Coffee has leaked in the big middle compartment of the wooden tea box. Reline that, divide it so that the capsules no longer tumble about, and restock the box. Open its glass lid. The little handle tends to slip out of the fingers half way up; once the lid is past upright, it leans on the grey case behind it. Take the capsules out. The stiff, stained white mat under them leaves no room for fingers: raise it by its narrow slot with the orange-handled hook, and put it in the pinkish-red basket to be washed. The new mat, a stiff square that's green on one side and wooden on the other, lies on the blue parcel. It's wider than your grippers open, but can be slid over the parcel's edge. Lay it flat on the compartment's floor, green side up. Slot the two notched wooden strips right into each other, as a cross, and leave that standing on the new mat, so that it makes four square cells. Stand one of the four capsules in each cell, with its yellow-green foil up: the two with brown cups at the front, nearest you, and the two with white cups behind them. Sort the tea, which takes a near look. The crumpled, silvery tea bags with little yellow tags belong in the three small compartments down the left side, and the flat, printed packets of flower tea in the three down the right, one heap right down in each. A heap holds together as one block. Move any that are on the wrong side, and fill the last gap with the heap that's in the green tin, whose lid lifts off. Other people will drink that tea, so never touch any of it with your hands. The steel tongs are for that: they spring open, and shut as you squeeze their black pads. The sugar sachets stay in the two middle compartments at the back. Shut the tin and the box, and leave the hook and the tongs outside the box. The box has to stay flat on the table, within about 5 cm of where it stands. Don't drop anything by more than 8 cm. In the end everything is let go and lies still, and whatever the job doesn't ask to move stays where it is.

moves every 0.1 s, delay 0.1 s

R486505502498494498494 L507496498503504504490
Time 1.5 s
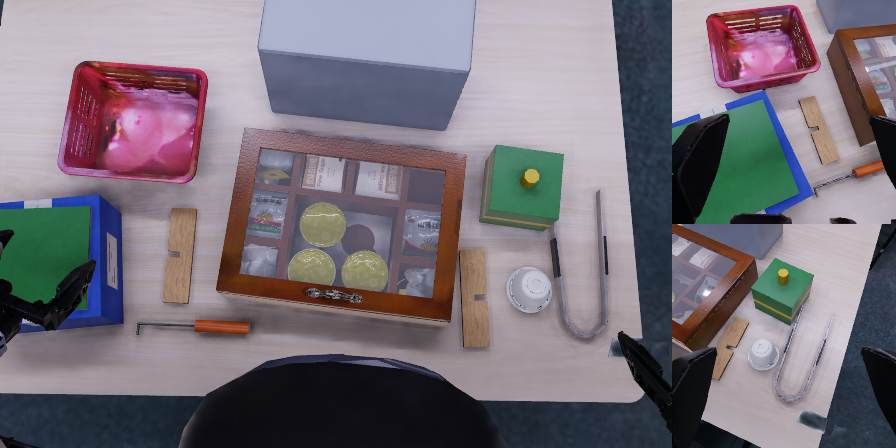C577 R575653265469559575593502537082e562638197 L441658282534559573593491464082e450645215

R472511505497488496494 L513491496505508508490
R469511506497487495500 L515490496506509510494
R467512506497485494493e506494496 L516489496507509511489
R464513506496484493494e510493498 L517489495507509511490
R465511506496485495500 L514489496506509510494e498495487
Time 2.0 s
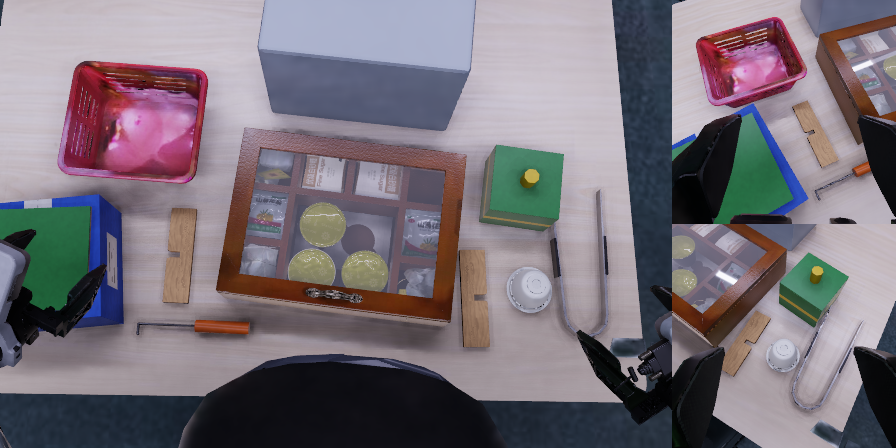C577 R565658266462564566586498551072e563638197 L447655280536558573589503454066e452645211

R463511507497485496493 L515489496507509511489e496494487
R464513506496485494493 L518488496507511510490
R467512505496486495500 L518488497507510509494
R466512505496486495494 L517489496507510510489
R464513505496485494494 L518491495507510511489
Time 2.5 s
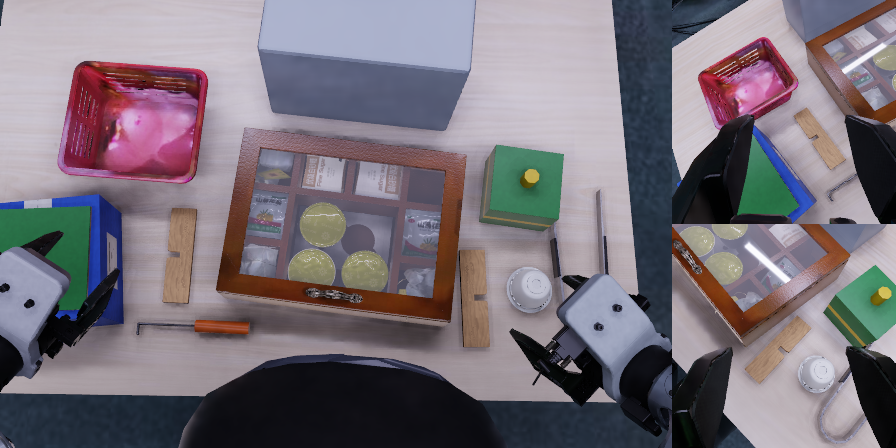C577 R549664268453571552572496569063e567637201 L454650279536557574580522444050e452643206

R467512504497486494500 L516493495507509510494
R467513504496486495493 L515496496507509510488
R464514504495485494494 L516498495507509511489
R469514504495486494500 L515499496506508510494
R469516502495486494493 L516501496507509511495
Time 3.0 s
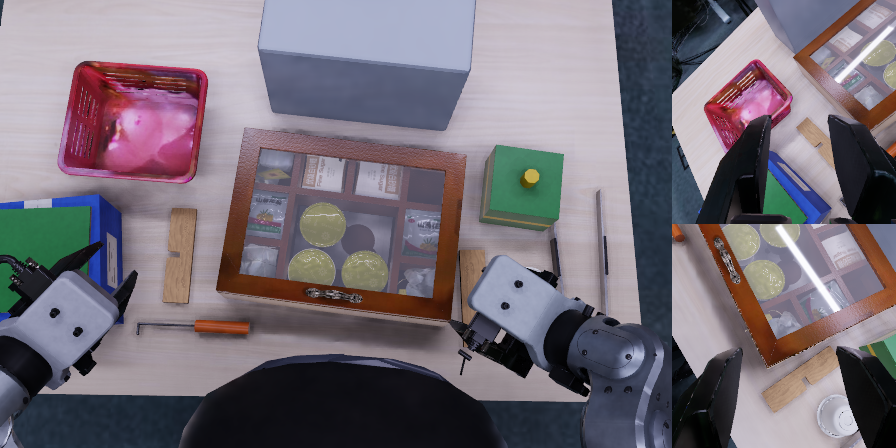C577 R534668270449577538554495584053e569639212 L461648276538555574567539437032e454642202

R467517503495485494493 L517505495507510511500
R469514503496487494500 L516506495506509510500
R468515502495487494494 L517510495507510510500
R466516503495485494494 L517515495507510511500
R470514503496486494500 L516515495506509510500
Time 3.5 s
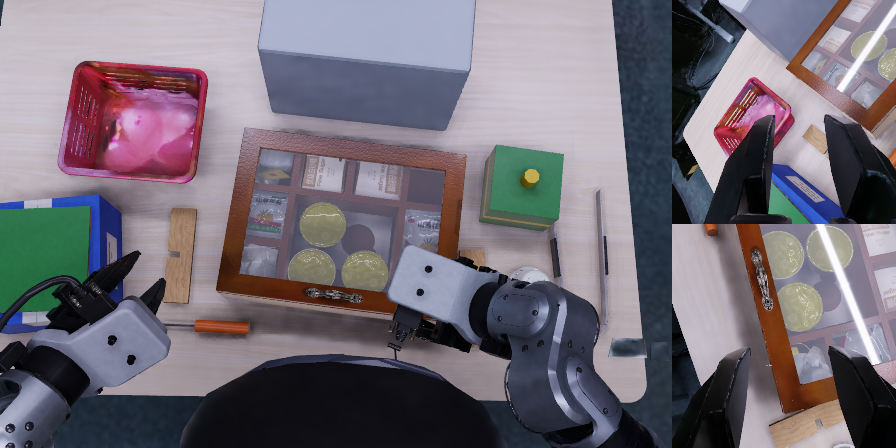C577 R520674272449583522535496594042e566641226 L467651275539554574551554433028e456640197

R470515502495486494493 L517518495506509510500
R467515504496485493494 L518523494507510511500
R470513505497486494500 L517523494506510510500
R484509502498492496500 L520527494506511510500
R495503501499497498500 L522531493507512511500
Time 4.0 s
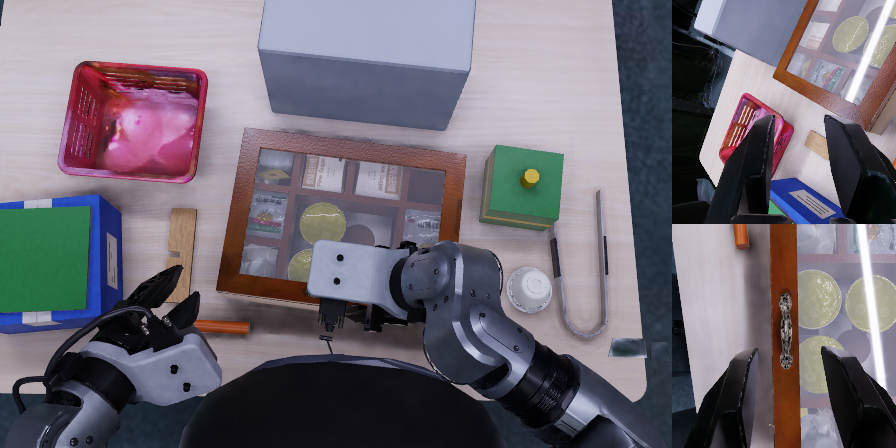C577 R507680273453588507515501599035e558641239 L474660273540554574532568434028e459638193

R497498502 L517526493505509509500
R497496503 L517525492505509509500e508501498
R497496503 L517523493505508509500
R497496503 L518525492505509509500
R497496503 L513516494503507505500
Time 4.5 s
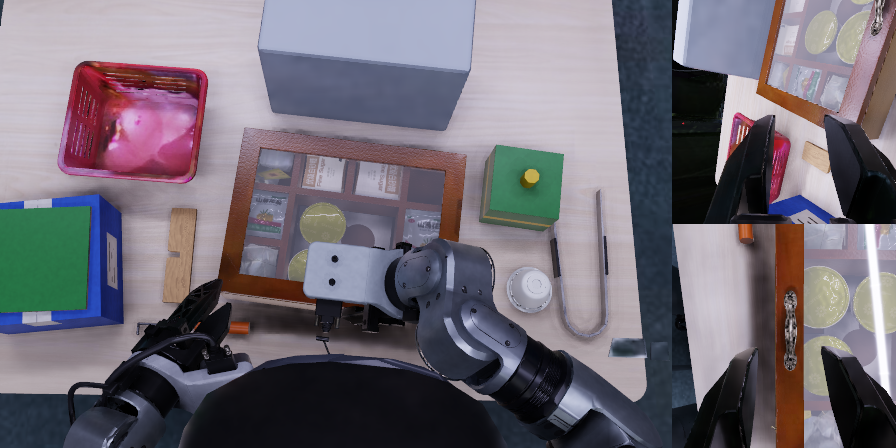C577 R507682272454589505514502599035e557641240 L480671272541554574512577438028e461639192

R497496503 L511513495502506504500
R498497502 L510511496502505504500
R498498502 L510512495502504504500
R499498501 L509511496502504503500
L508509496502503502500
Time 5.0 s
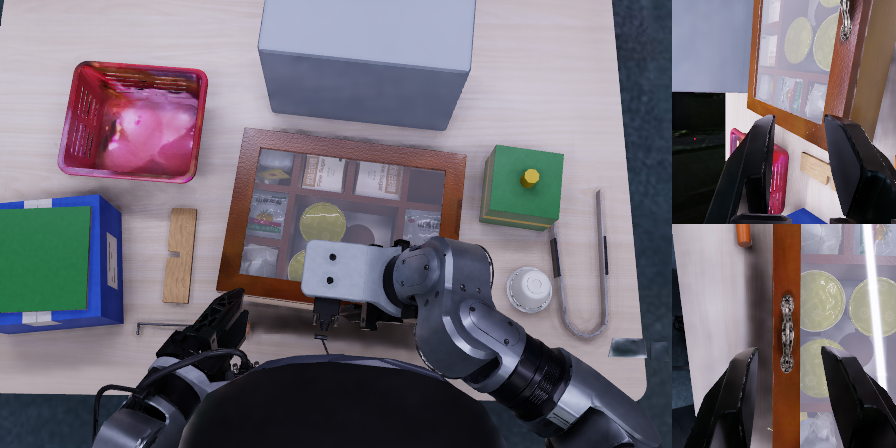C577 R506681273454589505513501599035e557641241 L484677270542554573500580440028e462640193

L507507497501503502500
L507506496501503501500
L507505497501503501500
L507505496
L506505497501502501500
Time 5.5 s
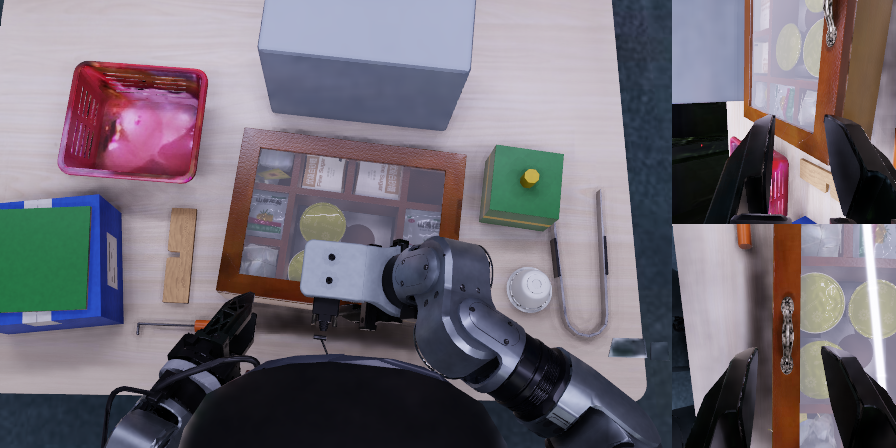C577 R506681273454588505513501599035e557641241 L485680270543554573495582442028e462640194

L505503497
L504502498
L504500498
L504500498
L504500498
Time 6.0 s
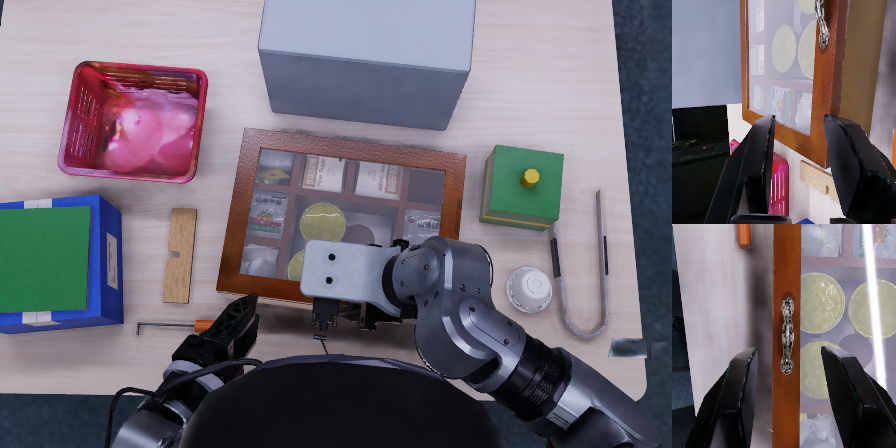C577 R506681273454588505513501599035e557641241 L486681270543554573493582443028e462641194

L504500498
L503500498
L503500498
L503500498
L503500498
L503500498
L503500498
L502500498
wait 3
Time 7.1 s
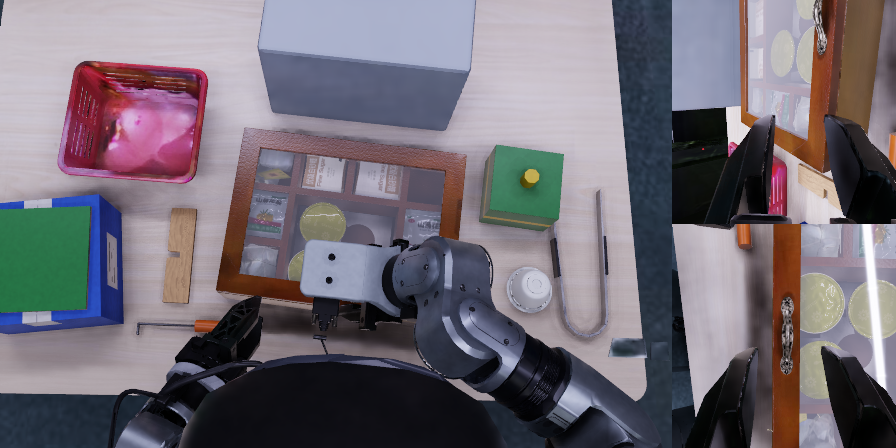C577 R506681273454588505513501599035e557641241 L487681269543554572494582443028e463640194

hold
R498509500
R496516500
R496519499
R497517499
R497514498
R497512497
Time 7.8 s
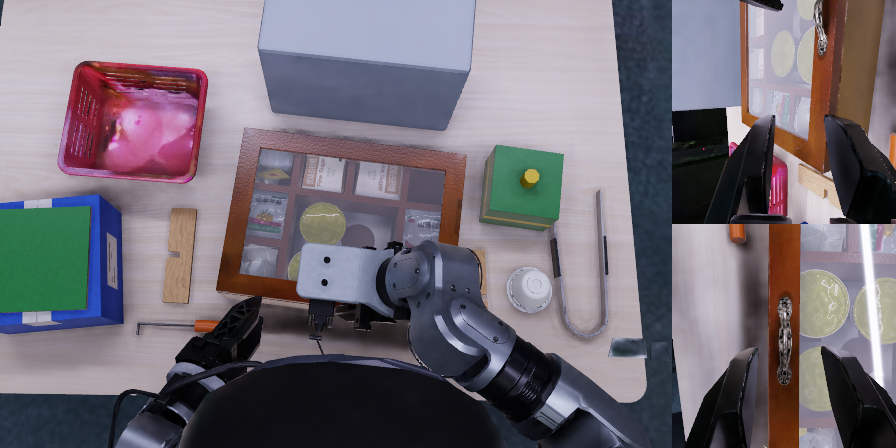C577 R505686274454589506513499599035e555642239 L487681269543554572494582443028e463640194

R497510497
R498508497
R498507497
R498507497
R498508497
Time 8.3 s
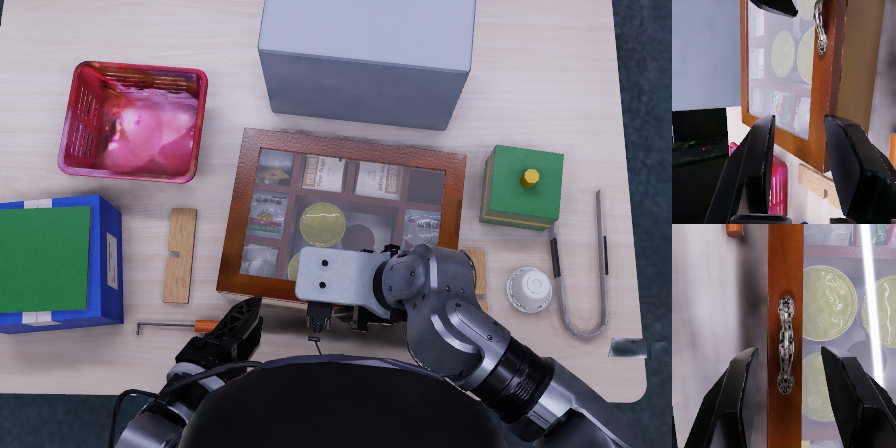C577 R505689274455589507513499599035e554643239 L487681269543554572494582443028e463640194

R499508497
R499506497
R498503497
R498502497
R498502497
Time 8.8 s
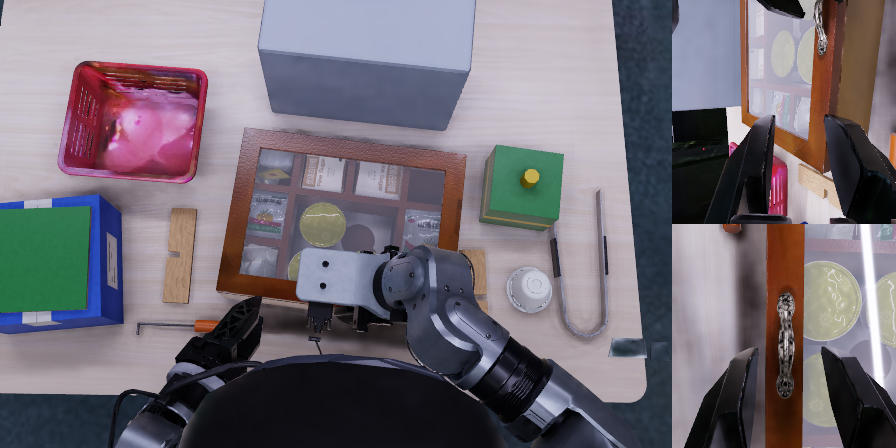C577 R505691274455589507513499599035e554643238 L487681269543554572494582443028e463640194

R498502497499500501465
R498502496499500501465
R498501496499500501481
R498501498500501501494
R498501498500500501494
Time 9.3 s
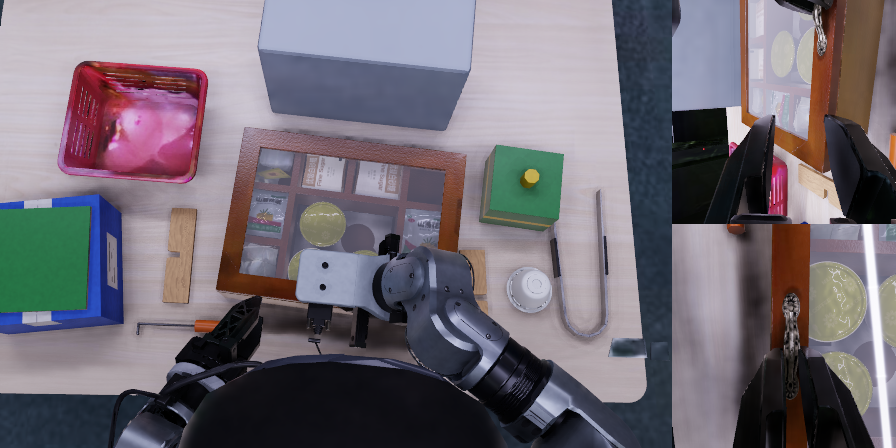C577 R505691273454589506513500599007e554643238 L487681269543554572494582443028e463640194

R499501498499500501494
R499501498
R499501498
R499501499
R499501499
R499501499
R499501499
R499501499
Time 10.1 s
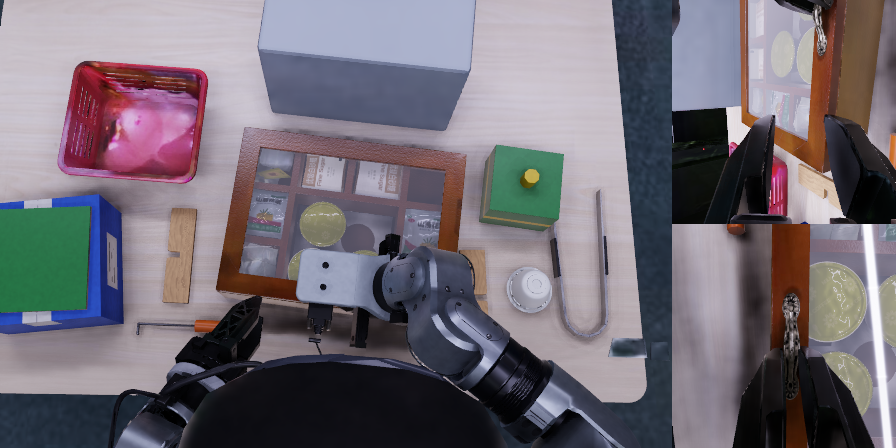C577 R505691273454589506513500599007e554643238 L487681269543554572494582443028e463640194

R499501499
R499501499
R499501498
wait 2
R499501499
R499494499496500500494
R499487500491500501494
R500481502488500502494
R500479503487500503494
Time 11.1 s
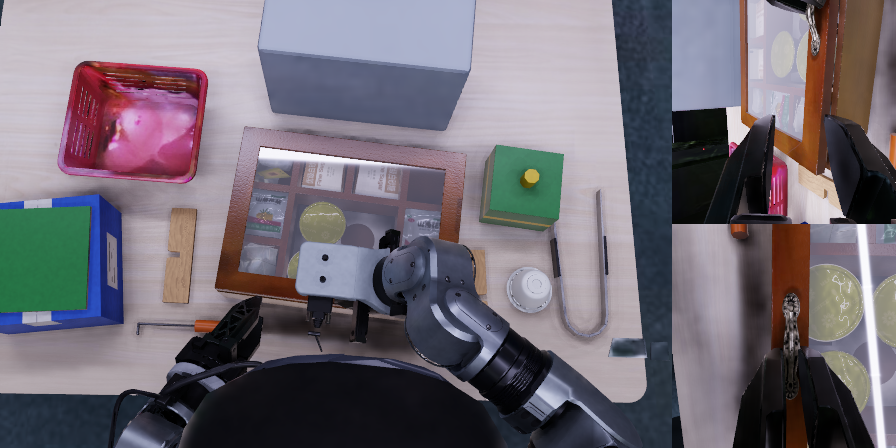C577 R505689274454589500513506599007e554642241 L487681269543554572494582443028e463640194

R500478504486500503494
R501478504486501503494
R500485503491501502494 L504503507
R500493501495501501494 L508505513
R500497500 L507507511
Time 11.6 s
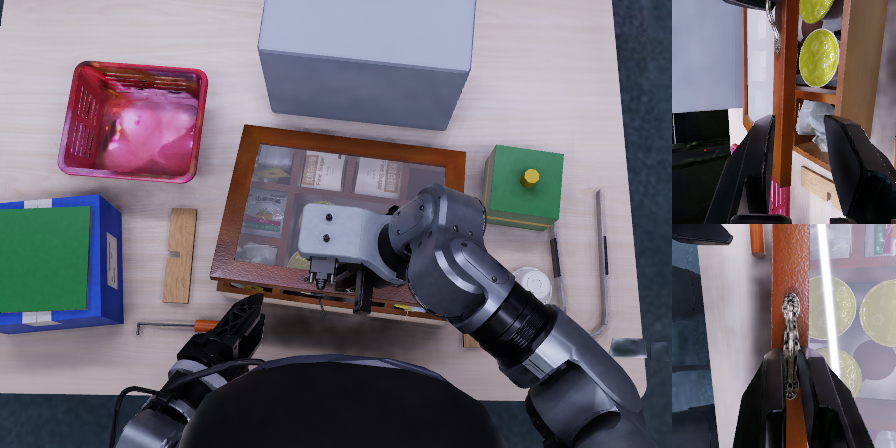C577 R505681275452586486513523597007e553638248 L488681271544553573494582444028e463641195

R500498500e505495505 L506507508
Re505495505 L505505508
L505504509
L503504506
R500498499 L503503505
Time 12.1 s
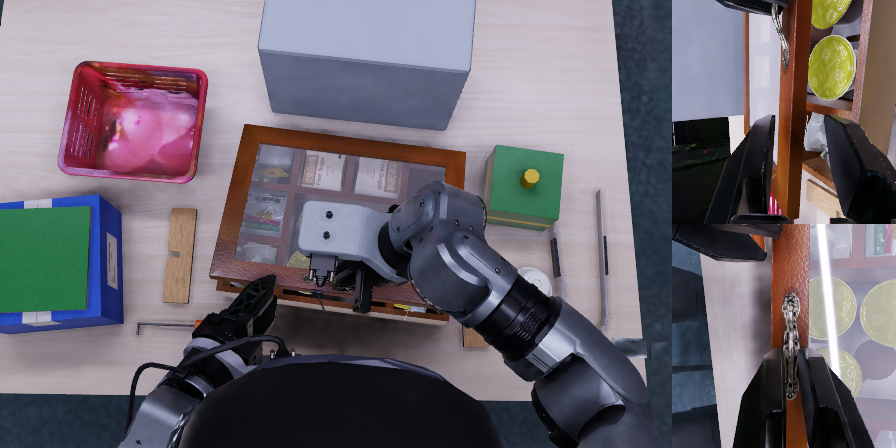C577 R505681275451586485513524596007e554637249 L490683275544553573494582443028e465644199

R500498500 L503502505
L504502505
L503502505
L503502505
L503502505
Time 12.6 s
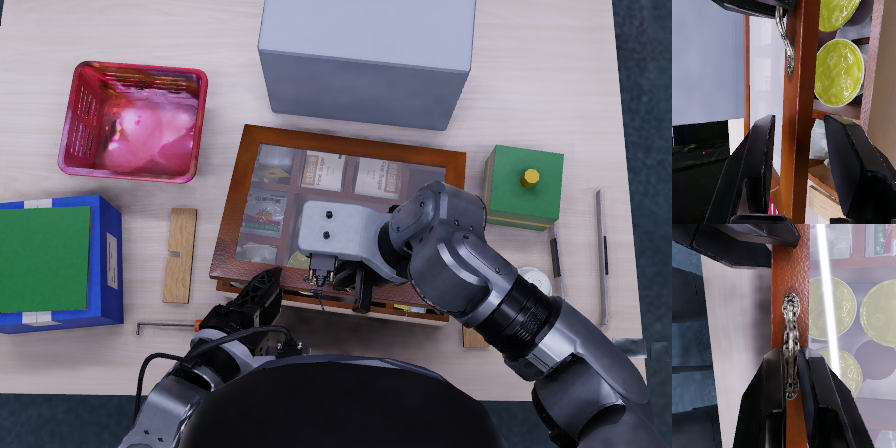C577 R505681275451586485513524596007e554637249 L492683277544553572494582443028e465645200

L502501504
Re504497503 L501501502
Re503497503
hold
hold
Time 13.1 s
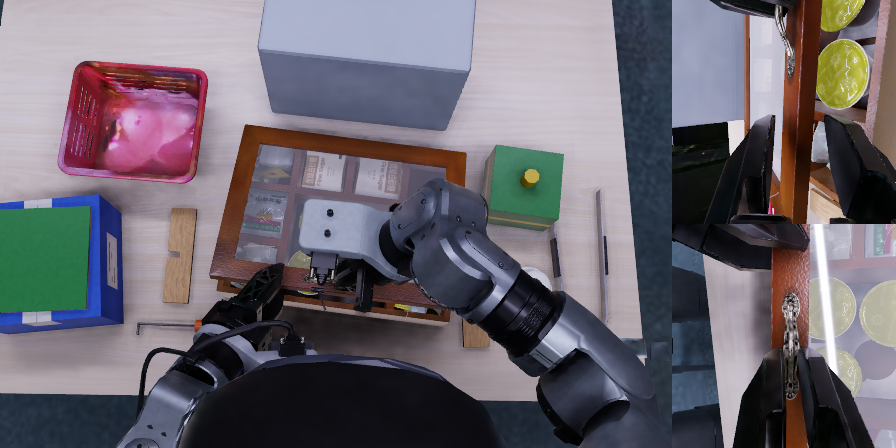C577 R505680275451586484513525596007e554636250 L492683278544554572494582443028e466646201

hold
R499500500501500500528 L501499502
R499500500501500500528 L501496502
R506488493501500500519 L501494503
R513477487 L501491504
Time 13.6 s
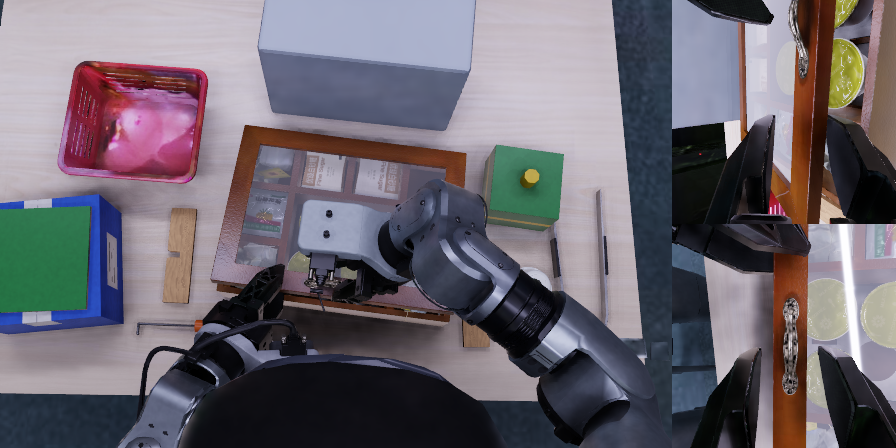C577 R505680275451586485513525596032e555636250 L492684278543556571492581442028e466646202

R513475485 L501492504
R518478487505503501500 L501493504
R526480490508506501500 L501494503
R525483493509506501500 L501494503
R527487500514507501500 L501494503
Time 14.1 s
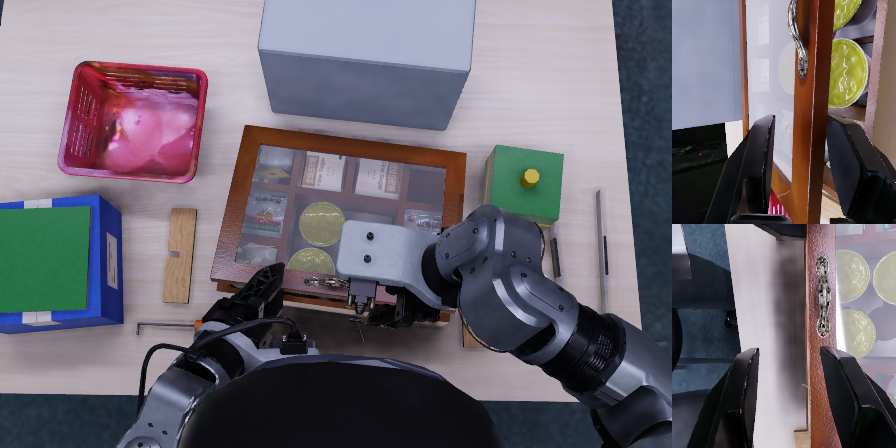C577 R514671269451586489516521596033e565634245 L492683278543556571492580441028e466646201

R532492503517510501500e527498464 L501495503
R538493506521512501500e528497453 L501495503
R537491507521511502500 L500495503
R537491508522511502500 L501495503
R538490510523511501500 L501495503
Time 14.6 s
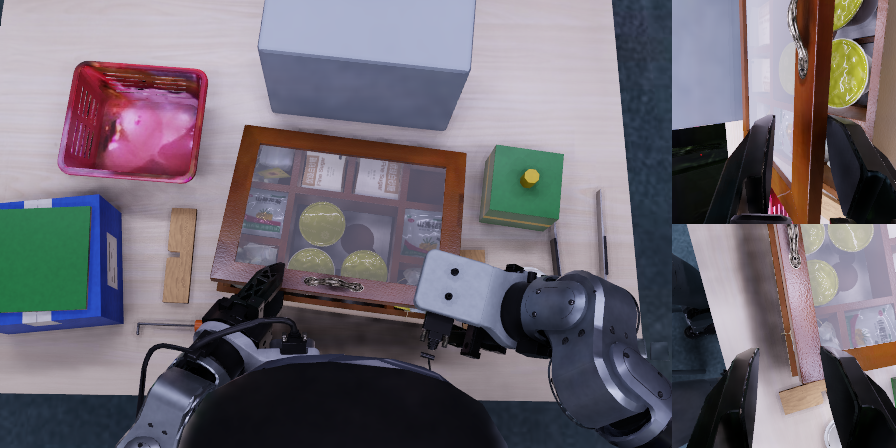C577 R529669268449585516531501595033e576633227 L492683278543556571492580441028e466646202

R536490509521510500500 L502481509500500498489
R533490509519509499500 L502468515499500499489
R529491508516507499500 L504459519501500498493
R530494505515508499505 L504459522501499498500
R531495503515508499505 L504462524500499498500
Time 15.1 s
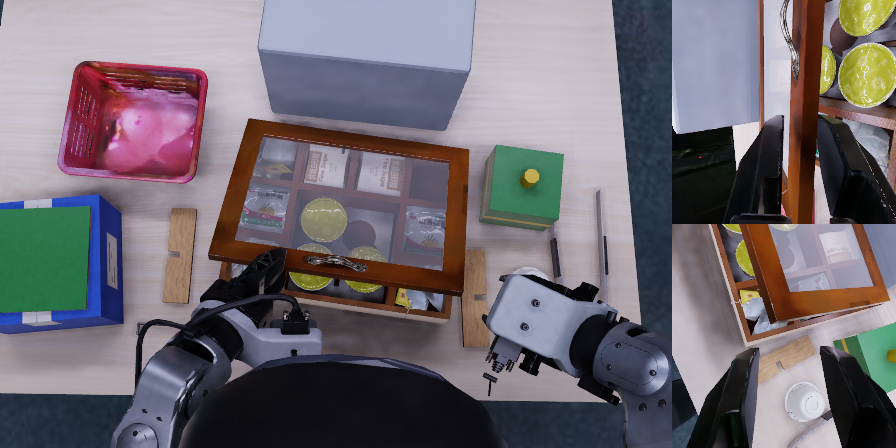C577 R543667270452576544545478587034e578630207 L493675282543558569491579439018e467648205

R529496502514508499500 L503465524499499498500
R530496502513508499500 L503469526
R531496501513508499500 L503471528498499499500
R530497500512508499500 L503474528498499499500
R530497499512508500500 L503479530497499499507
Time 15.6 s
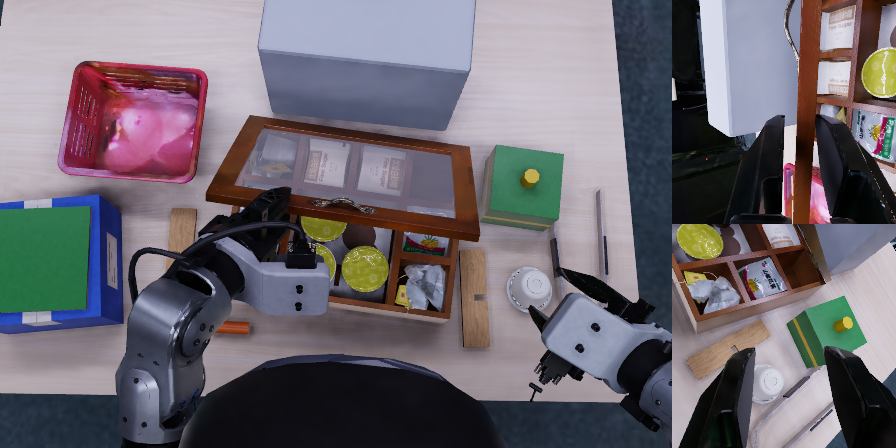C577 R554665272458565564555462575038e574628197 L495660294544559568491578439017e469651220

R531497498513508500500 L504482533496499500507
R530498497512508500500 L504485533497499500500
R520499496507505499500 L503490534496499500507
R511501496502503499500 L503493537496499500507
R505502495 L503494537497499500500
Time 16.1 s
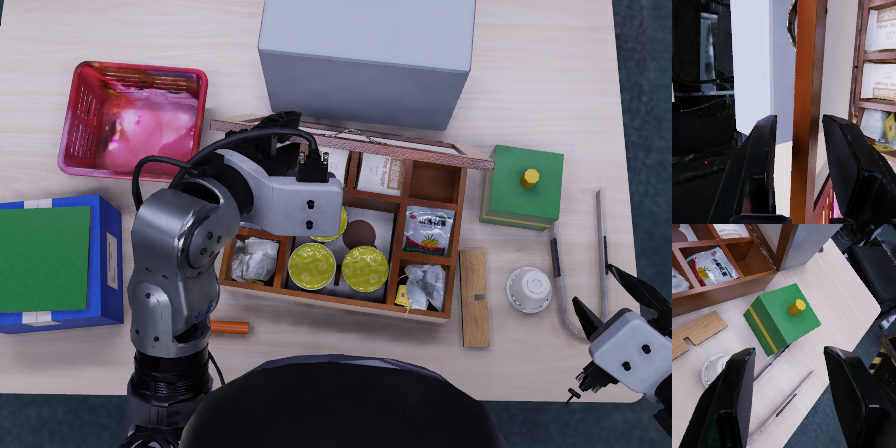C577 R564664273464552577562452562038e572628193 L498652308544561566491576436028e471649239

R504502495 L504498537497499499509e497483534
R504502495 L504501539497499499509e497481533
R504502495 L505501533498499499505
R504502495 L506503526498500499507
R504502495 L504503523499500500506
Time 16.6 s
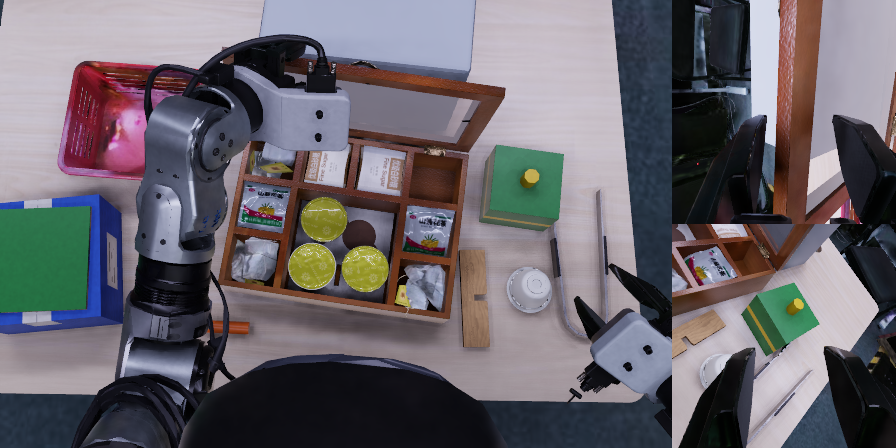C577 R564664273464552577562451562038e572628193 L499653324543565563492572432039e470642253

R504502495 L504502524500501500509
R503502495 L504502523500501499507
R503502495 L503500515
R502501497 L502497508
R502501497 L501495503
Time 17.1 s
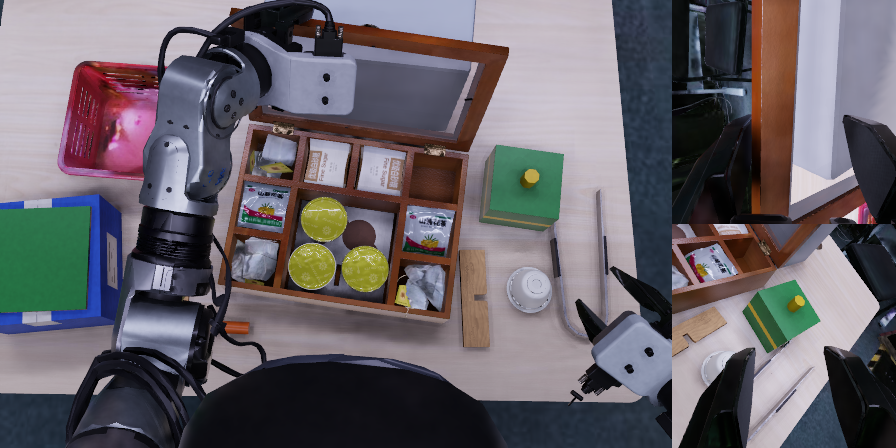C577 R565664273465553577562452562038e571628193 L500655332543566562491571431050e471637259

R502501497 L501495502
R502501498 L497490497
L494486493
R501501499 L493482492
R502501499 L494483497
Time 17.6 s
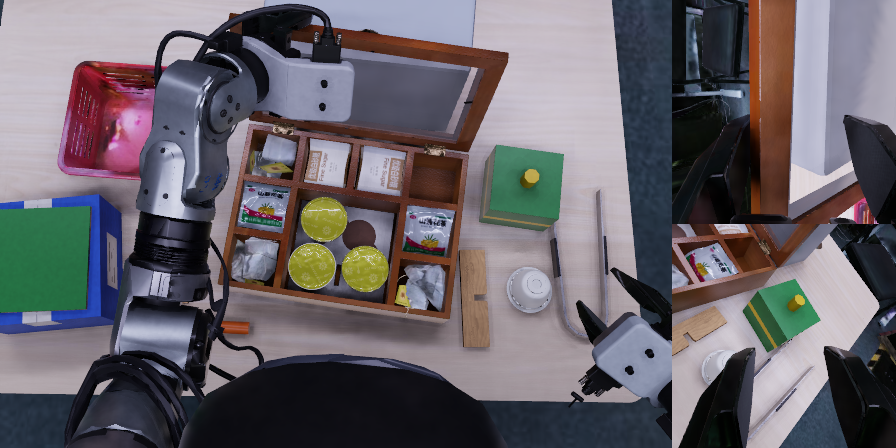C577 R565664273465553577562452562038e571628193 L499655329543567560490570430051e470638258

R502501499 L495483499502499499500
R502501499 L495485499
R502501499 L495485499
R501501499 L495486499503499498500
R501501498 L496486500503499498500
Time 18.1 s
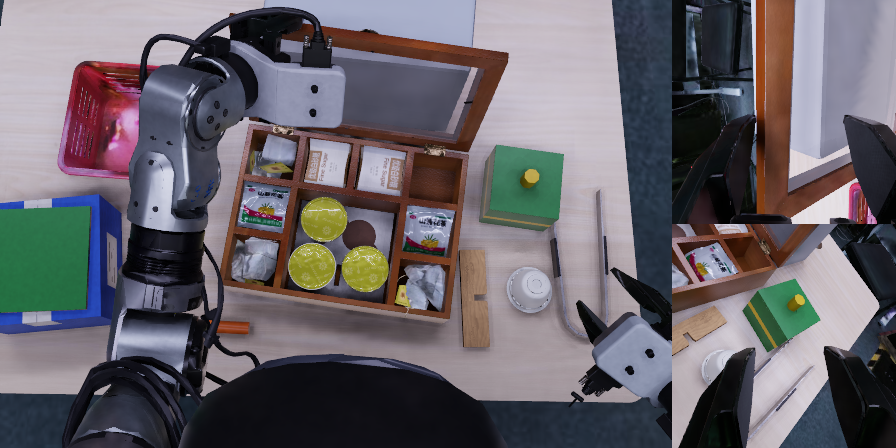C577 R565664273465553577562452561038e571628193 L498652327543567561490570429051e469639257

L496487500
L496486500
L496488500
L497489501
L498490503
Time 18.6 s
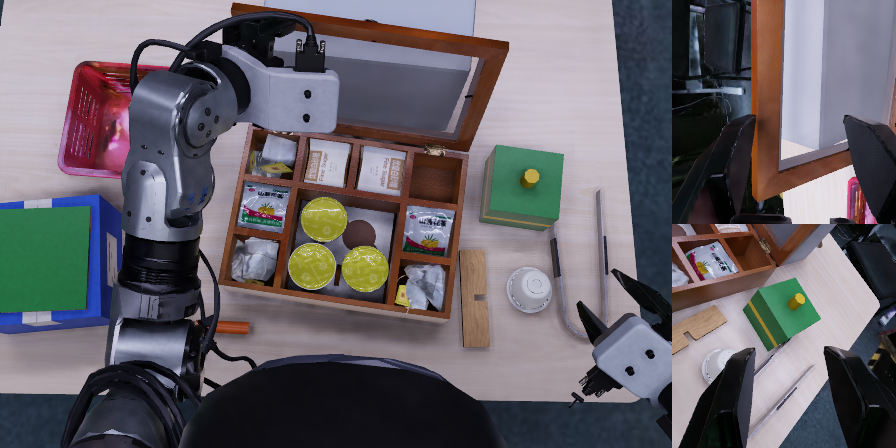C577 R565664272465553577562452561038e571628192 L497650325543567561490571430051e469640256

L499491503
L499492503
L499491504
L499491504
L499491504
L499491504
L499492504
L500494502
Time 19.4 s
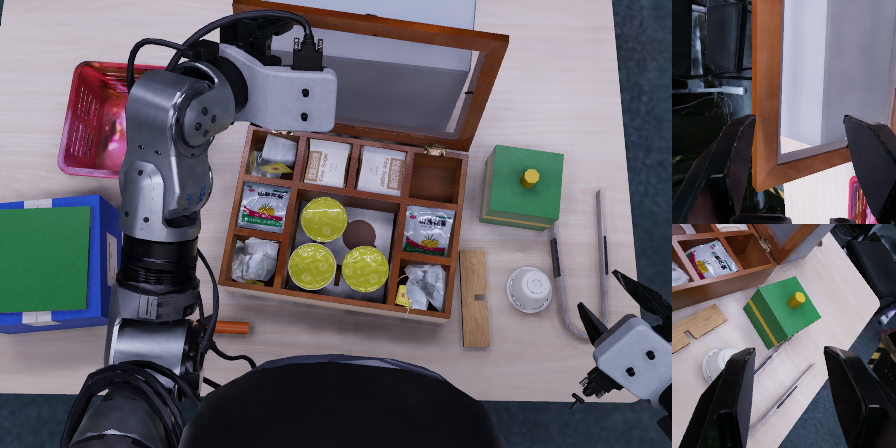C577 R565664272465553577562452561038e571628192 L496649326543566562491571430051e469640256

L500496501
L500496501
L500496501
L500497501
L500497501
L500498501
L500498501
L500498501
L500498501
L500498501
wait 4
L502499493498504506500
L503499486496508512500
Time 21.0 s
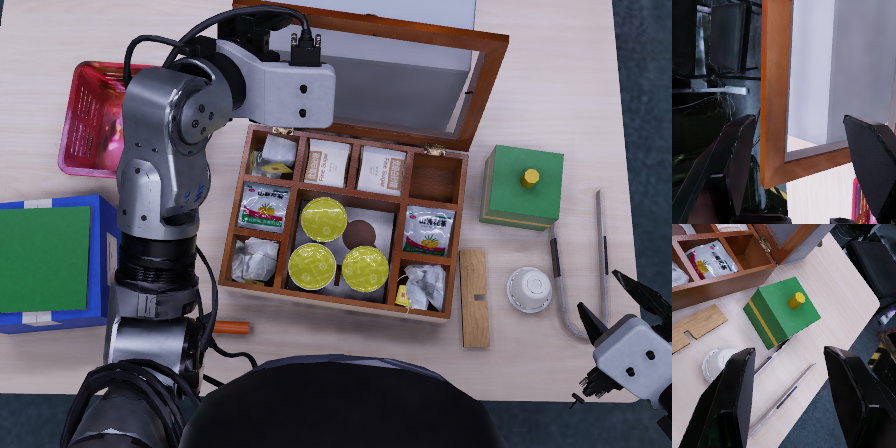C577 R565664272465553577562452561038e571628192 L496648326543565562491572431051e469639256

L505499481495511517500
L505501480495512518500
L504503480495512519507
L504504480495511519507e490492506
L504507480495511519506e486490507
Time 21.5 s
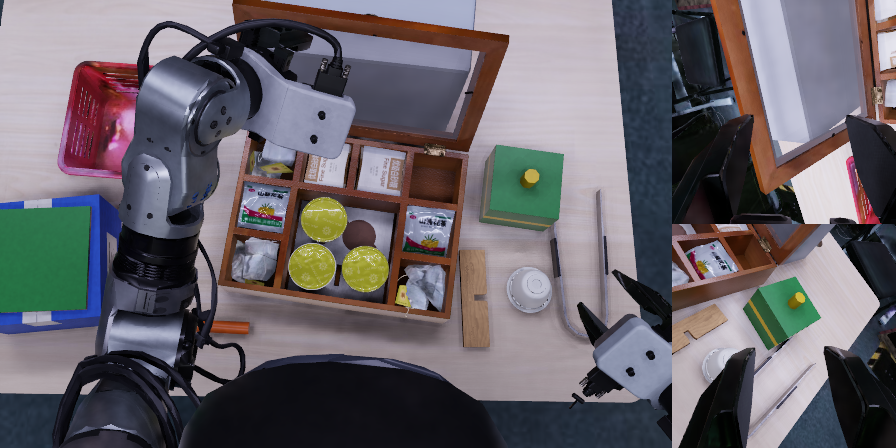C577 R565664272465553577562452561038e571628192 L498647318536579550464561430055e467637258

L506510478494511517500
L508517477493512517500
L507521477493512517500
L507531477493511517500
L505537478493511516500
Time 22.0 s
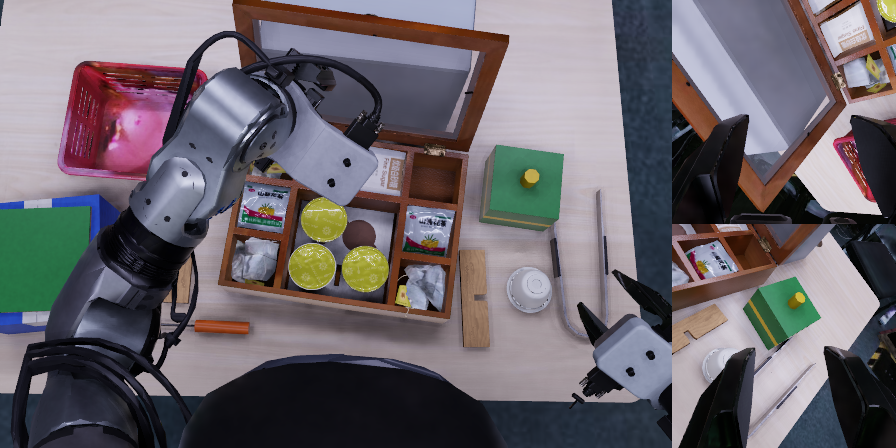C577 R565664272465553577562452561038e571628192 L499652310520590539437542435059e461632261

L502528486496507511500e496497501
L499529489497506511500e496496502
L501534488496506511500
L503534487496506510500
L501535488496506512500
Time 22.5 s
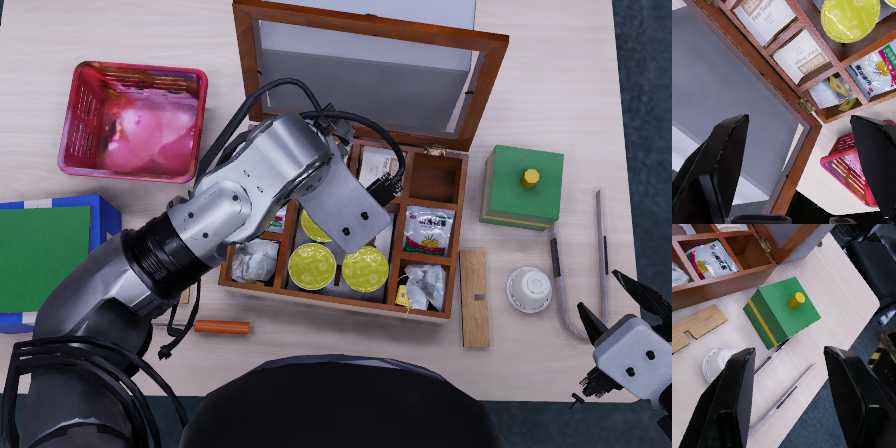C577 R565664272465553577562452561038e571628192 L501666303508595530423525441059e460631261

L500534489497506512500
L499533490498506512500e508500502
L497522494499503508500e503497503
L497518495499502507500
L499517494498502505500
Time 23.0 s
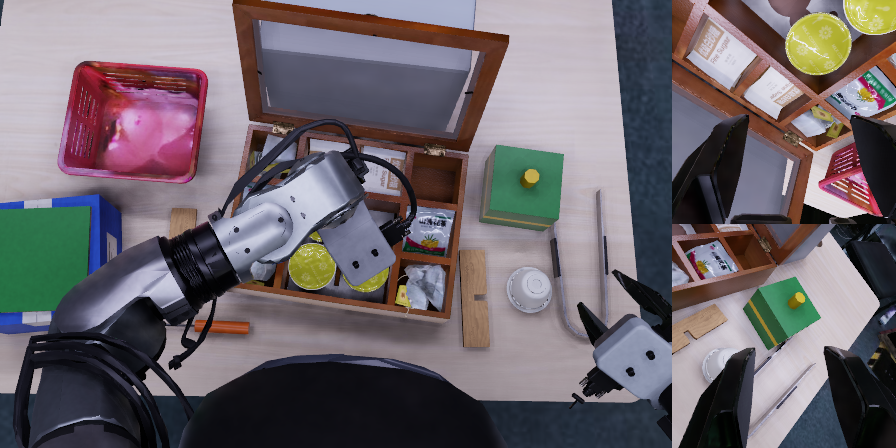C577 R565664272465553577562452561038e571628192 L502678298497596526415511448059e463632262

L500516495498502505500
L499514496499502505500
L499511497499502505500
L498509499500501504500e504497503
L499509499500501503500e503496504
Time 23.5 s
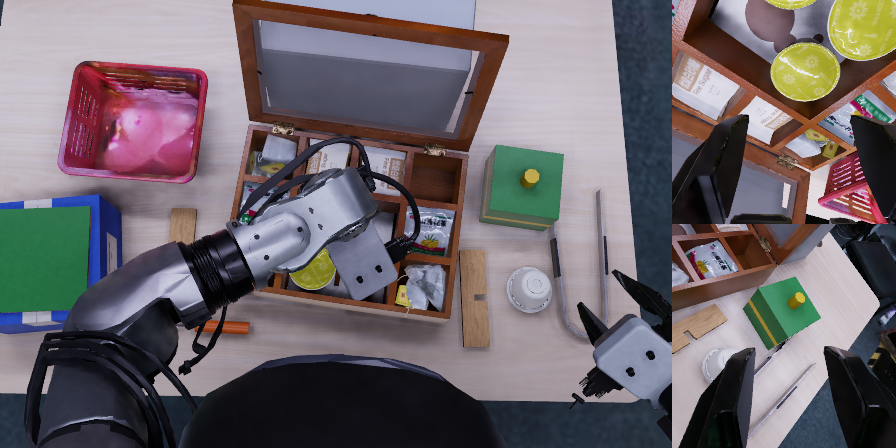C577 R565664272465553577562452561038e571628192 L502684296491597524412504452059e466633262

L499509498499500503500
L499510496499500503500
L499507498
L500503500
L499502500
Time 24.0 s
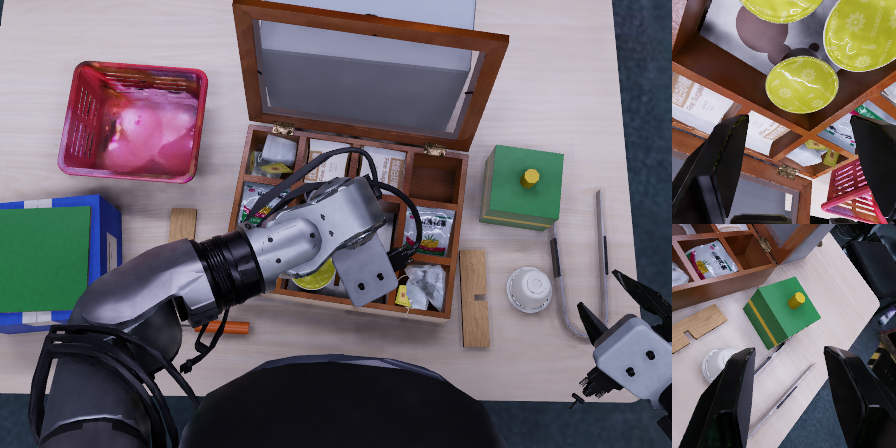C577 R565664272465553577562452561038e571628192 L502687295489597523411501454059e467632262

hold
hold
L499509501
L498516502
L497518504500498501500
L497512503
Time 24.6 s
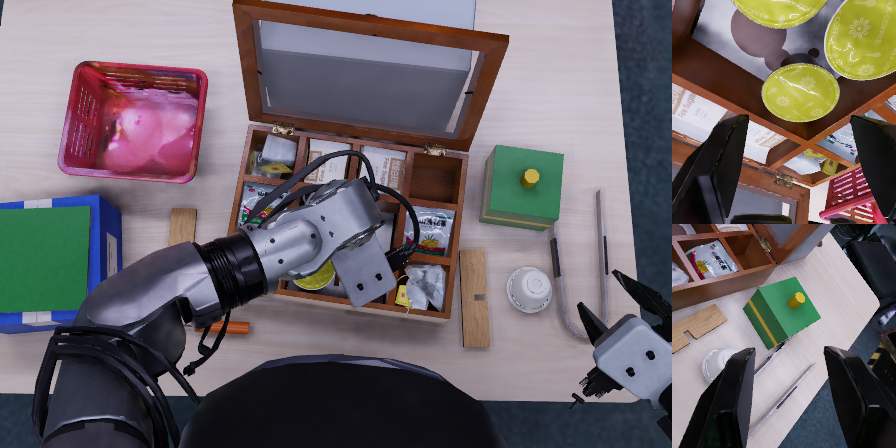C577 R565664272465553577562452561038e571628192 L502690295489597523412501453059e468633262

L497510503500498501505
L499509501500500501505
L497510502
L498508501
L498508501
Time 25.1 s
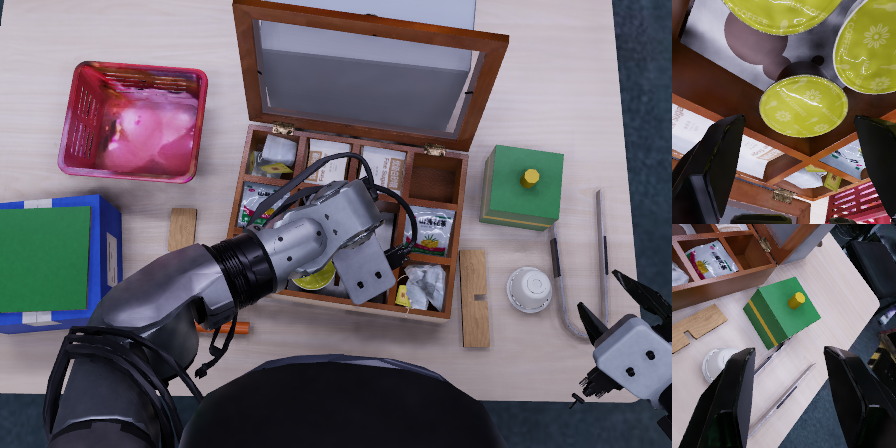C577 R565664272465553577562452561038e571628192 L502694296488597522413500451063e470634262

L498508500
L498509500
L498506500
L498503501
L499502500
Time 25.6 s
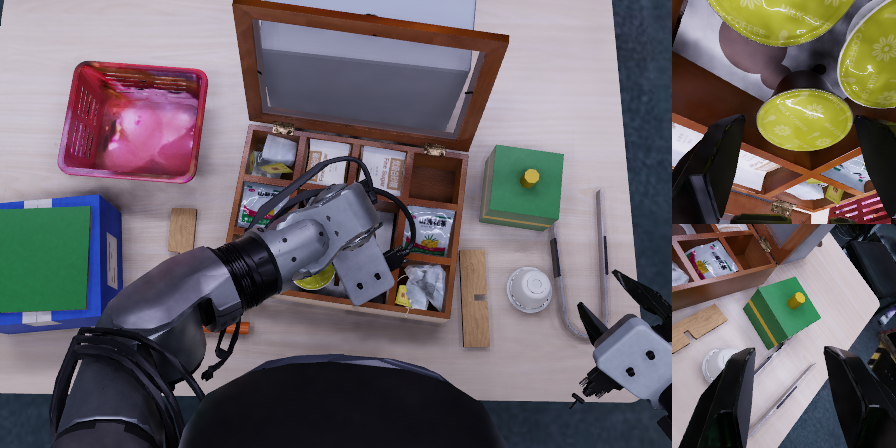C577 R565664272465553577562452561038e571628192 L502697296488597522413500451063e472634261

L499502500
L499501500501500501494
L498501500501500501494
L499501500501500500487
L500501500500500500487
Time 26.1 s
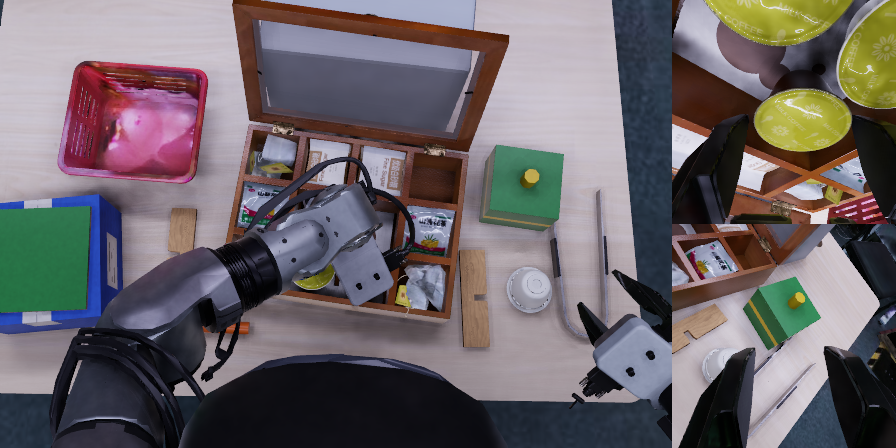C577 R565664272465553577562452561038e571628192 L502697296488597522413500451059e472634261

L500501500500500500487
L499501500500500501494
L499501500500500500494
L499501500500500501494
L500501500500500500504
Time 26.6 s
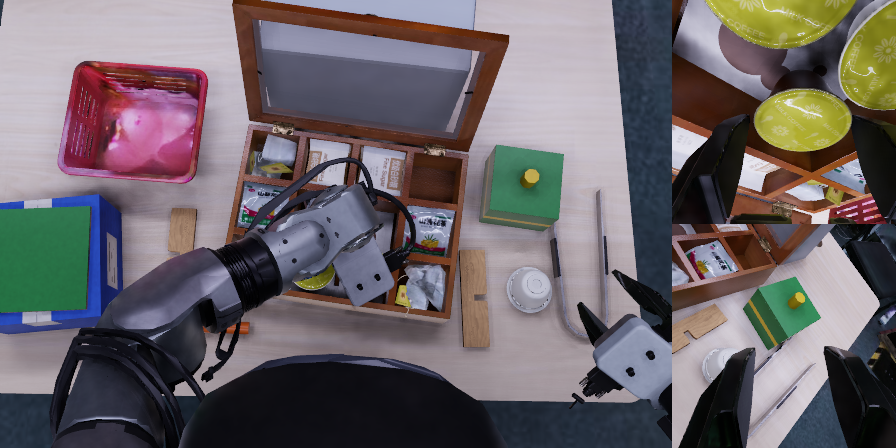C577 R565664272465553577562452561038e571628192 L502697296488597522413500451058e471634261

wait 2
L500485500
L500470500
L502461493501502500500
L507460485500505499500
L510473472500510499500
L512485465500514499500
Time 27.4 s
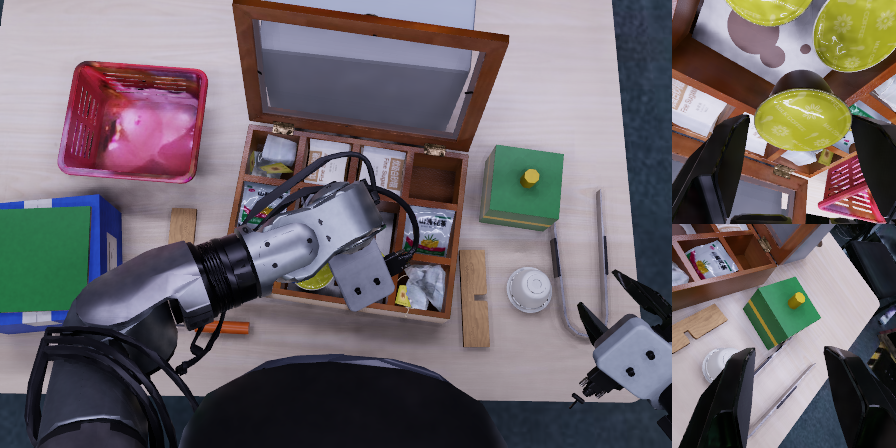C577 R565664272465553577562452561038e571628192 L502685292488597523410499456058e466632262

L510493467501513500500e493499499
L509496467501514500500e496498501
L508499463501514501500
L508501463500513500500
L508504465501513500500
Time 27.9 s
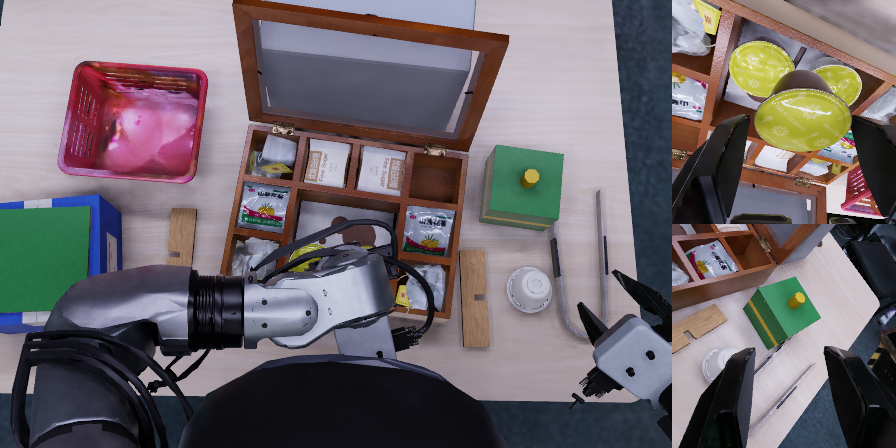C577 R565664272465553577562452561038e571628192 L506683277494597525403500476058e463633261

L509507466501513500500e506503499
L508508467501513500500e508502500
L504506479501508500500
L502510485500505500500
L503513488500504500500
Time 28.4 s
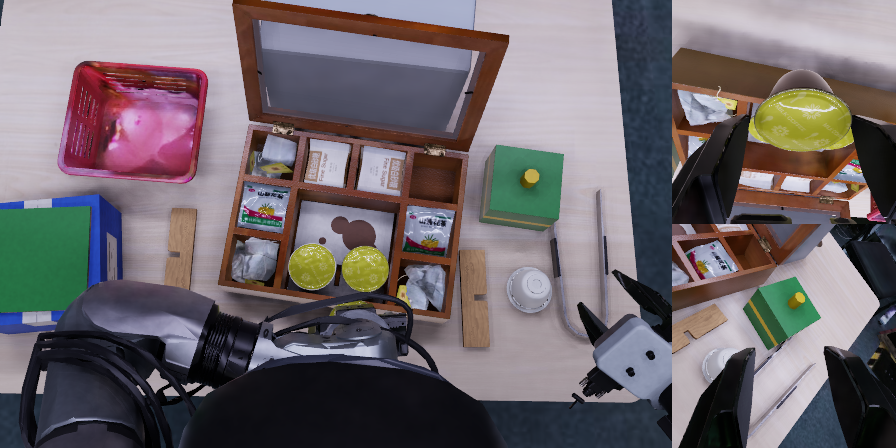C577 R565664272465553577562452561038e571628192 L509685265497597526400499492058e465634260

L503515489501504500500e507502499
L502512492501504500500e507500501
L500511493501503500500
L499510492
L501508493499502500500
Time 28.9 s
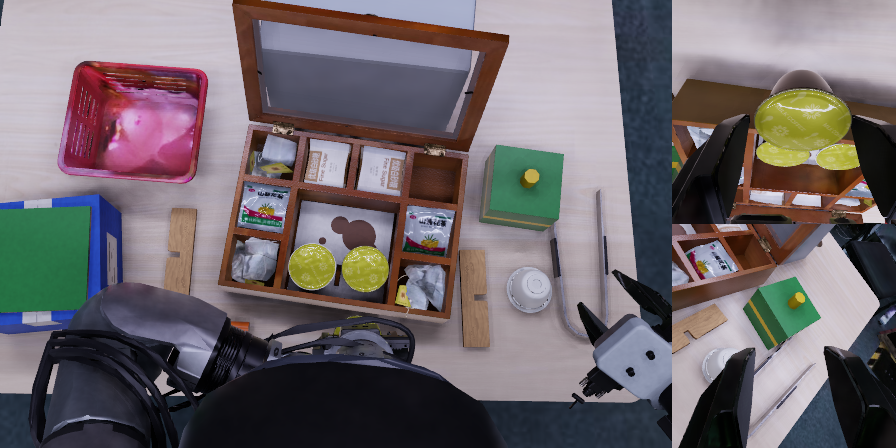C577 R565664272465553577562452561038e571628192 L510690261499596527400499498058e467635260

L502507495e506499501
L502507494500502500500e507499502
L500507493
L499505495
L500503497
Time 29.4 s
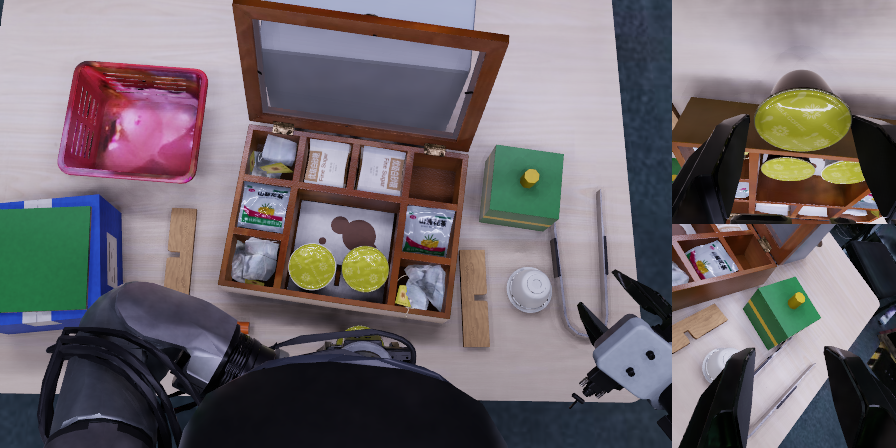C577 R565664272465553577562452561038e571628192 L511693259500596527400499501058e469635260

L500502498
L500501498
L500501498
L499501498
L499501498
L500501498
L500501497
L499501498
L499501498
L500501498
L500501498
L499502498
L500503499
L499507499
L499510498
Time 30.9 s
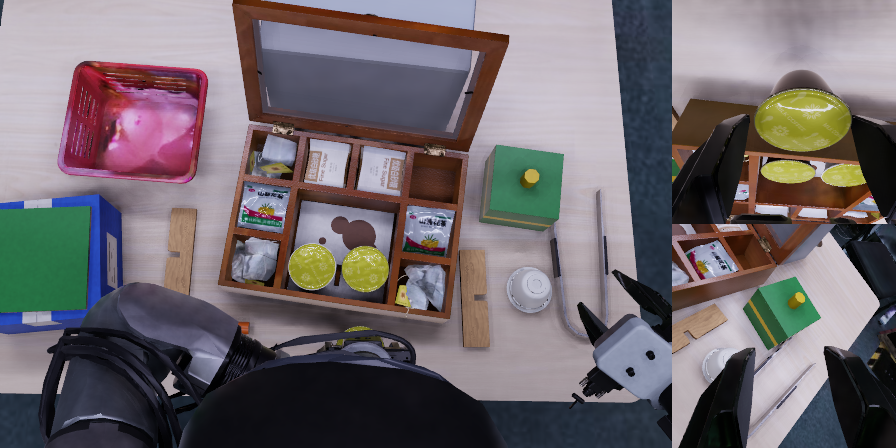C577 R565664272465553577562452561038e571628192 L511694259500596527400500500058e469636260

L500510497
L500509497
L500508498
L499509497e505500500
L499509497e505500500
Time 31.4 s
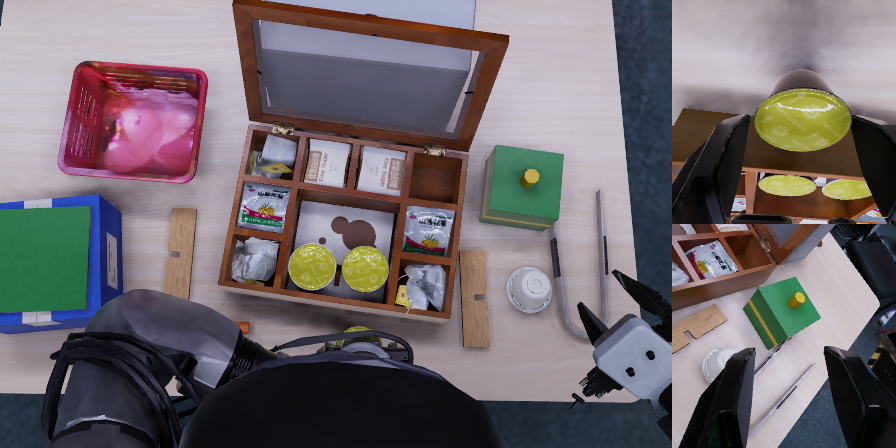C577 R565664272465553577562452561038e571628192 L511697259500596527400500500058e469637259

L499506498
L499503499
L500501498500500500514
L500501498500500500510
L500501499500500500505
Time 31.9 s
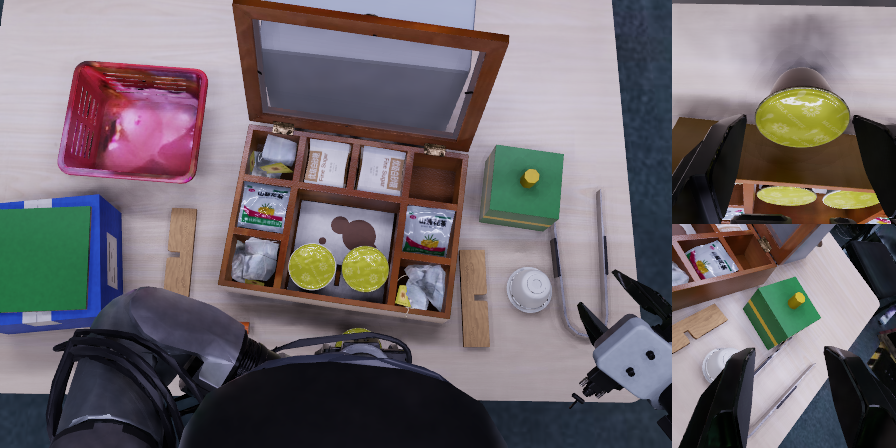C577 R565664272465553577562452561038e571628192 L511699259499596527400499500065e470636259

hold
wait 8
L499486501500498500500
L498472502499497500500
L496472511496491498500
L492481520494485497500
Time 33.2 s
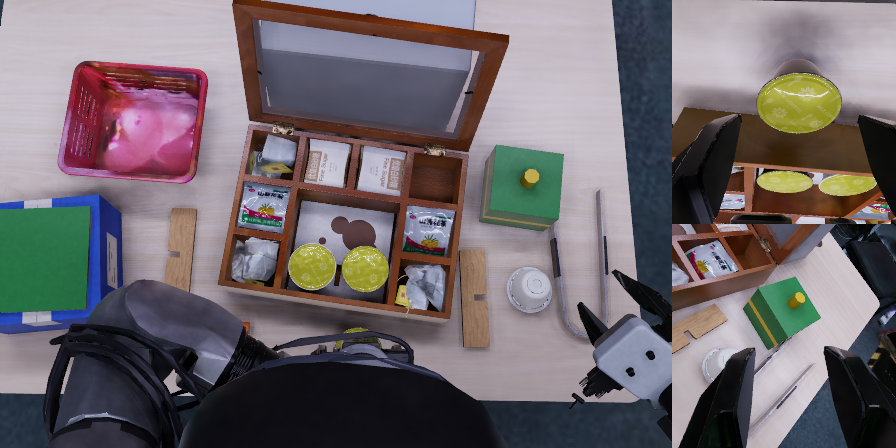C577 R565664272465553577562452561038e571628192 L510694259499597526400499499068e469635261

L489489525492481497500
L491491526492481496500
L491492527492480496500
L490492528492480496500
L495493520495487497500e493489505
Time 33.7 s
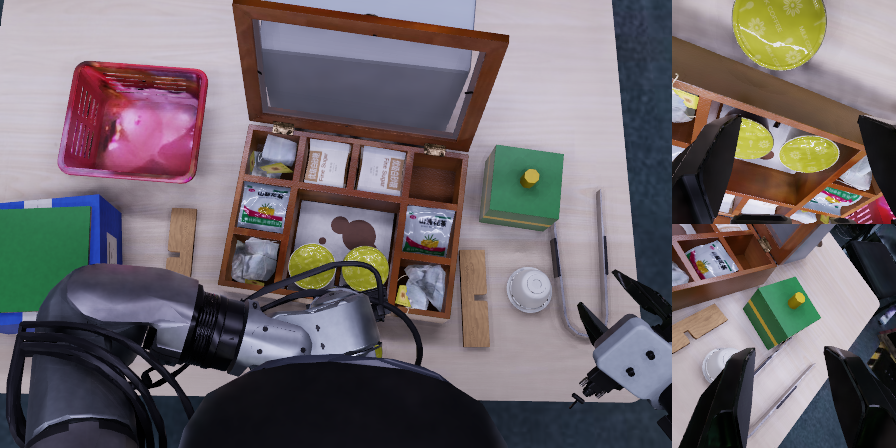C577 R565664272465553577562452561038e571628192 L504690269496599514404500471068e462630263

L496493518495488497495
L495494518495488497495
L493495519495487497500
L497495515498492498500
L498495513499493498500
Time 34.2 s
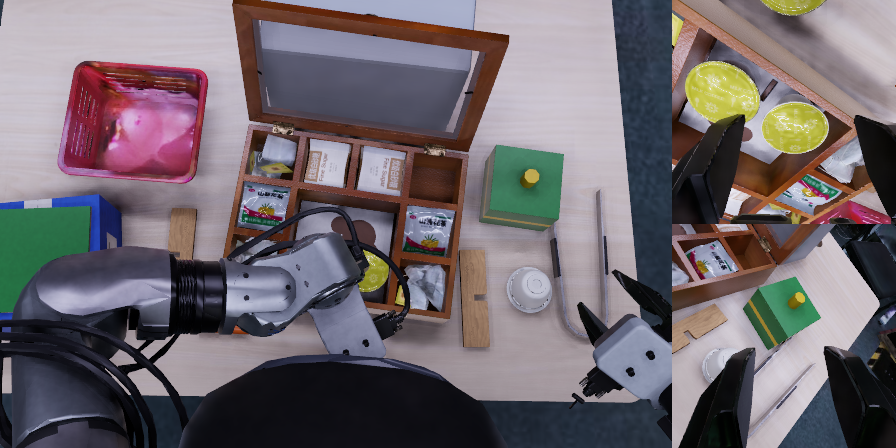C577 R565664272465553577562452561038e571628192 L501689275497600505411500454063e459627264

L498494513499493498500
L497494513499493498500
L497494513499493498500
L498495513499494498500
L498495513499494498500
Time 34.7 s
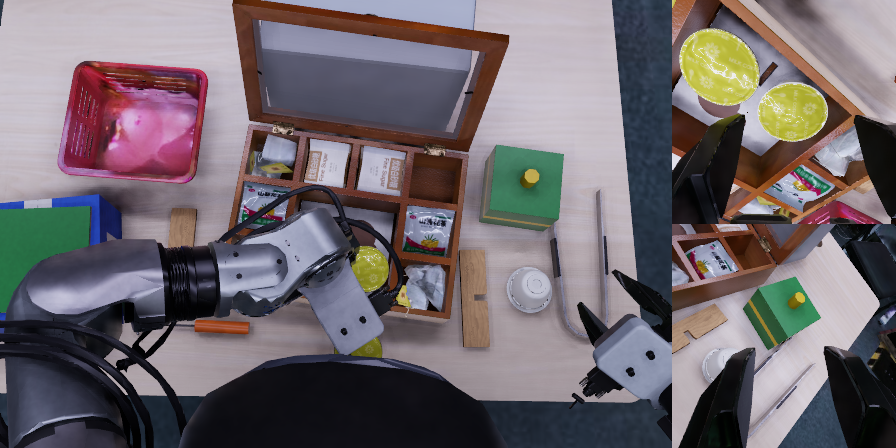C577 R565664272465553577562452561038e571628192 L499688278498600501415499447063e459626264

L498495513499494499500
L499495510500496499500
L500495508
L501495505
L501495505
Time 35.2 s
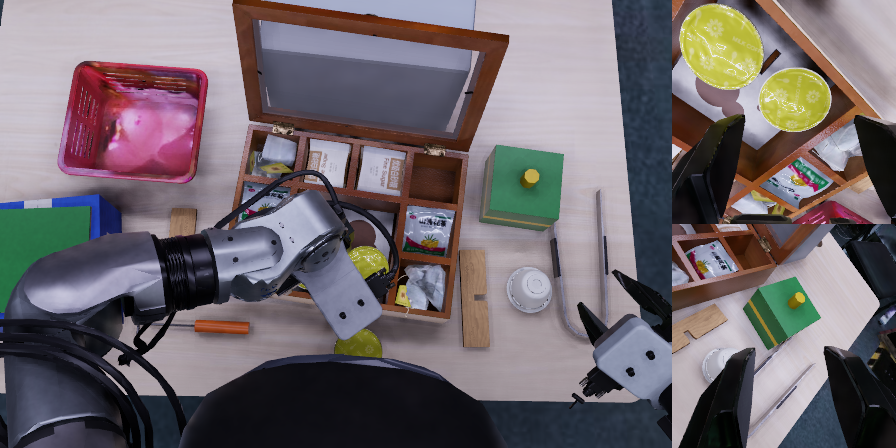C577 R565664272465553577562452561038e571628192 L499688281499600499418498443063e459626264

L501495506
L502495506
L501496506
L501496505
L501496505
L501496505
L501496505
L501496505
L501496505
L502500506501497498500
L502505507501496498500
L502508506501497498500
L502508504501498499500
L502506503
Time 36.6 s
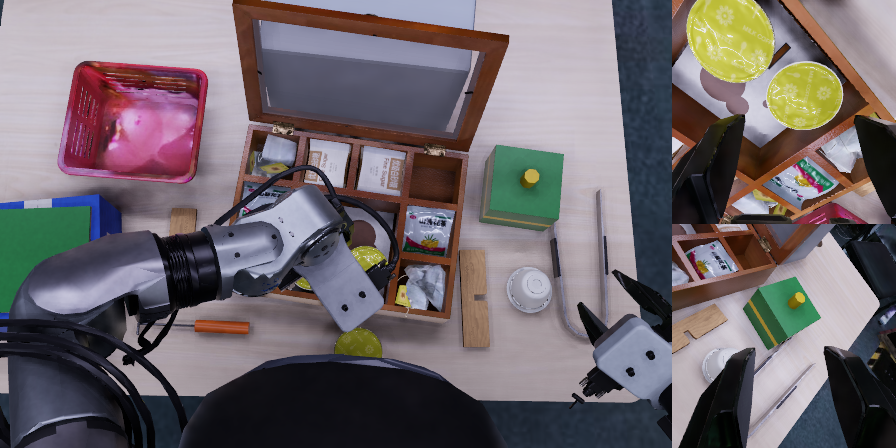C577 R565664272465553577562452561038e571628192 L499689283500600501420501440063e459626264

L501504502
L499502502
hold
hold
L499503498
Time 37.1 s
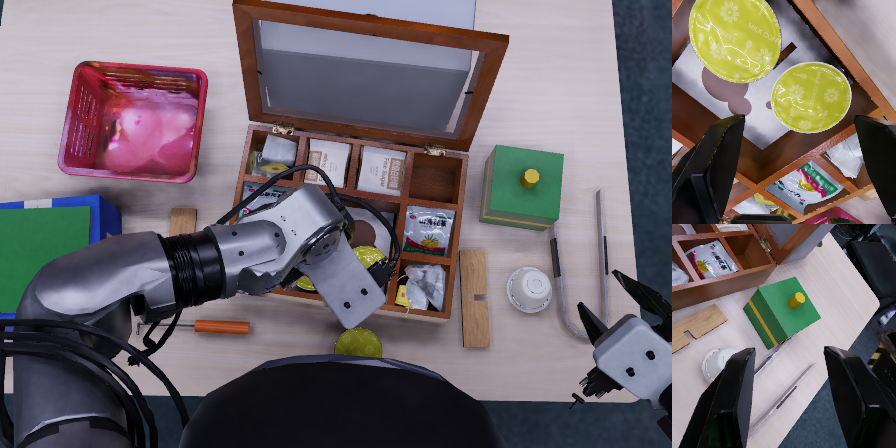C577 R565664272465553577562452561038e571628192 L500690283501600501420501439063e460627264

L499505496499501501500
L499505495
L499503497
L499502498
hold
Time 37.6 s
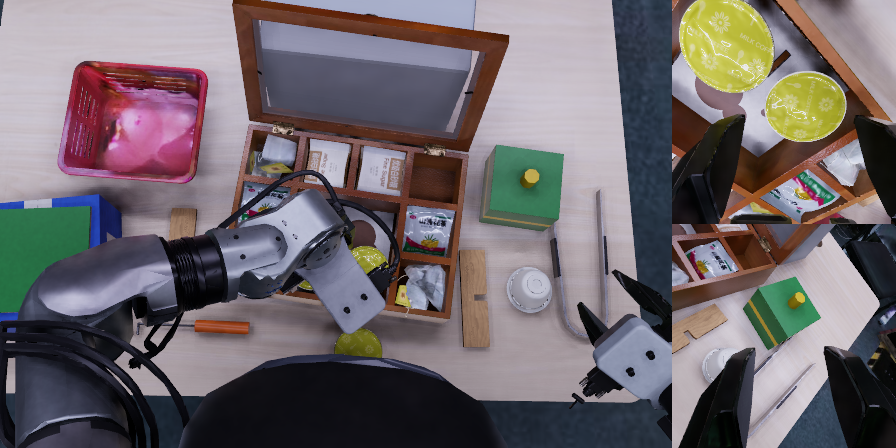C577 R565664272465553577562452561038e571628192 L500692282500600500420500440063e460628264

hold
L500504500
L500507500
L499509501
L498508501
L498506501
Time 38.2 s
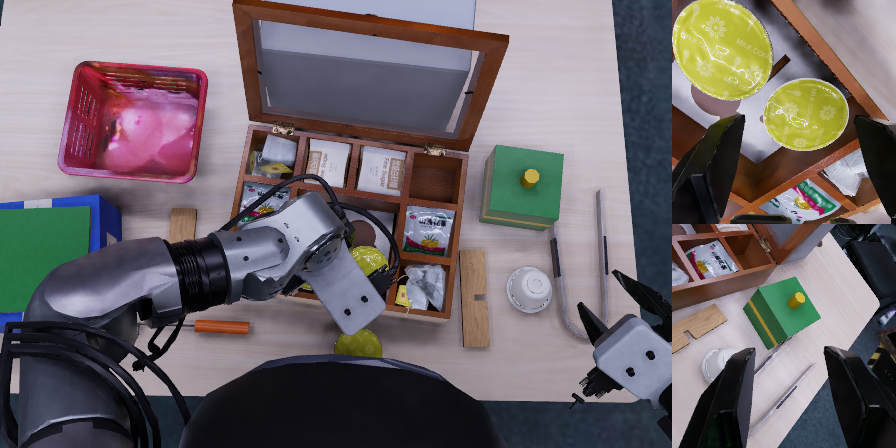C577 R565664272465553577562452561038e571628192 L500694282501600499420500440063e461629264

L499506501
L499507501
L499506500
L498504499
L499503498
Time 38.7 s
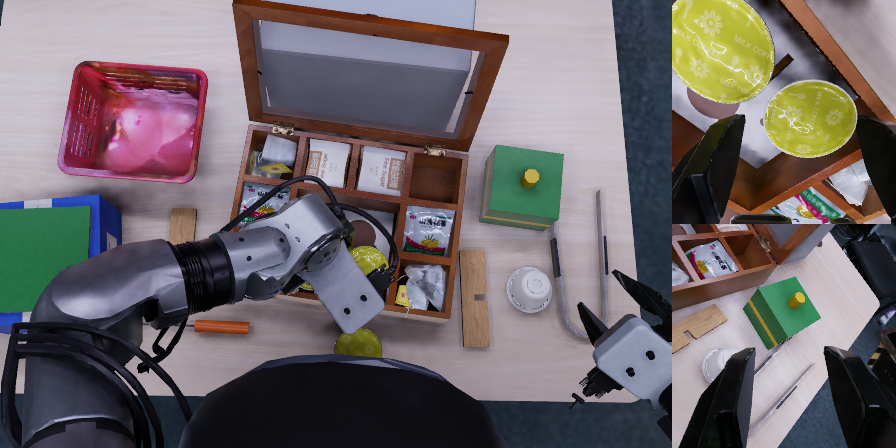C577 R565664272465553577562452561038e571628192 L500696282501600500420501439063e462629263

L499502498
L499502498
L498502498
L498502498
L499502498
L498502498
L498502498
L499502498
L499502498
L498502498
L498502498
L499502498
L499502498
L499502498
L498501498
L498501498500501501494
L499501498500501501494
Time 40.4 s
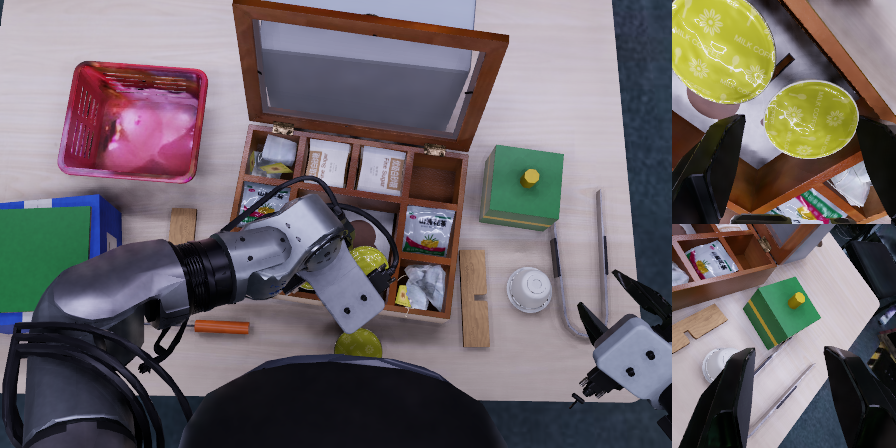C577 R565664272465553577562452561038e571628192 L500696283501600500420501440062e462630263

L499501499500500501487
L499501499500500501487
L499500500500500500487
L499500500500500500487
L499500500500500500494
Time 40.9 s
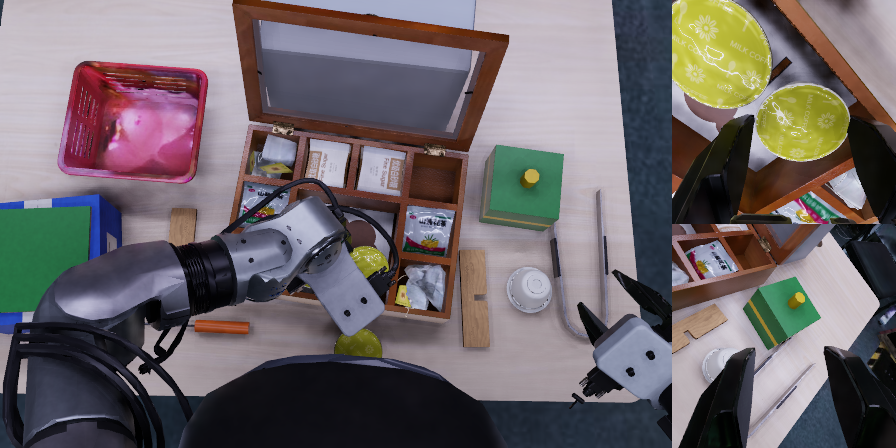C577 R565664272465553577562452561038e571628192 L500697282500600500420500440053e462630263

L499500500500500500494
L499500500500500500494
L499500500500500501504
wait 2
L499483500
L499466500
L500458489500502499500
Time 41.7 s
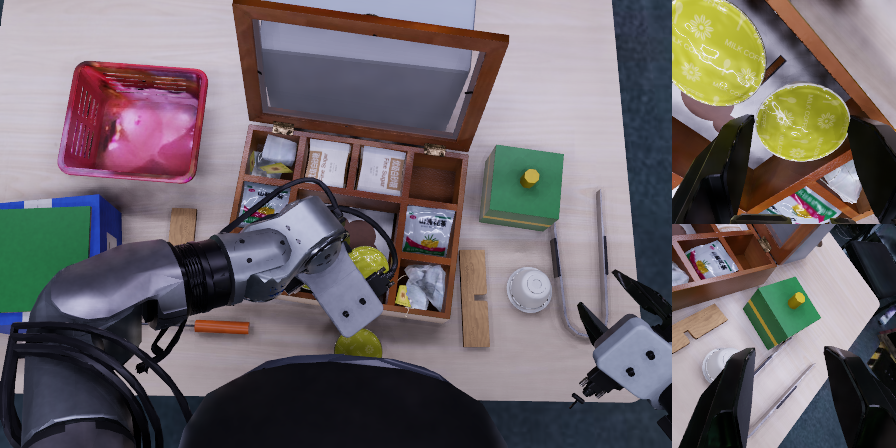C577 R565664272465553577562452561038e571628192 L499694282499600500420499441053e461629263

L499460477500504498500
L497476466500505498500
L496489463501506498500
L494500462501507499500
L494501472501505500500
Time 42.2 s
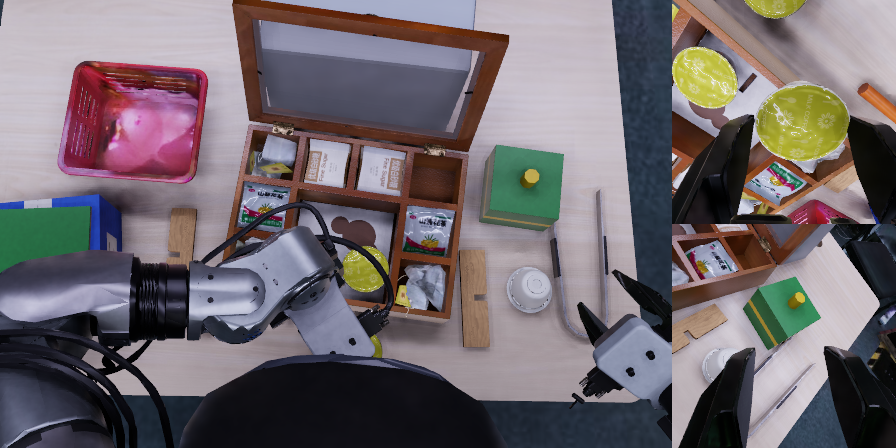C577 R565664272465553577562452561038e571628192 L497683270500600499416499446053e453625262

L496508482501504500500
L497514488
L497517490
L498514493501501500500
L498512494
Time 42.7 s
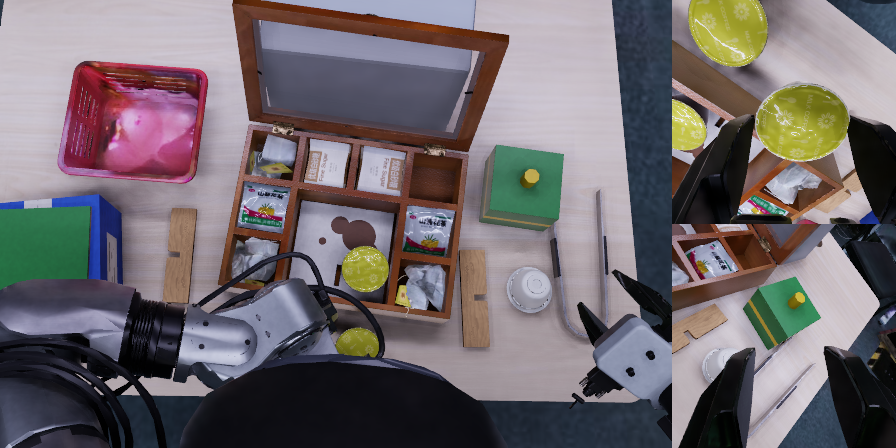C577 R565664272465553577562452561038e571628192 L495688262499600499414499449053e452628259

L499510495501502500500
L499508496
L499507496
L499507496
L499507496
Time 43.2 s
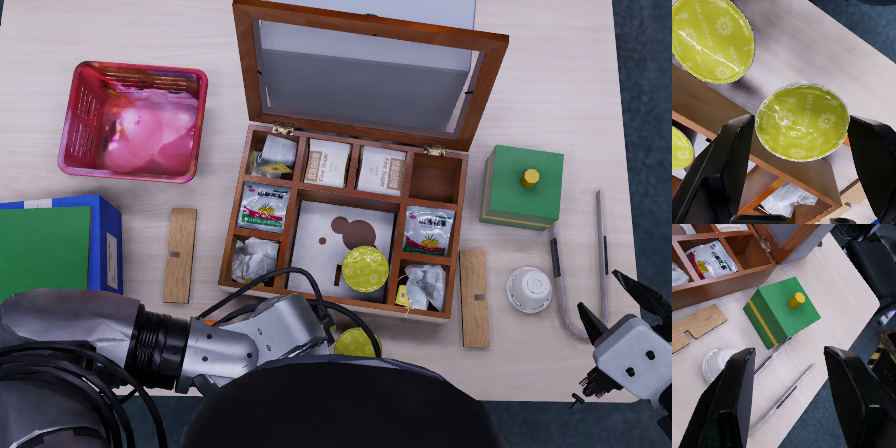C577 R565664272465553577562452561038e571628192 L495692260499600500413499451053e452630258

L499506497
L499504498
L499502499
hold
hold
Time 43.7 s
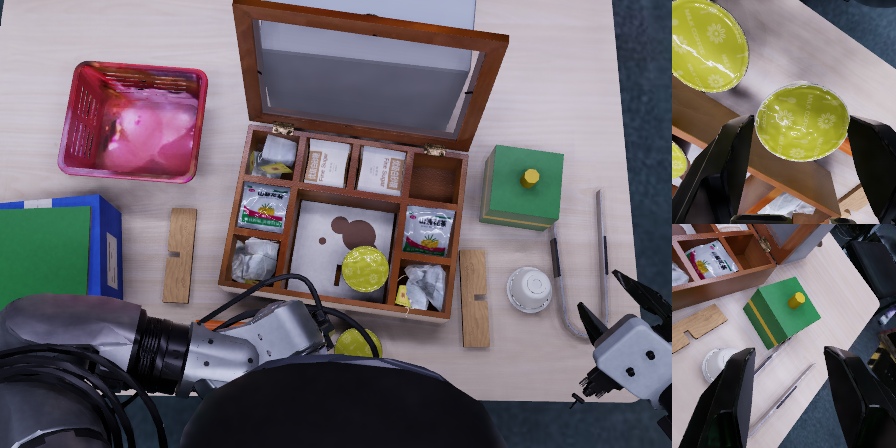C577 R565664272465553577562452561038e571628192 L494693259499600500413499451053e452631257

L500501499
L500503499
L500506500
L500509500
L500509499
L500508499
L500507498
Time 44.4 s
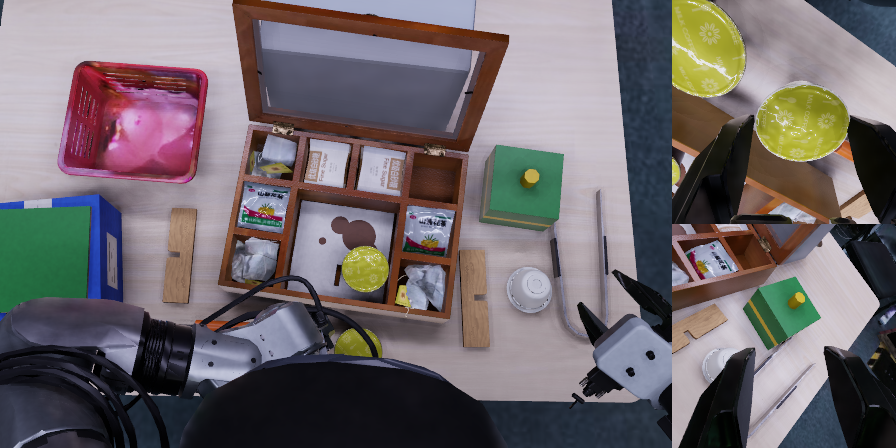C577 R565664272465553577562452561038e571628192 L494696259499600501413499450053e453632257

L500508498
L500508498
L500506499
L500503498
L500501497499500500514
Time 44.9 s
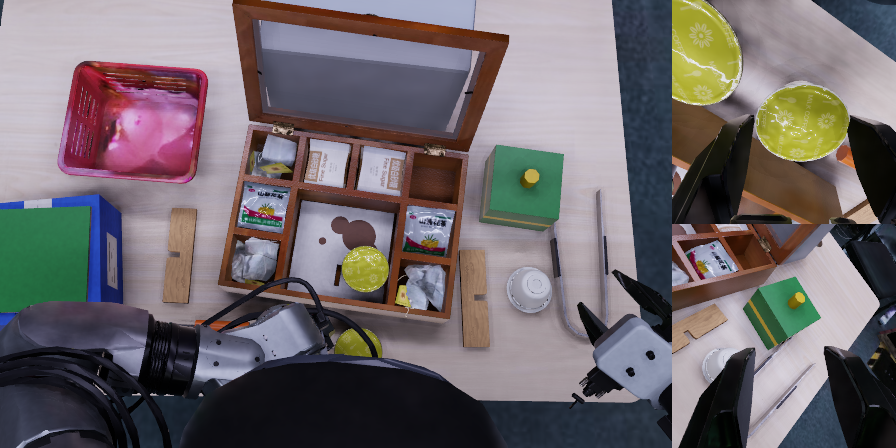C577 R565664272465553577562452561038e571628192 L494699260499600501413500450053e453633256

L500501497499500500510
L500500497499500500505
L500500498
L500500498
L500500498
L500500498
L500500498
L500500498
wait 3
R489500503496495495507 L497486499500498500500
R479500505493489491507 L494472500500495500500
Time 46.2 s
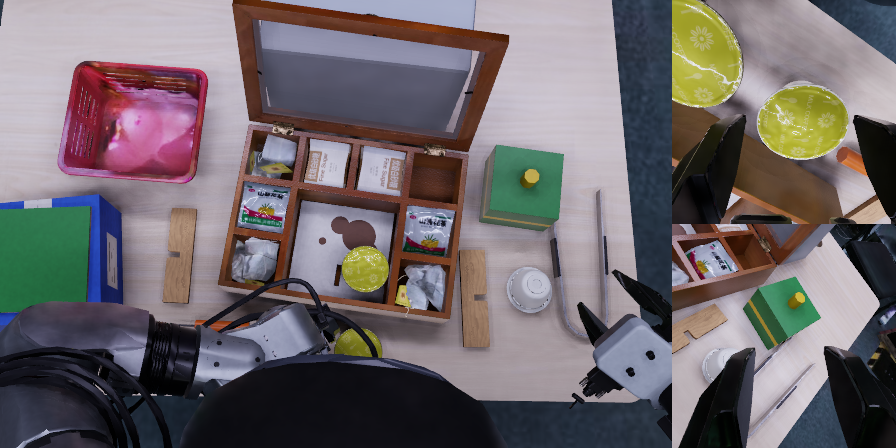C577 R565664272465554577562452562039e572628193 L494698259499600501413499451062e453633256

R471500506490485487508 L486474504500488500494
R470501506489485486505 L482483507501482499494
R469502505489486486508 L476492508500478499492
R470503505489486486506 L476495508500477498495
R471504504489486486508 L476496510501476498493
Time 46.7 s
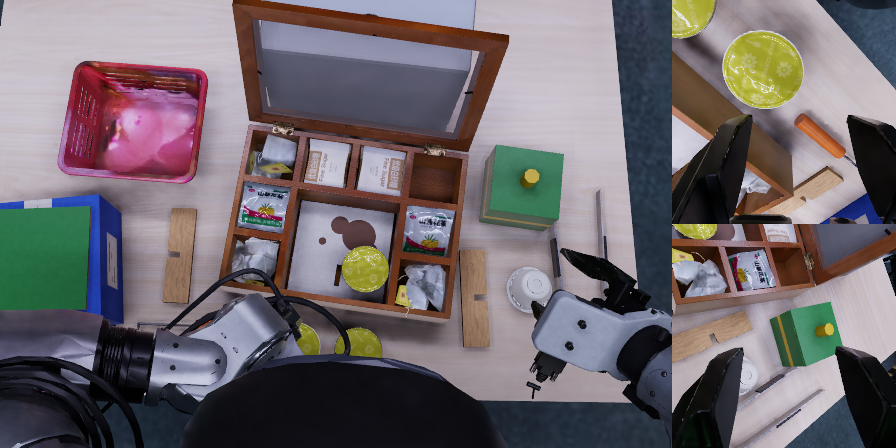C577 R553664275461570560537452579053e577628201 L486691260498600499426498433054e445629254

R471506503488486486506 L477496510502477498495
R472510502488486485508 L476495510502477499493
R472512502488487485505 L475495510501477499495
R473516501488487485500 L475495511501476499493
R473519502488487485500 L475496511501476498495
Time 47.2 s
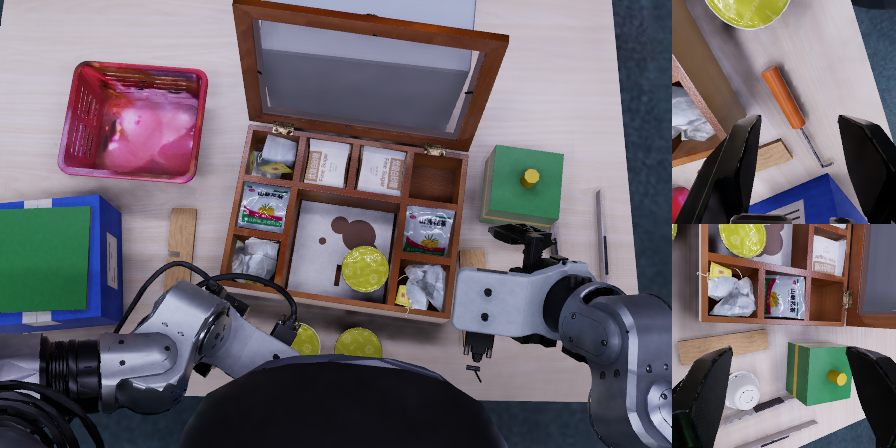C577 R539665277466585540507460591064e579630222 L474690262499600498454498411043e438626247

R475524502488486484500 L474496511502476499493
R475526503488486484500 L473496511502476499494
R476528503489486484500 L473496512502476499492
R477529505489486484500 L472496512501476499495
R480527507491487484500 L481497510501484500500
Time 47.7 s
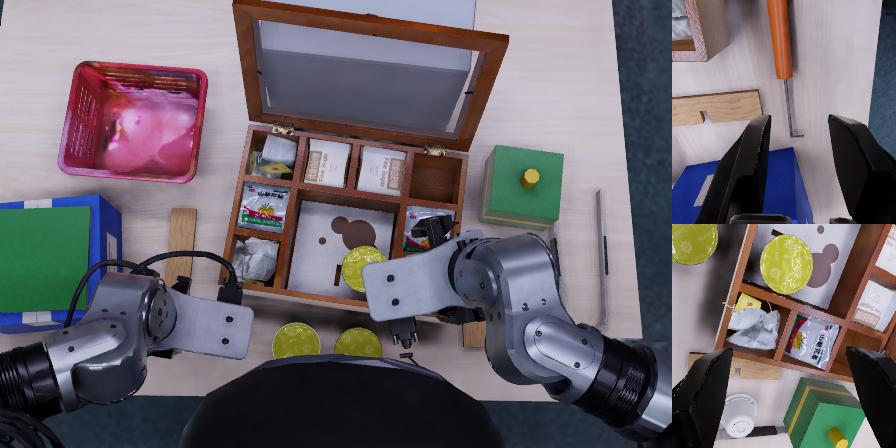C577 R526675278478596518479478595064e570632242 L463689265501600498488498401032e433622241

R483523507493488486500 L491497507502492500500
R487518507495490489500e477491526 L497498505
R493510506497494493500e487489520 L497499503
R493508504497495494500 L497499502
R491508503497496495500 L497499502
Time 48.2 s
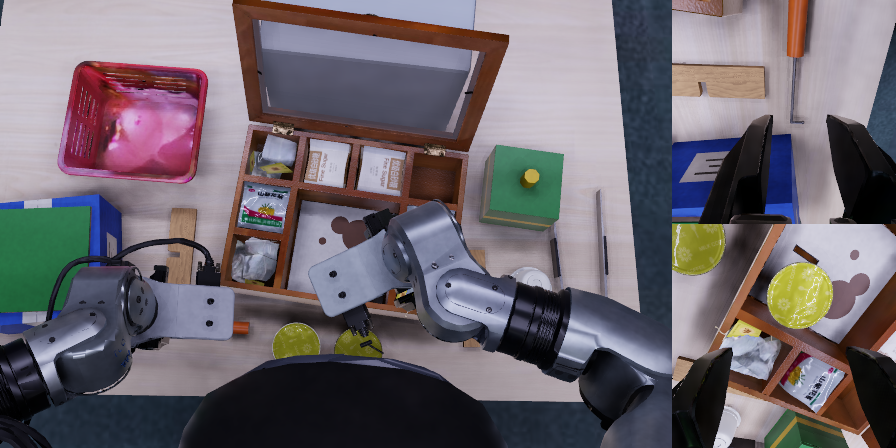C577 R519683279492600505462492592064e559631253 L460689266501600499498499400031e432621240

R491506507499495495500 L497499502
R494504507499496496500 L497499502
R494502508500496497500 L497499502
R494501507500497497500e490491511 L498499502
R494500507501497497500e490490512 L498499502
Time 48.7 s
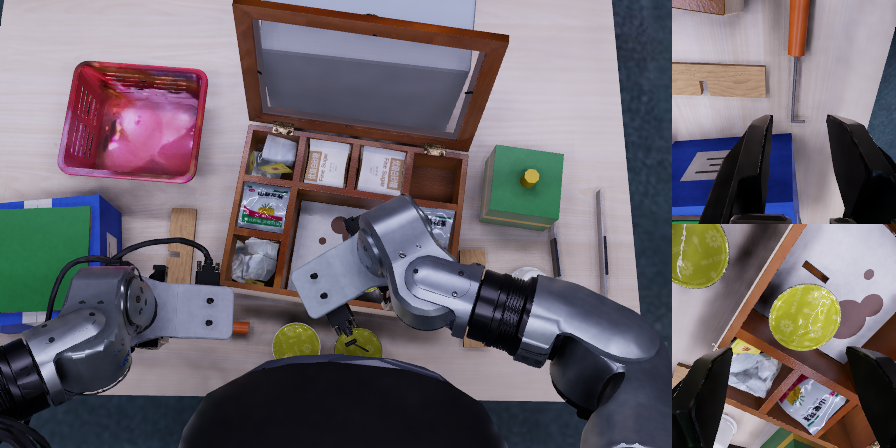C577 R516687279497600500457499590064e554631256 L460689267501600500498500400031e432621240

R495501506500497497500 L498500501
R495502505500498497500 L498500501
R496499507501498498500 L498499502
R497497508 L498499502
R498496508 L498499501
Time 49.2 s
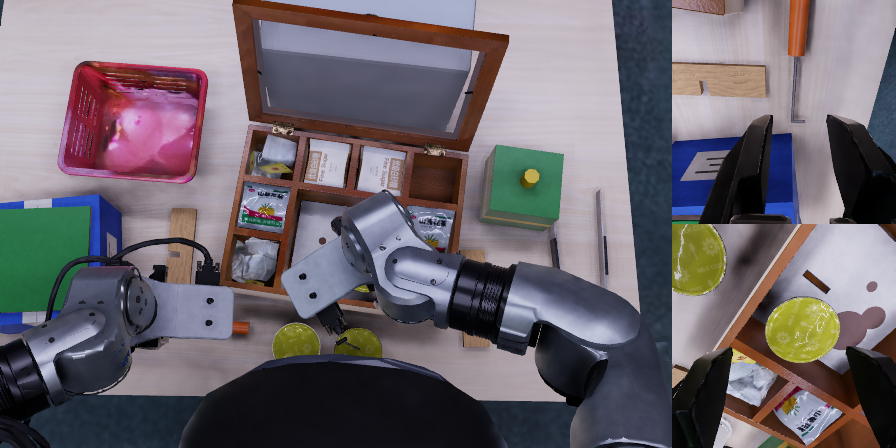C577 R515689279500600497455503589064e550629258 L460689267501600500498500400031e432621240

R498495507503499500500 L498499502
R497495507503498500500 L498499502
R497495507503498500500 L498500501
R498495507 L498499502
R498495507 L498499501
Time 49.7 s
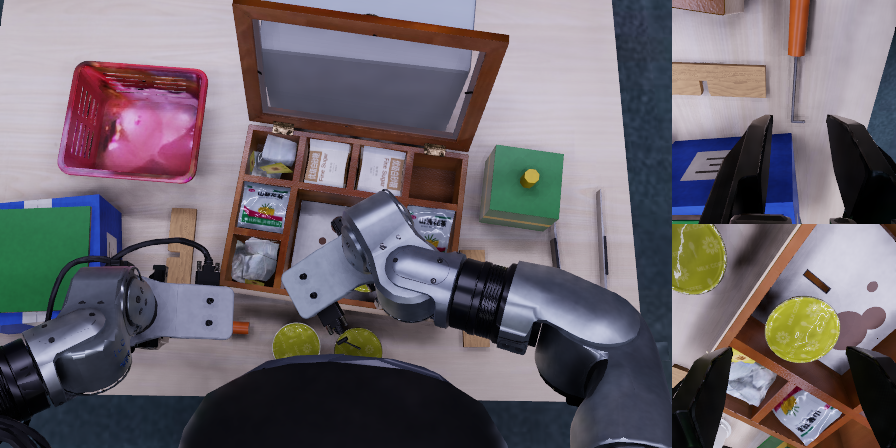C577 R515689279500600497454503589064e550629258 L460689267501600500498500400031e432621240

R498495507 L498500501
R498495507 L498499502
R497495507 L498500502
R498496506 L497500501
R499498503 L498499502
R499499503 L498499501
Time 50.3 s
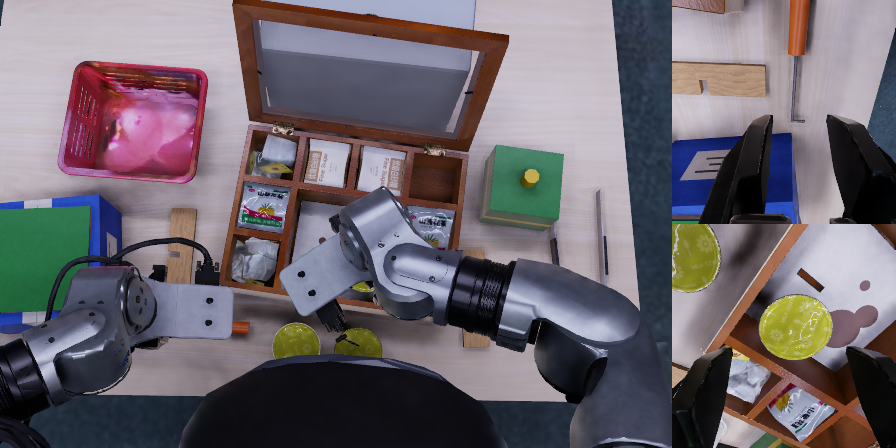C577 R514688280500600499453501588064e550628259 L460689267501600500498500400031e432621240

R499499503 L498499502
R499499503 L498499502
R499498503 L498499502
R499498503 L498499502
R500499502 L498499501
R500499502 L498499502
R500499502 L498499502
R500499502 L499500501
R500499502 L499500501
R500499502 L498500501
R500499502 L499500501
L499500501
L499499502
L499499501
L499500501
R500508501 L499500502
R500514502 L498500502
R500517501500499500500 L498500502
R501513499
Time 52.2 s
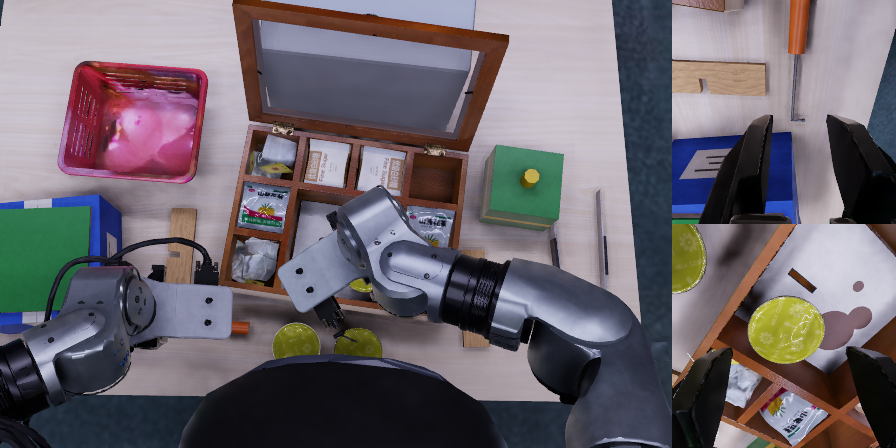C577 R513690282500600500453500588064e549629258 L460689267501600500499500400031e432621240

R501512498
R501511498
R501511497
R501508497
R501508496
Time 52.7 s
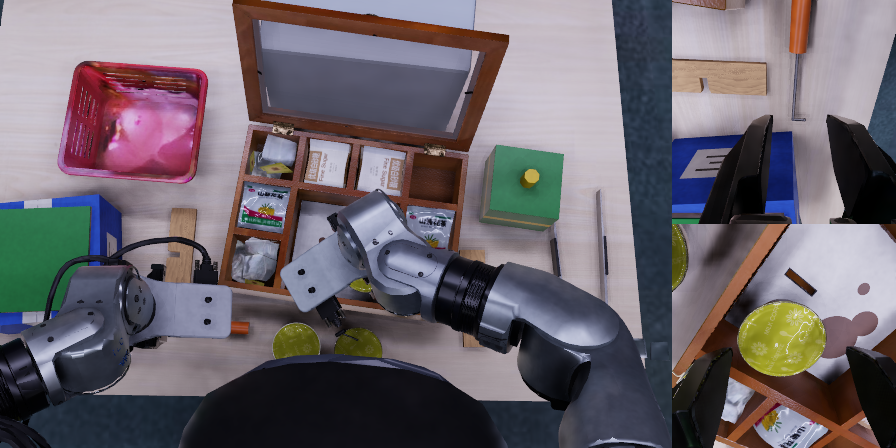C577 R514694283500600501452499588064e547630258 L460689267501600500499500400031e432621240

R500508496
R500509496
R500508496
R501506495
R501504495
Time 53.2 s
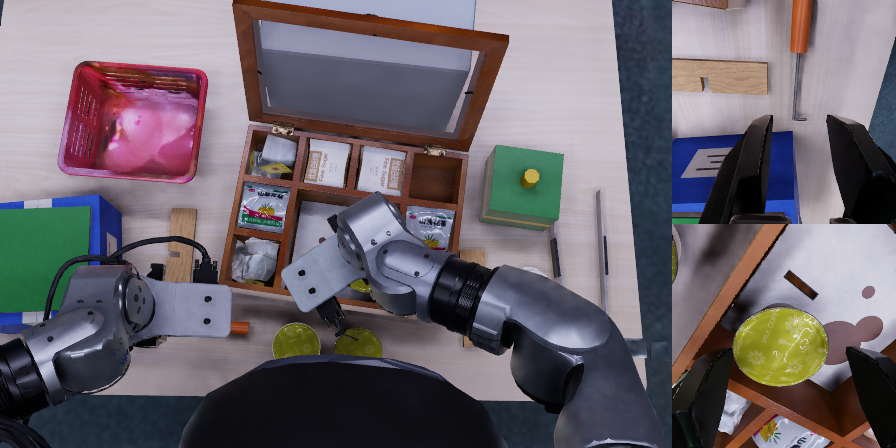C577 R514697283501600502452499588064e546631257 L460689267501600500499500400031e432621240

R500503495
R500503496
R500503496
R500503496
R500502495
R500502495
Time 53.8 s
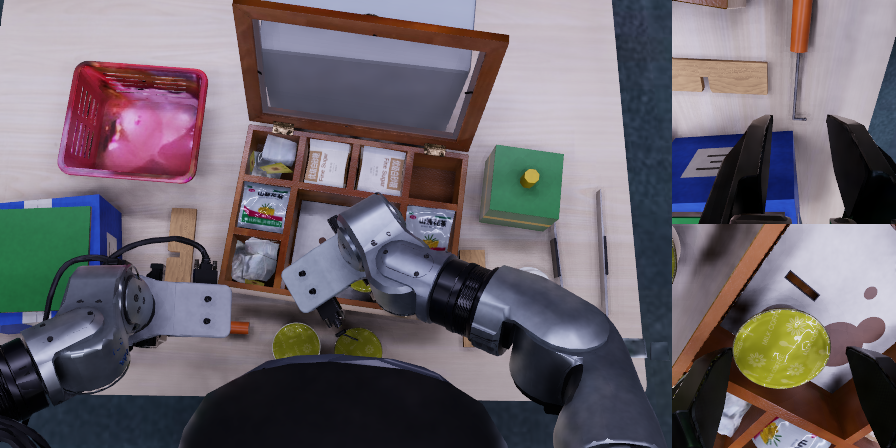C577 R514697283501600501452499588064e546631257 L460689267501600500499500400031e432621240

R500502495
R500502496
R500502496
R501502496
R501502496
R501502496
R500503496
R500502496
R501502497
R500502497
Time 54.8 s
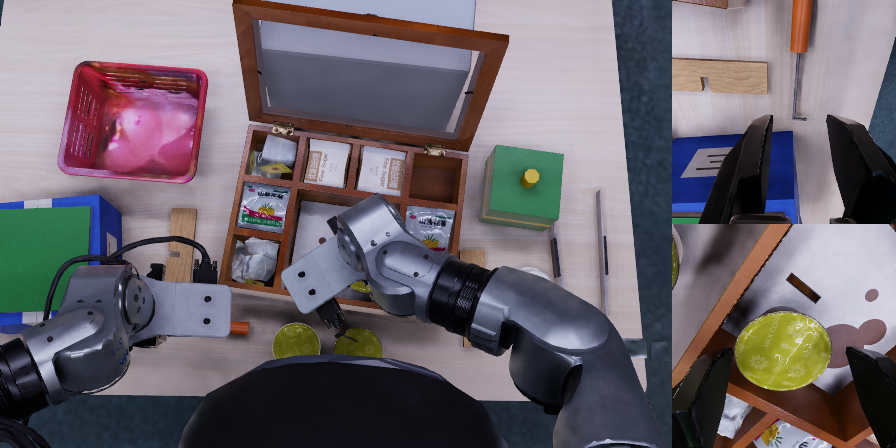C577 R514697282500600501452499588064e546631257 L460689267501600500499500400031e432621240

R500502497
R500502497
R500502497
R500502497
R501501497
R501501498
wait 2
R501500499499500499494
R501500499499500499494
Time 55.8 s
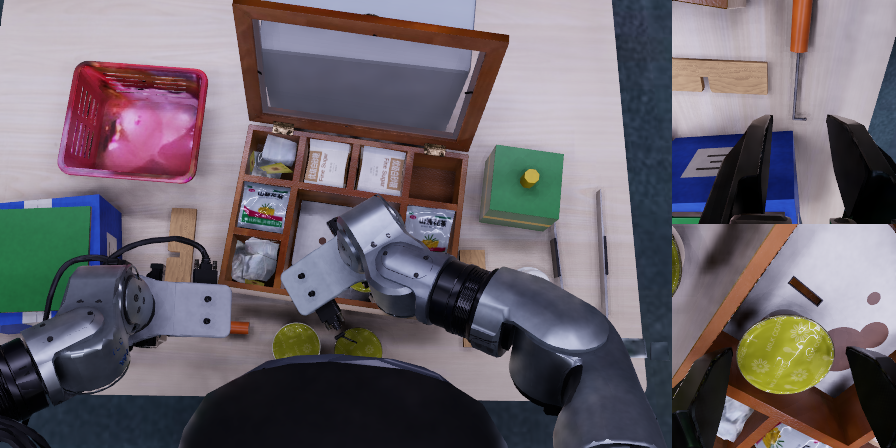C577 R514697282500600500452500588063e546631257 L460689267501600500499500400031e432621240

R501500499500500500487
R499500500500499500487
R499499501500499500487
R500499501500500500487
R499499501501500500487
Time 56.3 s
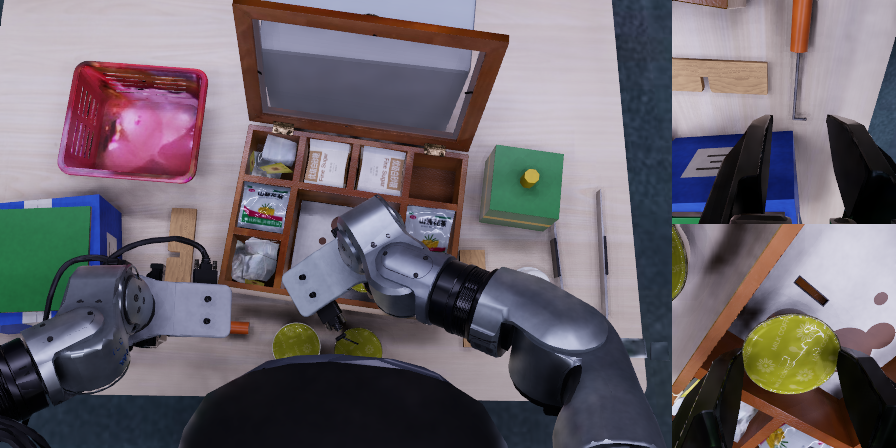C577 R514698281501600499452501588049e546631257 L460689267501600500499500400031e432621240

R499499501501500500494
R499499501500500500494
R499499501500499501494
R500499501500500500504
hold
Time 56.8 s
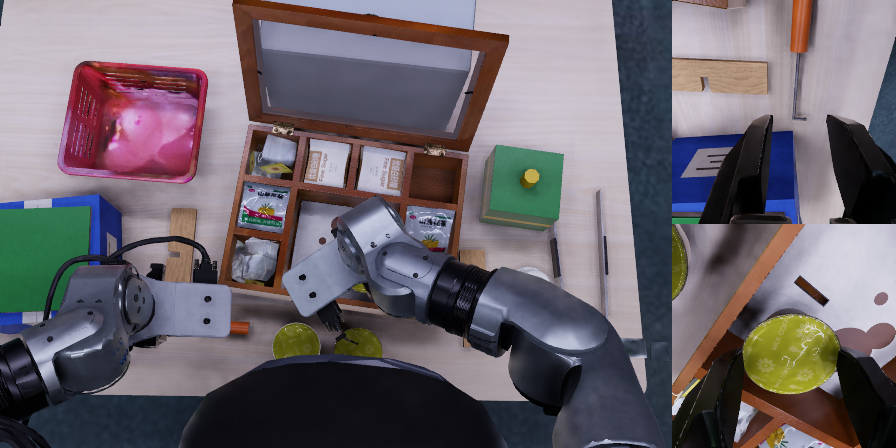C577 R514698281501600499452501588049e546631257 L460689267501600500499500400031e432621240

hold
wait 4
R499485501
R499470501
R500460496501497501500
R501459491501494502500
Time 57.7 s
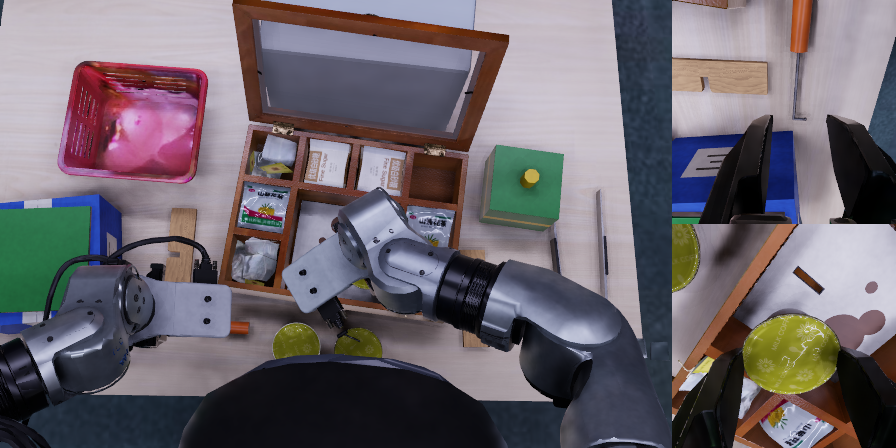C577 R515692282502600499452502588049e549629258 L460689267501600500499500400031e432621240

R507466481501488501500
R511474474501484501500
R508485479501487501500
R509493475501485501500e519487499
R513499471501483501500e521486497
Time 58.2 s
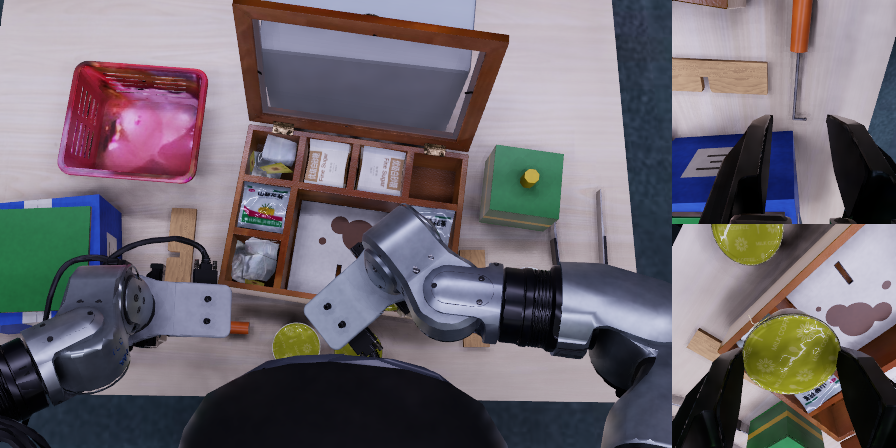C577 R520680274501600500438501579049e560624258 L460689267501600500499500400031e432621240

R517511466499482500500
R512520467499483501500
R510523474500485501500
R506514486501491501500
R505512489501492501500
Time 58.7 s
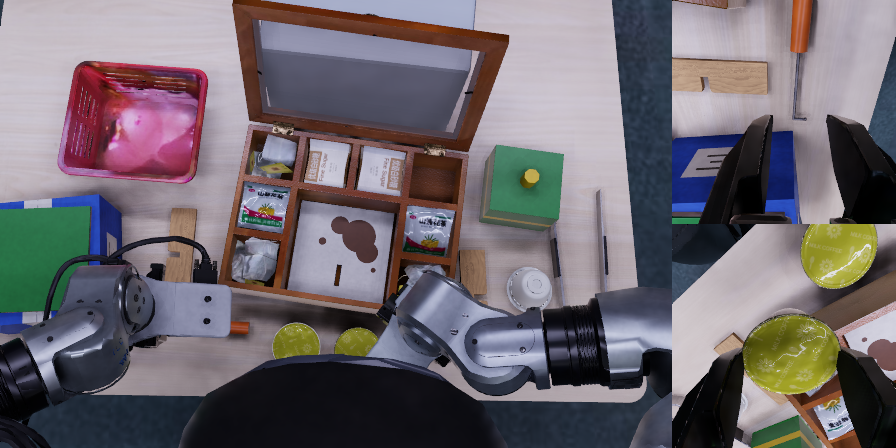C577 R527685262502600499423502564049e567622256 L460689267501600500499500400031e432621240

R505512490500493501500
R506514489500493500500
R506512491500494500500
R506511492501496500500
R505509493500496500500
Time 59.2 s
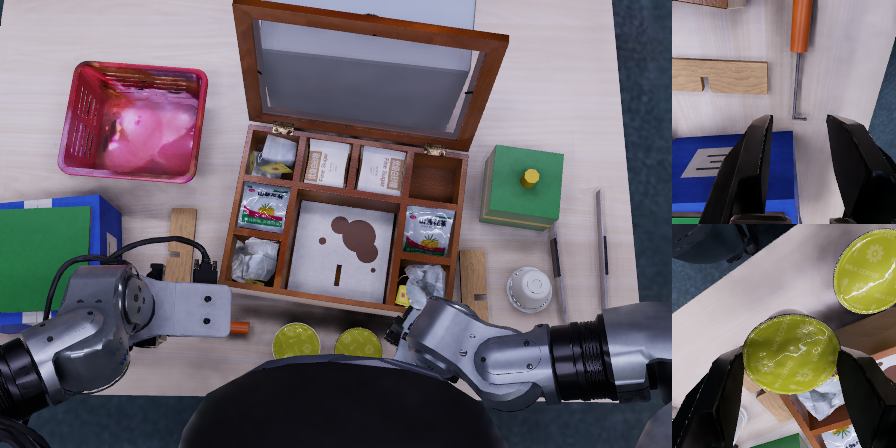C577 R529690259501600500417501556049e568623254 L460689267501600500499500400031e432621240

R504507494
R504506495500497500500
R504506495
R504506495500498500500
R503506494500498500500
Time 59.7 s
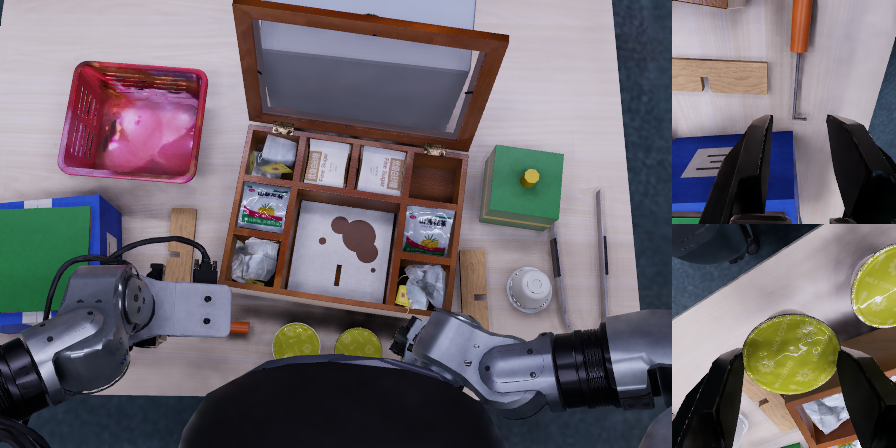C577 R530693257501600500415501553049e569624253 L460689267501600500499500400031e432621240

R503505495
R502503497
R502502498
R502502498
R501502497
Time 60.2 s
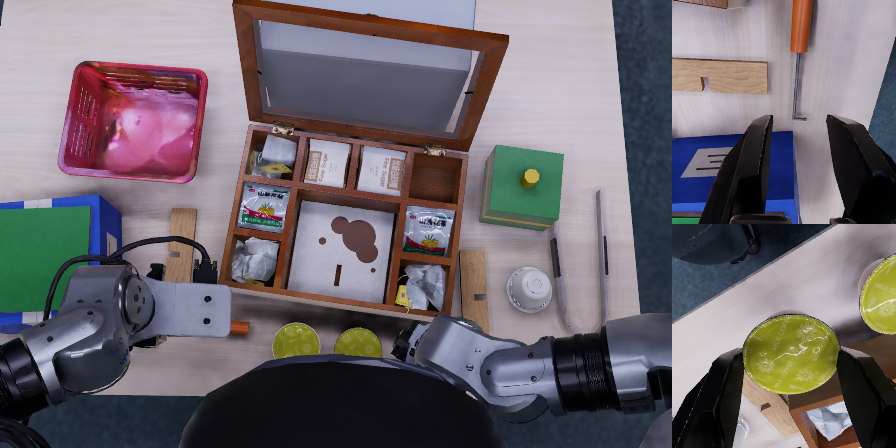C577 R531694256501600500415500552049e569624252 L460689267501600500499500400031e432621240

R501501497
R501501497
R501501497
R501501497
R501501497
R501501497
R501501497
R501501497
R500501498
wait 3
R500501500
R500501500
R500505500
R500509500
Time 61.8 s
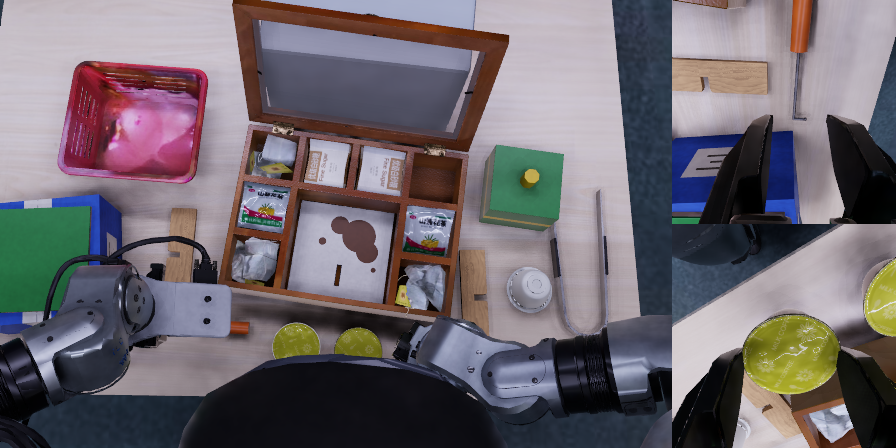C577 R531694256501600500415501552049e569624252 L460689267501600500499500400031e432621240

R501510500
R501508501
R500505500
R500505500
R500505499
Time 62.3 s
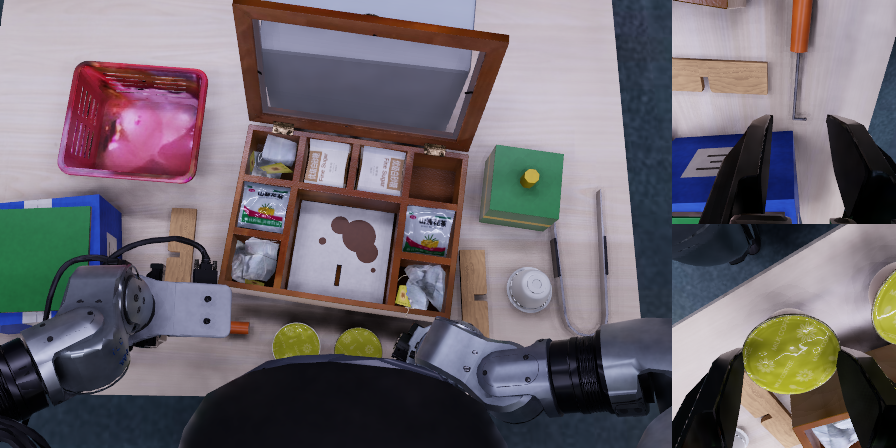C577 R531697256501600500415500552049e568626252 L460689267501600500499500400031e432621240

R500506500
R500506500
R500504500
R501502499
R500501499500500500514
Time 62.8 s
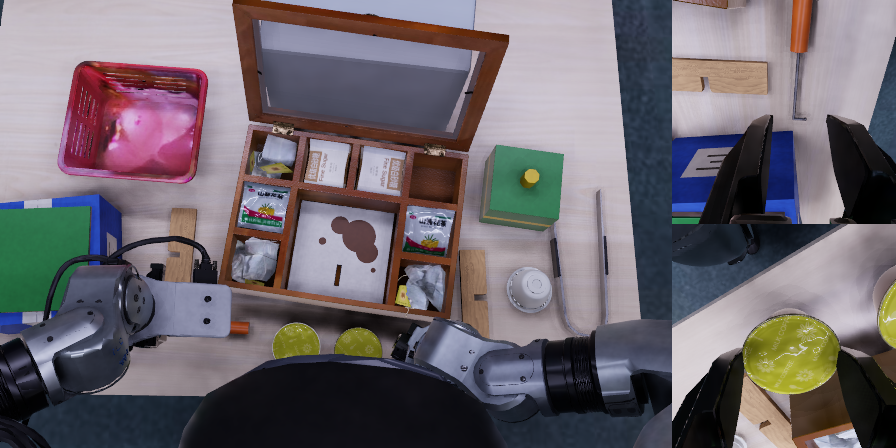C577 R531699256501600500415500552049e568627251 L460689267501600500499500400031e432621240

R500501499500500500510
R500501499500500500505
hold
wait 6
R502485501500502501500
R503471503501503502500
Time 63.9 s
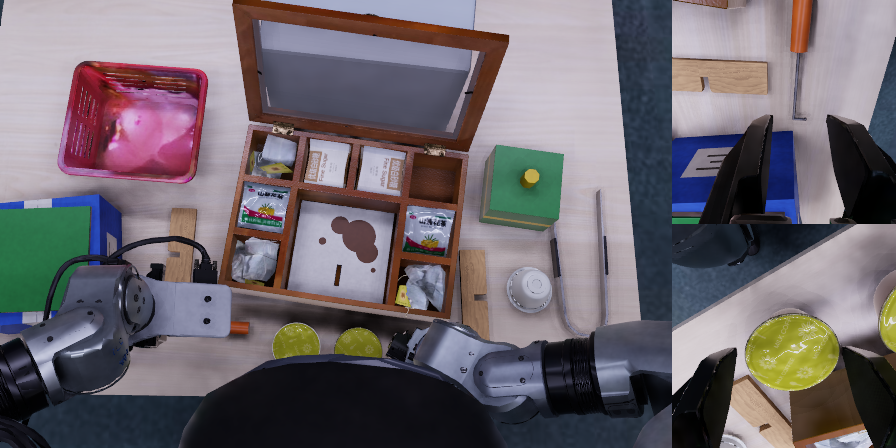C577 R531699256501600500415500552059e569626251 L460689267501600500499500400031e432621240

R505469504502508507500
R507476505504513511500
R510483505505517514494
R509485506505517515494
R509485507505516515495
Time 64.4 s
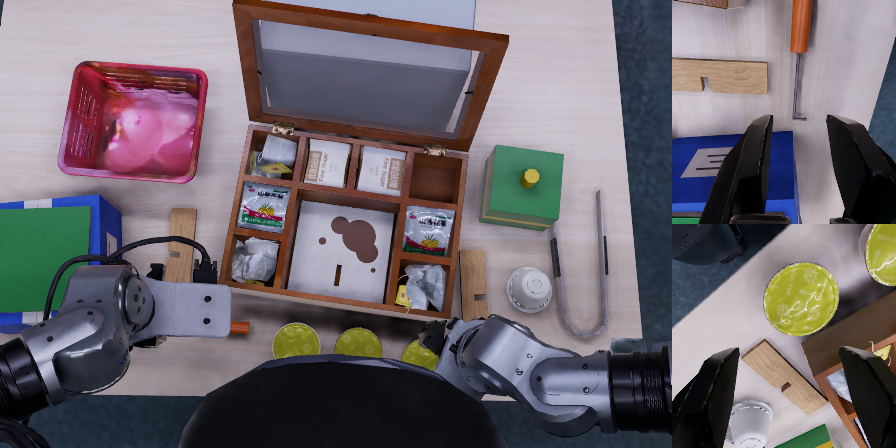C577 R537690258490599506425488566055e578619246 L460689267501600500499500400031e432621240

R508485507505516514500
R508485506505516514500
R508486507505517515500
R510486507505517515495
R510486507506517515495
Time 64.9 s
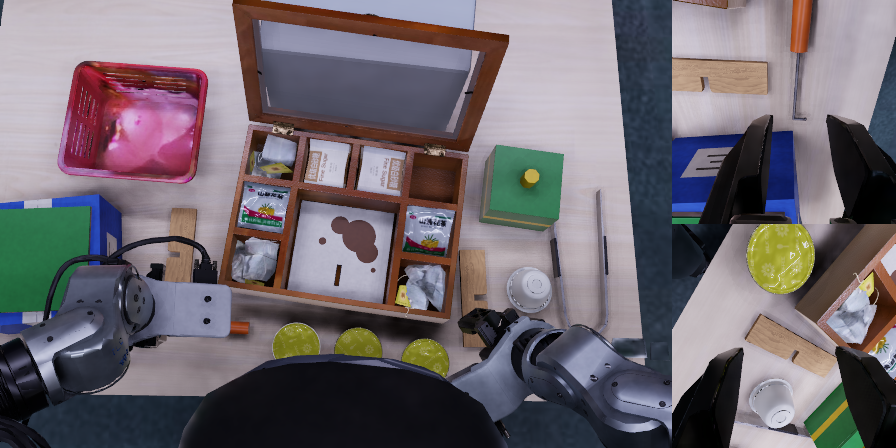C577 R542685261474595519449470581050e586611236 L460689267501600500499500400031e432621240

R511485507506517514495
R511485508506517514500
R512486509505517514500
R514487508505517514500
R514486508505518514495
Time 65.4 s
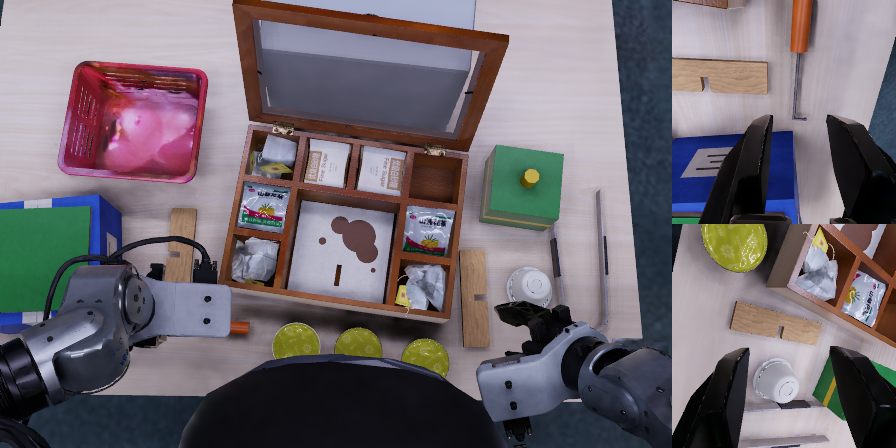C577 R548679263462586534478456587045e589603229 L460689267501600500499500400031e432621240

R515486508505518514495
R516486509505518514495
R517487508505519514500
R517486508506519513500
R518486508506519513500
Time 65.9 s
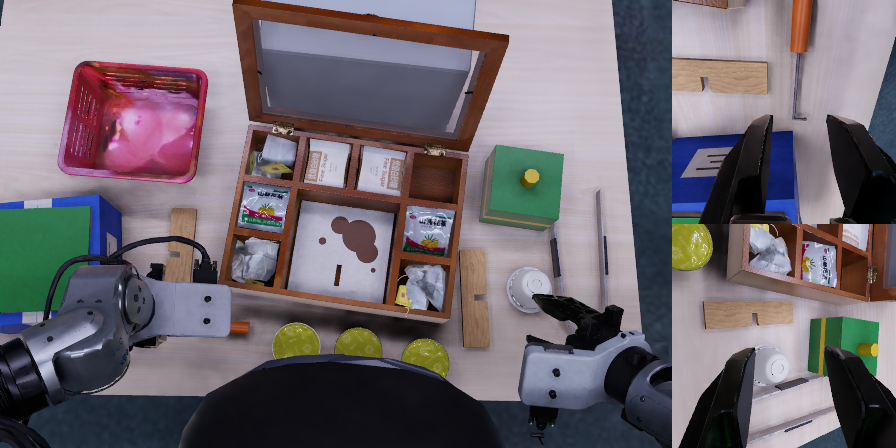C577 R553674267457575550511449585038e589598226 L460689267501600500499500400031e432621240

R519486508505519513495
R520487508505519513495
R520487507505519513495
R521487507505519513500
R522487507505519512500
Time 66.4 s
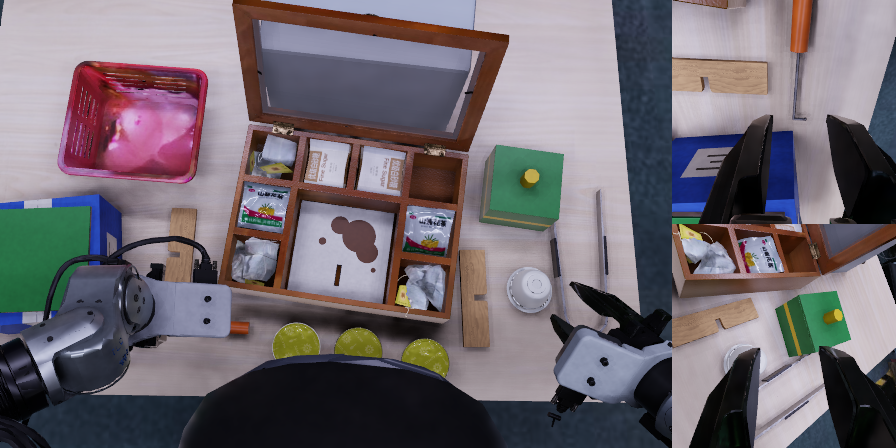C577 R559668270459562567543448574031e589597224 L460689267501600500499500400031e432621240

R523487507505519512500
R516491504503513508500
R510495502501507504500
R506498501
R506500500
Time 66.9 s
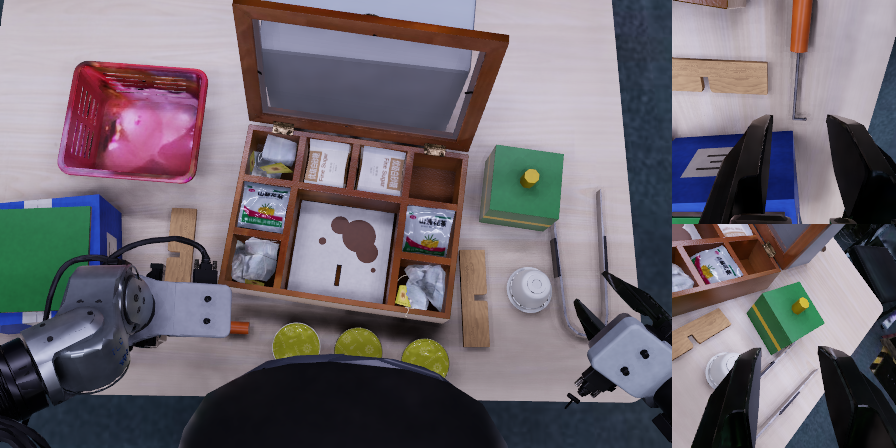C577 R564664273463553577562452562031e589597223 L460689267501600500499500400031e432621240

R506500500
R506500499
R505500499
R505500499
R506501499
R506501500
R506501499
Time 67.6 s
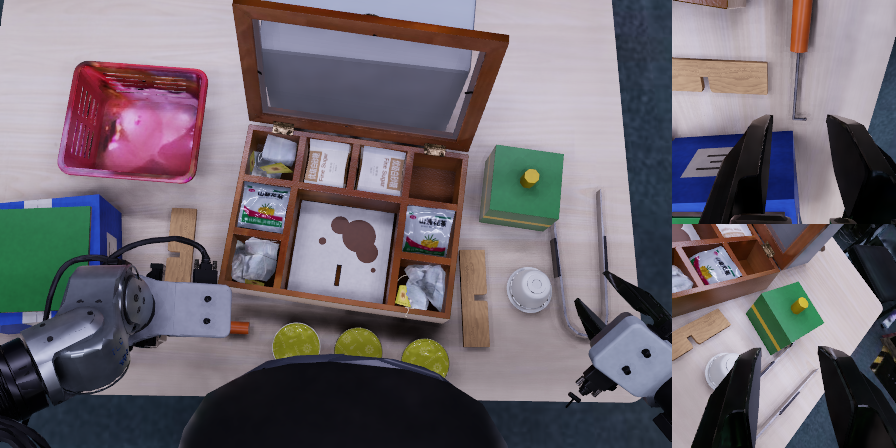C577 R564664273464553577562452562031e589597223 L460689267501600500499500400031e432622240

R505500499
R504500499
R504500499
R504500499
R505500499 L512504498503500506500
R505500499 L523508497506500511500
R504500500 L526509497508500514500
R504500500 L515509495507499515500
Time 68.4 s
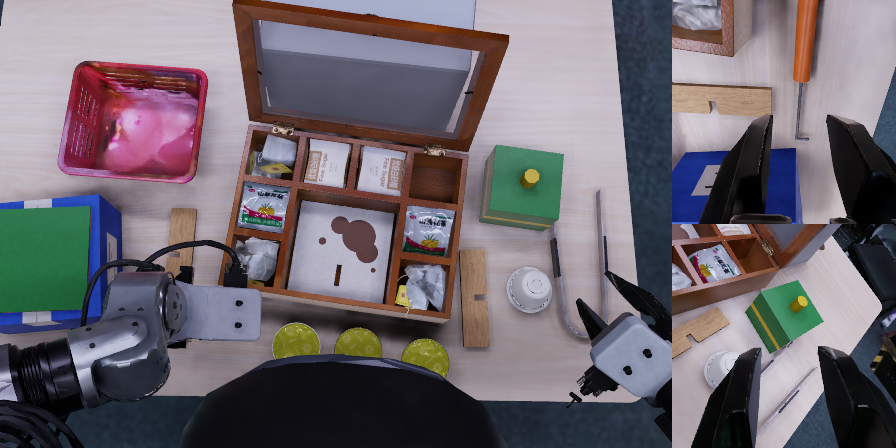C577 R564664273464553577562452562031e589597223 L467690267496600504498504400031e437627244

R504500500 L510508495505499514500
R504500500 L503505497503499510500
R504500500 L502503498503499508495
R504500500 L505503499503500506495
R503500500 L509502504506501505500
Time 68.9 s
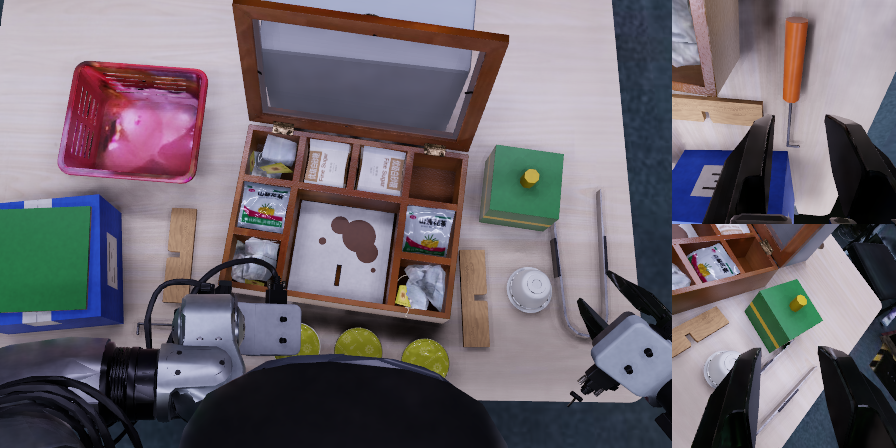C577 R565664273464553577562452562031e589597223 L472694264480598507499506400028e447636249

R502500499 L506500506506501505500
R502500499 L506501502505501505500
R502500499 L507502501504501505500
R502500499 L508502501504501504500
R502500499 L506502501503501503500
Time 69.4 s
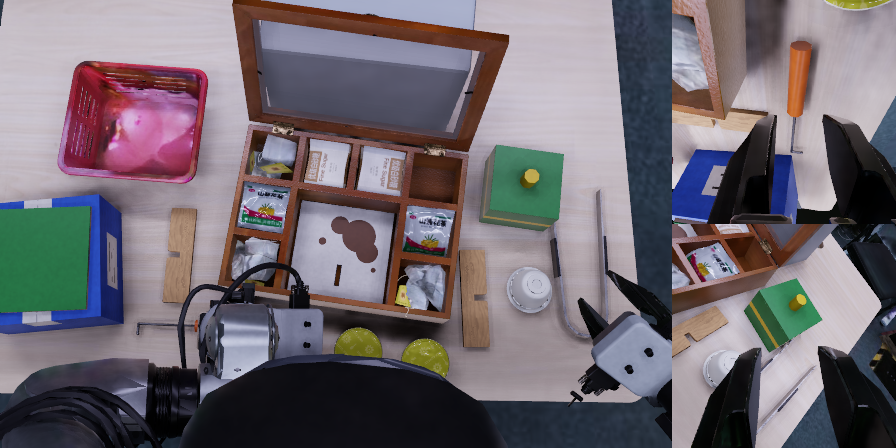C577 R565664273465553577562452562031e589597223 L475695265474596512498512401026e453642246

L503501500502501502500
L502500499
L502500499
L503499499
L502499499
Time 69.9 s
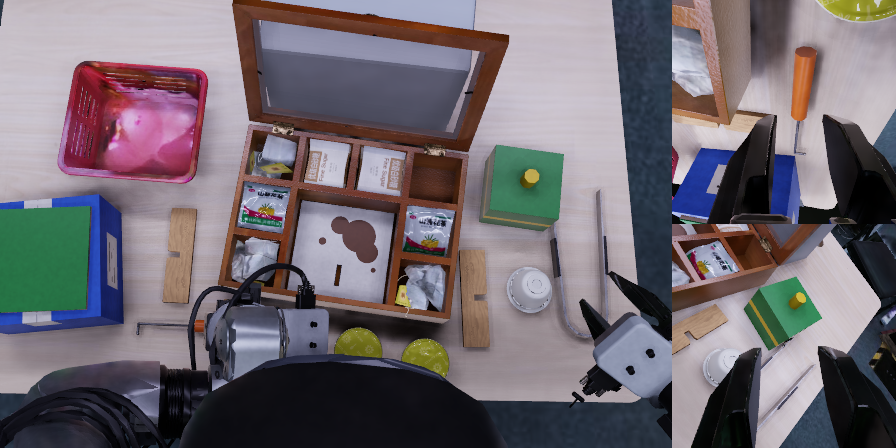C577 R565664272465553577562452562031e589597223 L476695266472595514497514401026e455643245

L502499499
L502499499
L502499499
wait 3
L499508501
L498515502
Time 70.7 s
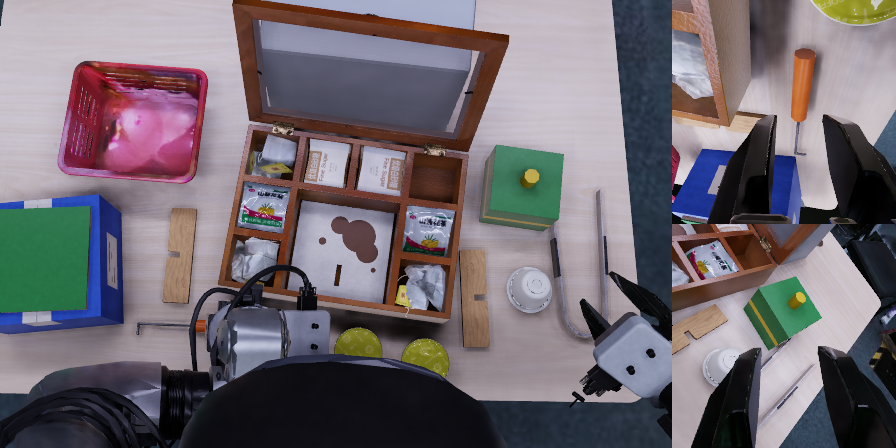C577 R565664272465553577563452562031e589596223 L476696266472595515496514401026e455643245

L498518503
L498511505
L499509504
L498509503
L499510501
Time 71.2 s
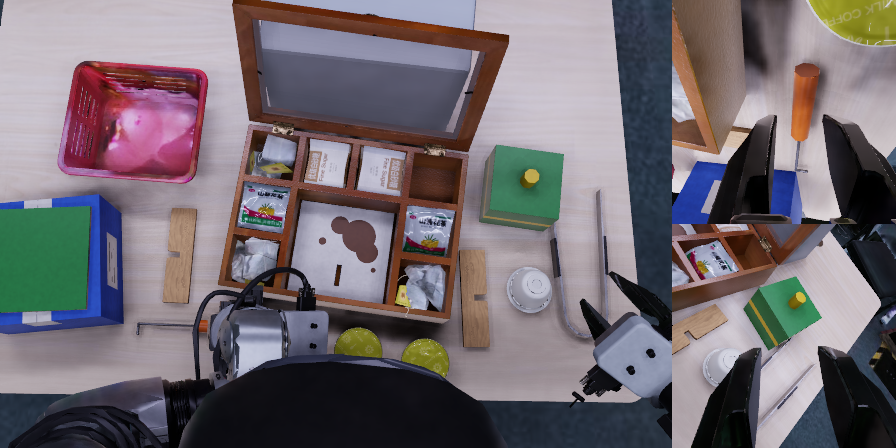C577 R565664272465553577563452562031e589596223 L476701266472595515496514401026e456646240

L499508502
L499508501e502504490
L498508501e502504489
L498507504
L499503506
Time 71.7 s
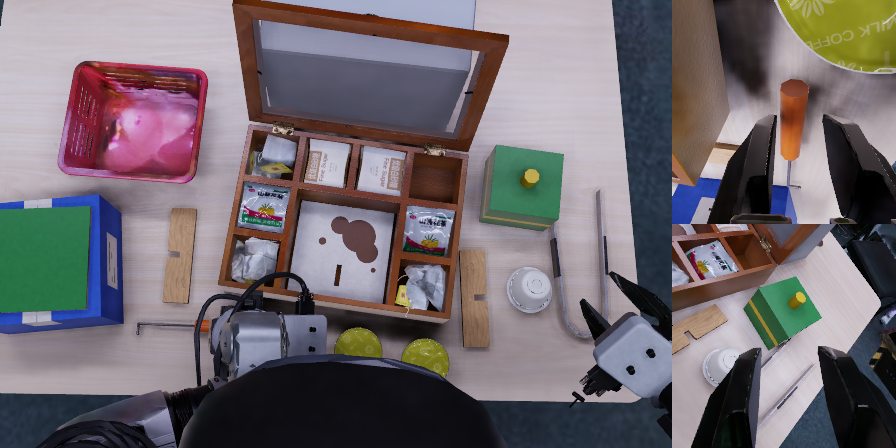C577 R565664272465553577563452562031e589596223 L475705266472595513497513401026e458647237

L500501502
hold
hold
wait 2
L500500500500499499474
L500500500500499499474
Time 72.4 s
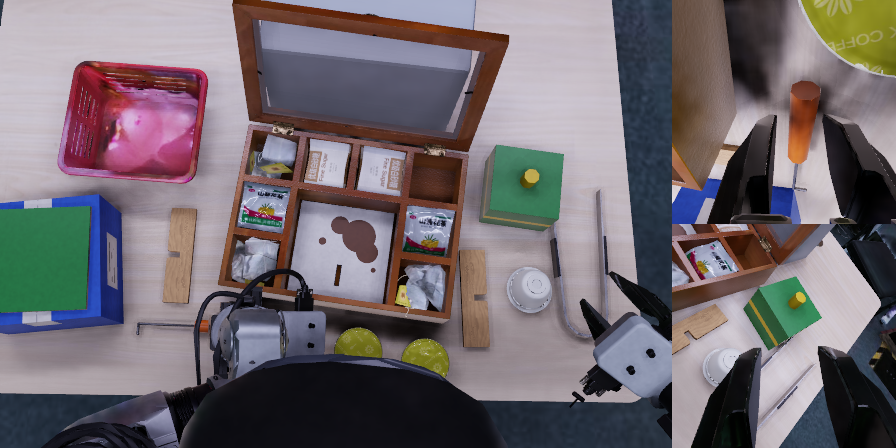C577 R565664272465553577563452562031e589596223 L475706267472595514497514401020e458648236

L500500500500500499486
L500500500500500500487
L500500500499500500487
hold
hold
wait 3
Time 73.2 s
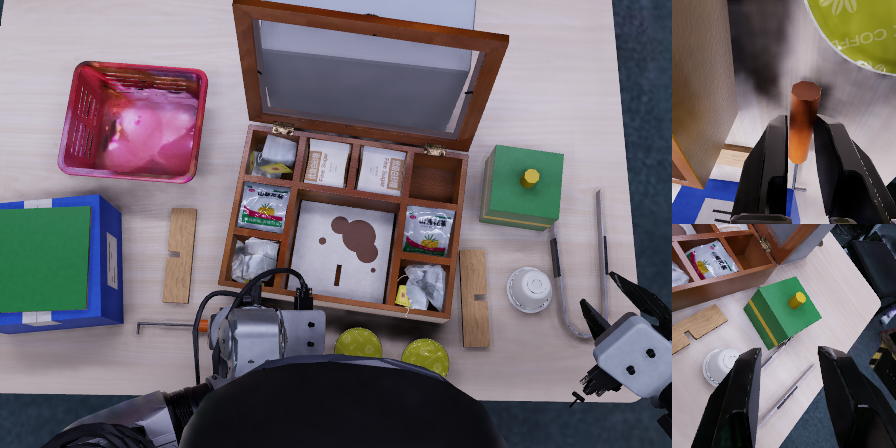C577 R565664272465553577563452562031e589596223 L475706267472595514497514401014e458647236

hold
hold
L502484501500500497490
L504468502500501495490
L511459505500502487490
L519461505499502481490
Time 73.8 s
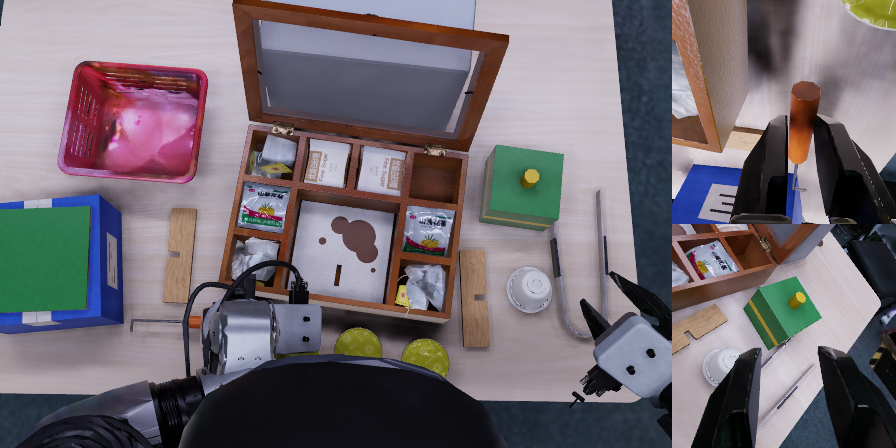C577 R565664272465553577563452562031e589596223 L475699268476596513497513401014e454645239

L522463505498501477490
L523463507498501475490
L521462508498501475490
L521462508497502476490
L520463509498502476490e488488504
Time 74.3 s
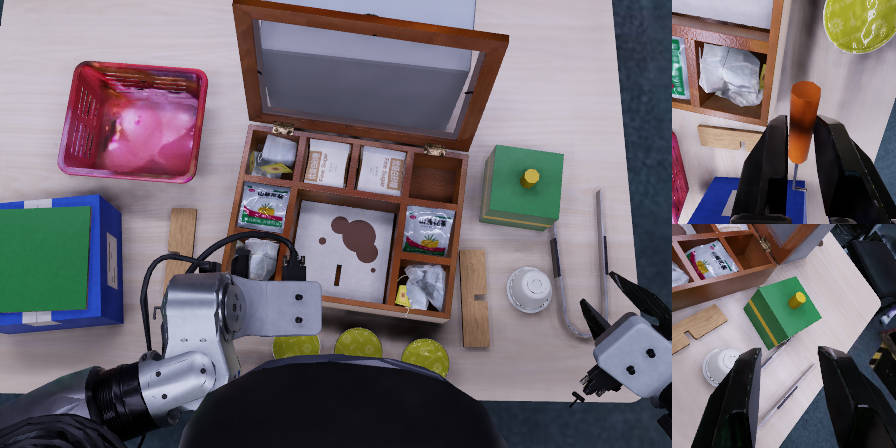C577 R565664272465553577563452562031e589596223 L483683270508599511500511401014e446640240

L519465509498501476490e489489503
L520468508498501476490
L521471509498502475490
L518476510498501476490
L517479511498501476490
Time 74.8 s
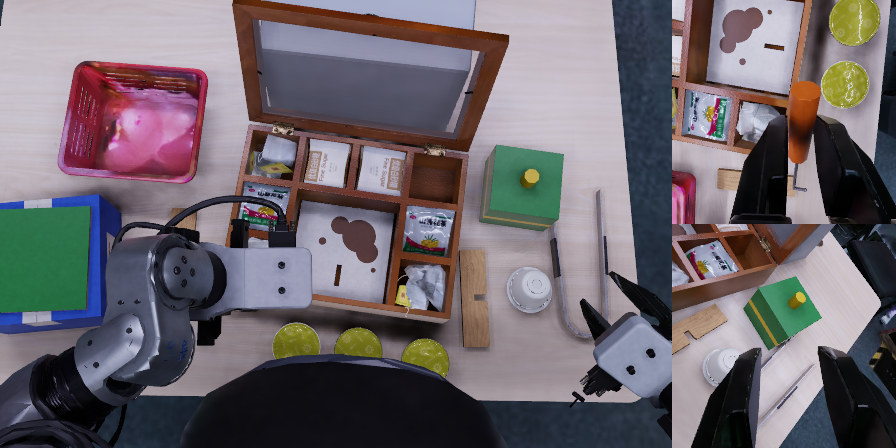C577 R565664272465553577563452562031e589596223 L491670273542590506500506400014e443638239

L516483511499501477490e499501495
L516486511499501477490e499501495
L516490509498501476490
L518492509497500475490
L516495510498500476490
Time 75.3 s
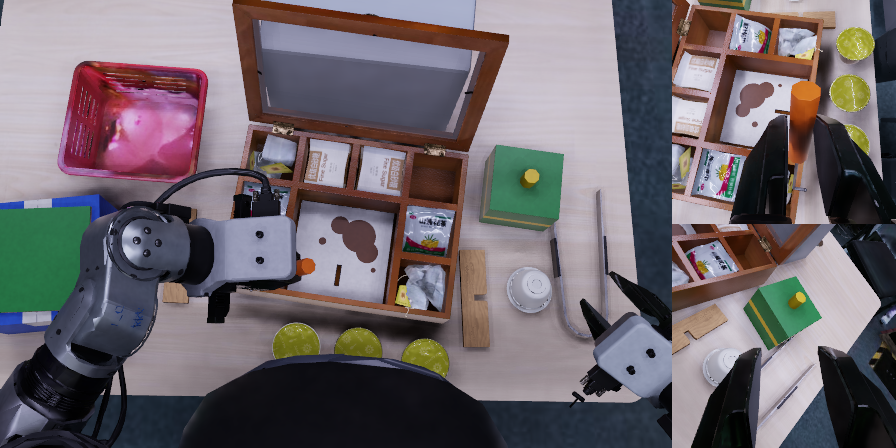C577 R565664272465553577563452562031e589596223 L498664277571570502500503400014e445640236

L515496510498501477490
L515497509498501477490e509505500
L515497509498501477490e509505503
L515503508499501478490
L513509506499501481490
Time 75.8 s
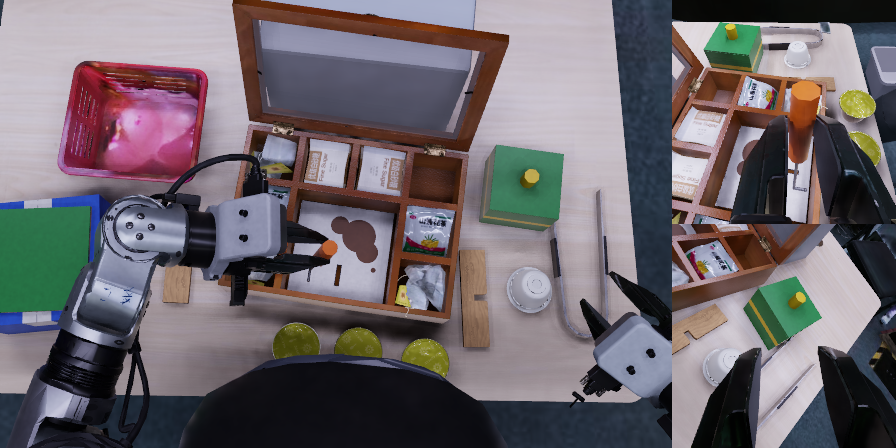C577 R565664272465553577563452562031e589596223 L505664281591542499499500400014e450644236

L508510505499500487490
L503509503500500493490
L501509501500500496490
L501508500
L501507500e498498504
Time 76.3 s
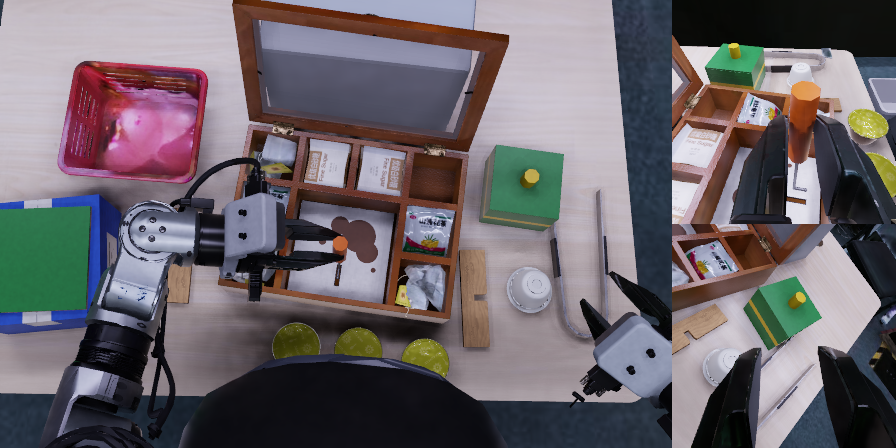C577 R565664272465553577563452562031e589596223 L507669282596529499499499400014e455646238

L501506500e497497505
L501505501
L502504501
L501503502
L502500502
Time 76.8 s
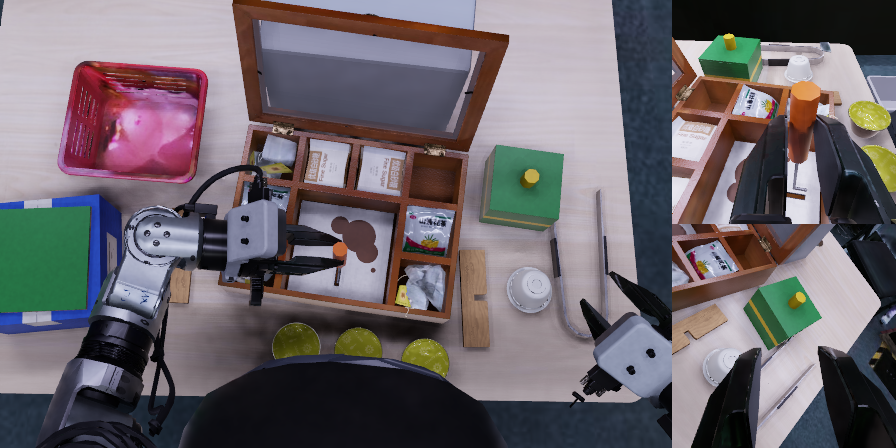C577 R565664272465553577563452562031e589596223 L507672282596529498498499400014e455646239

L501499502
L501498501
L501498501
L502497501
L502497501
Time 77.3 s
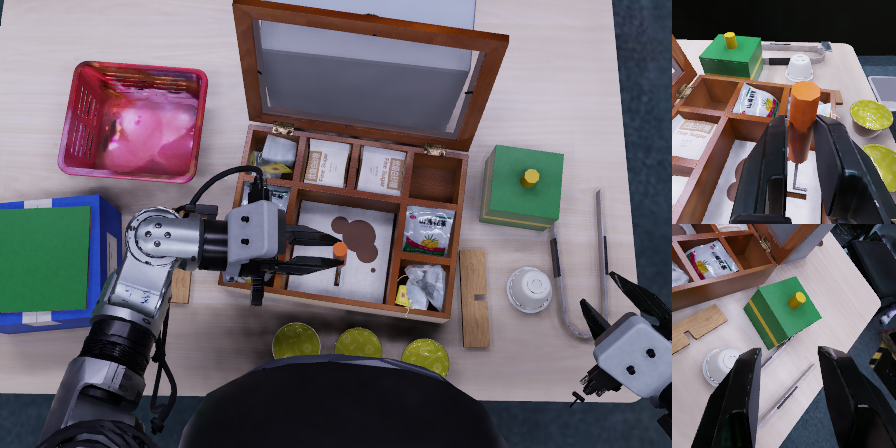C577 R565664272465553577563452562031e589596223 L507673282596529498499499400014e455646239

L501497501
L501497501
L501497501
L501497501
L501497501
L501498501
L501498501
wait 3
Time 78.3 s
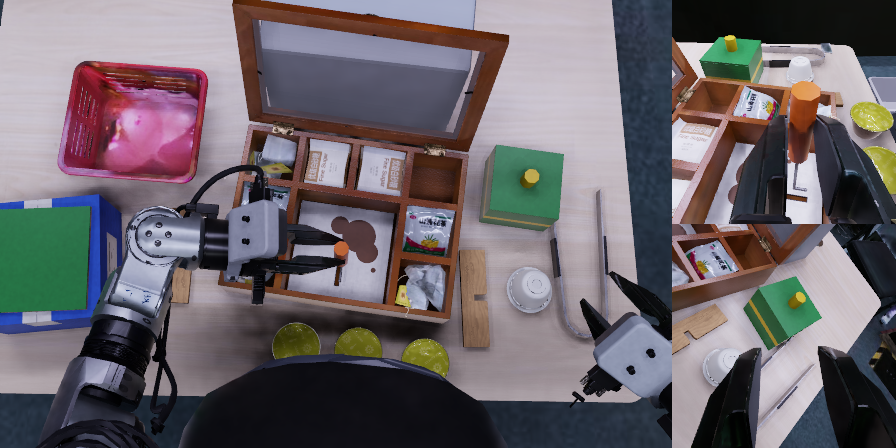C577 R565664272465553577563452562031e589596223 L508672282596528498498499400014e456646239

hold
L498503501
L497507502501501500490
L495510502501502500490
L495510501
L495508500500502501490
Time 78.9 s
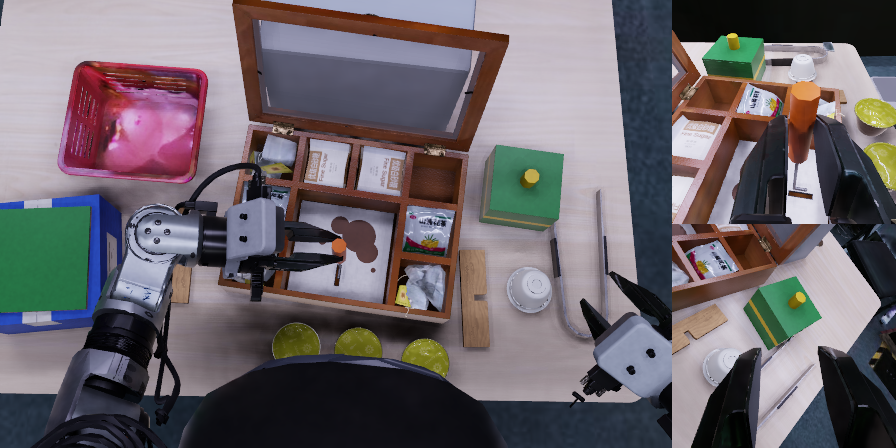C577 R565664272465553577563452562031e589596223 L507674283596527498498500400014e457645241

L497504499
L499502499
L499504499
L499506499
L499508500
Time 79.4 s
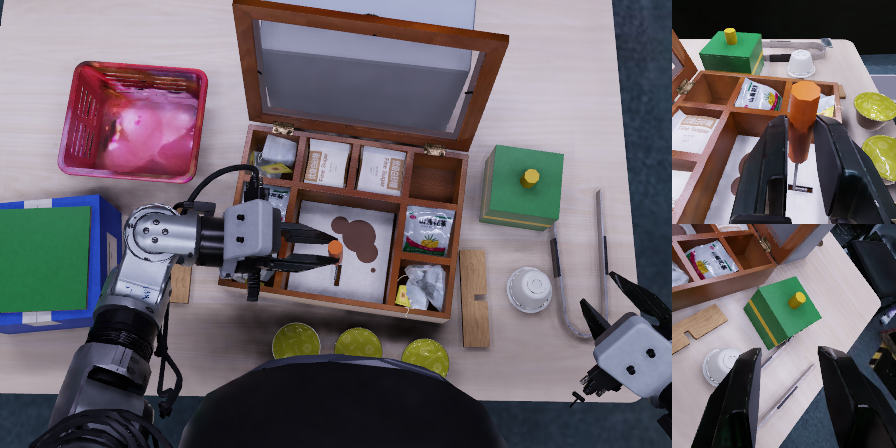C577 R565664272465553577563452562031e589596223 L506676283596528497497500400014e457645243

L499508500
L499507499e498497504
L500504498e496497502
L501501499
L502501500
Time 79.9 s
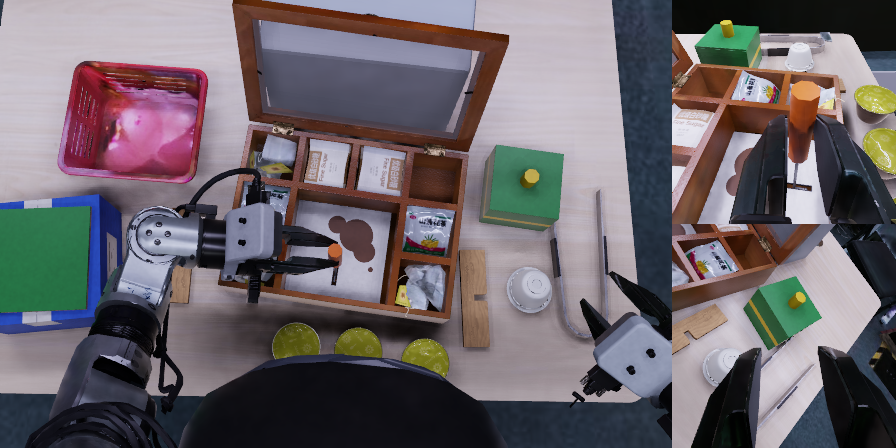C577 R565664272465553577563452562031e589596223 L506678283596528496496500400014e458644244

L501501500
L502501500
L501501500
L500502499
L500502500
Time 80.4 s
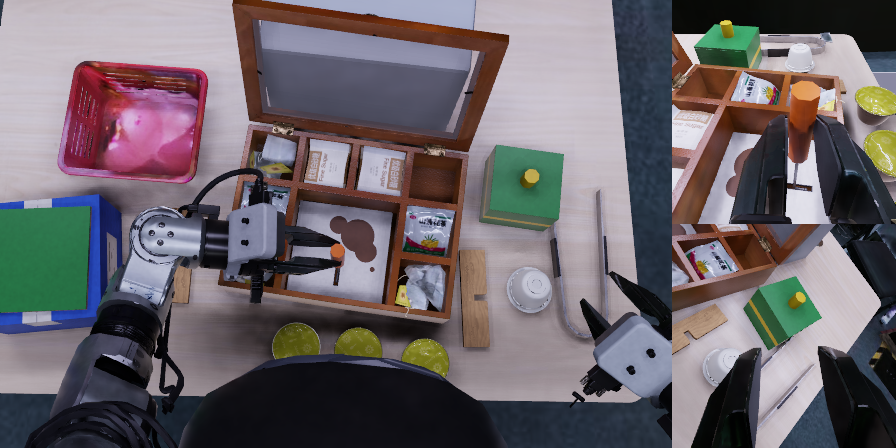C577 R565664272465553577563452562031e589596223 L507678283596528496496500400014e458644245

hold
hold
hold
hold
hold
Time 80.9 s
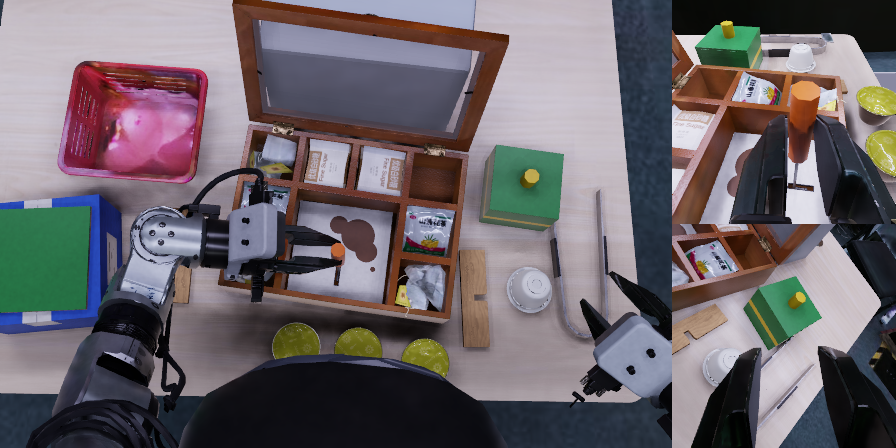C577 R565664272465553577563452562031e589596223 L507678283596528497496500400014e458644245

hold
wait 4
L500502499
L500503499
L500503499
L499503499
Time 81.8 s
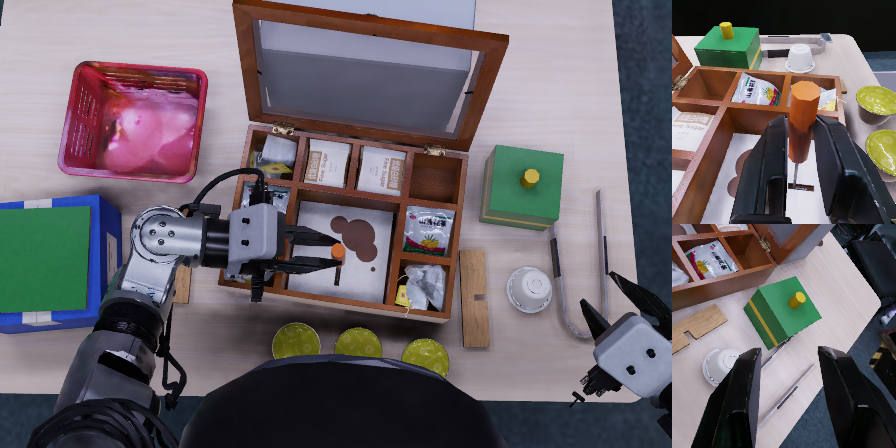C577 R565664272465553577563452562031e589596223 L507678283596528496496501400014e459644245

L498503496
L498503493
L498503491
L498502490
L497502490
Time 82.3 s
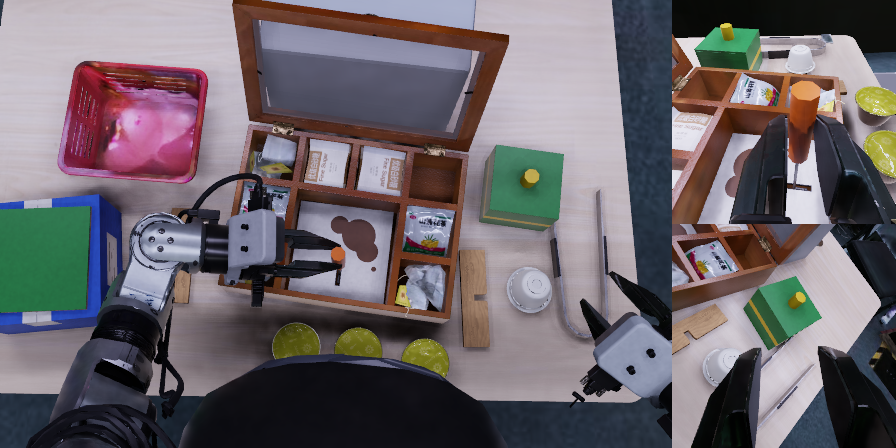C577 R565664272465553577563452562031e589597223 L507678282596527498497502400014e458645243

L497502490
R486505503501495498500 L498498493
R472510506502490496500 L499494496
R466511507503488495500 L500493499
R465511507504487495500 L501487502
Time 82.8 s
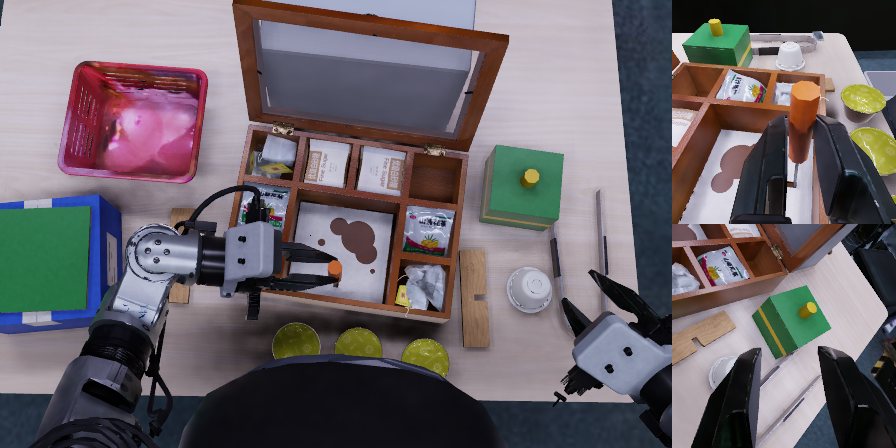C577 R560667273461553575558450565031e590599224 L506678279596529496496500400014e455645240

R463512508504486495500 L501483504e488495499
R465511508504487495500 L501482504
R465511507503487494500 L503480505
R463511507503486494500 L503478508
R465510507503487495500 L503479508
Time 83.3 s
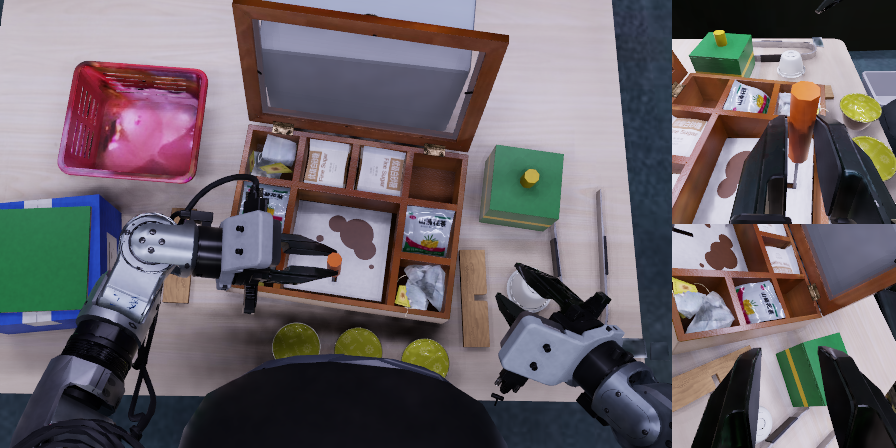C577 R545672276451553569541444572031e589609227 L506672280595530496496500400014e451643240

R465511506503487495500 L503479510
R465511506503487495500e491525508 L502480512
R468511507504488495500e490524508 L502480512
R481505508504493496500 L501485509
R484503508504493497500 L501488508
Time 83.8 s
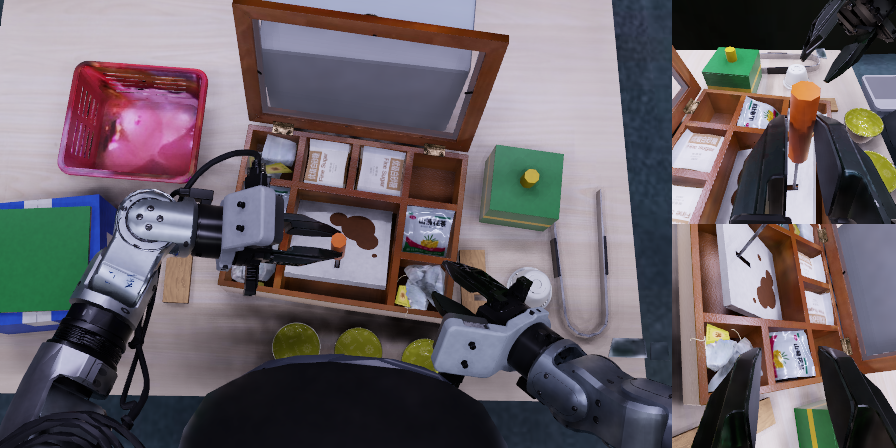C577 R530678277442554561524440576031e585619231 L507666283595530495495499400014e450642242

R483502506503493498500 L500489508
R481503505503493498500 L500489508
R484503504502495498500 L500490508
R486501504502495499500 L500490507
R488500504502496499500 L500491506
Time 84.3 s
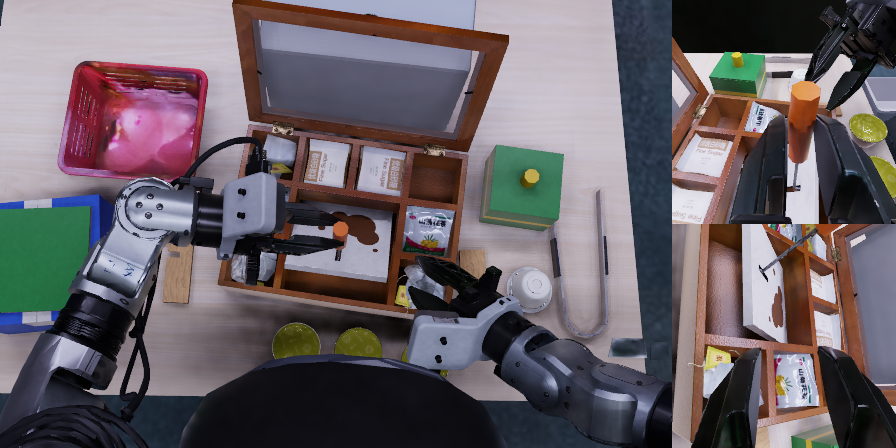C577 R524681278440555558516437576031e582623234 L507664285595530495496499400014e450641243

R489499503502496500500 L499492505
R490499503502497500500 L500492505
R490498503502497500500 L500492505
R489498503502496500500 L500492505
R490498503502497500500 L500492505
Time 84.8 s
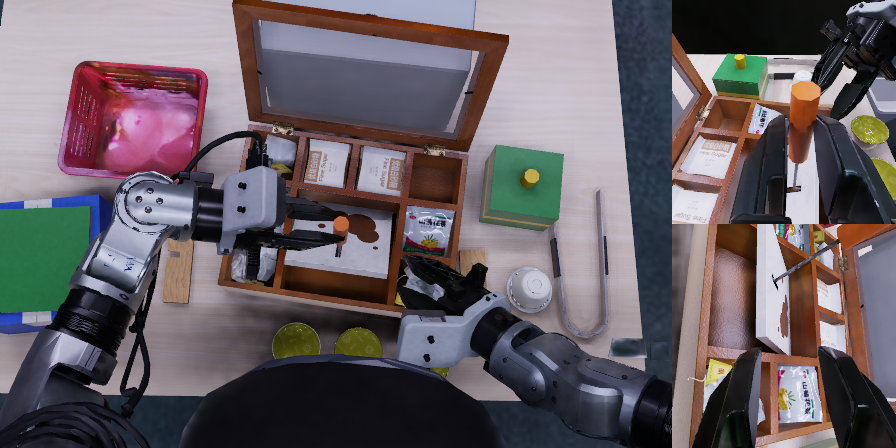C577 R522682279438555556513437576031e581624236 L508663286595530496496499400014e450641244

R492497503502498500500 L500492505
R494496503 L499493504
R494495503 L499493503
R493495502502498501500 L499494503
R493495502 L499494503
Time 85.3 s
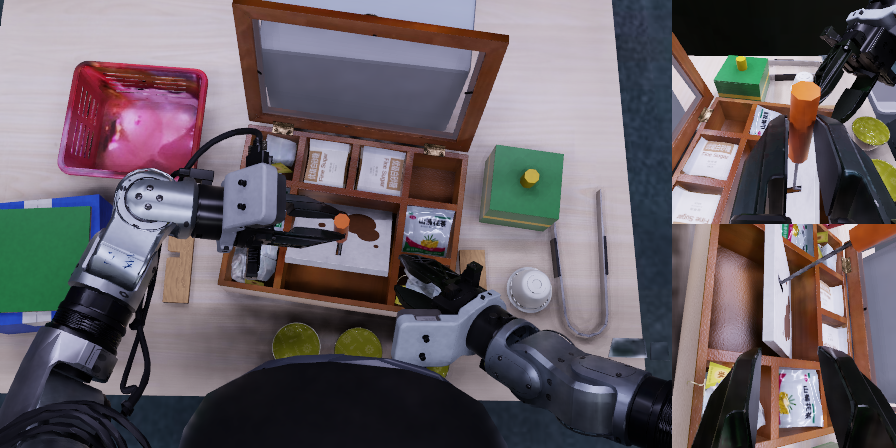C577 R521683279439556556511436576031e580625236 L508663286595530495496499400014e450640244

R493495502502498502500 L499494503
R493495502 L499494503
R493494502 L499494503
R494494502 L499494503
R494494502 L499494503
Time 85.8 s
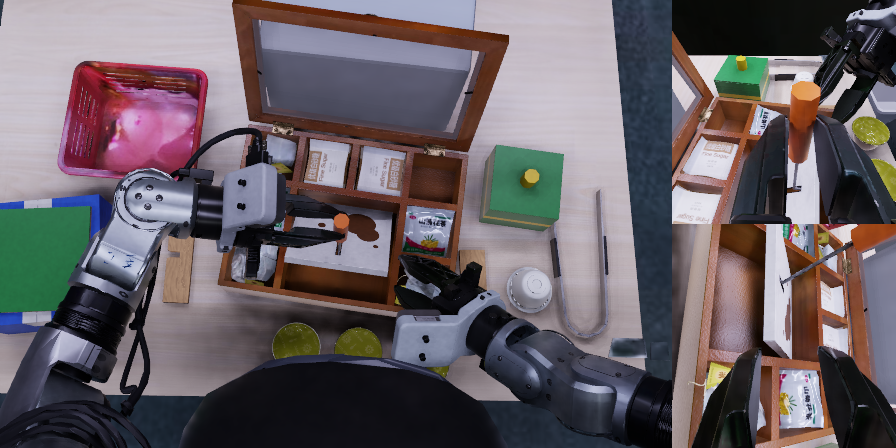C577 R521683279438556555511436576031e580625236 L508662287595530496496499400014e450640244

R494494502 L500495502
R494495502 L500496501
R494495502 L500498501
R494495503
R494495502
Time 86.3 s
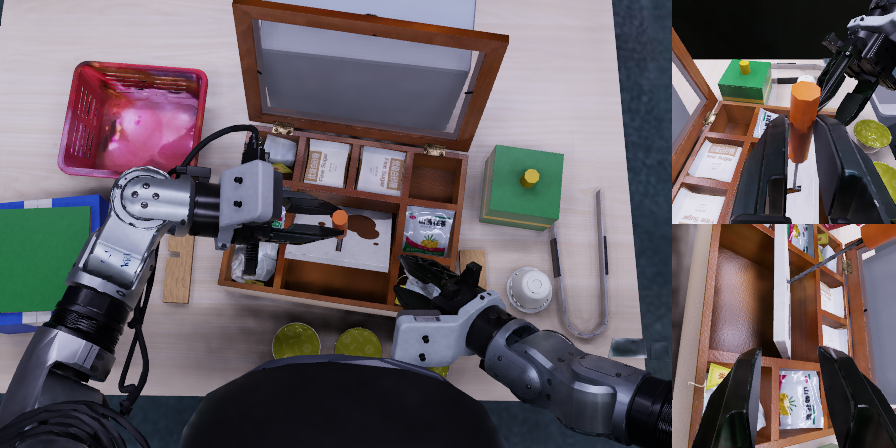C577 R521683279438556555511436576031e580625236 L507661287596529496496500400014e450640244

R494495502
R494494502
R494494502
R494494502
R494495502
R488496503504498501500
R484497504505497501500
R484498505506498500500
R486497505506498499500
R488497504505498500500
R491496504504498500500
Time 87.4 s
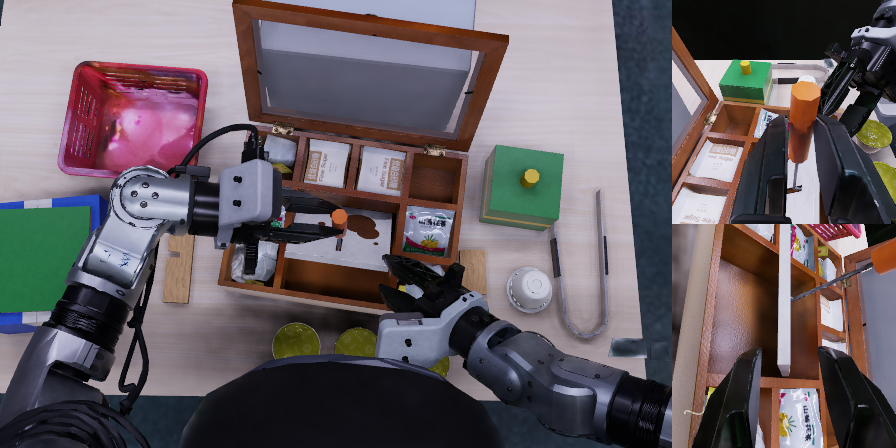C577 R517684279437554557509433574031e578628237 L507661287596529496496500400014e450640245

R493496503503499501500
R493495503503499501500
R494495503
R494495502
R496496501
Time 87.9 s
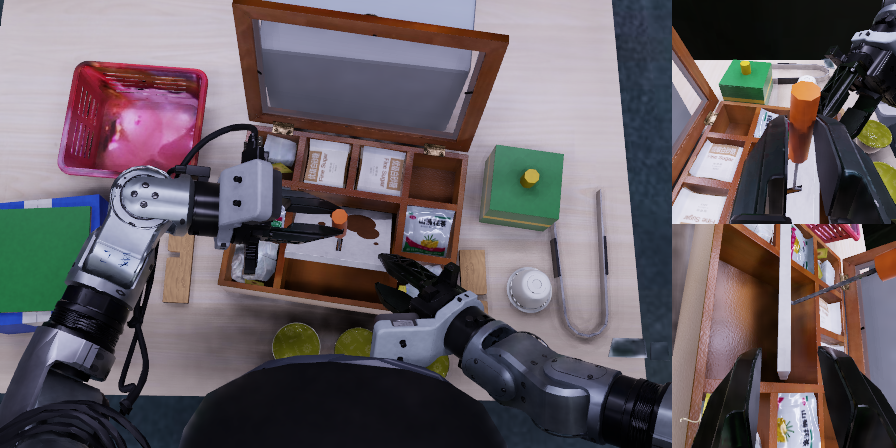C577 R516684280438553558509432572031e577628237 L507661287596528496496500400014e450640245

R497498501501499501500
R498499500500500501500
R499500499
R498499499
R498498501
R496497501
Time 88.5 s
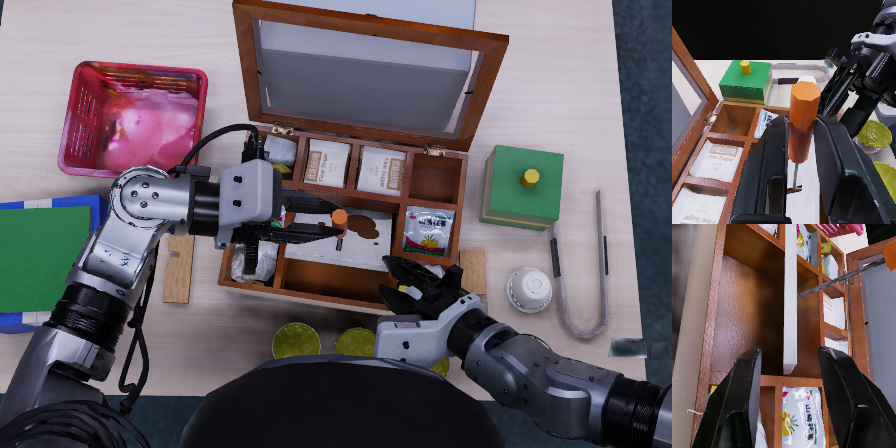C577 R517685279438554558509432573031e577629237 L507661287596528496496500400014e450640245

R496496501
R495496501
R495496501
R495496501
R495496501
R495496501
R495496501
R495496501
R495496501
R495496501
R496496501
R497497501
R498498501
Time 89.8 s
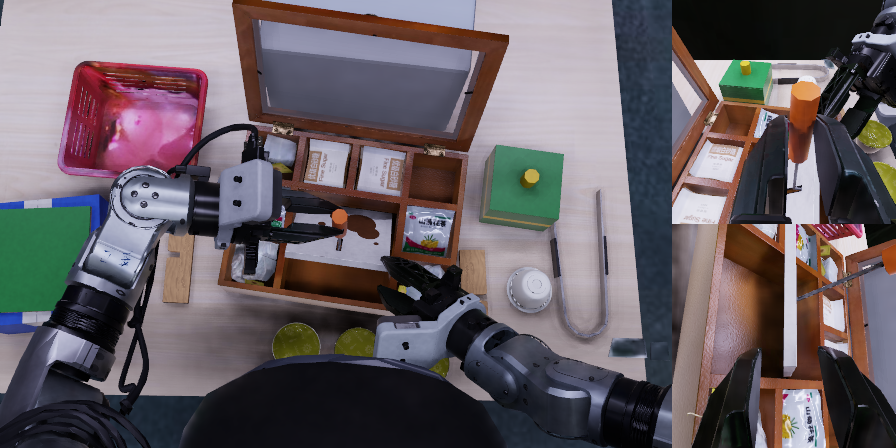C577 R516685279438553557509432573031e577629237 L507661287596528496496500400014e450640245

R499498501
R498498501
R498498501
R499498502
R499498501
R499498501
R499498501
R499498501
R499498502
R499499502
R496502504
R494504506
R494505507
R497504505
R498503504
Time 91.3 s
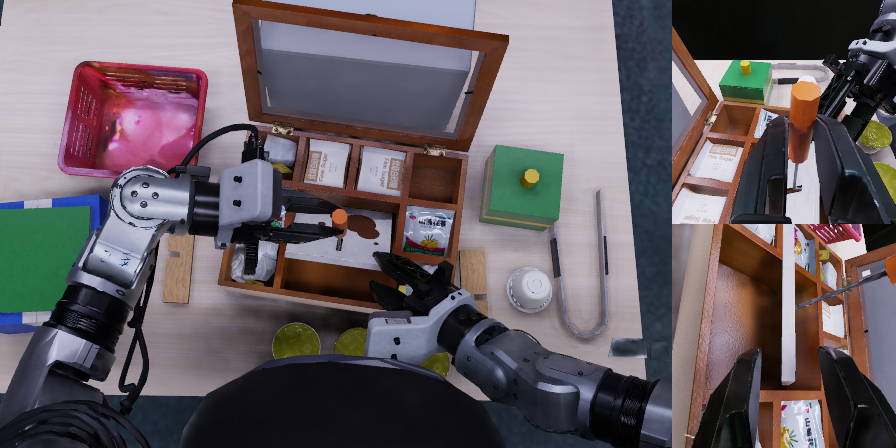C577 R514685281437552558509432572031e576630238 L507661287596528496496500400014e450640245

R497503505
R496503505
R496503505
R497503505
R497503504
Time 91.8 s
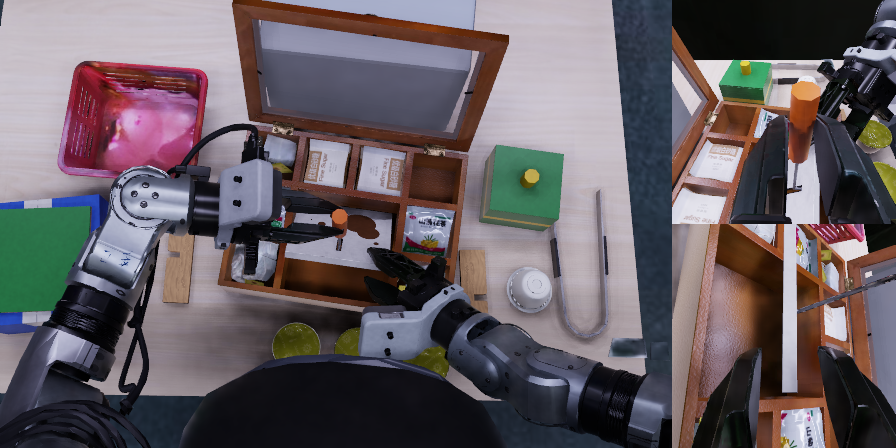C577 R513687282437552558509431572031e574631239 L507661287596528496496500400014e450640245

R498502503
R499500502
R499500502500500499492
R499500502500500499492
R500499502500500499484
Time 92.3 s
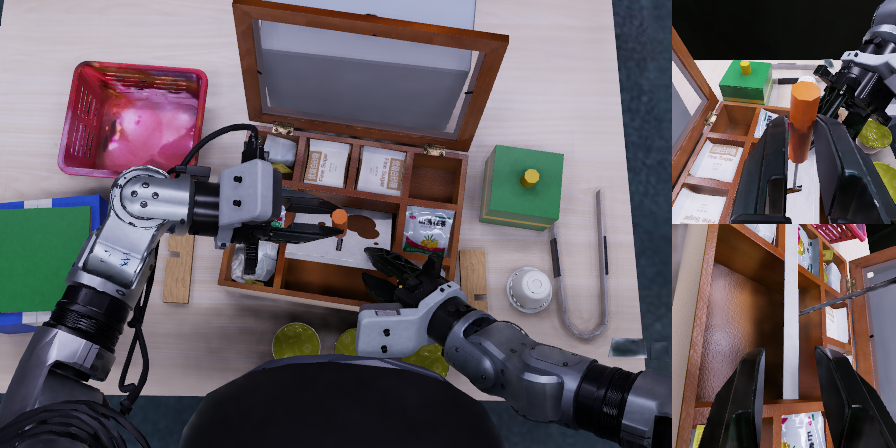C577 R513687283438553558509431572025e573632239 L507661287596528496496500400014e450640245

R498499500500500500485
R498499500500500501488
R500500501500500500492
R499500500500500500493
R499500500500500500495
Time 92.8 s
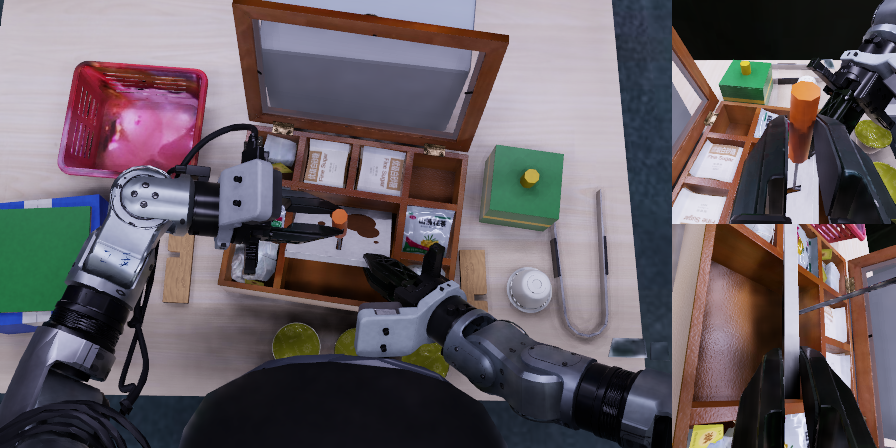C577 R512687283438553558508431572008e573632239 L507661287596528496496500400014e450640245

R500500501500500500495
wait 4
L501502502
L501504504
L501506505
L501507504
L502501507
L502495510
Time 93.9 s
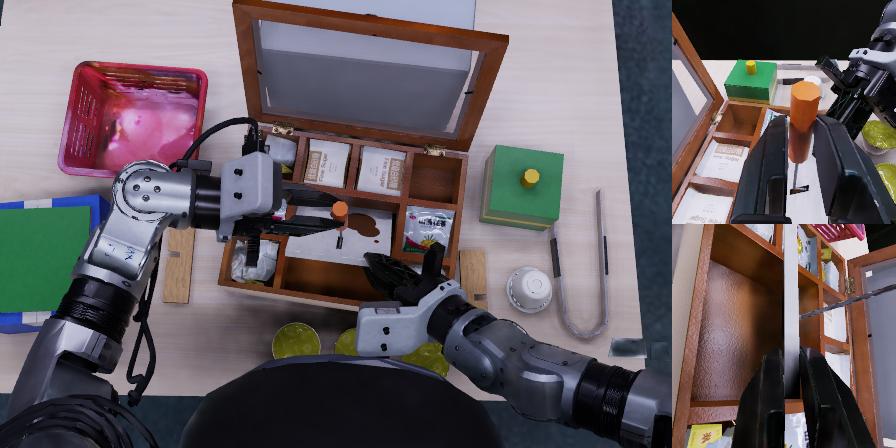C577 R513687283438553558508431572008e573632239 L507662290596528497497500400014e451640246

L495485511
L487482510
L479481502501500508490
L476483494504501514490
L479490485505503519490
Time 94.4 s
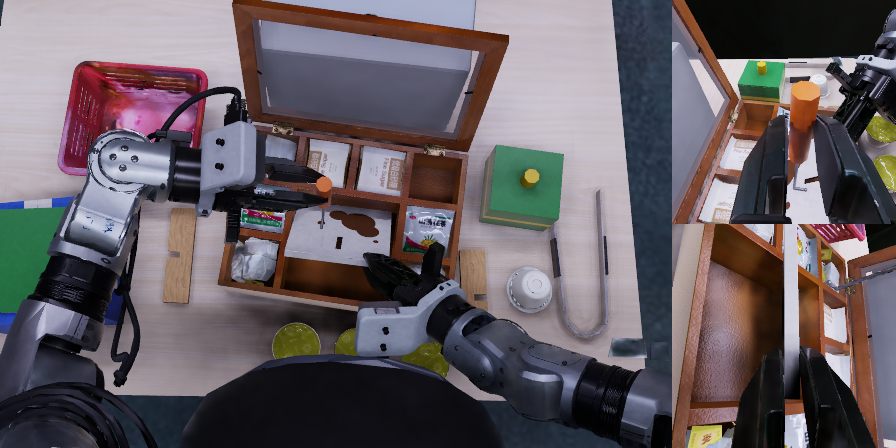C577 R512687283438553558508431572008e573632240 L502656293594534497496502400014e448636249

L486496483506503520490
L487500482506503522490
L486503481506503523490
L485504481506503523490
L484506482507502523490
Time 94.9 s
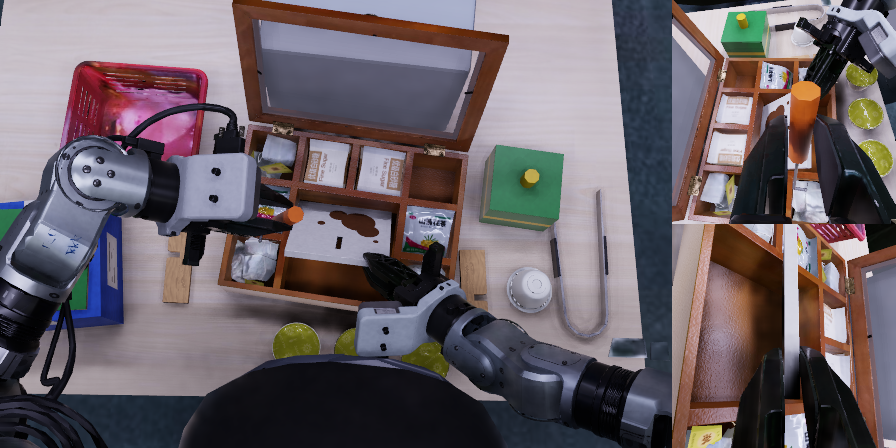C577 R512687283438553558508431572008e573632240 L495653285579562496489508401014e438628245

L484509483507502523490
L483512483507502524490
L482516483507501524490
L481519484508501524490
L481525485508501523490
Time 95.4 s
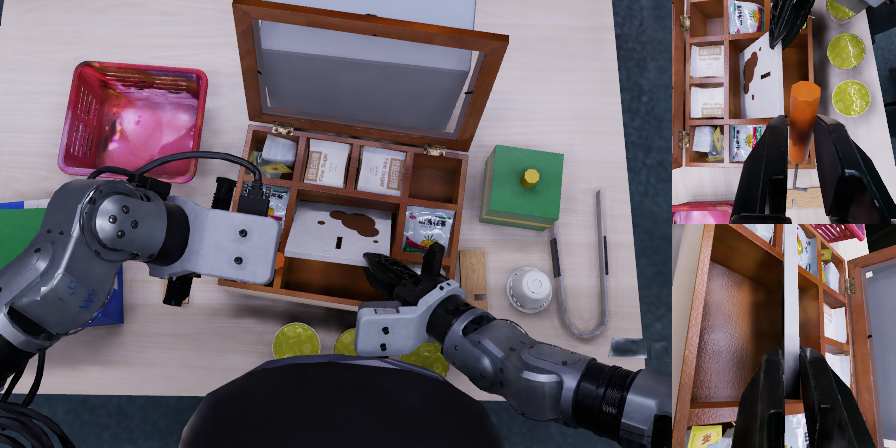C577 R512687283438553558508431572008e573632240 L490658276553585500481512403014e434621244

L481529485508502524490
L480535486508501524490
L480537486508501523490
L485528490506500516490
L485528491506501516490
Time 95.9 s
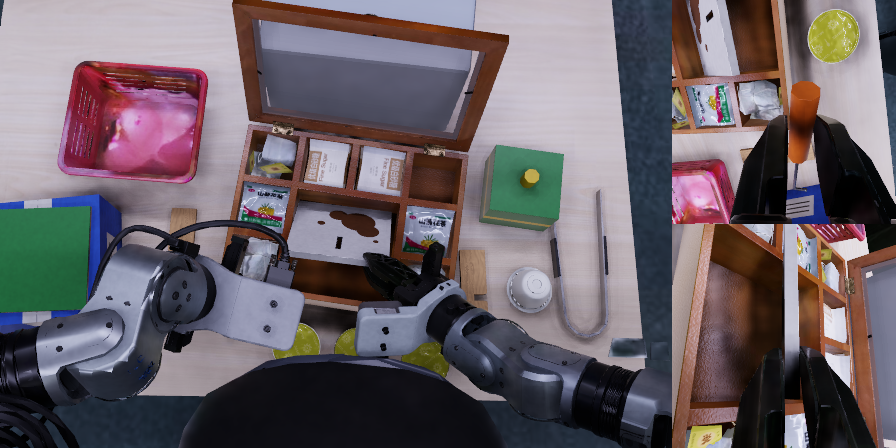C577 R512687283438553558508431572008e573632240 L483671269523597507473513405014e435622246

L484532489507501518490
L486527491506501516490
L483528490506501517490
L481532489507501519490
L484527491506501516490
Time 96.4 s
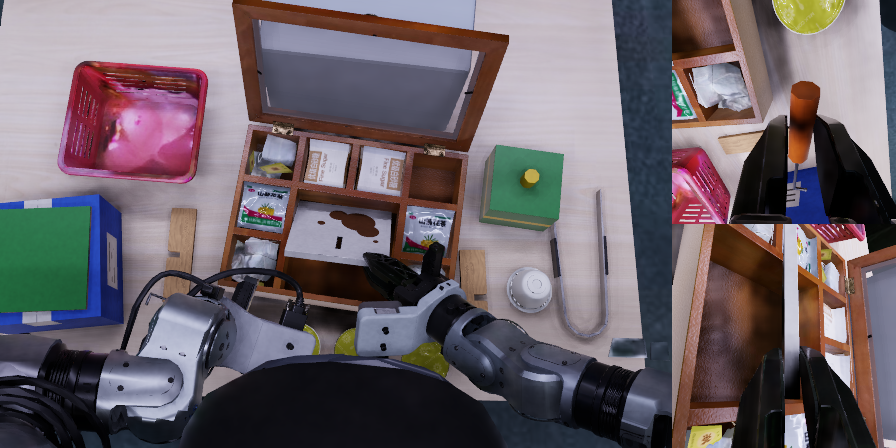C577 R512687283438553558508431572008e573632239 L480683264501599513467512407014e440627249

R499492498 L481528491507501517490e515521495
R499484496 L480531490507501518490e518525491
R499483497 L485526491507502515490
R498474498500499502493 L487512498505501510490
R498467498 L492504500503500504490
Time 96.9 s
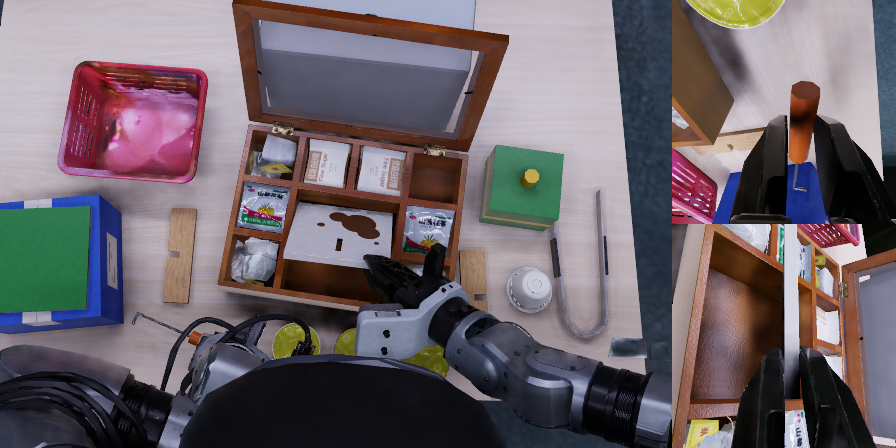C577 R513683282438554557508432573008e575629239 L475695259480596519462511408014e448636249

R497469498 L497501499
R494474498500493507493
R494476499499488511493 Le496504490
R492477500498484514493 Le495505488
R492482500497484515493 L499499503
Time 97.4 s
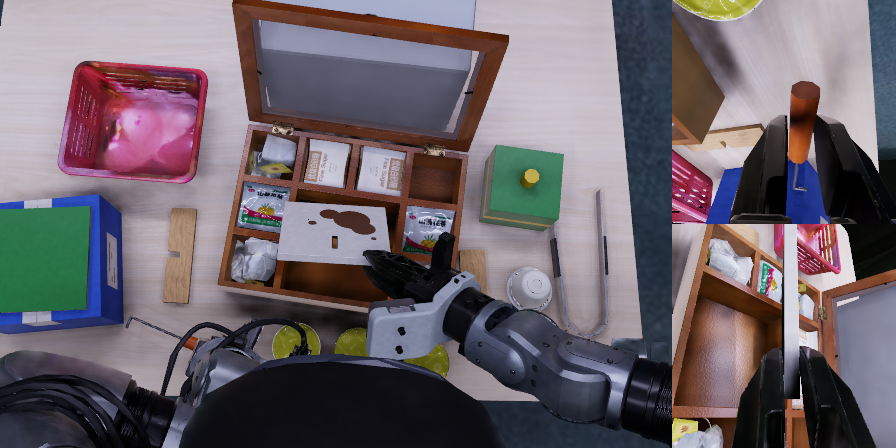C577 R511672280429550550506434575008e580623240 L473696258478596519462509408014e449637248

R493485500497484515493 L500498505
R496485501498484515493
R496485501498485514493
R497487502498488512493 Le496504490
R499489502499491510493 Le496504488
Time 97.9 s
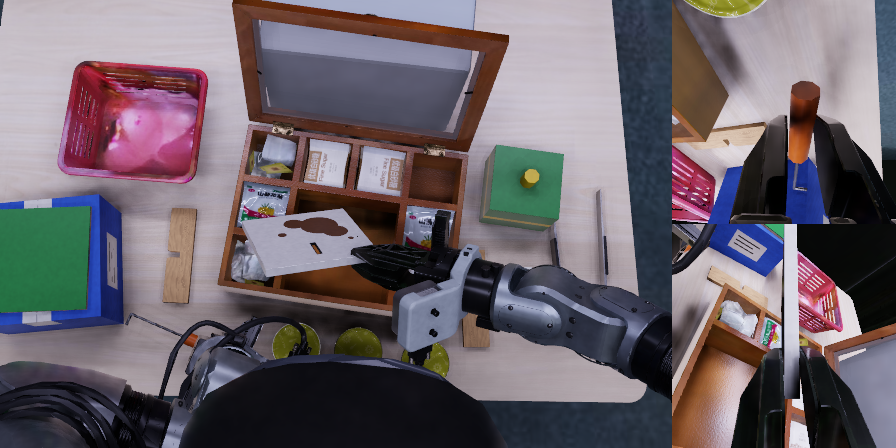C577 R508666279410535527500439579008e578622243 L473696259478595520462510408014e448638246

R501491503500495507493 L499500503
R501491504500495506493 L499499505
R500491504499494506493
R499490504499493508493e489509506
R501491504499494508493e489509505
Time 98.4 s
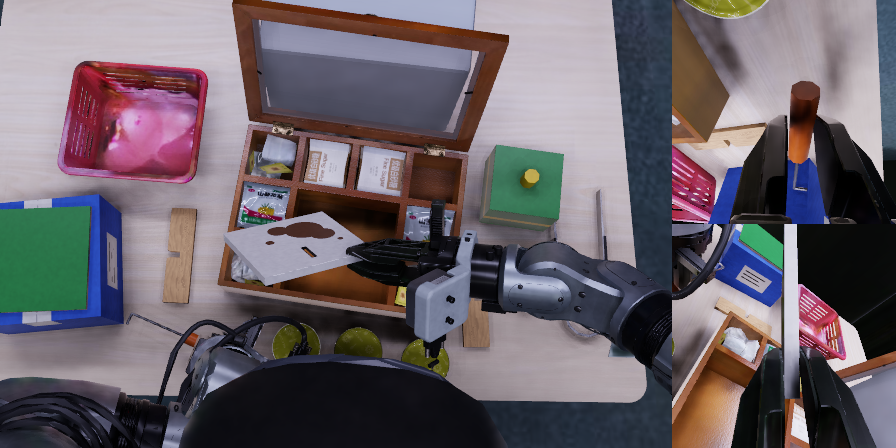C577 R507664279405527514495441580008e575625246 L474696259478595521462511408014e447639243

R502492506500497506493
R504495505 Le498502493
R503495505 Le498502494
R502495505
R502496505 L500499502
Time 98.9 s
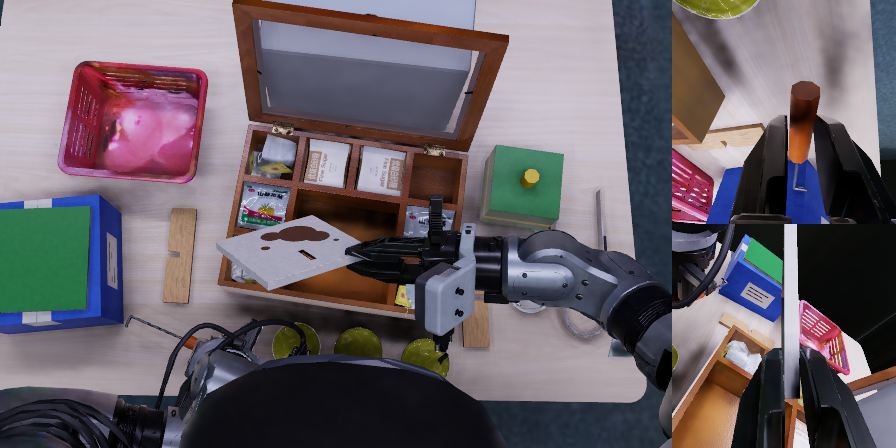C577 R507663278403522509494442581008e572627247 L473696259478595521462511408014e447640241

R502496505
R502496505
R501496505
R502496505
R502496505
R502496505
R502496505
R502496505
R502496505 L500508500
R502496505 L501514500
R501496505 L500518498
R501497503 L500511499
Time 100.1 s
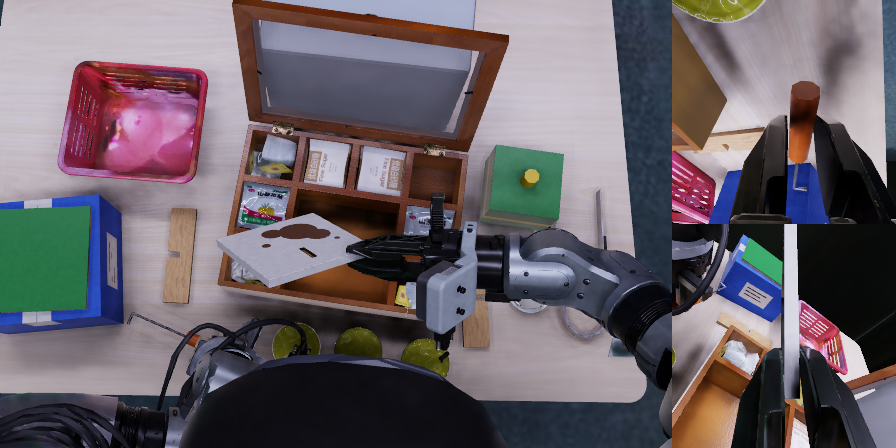C577 R507662279403522509495441581008e572627247 L473699259478595522461512409014e447640240

R501499502 L499509499
L501509498
L500511497
L500510497e502505490
L500508498e502504491
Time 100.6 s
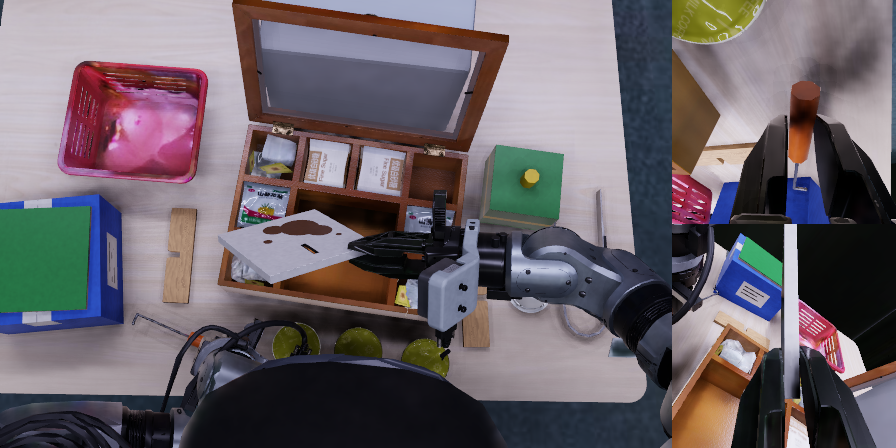C577 R507662280403521510495441581008e572627247 L473703259478595522462512408014e448642238

L501507500
L501507502
L501506499
L501505497
L501503496
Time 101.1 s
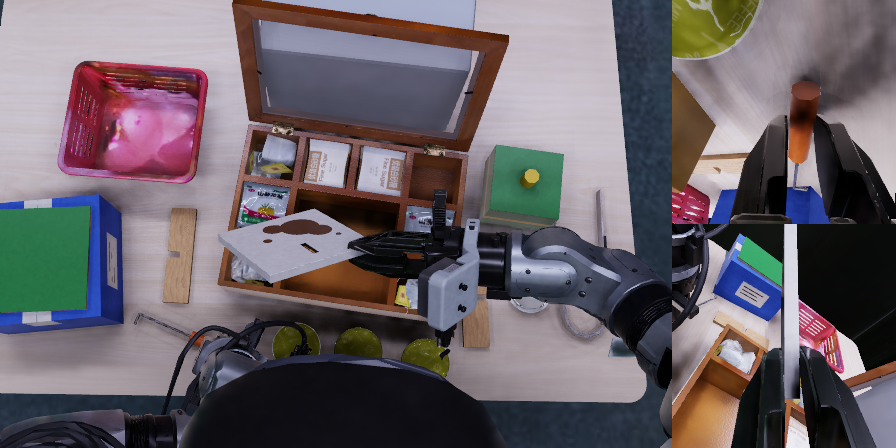C577 R507662280403521510496441581008e572627247 L473705260477595522461512409014e448643236

L501502496
L501502496
L501502496498500500515
L501502496498500500515
L501502496498500500511
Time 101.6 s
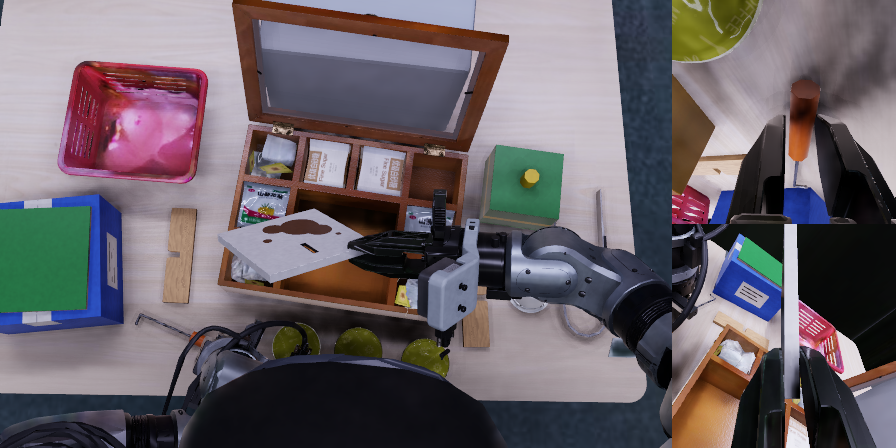C577 R507662280403521510496441581008e572627247 L473705260477595523461512409021e449643236

L501502497
L501502497
L500501497
L500501498
L501501498
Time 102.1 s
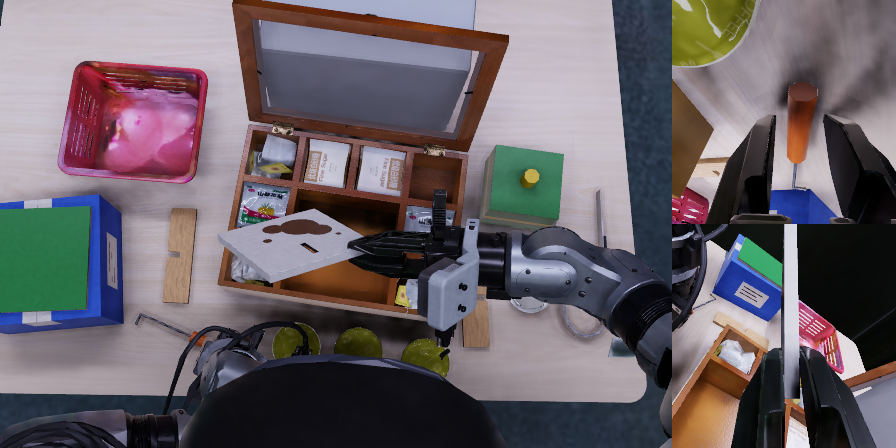C577 R507662280403521510496441581008e572627247 L473706260478595522461512409027e449643236

L500501498
L500501498
L500500498
L500500498
L500501498
L500501498
L500501498
L500501498
L500501498
L500501498
L500500498
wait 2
L502485498
L504470496500500499500
L506459496504500491500
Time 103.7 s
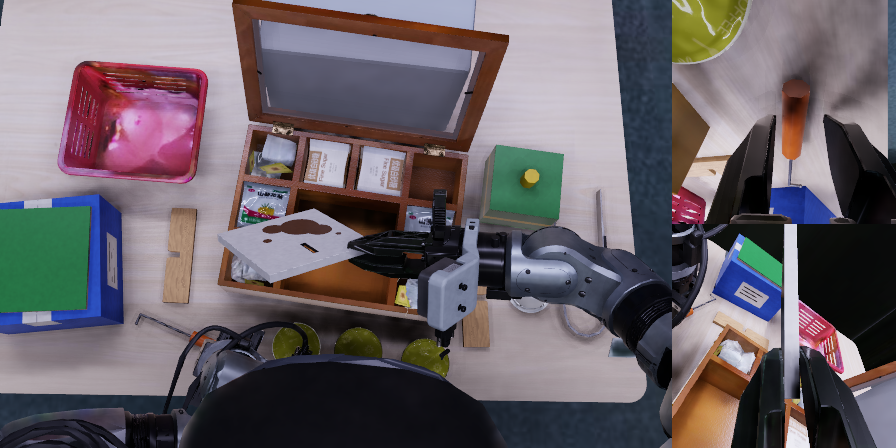C577 R507662280403521510496441581008e572627247 L473703259477595520462510408027e447642236

L505458493506499484500
L504461492507498479500
L508463496508499477500e470476471
L508465500508498476500e471471470
L510464505509499476500
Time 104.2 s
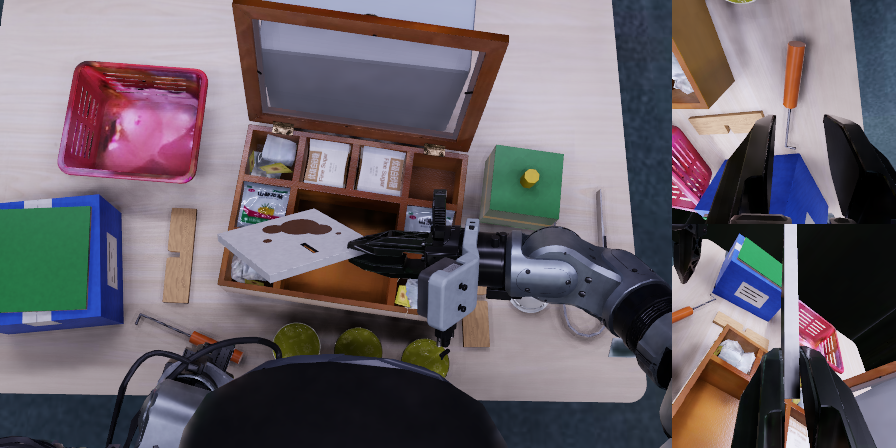C577 R507662280403521510496441581008e572627247 L473687255497596527468525408027e437633230

L511463512510499476500
L513463515509499475500
L514457533514499476500
L514453546517500478500e501493480
L516456542514500478500
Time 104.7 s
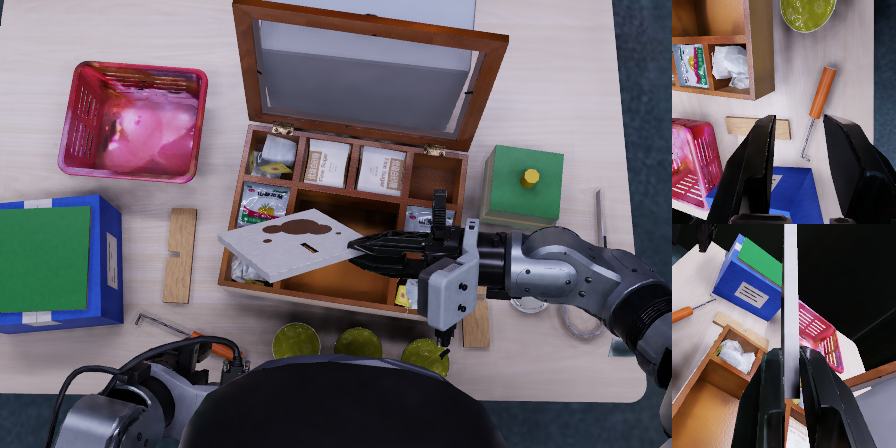C577 R507662280403521510496441581008e572627247 L475674259527589538485543411027e432624210

L516460535510500477500
L513464534508499478500
L512465534507498478500
L507478521505499486500
L502491508501499493500
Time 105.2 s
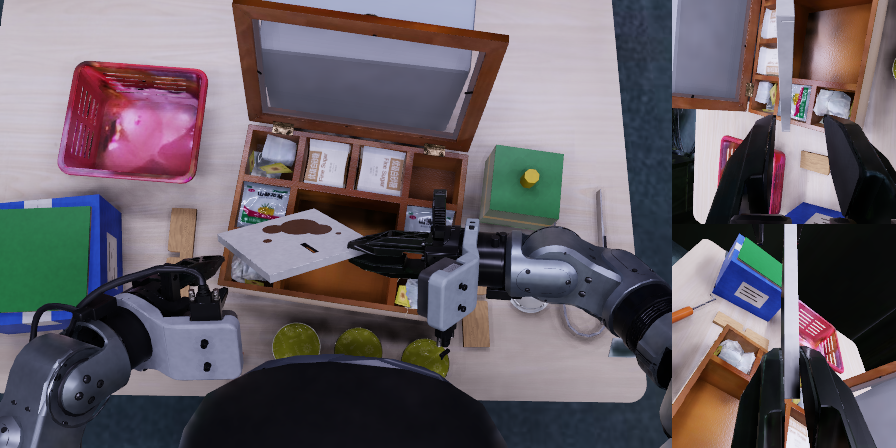C577 R507662280403521510496441581008e572627247 L481657275552568551502559419027e433626211

L499499500
hold
L498499500
L498499501
hold
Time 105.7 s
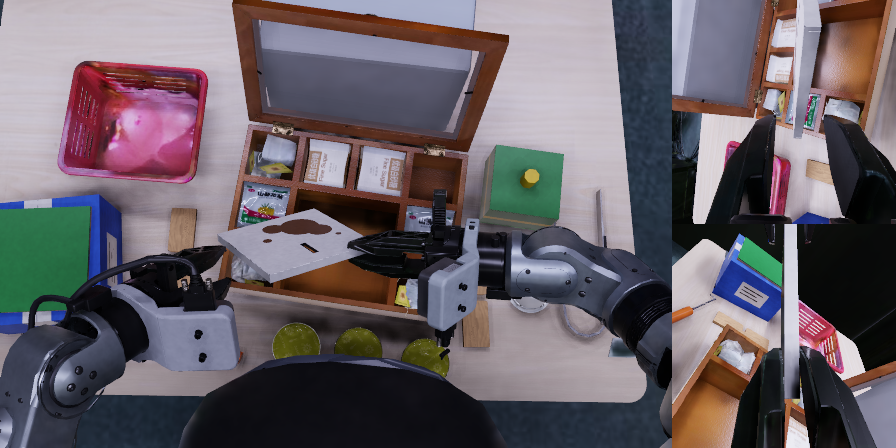C577 R507662280403521510496441581008e572627247 L482656276554566552505559420027e433627212

hold
hold
hold
hold
hold
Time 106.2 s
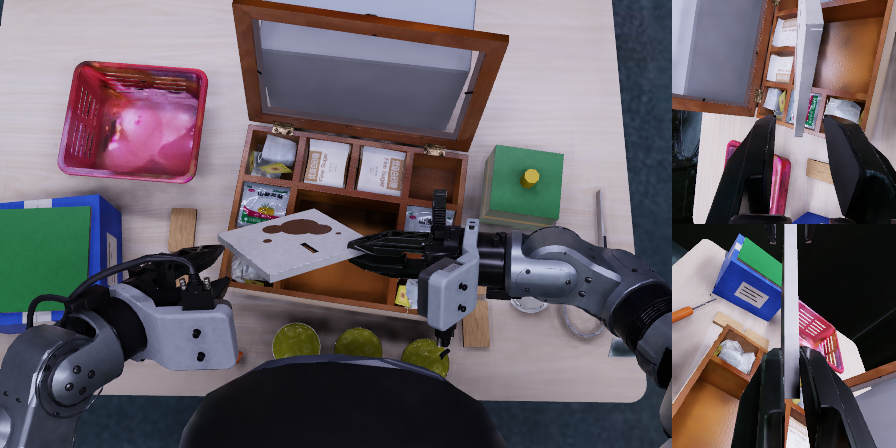C577 R507662280403521510496441581008e572627247 L481656276554566552505559420027e433627212

hold
hold
L505505503
L508510505
L509513505499501501500
L505511502
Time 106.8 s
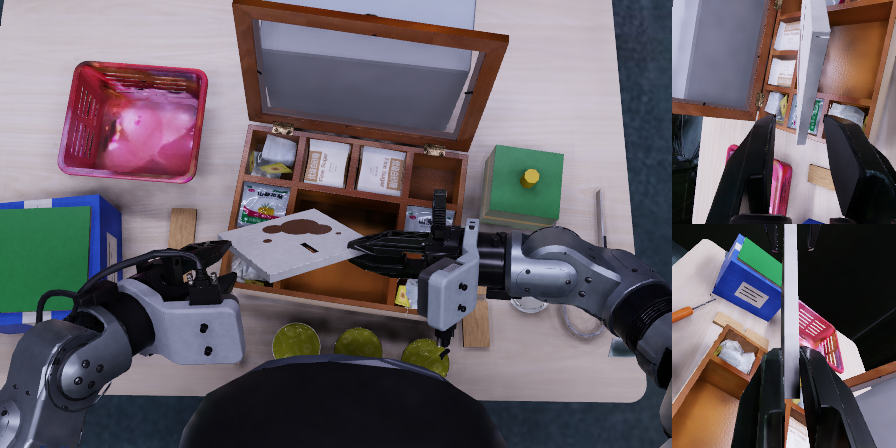C577 R507662280403521510496441581008e572627247 L483657277555565552506559420027e433628214

L504509502
L504508503
L505507505
L503505503
L503505502
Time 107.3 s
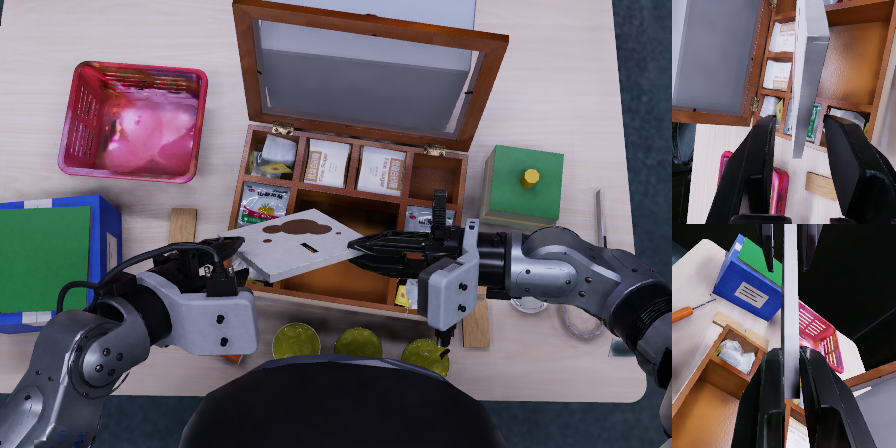C577 R507662280403521510496441581008e572627247 L485661279555566551505558419027e434630217

L503506503
L504506504
L503505503
L502503501
hold
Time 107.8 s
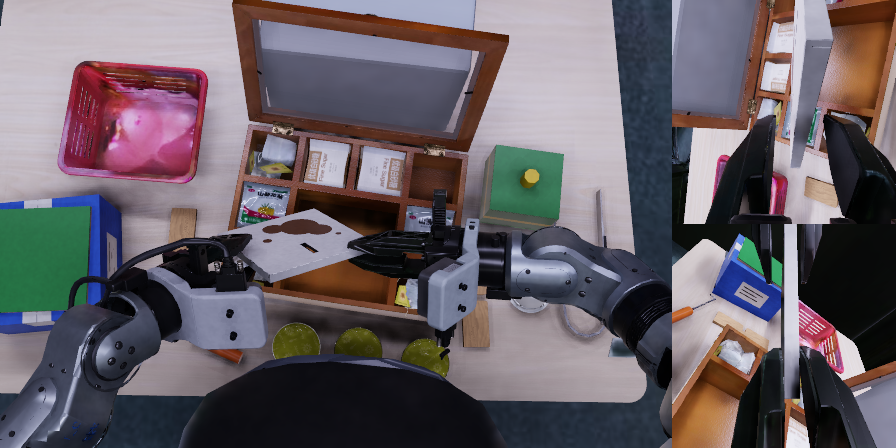C577 R507662280403521510496441581008e572627247 L487663280555566551505558419027e435632218

hold
hold
hold
hold
hold
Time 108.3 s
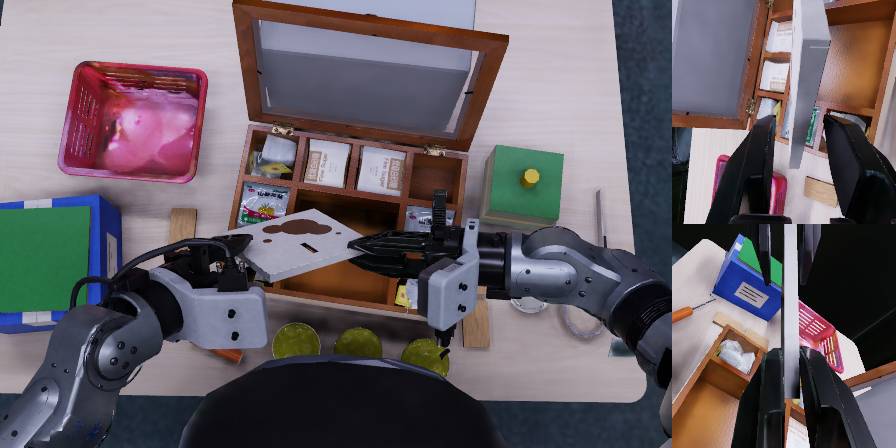C577 R507662280403521510496441581008e572627247 L487663280555567551505558419027e435632218

L500499501500500500491
L500499500500500500491
L500500500500500500484
L500500499500500500486
L500500499499500500490
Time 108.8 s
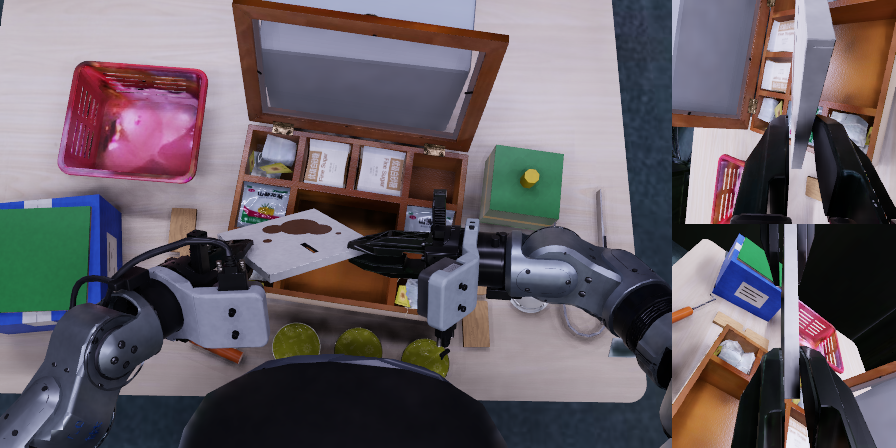C577 R507662280403521510496441581008e572627247 L487663280554566551505559419011e435632219

L500500499499500500492
L500500499499500500495
L500500499500500500495
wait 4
R500500500500501500521
R500500500500501500521
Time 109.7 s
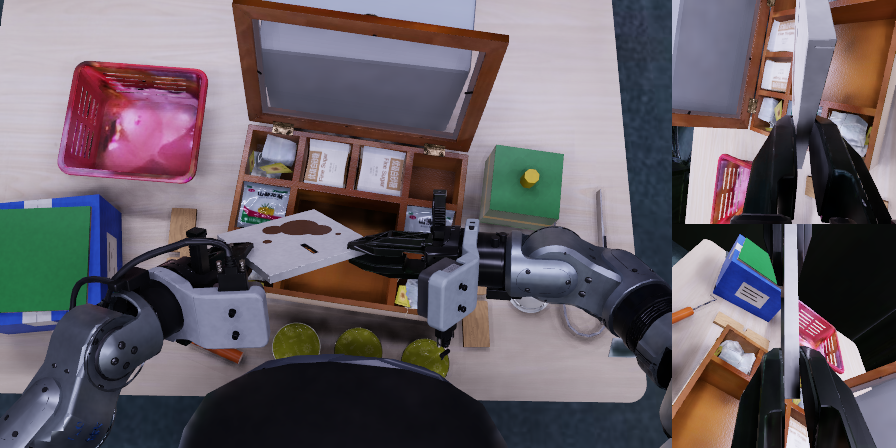C577 R507662280403521510496441581010e572627247 L487663280554567551505559419008e435632219

R500500500500500499515
R501503499
R501502499
R501502498
R501502498
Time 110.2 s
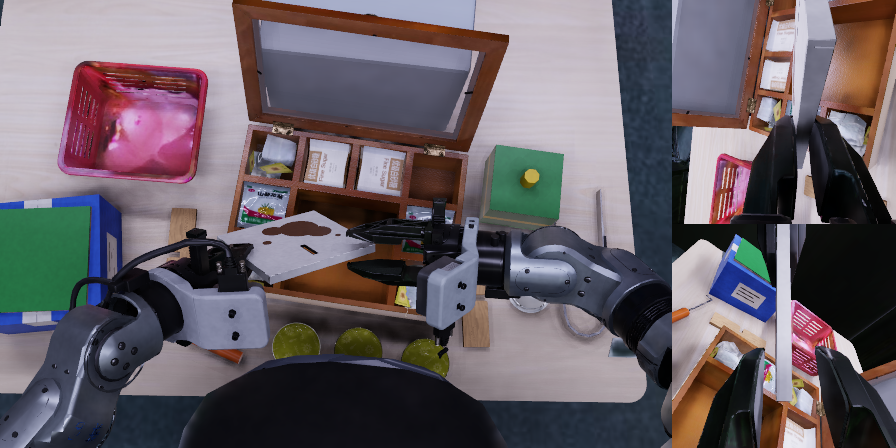C577 R507661280403520511497441580027e572627247 L487663280554567551505558419008e435632218

R501502498
R501503499
R515500497
R530497494
R526496494
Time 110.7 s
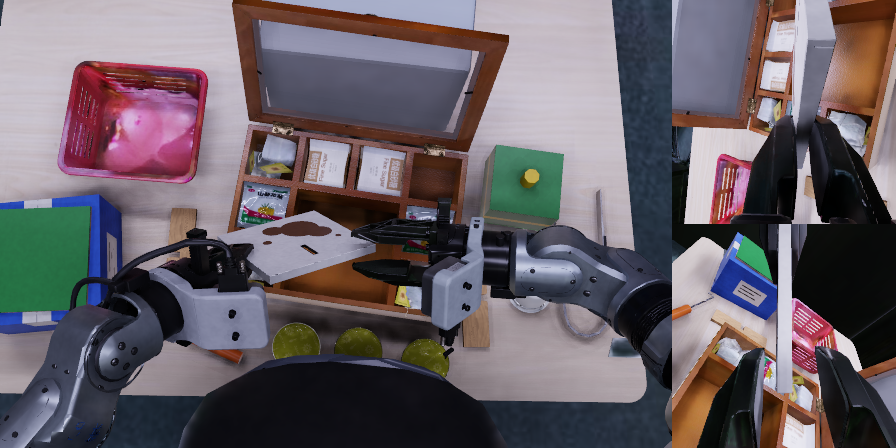C577 R510661280403521511496440580027e573626247 L487663280554567551505558419008e435632218

R527498493
R533500492
R542502490499501500500
R529502492
R530503492497508498500 L489499511501496506493
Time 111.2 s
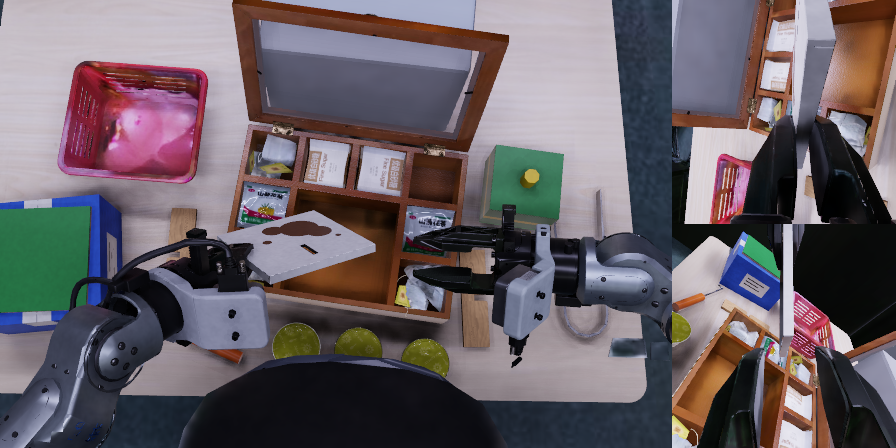C577 R523659278403520511497440580027e576624244 L487663280554567551505558419008e435632219

R535505492495514496500 L478499522503491512493
R527504493496511496500 L480500519503491511493
R519504495496511496500e514492476 L478503518502490511493
R520505495495515495500e515488471 L474502522503489514493
R516504496497512495500 L478502518502491511493
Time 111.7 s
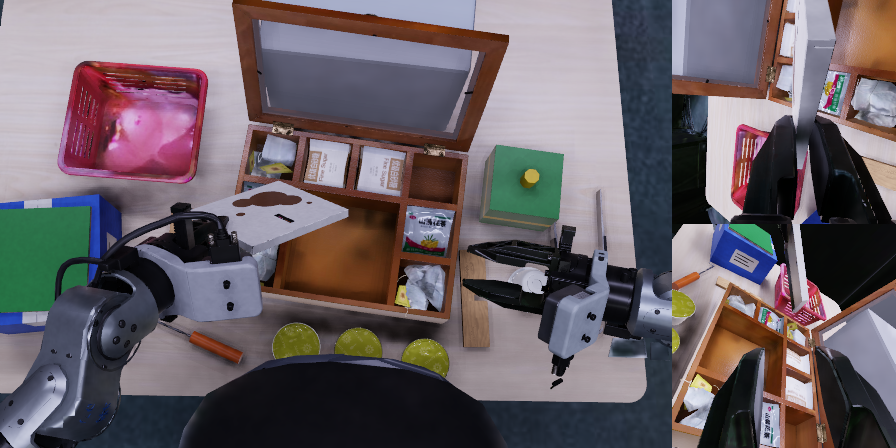C577 R535660276407525527509445583027e582621237 L480662288539570559505563422008e435632223

R514502499498512495500 L475505518502490512493
R518504497496515495500 L471506522502489514493
R517506495495512495500 L476503519502491512493
R515505496496513496500 L474506518502490513493e505504511
R519505495495516495500 L471508522503489514493e507505513
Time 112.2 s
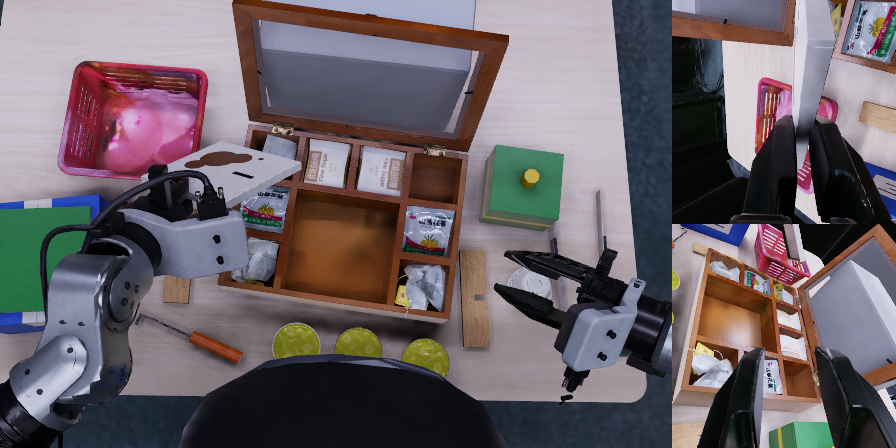C577 R542661276416532545523447582027e587614228 L470663297518573566503566425008e435632231

R517505494495512495500 L476505520504491512493
R516504495496513496500 L475508519503490513493
R520505496495516496500 L473509522503489514493
R517506494495513496500 L476507519503491512493
R517505496496514496500 L474510519503490512493
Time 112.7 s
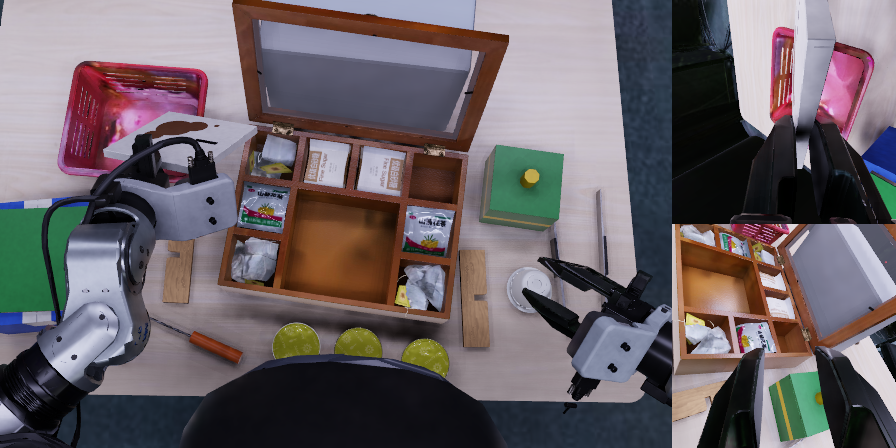C577 R550662275430539559538450578027e589607224 L461666306496572570501570428008e438634236

R520506494495515496500 L473510522504490513493
R518506493494513496500 L476507521504491512493
R516506493495512496500 L476507517503491512493
R515507492495511496500 L478506516504492511493
R515507492495510496500 L479505516504493510493
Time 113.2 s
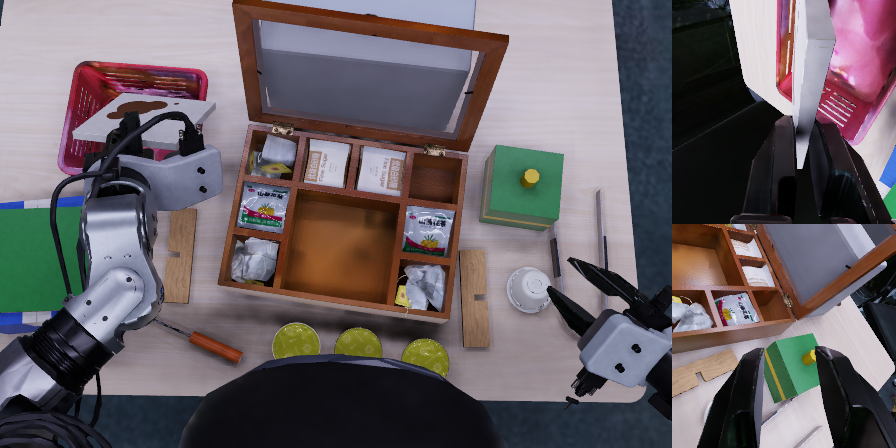C577 R556662275445544570550450571027e590602222 L452671313477567570498572430008e442636242

R513507492495509497500 L481503514503494509493
R510507492495507498500 L487501511503495507493
R510507492495507498500 L492499507502497505493
R511507492495507497500 L495497504502499503493
R511507491495507497500 L496495503
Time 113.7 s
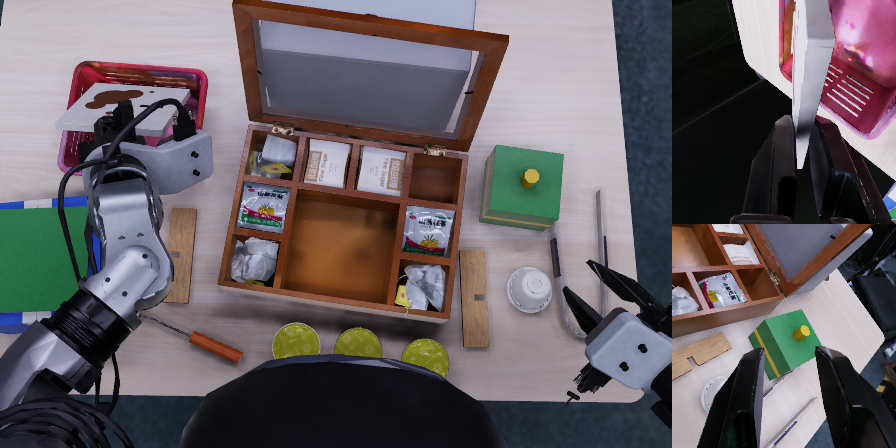C577 R561662275455547575557451565027e590600221 L447673317466564569497573431008e446637245

R510507491495506497500 L497495503
R510507491495505497500 L497495503
R510506491495505497500 L497495503
R509506491495505498500 L498495503
R507507491496504498500 L497495503
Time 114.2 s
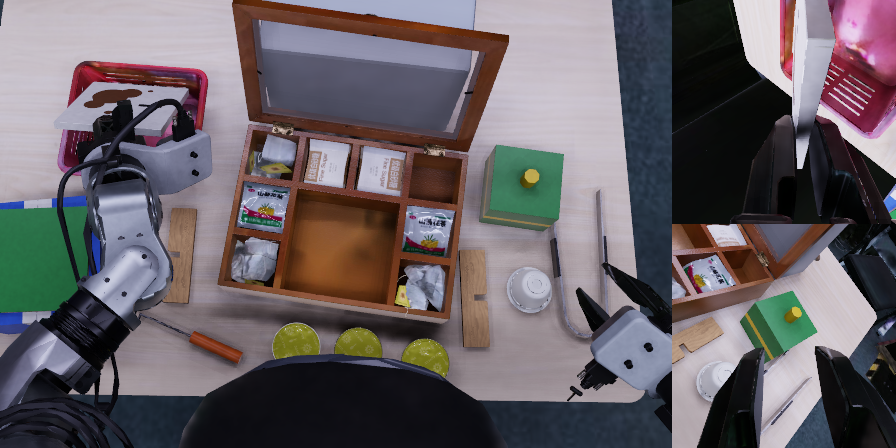C577 R564663274462550578562451562027e590598221 L446673317466563570496573432008e446637245

R505507492496502498500 L497495503
R504506492497501498500 L498495503
R503506492497500499500 L498495503
R503506492497500499500 L498496503
R502506492496500499500 L497495503
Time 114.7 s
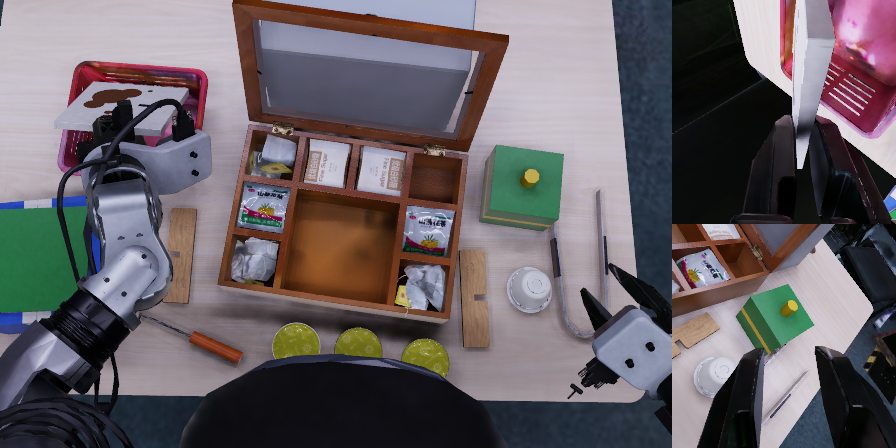C577 R565663274465551579563451560027e590597221 L446673317466563570496573432008e446637245

R502506492496500499500 L497495503
R502506492496500499500 L498495503
R502506492497500499500 L498496503
R502506492497499498500 L498495503
R502506492497499498500 L498495503
R502506492497499498500 L498495503
R502506492497499499500 L498496503
R502506492497499499500 L498496503
R502506492497499499500 L498507503
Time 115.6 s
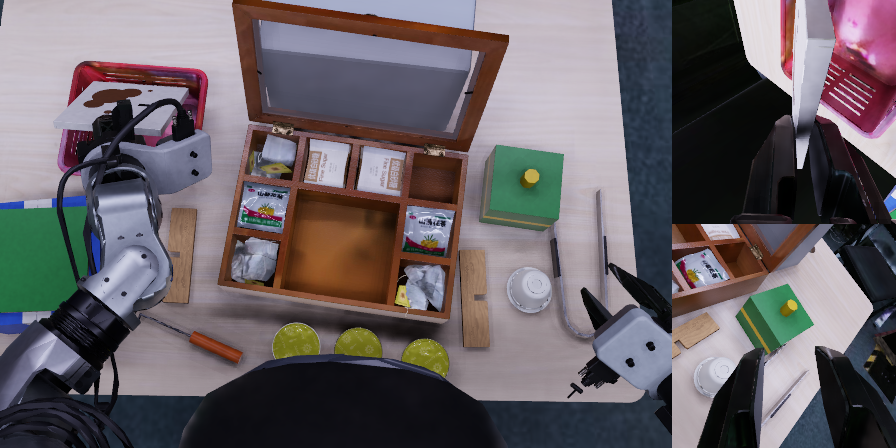C577 R565663275465551579564451560027e590597221 L446673317466563570496573432008e446637245

R501506492496499499500 L499518503
R501506492496499499500 L499517501
R501504493497500499500 L497518500
R502504494 L497516501
R502504494 L498518500
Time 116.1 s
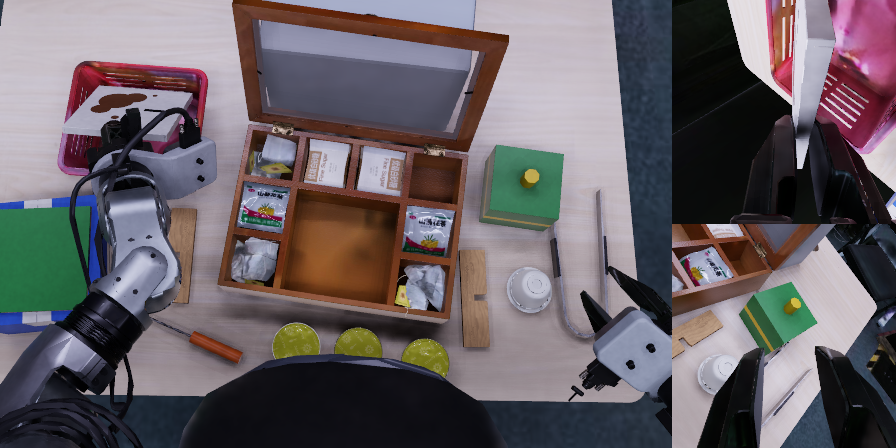C577 R565663274465552578563452561027e590597221 L447679318466562571495574433008e448639245

R502504495 L497512500
R502504495 L498511500
R502504495 L498509501
R502503495 L499509501
R502504495 L499505501
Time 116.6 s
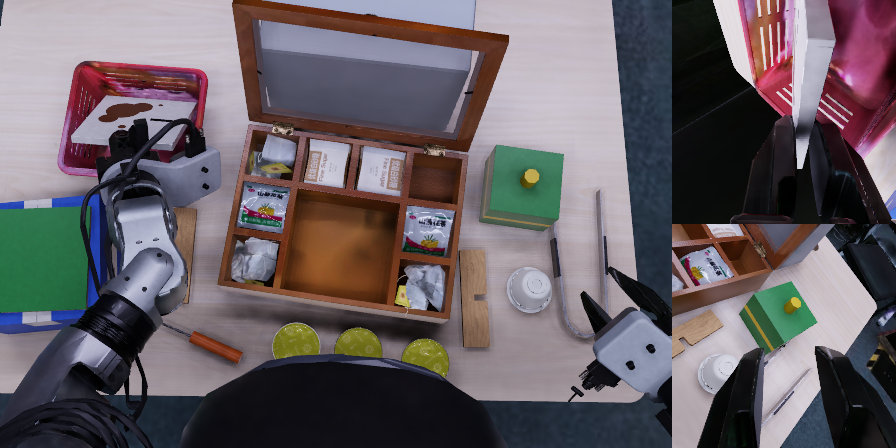C577 R565664274465552578563452561027e590597221 L447685318465562570495574433008e451641245

R501503496 L499505501
R501503496 L500505502
R501502496 L500507502
R501502497 L500505502
R501502497 L500502502
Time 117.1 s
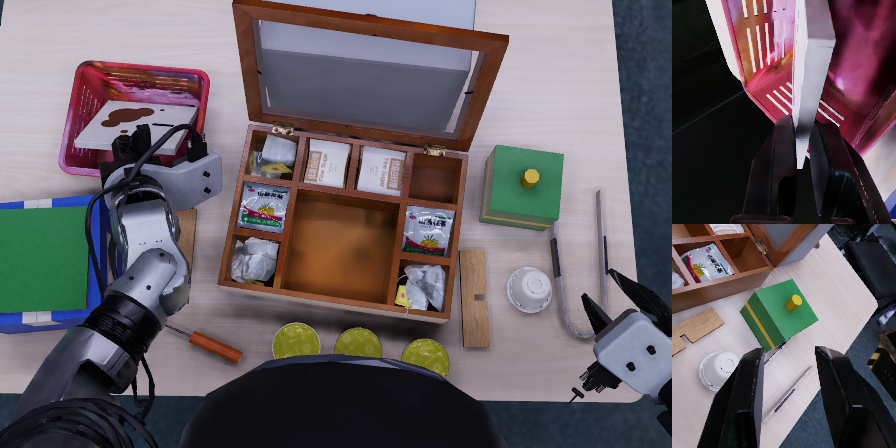C577 R565664273465552578563452561027e590597221 L446688317465562570495574433008e453642245

R501502497
R501502497 L500498502501499500515
R500502497 L500499502500499500515
R500502497 L499499501500499500511
R500502498
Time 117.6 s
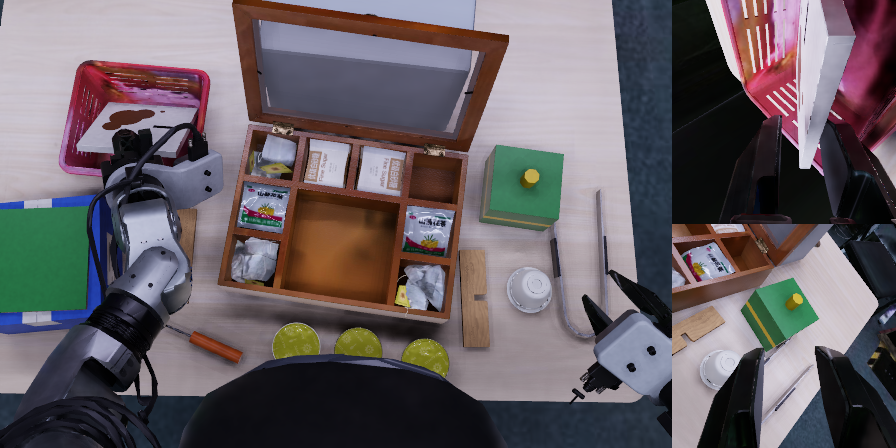C577 R565664273465553577563452561027e590597221 L446688318465562570495574433021e453642245

R500501498
R500501498
R500501498
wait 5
L504494493
L507487486
L510476483
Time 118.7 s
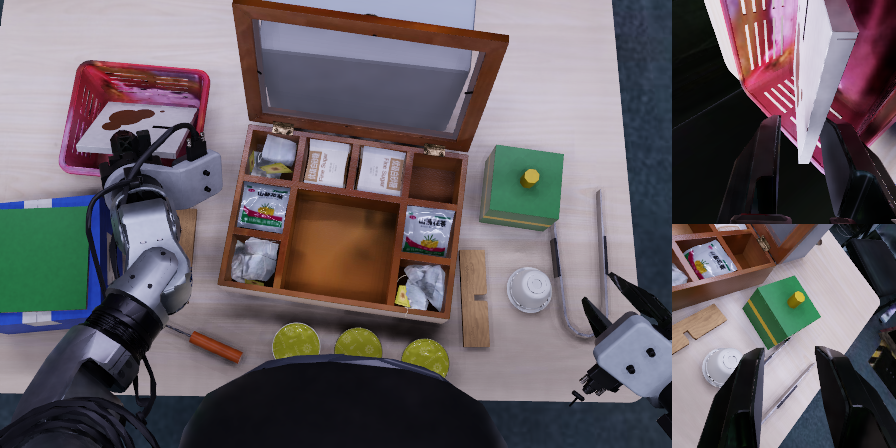C577 R565664272466553577563452561027e590597221 L447688316464563569497573432021e452641245

L511469484
L506469487499507502500
L501473488496512504500
L496485491493517506500
L498496494491519507500
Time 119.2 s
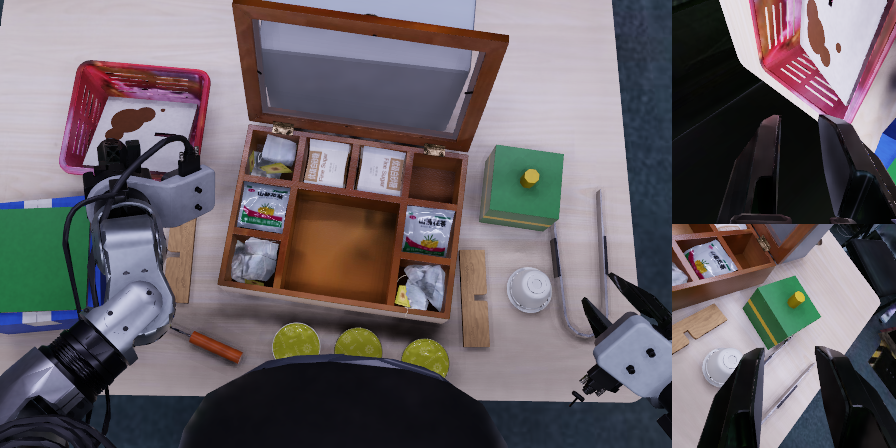C577 R565664272466554577563452561027e590597221 L447676310467563570488571431021e443637240

L495504494489520506500
L493504495489520506500
L493503494490520506500
L493503495490519506500
L491504494489519507500
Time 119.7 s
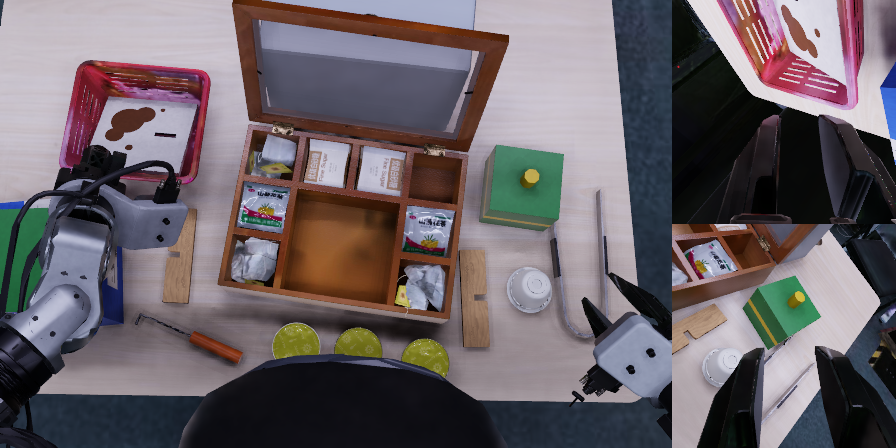C577 R565664272466554577563452561027e590597221 L443676307480571568458557429021e434626237

L490505494489519507500
L490505494489519507500
L489506492489519507500
L488505492489519507500
L487505492489519507500
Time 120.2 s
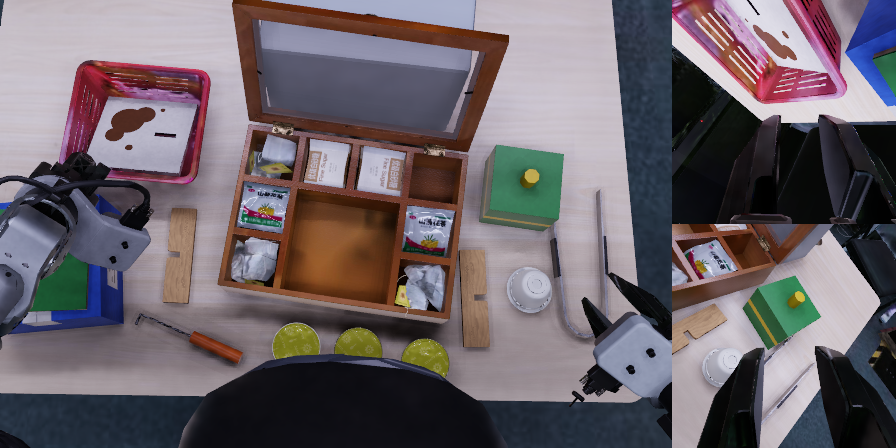C577 R565664272466554577563452561027e590597221 L438676305491579561433541438021e430618238

L486505492489519508500
L484505491489519509500
L483505490488519509505
L482506489488519509505
L481506488488518510500
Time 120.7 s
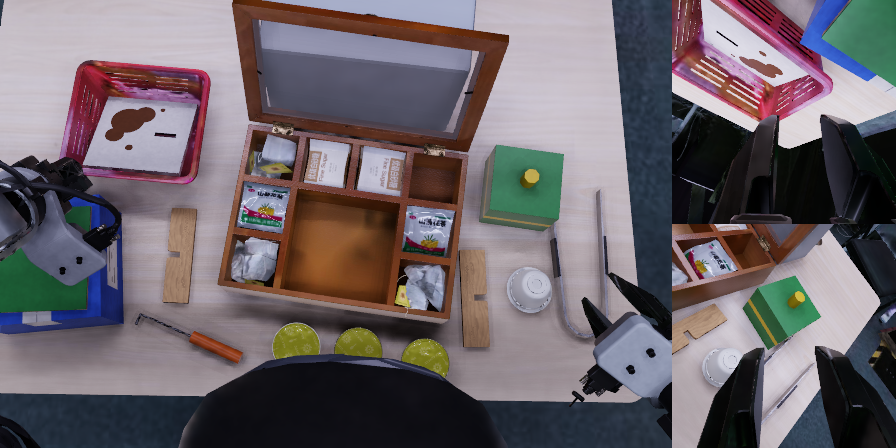C577 R565664272466554577563452561027e590597221 L434676304500586551413525457024e431613242

L482507488487518510500
L483507489488517509500
L483507488489514508500
L484507488491511507500
L486505490492511506500
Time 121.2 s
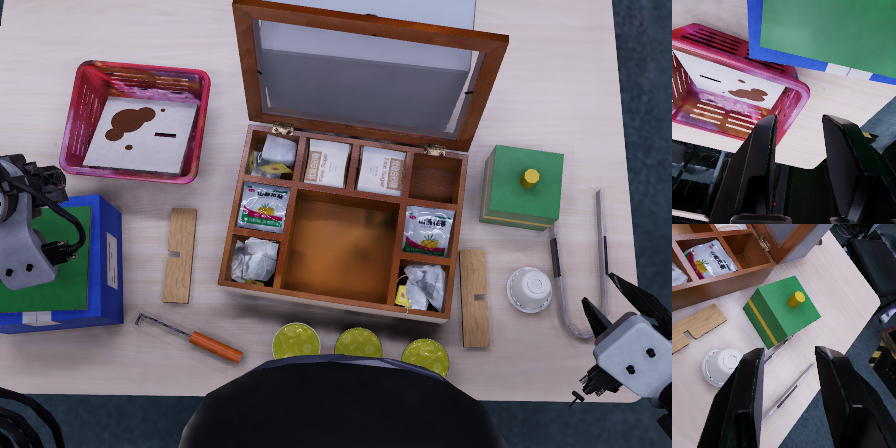C577 R565664272466554577563452561027e590597221 L429677301502593538402510480026e433612248

L486504491492511506500
L486504492492511507500
L488504492493507506500
L490503493496503504500
L493502495
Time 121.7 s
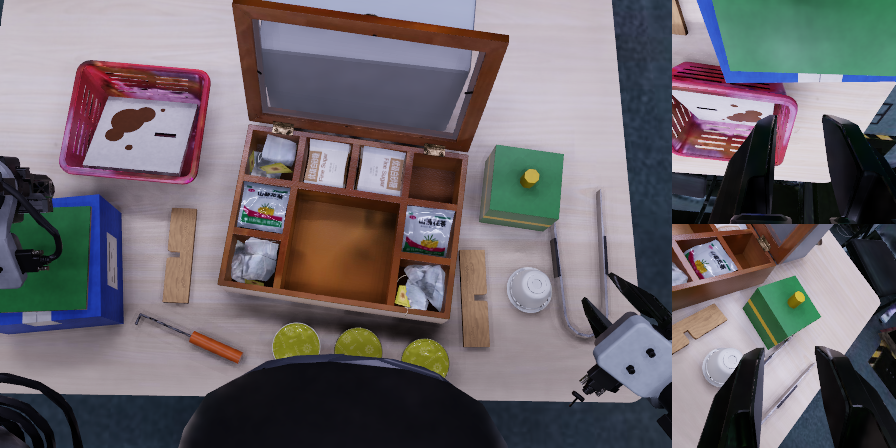C577 R565664272466554577563452561027e590597221 L426678299500596529400502496026e435612251

L495501497
L495501498
L496501498
L495501497
L496500498
L496500498
L495500498
L496500498
L496501498
L496501498
L496500498
L496500498
L496504497
L495507497
L495509497
L495509498
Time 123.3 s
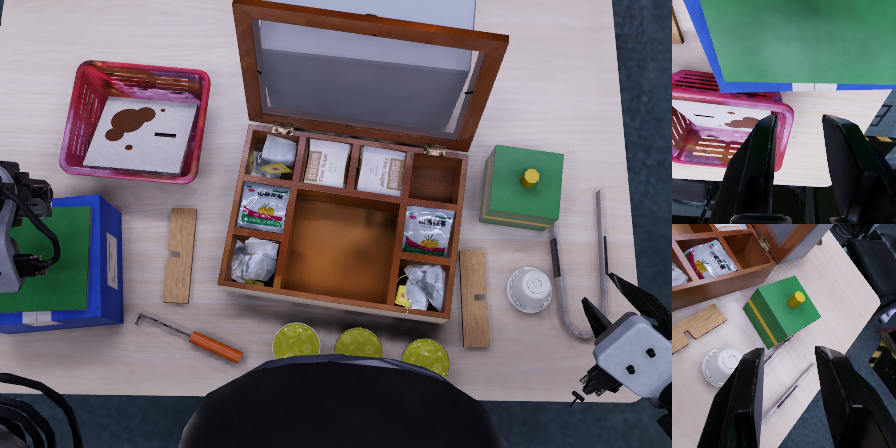C577 R565664272466554577563452561027e590597221 L425680299500596528400501497026e435612251

L494509497
L494509497
L494506497
L495503497
L495502497
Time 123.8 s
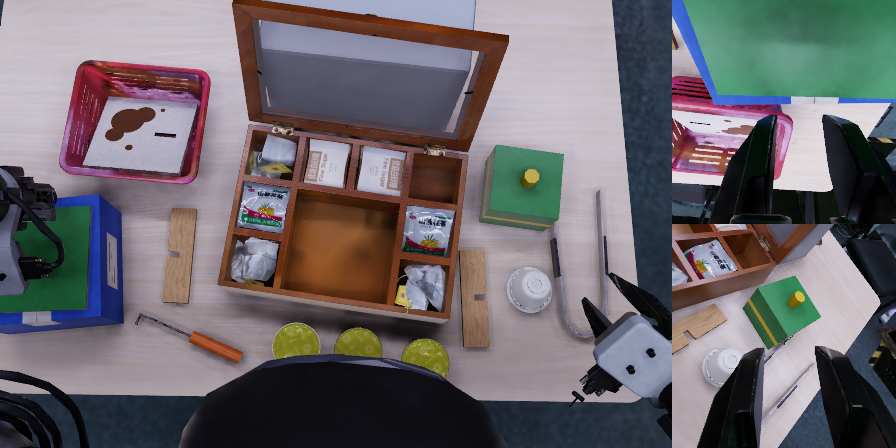C577 R565664272466554577563452561027e590597221 L425682299500596529400501497026e436614252

L496501497
L496501498
L496501498
L495501498
L496501498
L496501498
L496501498
L497501498
L497501498
L496501498
L496501498
L496501498
L497501498
L497501498
L497501498
L497501498
L497501498
L497501498
L497501498
L497501498
L497501498
L497501498
L497501498
L497500498
L498500499
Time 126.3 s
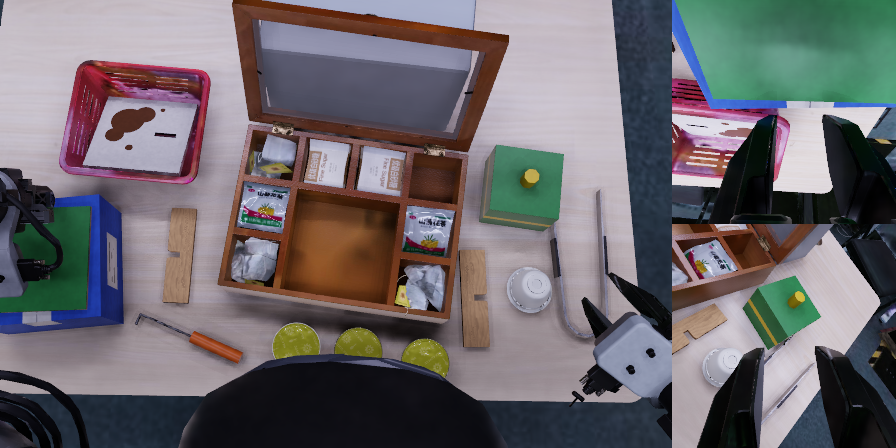C577 R565664272466554577563452561027e590597221 L424683298500596528400501496026e436614252

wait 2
L499502500
L499504500
L499506500
L500507499
L500505499
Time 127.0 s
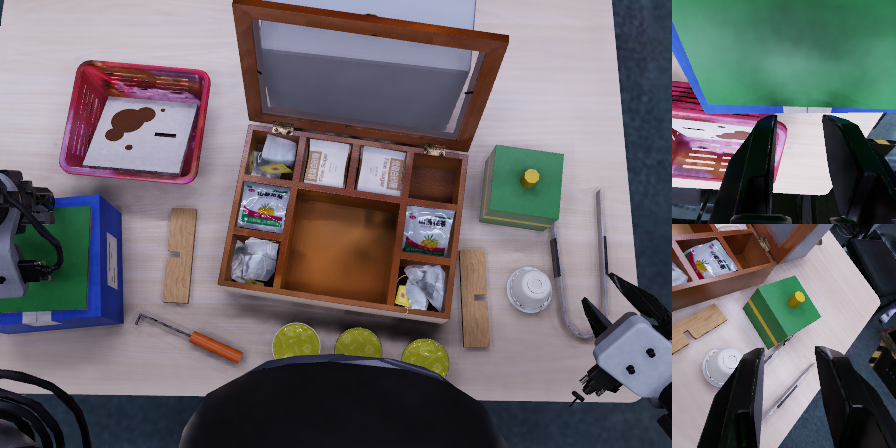C577 R565664272466554577563452561027e590597221 L424684298499596528400501496026e436615252

L500502500
L501501497
L501501494
L502500495
L504500495
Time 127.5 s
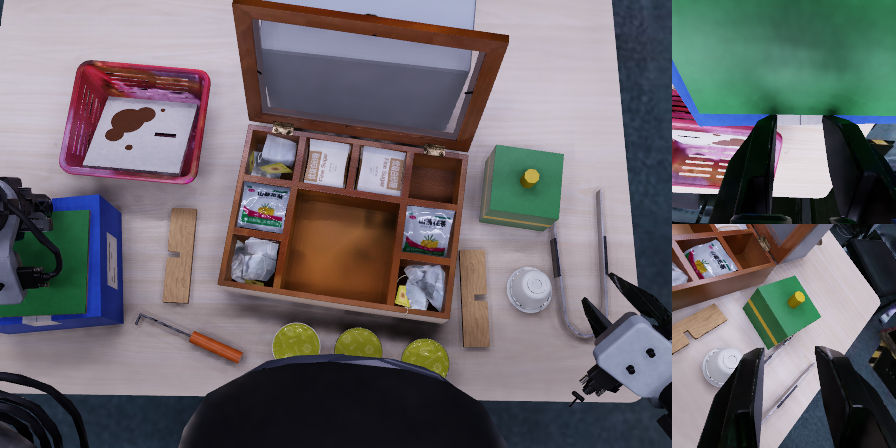C577 R565664272466554577563452561027e590597221 L423685296498596528400499496026e436615251

L503500494
L503500495
L503500497
L503500499
hold
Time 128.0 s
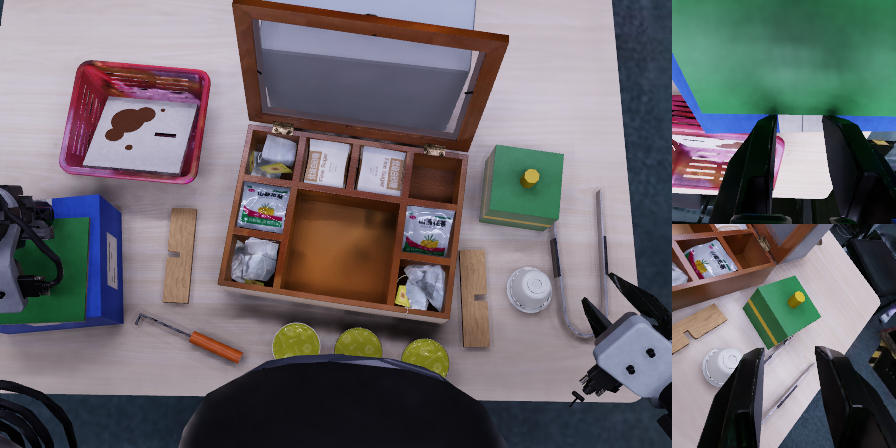C577 R565664272466554577563452561027e590597221 L424685295498596528400499496026e434615249

hold
hold
hold
L501500493
L501500487
L502500484
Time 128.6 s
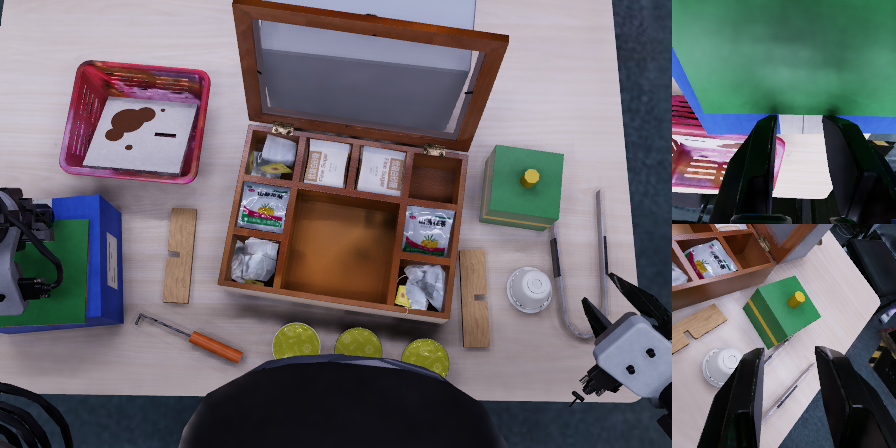C577 R565664272466554577563452561027e590597221 L423685293499596528400500495026e433614248

L505500485
L505499492
L504499497
L502487500501499498500
L499475500502497498500
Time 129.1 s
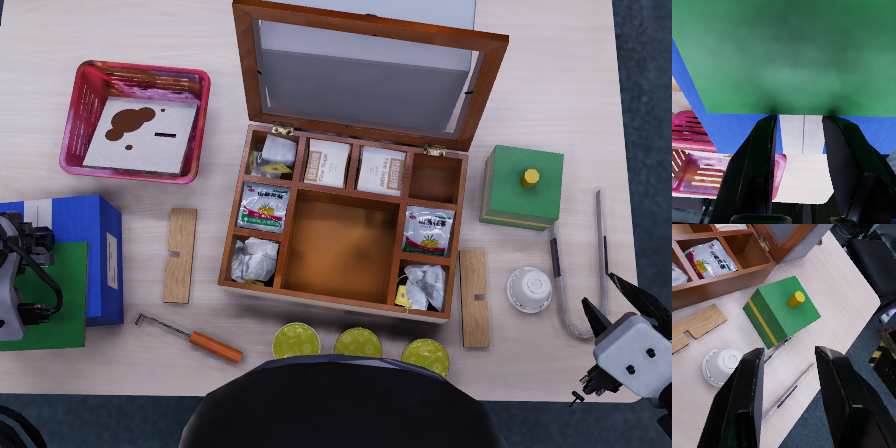C577 R565664272466554577563452561027e590597221 L424685288499596528400501496026e430611242

L500478492507493493500
L504488486511490489500
L505495484514488486500
L508493490517488485500
L505494489517488486500
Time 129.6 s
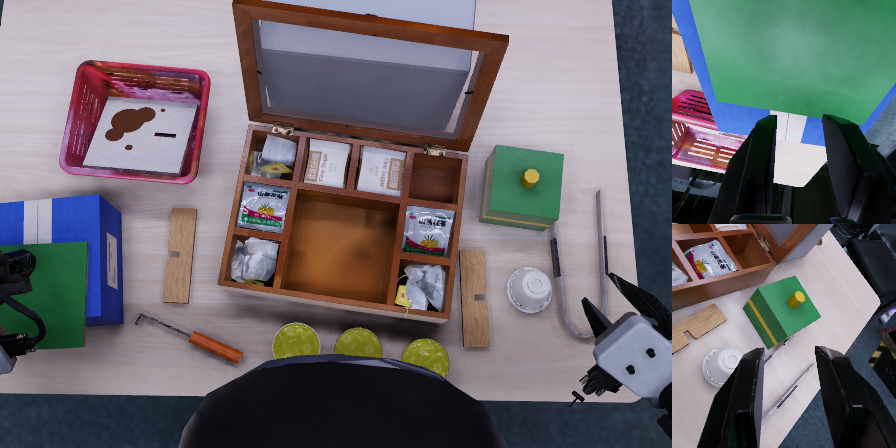C577 R565664272466554577563452561027e590597221 L423680280505593537402512483026e428603234

L503495485516487486500
L501495484516486487500
L498496482516486487500
L496496481515486488500
L494497479514486488500
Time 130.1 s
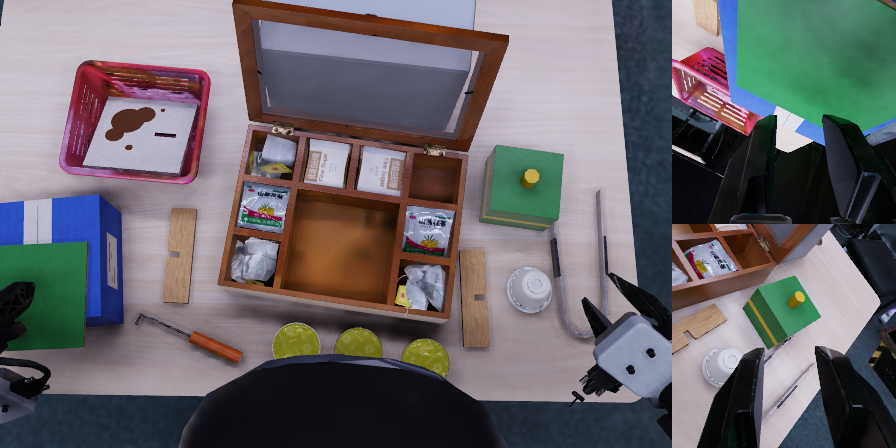C577 R565664272466554577563452561027e590597221 L425678273513579560412537470026e427598230

L496498478513486488500
L495499477513486489500
L495500478513486489500
L496501479513486489500
L496502480512486489500
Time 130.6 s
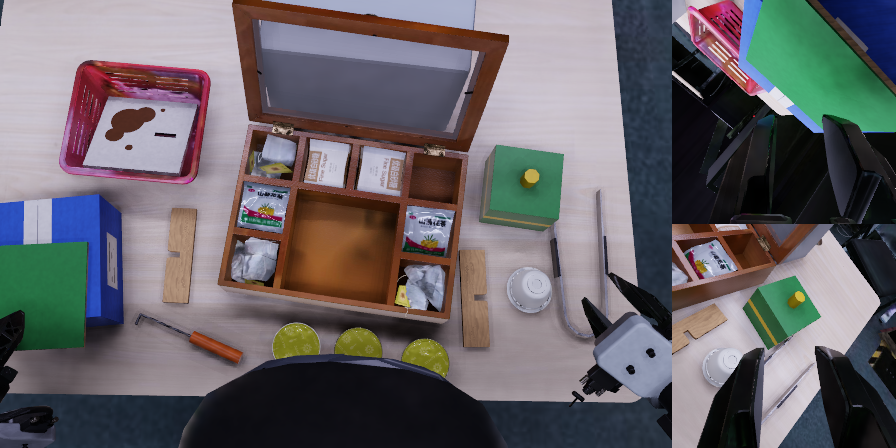C577 R565664272466554577563452561027e590597221 L425677266512561579429561464026e427604227

L495502482511487490500
L496503483511487489500
L497503485512487489500
L498504487512487489500
L498505488511487489500
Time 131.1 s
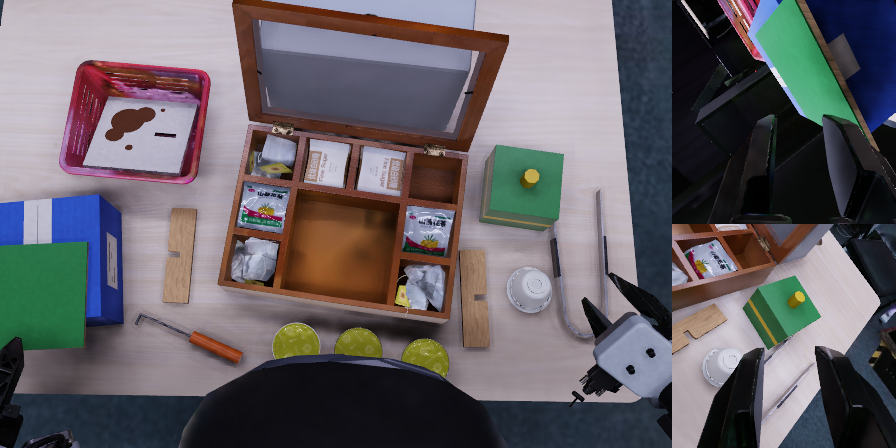C577 R565664272466554577563452561027e590597221 L426679260504542591450580466026e427613222

L499506489511487489500
L500507489511487489500
L501507490511487489500
L500507490511487488500e512521479
L500507489511487488500e514521478
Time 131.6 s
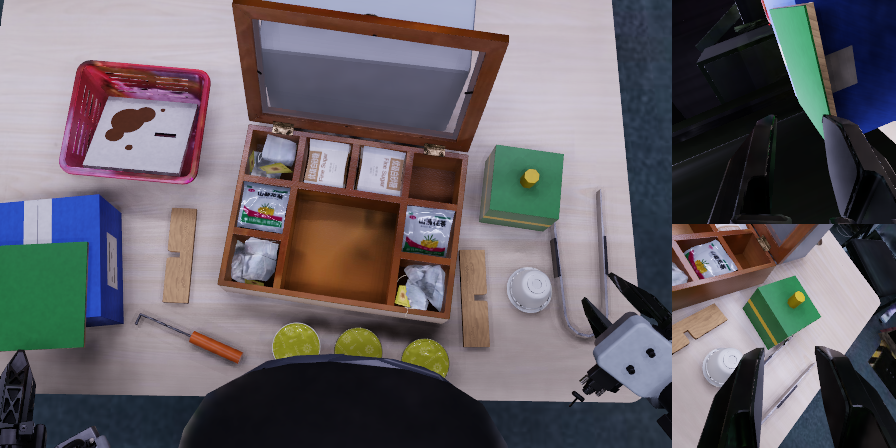C577 R565664272466554577563452561027e590597221 L427681258490523597472593475026e431624216

L501505491513488489500
L502502496509494493500
L502503493506494494500
L502505492507493493500
L502506492507492492500e514513487
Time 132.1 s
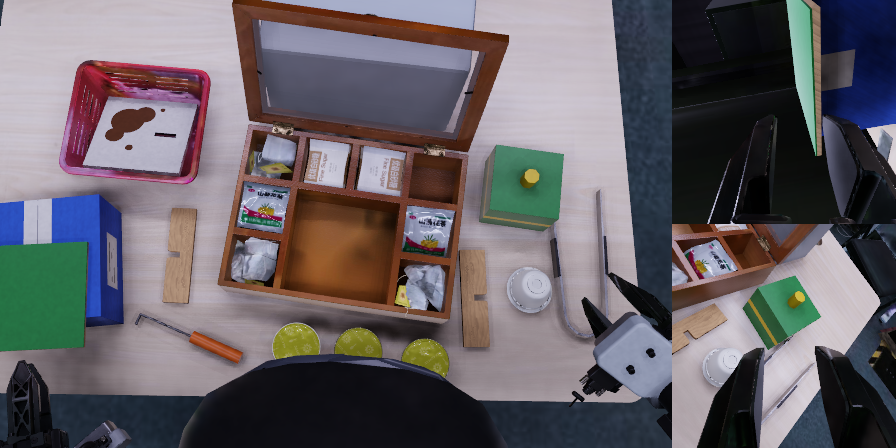C577 R565664272466554577563452561027e590597221 L428683257477509597488599488026e436632211

L501506491507492492500e516513486
L502504492508493492500
L503505493507494493500
L502503494503497496500
L501502494
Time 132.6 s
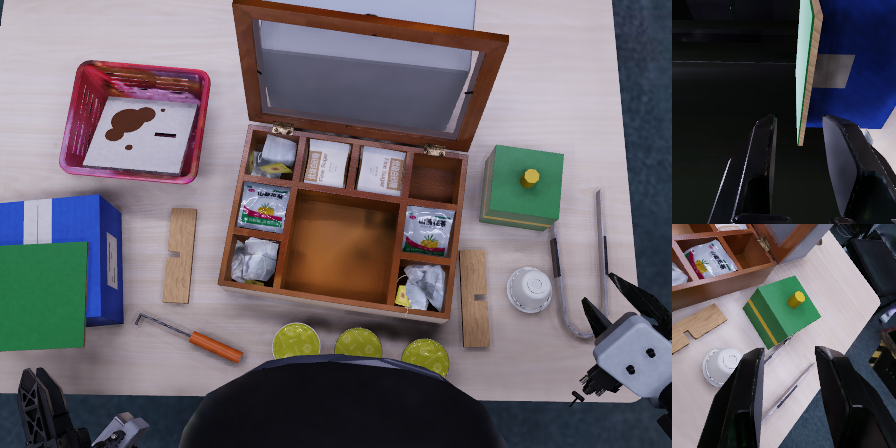C577 R565664272466554577563452561027e590597221 L429685255465500594501600501026e443638208

L502501494
L502502494
L502502494
L502502494
L502502494
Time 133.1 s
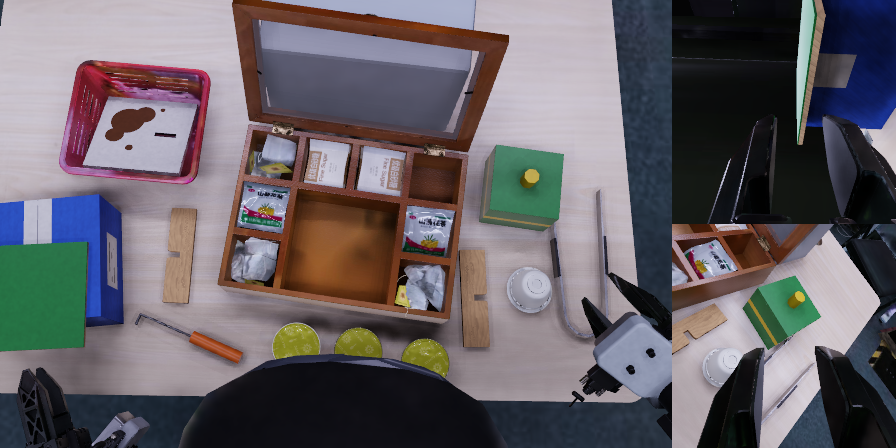C577 R565664272466554577563452561027e590597221 L429685255464499593502600502026e443638208

L502502494
L502502494
L502502494
L501502496
L501502496
L501502496
L502502496
L502502496
L502502497
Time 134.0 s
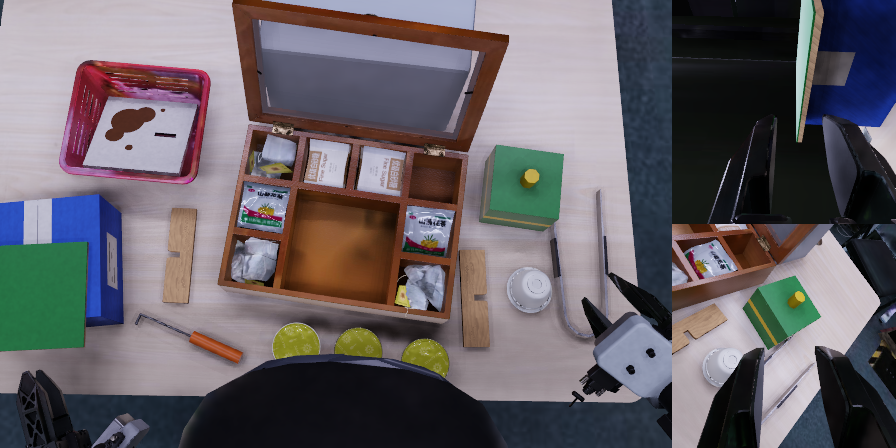C577 R565664272466554577563452561027e590597221 L429685255464500593502600501026e443638208

L502502497
L502502497
L502502497
L502502497
L500502505
L498503511499499500500
L497503513
L496503510
L496502508e503502498
L495502508e503502497
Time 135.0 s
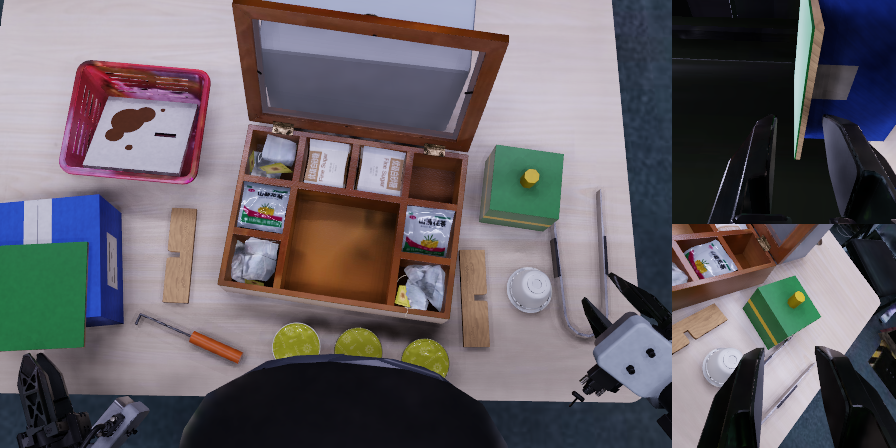C577 R565664272466554577563452561027e590597221 L428685260464500593502600501026e443639210

L498500506
L499500506
L500501506
L499501507
L499501507
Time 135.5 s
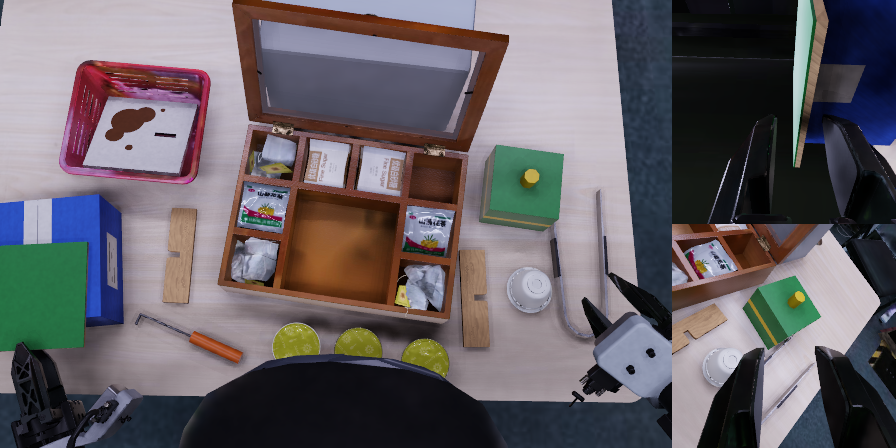C577 R565664272466554577563452561027e590597221 L426686262463500593502600501026e444639210

L499501504
hold
hold
hold
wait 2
L500500500500500500474
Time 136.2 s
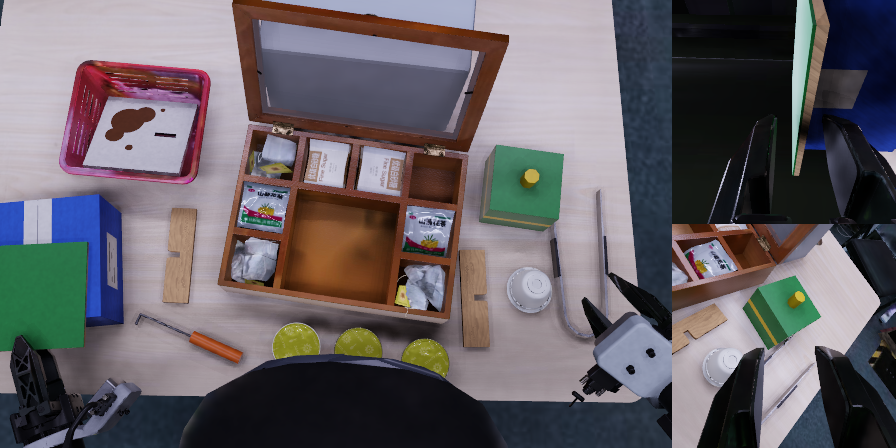C577 R565664272466554577563452561027e590597221 L425686264463500593502600500026e444639211

L501500500500500500474
L501500500500500500487
hold
hold
hold
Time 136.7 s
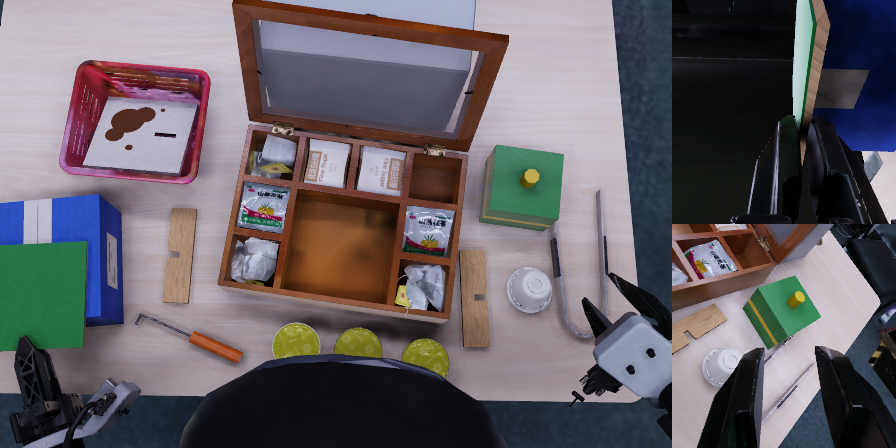C577 R565664272466554577563452561027e590597221 L425686264463500593501600500005e443639211

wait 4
L504487501499503500496
L508475502498505501496
L519475508498511504496
L530484515498516505496
L534492514496520507496
L535495512495521507496
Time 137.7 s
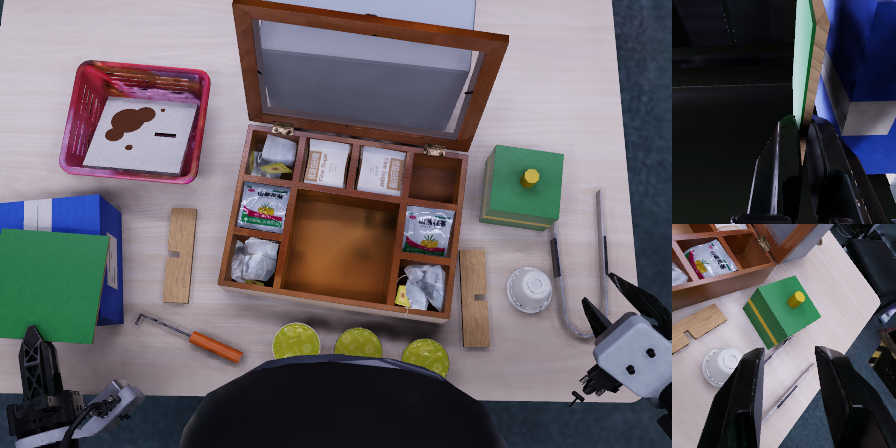C577 R565664272466554577563452561027e590597221 L432679266477504597496600495005e437632208

L535495512495521507496e494492503
L536495512495521507496e494492504
L535493512496521507496
L534493513496521507496
L535495511495521506496
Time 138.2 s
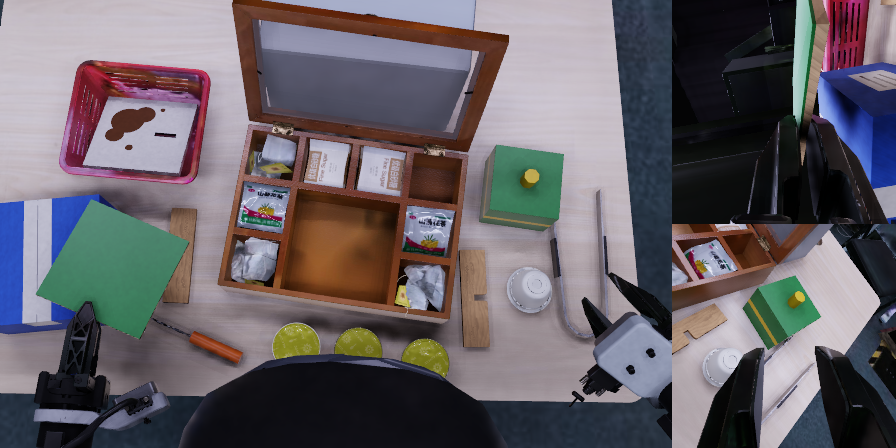C577 R565664272466554577563452561027e590597221 L446677272508512599483598489005e434628211

L535496510495521507496
L535496510495521507496
L536496510495521507496
L536497510495521506496
L536498509494521506496
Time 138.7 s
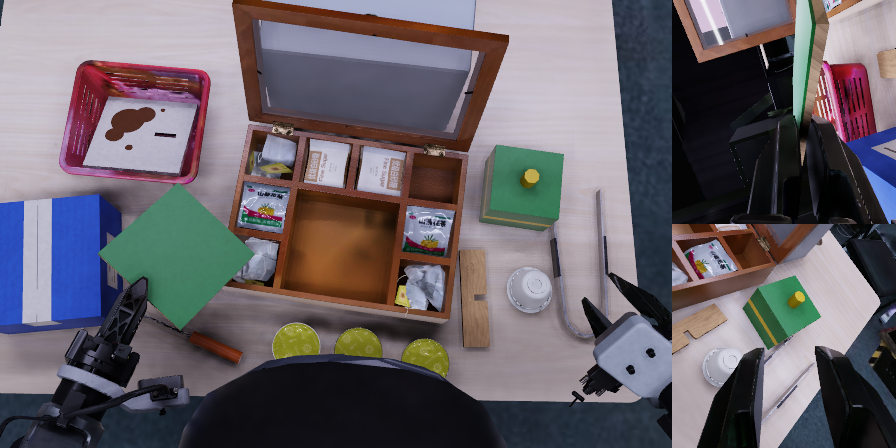C577 R565664272466554577563452561027e590597221 L460676277536524590468594488005e430624218

L535499508494521506496
L534499508494521506496
L534500508494521506496
L534501508494521506496
L534501507494521507496
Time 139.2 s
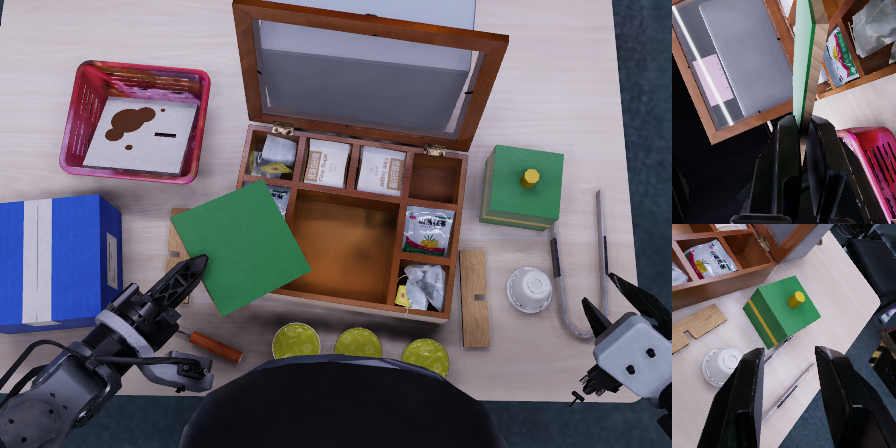C577 R565664272466554577563452561027e590597221 L475675282560536572456590491005e429622227

L532502508494521507496
L532502508494521507496
L531503508493520507496
L519502504495513505496
L517501504496512504496
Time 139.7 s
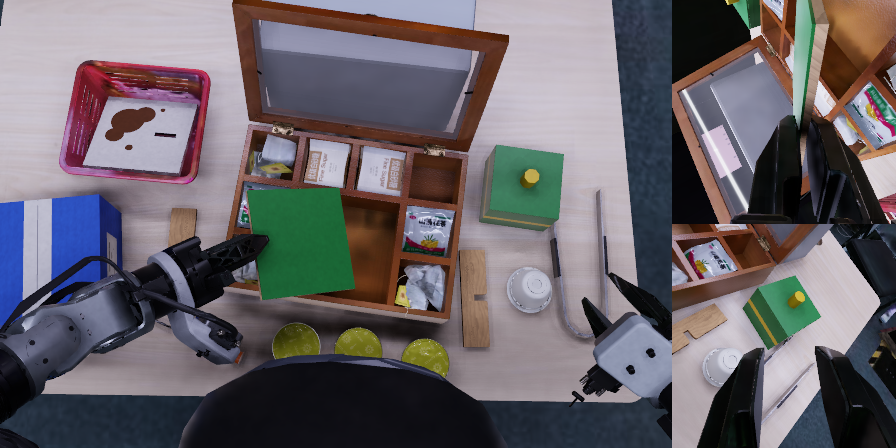C577 R565664272466554577563452561027e590597221 L488676286574548547446584499005e432623238

L517500506497512504496
L519497510498512503496
L511499505498507502496
L509498505498506502496
L510496507499506501496
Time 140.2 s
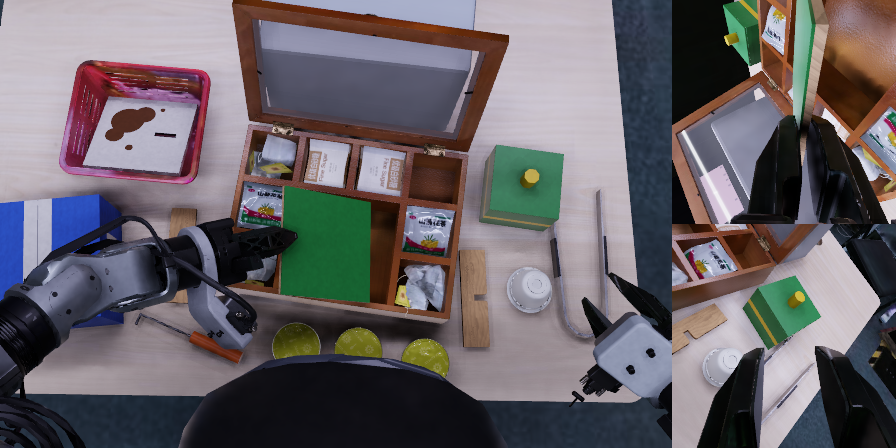C577 R565664272466554577563452561027e590597221 L495678287577555531441581503005e436625245

L511494508500506501496
L509495507500505501496
L510494507500505500496
L510494508500505500496
L509494508500505500496
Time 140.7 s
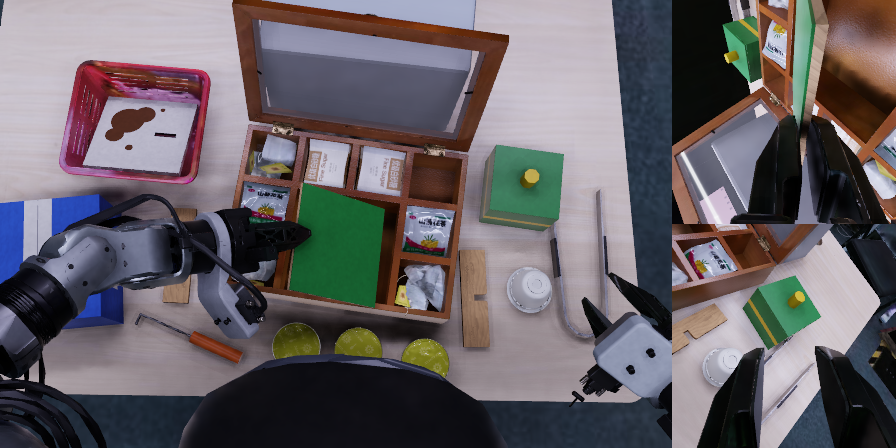C577 R565664272466554577563452561027e590597221 L498678288578558523439579507005e439625249

L507494507500503500496
L505493506
L504492506
L505491507502500497496
L505491507502500497496
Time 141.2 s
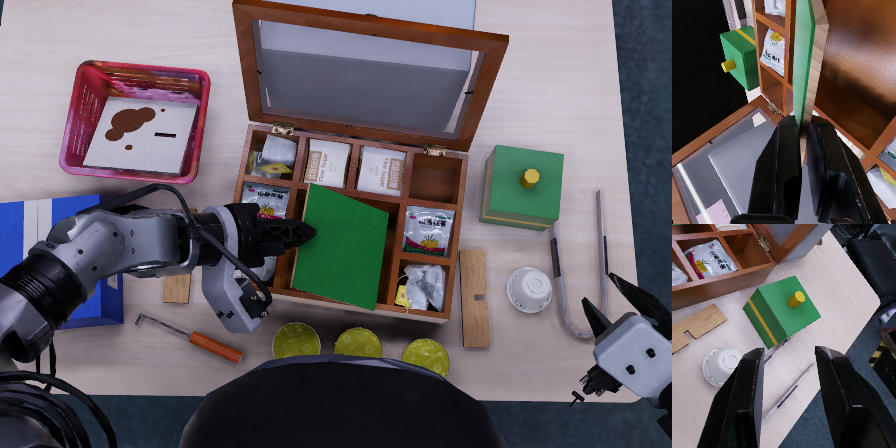C577 R565664272466554577563452561027e590597221 L499679288577561519437577507005e441626251

L505490507502500497496
L505490507503500497496
L505490507503500497496
L505490507503500497496
L504491507502500498496
L504490507502500498496
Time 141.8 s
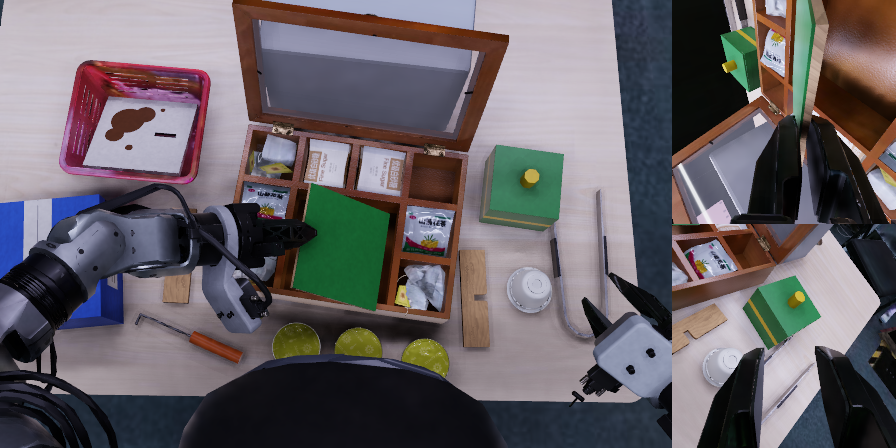C577 R565664272466554577563452561027e590597221 L499679288577561519437578508005e441626251

L504491507502500498496
L504491507502499497496
L504490507502499497496
L506488511504499496496
L508487515505498496496
L508487516506498496496
L506487514505499496496
L505488512504499497496
L505488510503499497496
L505489509503499497496
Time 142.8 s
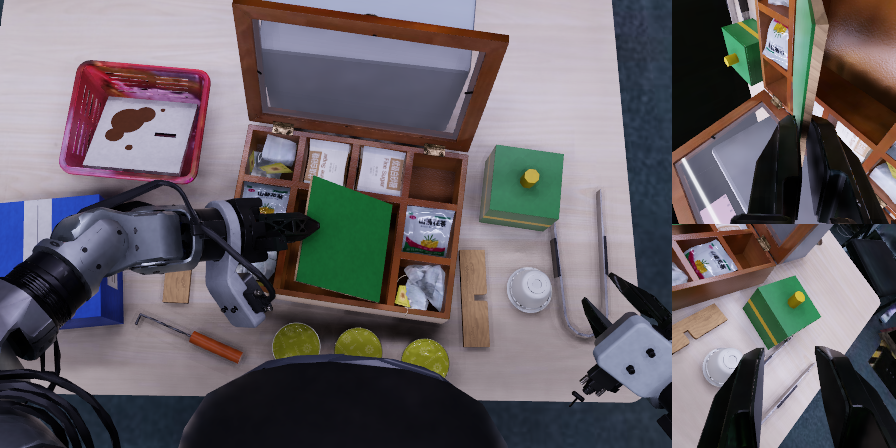C577 R565664272466554577563452561027e590597221 L500679290578559521438578509005e441626252

L504491507503500497496
L503493505502500498496
L502495504
L501497503501500499496
L501498502500500500496
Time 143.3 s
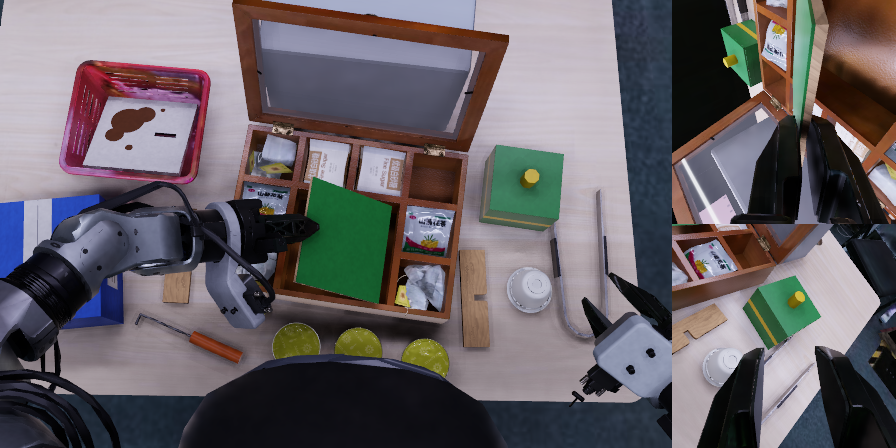C577 R565664272466554577563452561027e590597221 L500679290578559521438578509005e441626252

L502497503
L502497503
L502496504
L502496504
L502496504
L502496504
L502496504
L502496503
L501497503
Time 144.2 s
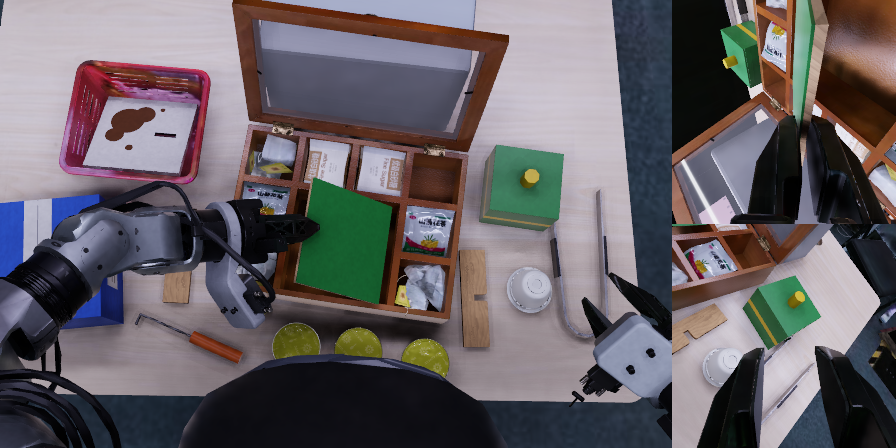C577 R565664272466554577563452561027e590597221 L500679290578560520438578509005e441626252

L501497503
L501497502
L501497502
L501497502
L501497502
L501497502
L501497502
L501497502
L501497502
L501497502
L501497502
L500498502
L500498502
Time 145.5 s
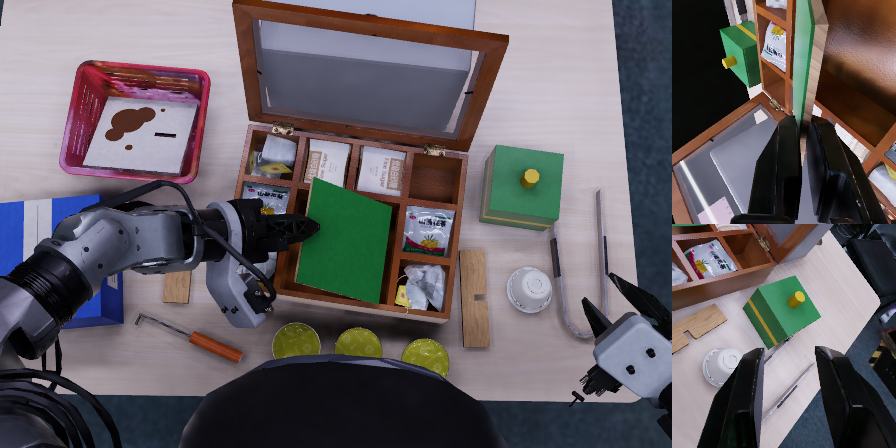C577 R565664272466554577563452561027e590597221 L500679290577560521437578509005e442626252

L500498502
L500498502
L501498502
L501498502
L501498501
L501498501
L501498501
L501498501
L501498501
L501498501
L501498501
L501498501
hold
L501505500
L501511500
L499518500
L498522498
L498521498
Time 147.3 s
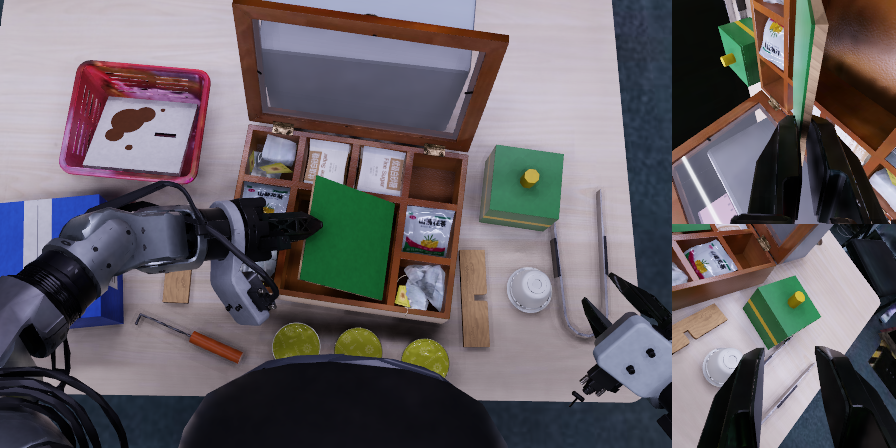C577 R565664272466554577563452561027e590597221 L501682291578558521439579509005e443628253

L498519497
L498516497
L499514497
L500512497
L501511497
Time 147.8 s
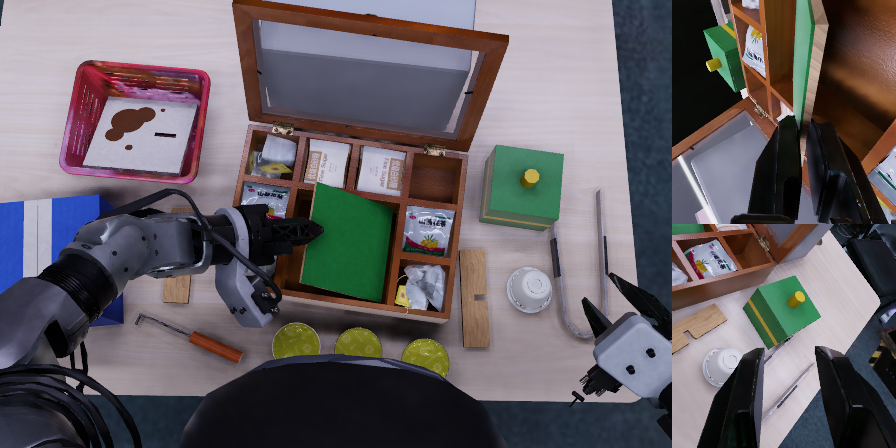C577 R565664272466554577563452561027e590597221 L501687291578559522439578509005e446630253

L502511496
L503510496
L502508496
L501506497
L500505497
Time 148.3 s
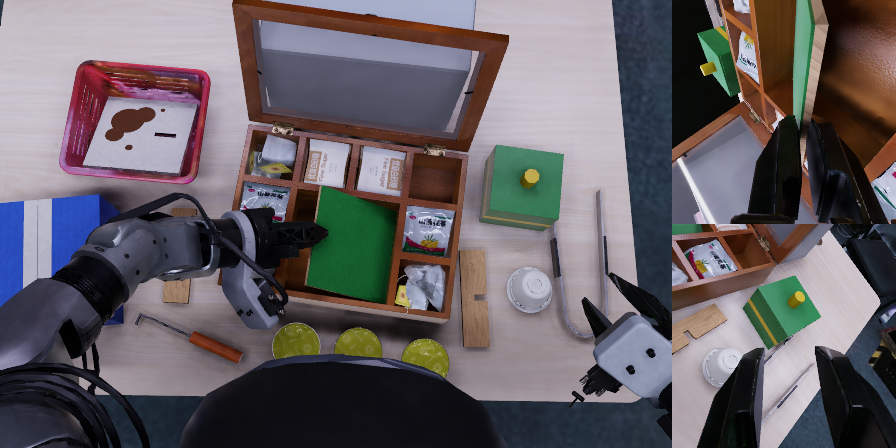C577 R565664272466554577563452561027e590597221 L502690291578559522439578509005e448632253

L500504497
L500503497
L500503497
L500503497
L500503497
L500503497
L500502498
L500502498
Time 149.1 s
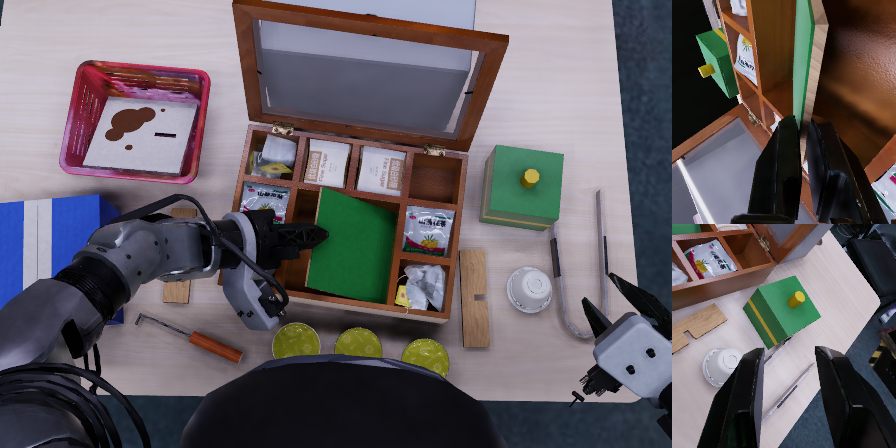C577 R565664272466554577563452561027e590597221 L502690290578559521438578509005e448632253

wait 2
L500501500500500500514
L500500499500500500509
L500500500500500500505
L500500500
hold
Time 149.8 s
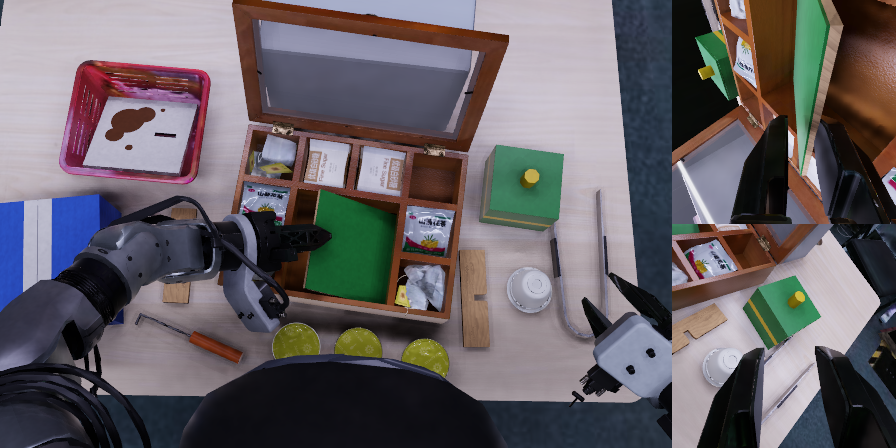C577 R565664272466554577563452561027e590597221 L502691290578559521438578509014e448632253

hold
L496497499
L493495498
L491493497
L492492497
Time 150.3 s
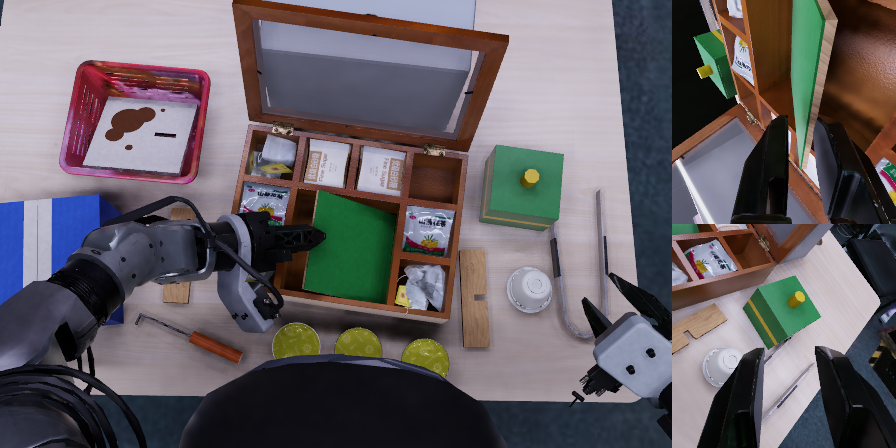C577 R565664272466554577563452561027e590597221 L500690290577560521437577509014e447631253

L492486498
L492481498
L493472498
L495466498
L499474499
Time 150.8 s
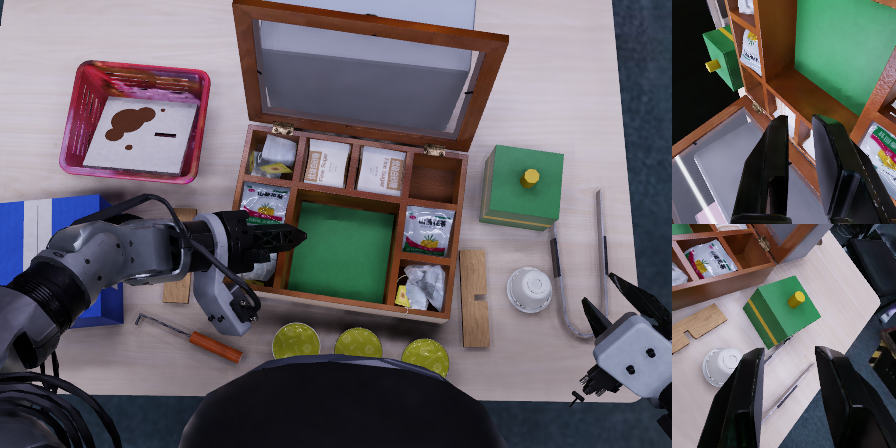C577 R565664272466554577563452561027e590597221 L495683289577561522437577510014e441627251

L503486499
L503494501
L500496502
L500496503
L499497503
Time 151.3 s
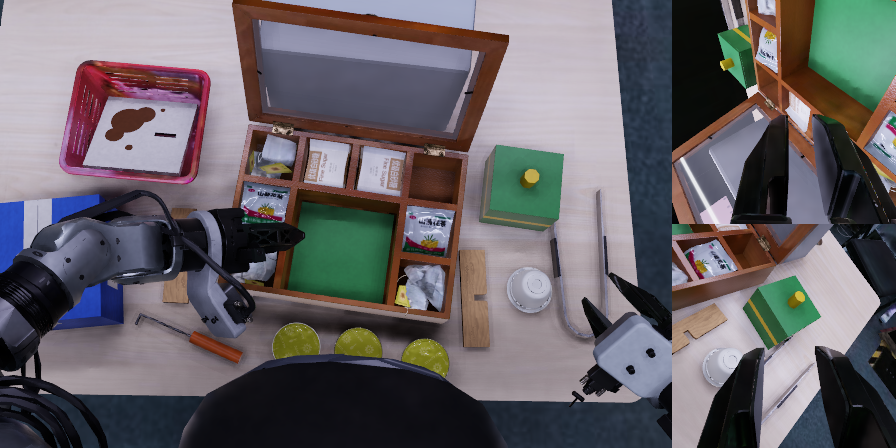C577 R565664272466554577563452561027e590597221 L495679288577560520438578510014e439624250

L499497503
L500497503
L500496503
L500496503
L500496503
L500497503
L500497503
R495508498496506502500 L498488500503504504500
R490515496492512505500 L496479497505510508500
R486521495489516507500 L495473493506515511500
R486522494489517507500 L496474491505516512500
R486523493488517507505 L495476490505516513505
R486522493488518507505 L494476490505516513505
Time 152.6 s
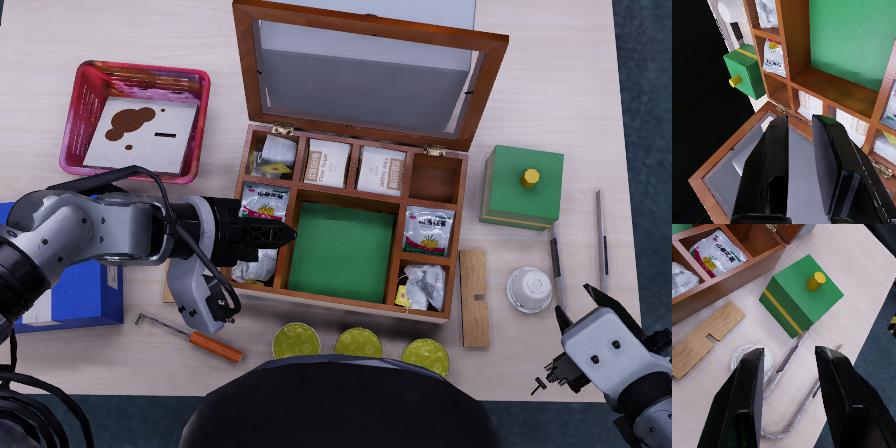C577 R561671271475560576577464554028e590602220 L493670286571569512430567526014e437617252

R485522493488517507505 L493475490505515513505
R485522492488517507500 L494475491505515513500
R485522492487517507500 L495474490505515512500
R485522491487517507500 L494475490504516513500
R484522491487517507500 L493475490504516513500
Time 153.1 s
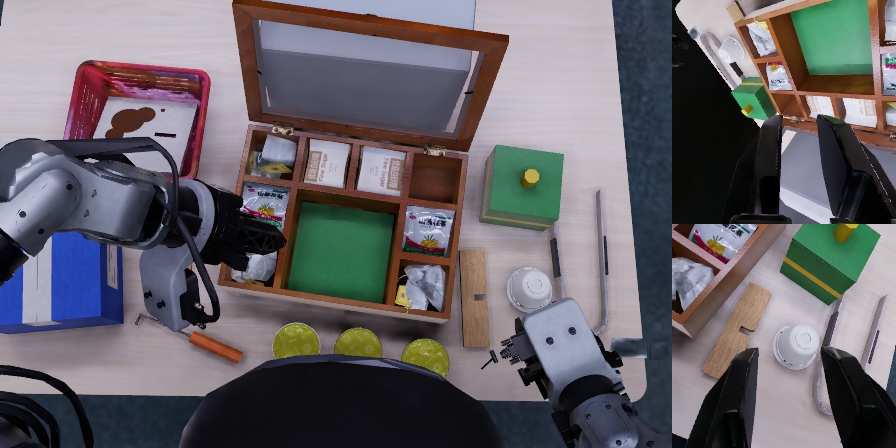C577 R554681268488572569592481535034e588612221 L490659283556582503427548549019e437608254

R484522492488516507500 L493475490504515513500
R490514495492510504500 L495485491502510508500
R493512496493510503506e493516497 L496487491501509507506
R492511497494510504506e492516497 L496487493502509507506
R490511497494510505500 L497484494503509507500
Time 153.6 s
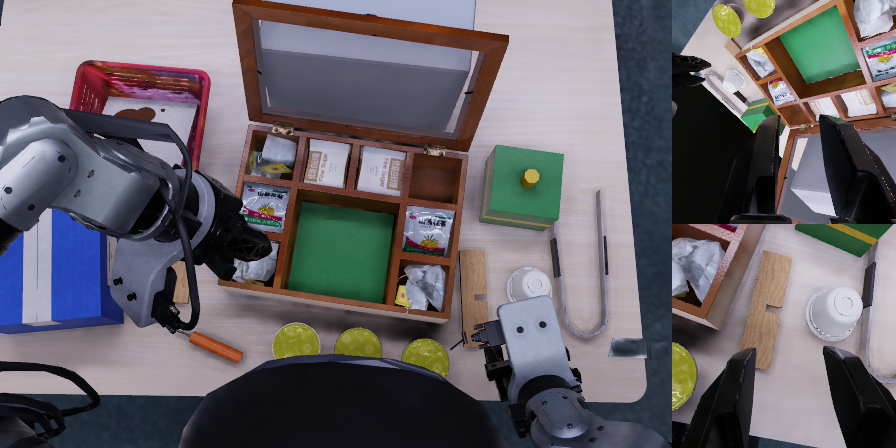C577 R549689265495580559598492518038e585622221 L487651280543590499432533565023e439602257

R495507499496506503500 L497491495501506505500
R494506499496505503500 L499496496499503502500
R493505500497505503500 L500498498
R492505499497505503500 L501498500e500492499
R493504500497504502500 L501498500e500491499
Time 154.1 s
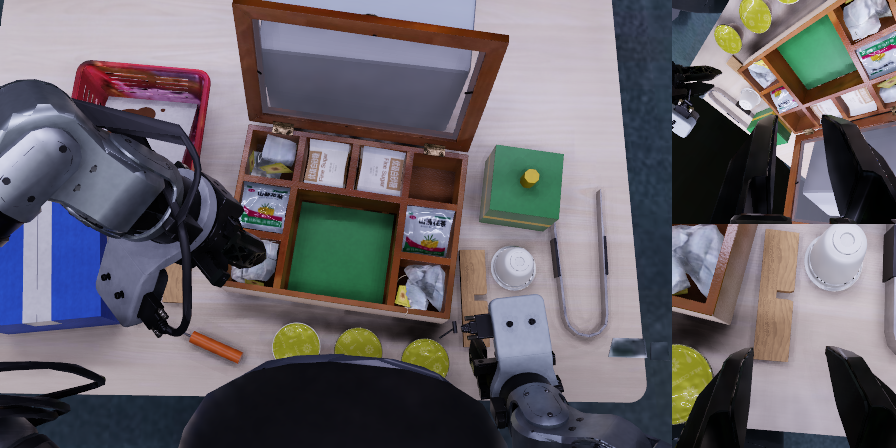C577 R547692264498584554600497508040e583626221 L486648279537593497435528571025e440599258

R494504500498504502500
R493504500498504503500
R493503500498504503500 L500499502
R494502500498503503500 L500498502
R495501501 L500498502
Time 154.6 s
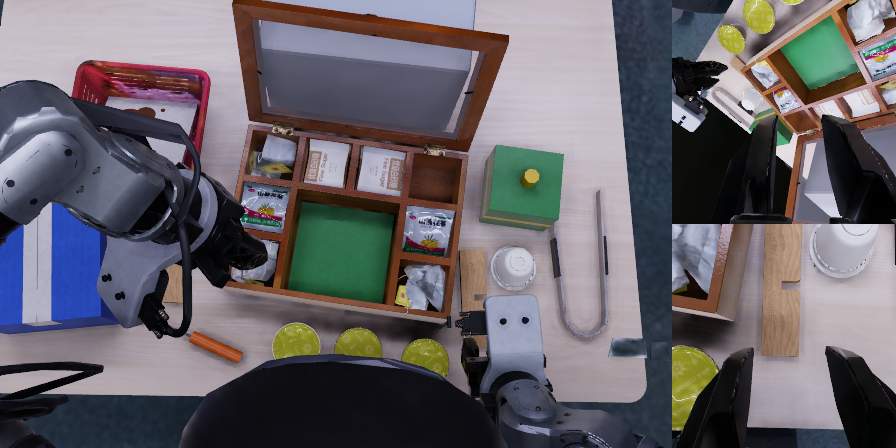C577 R546695263500587550600499502040e581629221 L487648278537593497435529570025e440597258

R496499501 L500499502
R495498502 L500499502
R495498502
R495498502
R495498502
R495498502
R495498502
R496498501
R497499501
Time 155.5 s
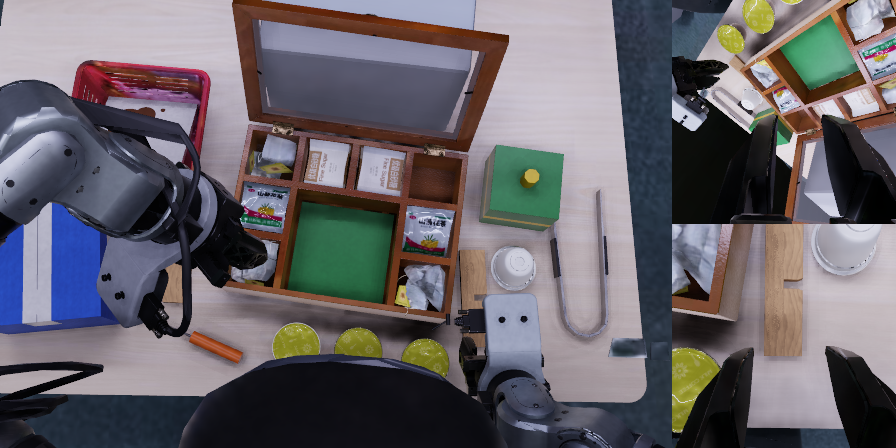C577 R545695263499587549600500501040e581629221 L487648279537593497435529570025e440597258

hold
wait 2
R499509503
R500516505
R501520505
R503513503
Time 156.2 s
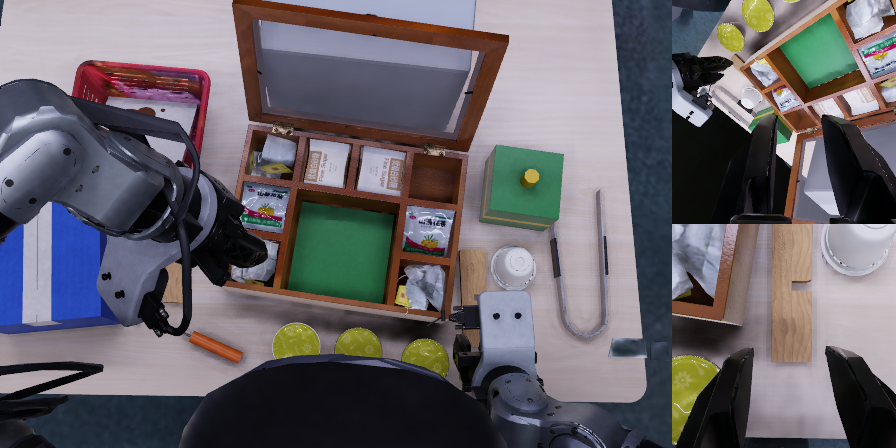C577 R544698265498587549600502500040e579631222 L487647279538593497435529570025e440597258

R503511502
R502510503
R501510503
R501509503
R501507502
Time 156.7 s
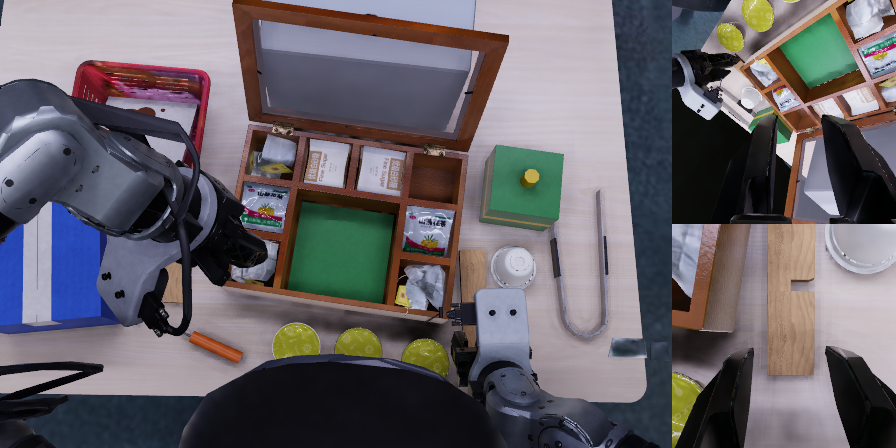C577 R544703266499587549600501500040e577634223 L487647279538593497435529570025e440597258

R501507502
R501506502
R501506502
R501505501
R501503501
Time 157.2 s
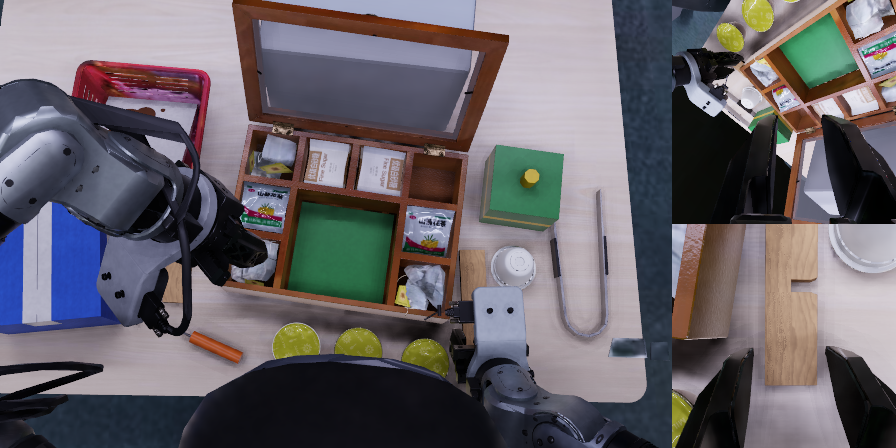C577 R545706267499587549600501500040e575635223 L487647279538593497435528570025e440597258

hold
hold
R500502499
R500502499
R501502498
R500502498
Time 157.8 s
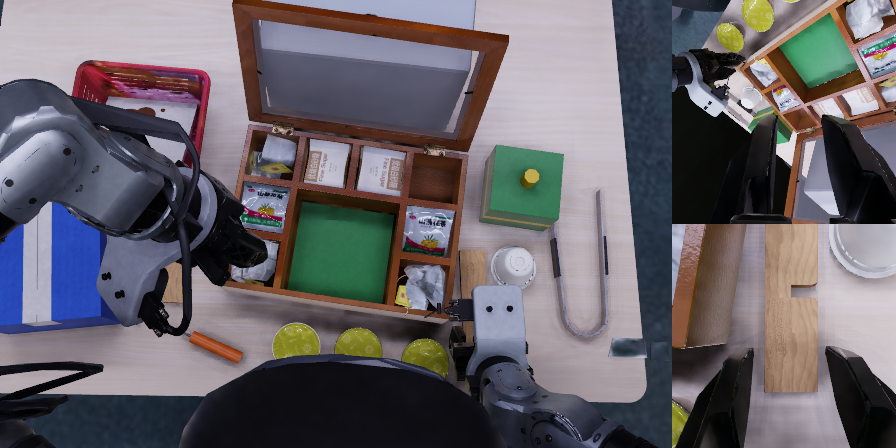C577 R545706267499587550600501500040e575635223 L487647279538593497435528570025e440597258

R500502498
R501502497
R500501497
R500501497
R500502497
R500502497
R501502497
R500501497
R500501497
R500502497
R501502497
R500502497
R500502497
R500502497
R500502497
R500502497
R500501497
R501501498
R500501498
R500502497
R500501497
R501501498
R500501498
R500501497
R500502497
R500501498
R501501497
R500501497
R500501498
R501502497
R501502497
R500501498
R500501497499500499460
R500501497499500499460
R499501497499500500472
R499501498499500500472
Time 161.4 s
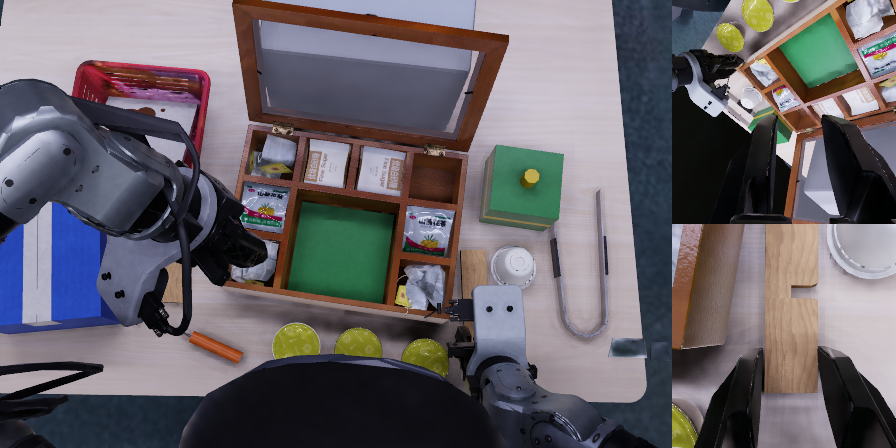C577 R545706268500586550600500500029e575635223 L487647279538593497435528570025e440597258

R499501497499500501472
R499501497
R499501498
R499501498
R500501498
R500501498
R499501498
R499501498
R500501498
R500501498
R500501498
R500501498
R500501498
R500501497
R501486497501499499490
R503471496502497499490
R501471499503498499490
R504470505508494499490
R510468508512490496490
R514463511517486494490
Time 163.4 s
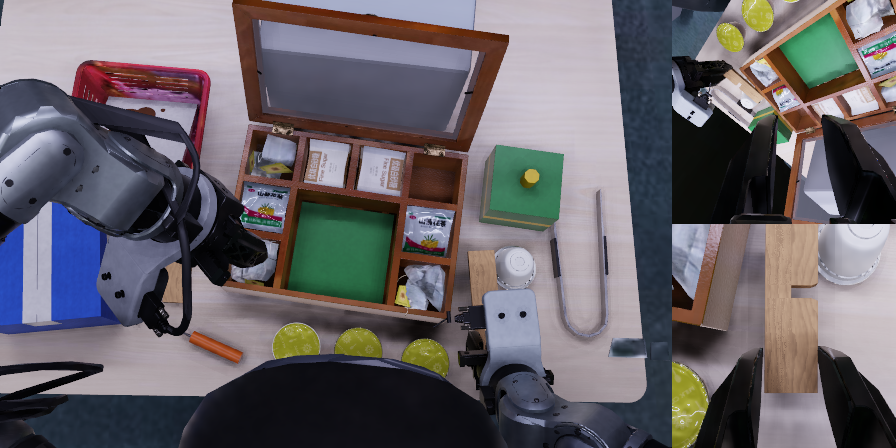C577 R548697266499585553600497506029e580629222 L487647279538593497435528570025e440597258

R508462513518484495490 Le500493499
R505464512518484496490 Le500492499
R503466512518483496490 L499502499
R498468512517483495490 L499504497
R496470512517483494490 L500502499
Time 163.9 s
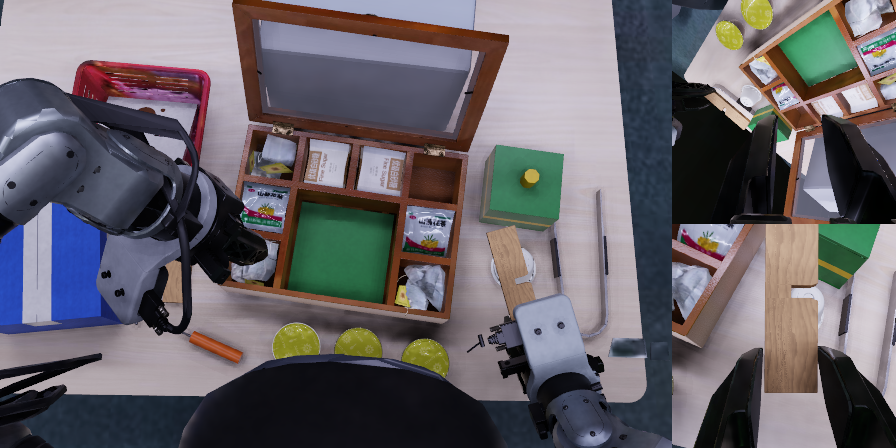C577 R553683269491571570595485527029e587618219 L487647279538593498435528571025e440595258

R492473511517483494490e503490494
R491475511516482494490e502492494
R489476514517482494490
R487476515517482493490
R484481513516482493490
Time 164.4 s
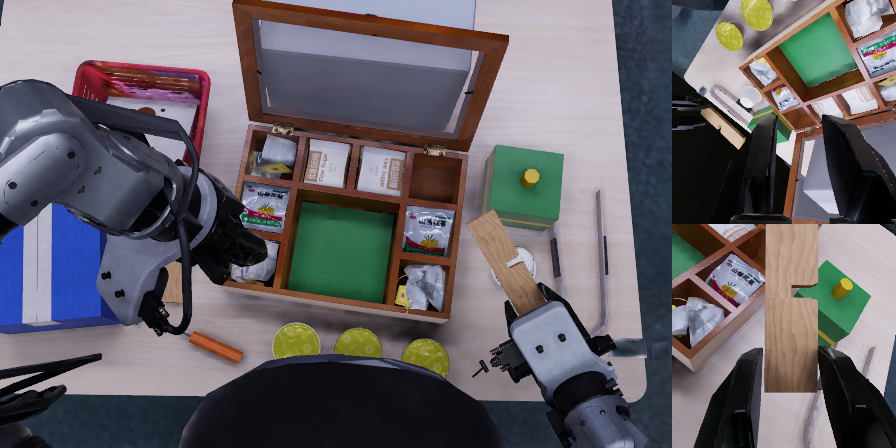C577 R550674273477556580584470545029e588614218 L487647279538593498435528570025e440595258

R482484512515482492490
R479487511514482492490 Le500494499
R477489510514481492490 Le500493499
R477491510513481492490
R476492509513481492490 L498503498
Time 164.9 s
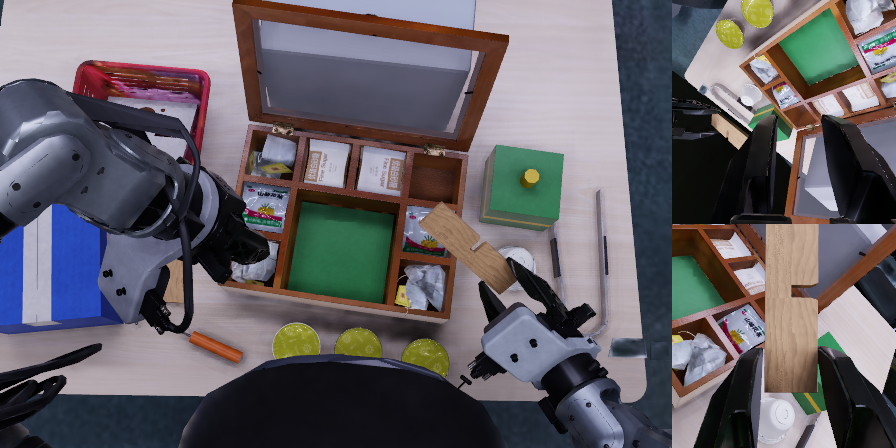C577 R542669278460542581566451558029e588615220 L487647279538593498435528571025e440594258

R475492509513481493490
R475492508513481493490
R475493508513481493490
R475493507513481494490
R475494507513481494490
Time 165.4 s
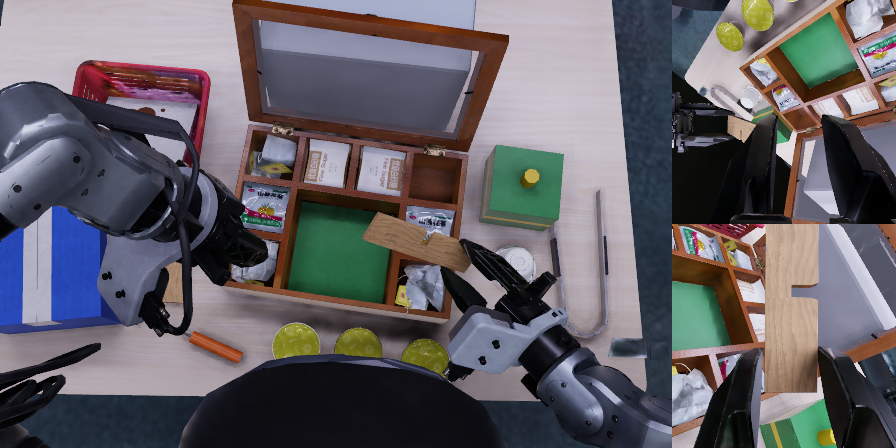C577 R531667281442533574543435563029e586619225 L487647279538593497435528570025e440594258

R476495506513481494490
R476495505514481494490
R477494505514480494490
R478494504513480495490
R479494504513481495490e492508514
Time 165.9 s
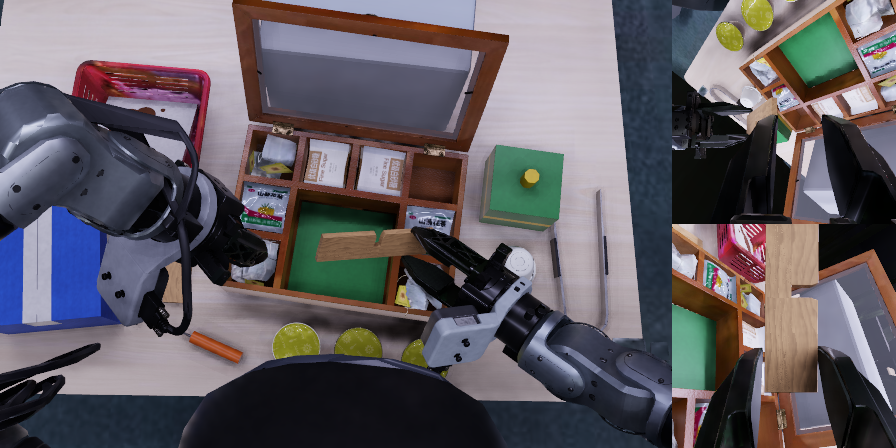C577 R521665283425526560519420557029e583623232 L487647279538593498435528570025e440593258

R480495503513481495490e491508514
R482493506515481495490
R484492507516482495490 Le501495499
R485494505515482495490 Le501494499
R486495503514482495490
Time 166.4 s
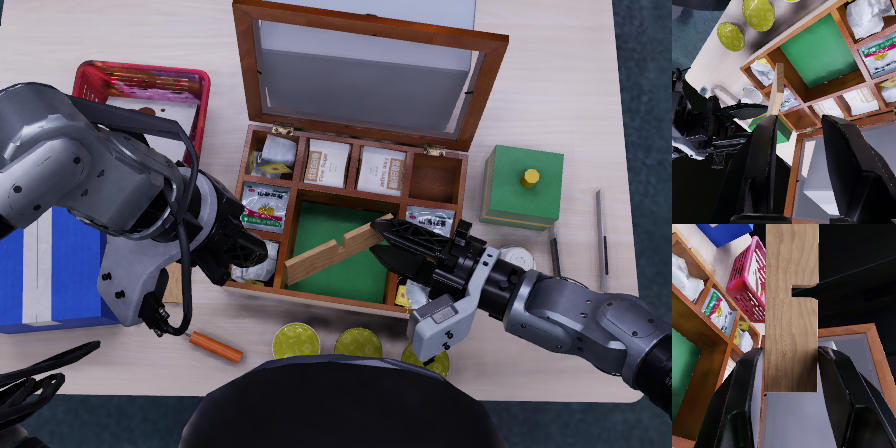C577 R512664285412522542498410543029e579626239 L487647279538593497435529570025e440593257

R487495503514483494490
R493495502509489496490
R497496502505495499490
R499495502 L507501501
R499494504 L513503501
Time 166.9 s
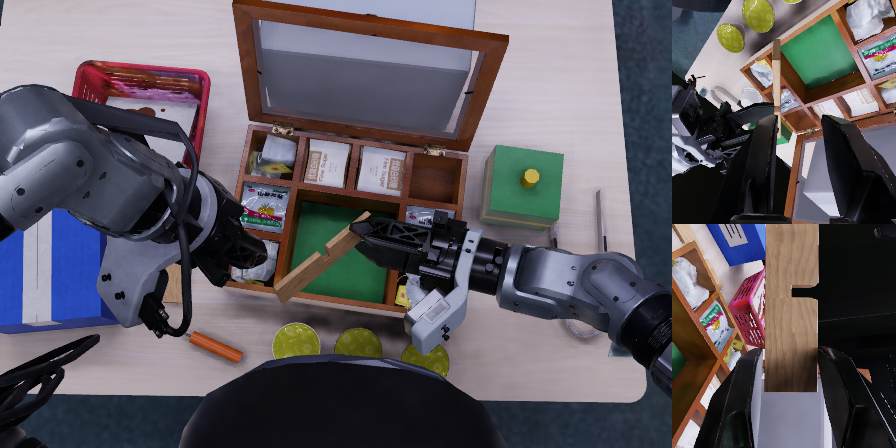C577 R509664285407523528485406529029e575625245 L487648279537593497435528570025e441592258

R498493504 L516504500
R498493504 L514503500
R498492503 L511502500
R498492504 L509502500
R498492503 L508502500
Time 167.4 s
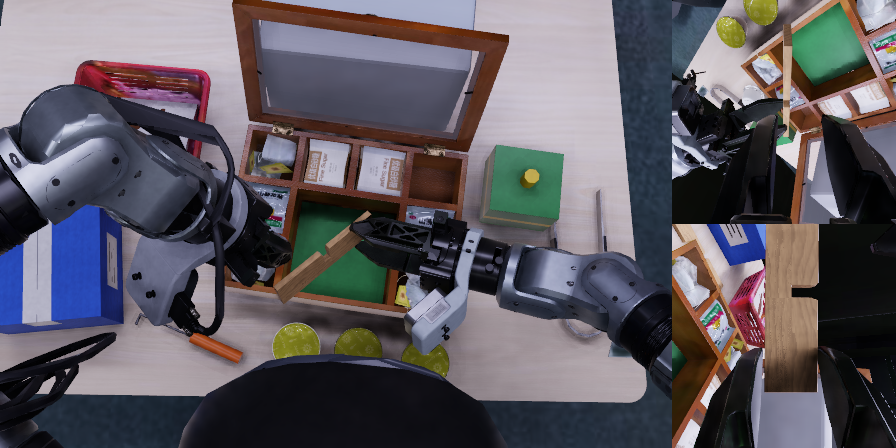C577 R509665285407523528485406529029e575626245 L492649279537593498435527571025e443593260

R499493504 L508501500
R499493504 L507502500
R499493504 L507502500
R499493504 L506501500
R498493504 L504501499
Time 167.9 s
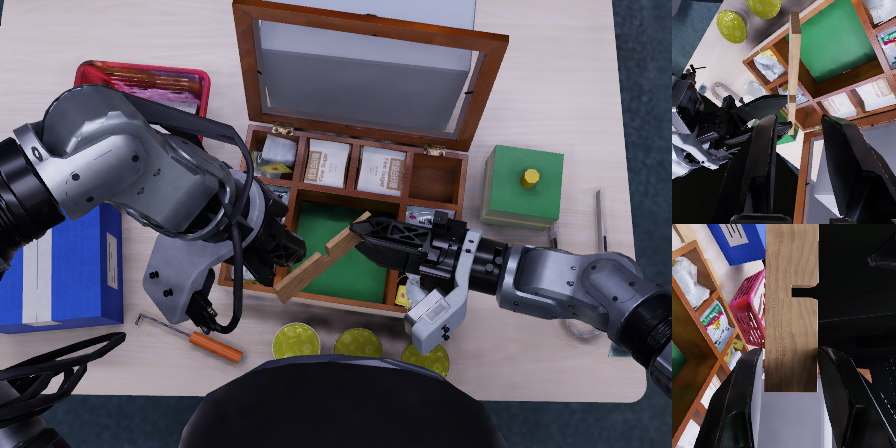C577 R509665285407523528485406529029e575625245 L495650280537593498435527571025e445593262

R498493504 L502500499
R498492504 L501500499
R499492504 L501500498
R498492504 L501500498
R498492504 L501500498
R499492504 L501500498
R499492504 L501500498
R499492504 L501500498
R498492504
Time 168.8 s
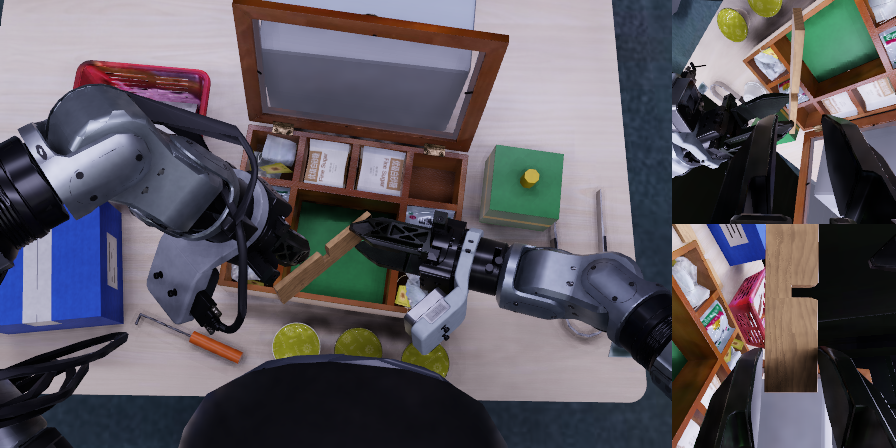C577 R509665285407523528485406529029e575626245 L495650280537593498435527571025e445593262

R499492504
R499494503
R499494503
R499494503
R499494503
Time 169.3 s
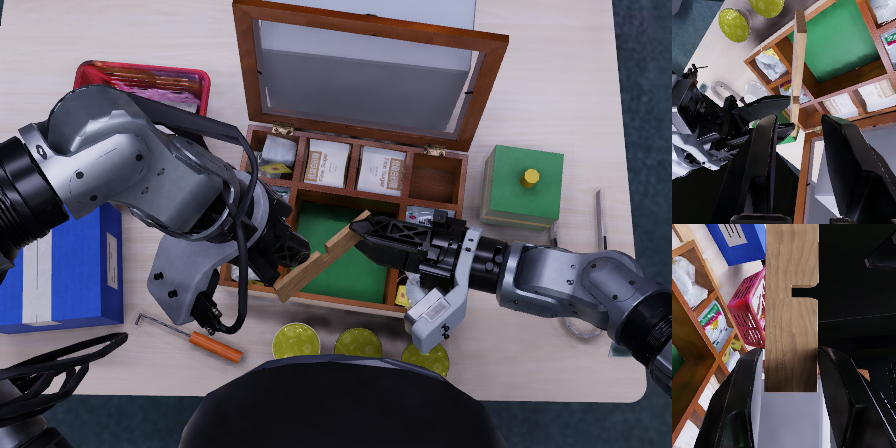C577 R508664285407523528485405529029e575625245 L495650279537593498435528570025e445593262

R499494503
R499494503
R499494503
R499495502
R499497502
R500498501
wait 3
L504507500
L507513500499500499500
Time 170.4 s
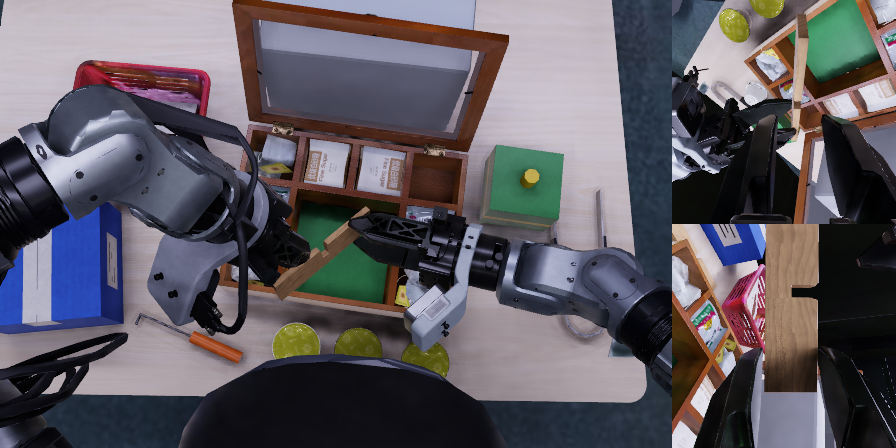C577 R508663286407522528486405528029e575625245 L495651279537593497435528570025e446593262

L508515500
L504510502
L503508503
L502509502
L502509502
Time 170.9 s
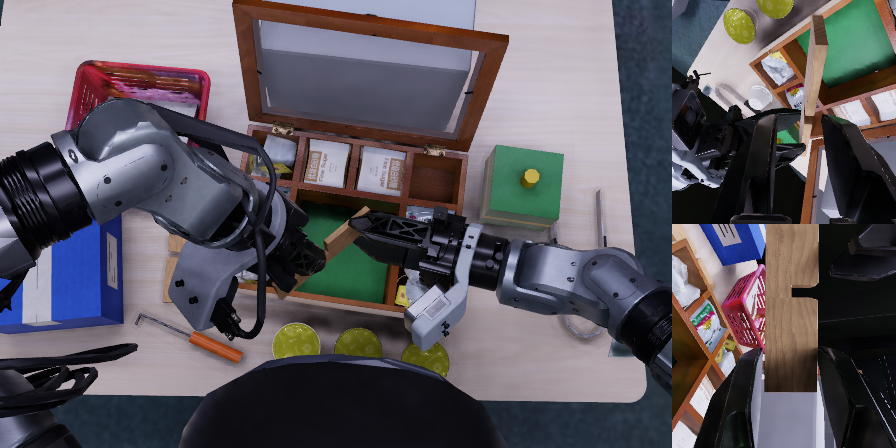C577 R508663286407522528486405528029e575625245 L499655278539592495435531570025e447596264

L501506502
L500506502
L501507502
L501508502
L501506502
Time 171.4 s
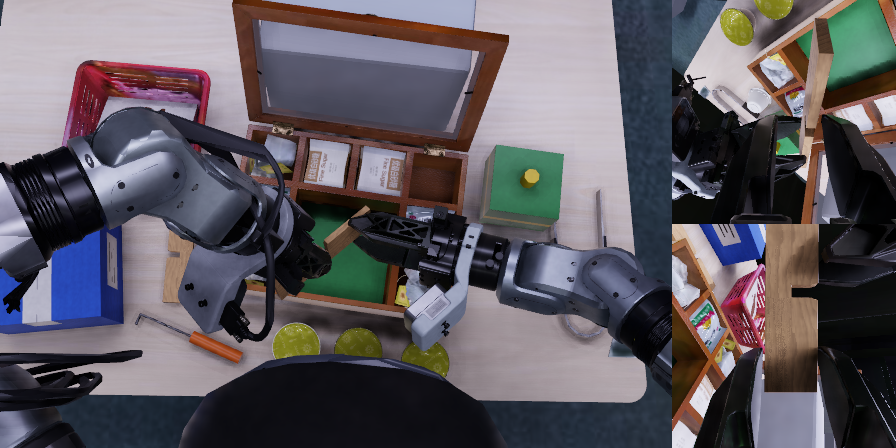C577 R508663286407521528487405528029e575625245 L500658278539592495435531570025e448598265

L499504503
L499502502
L498502502
L499501502
L499501501
L499501501
L498501502
L498501502
L498501502
L499501501
L499501501
L499501501
L498501502
L498501502
hold
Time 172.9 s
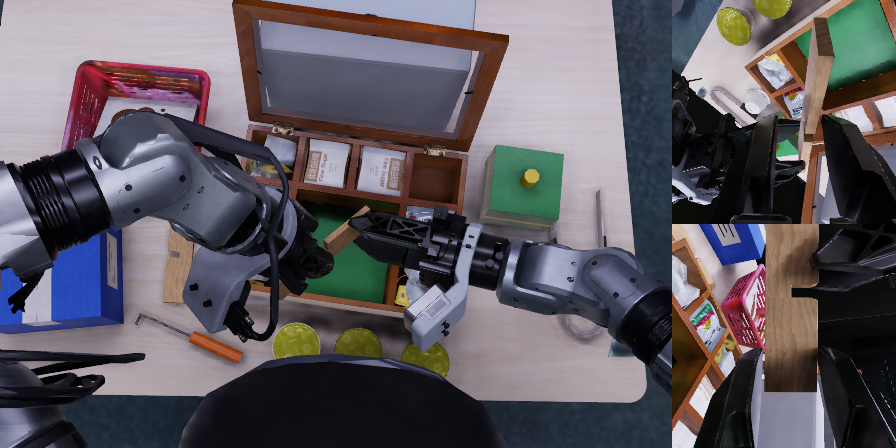C577 R508663286407521528487405528029e575625245 L500659279539592496435530570025e448599265

hold
L499500500500500500475
L499500500500499500475
L500500500500499500488
L501499499499500499495
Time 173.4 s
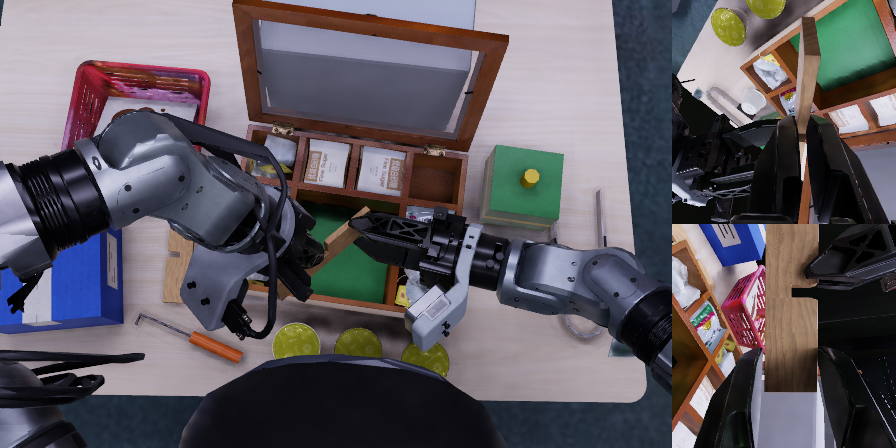C577 R508663285406521528487405528029e575625245 L500660279538593497435529570006e448599265

L501499499499500499495
L501500499499500499495
hold
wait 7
R500500500500500500517
R500500500500500500517
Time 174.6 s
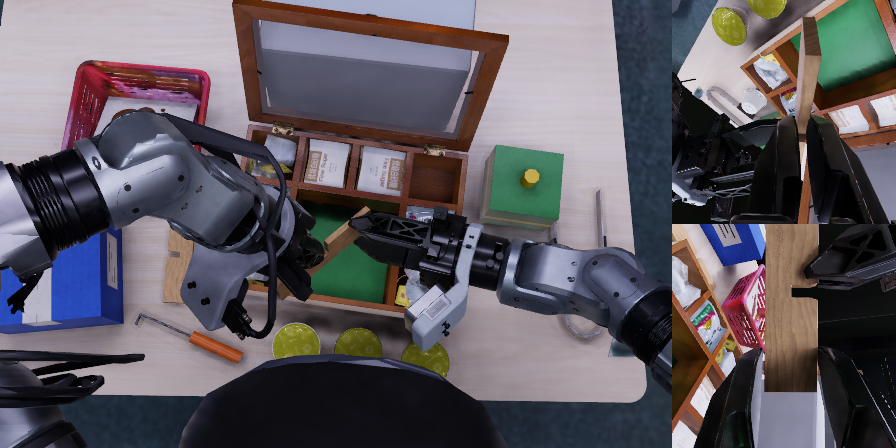C577 R508663286406522528486405528030e575625245 L500660279538592497435530570006e448599265

R499500500500500500514
hold
hold
hold
hold
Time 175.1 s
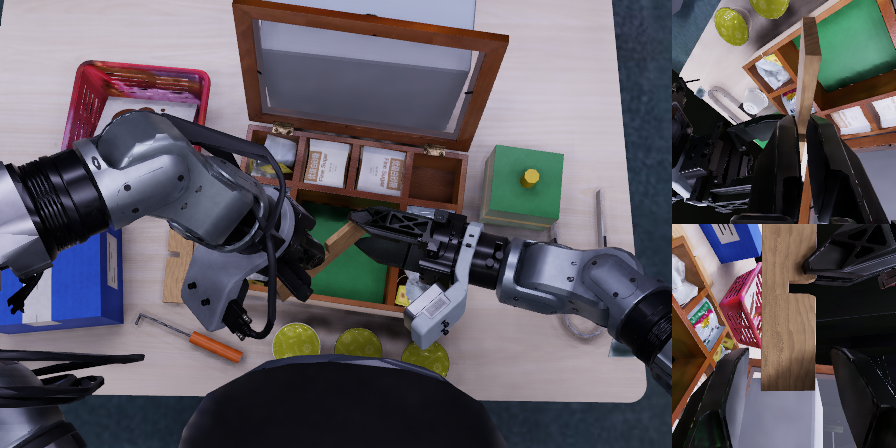C577 R508663286407521529487405527045e575625245 L500660279539592496435530570006e448599265

hold
hold
R511498495
R522496492
R533496490
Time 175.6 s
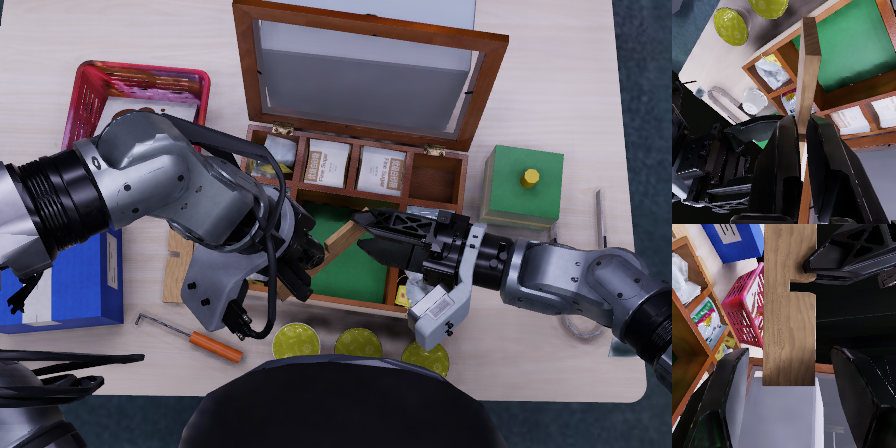C577 R510662285407522529486405528045e576624245 L500660279539592496435530570006e448599265

R537498489
R531501491
R533503492
R537503491
R535505492
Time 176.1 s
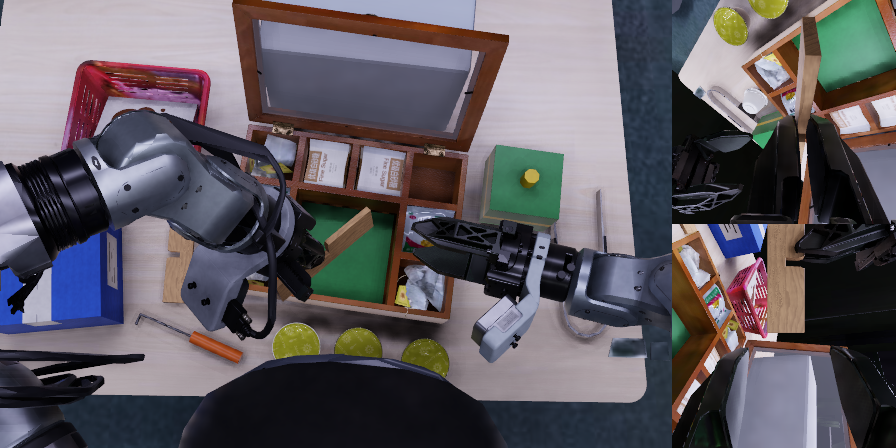C577 R524660283406519529488404527045e581620242 L500660279539592496435530570006e448599265

R520506493 L502508502501493503495
R509506495 L504516505502487506495
R506504497 L505522506502483507495
R505505498 L503524506502481508495
R505505498 L503524507503481508495
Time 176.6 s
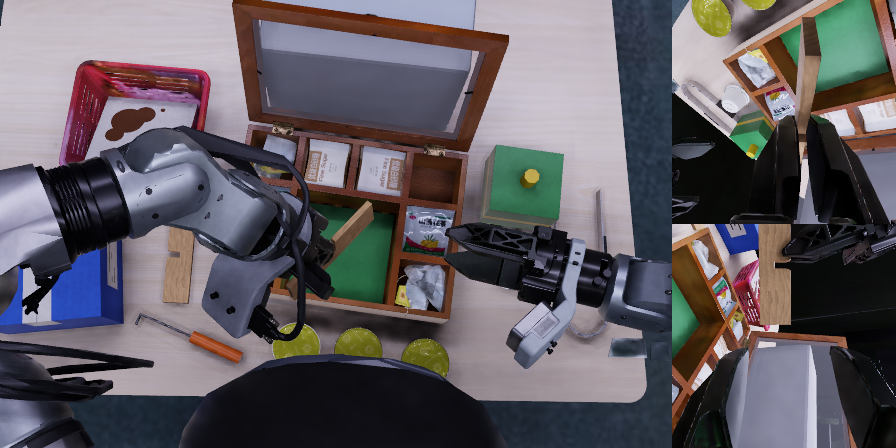C577 R530660282406519528488404527045e582618241 L502665281533594504424523561006e450602267

R505505498 L503524507503481508495
R504504498 L503524508503481508495
R504504498 L502524508503480508495
R504504498 L501522508503481508495
R504504498 L500519508503483507495
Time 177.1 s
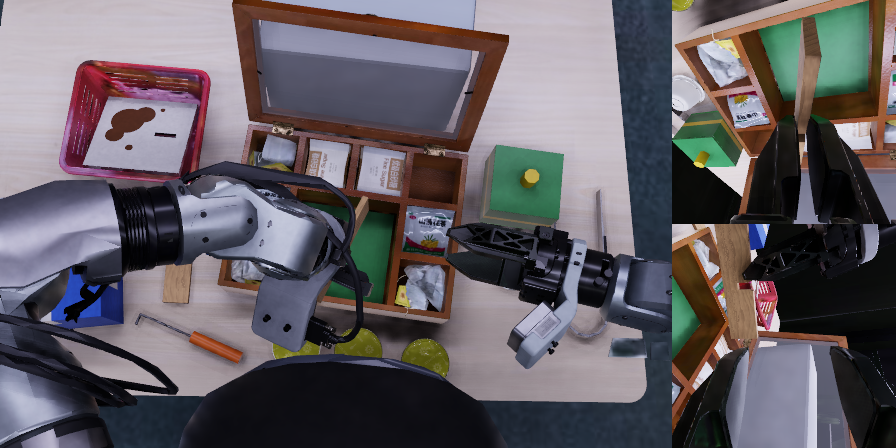C577 R530660282406520528488404527045e582618241 L505675282519597515409512539006e456609269

R504504498 L499516507502487506495
R503504498 L497510505501491504495
R503503499 L497509504501493504495
R502502499 L498509503501494503495
R502502499 L499510502501494503495
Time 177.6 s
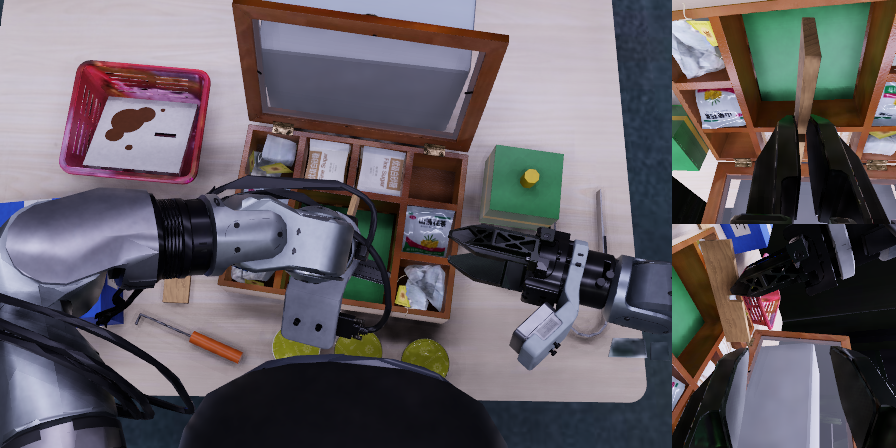C577 R531661281406521528487405527045e582618241 L506680285510598519403505524006e460613270

L498509502501494503495
L498508502501495503495
L498507502501495503495
L498508502501495503495
L498506501501496502495
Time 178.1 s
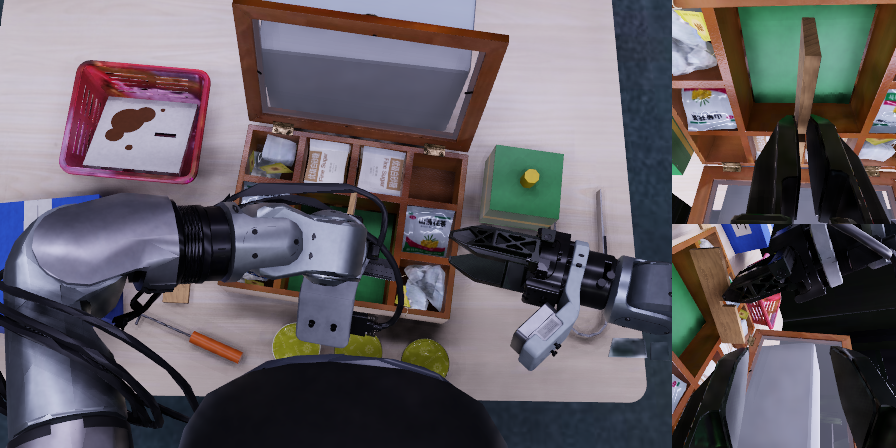C577 R531661281406521528487405527045e582618241 L507682285505598521402502517006e463616270

L497504501
L497503500
L497503499
L497502499
L497502499
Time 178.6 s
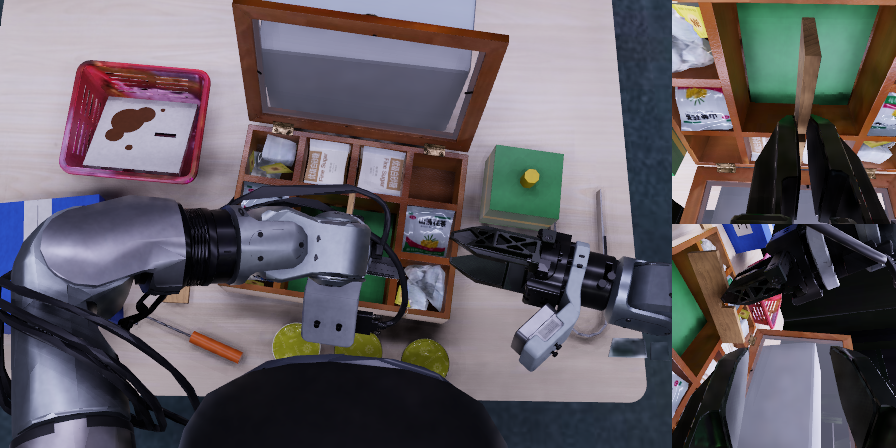C577 R531661281406521528487405528045e582618241 L506683286504598522401501514006e464617270

L497502499
L497502500
L497502500
L498502500
L498502500
L498502500
L499502500
L498502500
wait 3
L499506500499501501495
L498510502499501502495
L499513502
L499514501
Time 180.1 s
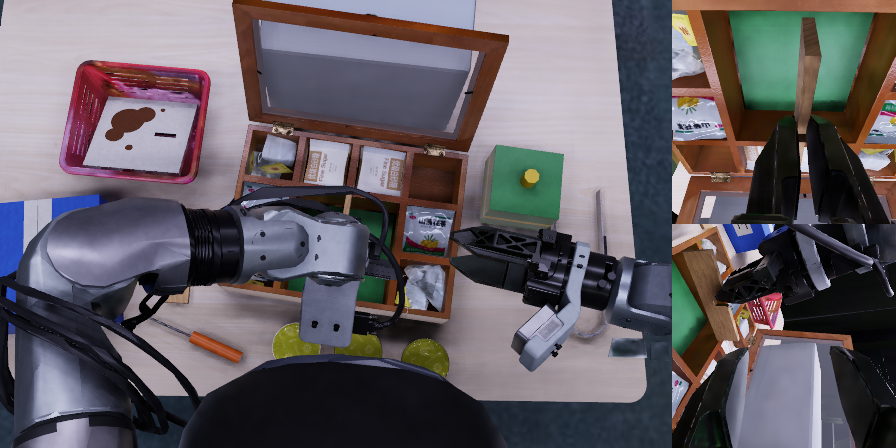C577 R531661281407521528487405528045e582618241 L506686286502598520401499514006e464618270

L500509501
L500504501
L501501503
L501500505
L502500507
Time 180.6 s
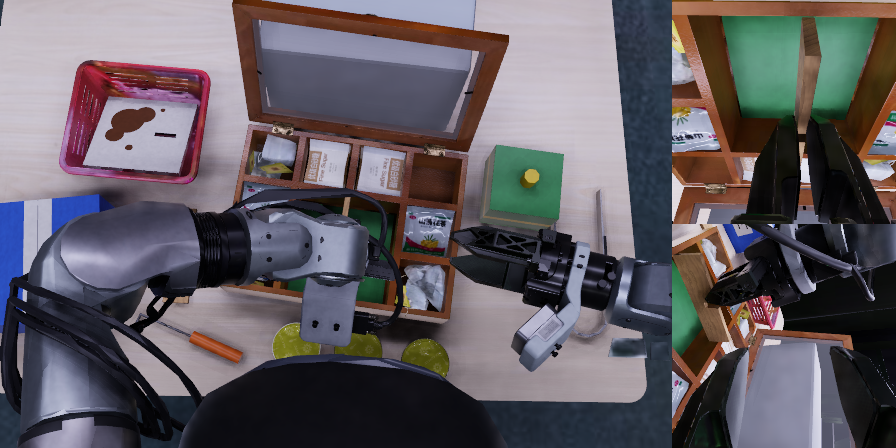C577 R531661281407521528487405528045e582618241 L505689286502598520401499514006e465619269

L502499507
L502499505
L502499503
L502501502505499499495
L501502502509499498495
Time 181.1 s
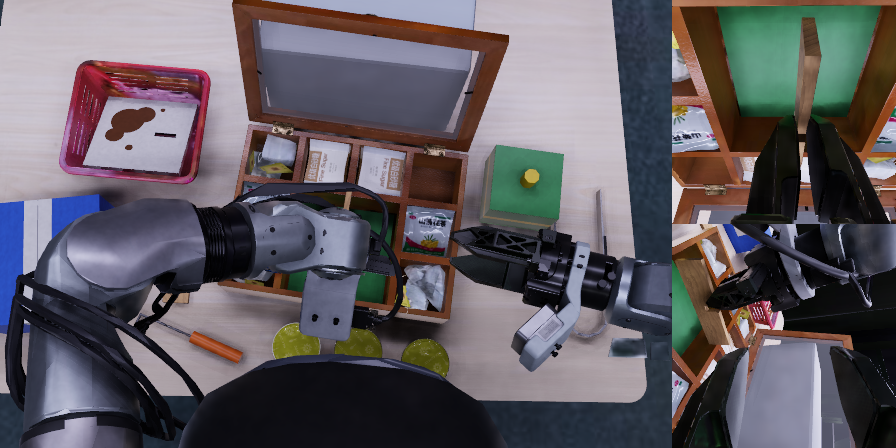C577 R531661281407521528487405528045e582618241 L506689287501598520401498515006e466620269

L500504502512500498495
L500504502513500498495
L501502502509500498495
L501499503505500499495
L500499502
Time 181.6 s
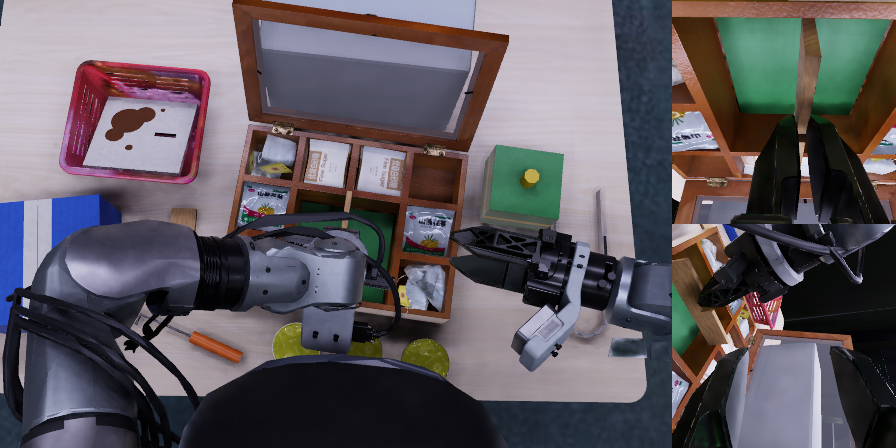C577 R531661281407521528487405528045e582618241 L506691287504595532401499514006e465623268

L500500500
L500506500
L500512500
L500511501
L500510502
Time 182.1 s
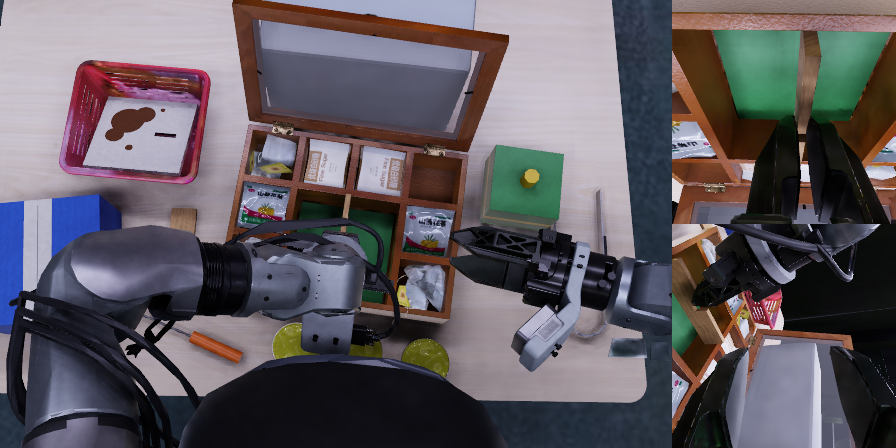C577 R531661281407521528487405528045e582618241 L506694286503594533401499514006e465624267

L500509501
L500509500
L500508501
L500508501
L500508501
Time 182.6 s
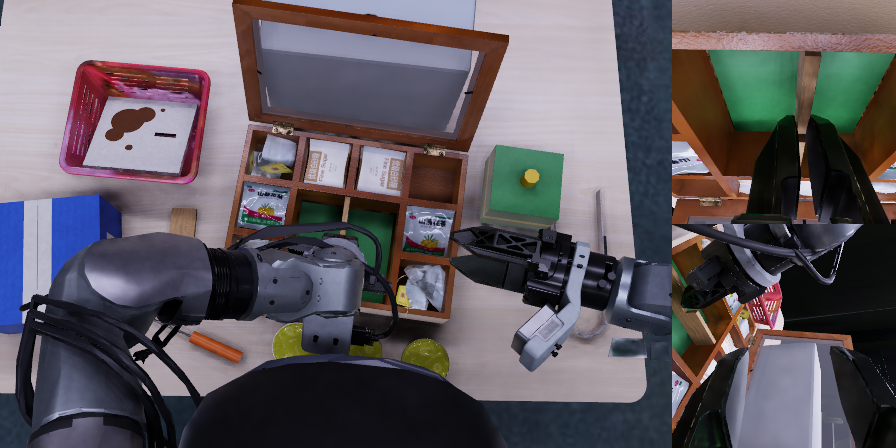C577 R531661281407521528487405528045e582618241 L505697287503594533401499513006e466626266

L500507500
L501505500
L501502500
hold
hold
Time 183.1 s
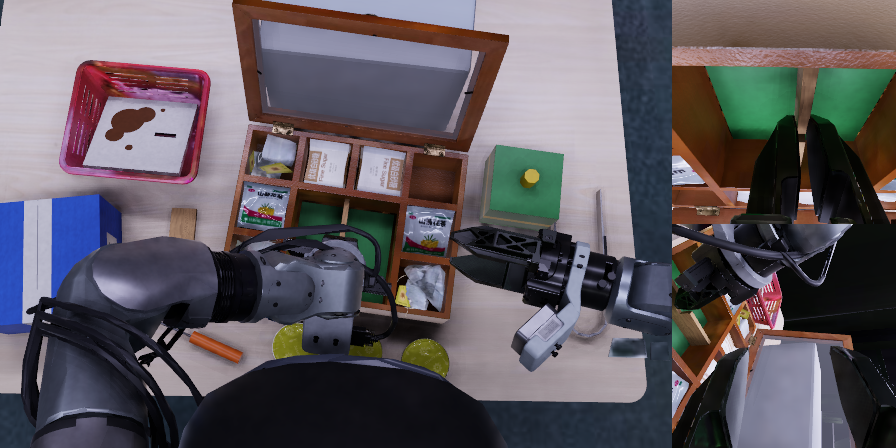C577 R531661281407521528487405528045e582618241 L505699287503594534401498513006e467627266

hold
hold
L501500500500501500514
hold
L500499500500500500511
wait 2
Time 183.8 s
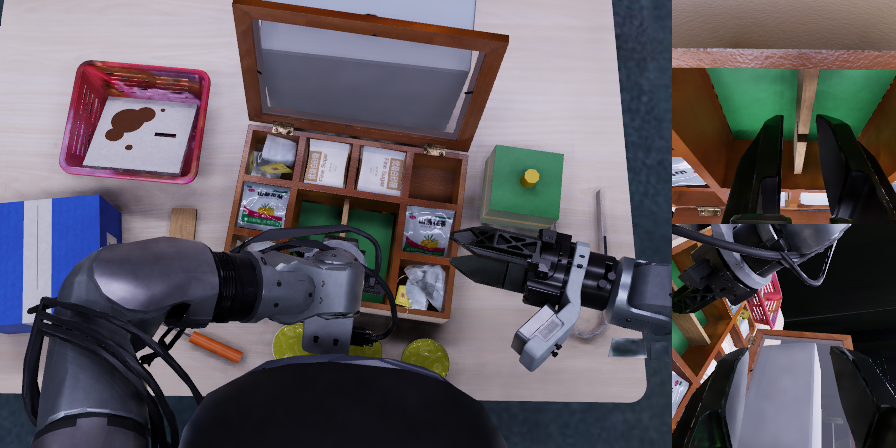C577 R531661281407521528487405528045e582618241 L506700287503594534401499514019e467627266

hold
hold
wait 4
L499487501
L498475500
L485466496496499499514
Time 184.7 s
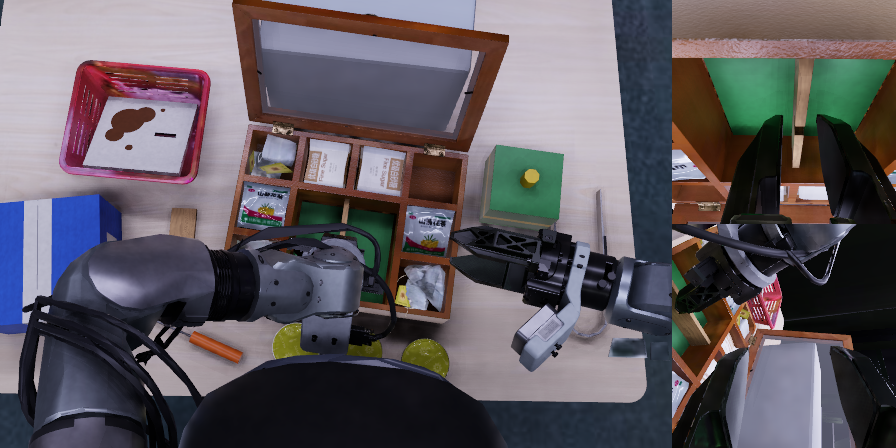C577 R531661281407521528487405528045e582618241 L505697287503594535401498514019e465626266

L473465490492499499514
L465475488490499500512
L468486485489500499506
L468494486489499500500
L466497488490499499500
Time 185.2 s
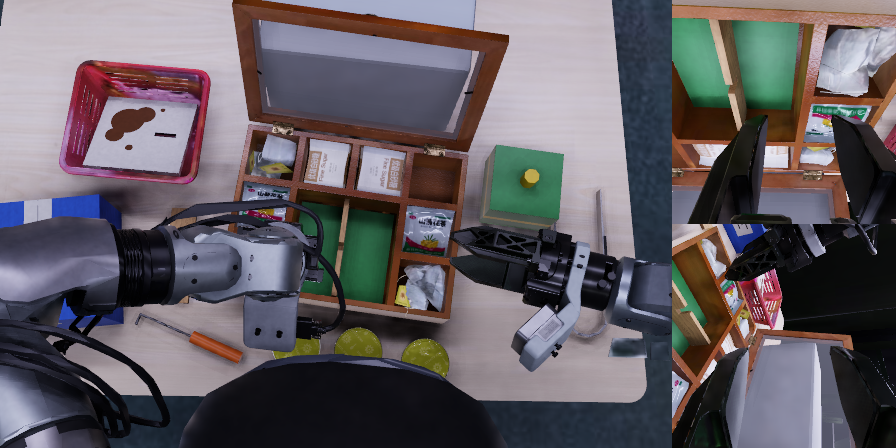C577 R531661281407521528487405528045e582618241 L490685286501596527401498511037e452615265

L465499489490499499500
L463501489490499500500
L464505488489499500506
L462508489489498500506
L464510490490498501500
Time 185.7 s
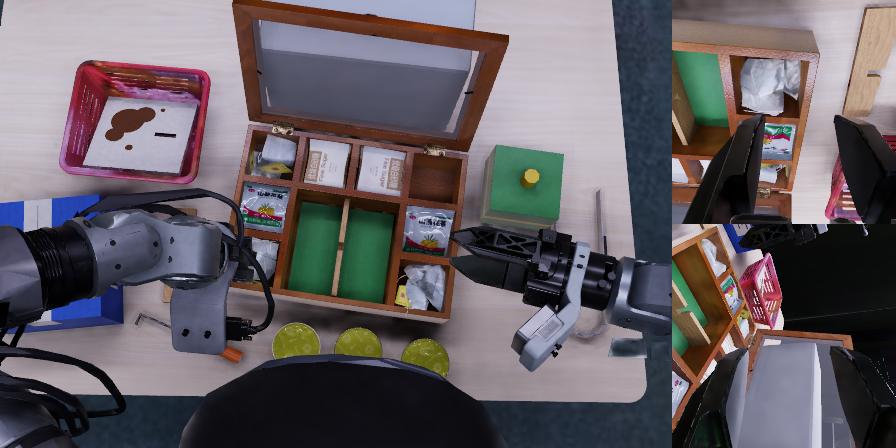C577 R531661281407521528487405528045e582618241 L474685282501599514400500508041e442609260

L475507493493498501500e492502492
L480510495495499501500e495505494
L484511497496499500500
L485512500
L487512497497499500500
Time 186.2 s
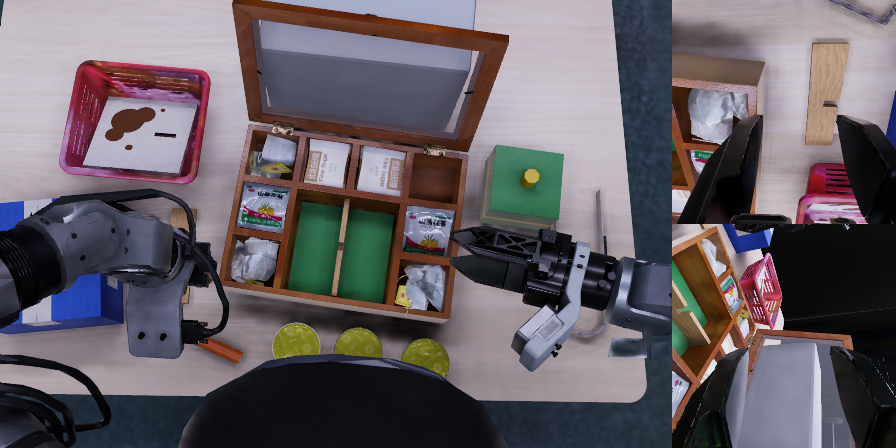C577 R531661281407521528487405528045e582618241 L464688280501600506400500506043e440610258

L487511496497499501500
L489509495497499501500
L490508495
L491507495
L491507496497499501500
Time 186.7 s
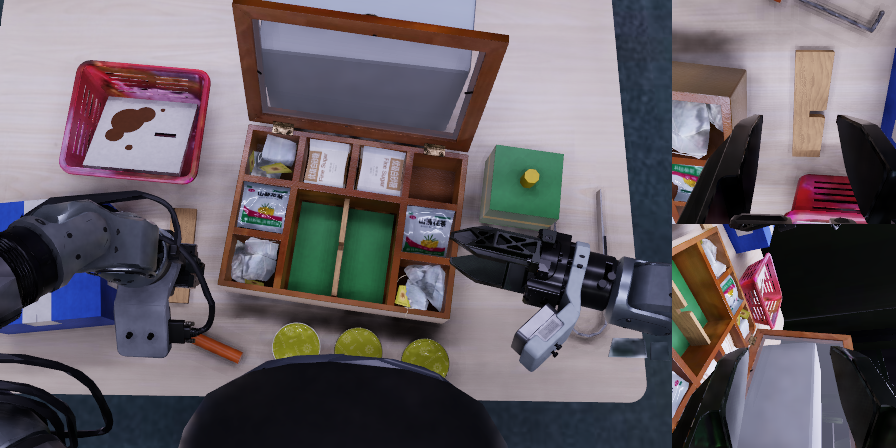C577 R531661281407521528487405528045e582618241 L460692279501600504400501505043e440611258

L491508496497499501500
L492506496497499501500
L494504496
L496503496
L497503496
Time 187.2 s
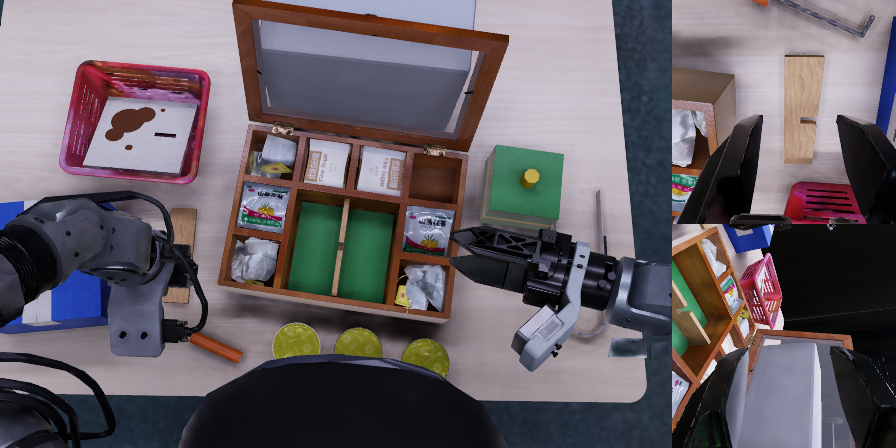C577 R531661281407521528487405528045e582618241 L459693279501600502400500504043e440612258

L497502496
L497502496
L497502496
L497502496
L497502497
L497502497
L497502497
L498502497
L498502497
L498502497
L498502497
L498502497
L499501498
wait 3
L500510499
L499518498
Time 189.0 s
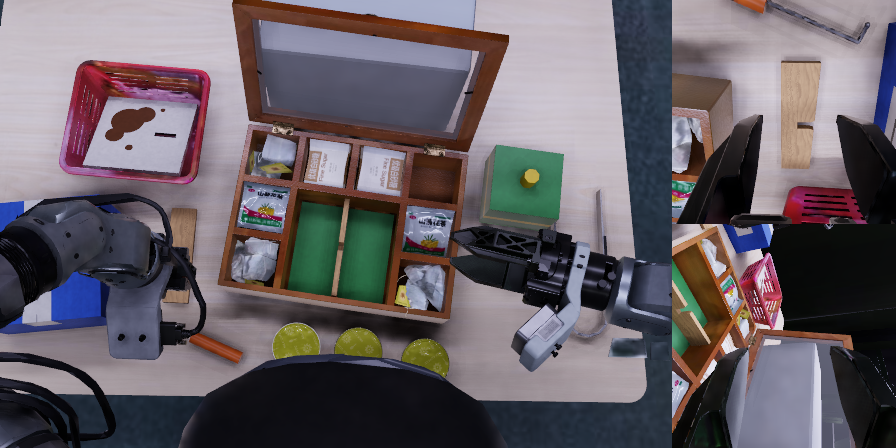C577 R531661281407521528487405528045e582618241 L458694278500600501400500504043e440613258

L498520500
L497511503
L498509503
L498510501
L498511500
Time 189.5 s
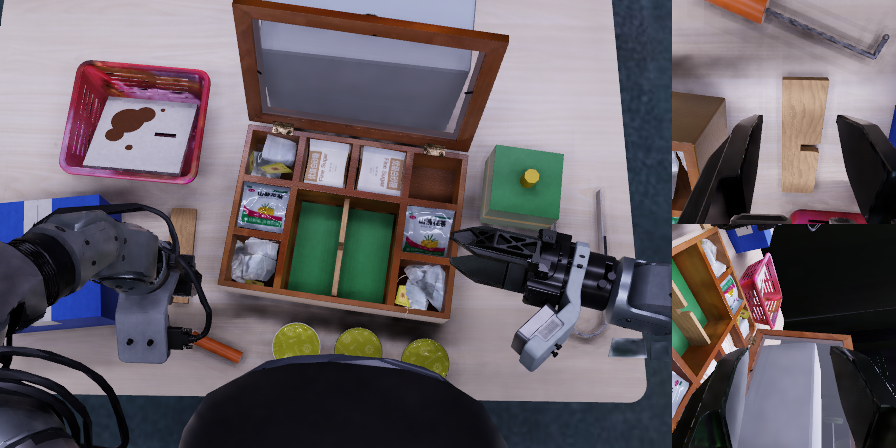C577 R531661281407521528487405528045e582618241 L458701277501600500400501504043e443617259

L497508501
L498507502
L498507502
L498508501
L498507501
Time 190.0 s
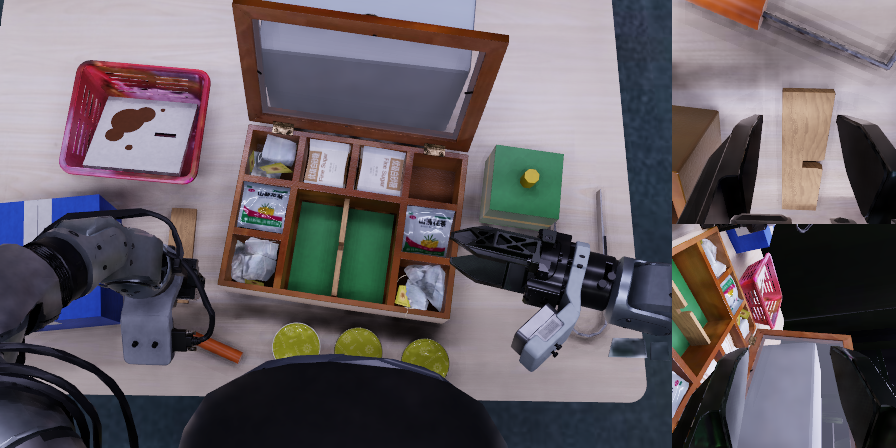C577 R531661281407521528487405528045e582618241 L458704277501600500400501504043e444620259

L498504501
L498501501
L498500501
hold
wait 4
L499500501500499500460
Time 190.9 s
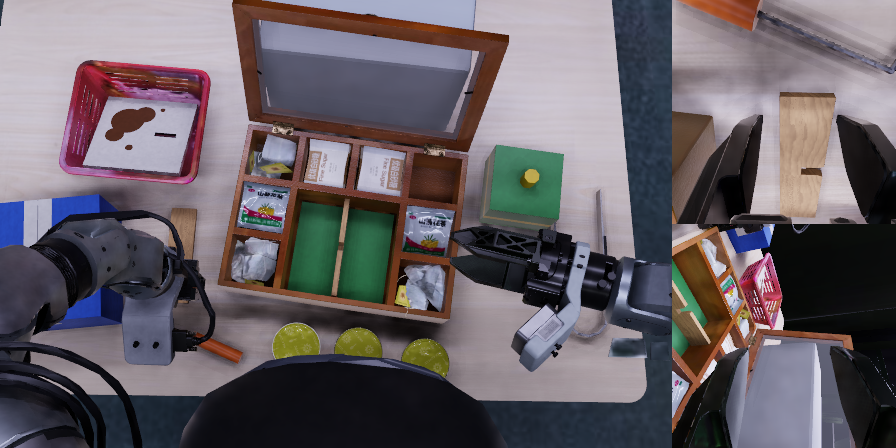C577 R531661281407521528487405528045e582618241 L458706277500600501400500504043e445621259

L499500501500499500460
L500500500500499500471
L501500499500500500471
L501500499500500500471
hold
hold
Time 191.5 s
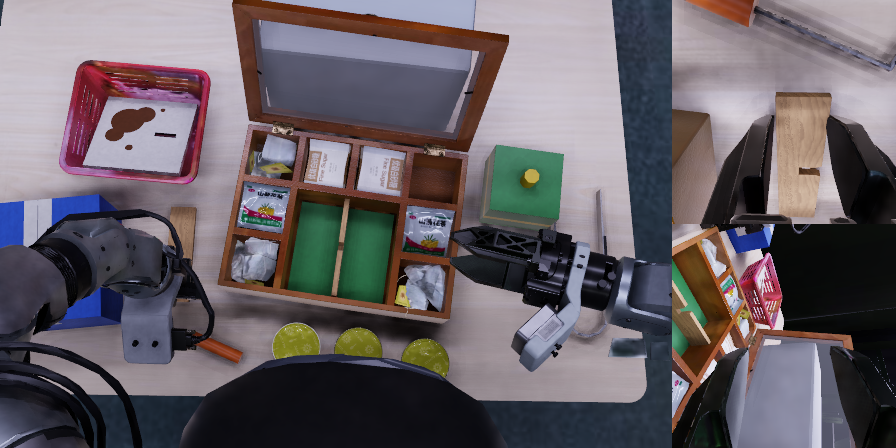C577 R531661281407521528487405528045e582618241 L458706278500600501400500504029e445620259

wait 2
R491504503496496497494 L502485500500500499490
R483507505493493494494 L503470500499501499490
R486506504494494496500 L506474500
R488506502494495496493 L518476497497506495490
R486507503494494495493 L523473497496510493490
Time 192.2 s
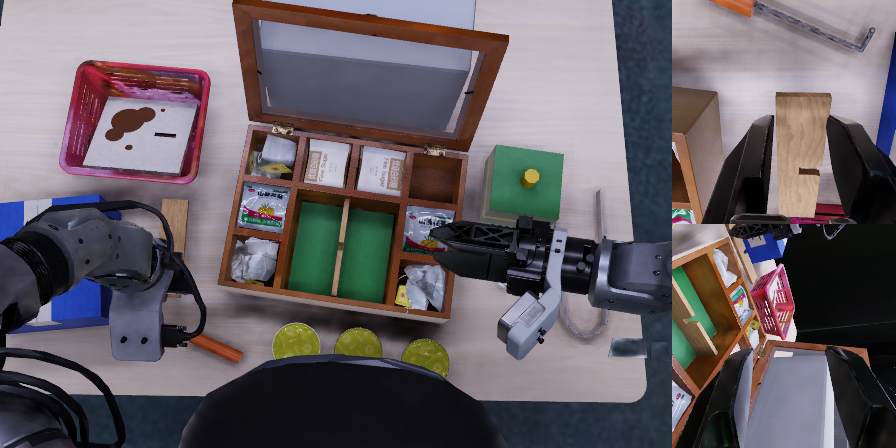C577 R527663282406528521479407532038e579619245 L457698278500600501400500505029e442615258

R483505504493494496500 L524468499497511492490
R484507504493494495492 L526468497496512491490
R484507504493493495493 L527467497495512491490
R485506505493493495500 L526468498495511491490
R492504503495496497500 L527468497495512491490
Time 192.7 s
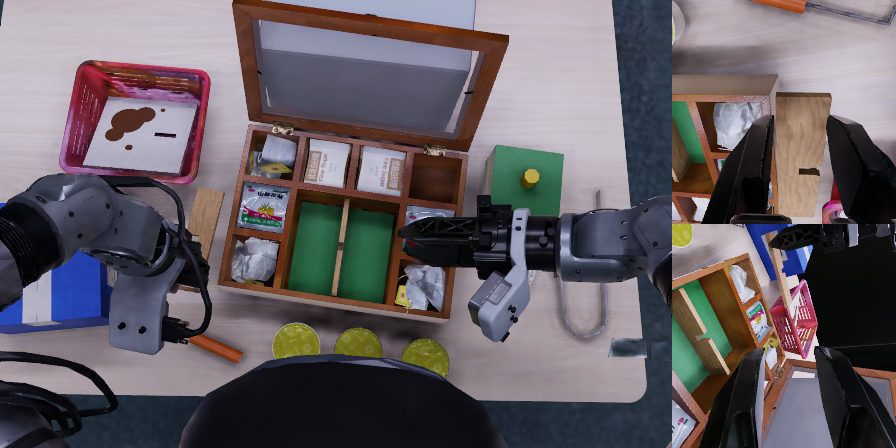C577 R520666284407537508469413537027e574620251 L466685278509599495403510522029e441608260

R498502501498499498500 L529467496495513491490
L526471497495512492490
R497498501 L529476496494513490490
R498498501 L533479497494515489490
R498498501 L535484500495517488490
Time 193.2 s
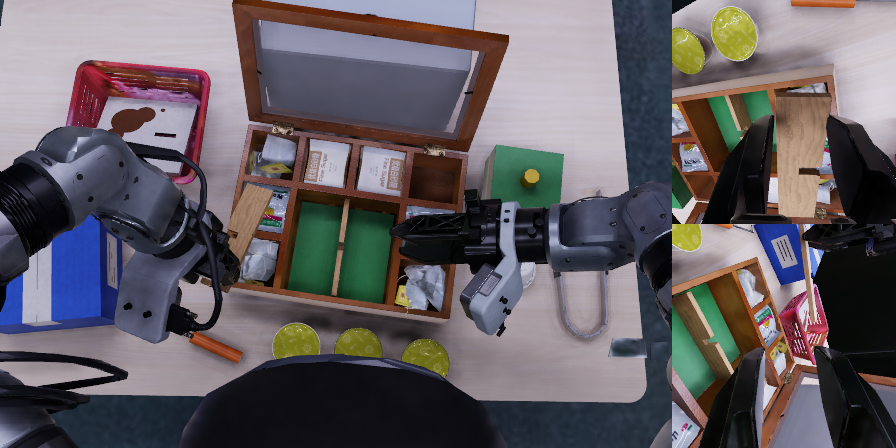C577 R519668284408540505465415539027e571620254 L477673277520597485411524538029e445603263

R498498501 L534488501495517489490e522508513
R498498501 L521493503497511493490e514507508
R498498501 L520495503498509493490
R498498501 L520496503498510492490
R498498501 L523497502498511492490
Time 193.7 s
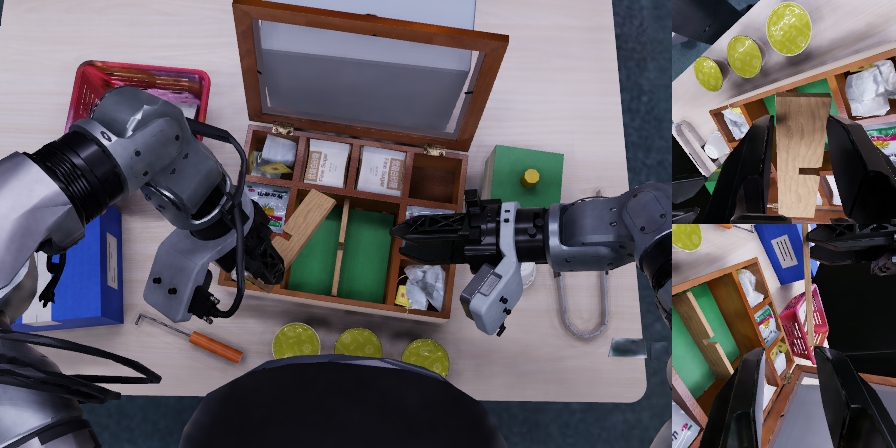C577 R519668284408540505465415539027e571620254 L489671277529592473425539553029e452605268

R498498501 L513497503499507496490
R498499501 L511497503499505496490
R498499501 L512497503499505496490
L513497504500505496490
L511496504500504496490
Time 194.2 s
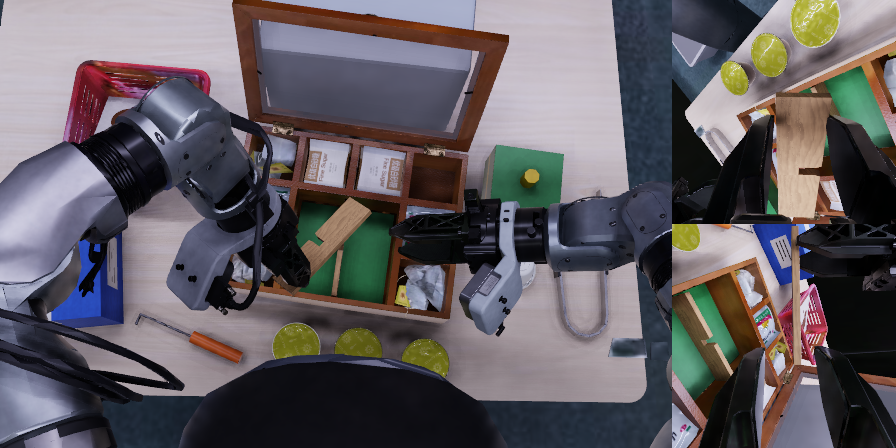C577 R519668284408539505466415539027e571620254 L494671276531589466434546559029e458607270

L509497503500504497490
L509497503501504497490
L509497503501504497490
L509497503500504497490
L507497503500503498490
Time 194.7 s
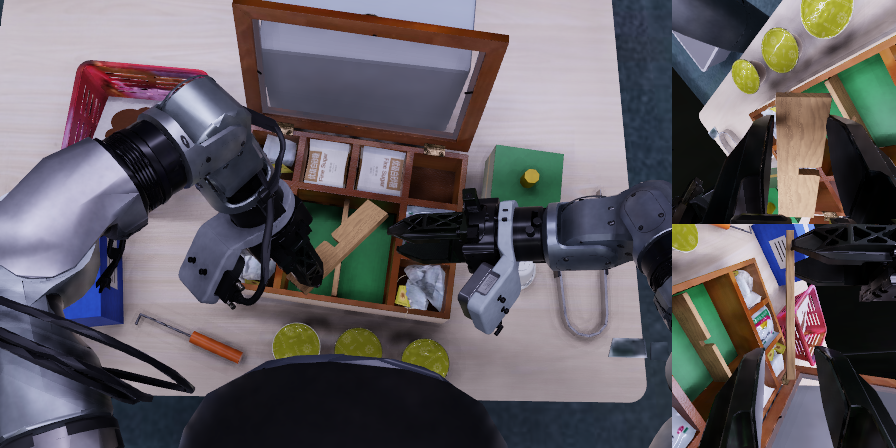C577 R518667284408539505466414539027e571620254 L498671276533587463439550562029e460608271

L504497504
L503497503
L504497503
L504497503
L503497503
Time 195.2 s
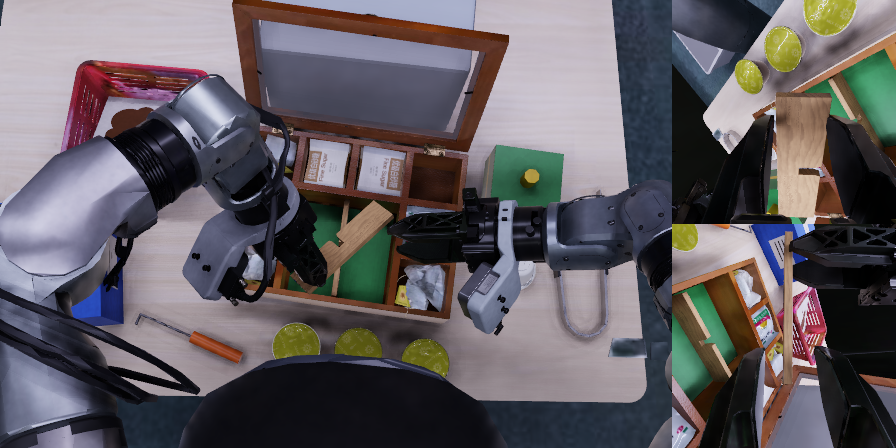C577 R518667284408539505466414539027e571620254 L498671277533586462441550563029e462608271

L503497503
L503497502
L503497502
L503497502
L503497503
L503497503
L503497503
L503496502
R493502502499498500500 L503497502
R488505503 L503497502
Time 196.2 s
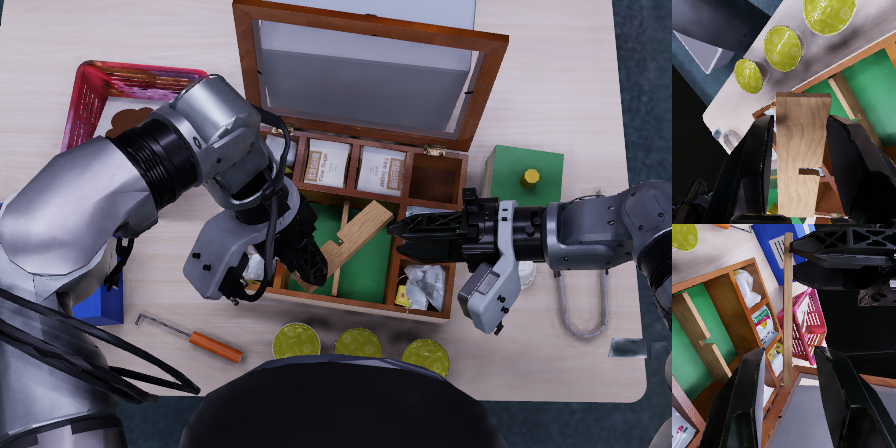C577 R518667284408539505466414539027e570620254 L498671277533586462441550563029e462608271

R488507503499497500500 L503497503
R496506501 L503497502
R496505500 L503497502
R496505499 L503497502
R494505500 L503497503
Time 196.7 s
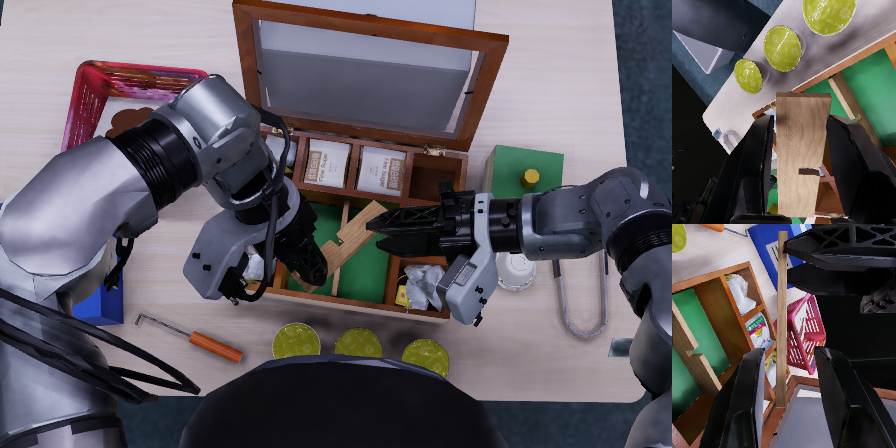C577 R513669285408538502465414538027e565622257 L498671277533586462441550563029e462608271

R496504500 L503497503
R497503500 L503497502
R496503500 L503497502
R495504499 L503497502
R495504500 L503497503
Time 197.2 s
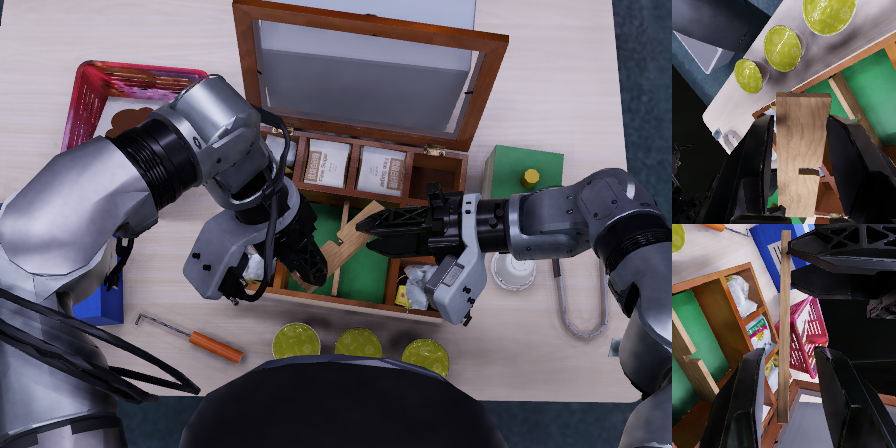C577 R511670286408539502465414538027e564623258 L498671277533586462441550563029e462608271

R497503500 L503497503
R499502499 L503497502
L503497502
L503496502
L503497503
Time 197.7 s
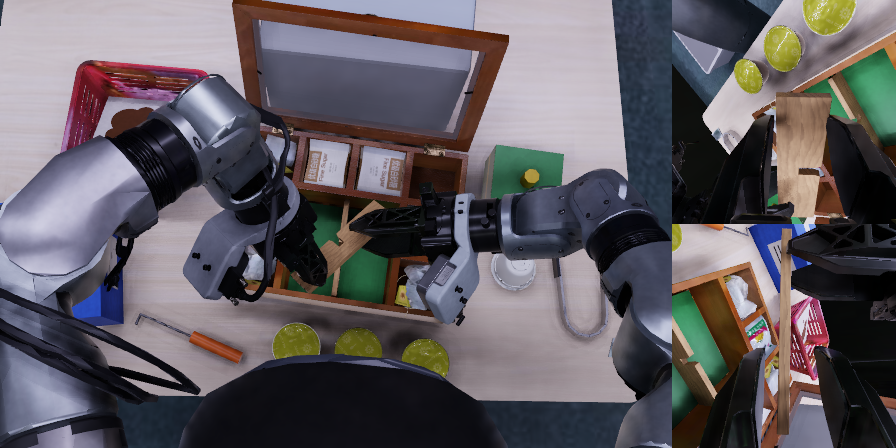C577 R510671286408539502465414538027e563623258 L498671277533586462441550563029e462608271

L503497503
L503497503
L503496502
L503497502
L503497502
L503497503
L503496502
L503496502
L503497502
L503497503
L503497503
L504497502
R498502499499499500500 L504497502
R497503499498498501500 L504497502
R498504498 L503496502
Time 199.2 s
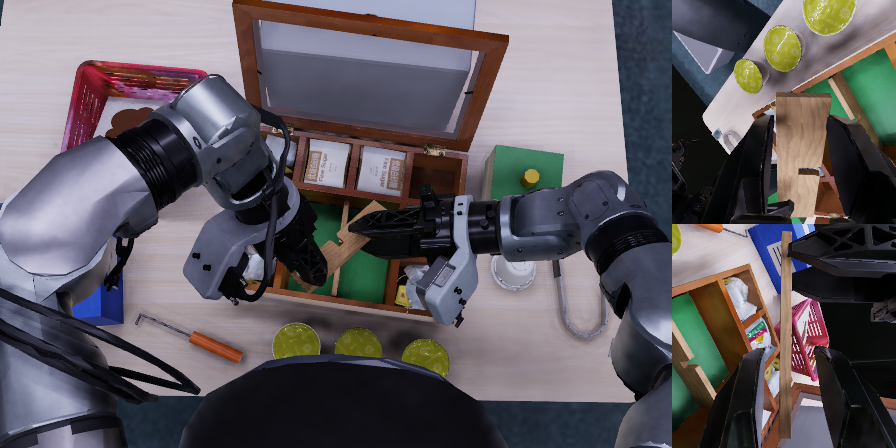C577 R509671285407538502466414539027e562623258 L498671277533586462441550563029e462608271

R502504498 L503496502
R502503499 L503497502
R501502499 L503497503
R501502499 L503497503
L503497503
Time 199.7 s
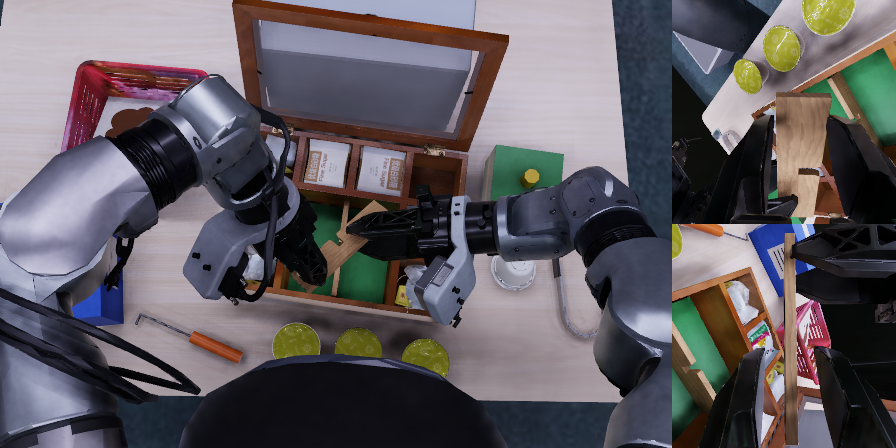C577 R509672285407537501466415540027e560624259 L498671277533586462441550563029e462608271

L503496502
L503496502
L503496502
L503497503
L503497503
L503497503
L503496502
L503497502
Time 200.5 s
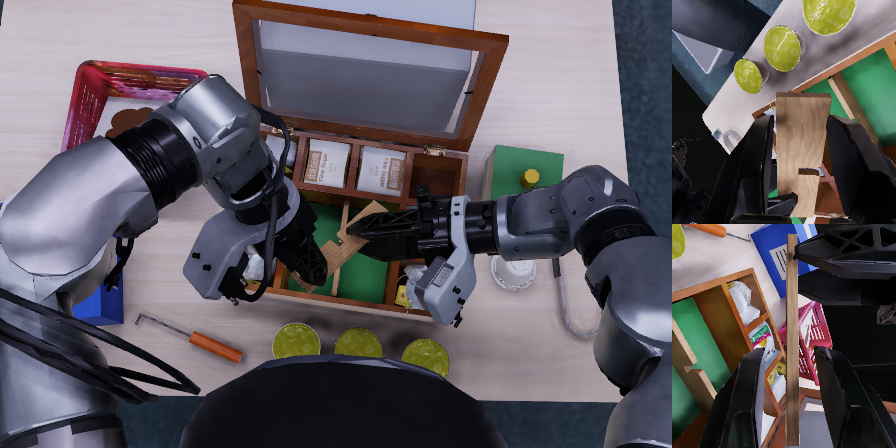C577 R509672285408538500465415539027e560624259 L498671277533586462441550563029e462608271

L503497502
L503497503
R500500500500500500473 L503497502
R500500500500500500473 L503497502
R500500500500500500488 L503496502
R500500500500500500495 L503497502
R500500500500500500495 L503497502
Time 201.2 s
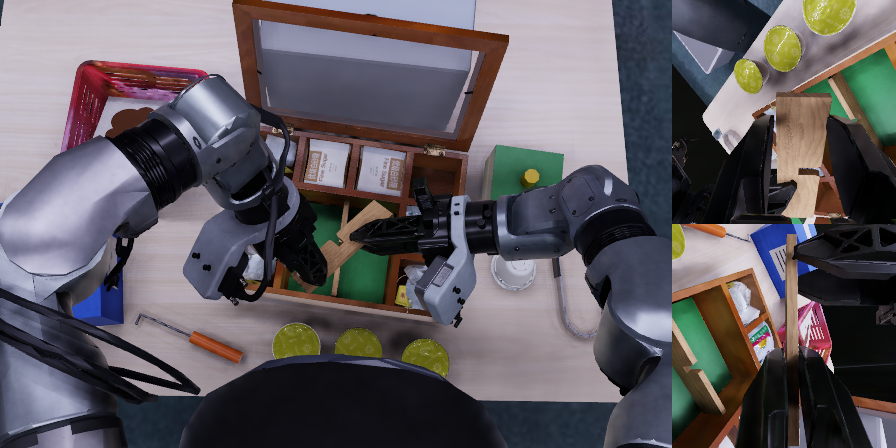C577 R509672285407538500465415539006e560624259 L498671277533586462441550563029e462608271

R500500500500500500495 L503497503
L503497503
L503497503
L503497503
L503497502
L503497502
L503497502
L503497503
L503497502
L503497502
L503497502
L503497503
L503497502
L503497502
L503497502501501499517
L503497503502500499517
L503497503502500499514
L503497502
L504497501
L504497501
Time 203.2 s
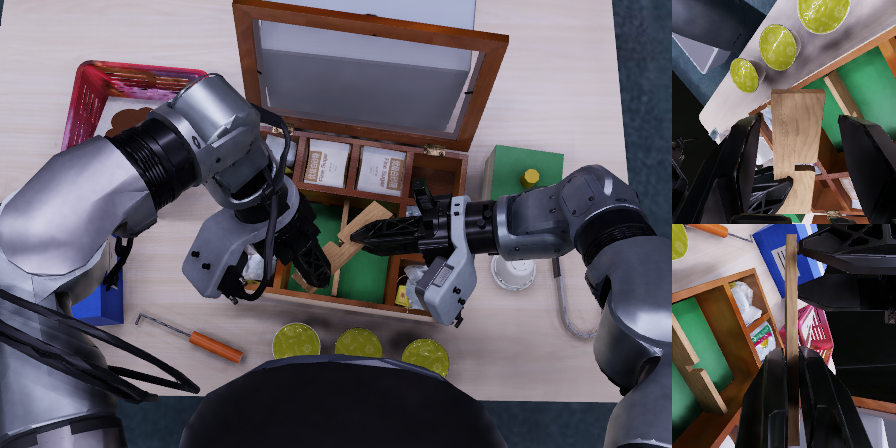C577 R509672285408539499464415539006e560624259 L498671277532587463440549564045e462607271

L504497501
L504497500
L504497500
L498488504
L493478508
L479481506
L466491501
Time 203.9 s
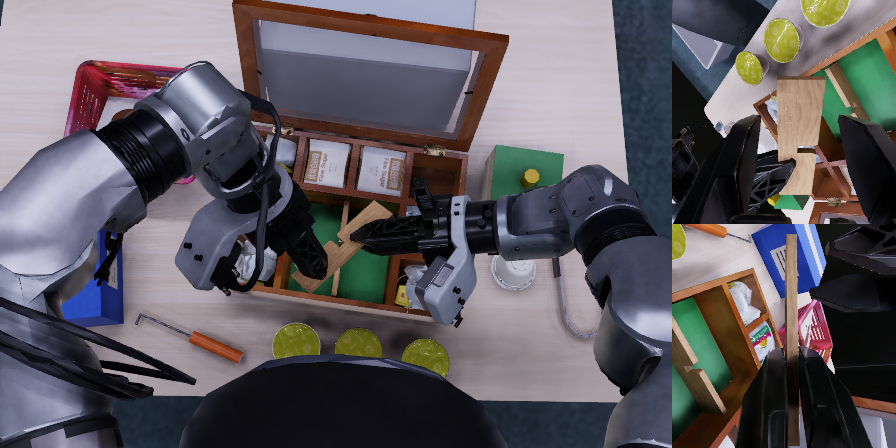C577 R509672285408538500465415539006e560624259 L496667279534587464441550563045e460605271

L472497498
L473498497
L470498496
L471499498
L487499498e496492497
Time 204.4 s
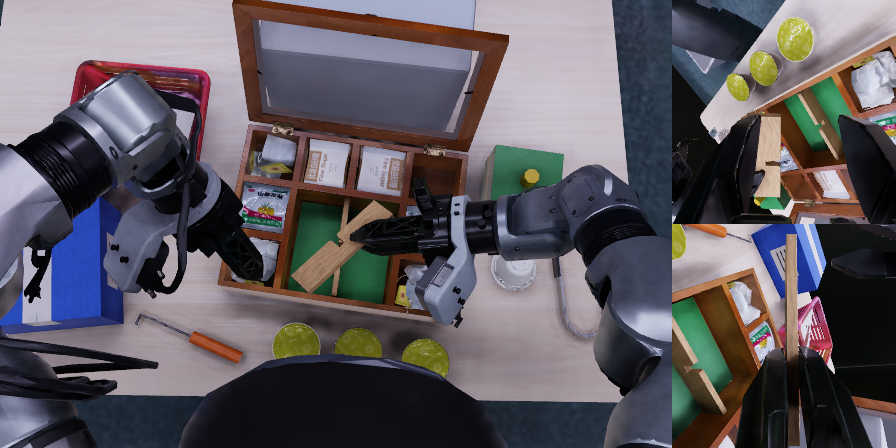C577 R509672285408538500465415539006e560624259 L481665278534587464440550562045e451601267

L498499500e502494501
R500503501494505497495
R500505502489510494495 L502500499
R499504504486515494495 L502500500
R497501506486515495495 L502499500
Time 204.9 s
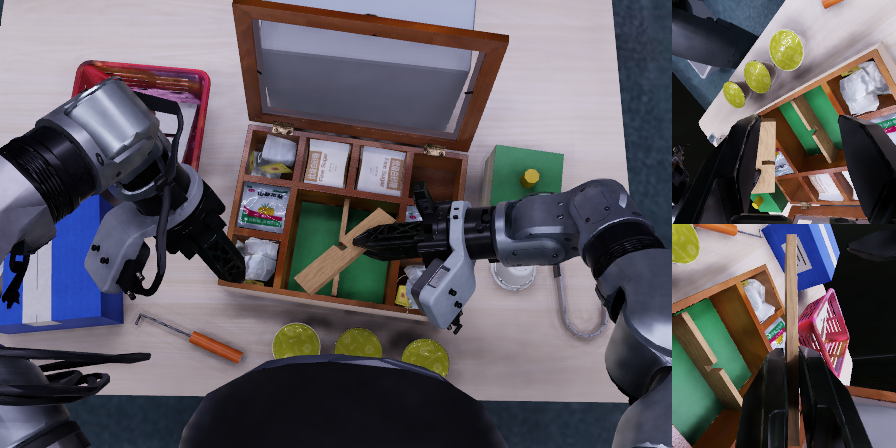C577 R510674284410544502462421549006e563625256 L479665278533587464441549564045e449600266

R496501506485515495495 L502499500
R498503506485515494495 L502499499
R499504504484516494495 L502499500e505494502
R499505504484516494495 L502499500e505494502
R499505503484515494495
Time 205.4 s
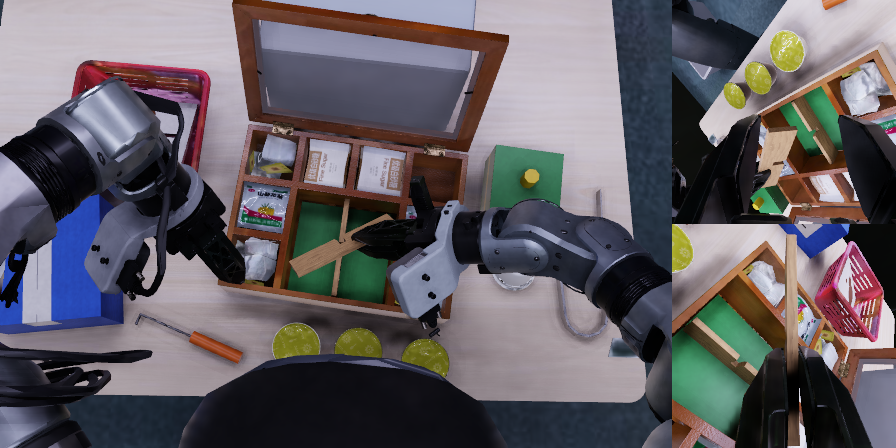C577 R510676285417555510468439573006e569625251 L479665278533587464441549564045e450599266

R500506503484515493495
R501506503484515493495
R501506502484515493495
R501506503484515493495
R501505503485515492495
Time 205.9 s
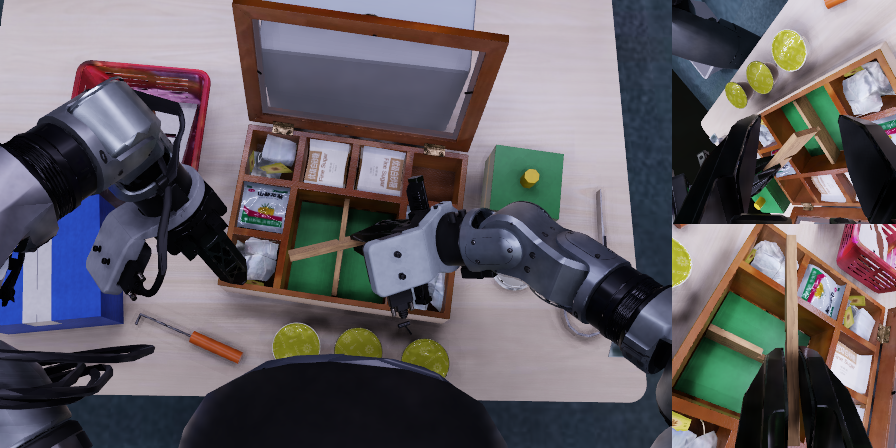C577 R510680286427567512480462590006e571625251 L479665277533587463441550564045e450598267

R501505504485515492495
R500505502485515493495
R500502502490510496495e494504502
R501502502491509496495
R500502504490510495495
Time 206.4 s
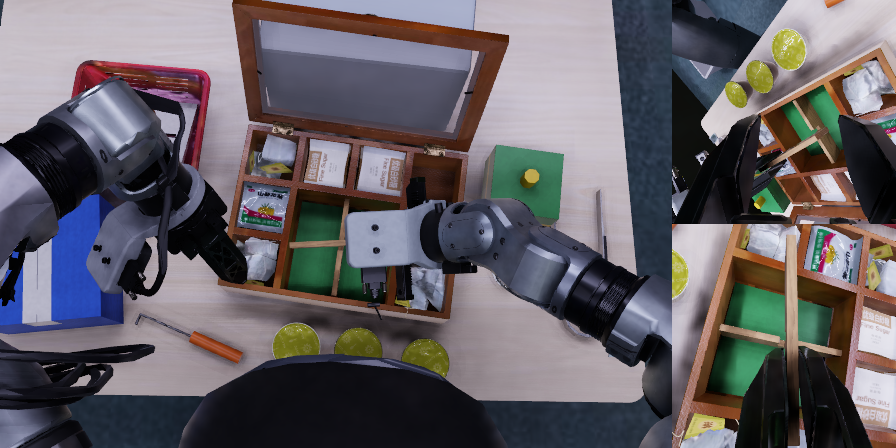C577 R510682286438577511496484599006e568625253 L479665278533587463441550564045e450598267

R501502503491509495495
R501502503490510495495 Le504496501
R503503504489511494495 Le504496502
R501502504491510495495 L499501499
R502501503495506497495 L498502498
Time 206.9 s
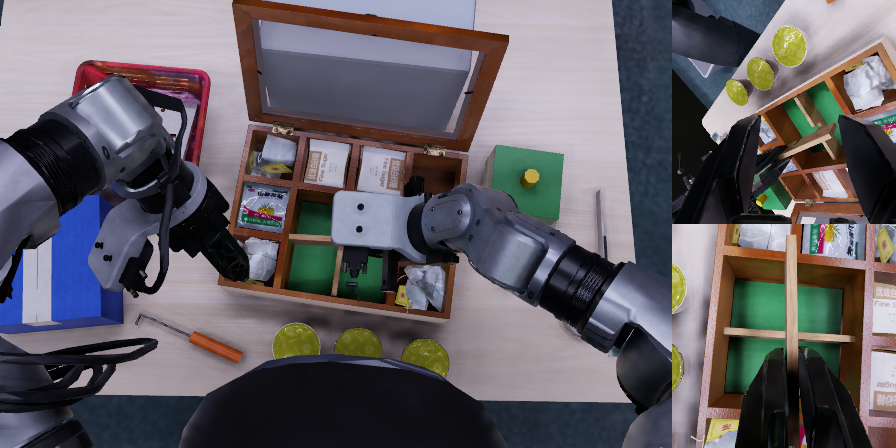C577 R510684287446584506510499600006e565625255 L480665278534587464441549564045e451597267

R501499502 L499501499
R500497503
R499496504
R499496504
R499497504
R499497503
R499497503
R498496503
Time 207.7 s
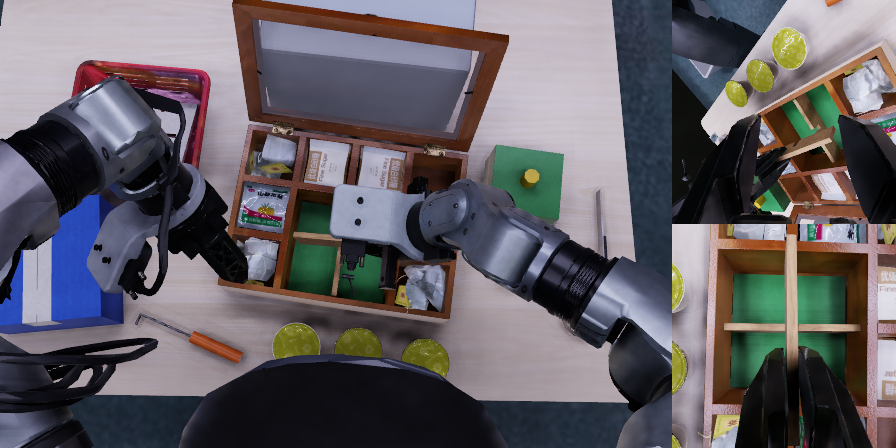C577 R510685287448585505513502599006e563625256 L479665278534587464441550564045e451597267

R498496503
R498496503
R498496503
R498496503
R499497502
R499499502
R500499501
hold
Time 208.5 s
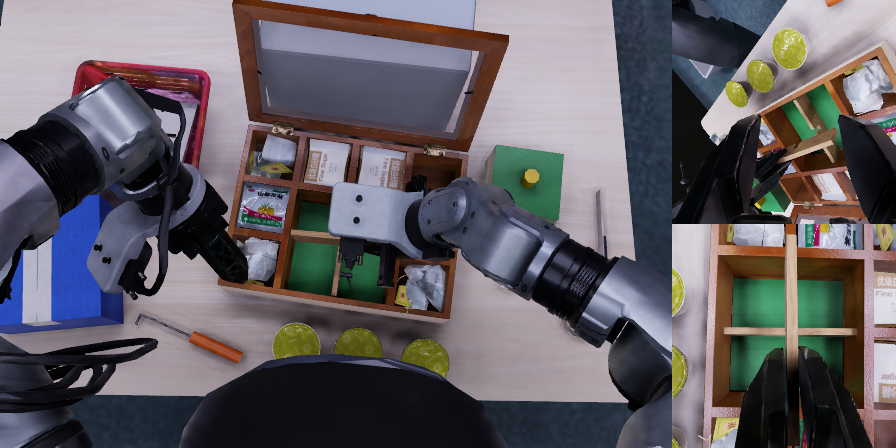C577 R510684287447585505513502599006e563625256 L479665278534587463441550564045e451597267

R501500502
hold
hold
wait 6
R499505500
R498510501
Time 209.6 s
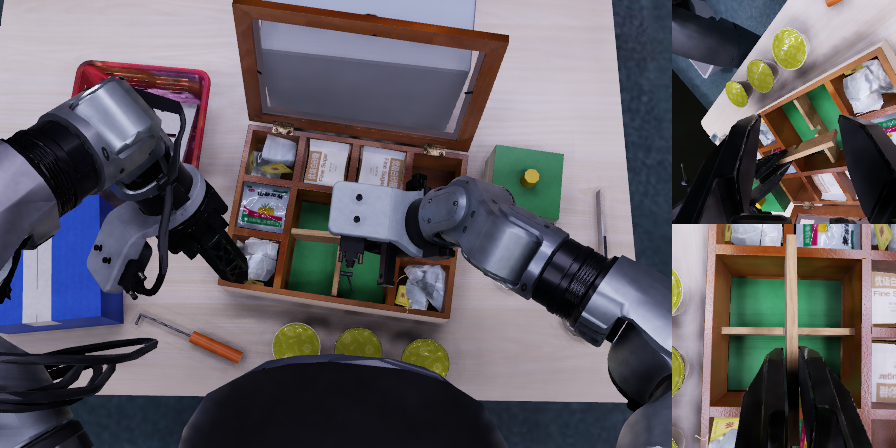C577 R510684287447585506513501599006e563626256 L479665278534587463441550564045e451597267

R499514500
R502517498
R503513498
R503507498
R500504497
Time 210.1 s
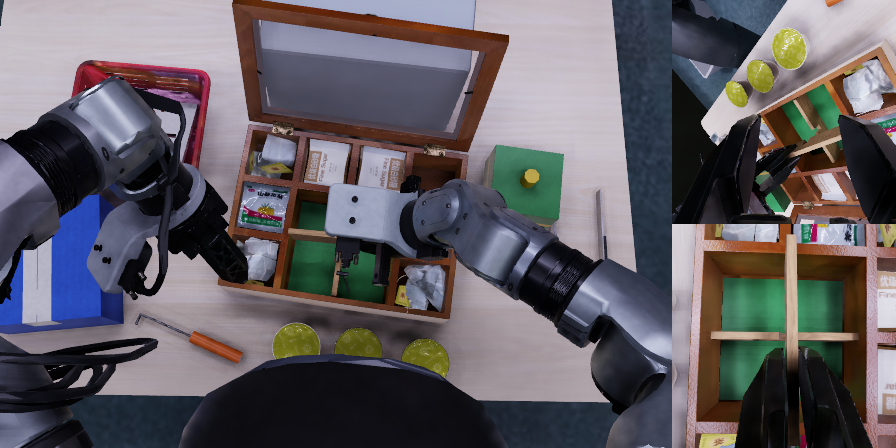C577 R509688288447585506513501599006e561627256 L479665278534587463441550564045e451597267

R497504497
R496504498
R496504499
R498502499
R498501499
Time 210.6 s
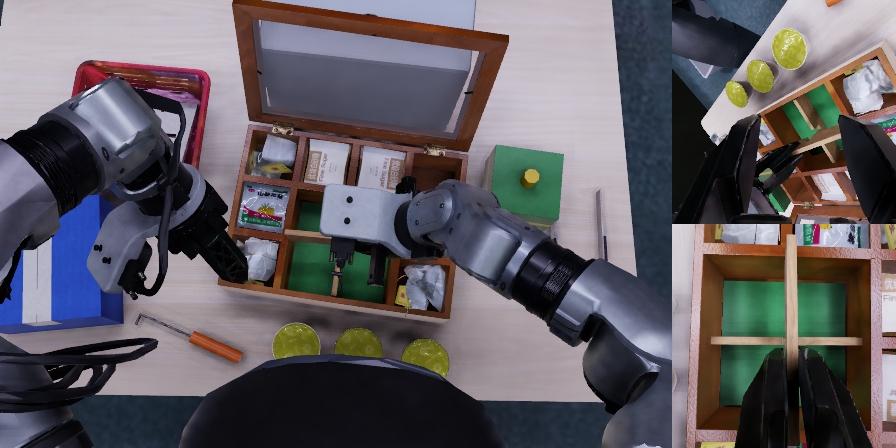C577 R508689288447585506514502599006e560628256 L479665278534587463441550564045e451597267

R498503498501500505495
R499505498501500508495
R498503498501500508495
R499503499501499507495
R499503498501499508495
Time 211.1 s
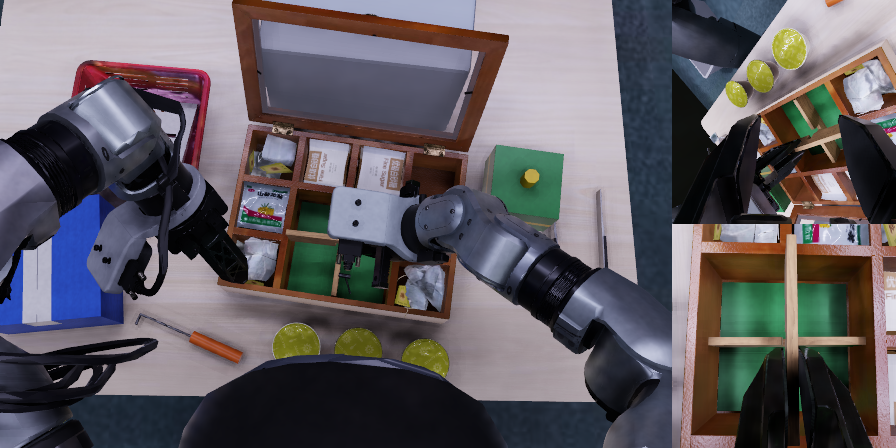C577 R508691288442581507514502599006e560629254 L479665278534587463441550564045e451597267

R499503499501499508495
R498502499501500505495
R499501498
R500501497
R502502497
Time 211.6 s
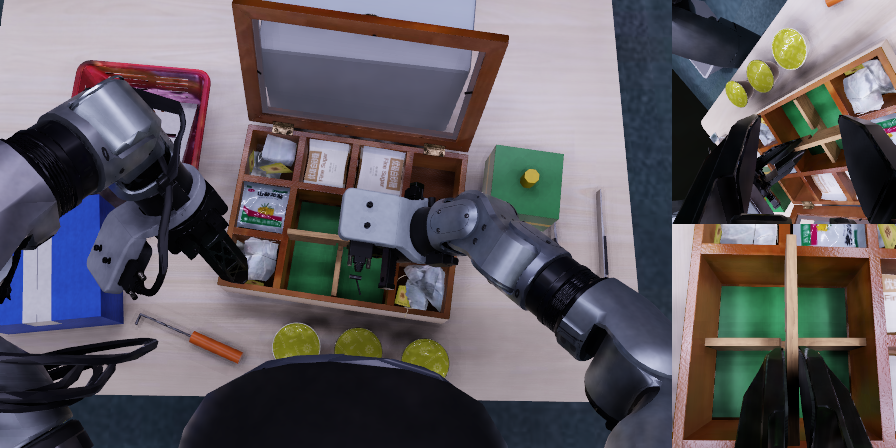C577 R508691288437577508514501599006e561631253 L479665278534587463441550564045e451597267

R502502497
R501502497
R501502498
R501502498
R501502497
R501502497
R501502497
R501502497
R501502497
R501502497
R501502497
R500502497
R501502498
R501503497499500501495
R501503496499500502495
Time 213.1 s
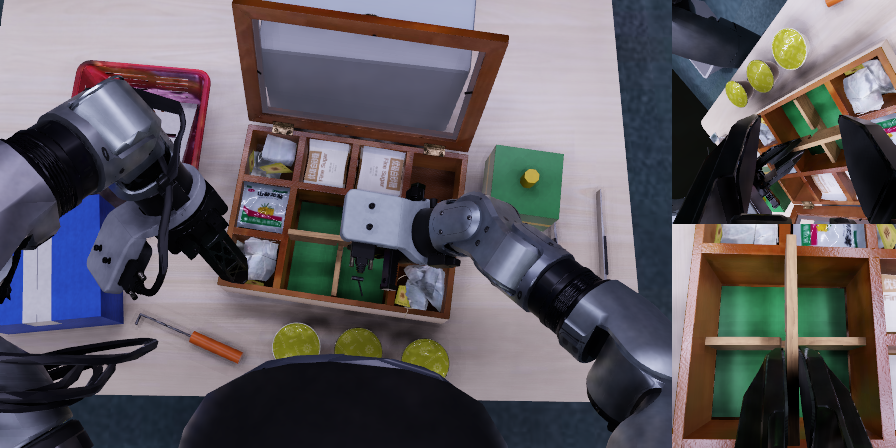C577 R508691288436576508514501599006e561631252 L479665278534587463441550564045e451597267

R501503496
R500502497
R501502498
R501502498
R500501498
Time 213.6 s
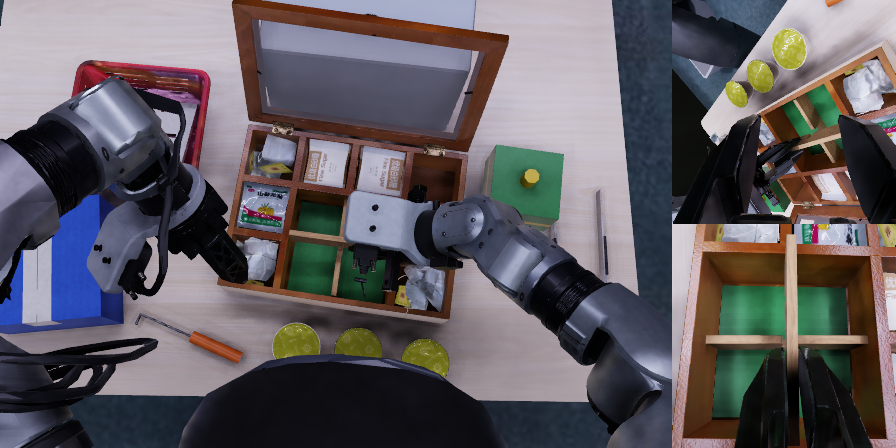C577 R509692288435575508514501599006e561631252 L479665278534587463441550564045e451597267

R500502498
R500501498
R501501498
R500501498
hold
R500501498
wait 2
R501501499
R501501499
R500503499
R501505499
R501506499
R500506499
R500507498
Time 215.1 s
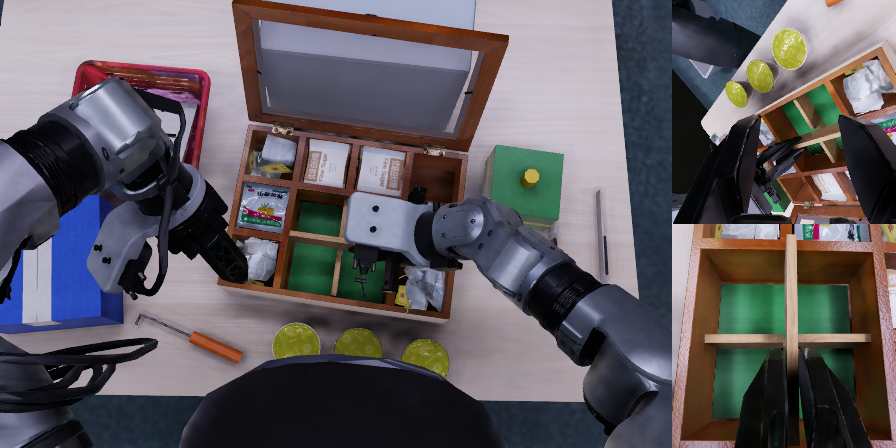C577 R509693288435575508514502599006e561632252 L479665278534587463441550564045e451597267

R501508498
R501508498
R501508498
R501507497
R501507497
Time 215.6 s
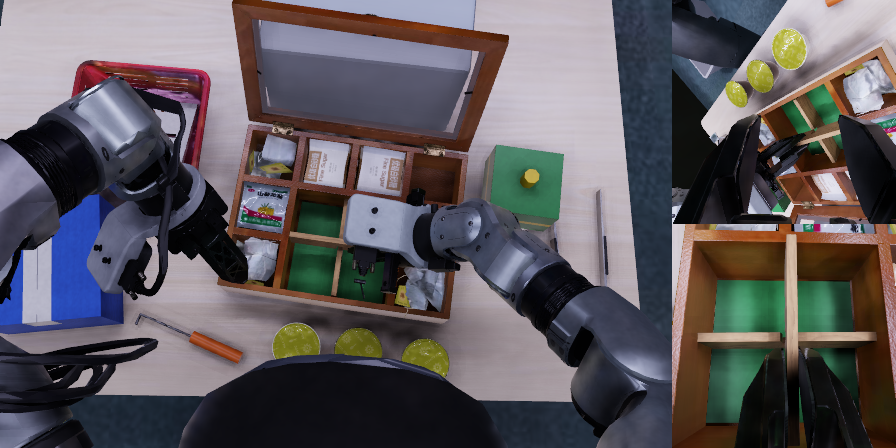C577 R509695288434575509515502599006e559633252 L479665278534587463441550564045e451597267

R500507497
R500507498
R501505498
R501503498
R501502497
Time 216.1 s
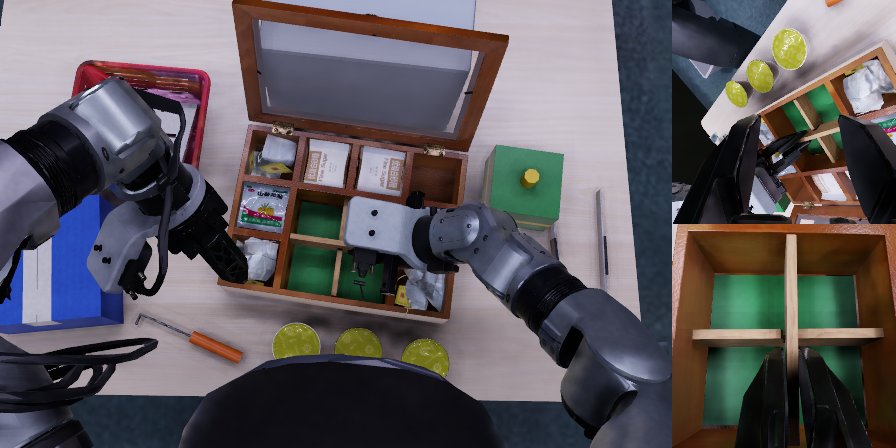C577 R509697288434575509515502599006e557633252 L479665278534587463441550564045e451597267

R501502498
R500502498
R500502498
R500501498
R500501498
R500501498
R500502498
R501502498
R501502498
R500502498
R500502498
R501502498
R500503498
R500506498
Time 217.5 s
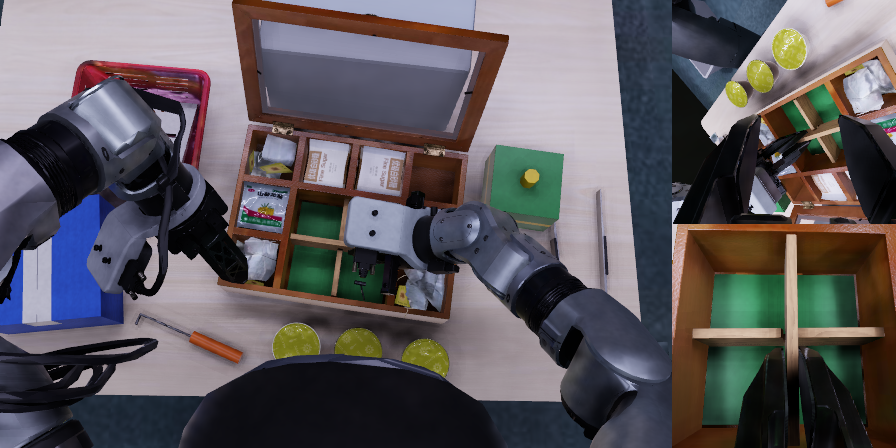C577 R509697288434575509515502599006e557634252 L479665278534587463441550564045e451597267

R501508498
R501508498
R501506498
R501506498
R501506498
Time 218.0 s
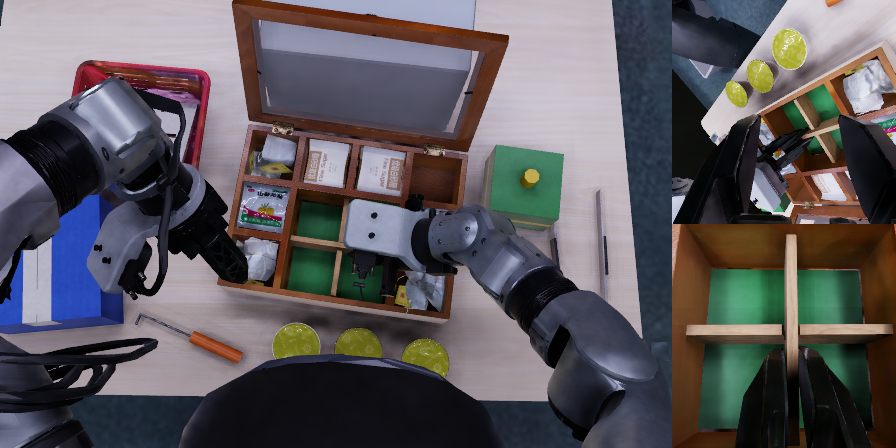C577 R509699288434575509515502599006e555634252 L479665278534587463441550564045e451597267

R501506498
R501503499
R501502499
R501502498
R501502499
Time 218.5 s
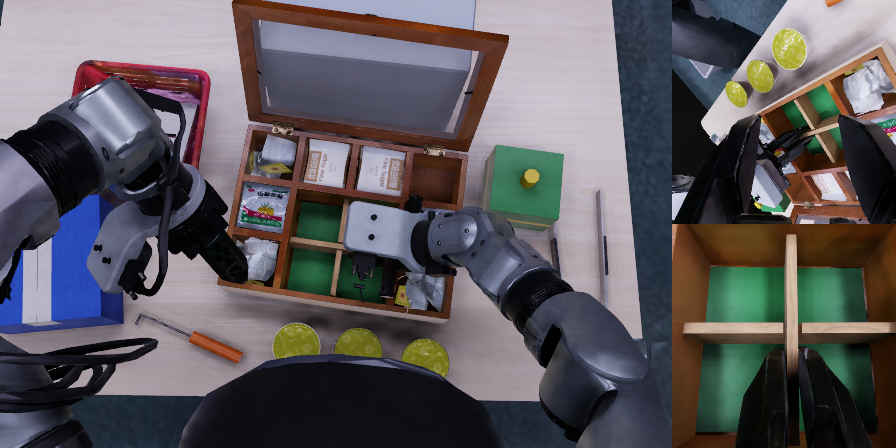C577 R508700288434575509515502599006e553635252 L479665278534587463441550564045e451597267

R501502499
R501502498
R501502498
R501502498
R501502498
R501502498
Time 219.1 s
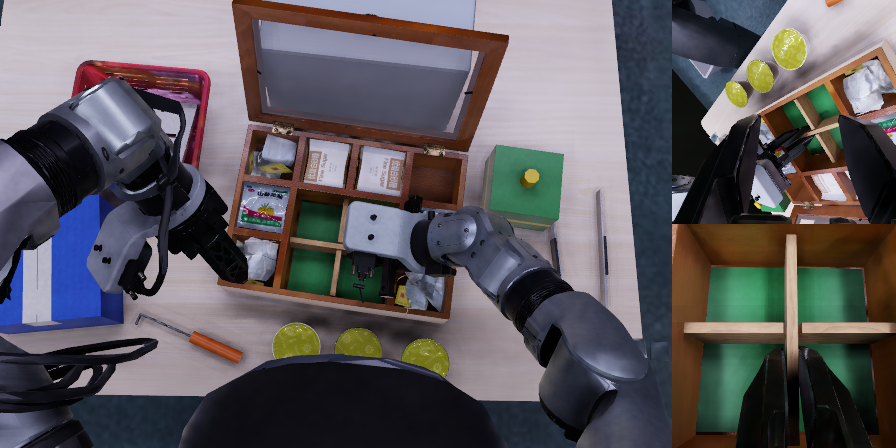C577 R508700288434575508515502599006e553635252 L479665278534587463441550564045e451597267

R501502498
R501502498
R501502498
R501502498
R501502498
R501501498499499499514
R502501499
R501500499500500500511
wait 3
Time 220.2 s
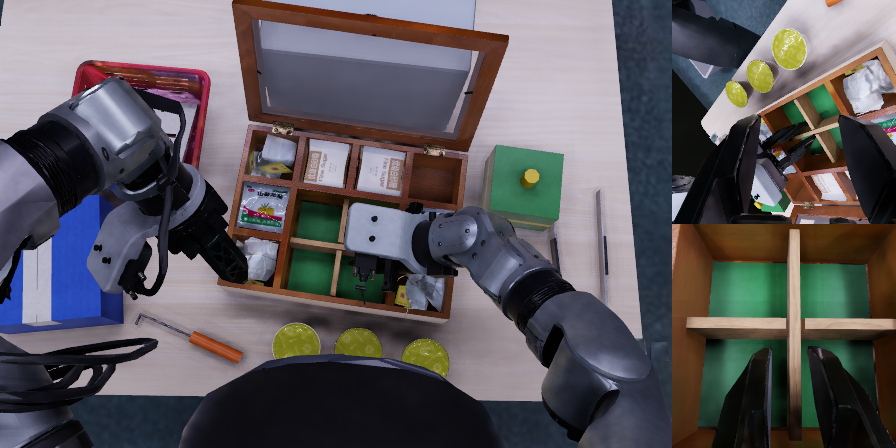C577 R509700287435575508514502599019e554635252 L479665278534587463441550564045e451597267

hold
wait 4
R501488500 L501501499499495494500
R503477500 L502502499499490488500
R510470498499502501507 L505502498499486483506
R513468496498504502507 L508500499499486481506
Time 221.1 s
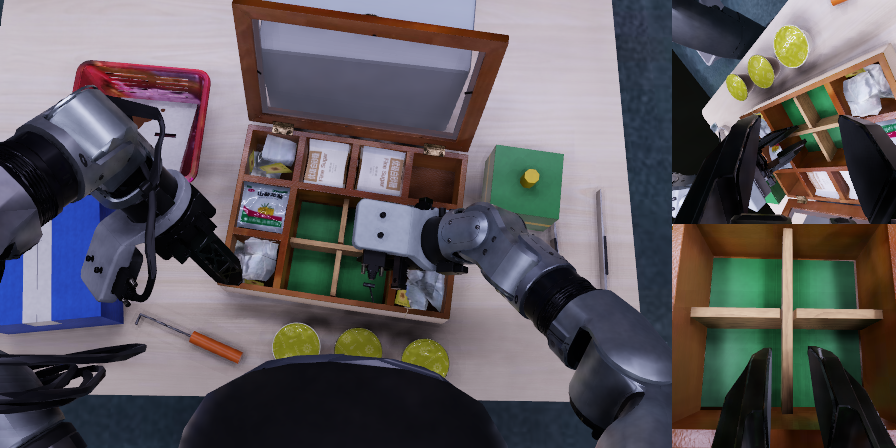C577 R512696287436576508514501599021e560633251 L478666277543584466439554558046e448598265

R524477496498507502517 L508499500499488483505
R529485497498509502514 L508498501500489485500
R533491499498510501507 L508498501501490486500
R534492501499510500514 L507498500500490487500
R536494500500511499513 L507498500500490487500
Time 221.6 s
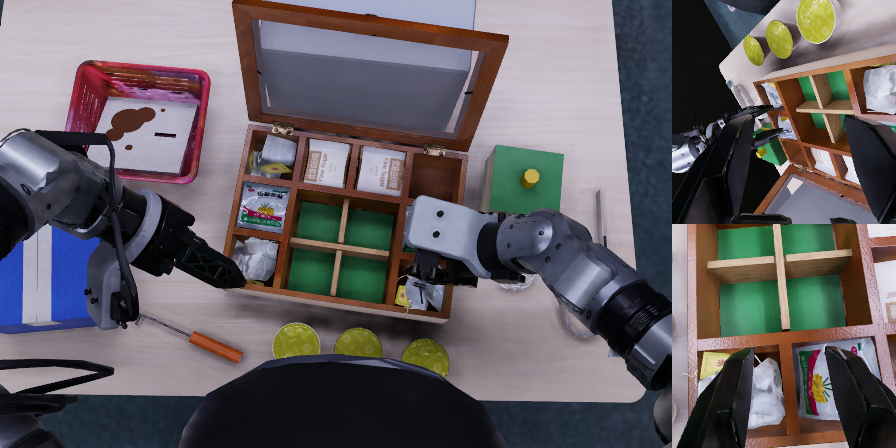C577 R526690285439578513525504597042e573627246 L479668276565572476442567546052e441602259

R537495499500511498507e515495482 L506497501500490487500
R537496499500510497500 L506497501500490486506
R538496501500510495500 L506497501500490486506
R541497500500510494500 L506498502500490487500
R537501498499509495500 L505497502500490488500
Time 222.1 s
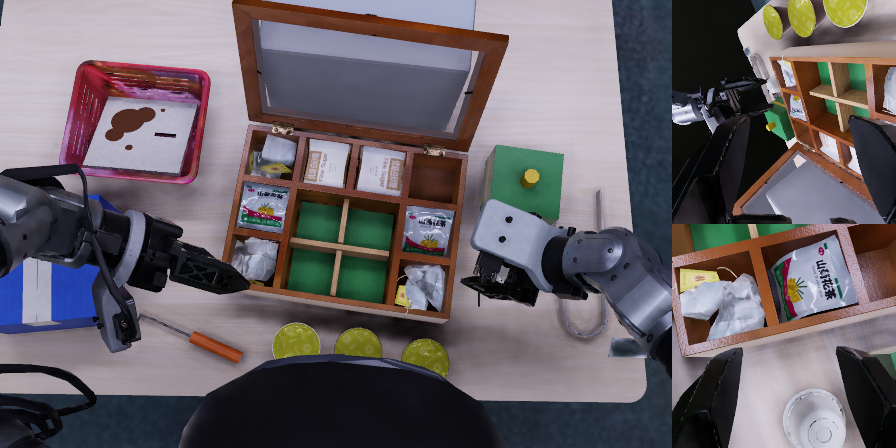C577 R543690284446582520539504592052e579624239 L481668275580559486449578537057e437605256

R531503498499508496500 L504497502501491489500
R526504500500507496500 L503497502501493491500
R524503500500507496500 L504497502501494492500
R520502501500506497500 L503497502500495494500
R517501501501505497500 L502498502500496495500
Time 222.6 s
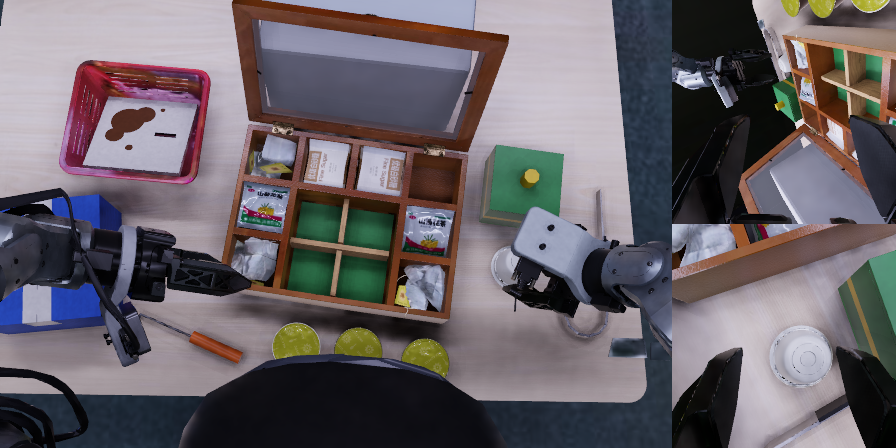C577 R555692282454586522548503588052e582622236 L482669275587549495455583533057e436608253

R513500502501504498500 L502498501500497496500
R509499502501503499500 L502499501499492491505
R506499503 L503499500499488486505
R505498503 L502499501499484483505
R505498503 L503498503501484482500
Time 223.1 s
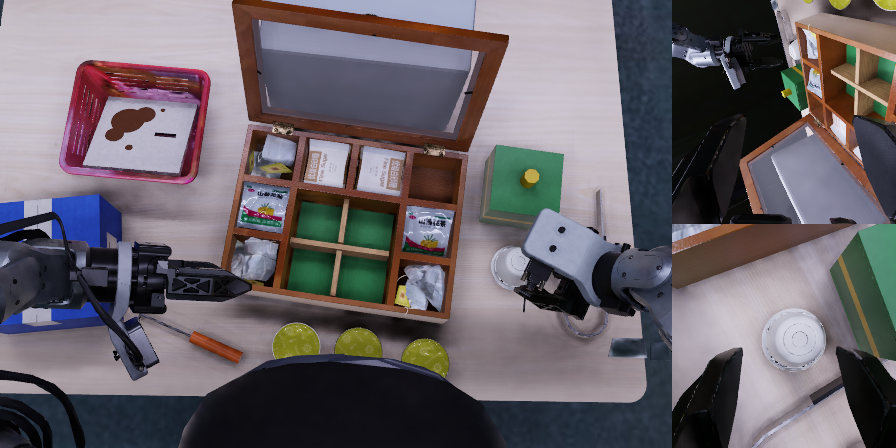C577 R558693282457587524550501587052e582622236 L483669274593538504463589526062e435611251

R504498502 L503498504501484482500
R504498502 L502498504501484482500
R503498503 L501498504500483482505
R503498503 L500498504500483482505
R504498503 L499499504500483482506
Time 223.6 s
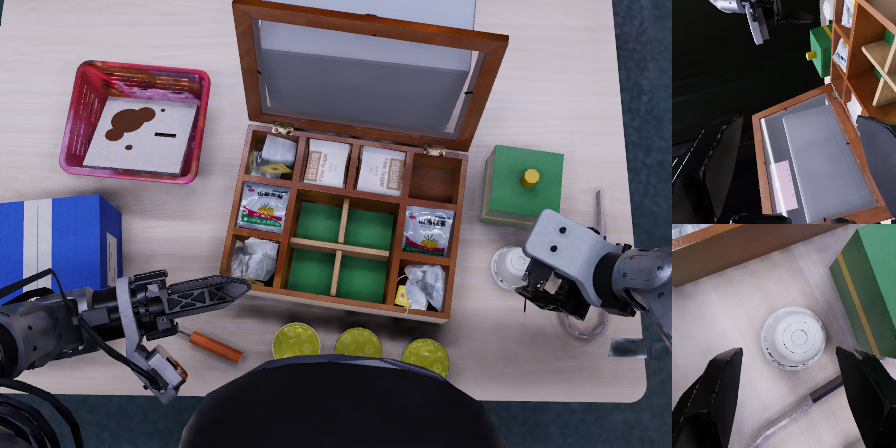C577 R558693282457587524550501587052e582622236 L485670274596512526482597519067e435620247

R503498503 L499499503500483483500
R503498503 L498499503500488489500
R503498503 L498498503501494495500e499506492
R503498503 L498499502e498502494
R503498503
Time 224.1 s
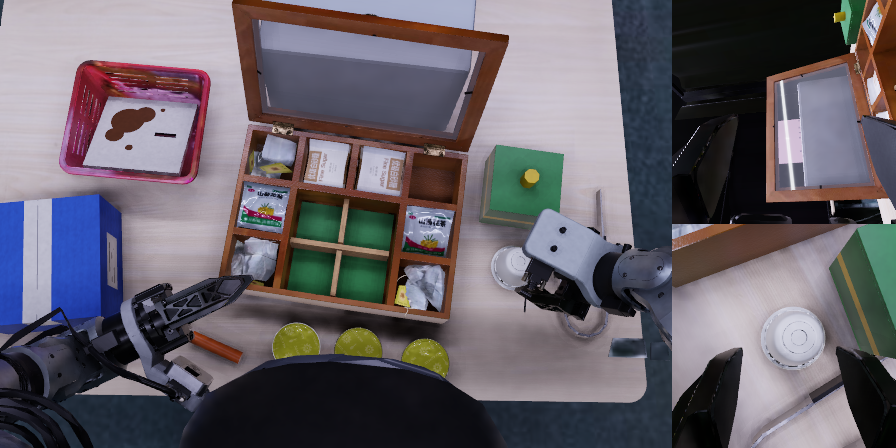C577 R558693282457587524550501587052e582622236 L485670275590495543497598518072e436626244

R503498502
R503499501 L500501497
L500502496
L500501497
L500501498
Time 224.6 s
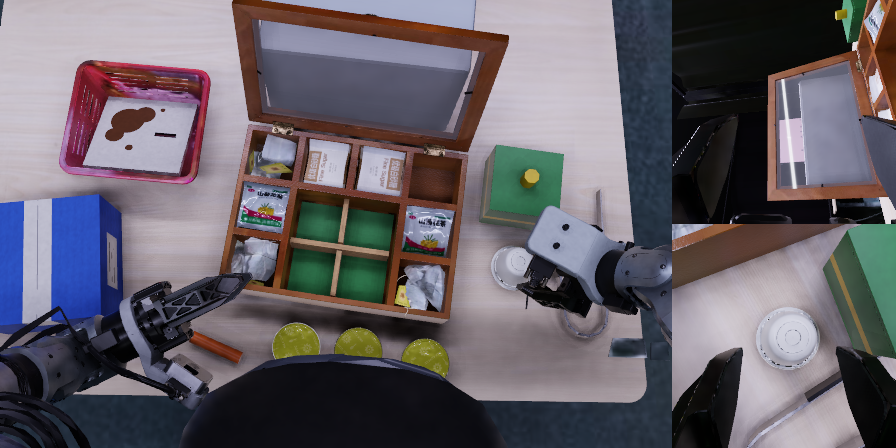C577 R558693283457587525551501586052e582622236 L484669275590495543497598519072e436627243

L500501498
L500501498
L500501498
L500501498
R499508501 L500500498
R497515502
R498517502
R499514502
R499512502
R498511502
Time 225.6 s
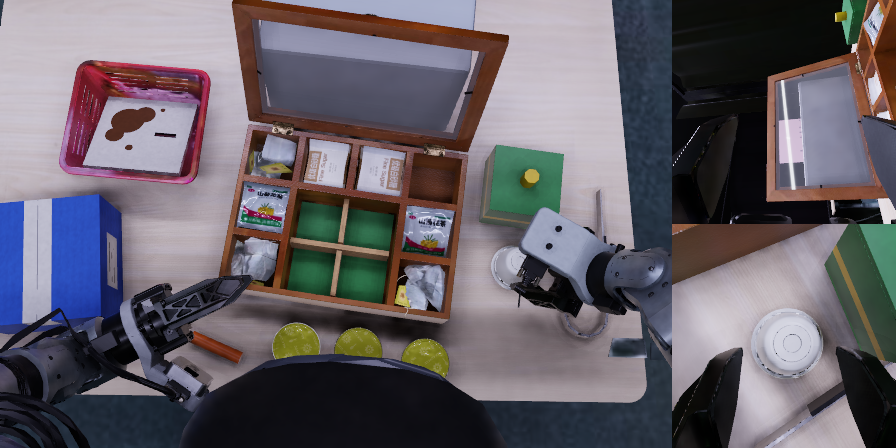C577 R558698284457586526553501585052e579626237 L485669275590495543497598518072e436627243

R498509501
R499506500
R498505500
R497506500
R497507500
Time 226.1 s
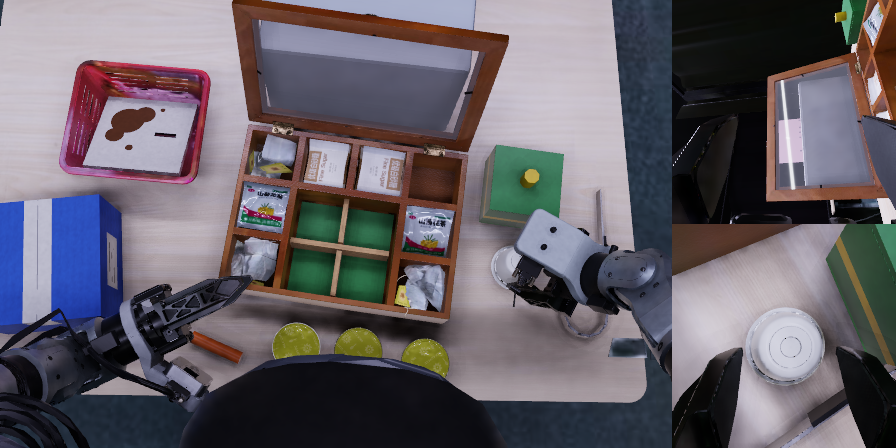C577 R557701284457587526553501585052e577628238 L485669275590495543497598518072e436627243

R497507500
R498505500
R498502500
R498501500
R497501500
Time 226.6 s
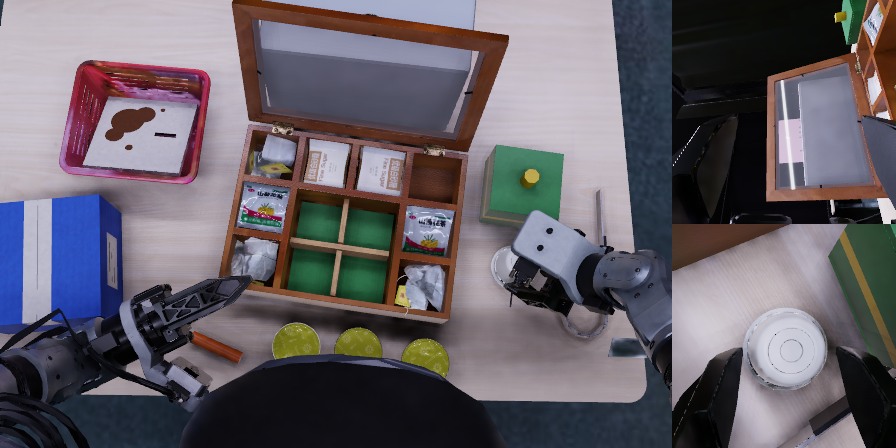C577 R557703284457587526553501585052e576629239 L485669275590495543497598518072e436627243

R497501500
R497501499499498500494
R497501499499498500494
R497501500500498500487
R497501500500498500487
R497501500500498499487
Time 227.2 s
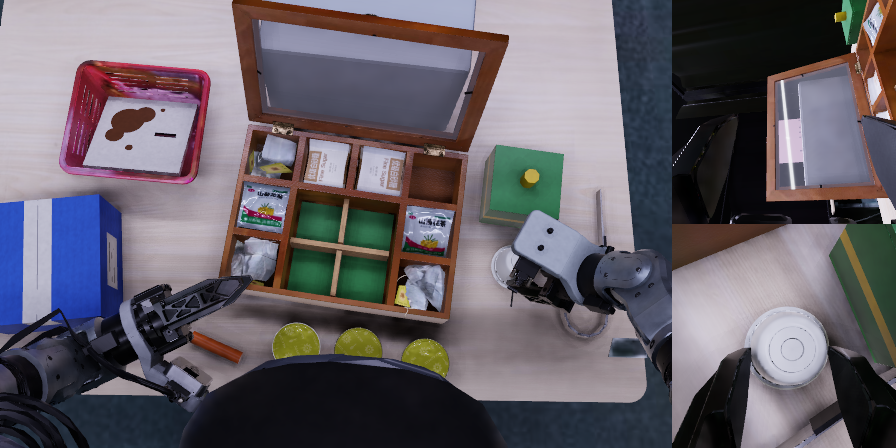C577 R557703284457587526553501585041e576630239 L485669275590495543497598518072e436627243

R497501500500498499487
R497501500500498499494
R497501500500498499494
R497501500500498499494
R497501499500498499504
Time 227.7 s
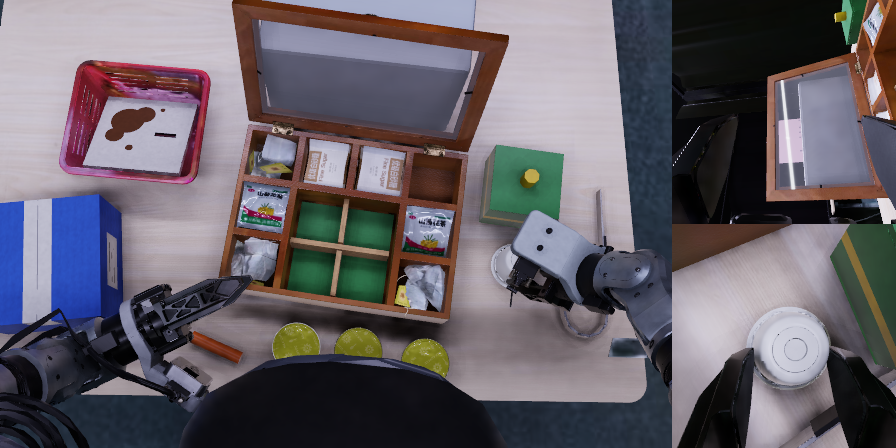C577 R557703284457586526553501585039e576630239 L485669275590495543497598518072e436627243

R497501499
R498501499
R499501499
hold
hold
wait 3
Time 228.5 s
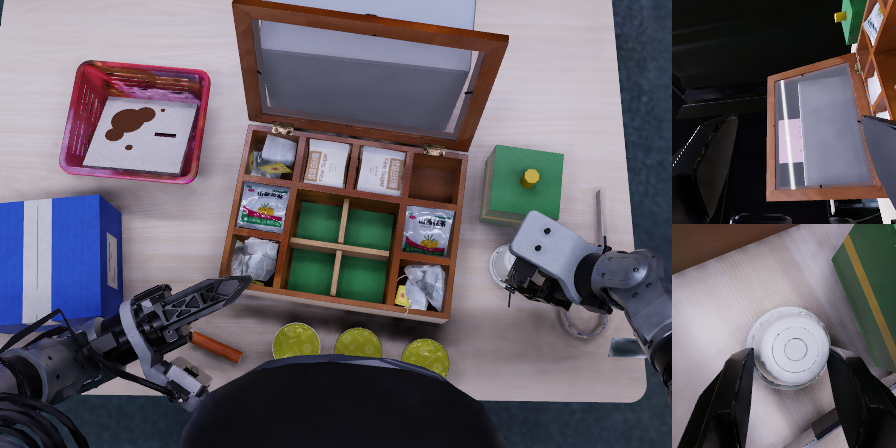C577 R557703284457587526552501585039e576629239 L485669275590495543497598518072e436627243

hold
hold
R499489499 L515500500
R499477499 L530500501
R497471500499500502500 L538499502
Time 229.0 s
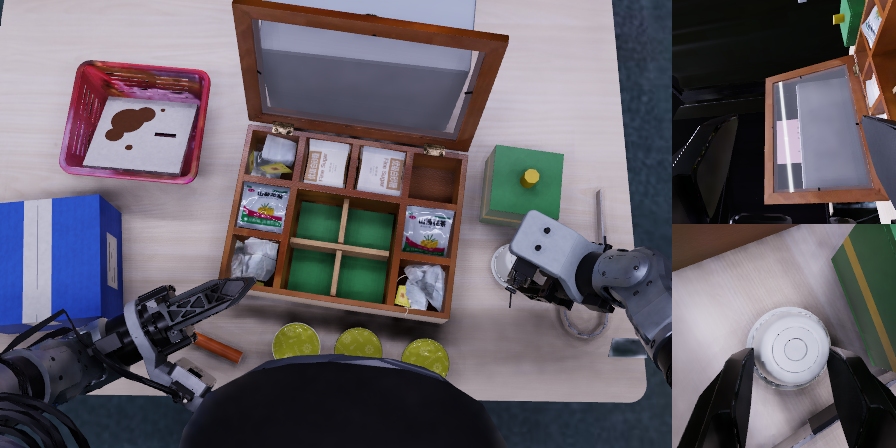C577 R558701284458588525551500586039e577628239 L487670275590496543496598517072e436627243

R485471501497504510500 L526498503
R479473500495507516500 L511498503
R474478500494509520500 L503498502
R475484500493510521500 L503497501
R475487500493511521500 L503497501
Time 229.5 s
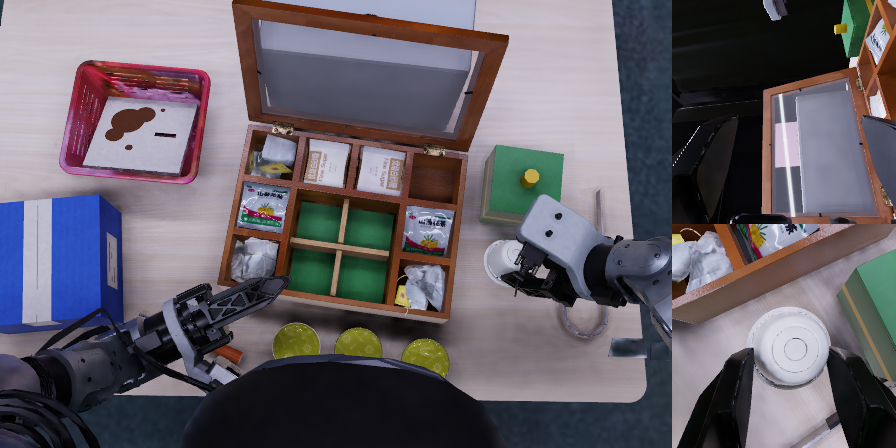C577 R551690283447582522555514582039e581623237 L494670275590496543496598517072e438629244

R476487500493511521500 L502498502
R477487501493511521500 L502498502
R476487502493511522500 L502498502
R476487501493511522500 L502498502
R477487501493511521500 L502498501
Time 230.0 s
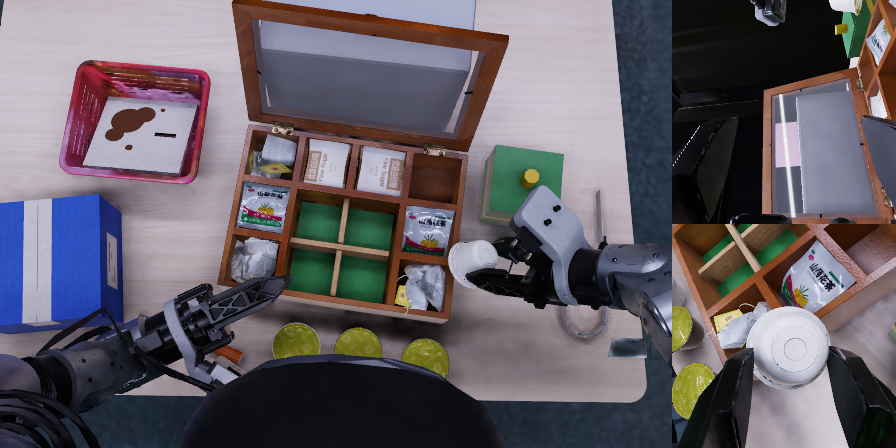C577 R541686282428566521558540571039e580626236 L495670275590496543496598517072e438629244

R477487501493510521500 L502498501
R477486502493510521500 L502498501
R478486502493511521500 L502498501
R478486501493511521500e491514491 L502498501
R477486501493511522500e489515490 L502498501
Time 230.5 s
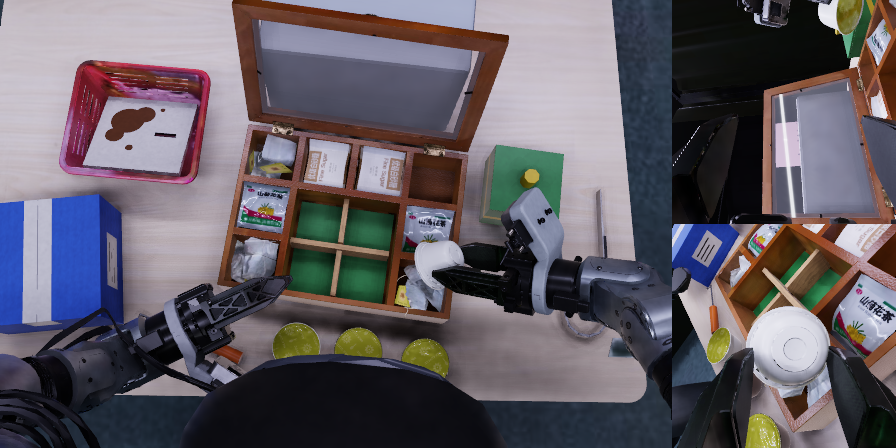C577 R531681281415546525552564556039e577630234 L495670275590496543496598517072e438629244

R478485503494511522500 L501498501
R479485504494510521500
R479486502493510521500
R479486501492510521500
R479486501493511522500
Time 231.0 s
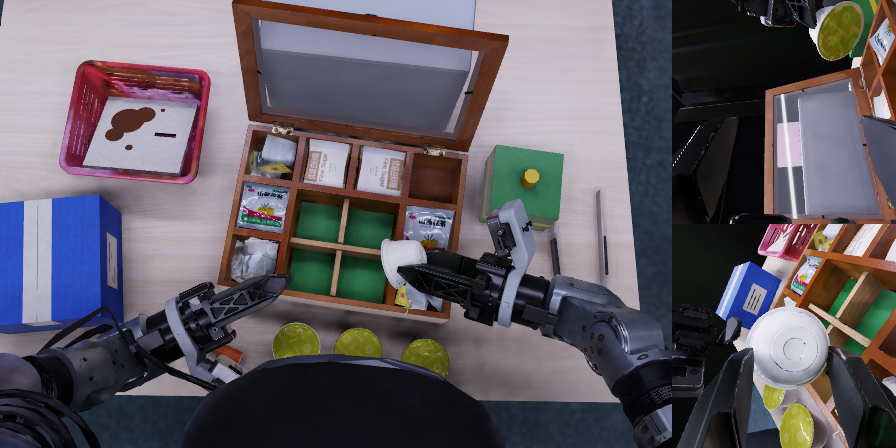C577 R521676280409523534537584541039e572636230 L495670275590495543497598518072e438629244

R479486501493511521500
R480487501493511521500
R488490502496507514500
R488490502496507513500
R489491501496507513500
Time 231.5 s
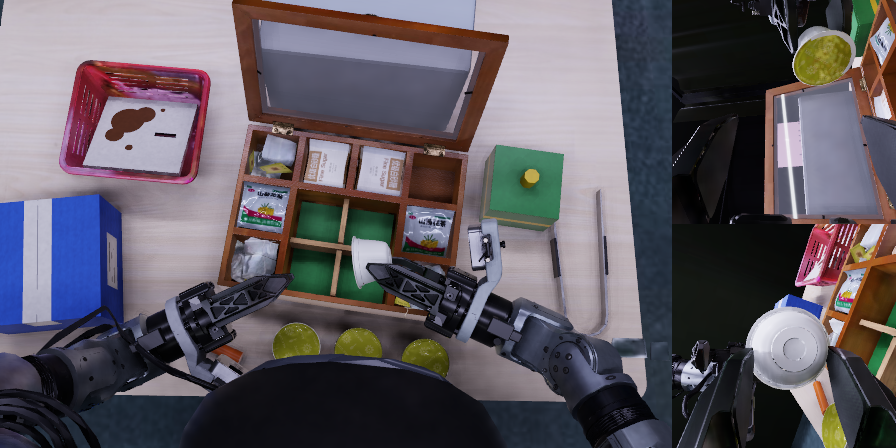C577 R513672280410504544518594528039e567641227 L495669275590495543497598518072e438629244

R487491501495507514500
R492492502498504509500
R493495501498504508500
R493495500497504508500
R493494499497504509500
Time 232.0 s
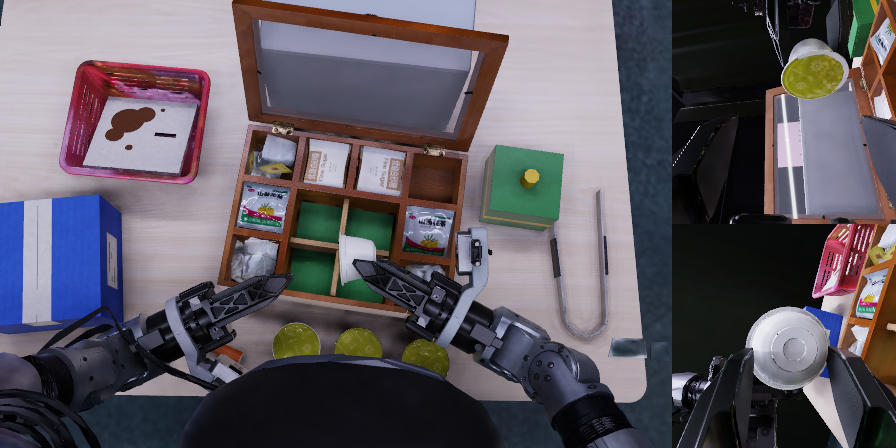C577 R509670280413495549507597522039e564643225 L495669275590495543497598518072e438629244

R494495499498504508500
R493495499498504507500
R494495500498504507500
R494494500498503507500
R495495500499502506500
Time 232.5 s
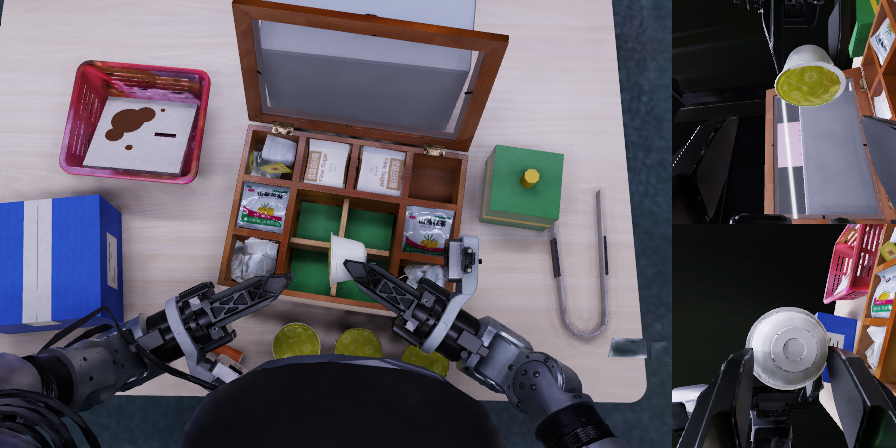C577 R506669280416490553500598519039e561644224 L495669275590495543497598518072e438629244

R497497500499502504500
R499498499499501503500
R499497499499501503500
R498497499
R498497499
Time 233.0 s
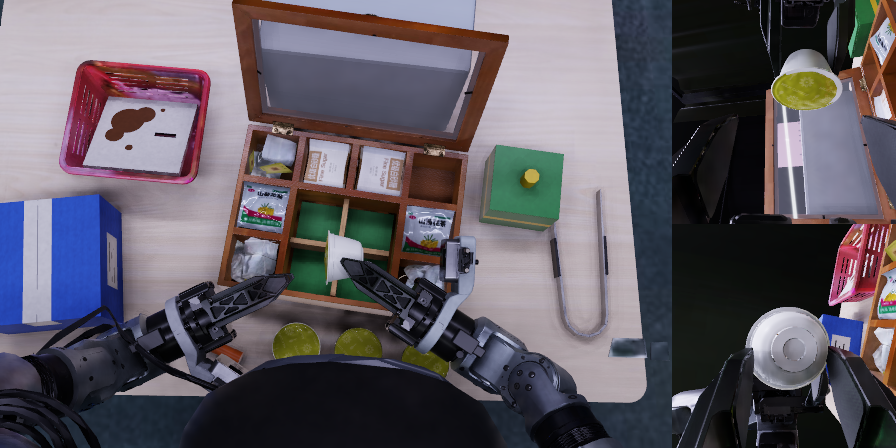C577 R506668280417489554498598518039e560645223 L495669275590495543497598518072e438629244

R498497499
R498497499
R498497499
R498497499
R498497499
R498497499
R498497499
R499497499
R499498499
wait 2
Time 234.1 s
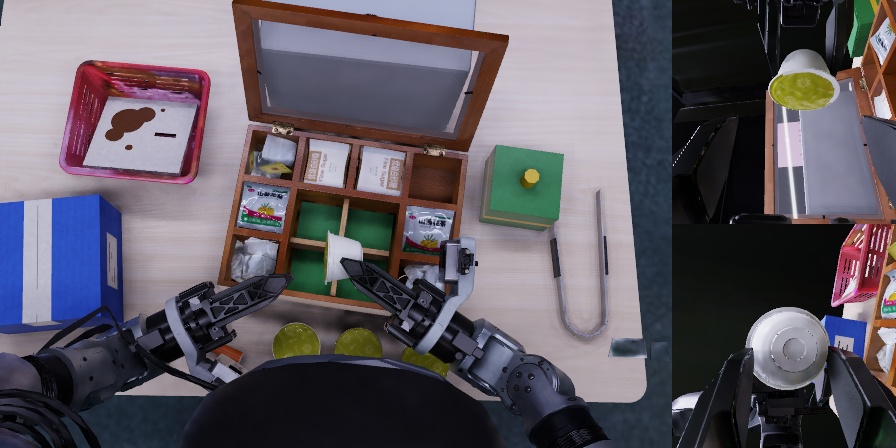C577 R506668280417488555497598517039e560645223 L495669275590495543497598518072e438629244

hold
L508501504500501499500
L515501507500502499500
L516502509500502499500
L513502508499501499500
L511502507
L509501506499500499500
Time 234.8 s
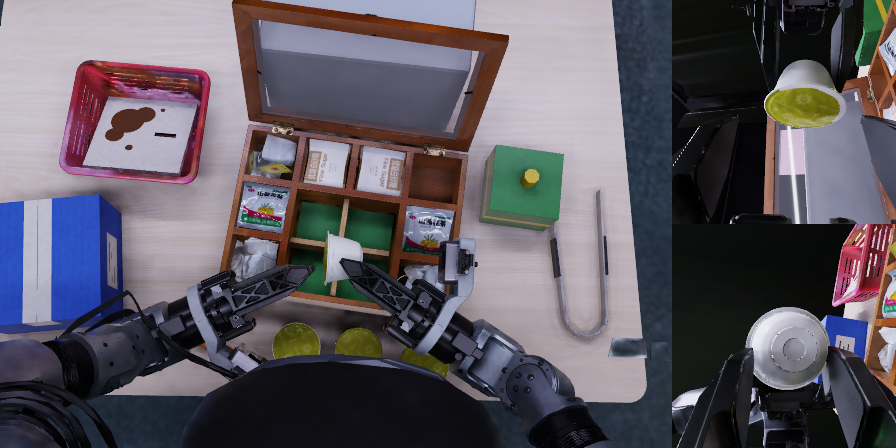C577 R505668280417487555496598517039e560645223 L501669278592493540499598519072e441631247

L507501506
L507501505
L507500505
L508499505
L507499505
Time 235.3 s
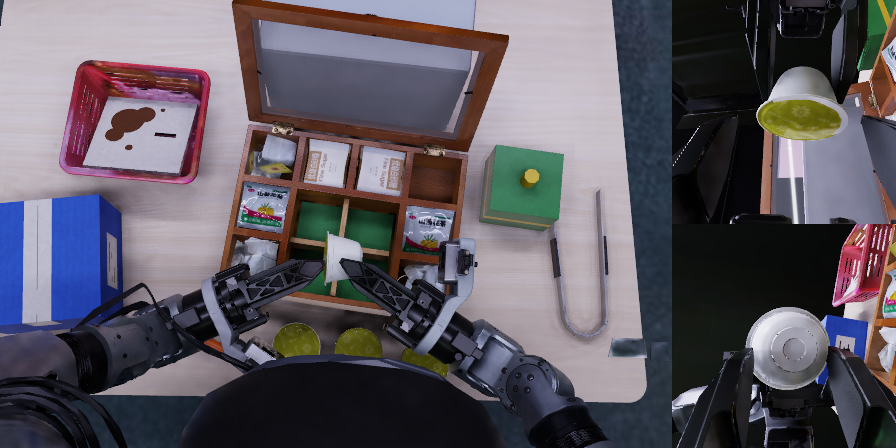C577 R505668280417487555496598517039e560645223 L504670279592493539500598519072e443632248

L505499504
L502500503
L501500503
L501500503
L501499502
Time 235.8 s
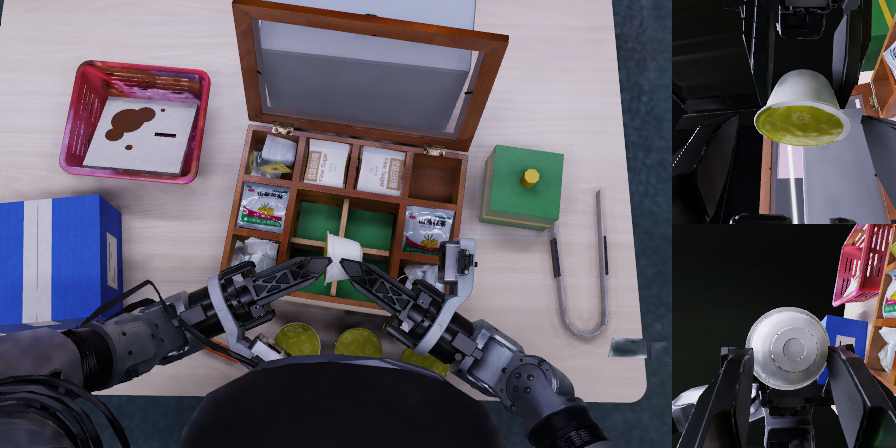C577 R505668280417487555496598517039e560645223 L505670280592493539500598518072e443632248

L501499502
L501499502
L501500502
L501500502
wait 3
L500500501500500500490
L500500501500500500490
L500500501500500500481
L500500500500500500481
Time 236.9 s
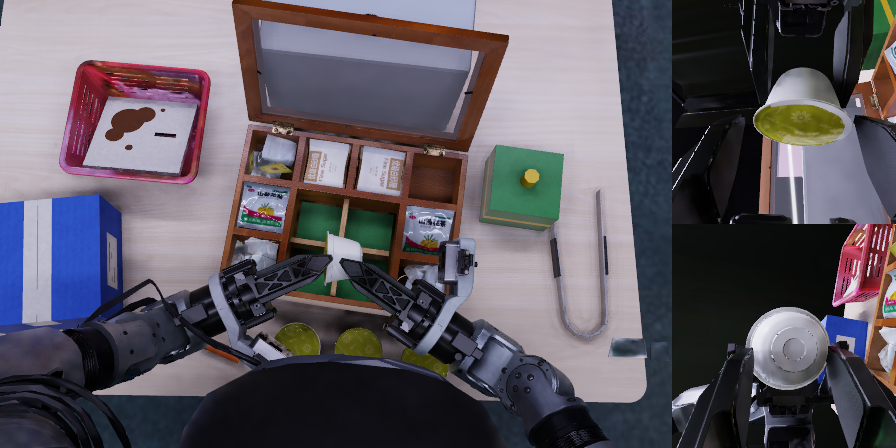C577 R505668280417487555496598517039e560645223 L505670280592493540500598518060e444632249

L500499500500500500481
L500499500500500500481
L500499500500500500490
L500500500500500500490
L500500500500500500490
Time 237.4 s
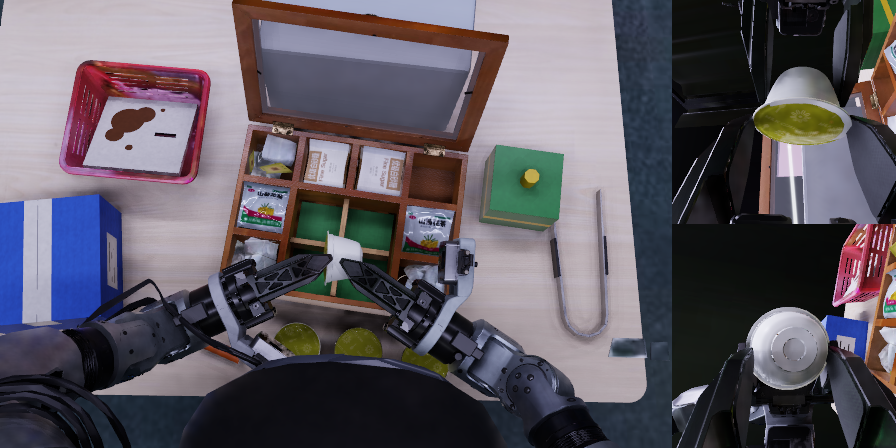C577 R505668280417487555496598517039e560645223 L505670280591493540500598518051e444632249

hold
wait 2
R500500500500500500516
R500500500500500500516
R500500500500500500510
hold
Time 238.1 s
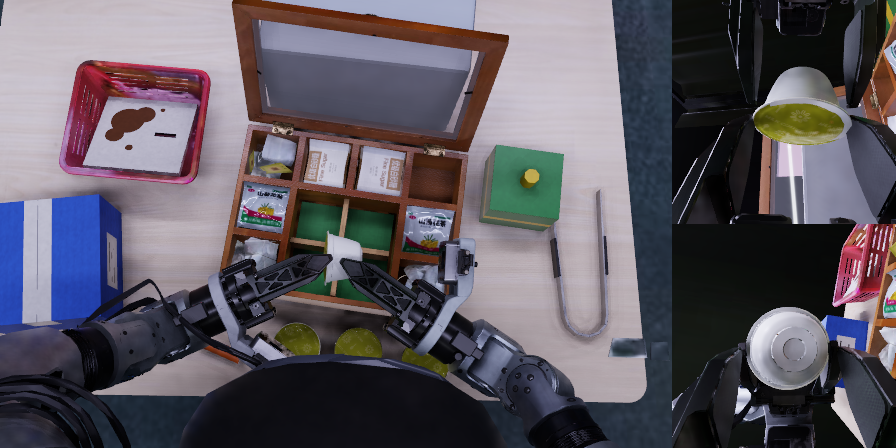C577 R505668280417487555496598517053e561644223 L505670280591493540500598518051e443632249

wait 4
R514501495
R528501489
R537501486
R525499491
R526500491501500494500
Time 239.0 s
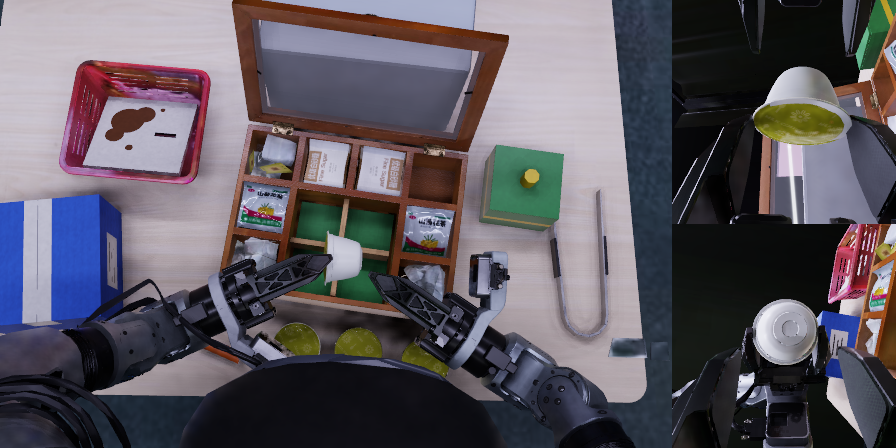C577 R514668276417488554497598517053e565642220 L505670280591493540500598518051e443632249

R532503489501499488500
R526502492501499489500
R515502496501498487500
R513504496501498482500
R516505495501498478505 L503502502503503507490
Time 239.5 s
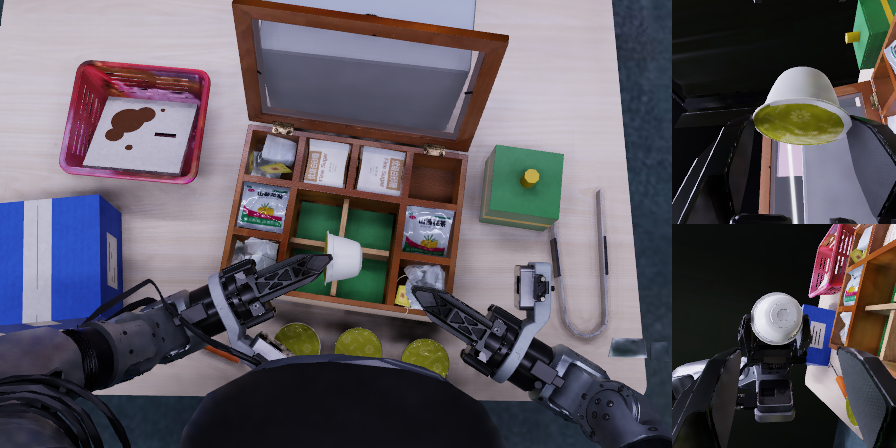C577 R524669273415500553511598518053e572638217 L505670280591493540500598518051e443632249

R515505497501498477505 L505505504507505513490
R515504499502498477500 L507507503509507518490
R515504498502498477500 L506510502509508519490
R516504498502498477500 L506509502509508520490
R516504498502497476500e508488492 L506509502509508520490
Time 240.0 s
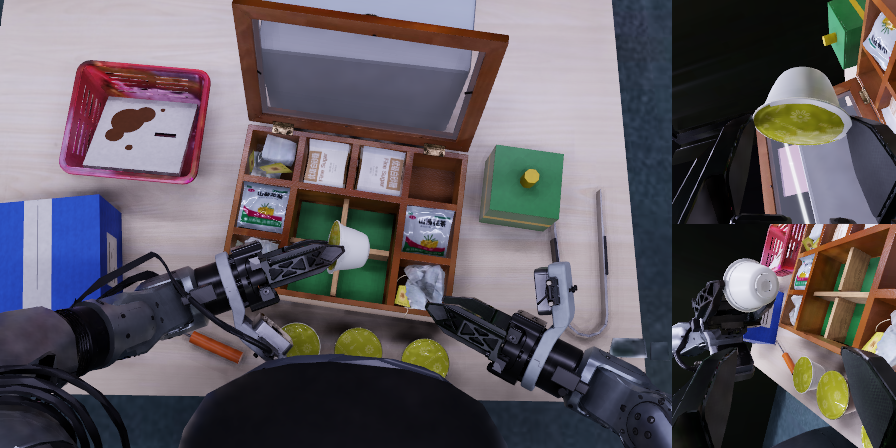C577 R529672270417527549541589521058e579631213 L507672284594509534481594528051e443628252

R517504499502497476505e507489493 L506509502510507520490
R518505498502497476505 L506509502510508519490
R519505498502498476500 L506509503510508519490
R519505498502498476500 L505509504509508520490
R519504498502498476500 L505510503509507520490
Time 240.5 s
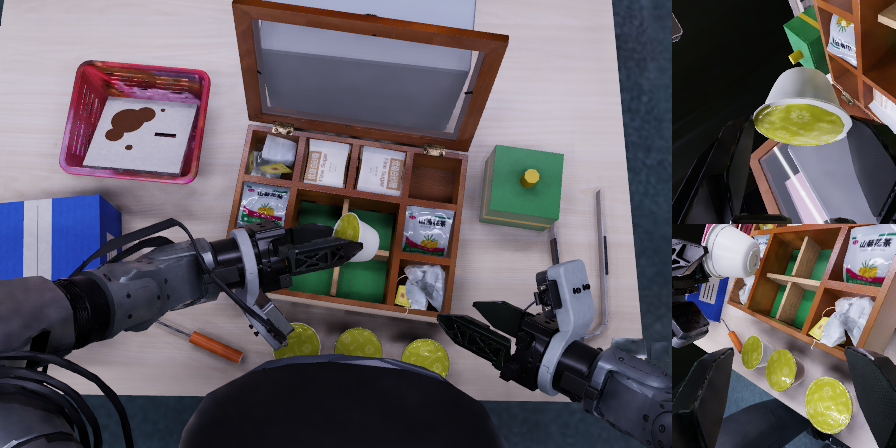C577 R534674268428552546567570526062e582626211 L509675287591533527458580543051e444623256

R519504498502498476500 L505510502509507520490
R519504498502498476505 L505509503510508519490
R519504498502497475505 L506509503510508519490
R520504497502497475500 L505509504509508520490
R520504497501497475500 L505509504509508520490
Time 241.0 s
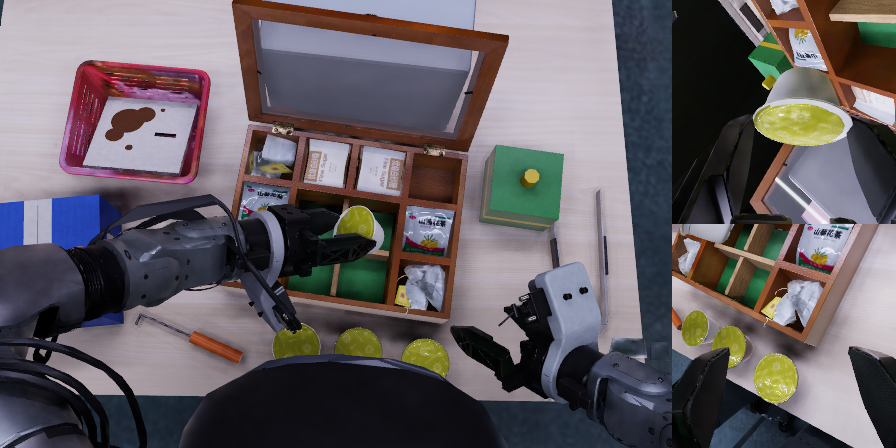C577 R540676266447572545585543531067e585621211 L511678289580555524443558558051e447619261

R520504497501498476500 L504508505510508520490e511495509
R520504496501498476500 L504509505510507519490e513497508
R520504497502497475505 L505506508511507519490
R519503498502497476505 L506503510511507518490
R515503499501498483500 L501504507507505513490
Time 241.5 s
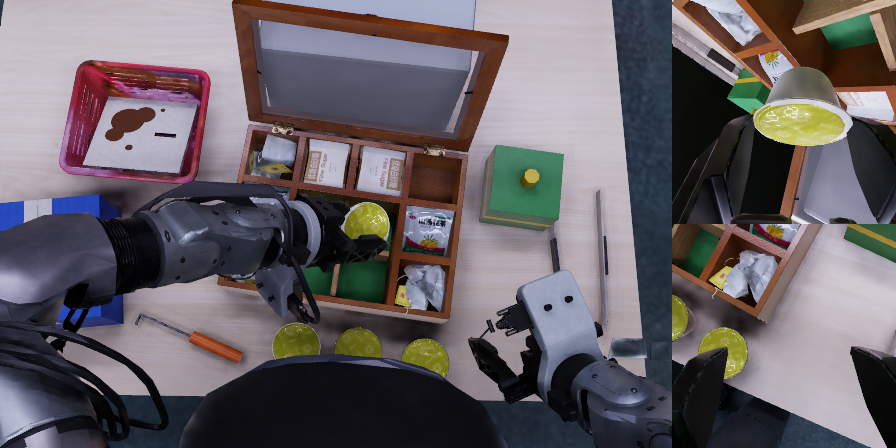C577 R547678264472585545593512535070e586619213 L513682291563574524437532570051e453616266

R511502499501499491500 L500505506506504512490
R508501501501500495500 L501504507507504512490
R506499502501500497500 L503503507508505513490
R506499503 L501503508507504512490
R506499503 L501503508507504512490
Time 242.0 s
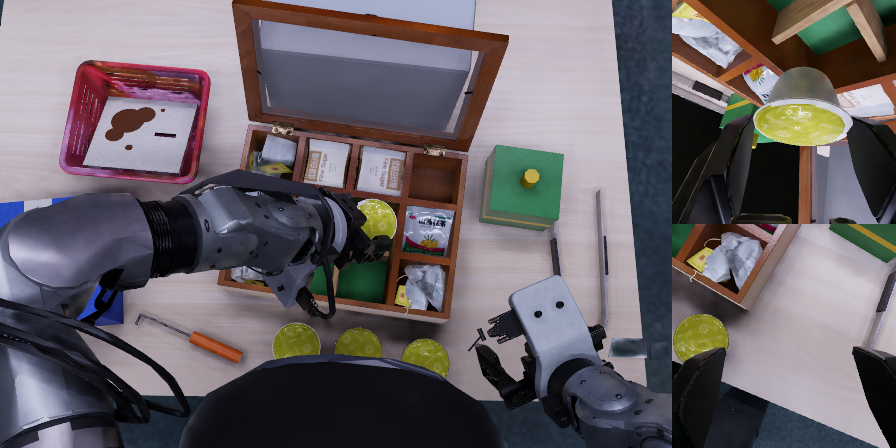C577 R548679263479587545593503537072e586620213 L514684293551582526438514577051e459614269

R506499503 L501503508507504511490
R506499503501501497500 L500502508506503510490
R506499503501501497500 L499500507505501506490
R506499503 L499499506503500503490
R505499503 L500498504
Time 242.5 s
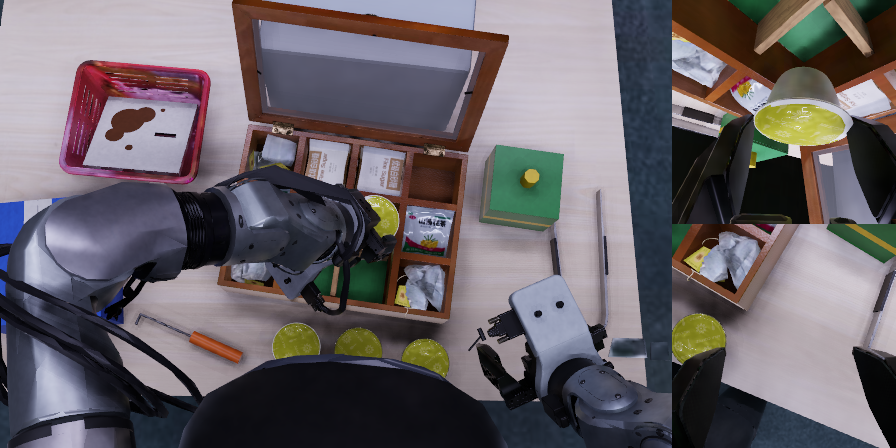C577 R549679263480587545593502537072e586620214 L515685294541587529440501580051e464614271

R505499503 L500498504
R505500503 L501497504
R505500503 L501497504
R505500503 L501497504
R505500502 L501497504
R505500502 L501497504
R505499502 L501498503
R505500502 L501498503
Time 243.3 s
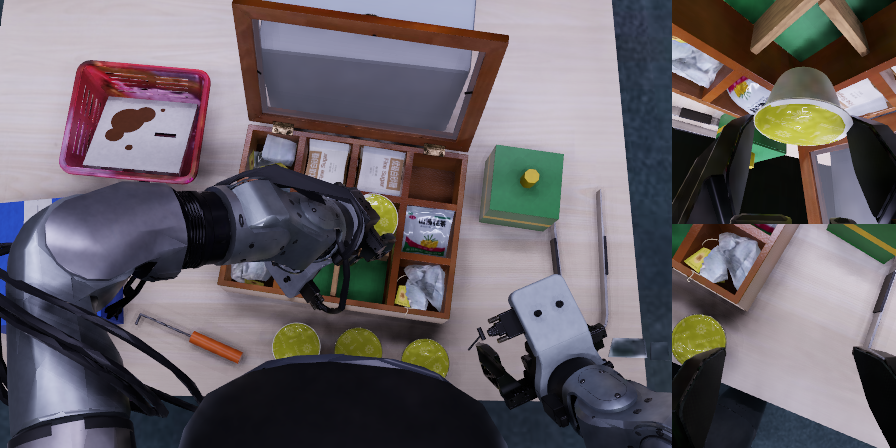C577 R549679264480587545593502537072e586620214 L514685295540587529440500580051e464613271

R504500502 L501498502
R505500502 L501498502
R505499502 L501498502
R505499502 L501498503
R505500502 L501498503
R505500502 L501498503
R505500502 L501498502
R505500502 L501498502
R505500502 L501499502
R505500502 L501499502
R504499502 L501499502
R503499502
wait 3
L500509501
L499518501
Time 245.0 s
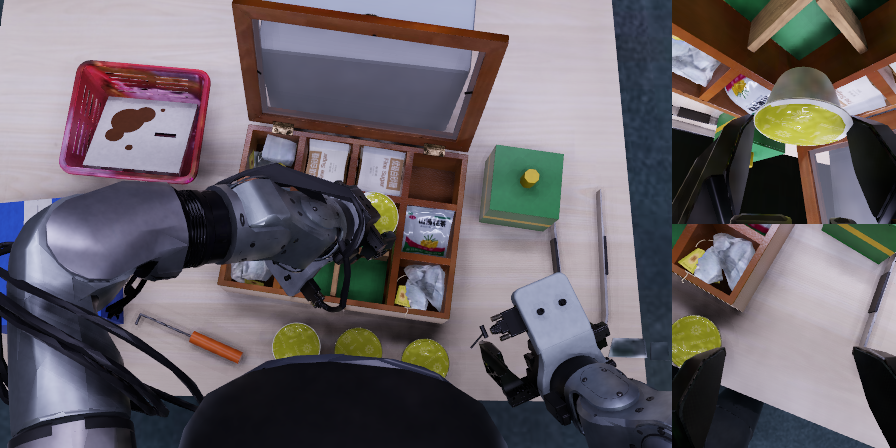C577 R550679264481587546593501536072e586620214 L515685295540587530440500580051e465614271

L499520501500500500490
L498517502
L499515502
L498514501
L498511501
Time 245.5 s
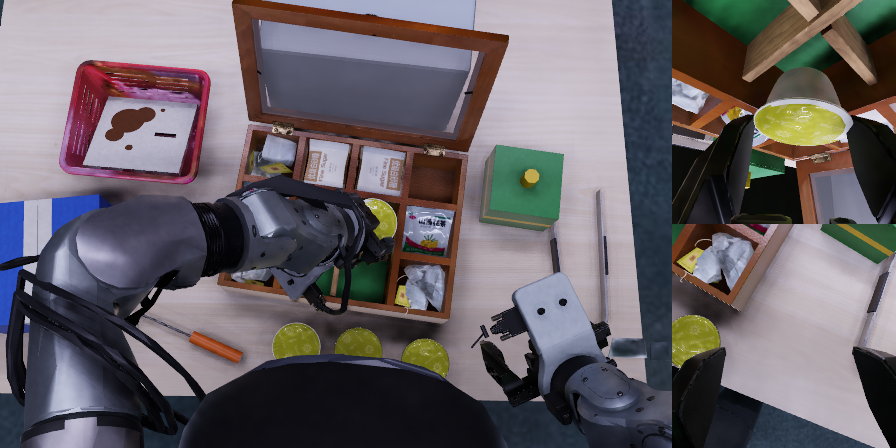C577 R550679264481587546593501536072e586620214 L515692295540587530440500580051e467619270

L498508501
L499508500
L499509499
L499510499
L499508499
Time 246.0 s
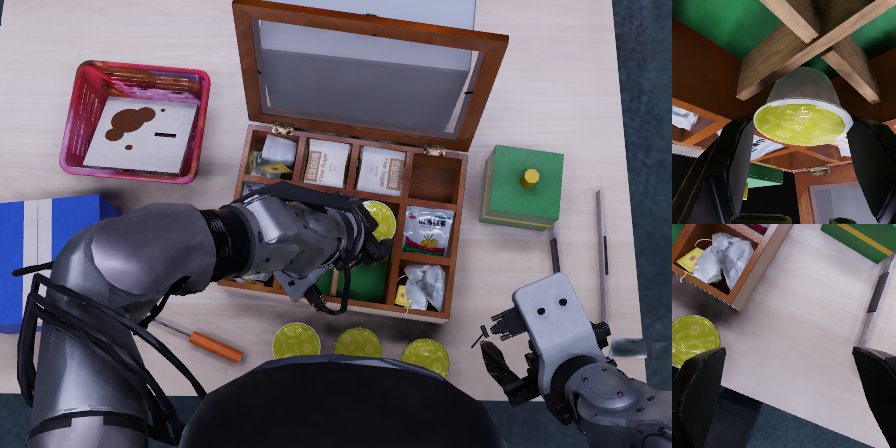C577 R550679264482587546593501536072e586620214 L515696296540587530440500580051e468621269

L498505500
L499503499
L499502498499501500514
L499502498499501500506
L499502498
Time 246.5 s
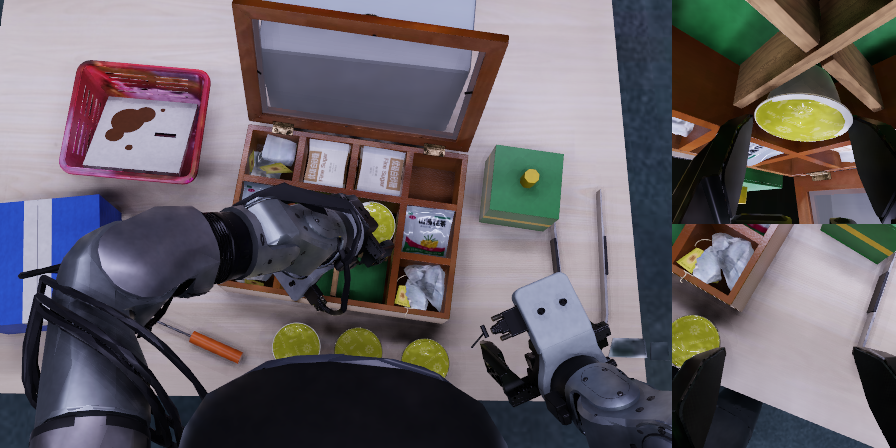C577 R550679264481587546593501536072e586620214 L515697296540587530440500580057e469622269

L499502499
L498502499
L498502499
L499502498
L498502498
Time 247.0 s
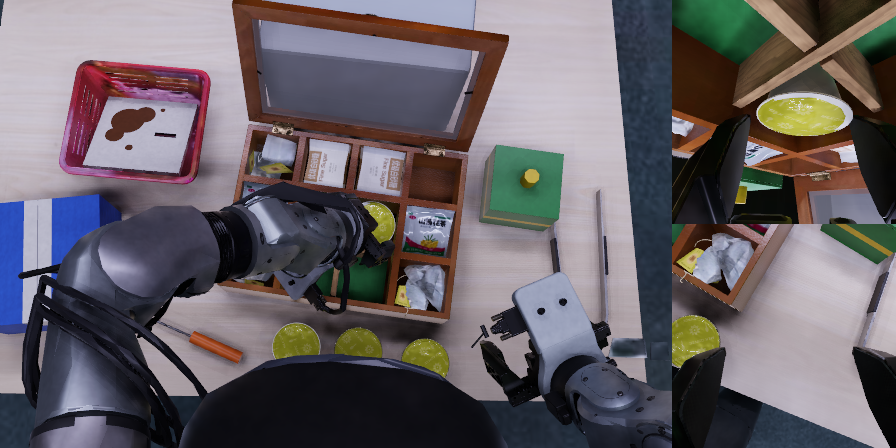C577 R550679264482587546593501536072e586620214 L515697296540587530440501580057e468622269

L498502498
L498502499
L498502499
L498502499
L498502498
L498502499
L498502499
L498502499
L499502498
L498502498
L498502499
L498502499
L496489497
L494477494
L489479480498502503500
L486488467496503505500
L485495465495504505500
L482498464495504506508
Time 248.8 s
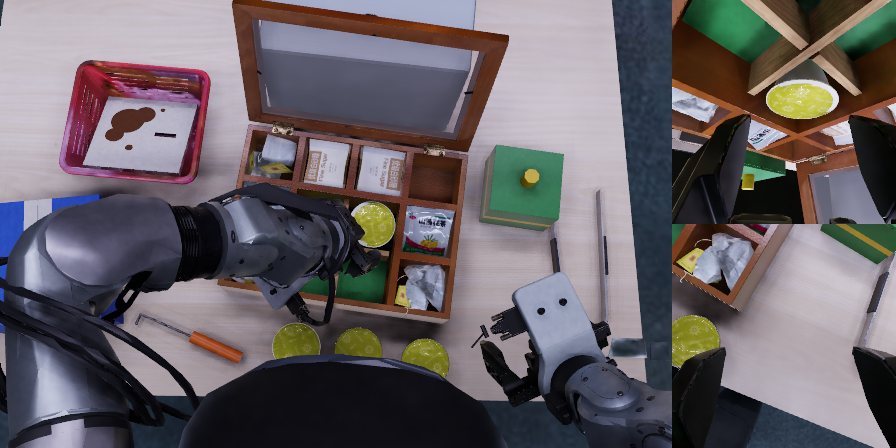C577 R550679264482587546593501536072e586620214 L510690291537588528441498581057e462616270

L479500463495504506508
L480500464495504506505
L480500464495504506506
L480500464496504506505
L480500466496504506500
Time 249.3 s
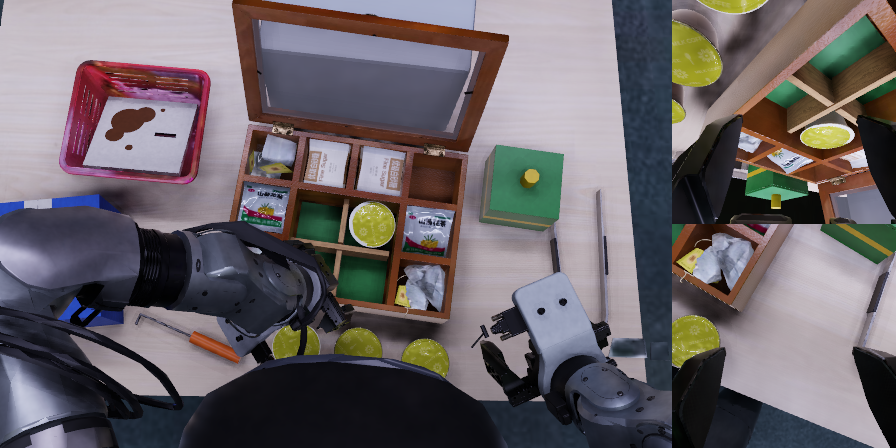C577 R550679264482587546593501536072e586620214 L501689277530593522446498584067e456613268

L487501475497503504500
L488501478497503503505
L488501480497502503505
L488501480497502503500
L490502482497502503500
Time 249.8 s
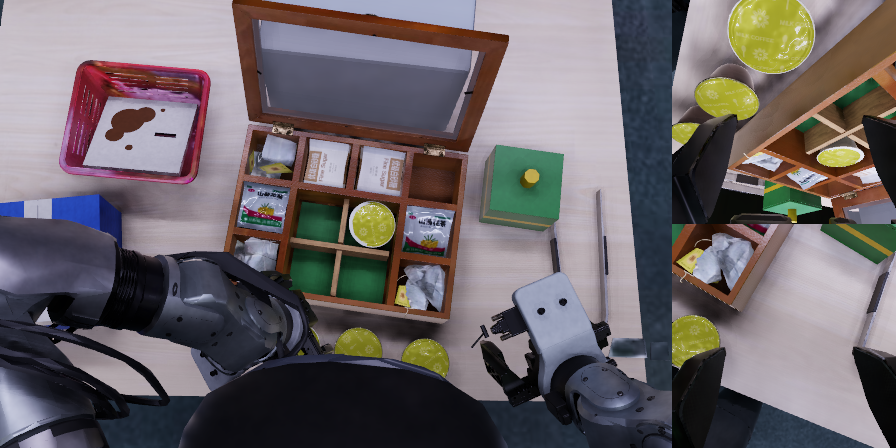C577 R550679264482587546593501536072e586620214 L496688268526595518448498586073e452612267

L491502484497502503500
L492502486498502502500
L492502487498502502500e493505495
L493502487498501502500
L495501489
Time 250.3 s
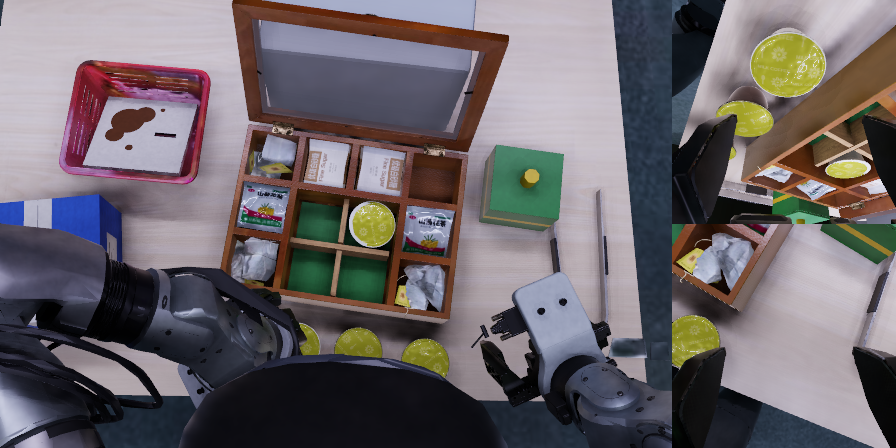C577 R550679264482587546593501536072e586620214 L493688264523596515450498587073e450612266

L497500491499501501500
L497500492
L498501493
L498501494
L498501495
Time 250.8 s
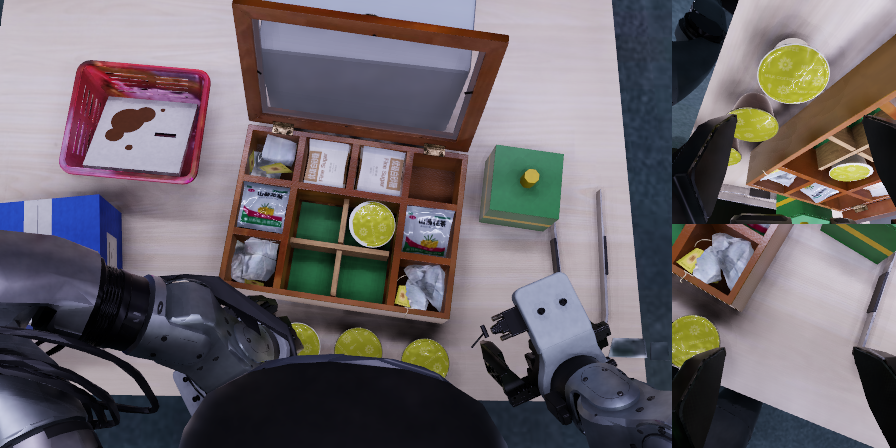C577 R550679264482587546593501536072e586620214 L492688262522596515451498587073e450613265

L498501495
L498501495
L499501495
L499501495
L499501495
L499501495
L499501495
L499501495
L499501495
L499508494498501500500
L499513493
L499515495498501500500
L499513495
L498511496
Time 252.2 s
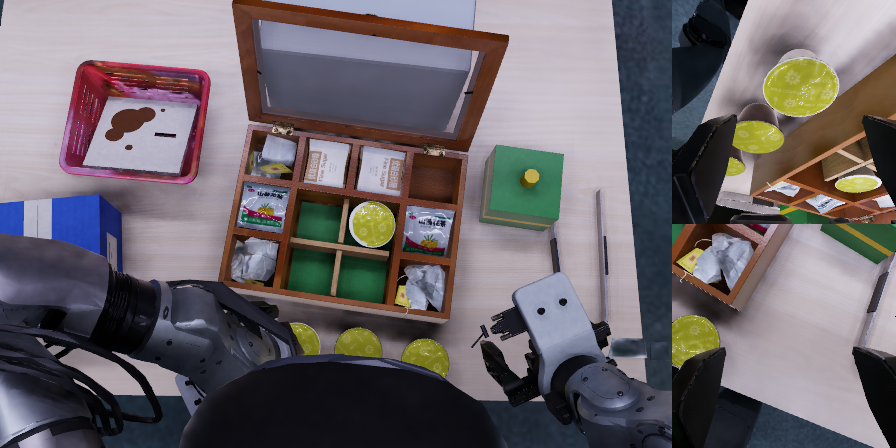C577 R550679264482587546593501536072e586620214 L492691261522596514452499587073e450616265

L498510495
L499509496498500500500
L499506496
L499503497
L498502496
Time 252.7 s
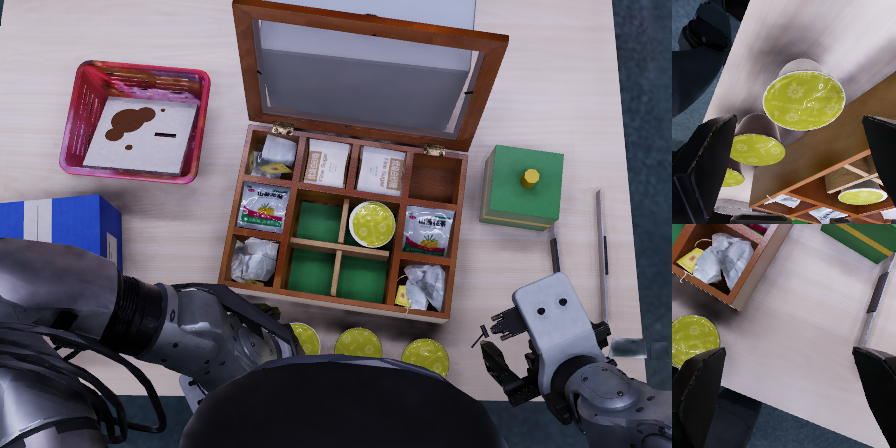C577 R550679264482587546593501536072e586620214 L492694261523597513451500587073e451618265

L498502496
L499501498500500500500
L499500501501500500500
hold
hold
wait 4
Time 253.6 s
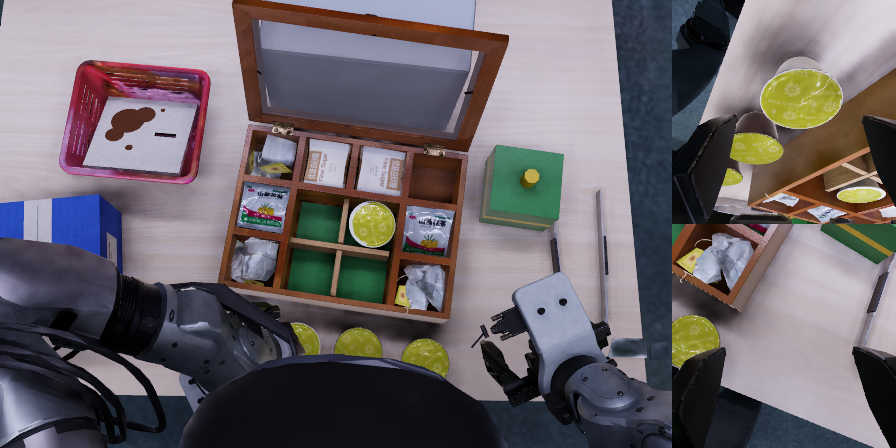C577 R550679264482587546593501536072e586620214 L492694261523596513452499587073e451618265

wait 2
L501505499
L501508500
L501510501
L501506502
L501506501
L501507501
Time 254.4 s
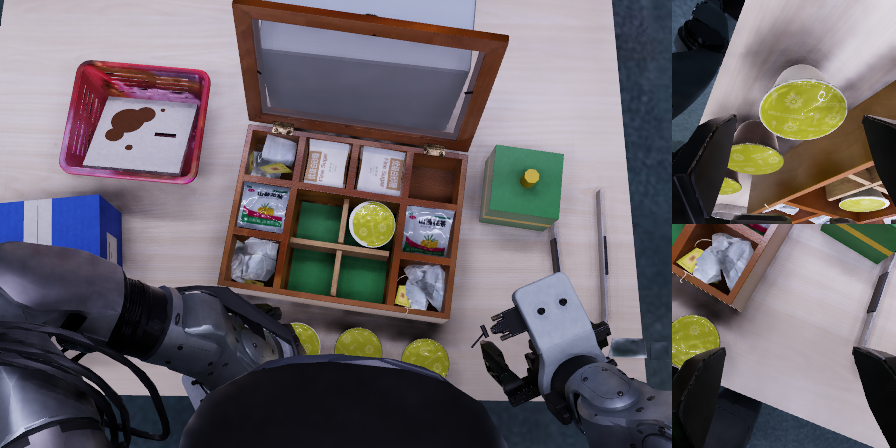C577 R550679264482587546593501536072e586620214 L493697261523596514451499587073e452620264

L501508500
L501508501
L501505501
L501503500
hold
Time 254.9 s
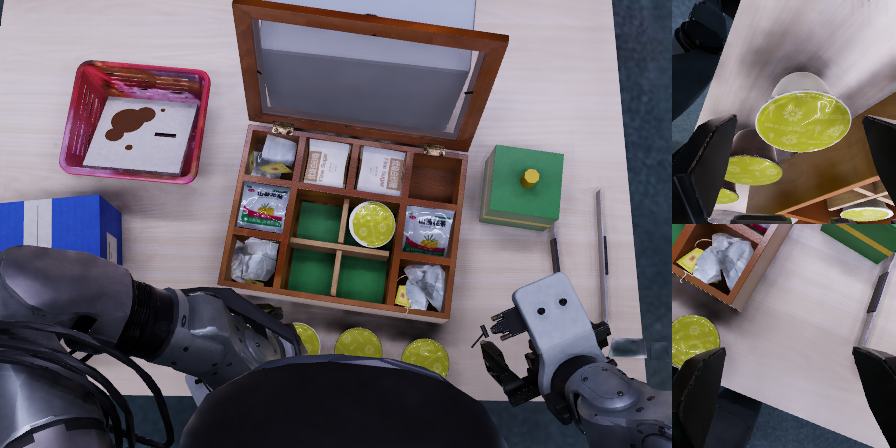C577 R550679264482587546593501536072e586620214 L493700261523596514451499587073e453621264

hold
L500500500500500500494
L500500500500500500494
L501500500500500500487
L500500500500500500487
L500500500500500500487
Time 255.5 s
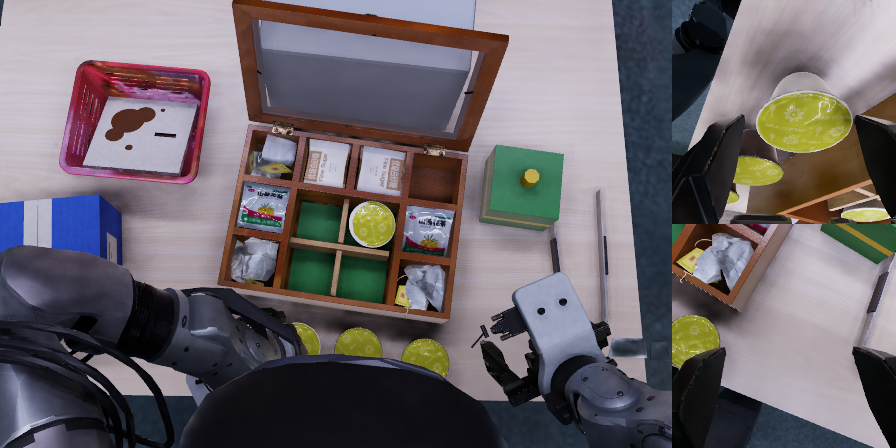C577 R550679264482587546593501536072e586620214 L493700261523596514451499587061e453621264

L500500499500500500487
L500500500500500500487
L500500499500500500487
L500500499500500500494
L500500499500500500494
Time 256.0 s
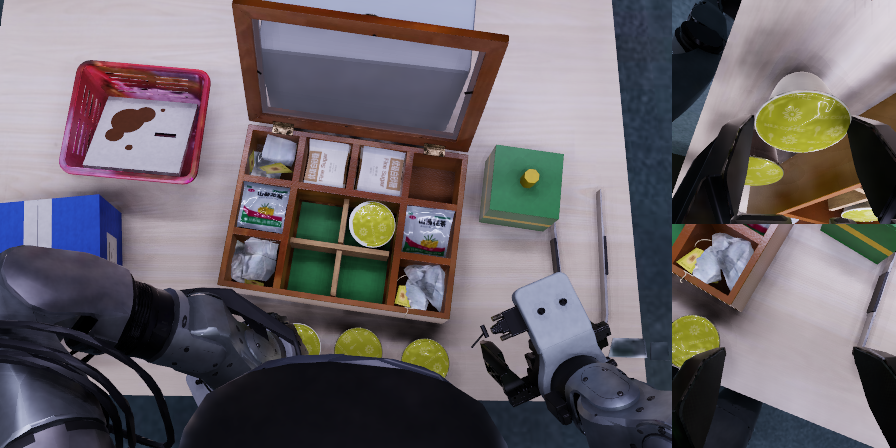C577 R550679264482587546593501536072e586620214 L493700261523596514451499587053e453621264

L500500500500500500494
L500500500499500500504
hold
hold
hold
hold
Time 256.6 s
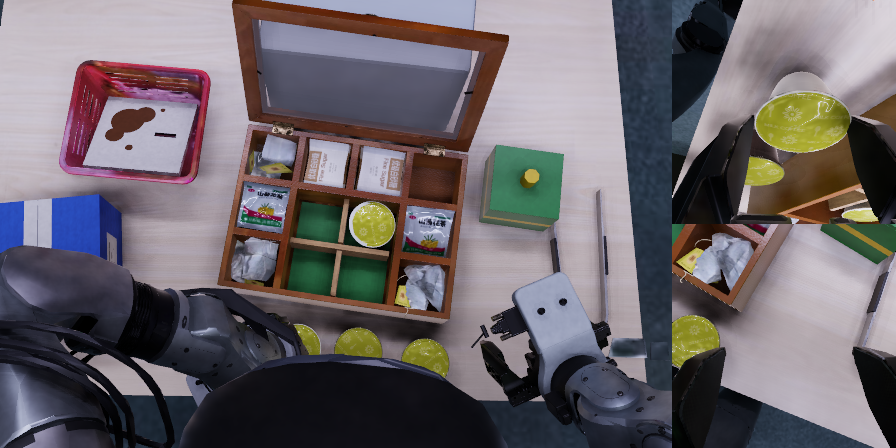C577 R550679264482587546593501536072e586620214 L493700261523596514451499587053e453621264

L500485501
L500469501
L503458506500499500500
L506457511499498500500
L508470522498497500500
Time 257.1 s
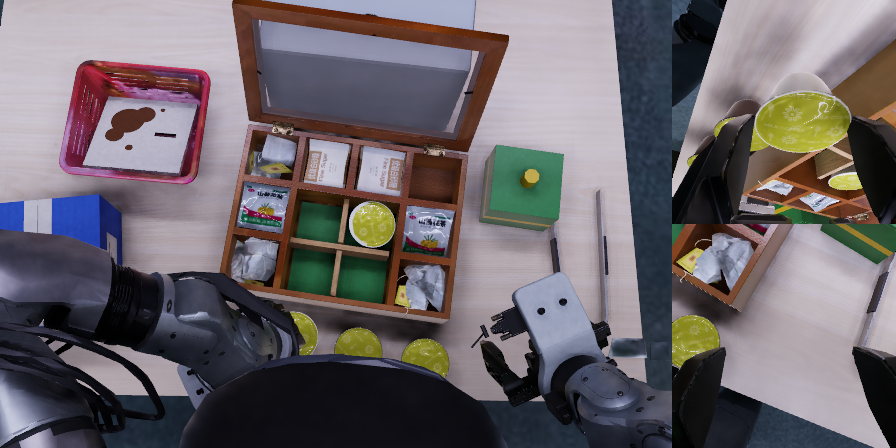C577 R550679264482587546593501536072e586620214 L493689265522596516451497587053e451614266

L509483529497496500500
L509492534498495499500
L509495539499495499500
L509497541500495499500
L509498540500495499500
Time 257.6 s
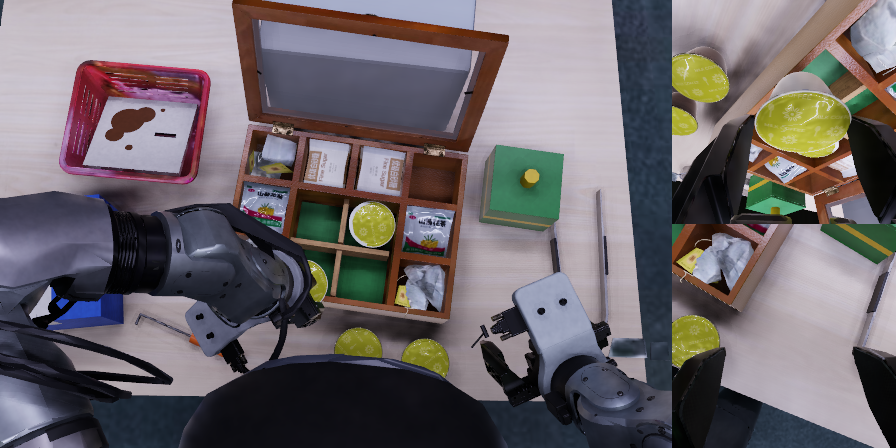C577 R550679264482587546593501536072e586620214 L495683278521597514447499585053e454607269

L506497529500495499500
L506498526501496499500
L506498523501497499500
L507498524501497499500
L505498522502497499500
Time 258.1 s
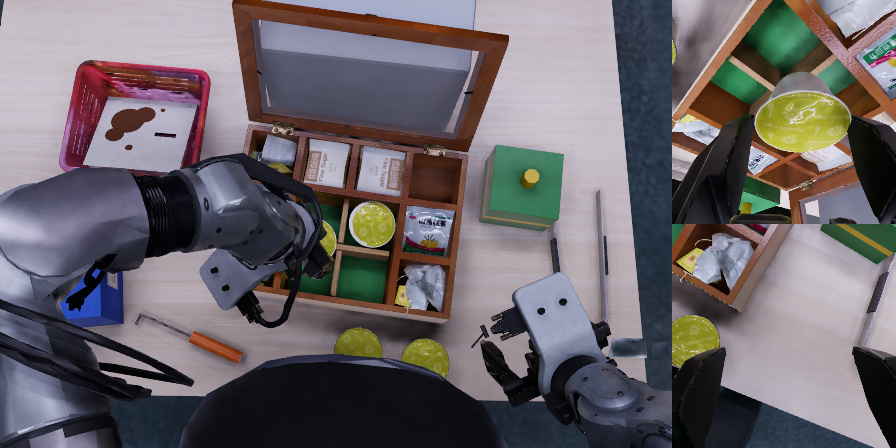C577 R550679264482587546593501536072e586620214 L497684288520597514443500582053e460607271

L504498519e506504501
L503497516
L504497514
L505498513
L504498513501499499500
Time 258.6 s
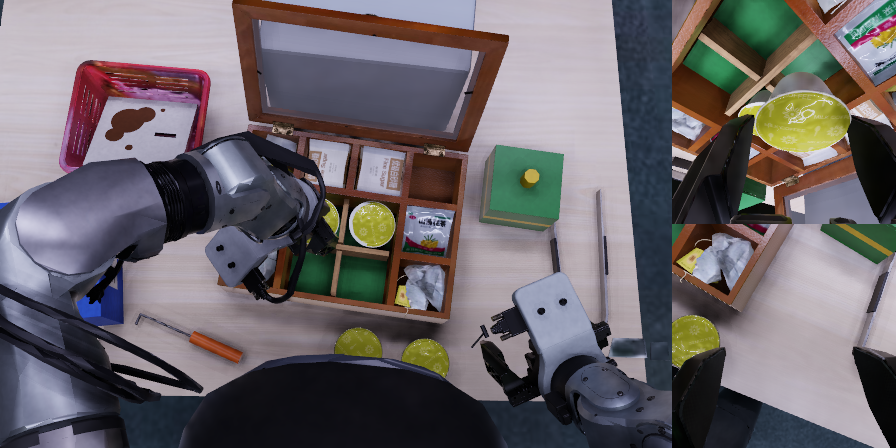C577 R550679264482587546593501536072e586620214 L498684294520597515442500581053e463608271

L503498513
L502498510
L501497507
L501497505
L501498504
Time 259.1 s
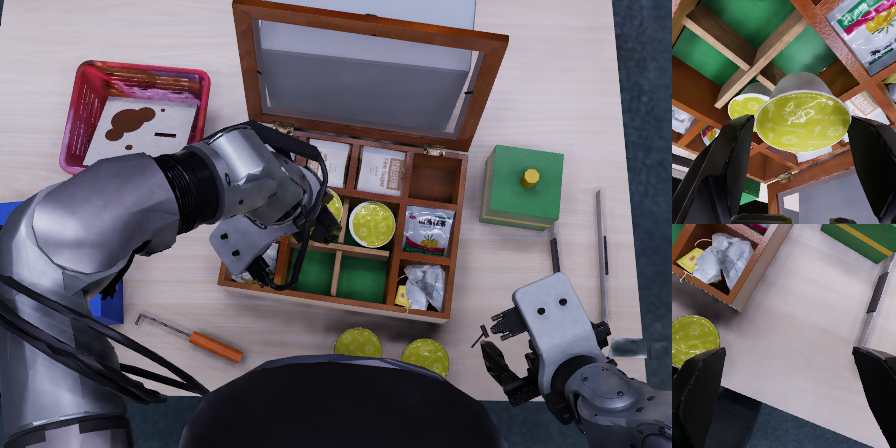C577 R550679264482587546593501536072e586620214 L499685296521597515441501581053e465609272

L501497504
L501497504
L501497504
L501497505
L501497505
L501497504
L501497505
L501497504
L501497504
L501497504
L502505508503493500500
L503511510503489500500
L505509509502489499500
L504507508502494498500
L503507505501497498500
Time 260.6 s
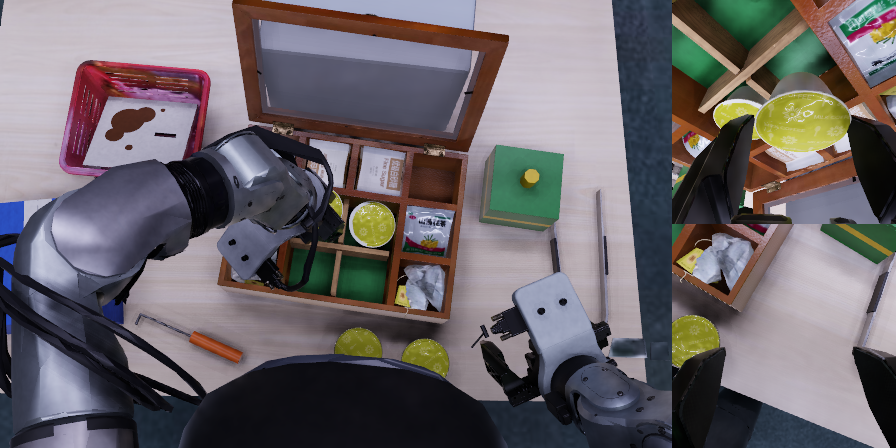C577 R550679264482587546593501536072e586620214 L499688298518597518434499576053e466612271

L503508503
L502507504
L500507504
L500505503
L500502503
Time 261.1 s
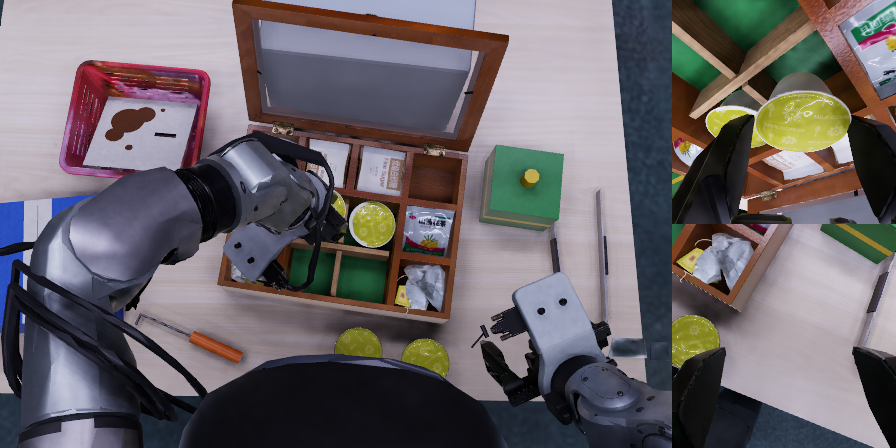C577 R550679264482587546593501536072e586620214 L500692298519596518433500574053e467615271

L501500503
L500500502
hold
L500501499
L499503497499500500500
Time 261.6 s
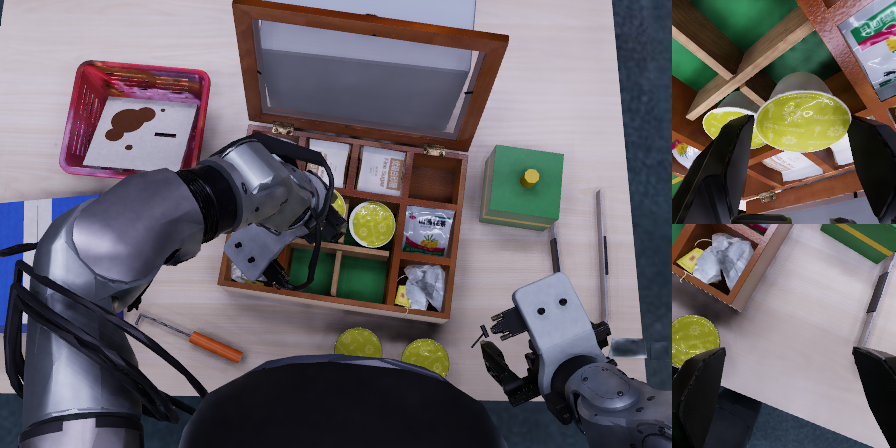C577 R550679264482587546593501536072e586620214 L500692298520596518433500574053e468615271

L499503497
L500501500
hold
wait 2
L500503501
L500506501
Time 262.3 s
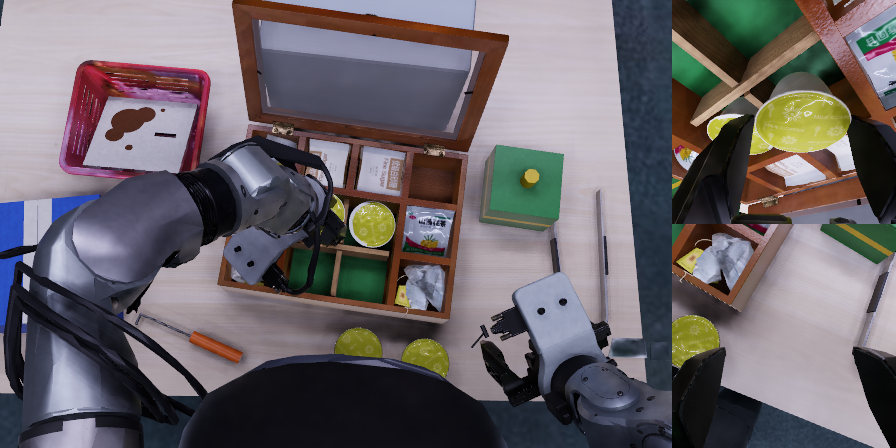C577 R550679264482587546593501536072e586620214 L500693297520597517433500574053e468616271

L500506501
L500506502
L500506502
L500506501
L499503502
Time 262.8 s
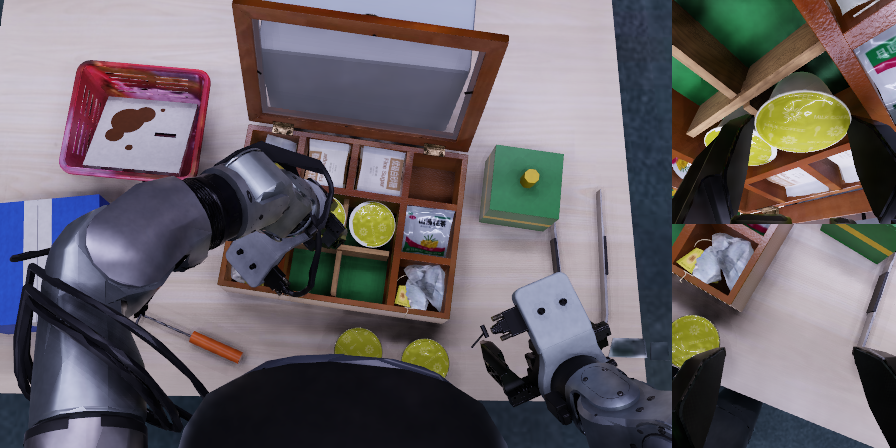C577 R550679264482587546593501536072e586620214 L500696297520597517433501574053e469618270

hold
L500500501501500501514
L500500501501500501505
hold
L498500502
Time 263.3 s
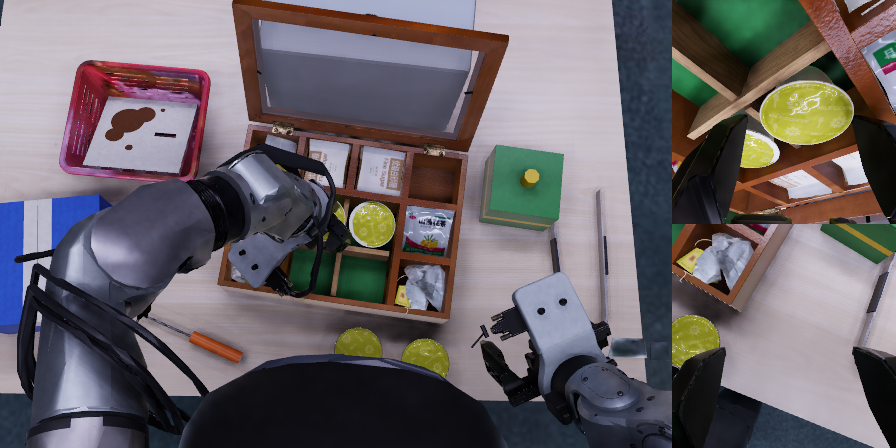C577 R550679264482587546593501536072e586620214 L500696297520597517433501574059e469618270

hold
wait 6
L499485495499500501500
L500471490
L507475473496500502507
L516488459493500503507
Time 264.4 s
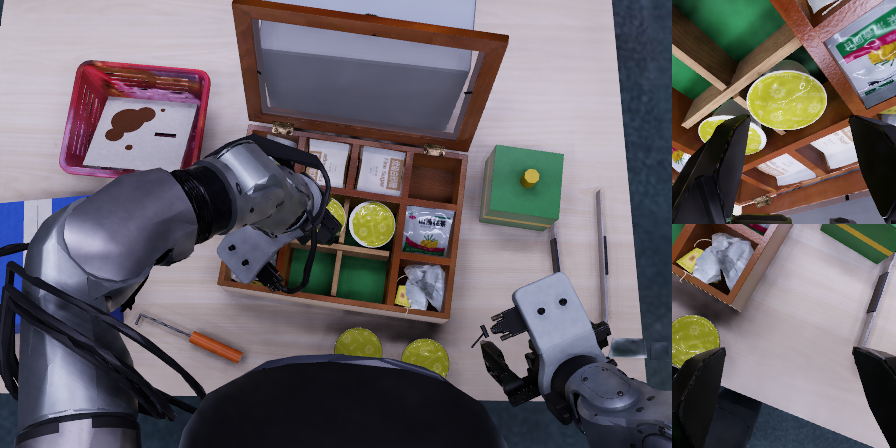C577 R550679264482587546593501536072e586620214 L498691297516597519432497573058e467614271

L518496453492500504500
L513497466495500502500
L513497465495500502505
L513497462494499503505
L515497457493499504500
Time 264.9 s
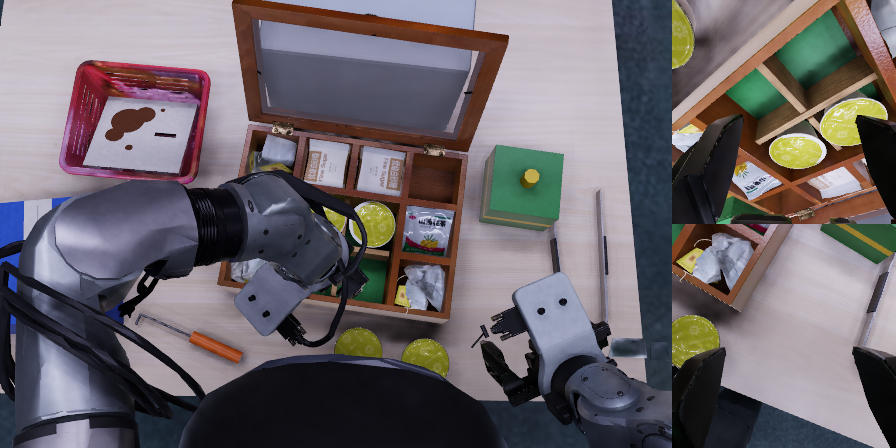C577 R550679264482587546593501536072e586620214 L502689282508599512432497573066e466614271

L513497465494499502500
L511498470495499502506
L510498473496498501506
L510498474496499501500e504511497
L508497478496499501500
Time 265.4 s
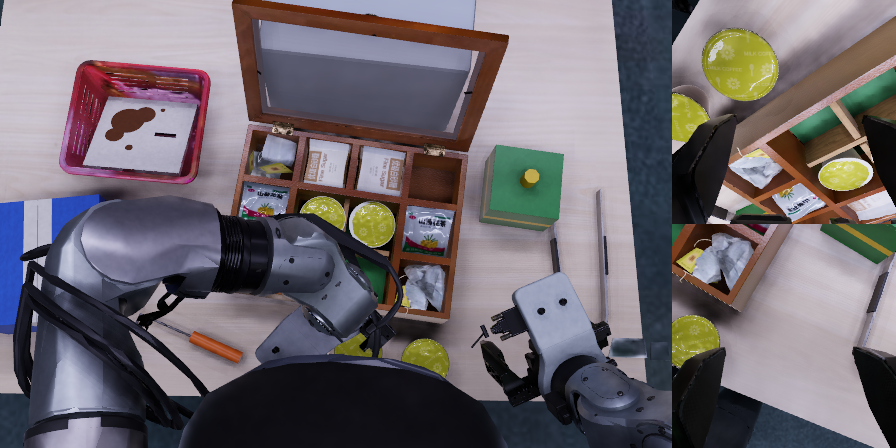C577 R550679264482587546593501536072e586620214 L506689269502600506431497573073e469617271

L509497482497500500500
L508497485497500500500
L507498486497499499500
L506498486497499499500
L506498486497500499500
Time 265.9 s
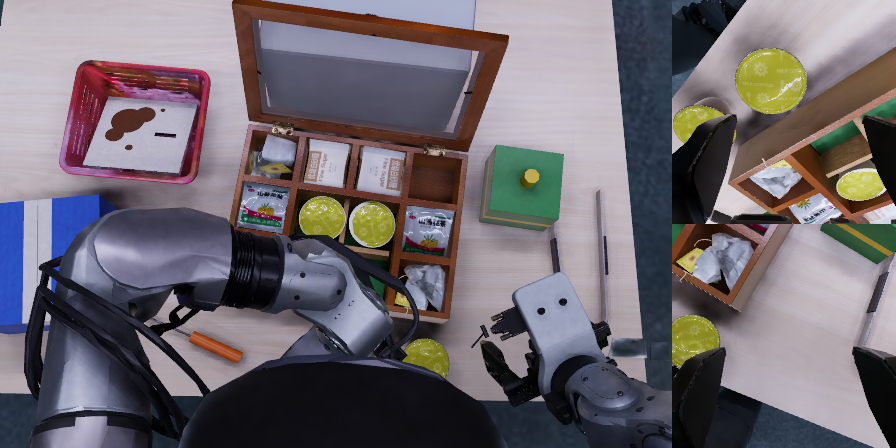C577 R550679264482587546593501536072e586620214 L508688264499600504431496572073e471619270

L507498486497500499500
L506498488497500499500
L505498490
L505498493
L505498493
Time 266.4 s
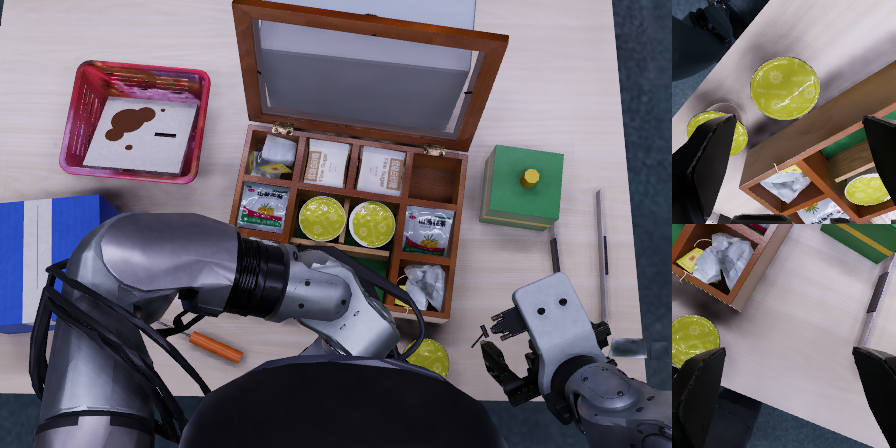C577 R550679264482587546593501536072e586620214 L508688261498600503431497572073e471620270

L504498494
L504498494
L504498494
L504498495
L504498495
L504498495
L504498495
L504498495
L504499495
L503499496
L503499496
L503499496
L503499496
L503499496
L503499496
L503499496
L502499497
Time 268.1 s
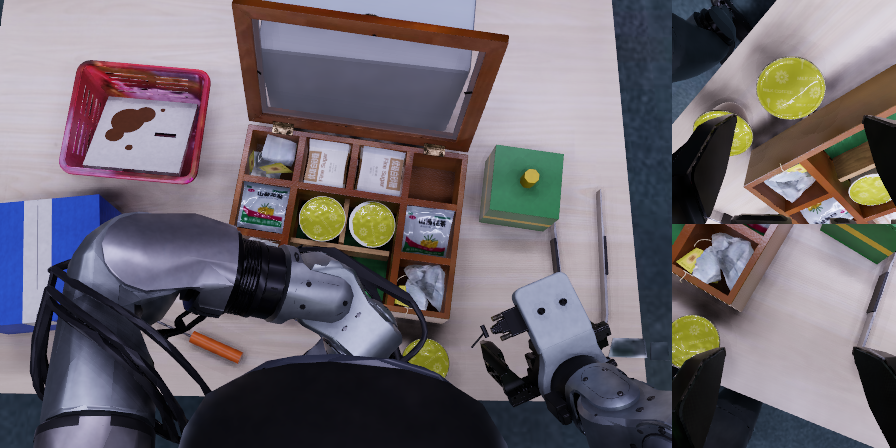C577 R550679264482587546593501536072e586620214 L509688260499600502431498572073e472620270

L501500498
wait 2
L501509498
L501517498
L500519501
L499517503
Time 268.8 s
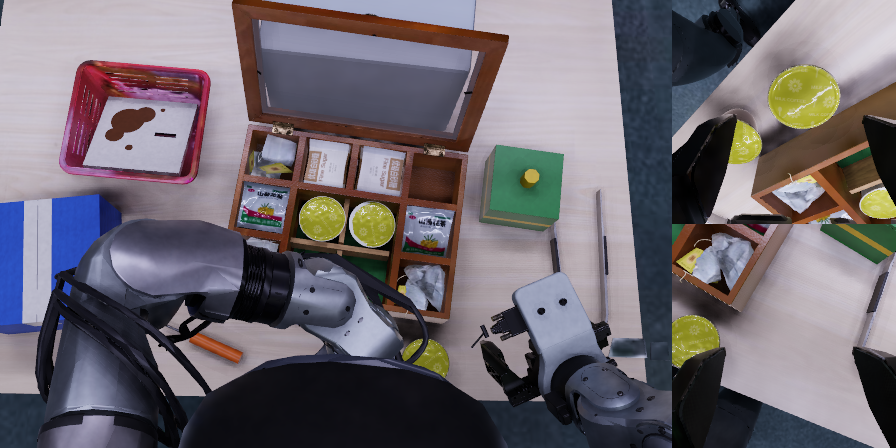C577 R550679264482587546593501536072e586620214 L510691258500600500430500572073e472622269

L498514503
L498513503
L498511502
L499508502
L498507502
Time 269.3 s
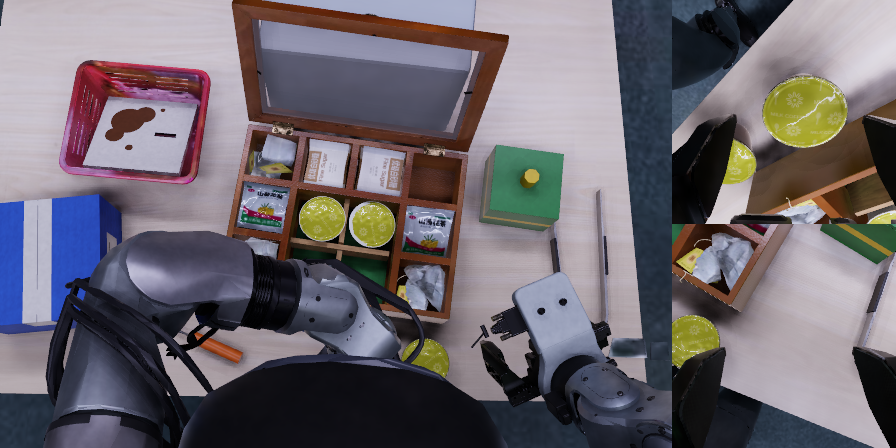C577 R550679264482587546593501536072e586620214 L510696259500600500430500571073e474625267

L498508502
L498509502
L498508502
L498505502
L498503501
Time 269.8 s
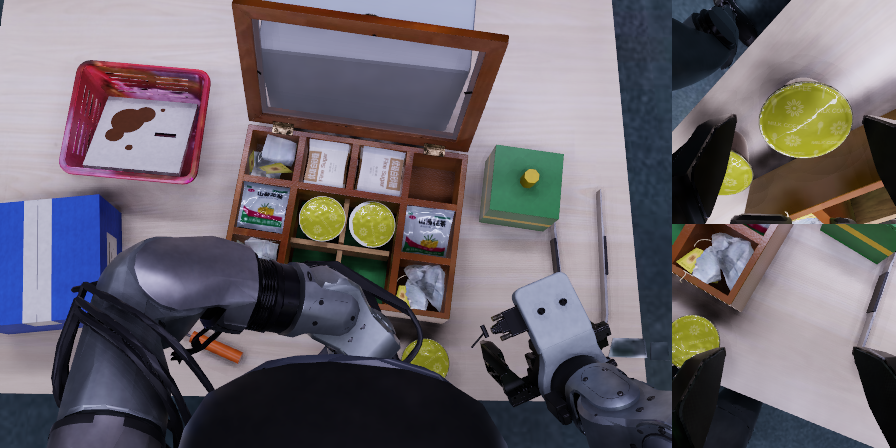C577 R550679264482587546593501536072e586620214 L510699259500600501429500571073e475626267

L498502501
L498502501
L498501501501501501494
L498501501501501501494
L499501501501501501487
L499501501501501501487
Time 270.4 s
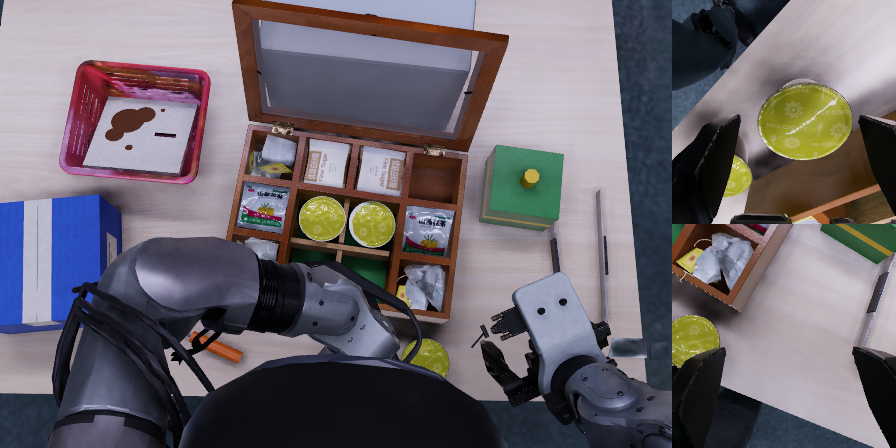C577 R550679264482587546593501536072e586620214 L510699259500600501430500571066e475627267

L498501501501501501487
L498501502501501501487
L498501501501501501487
L498501502501500501494
L498501501501500501494
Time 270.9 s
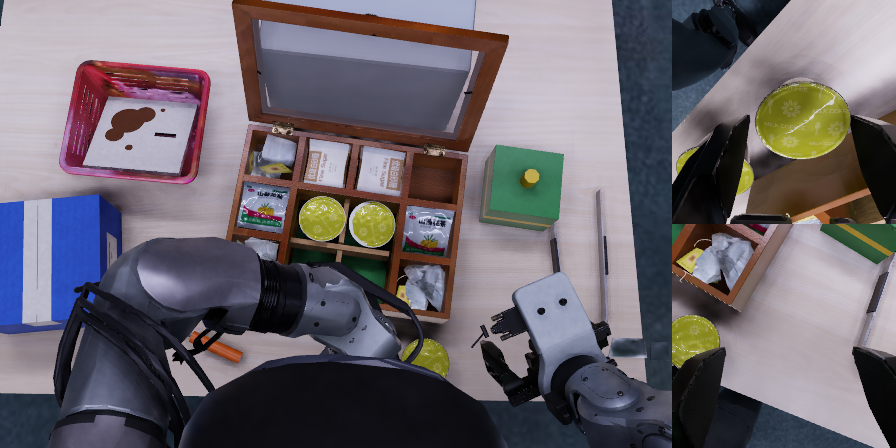C577 R550679264482587546593501536072e586620214 L510699259500600501430500571058e475627267

L498501501501501500494
L498501501501501501504
hold
L498502501
L498502502
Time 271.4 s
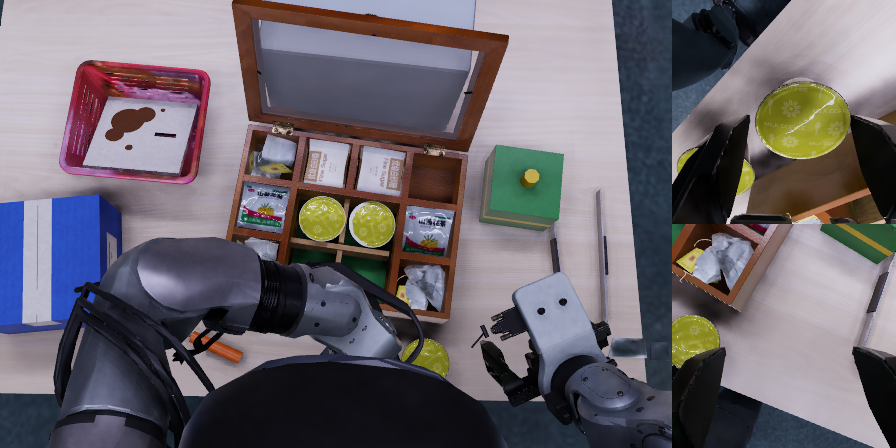C577 R550679264482587546593501536072e586620214 L510699259500600501430500571058e475626267

L498501501
L497501502
L497501501
L498501501
hold
L498501500
L498501501
L498501501
hold
L498501501
L498486501
L498470500
L496460507499501499500
L494459515498503499500
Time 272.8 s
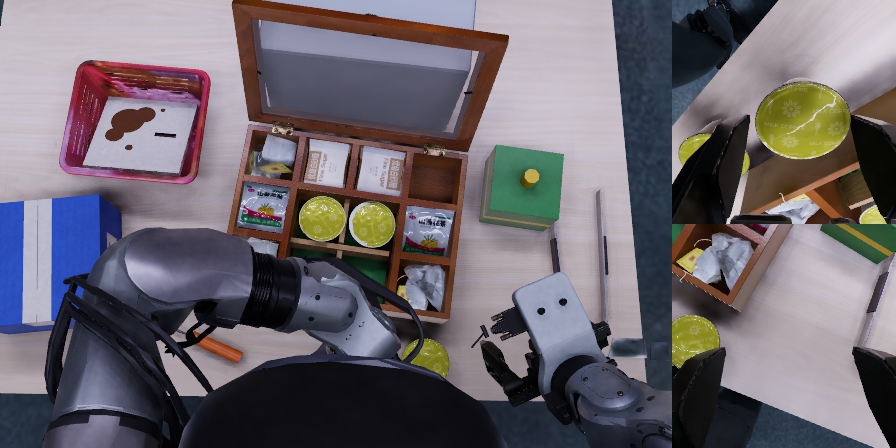C577 R550679264482587546593501536072e586620214 L509693261499600503431497572058e473623268

L488471524498505499500
L485483527498506499500
L484491529498505500500
L489494524500504500500
L491497521501503500500
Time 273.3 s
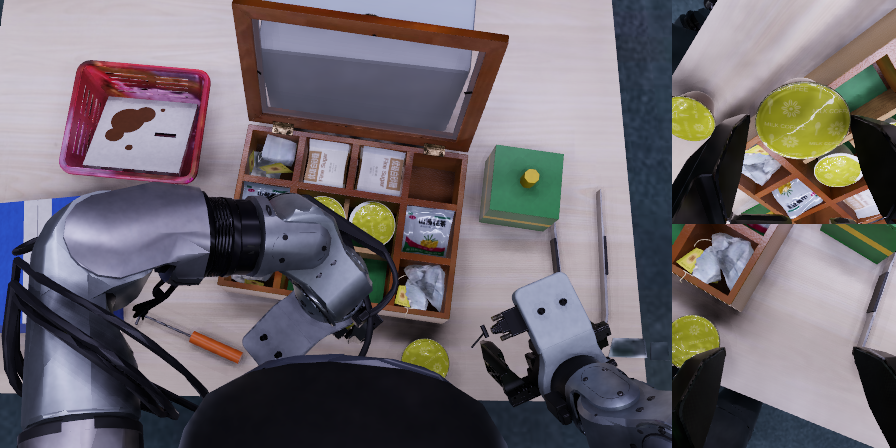C577 R550679264482587546593501536072e586620214 L503684271500600500435499576058e468613271

L491499520501503500500
L491499522502503500500
L492499519
L493499516501502500500
L494499514
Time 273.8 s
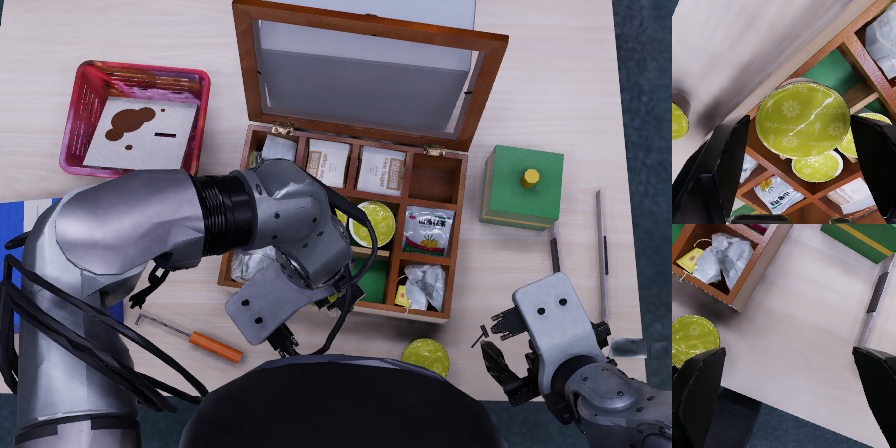C577 R550679264482587546593501536072e586620214 L500684277500600500439500579058e468611272

L494499513
L494499512
L494499512502501501500
L494499513
L495499510
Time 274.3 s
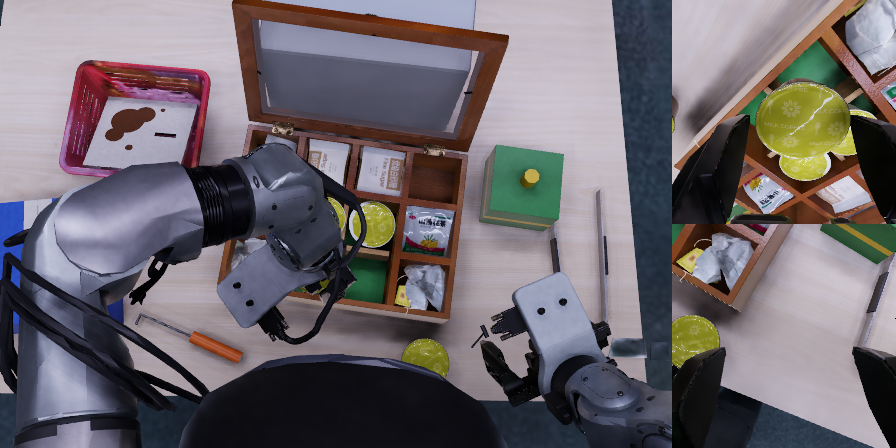C577 R550679264482587546593501536072e586620214 L498684281501600500440501580058e468611272

L497499507
L498498505
L498498505
L499498505
L499498505
L499498505
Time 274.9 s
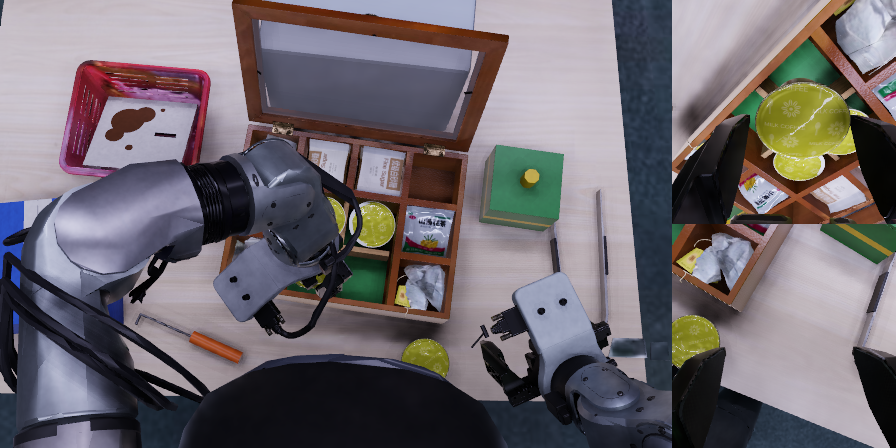C577 R550679264482587546593501536072e586620214 L497684282500600500440500580058e468611272

L499498504
L499498504
L499499503
L499499503
L499499503
L499499503
L499499503
L499499502
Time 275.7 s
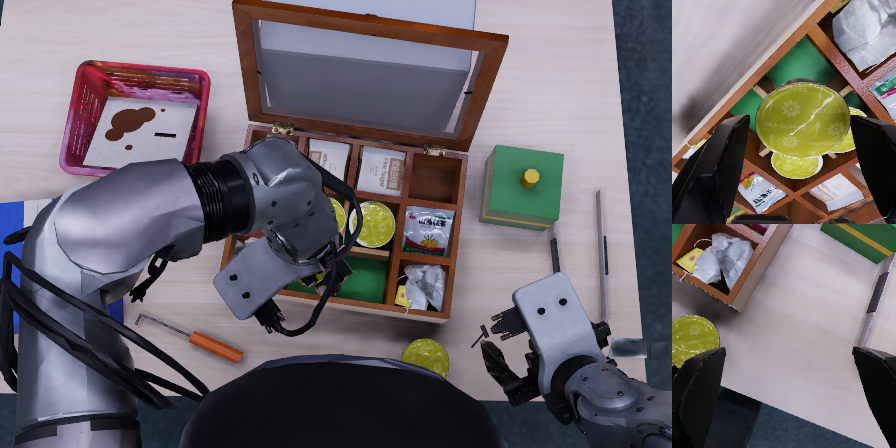C577 R550679264482587546593501536072e586620214 L497684282500600501440500580058e468610272

L499500502
hold
hold
hold
hold
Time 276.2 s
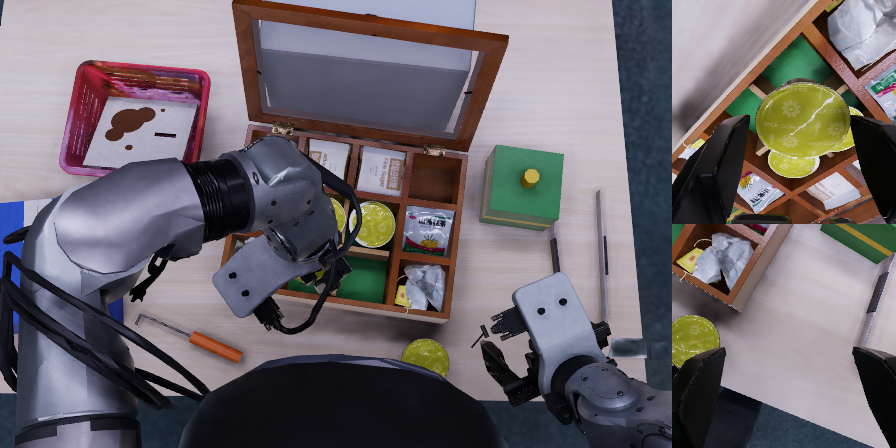C577 R550679264482587546593501536072e586620214 L497684283500600501440499580058e468611272

L500509500500500498500
L501517500
L501520501501500497500
L501517502
L500514502
L500512501
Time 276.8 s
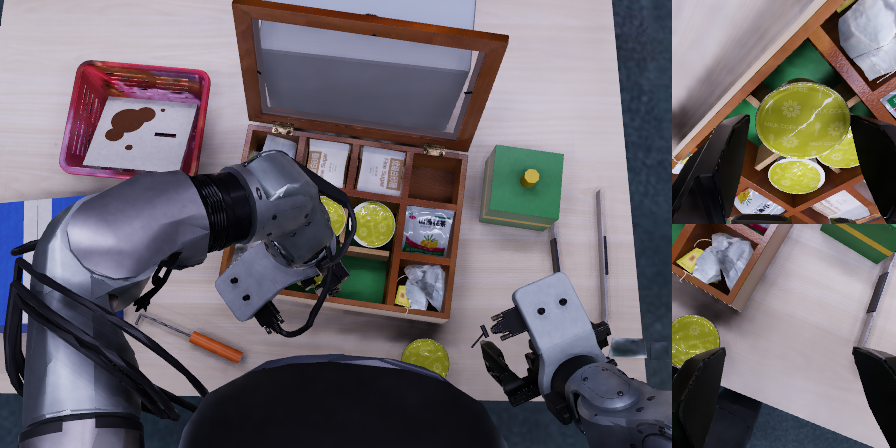C577 R550679264482587546593501536072e586620214 L497690283502600501441500580058e468614271

L500510501
L499507500
L499507500
L500508499
L499510499
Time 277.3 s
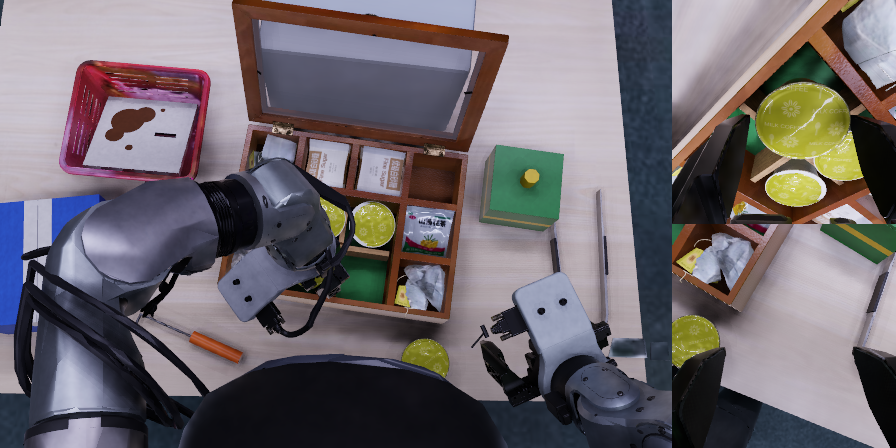C577 R550679264482587546593501536072e586620214 L497694283503600502441500580058e469616271

L499508499
L499505500
L500502500
L500501499500500500514
L500501498500500500506
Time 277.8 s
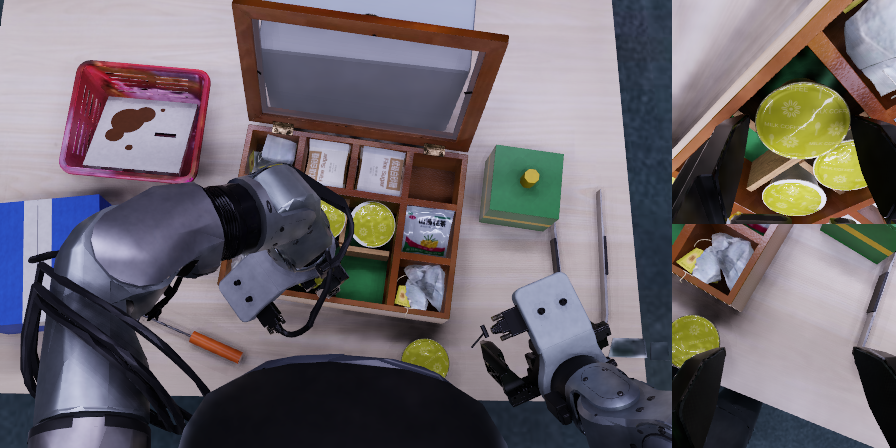C577 R550679264482587546593501536072e586620214 L497696283503600502440500580060e470618270

hold
L499501498
L499501498
L499501498
L499501498
L499501498
L499501498
L499501498
L499501498
L499501498
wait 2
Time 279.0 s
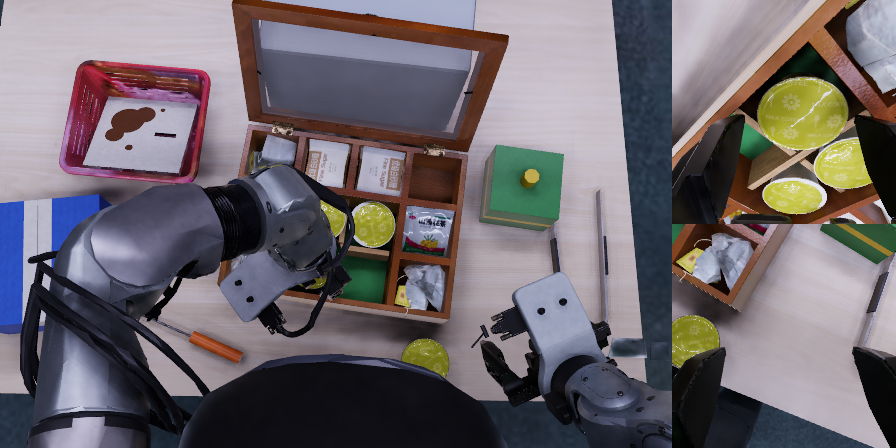C577 R550679264482587546593501536072e585620214 L497696284503600503440500580064e470617270

R487506495496502499500 L499488499
R474512490491504498500 L499475499
R474512488490503499500 L500476499
R475515482488503497500 L494479501498495496500
R473516482487504496500 L483479504498490493500
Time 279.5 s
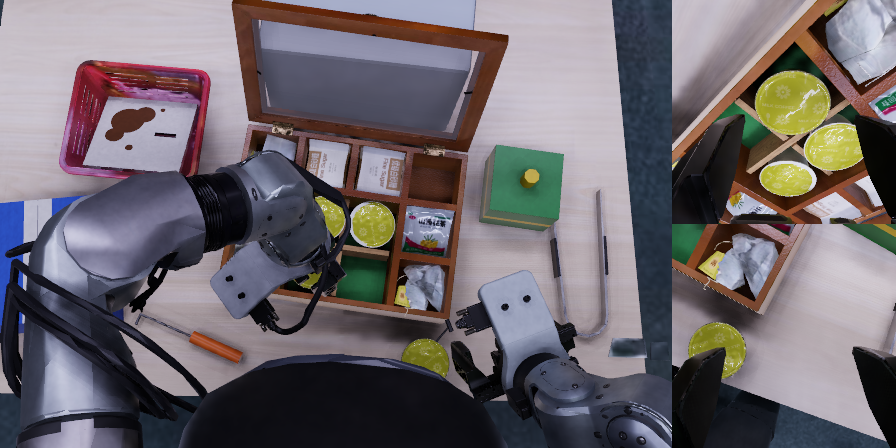C577 R543682263486590541595501532072e581628218 L495690284502600503440499580064e466614271

R475513485489503498500 L486482505499491493500
R476514483488503497500 L487485503498491492500
R472516483487504496500 L481487507498488491500
R473512486490502498500 L482489508499489492500
R489508489493500498500 L483489508500489491494
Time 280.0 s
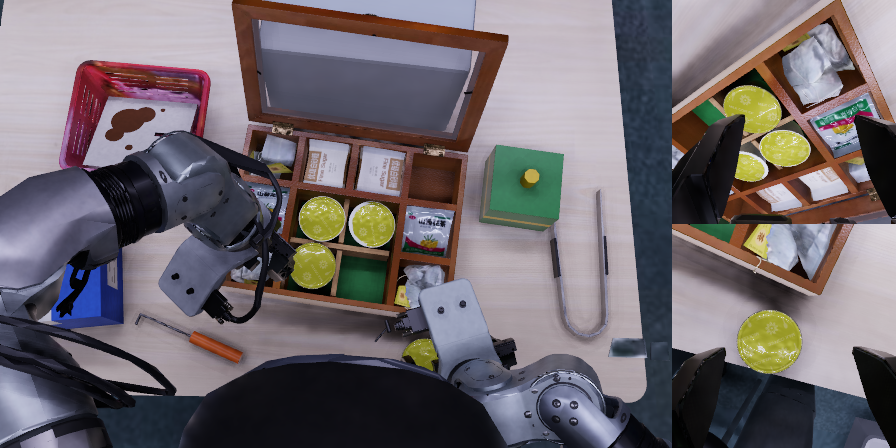C577 R531687258492596528597501525072e571639222 L483684286509600501426507567064e454609268

R497503494497500499500 L478488510500487490494
R496501496 L481491509500489493500
R495500497 L482491509500490492500
R496500497 L476489511499487491500
R496500497 L478490511500489494500
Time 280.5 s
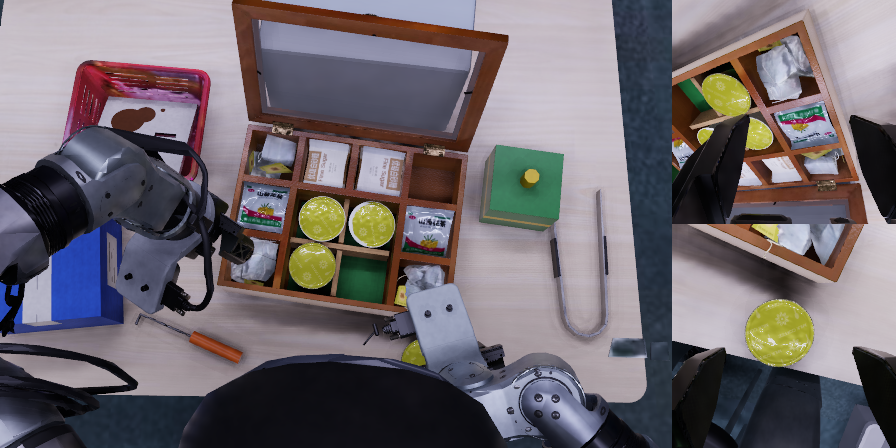C577 R530689257495597525597499523072e569640223 L473680288521598502416517552058e445606263

R496500497 L479491510500489493500
R496500497 L474489511499486492500
R496500497 L476491510500488494500
R496500497 L478492509500489494495
R496500497e496503497 L477492508499489494495
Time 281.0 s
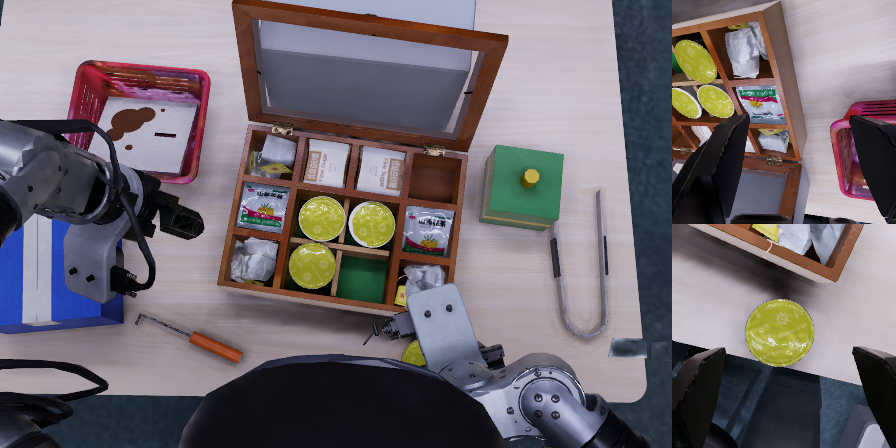C577 R530689257495597525597499523072e568640223 L463676291530595506410526535057e440603259

R496500497e495503497 L474492509499489494500
R498499499 L483495505499493497500
L485496505500494498500
L486496504500494497500
R498500499 L485496505500493497500
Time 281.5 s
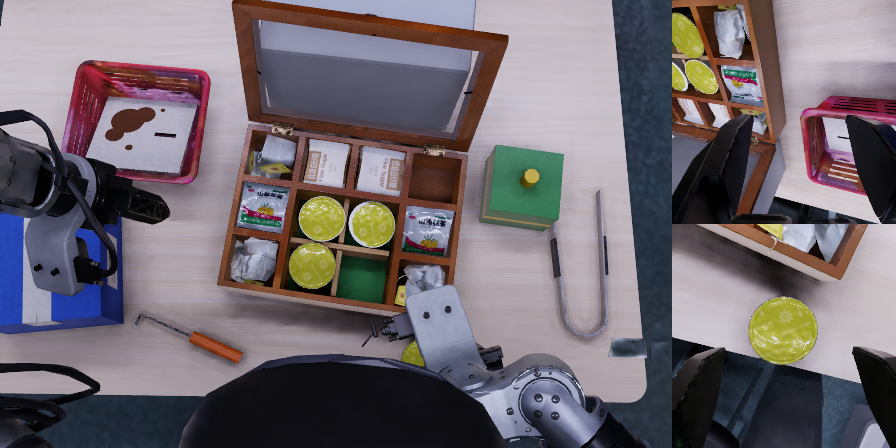C577 R530689256494597525597500524072e568641222 L455673293536593509409533523054e439603257

R498500499 L487497504500494498500
R498500499 L489497503500496499500
R498500499 L491498502500497499500
L491498502500497499500
L492498503500497499500
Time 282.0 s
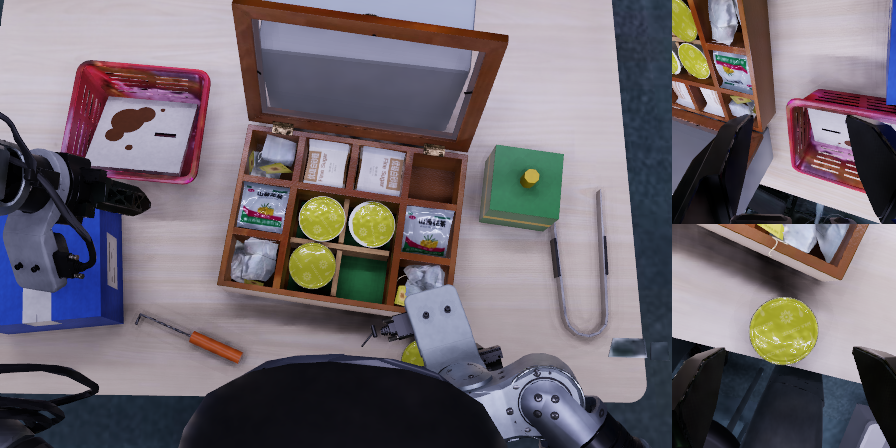C577 R529689256494597525597500524072e567641222 L451672294538592511408536517054e438603257

L491498502500497499500
L492499502500497499500
L495500501
L496500501
hold
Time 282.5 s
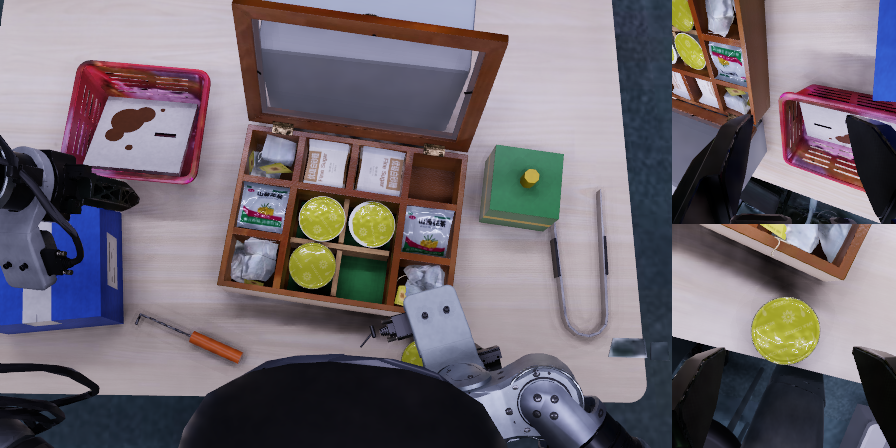C577 R529689256494597524597500524072e567641222 L449671295540591513409538514054e438603257

hold
hold
hold
hold
hold
hold
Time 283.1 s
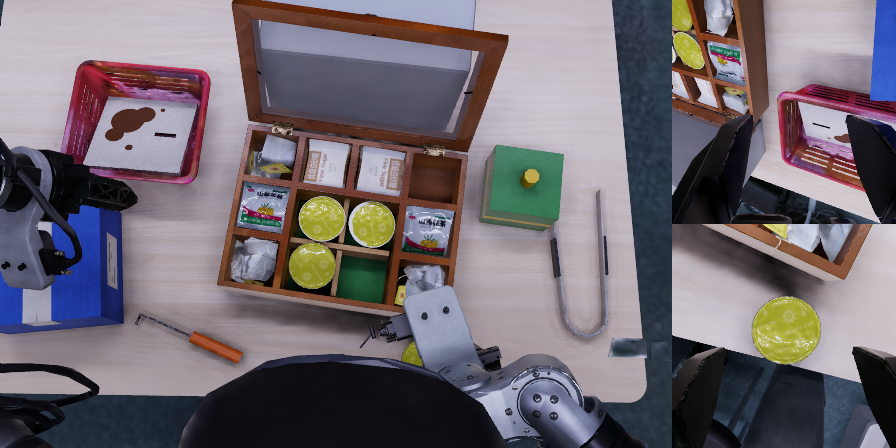C577 R529689256494597524597500524072e567641222 L448671295539591513408538513054e438603257

hold
R500509501
R500517501
R502519502
R502517503
R501514503
R502512503
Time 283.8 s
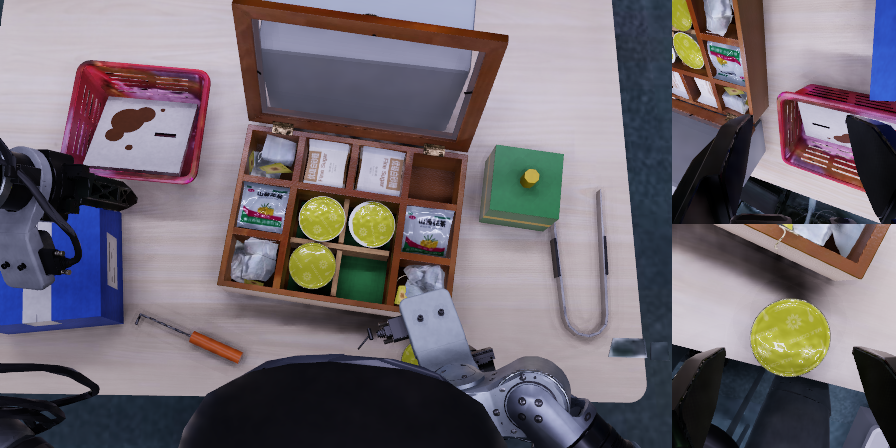C577 R529695256493597524597501524072e567642222 L448671295539591513408538513054e438603257

R502509503
R501506503
R501505503
R501506504
R501506504
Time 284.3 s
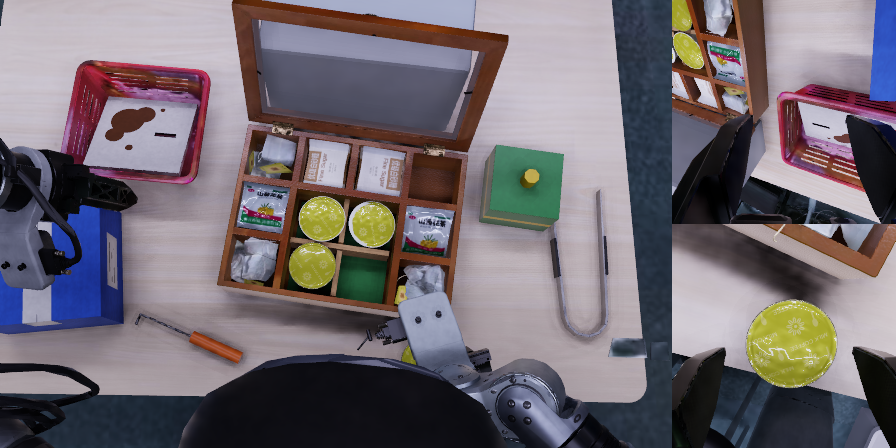C577 R529698256493597523597501524072e566642222 L448671295539591513408538513054e438603257

R501506504
R501505503
R501503503
R501501503
R500500503
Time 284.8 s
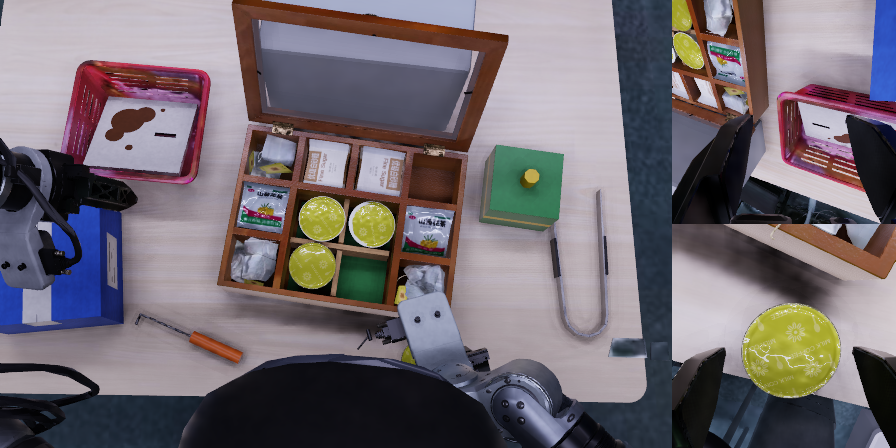C577 R529700256493597523597501524072e566642222 L448671295539591513408538513054e438603257

R501500503
R501500503501500500494
R501500503501500500494
R502500503501500499487
R502500503501500499487
R502500503501500499487
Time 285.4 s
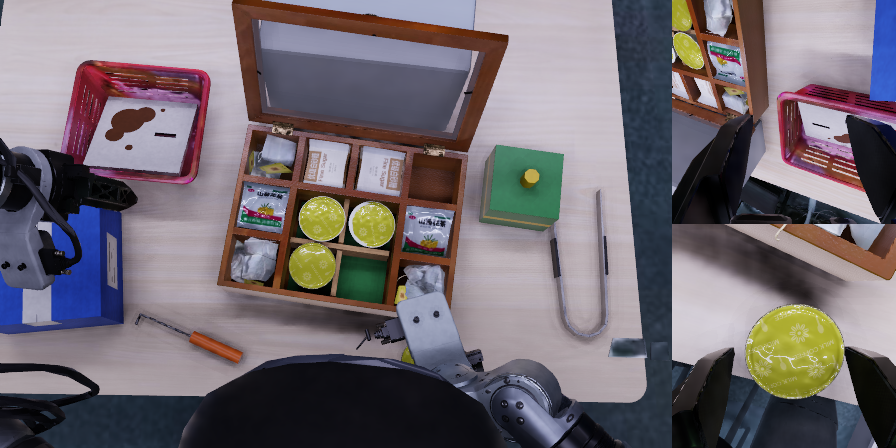C577 R528700256493597523597501524059e566642222 L448671295539591513408538513054e438603257

R502500503501500499487
R502500503501500499487
R502500503501500499487
R502500503501500499494
R502500503501500499494
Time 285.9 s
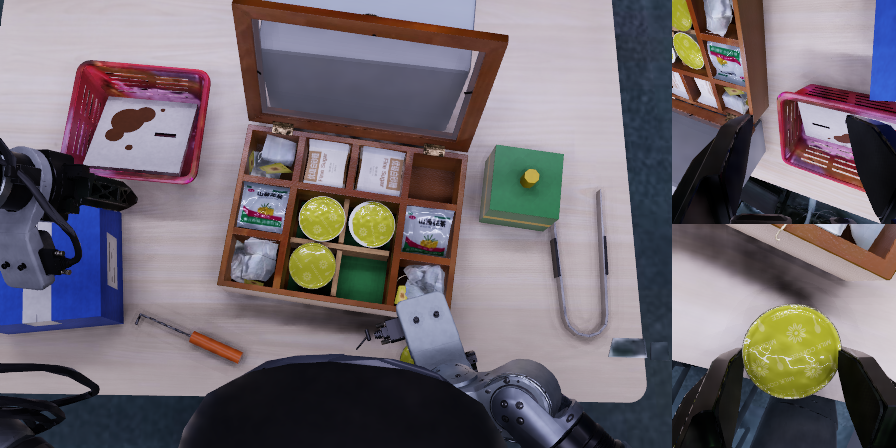C577 R528700256493597523597501524049e566642222 L448671295539591513408538513054e438603257

R502500502501500500494
R501500502501500500504
hold
hold
hold
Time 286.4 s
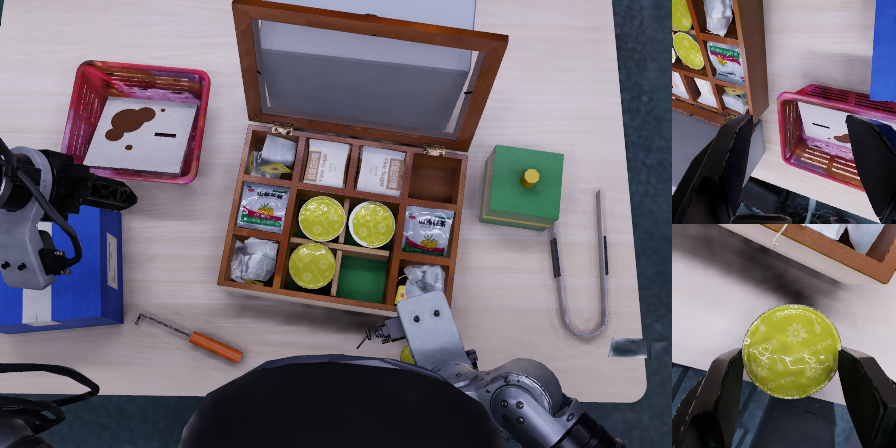C577 R528700257493597524597501525050e566642223 L448671295539591513408538513054e438603257

R501485501
R501471501
R495460503499498502500
R491457505498496502500
R484467515498491502500
R478477522498487502500
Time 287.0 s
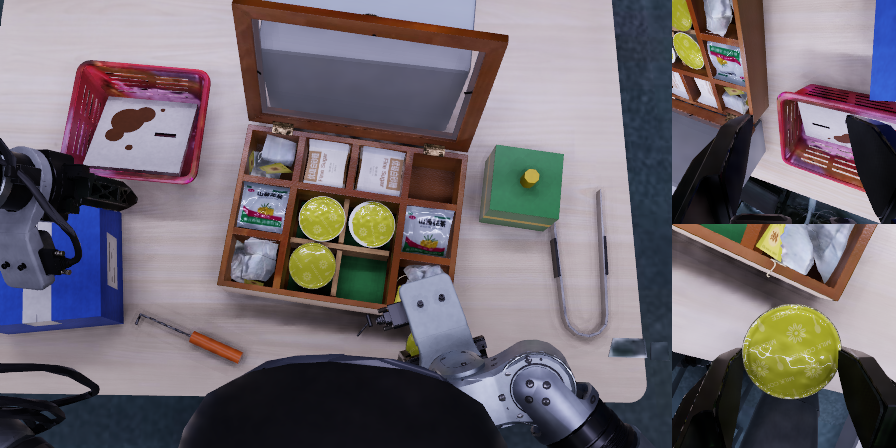C577 R528687260495596526596498527050e566641226 L448671295539591513408538513054e438603257

R481489520497488501500
R481497519496487501500
R481500521497487501500
R482501521497487501500e489487533
R490503512498492500500e495491520
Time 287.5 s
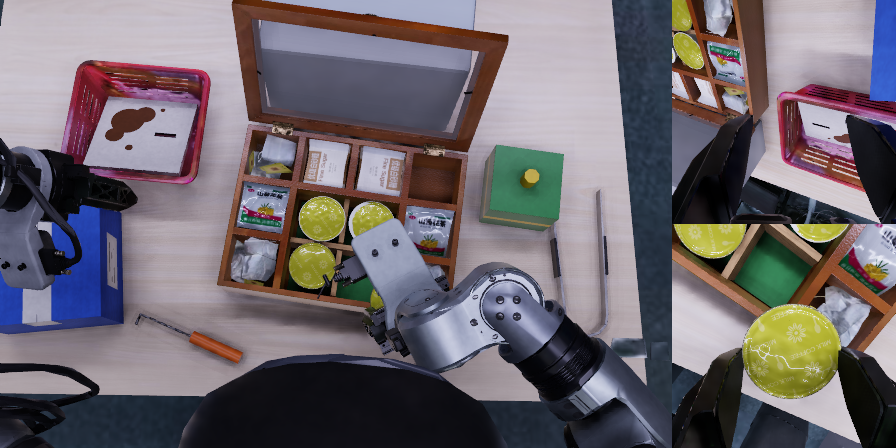C577 R519682271488596524589500545050e560639242 L448671295539591513408538513054e438603257

R493504510498494500500
R492503511499494500500
R491501514500494500500
R493501511500495500500
R494501509500496500500
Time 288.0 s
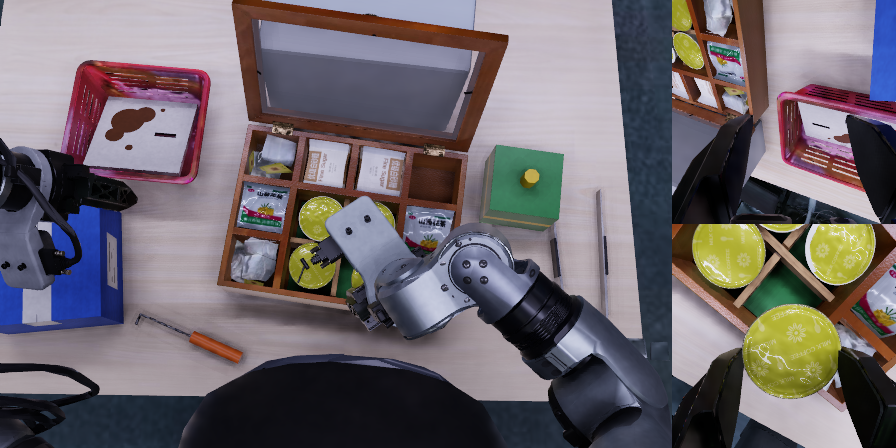C577 R515684276486597521584500554050e557636249 L448671295539591513408538513054e438603257

R495500508500497500500
R495499507500497501500
R495499507
R495499507500497501500
R496499507
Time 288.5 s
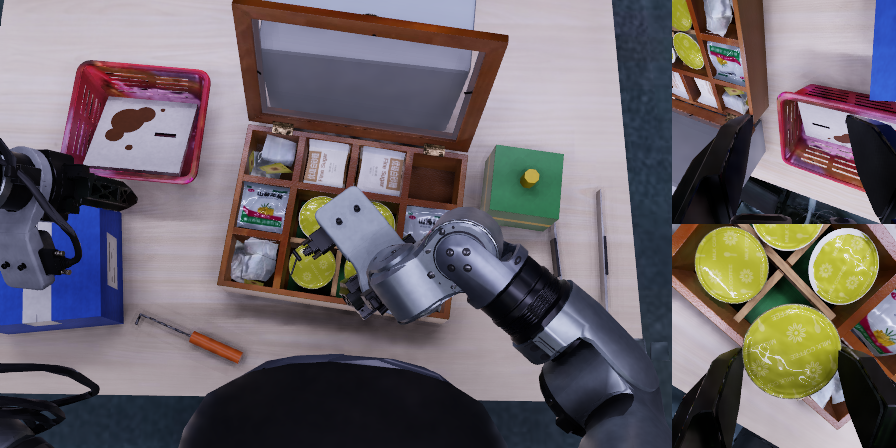C577 R513685279486597520582500558050e555634252 L448671295539591513408538513054e438603257

R496498506
R497498504
R498497503e501495505
R498497502e501495505
R497496502
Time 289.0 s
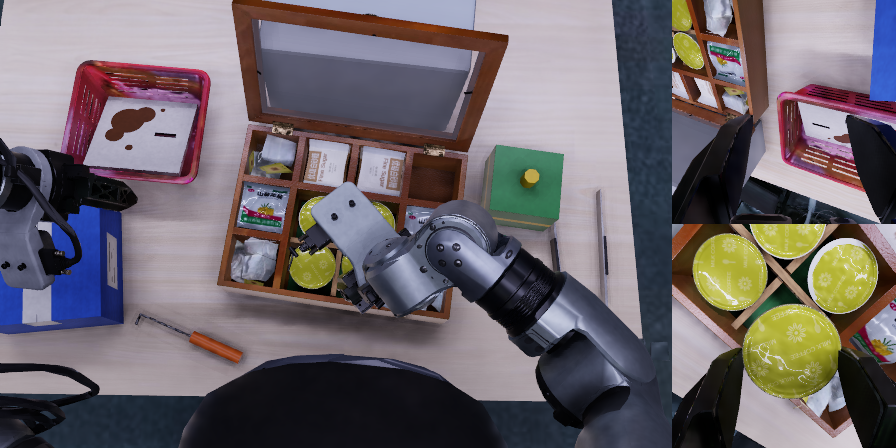C577 R513685280486597520581499559050e554633253 L448671295539591513408538513054e438603257

R495496501
R496496502
R497496502
R497496502
R497496502
R497496502
R497496502
R497496502
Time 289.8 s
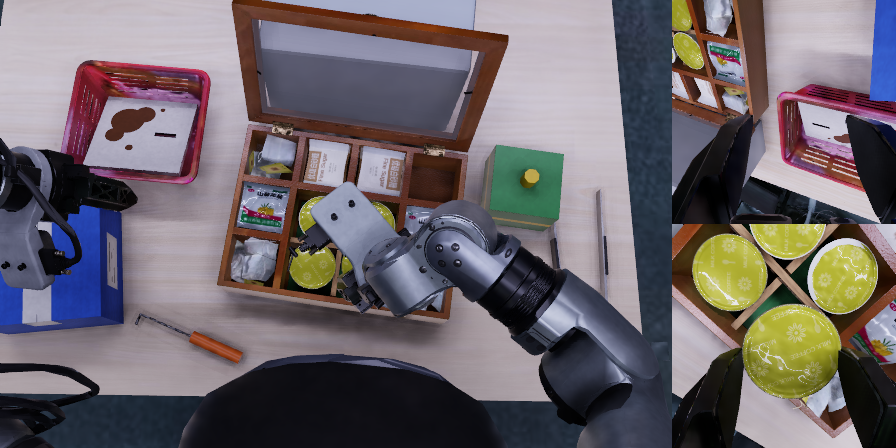C577 R512685280486597520581499559050e554633254 L448671295539591513408538513054e438603257

R498497501
R499498501
hold
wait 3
R499509500498499498500
R499517499496499496500
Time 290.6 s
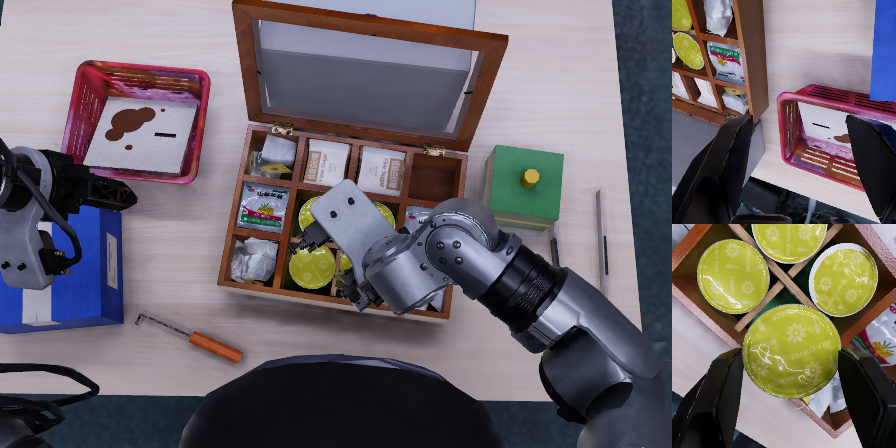C577 R511685280484597519581501559050e554632254 L448671295539591513408538513054e438603257

R503521499496500493500
R504520499498501495500
R503516500500500497500
R502513501
R502512500
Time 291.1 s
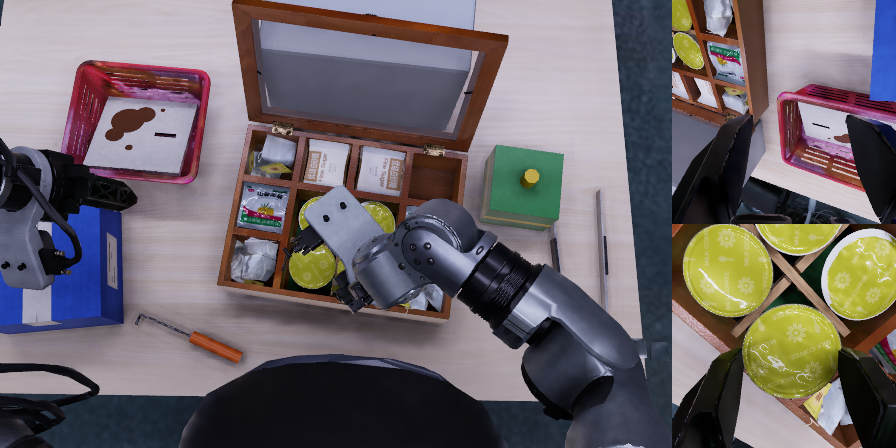C577 R511692280489598515581500559050e550632255 L448671295539591513408538513054e438603257

R502509500
R502508500
R501508499
R501509499
R501509499
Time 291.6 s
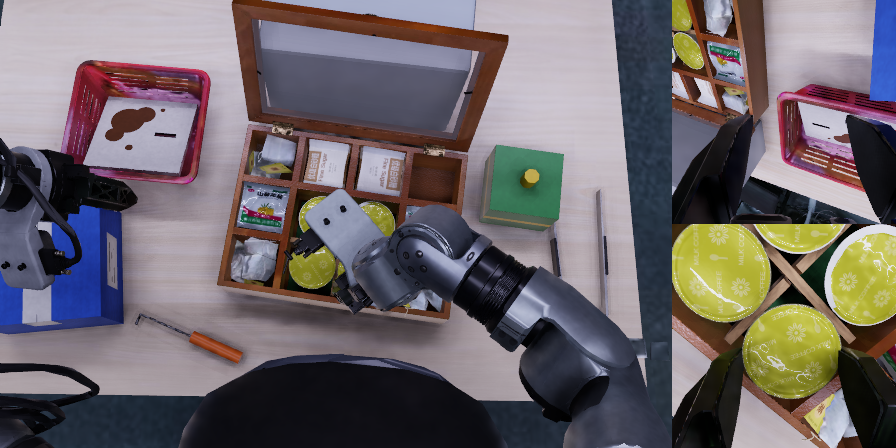C577 R511695280489598516581500559050e550633255 L448671295539591513408538513054e438603257

R502508499
R502505499
R502503499
R501503499500500499514
R501503499500500499505
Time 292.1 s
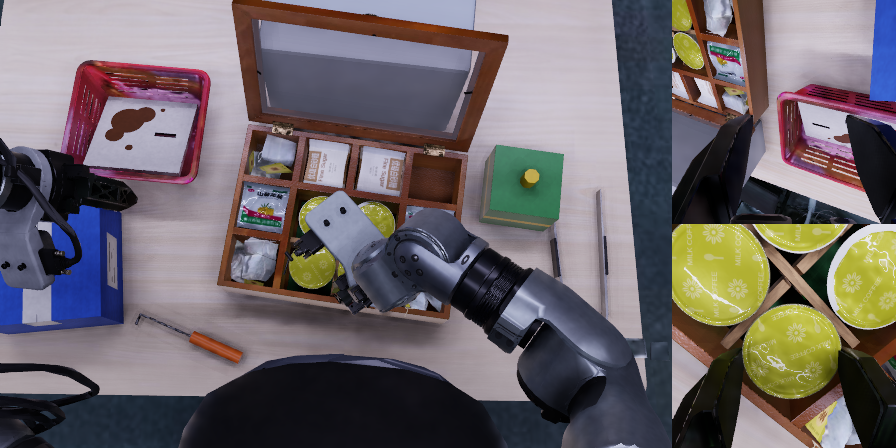C577 R511696280489598516581499559052e549633255 L448671295539591513408538513054e438603257

R501503498
R501503497
R502502497
R502502497
R500502497
R500502497
R501502497
R501502497
R501502497
R501502497
R500502497
R501502497
R501502497
R501502497
R501502497
R500502497
R501502497
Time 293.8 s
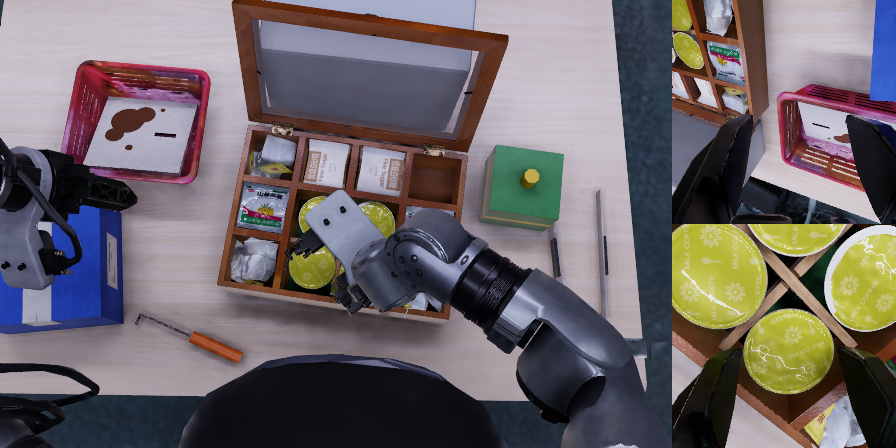C577 R511696281489598517581499559054e550633255 L448671295539591513408538513054e438603257

R501502498
R504488498499501499500
R508473499500502499500
R516472506503508502500
R526479512505513503500
R523488512505512502500
R522490514506512503494
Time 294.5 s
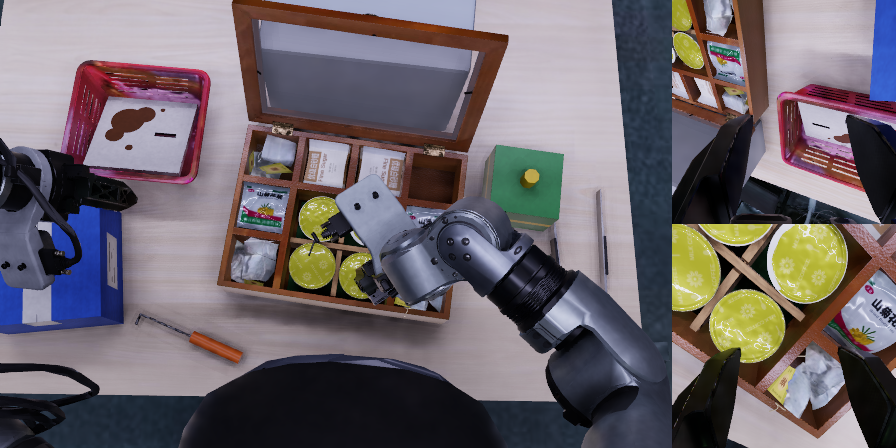C577 R519688283492598521587497550054e556632253 L448671295539591513408538513054e438603257

R527491516507515503494
R525492514506513502500
R523491514507513503500
R528491516507515503500
R525492514506513502500
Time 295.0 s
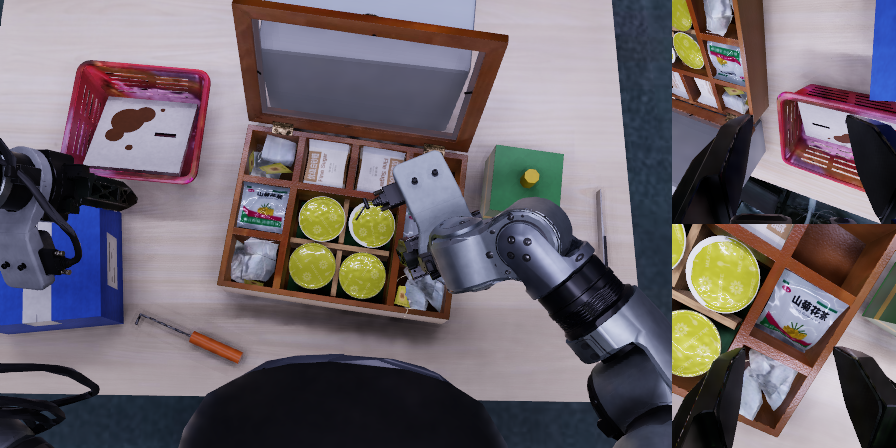C577 R531685289494595530595496532049e564632250 L448671295539591513408538513054e438603257

R525491516507513502495
R530491517507515502495
R528493515506513502500
R527492515507513502500
R529493515506514501500e505501493
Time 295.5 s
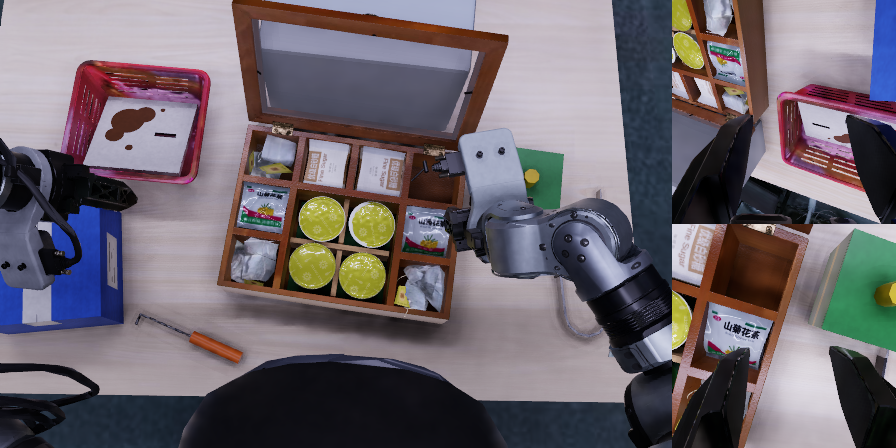C577 R541682296497592539599498512044e569630246 L448671295539591513408538513054e438603257

R530493515506514500500e504501494
R521495511504509500500
R519496508504508499494
R518496508504508499494
R518497507503508499500
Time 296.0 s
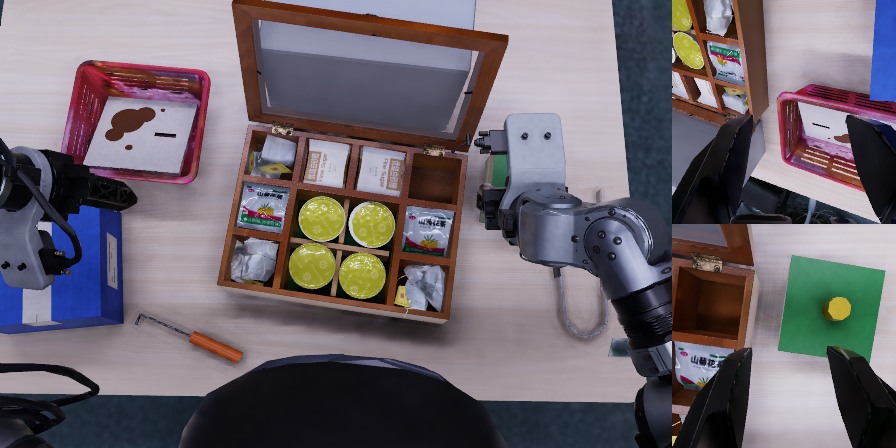C577 R549680301501589545600500498040e571630244 L448671295539591513408538513054e438603257

R517497507503507499500
R515498505502506499500
R514498504502505499500
R513498504502504499500
R512498504502504499500
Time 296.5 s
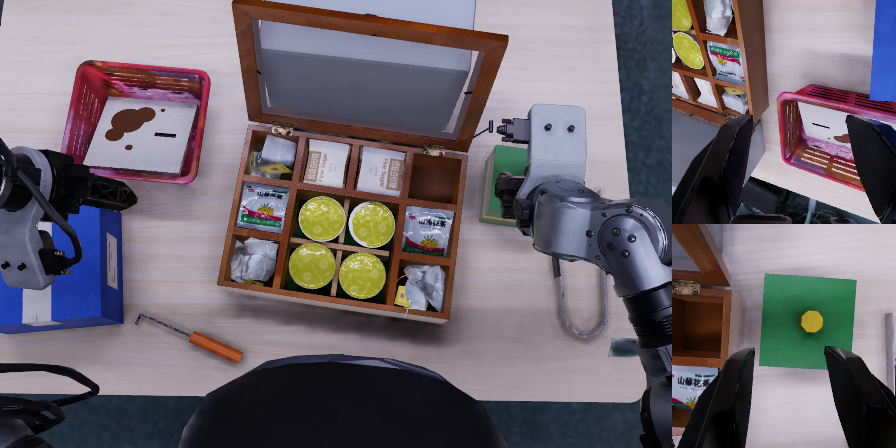C577 R554678303504588547600501490039e572630244 L448671295539591513408538513054e438603257

R512499504502504499500
R512499503501504499500
R510499502501503498500
R508499501
R506499501
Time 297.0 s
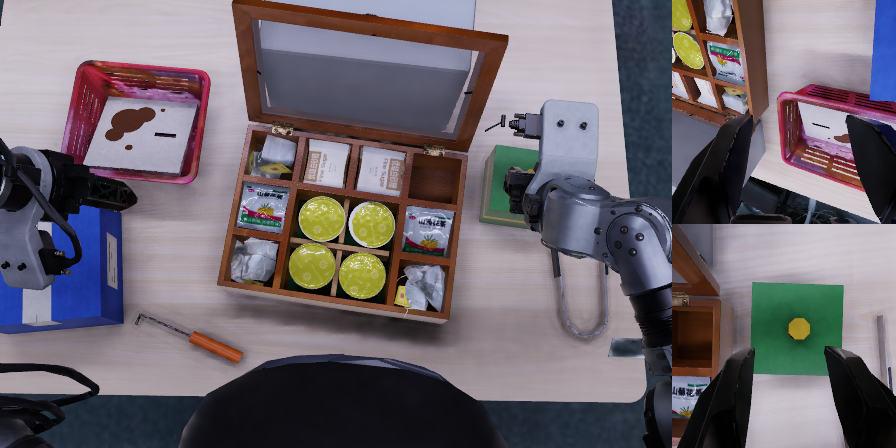C577 R556678304505588548599502487039e572630244 L448671295539591513408538513054e438603257

R506499501
R506499501
R506499501
R506499501
R506499501
R504499501
R503500501
R502500500
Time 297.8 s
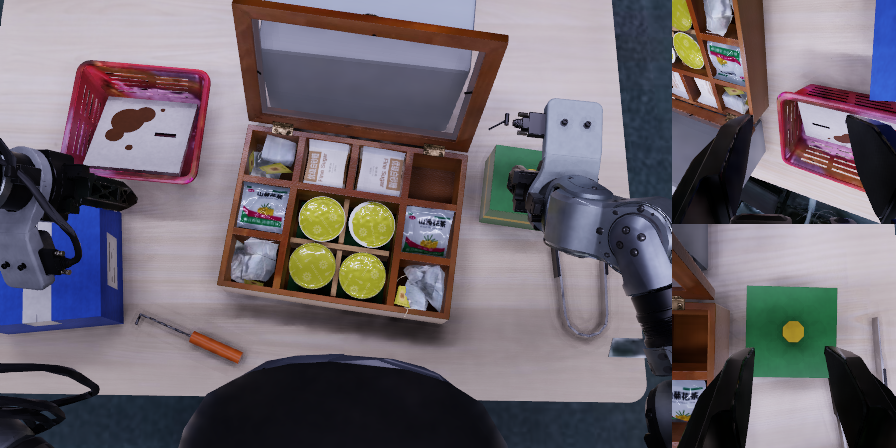C577 R557678304506587549599501486039e572630244 L448671295539591513408538513054e438603257

hold
hold
R502510504
R503518506
R503521507
R502518506
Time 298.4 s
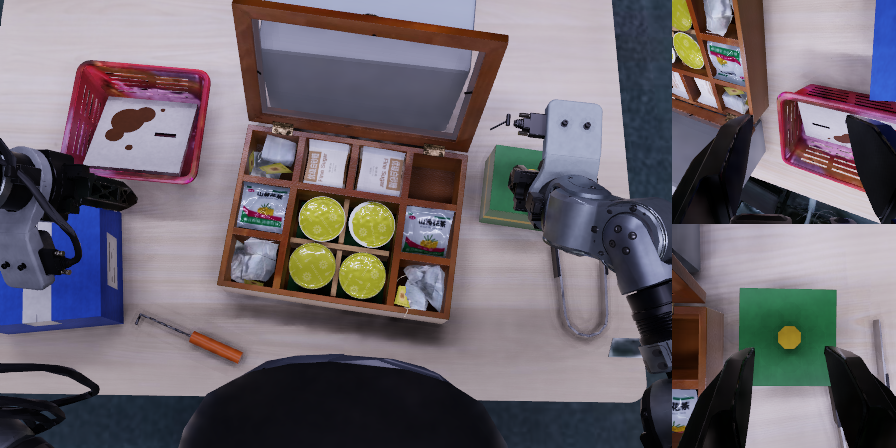C577 R558682306507587549599501485039e572630244 L448671295539591513408538513054e438603257

R501515505
R501513504
R500510504
R500507503
R499505503
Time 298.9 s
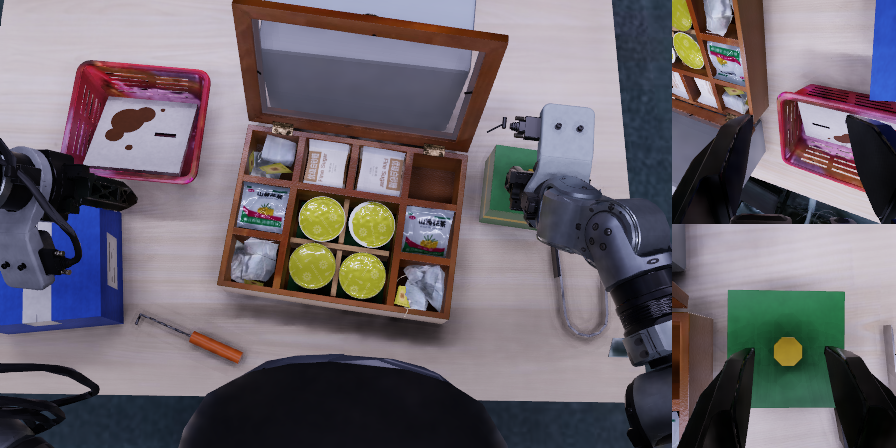C577 R559688307507587549599500485039e569631246 L448671295539591513408538513054e438603257

R498505503
R498506503
R499506503
R499506503
R499504502
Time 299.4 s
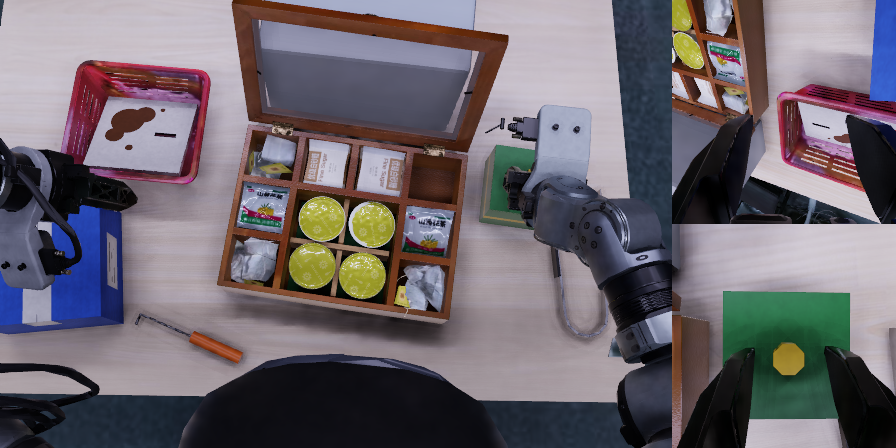C577 R559690308507587549599500485039e568631247 L448671295539591513408538513054e438603257

R499502501
R498500501
R498500501
R498500501
R498500501
R498500501
R498500501
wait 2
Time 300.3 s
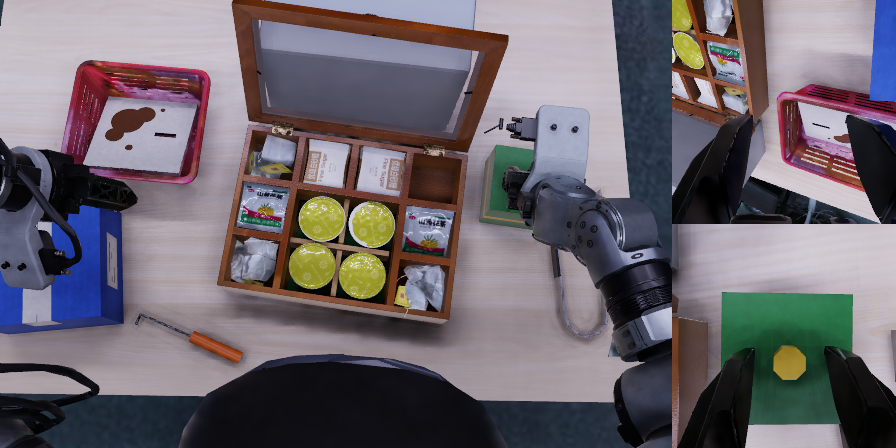C577 R559691308507587549599500485039e568631247 L448671295539591513408538513054e438603257

R499500500500500500461
R499500500500500500461
R499500500500500500477
R500500500500500500485
R500500500500500500485
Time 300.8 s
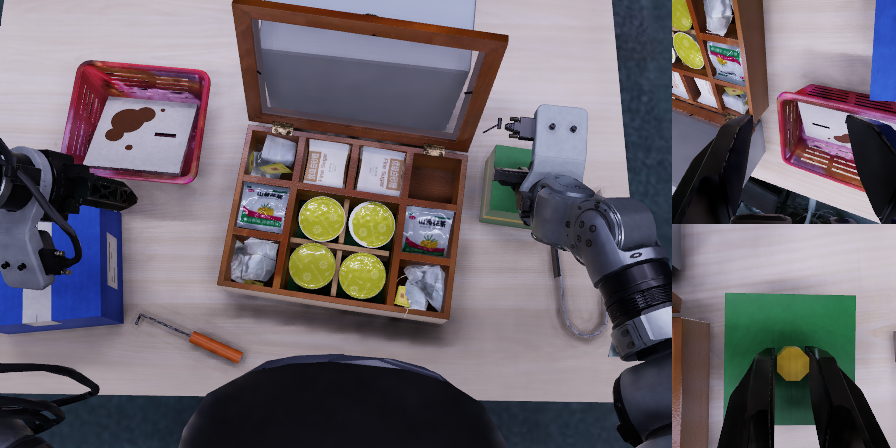C577 R558691309507587549599500486016e568631247 L448671295539591513408538513054e438603257

R500500500500500500485
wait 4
R500491500
R500482500
R494478487
R489479473
R486483473
R484488474501499503490
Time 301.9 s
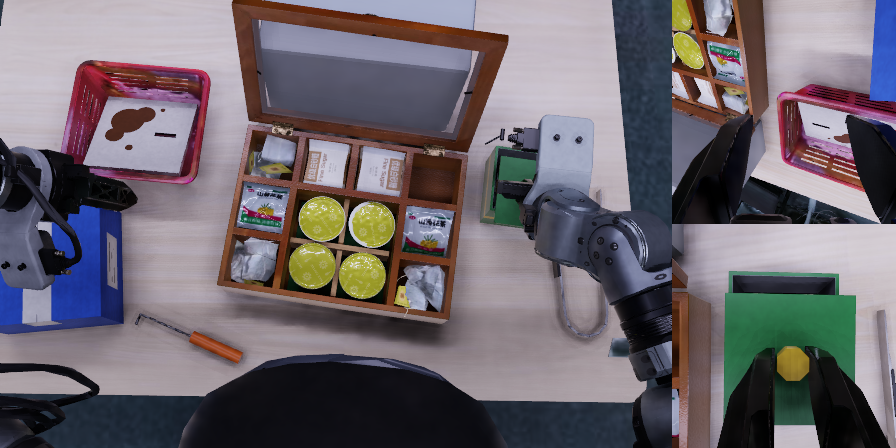C577 R558685302509587548599498485016e571632242 L448671295539591513408538513054e438603257

R485496470
R485501464
R487511473
R489521480
R493527485
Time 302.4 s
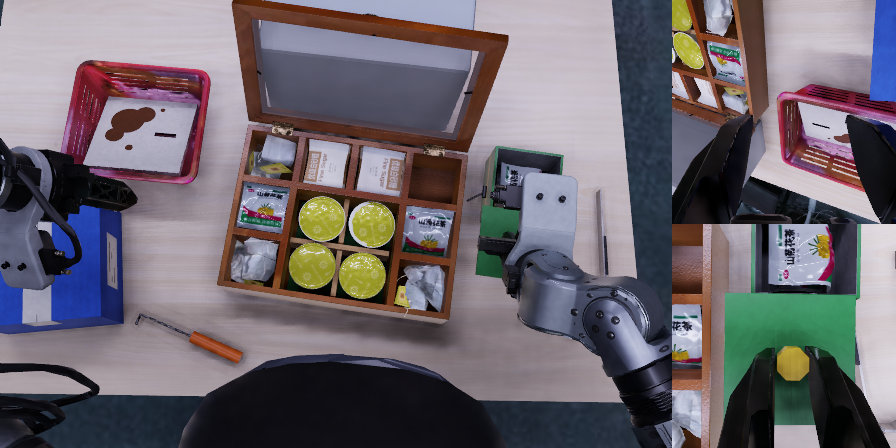C577 R552687289506588548599501486016e573636231 L448671295539591513408538513054e438603257

R496521488
R499520491e492508491
R499519493e491507493
R500519493
R503515495
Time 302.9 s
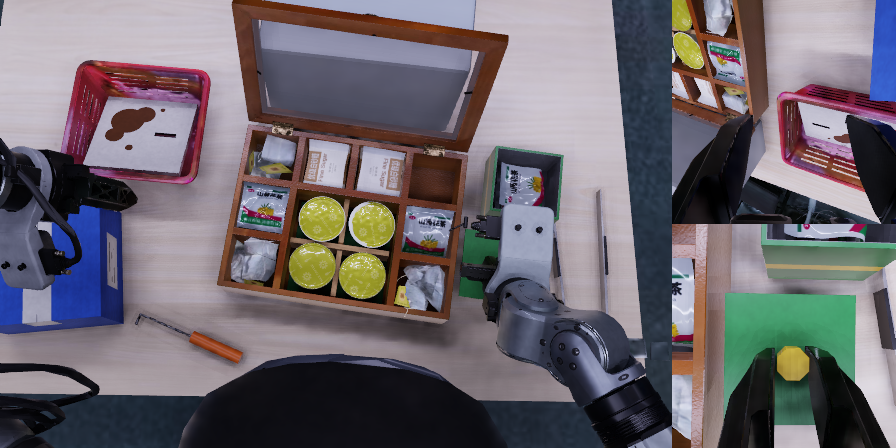C577 R550696285506587549599501486016e570639226 L448671295539591513408538513054e438603257

R500514494
R499512494
R500511494
R500510495
R500509495
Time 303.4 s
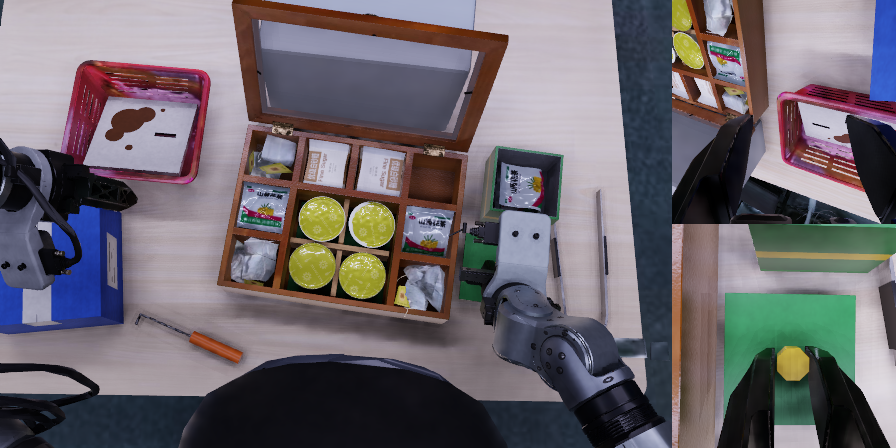C577 R551700285507587549599501486016e568640226 L448671295539591513408538513054e438603257

R499509495
R499508496
R499506496
R499504497
R498502497
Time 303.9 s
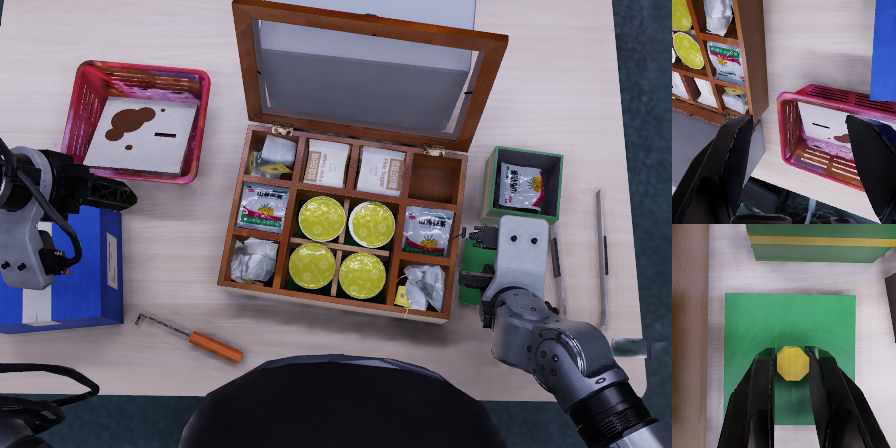C577 R551703284507587549599500485016e567641226 L448671295539591513408538513054e438603257

R498502497
R499501497
R498501497500499500521
R498501497500499500521
R499501497499500500516
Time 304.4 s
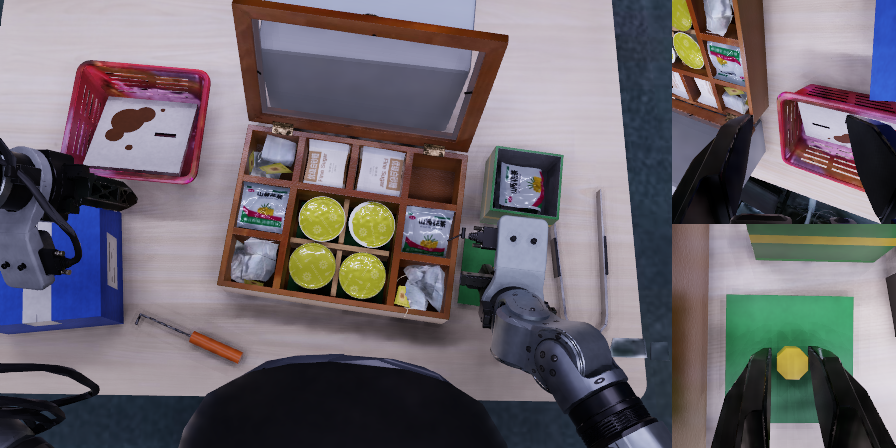C577 R551703284507587549599500485027e567641226 L448671295539591513408538513054e438603257

R498502497
R498502496
R499502496
R499502495
R499503495
R499502496
R499502496
R499502496
R499502496
R499502496
R499502496
R499502496
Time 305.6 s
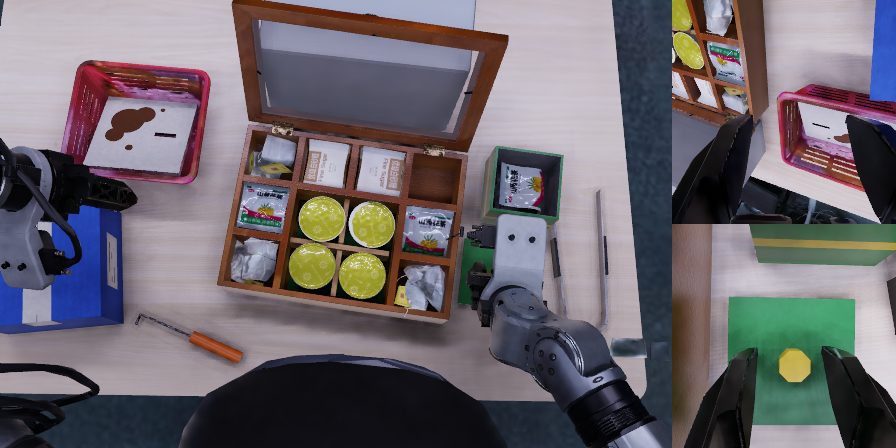C577 R550703284507587549599500486035e567641226 L448671295539591513408538513054e438603257

R499501497
R499501498
R499501498
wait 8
R500483497501498499500
R501467494501496497500
R503467492503490493500
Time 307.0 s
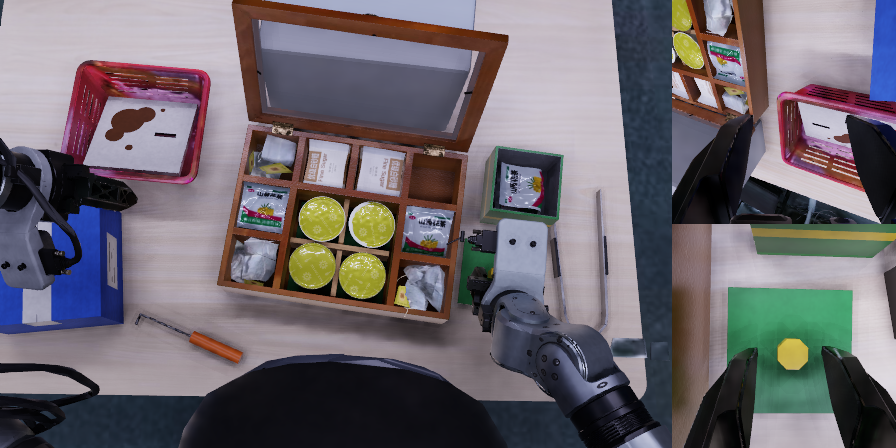C577 R551701282507587548599499487035e569640225 L448671295539591513408538513054e438603257

R505476491504486489500
R508484489504483486506
R509487489504482485506
R508488490504482485506
R508490491505482485500
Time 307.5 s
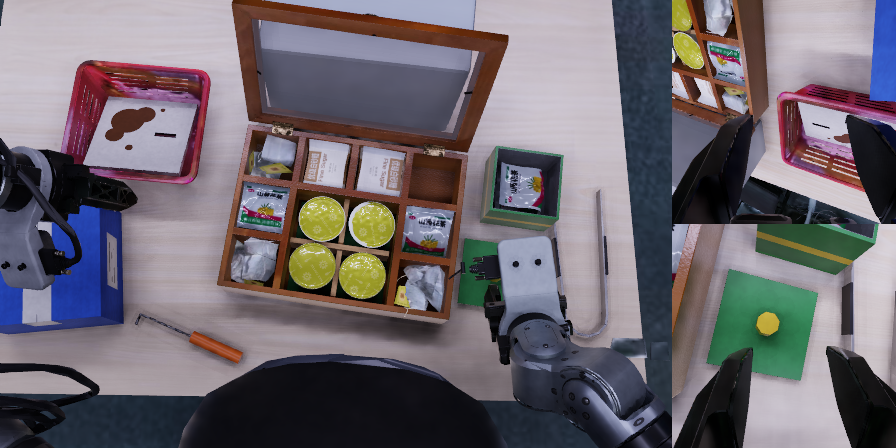C577 R554692277510583555598483508042e576635221 L448671295539591513408538513054e438603257

R508491492505481485500
R508491494504481485500
R507492496504482485505
R507494496504482485505
R507496498504482485506
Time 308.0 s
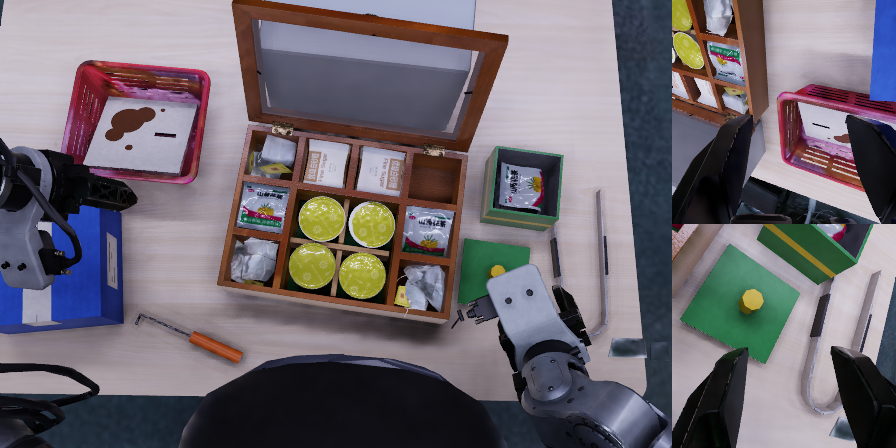C577 R557688273511578562587462532047e581629219 L448671295539591513408538513054e438603257

R506496499503481485500
R506497501503481485500
R506497502503481484500e504494501
R506499502503482484505e503495502
R508498503503482484505
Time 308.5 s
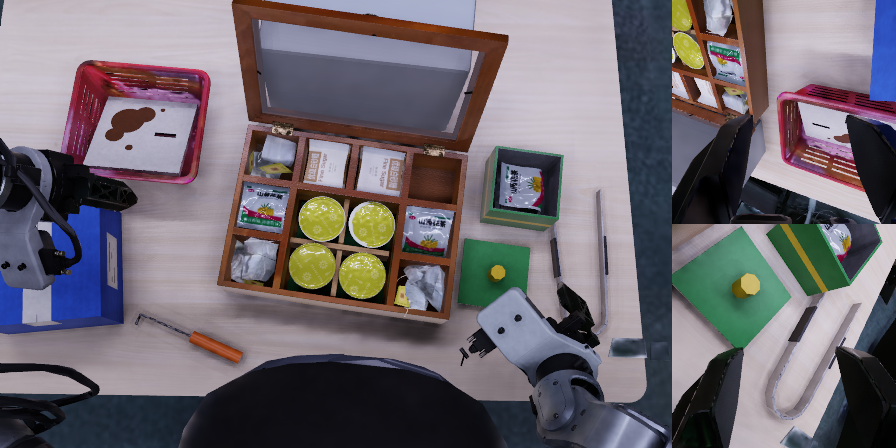C577 R559687273508573568565445551053e583625221 L448671295539591513408538513054e438603257

R508499502502481484505
R509500502502482483500
R507500502502482483500
R509500501501482483500
R510500500501482482506
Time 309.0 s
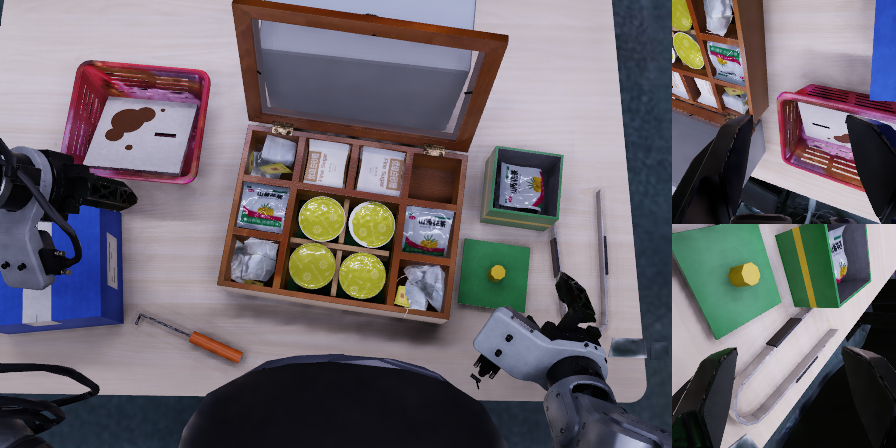C577 R561687273504569572536432563058e585622223 L448671295539591513408538513054e438603257

R510500500501482482506
R509500500501482482505
R510499501501482482500
R510500500500482482500
R511500500500482482500
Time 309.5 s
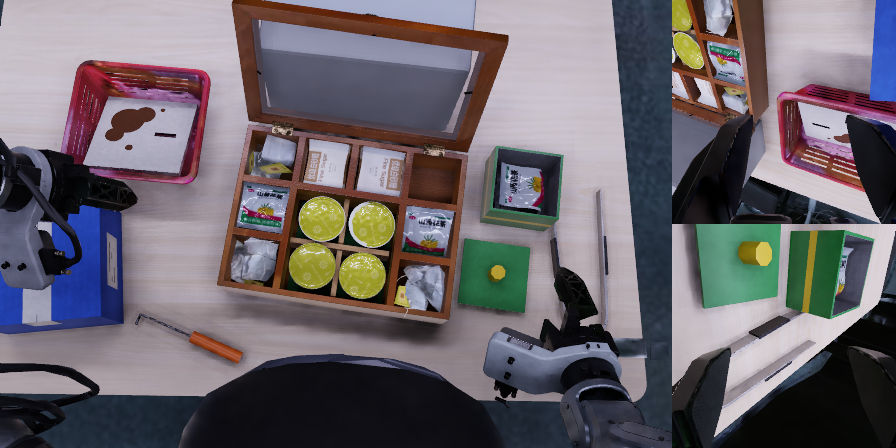C577 R563687274500568574502426568066e586620227 L448671295539591513408538513054e438603257

R511500499500482482505
R511500499500482482505
R511500499500482482500
R511500499500482481500
R512500499500482481500e502495499
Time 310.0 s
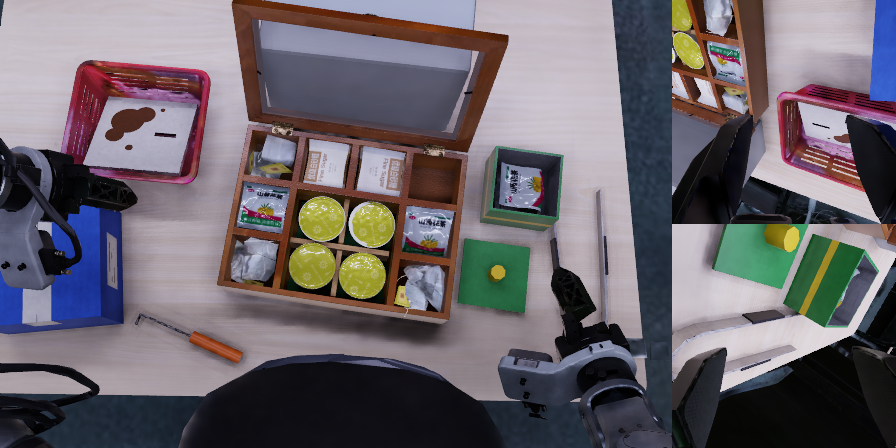C577 R566688273496568573468430564070e586617229 L448671295539591513408538513054e438603257

R512499498500483481500e502495499
R512498500500483481500
R511499501500482481500
R513501501499482481500
R512502501499483481500
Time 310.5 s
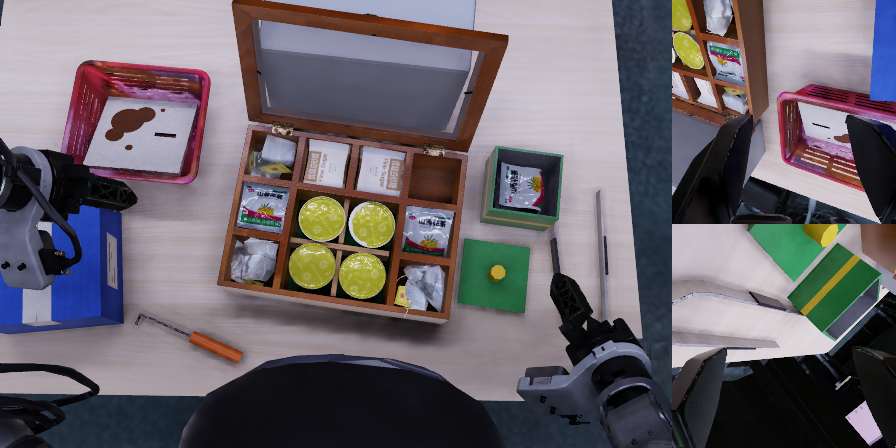C577 R569688274495569572437442552070e587615231 L448671295539591513408538513054e438603257

R512503502499483481500
R511504503499483480500
R511505506499482480500
R510507506498482481500
R511508508498483481500
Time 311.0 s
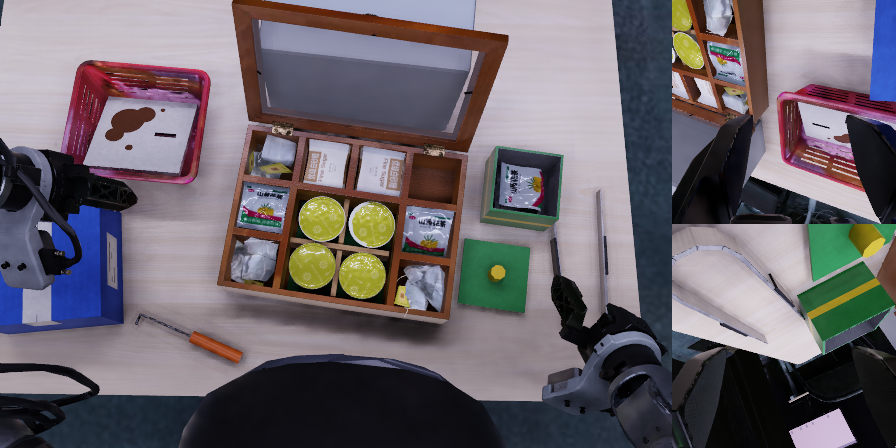C577 R573689276496571570414462534070e586615234 L448671295539591513408538513054e438603257

R510509509498483481500
R511508510499484482500
R511507508499486484500
R511506507499488486500
R509503505500492490500
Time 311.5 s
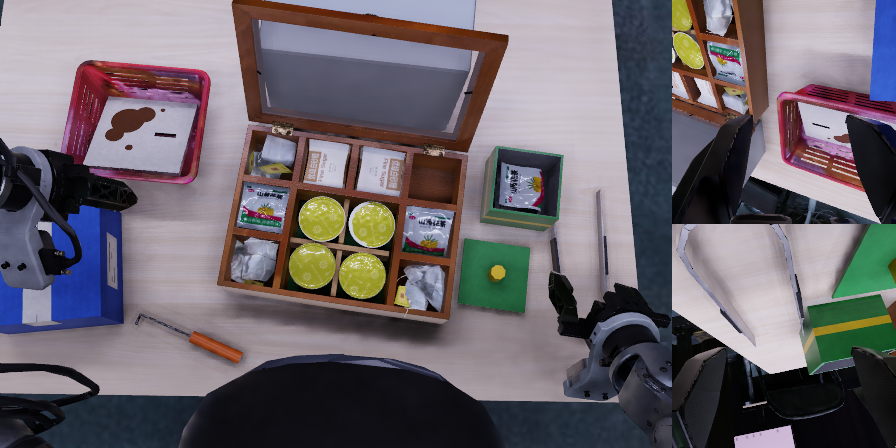C577 R575693280496574568402483514070e584616238 L448671295539591513408538513054e438603257

R508502505500494491500
R508501505500494492500
R508502507500493491500
R508502506500493491500
R508502507500493491500
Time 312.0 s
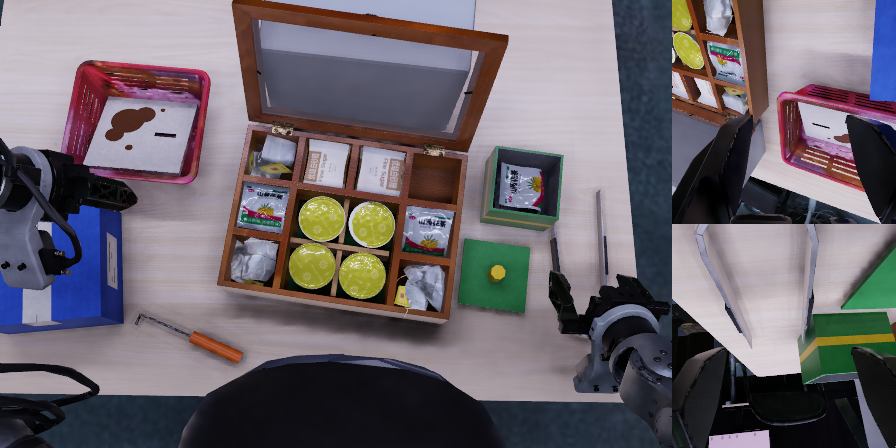C577 R575694282497575566400492505070e583616240 L448671295539591513408538513054e438603257

R508501506501494492500
R508500504501496494500
R507498503501498496500
R506498503501499497500
R506498503501499497500
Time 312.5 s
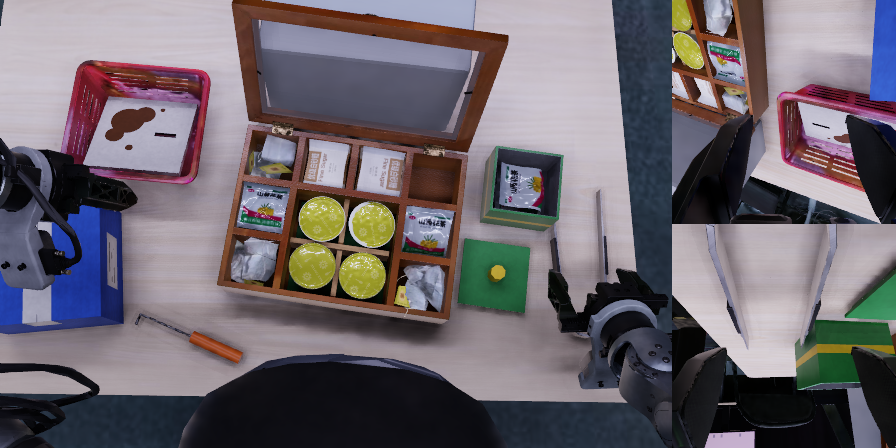C577 R576695283498575566400497500070e582617241 L448671295539591513408538513054e438603257

R507497503501499497500
R506497503
R506497503
R507497503501499497500
R506497502501499497500
R507497502501499497500e502499495
R505498502
R504498503
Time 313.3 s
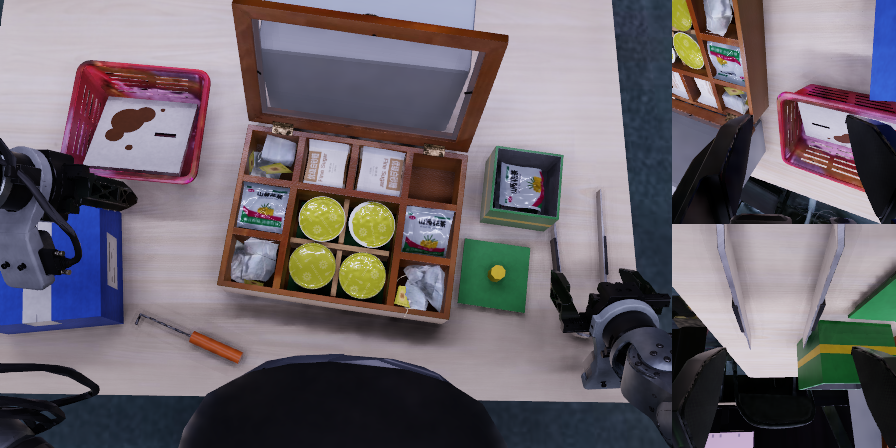C577 R577695282498575566400498499070e582617241 L448671295539591513408538513054e438603257

R504498504
R504498502
R504499502
R504499501
R504499501
R504499501
R504499501
R504499501
R504499501
R507505506502500498500
R509509510
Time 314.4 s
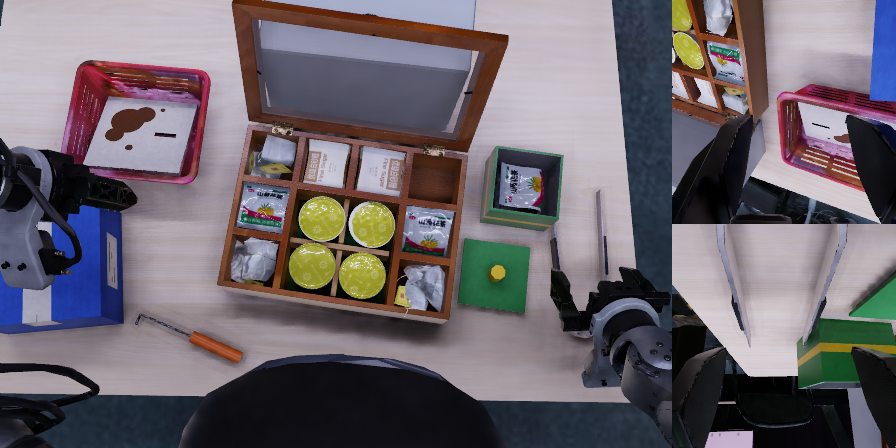C577 R577695283499575566400499499070e582617241 L448671295539591513408538513054e438603257

R509509511502502498500
R510508509501503498500
R507508507
R506507507
R505506506
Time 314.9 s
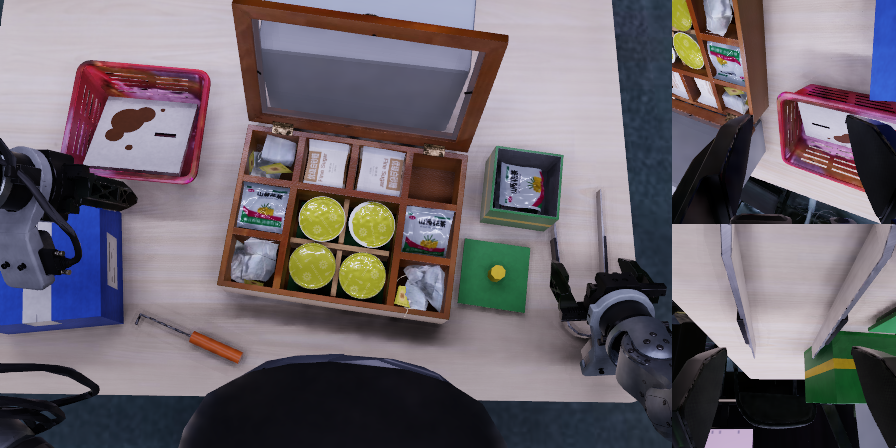C577 R578700286500574567400501499070e580622241 L448671295539591513408538513054e438603257

R505505505
R505504504500502500500
R504502503
R503501502
R503500501
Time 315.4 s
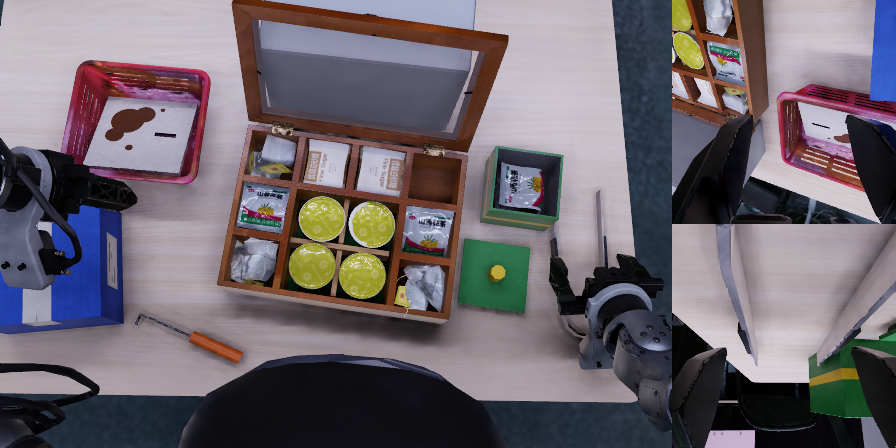C577 R579702288500574567400501500070e578624242 L448671295539591513408538513054e438603257

R503500501
R500500500
R498501500500501501500
R497501500
hold
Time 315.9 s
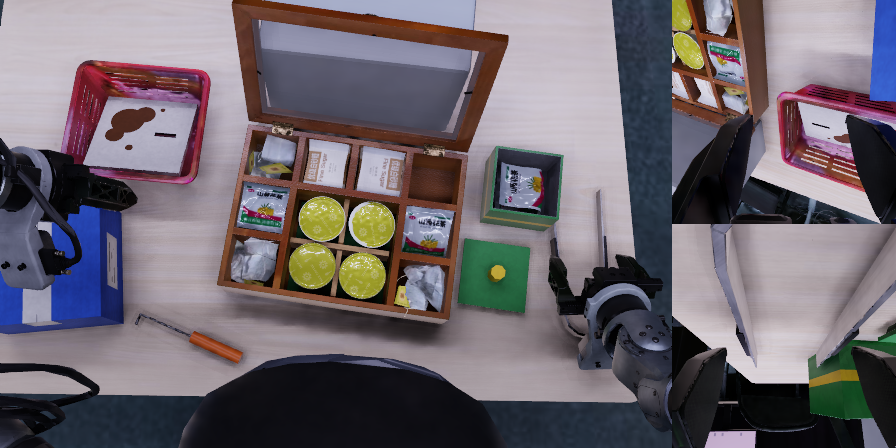C577 R578702288500574567400500500070e578624242 L448671295539591513408538513054e438603257

hold
hold
hold
R500503502
R500506503
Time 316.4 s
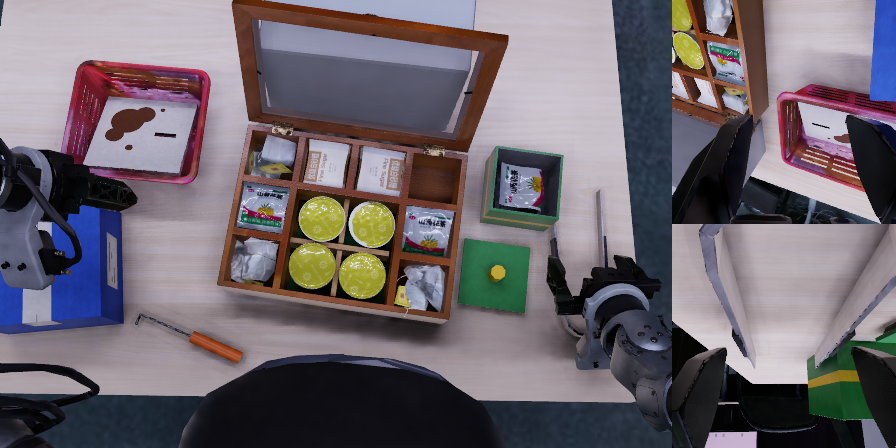C577 R578702288500574567400499501070e578625242 L448671295539591513408538513054e438603257

R502506504
R504503502
R504503502
R503505502
R503505503
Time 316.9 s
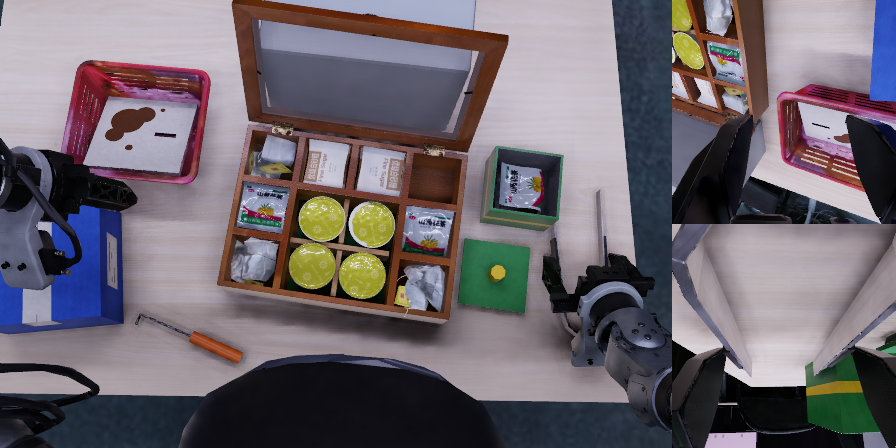C577 R577704289499574567400499501070e576627242 L448671295539591513408538513054e438603257

R504505503
R503503502
R503501501
R502501499
hold
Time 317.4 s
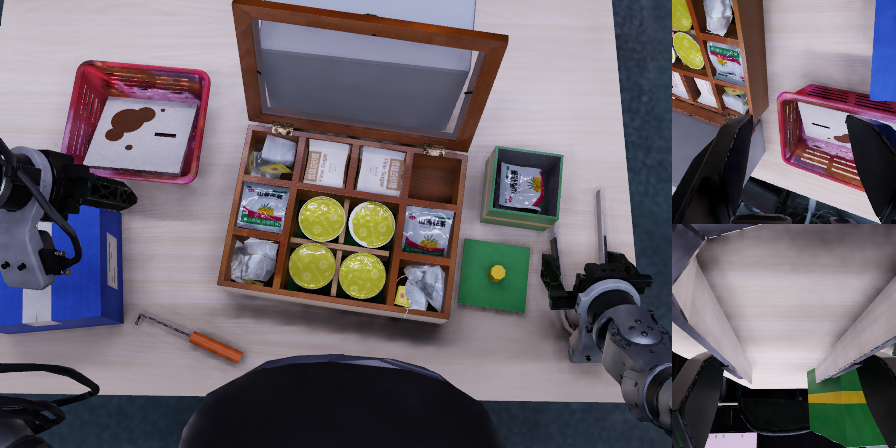C577 R578706290500574567400499501070e574629242 L448671295539591513408538513054e438603257

hold
hold
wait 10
R500500500499500500481
R500500500499500500481
R499500500499500500490
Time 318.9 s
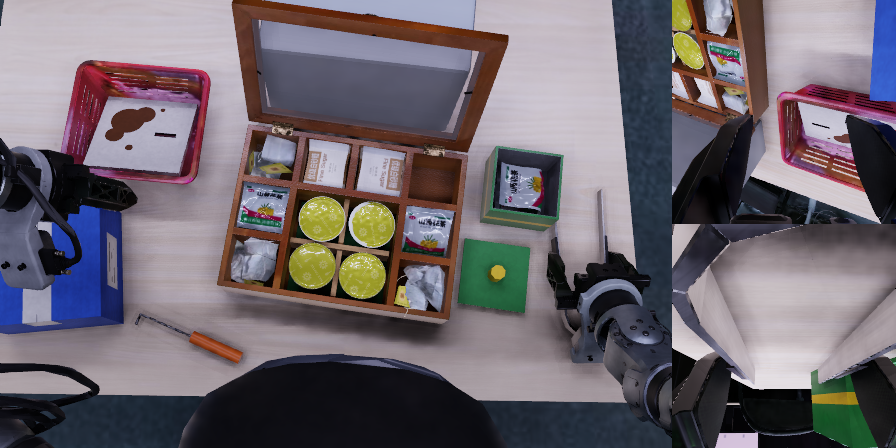C577 R579706290501574567400500501059e574629242 L448671295539591513408538513054e438603257

hold
R498500500
R498500500
R498500500500499500506
hold
R498500501
R497500500
R497500500
R497500500
R498500500
R498500501
R498500501
R498500500
R498500500
R498500501
R498500501
R498500501
hold
R499483500
R501466498
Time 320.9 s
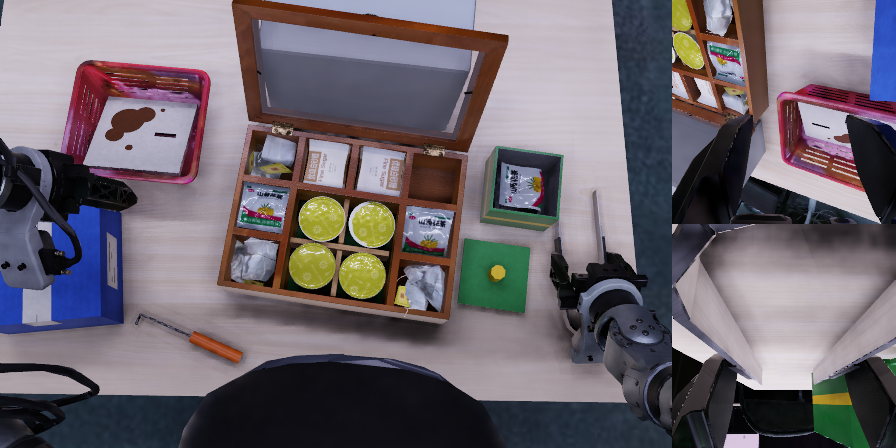C577 R579705290502575567400501502056e575627242 L448671295539591513408538513054e438603257

R491451498498501504500
R479447500497503508500
R467446500493507513500
R459448499489510515500
R455451500488513517500
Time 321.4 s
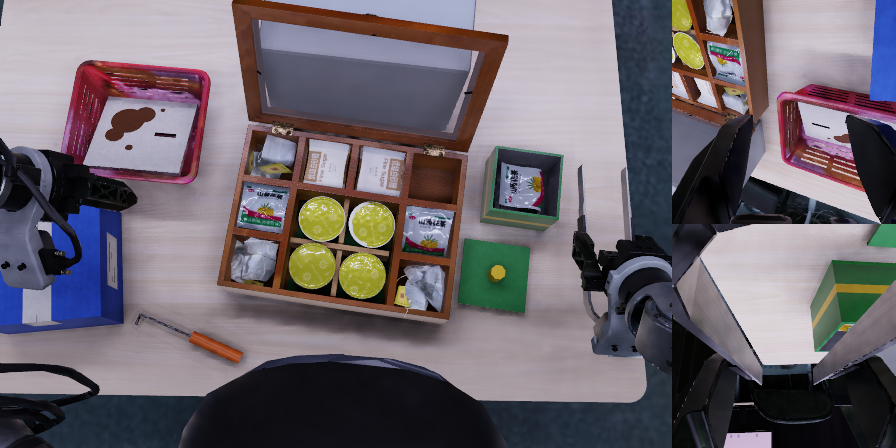C577 R577683290503578563401495510056e584606242 L448671295539591513408538513054e438603257

R455454501487513518500
R456463501487513518500
R457469503488513517500
R458478505489514517500
R460481508490514517500e495503511
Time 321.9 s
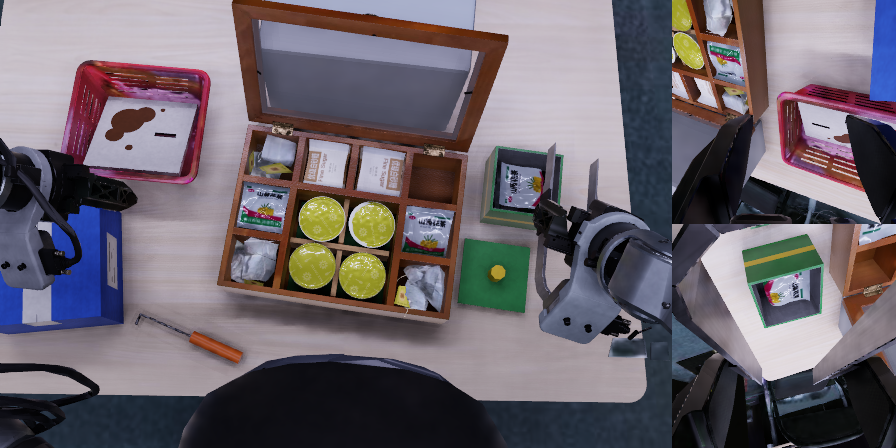C577 R560667290496589545408479533055e584594242 L448671295539591513408538513054e438603257

R460485509490515516500e494507514
R461485512491515516500
R461487514492515516500
R463489514492516516500
R463490513492516516500
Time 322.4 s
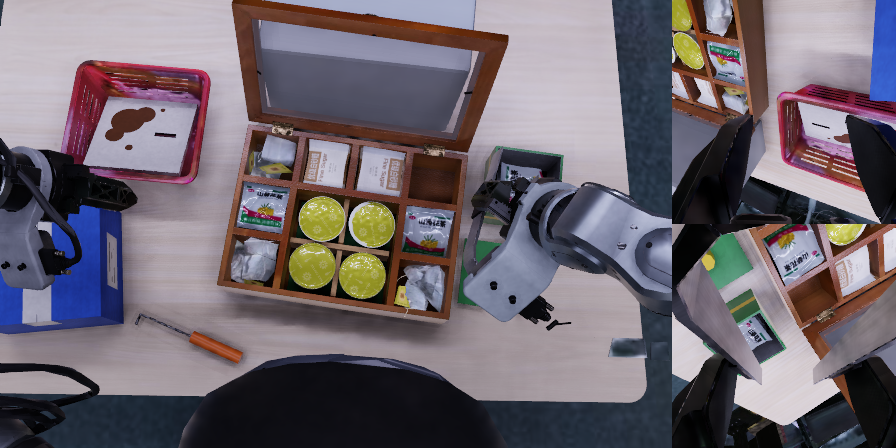C577 R544664290484595528423470557055e581597249 L448671295539591513408538513054e438603257

R463490514492517516500
R463489514492517516500
R463489514492517516500
R464490513492517515500
R463490513491516516500
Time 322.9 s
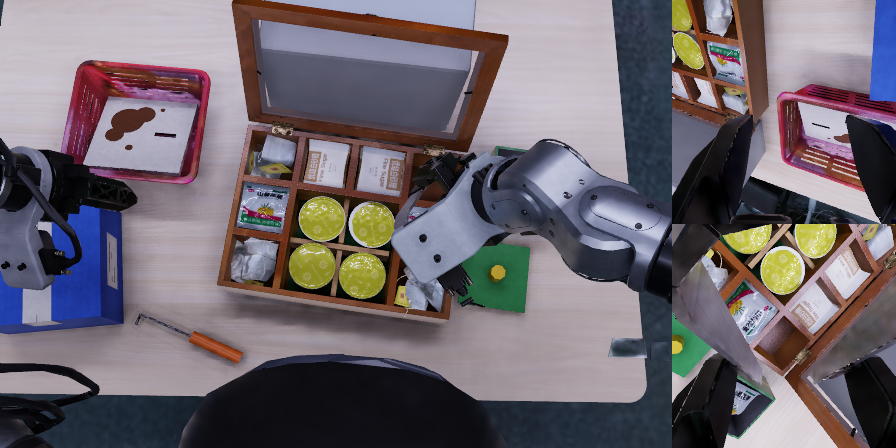C577 R528664292470594517446469578055e574602257 L448671295539591513408538513054e438603257

R463490513491516516500e485517511
R463489513491517516500e484518510
R463488514492517516500
R463488515492517516500
R463492515491517517500
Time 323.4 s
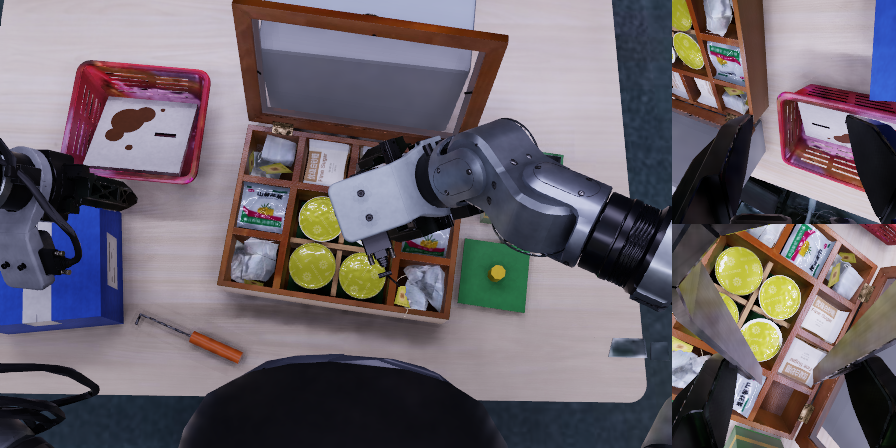C577 R512665293455589509471476593055e567610261 L448671295539591513408538513054e438603257

R463494514491517517500
R464496514491517516500
R465497514491516516500
R477494512495511511500
R480494512496510510500
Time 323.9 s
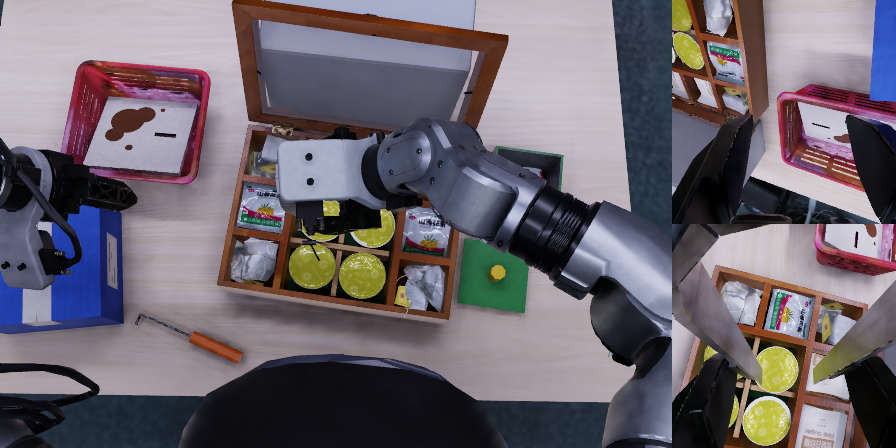C577 R496667295439579506497490599055e557617263 L448671295539591513408538513054e438603257

R478495510496509510500
R476497509495509511500
R483494509497508509500
R486495508499506507500
R488496507500504506500
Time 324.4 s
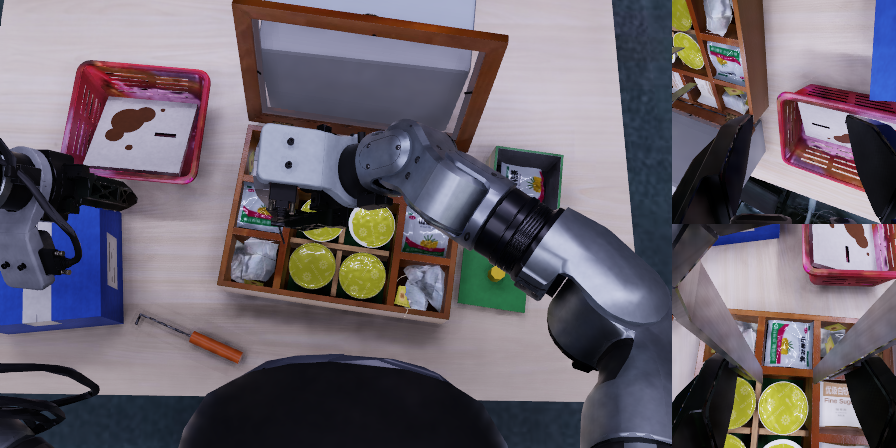C577 R489670297433574507510499600055e552621263 L448671295539591513408538513054e438603257

R489496506500503506500
R490495506500503505500
R490494505500502505500
R490494505500502505500
R491494505500502505500
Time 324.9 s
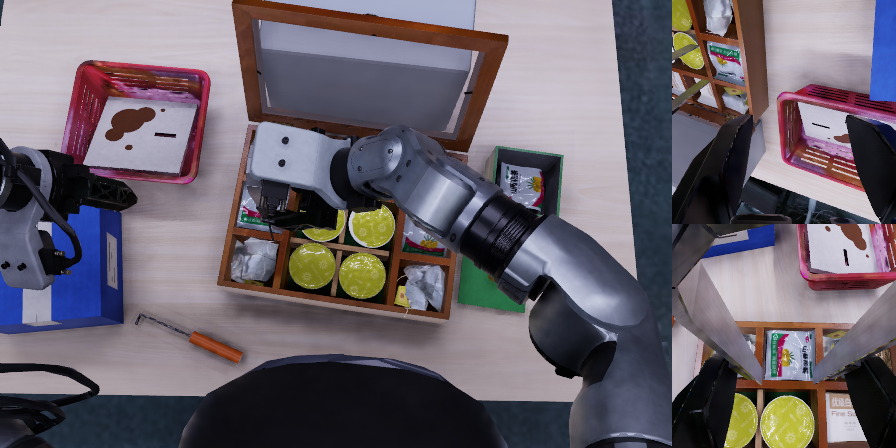C577 R487672298430571509514502599055e549623262 L448671295539591513408538513054e438603257

R490494504500501504500
R491493504501501504500
R493492504501501503500
R494491503501500503500
R494490503501500503500
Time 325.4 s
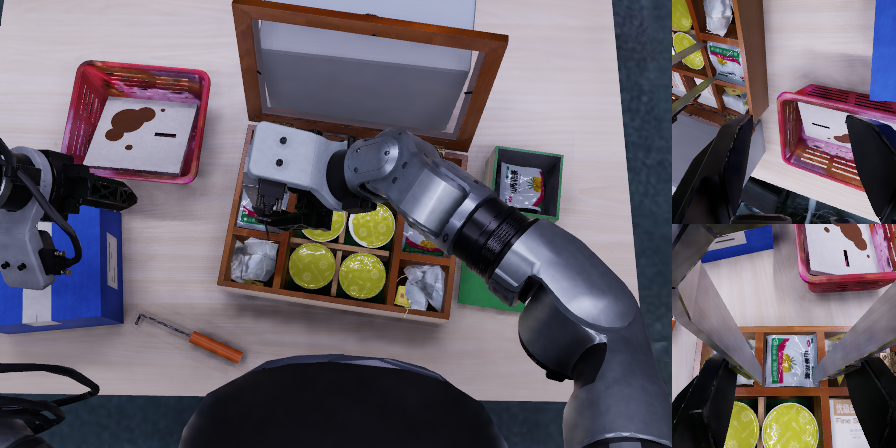C577 R486674298429570509516503599055e547624262 L448671295539591513408538513054e438603257

R493490503501500503500
R493489503502500503500
R493490503502500503500
R493490503501500503500
R494490503501500503500
R494490503501500503500
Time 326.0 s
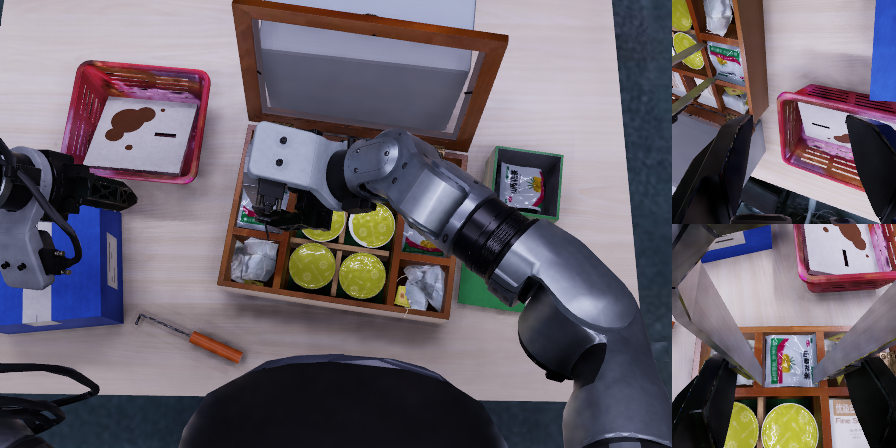C577 R486674298429570509516503599055e547624262 L448671295539591513408538513054e438603257

R494489503502499503500
R494489503502499503500
R494489503502499503500
R494490503501500503500
R494490503
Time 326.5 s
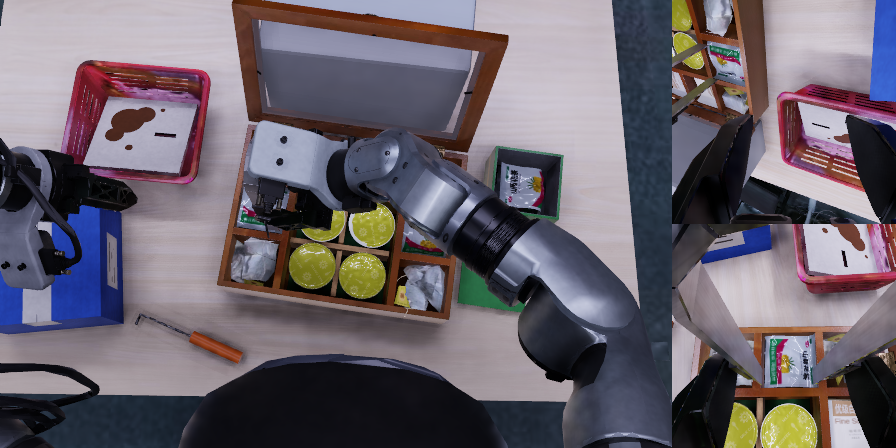C577 R486674298429570509516503599055e547624262 L448671295539591513408538513054e438603257

R494490503
R490488504502499504500
R487487506503499505500
R487486507503499505500
R491486507503500504500
R493487505502500503500
R493488504502499502500
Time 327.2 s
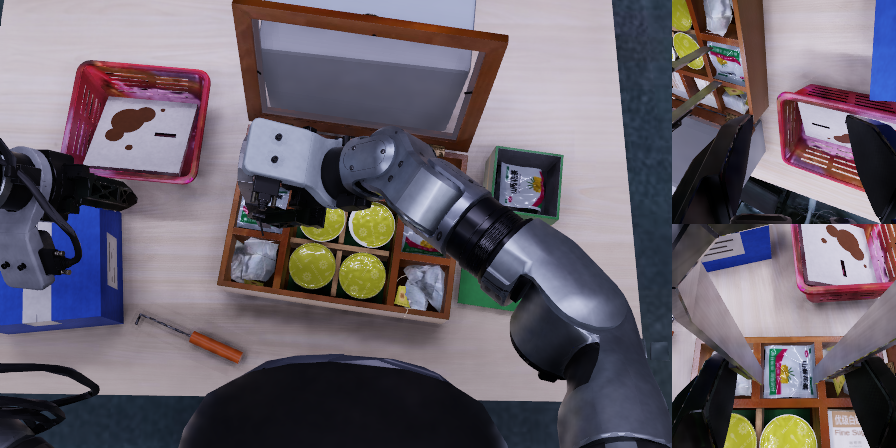C577 R484673299427568510516503599055e546624262 L448671295539591513408538513054e438603257

R493489503502499502500
R495491503
R497493502
R498495502501499501500
R498496501
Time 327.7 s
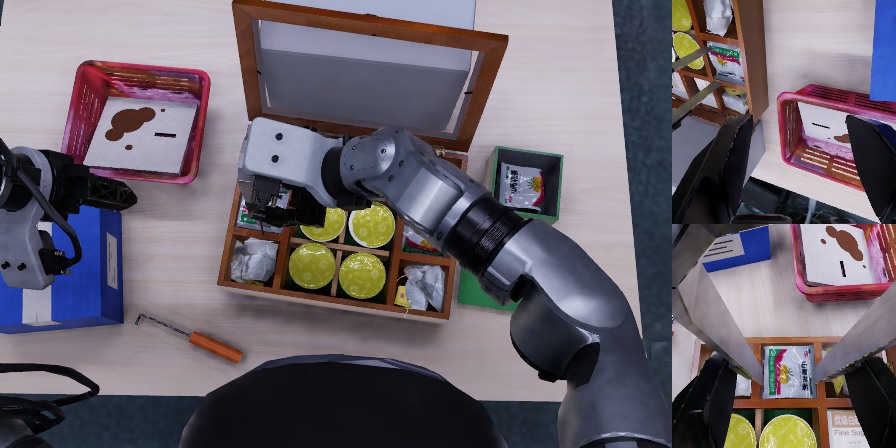C577 R484673299427568510516503599055e546624262 L448671295539591513408538513054e438603257

R498497501501499500500
R497496501
R497495502
R496494502
R496492502
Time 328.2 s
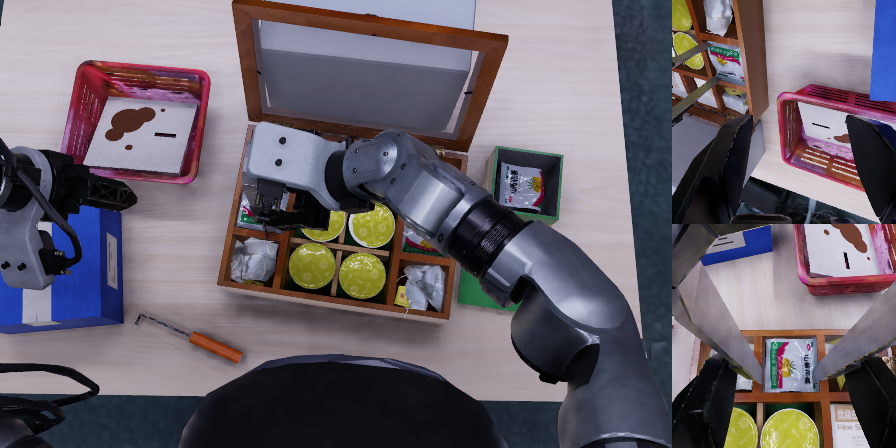C577 R485675298428569509516504599055e546625262 L448671295539591513408538513054e438603257

R495492502
R495492502
R495492502
R495492502
R495492502
R495492502
R495492502
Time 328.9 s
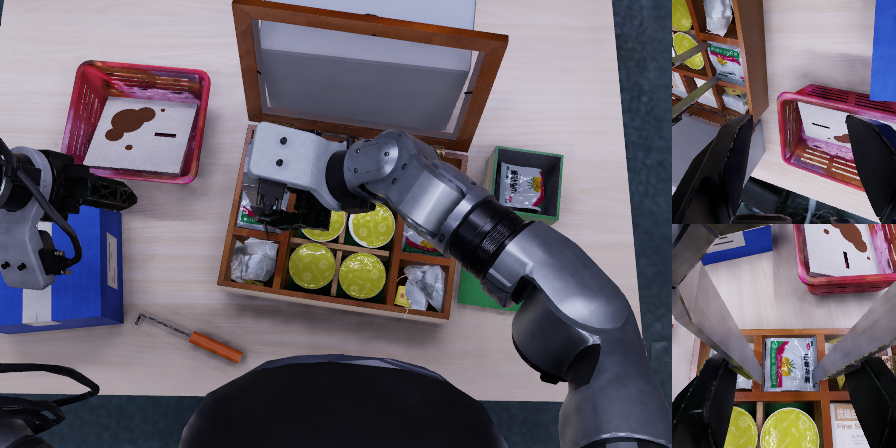C577 R485675298428569509516504599055e546625262 L448671295539591513408538513054e438603257

R496493503
R497494503
R498496502
R498497501
R498497501
R498497501
R498497502
R498497501
R499498501
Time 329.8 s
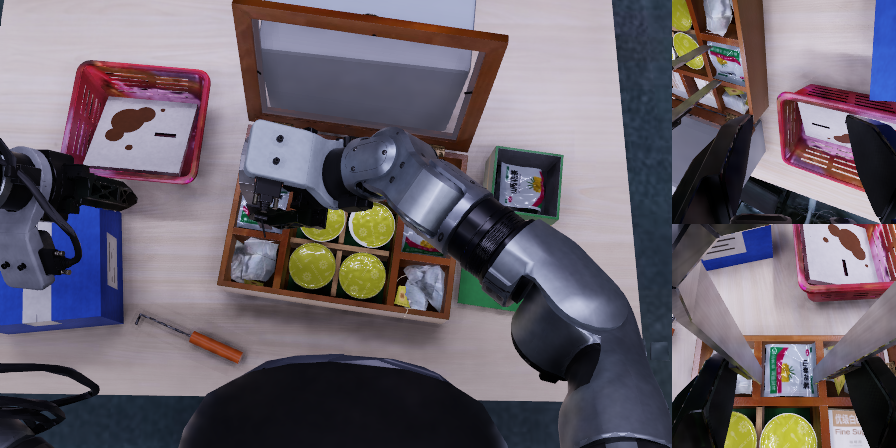C577 R484673298427568509515503599055e546625262 L448671295539591513408538513054e438603257

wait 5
R500501502
R500504502500501499500
R500505503
R500504502
R500503501
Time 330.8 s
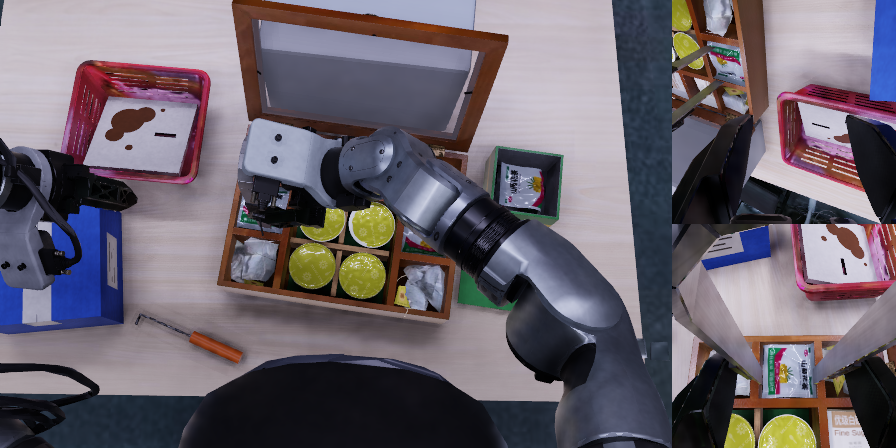C577 R484674299428568510516503599055e545625262 L448671295539591513408538513054e438603257

hold
hold
hold
hold
hold
hold
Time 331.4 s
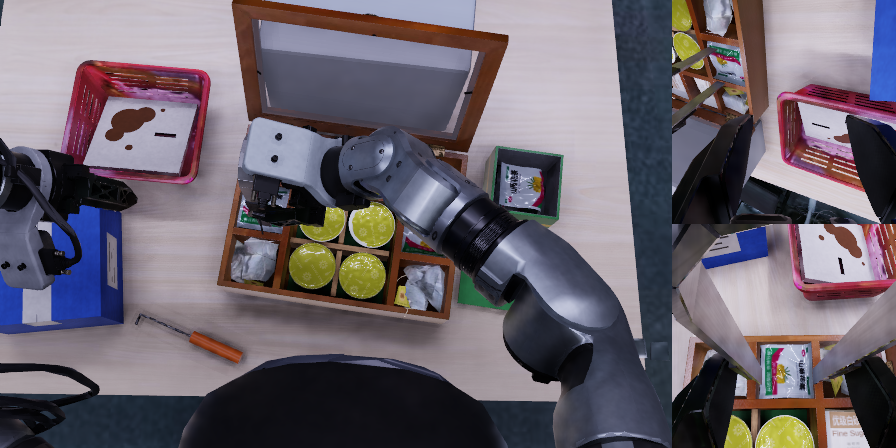C577 R484674299428568510516502599055e545625262 L448671295539591513408538513054e438603257

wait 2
R500501499
R500502498
R500504498
R500506498
R500507499
R501508500
R502508500
R502508499
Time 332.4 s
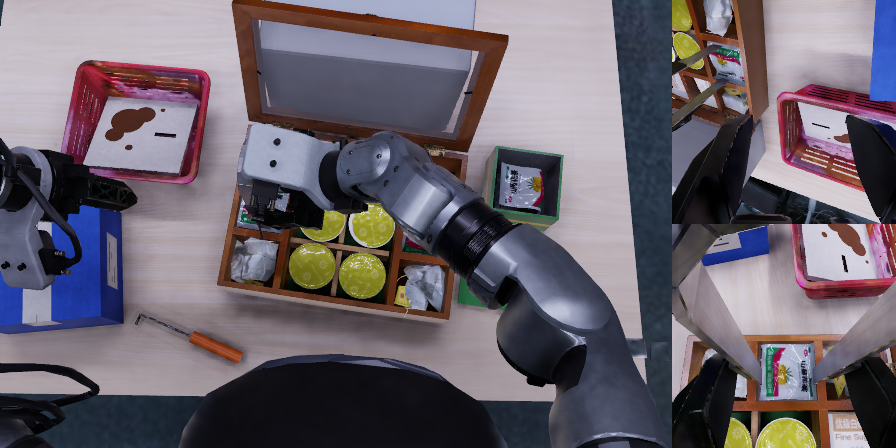C577 R483676299428568510516502599055e544626261 L448671295539591513408538513054e438603257

R502506499
R501504499
R501503499
R501502498
R501502498
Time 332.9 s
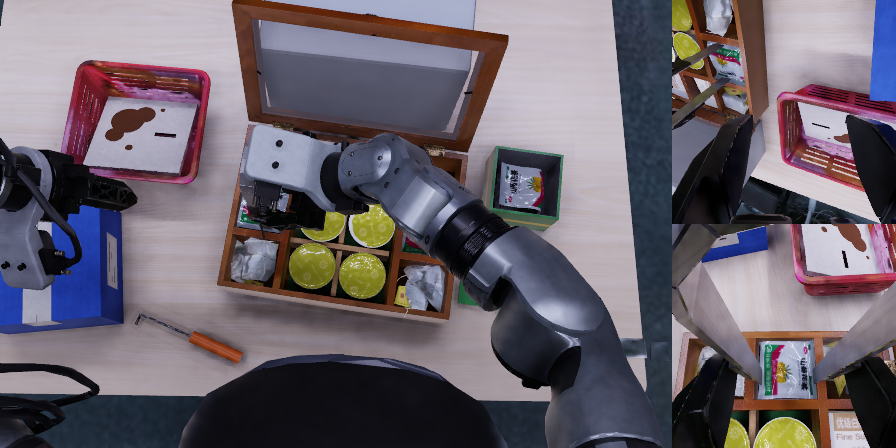C577 R484678299428568510516502599055e543626261 L448671295539591513408538513054e438603257

R500502498
R501502499
R501502499
R501502499
R501502499
R501502499
R501502499
R501502499
R501502499
R501502499
R501502499
R500505499
R500509498
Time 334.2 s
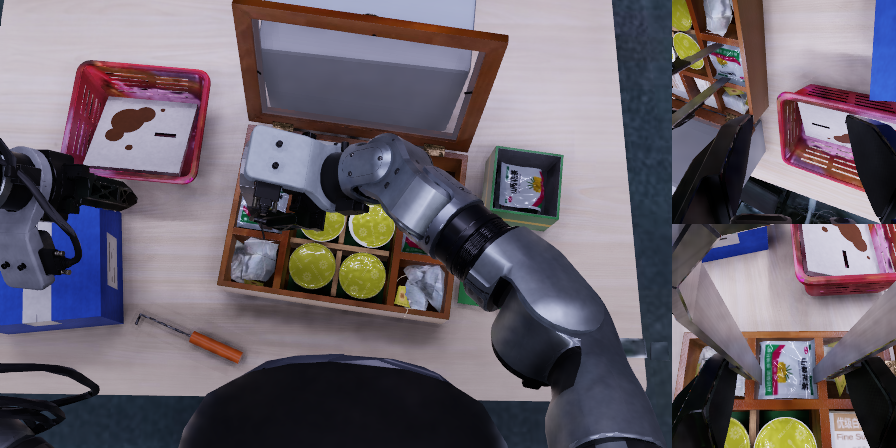C577 R484678299428568510516502599055e542626261 L448671295539591513408538513054e438603257

R501511498
R502510499
R502509499
R502508499
R502508499
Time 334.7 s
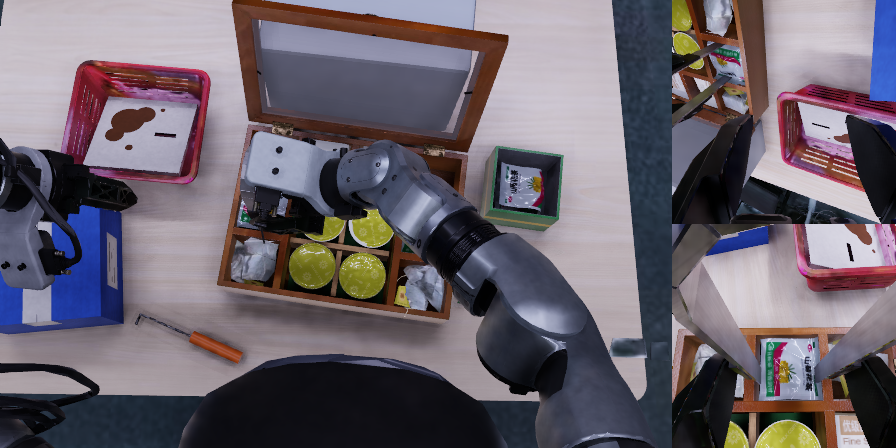C577 R483681299428568510516502599055e540627260 L448671295539591513408538513054e438603257

R501508499
R502507499
R502504500
hold
hold
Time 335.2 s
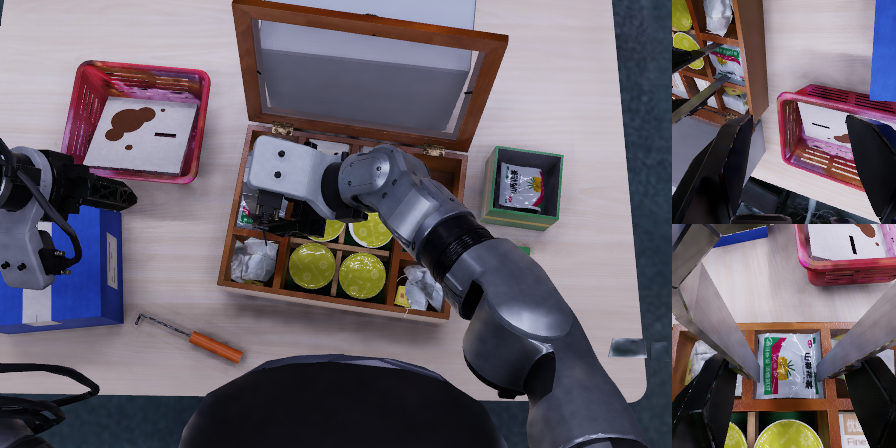C577 R484684299428568510516502599055e538627259 L448671295539591513408538513054e438603257

hold
hold
hold
R500500500500499500490
hold
R501501500500500500484
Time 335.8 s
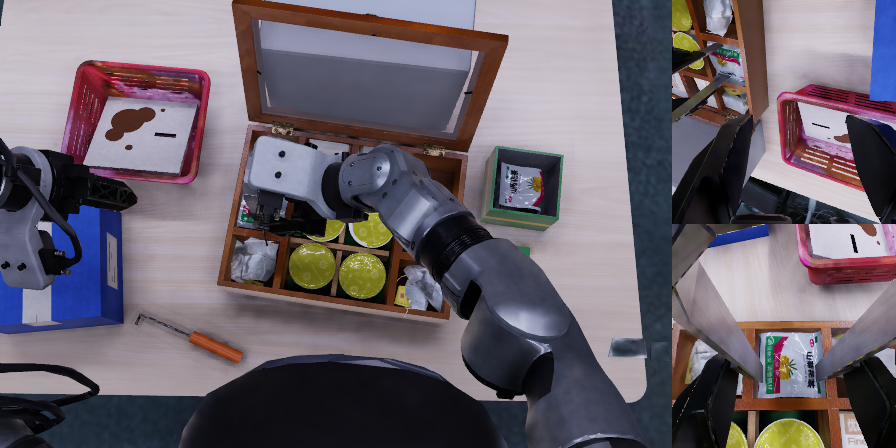C577 R484684299428568510516503599053e537627259 L448671295539591513408538513054e438603257

R500500500500500500485
R500500500500500500486
R500501500500500500486
R500501500500500500486
hold
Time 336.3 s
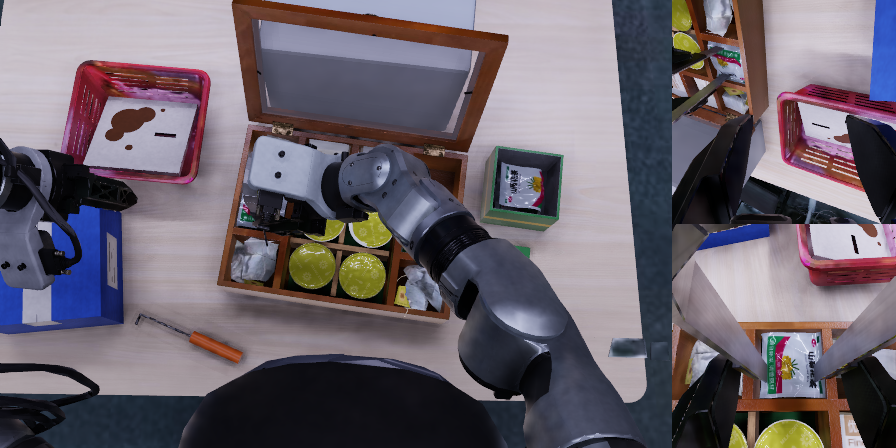C577 R484684299427568510516503599052e537627259 L448671295539591513408538513054e438603257

hold
hold
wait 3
R501489500
R501478500
R497467498
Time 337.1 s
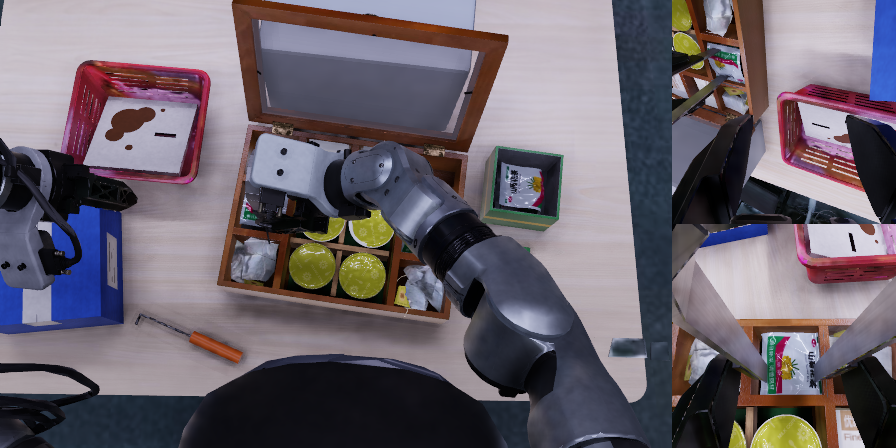C577 R485682299428569510515502599052e539627260 L448671295539591513408538513054e438603257

R495463497
R501466498499506502490
R508472500500513503490
R515481501499519502490
R517486502499521502490
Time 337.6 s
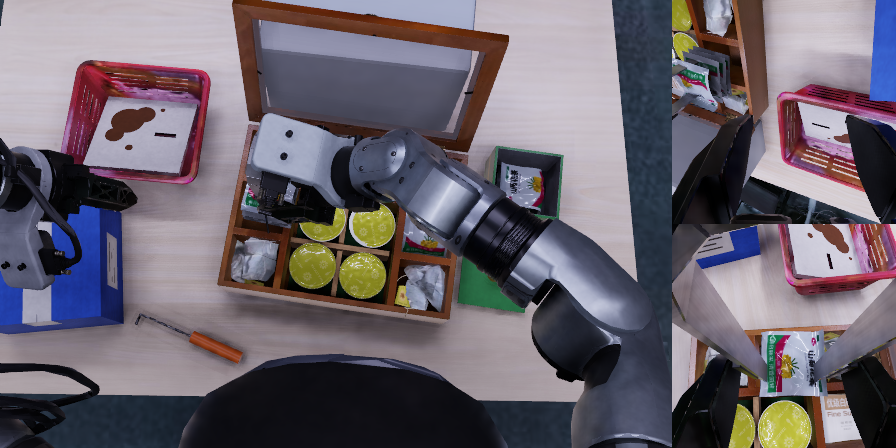C577 R488670299430570517525501597052e551624261 L448671295539591513408538513054e438603257

R518488502500521503490
R520489504500522503490
R521488505501523502490
R521488505501523502490e506516484
R523489505501523502490e503517483
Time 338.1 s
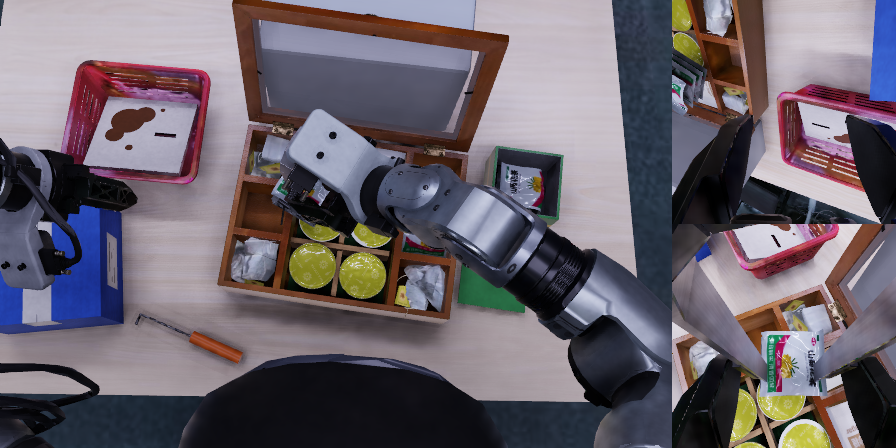C577 R497668301439570538555502584052e558628256 L448671295539591513408538513054e438603257

R525489507501523502490
R525489508502523501490
R524491506501522501490
R524493505501522501490
R525494505501523501490
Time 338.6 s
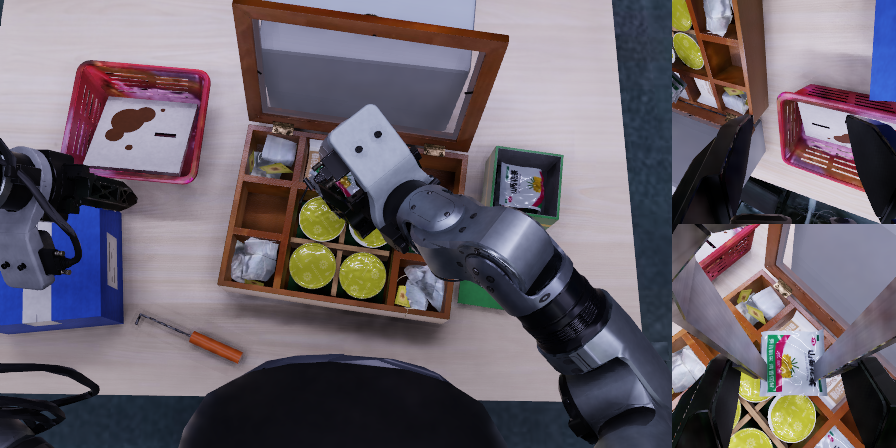C577 R507666303456569557580502560052e558635249 L448671295539591513408538513054e438603257

R525495504501523502490
R526496504501523501490
R527497504501523501490
R526498503501522501490
R526498502501522500490
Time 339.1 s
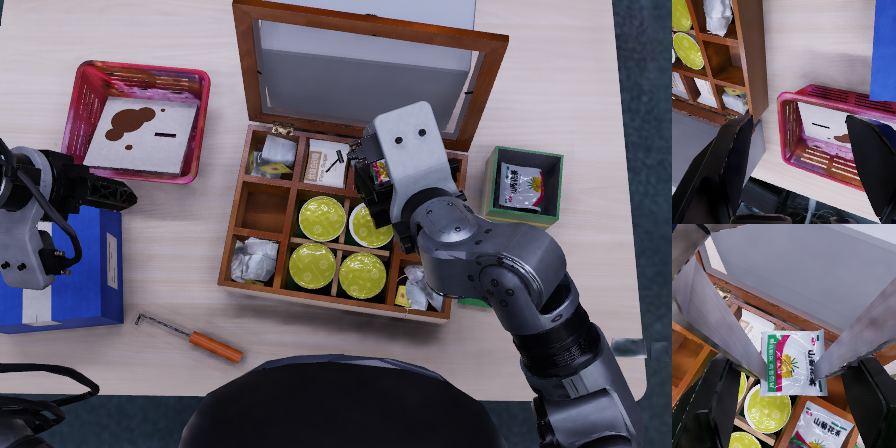C577 R517665306477569569596502529052e554640243 L448671295539591513408538513054e438603257

R526498502500522500490
R517499501500515500490
R516500500500513500490
R515501500500513500490
R516501500500514501490
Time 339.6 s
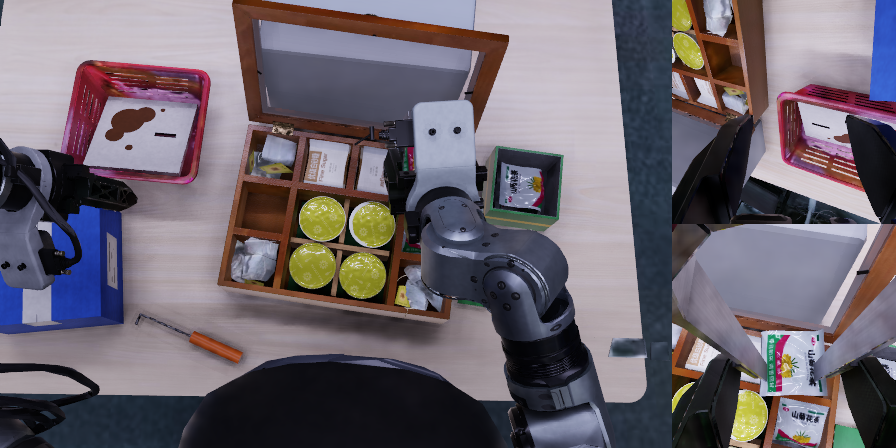C577 R526665308496569573600502503052e550643241 L448671295539591513408538513054e438603257

R512501500501510500490
R509504499500507499490
R506505499500505499490
R505506499500504500490
R505506499501504500490
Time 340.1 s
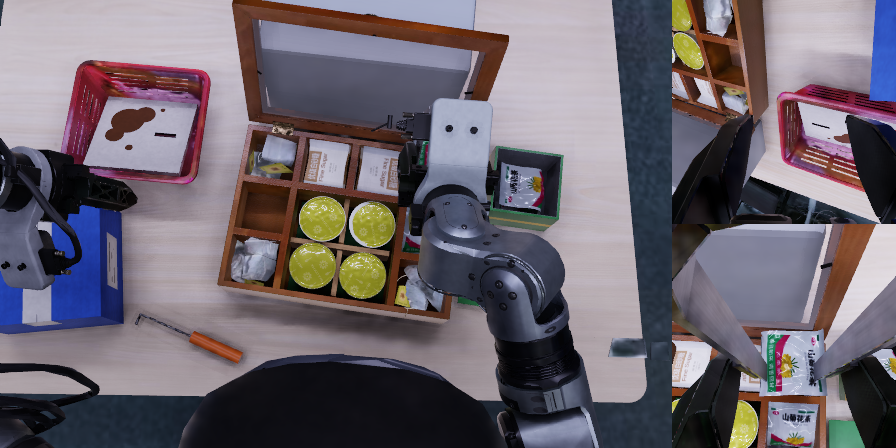C577 R530666308505569572599502490052e548644240 L448671295539591513408538513054e438603257

R503505499501503500490
R503505499500503500490
R502505499
R501504498
R501501498
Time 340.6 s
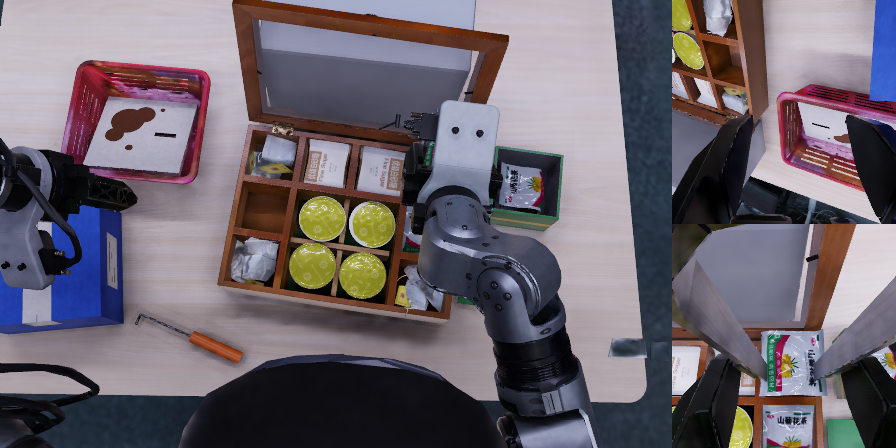C577 R532668309509569572599503485052e548644239 L448671295539591513408538513054e438603257

R500501498
R499500498
R499500498
hold
hold
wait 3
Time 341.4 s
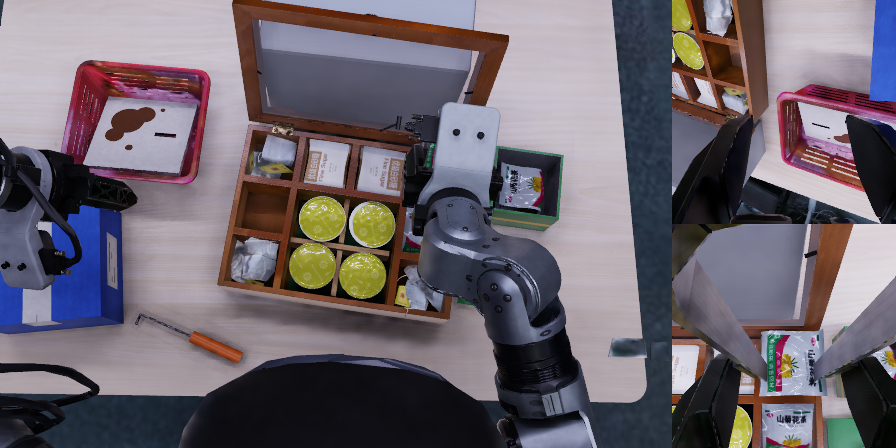C577 R532668308509569572599503485052e548644238 L448671295539591513408538513054e438603257

hold
hold
hold
R500504501500501500490
R500507501
R500510502
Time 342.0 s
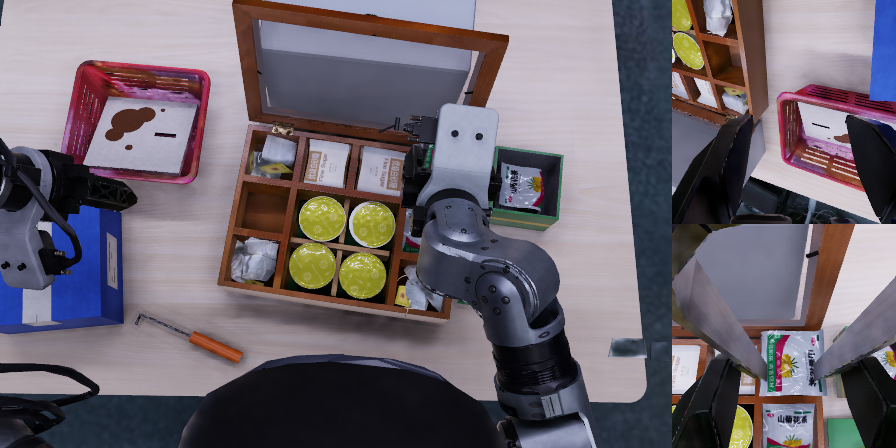C577 R532669308509568572599503485052e548644238 L448671295539591513408538513053e438603257

R500510501
R500507501
R501504501
R501502501
R501504500
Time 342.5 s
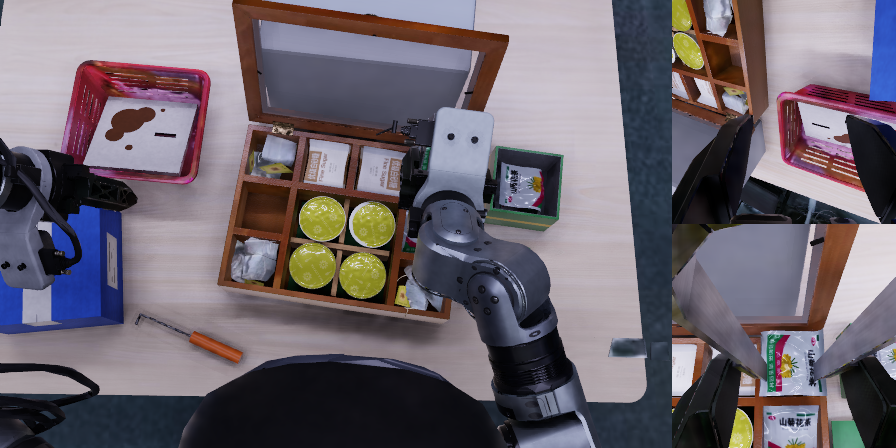C577 R531671309509569572599503485052e548644237 L448671295539591513408538513053e438603257

R501505500
R501506500
R501507501
R501507500
R502507500
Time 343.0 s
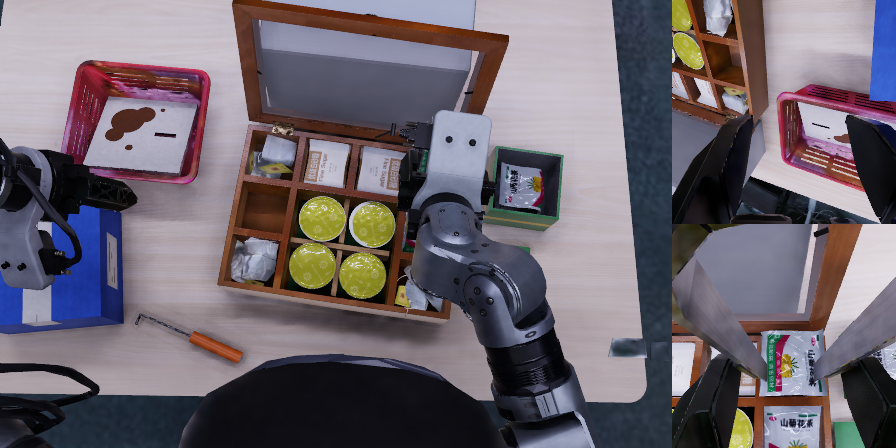C577 R531673309509569572599503485052e548644237 L448671295539591513408538513053e438603257

R502505500
R502503500
R501502500
R502501500
R502501500
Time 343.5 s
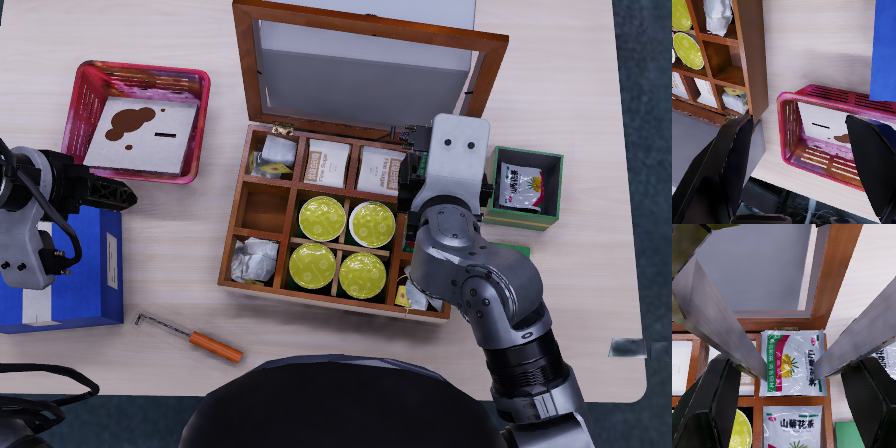C577 R531675309509569572599503485052e548645237 L448671295539591513408538513053e438603257

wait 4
R501508500
R501514500
R500513500
R500510501
R500509501
R499509500
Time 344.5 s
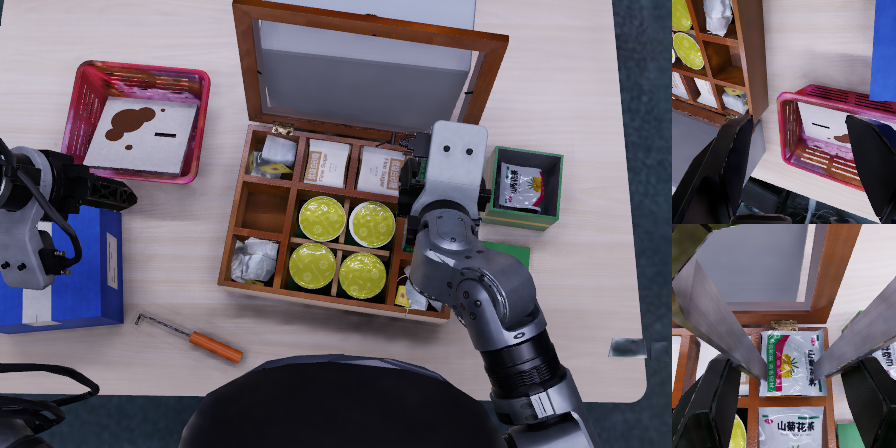C577 R532679309509569572599503485052e549645236 L448671295539591513408538513053e438603257

R500508500
R500505500
R499505500
R499505500
R499506500
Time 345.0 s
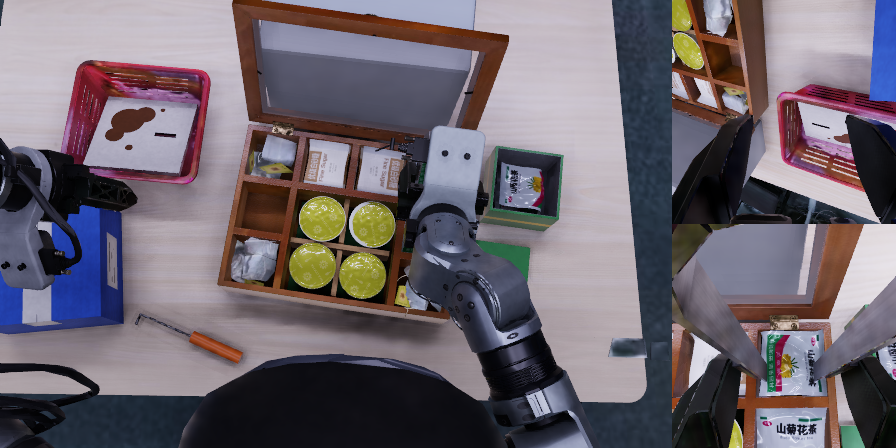C577 R532682309509569572599503484052e549645236 L448671295539591513408538513053e438603257

R499505500
R499503500
hold
R499502499
hold
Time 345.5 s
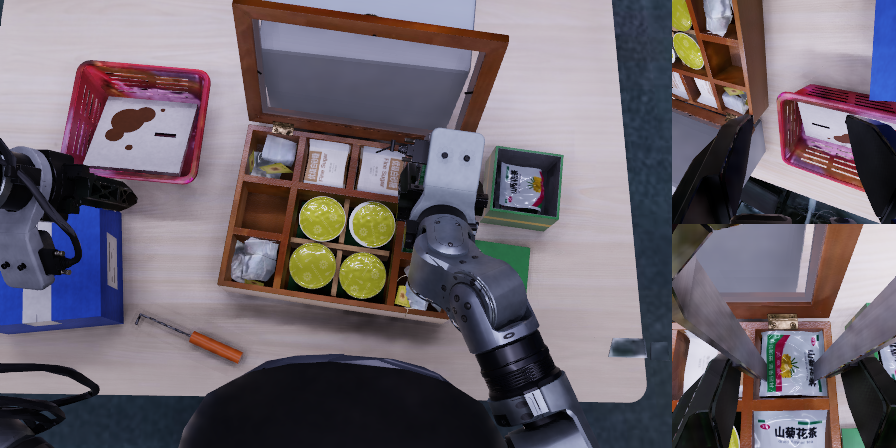C577 R532683309510568572599503484052e549645236 L448671295539591513408538513053e438603257

R499501499500500500514
R499501499500500500506
hold
hold
hold
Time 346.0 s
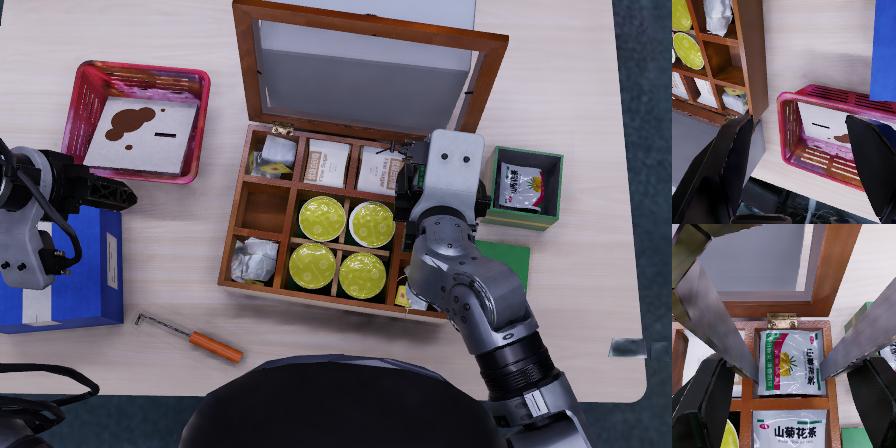C577 R532684309510568572599502484058e549645235 L448671295539591513408538513053e438603257

hold
hold
R499500500499500500494
R499500500499500500494
R499500500500500500495
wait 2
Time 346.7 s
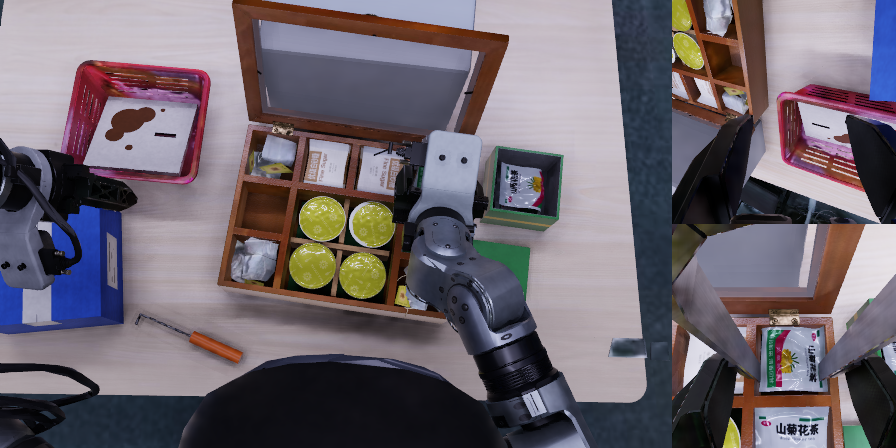C577 R532684308510569572599502484056e548645235 L448671295539591513408538513053e438603257

hold
R501499501500500500506
hold
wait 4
R500490501
R500481500
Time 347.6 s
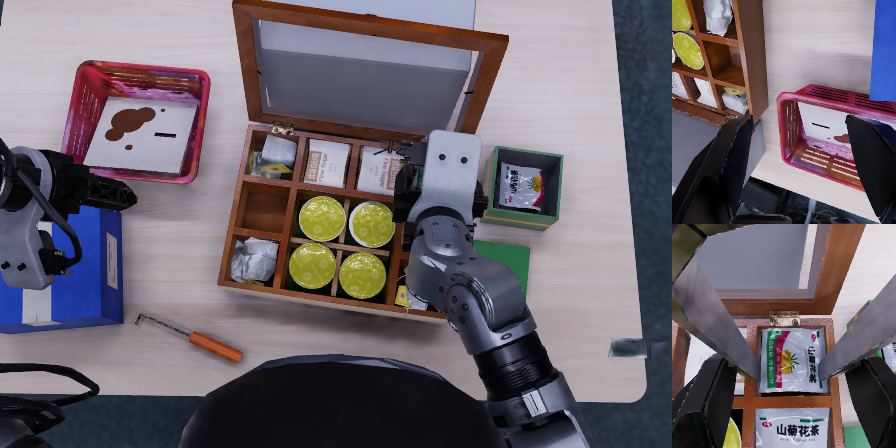C577 R532684309510569572599502484056e548645236 L448671295539591513408538513053e438603257

R499471500
R499465500
R499467497500495501500
R498471494500490501500
R497483489500484501500
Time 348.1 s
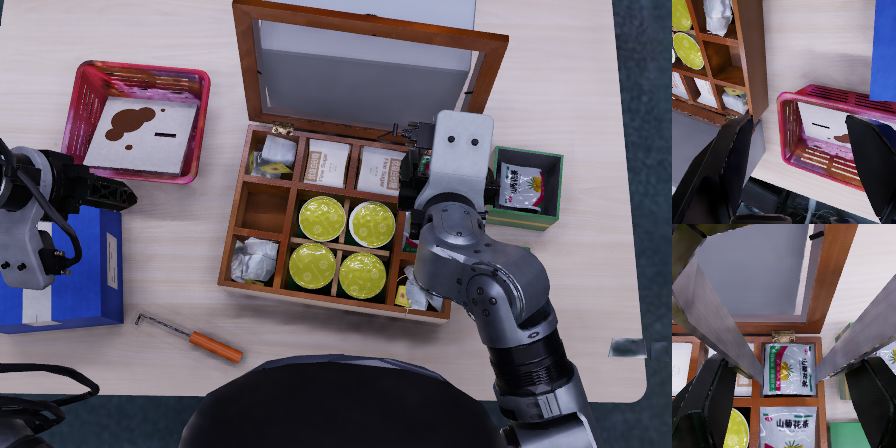C577 R532672308508568573599502487056e550644237 L448671295539591513408538513053e438603257

R496492487500480501500
R494498485500477501500
R491500484499476501500
R491500483499476501500
R492500483499477502500
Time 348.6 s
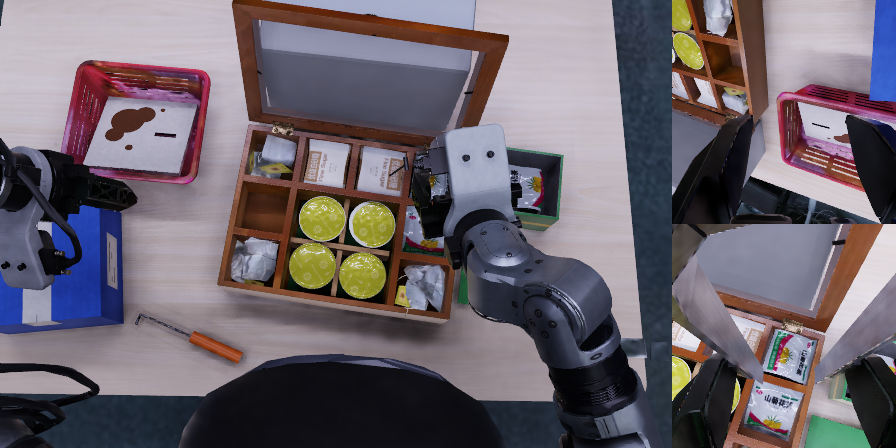C577 R532668303486568572598501518056e561642235 L448671295539591513408538513053e438603257

R493500483499477502500
R494499484500477502500
R495499484501477502500
R497499485501478501500
R497499486501478501500
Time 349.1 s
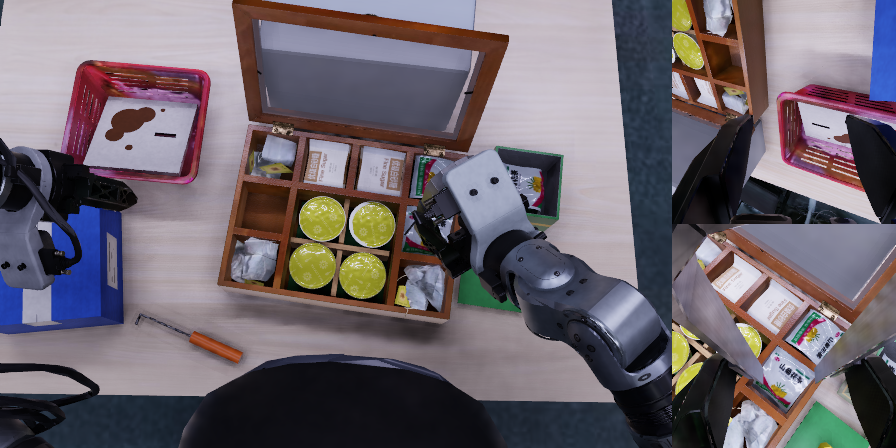C577 R530669294461569561585502552056e574634233 L448671295539591513408538513053e438603257

R498498487501478501500
R499499487501479501500
R500500487501479500500e510488495
R500499487501479500500
R502499487501479500500
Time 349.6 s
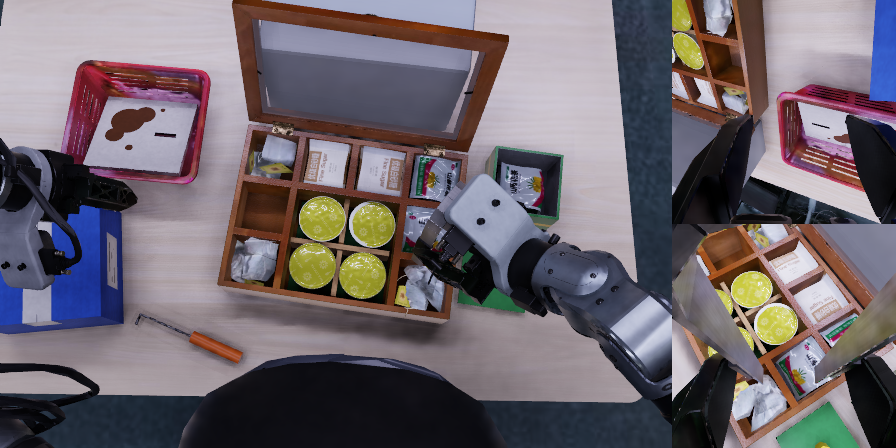C577 R528668287441568543562504578056e581627232 L448671295539591513408538513053e438603257

R504500487501479499500
R503499488502478500500
R503499489502479499500
R503499490502481499500
R504499493502486499500
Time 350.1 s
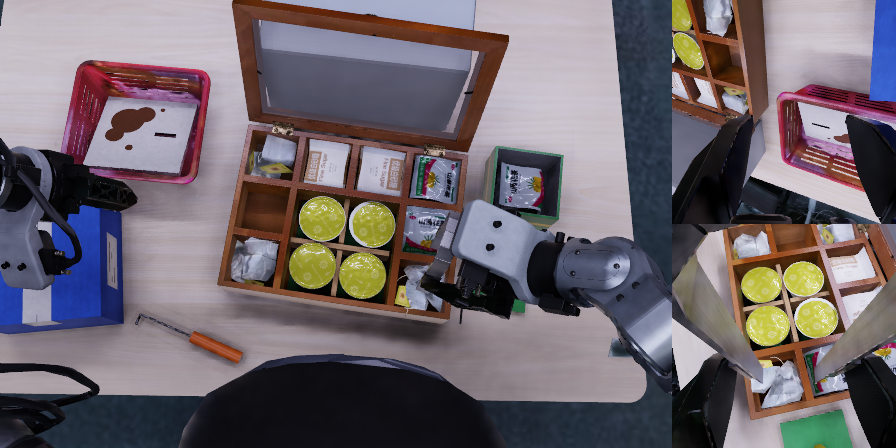C577 R528668279430568521532504595056e583623232 L448671295539591513408538513053e438603257

R504502497501492499500
R505503500501495499500
R505504501501497500500
R504504501501497500500
R504504501501497500500
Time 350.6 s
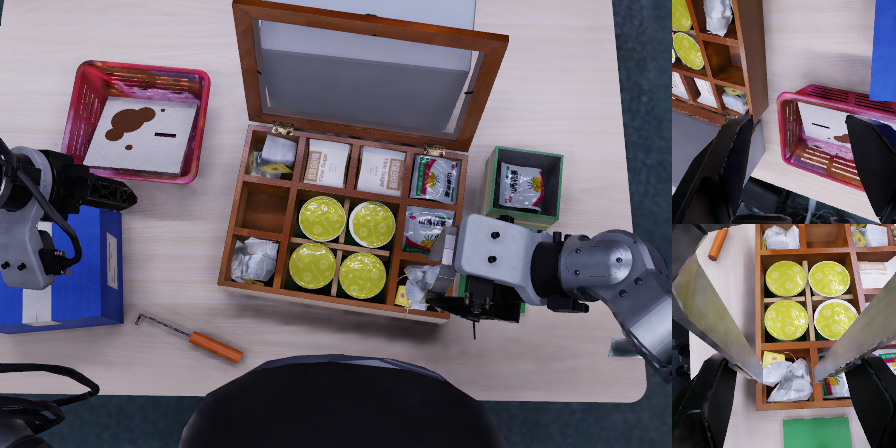C577 R528670277427568511518503598056e583623233 L448671295539591513408538513053e438603257

R504505500501497499500
R504502502
R504500503
R504499504
R504499505
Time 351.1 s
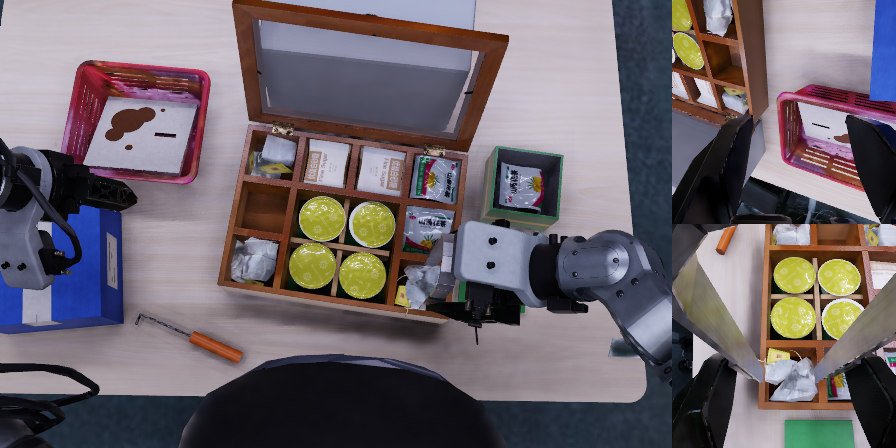C577 R528671275427568508514503599056e582624233 L448671295539591513408538513053e438603257

R504499505
R504499504
R504498504
R504498504
R504499504
R504499504
R504499504
R504499504
R504498504
R504498504
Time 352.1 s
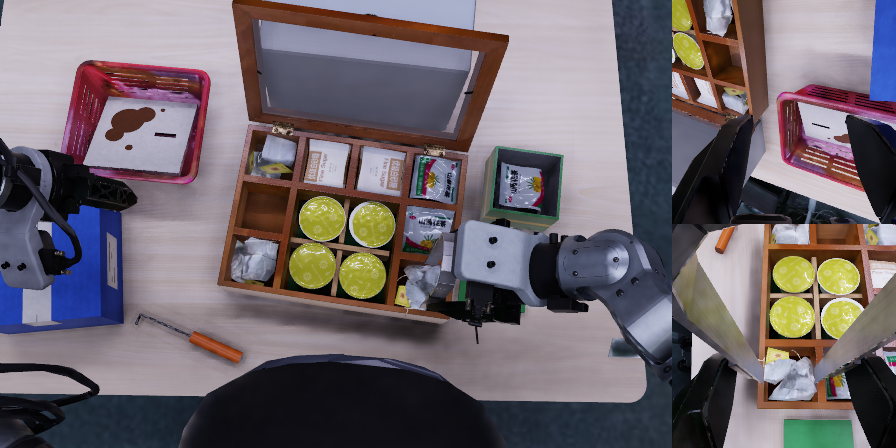C577 R528671276427568508514503599056e582624233 L448671295539591513408538513053e438603257

R503499503
R503499502
R502499502
R502499502
R502499502
R502499502
R502499502
R502499502
R502499501
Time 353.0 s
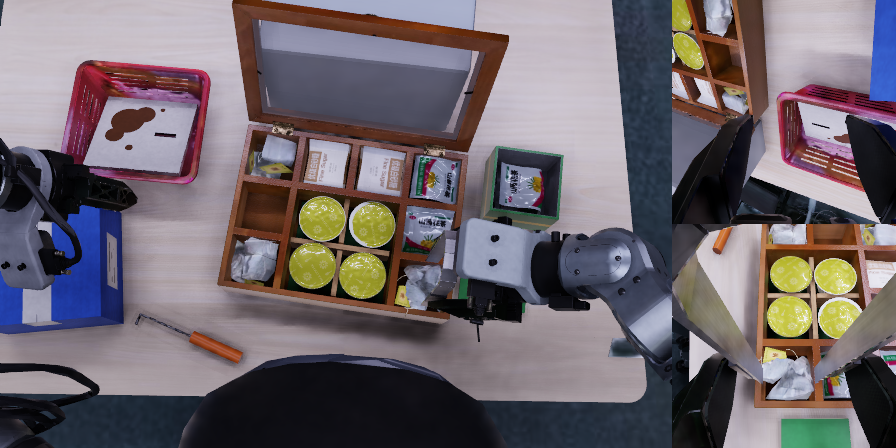C577 R528671276427568509515503599056e582624233 L448671295539591513408538513053e438603257

hold
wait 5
R500504500
R501507499
R501510499
R500511498
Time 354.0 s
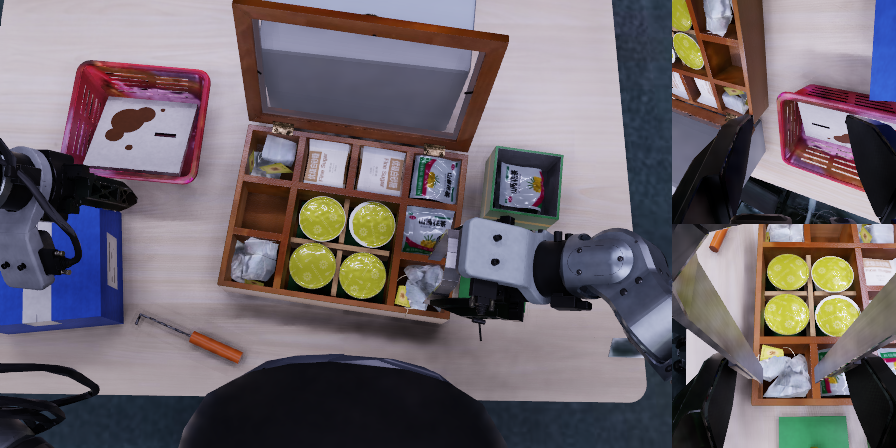C577 R529672277427568510515502599056e582624233 L448671295539591513408538513053e438603257

R499508498
R500505499
R499503499
R499505499
R499506499
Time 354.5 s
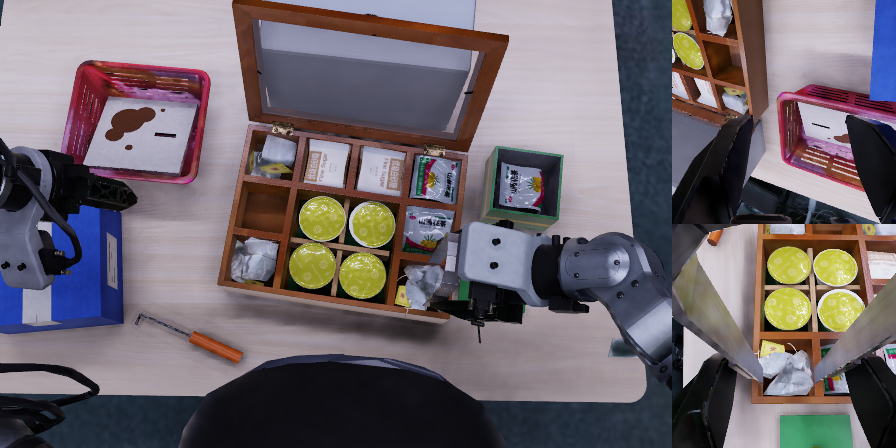C577 R529674276428568510515502599056e581625233 L448671295539591513408538513053e438603257

R499507499
R499507499
R499508499
R499508498
R499506499
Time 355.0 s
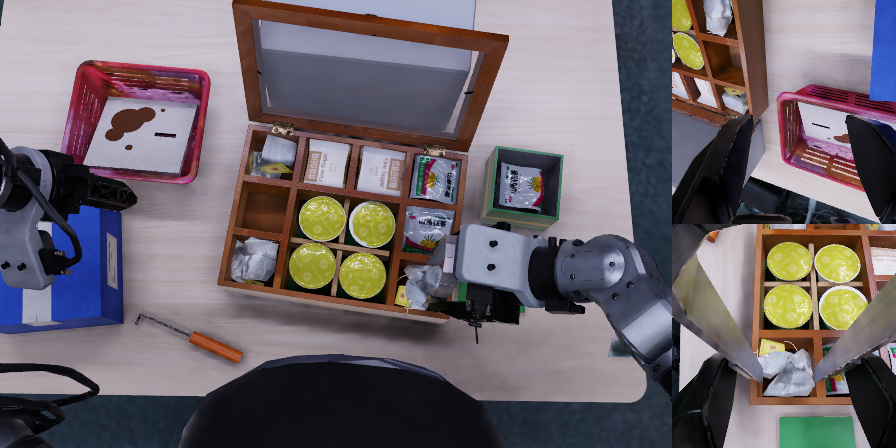C577 R529677276427568510515502599056e581626233 L448671295539591513408538513053e438603257

R499504499
R499502499
hold
R499501499
R499501499
R499501499
R499501499
R499501499
R499501499
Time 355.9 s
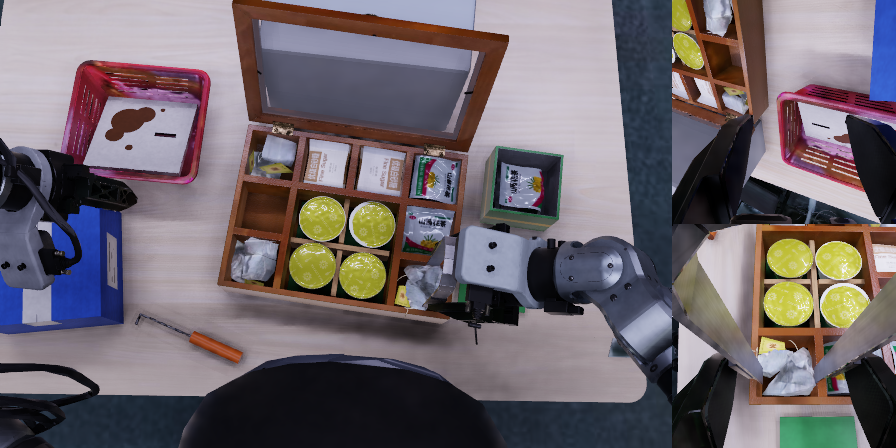C577 R529677276428568510515502599056e580627233 L448671295539591513408538513053e438603257

hold
hold
R499505500
R499509500
R500510500
R501509500
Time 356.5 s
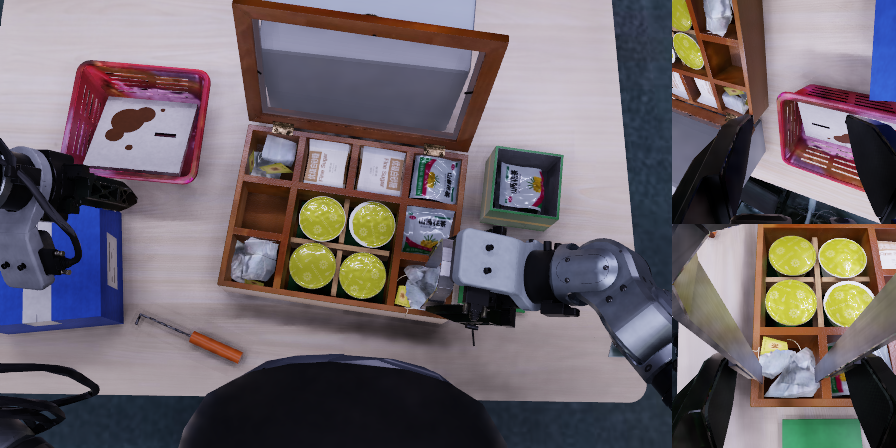C577 R529679276427568509515503599056e580628233 L448671295539591513408538513053e438603257

R501507500
R500506500
R500506500
R499506500
R500506500
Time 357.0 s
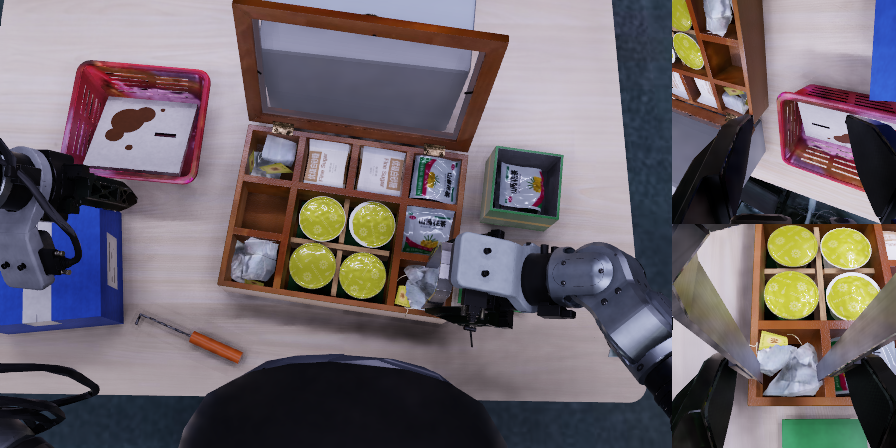C577 R529682276427568509515503599056e579629233 L448671295539591513408538513053e438603257

R500504500
hold
R499500500500500500490
hold
R499500501500500500483
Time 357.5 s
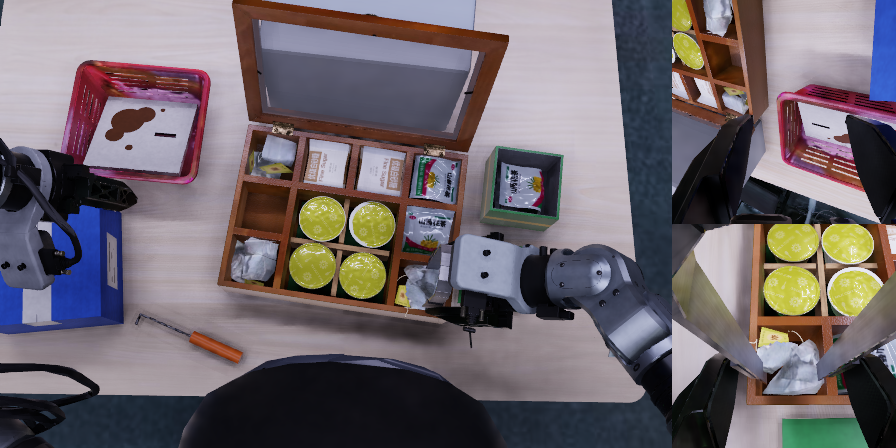C577 R529684276428568509515503599054e578630233 L448671295539591513408538513053e438603257

R499500500500500500484
R499500500500500500486
R499500500500500500486
R499500500500500500486
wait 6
R500488500
R500477500
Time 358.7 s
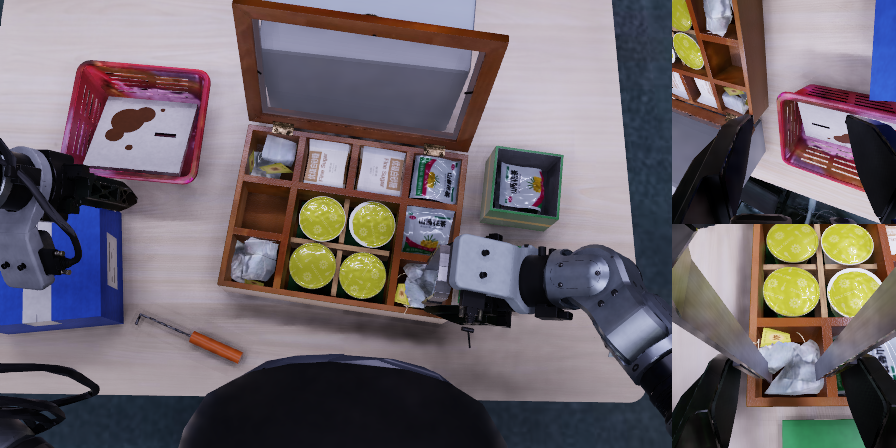C577 R529684276428569510515503599052e578629233 L448671295539591513408538513053e438603257

R499466501
R498461501
R486467507
R474474515499500502490
R471482517
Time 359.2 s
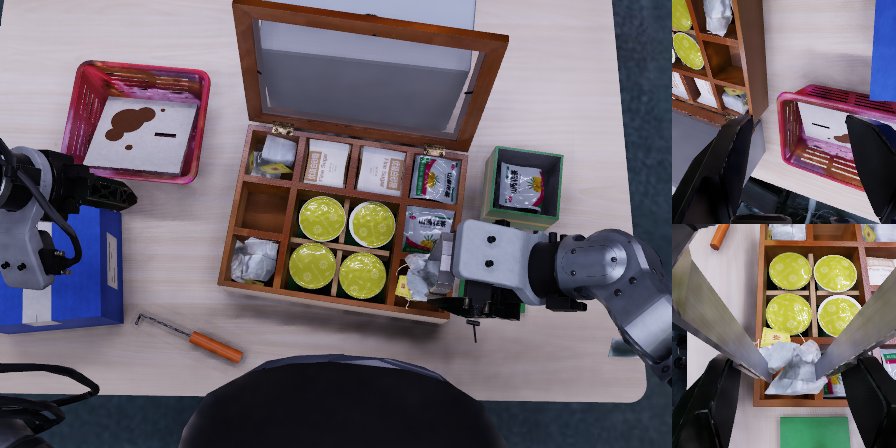C577 R526671277428569509514502599052e581624235 L448671295539591513408538513053e438603257

R472490515497501500490
R470494516497502500490
R467494518497502500490
R480498513498502500490
R481500514498502499490e481507516
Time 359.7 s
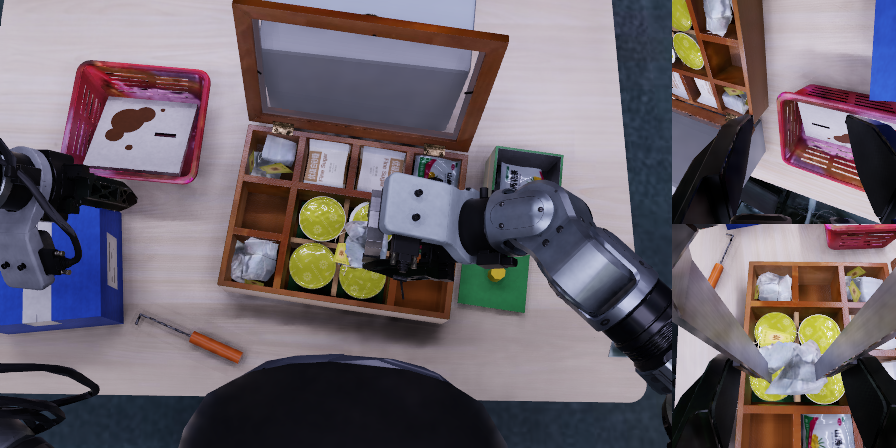C577 R511665284427568508514504599052e573627246 L448671295539591513408538513053e438603257

R475499517
R468497523500501499490
R483500518
R482503517
R479502517499502499490
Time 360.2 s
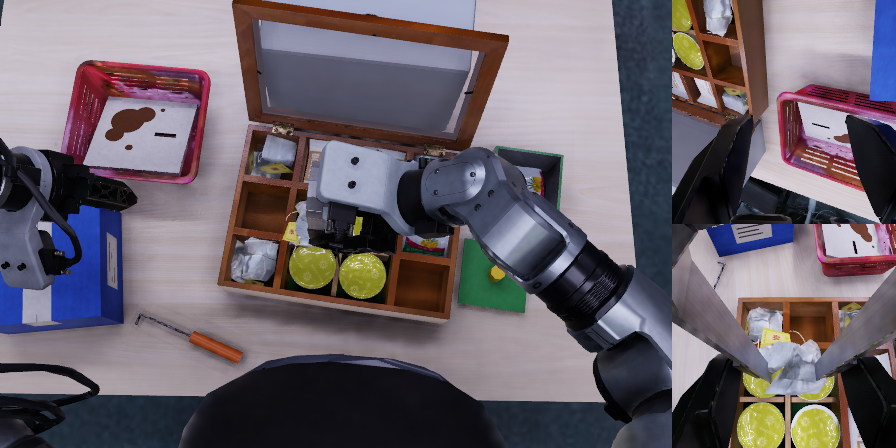C577 R499665290427568506514506599052e562629254 L448671295539591513408538513053e438603257

R475501518
R482502517
R488502513
R490502510
R491503509
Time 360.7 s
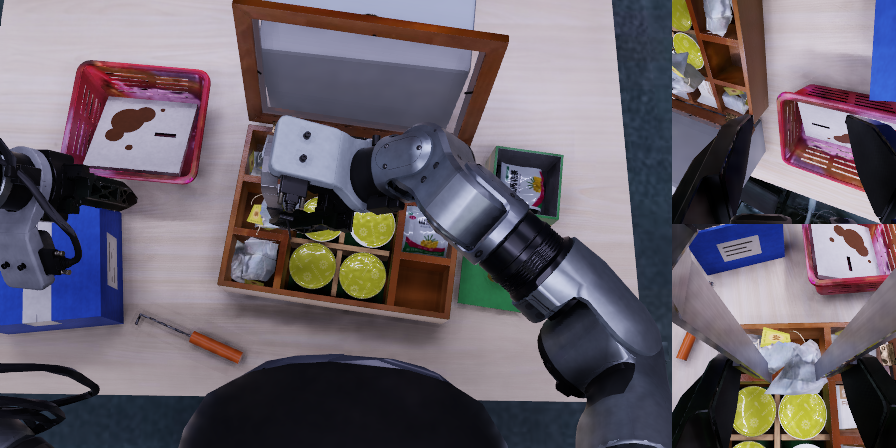C577 R490666295427568506515508598052e552628259 L448671295539591513408538513053e438603257

R491503509
R493503508
R495502506
R495500506
R494499506
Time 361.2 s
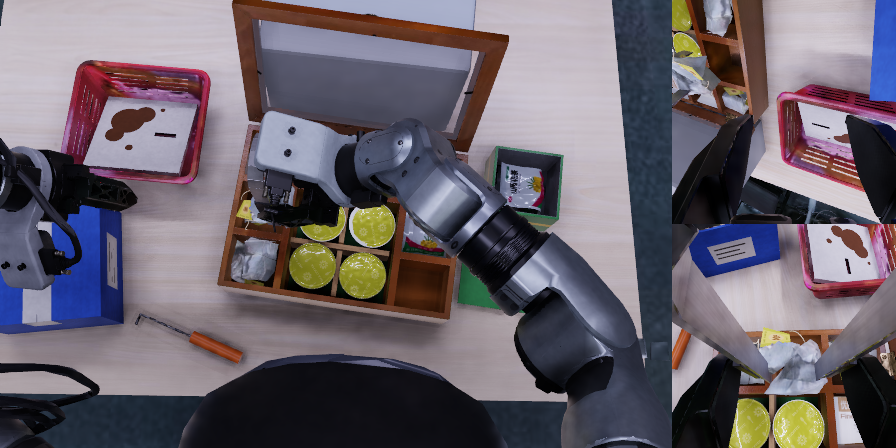C577 R487669297427568506516508598052e548628259 L448671295539591513408538513053e438603257

R494500506
R494500505
R496499504
R498498503
R498497503
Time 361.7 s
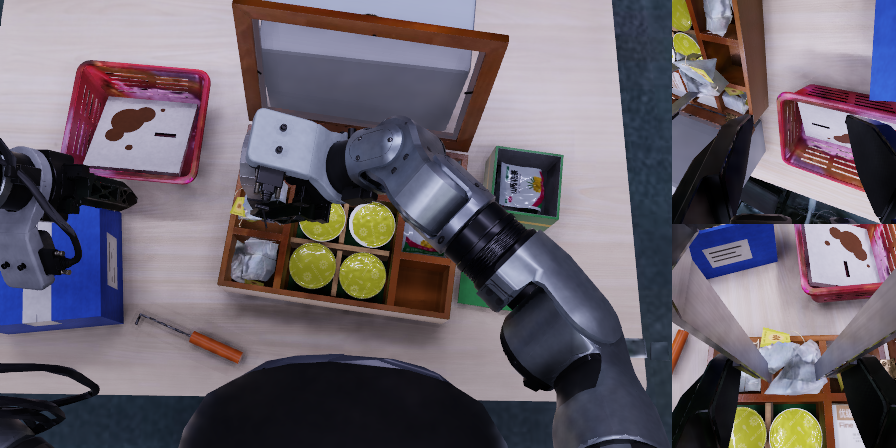C577 R485670298427568506516508598052e546627260 L448671295539591513408538513053e438603257

R498496503
R498497502
R498496502
R498496502
R498496502
R498496502
R498496502
R498497502
R498496502
R499497502
R499497501
R499497501
R499497502
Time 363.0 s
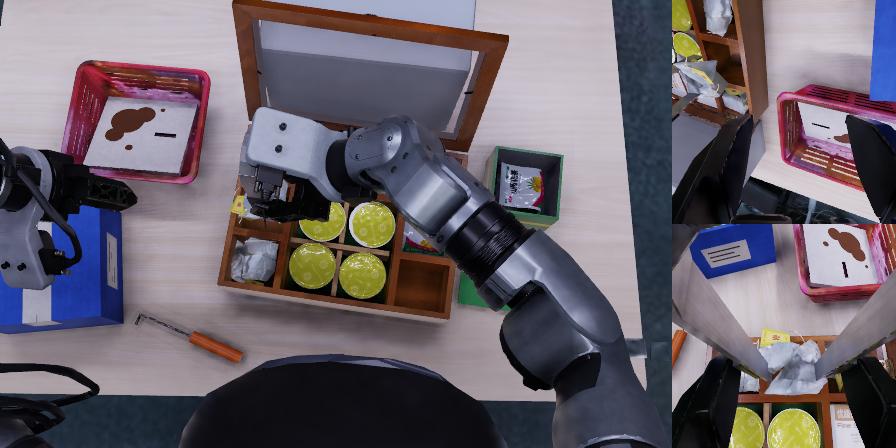C577 R485669298427568507516508598052e546627260 L448671295539591513408538513053e438603257

R499498502
R499499502
R499499502
R499498501
R499498501
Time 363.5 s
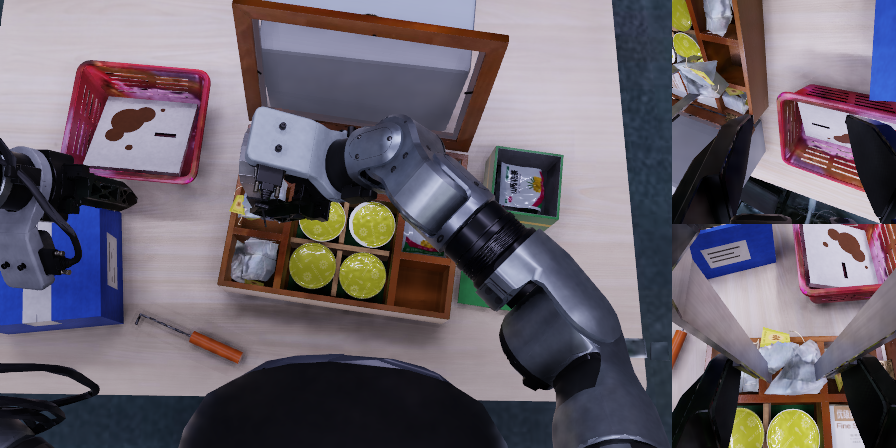C577 R485669298427568507516508598052e546627260 L448671295539591513408538513053e438603257

R499498501
R499498501
R499498501
R499501501
R498503502
R498504502
R499504502500499500490
R498504502
R498505502
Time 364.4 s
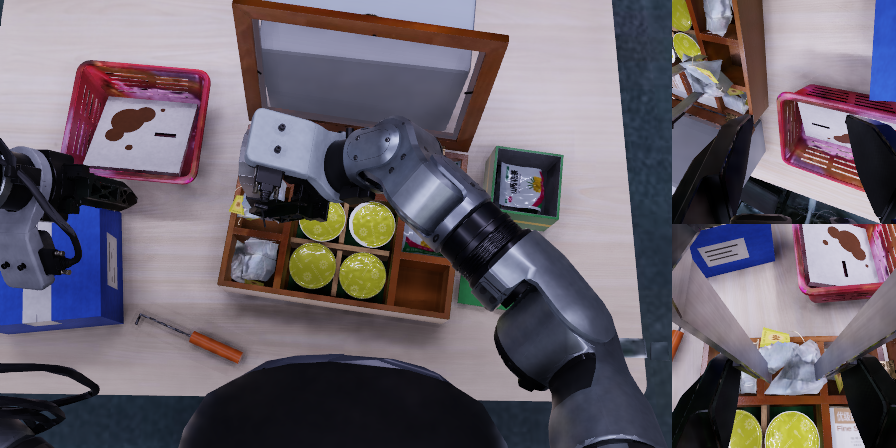C577 R484671299427568507516508598052e545627260 L448671295539591513408538513053e438603257

R499502502
hold
R499498501
R499499501
R499499501
R499498501
R499498501
R499498501
R499498501
R499498501
R499498501
R499498501
hold
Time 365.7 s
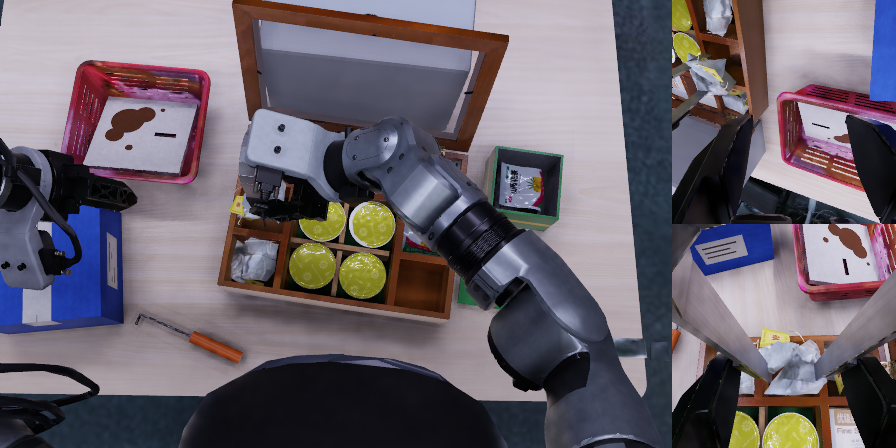C577 R484672299427568506516508598052e543627260 L448671295539591513408538513053e438603257

hold
hold
R500503500
R499505500
R500506500
R500506500
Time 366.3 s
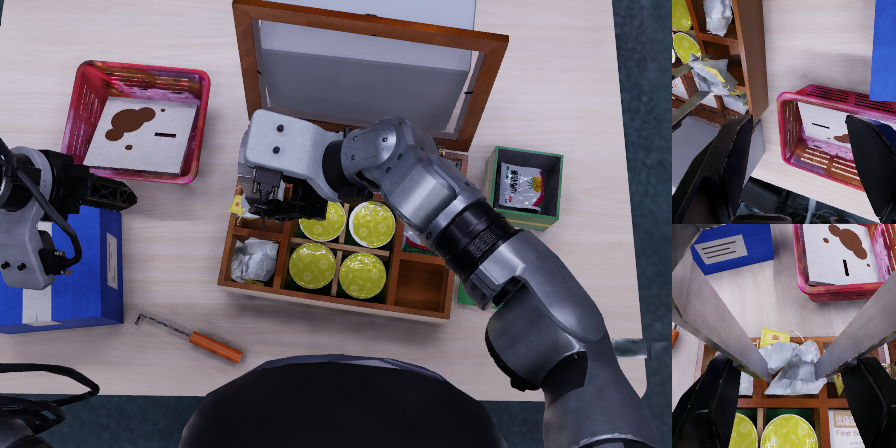C577 R484673299427568506515507599052e543627260 L448671295539591513408538513053e438603257

R500506500
R500507500
R500505500
R501503500
hold
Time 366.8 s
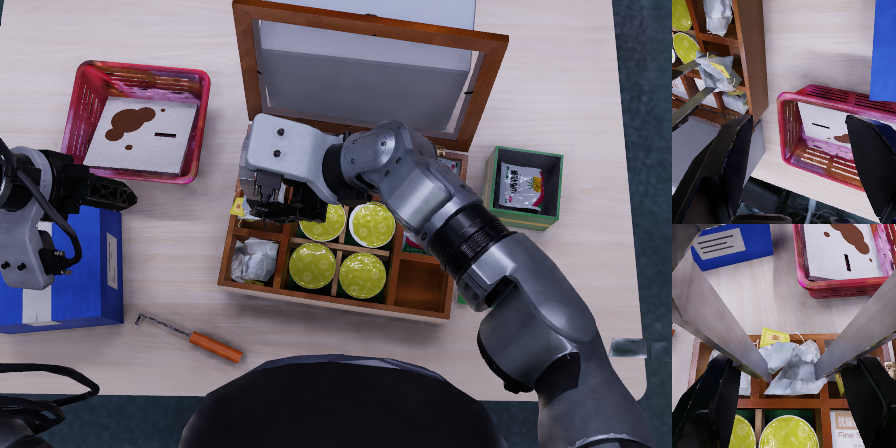C577 R484675299427568506515507599052e541627260 L448671295539591513408538513053e438603257

hold
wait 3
R500506499
R500512499
R501513500
R502512501
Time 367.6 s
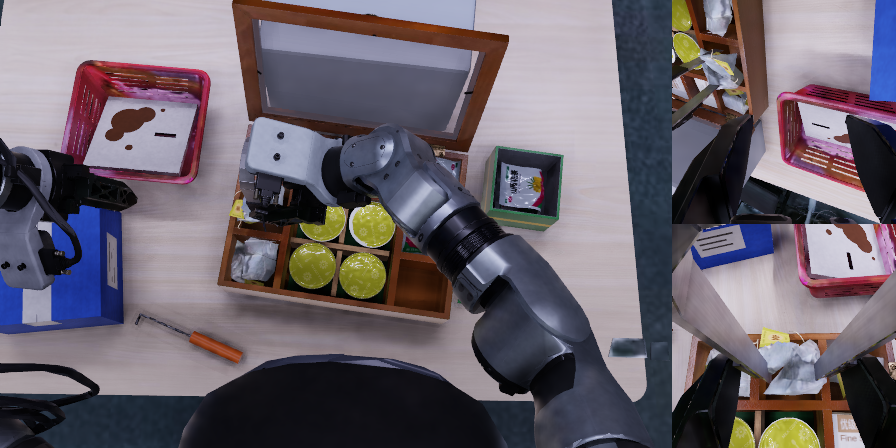C577 R484677299427568506515507599052e540628260 L448671295539591513408538513053e438603257

R502509501
R502509500
R501507500
R501505501
R501505501
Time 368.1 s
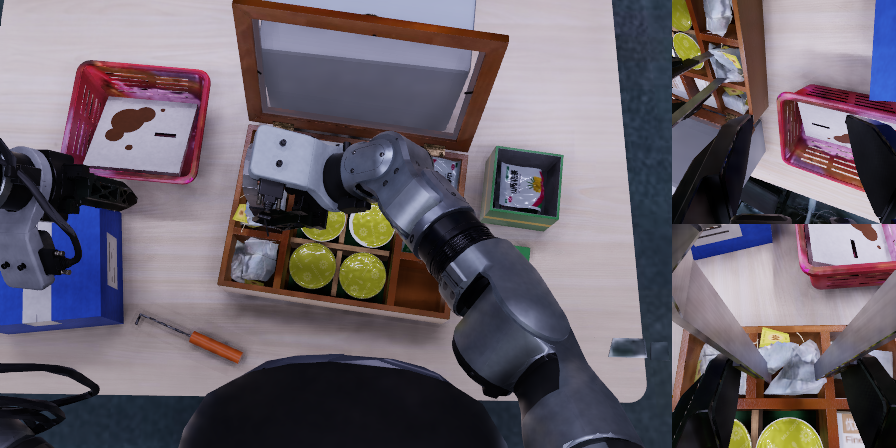C577 R484681299427568506515507599052e536627259 L448671295539591513408538513053e438603257

R501506500
R503507500
R502505500
R502504501
R502502501
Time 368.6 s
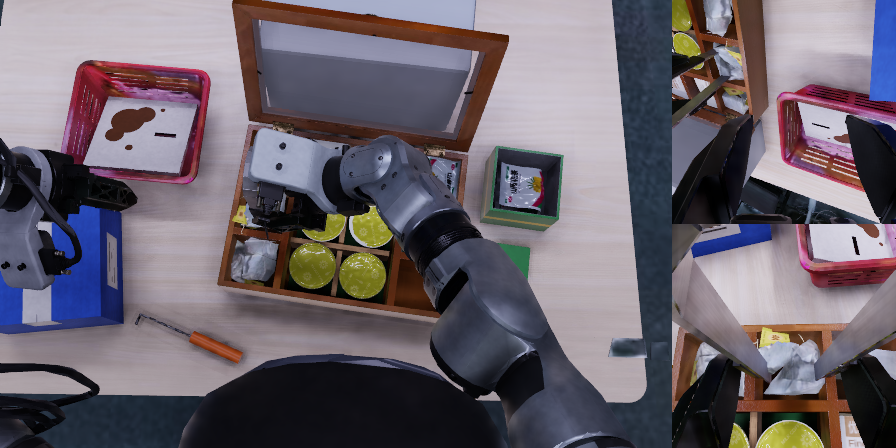C577 R484683299427568507516507599052e532626260 L448671295539591513408538513053e438603257

R501502501
hold
R500501500499500500514
R500501500499500500506
hold
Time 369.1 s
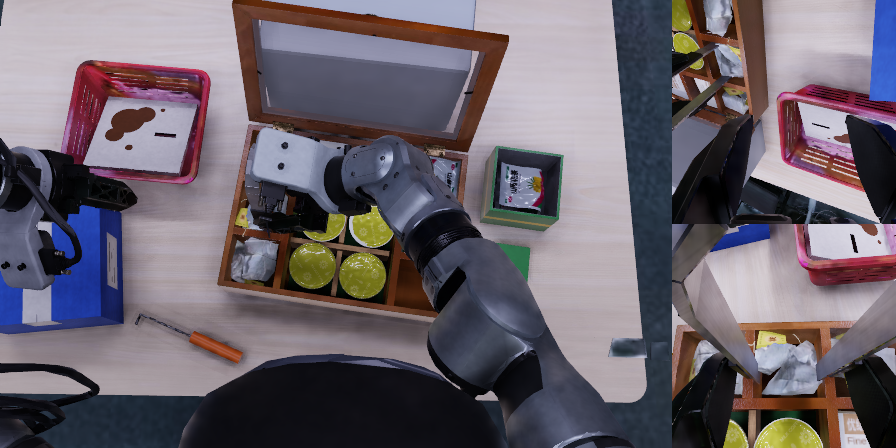C577 R484683299427568507516507598058e532625260 L448671295539591513408538513053e438603257

R500502500
R501502500
R501502500
hold
R500502500500500500494
R500502500500500500494
R500501500500499500494
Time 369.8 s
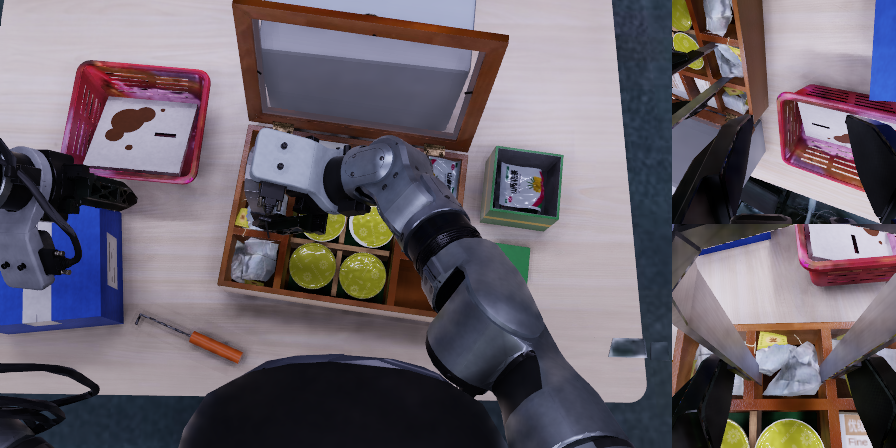C577 R484683299427568507516507598057e532625260 L448671295539591513408538513053e438603257

R500501500499499500495
hold
hold
R500501501500500500506
hold
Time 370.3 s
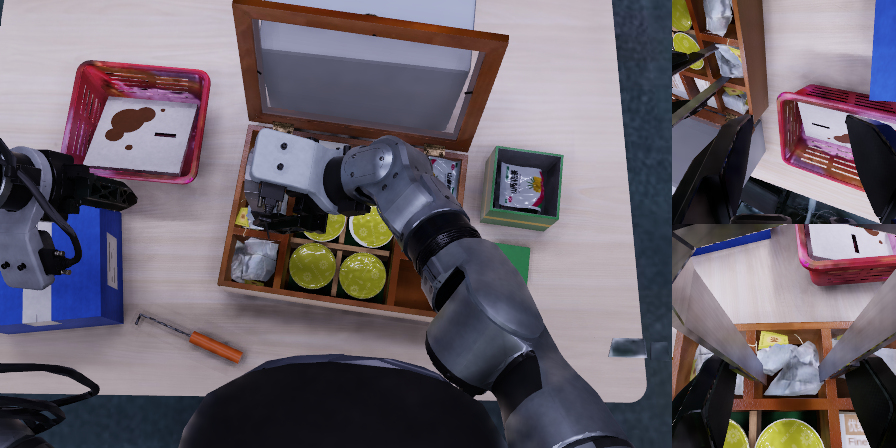C577 R484683299427568507516507599056e532625260 L448671295539591513408538513053e438603257

hold
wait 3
R499493502499499501500
R500491500500500500500
R500484499
R501474499e541514497
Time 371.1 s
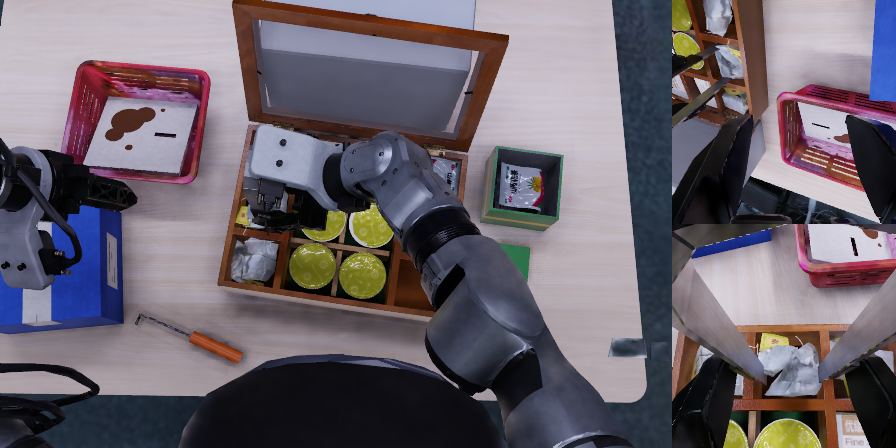C577 R484682300427568506516507598056e533625260 L448671295539591513408538513053e438603257

R495461496
R497460497500503502500
R509467499499509502500
R521478501500515502500
R527487501500519502500
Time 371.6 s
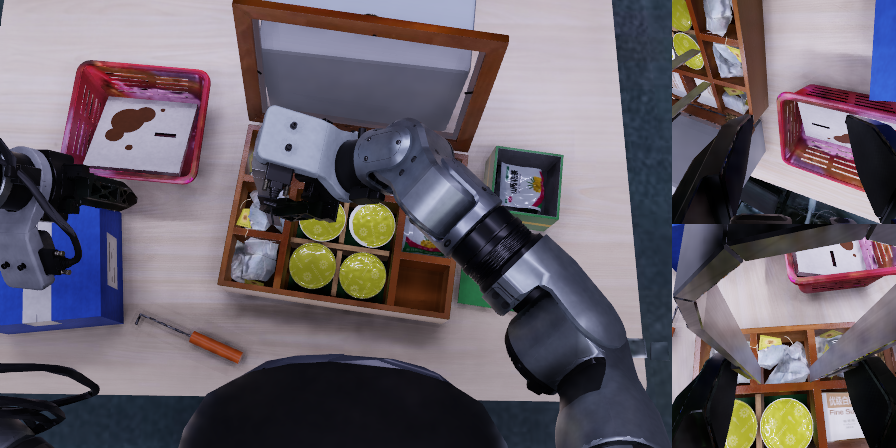C577 R488670300429569512523506597055e548629258 L448671295539591513408538513053e438603257

R532492503500522502500
R532491505501523503500
R534492506501523503500
R536492506501523502500
R537492506501523502500
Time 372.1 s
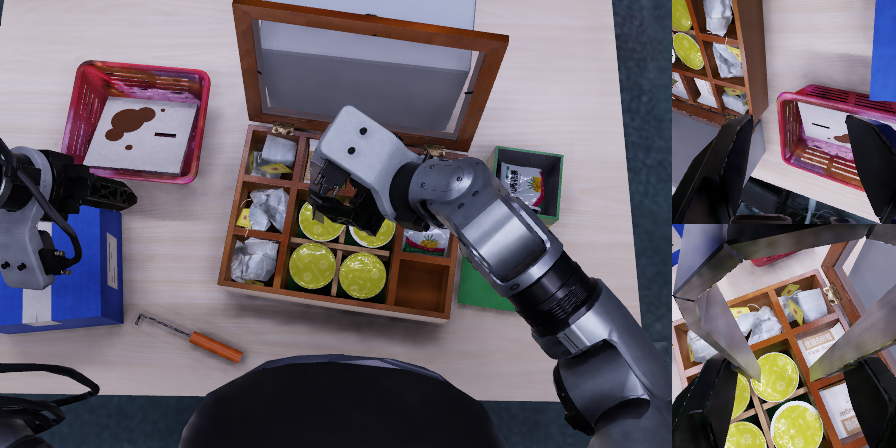C577 R503669301437569534553507584055e558634250 L448671295539591513408538513053e438603257

R537493506501523501500
R538494506502524501500
R539494506502524501500
R539494505501523501500
R540494505501523501500
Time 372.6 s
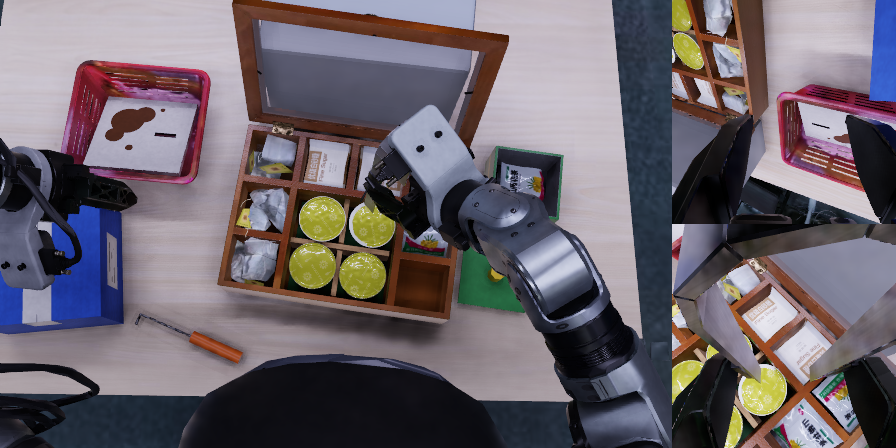C577 R519668304453569555579506561055e561639242 L448671295539591513408538513053e438603257

R540496504501523501500e493510486
R540497503501523501500e491510487
R544497505501524499500
R545498504501525499500
R543499502500524499500
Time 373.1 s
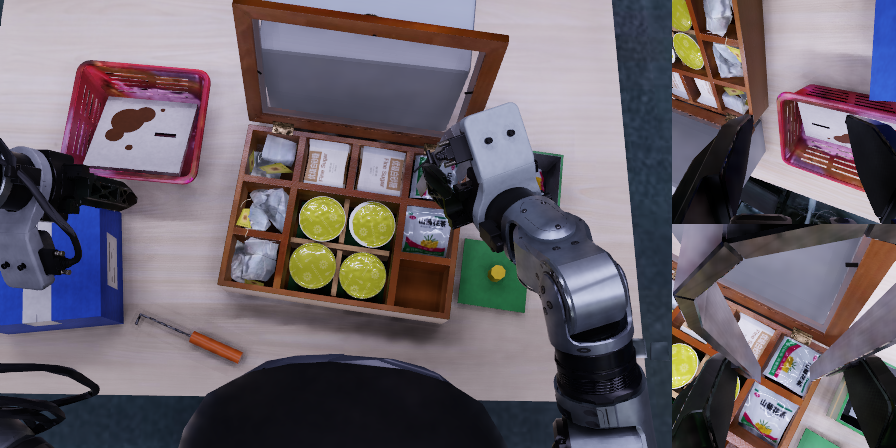C577 R535667306473568568595507531055e558642237 L448671295539591513408538513053e438603257

R542499501500523499500
R531499501500516499500
R526500500500514499500
R524500499500513499500
R524500499500513499500
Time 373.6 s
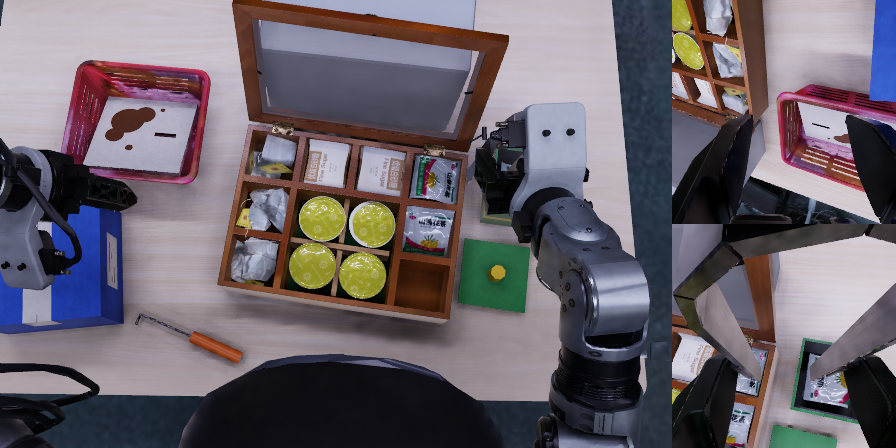C577 R548667308492568573600508503055e554644236 L448671295539591513408538513053e438603257

R520500500500510499500
R515502500500508499500
R512505500500506499500
R510505500501505499500
R509504500501504499500
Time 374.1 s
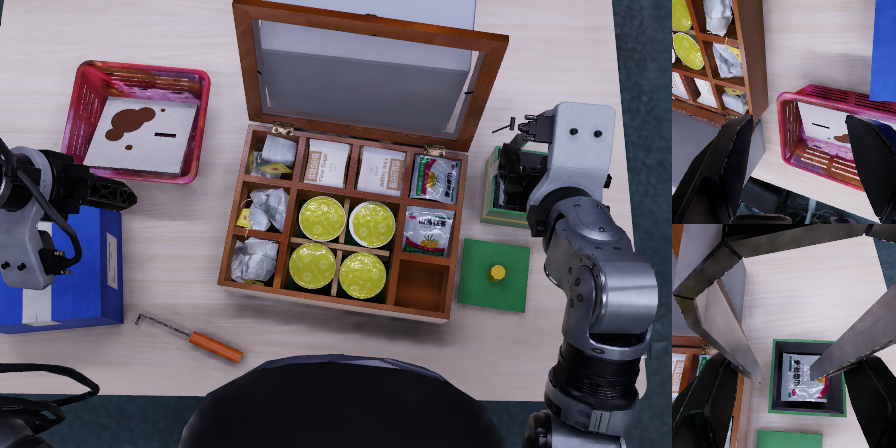C577 R555668309502568573599507490055e553644236 L448671295539591513408538513053e438603257

R507504499500503499500
R507504499500503499500
R507505499500503499500
R506504499500503499500
R505503498
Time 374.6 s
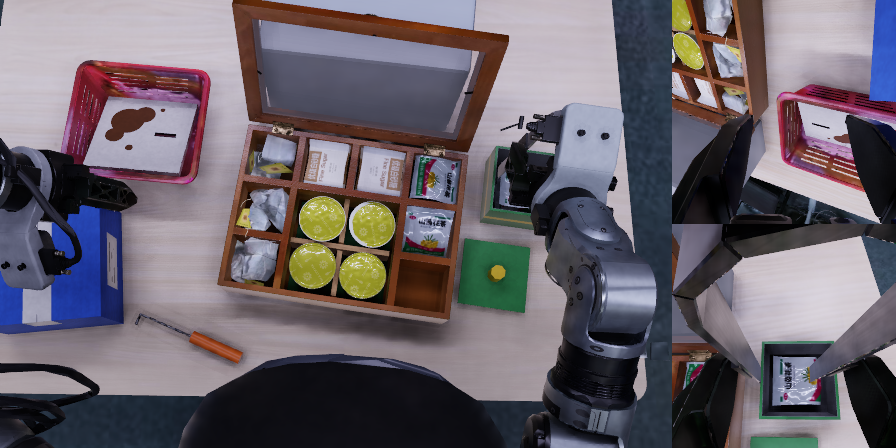C577 R557669309506568573599507486055e552644236 L448671295539591513408538513053e438603257

R503502498
R503501499
R503501499
R502501498
R502500499
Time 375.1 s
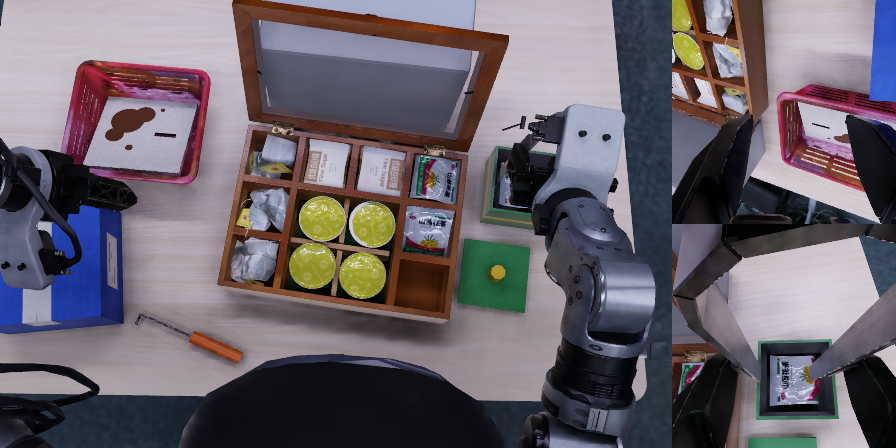C577 R557670309506568573598507484055e552645236 L448671295539591513408538513053e438603257

R502500499
R502500499
R502500499
R502500499
R502500499
R502500499
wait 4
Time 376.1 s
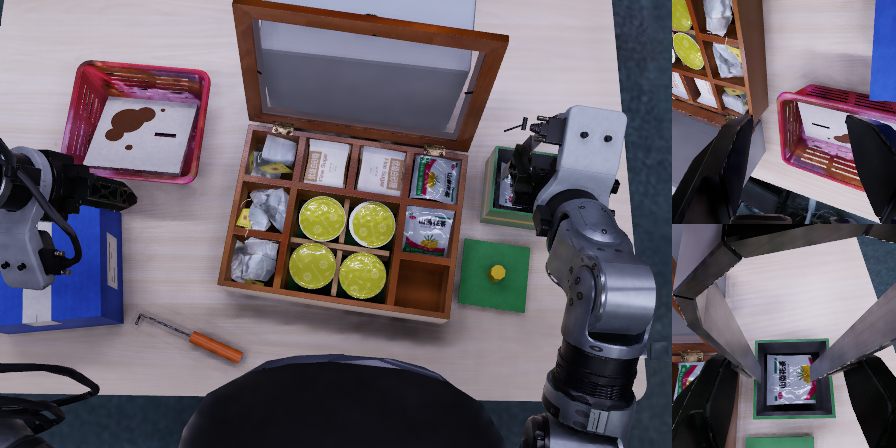C577 R558670309507568573598507484055e552645235 L448671295539591513408538513053e438603257

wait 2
R501505499499500498500
R502509499498501496500
R501512499498501495500
R501509499498501497500
R499508499
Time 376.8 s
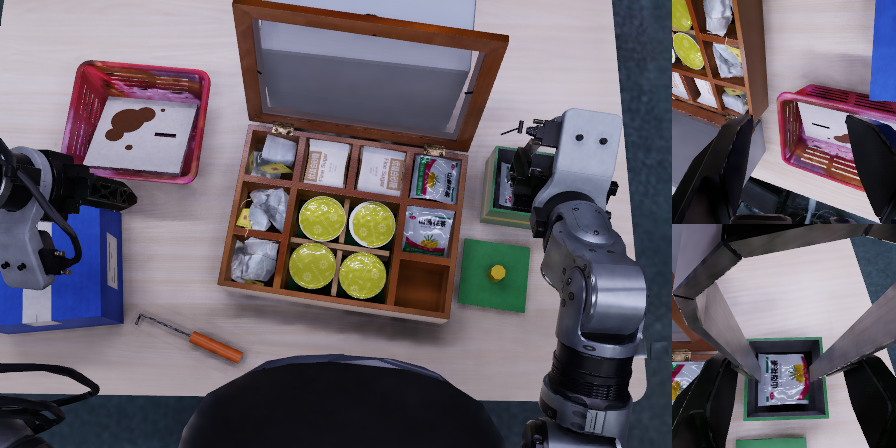C577 R559672309511568572599502483055e552645235 L448671295539591513408538513053e438603257

R499507499
R499507500
R498508500
R498508500
R498508499
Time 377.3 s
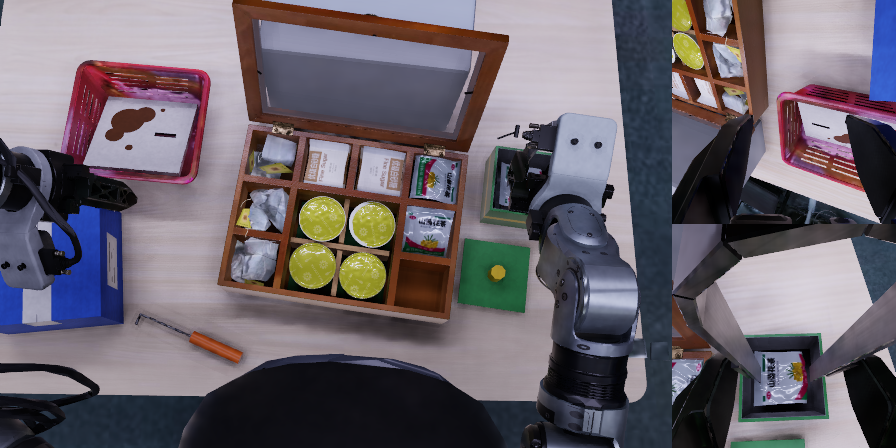C577 R559675309512569572598501482055e552645234 L448671295539591513408538513053e438603257

R498506499
R498504500
R498502500
R498502500
R498501500
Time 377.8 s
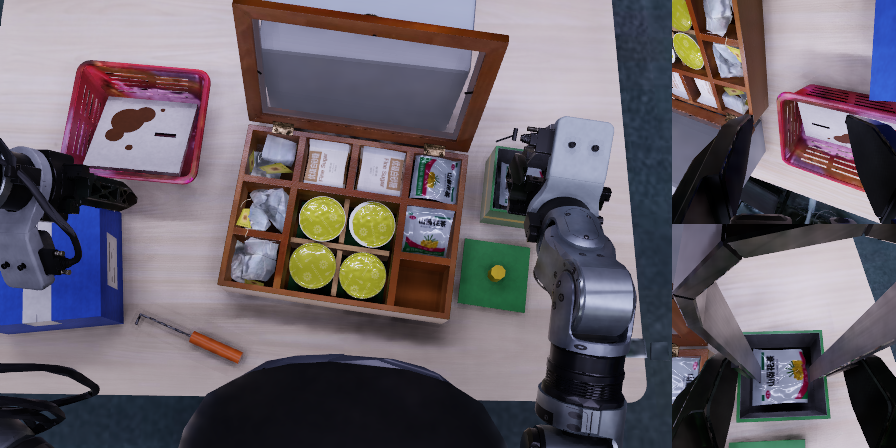C577 R559676308512569572598501482055e552645233 L448671295539591513408538513053e438603257

R498501500
R498501500
R498501500
R498501500
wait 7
R498501501
R497502502
R498501501
hold
R500505501
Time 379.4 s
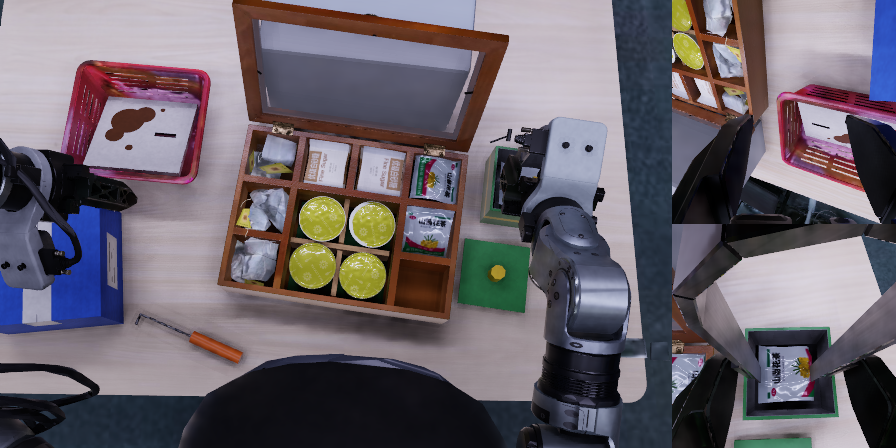C577 R558677308511570571599502483055e551645234 L448671295539591513408538513053e438603257

R500510501
R500510501
R501510500
R501509499
R501509499
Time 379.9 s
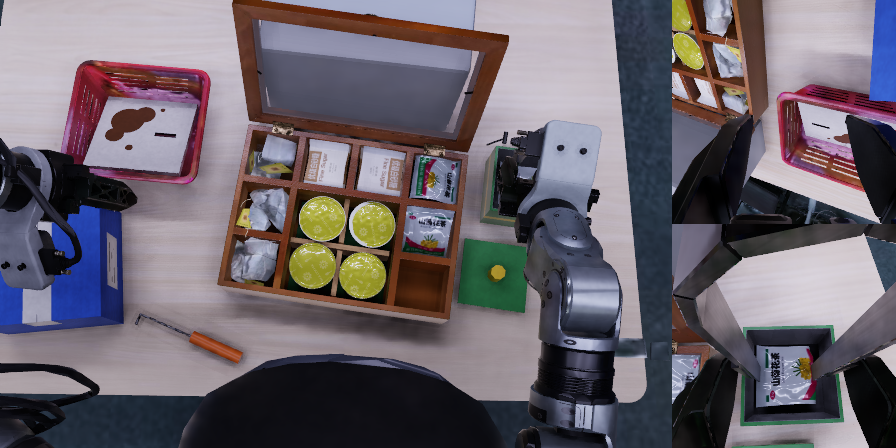C577 R558681309512569571598501483055e551645233 L448671295539591513408538513053e438603257

R501508499
R500507500
R500507499
R501507499
R501506499
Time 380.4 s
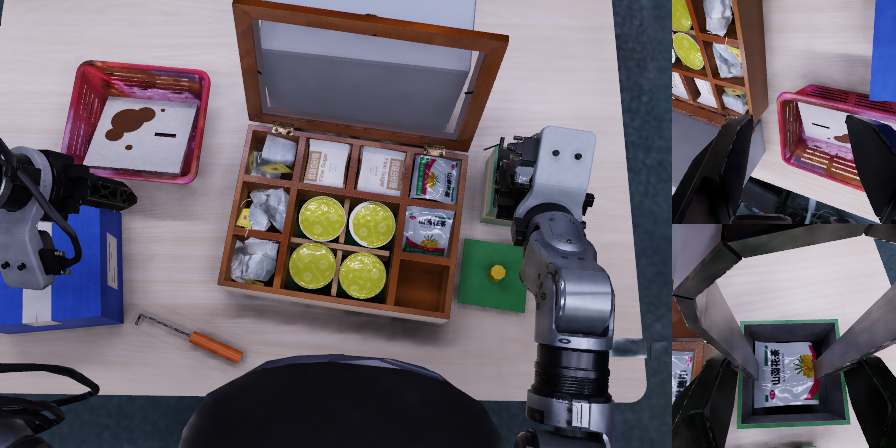C577 R558684309512569571598501482055e551646233 L448671295539591513408538513053e438603257

R501504499
R501502499
hold
hold
hold
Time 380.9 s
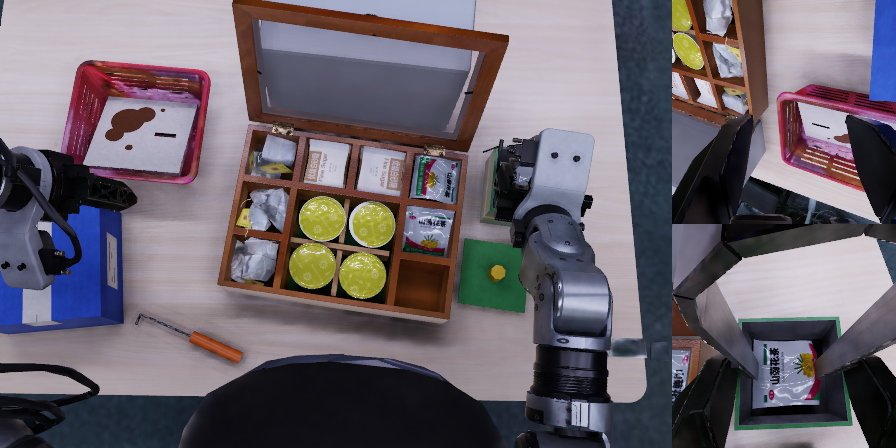C577 R558685309512569571598501482055e551646233 L448671295539591513408538513053e438603257

hold
hold
R500500500500499500490
hold
R500500500500500500484
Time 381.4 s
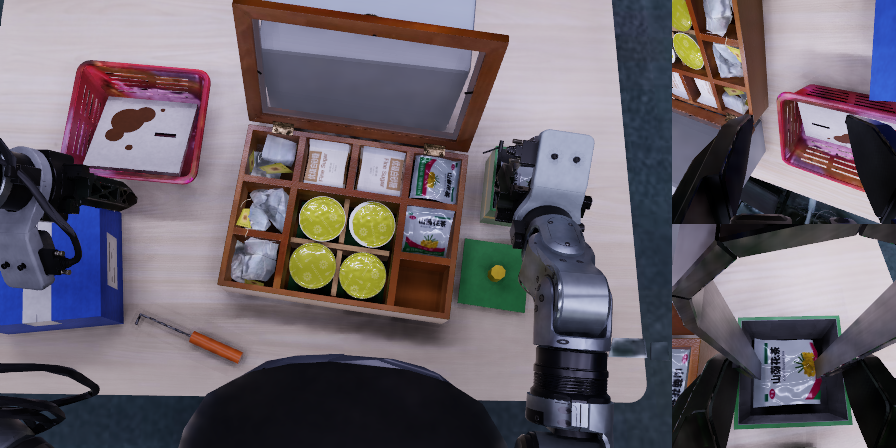C577 R558685309511569571599501483053e551646232 L448671295539591513408538513053e438603257

R501500500500500500484
R501500500500500499485
hold
hold
hold
hold
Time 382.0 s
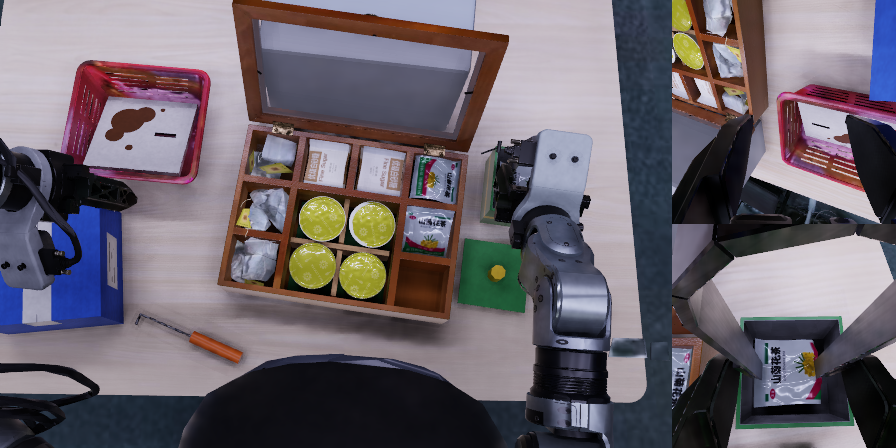C577 R558685309511569572599501484053e551646232 L448671295539591513408538513053e438603257

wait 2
R501489500
R501478500
R500466500
R499460501
R495463498501496502490
R492468495500492502490
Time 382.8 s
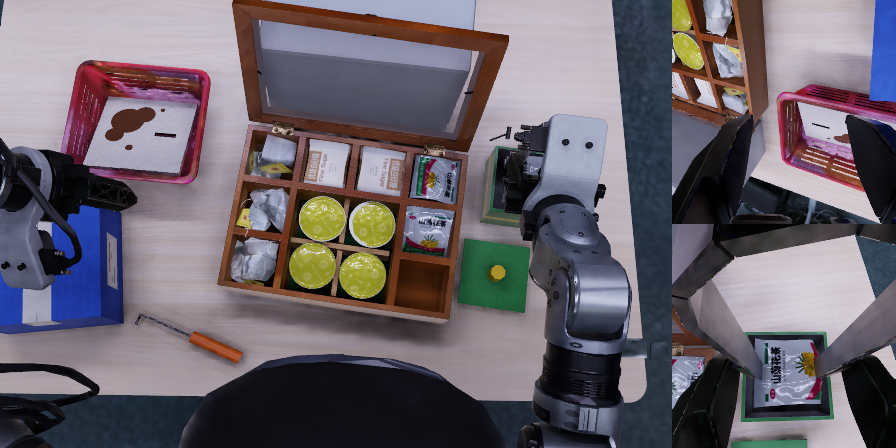C577 R558674309512569572599499484053e552645234 L448671295539591513408538513053e438603257

R487480491500485501490
R482489488500480502490
R478496486500476502490
R475498486500476503490
R476497488500476502490
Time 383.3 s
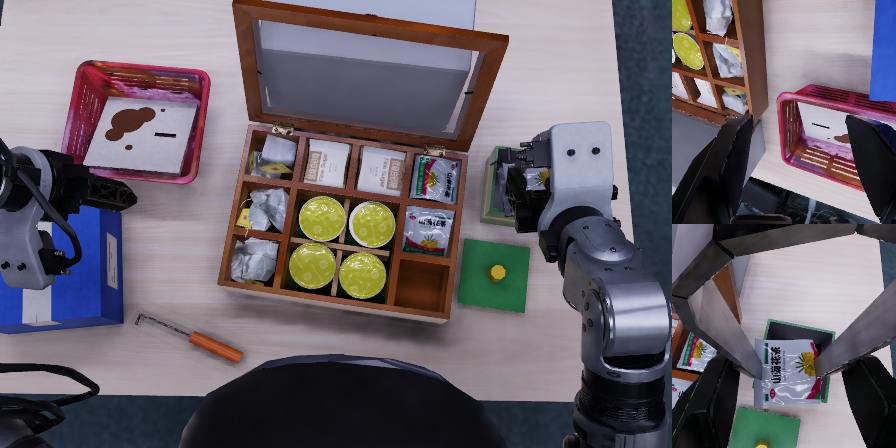C577 R554668303495570571600499508053e560643232 L448671295539591513408538513053e438603257

R476497488501476502490
R478497487501476502490
R478497486501476503490
R479496487501477503490
R480496487500477503490
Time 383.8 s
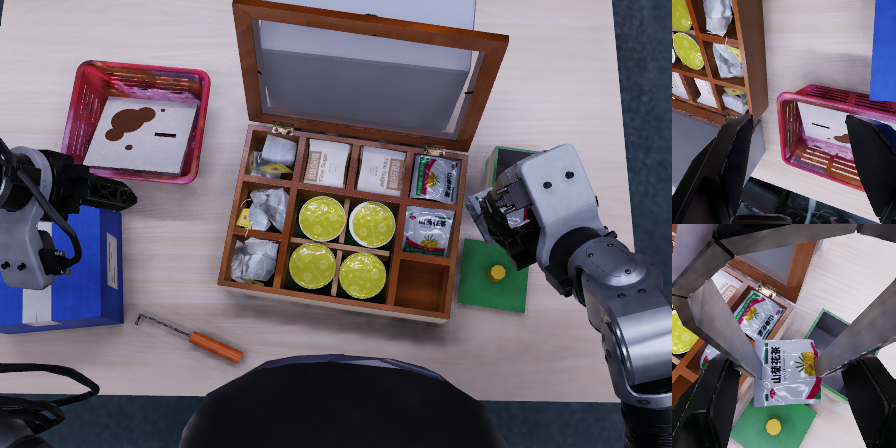C577 R546668296469570564590500543053e570639227 L448671295539591513408538513053e438603257

R480496486500477503490
R482497486500478502490
R483498485500478502490
R484498486500478501490
R486498487500479501490
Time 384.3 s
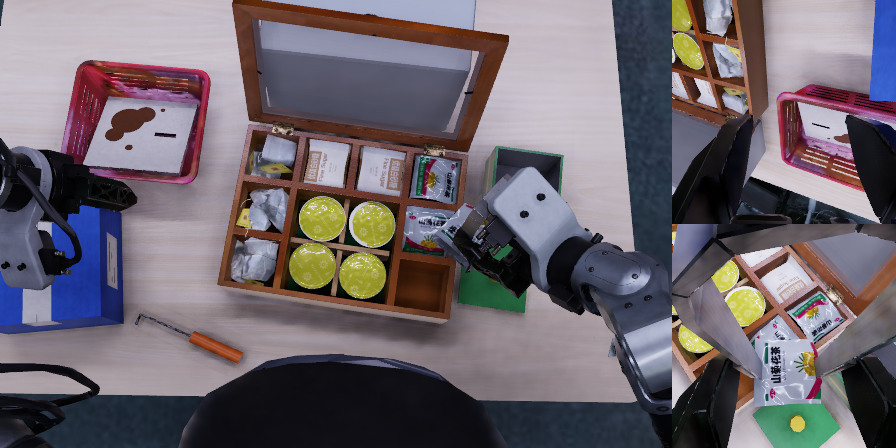C577 R537668288447570548569502573053e577633226 L448671295539591513408538513053e438603257

R486498488501479501490
R486497488501479501490
R487497488501479500490
R493497494501487500490
R494497495501488500490
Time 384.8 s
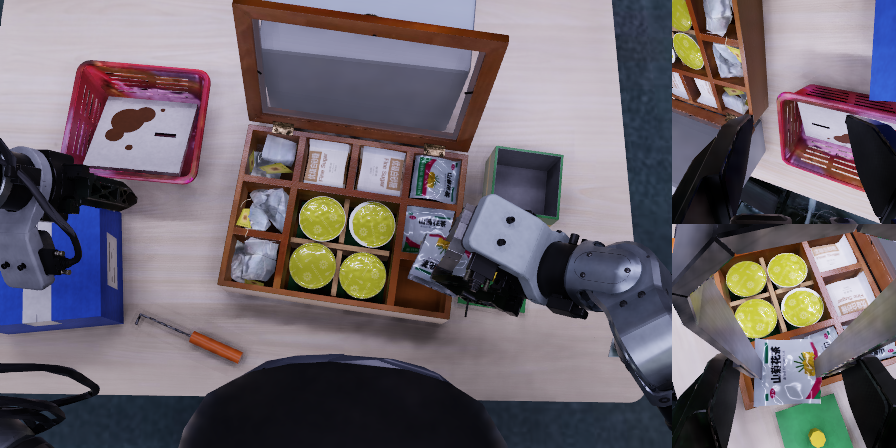C577 R530668281434570527541503591053e580630228 L448671295539591513408538513053e438603257

R494497495501488500490
R494497495501488500490
R498497498501493500490
R500499501501496500490
R501501502502497500490
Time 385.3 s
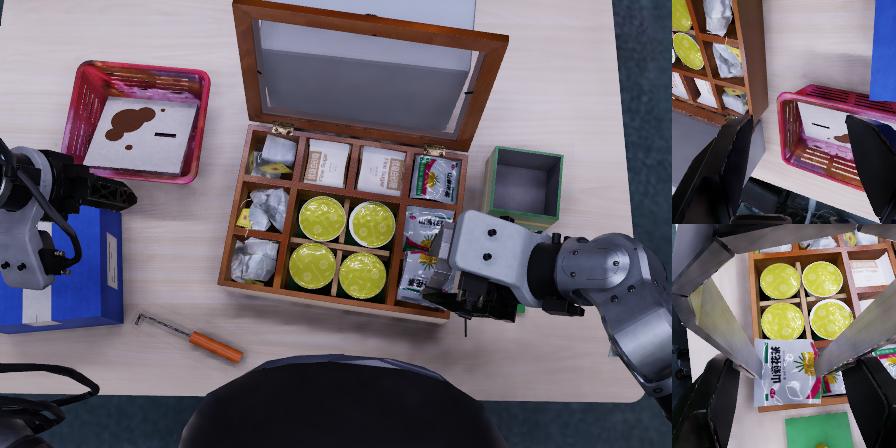C577 R527668277430570515524504597053e580629230 L448671295539591513408538513053e438603257

R501502502502497501490
R500502502501497501490
R500502502501498501490
R500502503501498500490
R500500504
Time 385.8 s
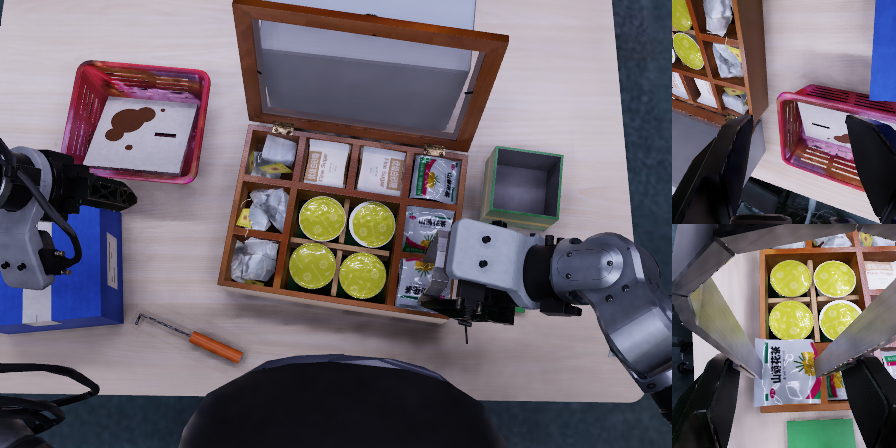C577 R526670275429569510518503598053e579629230 L448671295539591513408538513053e438603257

R501499504
R501497504
R502496505
R502496505
R502496505
R502496505
R502496505
R502497505
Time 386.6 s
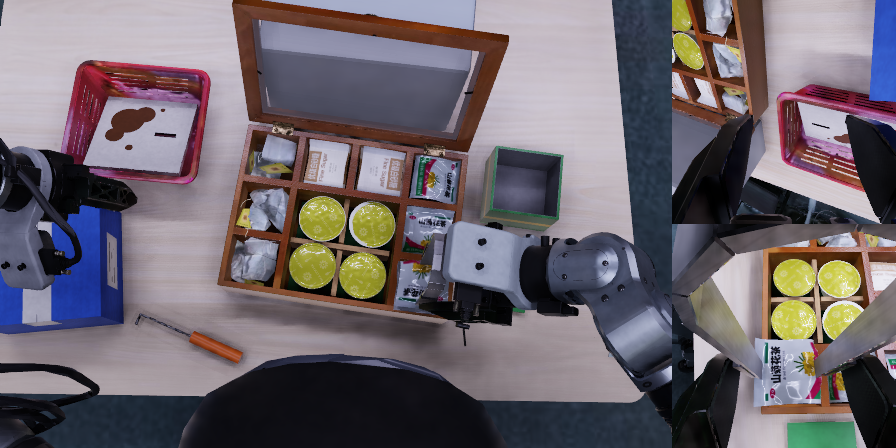C577 R526671275429570510516503599053e579629230 L448671295539591513408538513053e438603257

R501498503
R501499502
R501499502
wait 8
R500503500
R500506500
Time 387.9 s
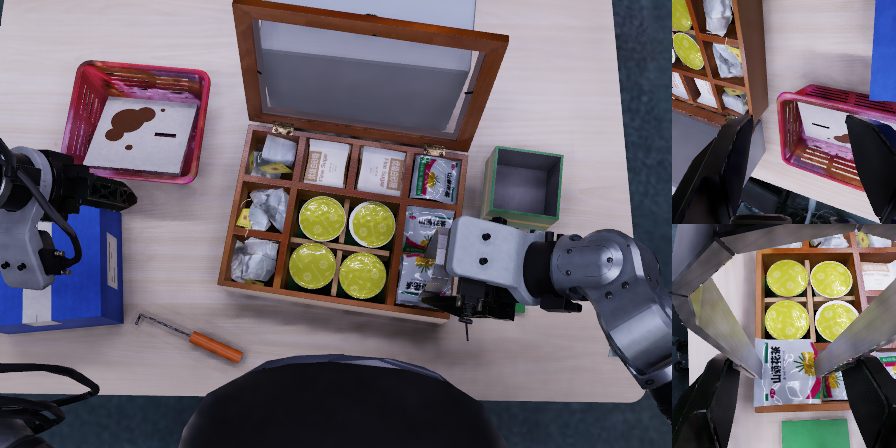C577 R527670277429569511518502598053e579629231 L448671295539591513408538513053e438603257

R500508499
R501510498
R501508498
R501506498
R501506498
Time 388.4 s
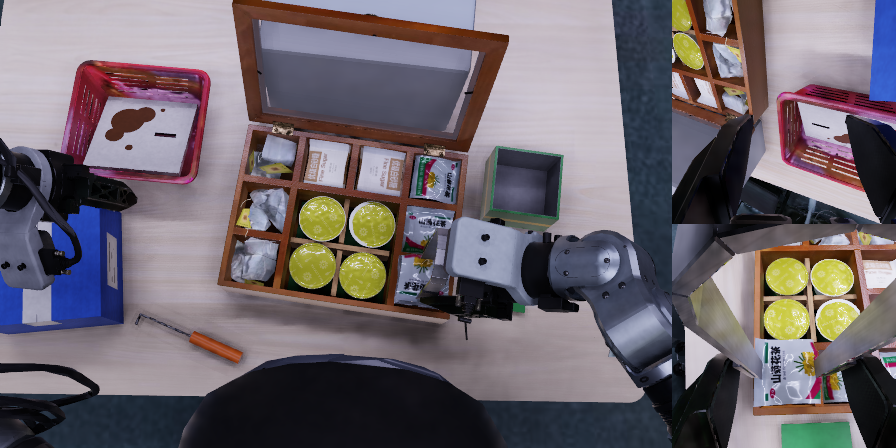C577 R527672277428569511518503598053e578630231 L448671295539591513408538513053e438603257

R500507498
R500508498
R501509498
R501509498
R501509498
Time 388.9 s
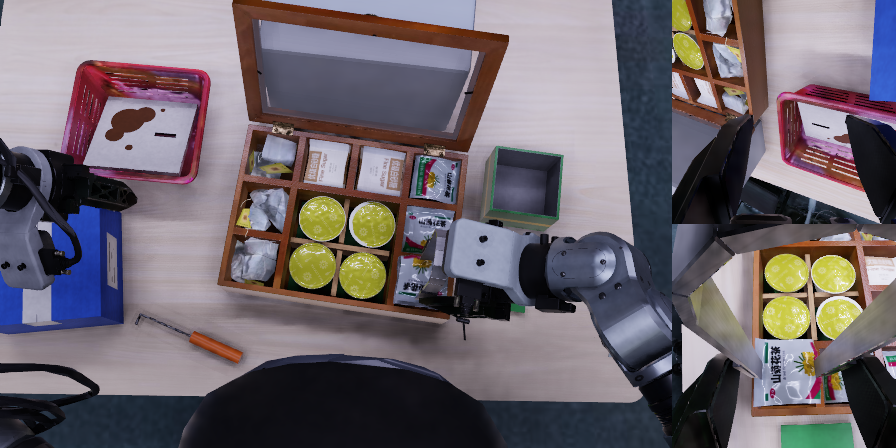C577 R527674277428569511518503598053e578631231 L448671295539591513408538513053e438603257

R500507497
R500505497
R500503497
R500503497
R500503497
R500503498
R500503498
R500503497
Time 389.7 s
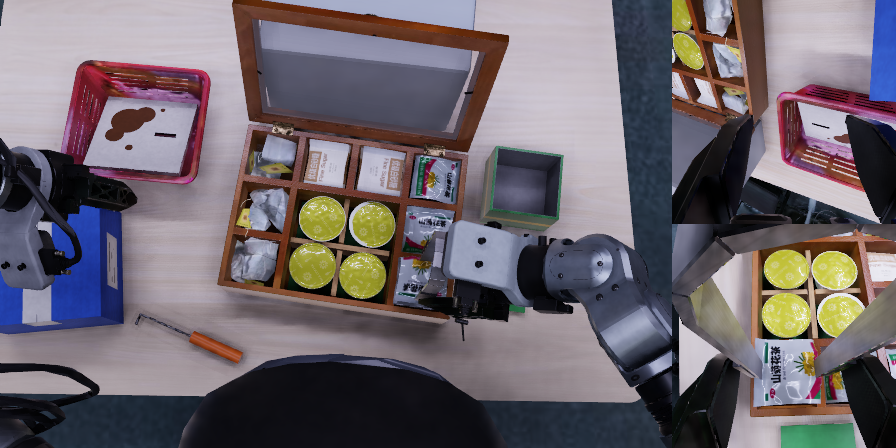C577 R527676277428569511518503598053e577631231 L448671295539591513408538513053e438603257

R500502497
R500502498
R500502498
R500502498
R500502498
R500502498
R500502498
R500501498
hold
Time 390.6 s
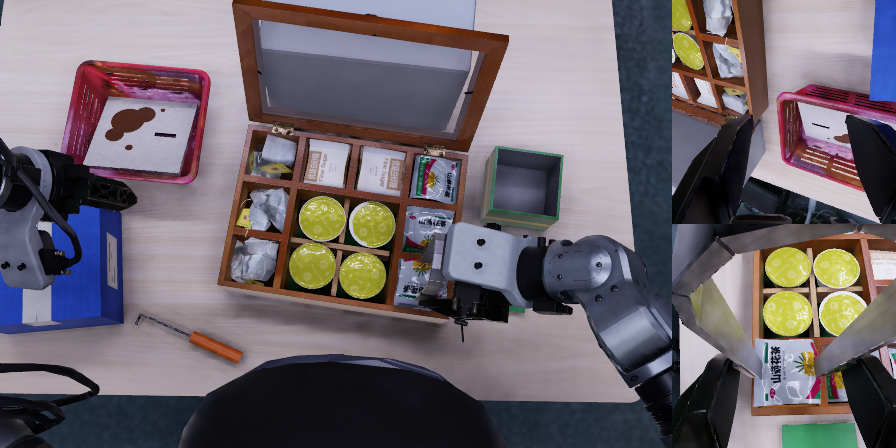C577 R527676277429569511518503598053e577632230 L448671295539591513408538513053e438603257

hold
hold
R500507500
R500513500
R501514500
R501512500
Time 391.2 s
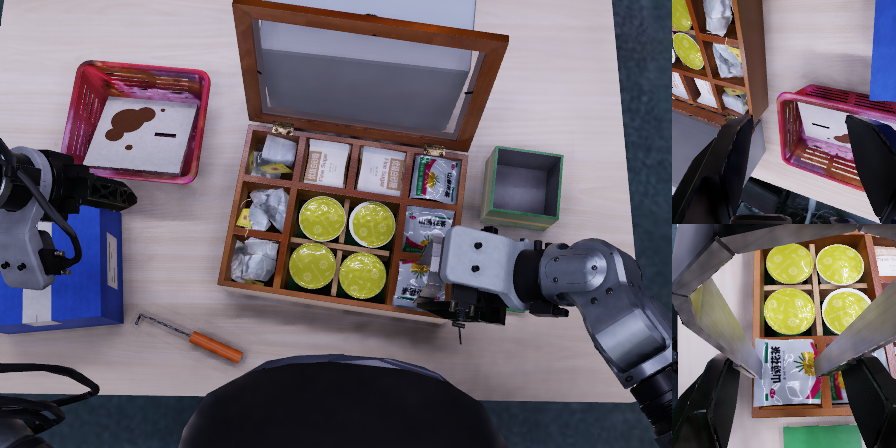C577 R527679276428569511517503598053e577632230 L448671295539591513408538513053e438603257

R501510500
R501510500
R500508500
R500506500
R500505501
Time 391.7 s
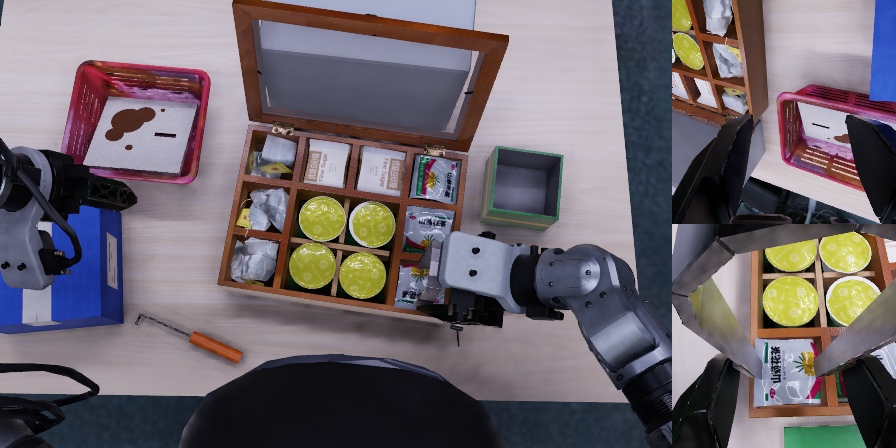C577 R527683276429569511518503598053e575634230 L448671295539591513408538513053e438603257

R500506501
R499506501
R499505501
R499502501
hold
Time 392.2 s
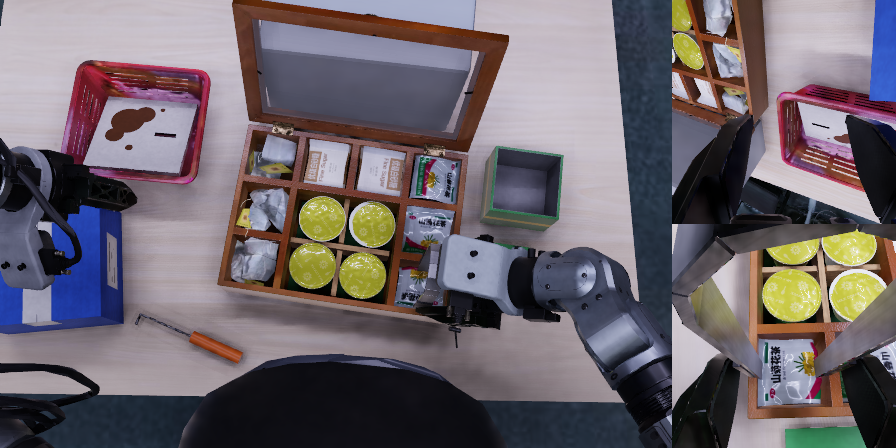C577 R527685276429569511518503598053e574634231 L448671295539591513408538513053e438603257

hold
hold
R499500501500499500514
R499500501500499500505
hold
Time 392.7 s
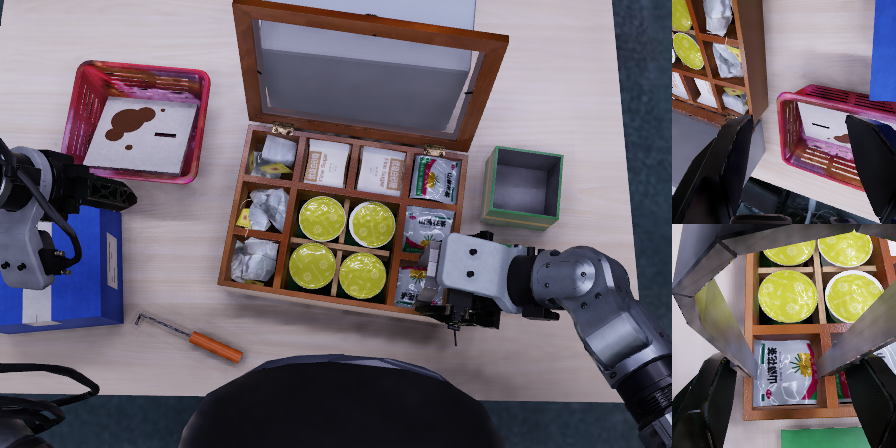C577 R527685277429569511518502598059e574634231 L448671295539591513408538513053e438603257

hold
hold
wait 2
R500500499500500500494
R500500499500500500494
R500500500500500500495
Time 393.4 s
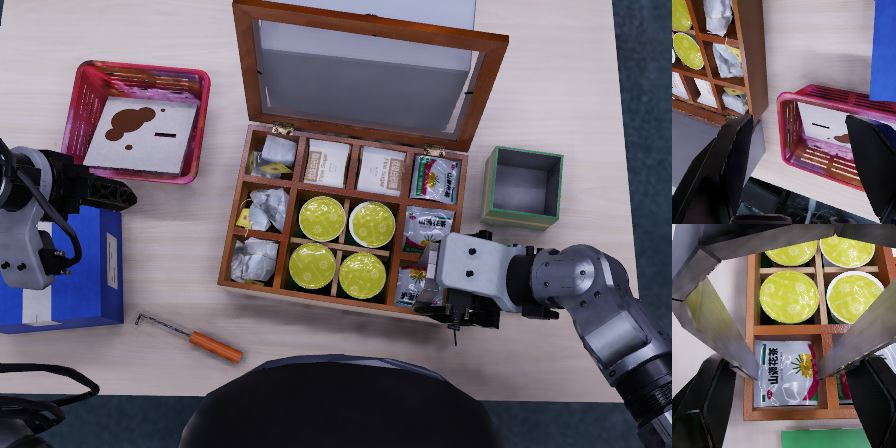C577 R527685277429569511517502599056e574634231 L448671295539591513408538513053e438603257

R500500500500500500506
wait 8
R501491500
R501482500
R500470500
R498464500
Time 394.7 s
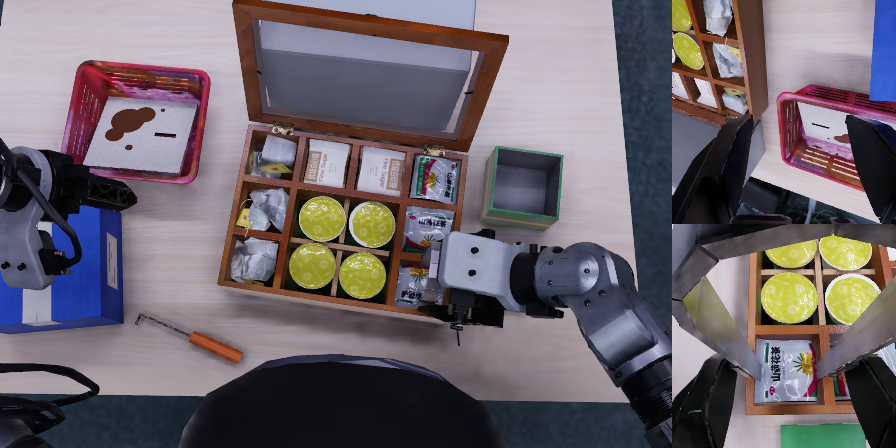C577 R527682277430570511516502599056e576633231 L448671295539591513408538513053e438603257

R502463500500501498500
R506466500500501495500
R512477500501500487505
R517487501502499482500
R522496501503498479500
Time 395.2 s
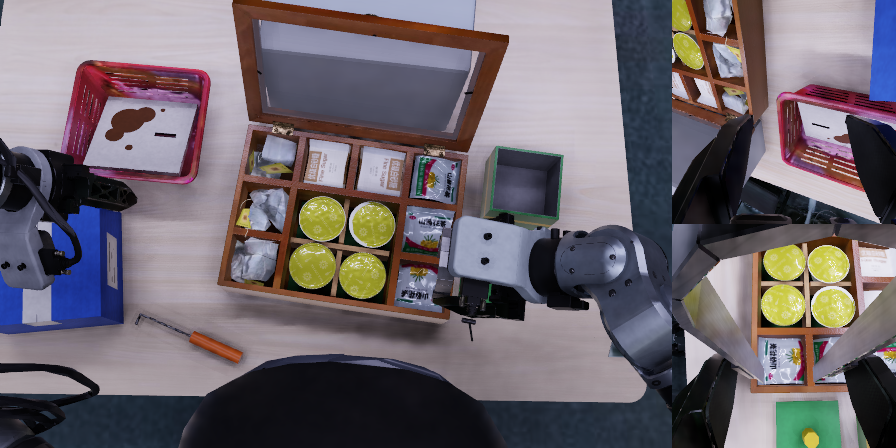C577 R530669277437577511516499599055e581627232 L448671295539591513408538513053e438603257

R525500501503498477500
R525500502504497477500
R526500502505496477500
R527501501505495477500
R527501502506495478500
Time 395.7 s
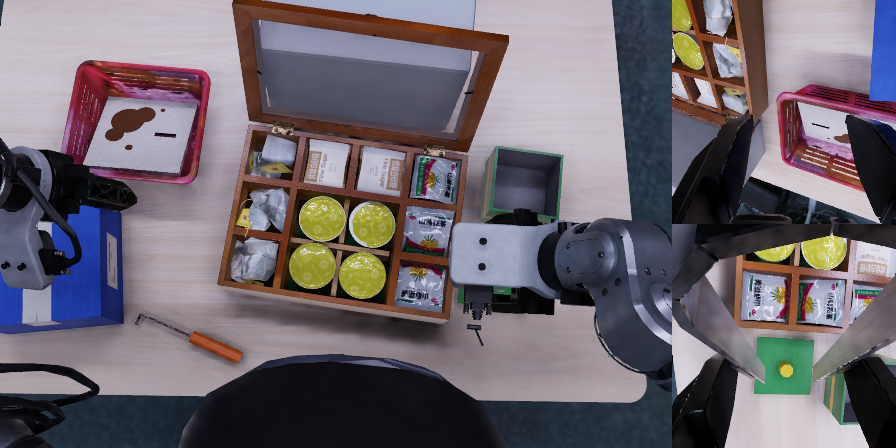C577 R540668277464592514508488599055e583620236 L448671295539591513408538513053e438603257

R526500502507494478504
R527500503507493478500
R526500504508491479500
R526500504508490480500
R525500504508489480500
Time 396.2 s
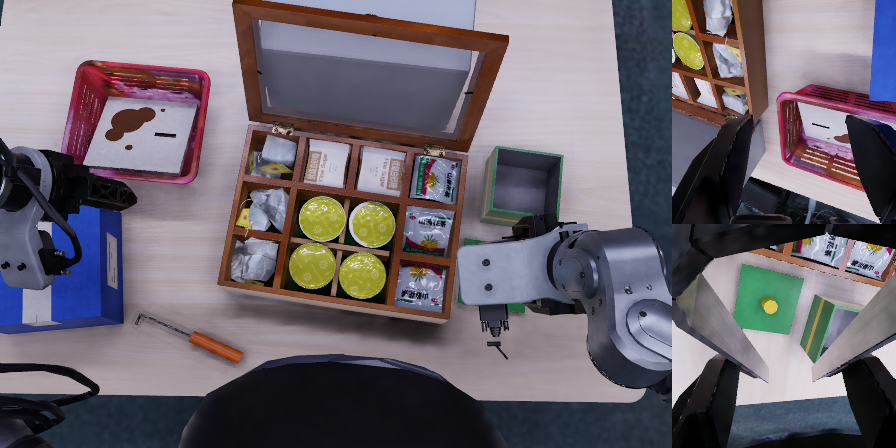C577 R551669278492597521490478597053e585614238 L448671295539591513408538513053e438603257

R524499506508488481500
R524499506508487481500
R523498506509486482500e503496493
R521497507509485482500e504496492
R521497507509484483500
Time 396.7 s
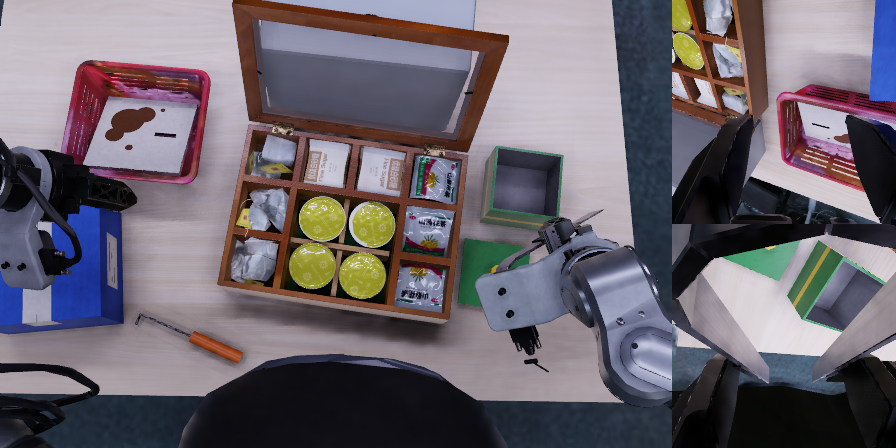C577 R561669280512594533465473590053e586610237 L448671295539591513408538513053e438603257

R520496508509483483500
R520498507508483484500
R518499506507482485500
R518500505506482485500
R517503505506482486500
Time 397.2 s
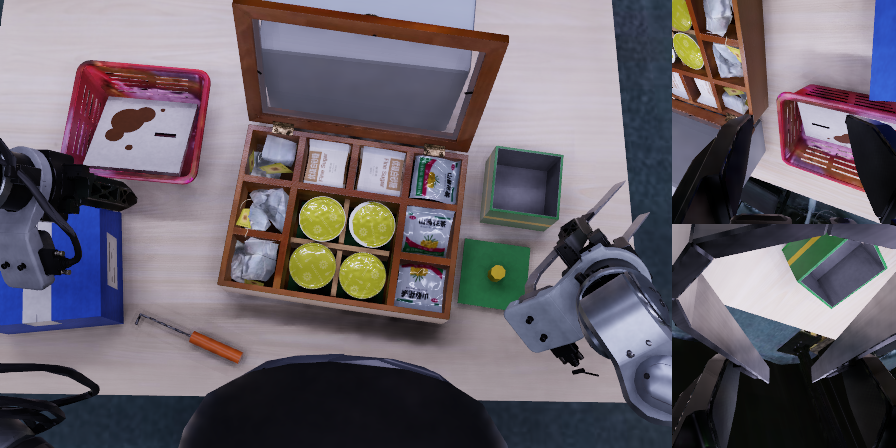C577 R568669283521585548438474574053e587607234 L448671295539591513408538513053e438603257

R516506505506481486500
R516513504505480487500
R516517504504480487500
R516527502503479487500
R514534502503479488500
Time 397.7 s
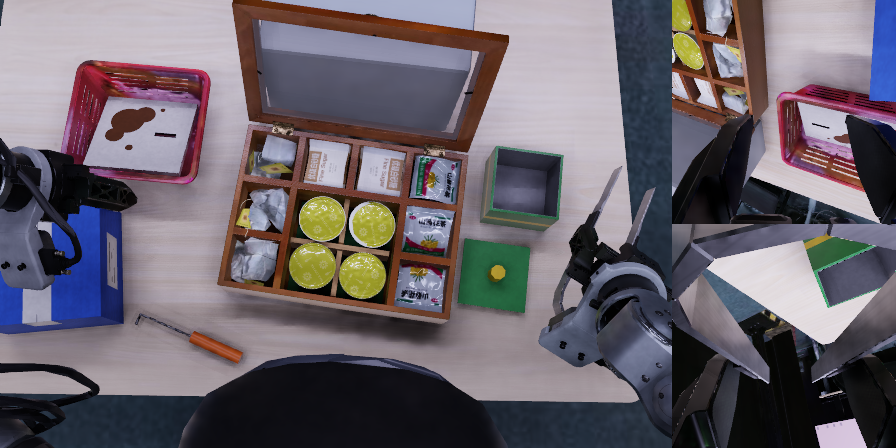C577 R574674285519578560416481550053e588607232 L448671295539591513408538513053e438603257

R514536501502480489500
R515532500501483490500
R514527499501486491500
R511517498501491493500
R511514498500493494500
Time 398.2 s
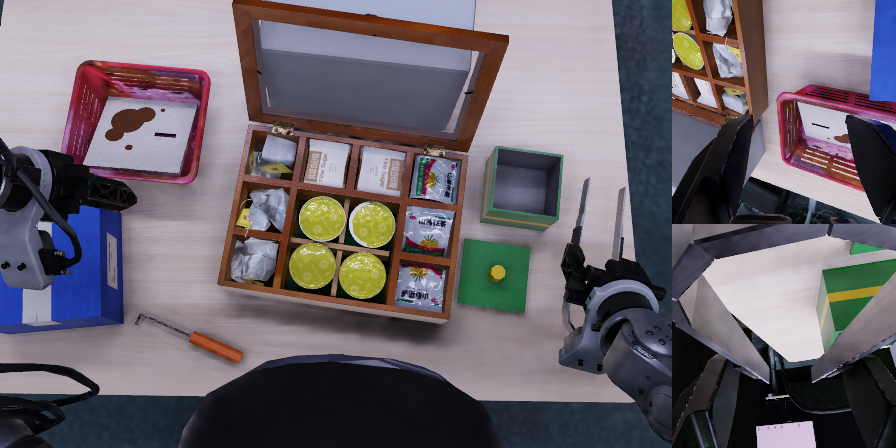C577 R576688286510574566404490526053e586616233 L448671295539591513408538513053e438603257

R510512499501494495500
R509513499500494495500
R509511498500494495500
R509509499500495496500
R508508498500496496500
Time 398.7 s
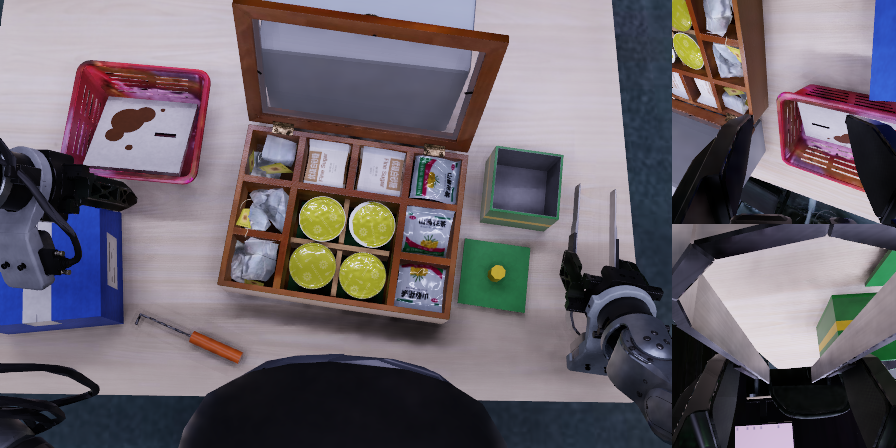C577 R578693286507573568402494517053e584619233 L448671295539591513408538513053e438603257

R508507498500497496500
R508506498500497496500
R508506498500497497500
R508506498500497497500
R507504497500498497500
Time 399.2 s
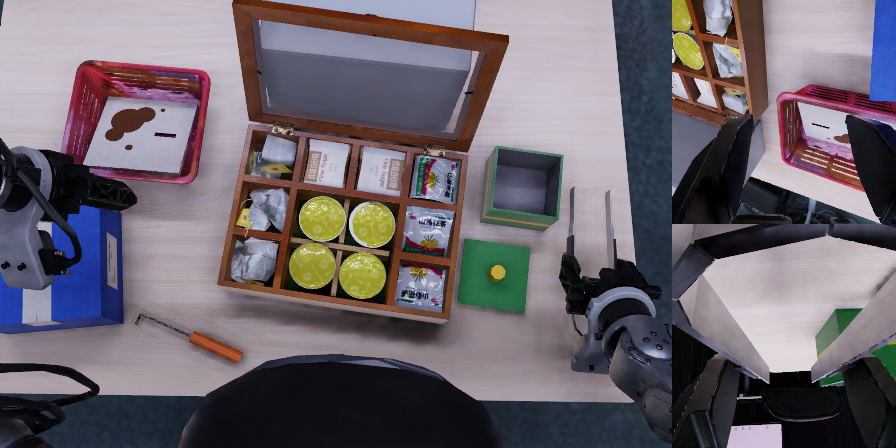C577 R578696286505573568401496512053e583622234 L448671295539591513408538513053e438603257

R507502497
R506501497
R506500498
R506500498
R505500498
R506500498
R506500498
R506500498
R506500498
R506500498
R505500498
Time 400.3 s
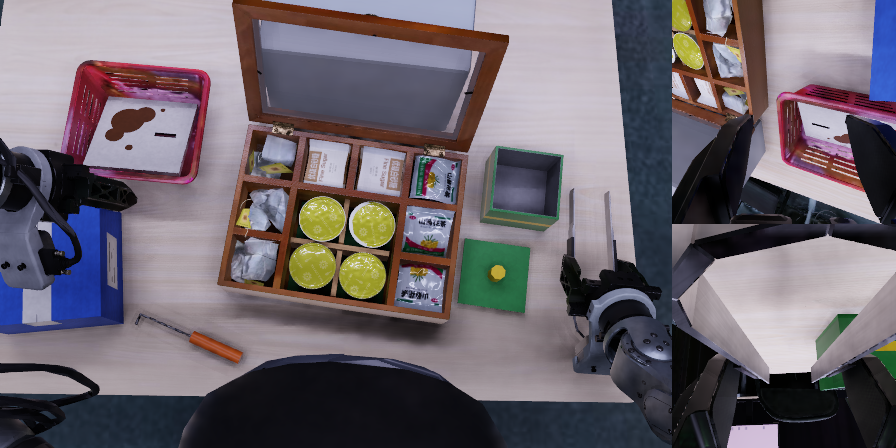C577 R579697286505573568401497510053e583622234 L448671295539591513408538513053e438603257

R504500499
R503500499
R502500499
hold
hold
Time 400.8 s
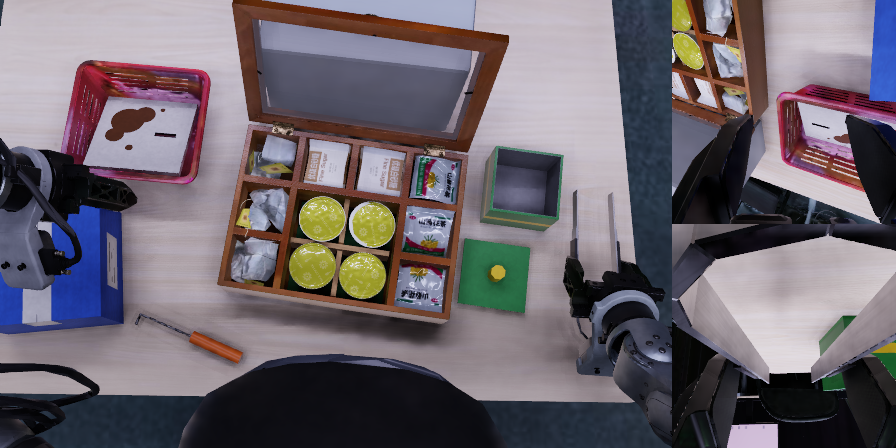C577 R580697286505573568401498510053e583623234 L448671295539591513408538513053e438603257

hold
R502507500
R502513500
R503513500
R504511500
R503509501
R502509501
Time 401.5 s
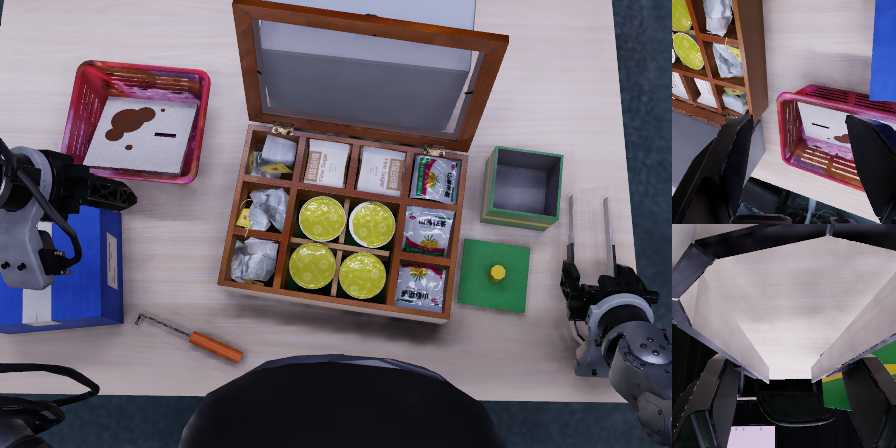C577 R580702286505573568400498509053e580626234 L448671295539591513408538513053e438603257

R503507501
R503506501
R502505501
R501505500
R501506500
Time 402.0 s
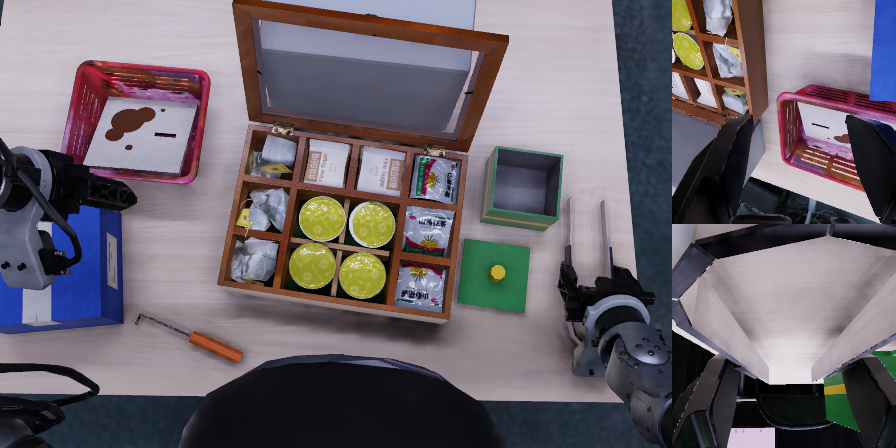C577 R580705286505573568400499509053e578629234 L448671295539591513408538513053e438603257

R501504501
R502502501
hold
hold
hold
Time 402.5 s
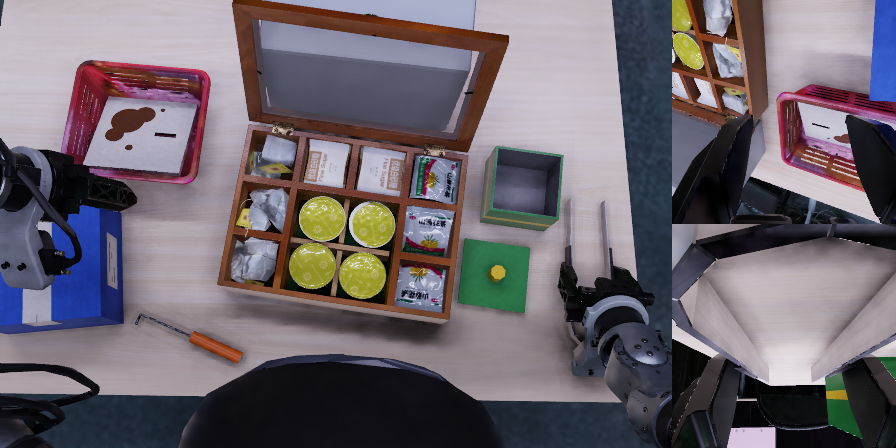C577 R581706286505573569400499509053e577630234 L448671295539591513408538513053e438603257

R499501500500502501520
R499501500500501501520
R500501500500501501510
hold
hold
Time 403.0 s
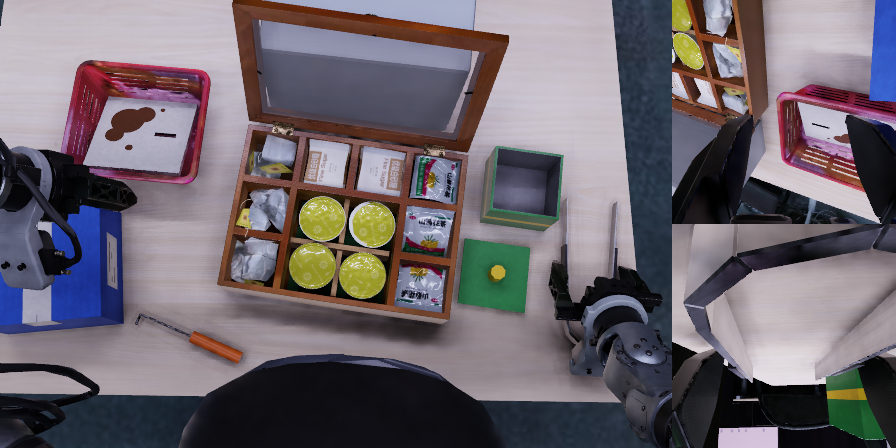C577 R581706286505572569401498510072e577630234 L448671295539591513408538513053e438603257

hold
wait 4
R499484497
R499467495
R491465491500502506500
R482472490501505512500
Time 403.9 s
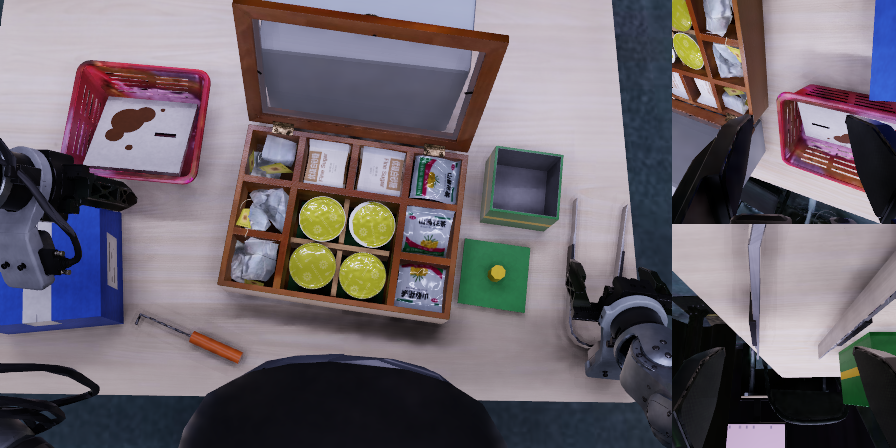C577 R584699285508573568401499513072e582624233 L448671295539591513408538513053e438603257

R485482489502510516496
R490487489502513518500
R491491490502514519495
R493490491503514519500
R493491492503515518500
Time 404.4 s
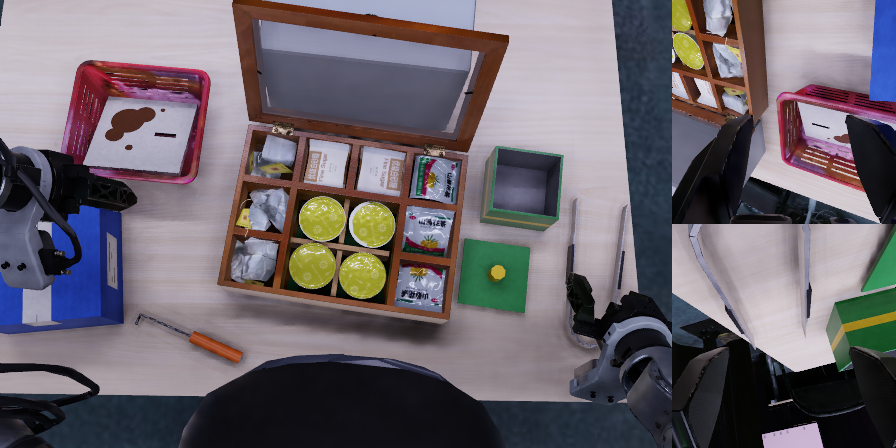C577 R579693278502574567407476529067e586618228 L448671295539591513408538513053e438603257

R494491493503515518500
R493492495503515518494
R494493496503515518494
R493493498503515518495
R493494499503515517500
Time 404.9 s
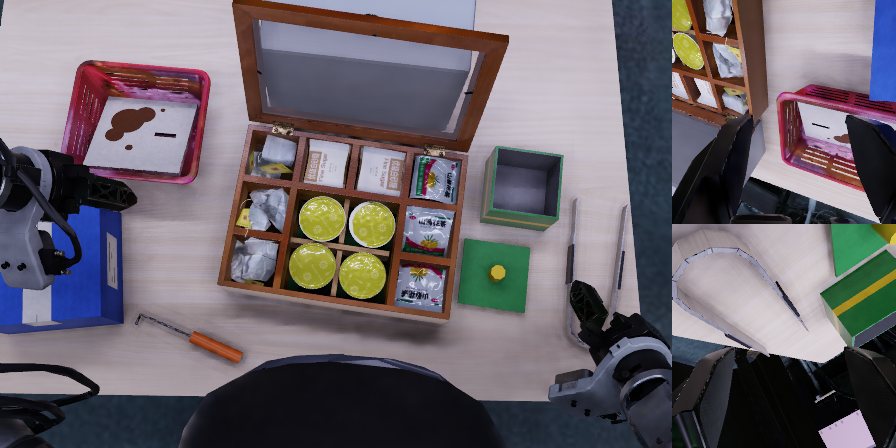C577 R576691273498573568426453548061e587617224 L448671295539591513408538513053e438603257

R493495500503514517500
R493496501503515517500
R490497502503515518494
R489497503503515519494
R490497503503515518495
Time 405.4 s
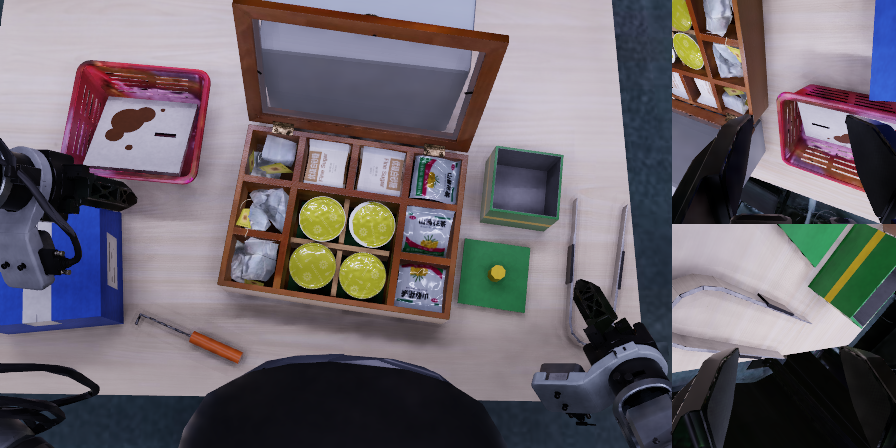C577 R574690273496570571453436561055e587617221 L448671295539591513408538513053e438603257

R490497503503515518500
R490497503503515518500
R491497503503515518500
R491497503502516518494e496508489
R491497503502516517494e495509488
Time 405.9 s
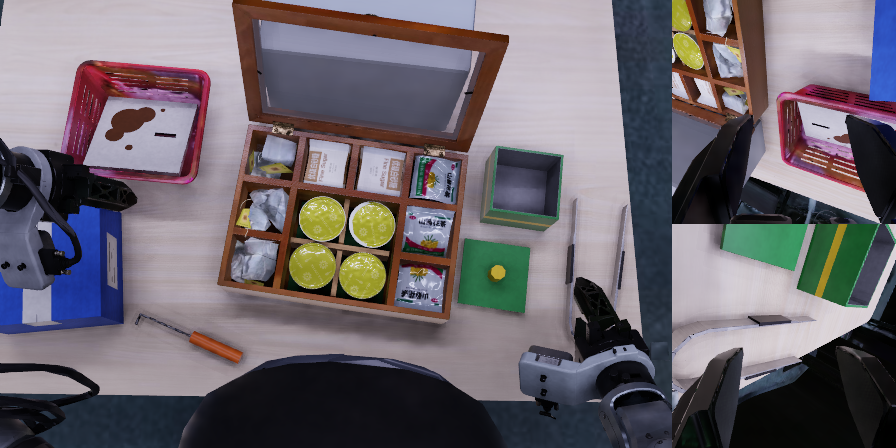C577 R571690273496568574487427567050e586620218 L448671295539591513408538513053e438603257

R491495505503516517495
R492495506503516516500
R491496504503516516500
R491496503502516516500
R493496502502516516495
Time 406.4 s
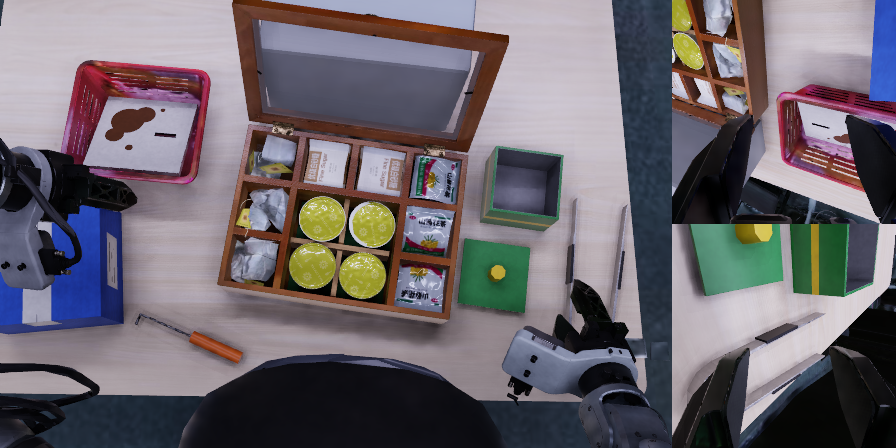C577 R567691273499566575522427565044e584624214 L448671295539591513408538513053e438603257

R493496502502517516495
R492496502502517516500
R491495503501517516500
R493495502500517515500
R493496501500517515500
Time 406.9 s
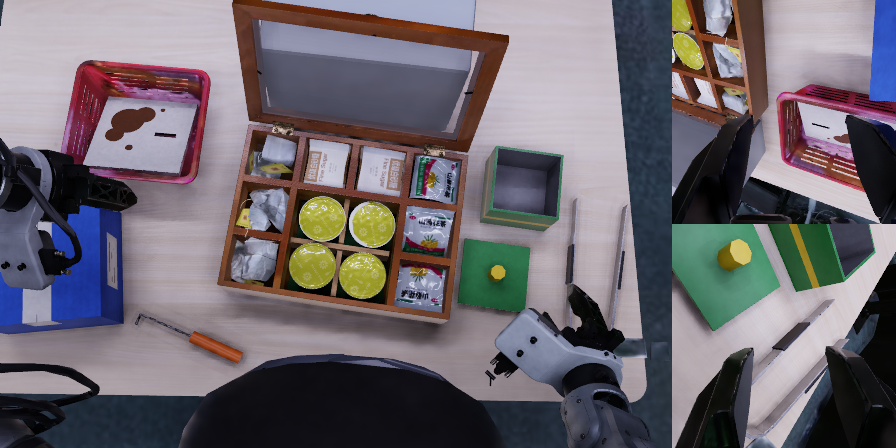C577 R565690273504567574554436555040e581627211 L448671295539591513408538513053e438603257

R492496501500517515500
R492496501500517515500
R492496502499517515500
R491496502498517515500
R490496503498517515500
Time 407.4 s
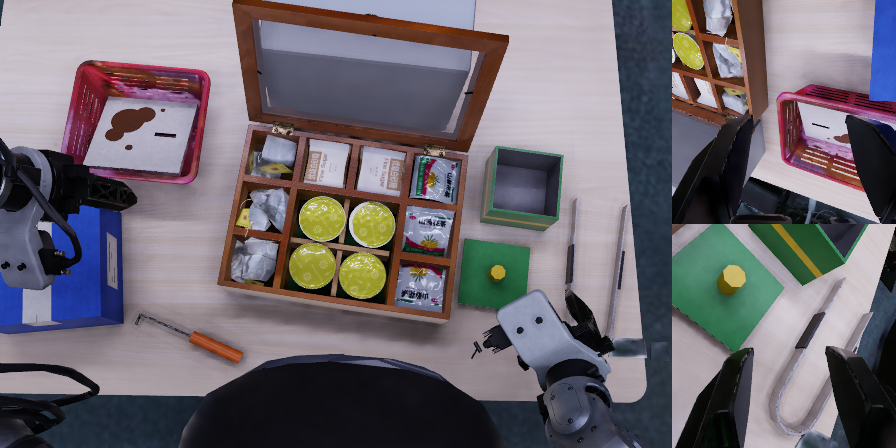C577 R562690273509571570580453538040e577632208 L448671295539591513408538513053e438603257

R490497504497517514500
R490497506497517514500
R489497508497517514500e479518504
R488497509496517514500e477518507
R489496510496516514500
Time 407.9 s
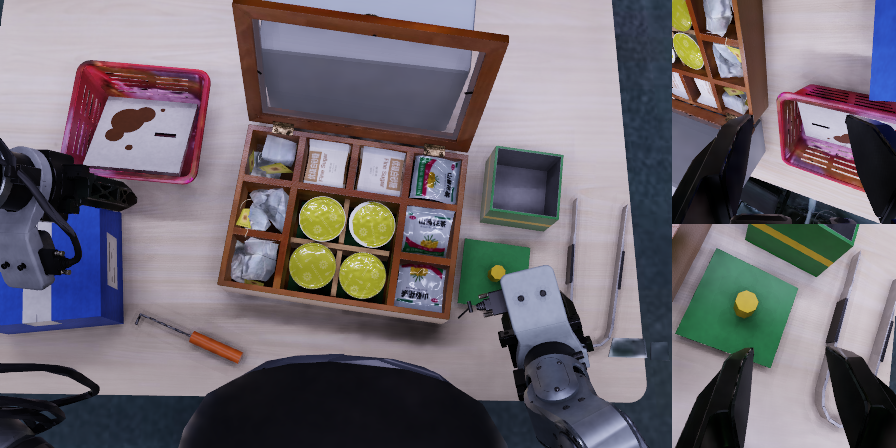C577 R557691274511578562595474516040e569638209 L448671295539591513408538513053e438603257

R490496509496514513500
R491498507496512511500
R492499506496510509500
R495498504498506505500
R495498504499505504500
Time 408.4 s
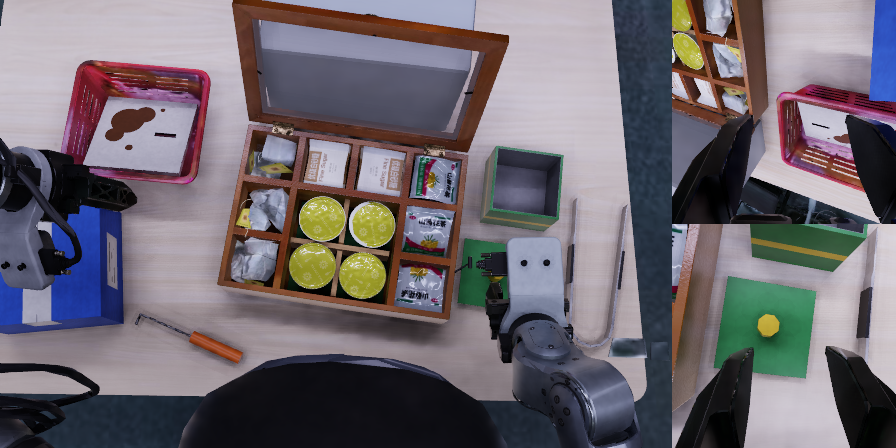C577 R553691278509584554600491497040e561644214 L448671295539591513408538513053e438603257

R494497505499505505500
R492497506499505506500
R493497505499505506500
R493497506499506506500
R494496506500504504500
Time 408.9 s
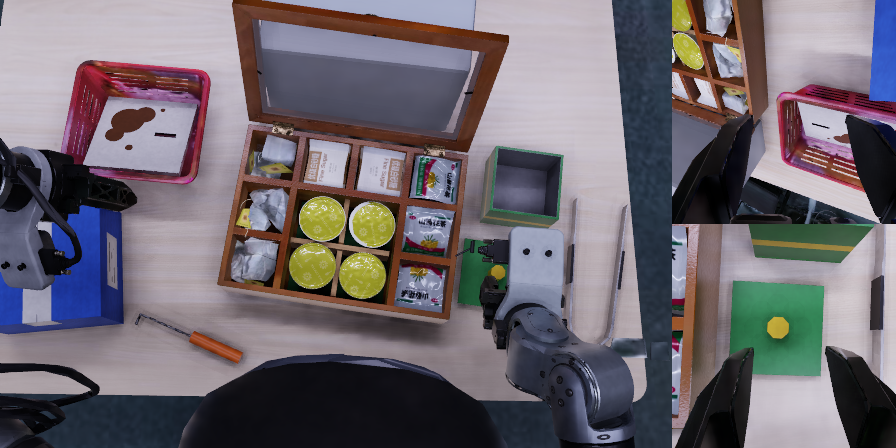C577 R551691279508587549599498488040e557646216 L448671295539591513408538513053e438603257

R496496504
R497496503
R496496503
R496496503
R496496504
R496496504
R496496504
R496495504
R496495504
R496495504
R496496503
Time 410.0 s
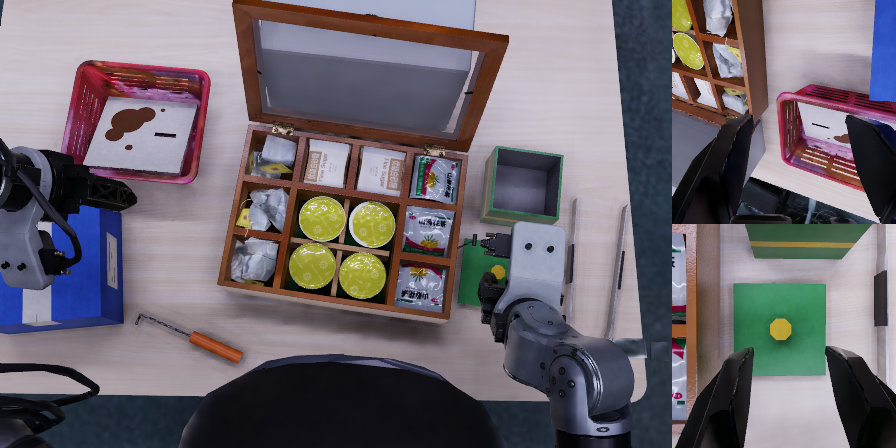C577 R551691279508588548599500484040e556646217 L448671295539591513408538513053e438603257

R496496503
R496496503
R494504508503498501500
R493509512504498502500
R496510510503498501500
R499510507
R500510506
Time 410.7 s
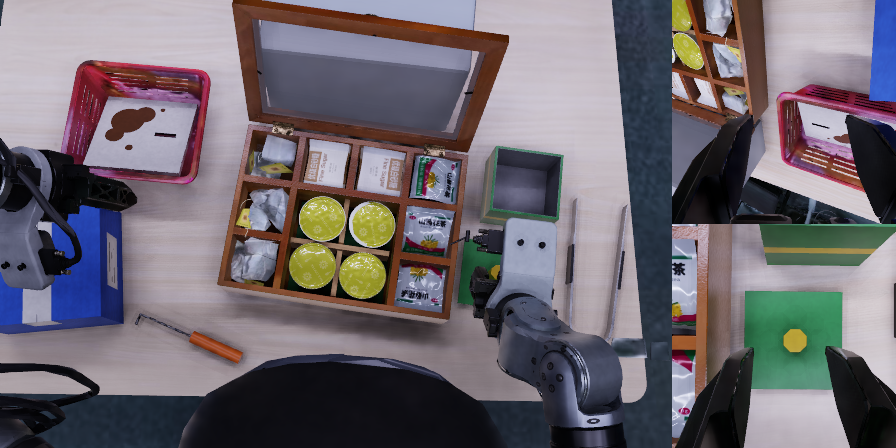C577 R549694281505587550599503486040e556646218 L448671295539591513408538513053e438603257

R501510506
R501508505
R501506504
R501504504
R501501504
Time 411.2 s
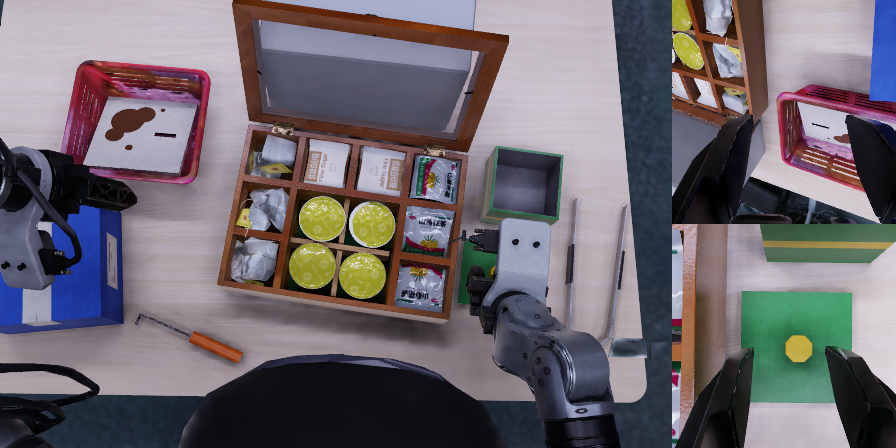C577 R549699283505587550599503486040e556646219 L448671295539591513408538513053e438603257

R501499503
R501498503
R501498503
R502500501501500498500
R503501500500500498500
R504502499499501498500
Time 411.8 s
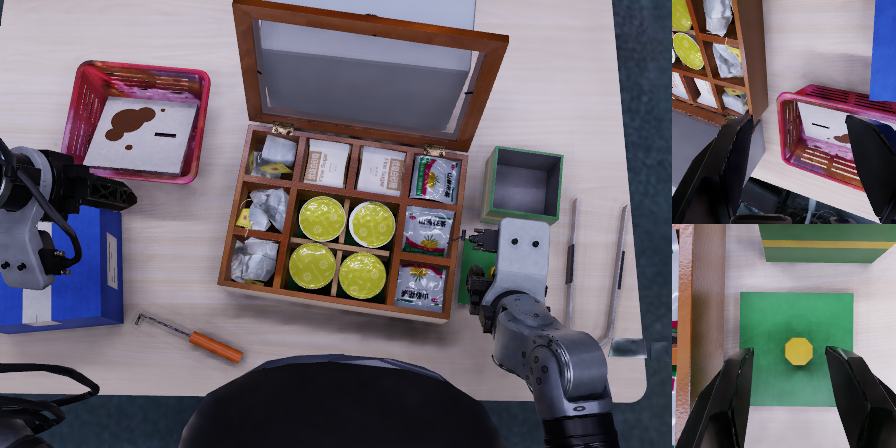C577 R549699283505586550599503486040e556646219 L448671295539591513408538513053e438603257

R503502498
R503500499
R502499501
R501499501
R501499501
R501499501
R501499501
R501499501
R501499501
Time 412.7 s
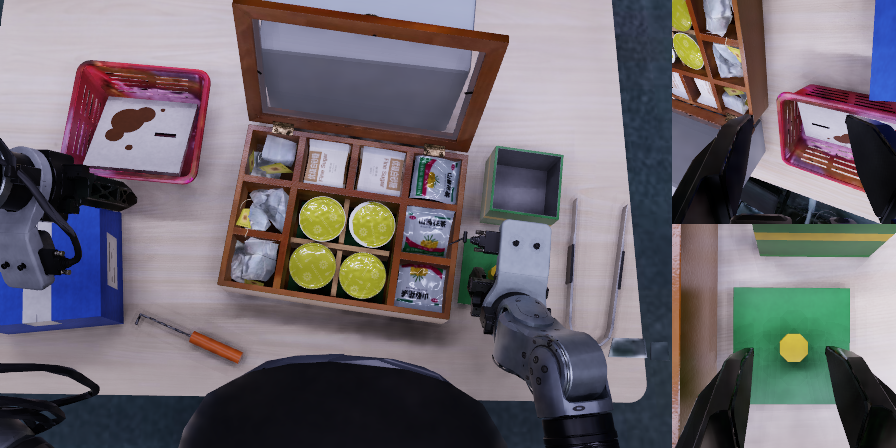C577 R550700282506587549599502485040e556646219 L448671295539591513408538513053e438603257

hold
hold
hold
R500502502
R500505502
R500507502
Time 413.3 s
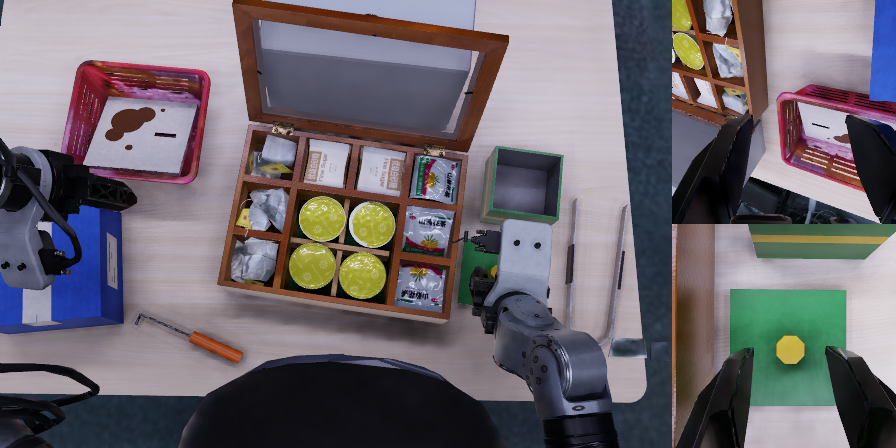C577 R551700282507587549599501485040e556646220 L448671295539591513408538513053e438603257

R500505501
R499504501
R499505502
R500506502
R499506502
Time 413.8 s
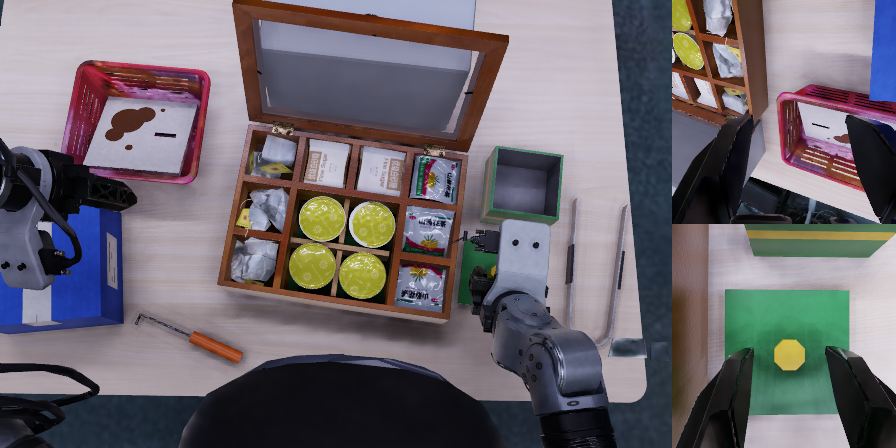C577 R551702283507587549599501485040e556646220 L448671295539591513408538513053e438603257

R499504501
R499502501
hold
hold
hold
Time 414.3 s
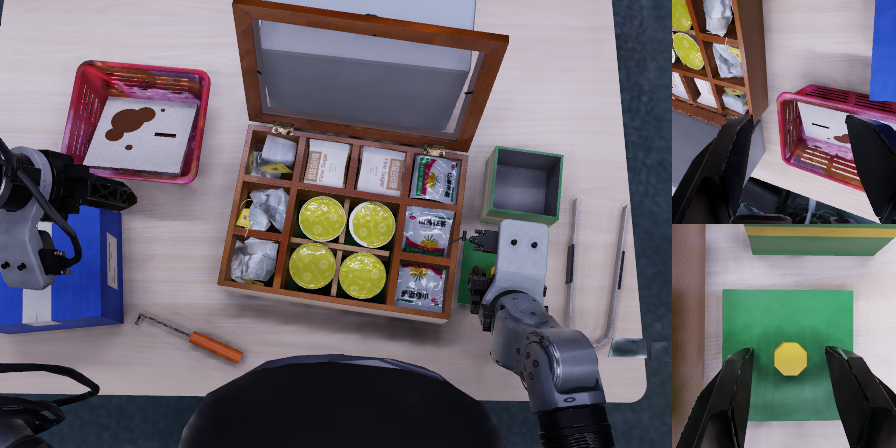C577 R551704283507587549599501485040e556646221 L448671295539591513408538513053e438603257

hold
R500500500500500500460
R500500500500500500460
R500500500500500500476
R500500500500500500485
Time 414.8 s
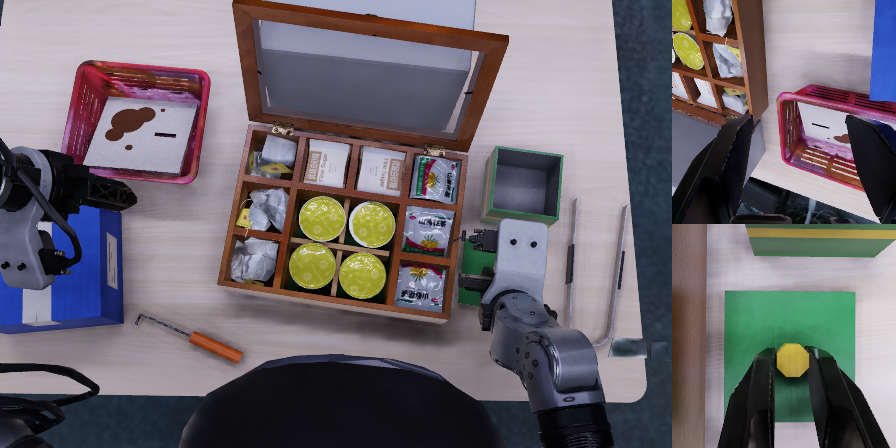C577 R551704283507587549599501485016e556646221 L448671295539591513408538513053e438603257

R500500500500500500485
R500500500500500500485
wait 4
R500484501
R501468502
R503450510
R506443515
R508455524
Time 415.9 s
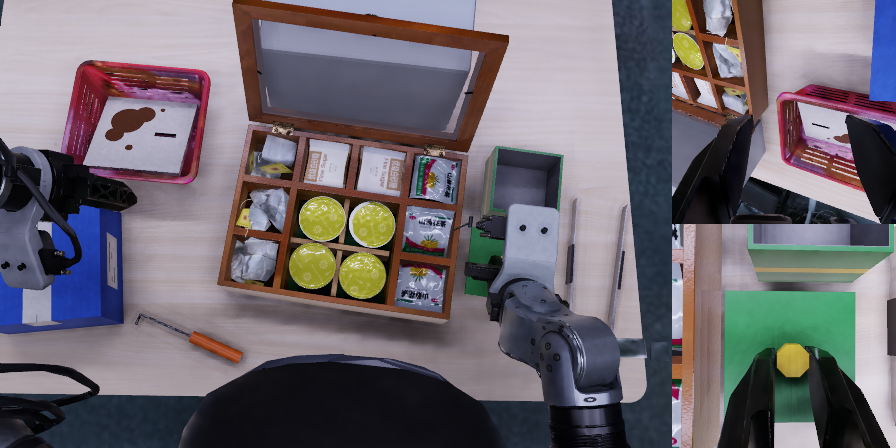C577 R551692286508586550599500485016e556646223 L448671295539591513408538513053e438603257

R511473527
R513487527
R509494516
R506500514
R506502516
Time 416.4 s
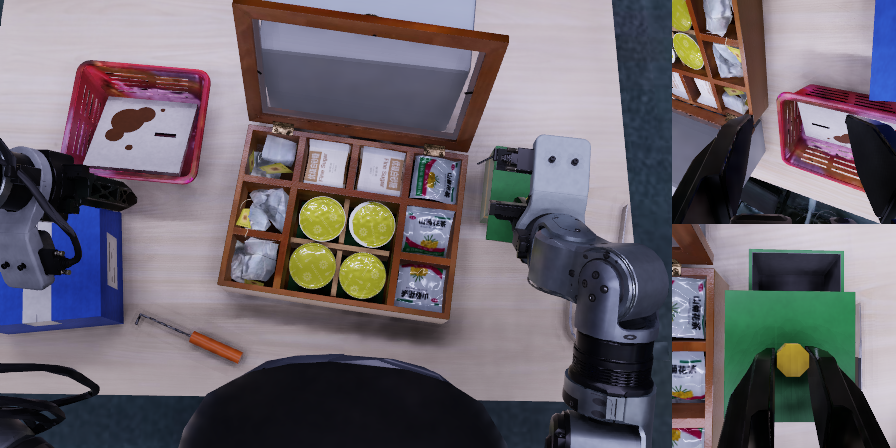C577 R555681298507587549599500485016e557643237 L448671295539591513408538513053e438603257

R508501519e513488514
R507502516e512489512
R503501513
R499500512
R501499510
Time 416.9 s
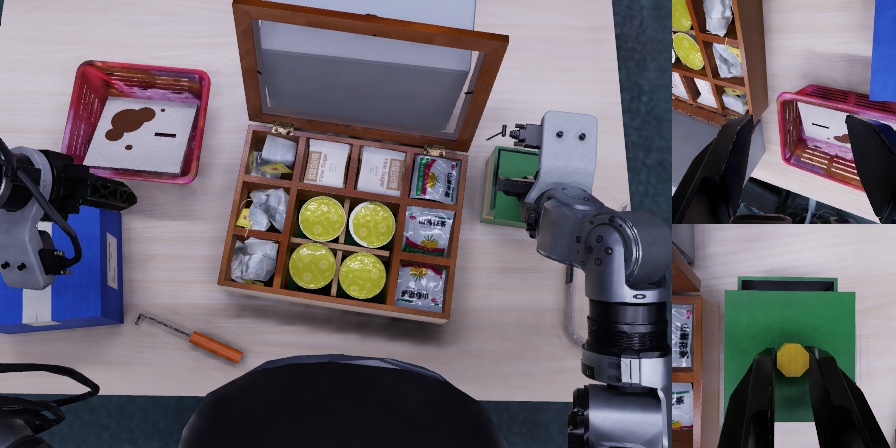C577 R557683304508587548599500485016e560639242 L448671295539591513408538513053e438603257

R503498509
R505498509
R505497509
R505497509
R504497508
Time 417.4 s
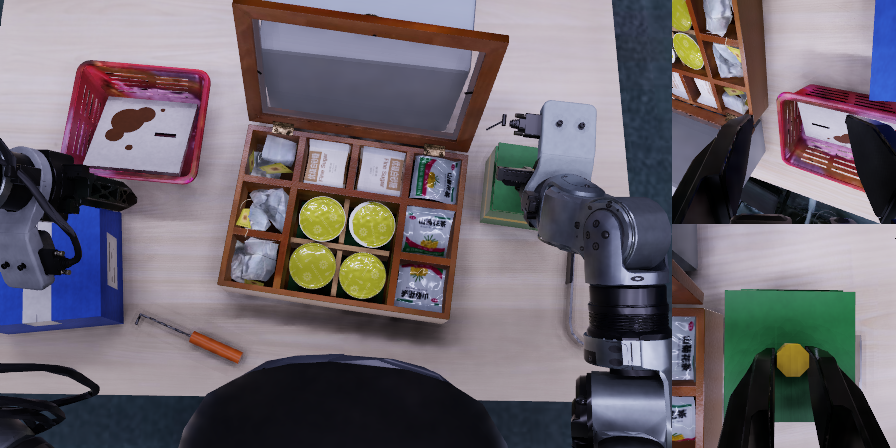C577 R557683306506587548599501485016e561638244 L448671295539591513408538513053e438603257

R504496506
R503496504
R503495504
R503495504
R503495504
R503495504
R503495504
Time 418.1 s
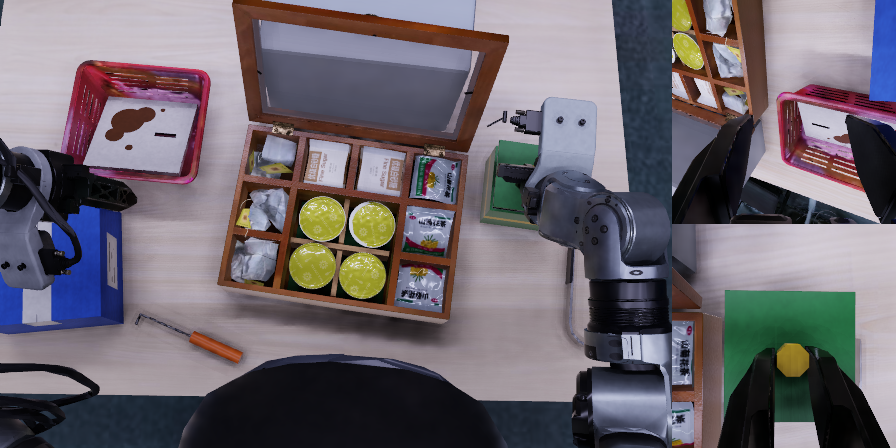C577 R558684307506587548599501485016e561637245 L448671295539591513408538513053e438603257

R502496504
R501497503
R501499502
R501499501
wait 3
R500504500
R500507500
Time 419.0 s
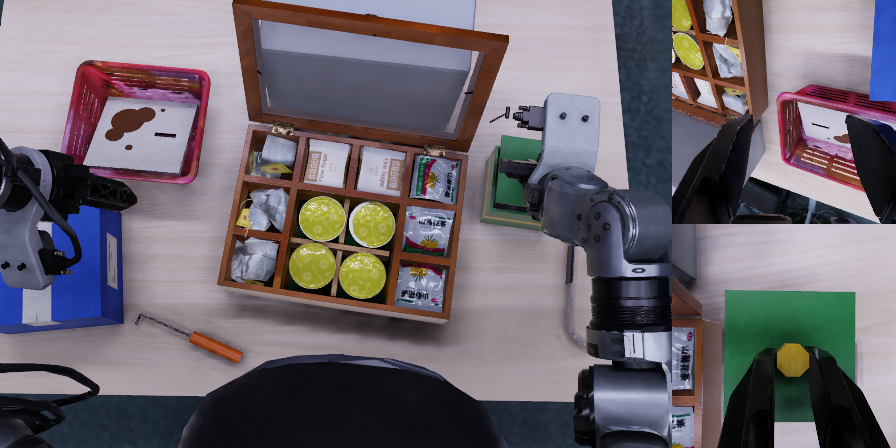C577 R558683308507587549599501485016e561637245 L448671295539591513408538513053e438603257

R501510500499500500490
R500509498
R501508498
R500505500
R500506500
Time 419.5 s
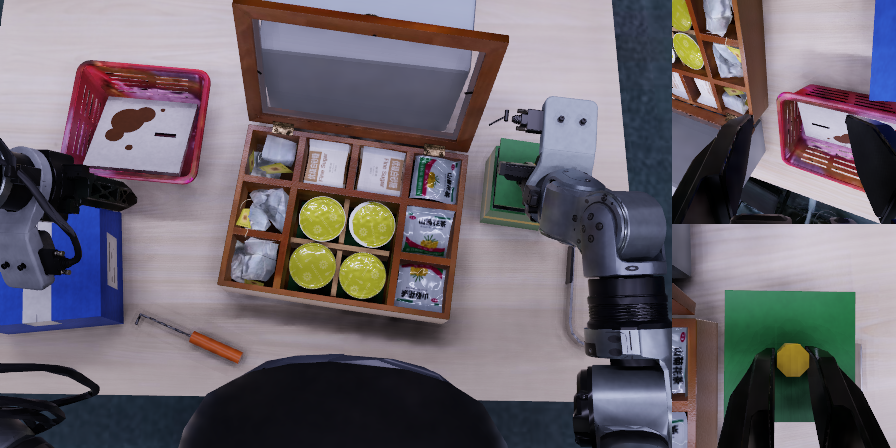C577 R558686308507587548599501485016e561637245 L448671295539591513408538513053e438603257

R500507500
R500508499499499500490
R499506499
R499503499
hold
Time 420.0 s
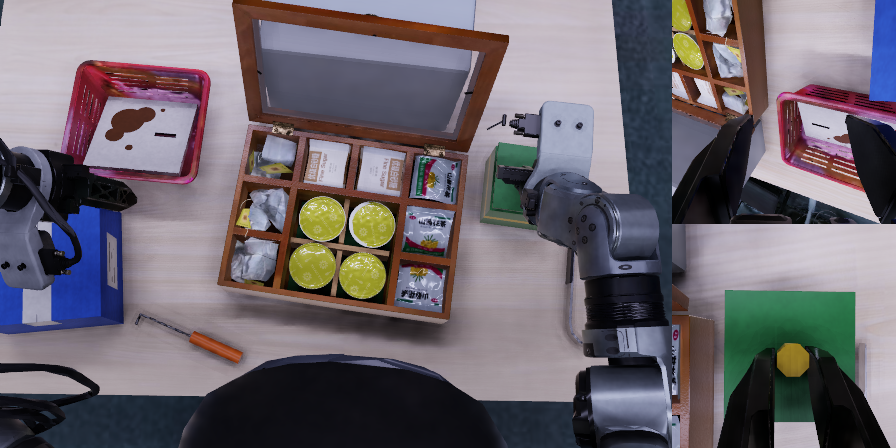C577 R559688308506588548599501485016e561637245 L448671295539591513408538513053e438603257

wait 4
R500503500
R500504500
R500505500
R500505500
R499506500
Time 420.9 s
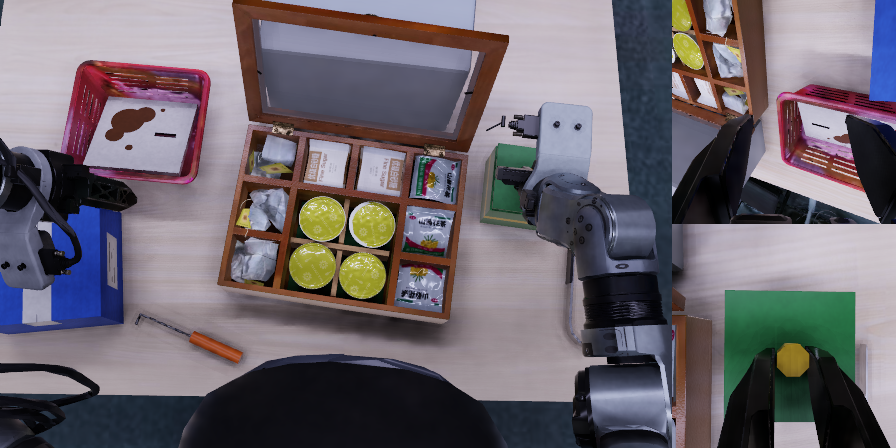C577 R559689308506588548599501485016e561637246 L448671295539591513408538513053e438603257

R499506500
R499504500
R499502500
hold
hold
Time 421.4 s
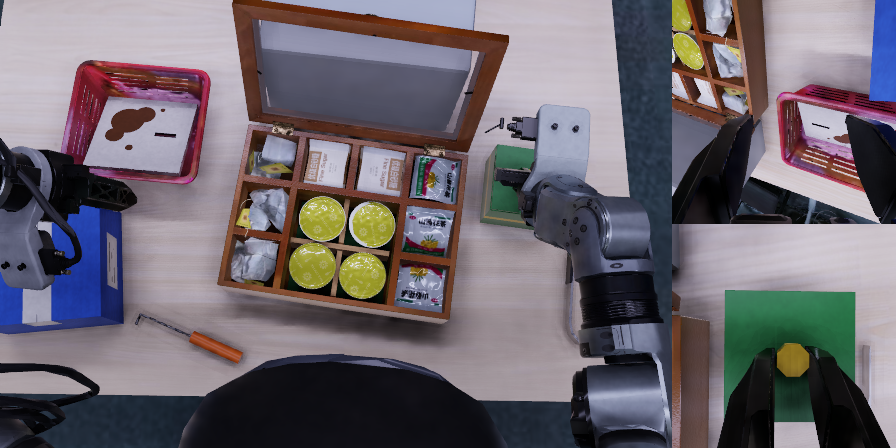C577 R559690308507587548599501485016e561637246 L448671295539591513408538513053e438603257

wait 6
R500501499500500500521
R500501499500500500521
R500501499500500500516
hold
hold
hold
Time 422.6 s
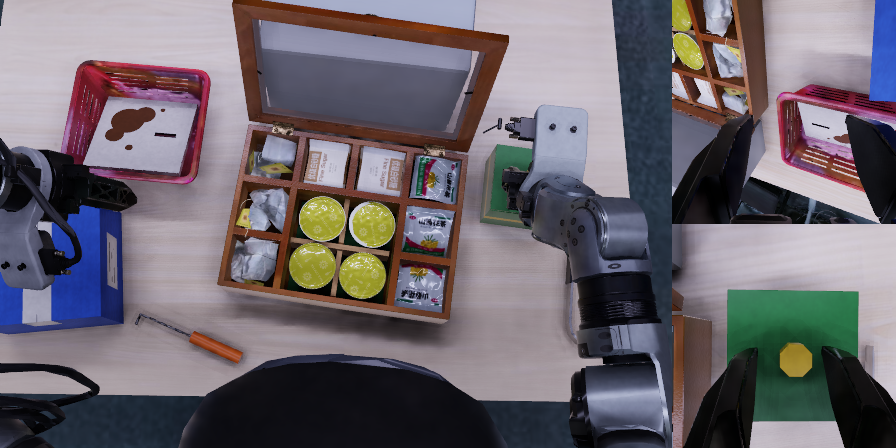C577 R558691308506587548599501486035e561637245 L448671295539591513408538513053e438603257

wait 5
R501487498 L510496506499493497500
R501473496 L519491512498486493500
R501463490 L527486518498481489500
R502461485 L529484519498480488500
R505464478 L530484519498480488500
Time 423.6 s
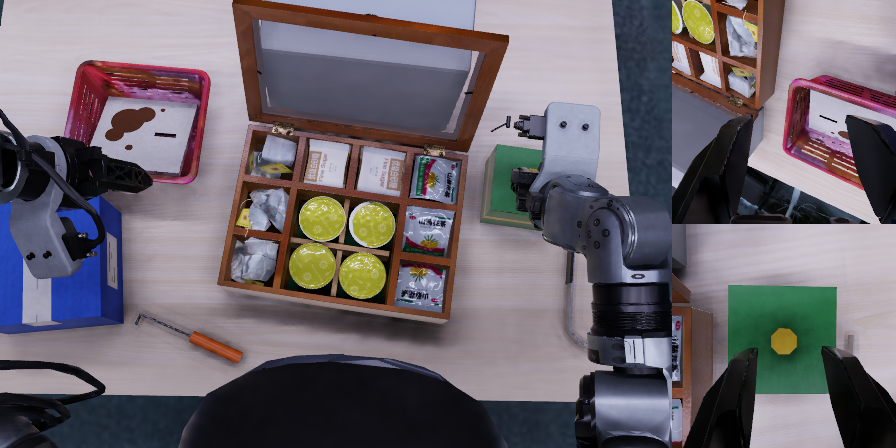C577 R559683305508588547599499485035e562637244 L454669299542589517410543498053e439604258

R506465476 L530485518498480488500
R503476483 L522489513499487491500
R498486494502499502500 L523487514499487490500
R498494500 L524487516499484490500
R498497501e510496498 L530484519499481488500
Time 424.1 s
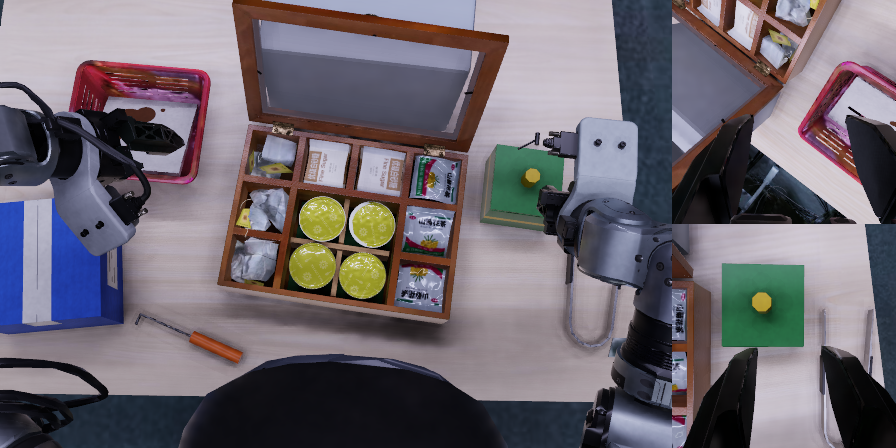C577 R562673297508588548599499485035e564639240 L463664305547584526419553476053e440604258

R497498501e512494497 L532483520499480487500
R495500501500499503500 L531482520499479487500
R493501501500499503500 L529483520498479487500
R497500501 L529483520498479487505
R498499502 L529483520498479488505
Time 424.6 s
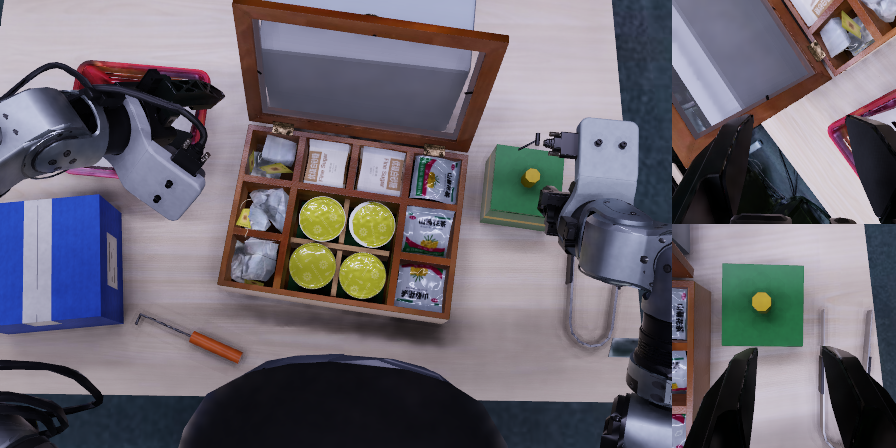C577 R562673297508587548599499486035e567637239 L475659313550577539439564453054e439605258

R498499501e511494498 L530483519498479488500
R498499501e513492497 L529482519498480488500
R496499501 L520485514500486491500e504506504
R493500501500500504500 L517486513500488492500e505506504
R498500501 L518485513500488492500
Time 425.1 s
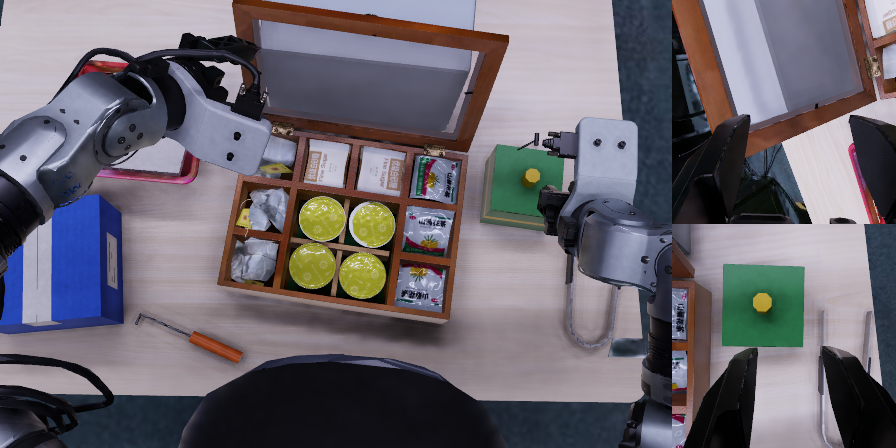C577 R562673297507587548599499486035e570635238 L485655320548572551463569438057e441606260

Re508494499 L519484513500488492500
R500499502e509493499 L512488509500492494500
R498499501 L511489508501493495500
R496500501 L511489508501494495500
R498499501 L512488507501494495500
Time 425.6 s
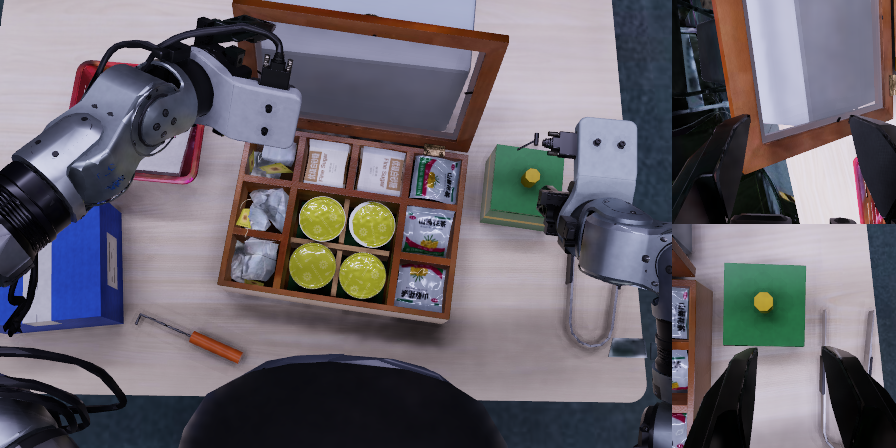C577 R562673297507588548599500487035e572634238 L490652324545569556477570432057e443607262

L510489507501495495500
L510489506501496495500
Re506495499 L509489506501496496500
Re507494499 L508489506501496496500
L508490505501496496500
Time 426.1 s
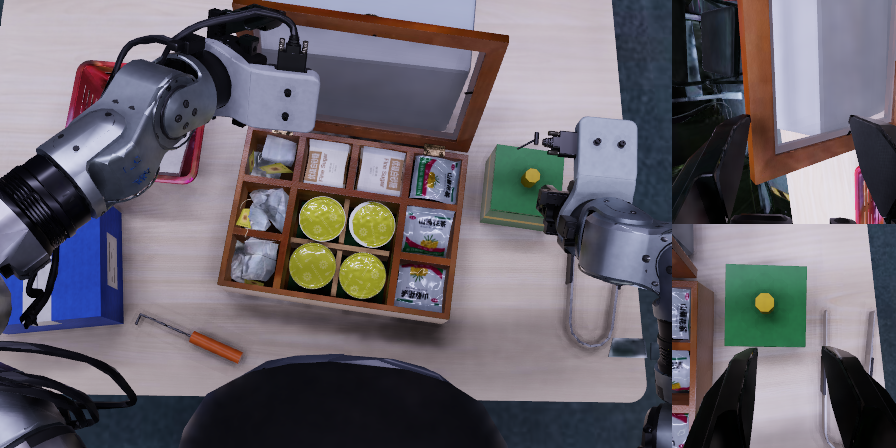C577 R562673298507588548599500486035e572633238 L493651327544568559485570431057e445608263

R498500501 L509490504501497496500
L507491503502499497500
L505491503
L505492502
L505492501
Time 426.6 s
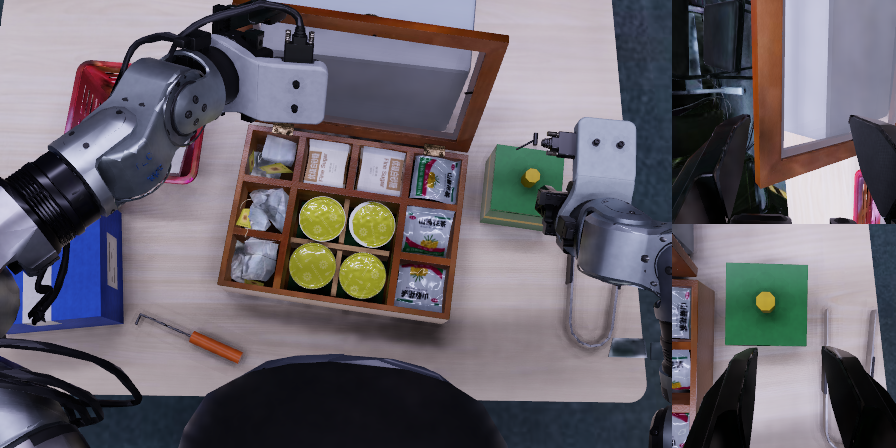C577 R562673297507588547599500486035e573633238 L494650327543567560488570430057e446608264

L504492502
L504493502
L504493502
L504492501
L504492501
L504493502
L504493502
L504493502
L504493502
L506488503502500497500
L508483504503500496500
L508484503503500496500
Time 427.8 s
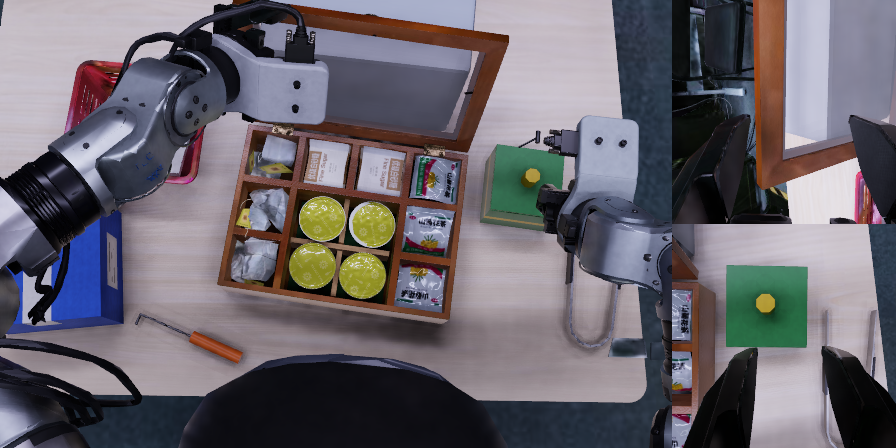C577 R562673298506588548599501486035e574632238 L495649328543566561489571430057e446608264

L507489502502501497500
L505491501
L504492502
L503494501
L502497501500500499500
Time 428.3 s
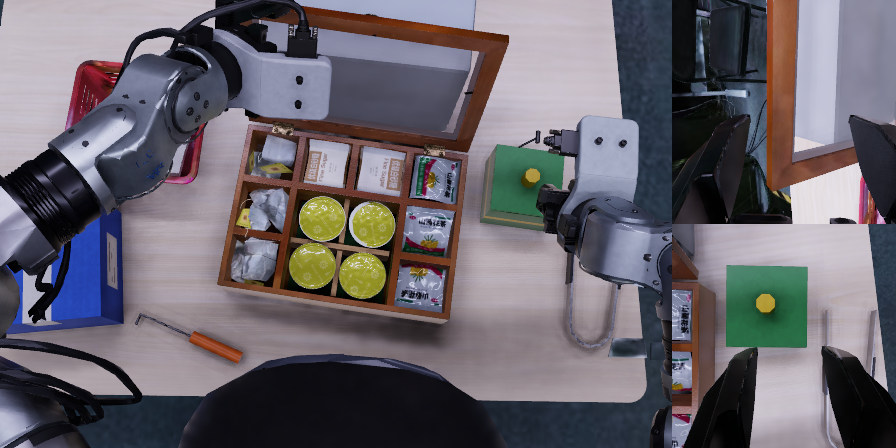C577 R562673298506588548599501486035e574632238 L496648328544565561490572431057e447607264

L501500500500500500500
L500501500
hold
L502498500
L502497500
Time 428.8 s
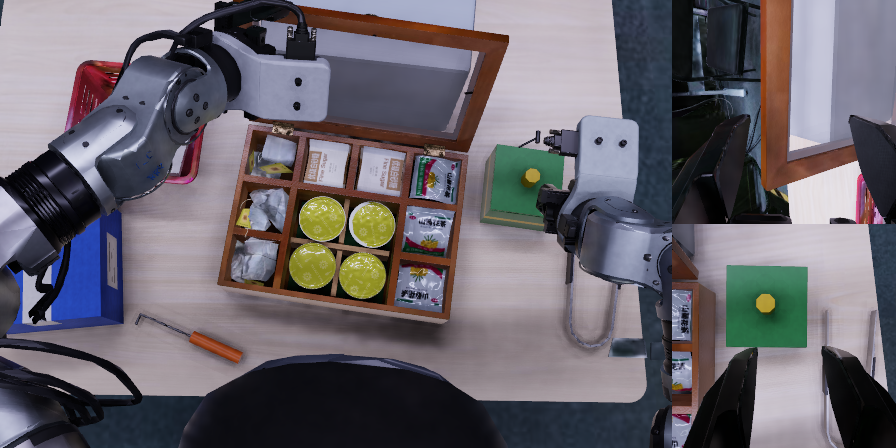C577 R562673298506588548599501486035e574632238 L495649328544566561489571430057e447608264

L502497500
L502497501
L502496501
L502496501
L502496500
L502496501
L502496501
L502496501
L502496501
L502496501
L507501508501501500510
L512505514501501500510
L513511520501500500505
L512514522
L504505501502500500494
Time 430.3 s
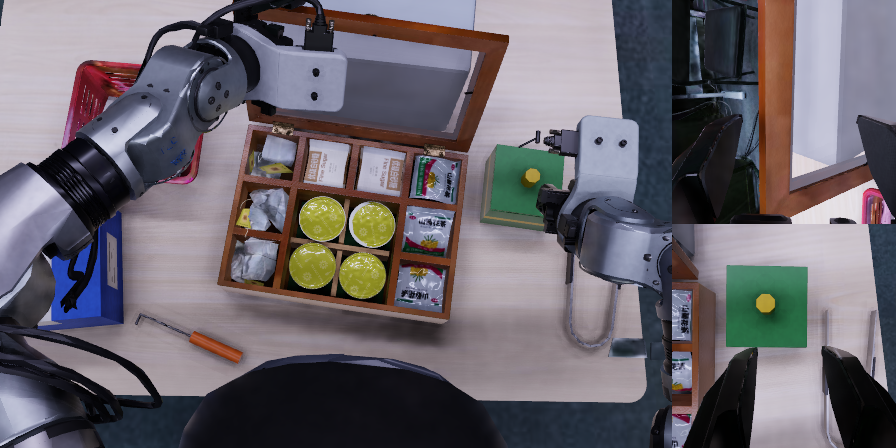C577 R562673298506588548599501486035e574632238 L500653332545566560489571430067e451610266

L495494480503499500494
L495489472503500499487
L505492465503502498487
L503495460502502498487
L503498463500502498487
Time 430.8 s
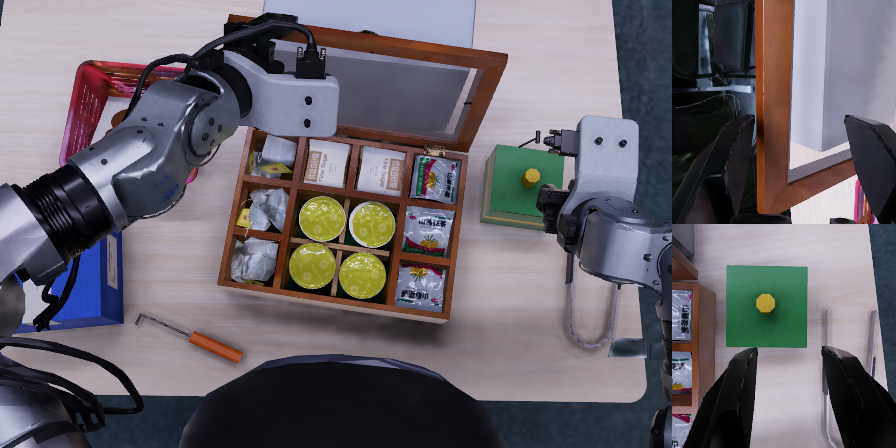C577 R562673298506588548599501486035e574632238 L496652325542563565490575434050e446610263

L503503461500503498487e484506485
L501506460501502498487e484508483
L500500468504502499487
L502497472506502498487
L500501472507501498489
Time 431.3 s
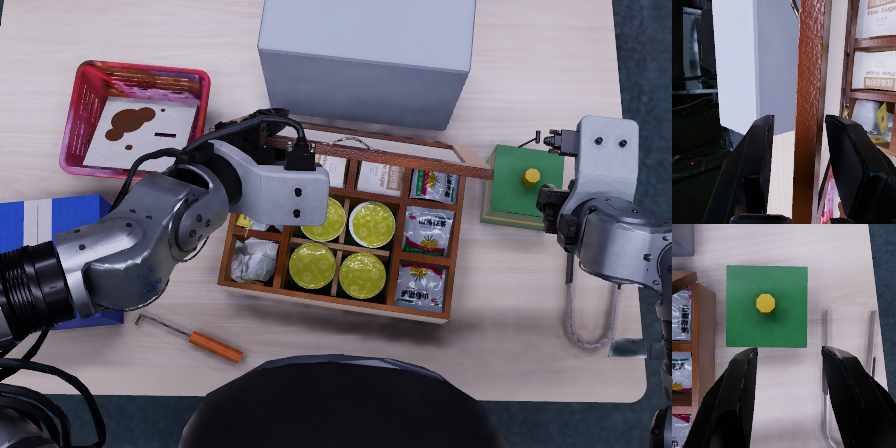C577 R562673298506588548599501486035e574632238 L495656308543564563490573432027e438611256

L499505472505501498494
L499509473505501499494
L499512473506502498500
L500512475505502499500
L500515477505502499500
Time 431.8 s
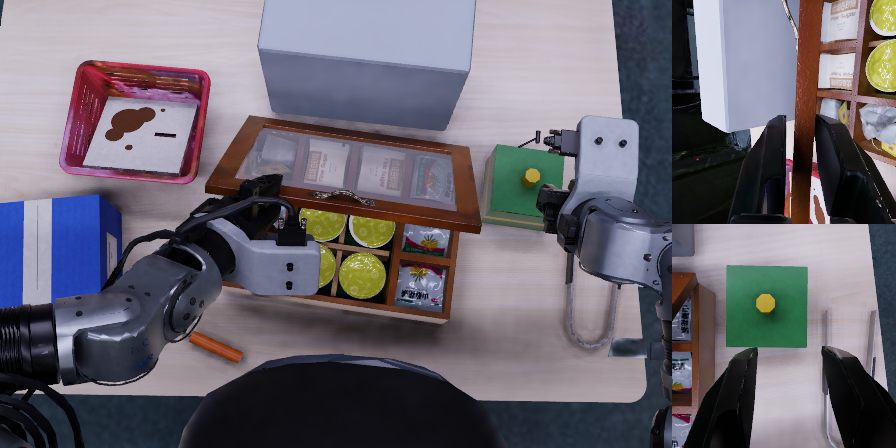C577 R562673298506588548599501486035e574632238 L493663295544562566491576435015e435614251

L500518477505501498500
L500518479504501498500
L500520482505501498500
L500525483505502498500
L501521485504502499500
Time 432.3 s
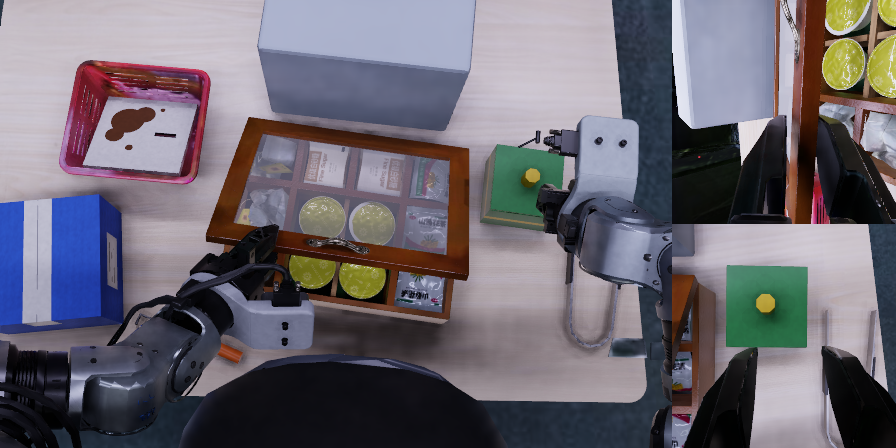C577 R562673298506588548599501486035e574632238 L491673285544559568491578438015e435620247

L501519489504502499504e502517489
L502520489503501498500e503518488
L501523490503501498500
L502519494505501498500
L502516493504501498500
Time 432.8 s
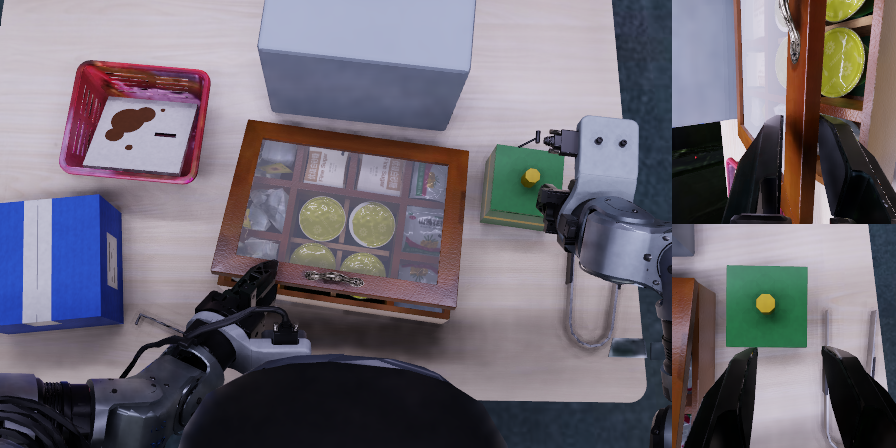C577 R562673298506588548599501486035e574632238 L490685279544557569491579440019e437628242

L502513491503501498500
L502507492
L503502494
L503498491
L502498485
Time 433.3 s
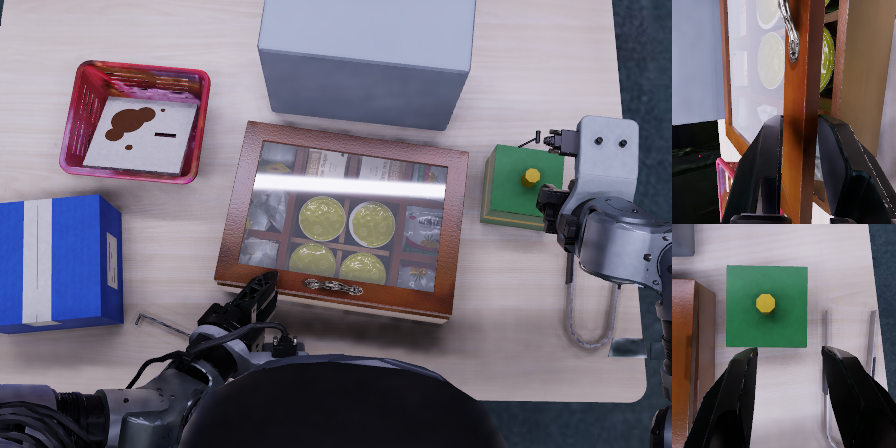C577 R562673298506588548599501486035e574632238 L490690278544555571491581442019e438631241

L501496480
L500494479
L495486479
L490478478
L483467484499501499509
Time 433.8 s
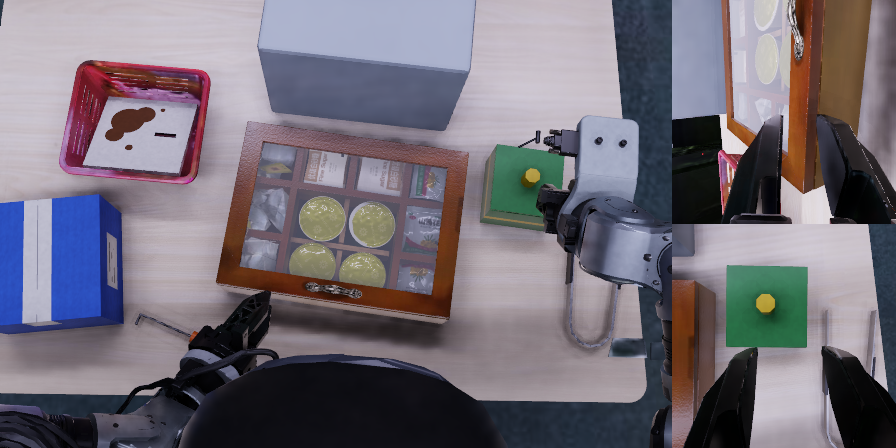C577 R562673298506588548599501486035e574632238 L487687272544554572491582443019e435628238

L480462488499502498509
L476459494498502497517
L477458497498502495513
L489473496498501495507
L502488494497501495500
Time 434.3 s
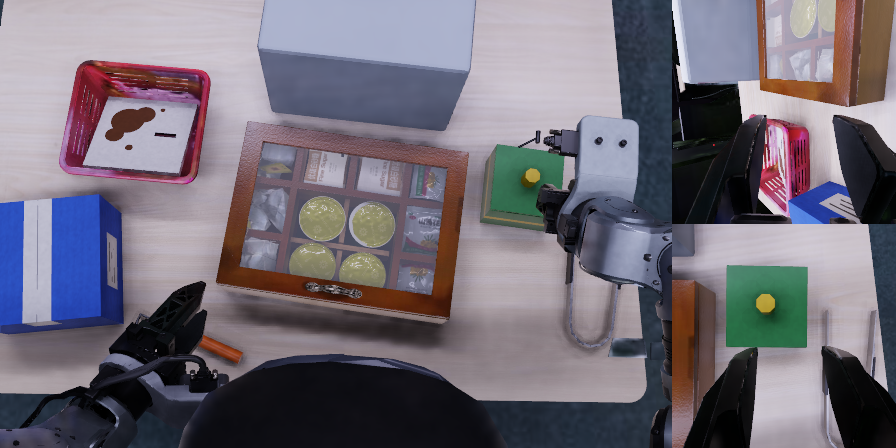C577 R562673298506588548599501486035e574632238 L473671271543554572488583445039e428609234

L508498494497501496500
L504499495
L502500495
L502500496
L501500496
L501500496
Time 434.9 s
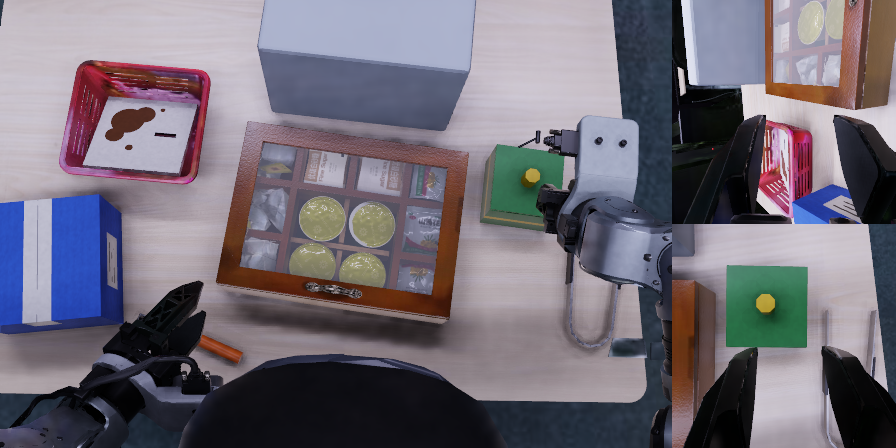C577 R562673298506588548599501486035e574632238 L474669270545554571491582444039e427606233

L501501496
L501501496
L501501496
L501500496
L501501496
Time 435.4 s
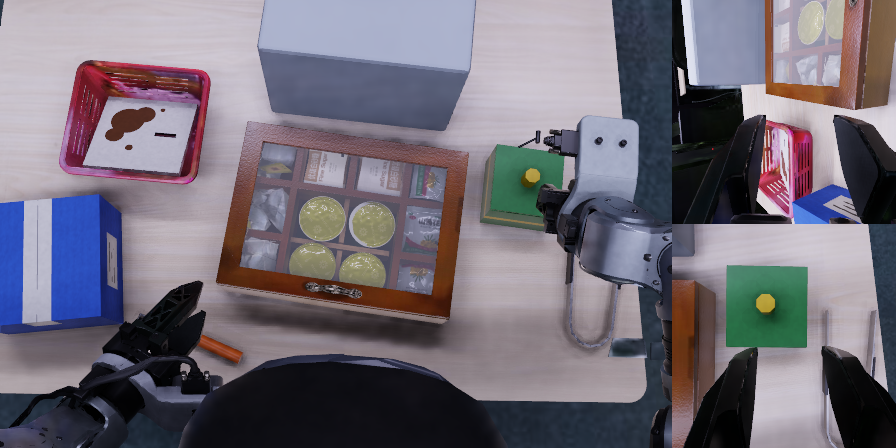C577 R562673298506588548599501486035e574632238 L474669270545554571490582444039e427606233

L501501496
L502501496
L502500496
L502500496
L502500496
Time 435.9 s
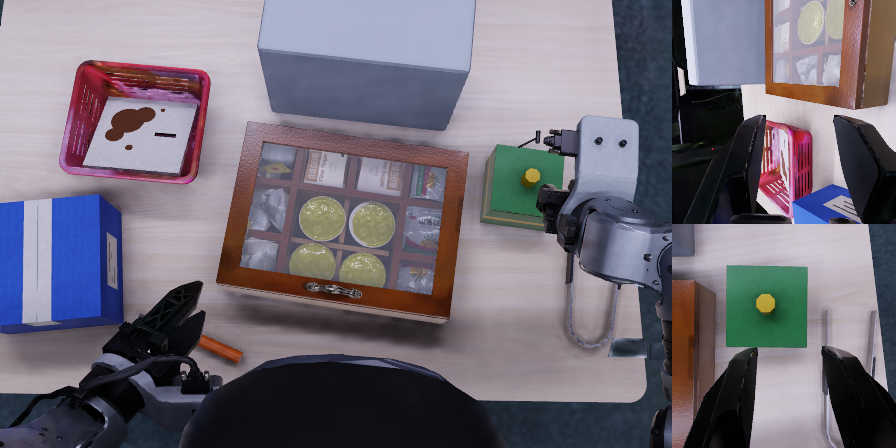C577 R562673298506588548599501486035e574632238 L474669270545554571490582444039e427606233

L501501496
L501501496
L501501496
L501501496
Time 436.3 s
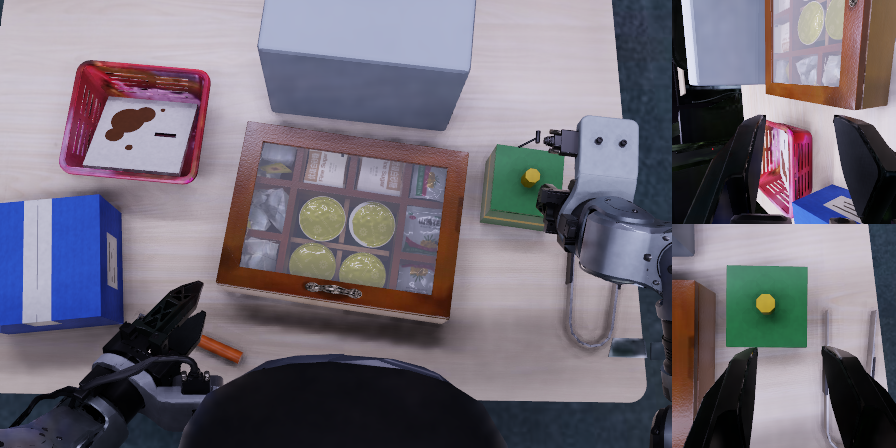C577 R562673298506588548599501486035e574632238 L474669270545554571491582444039e427606233

L501501496
L501501496
done
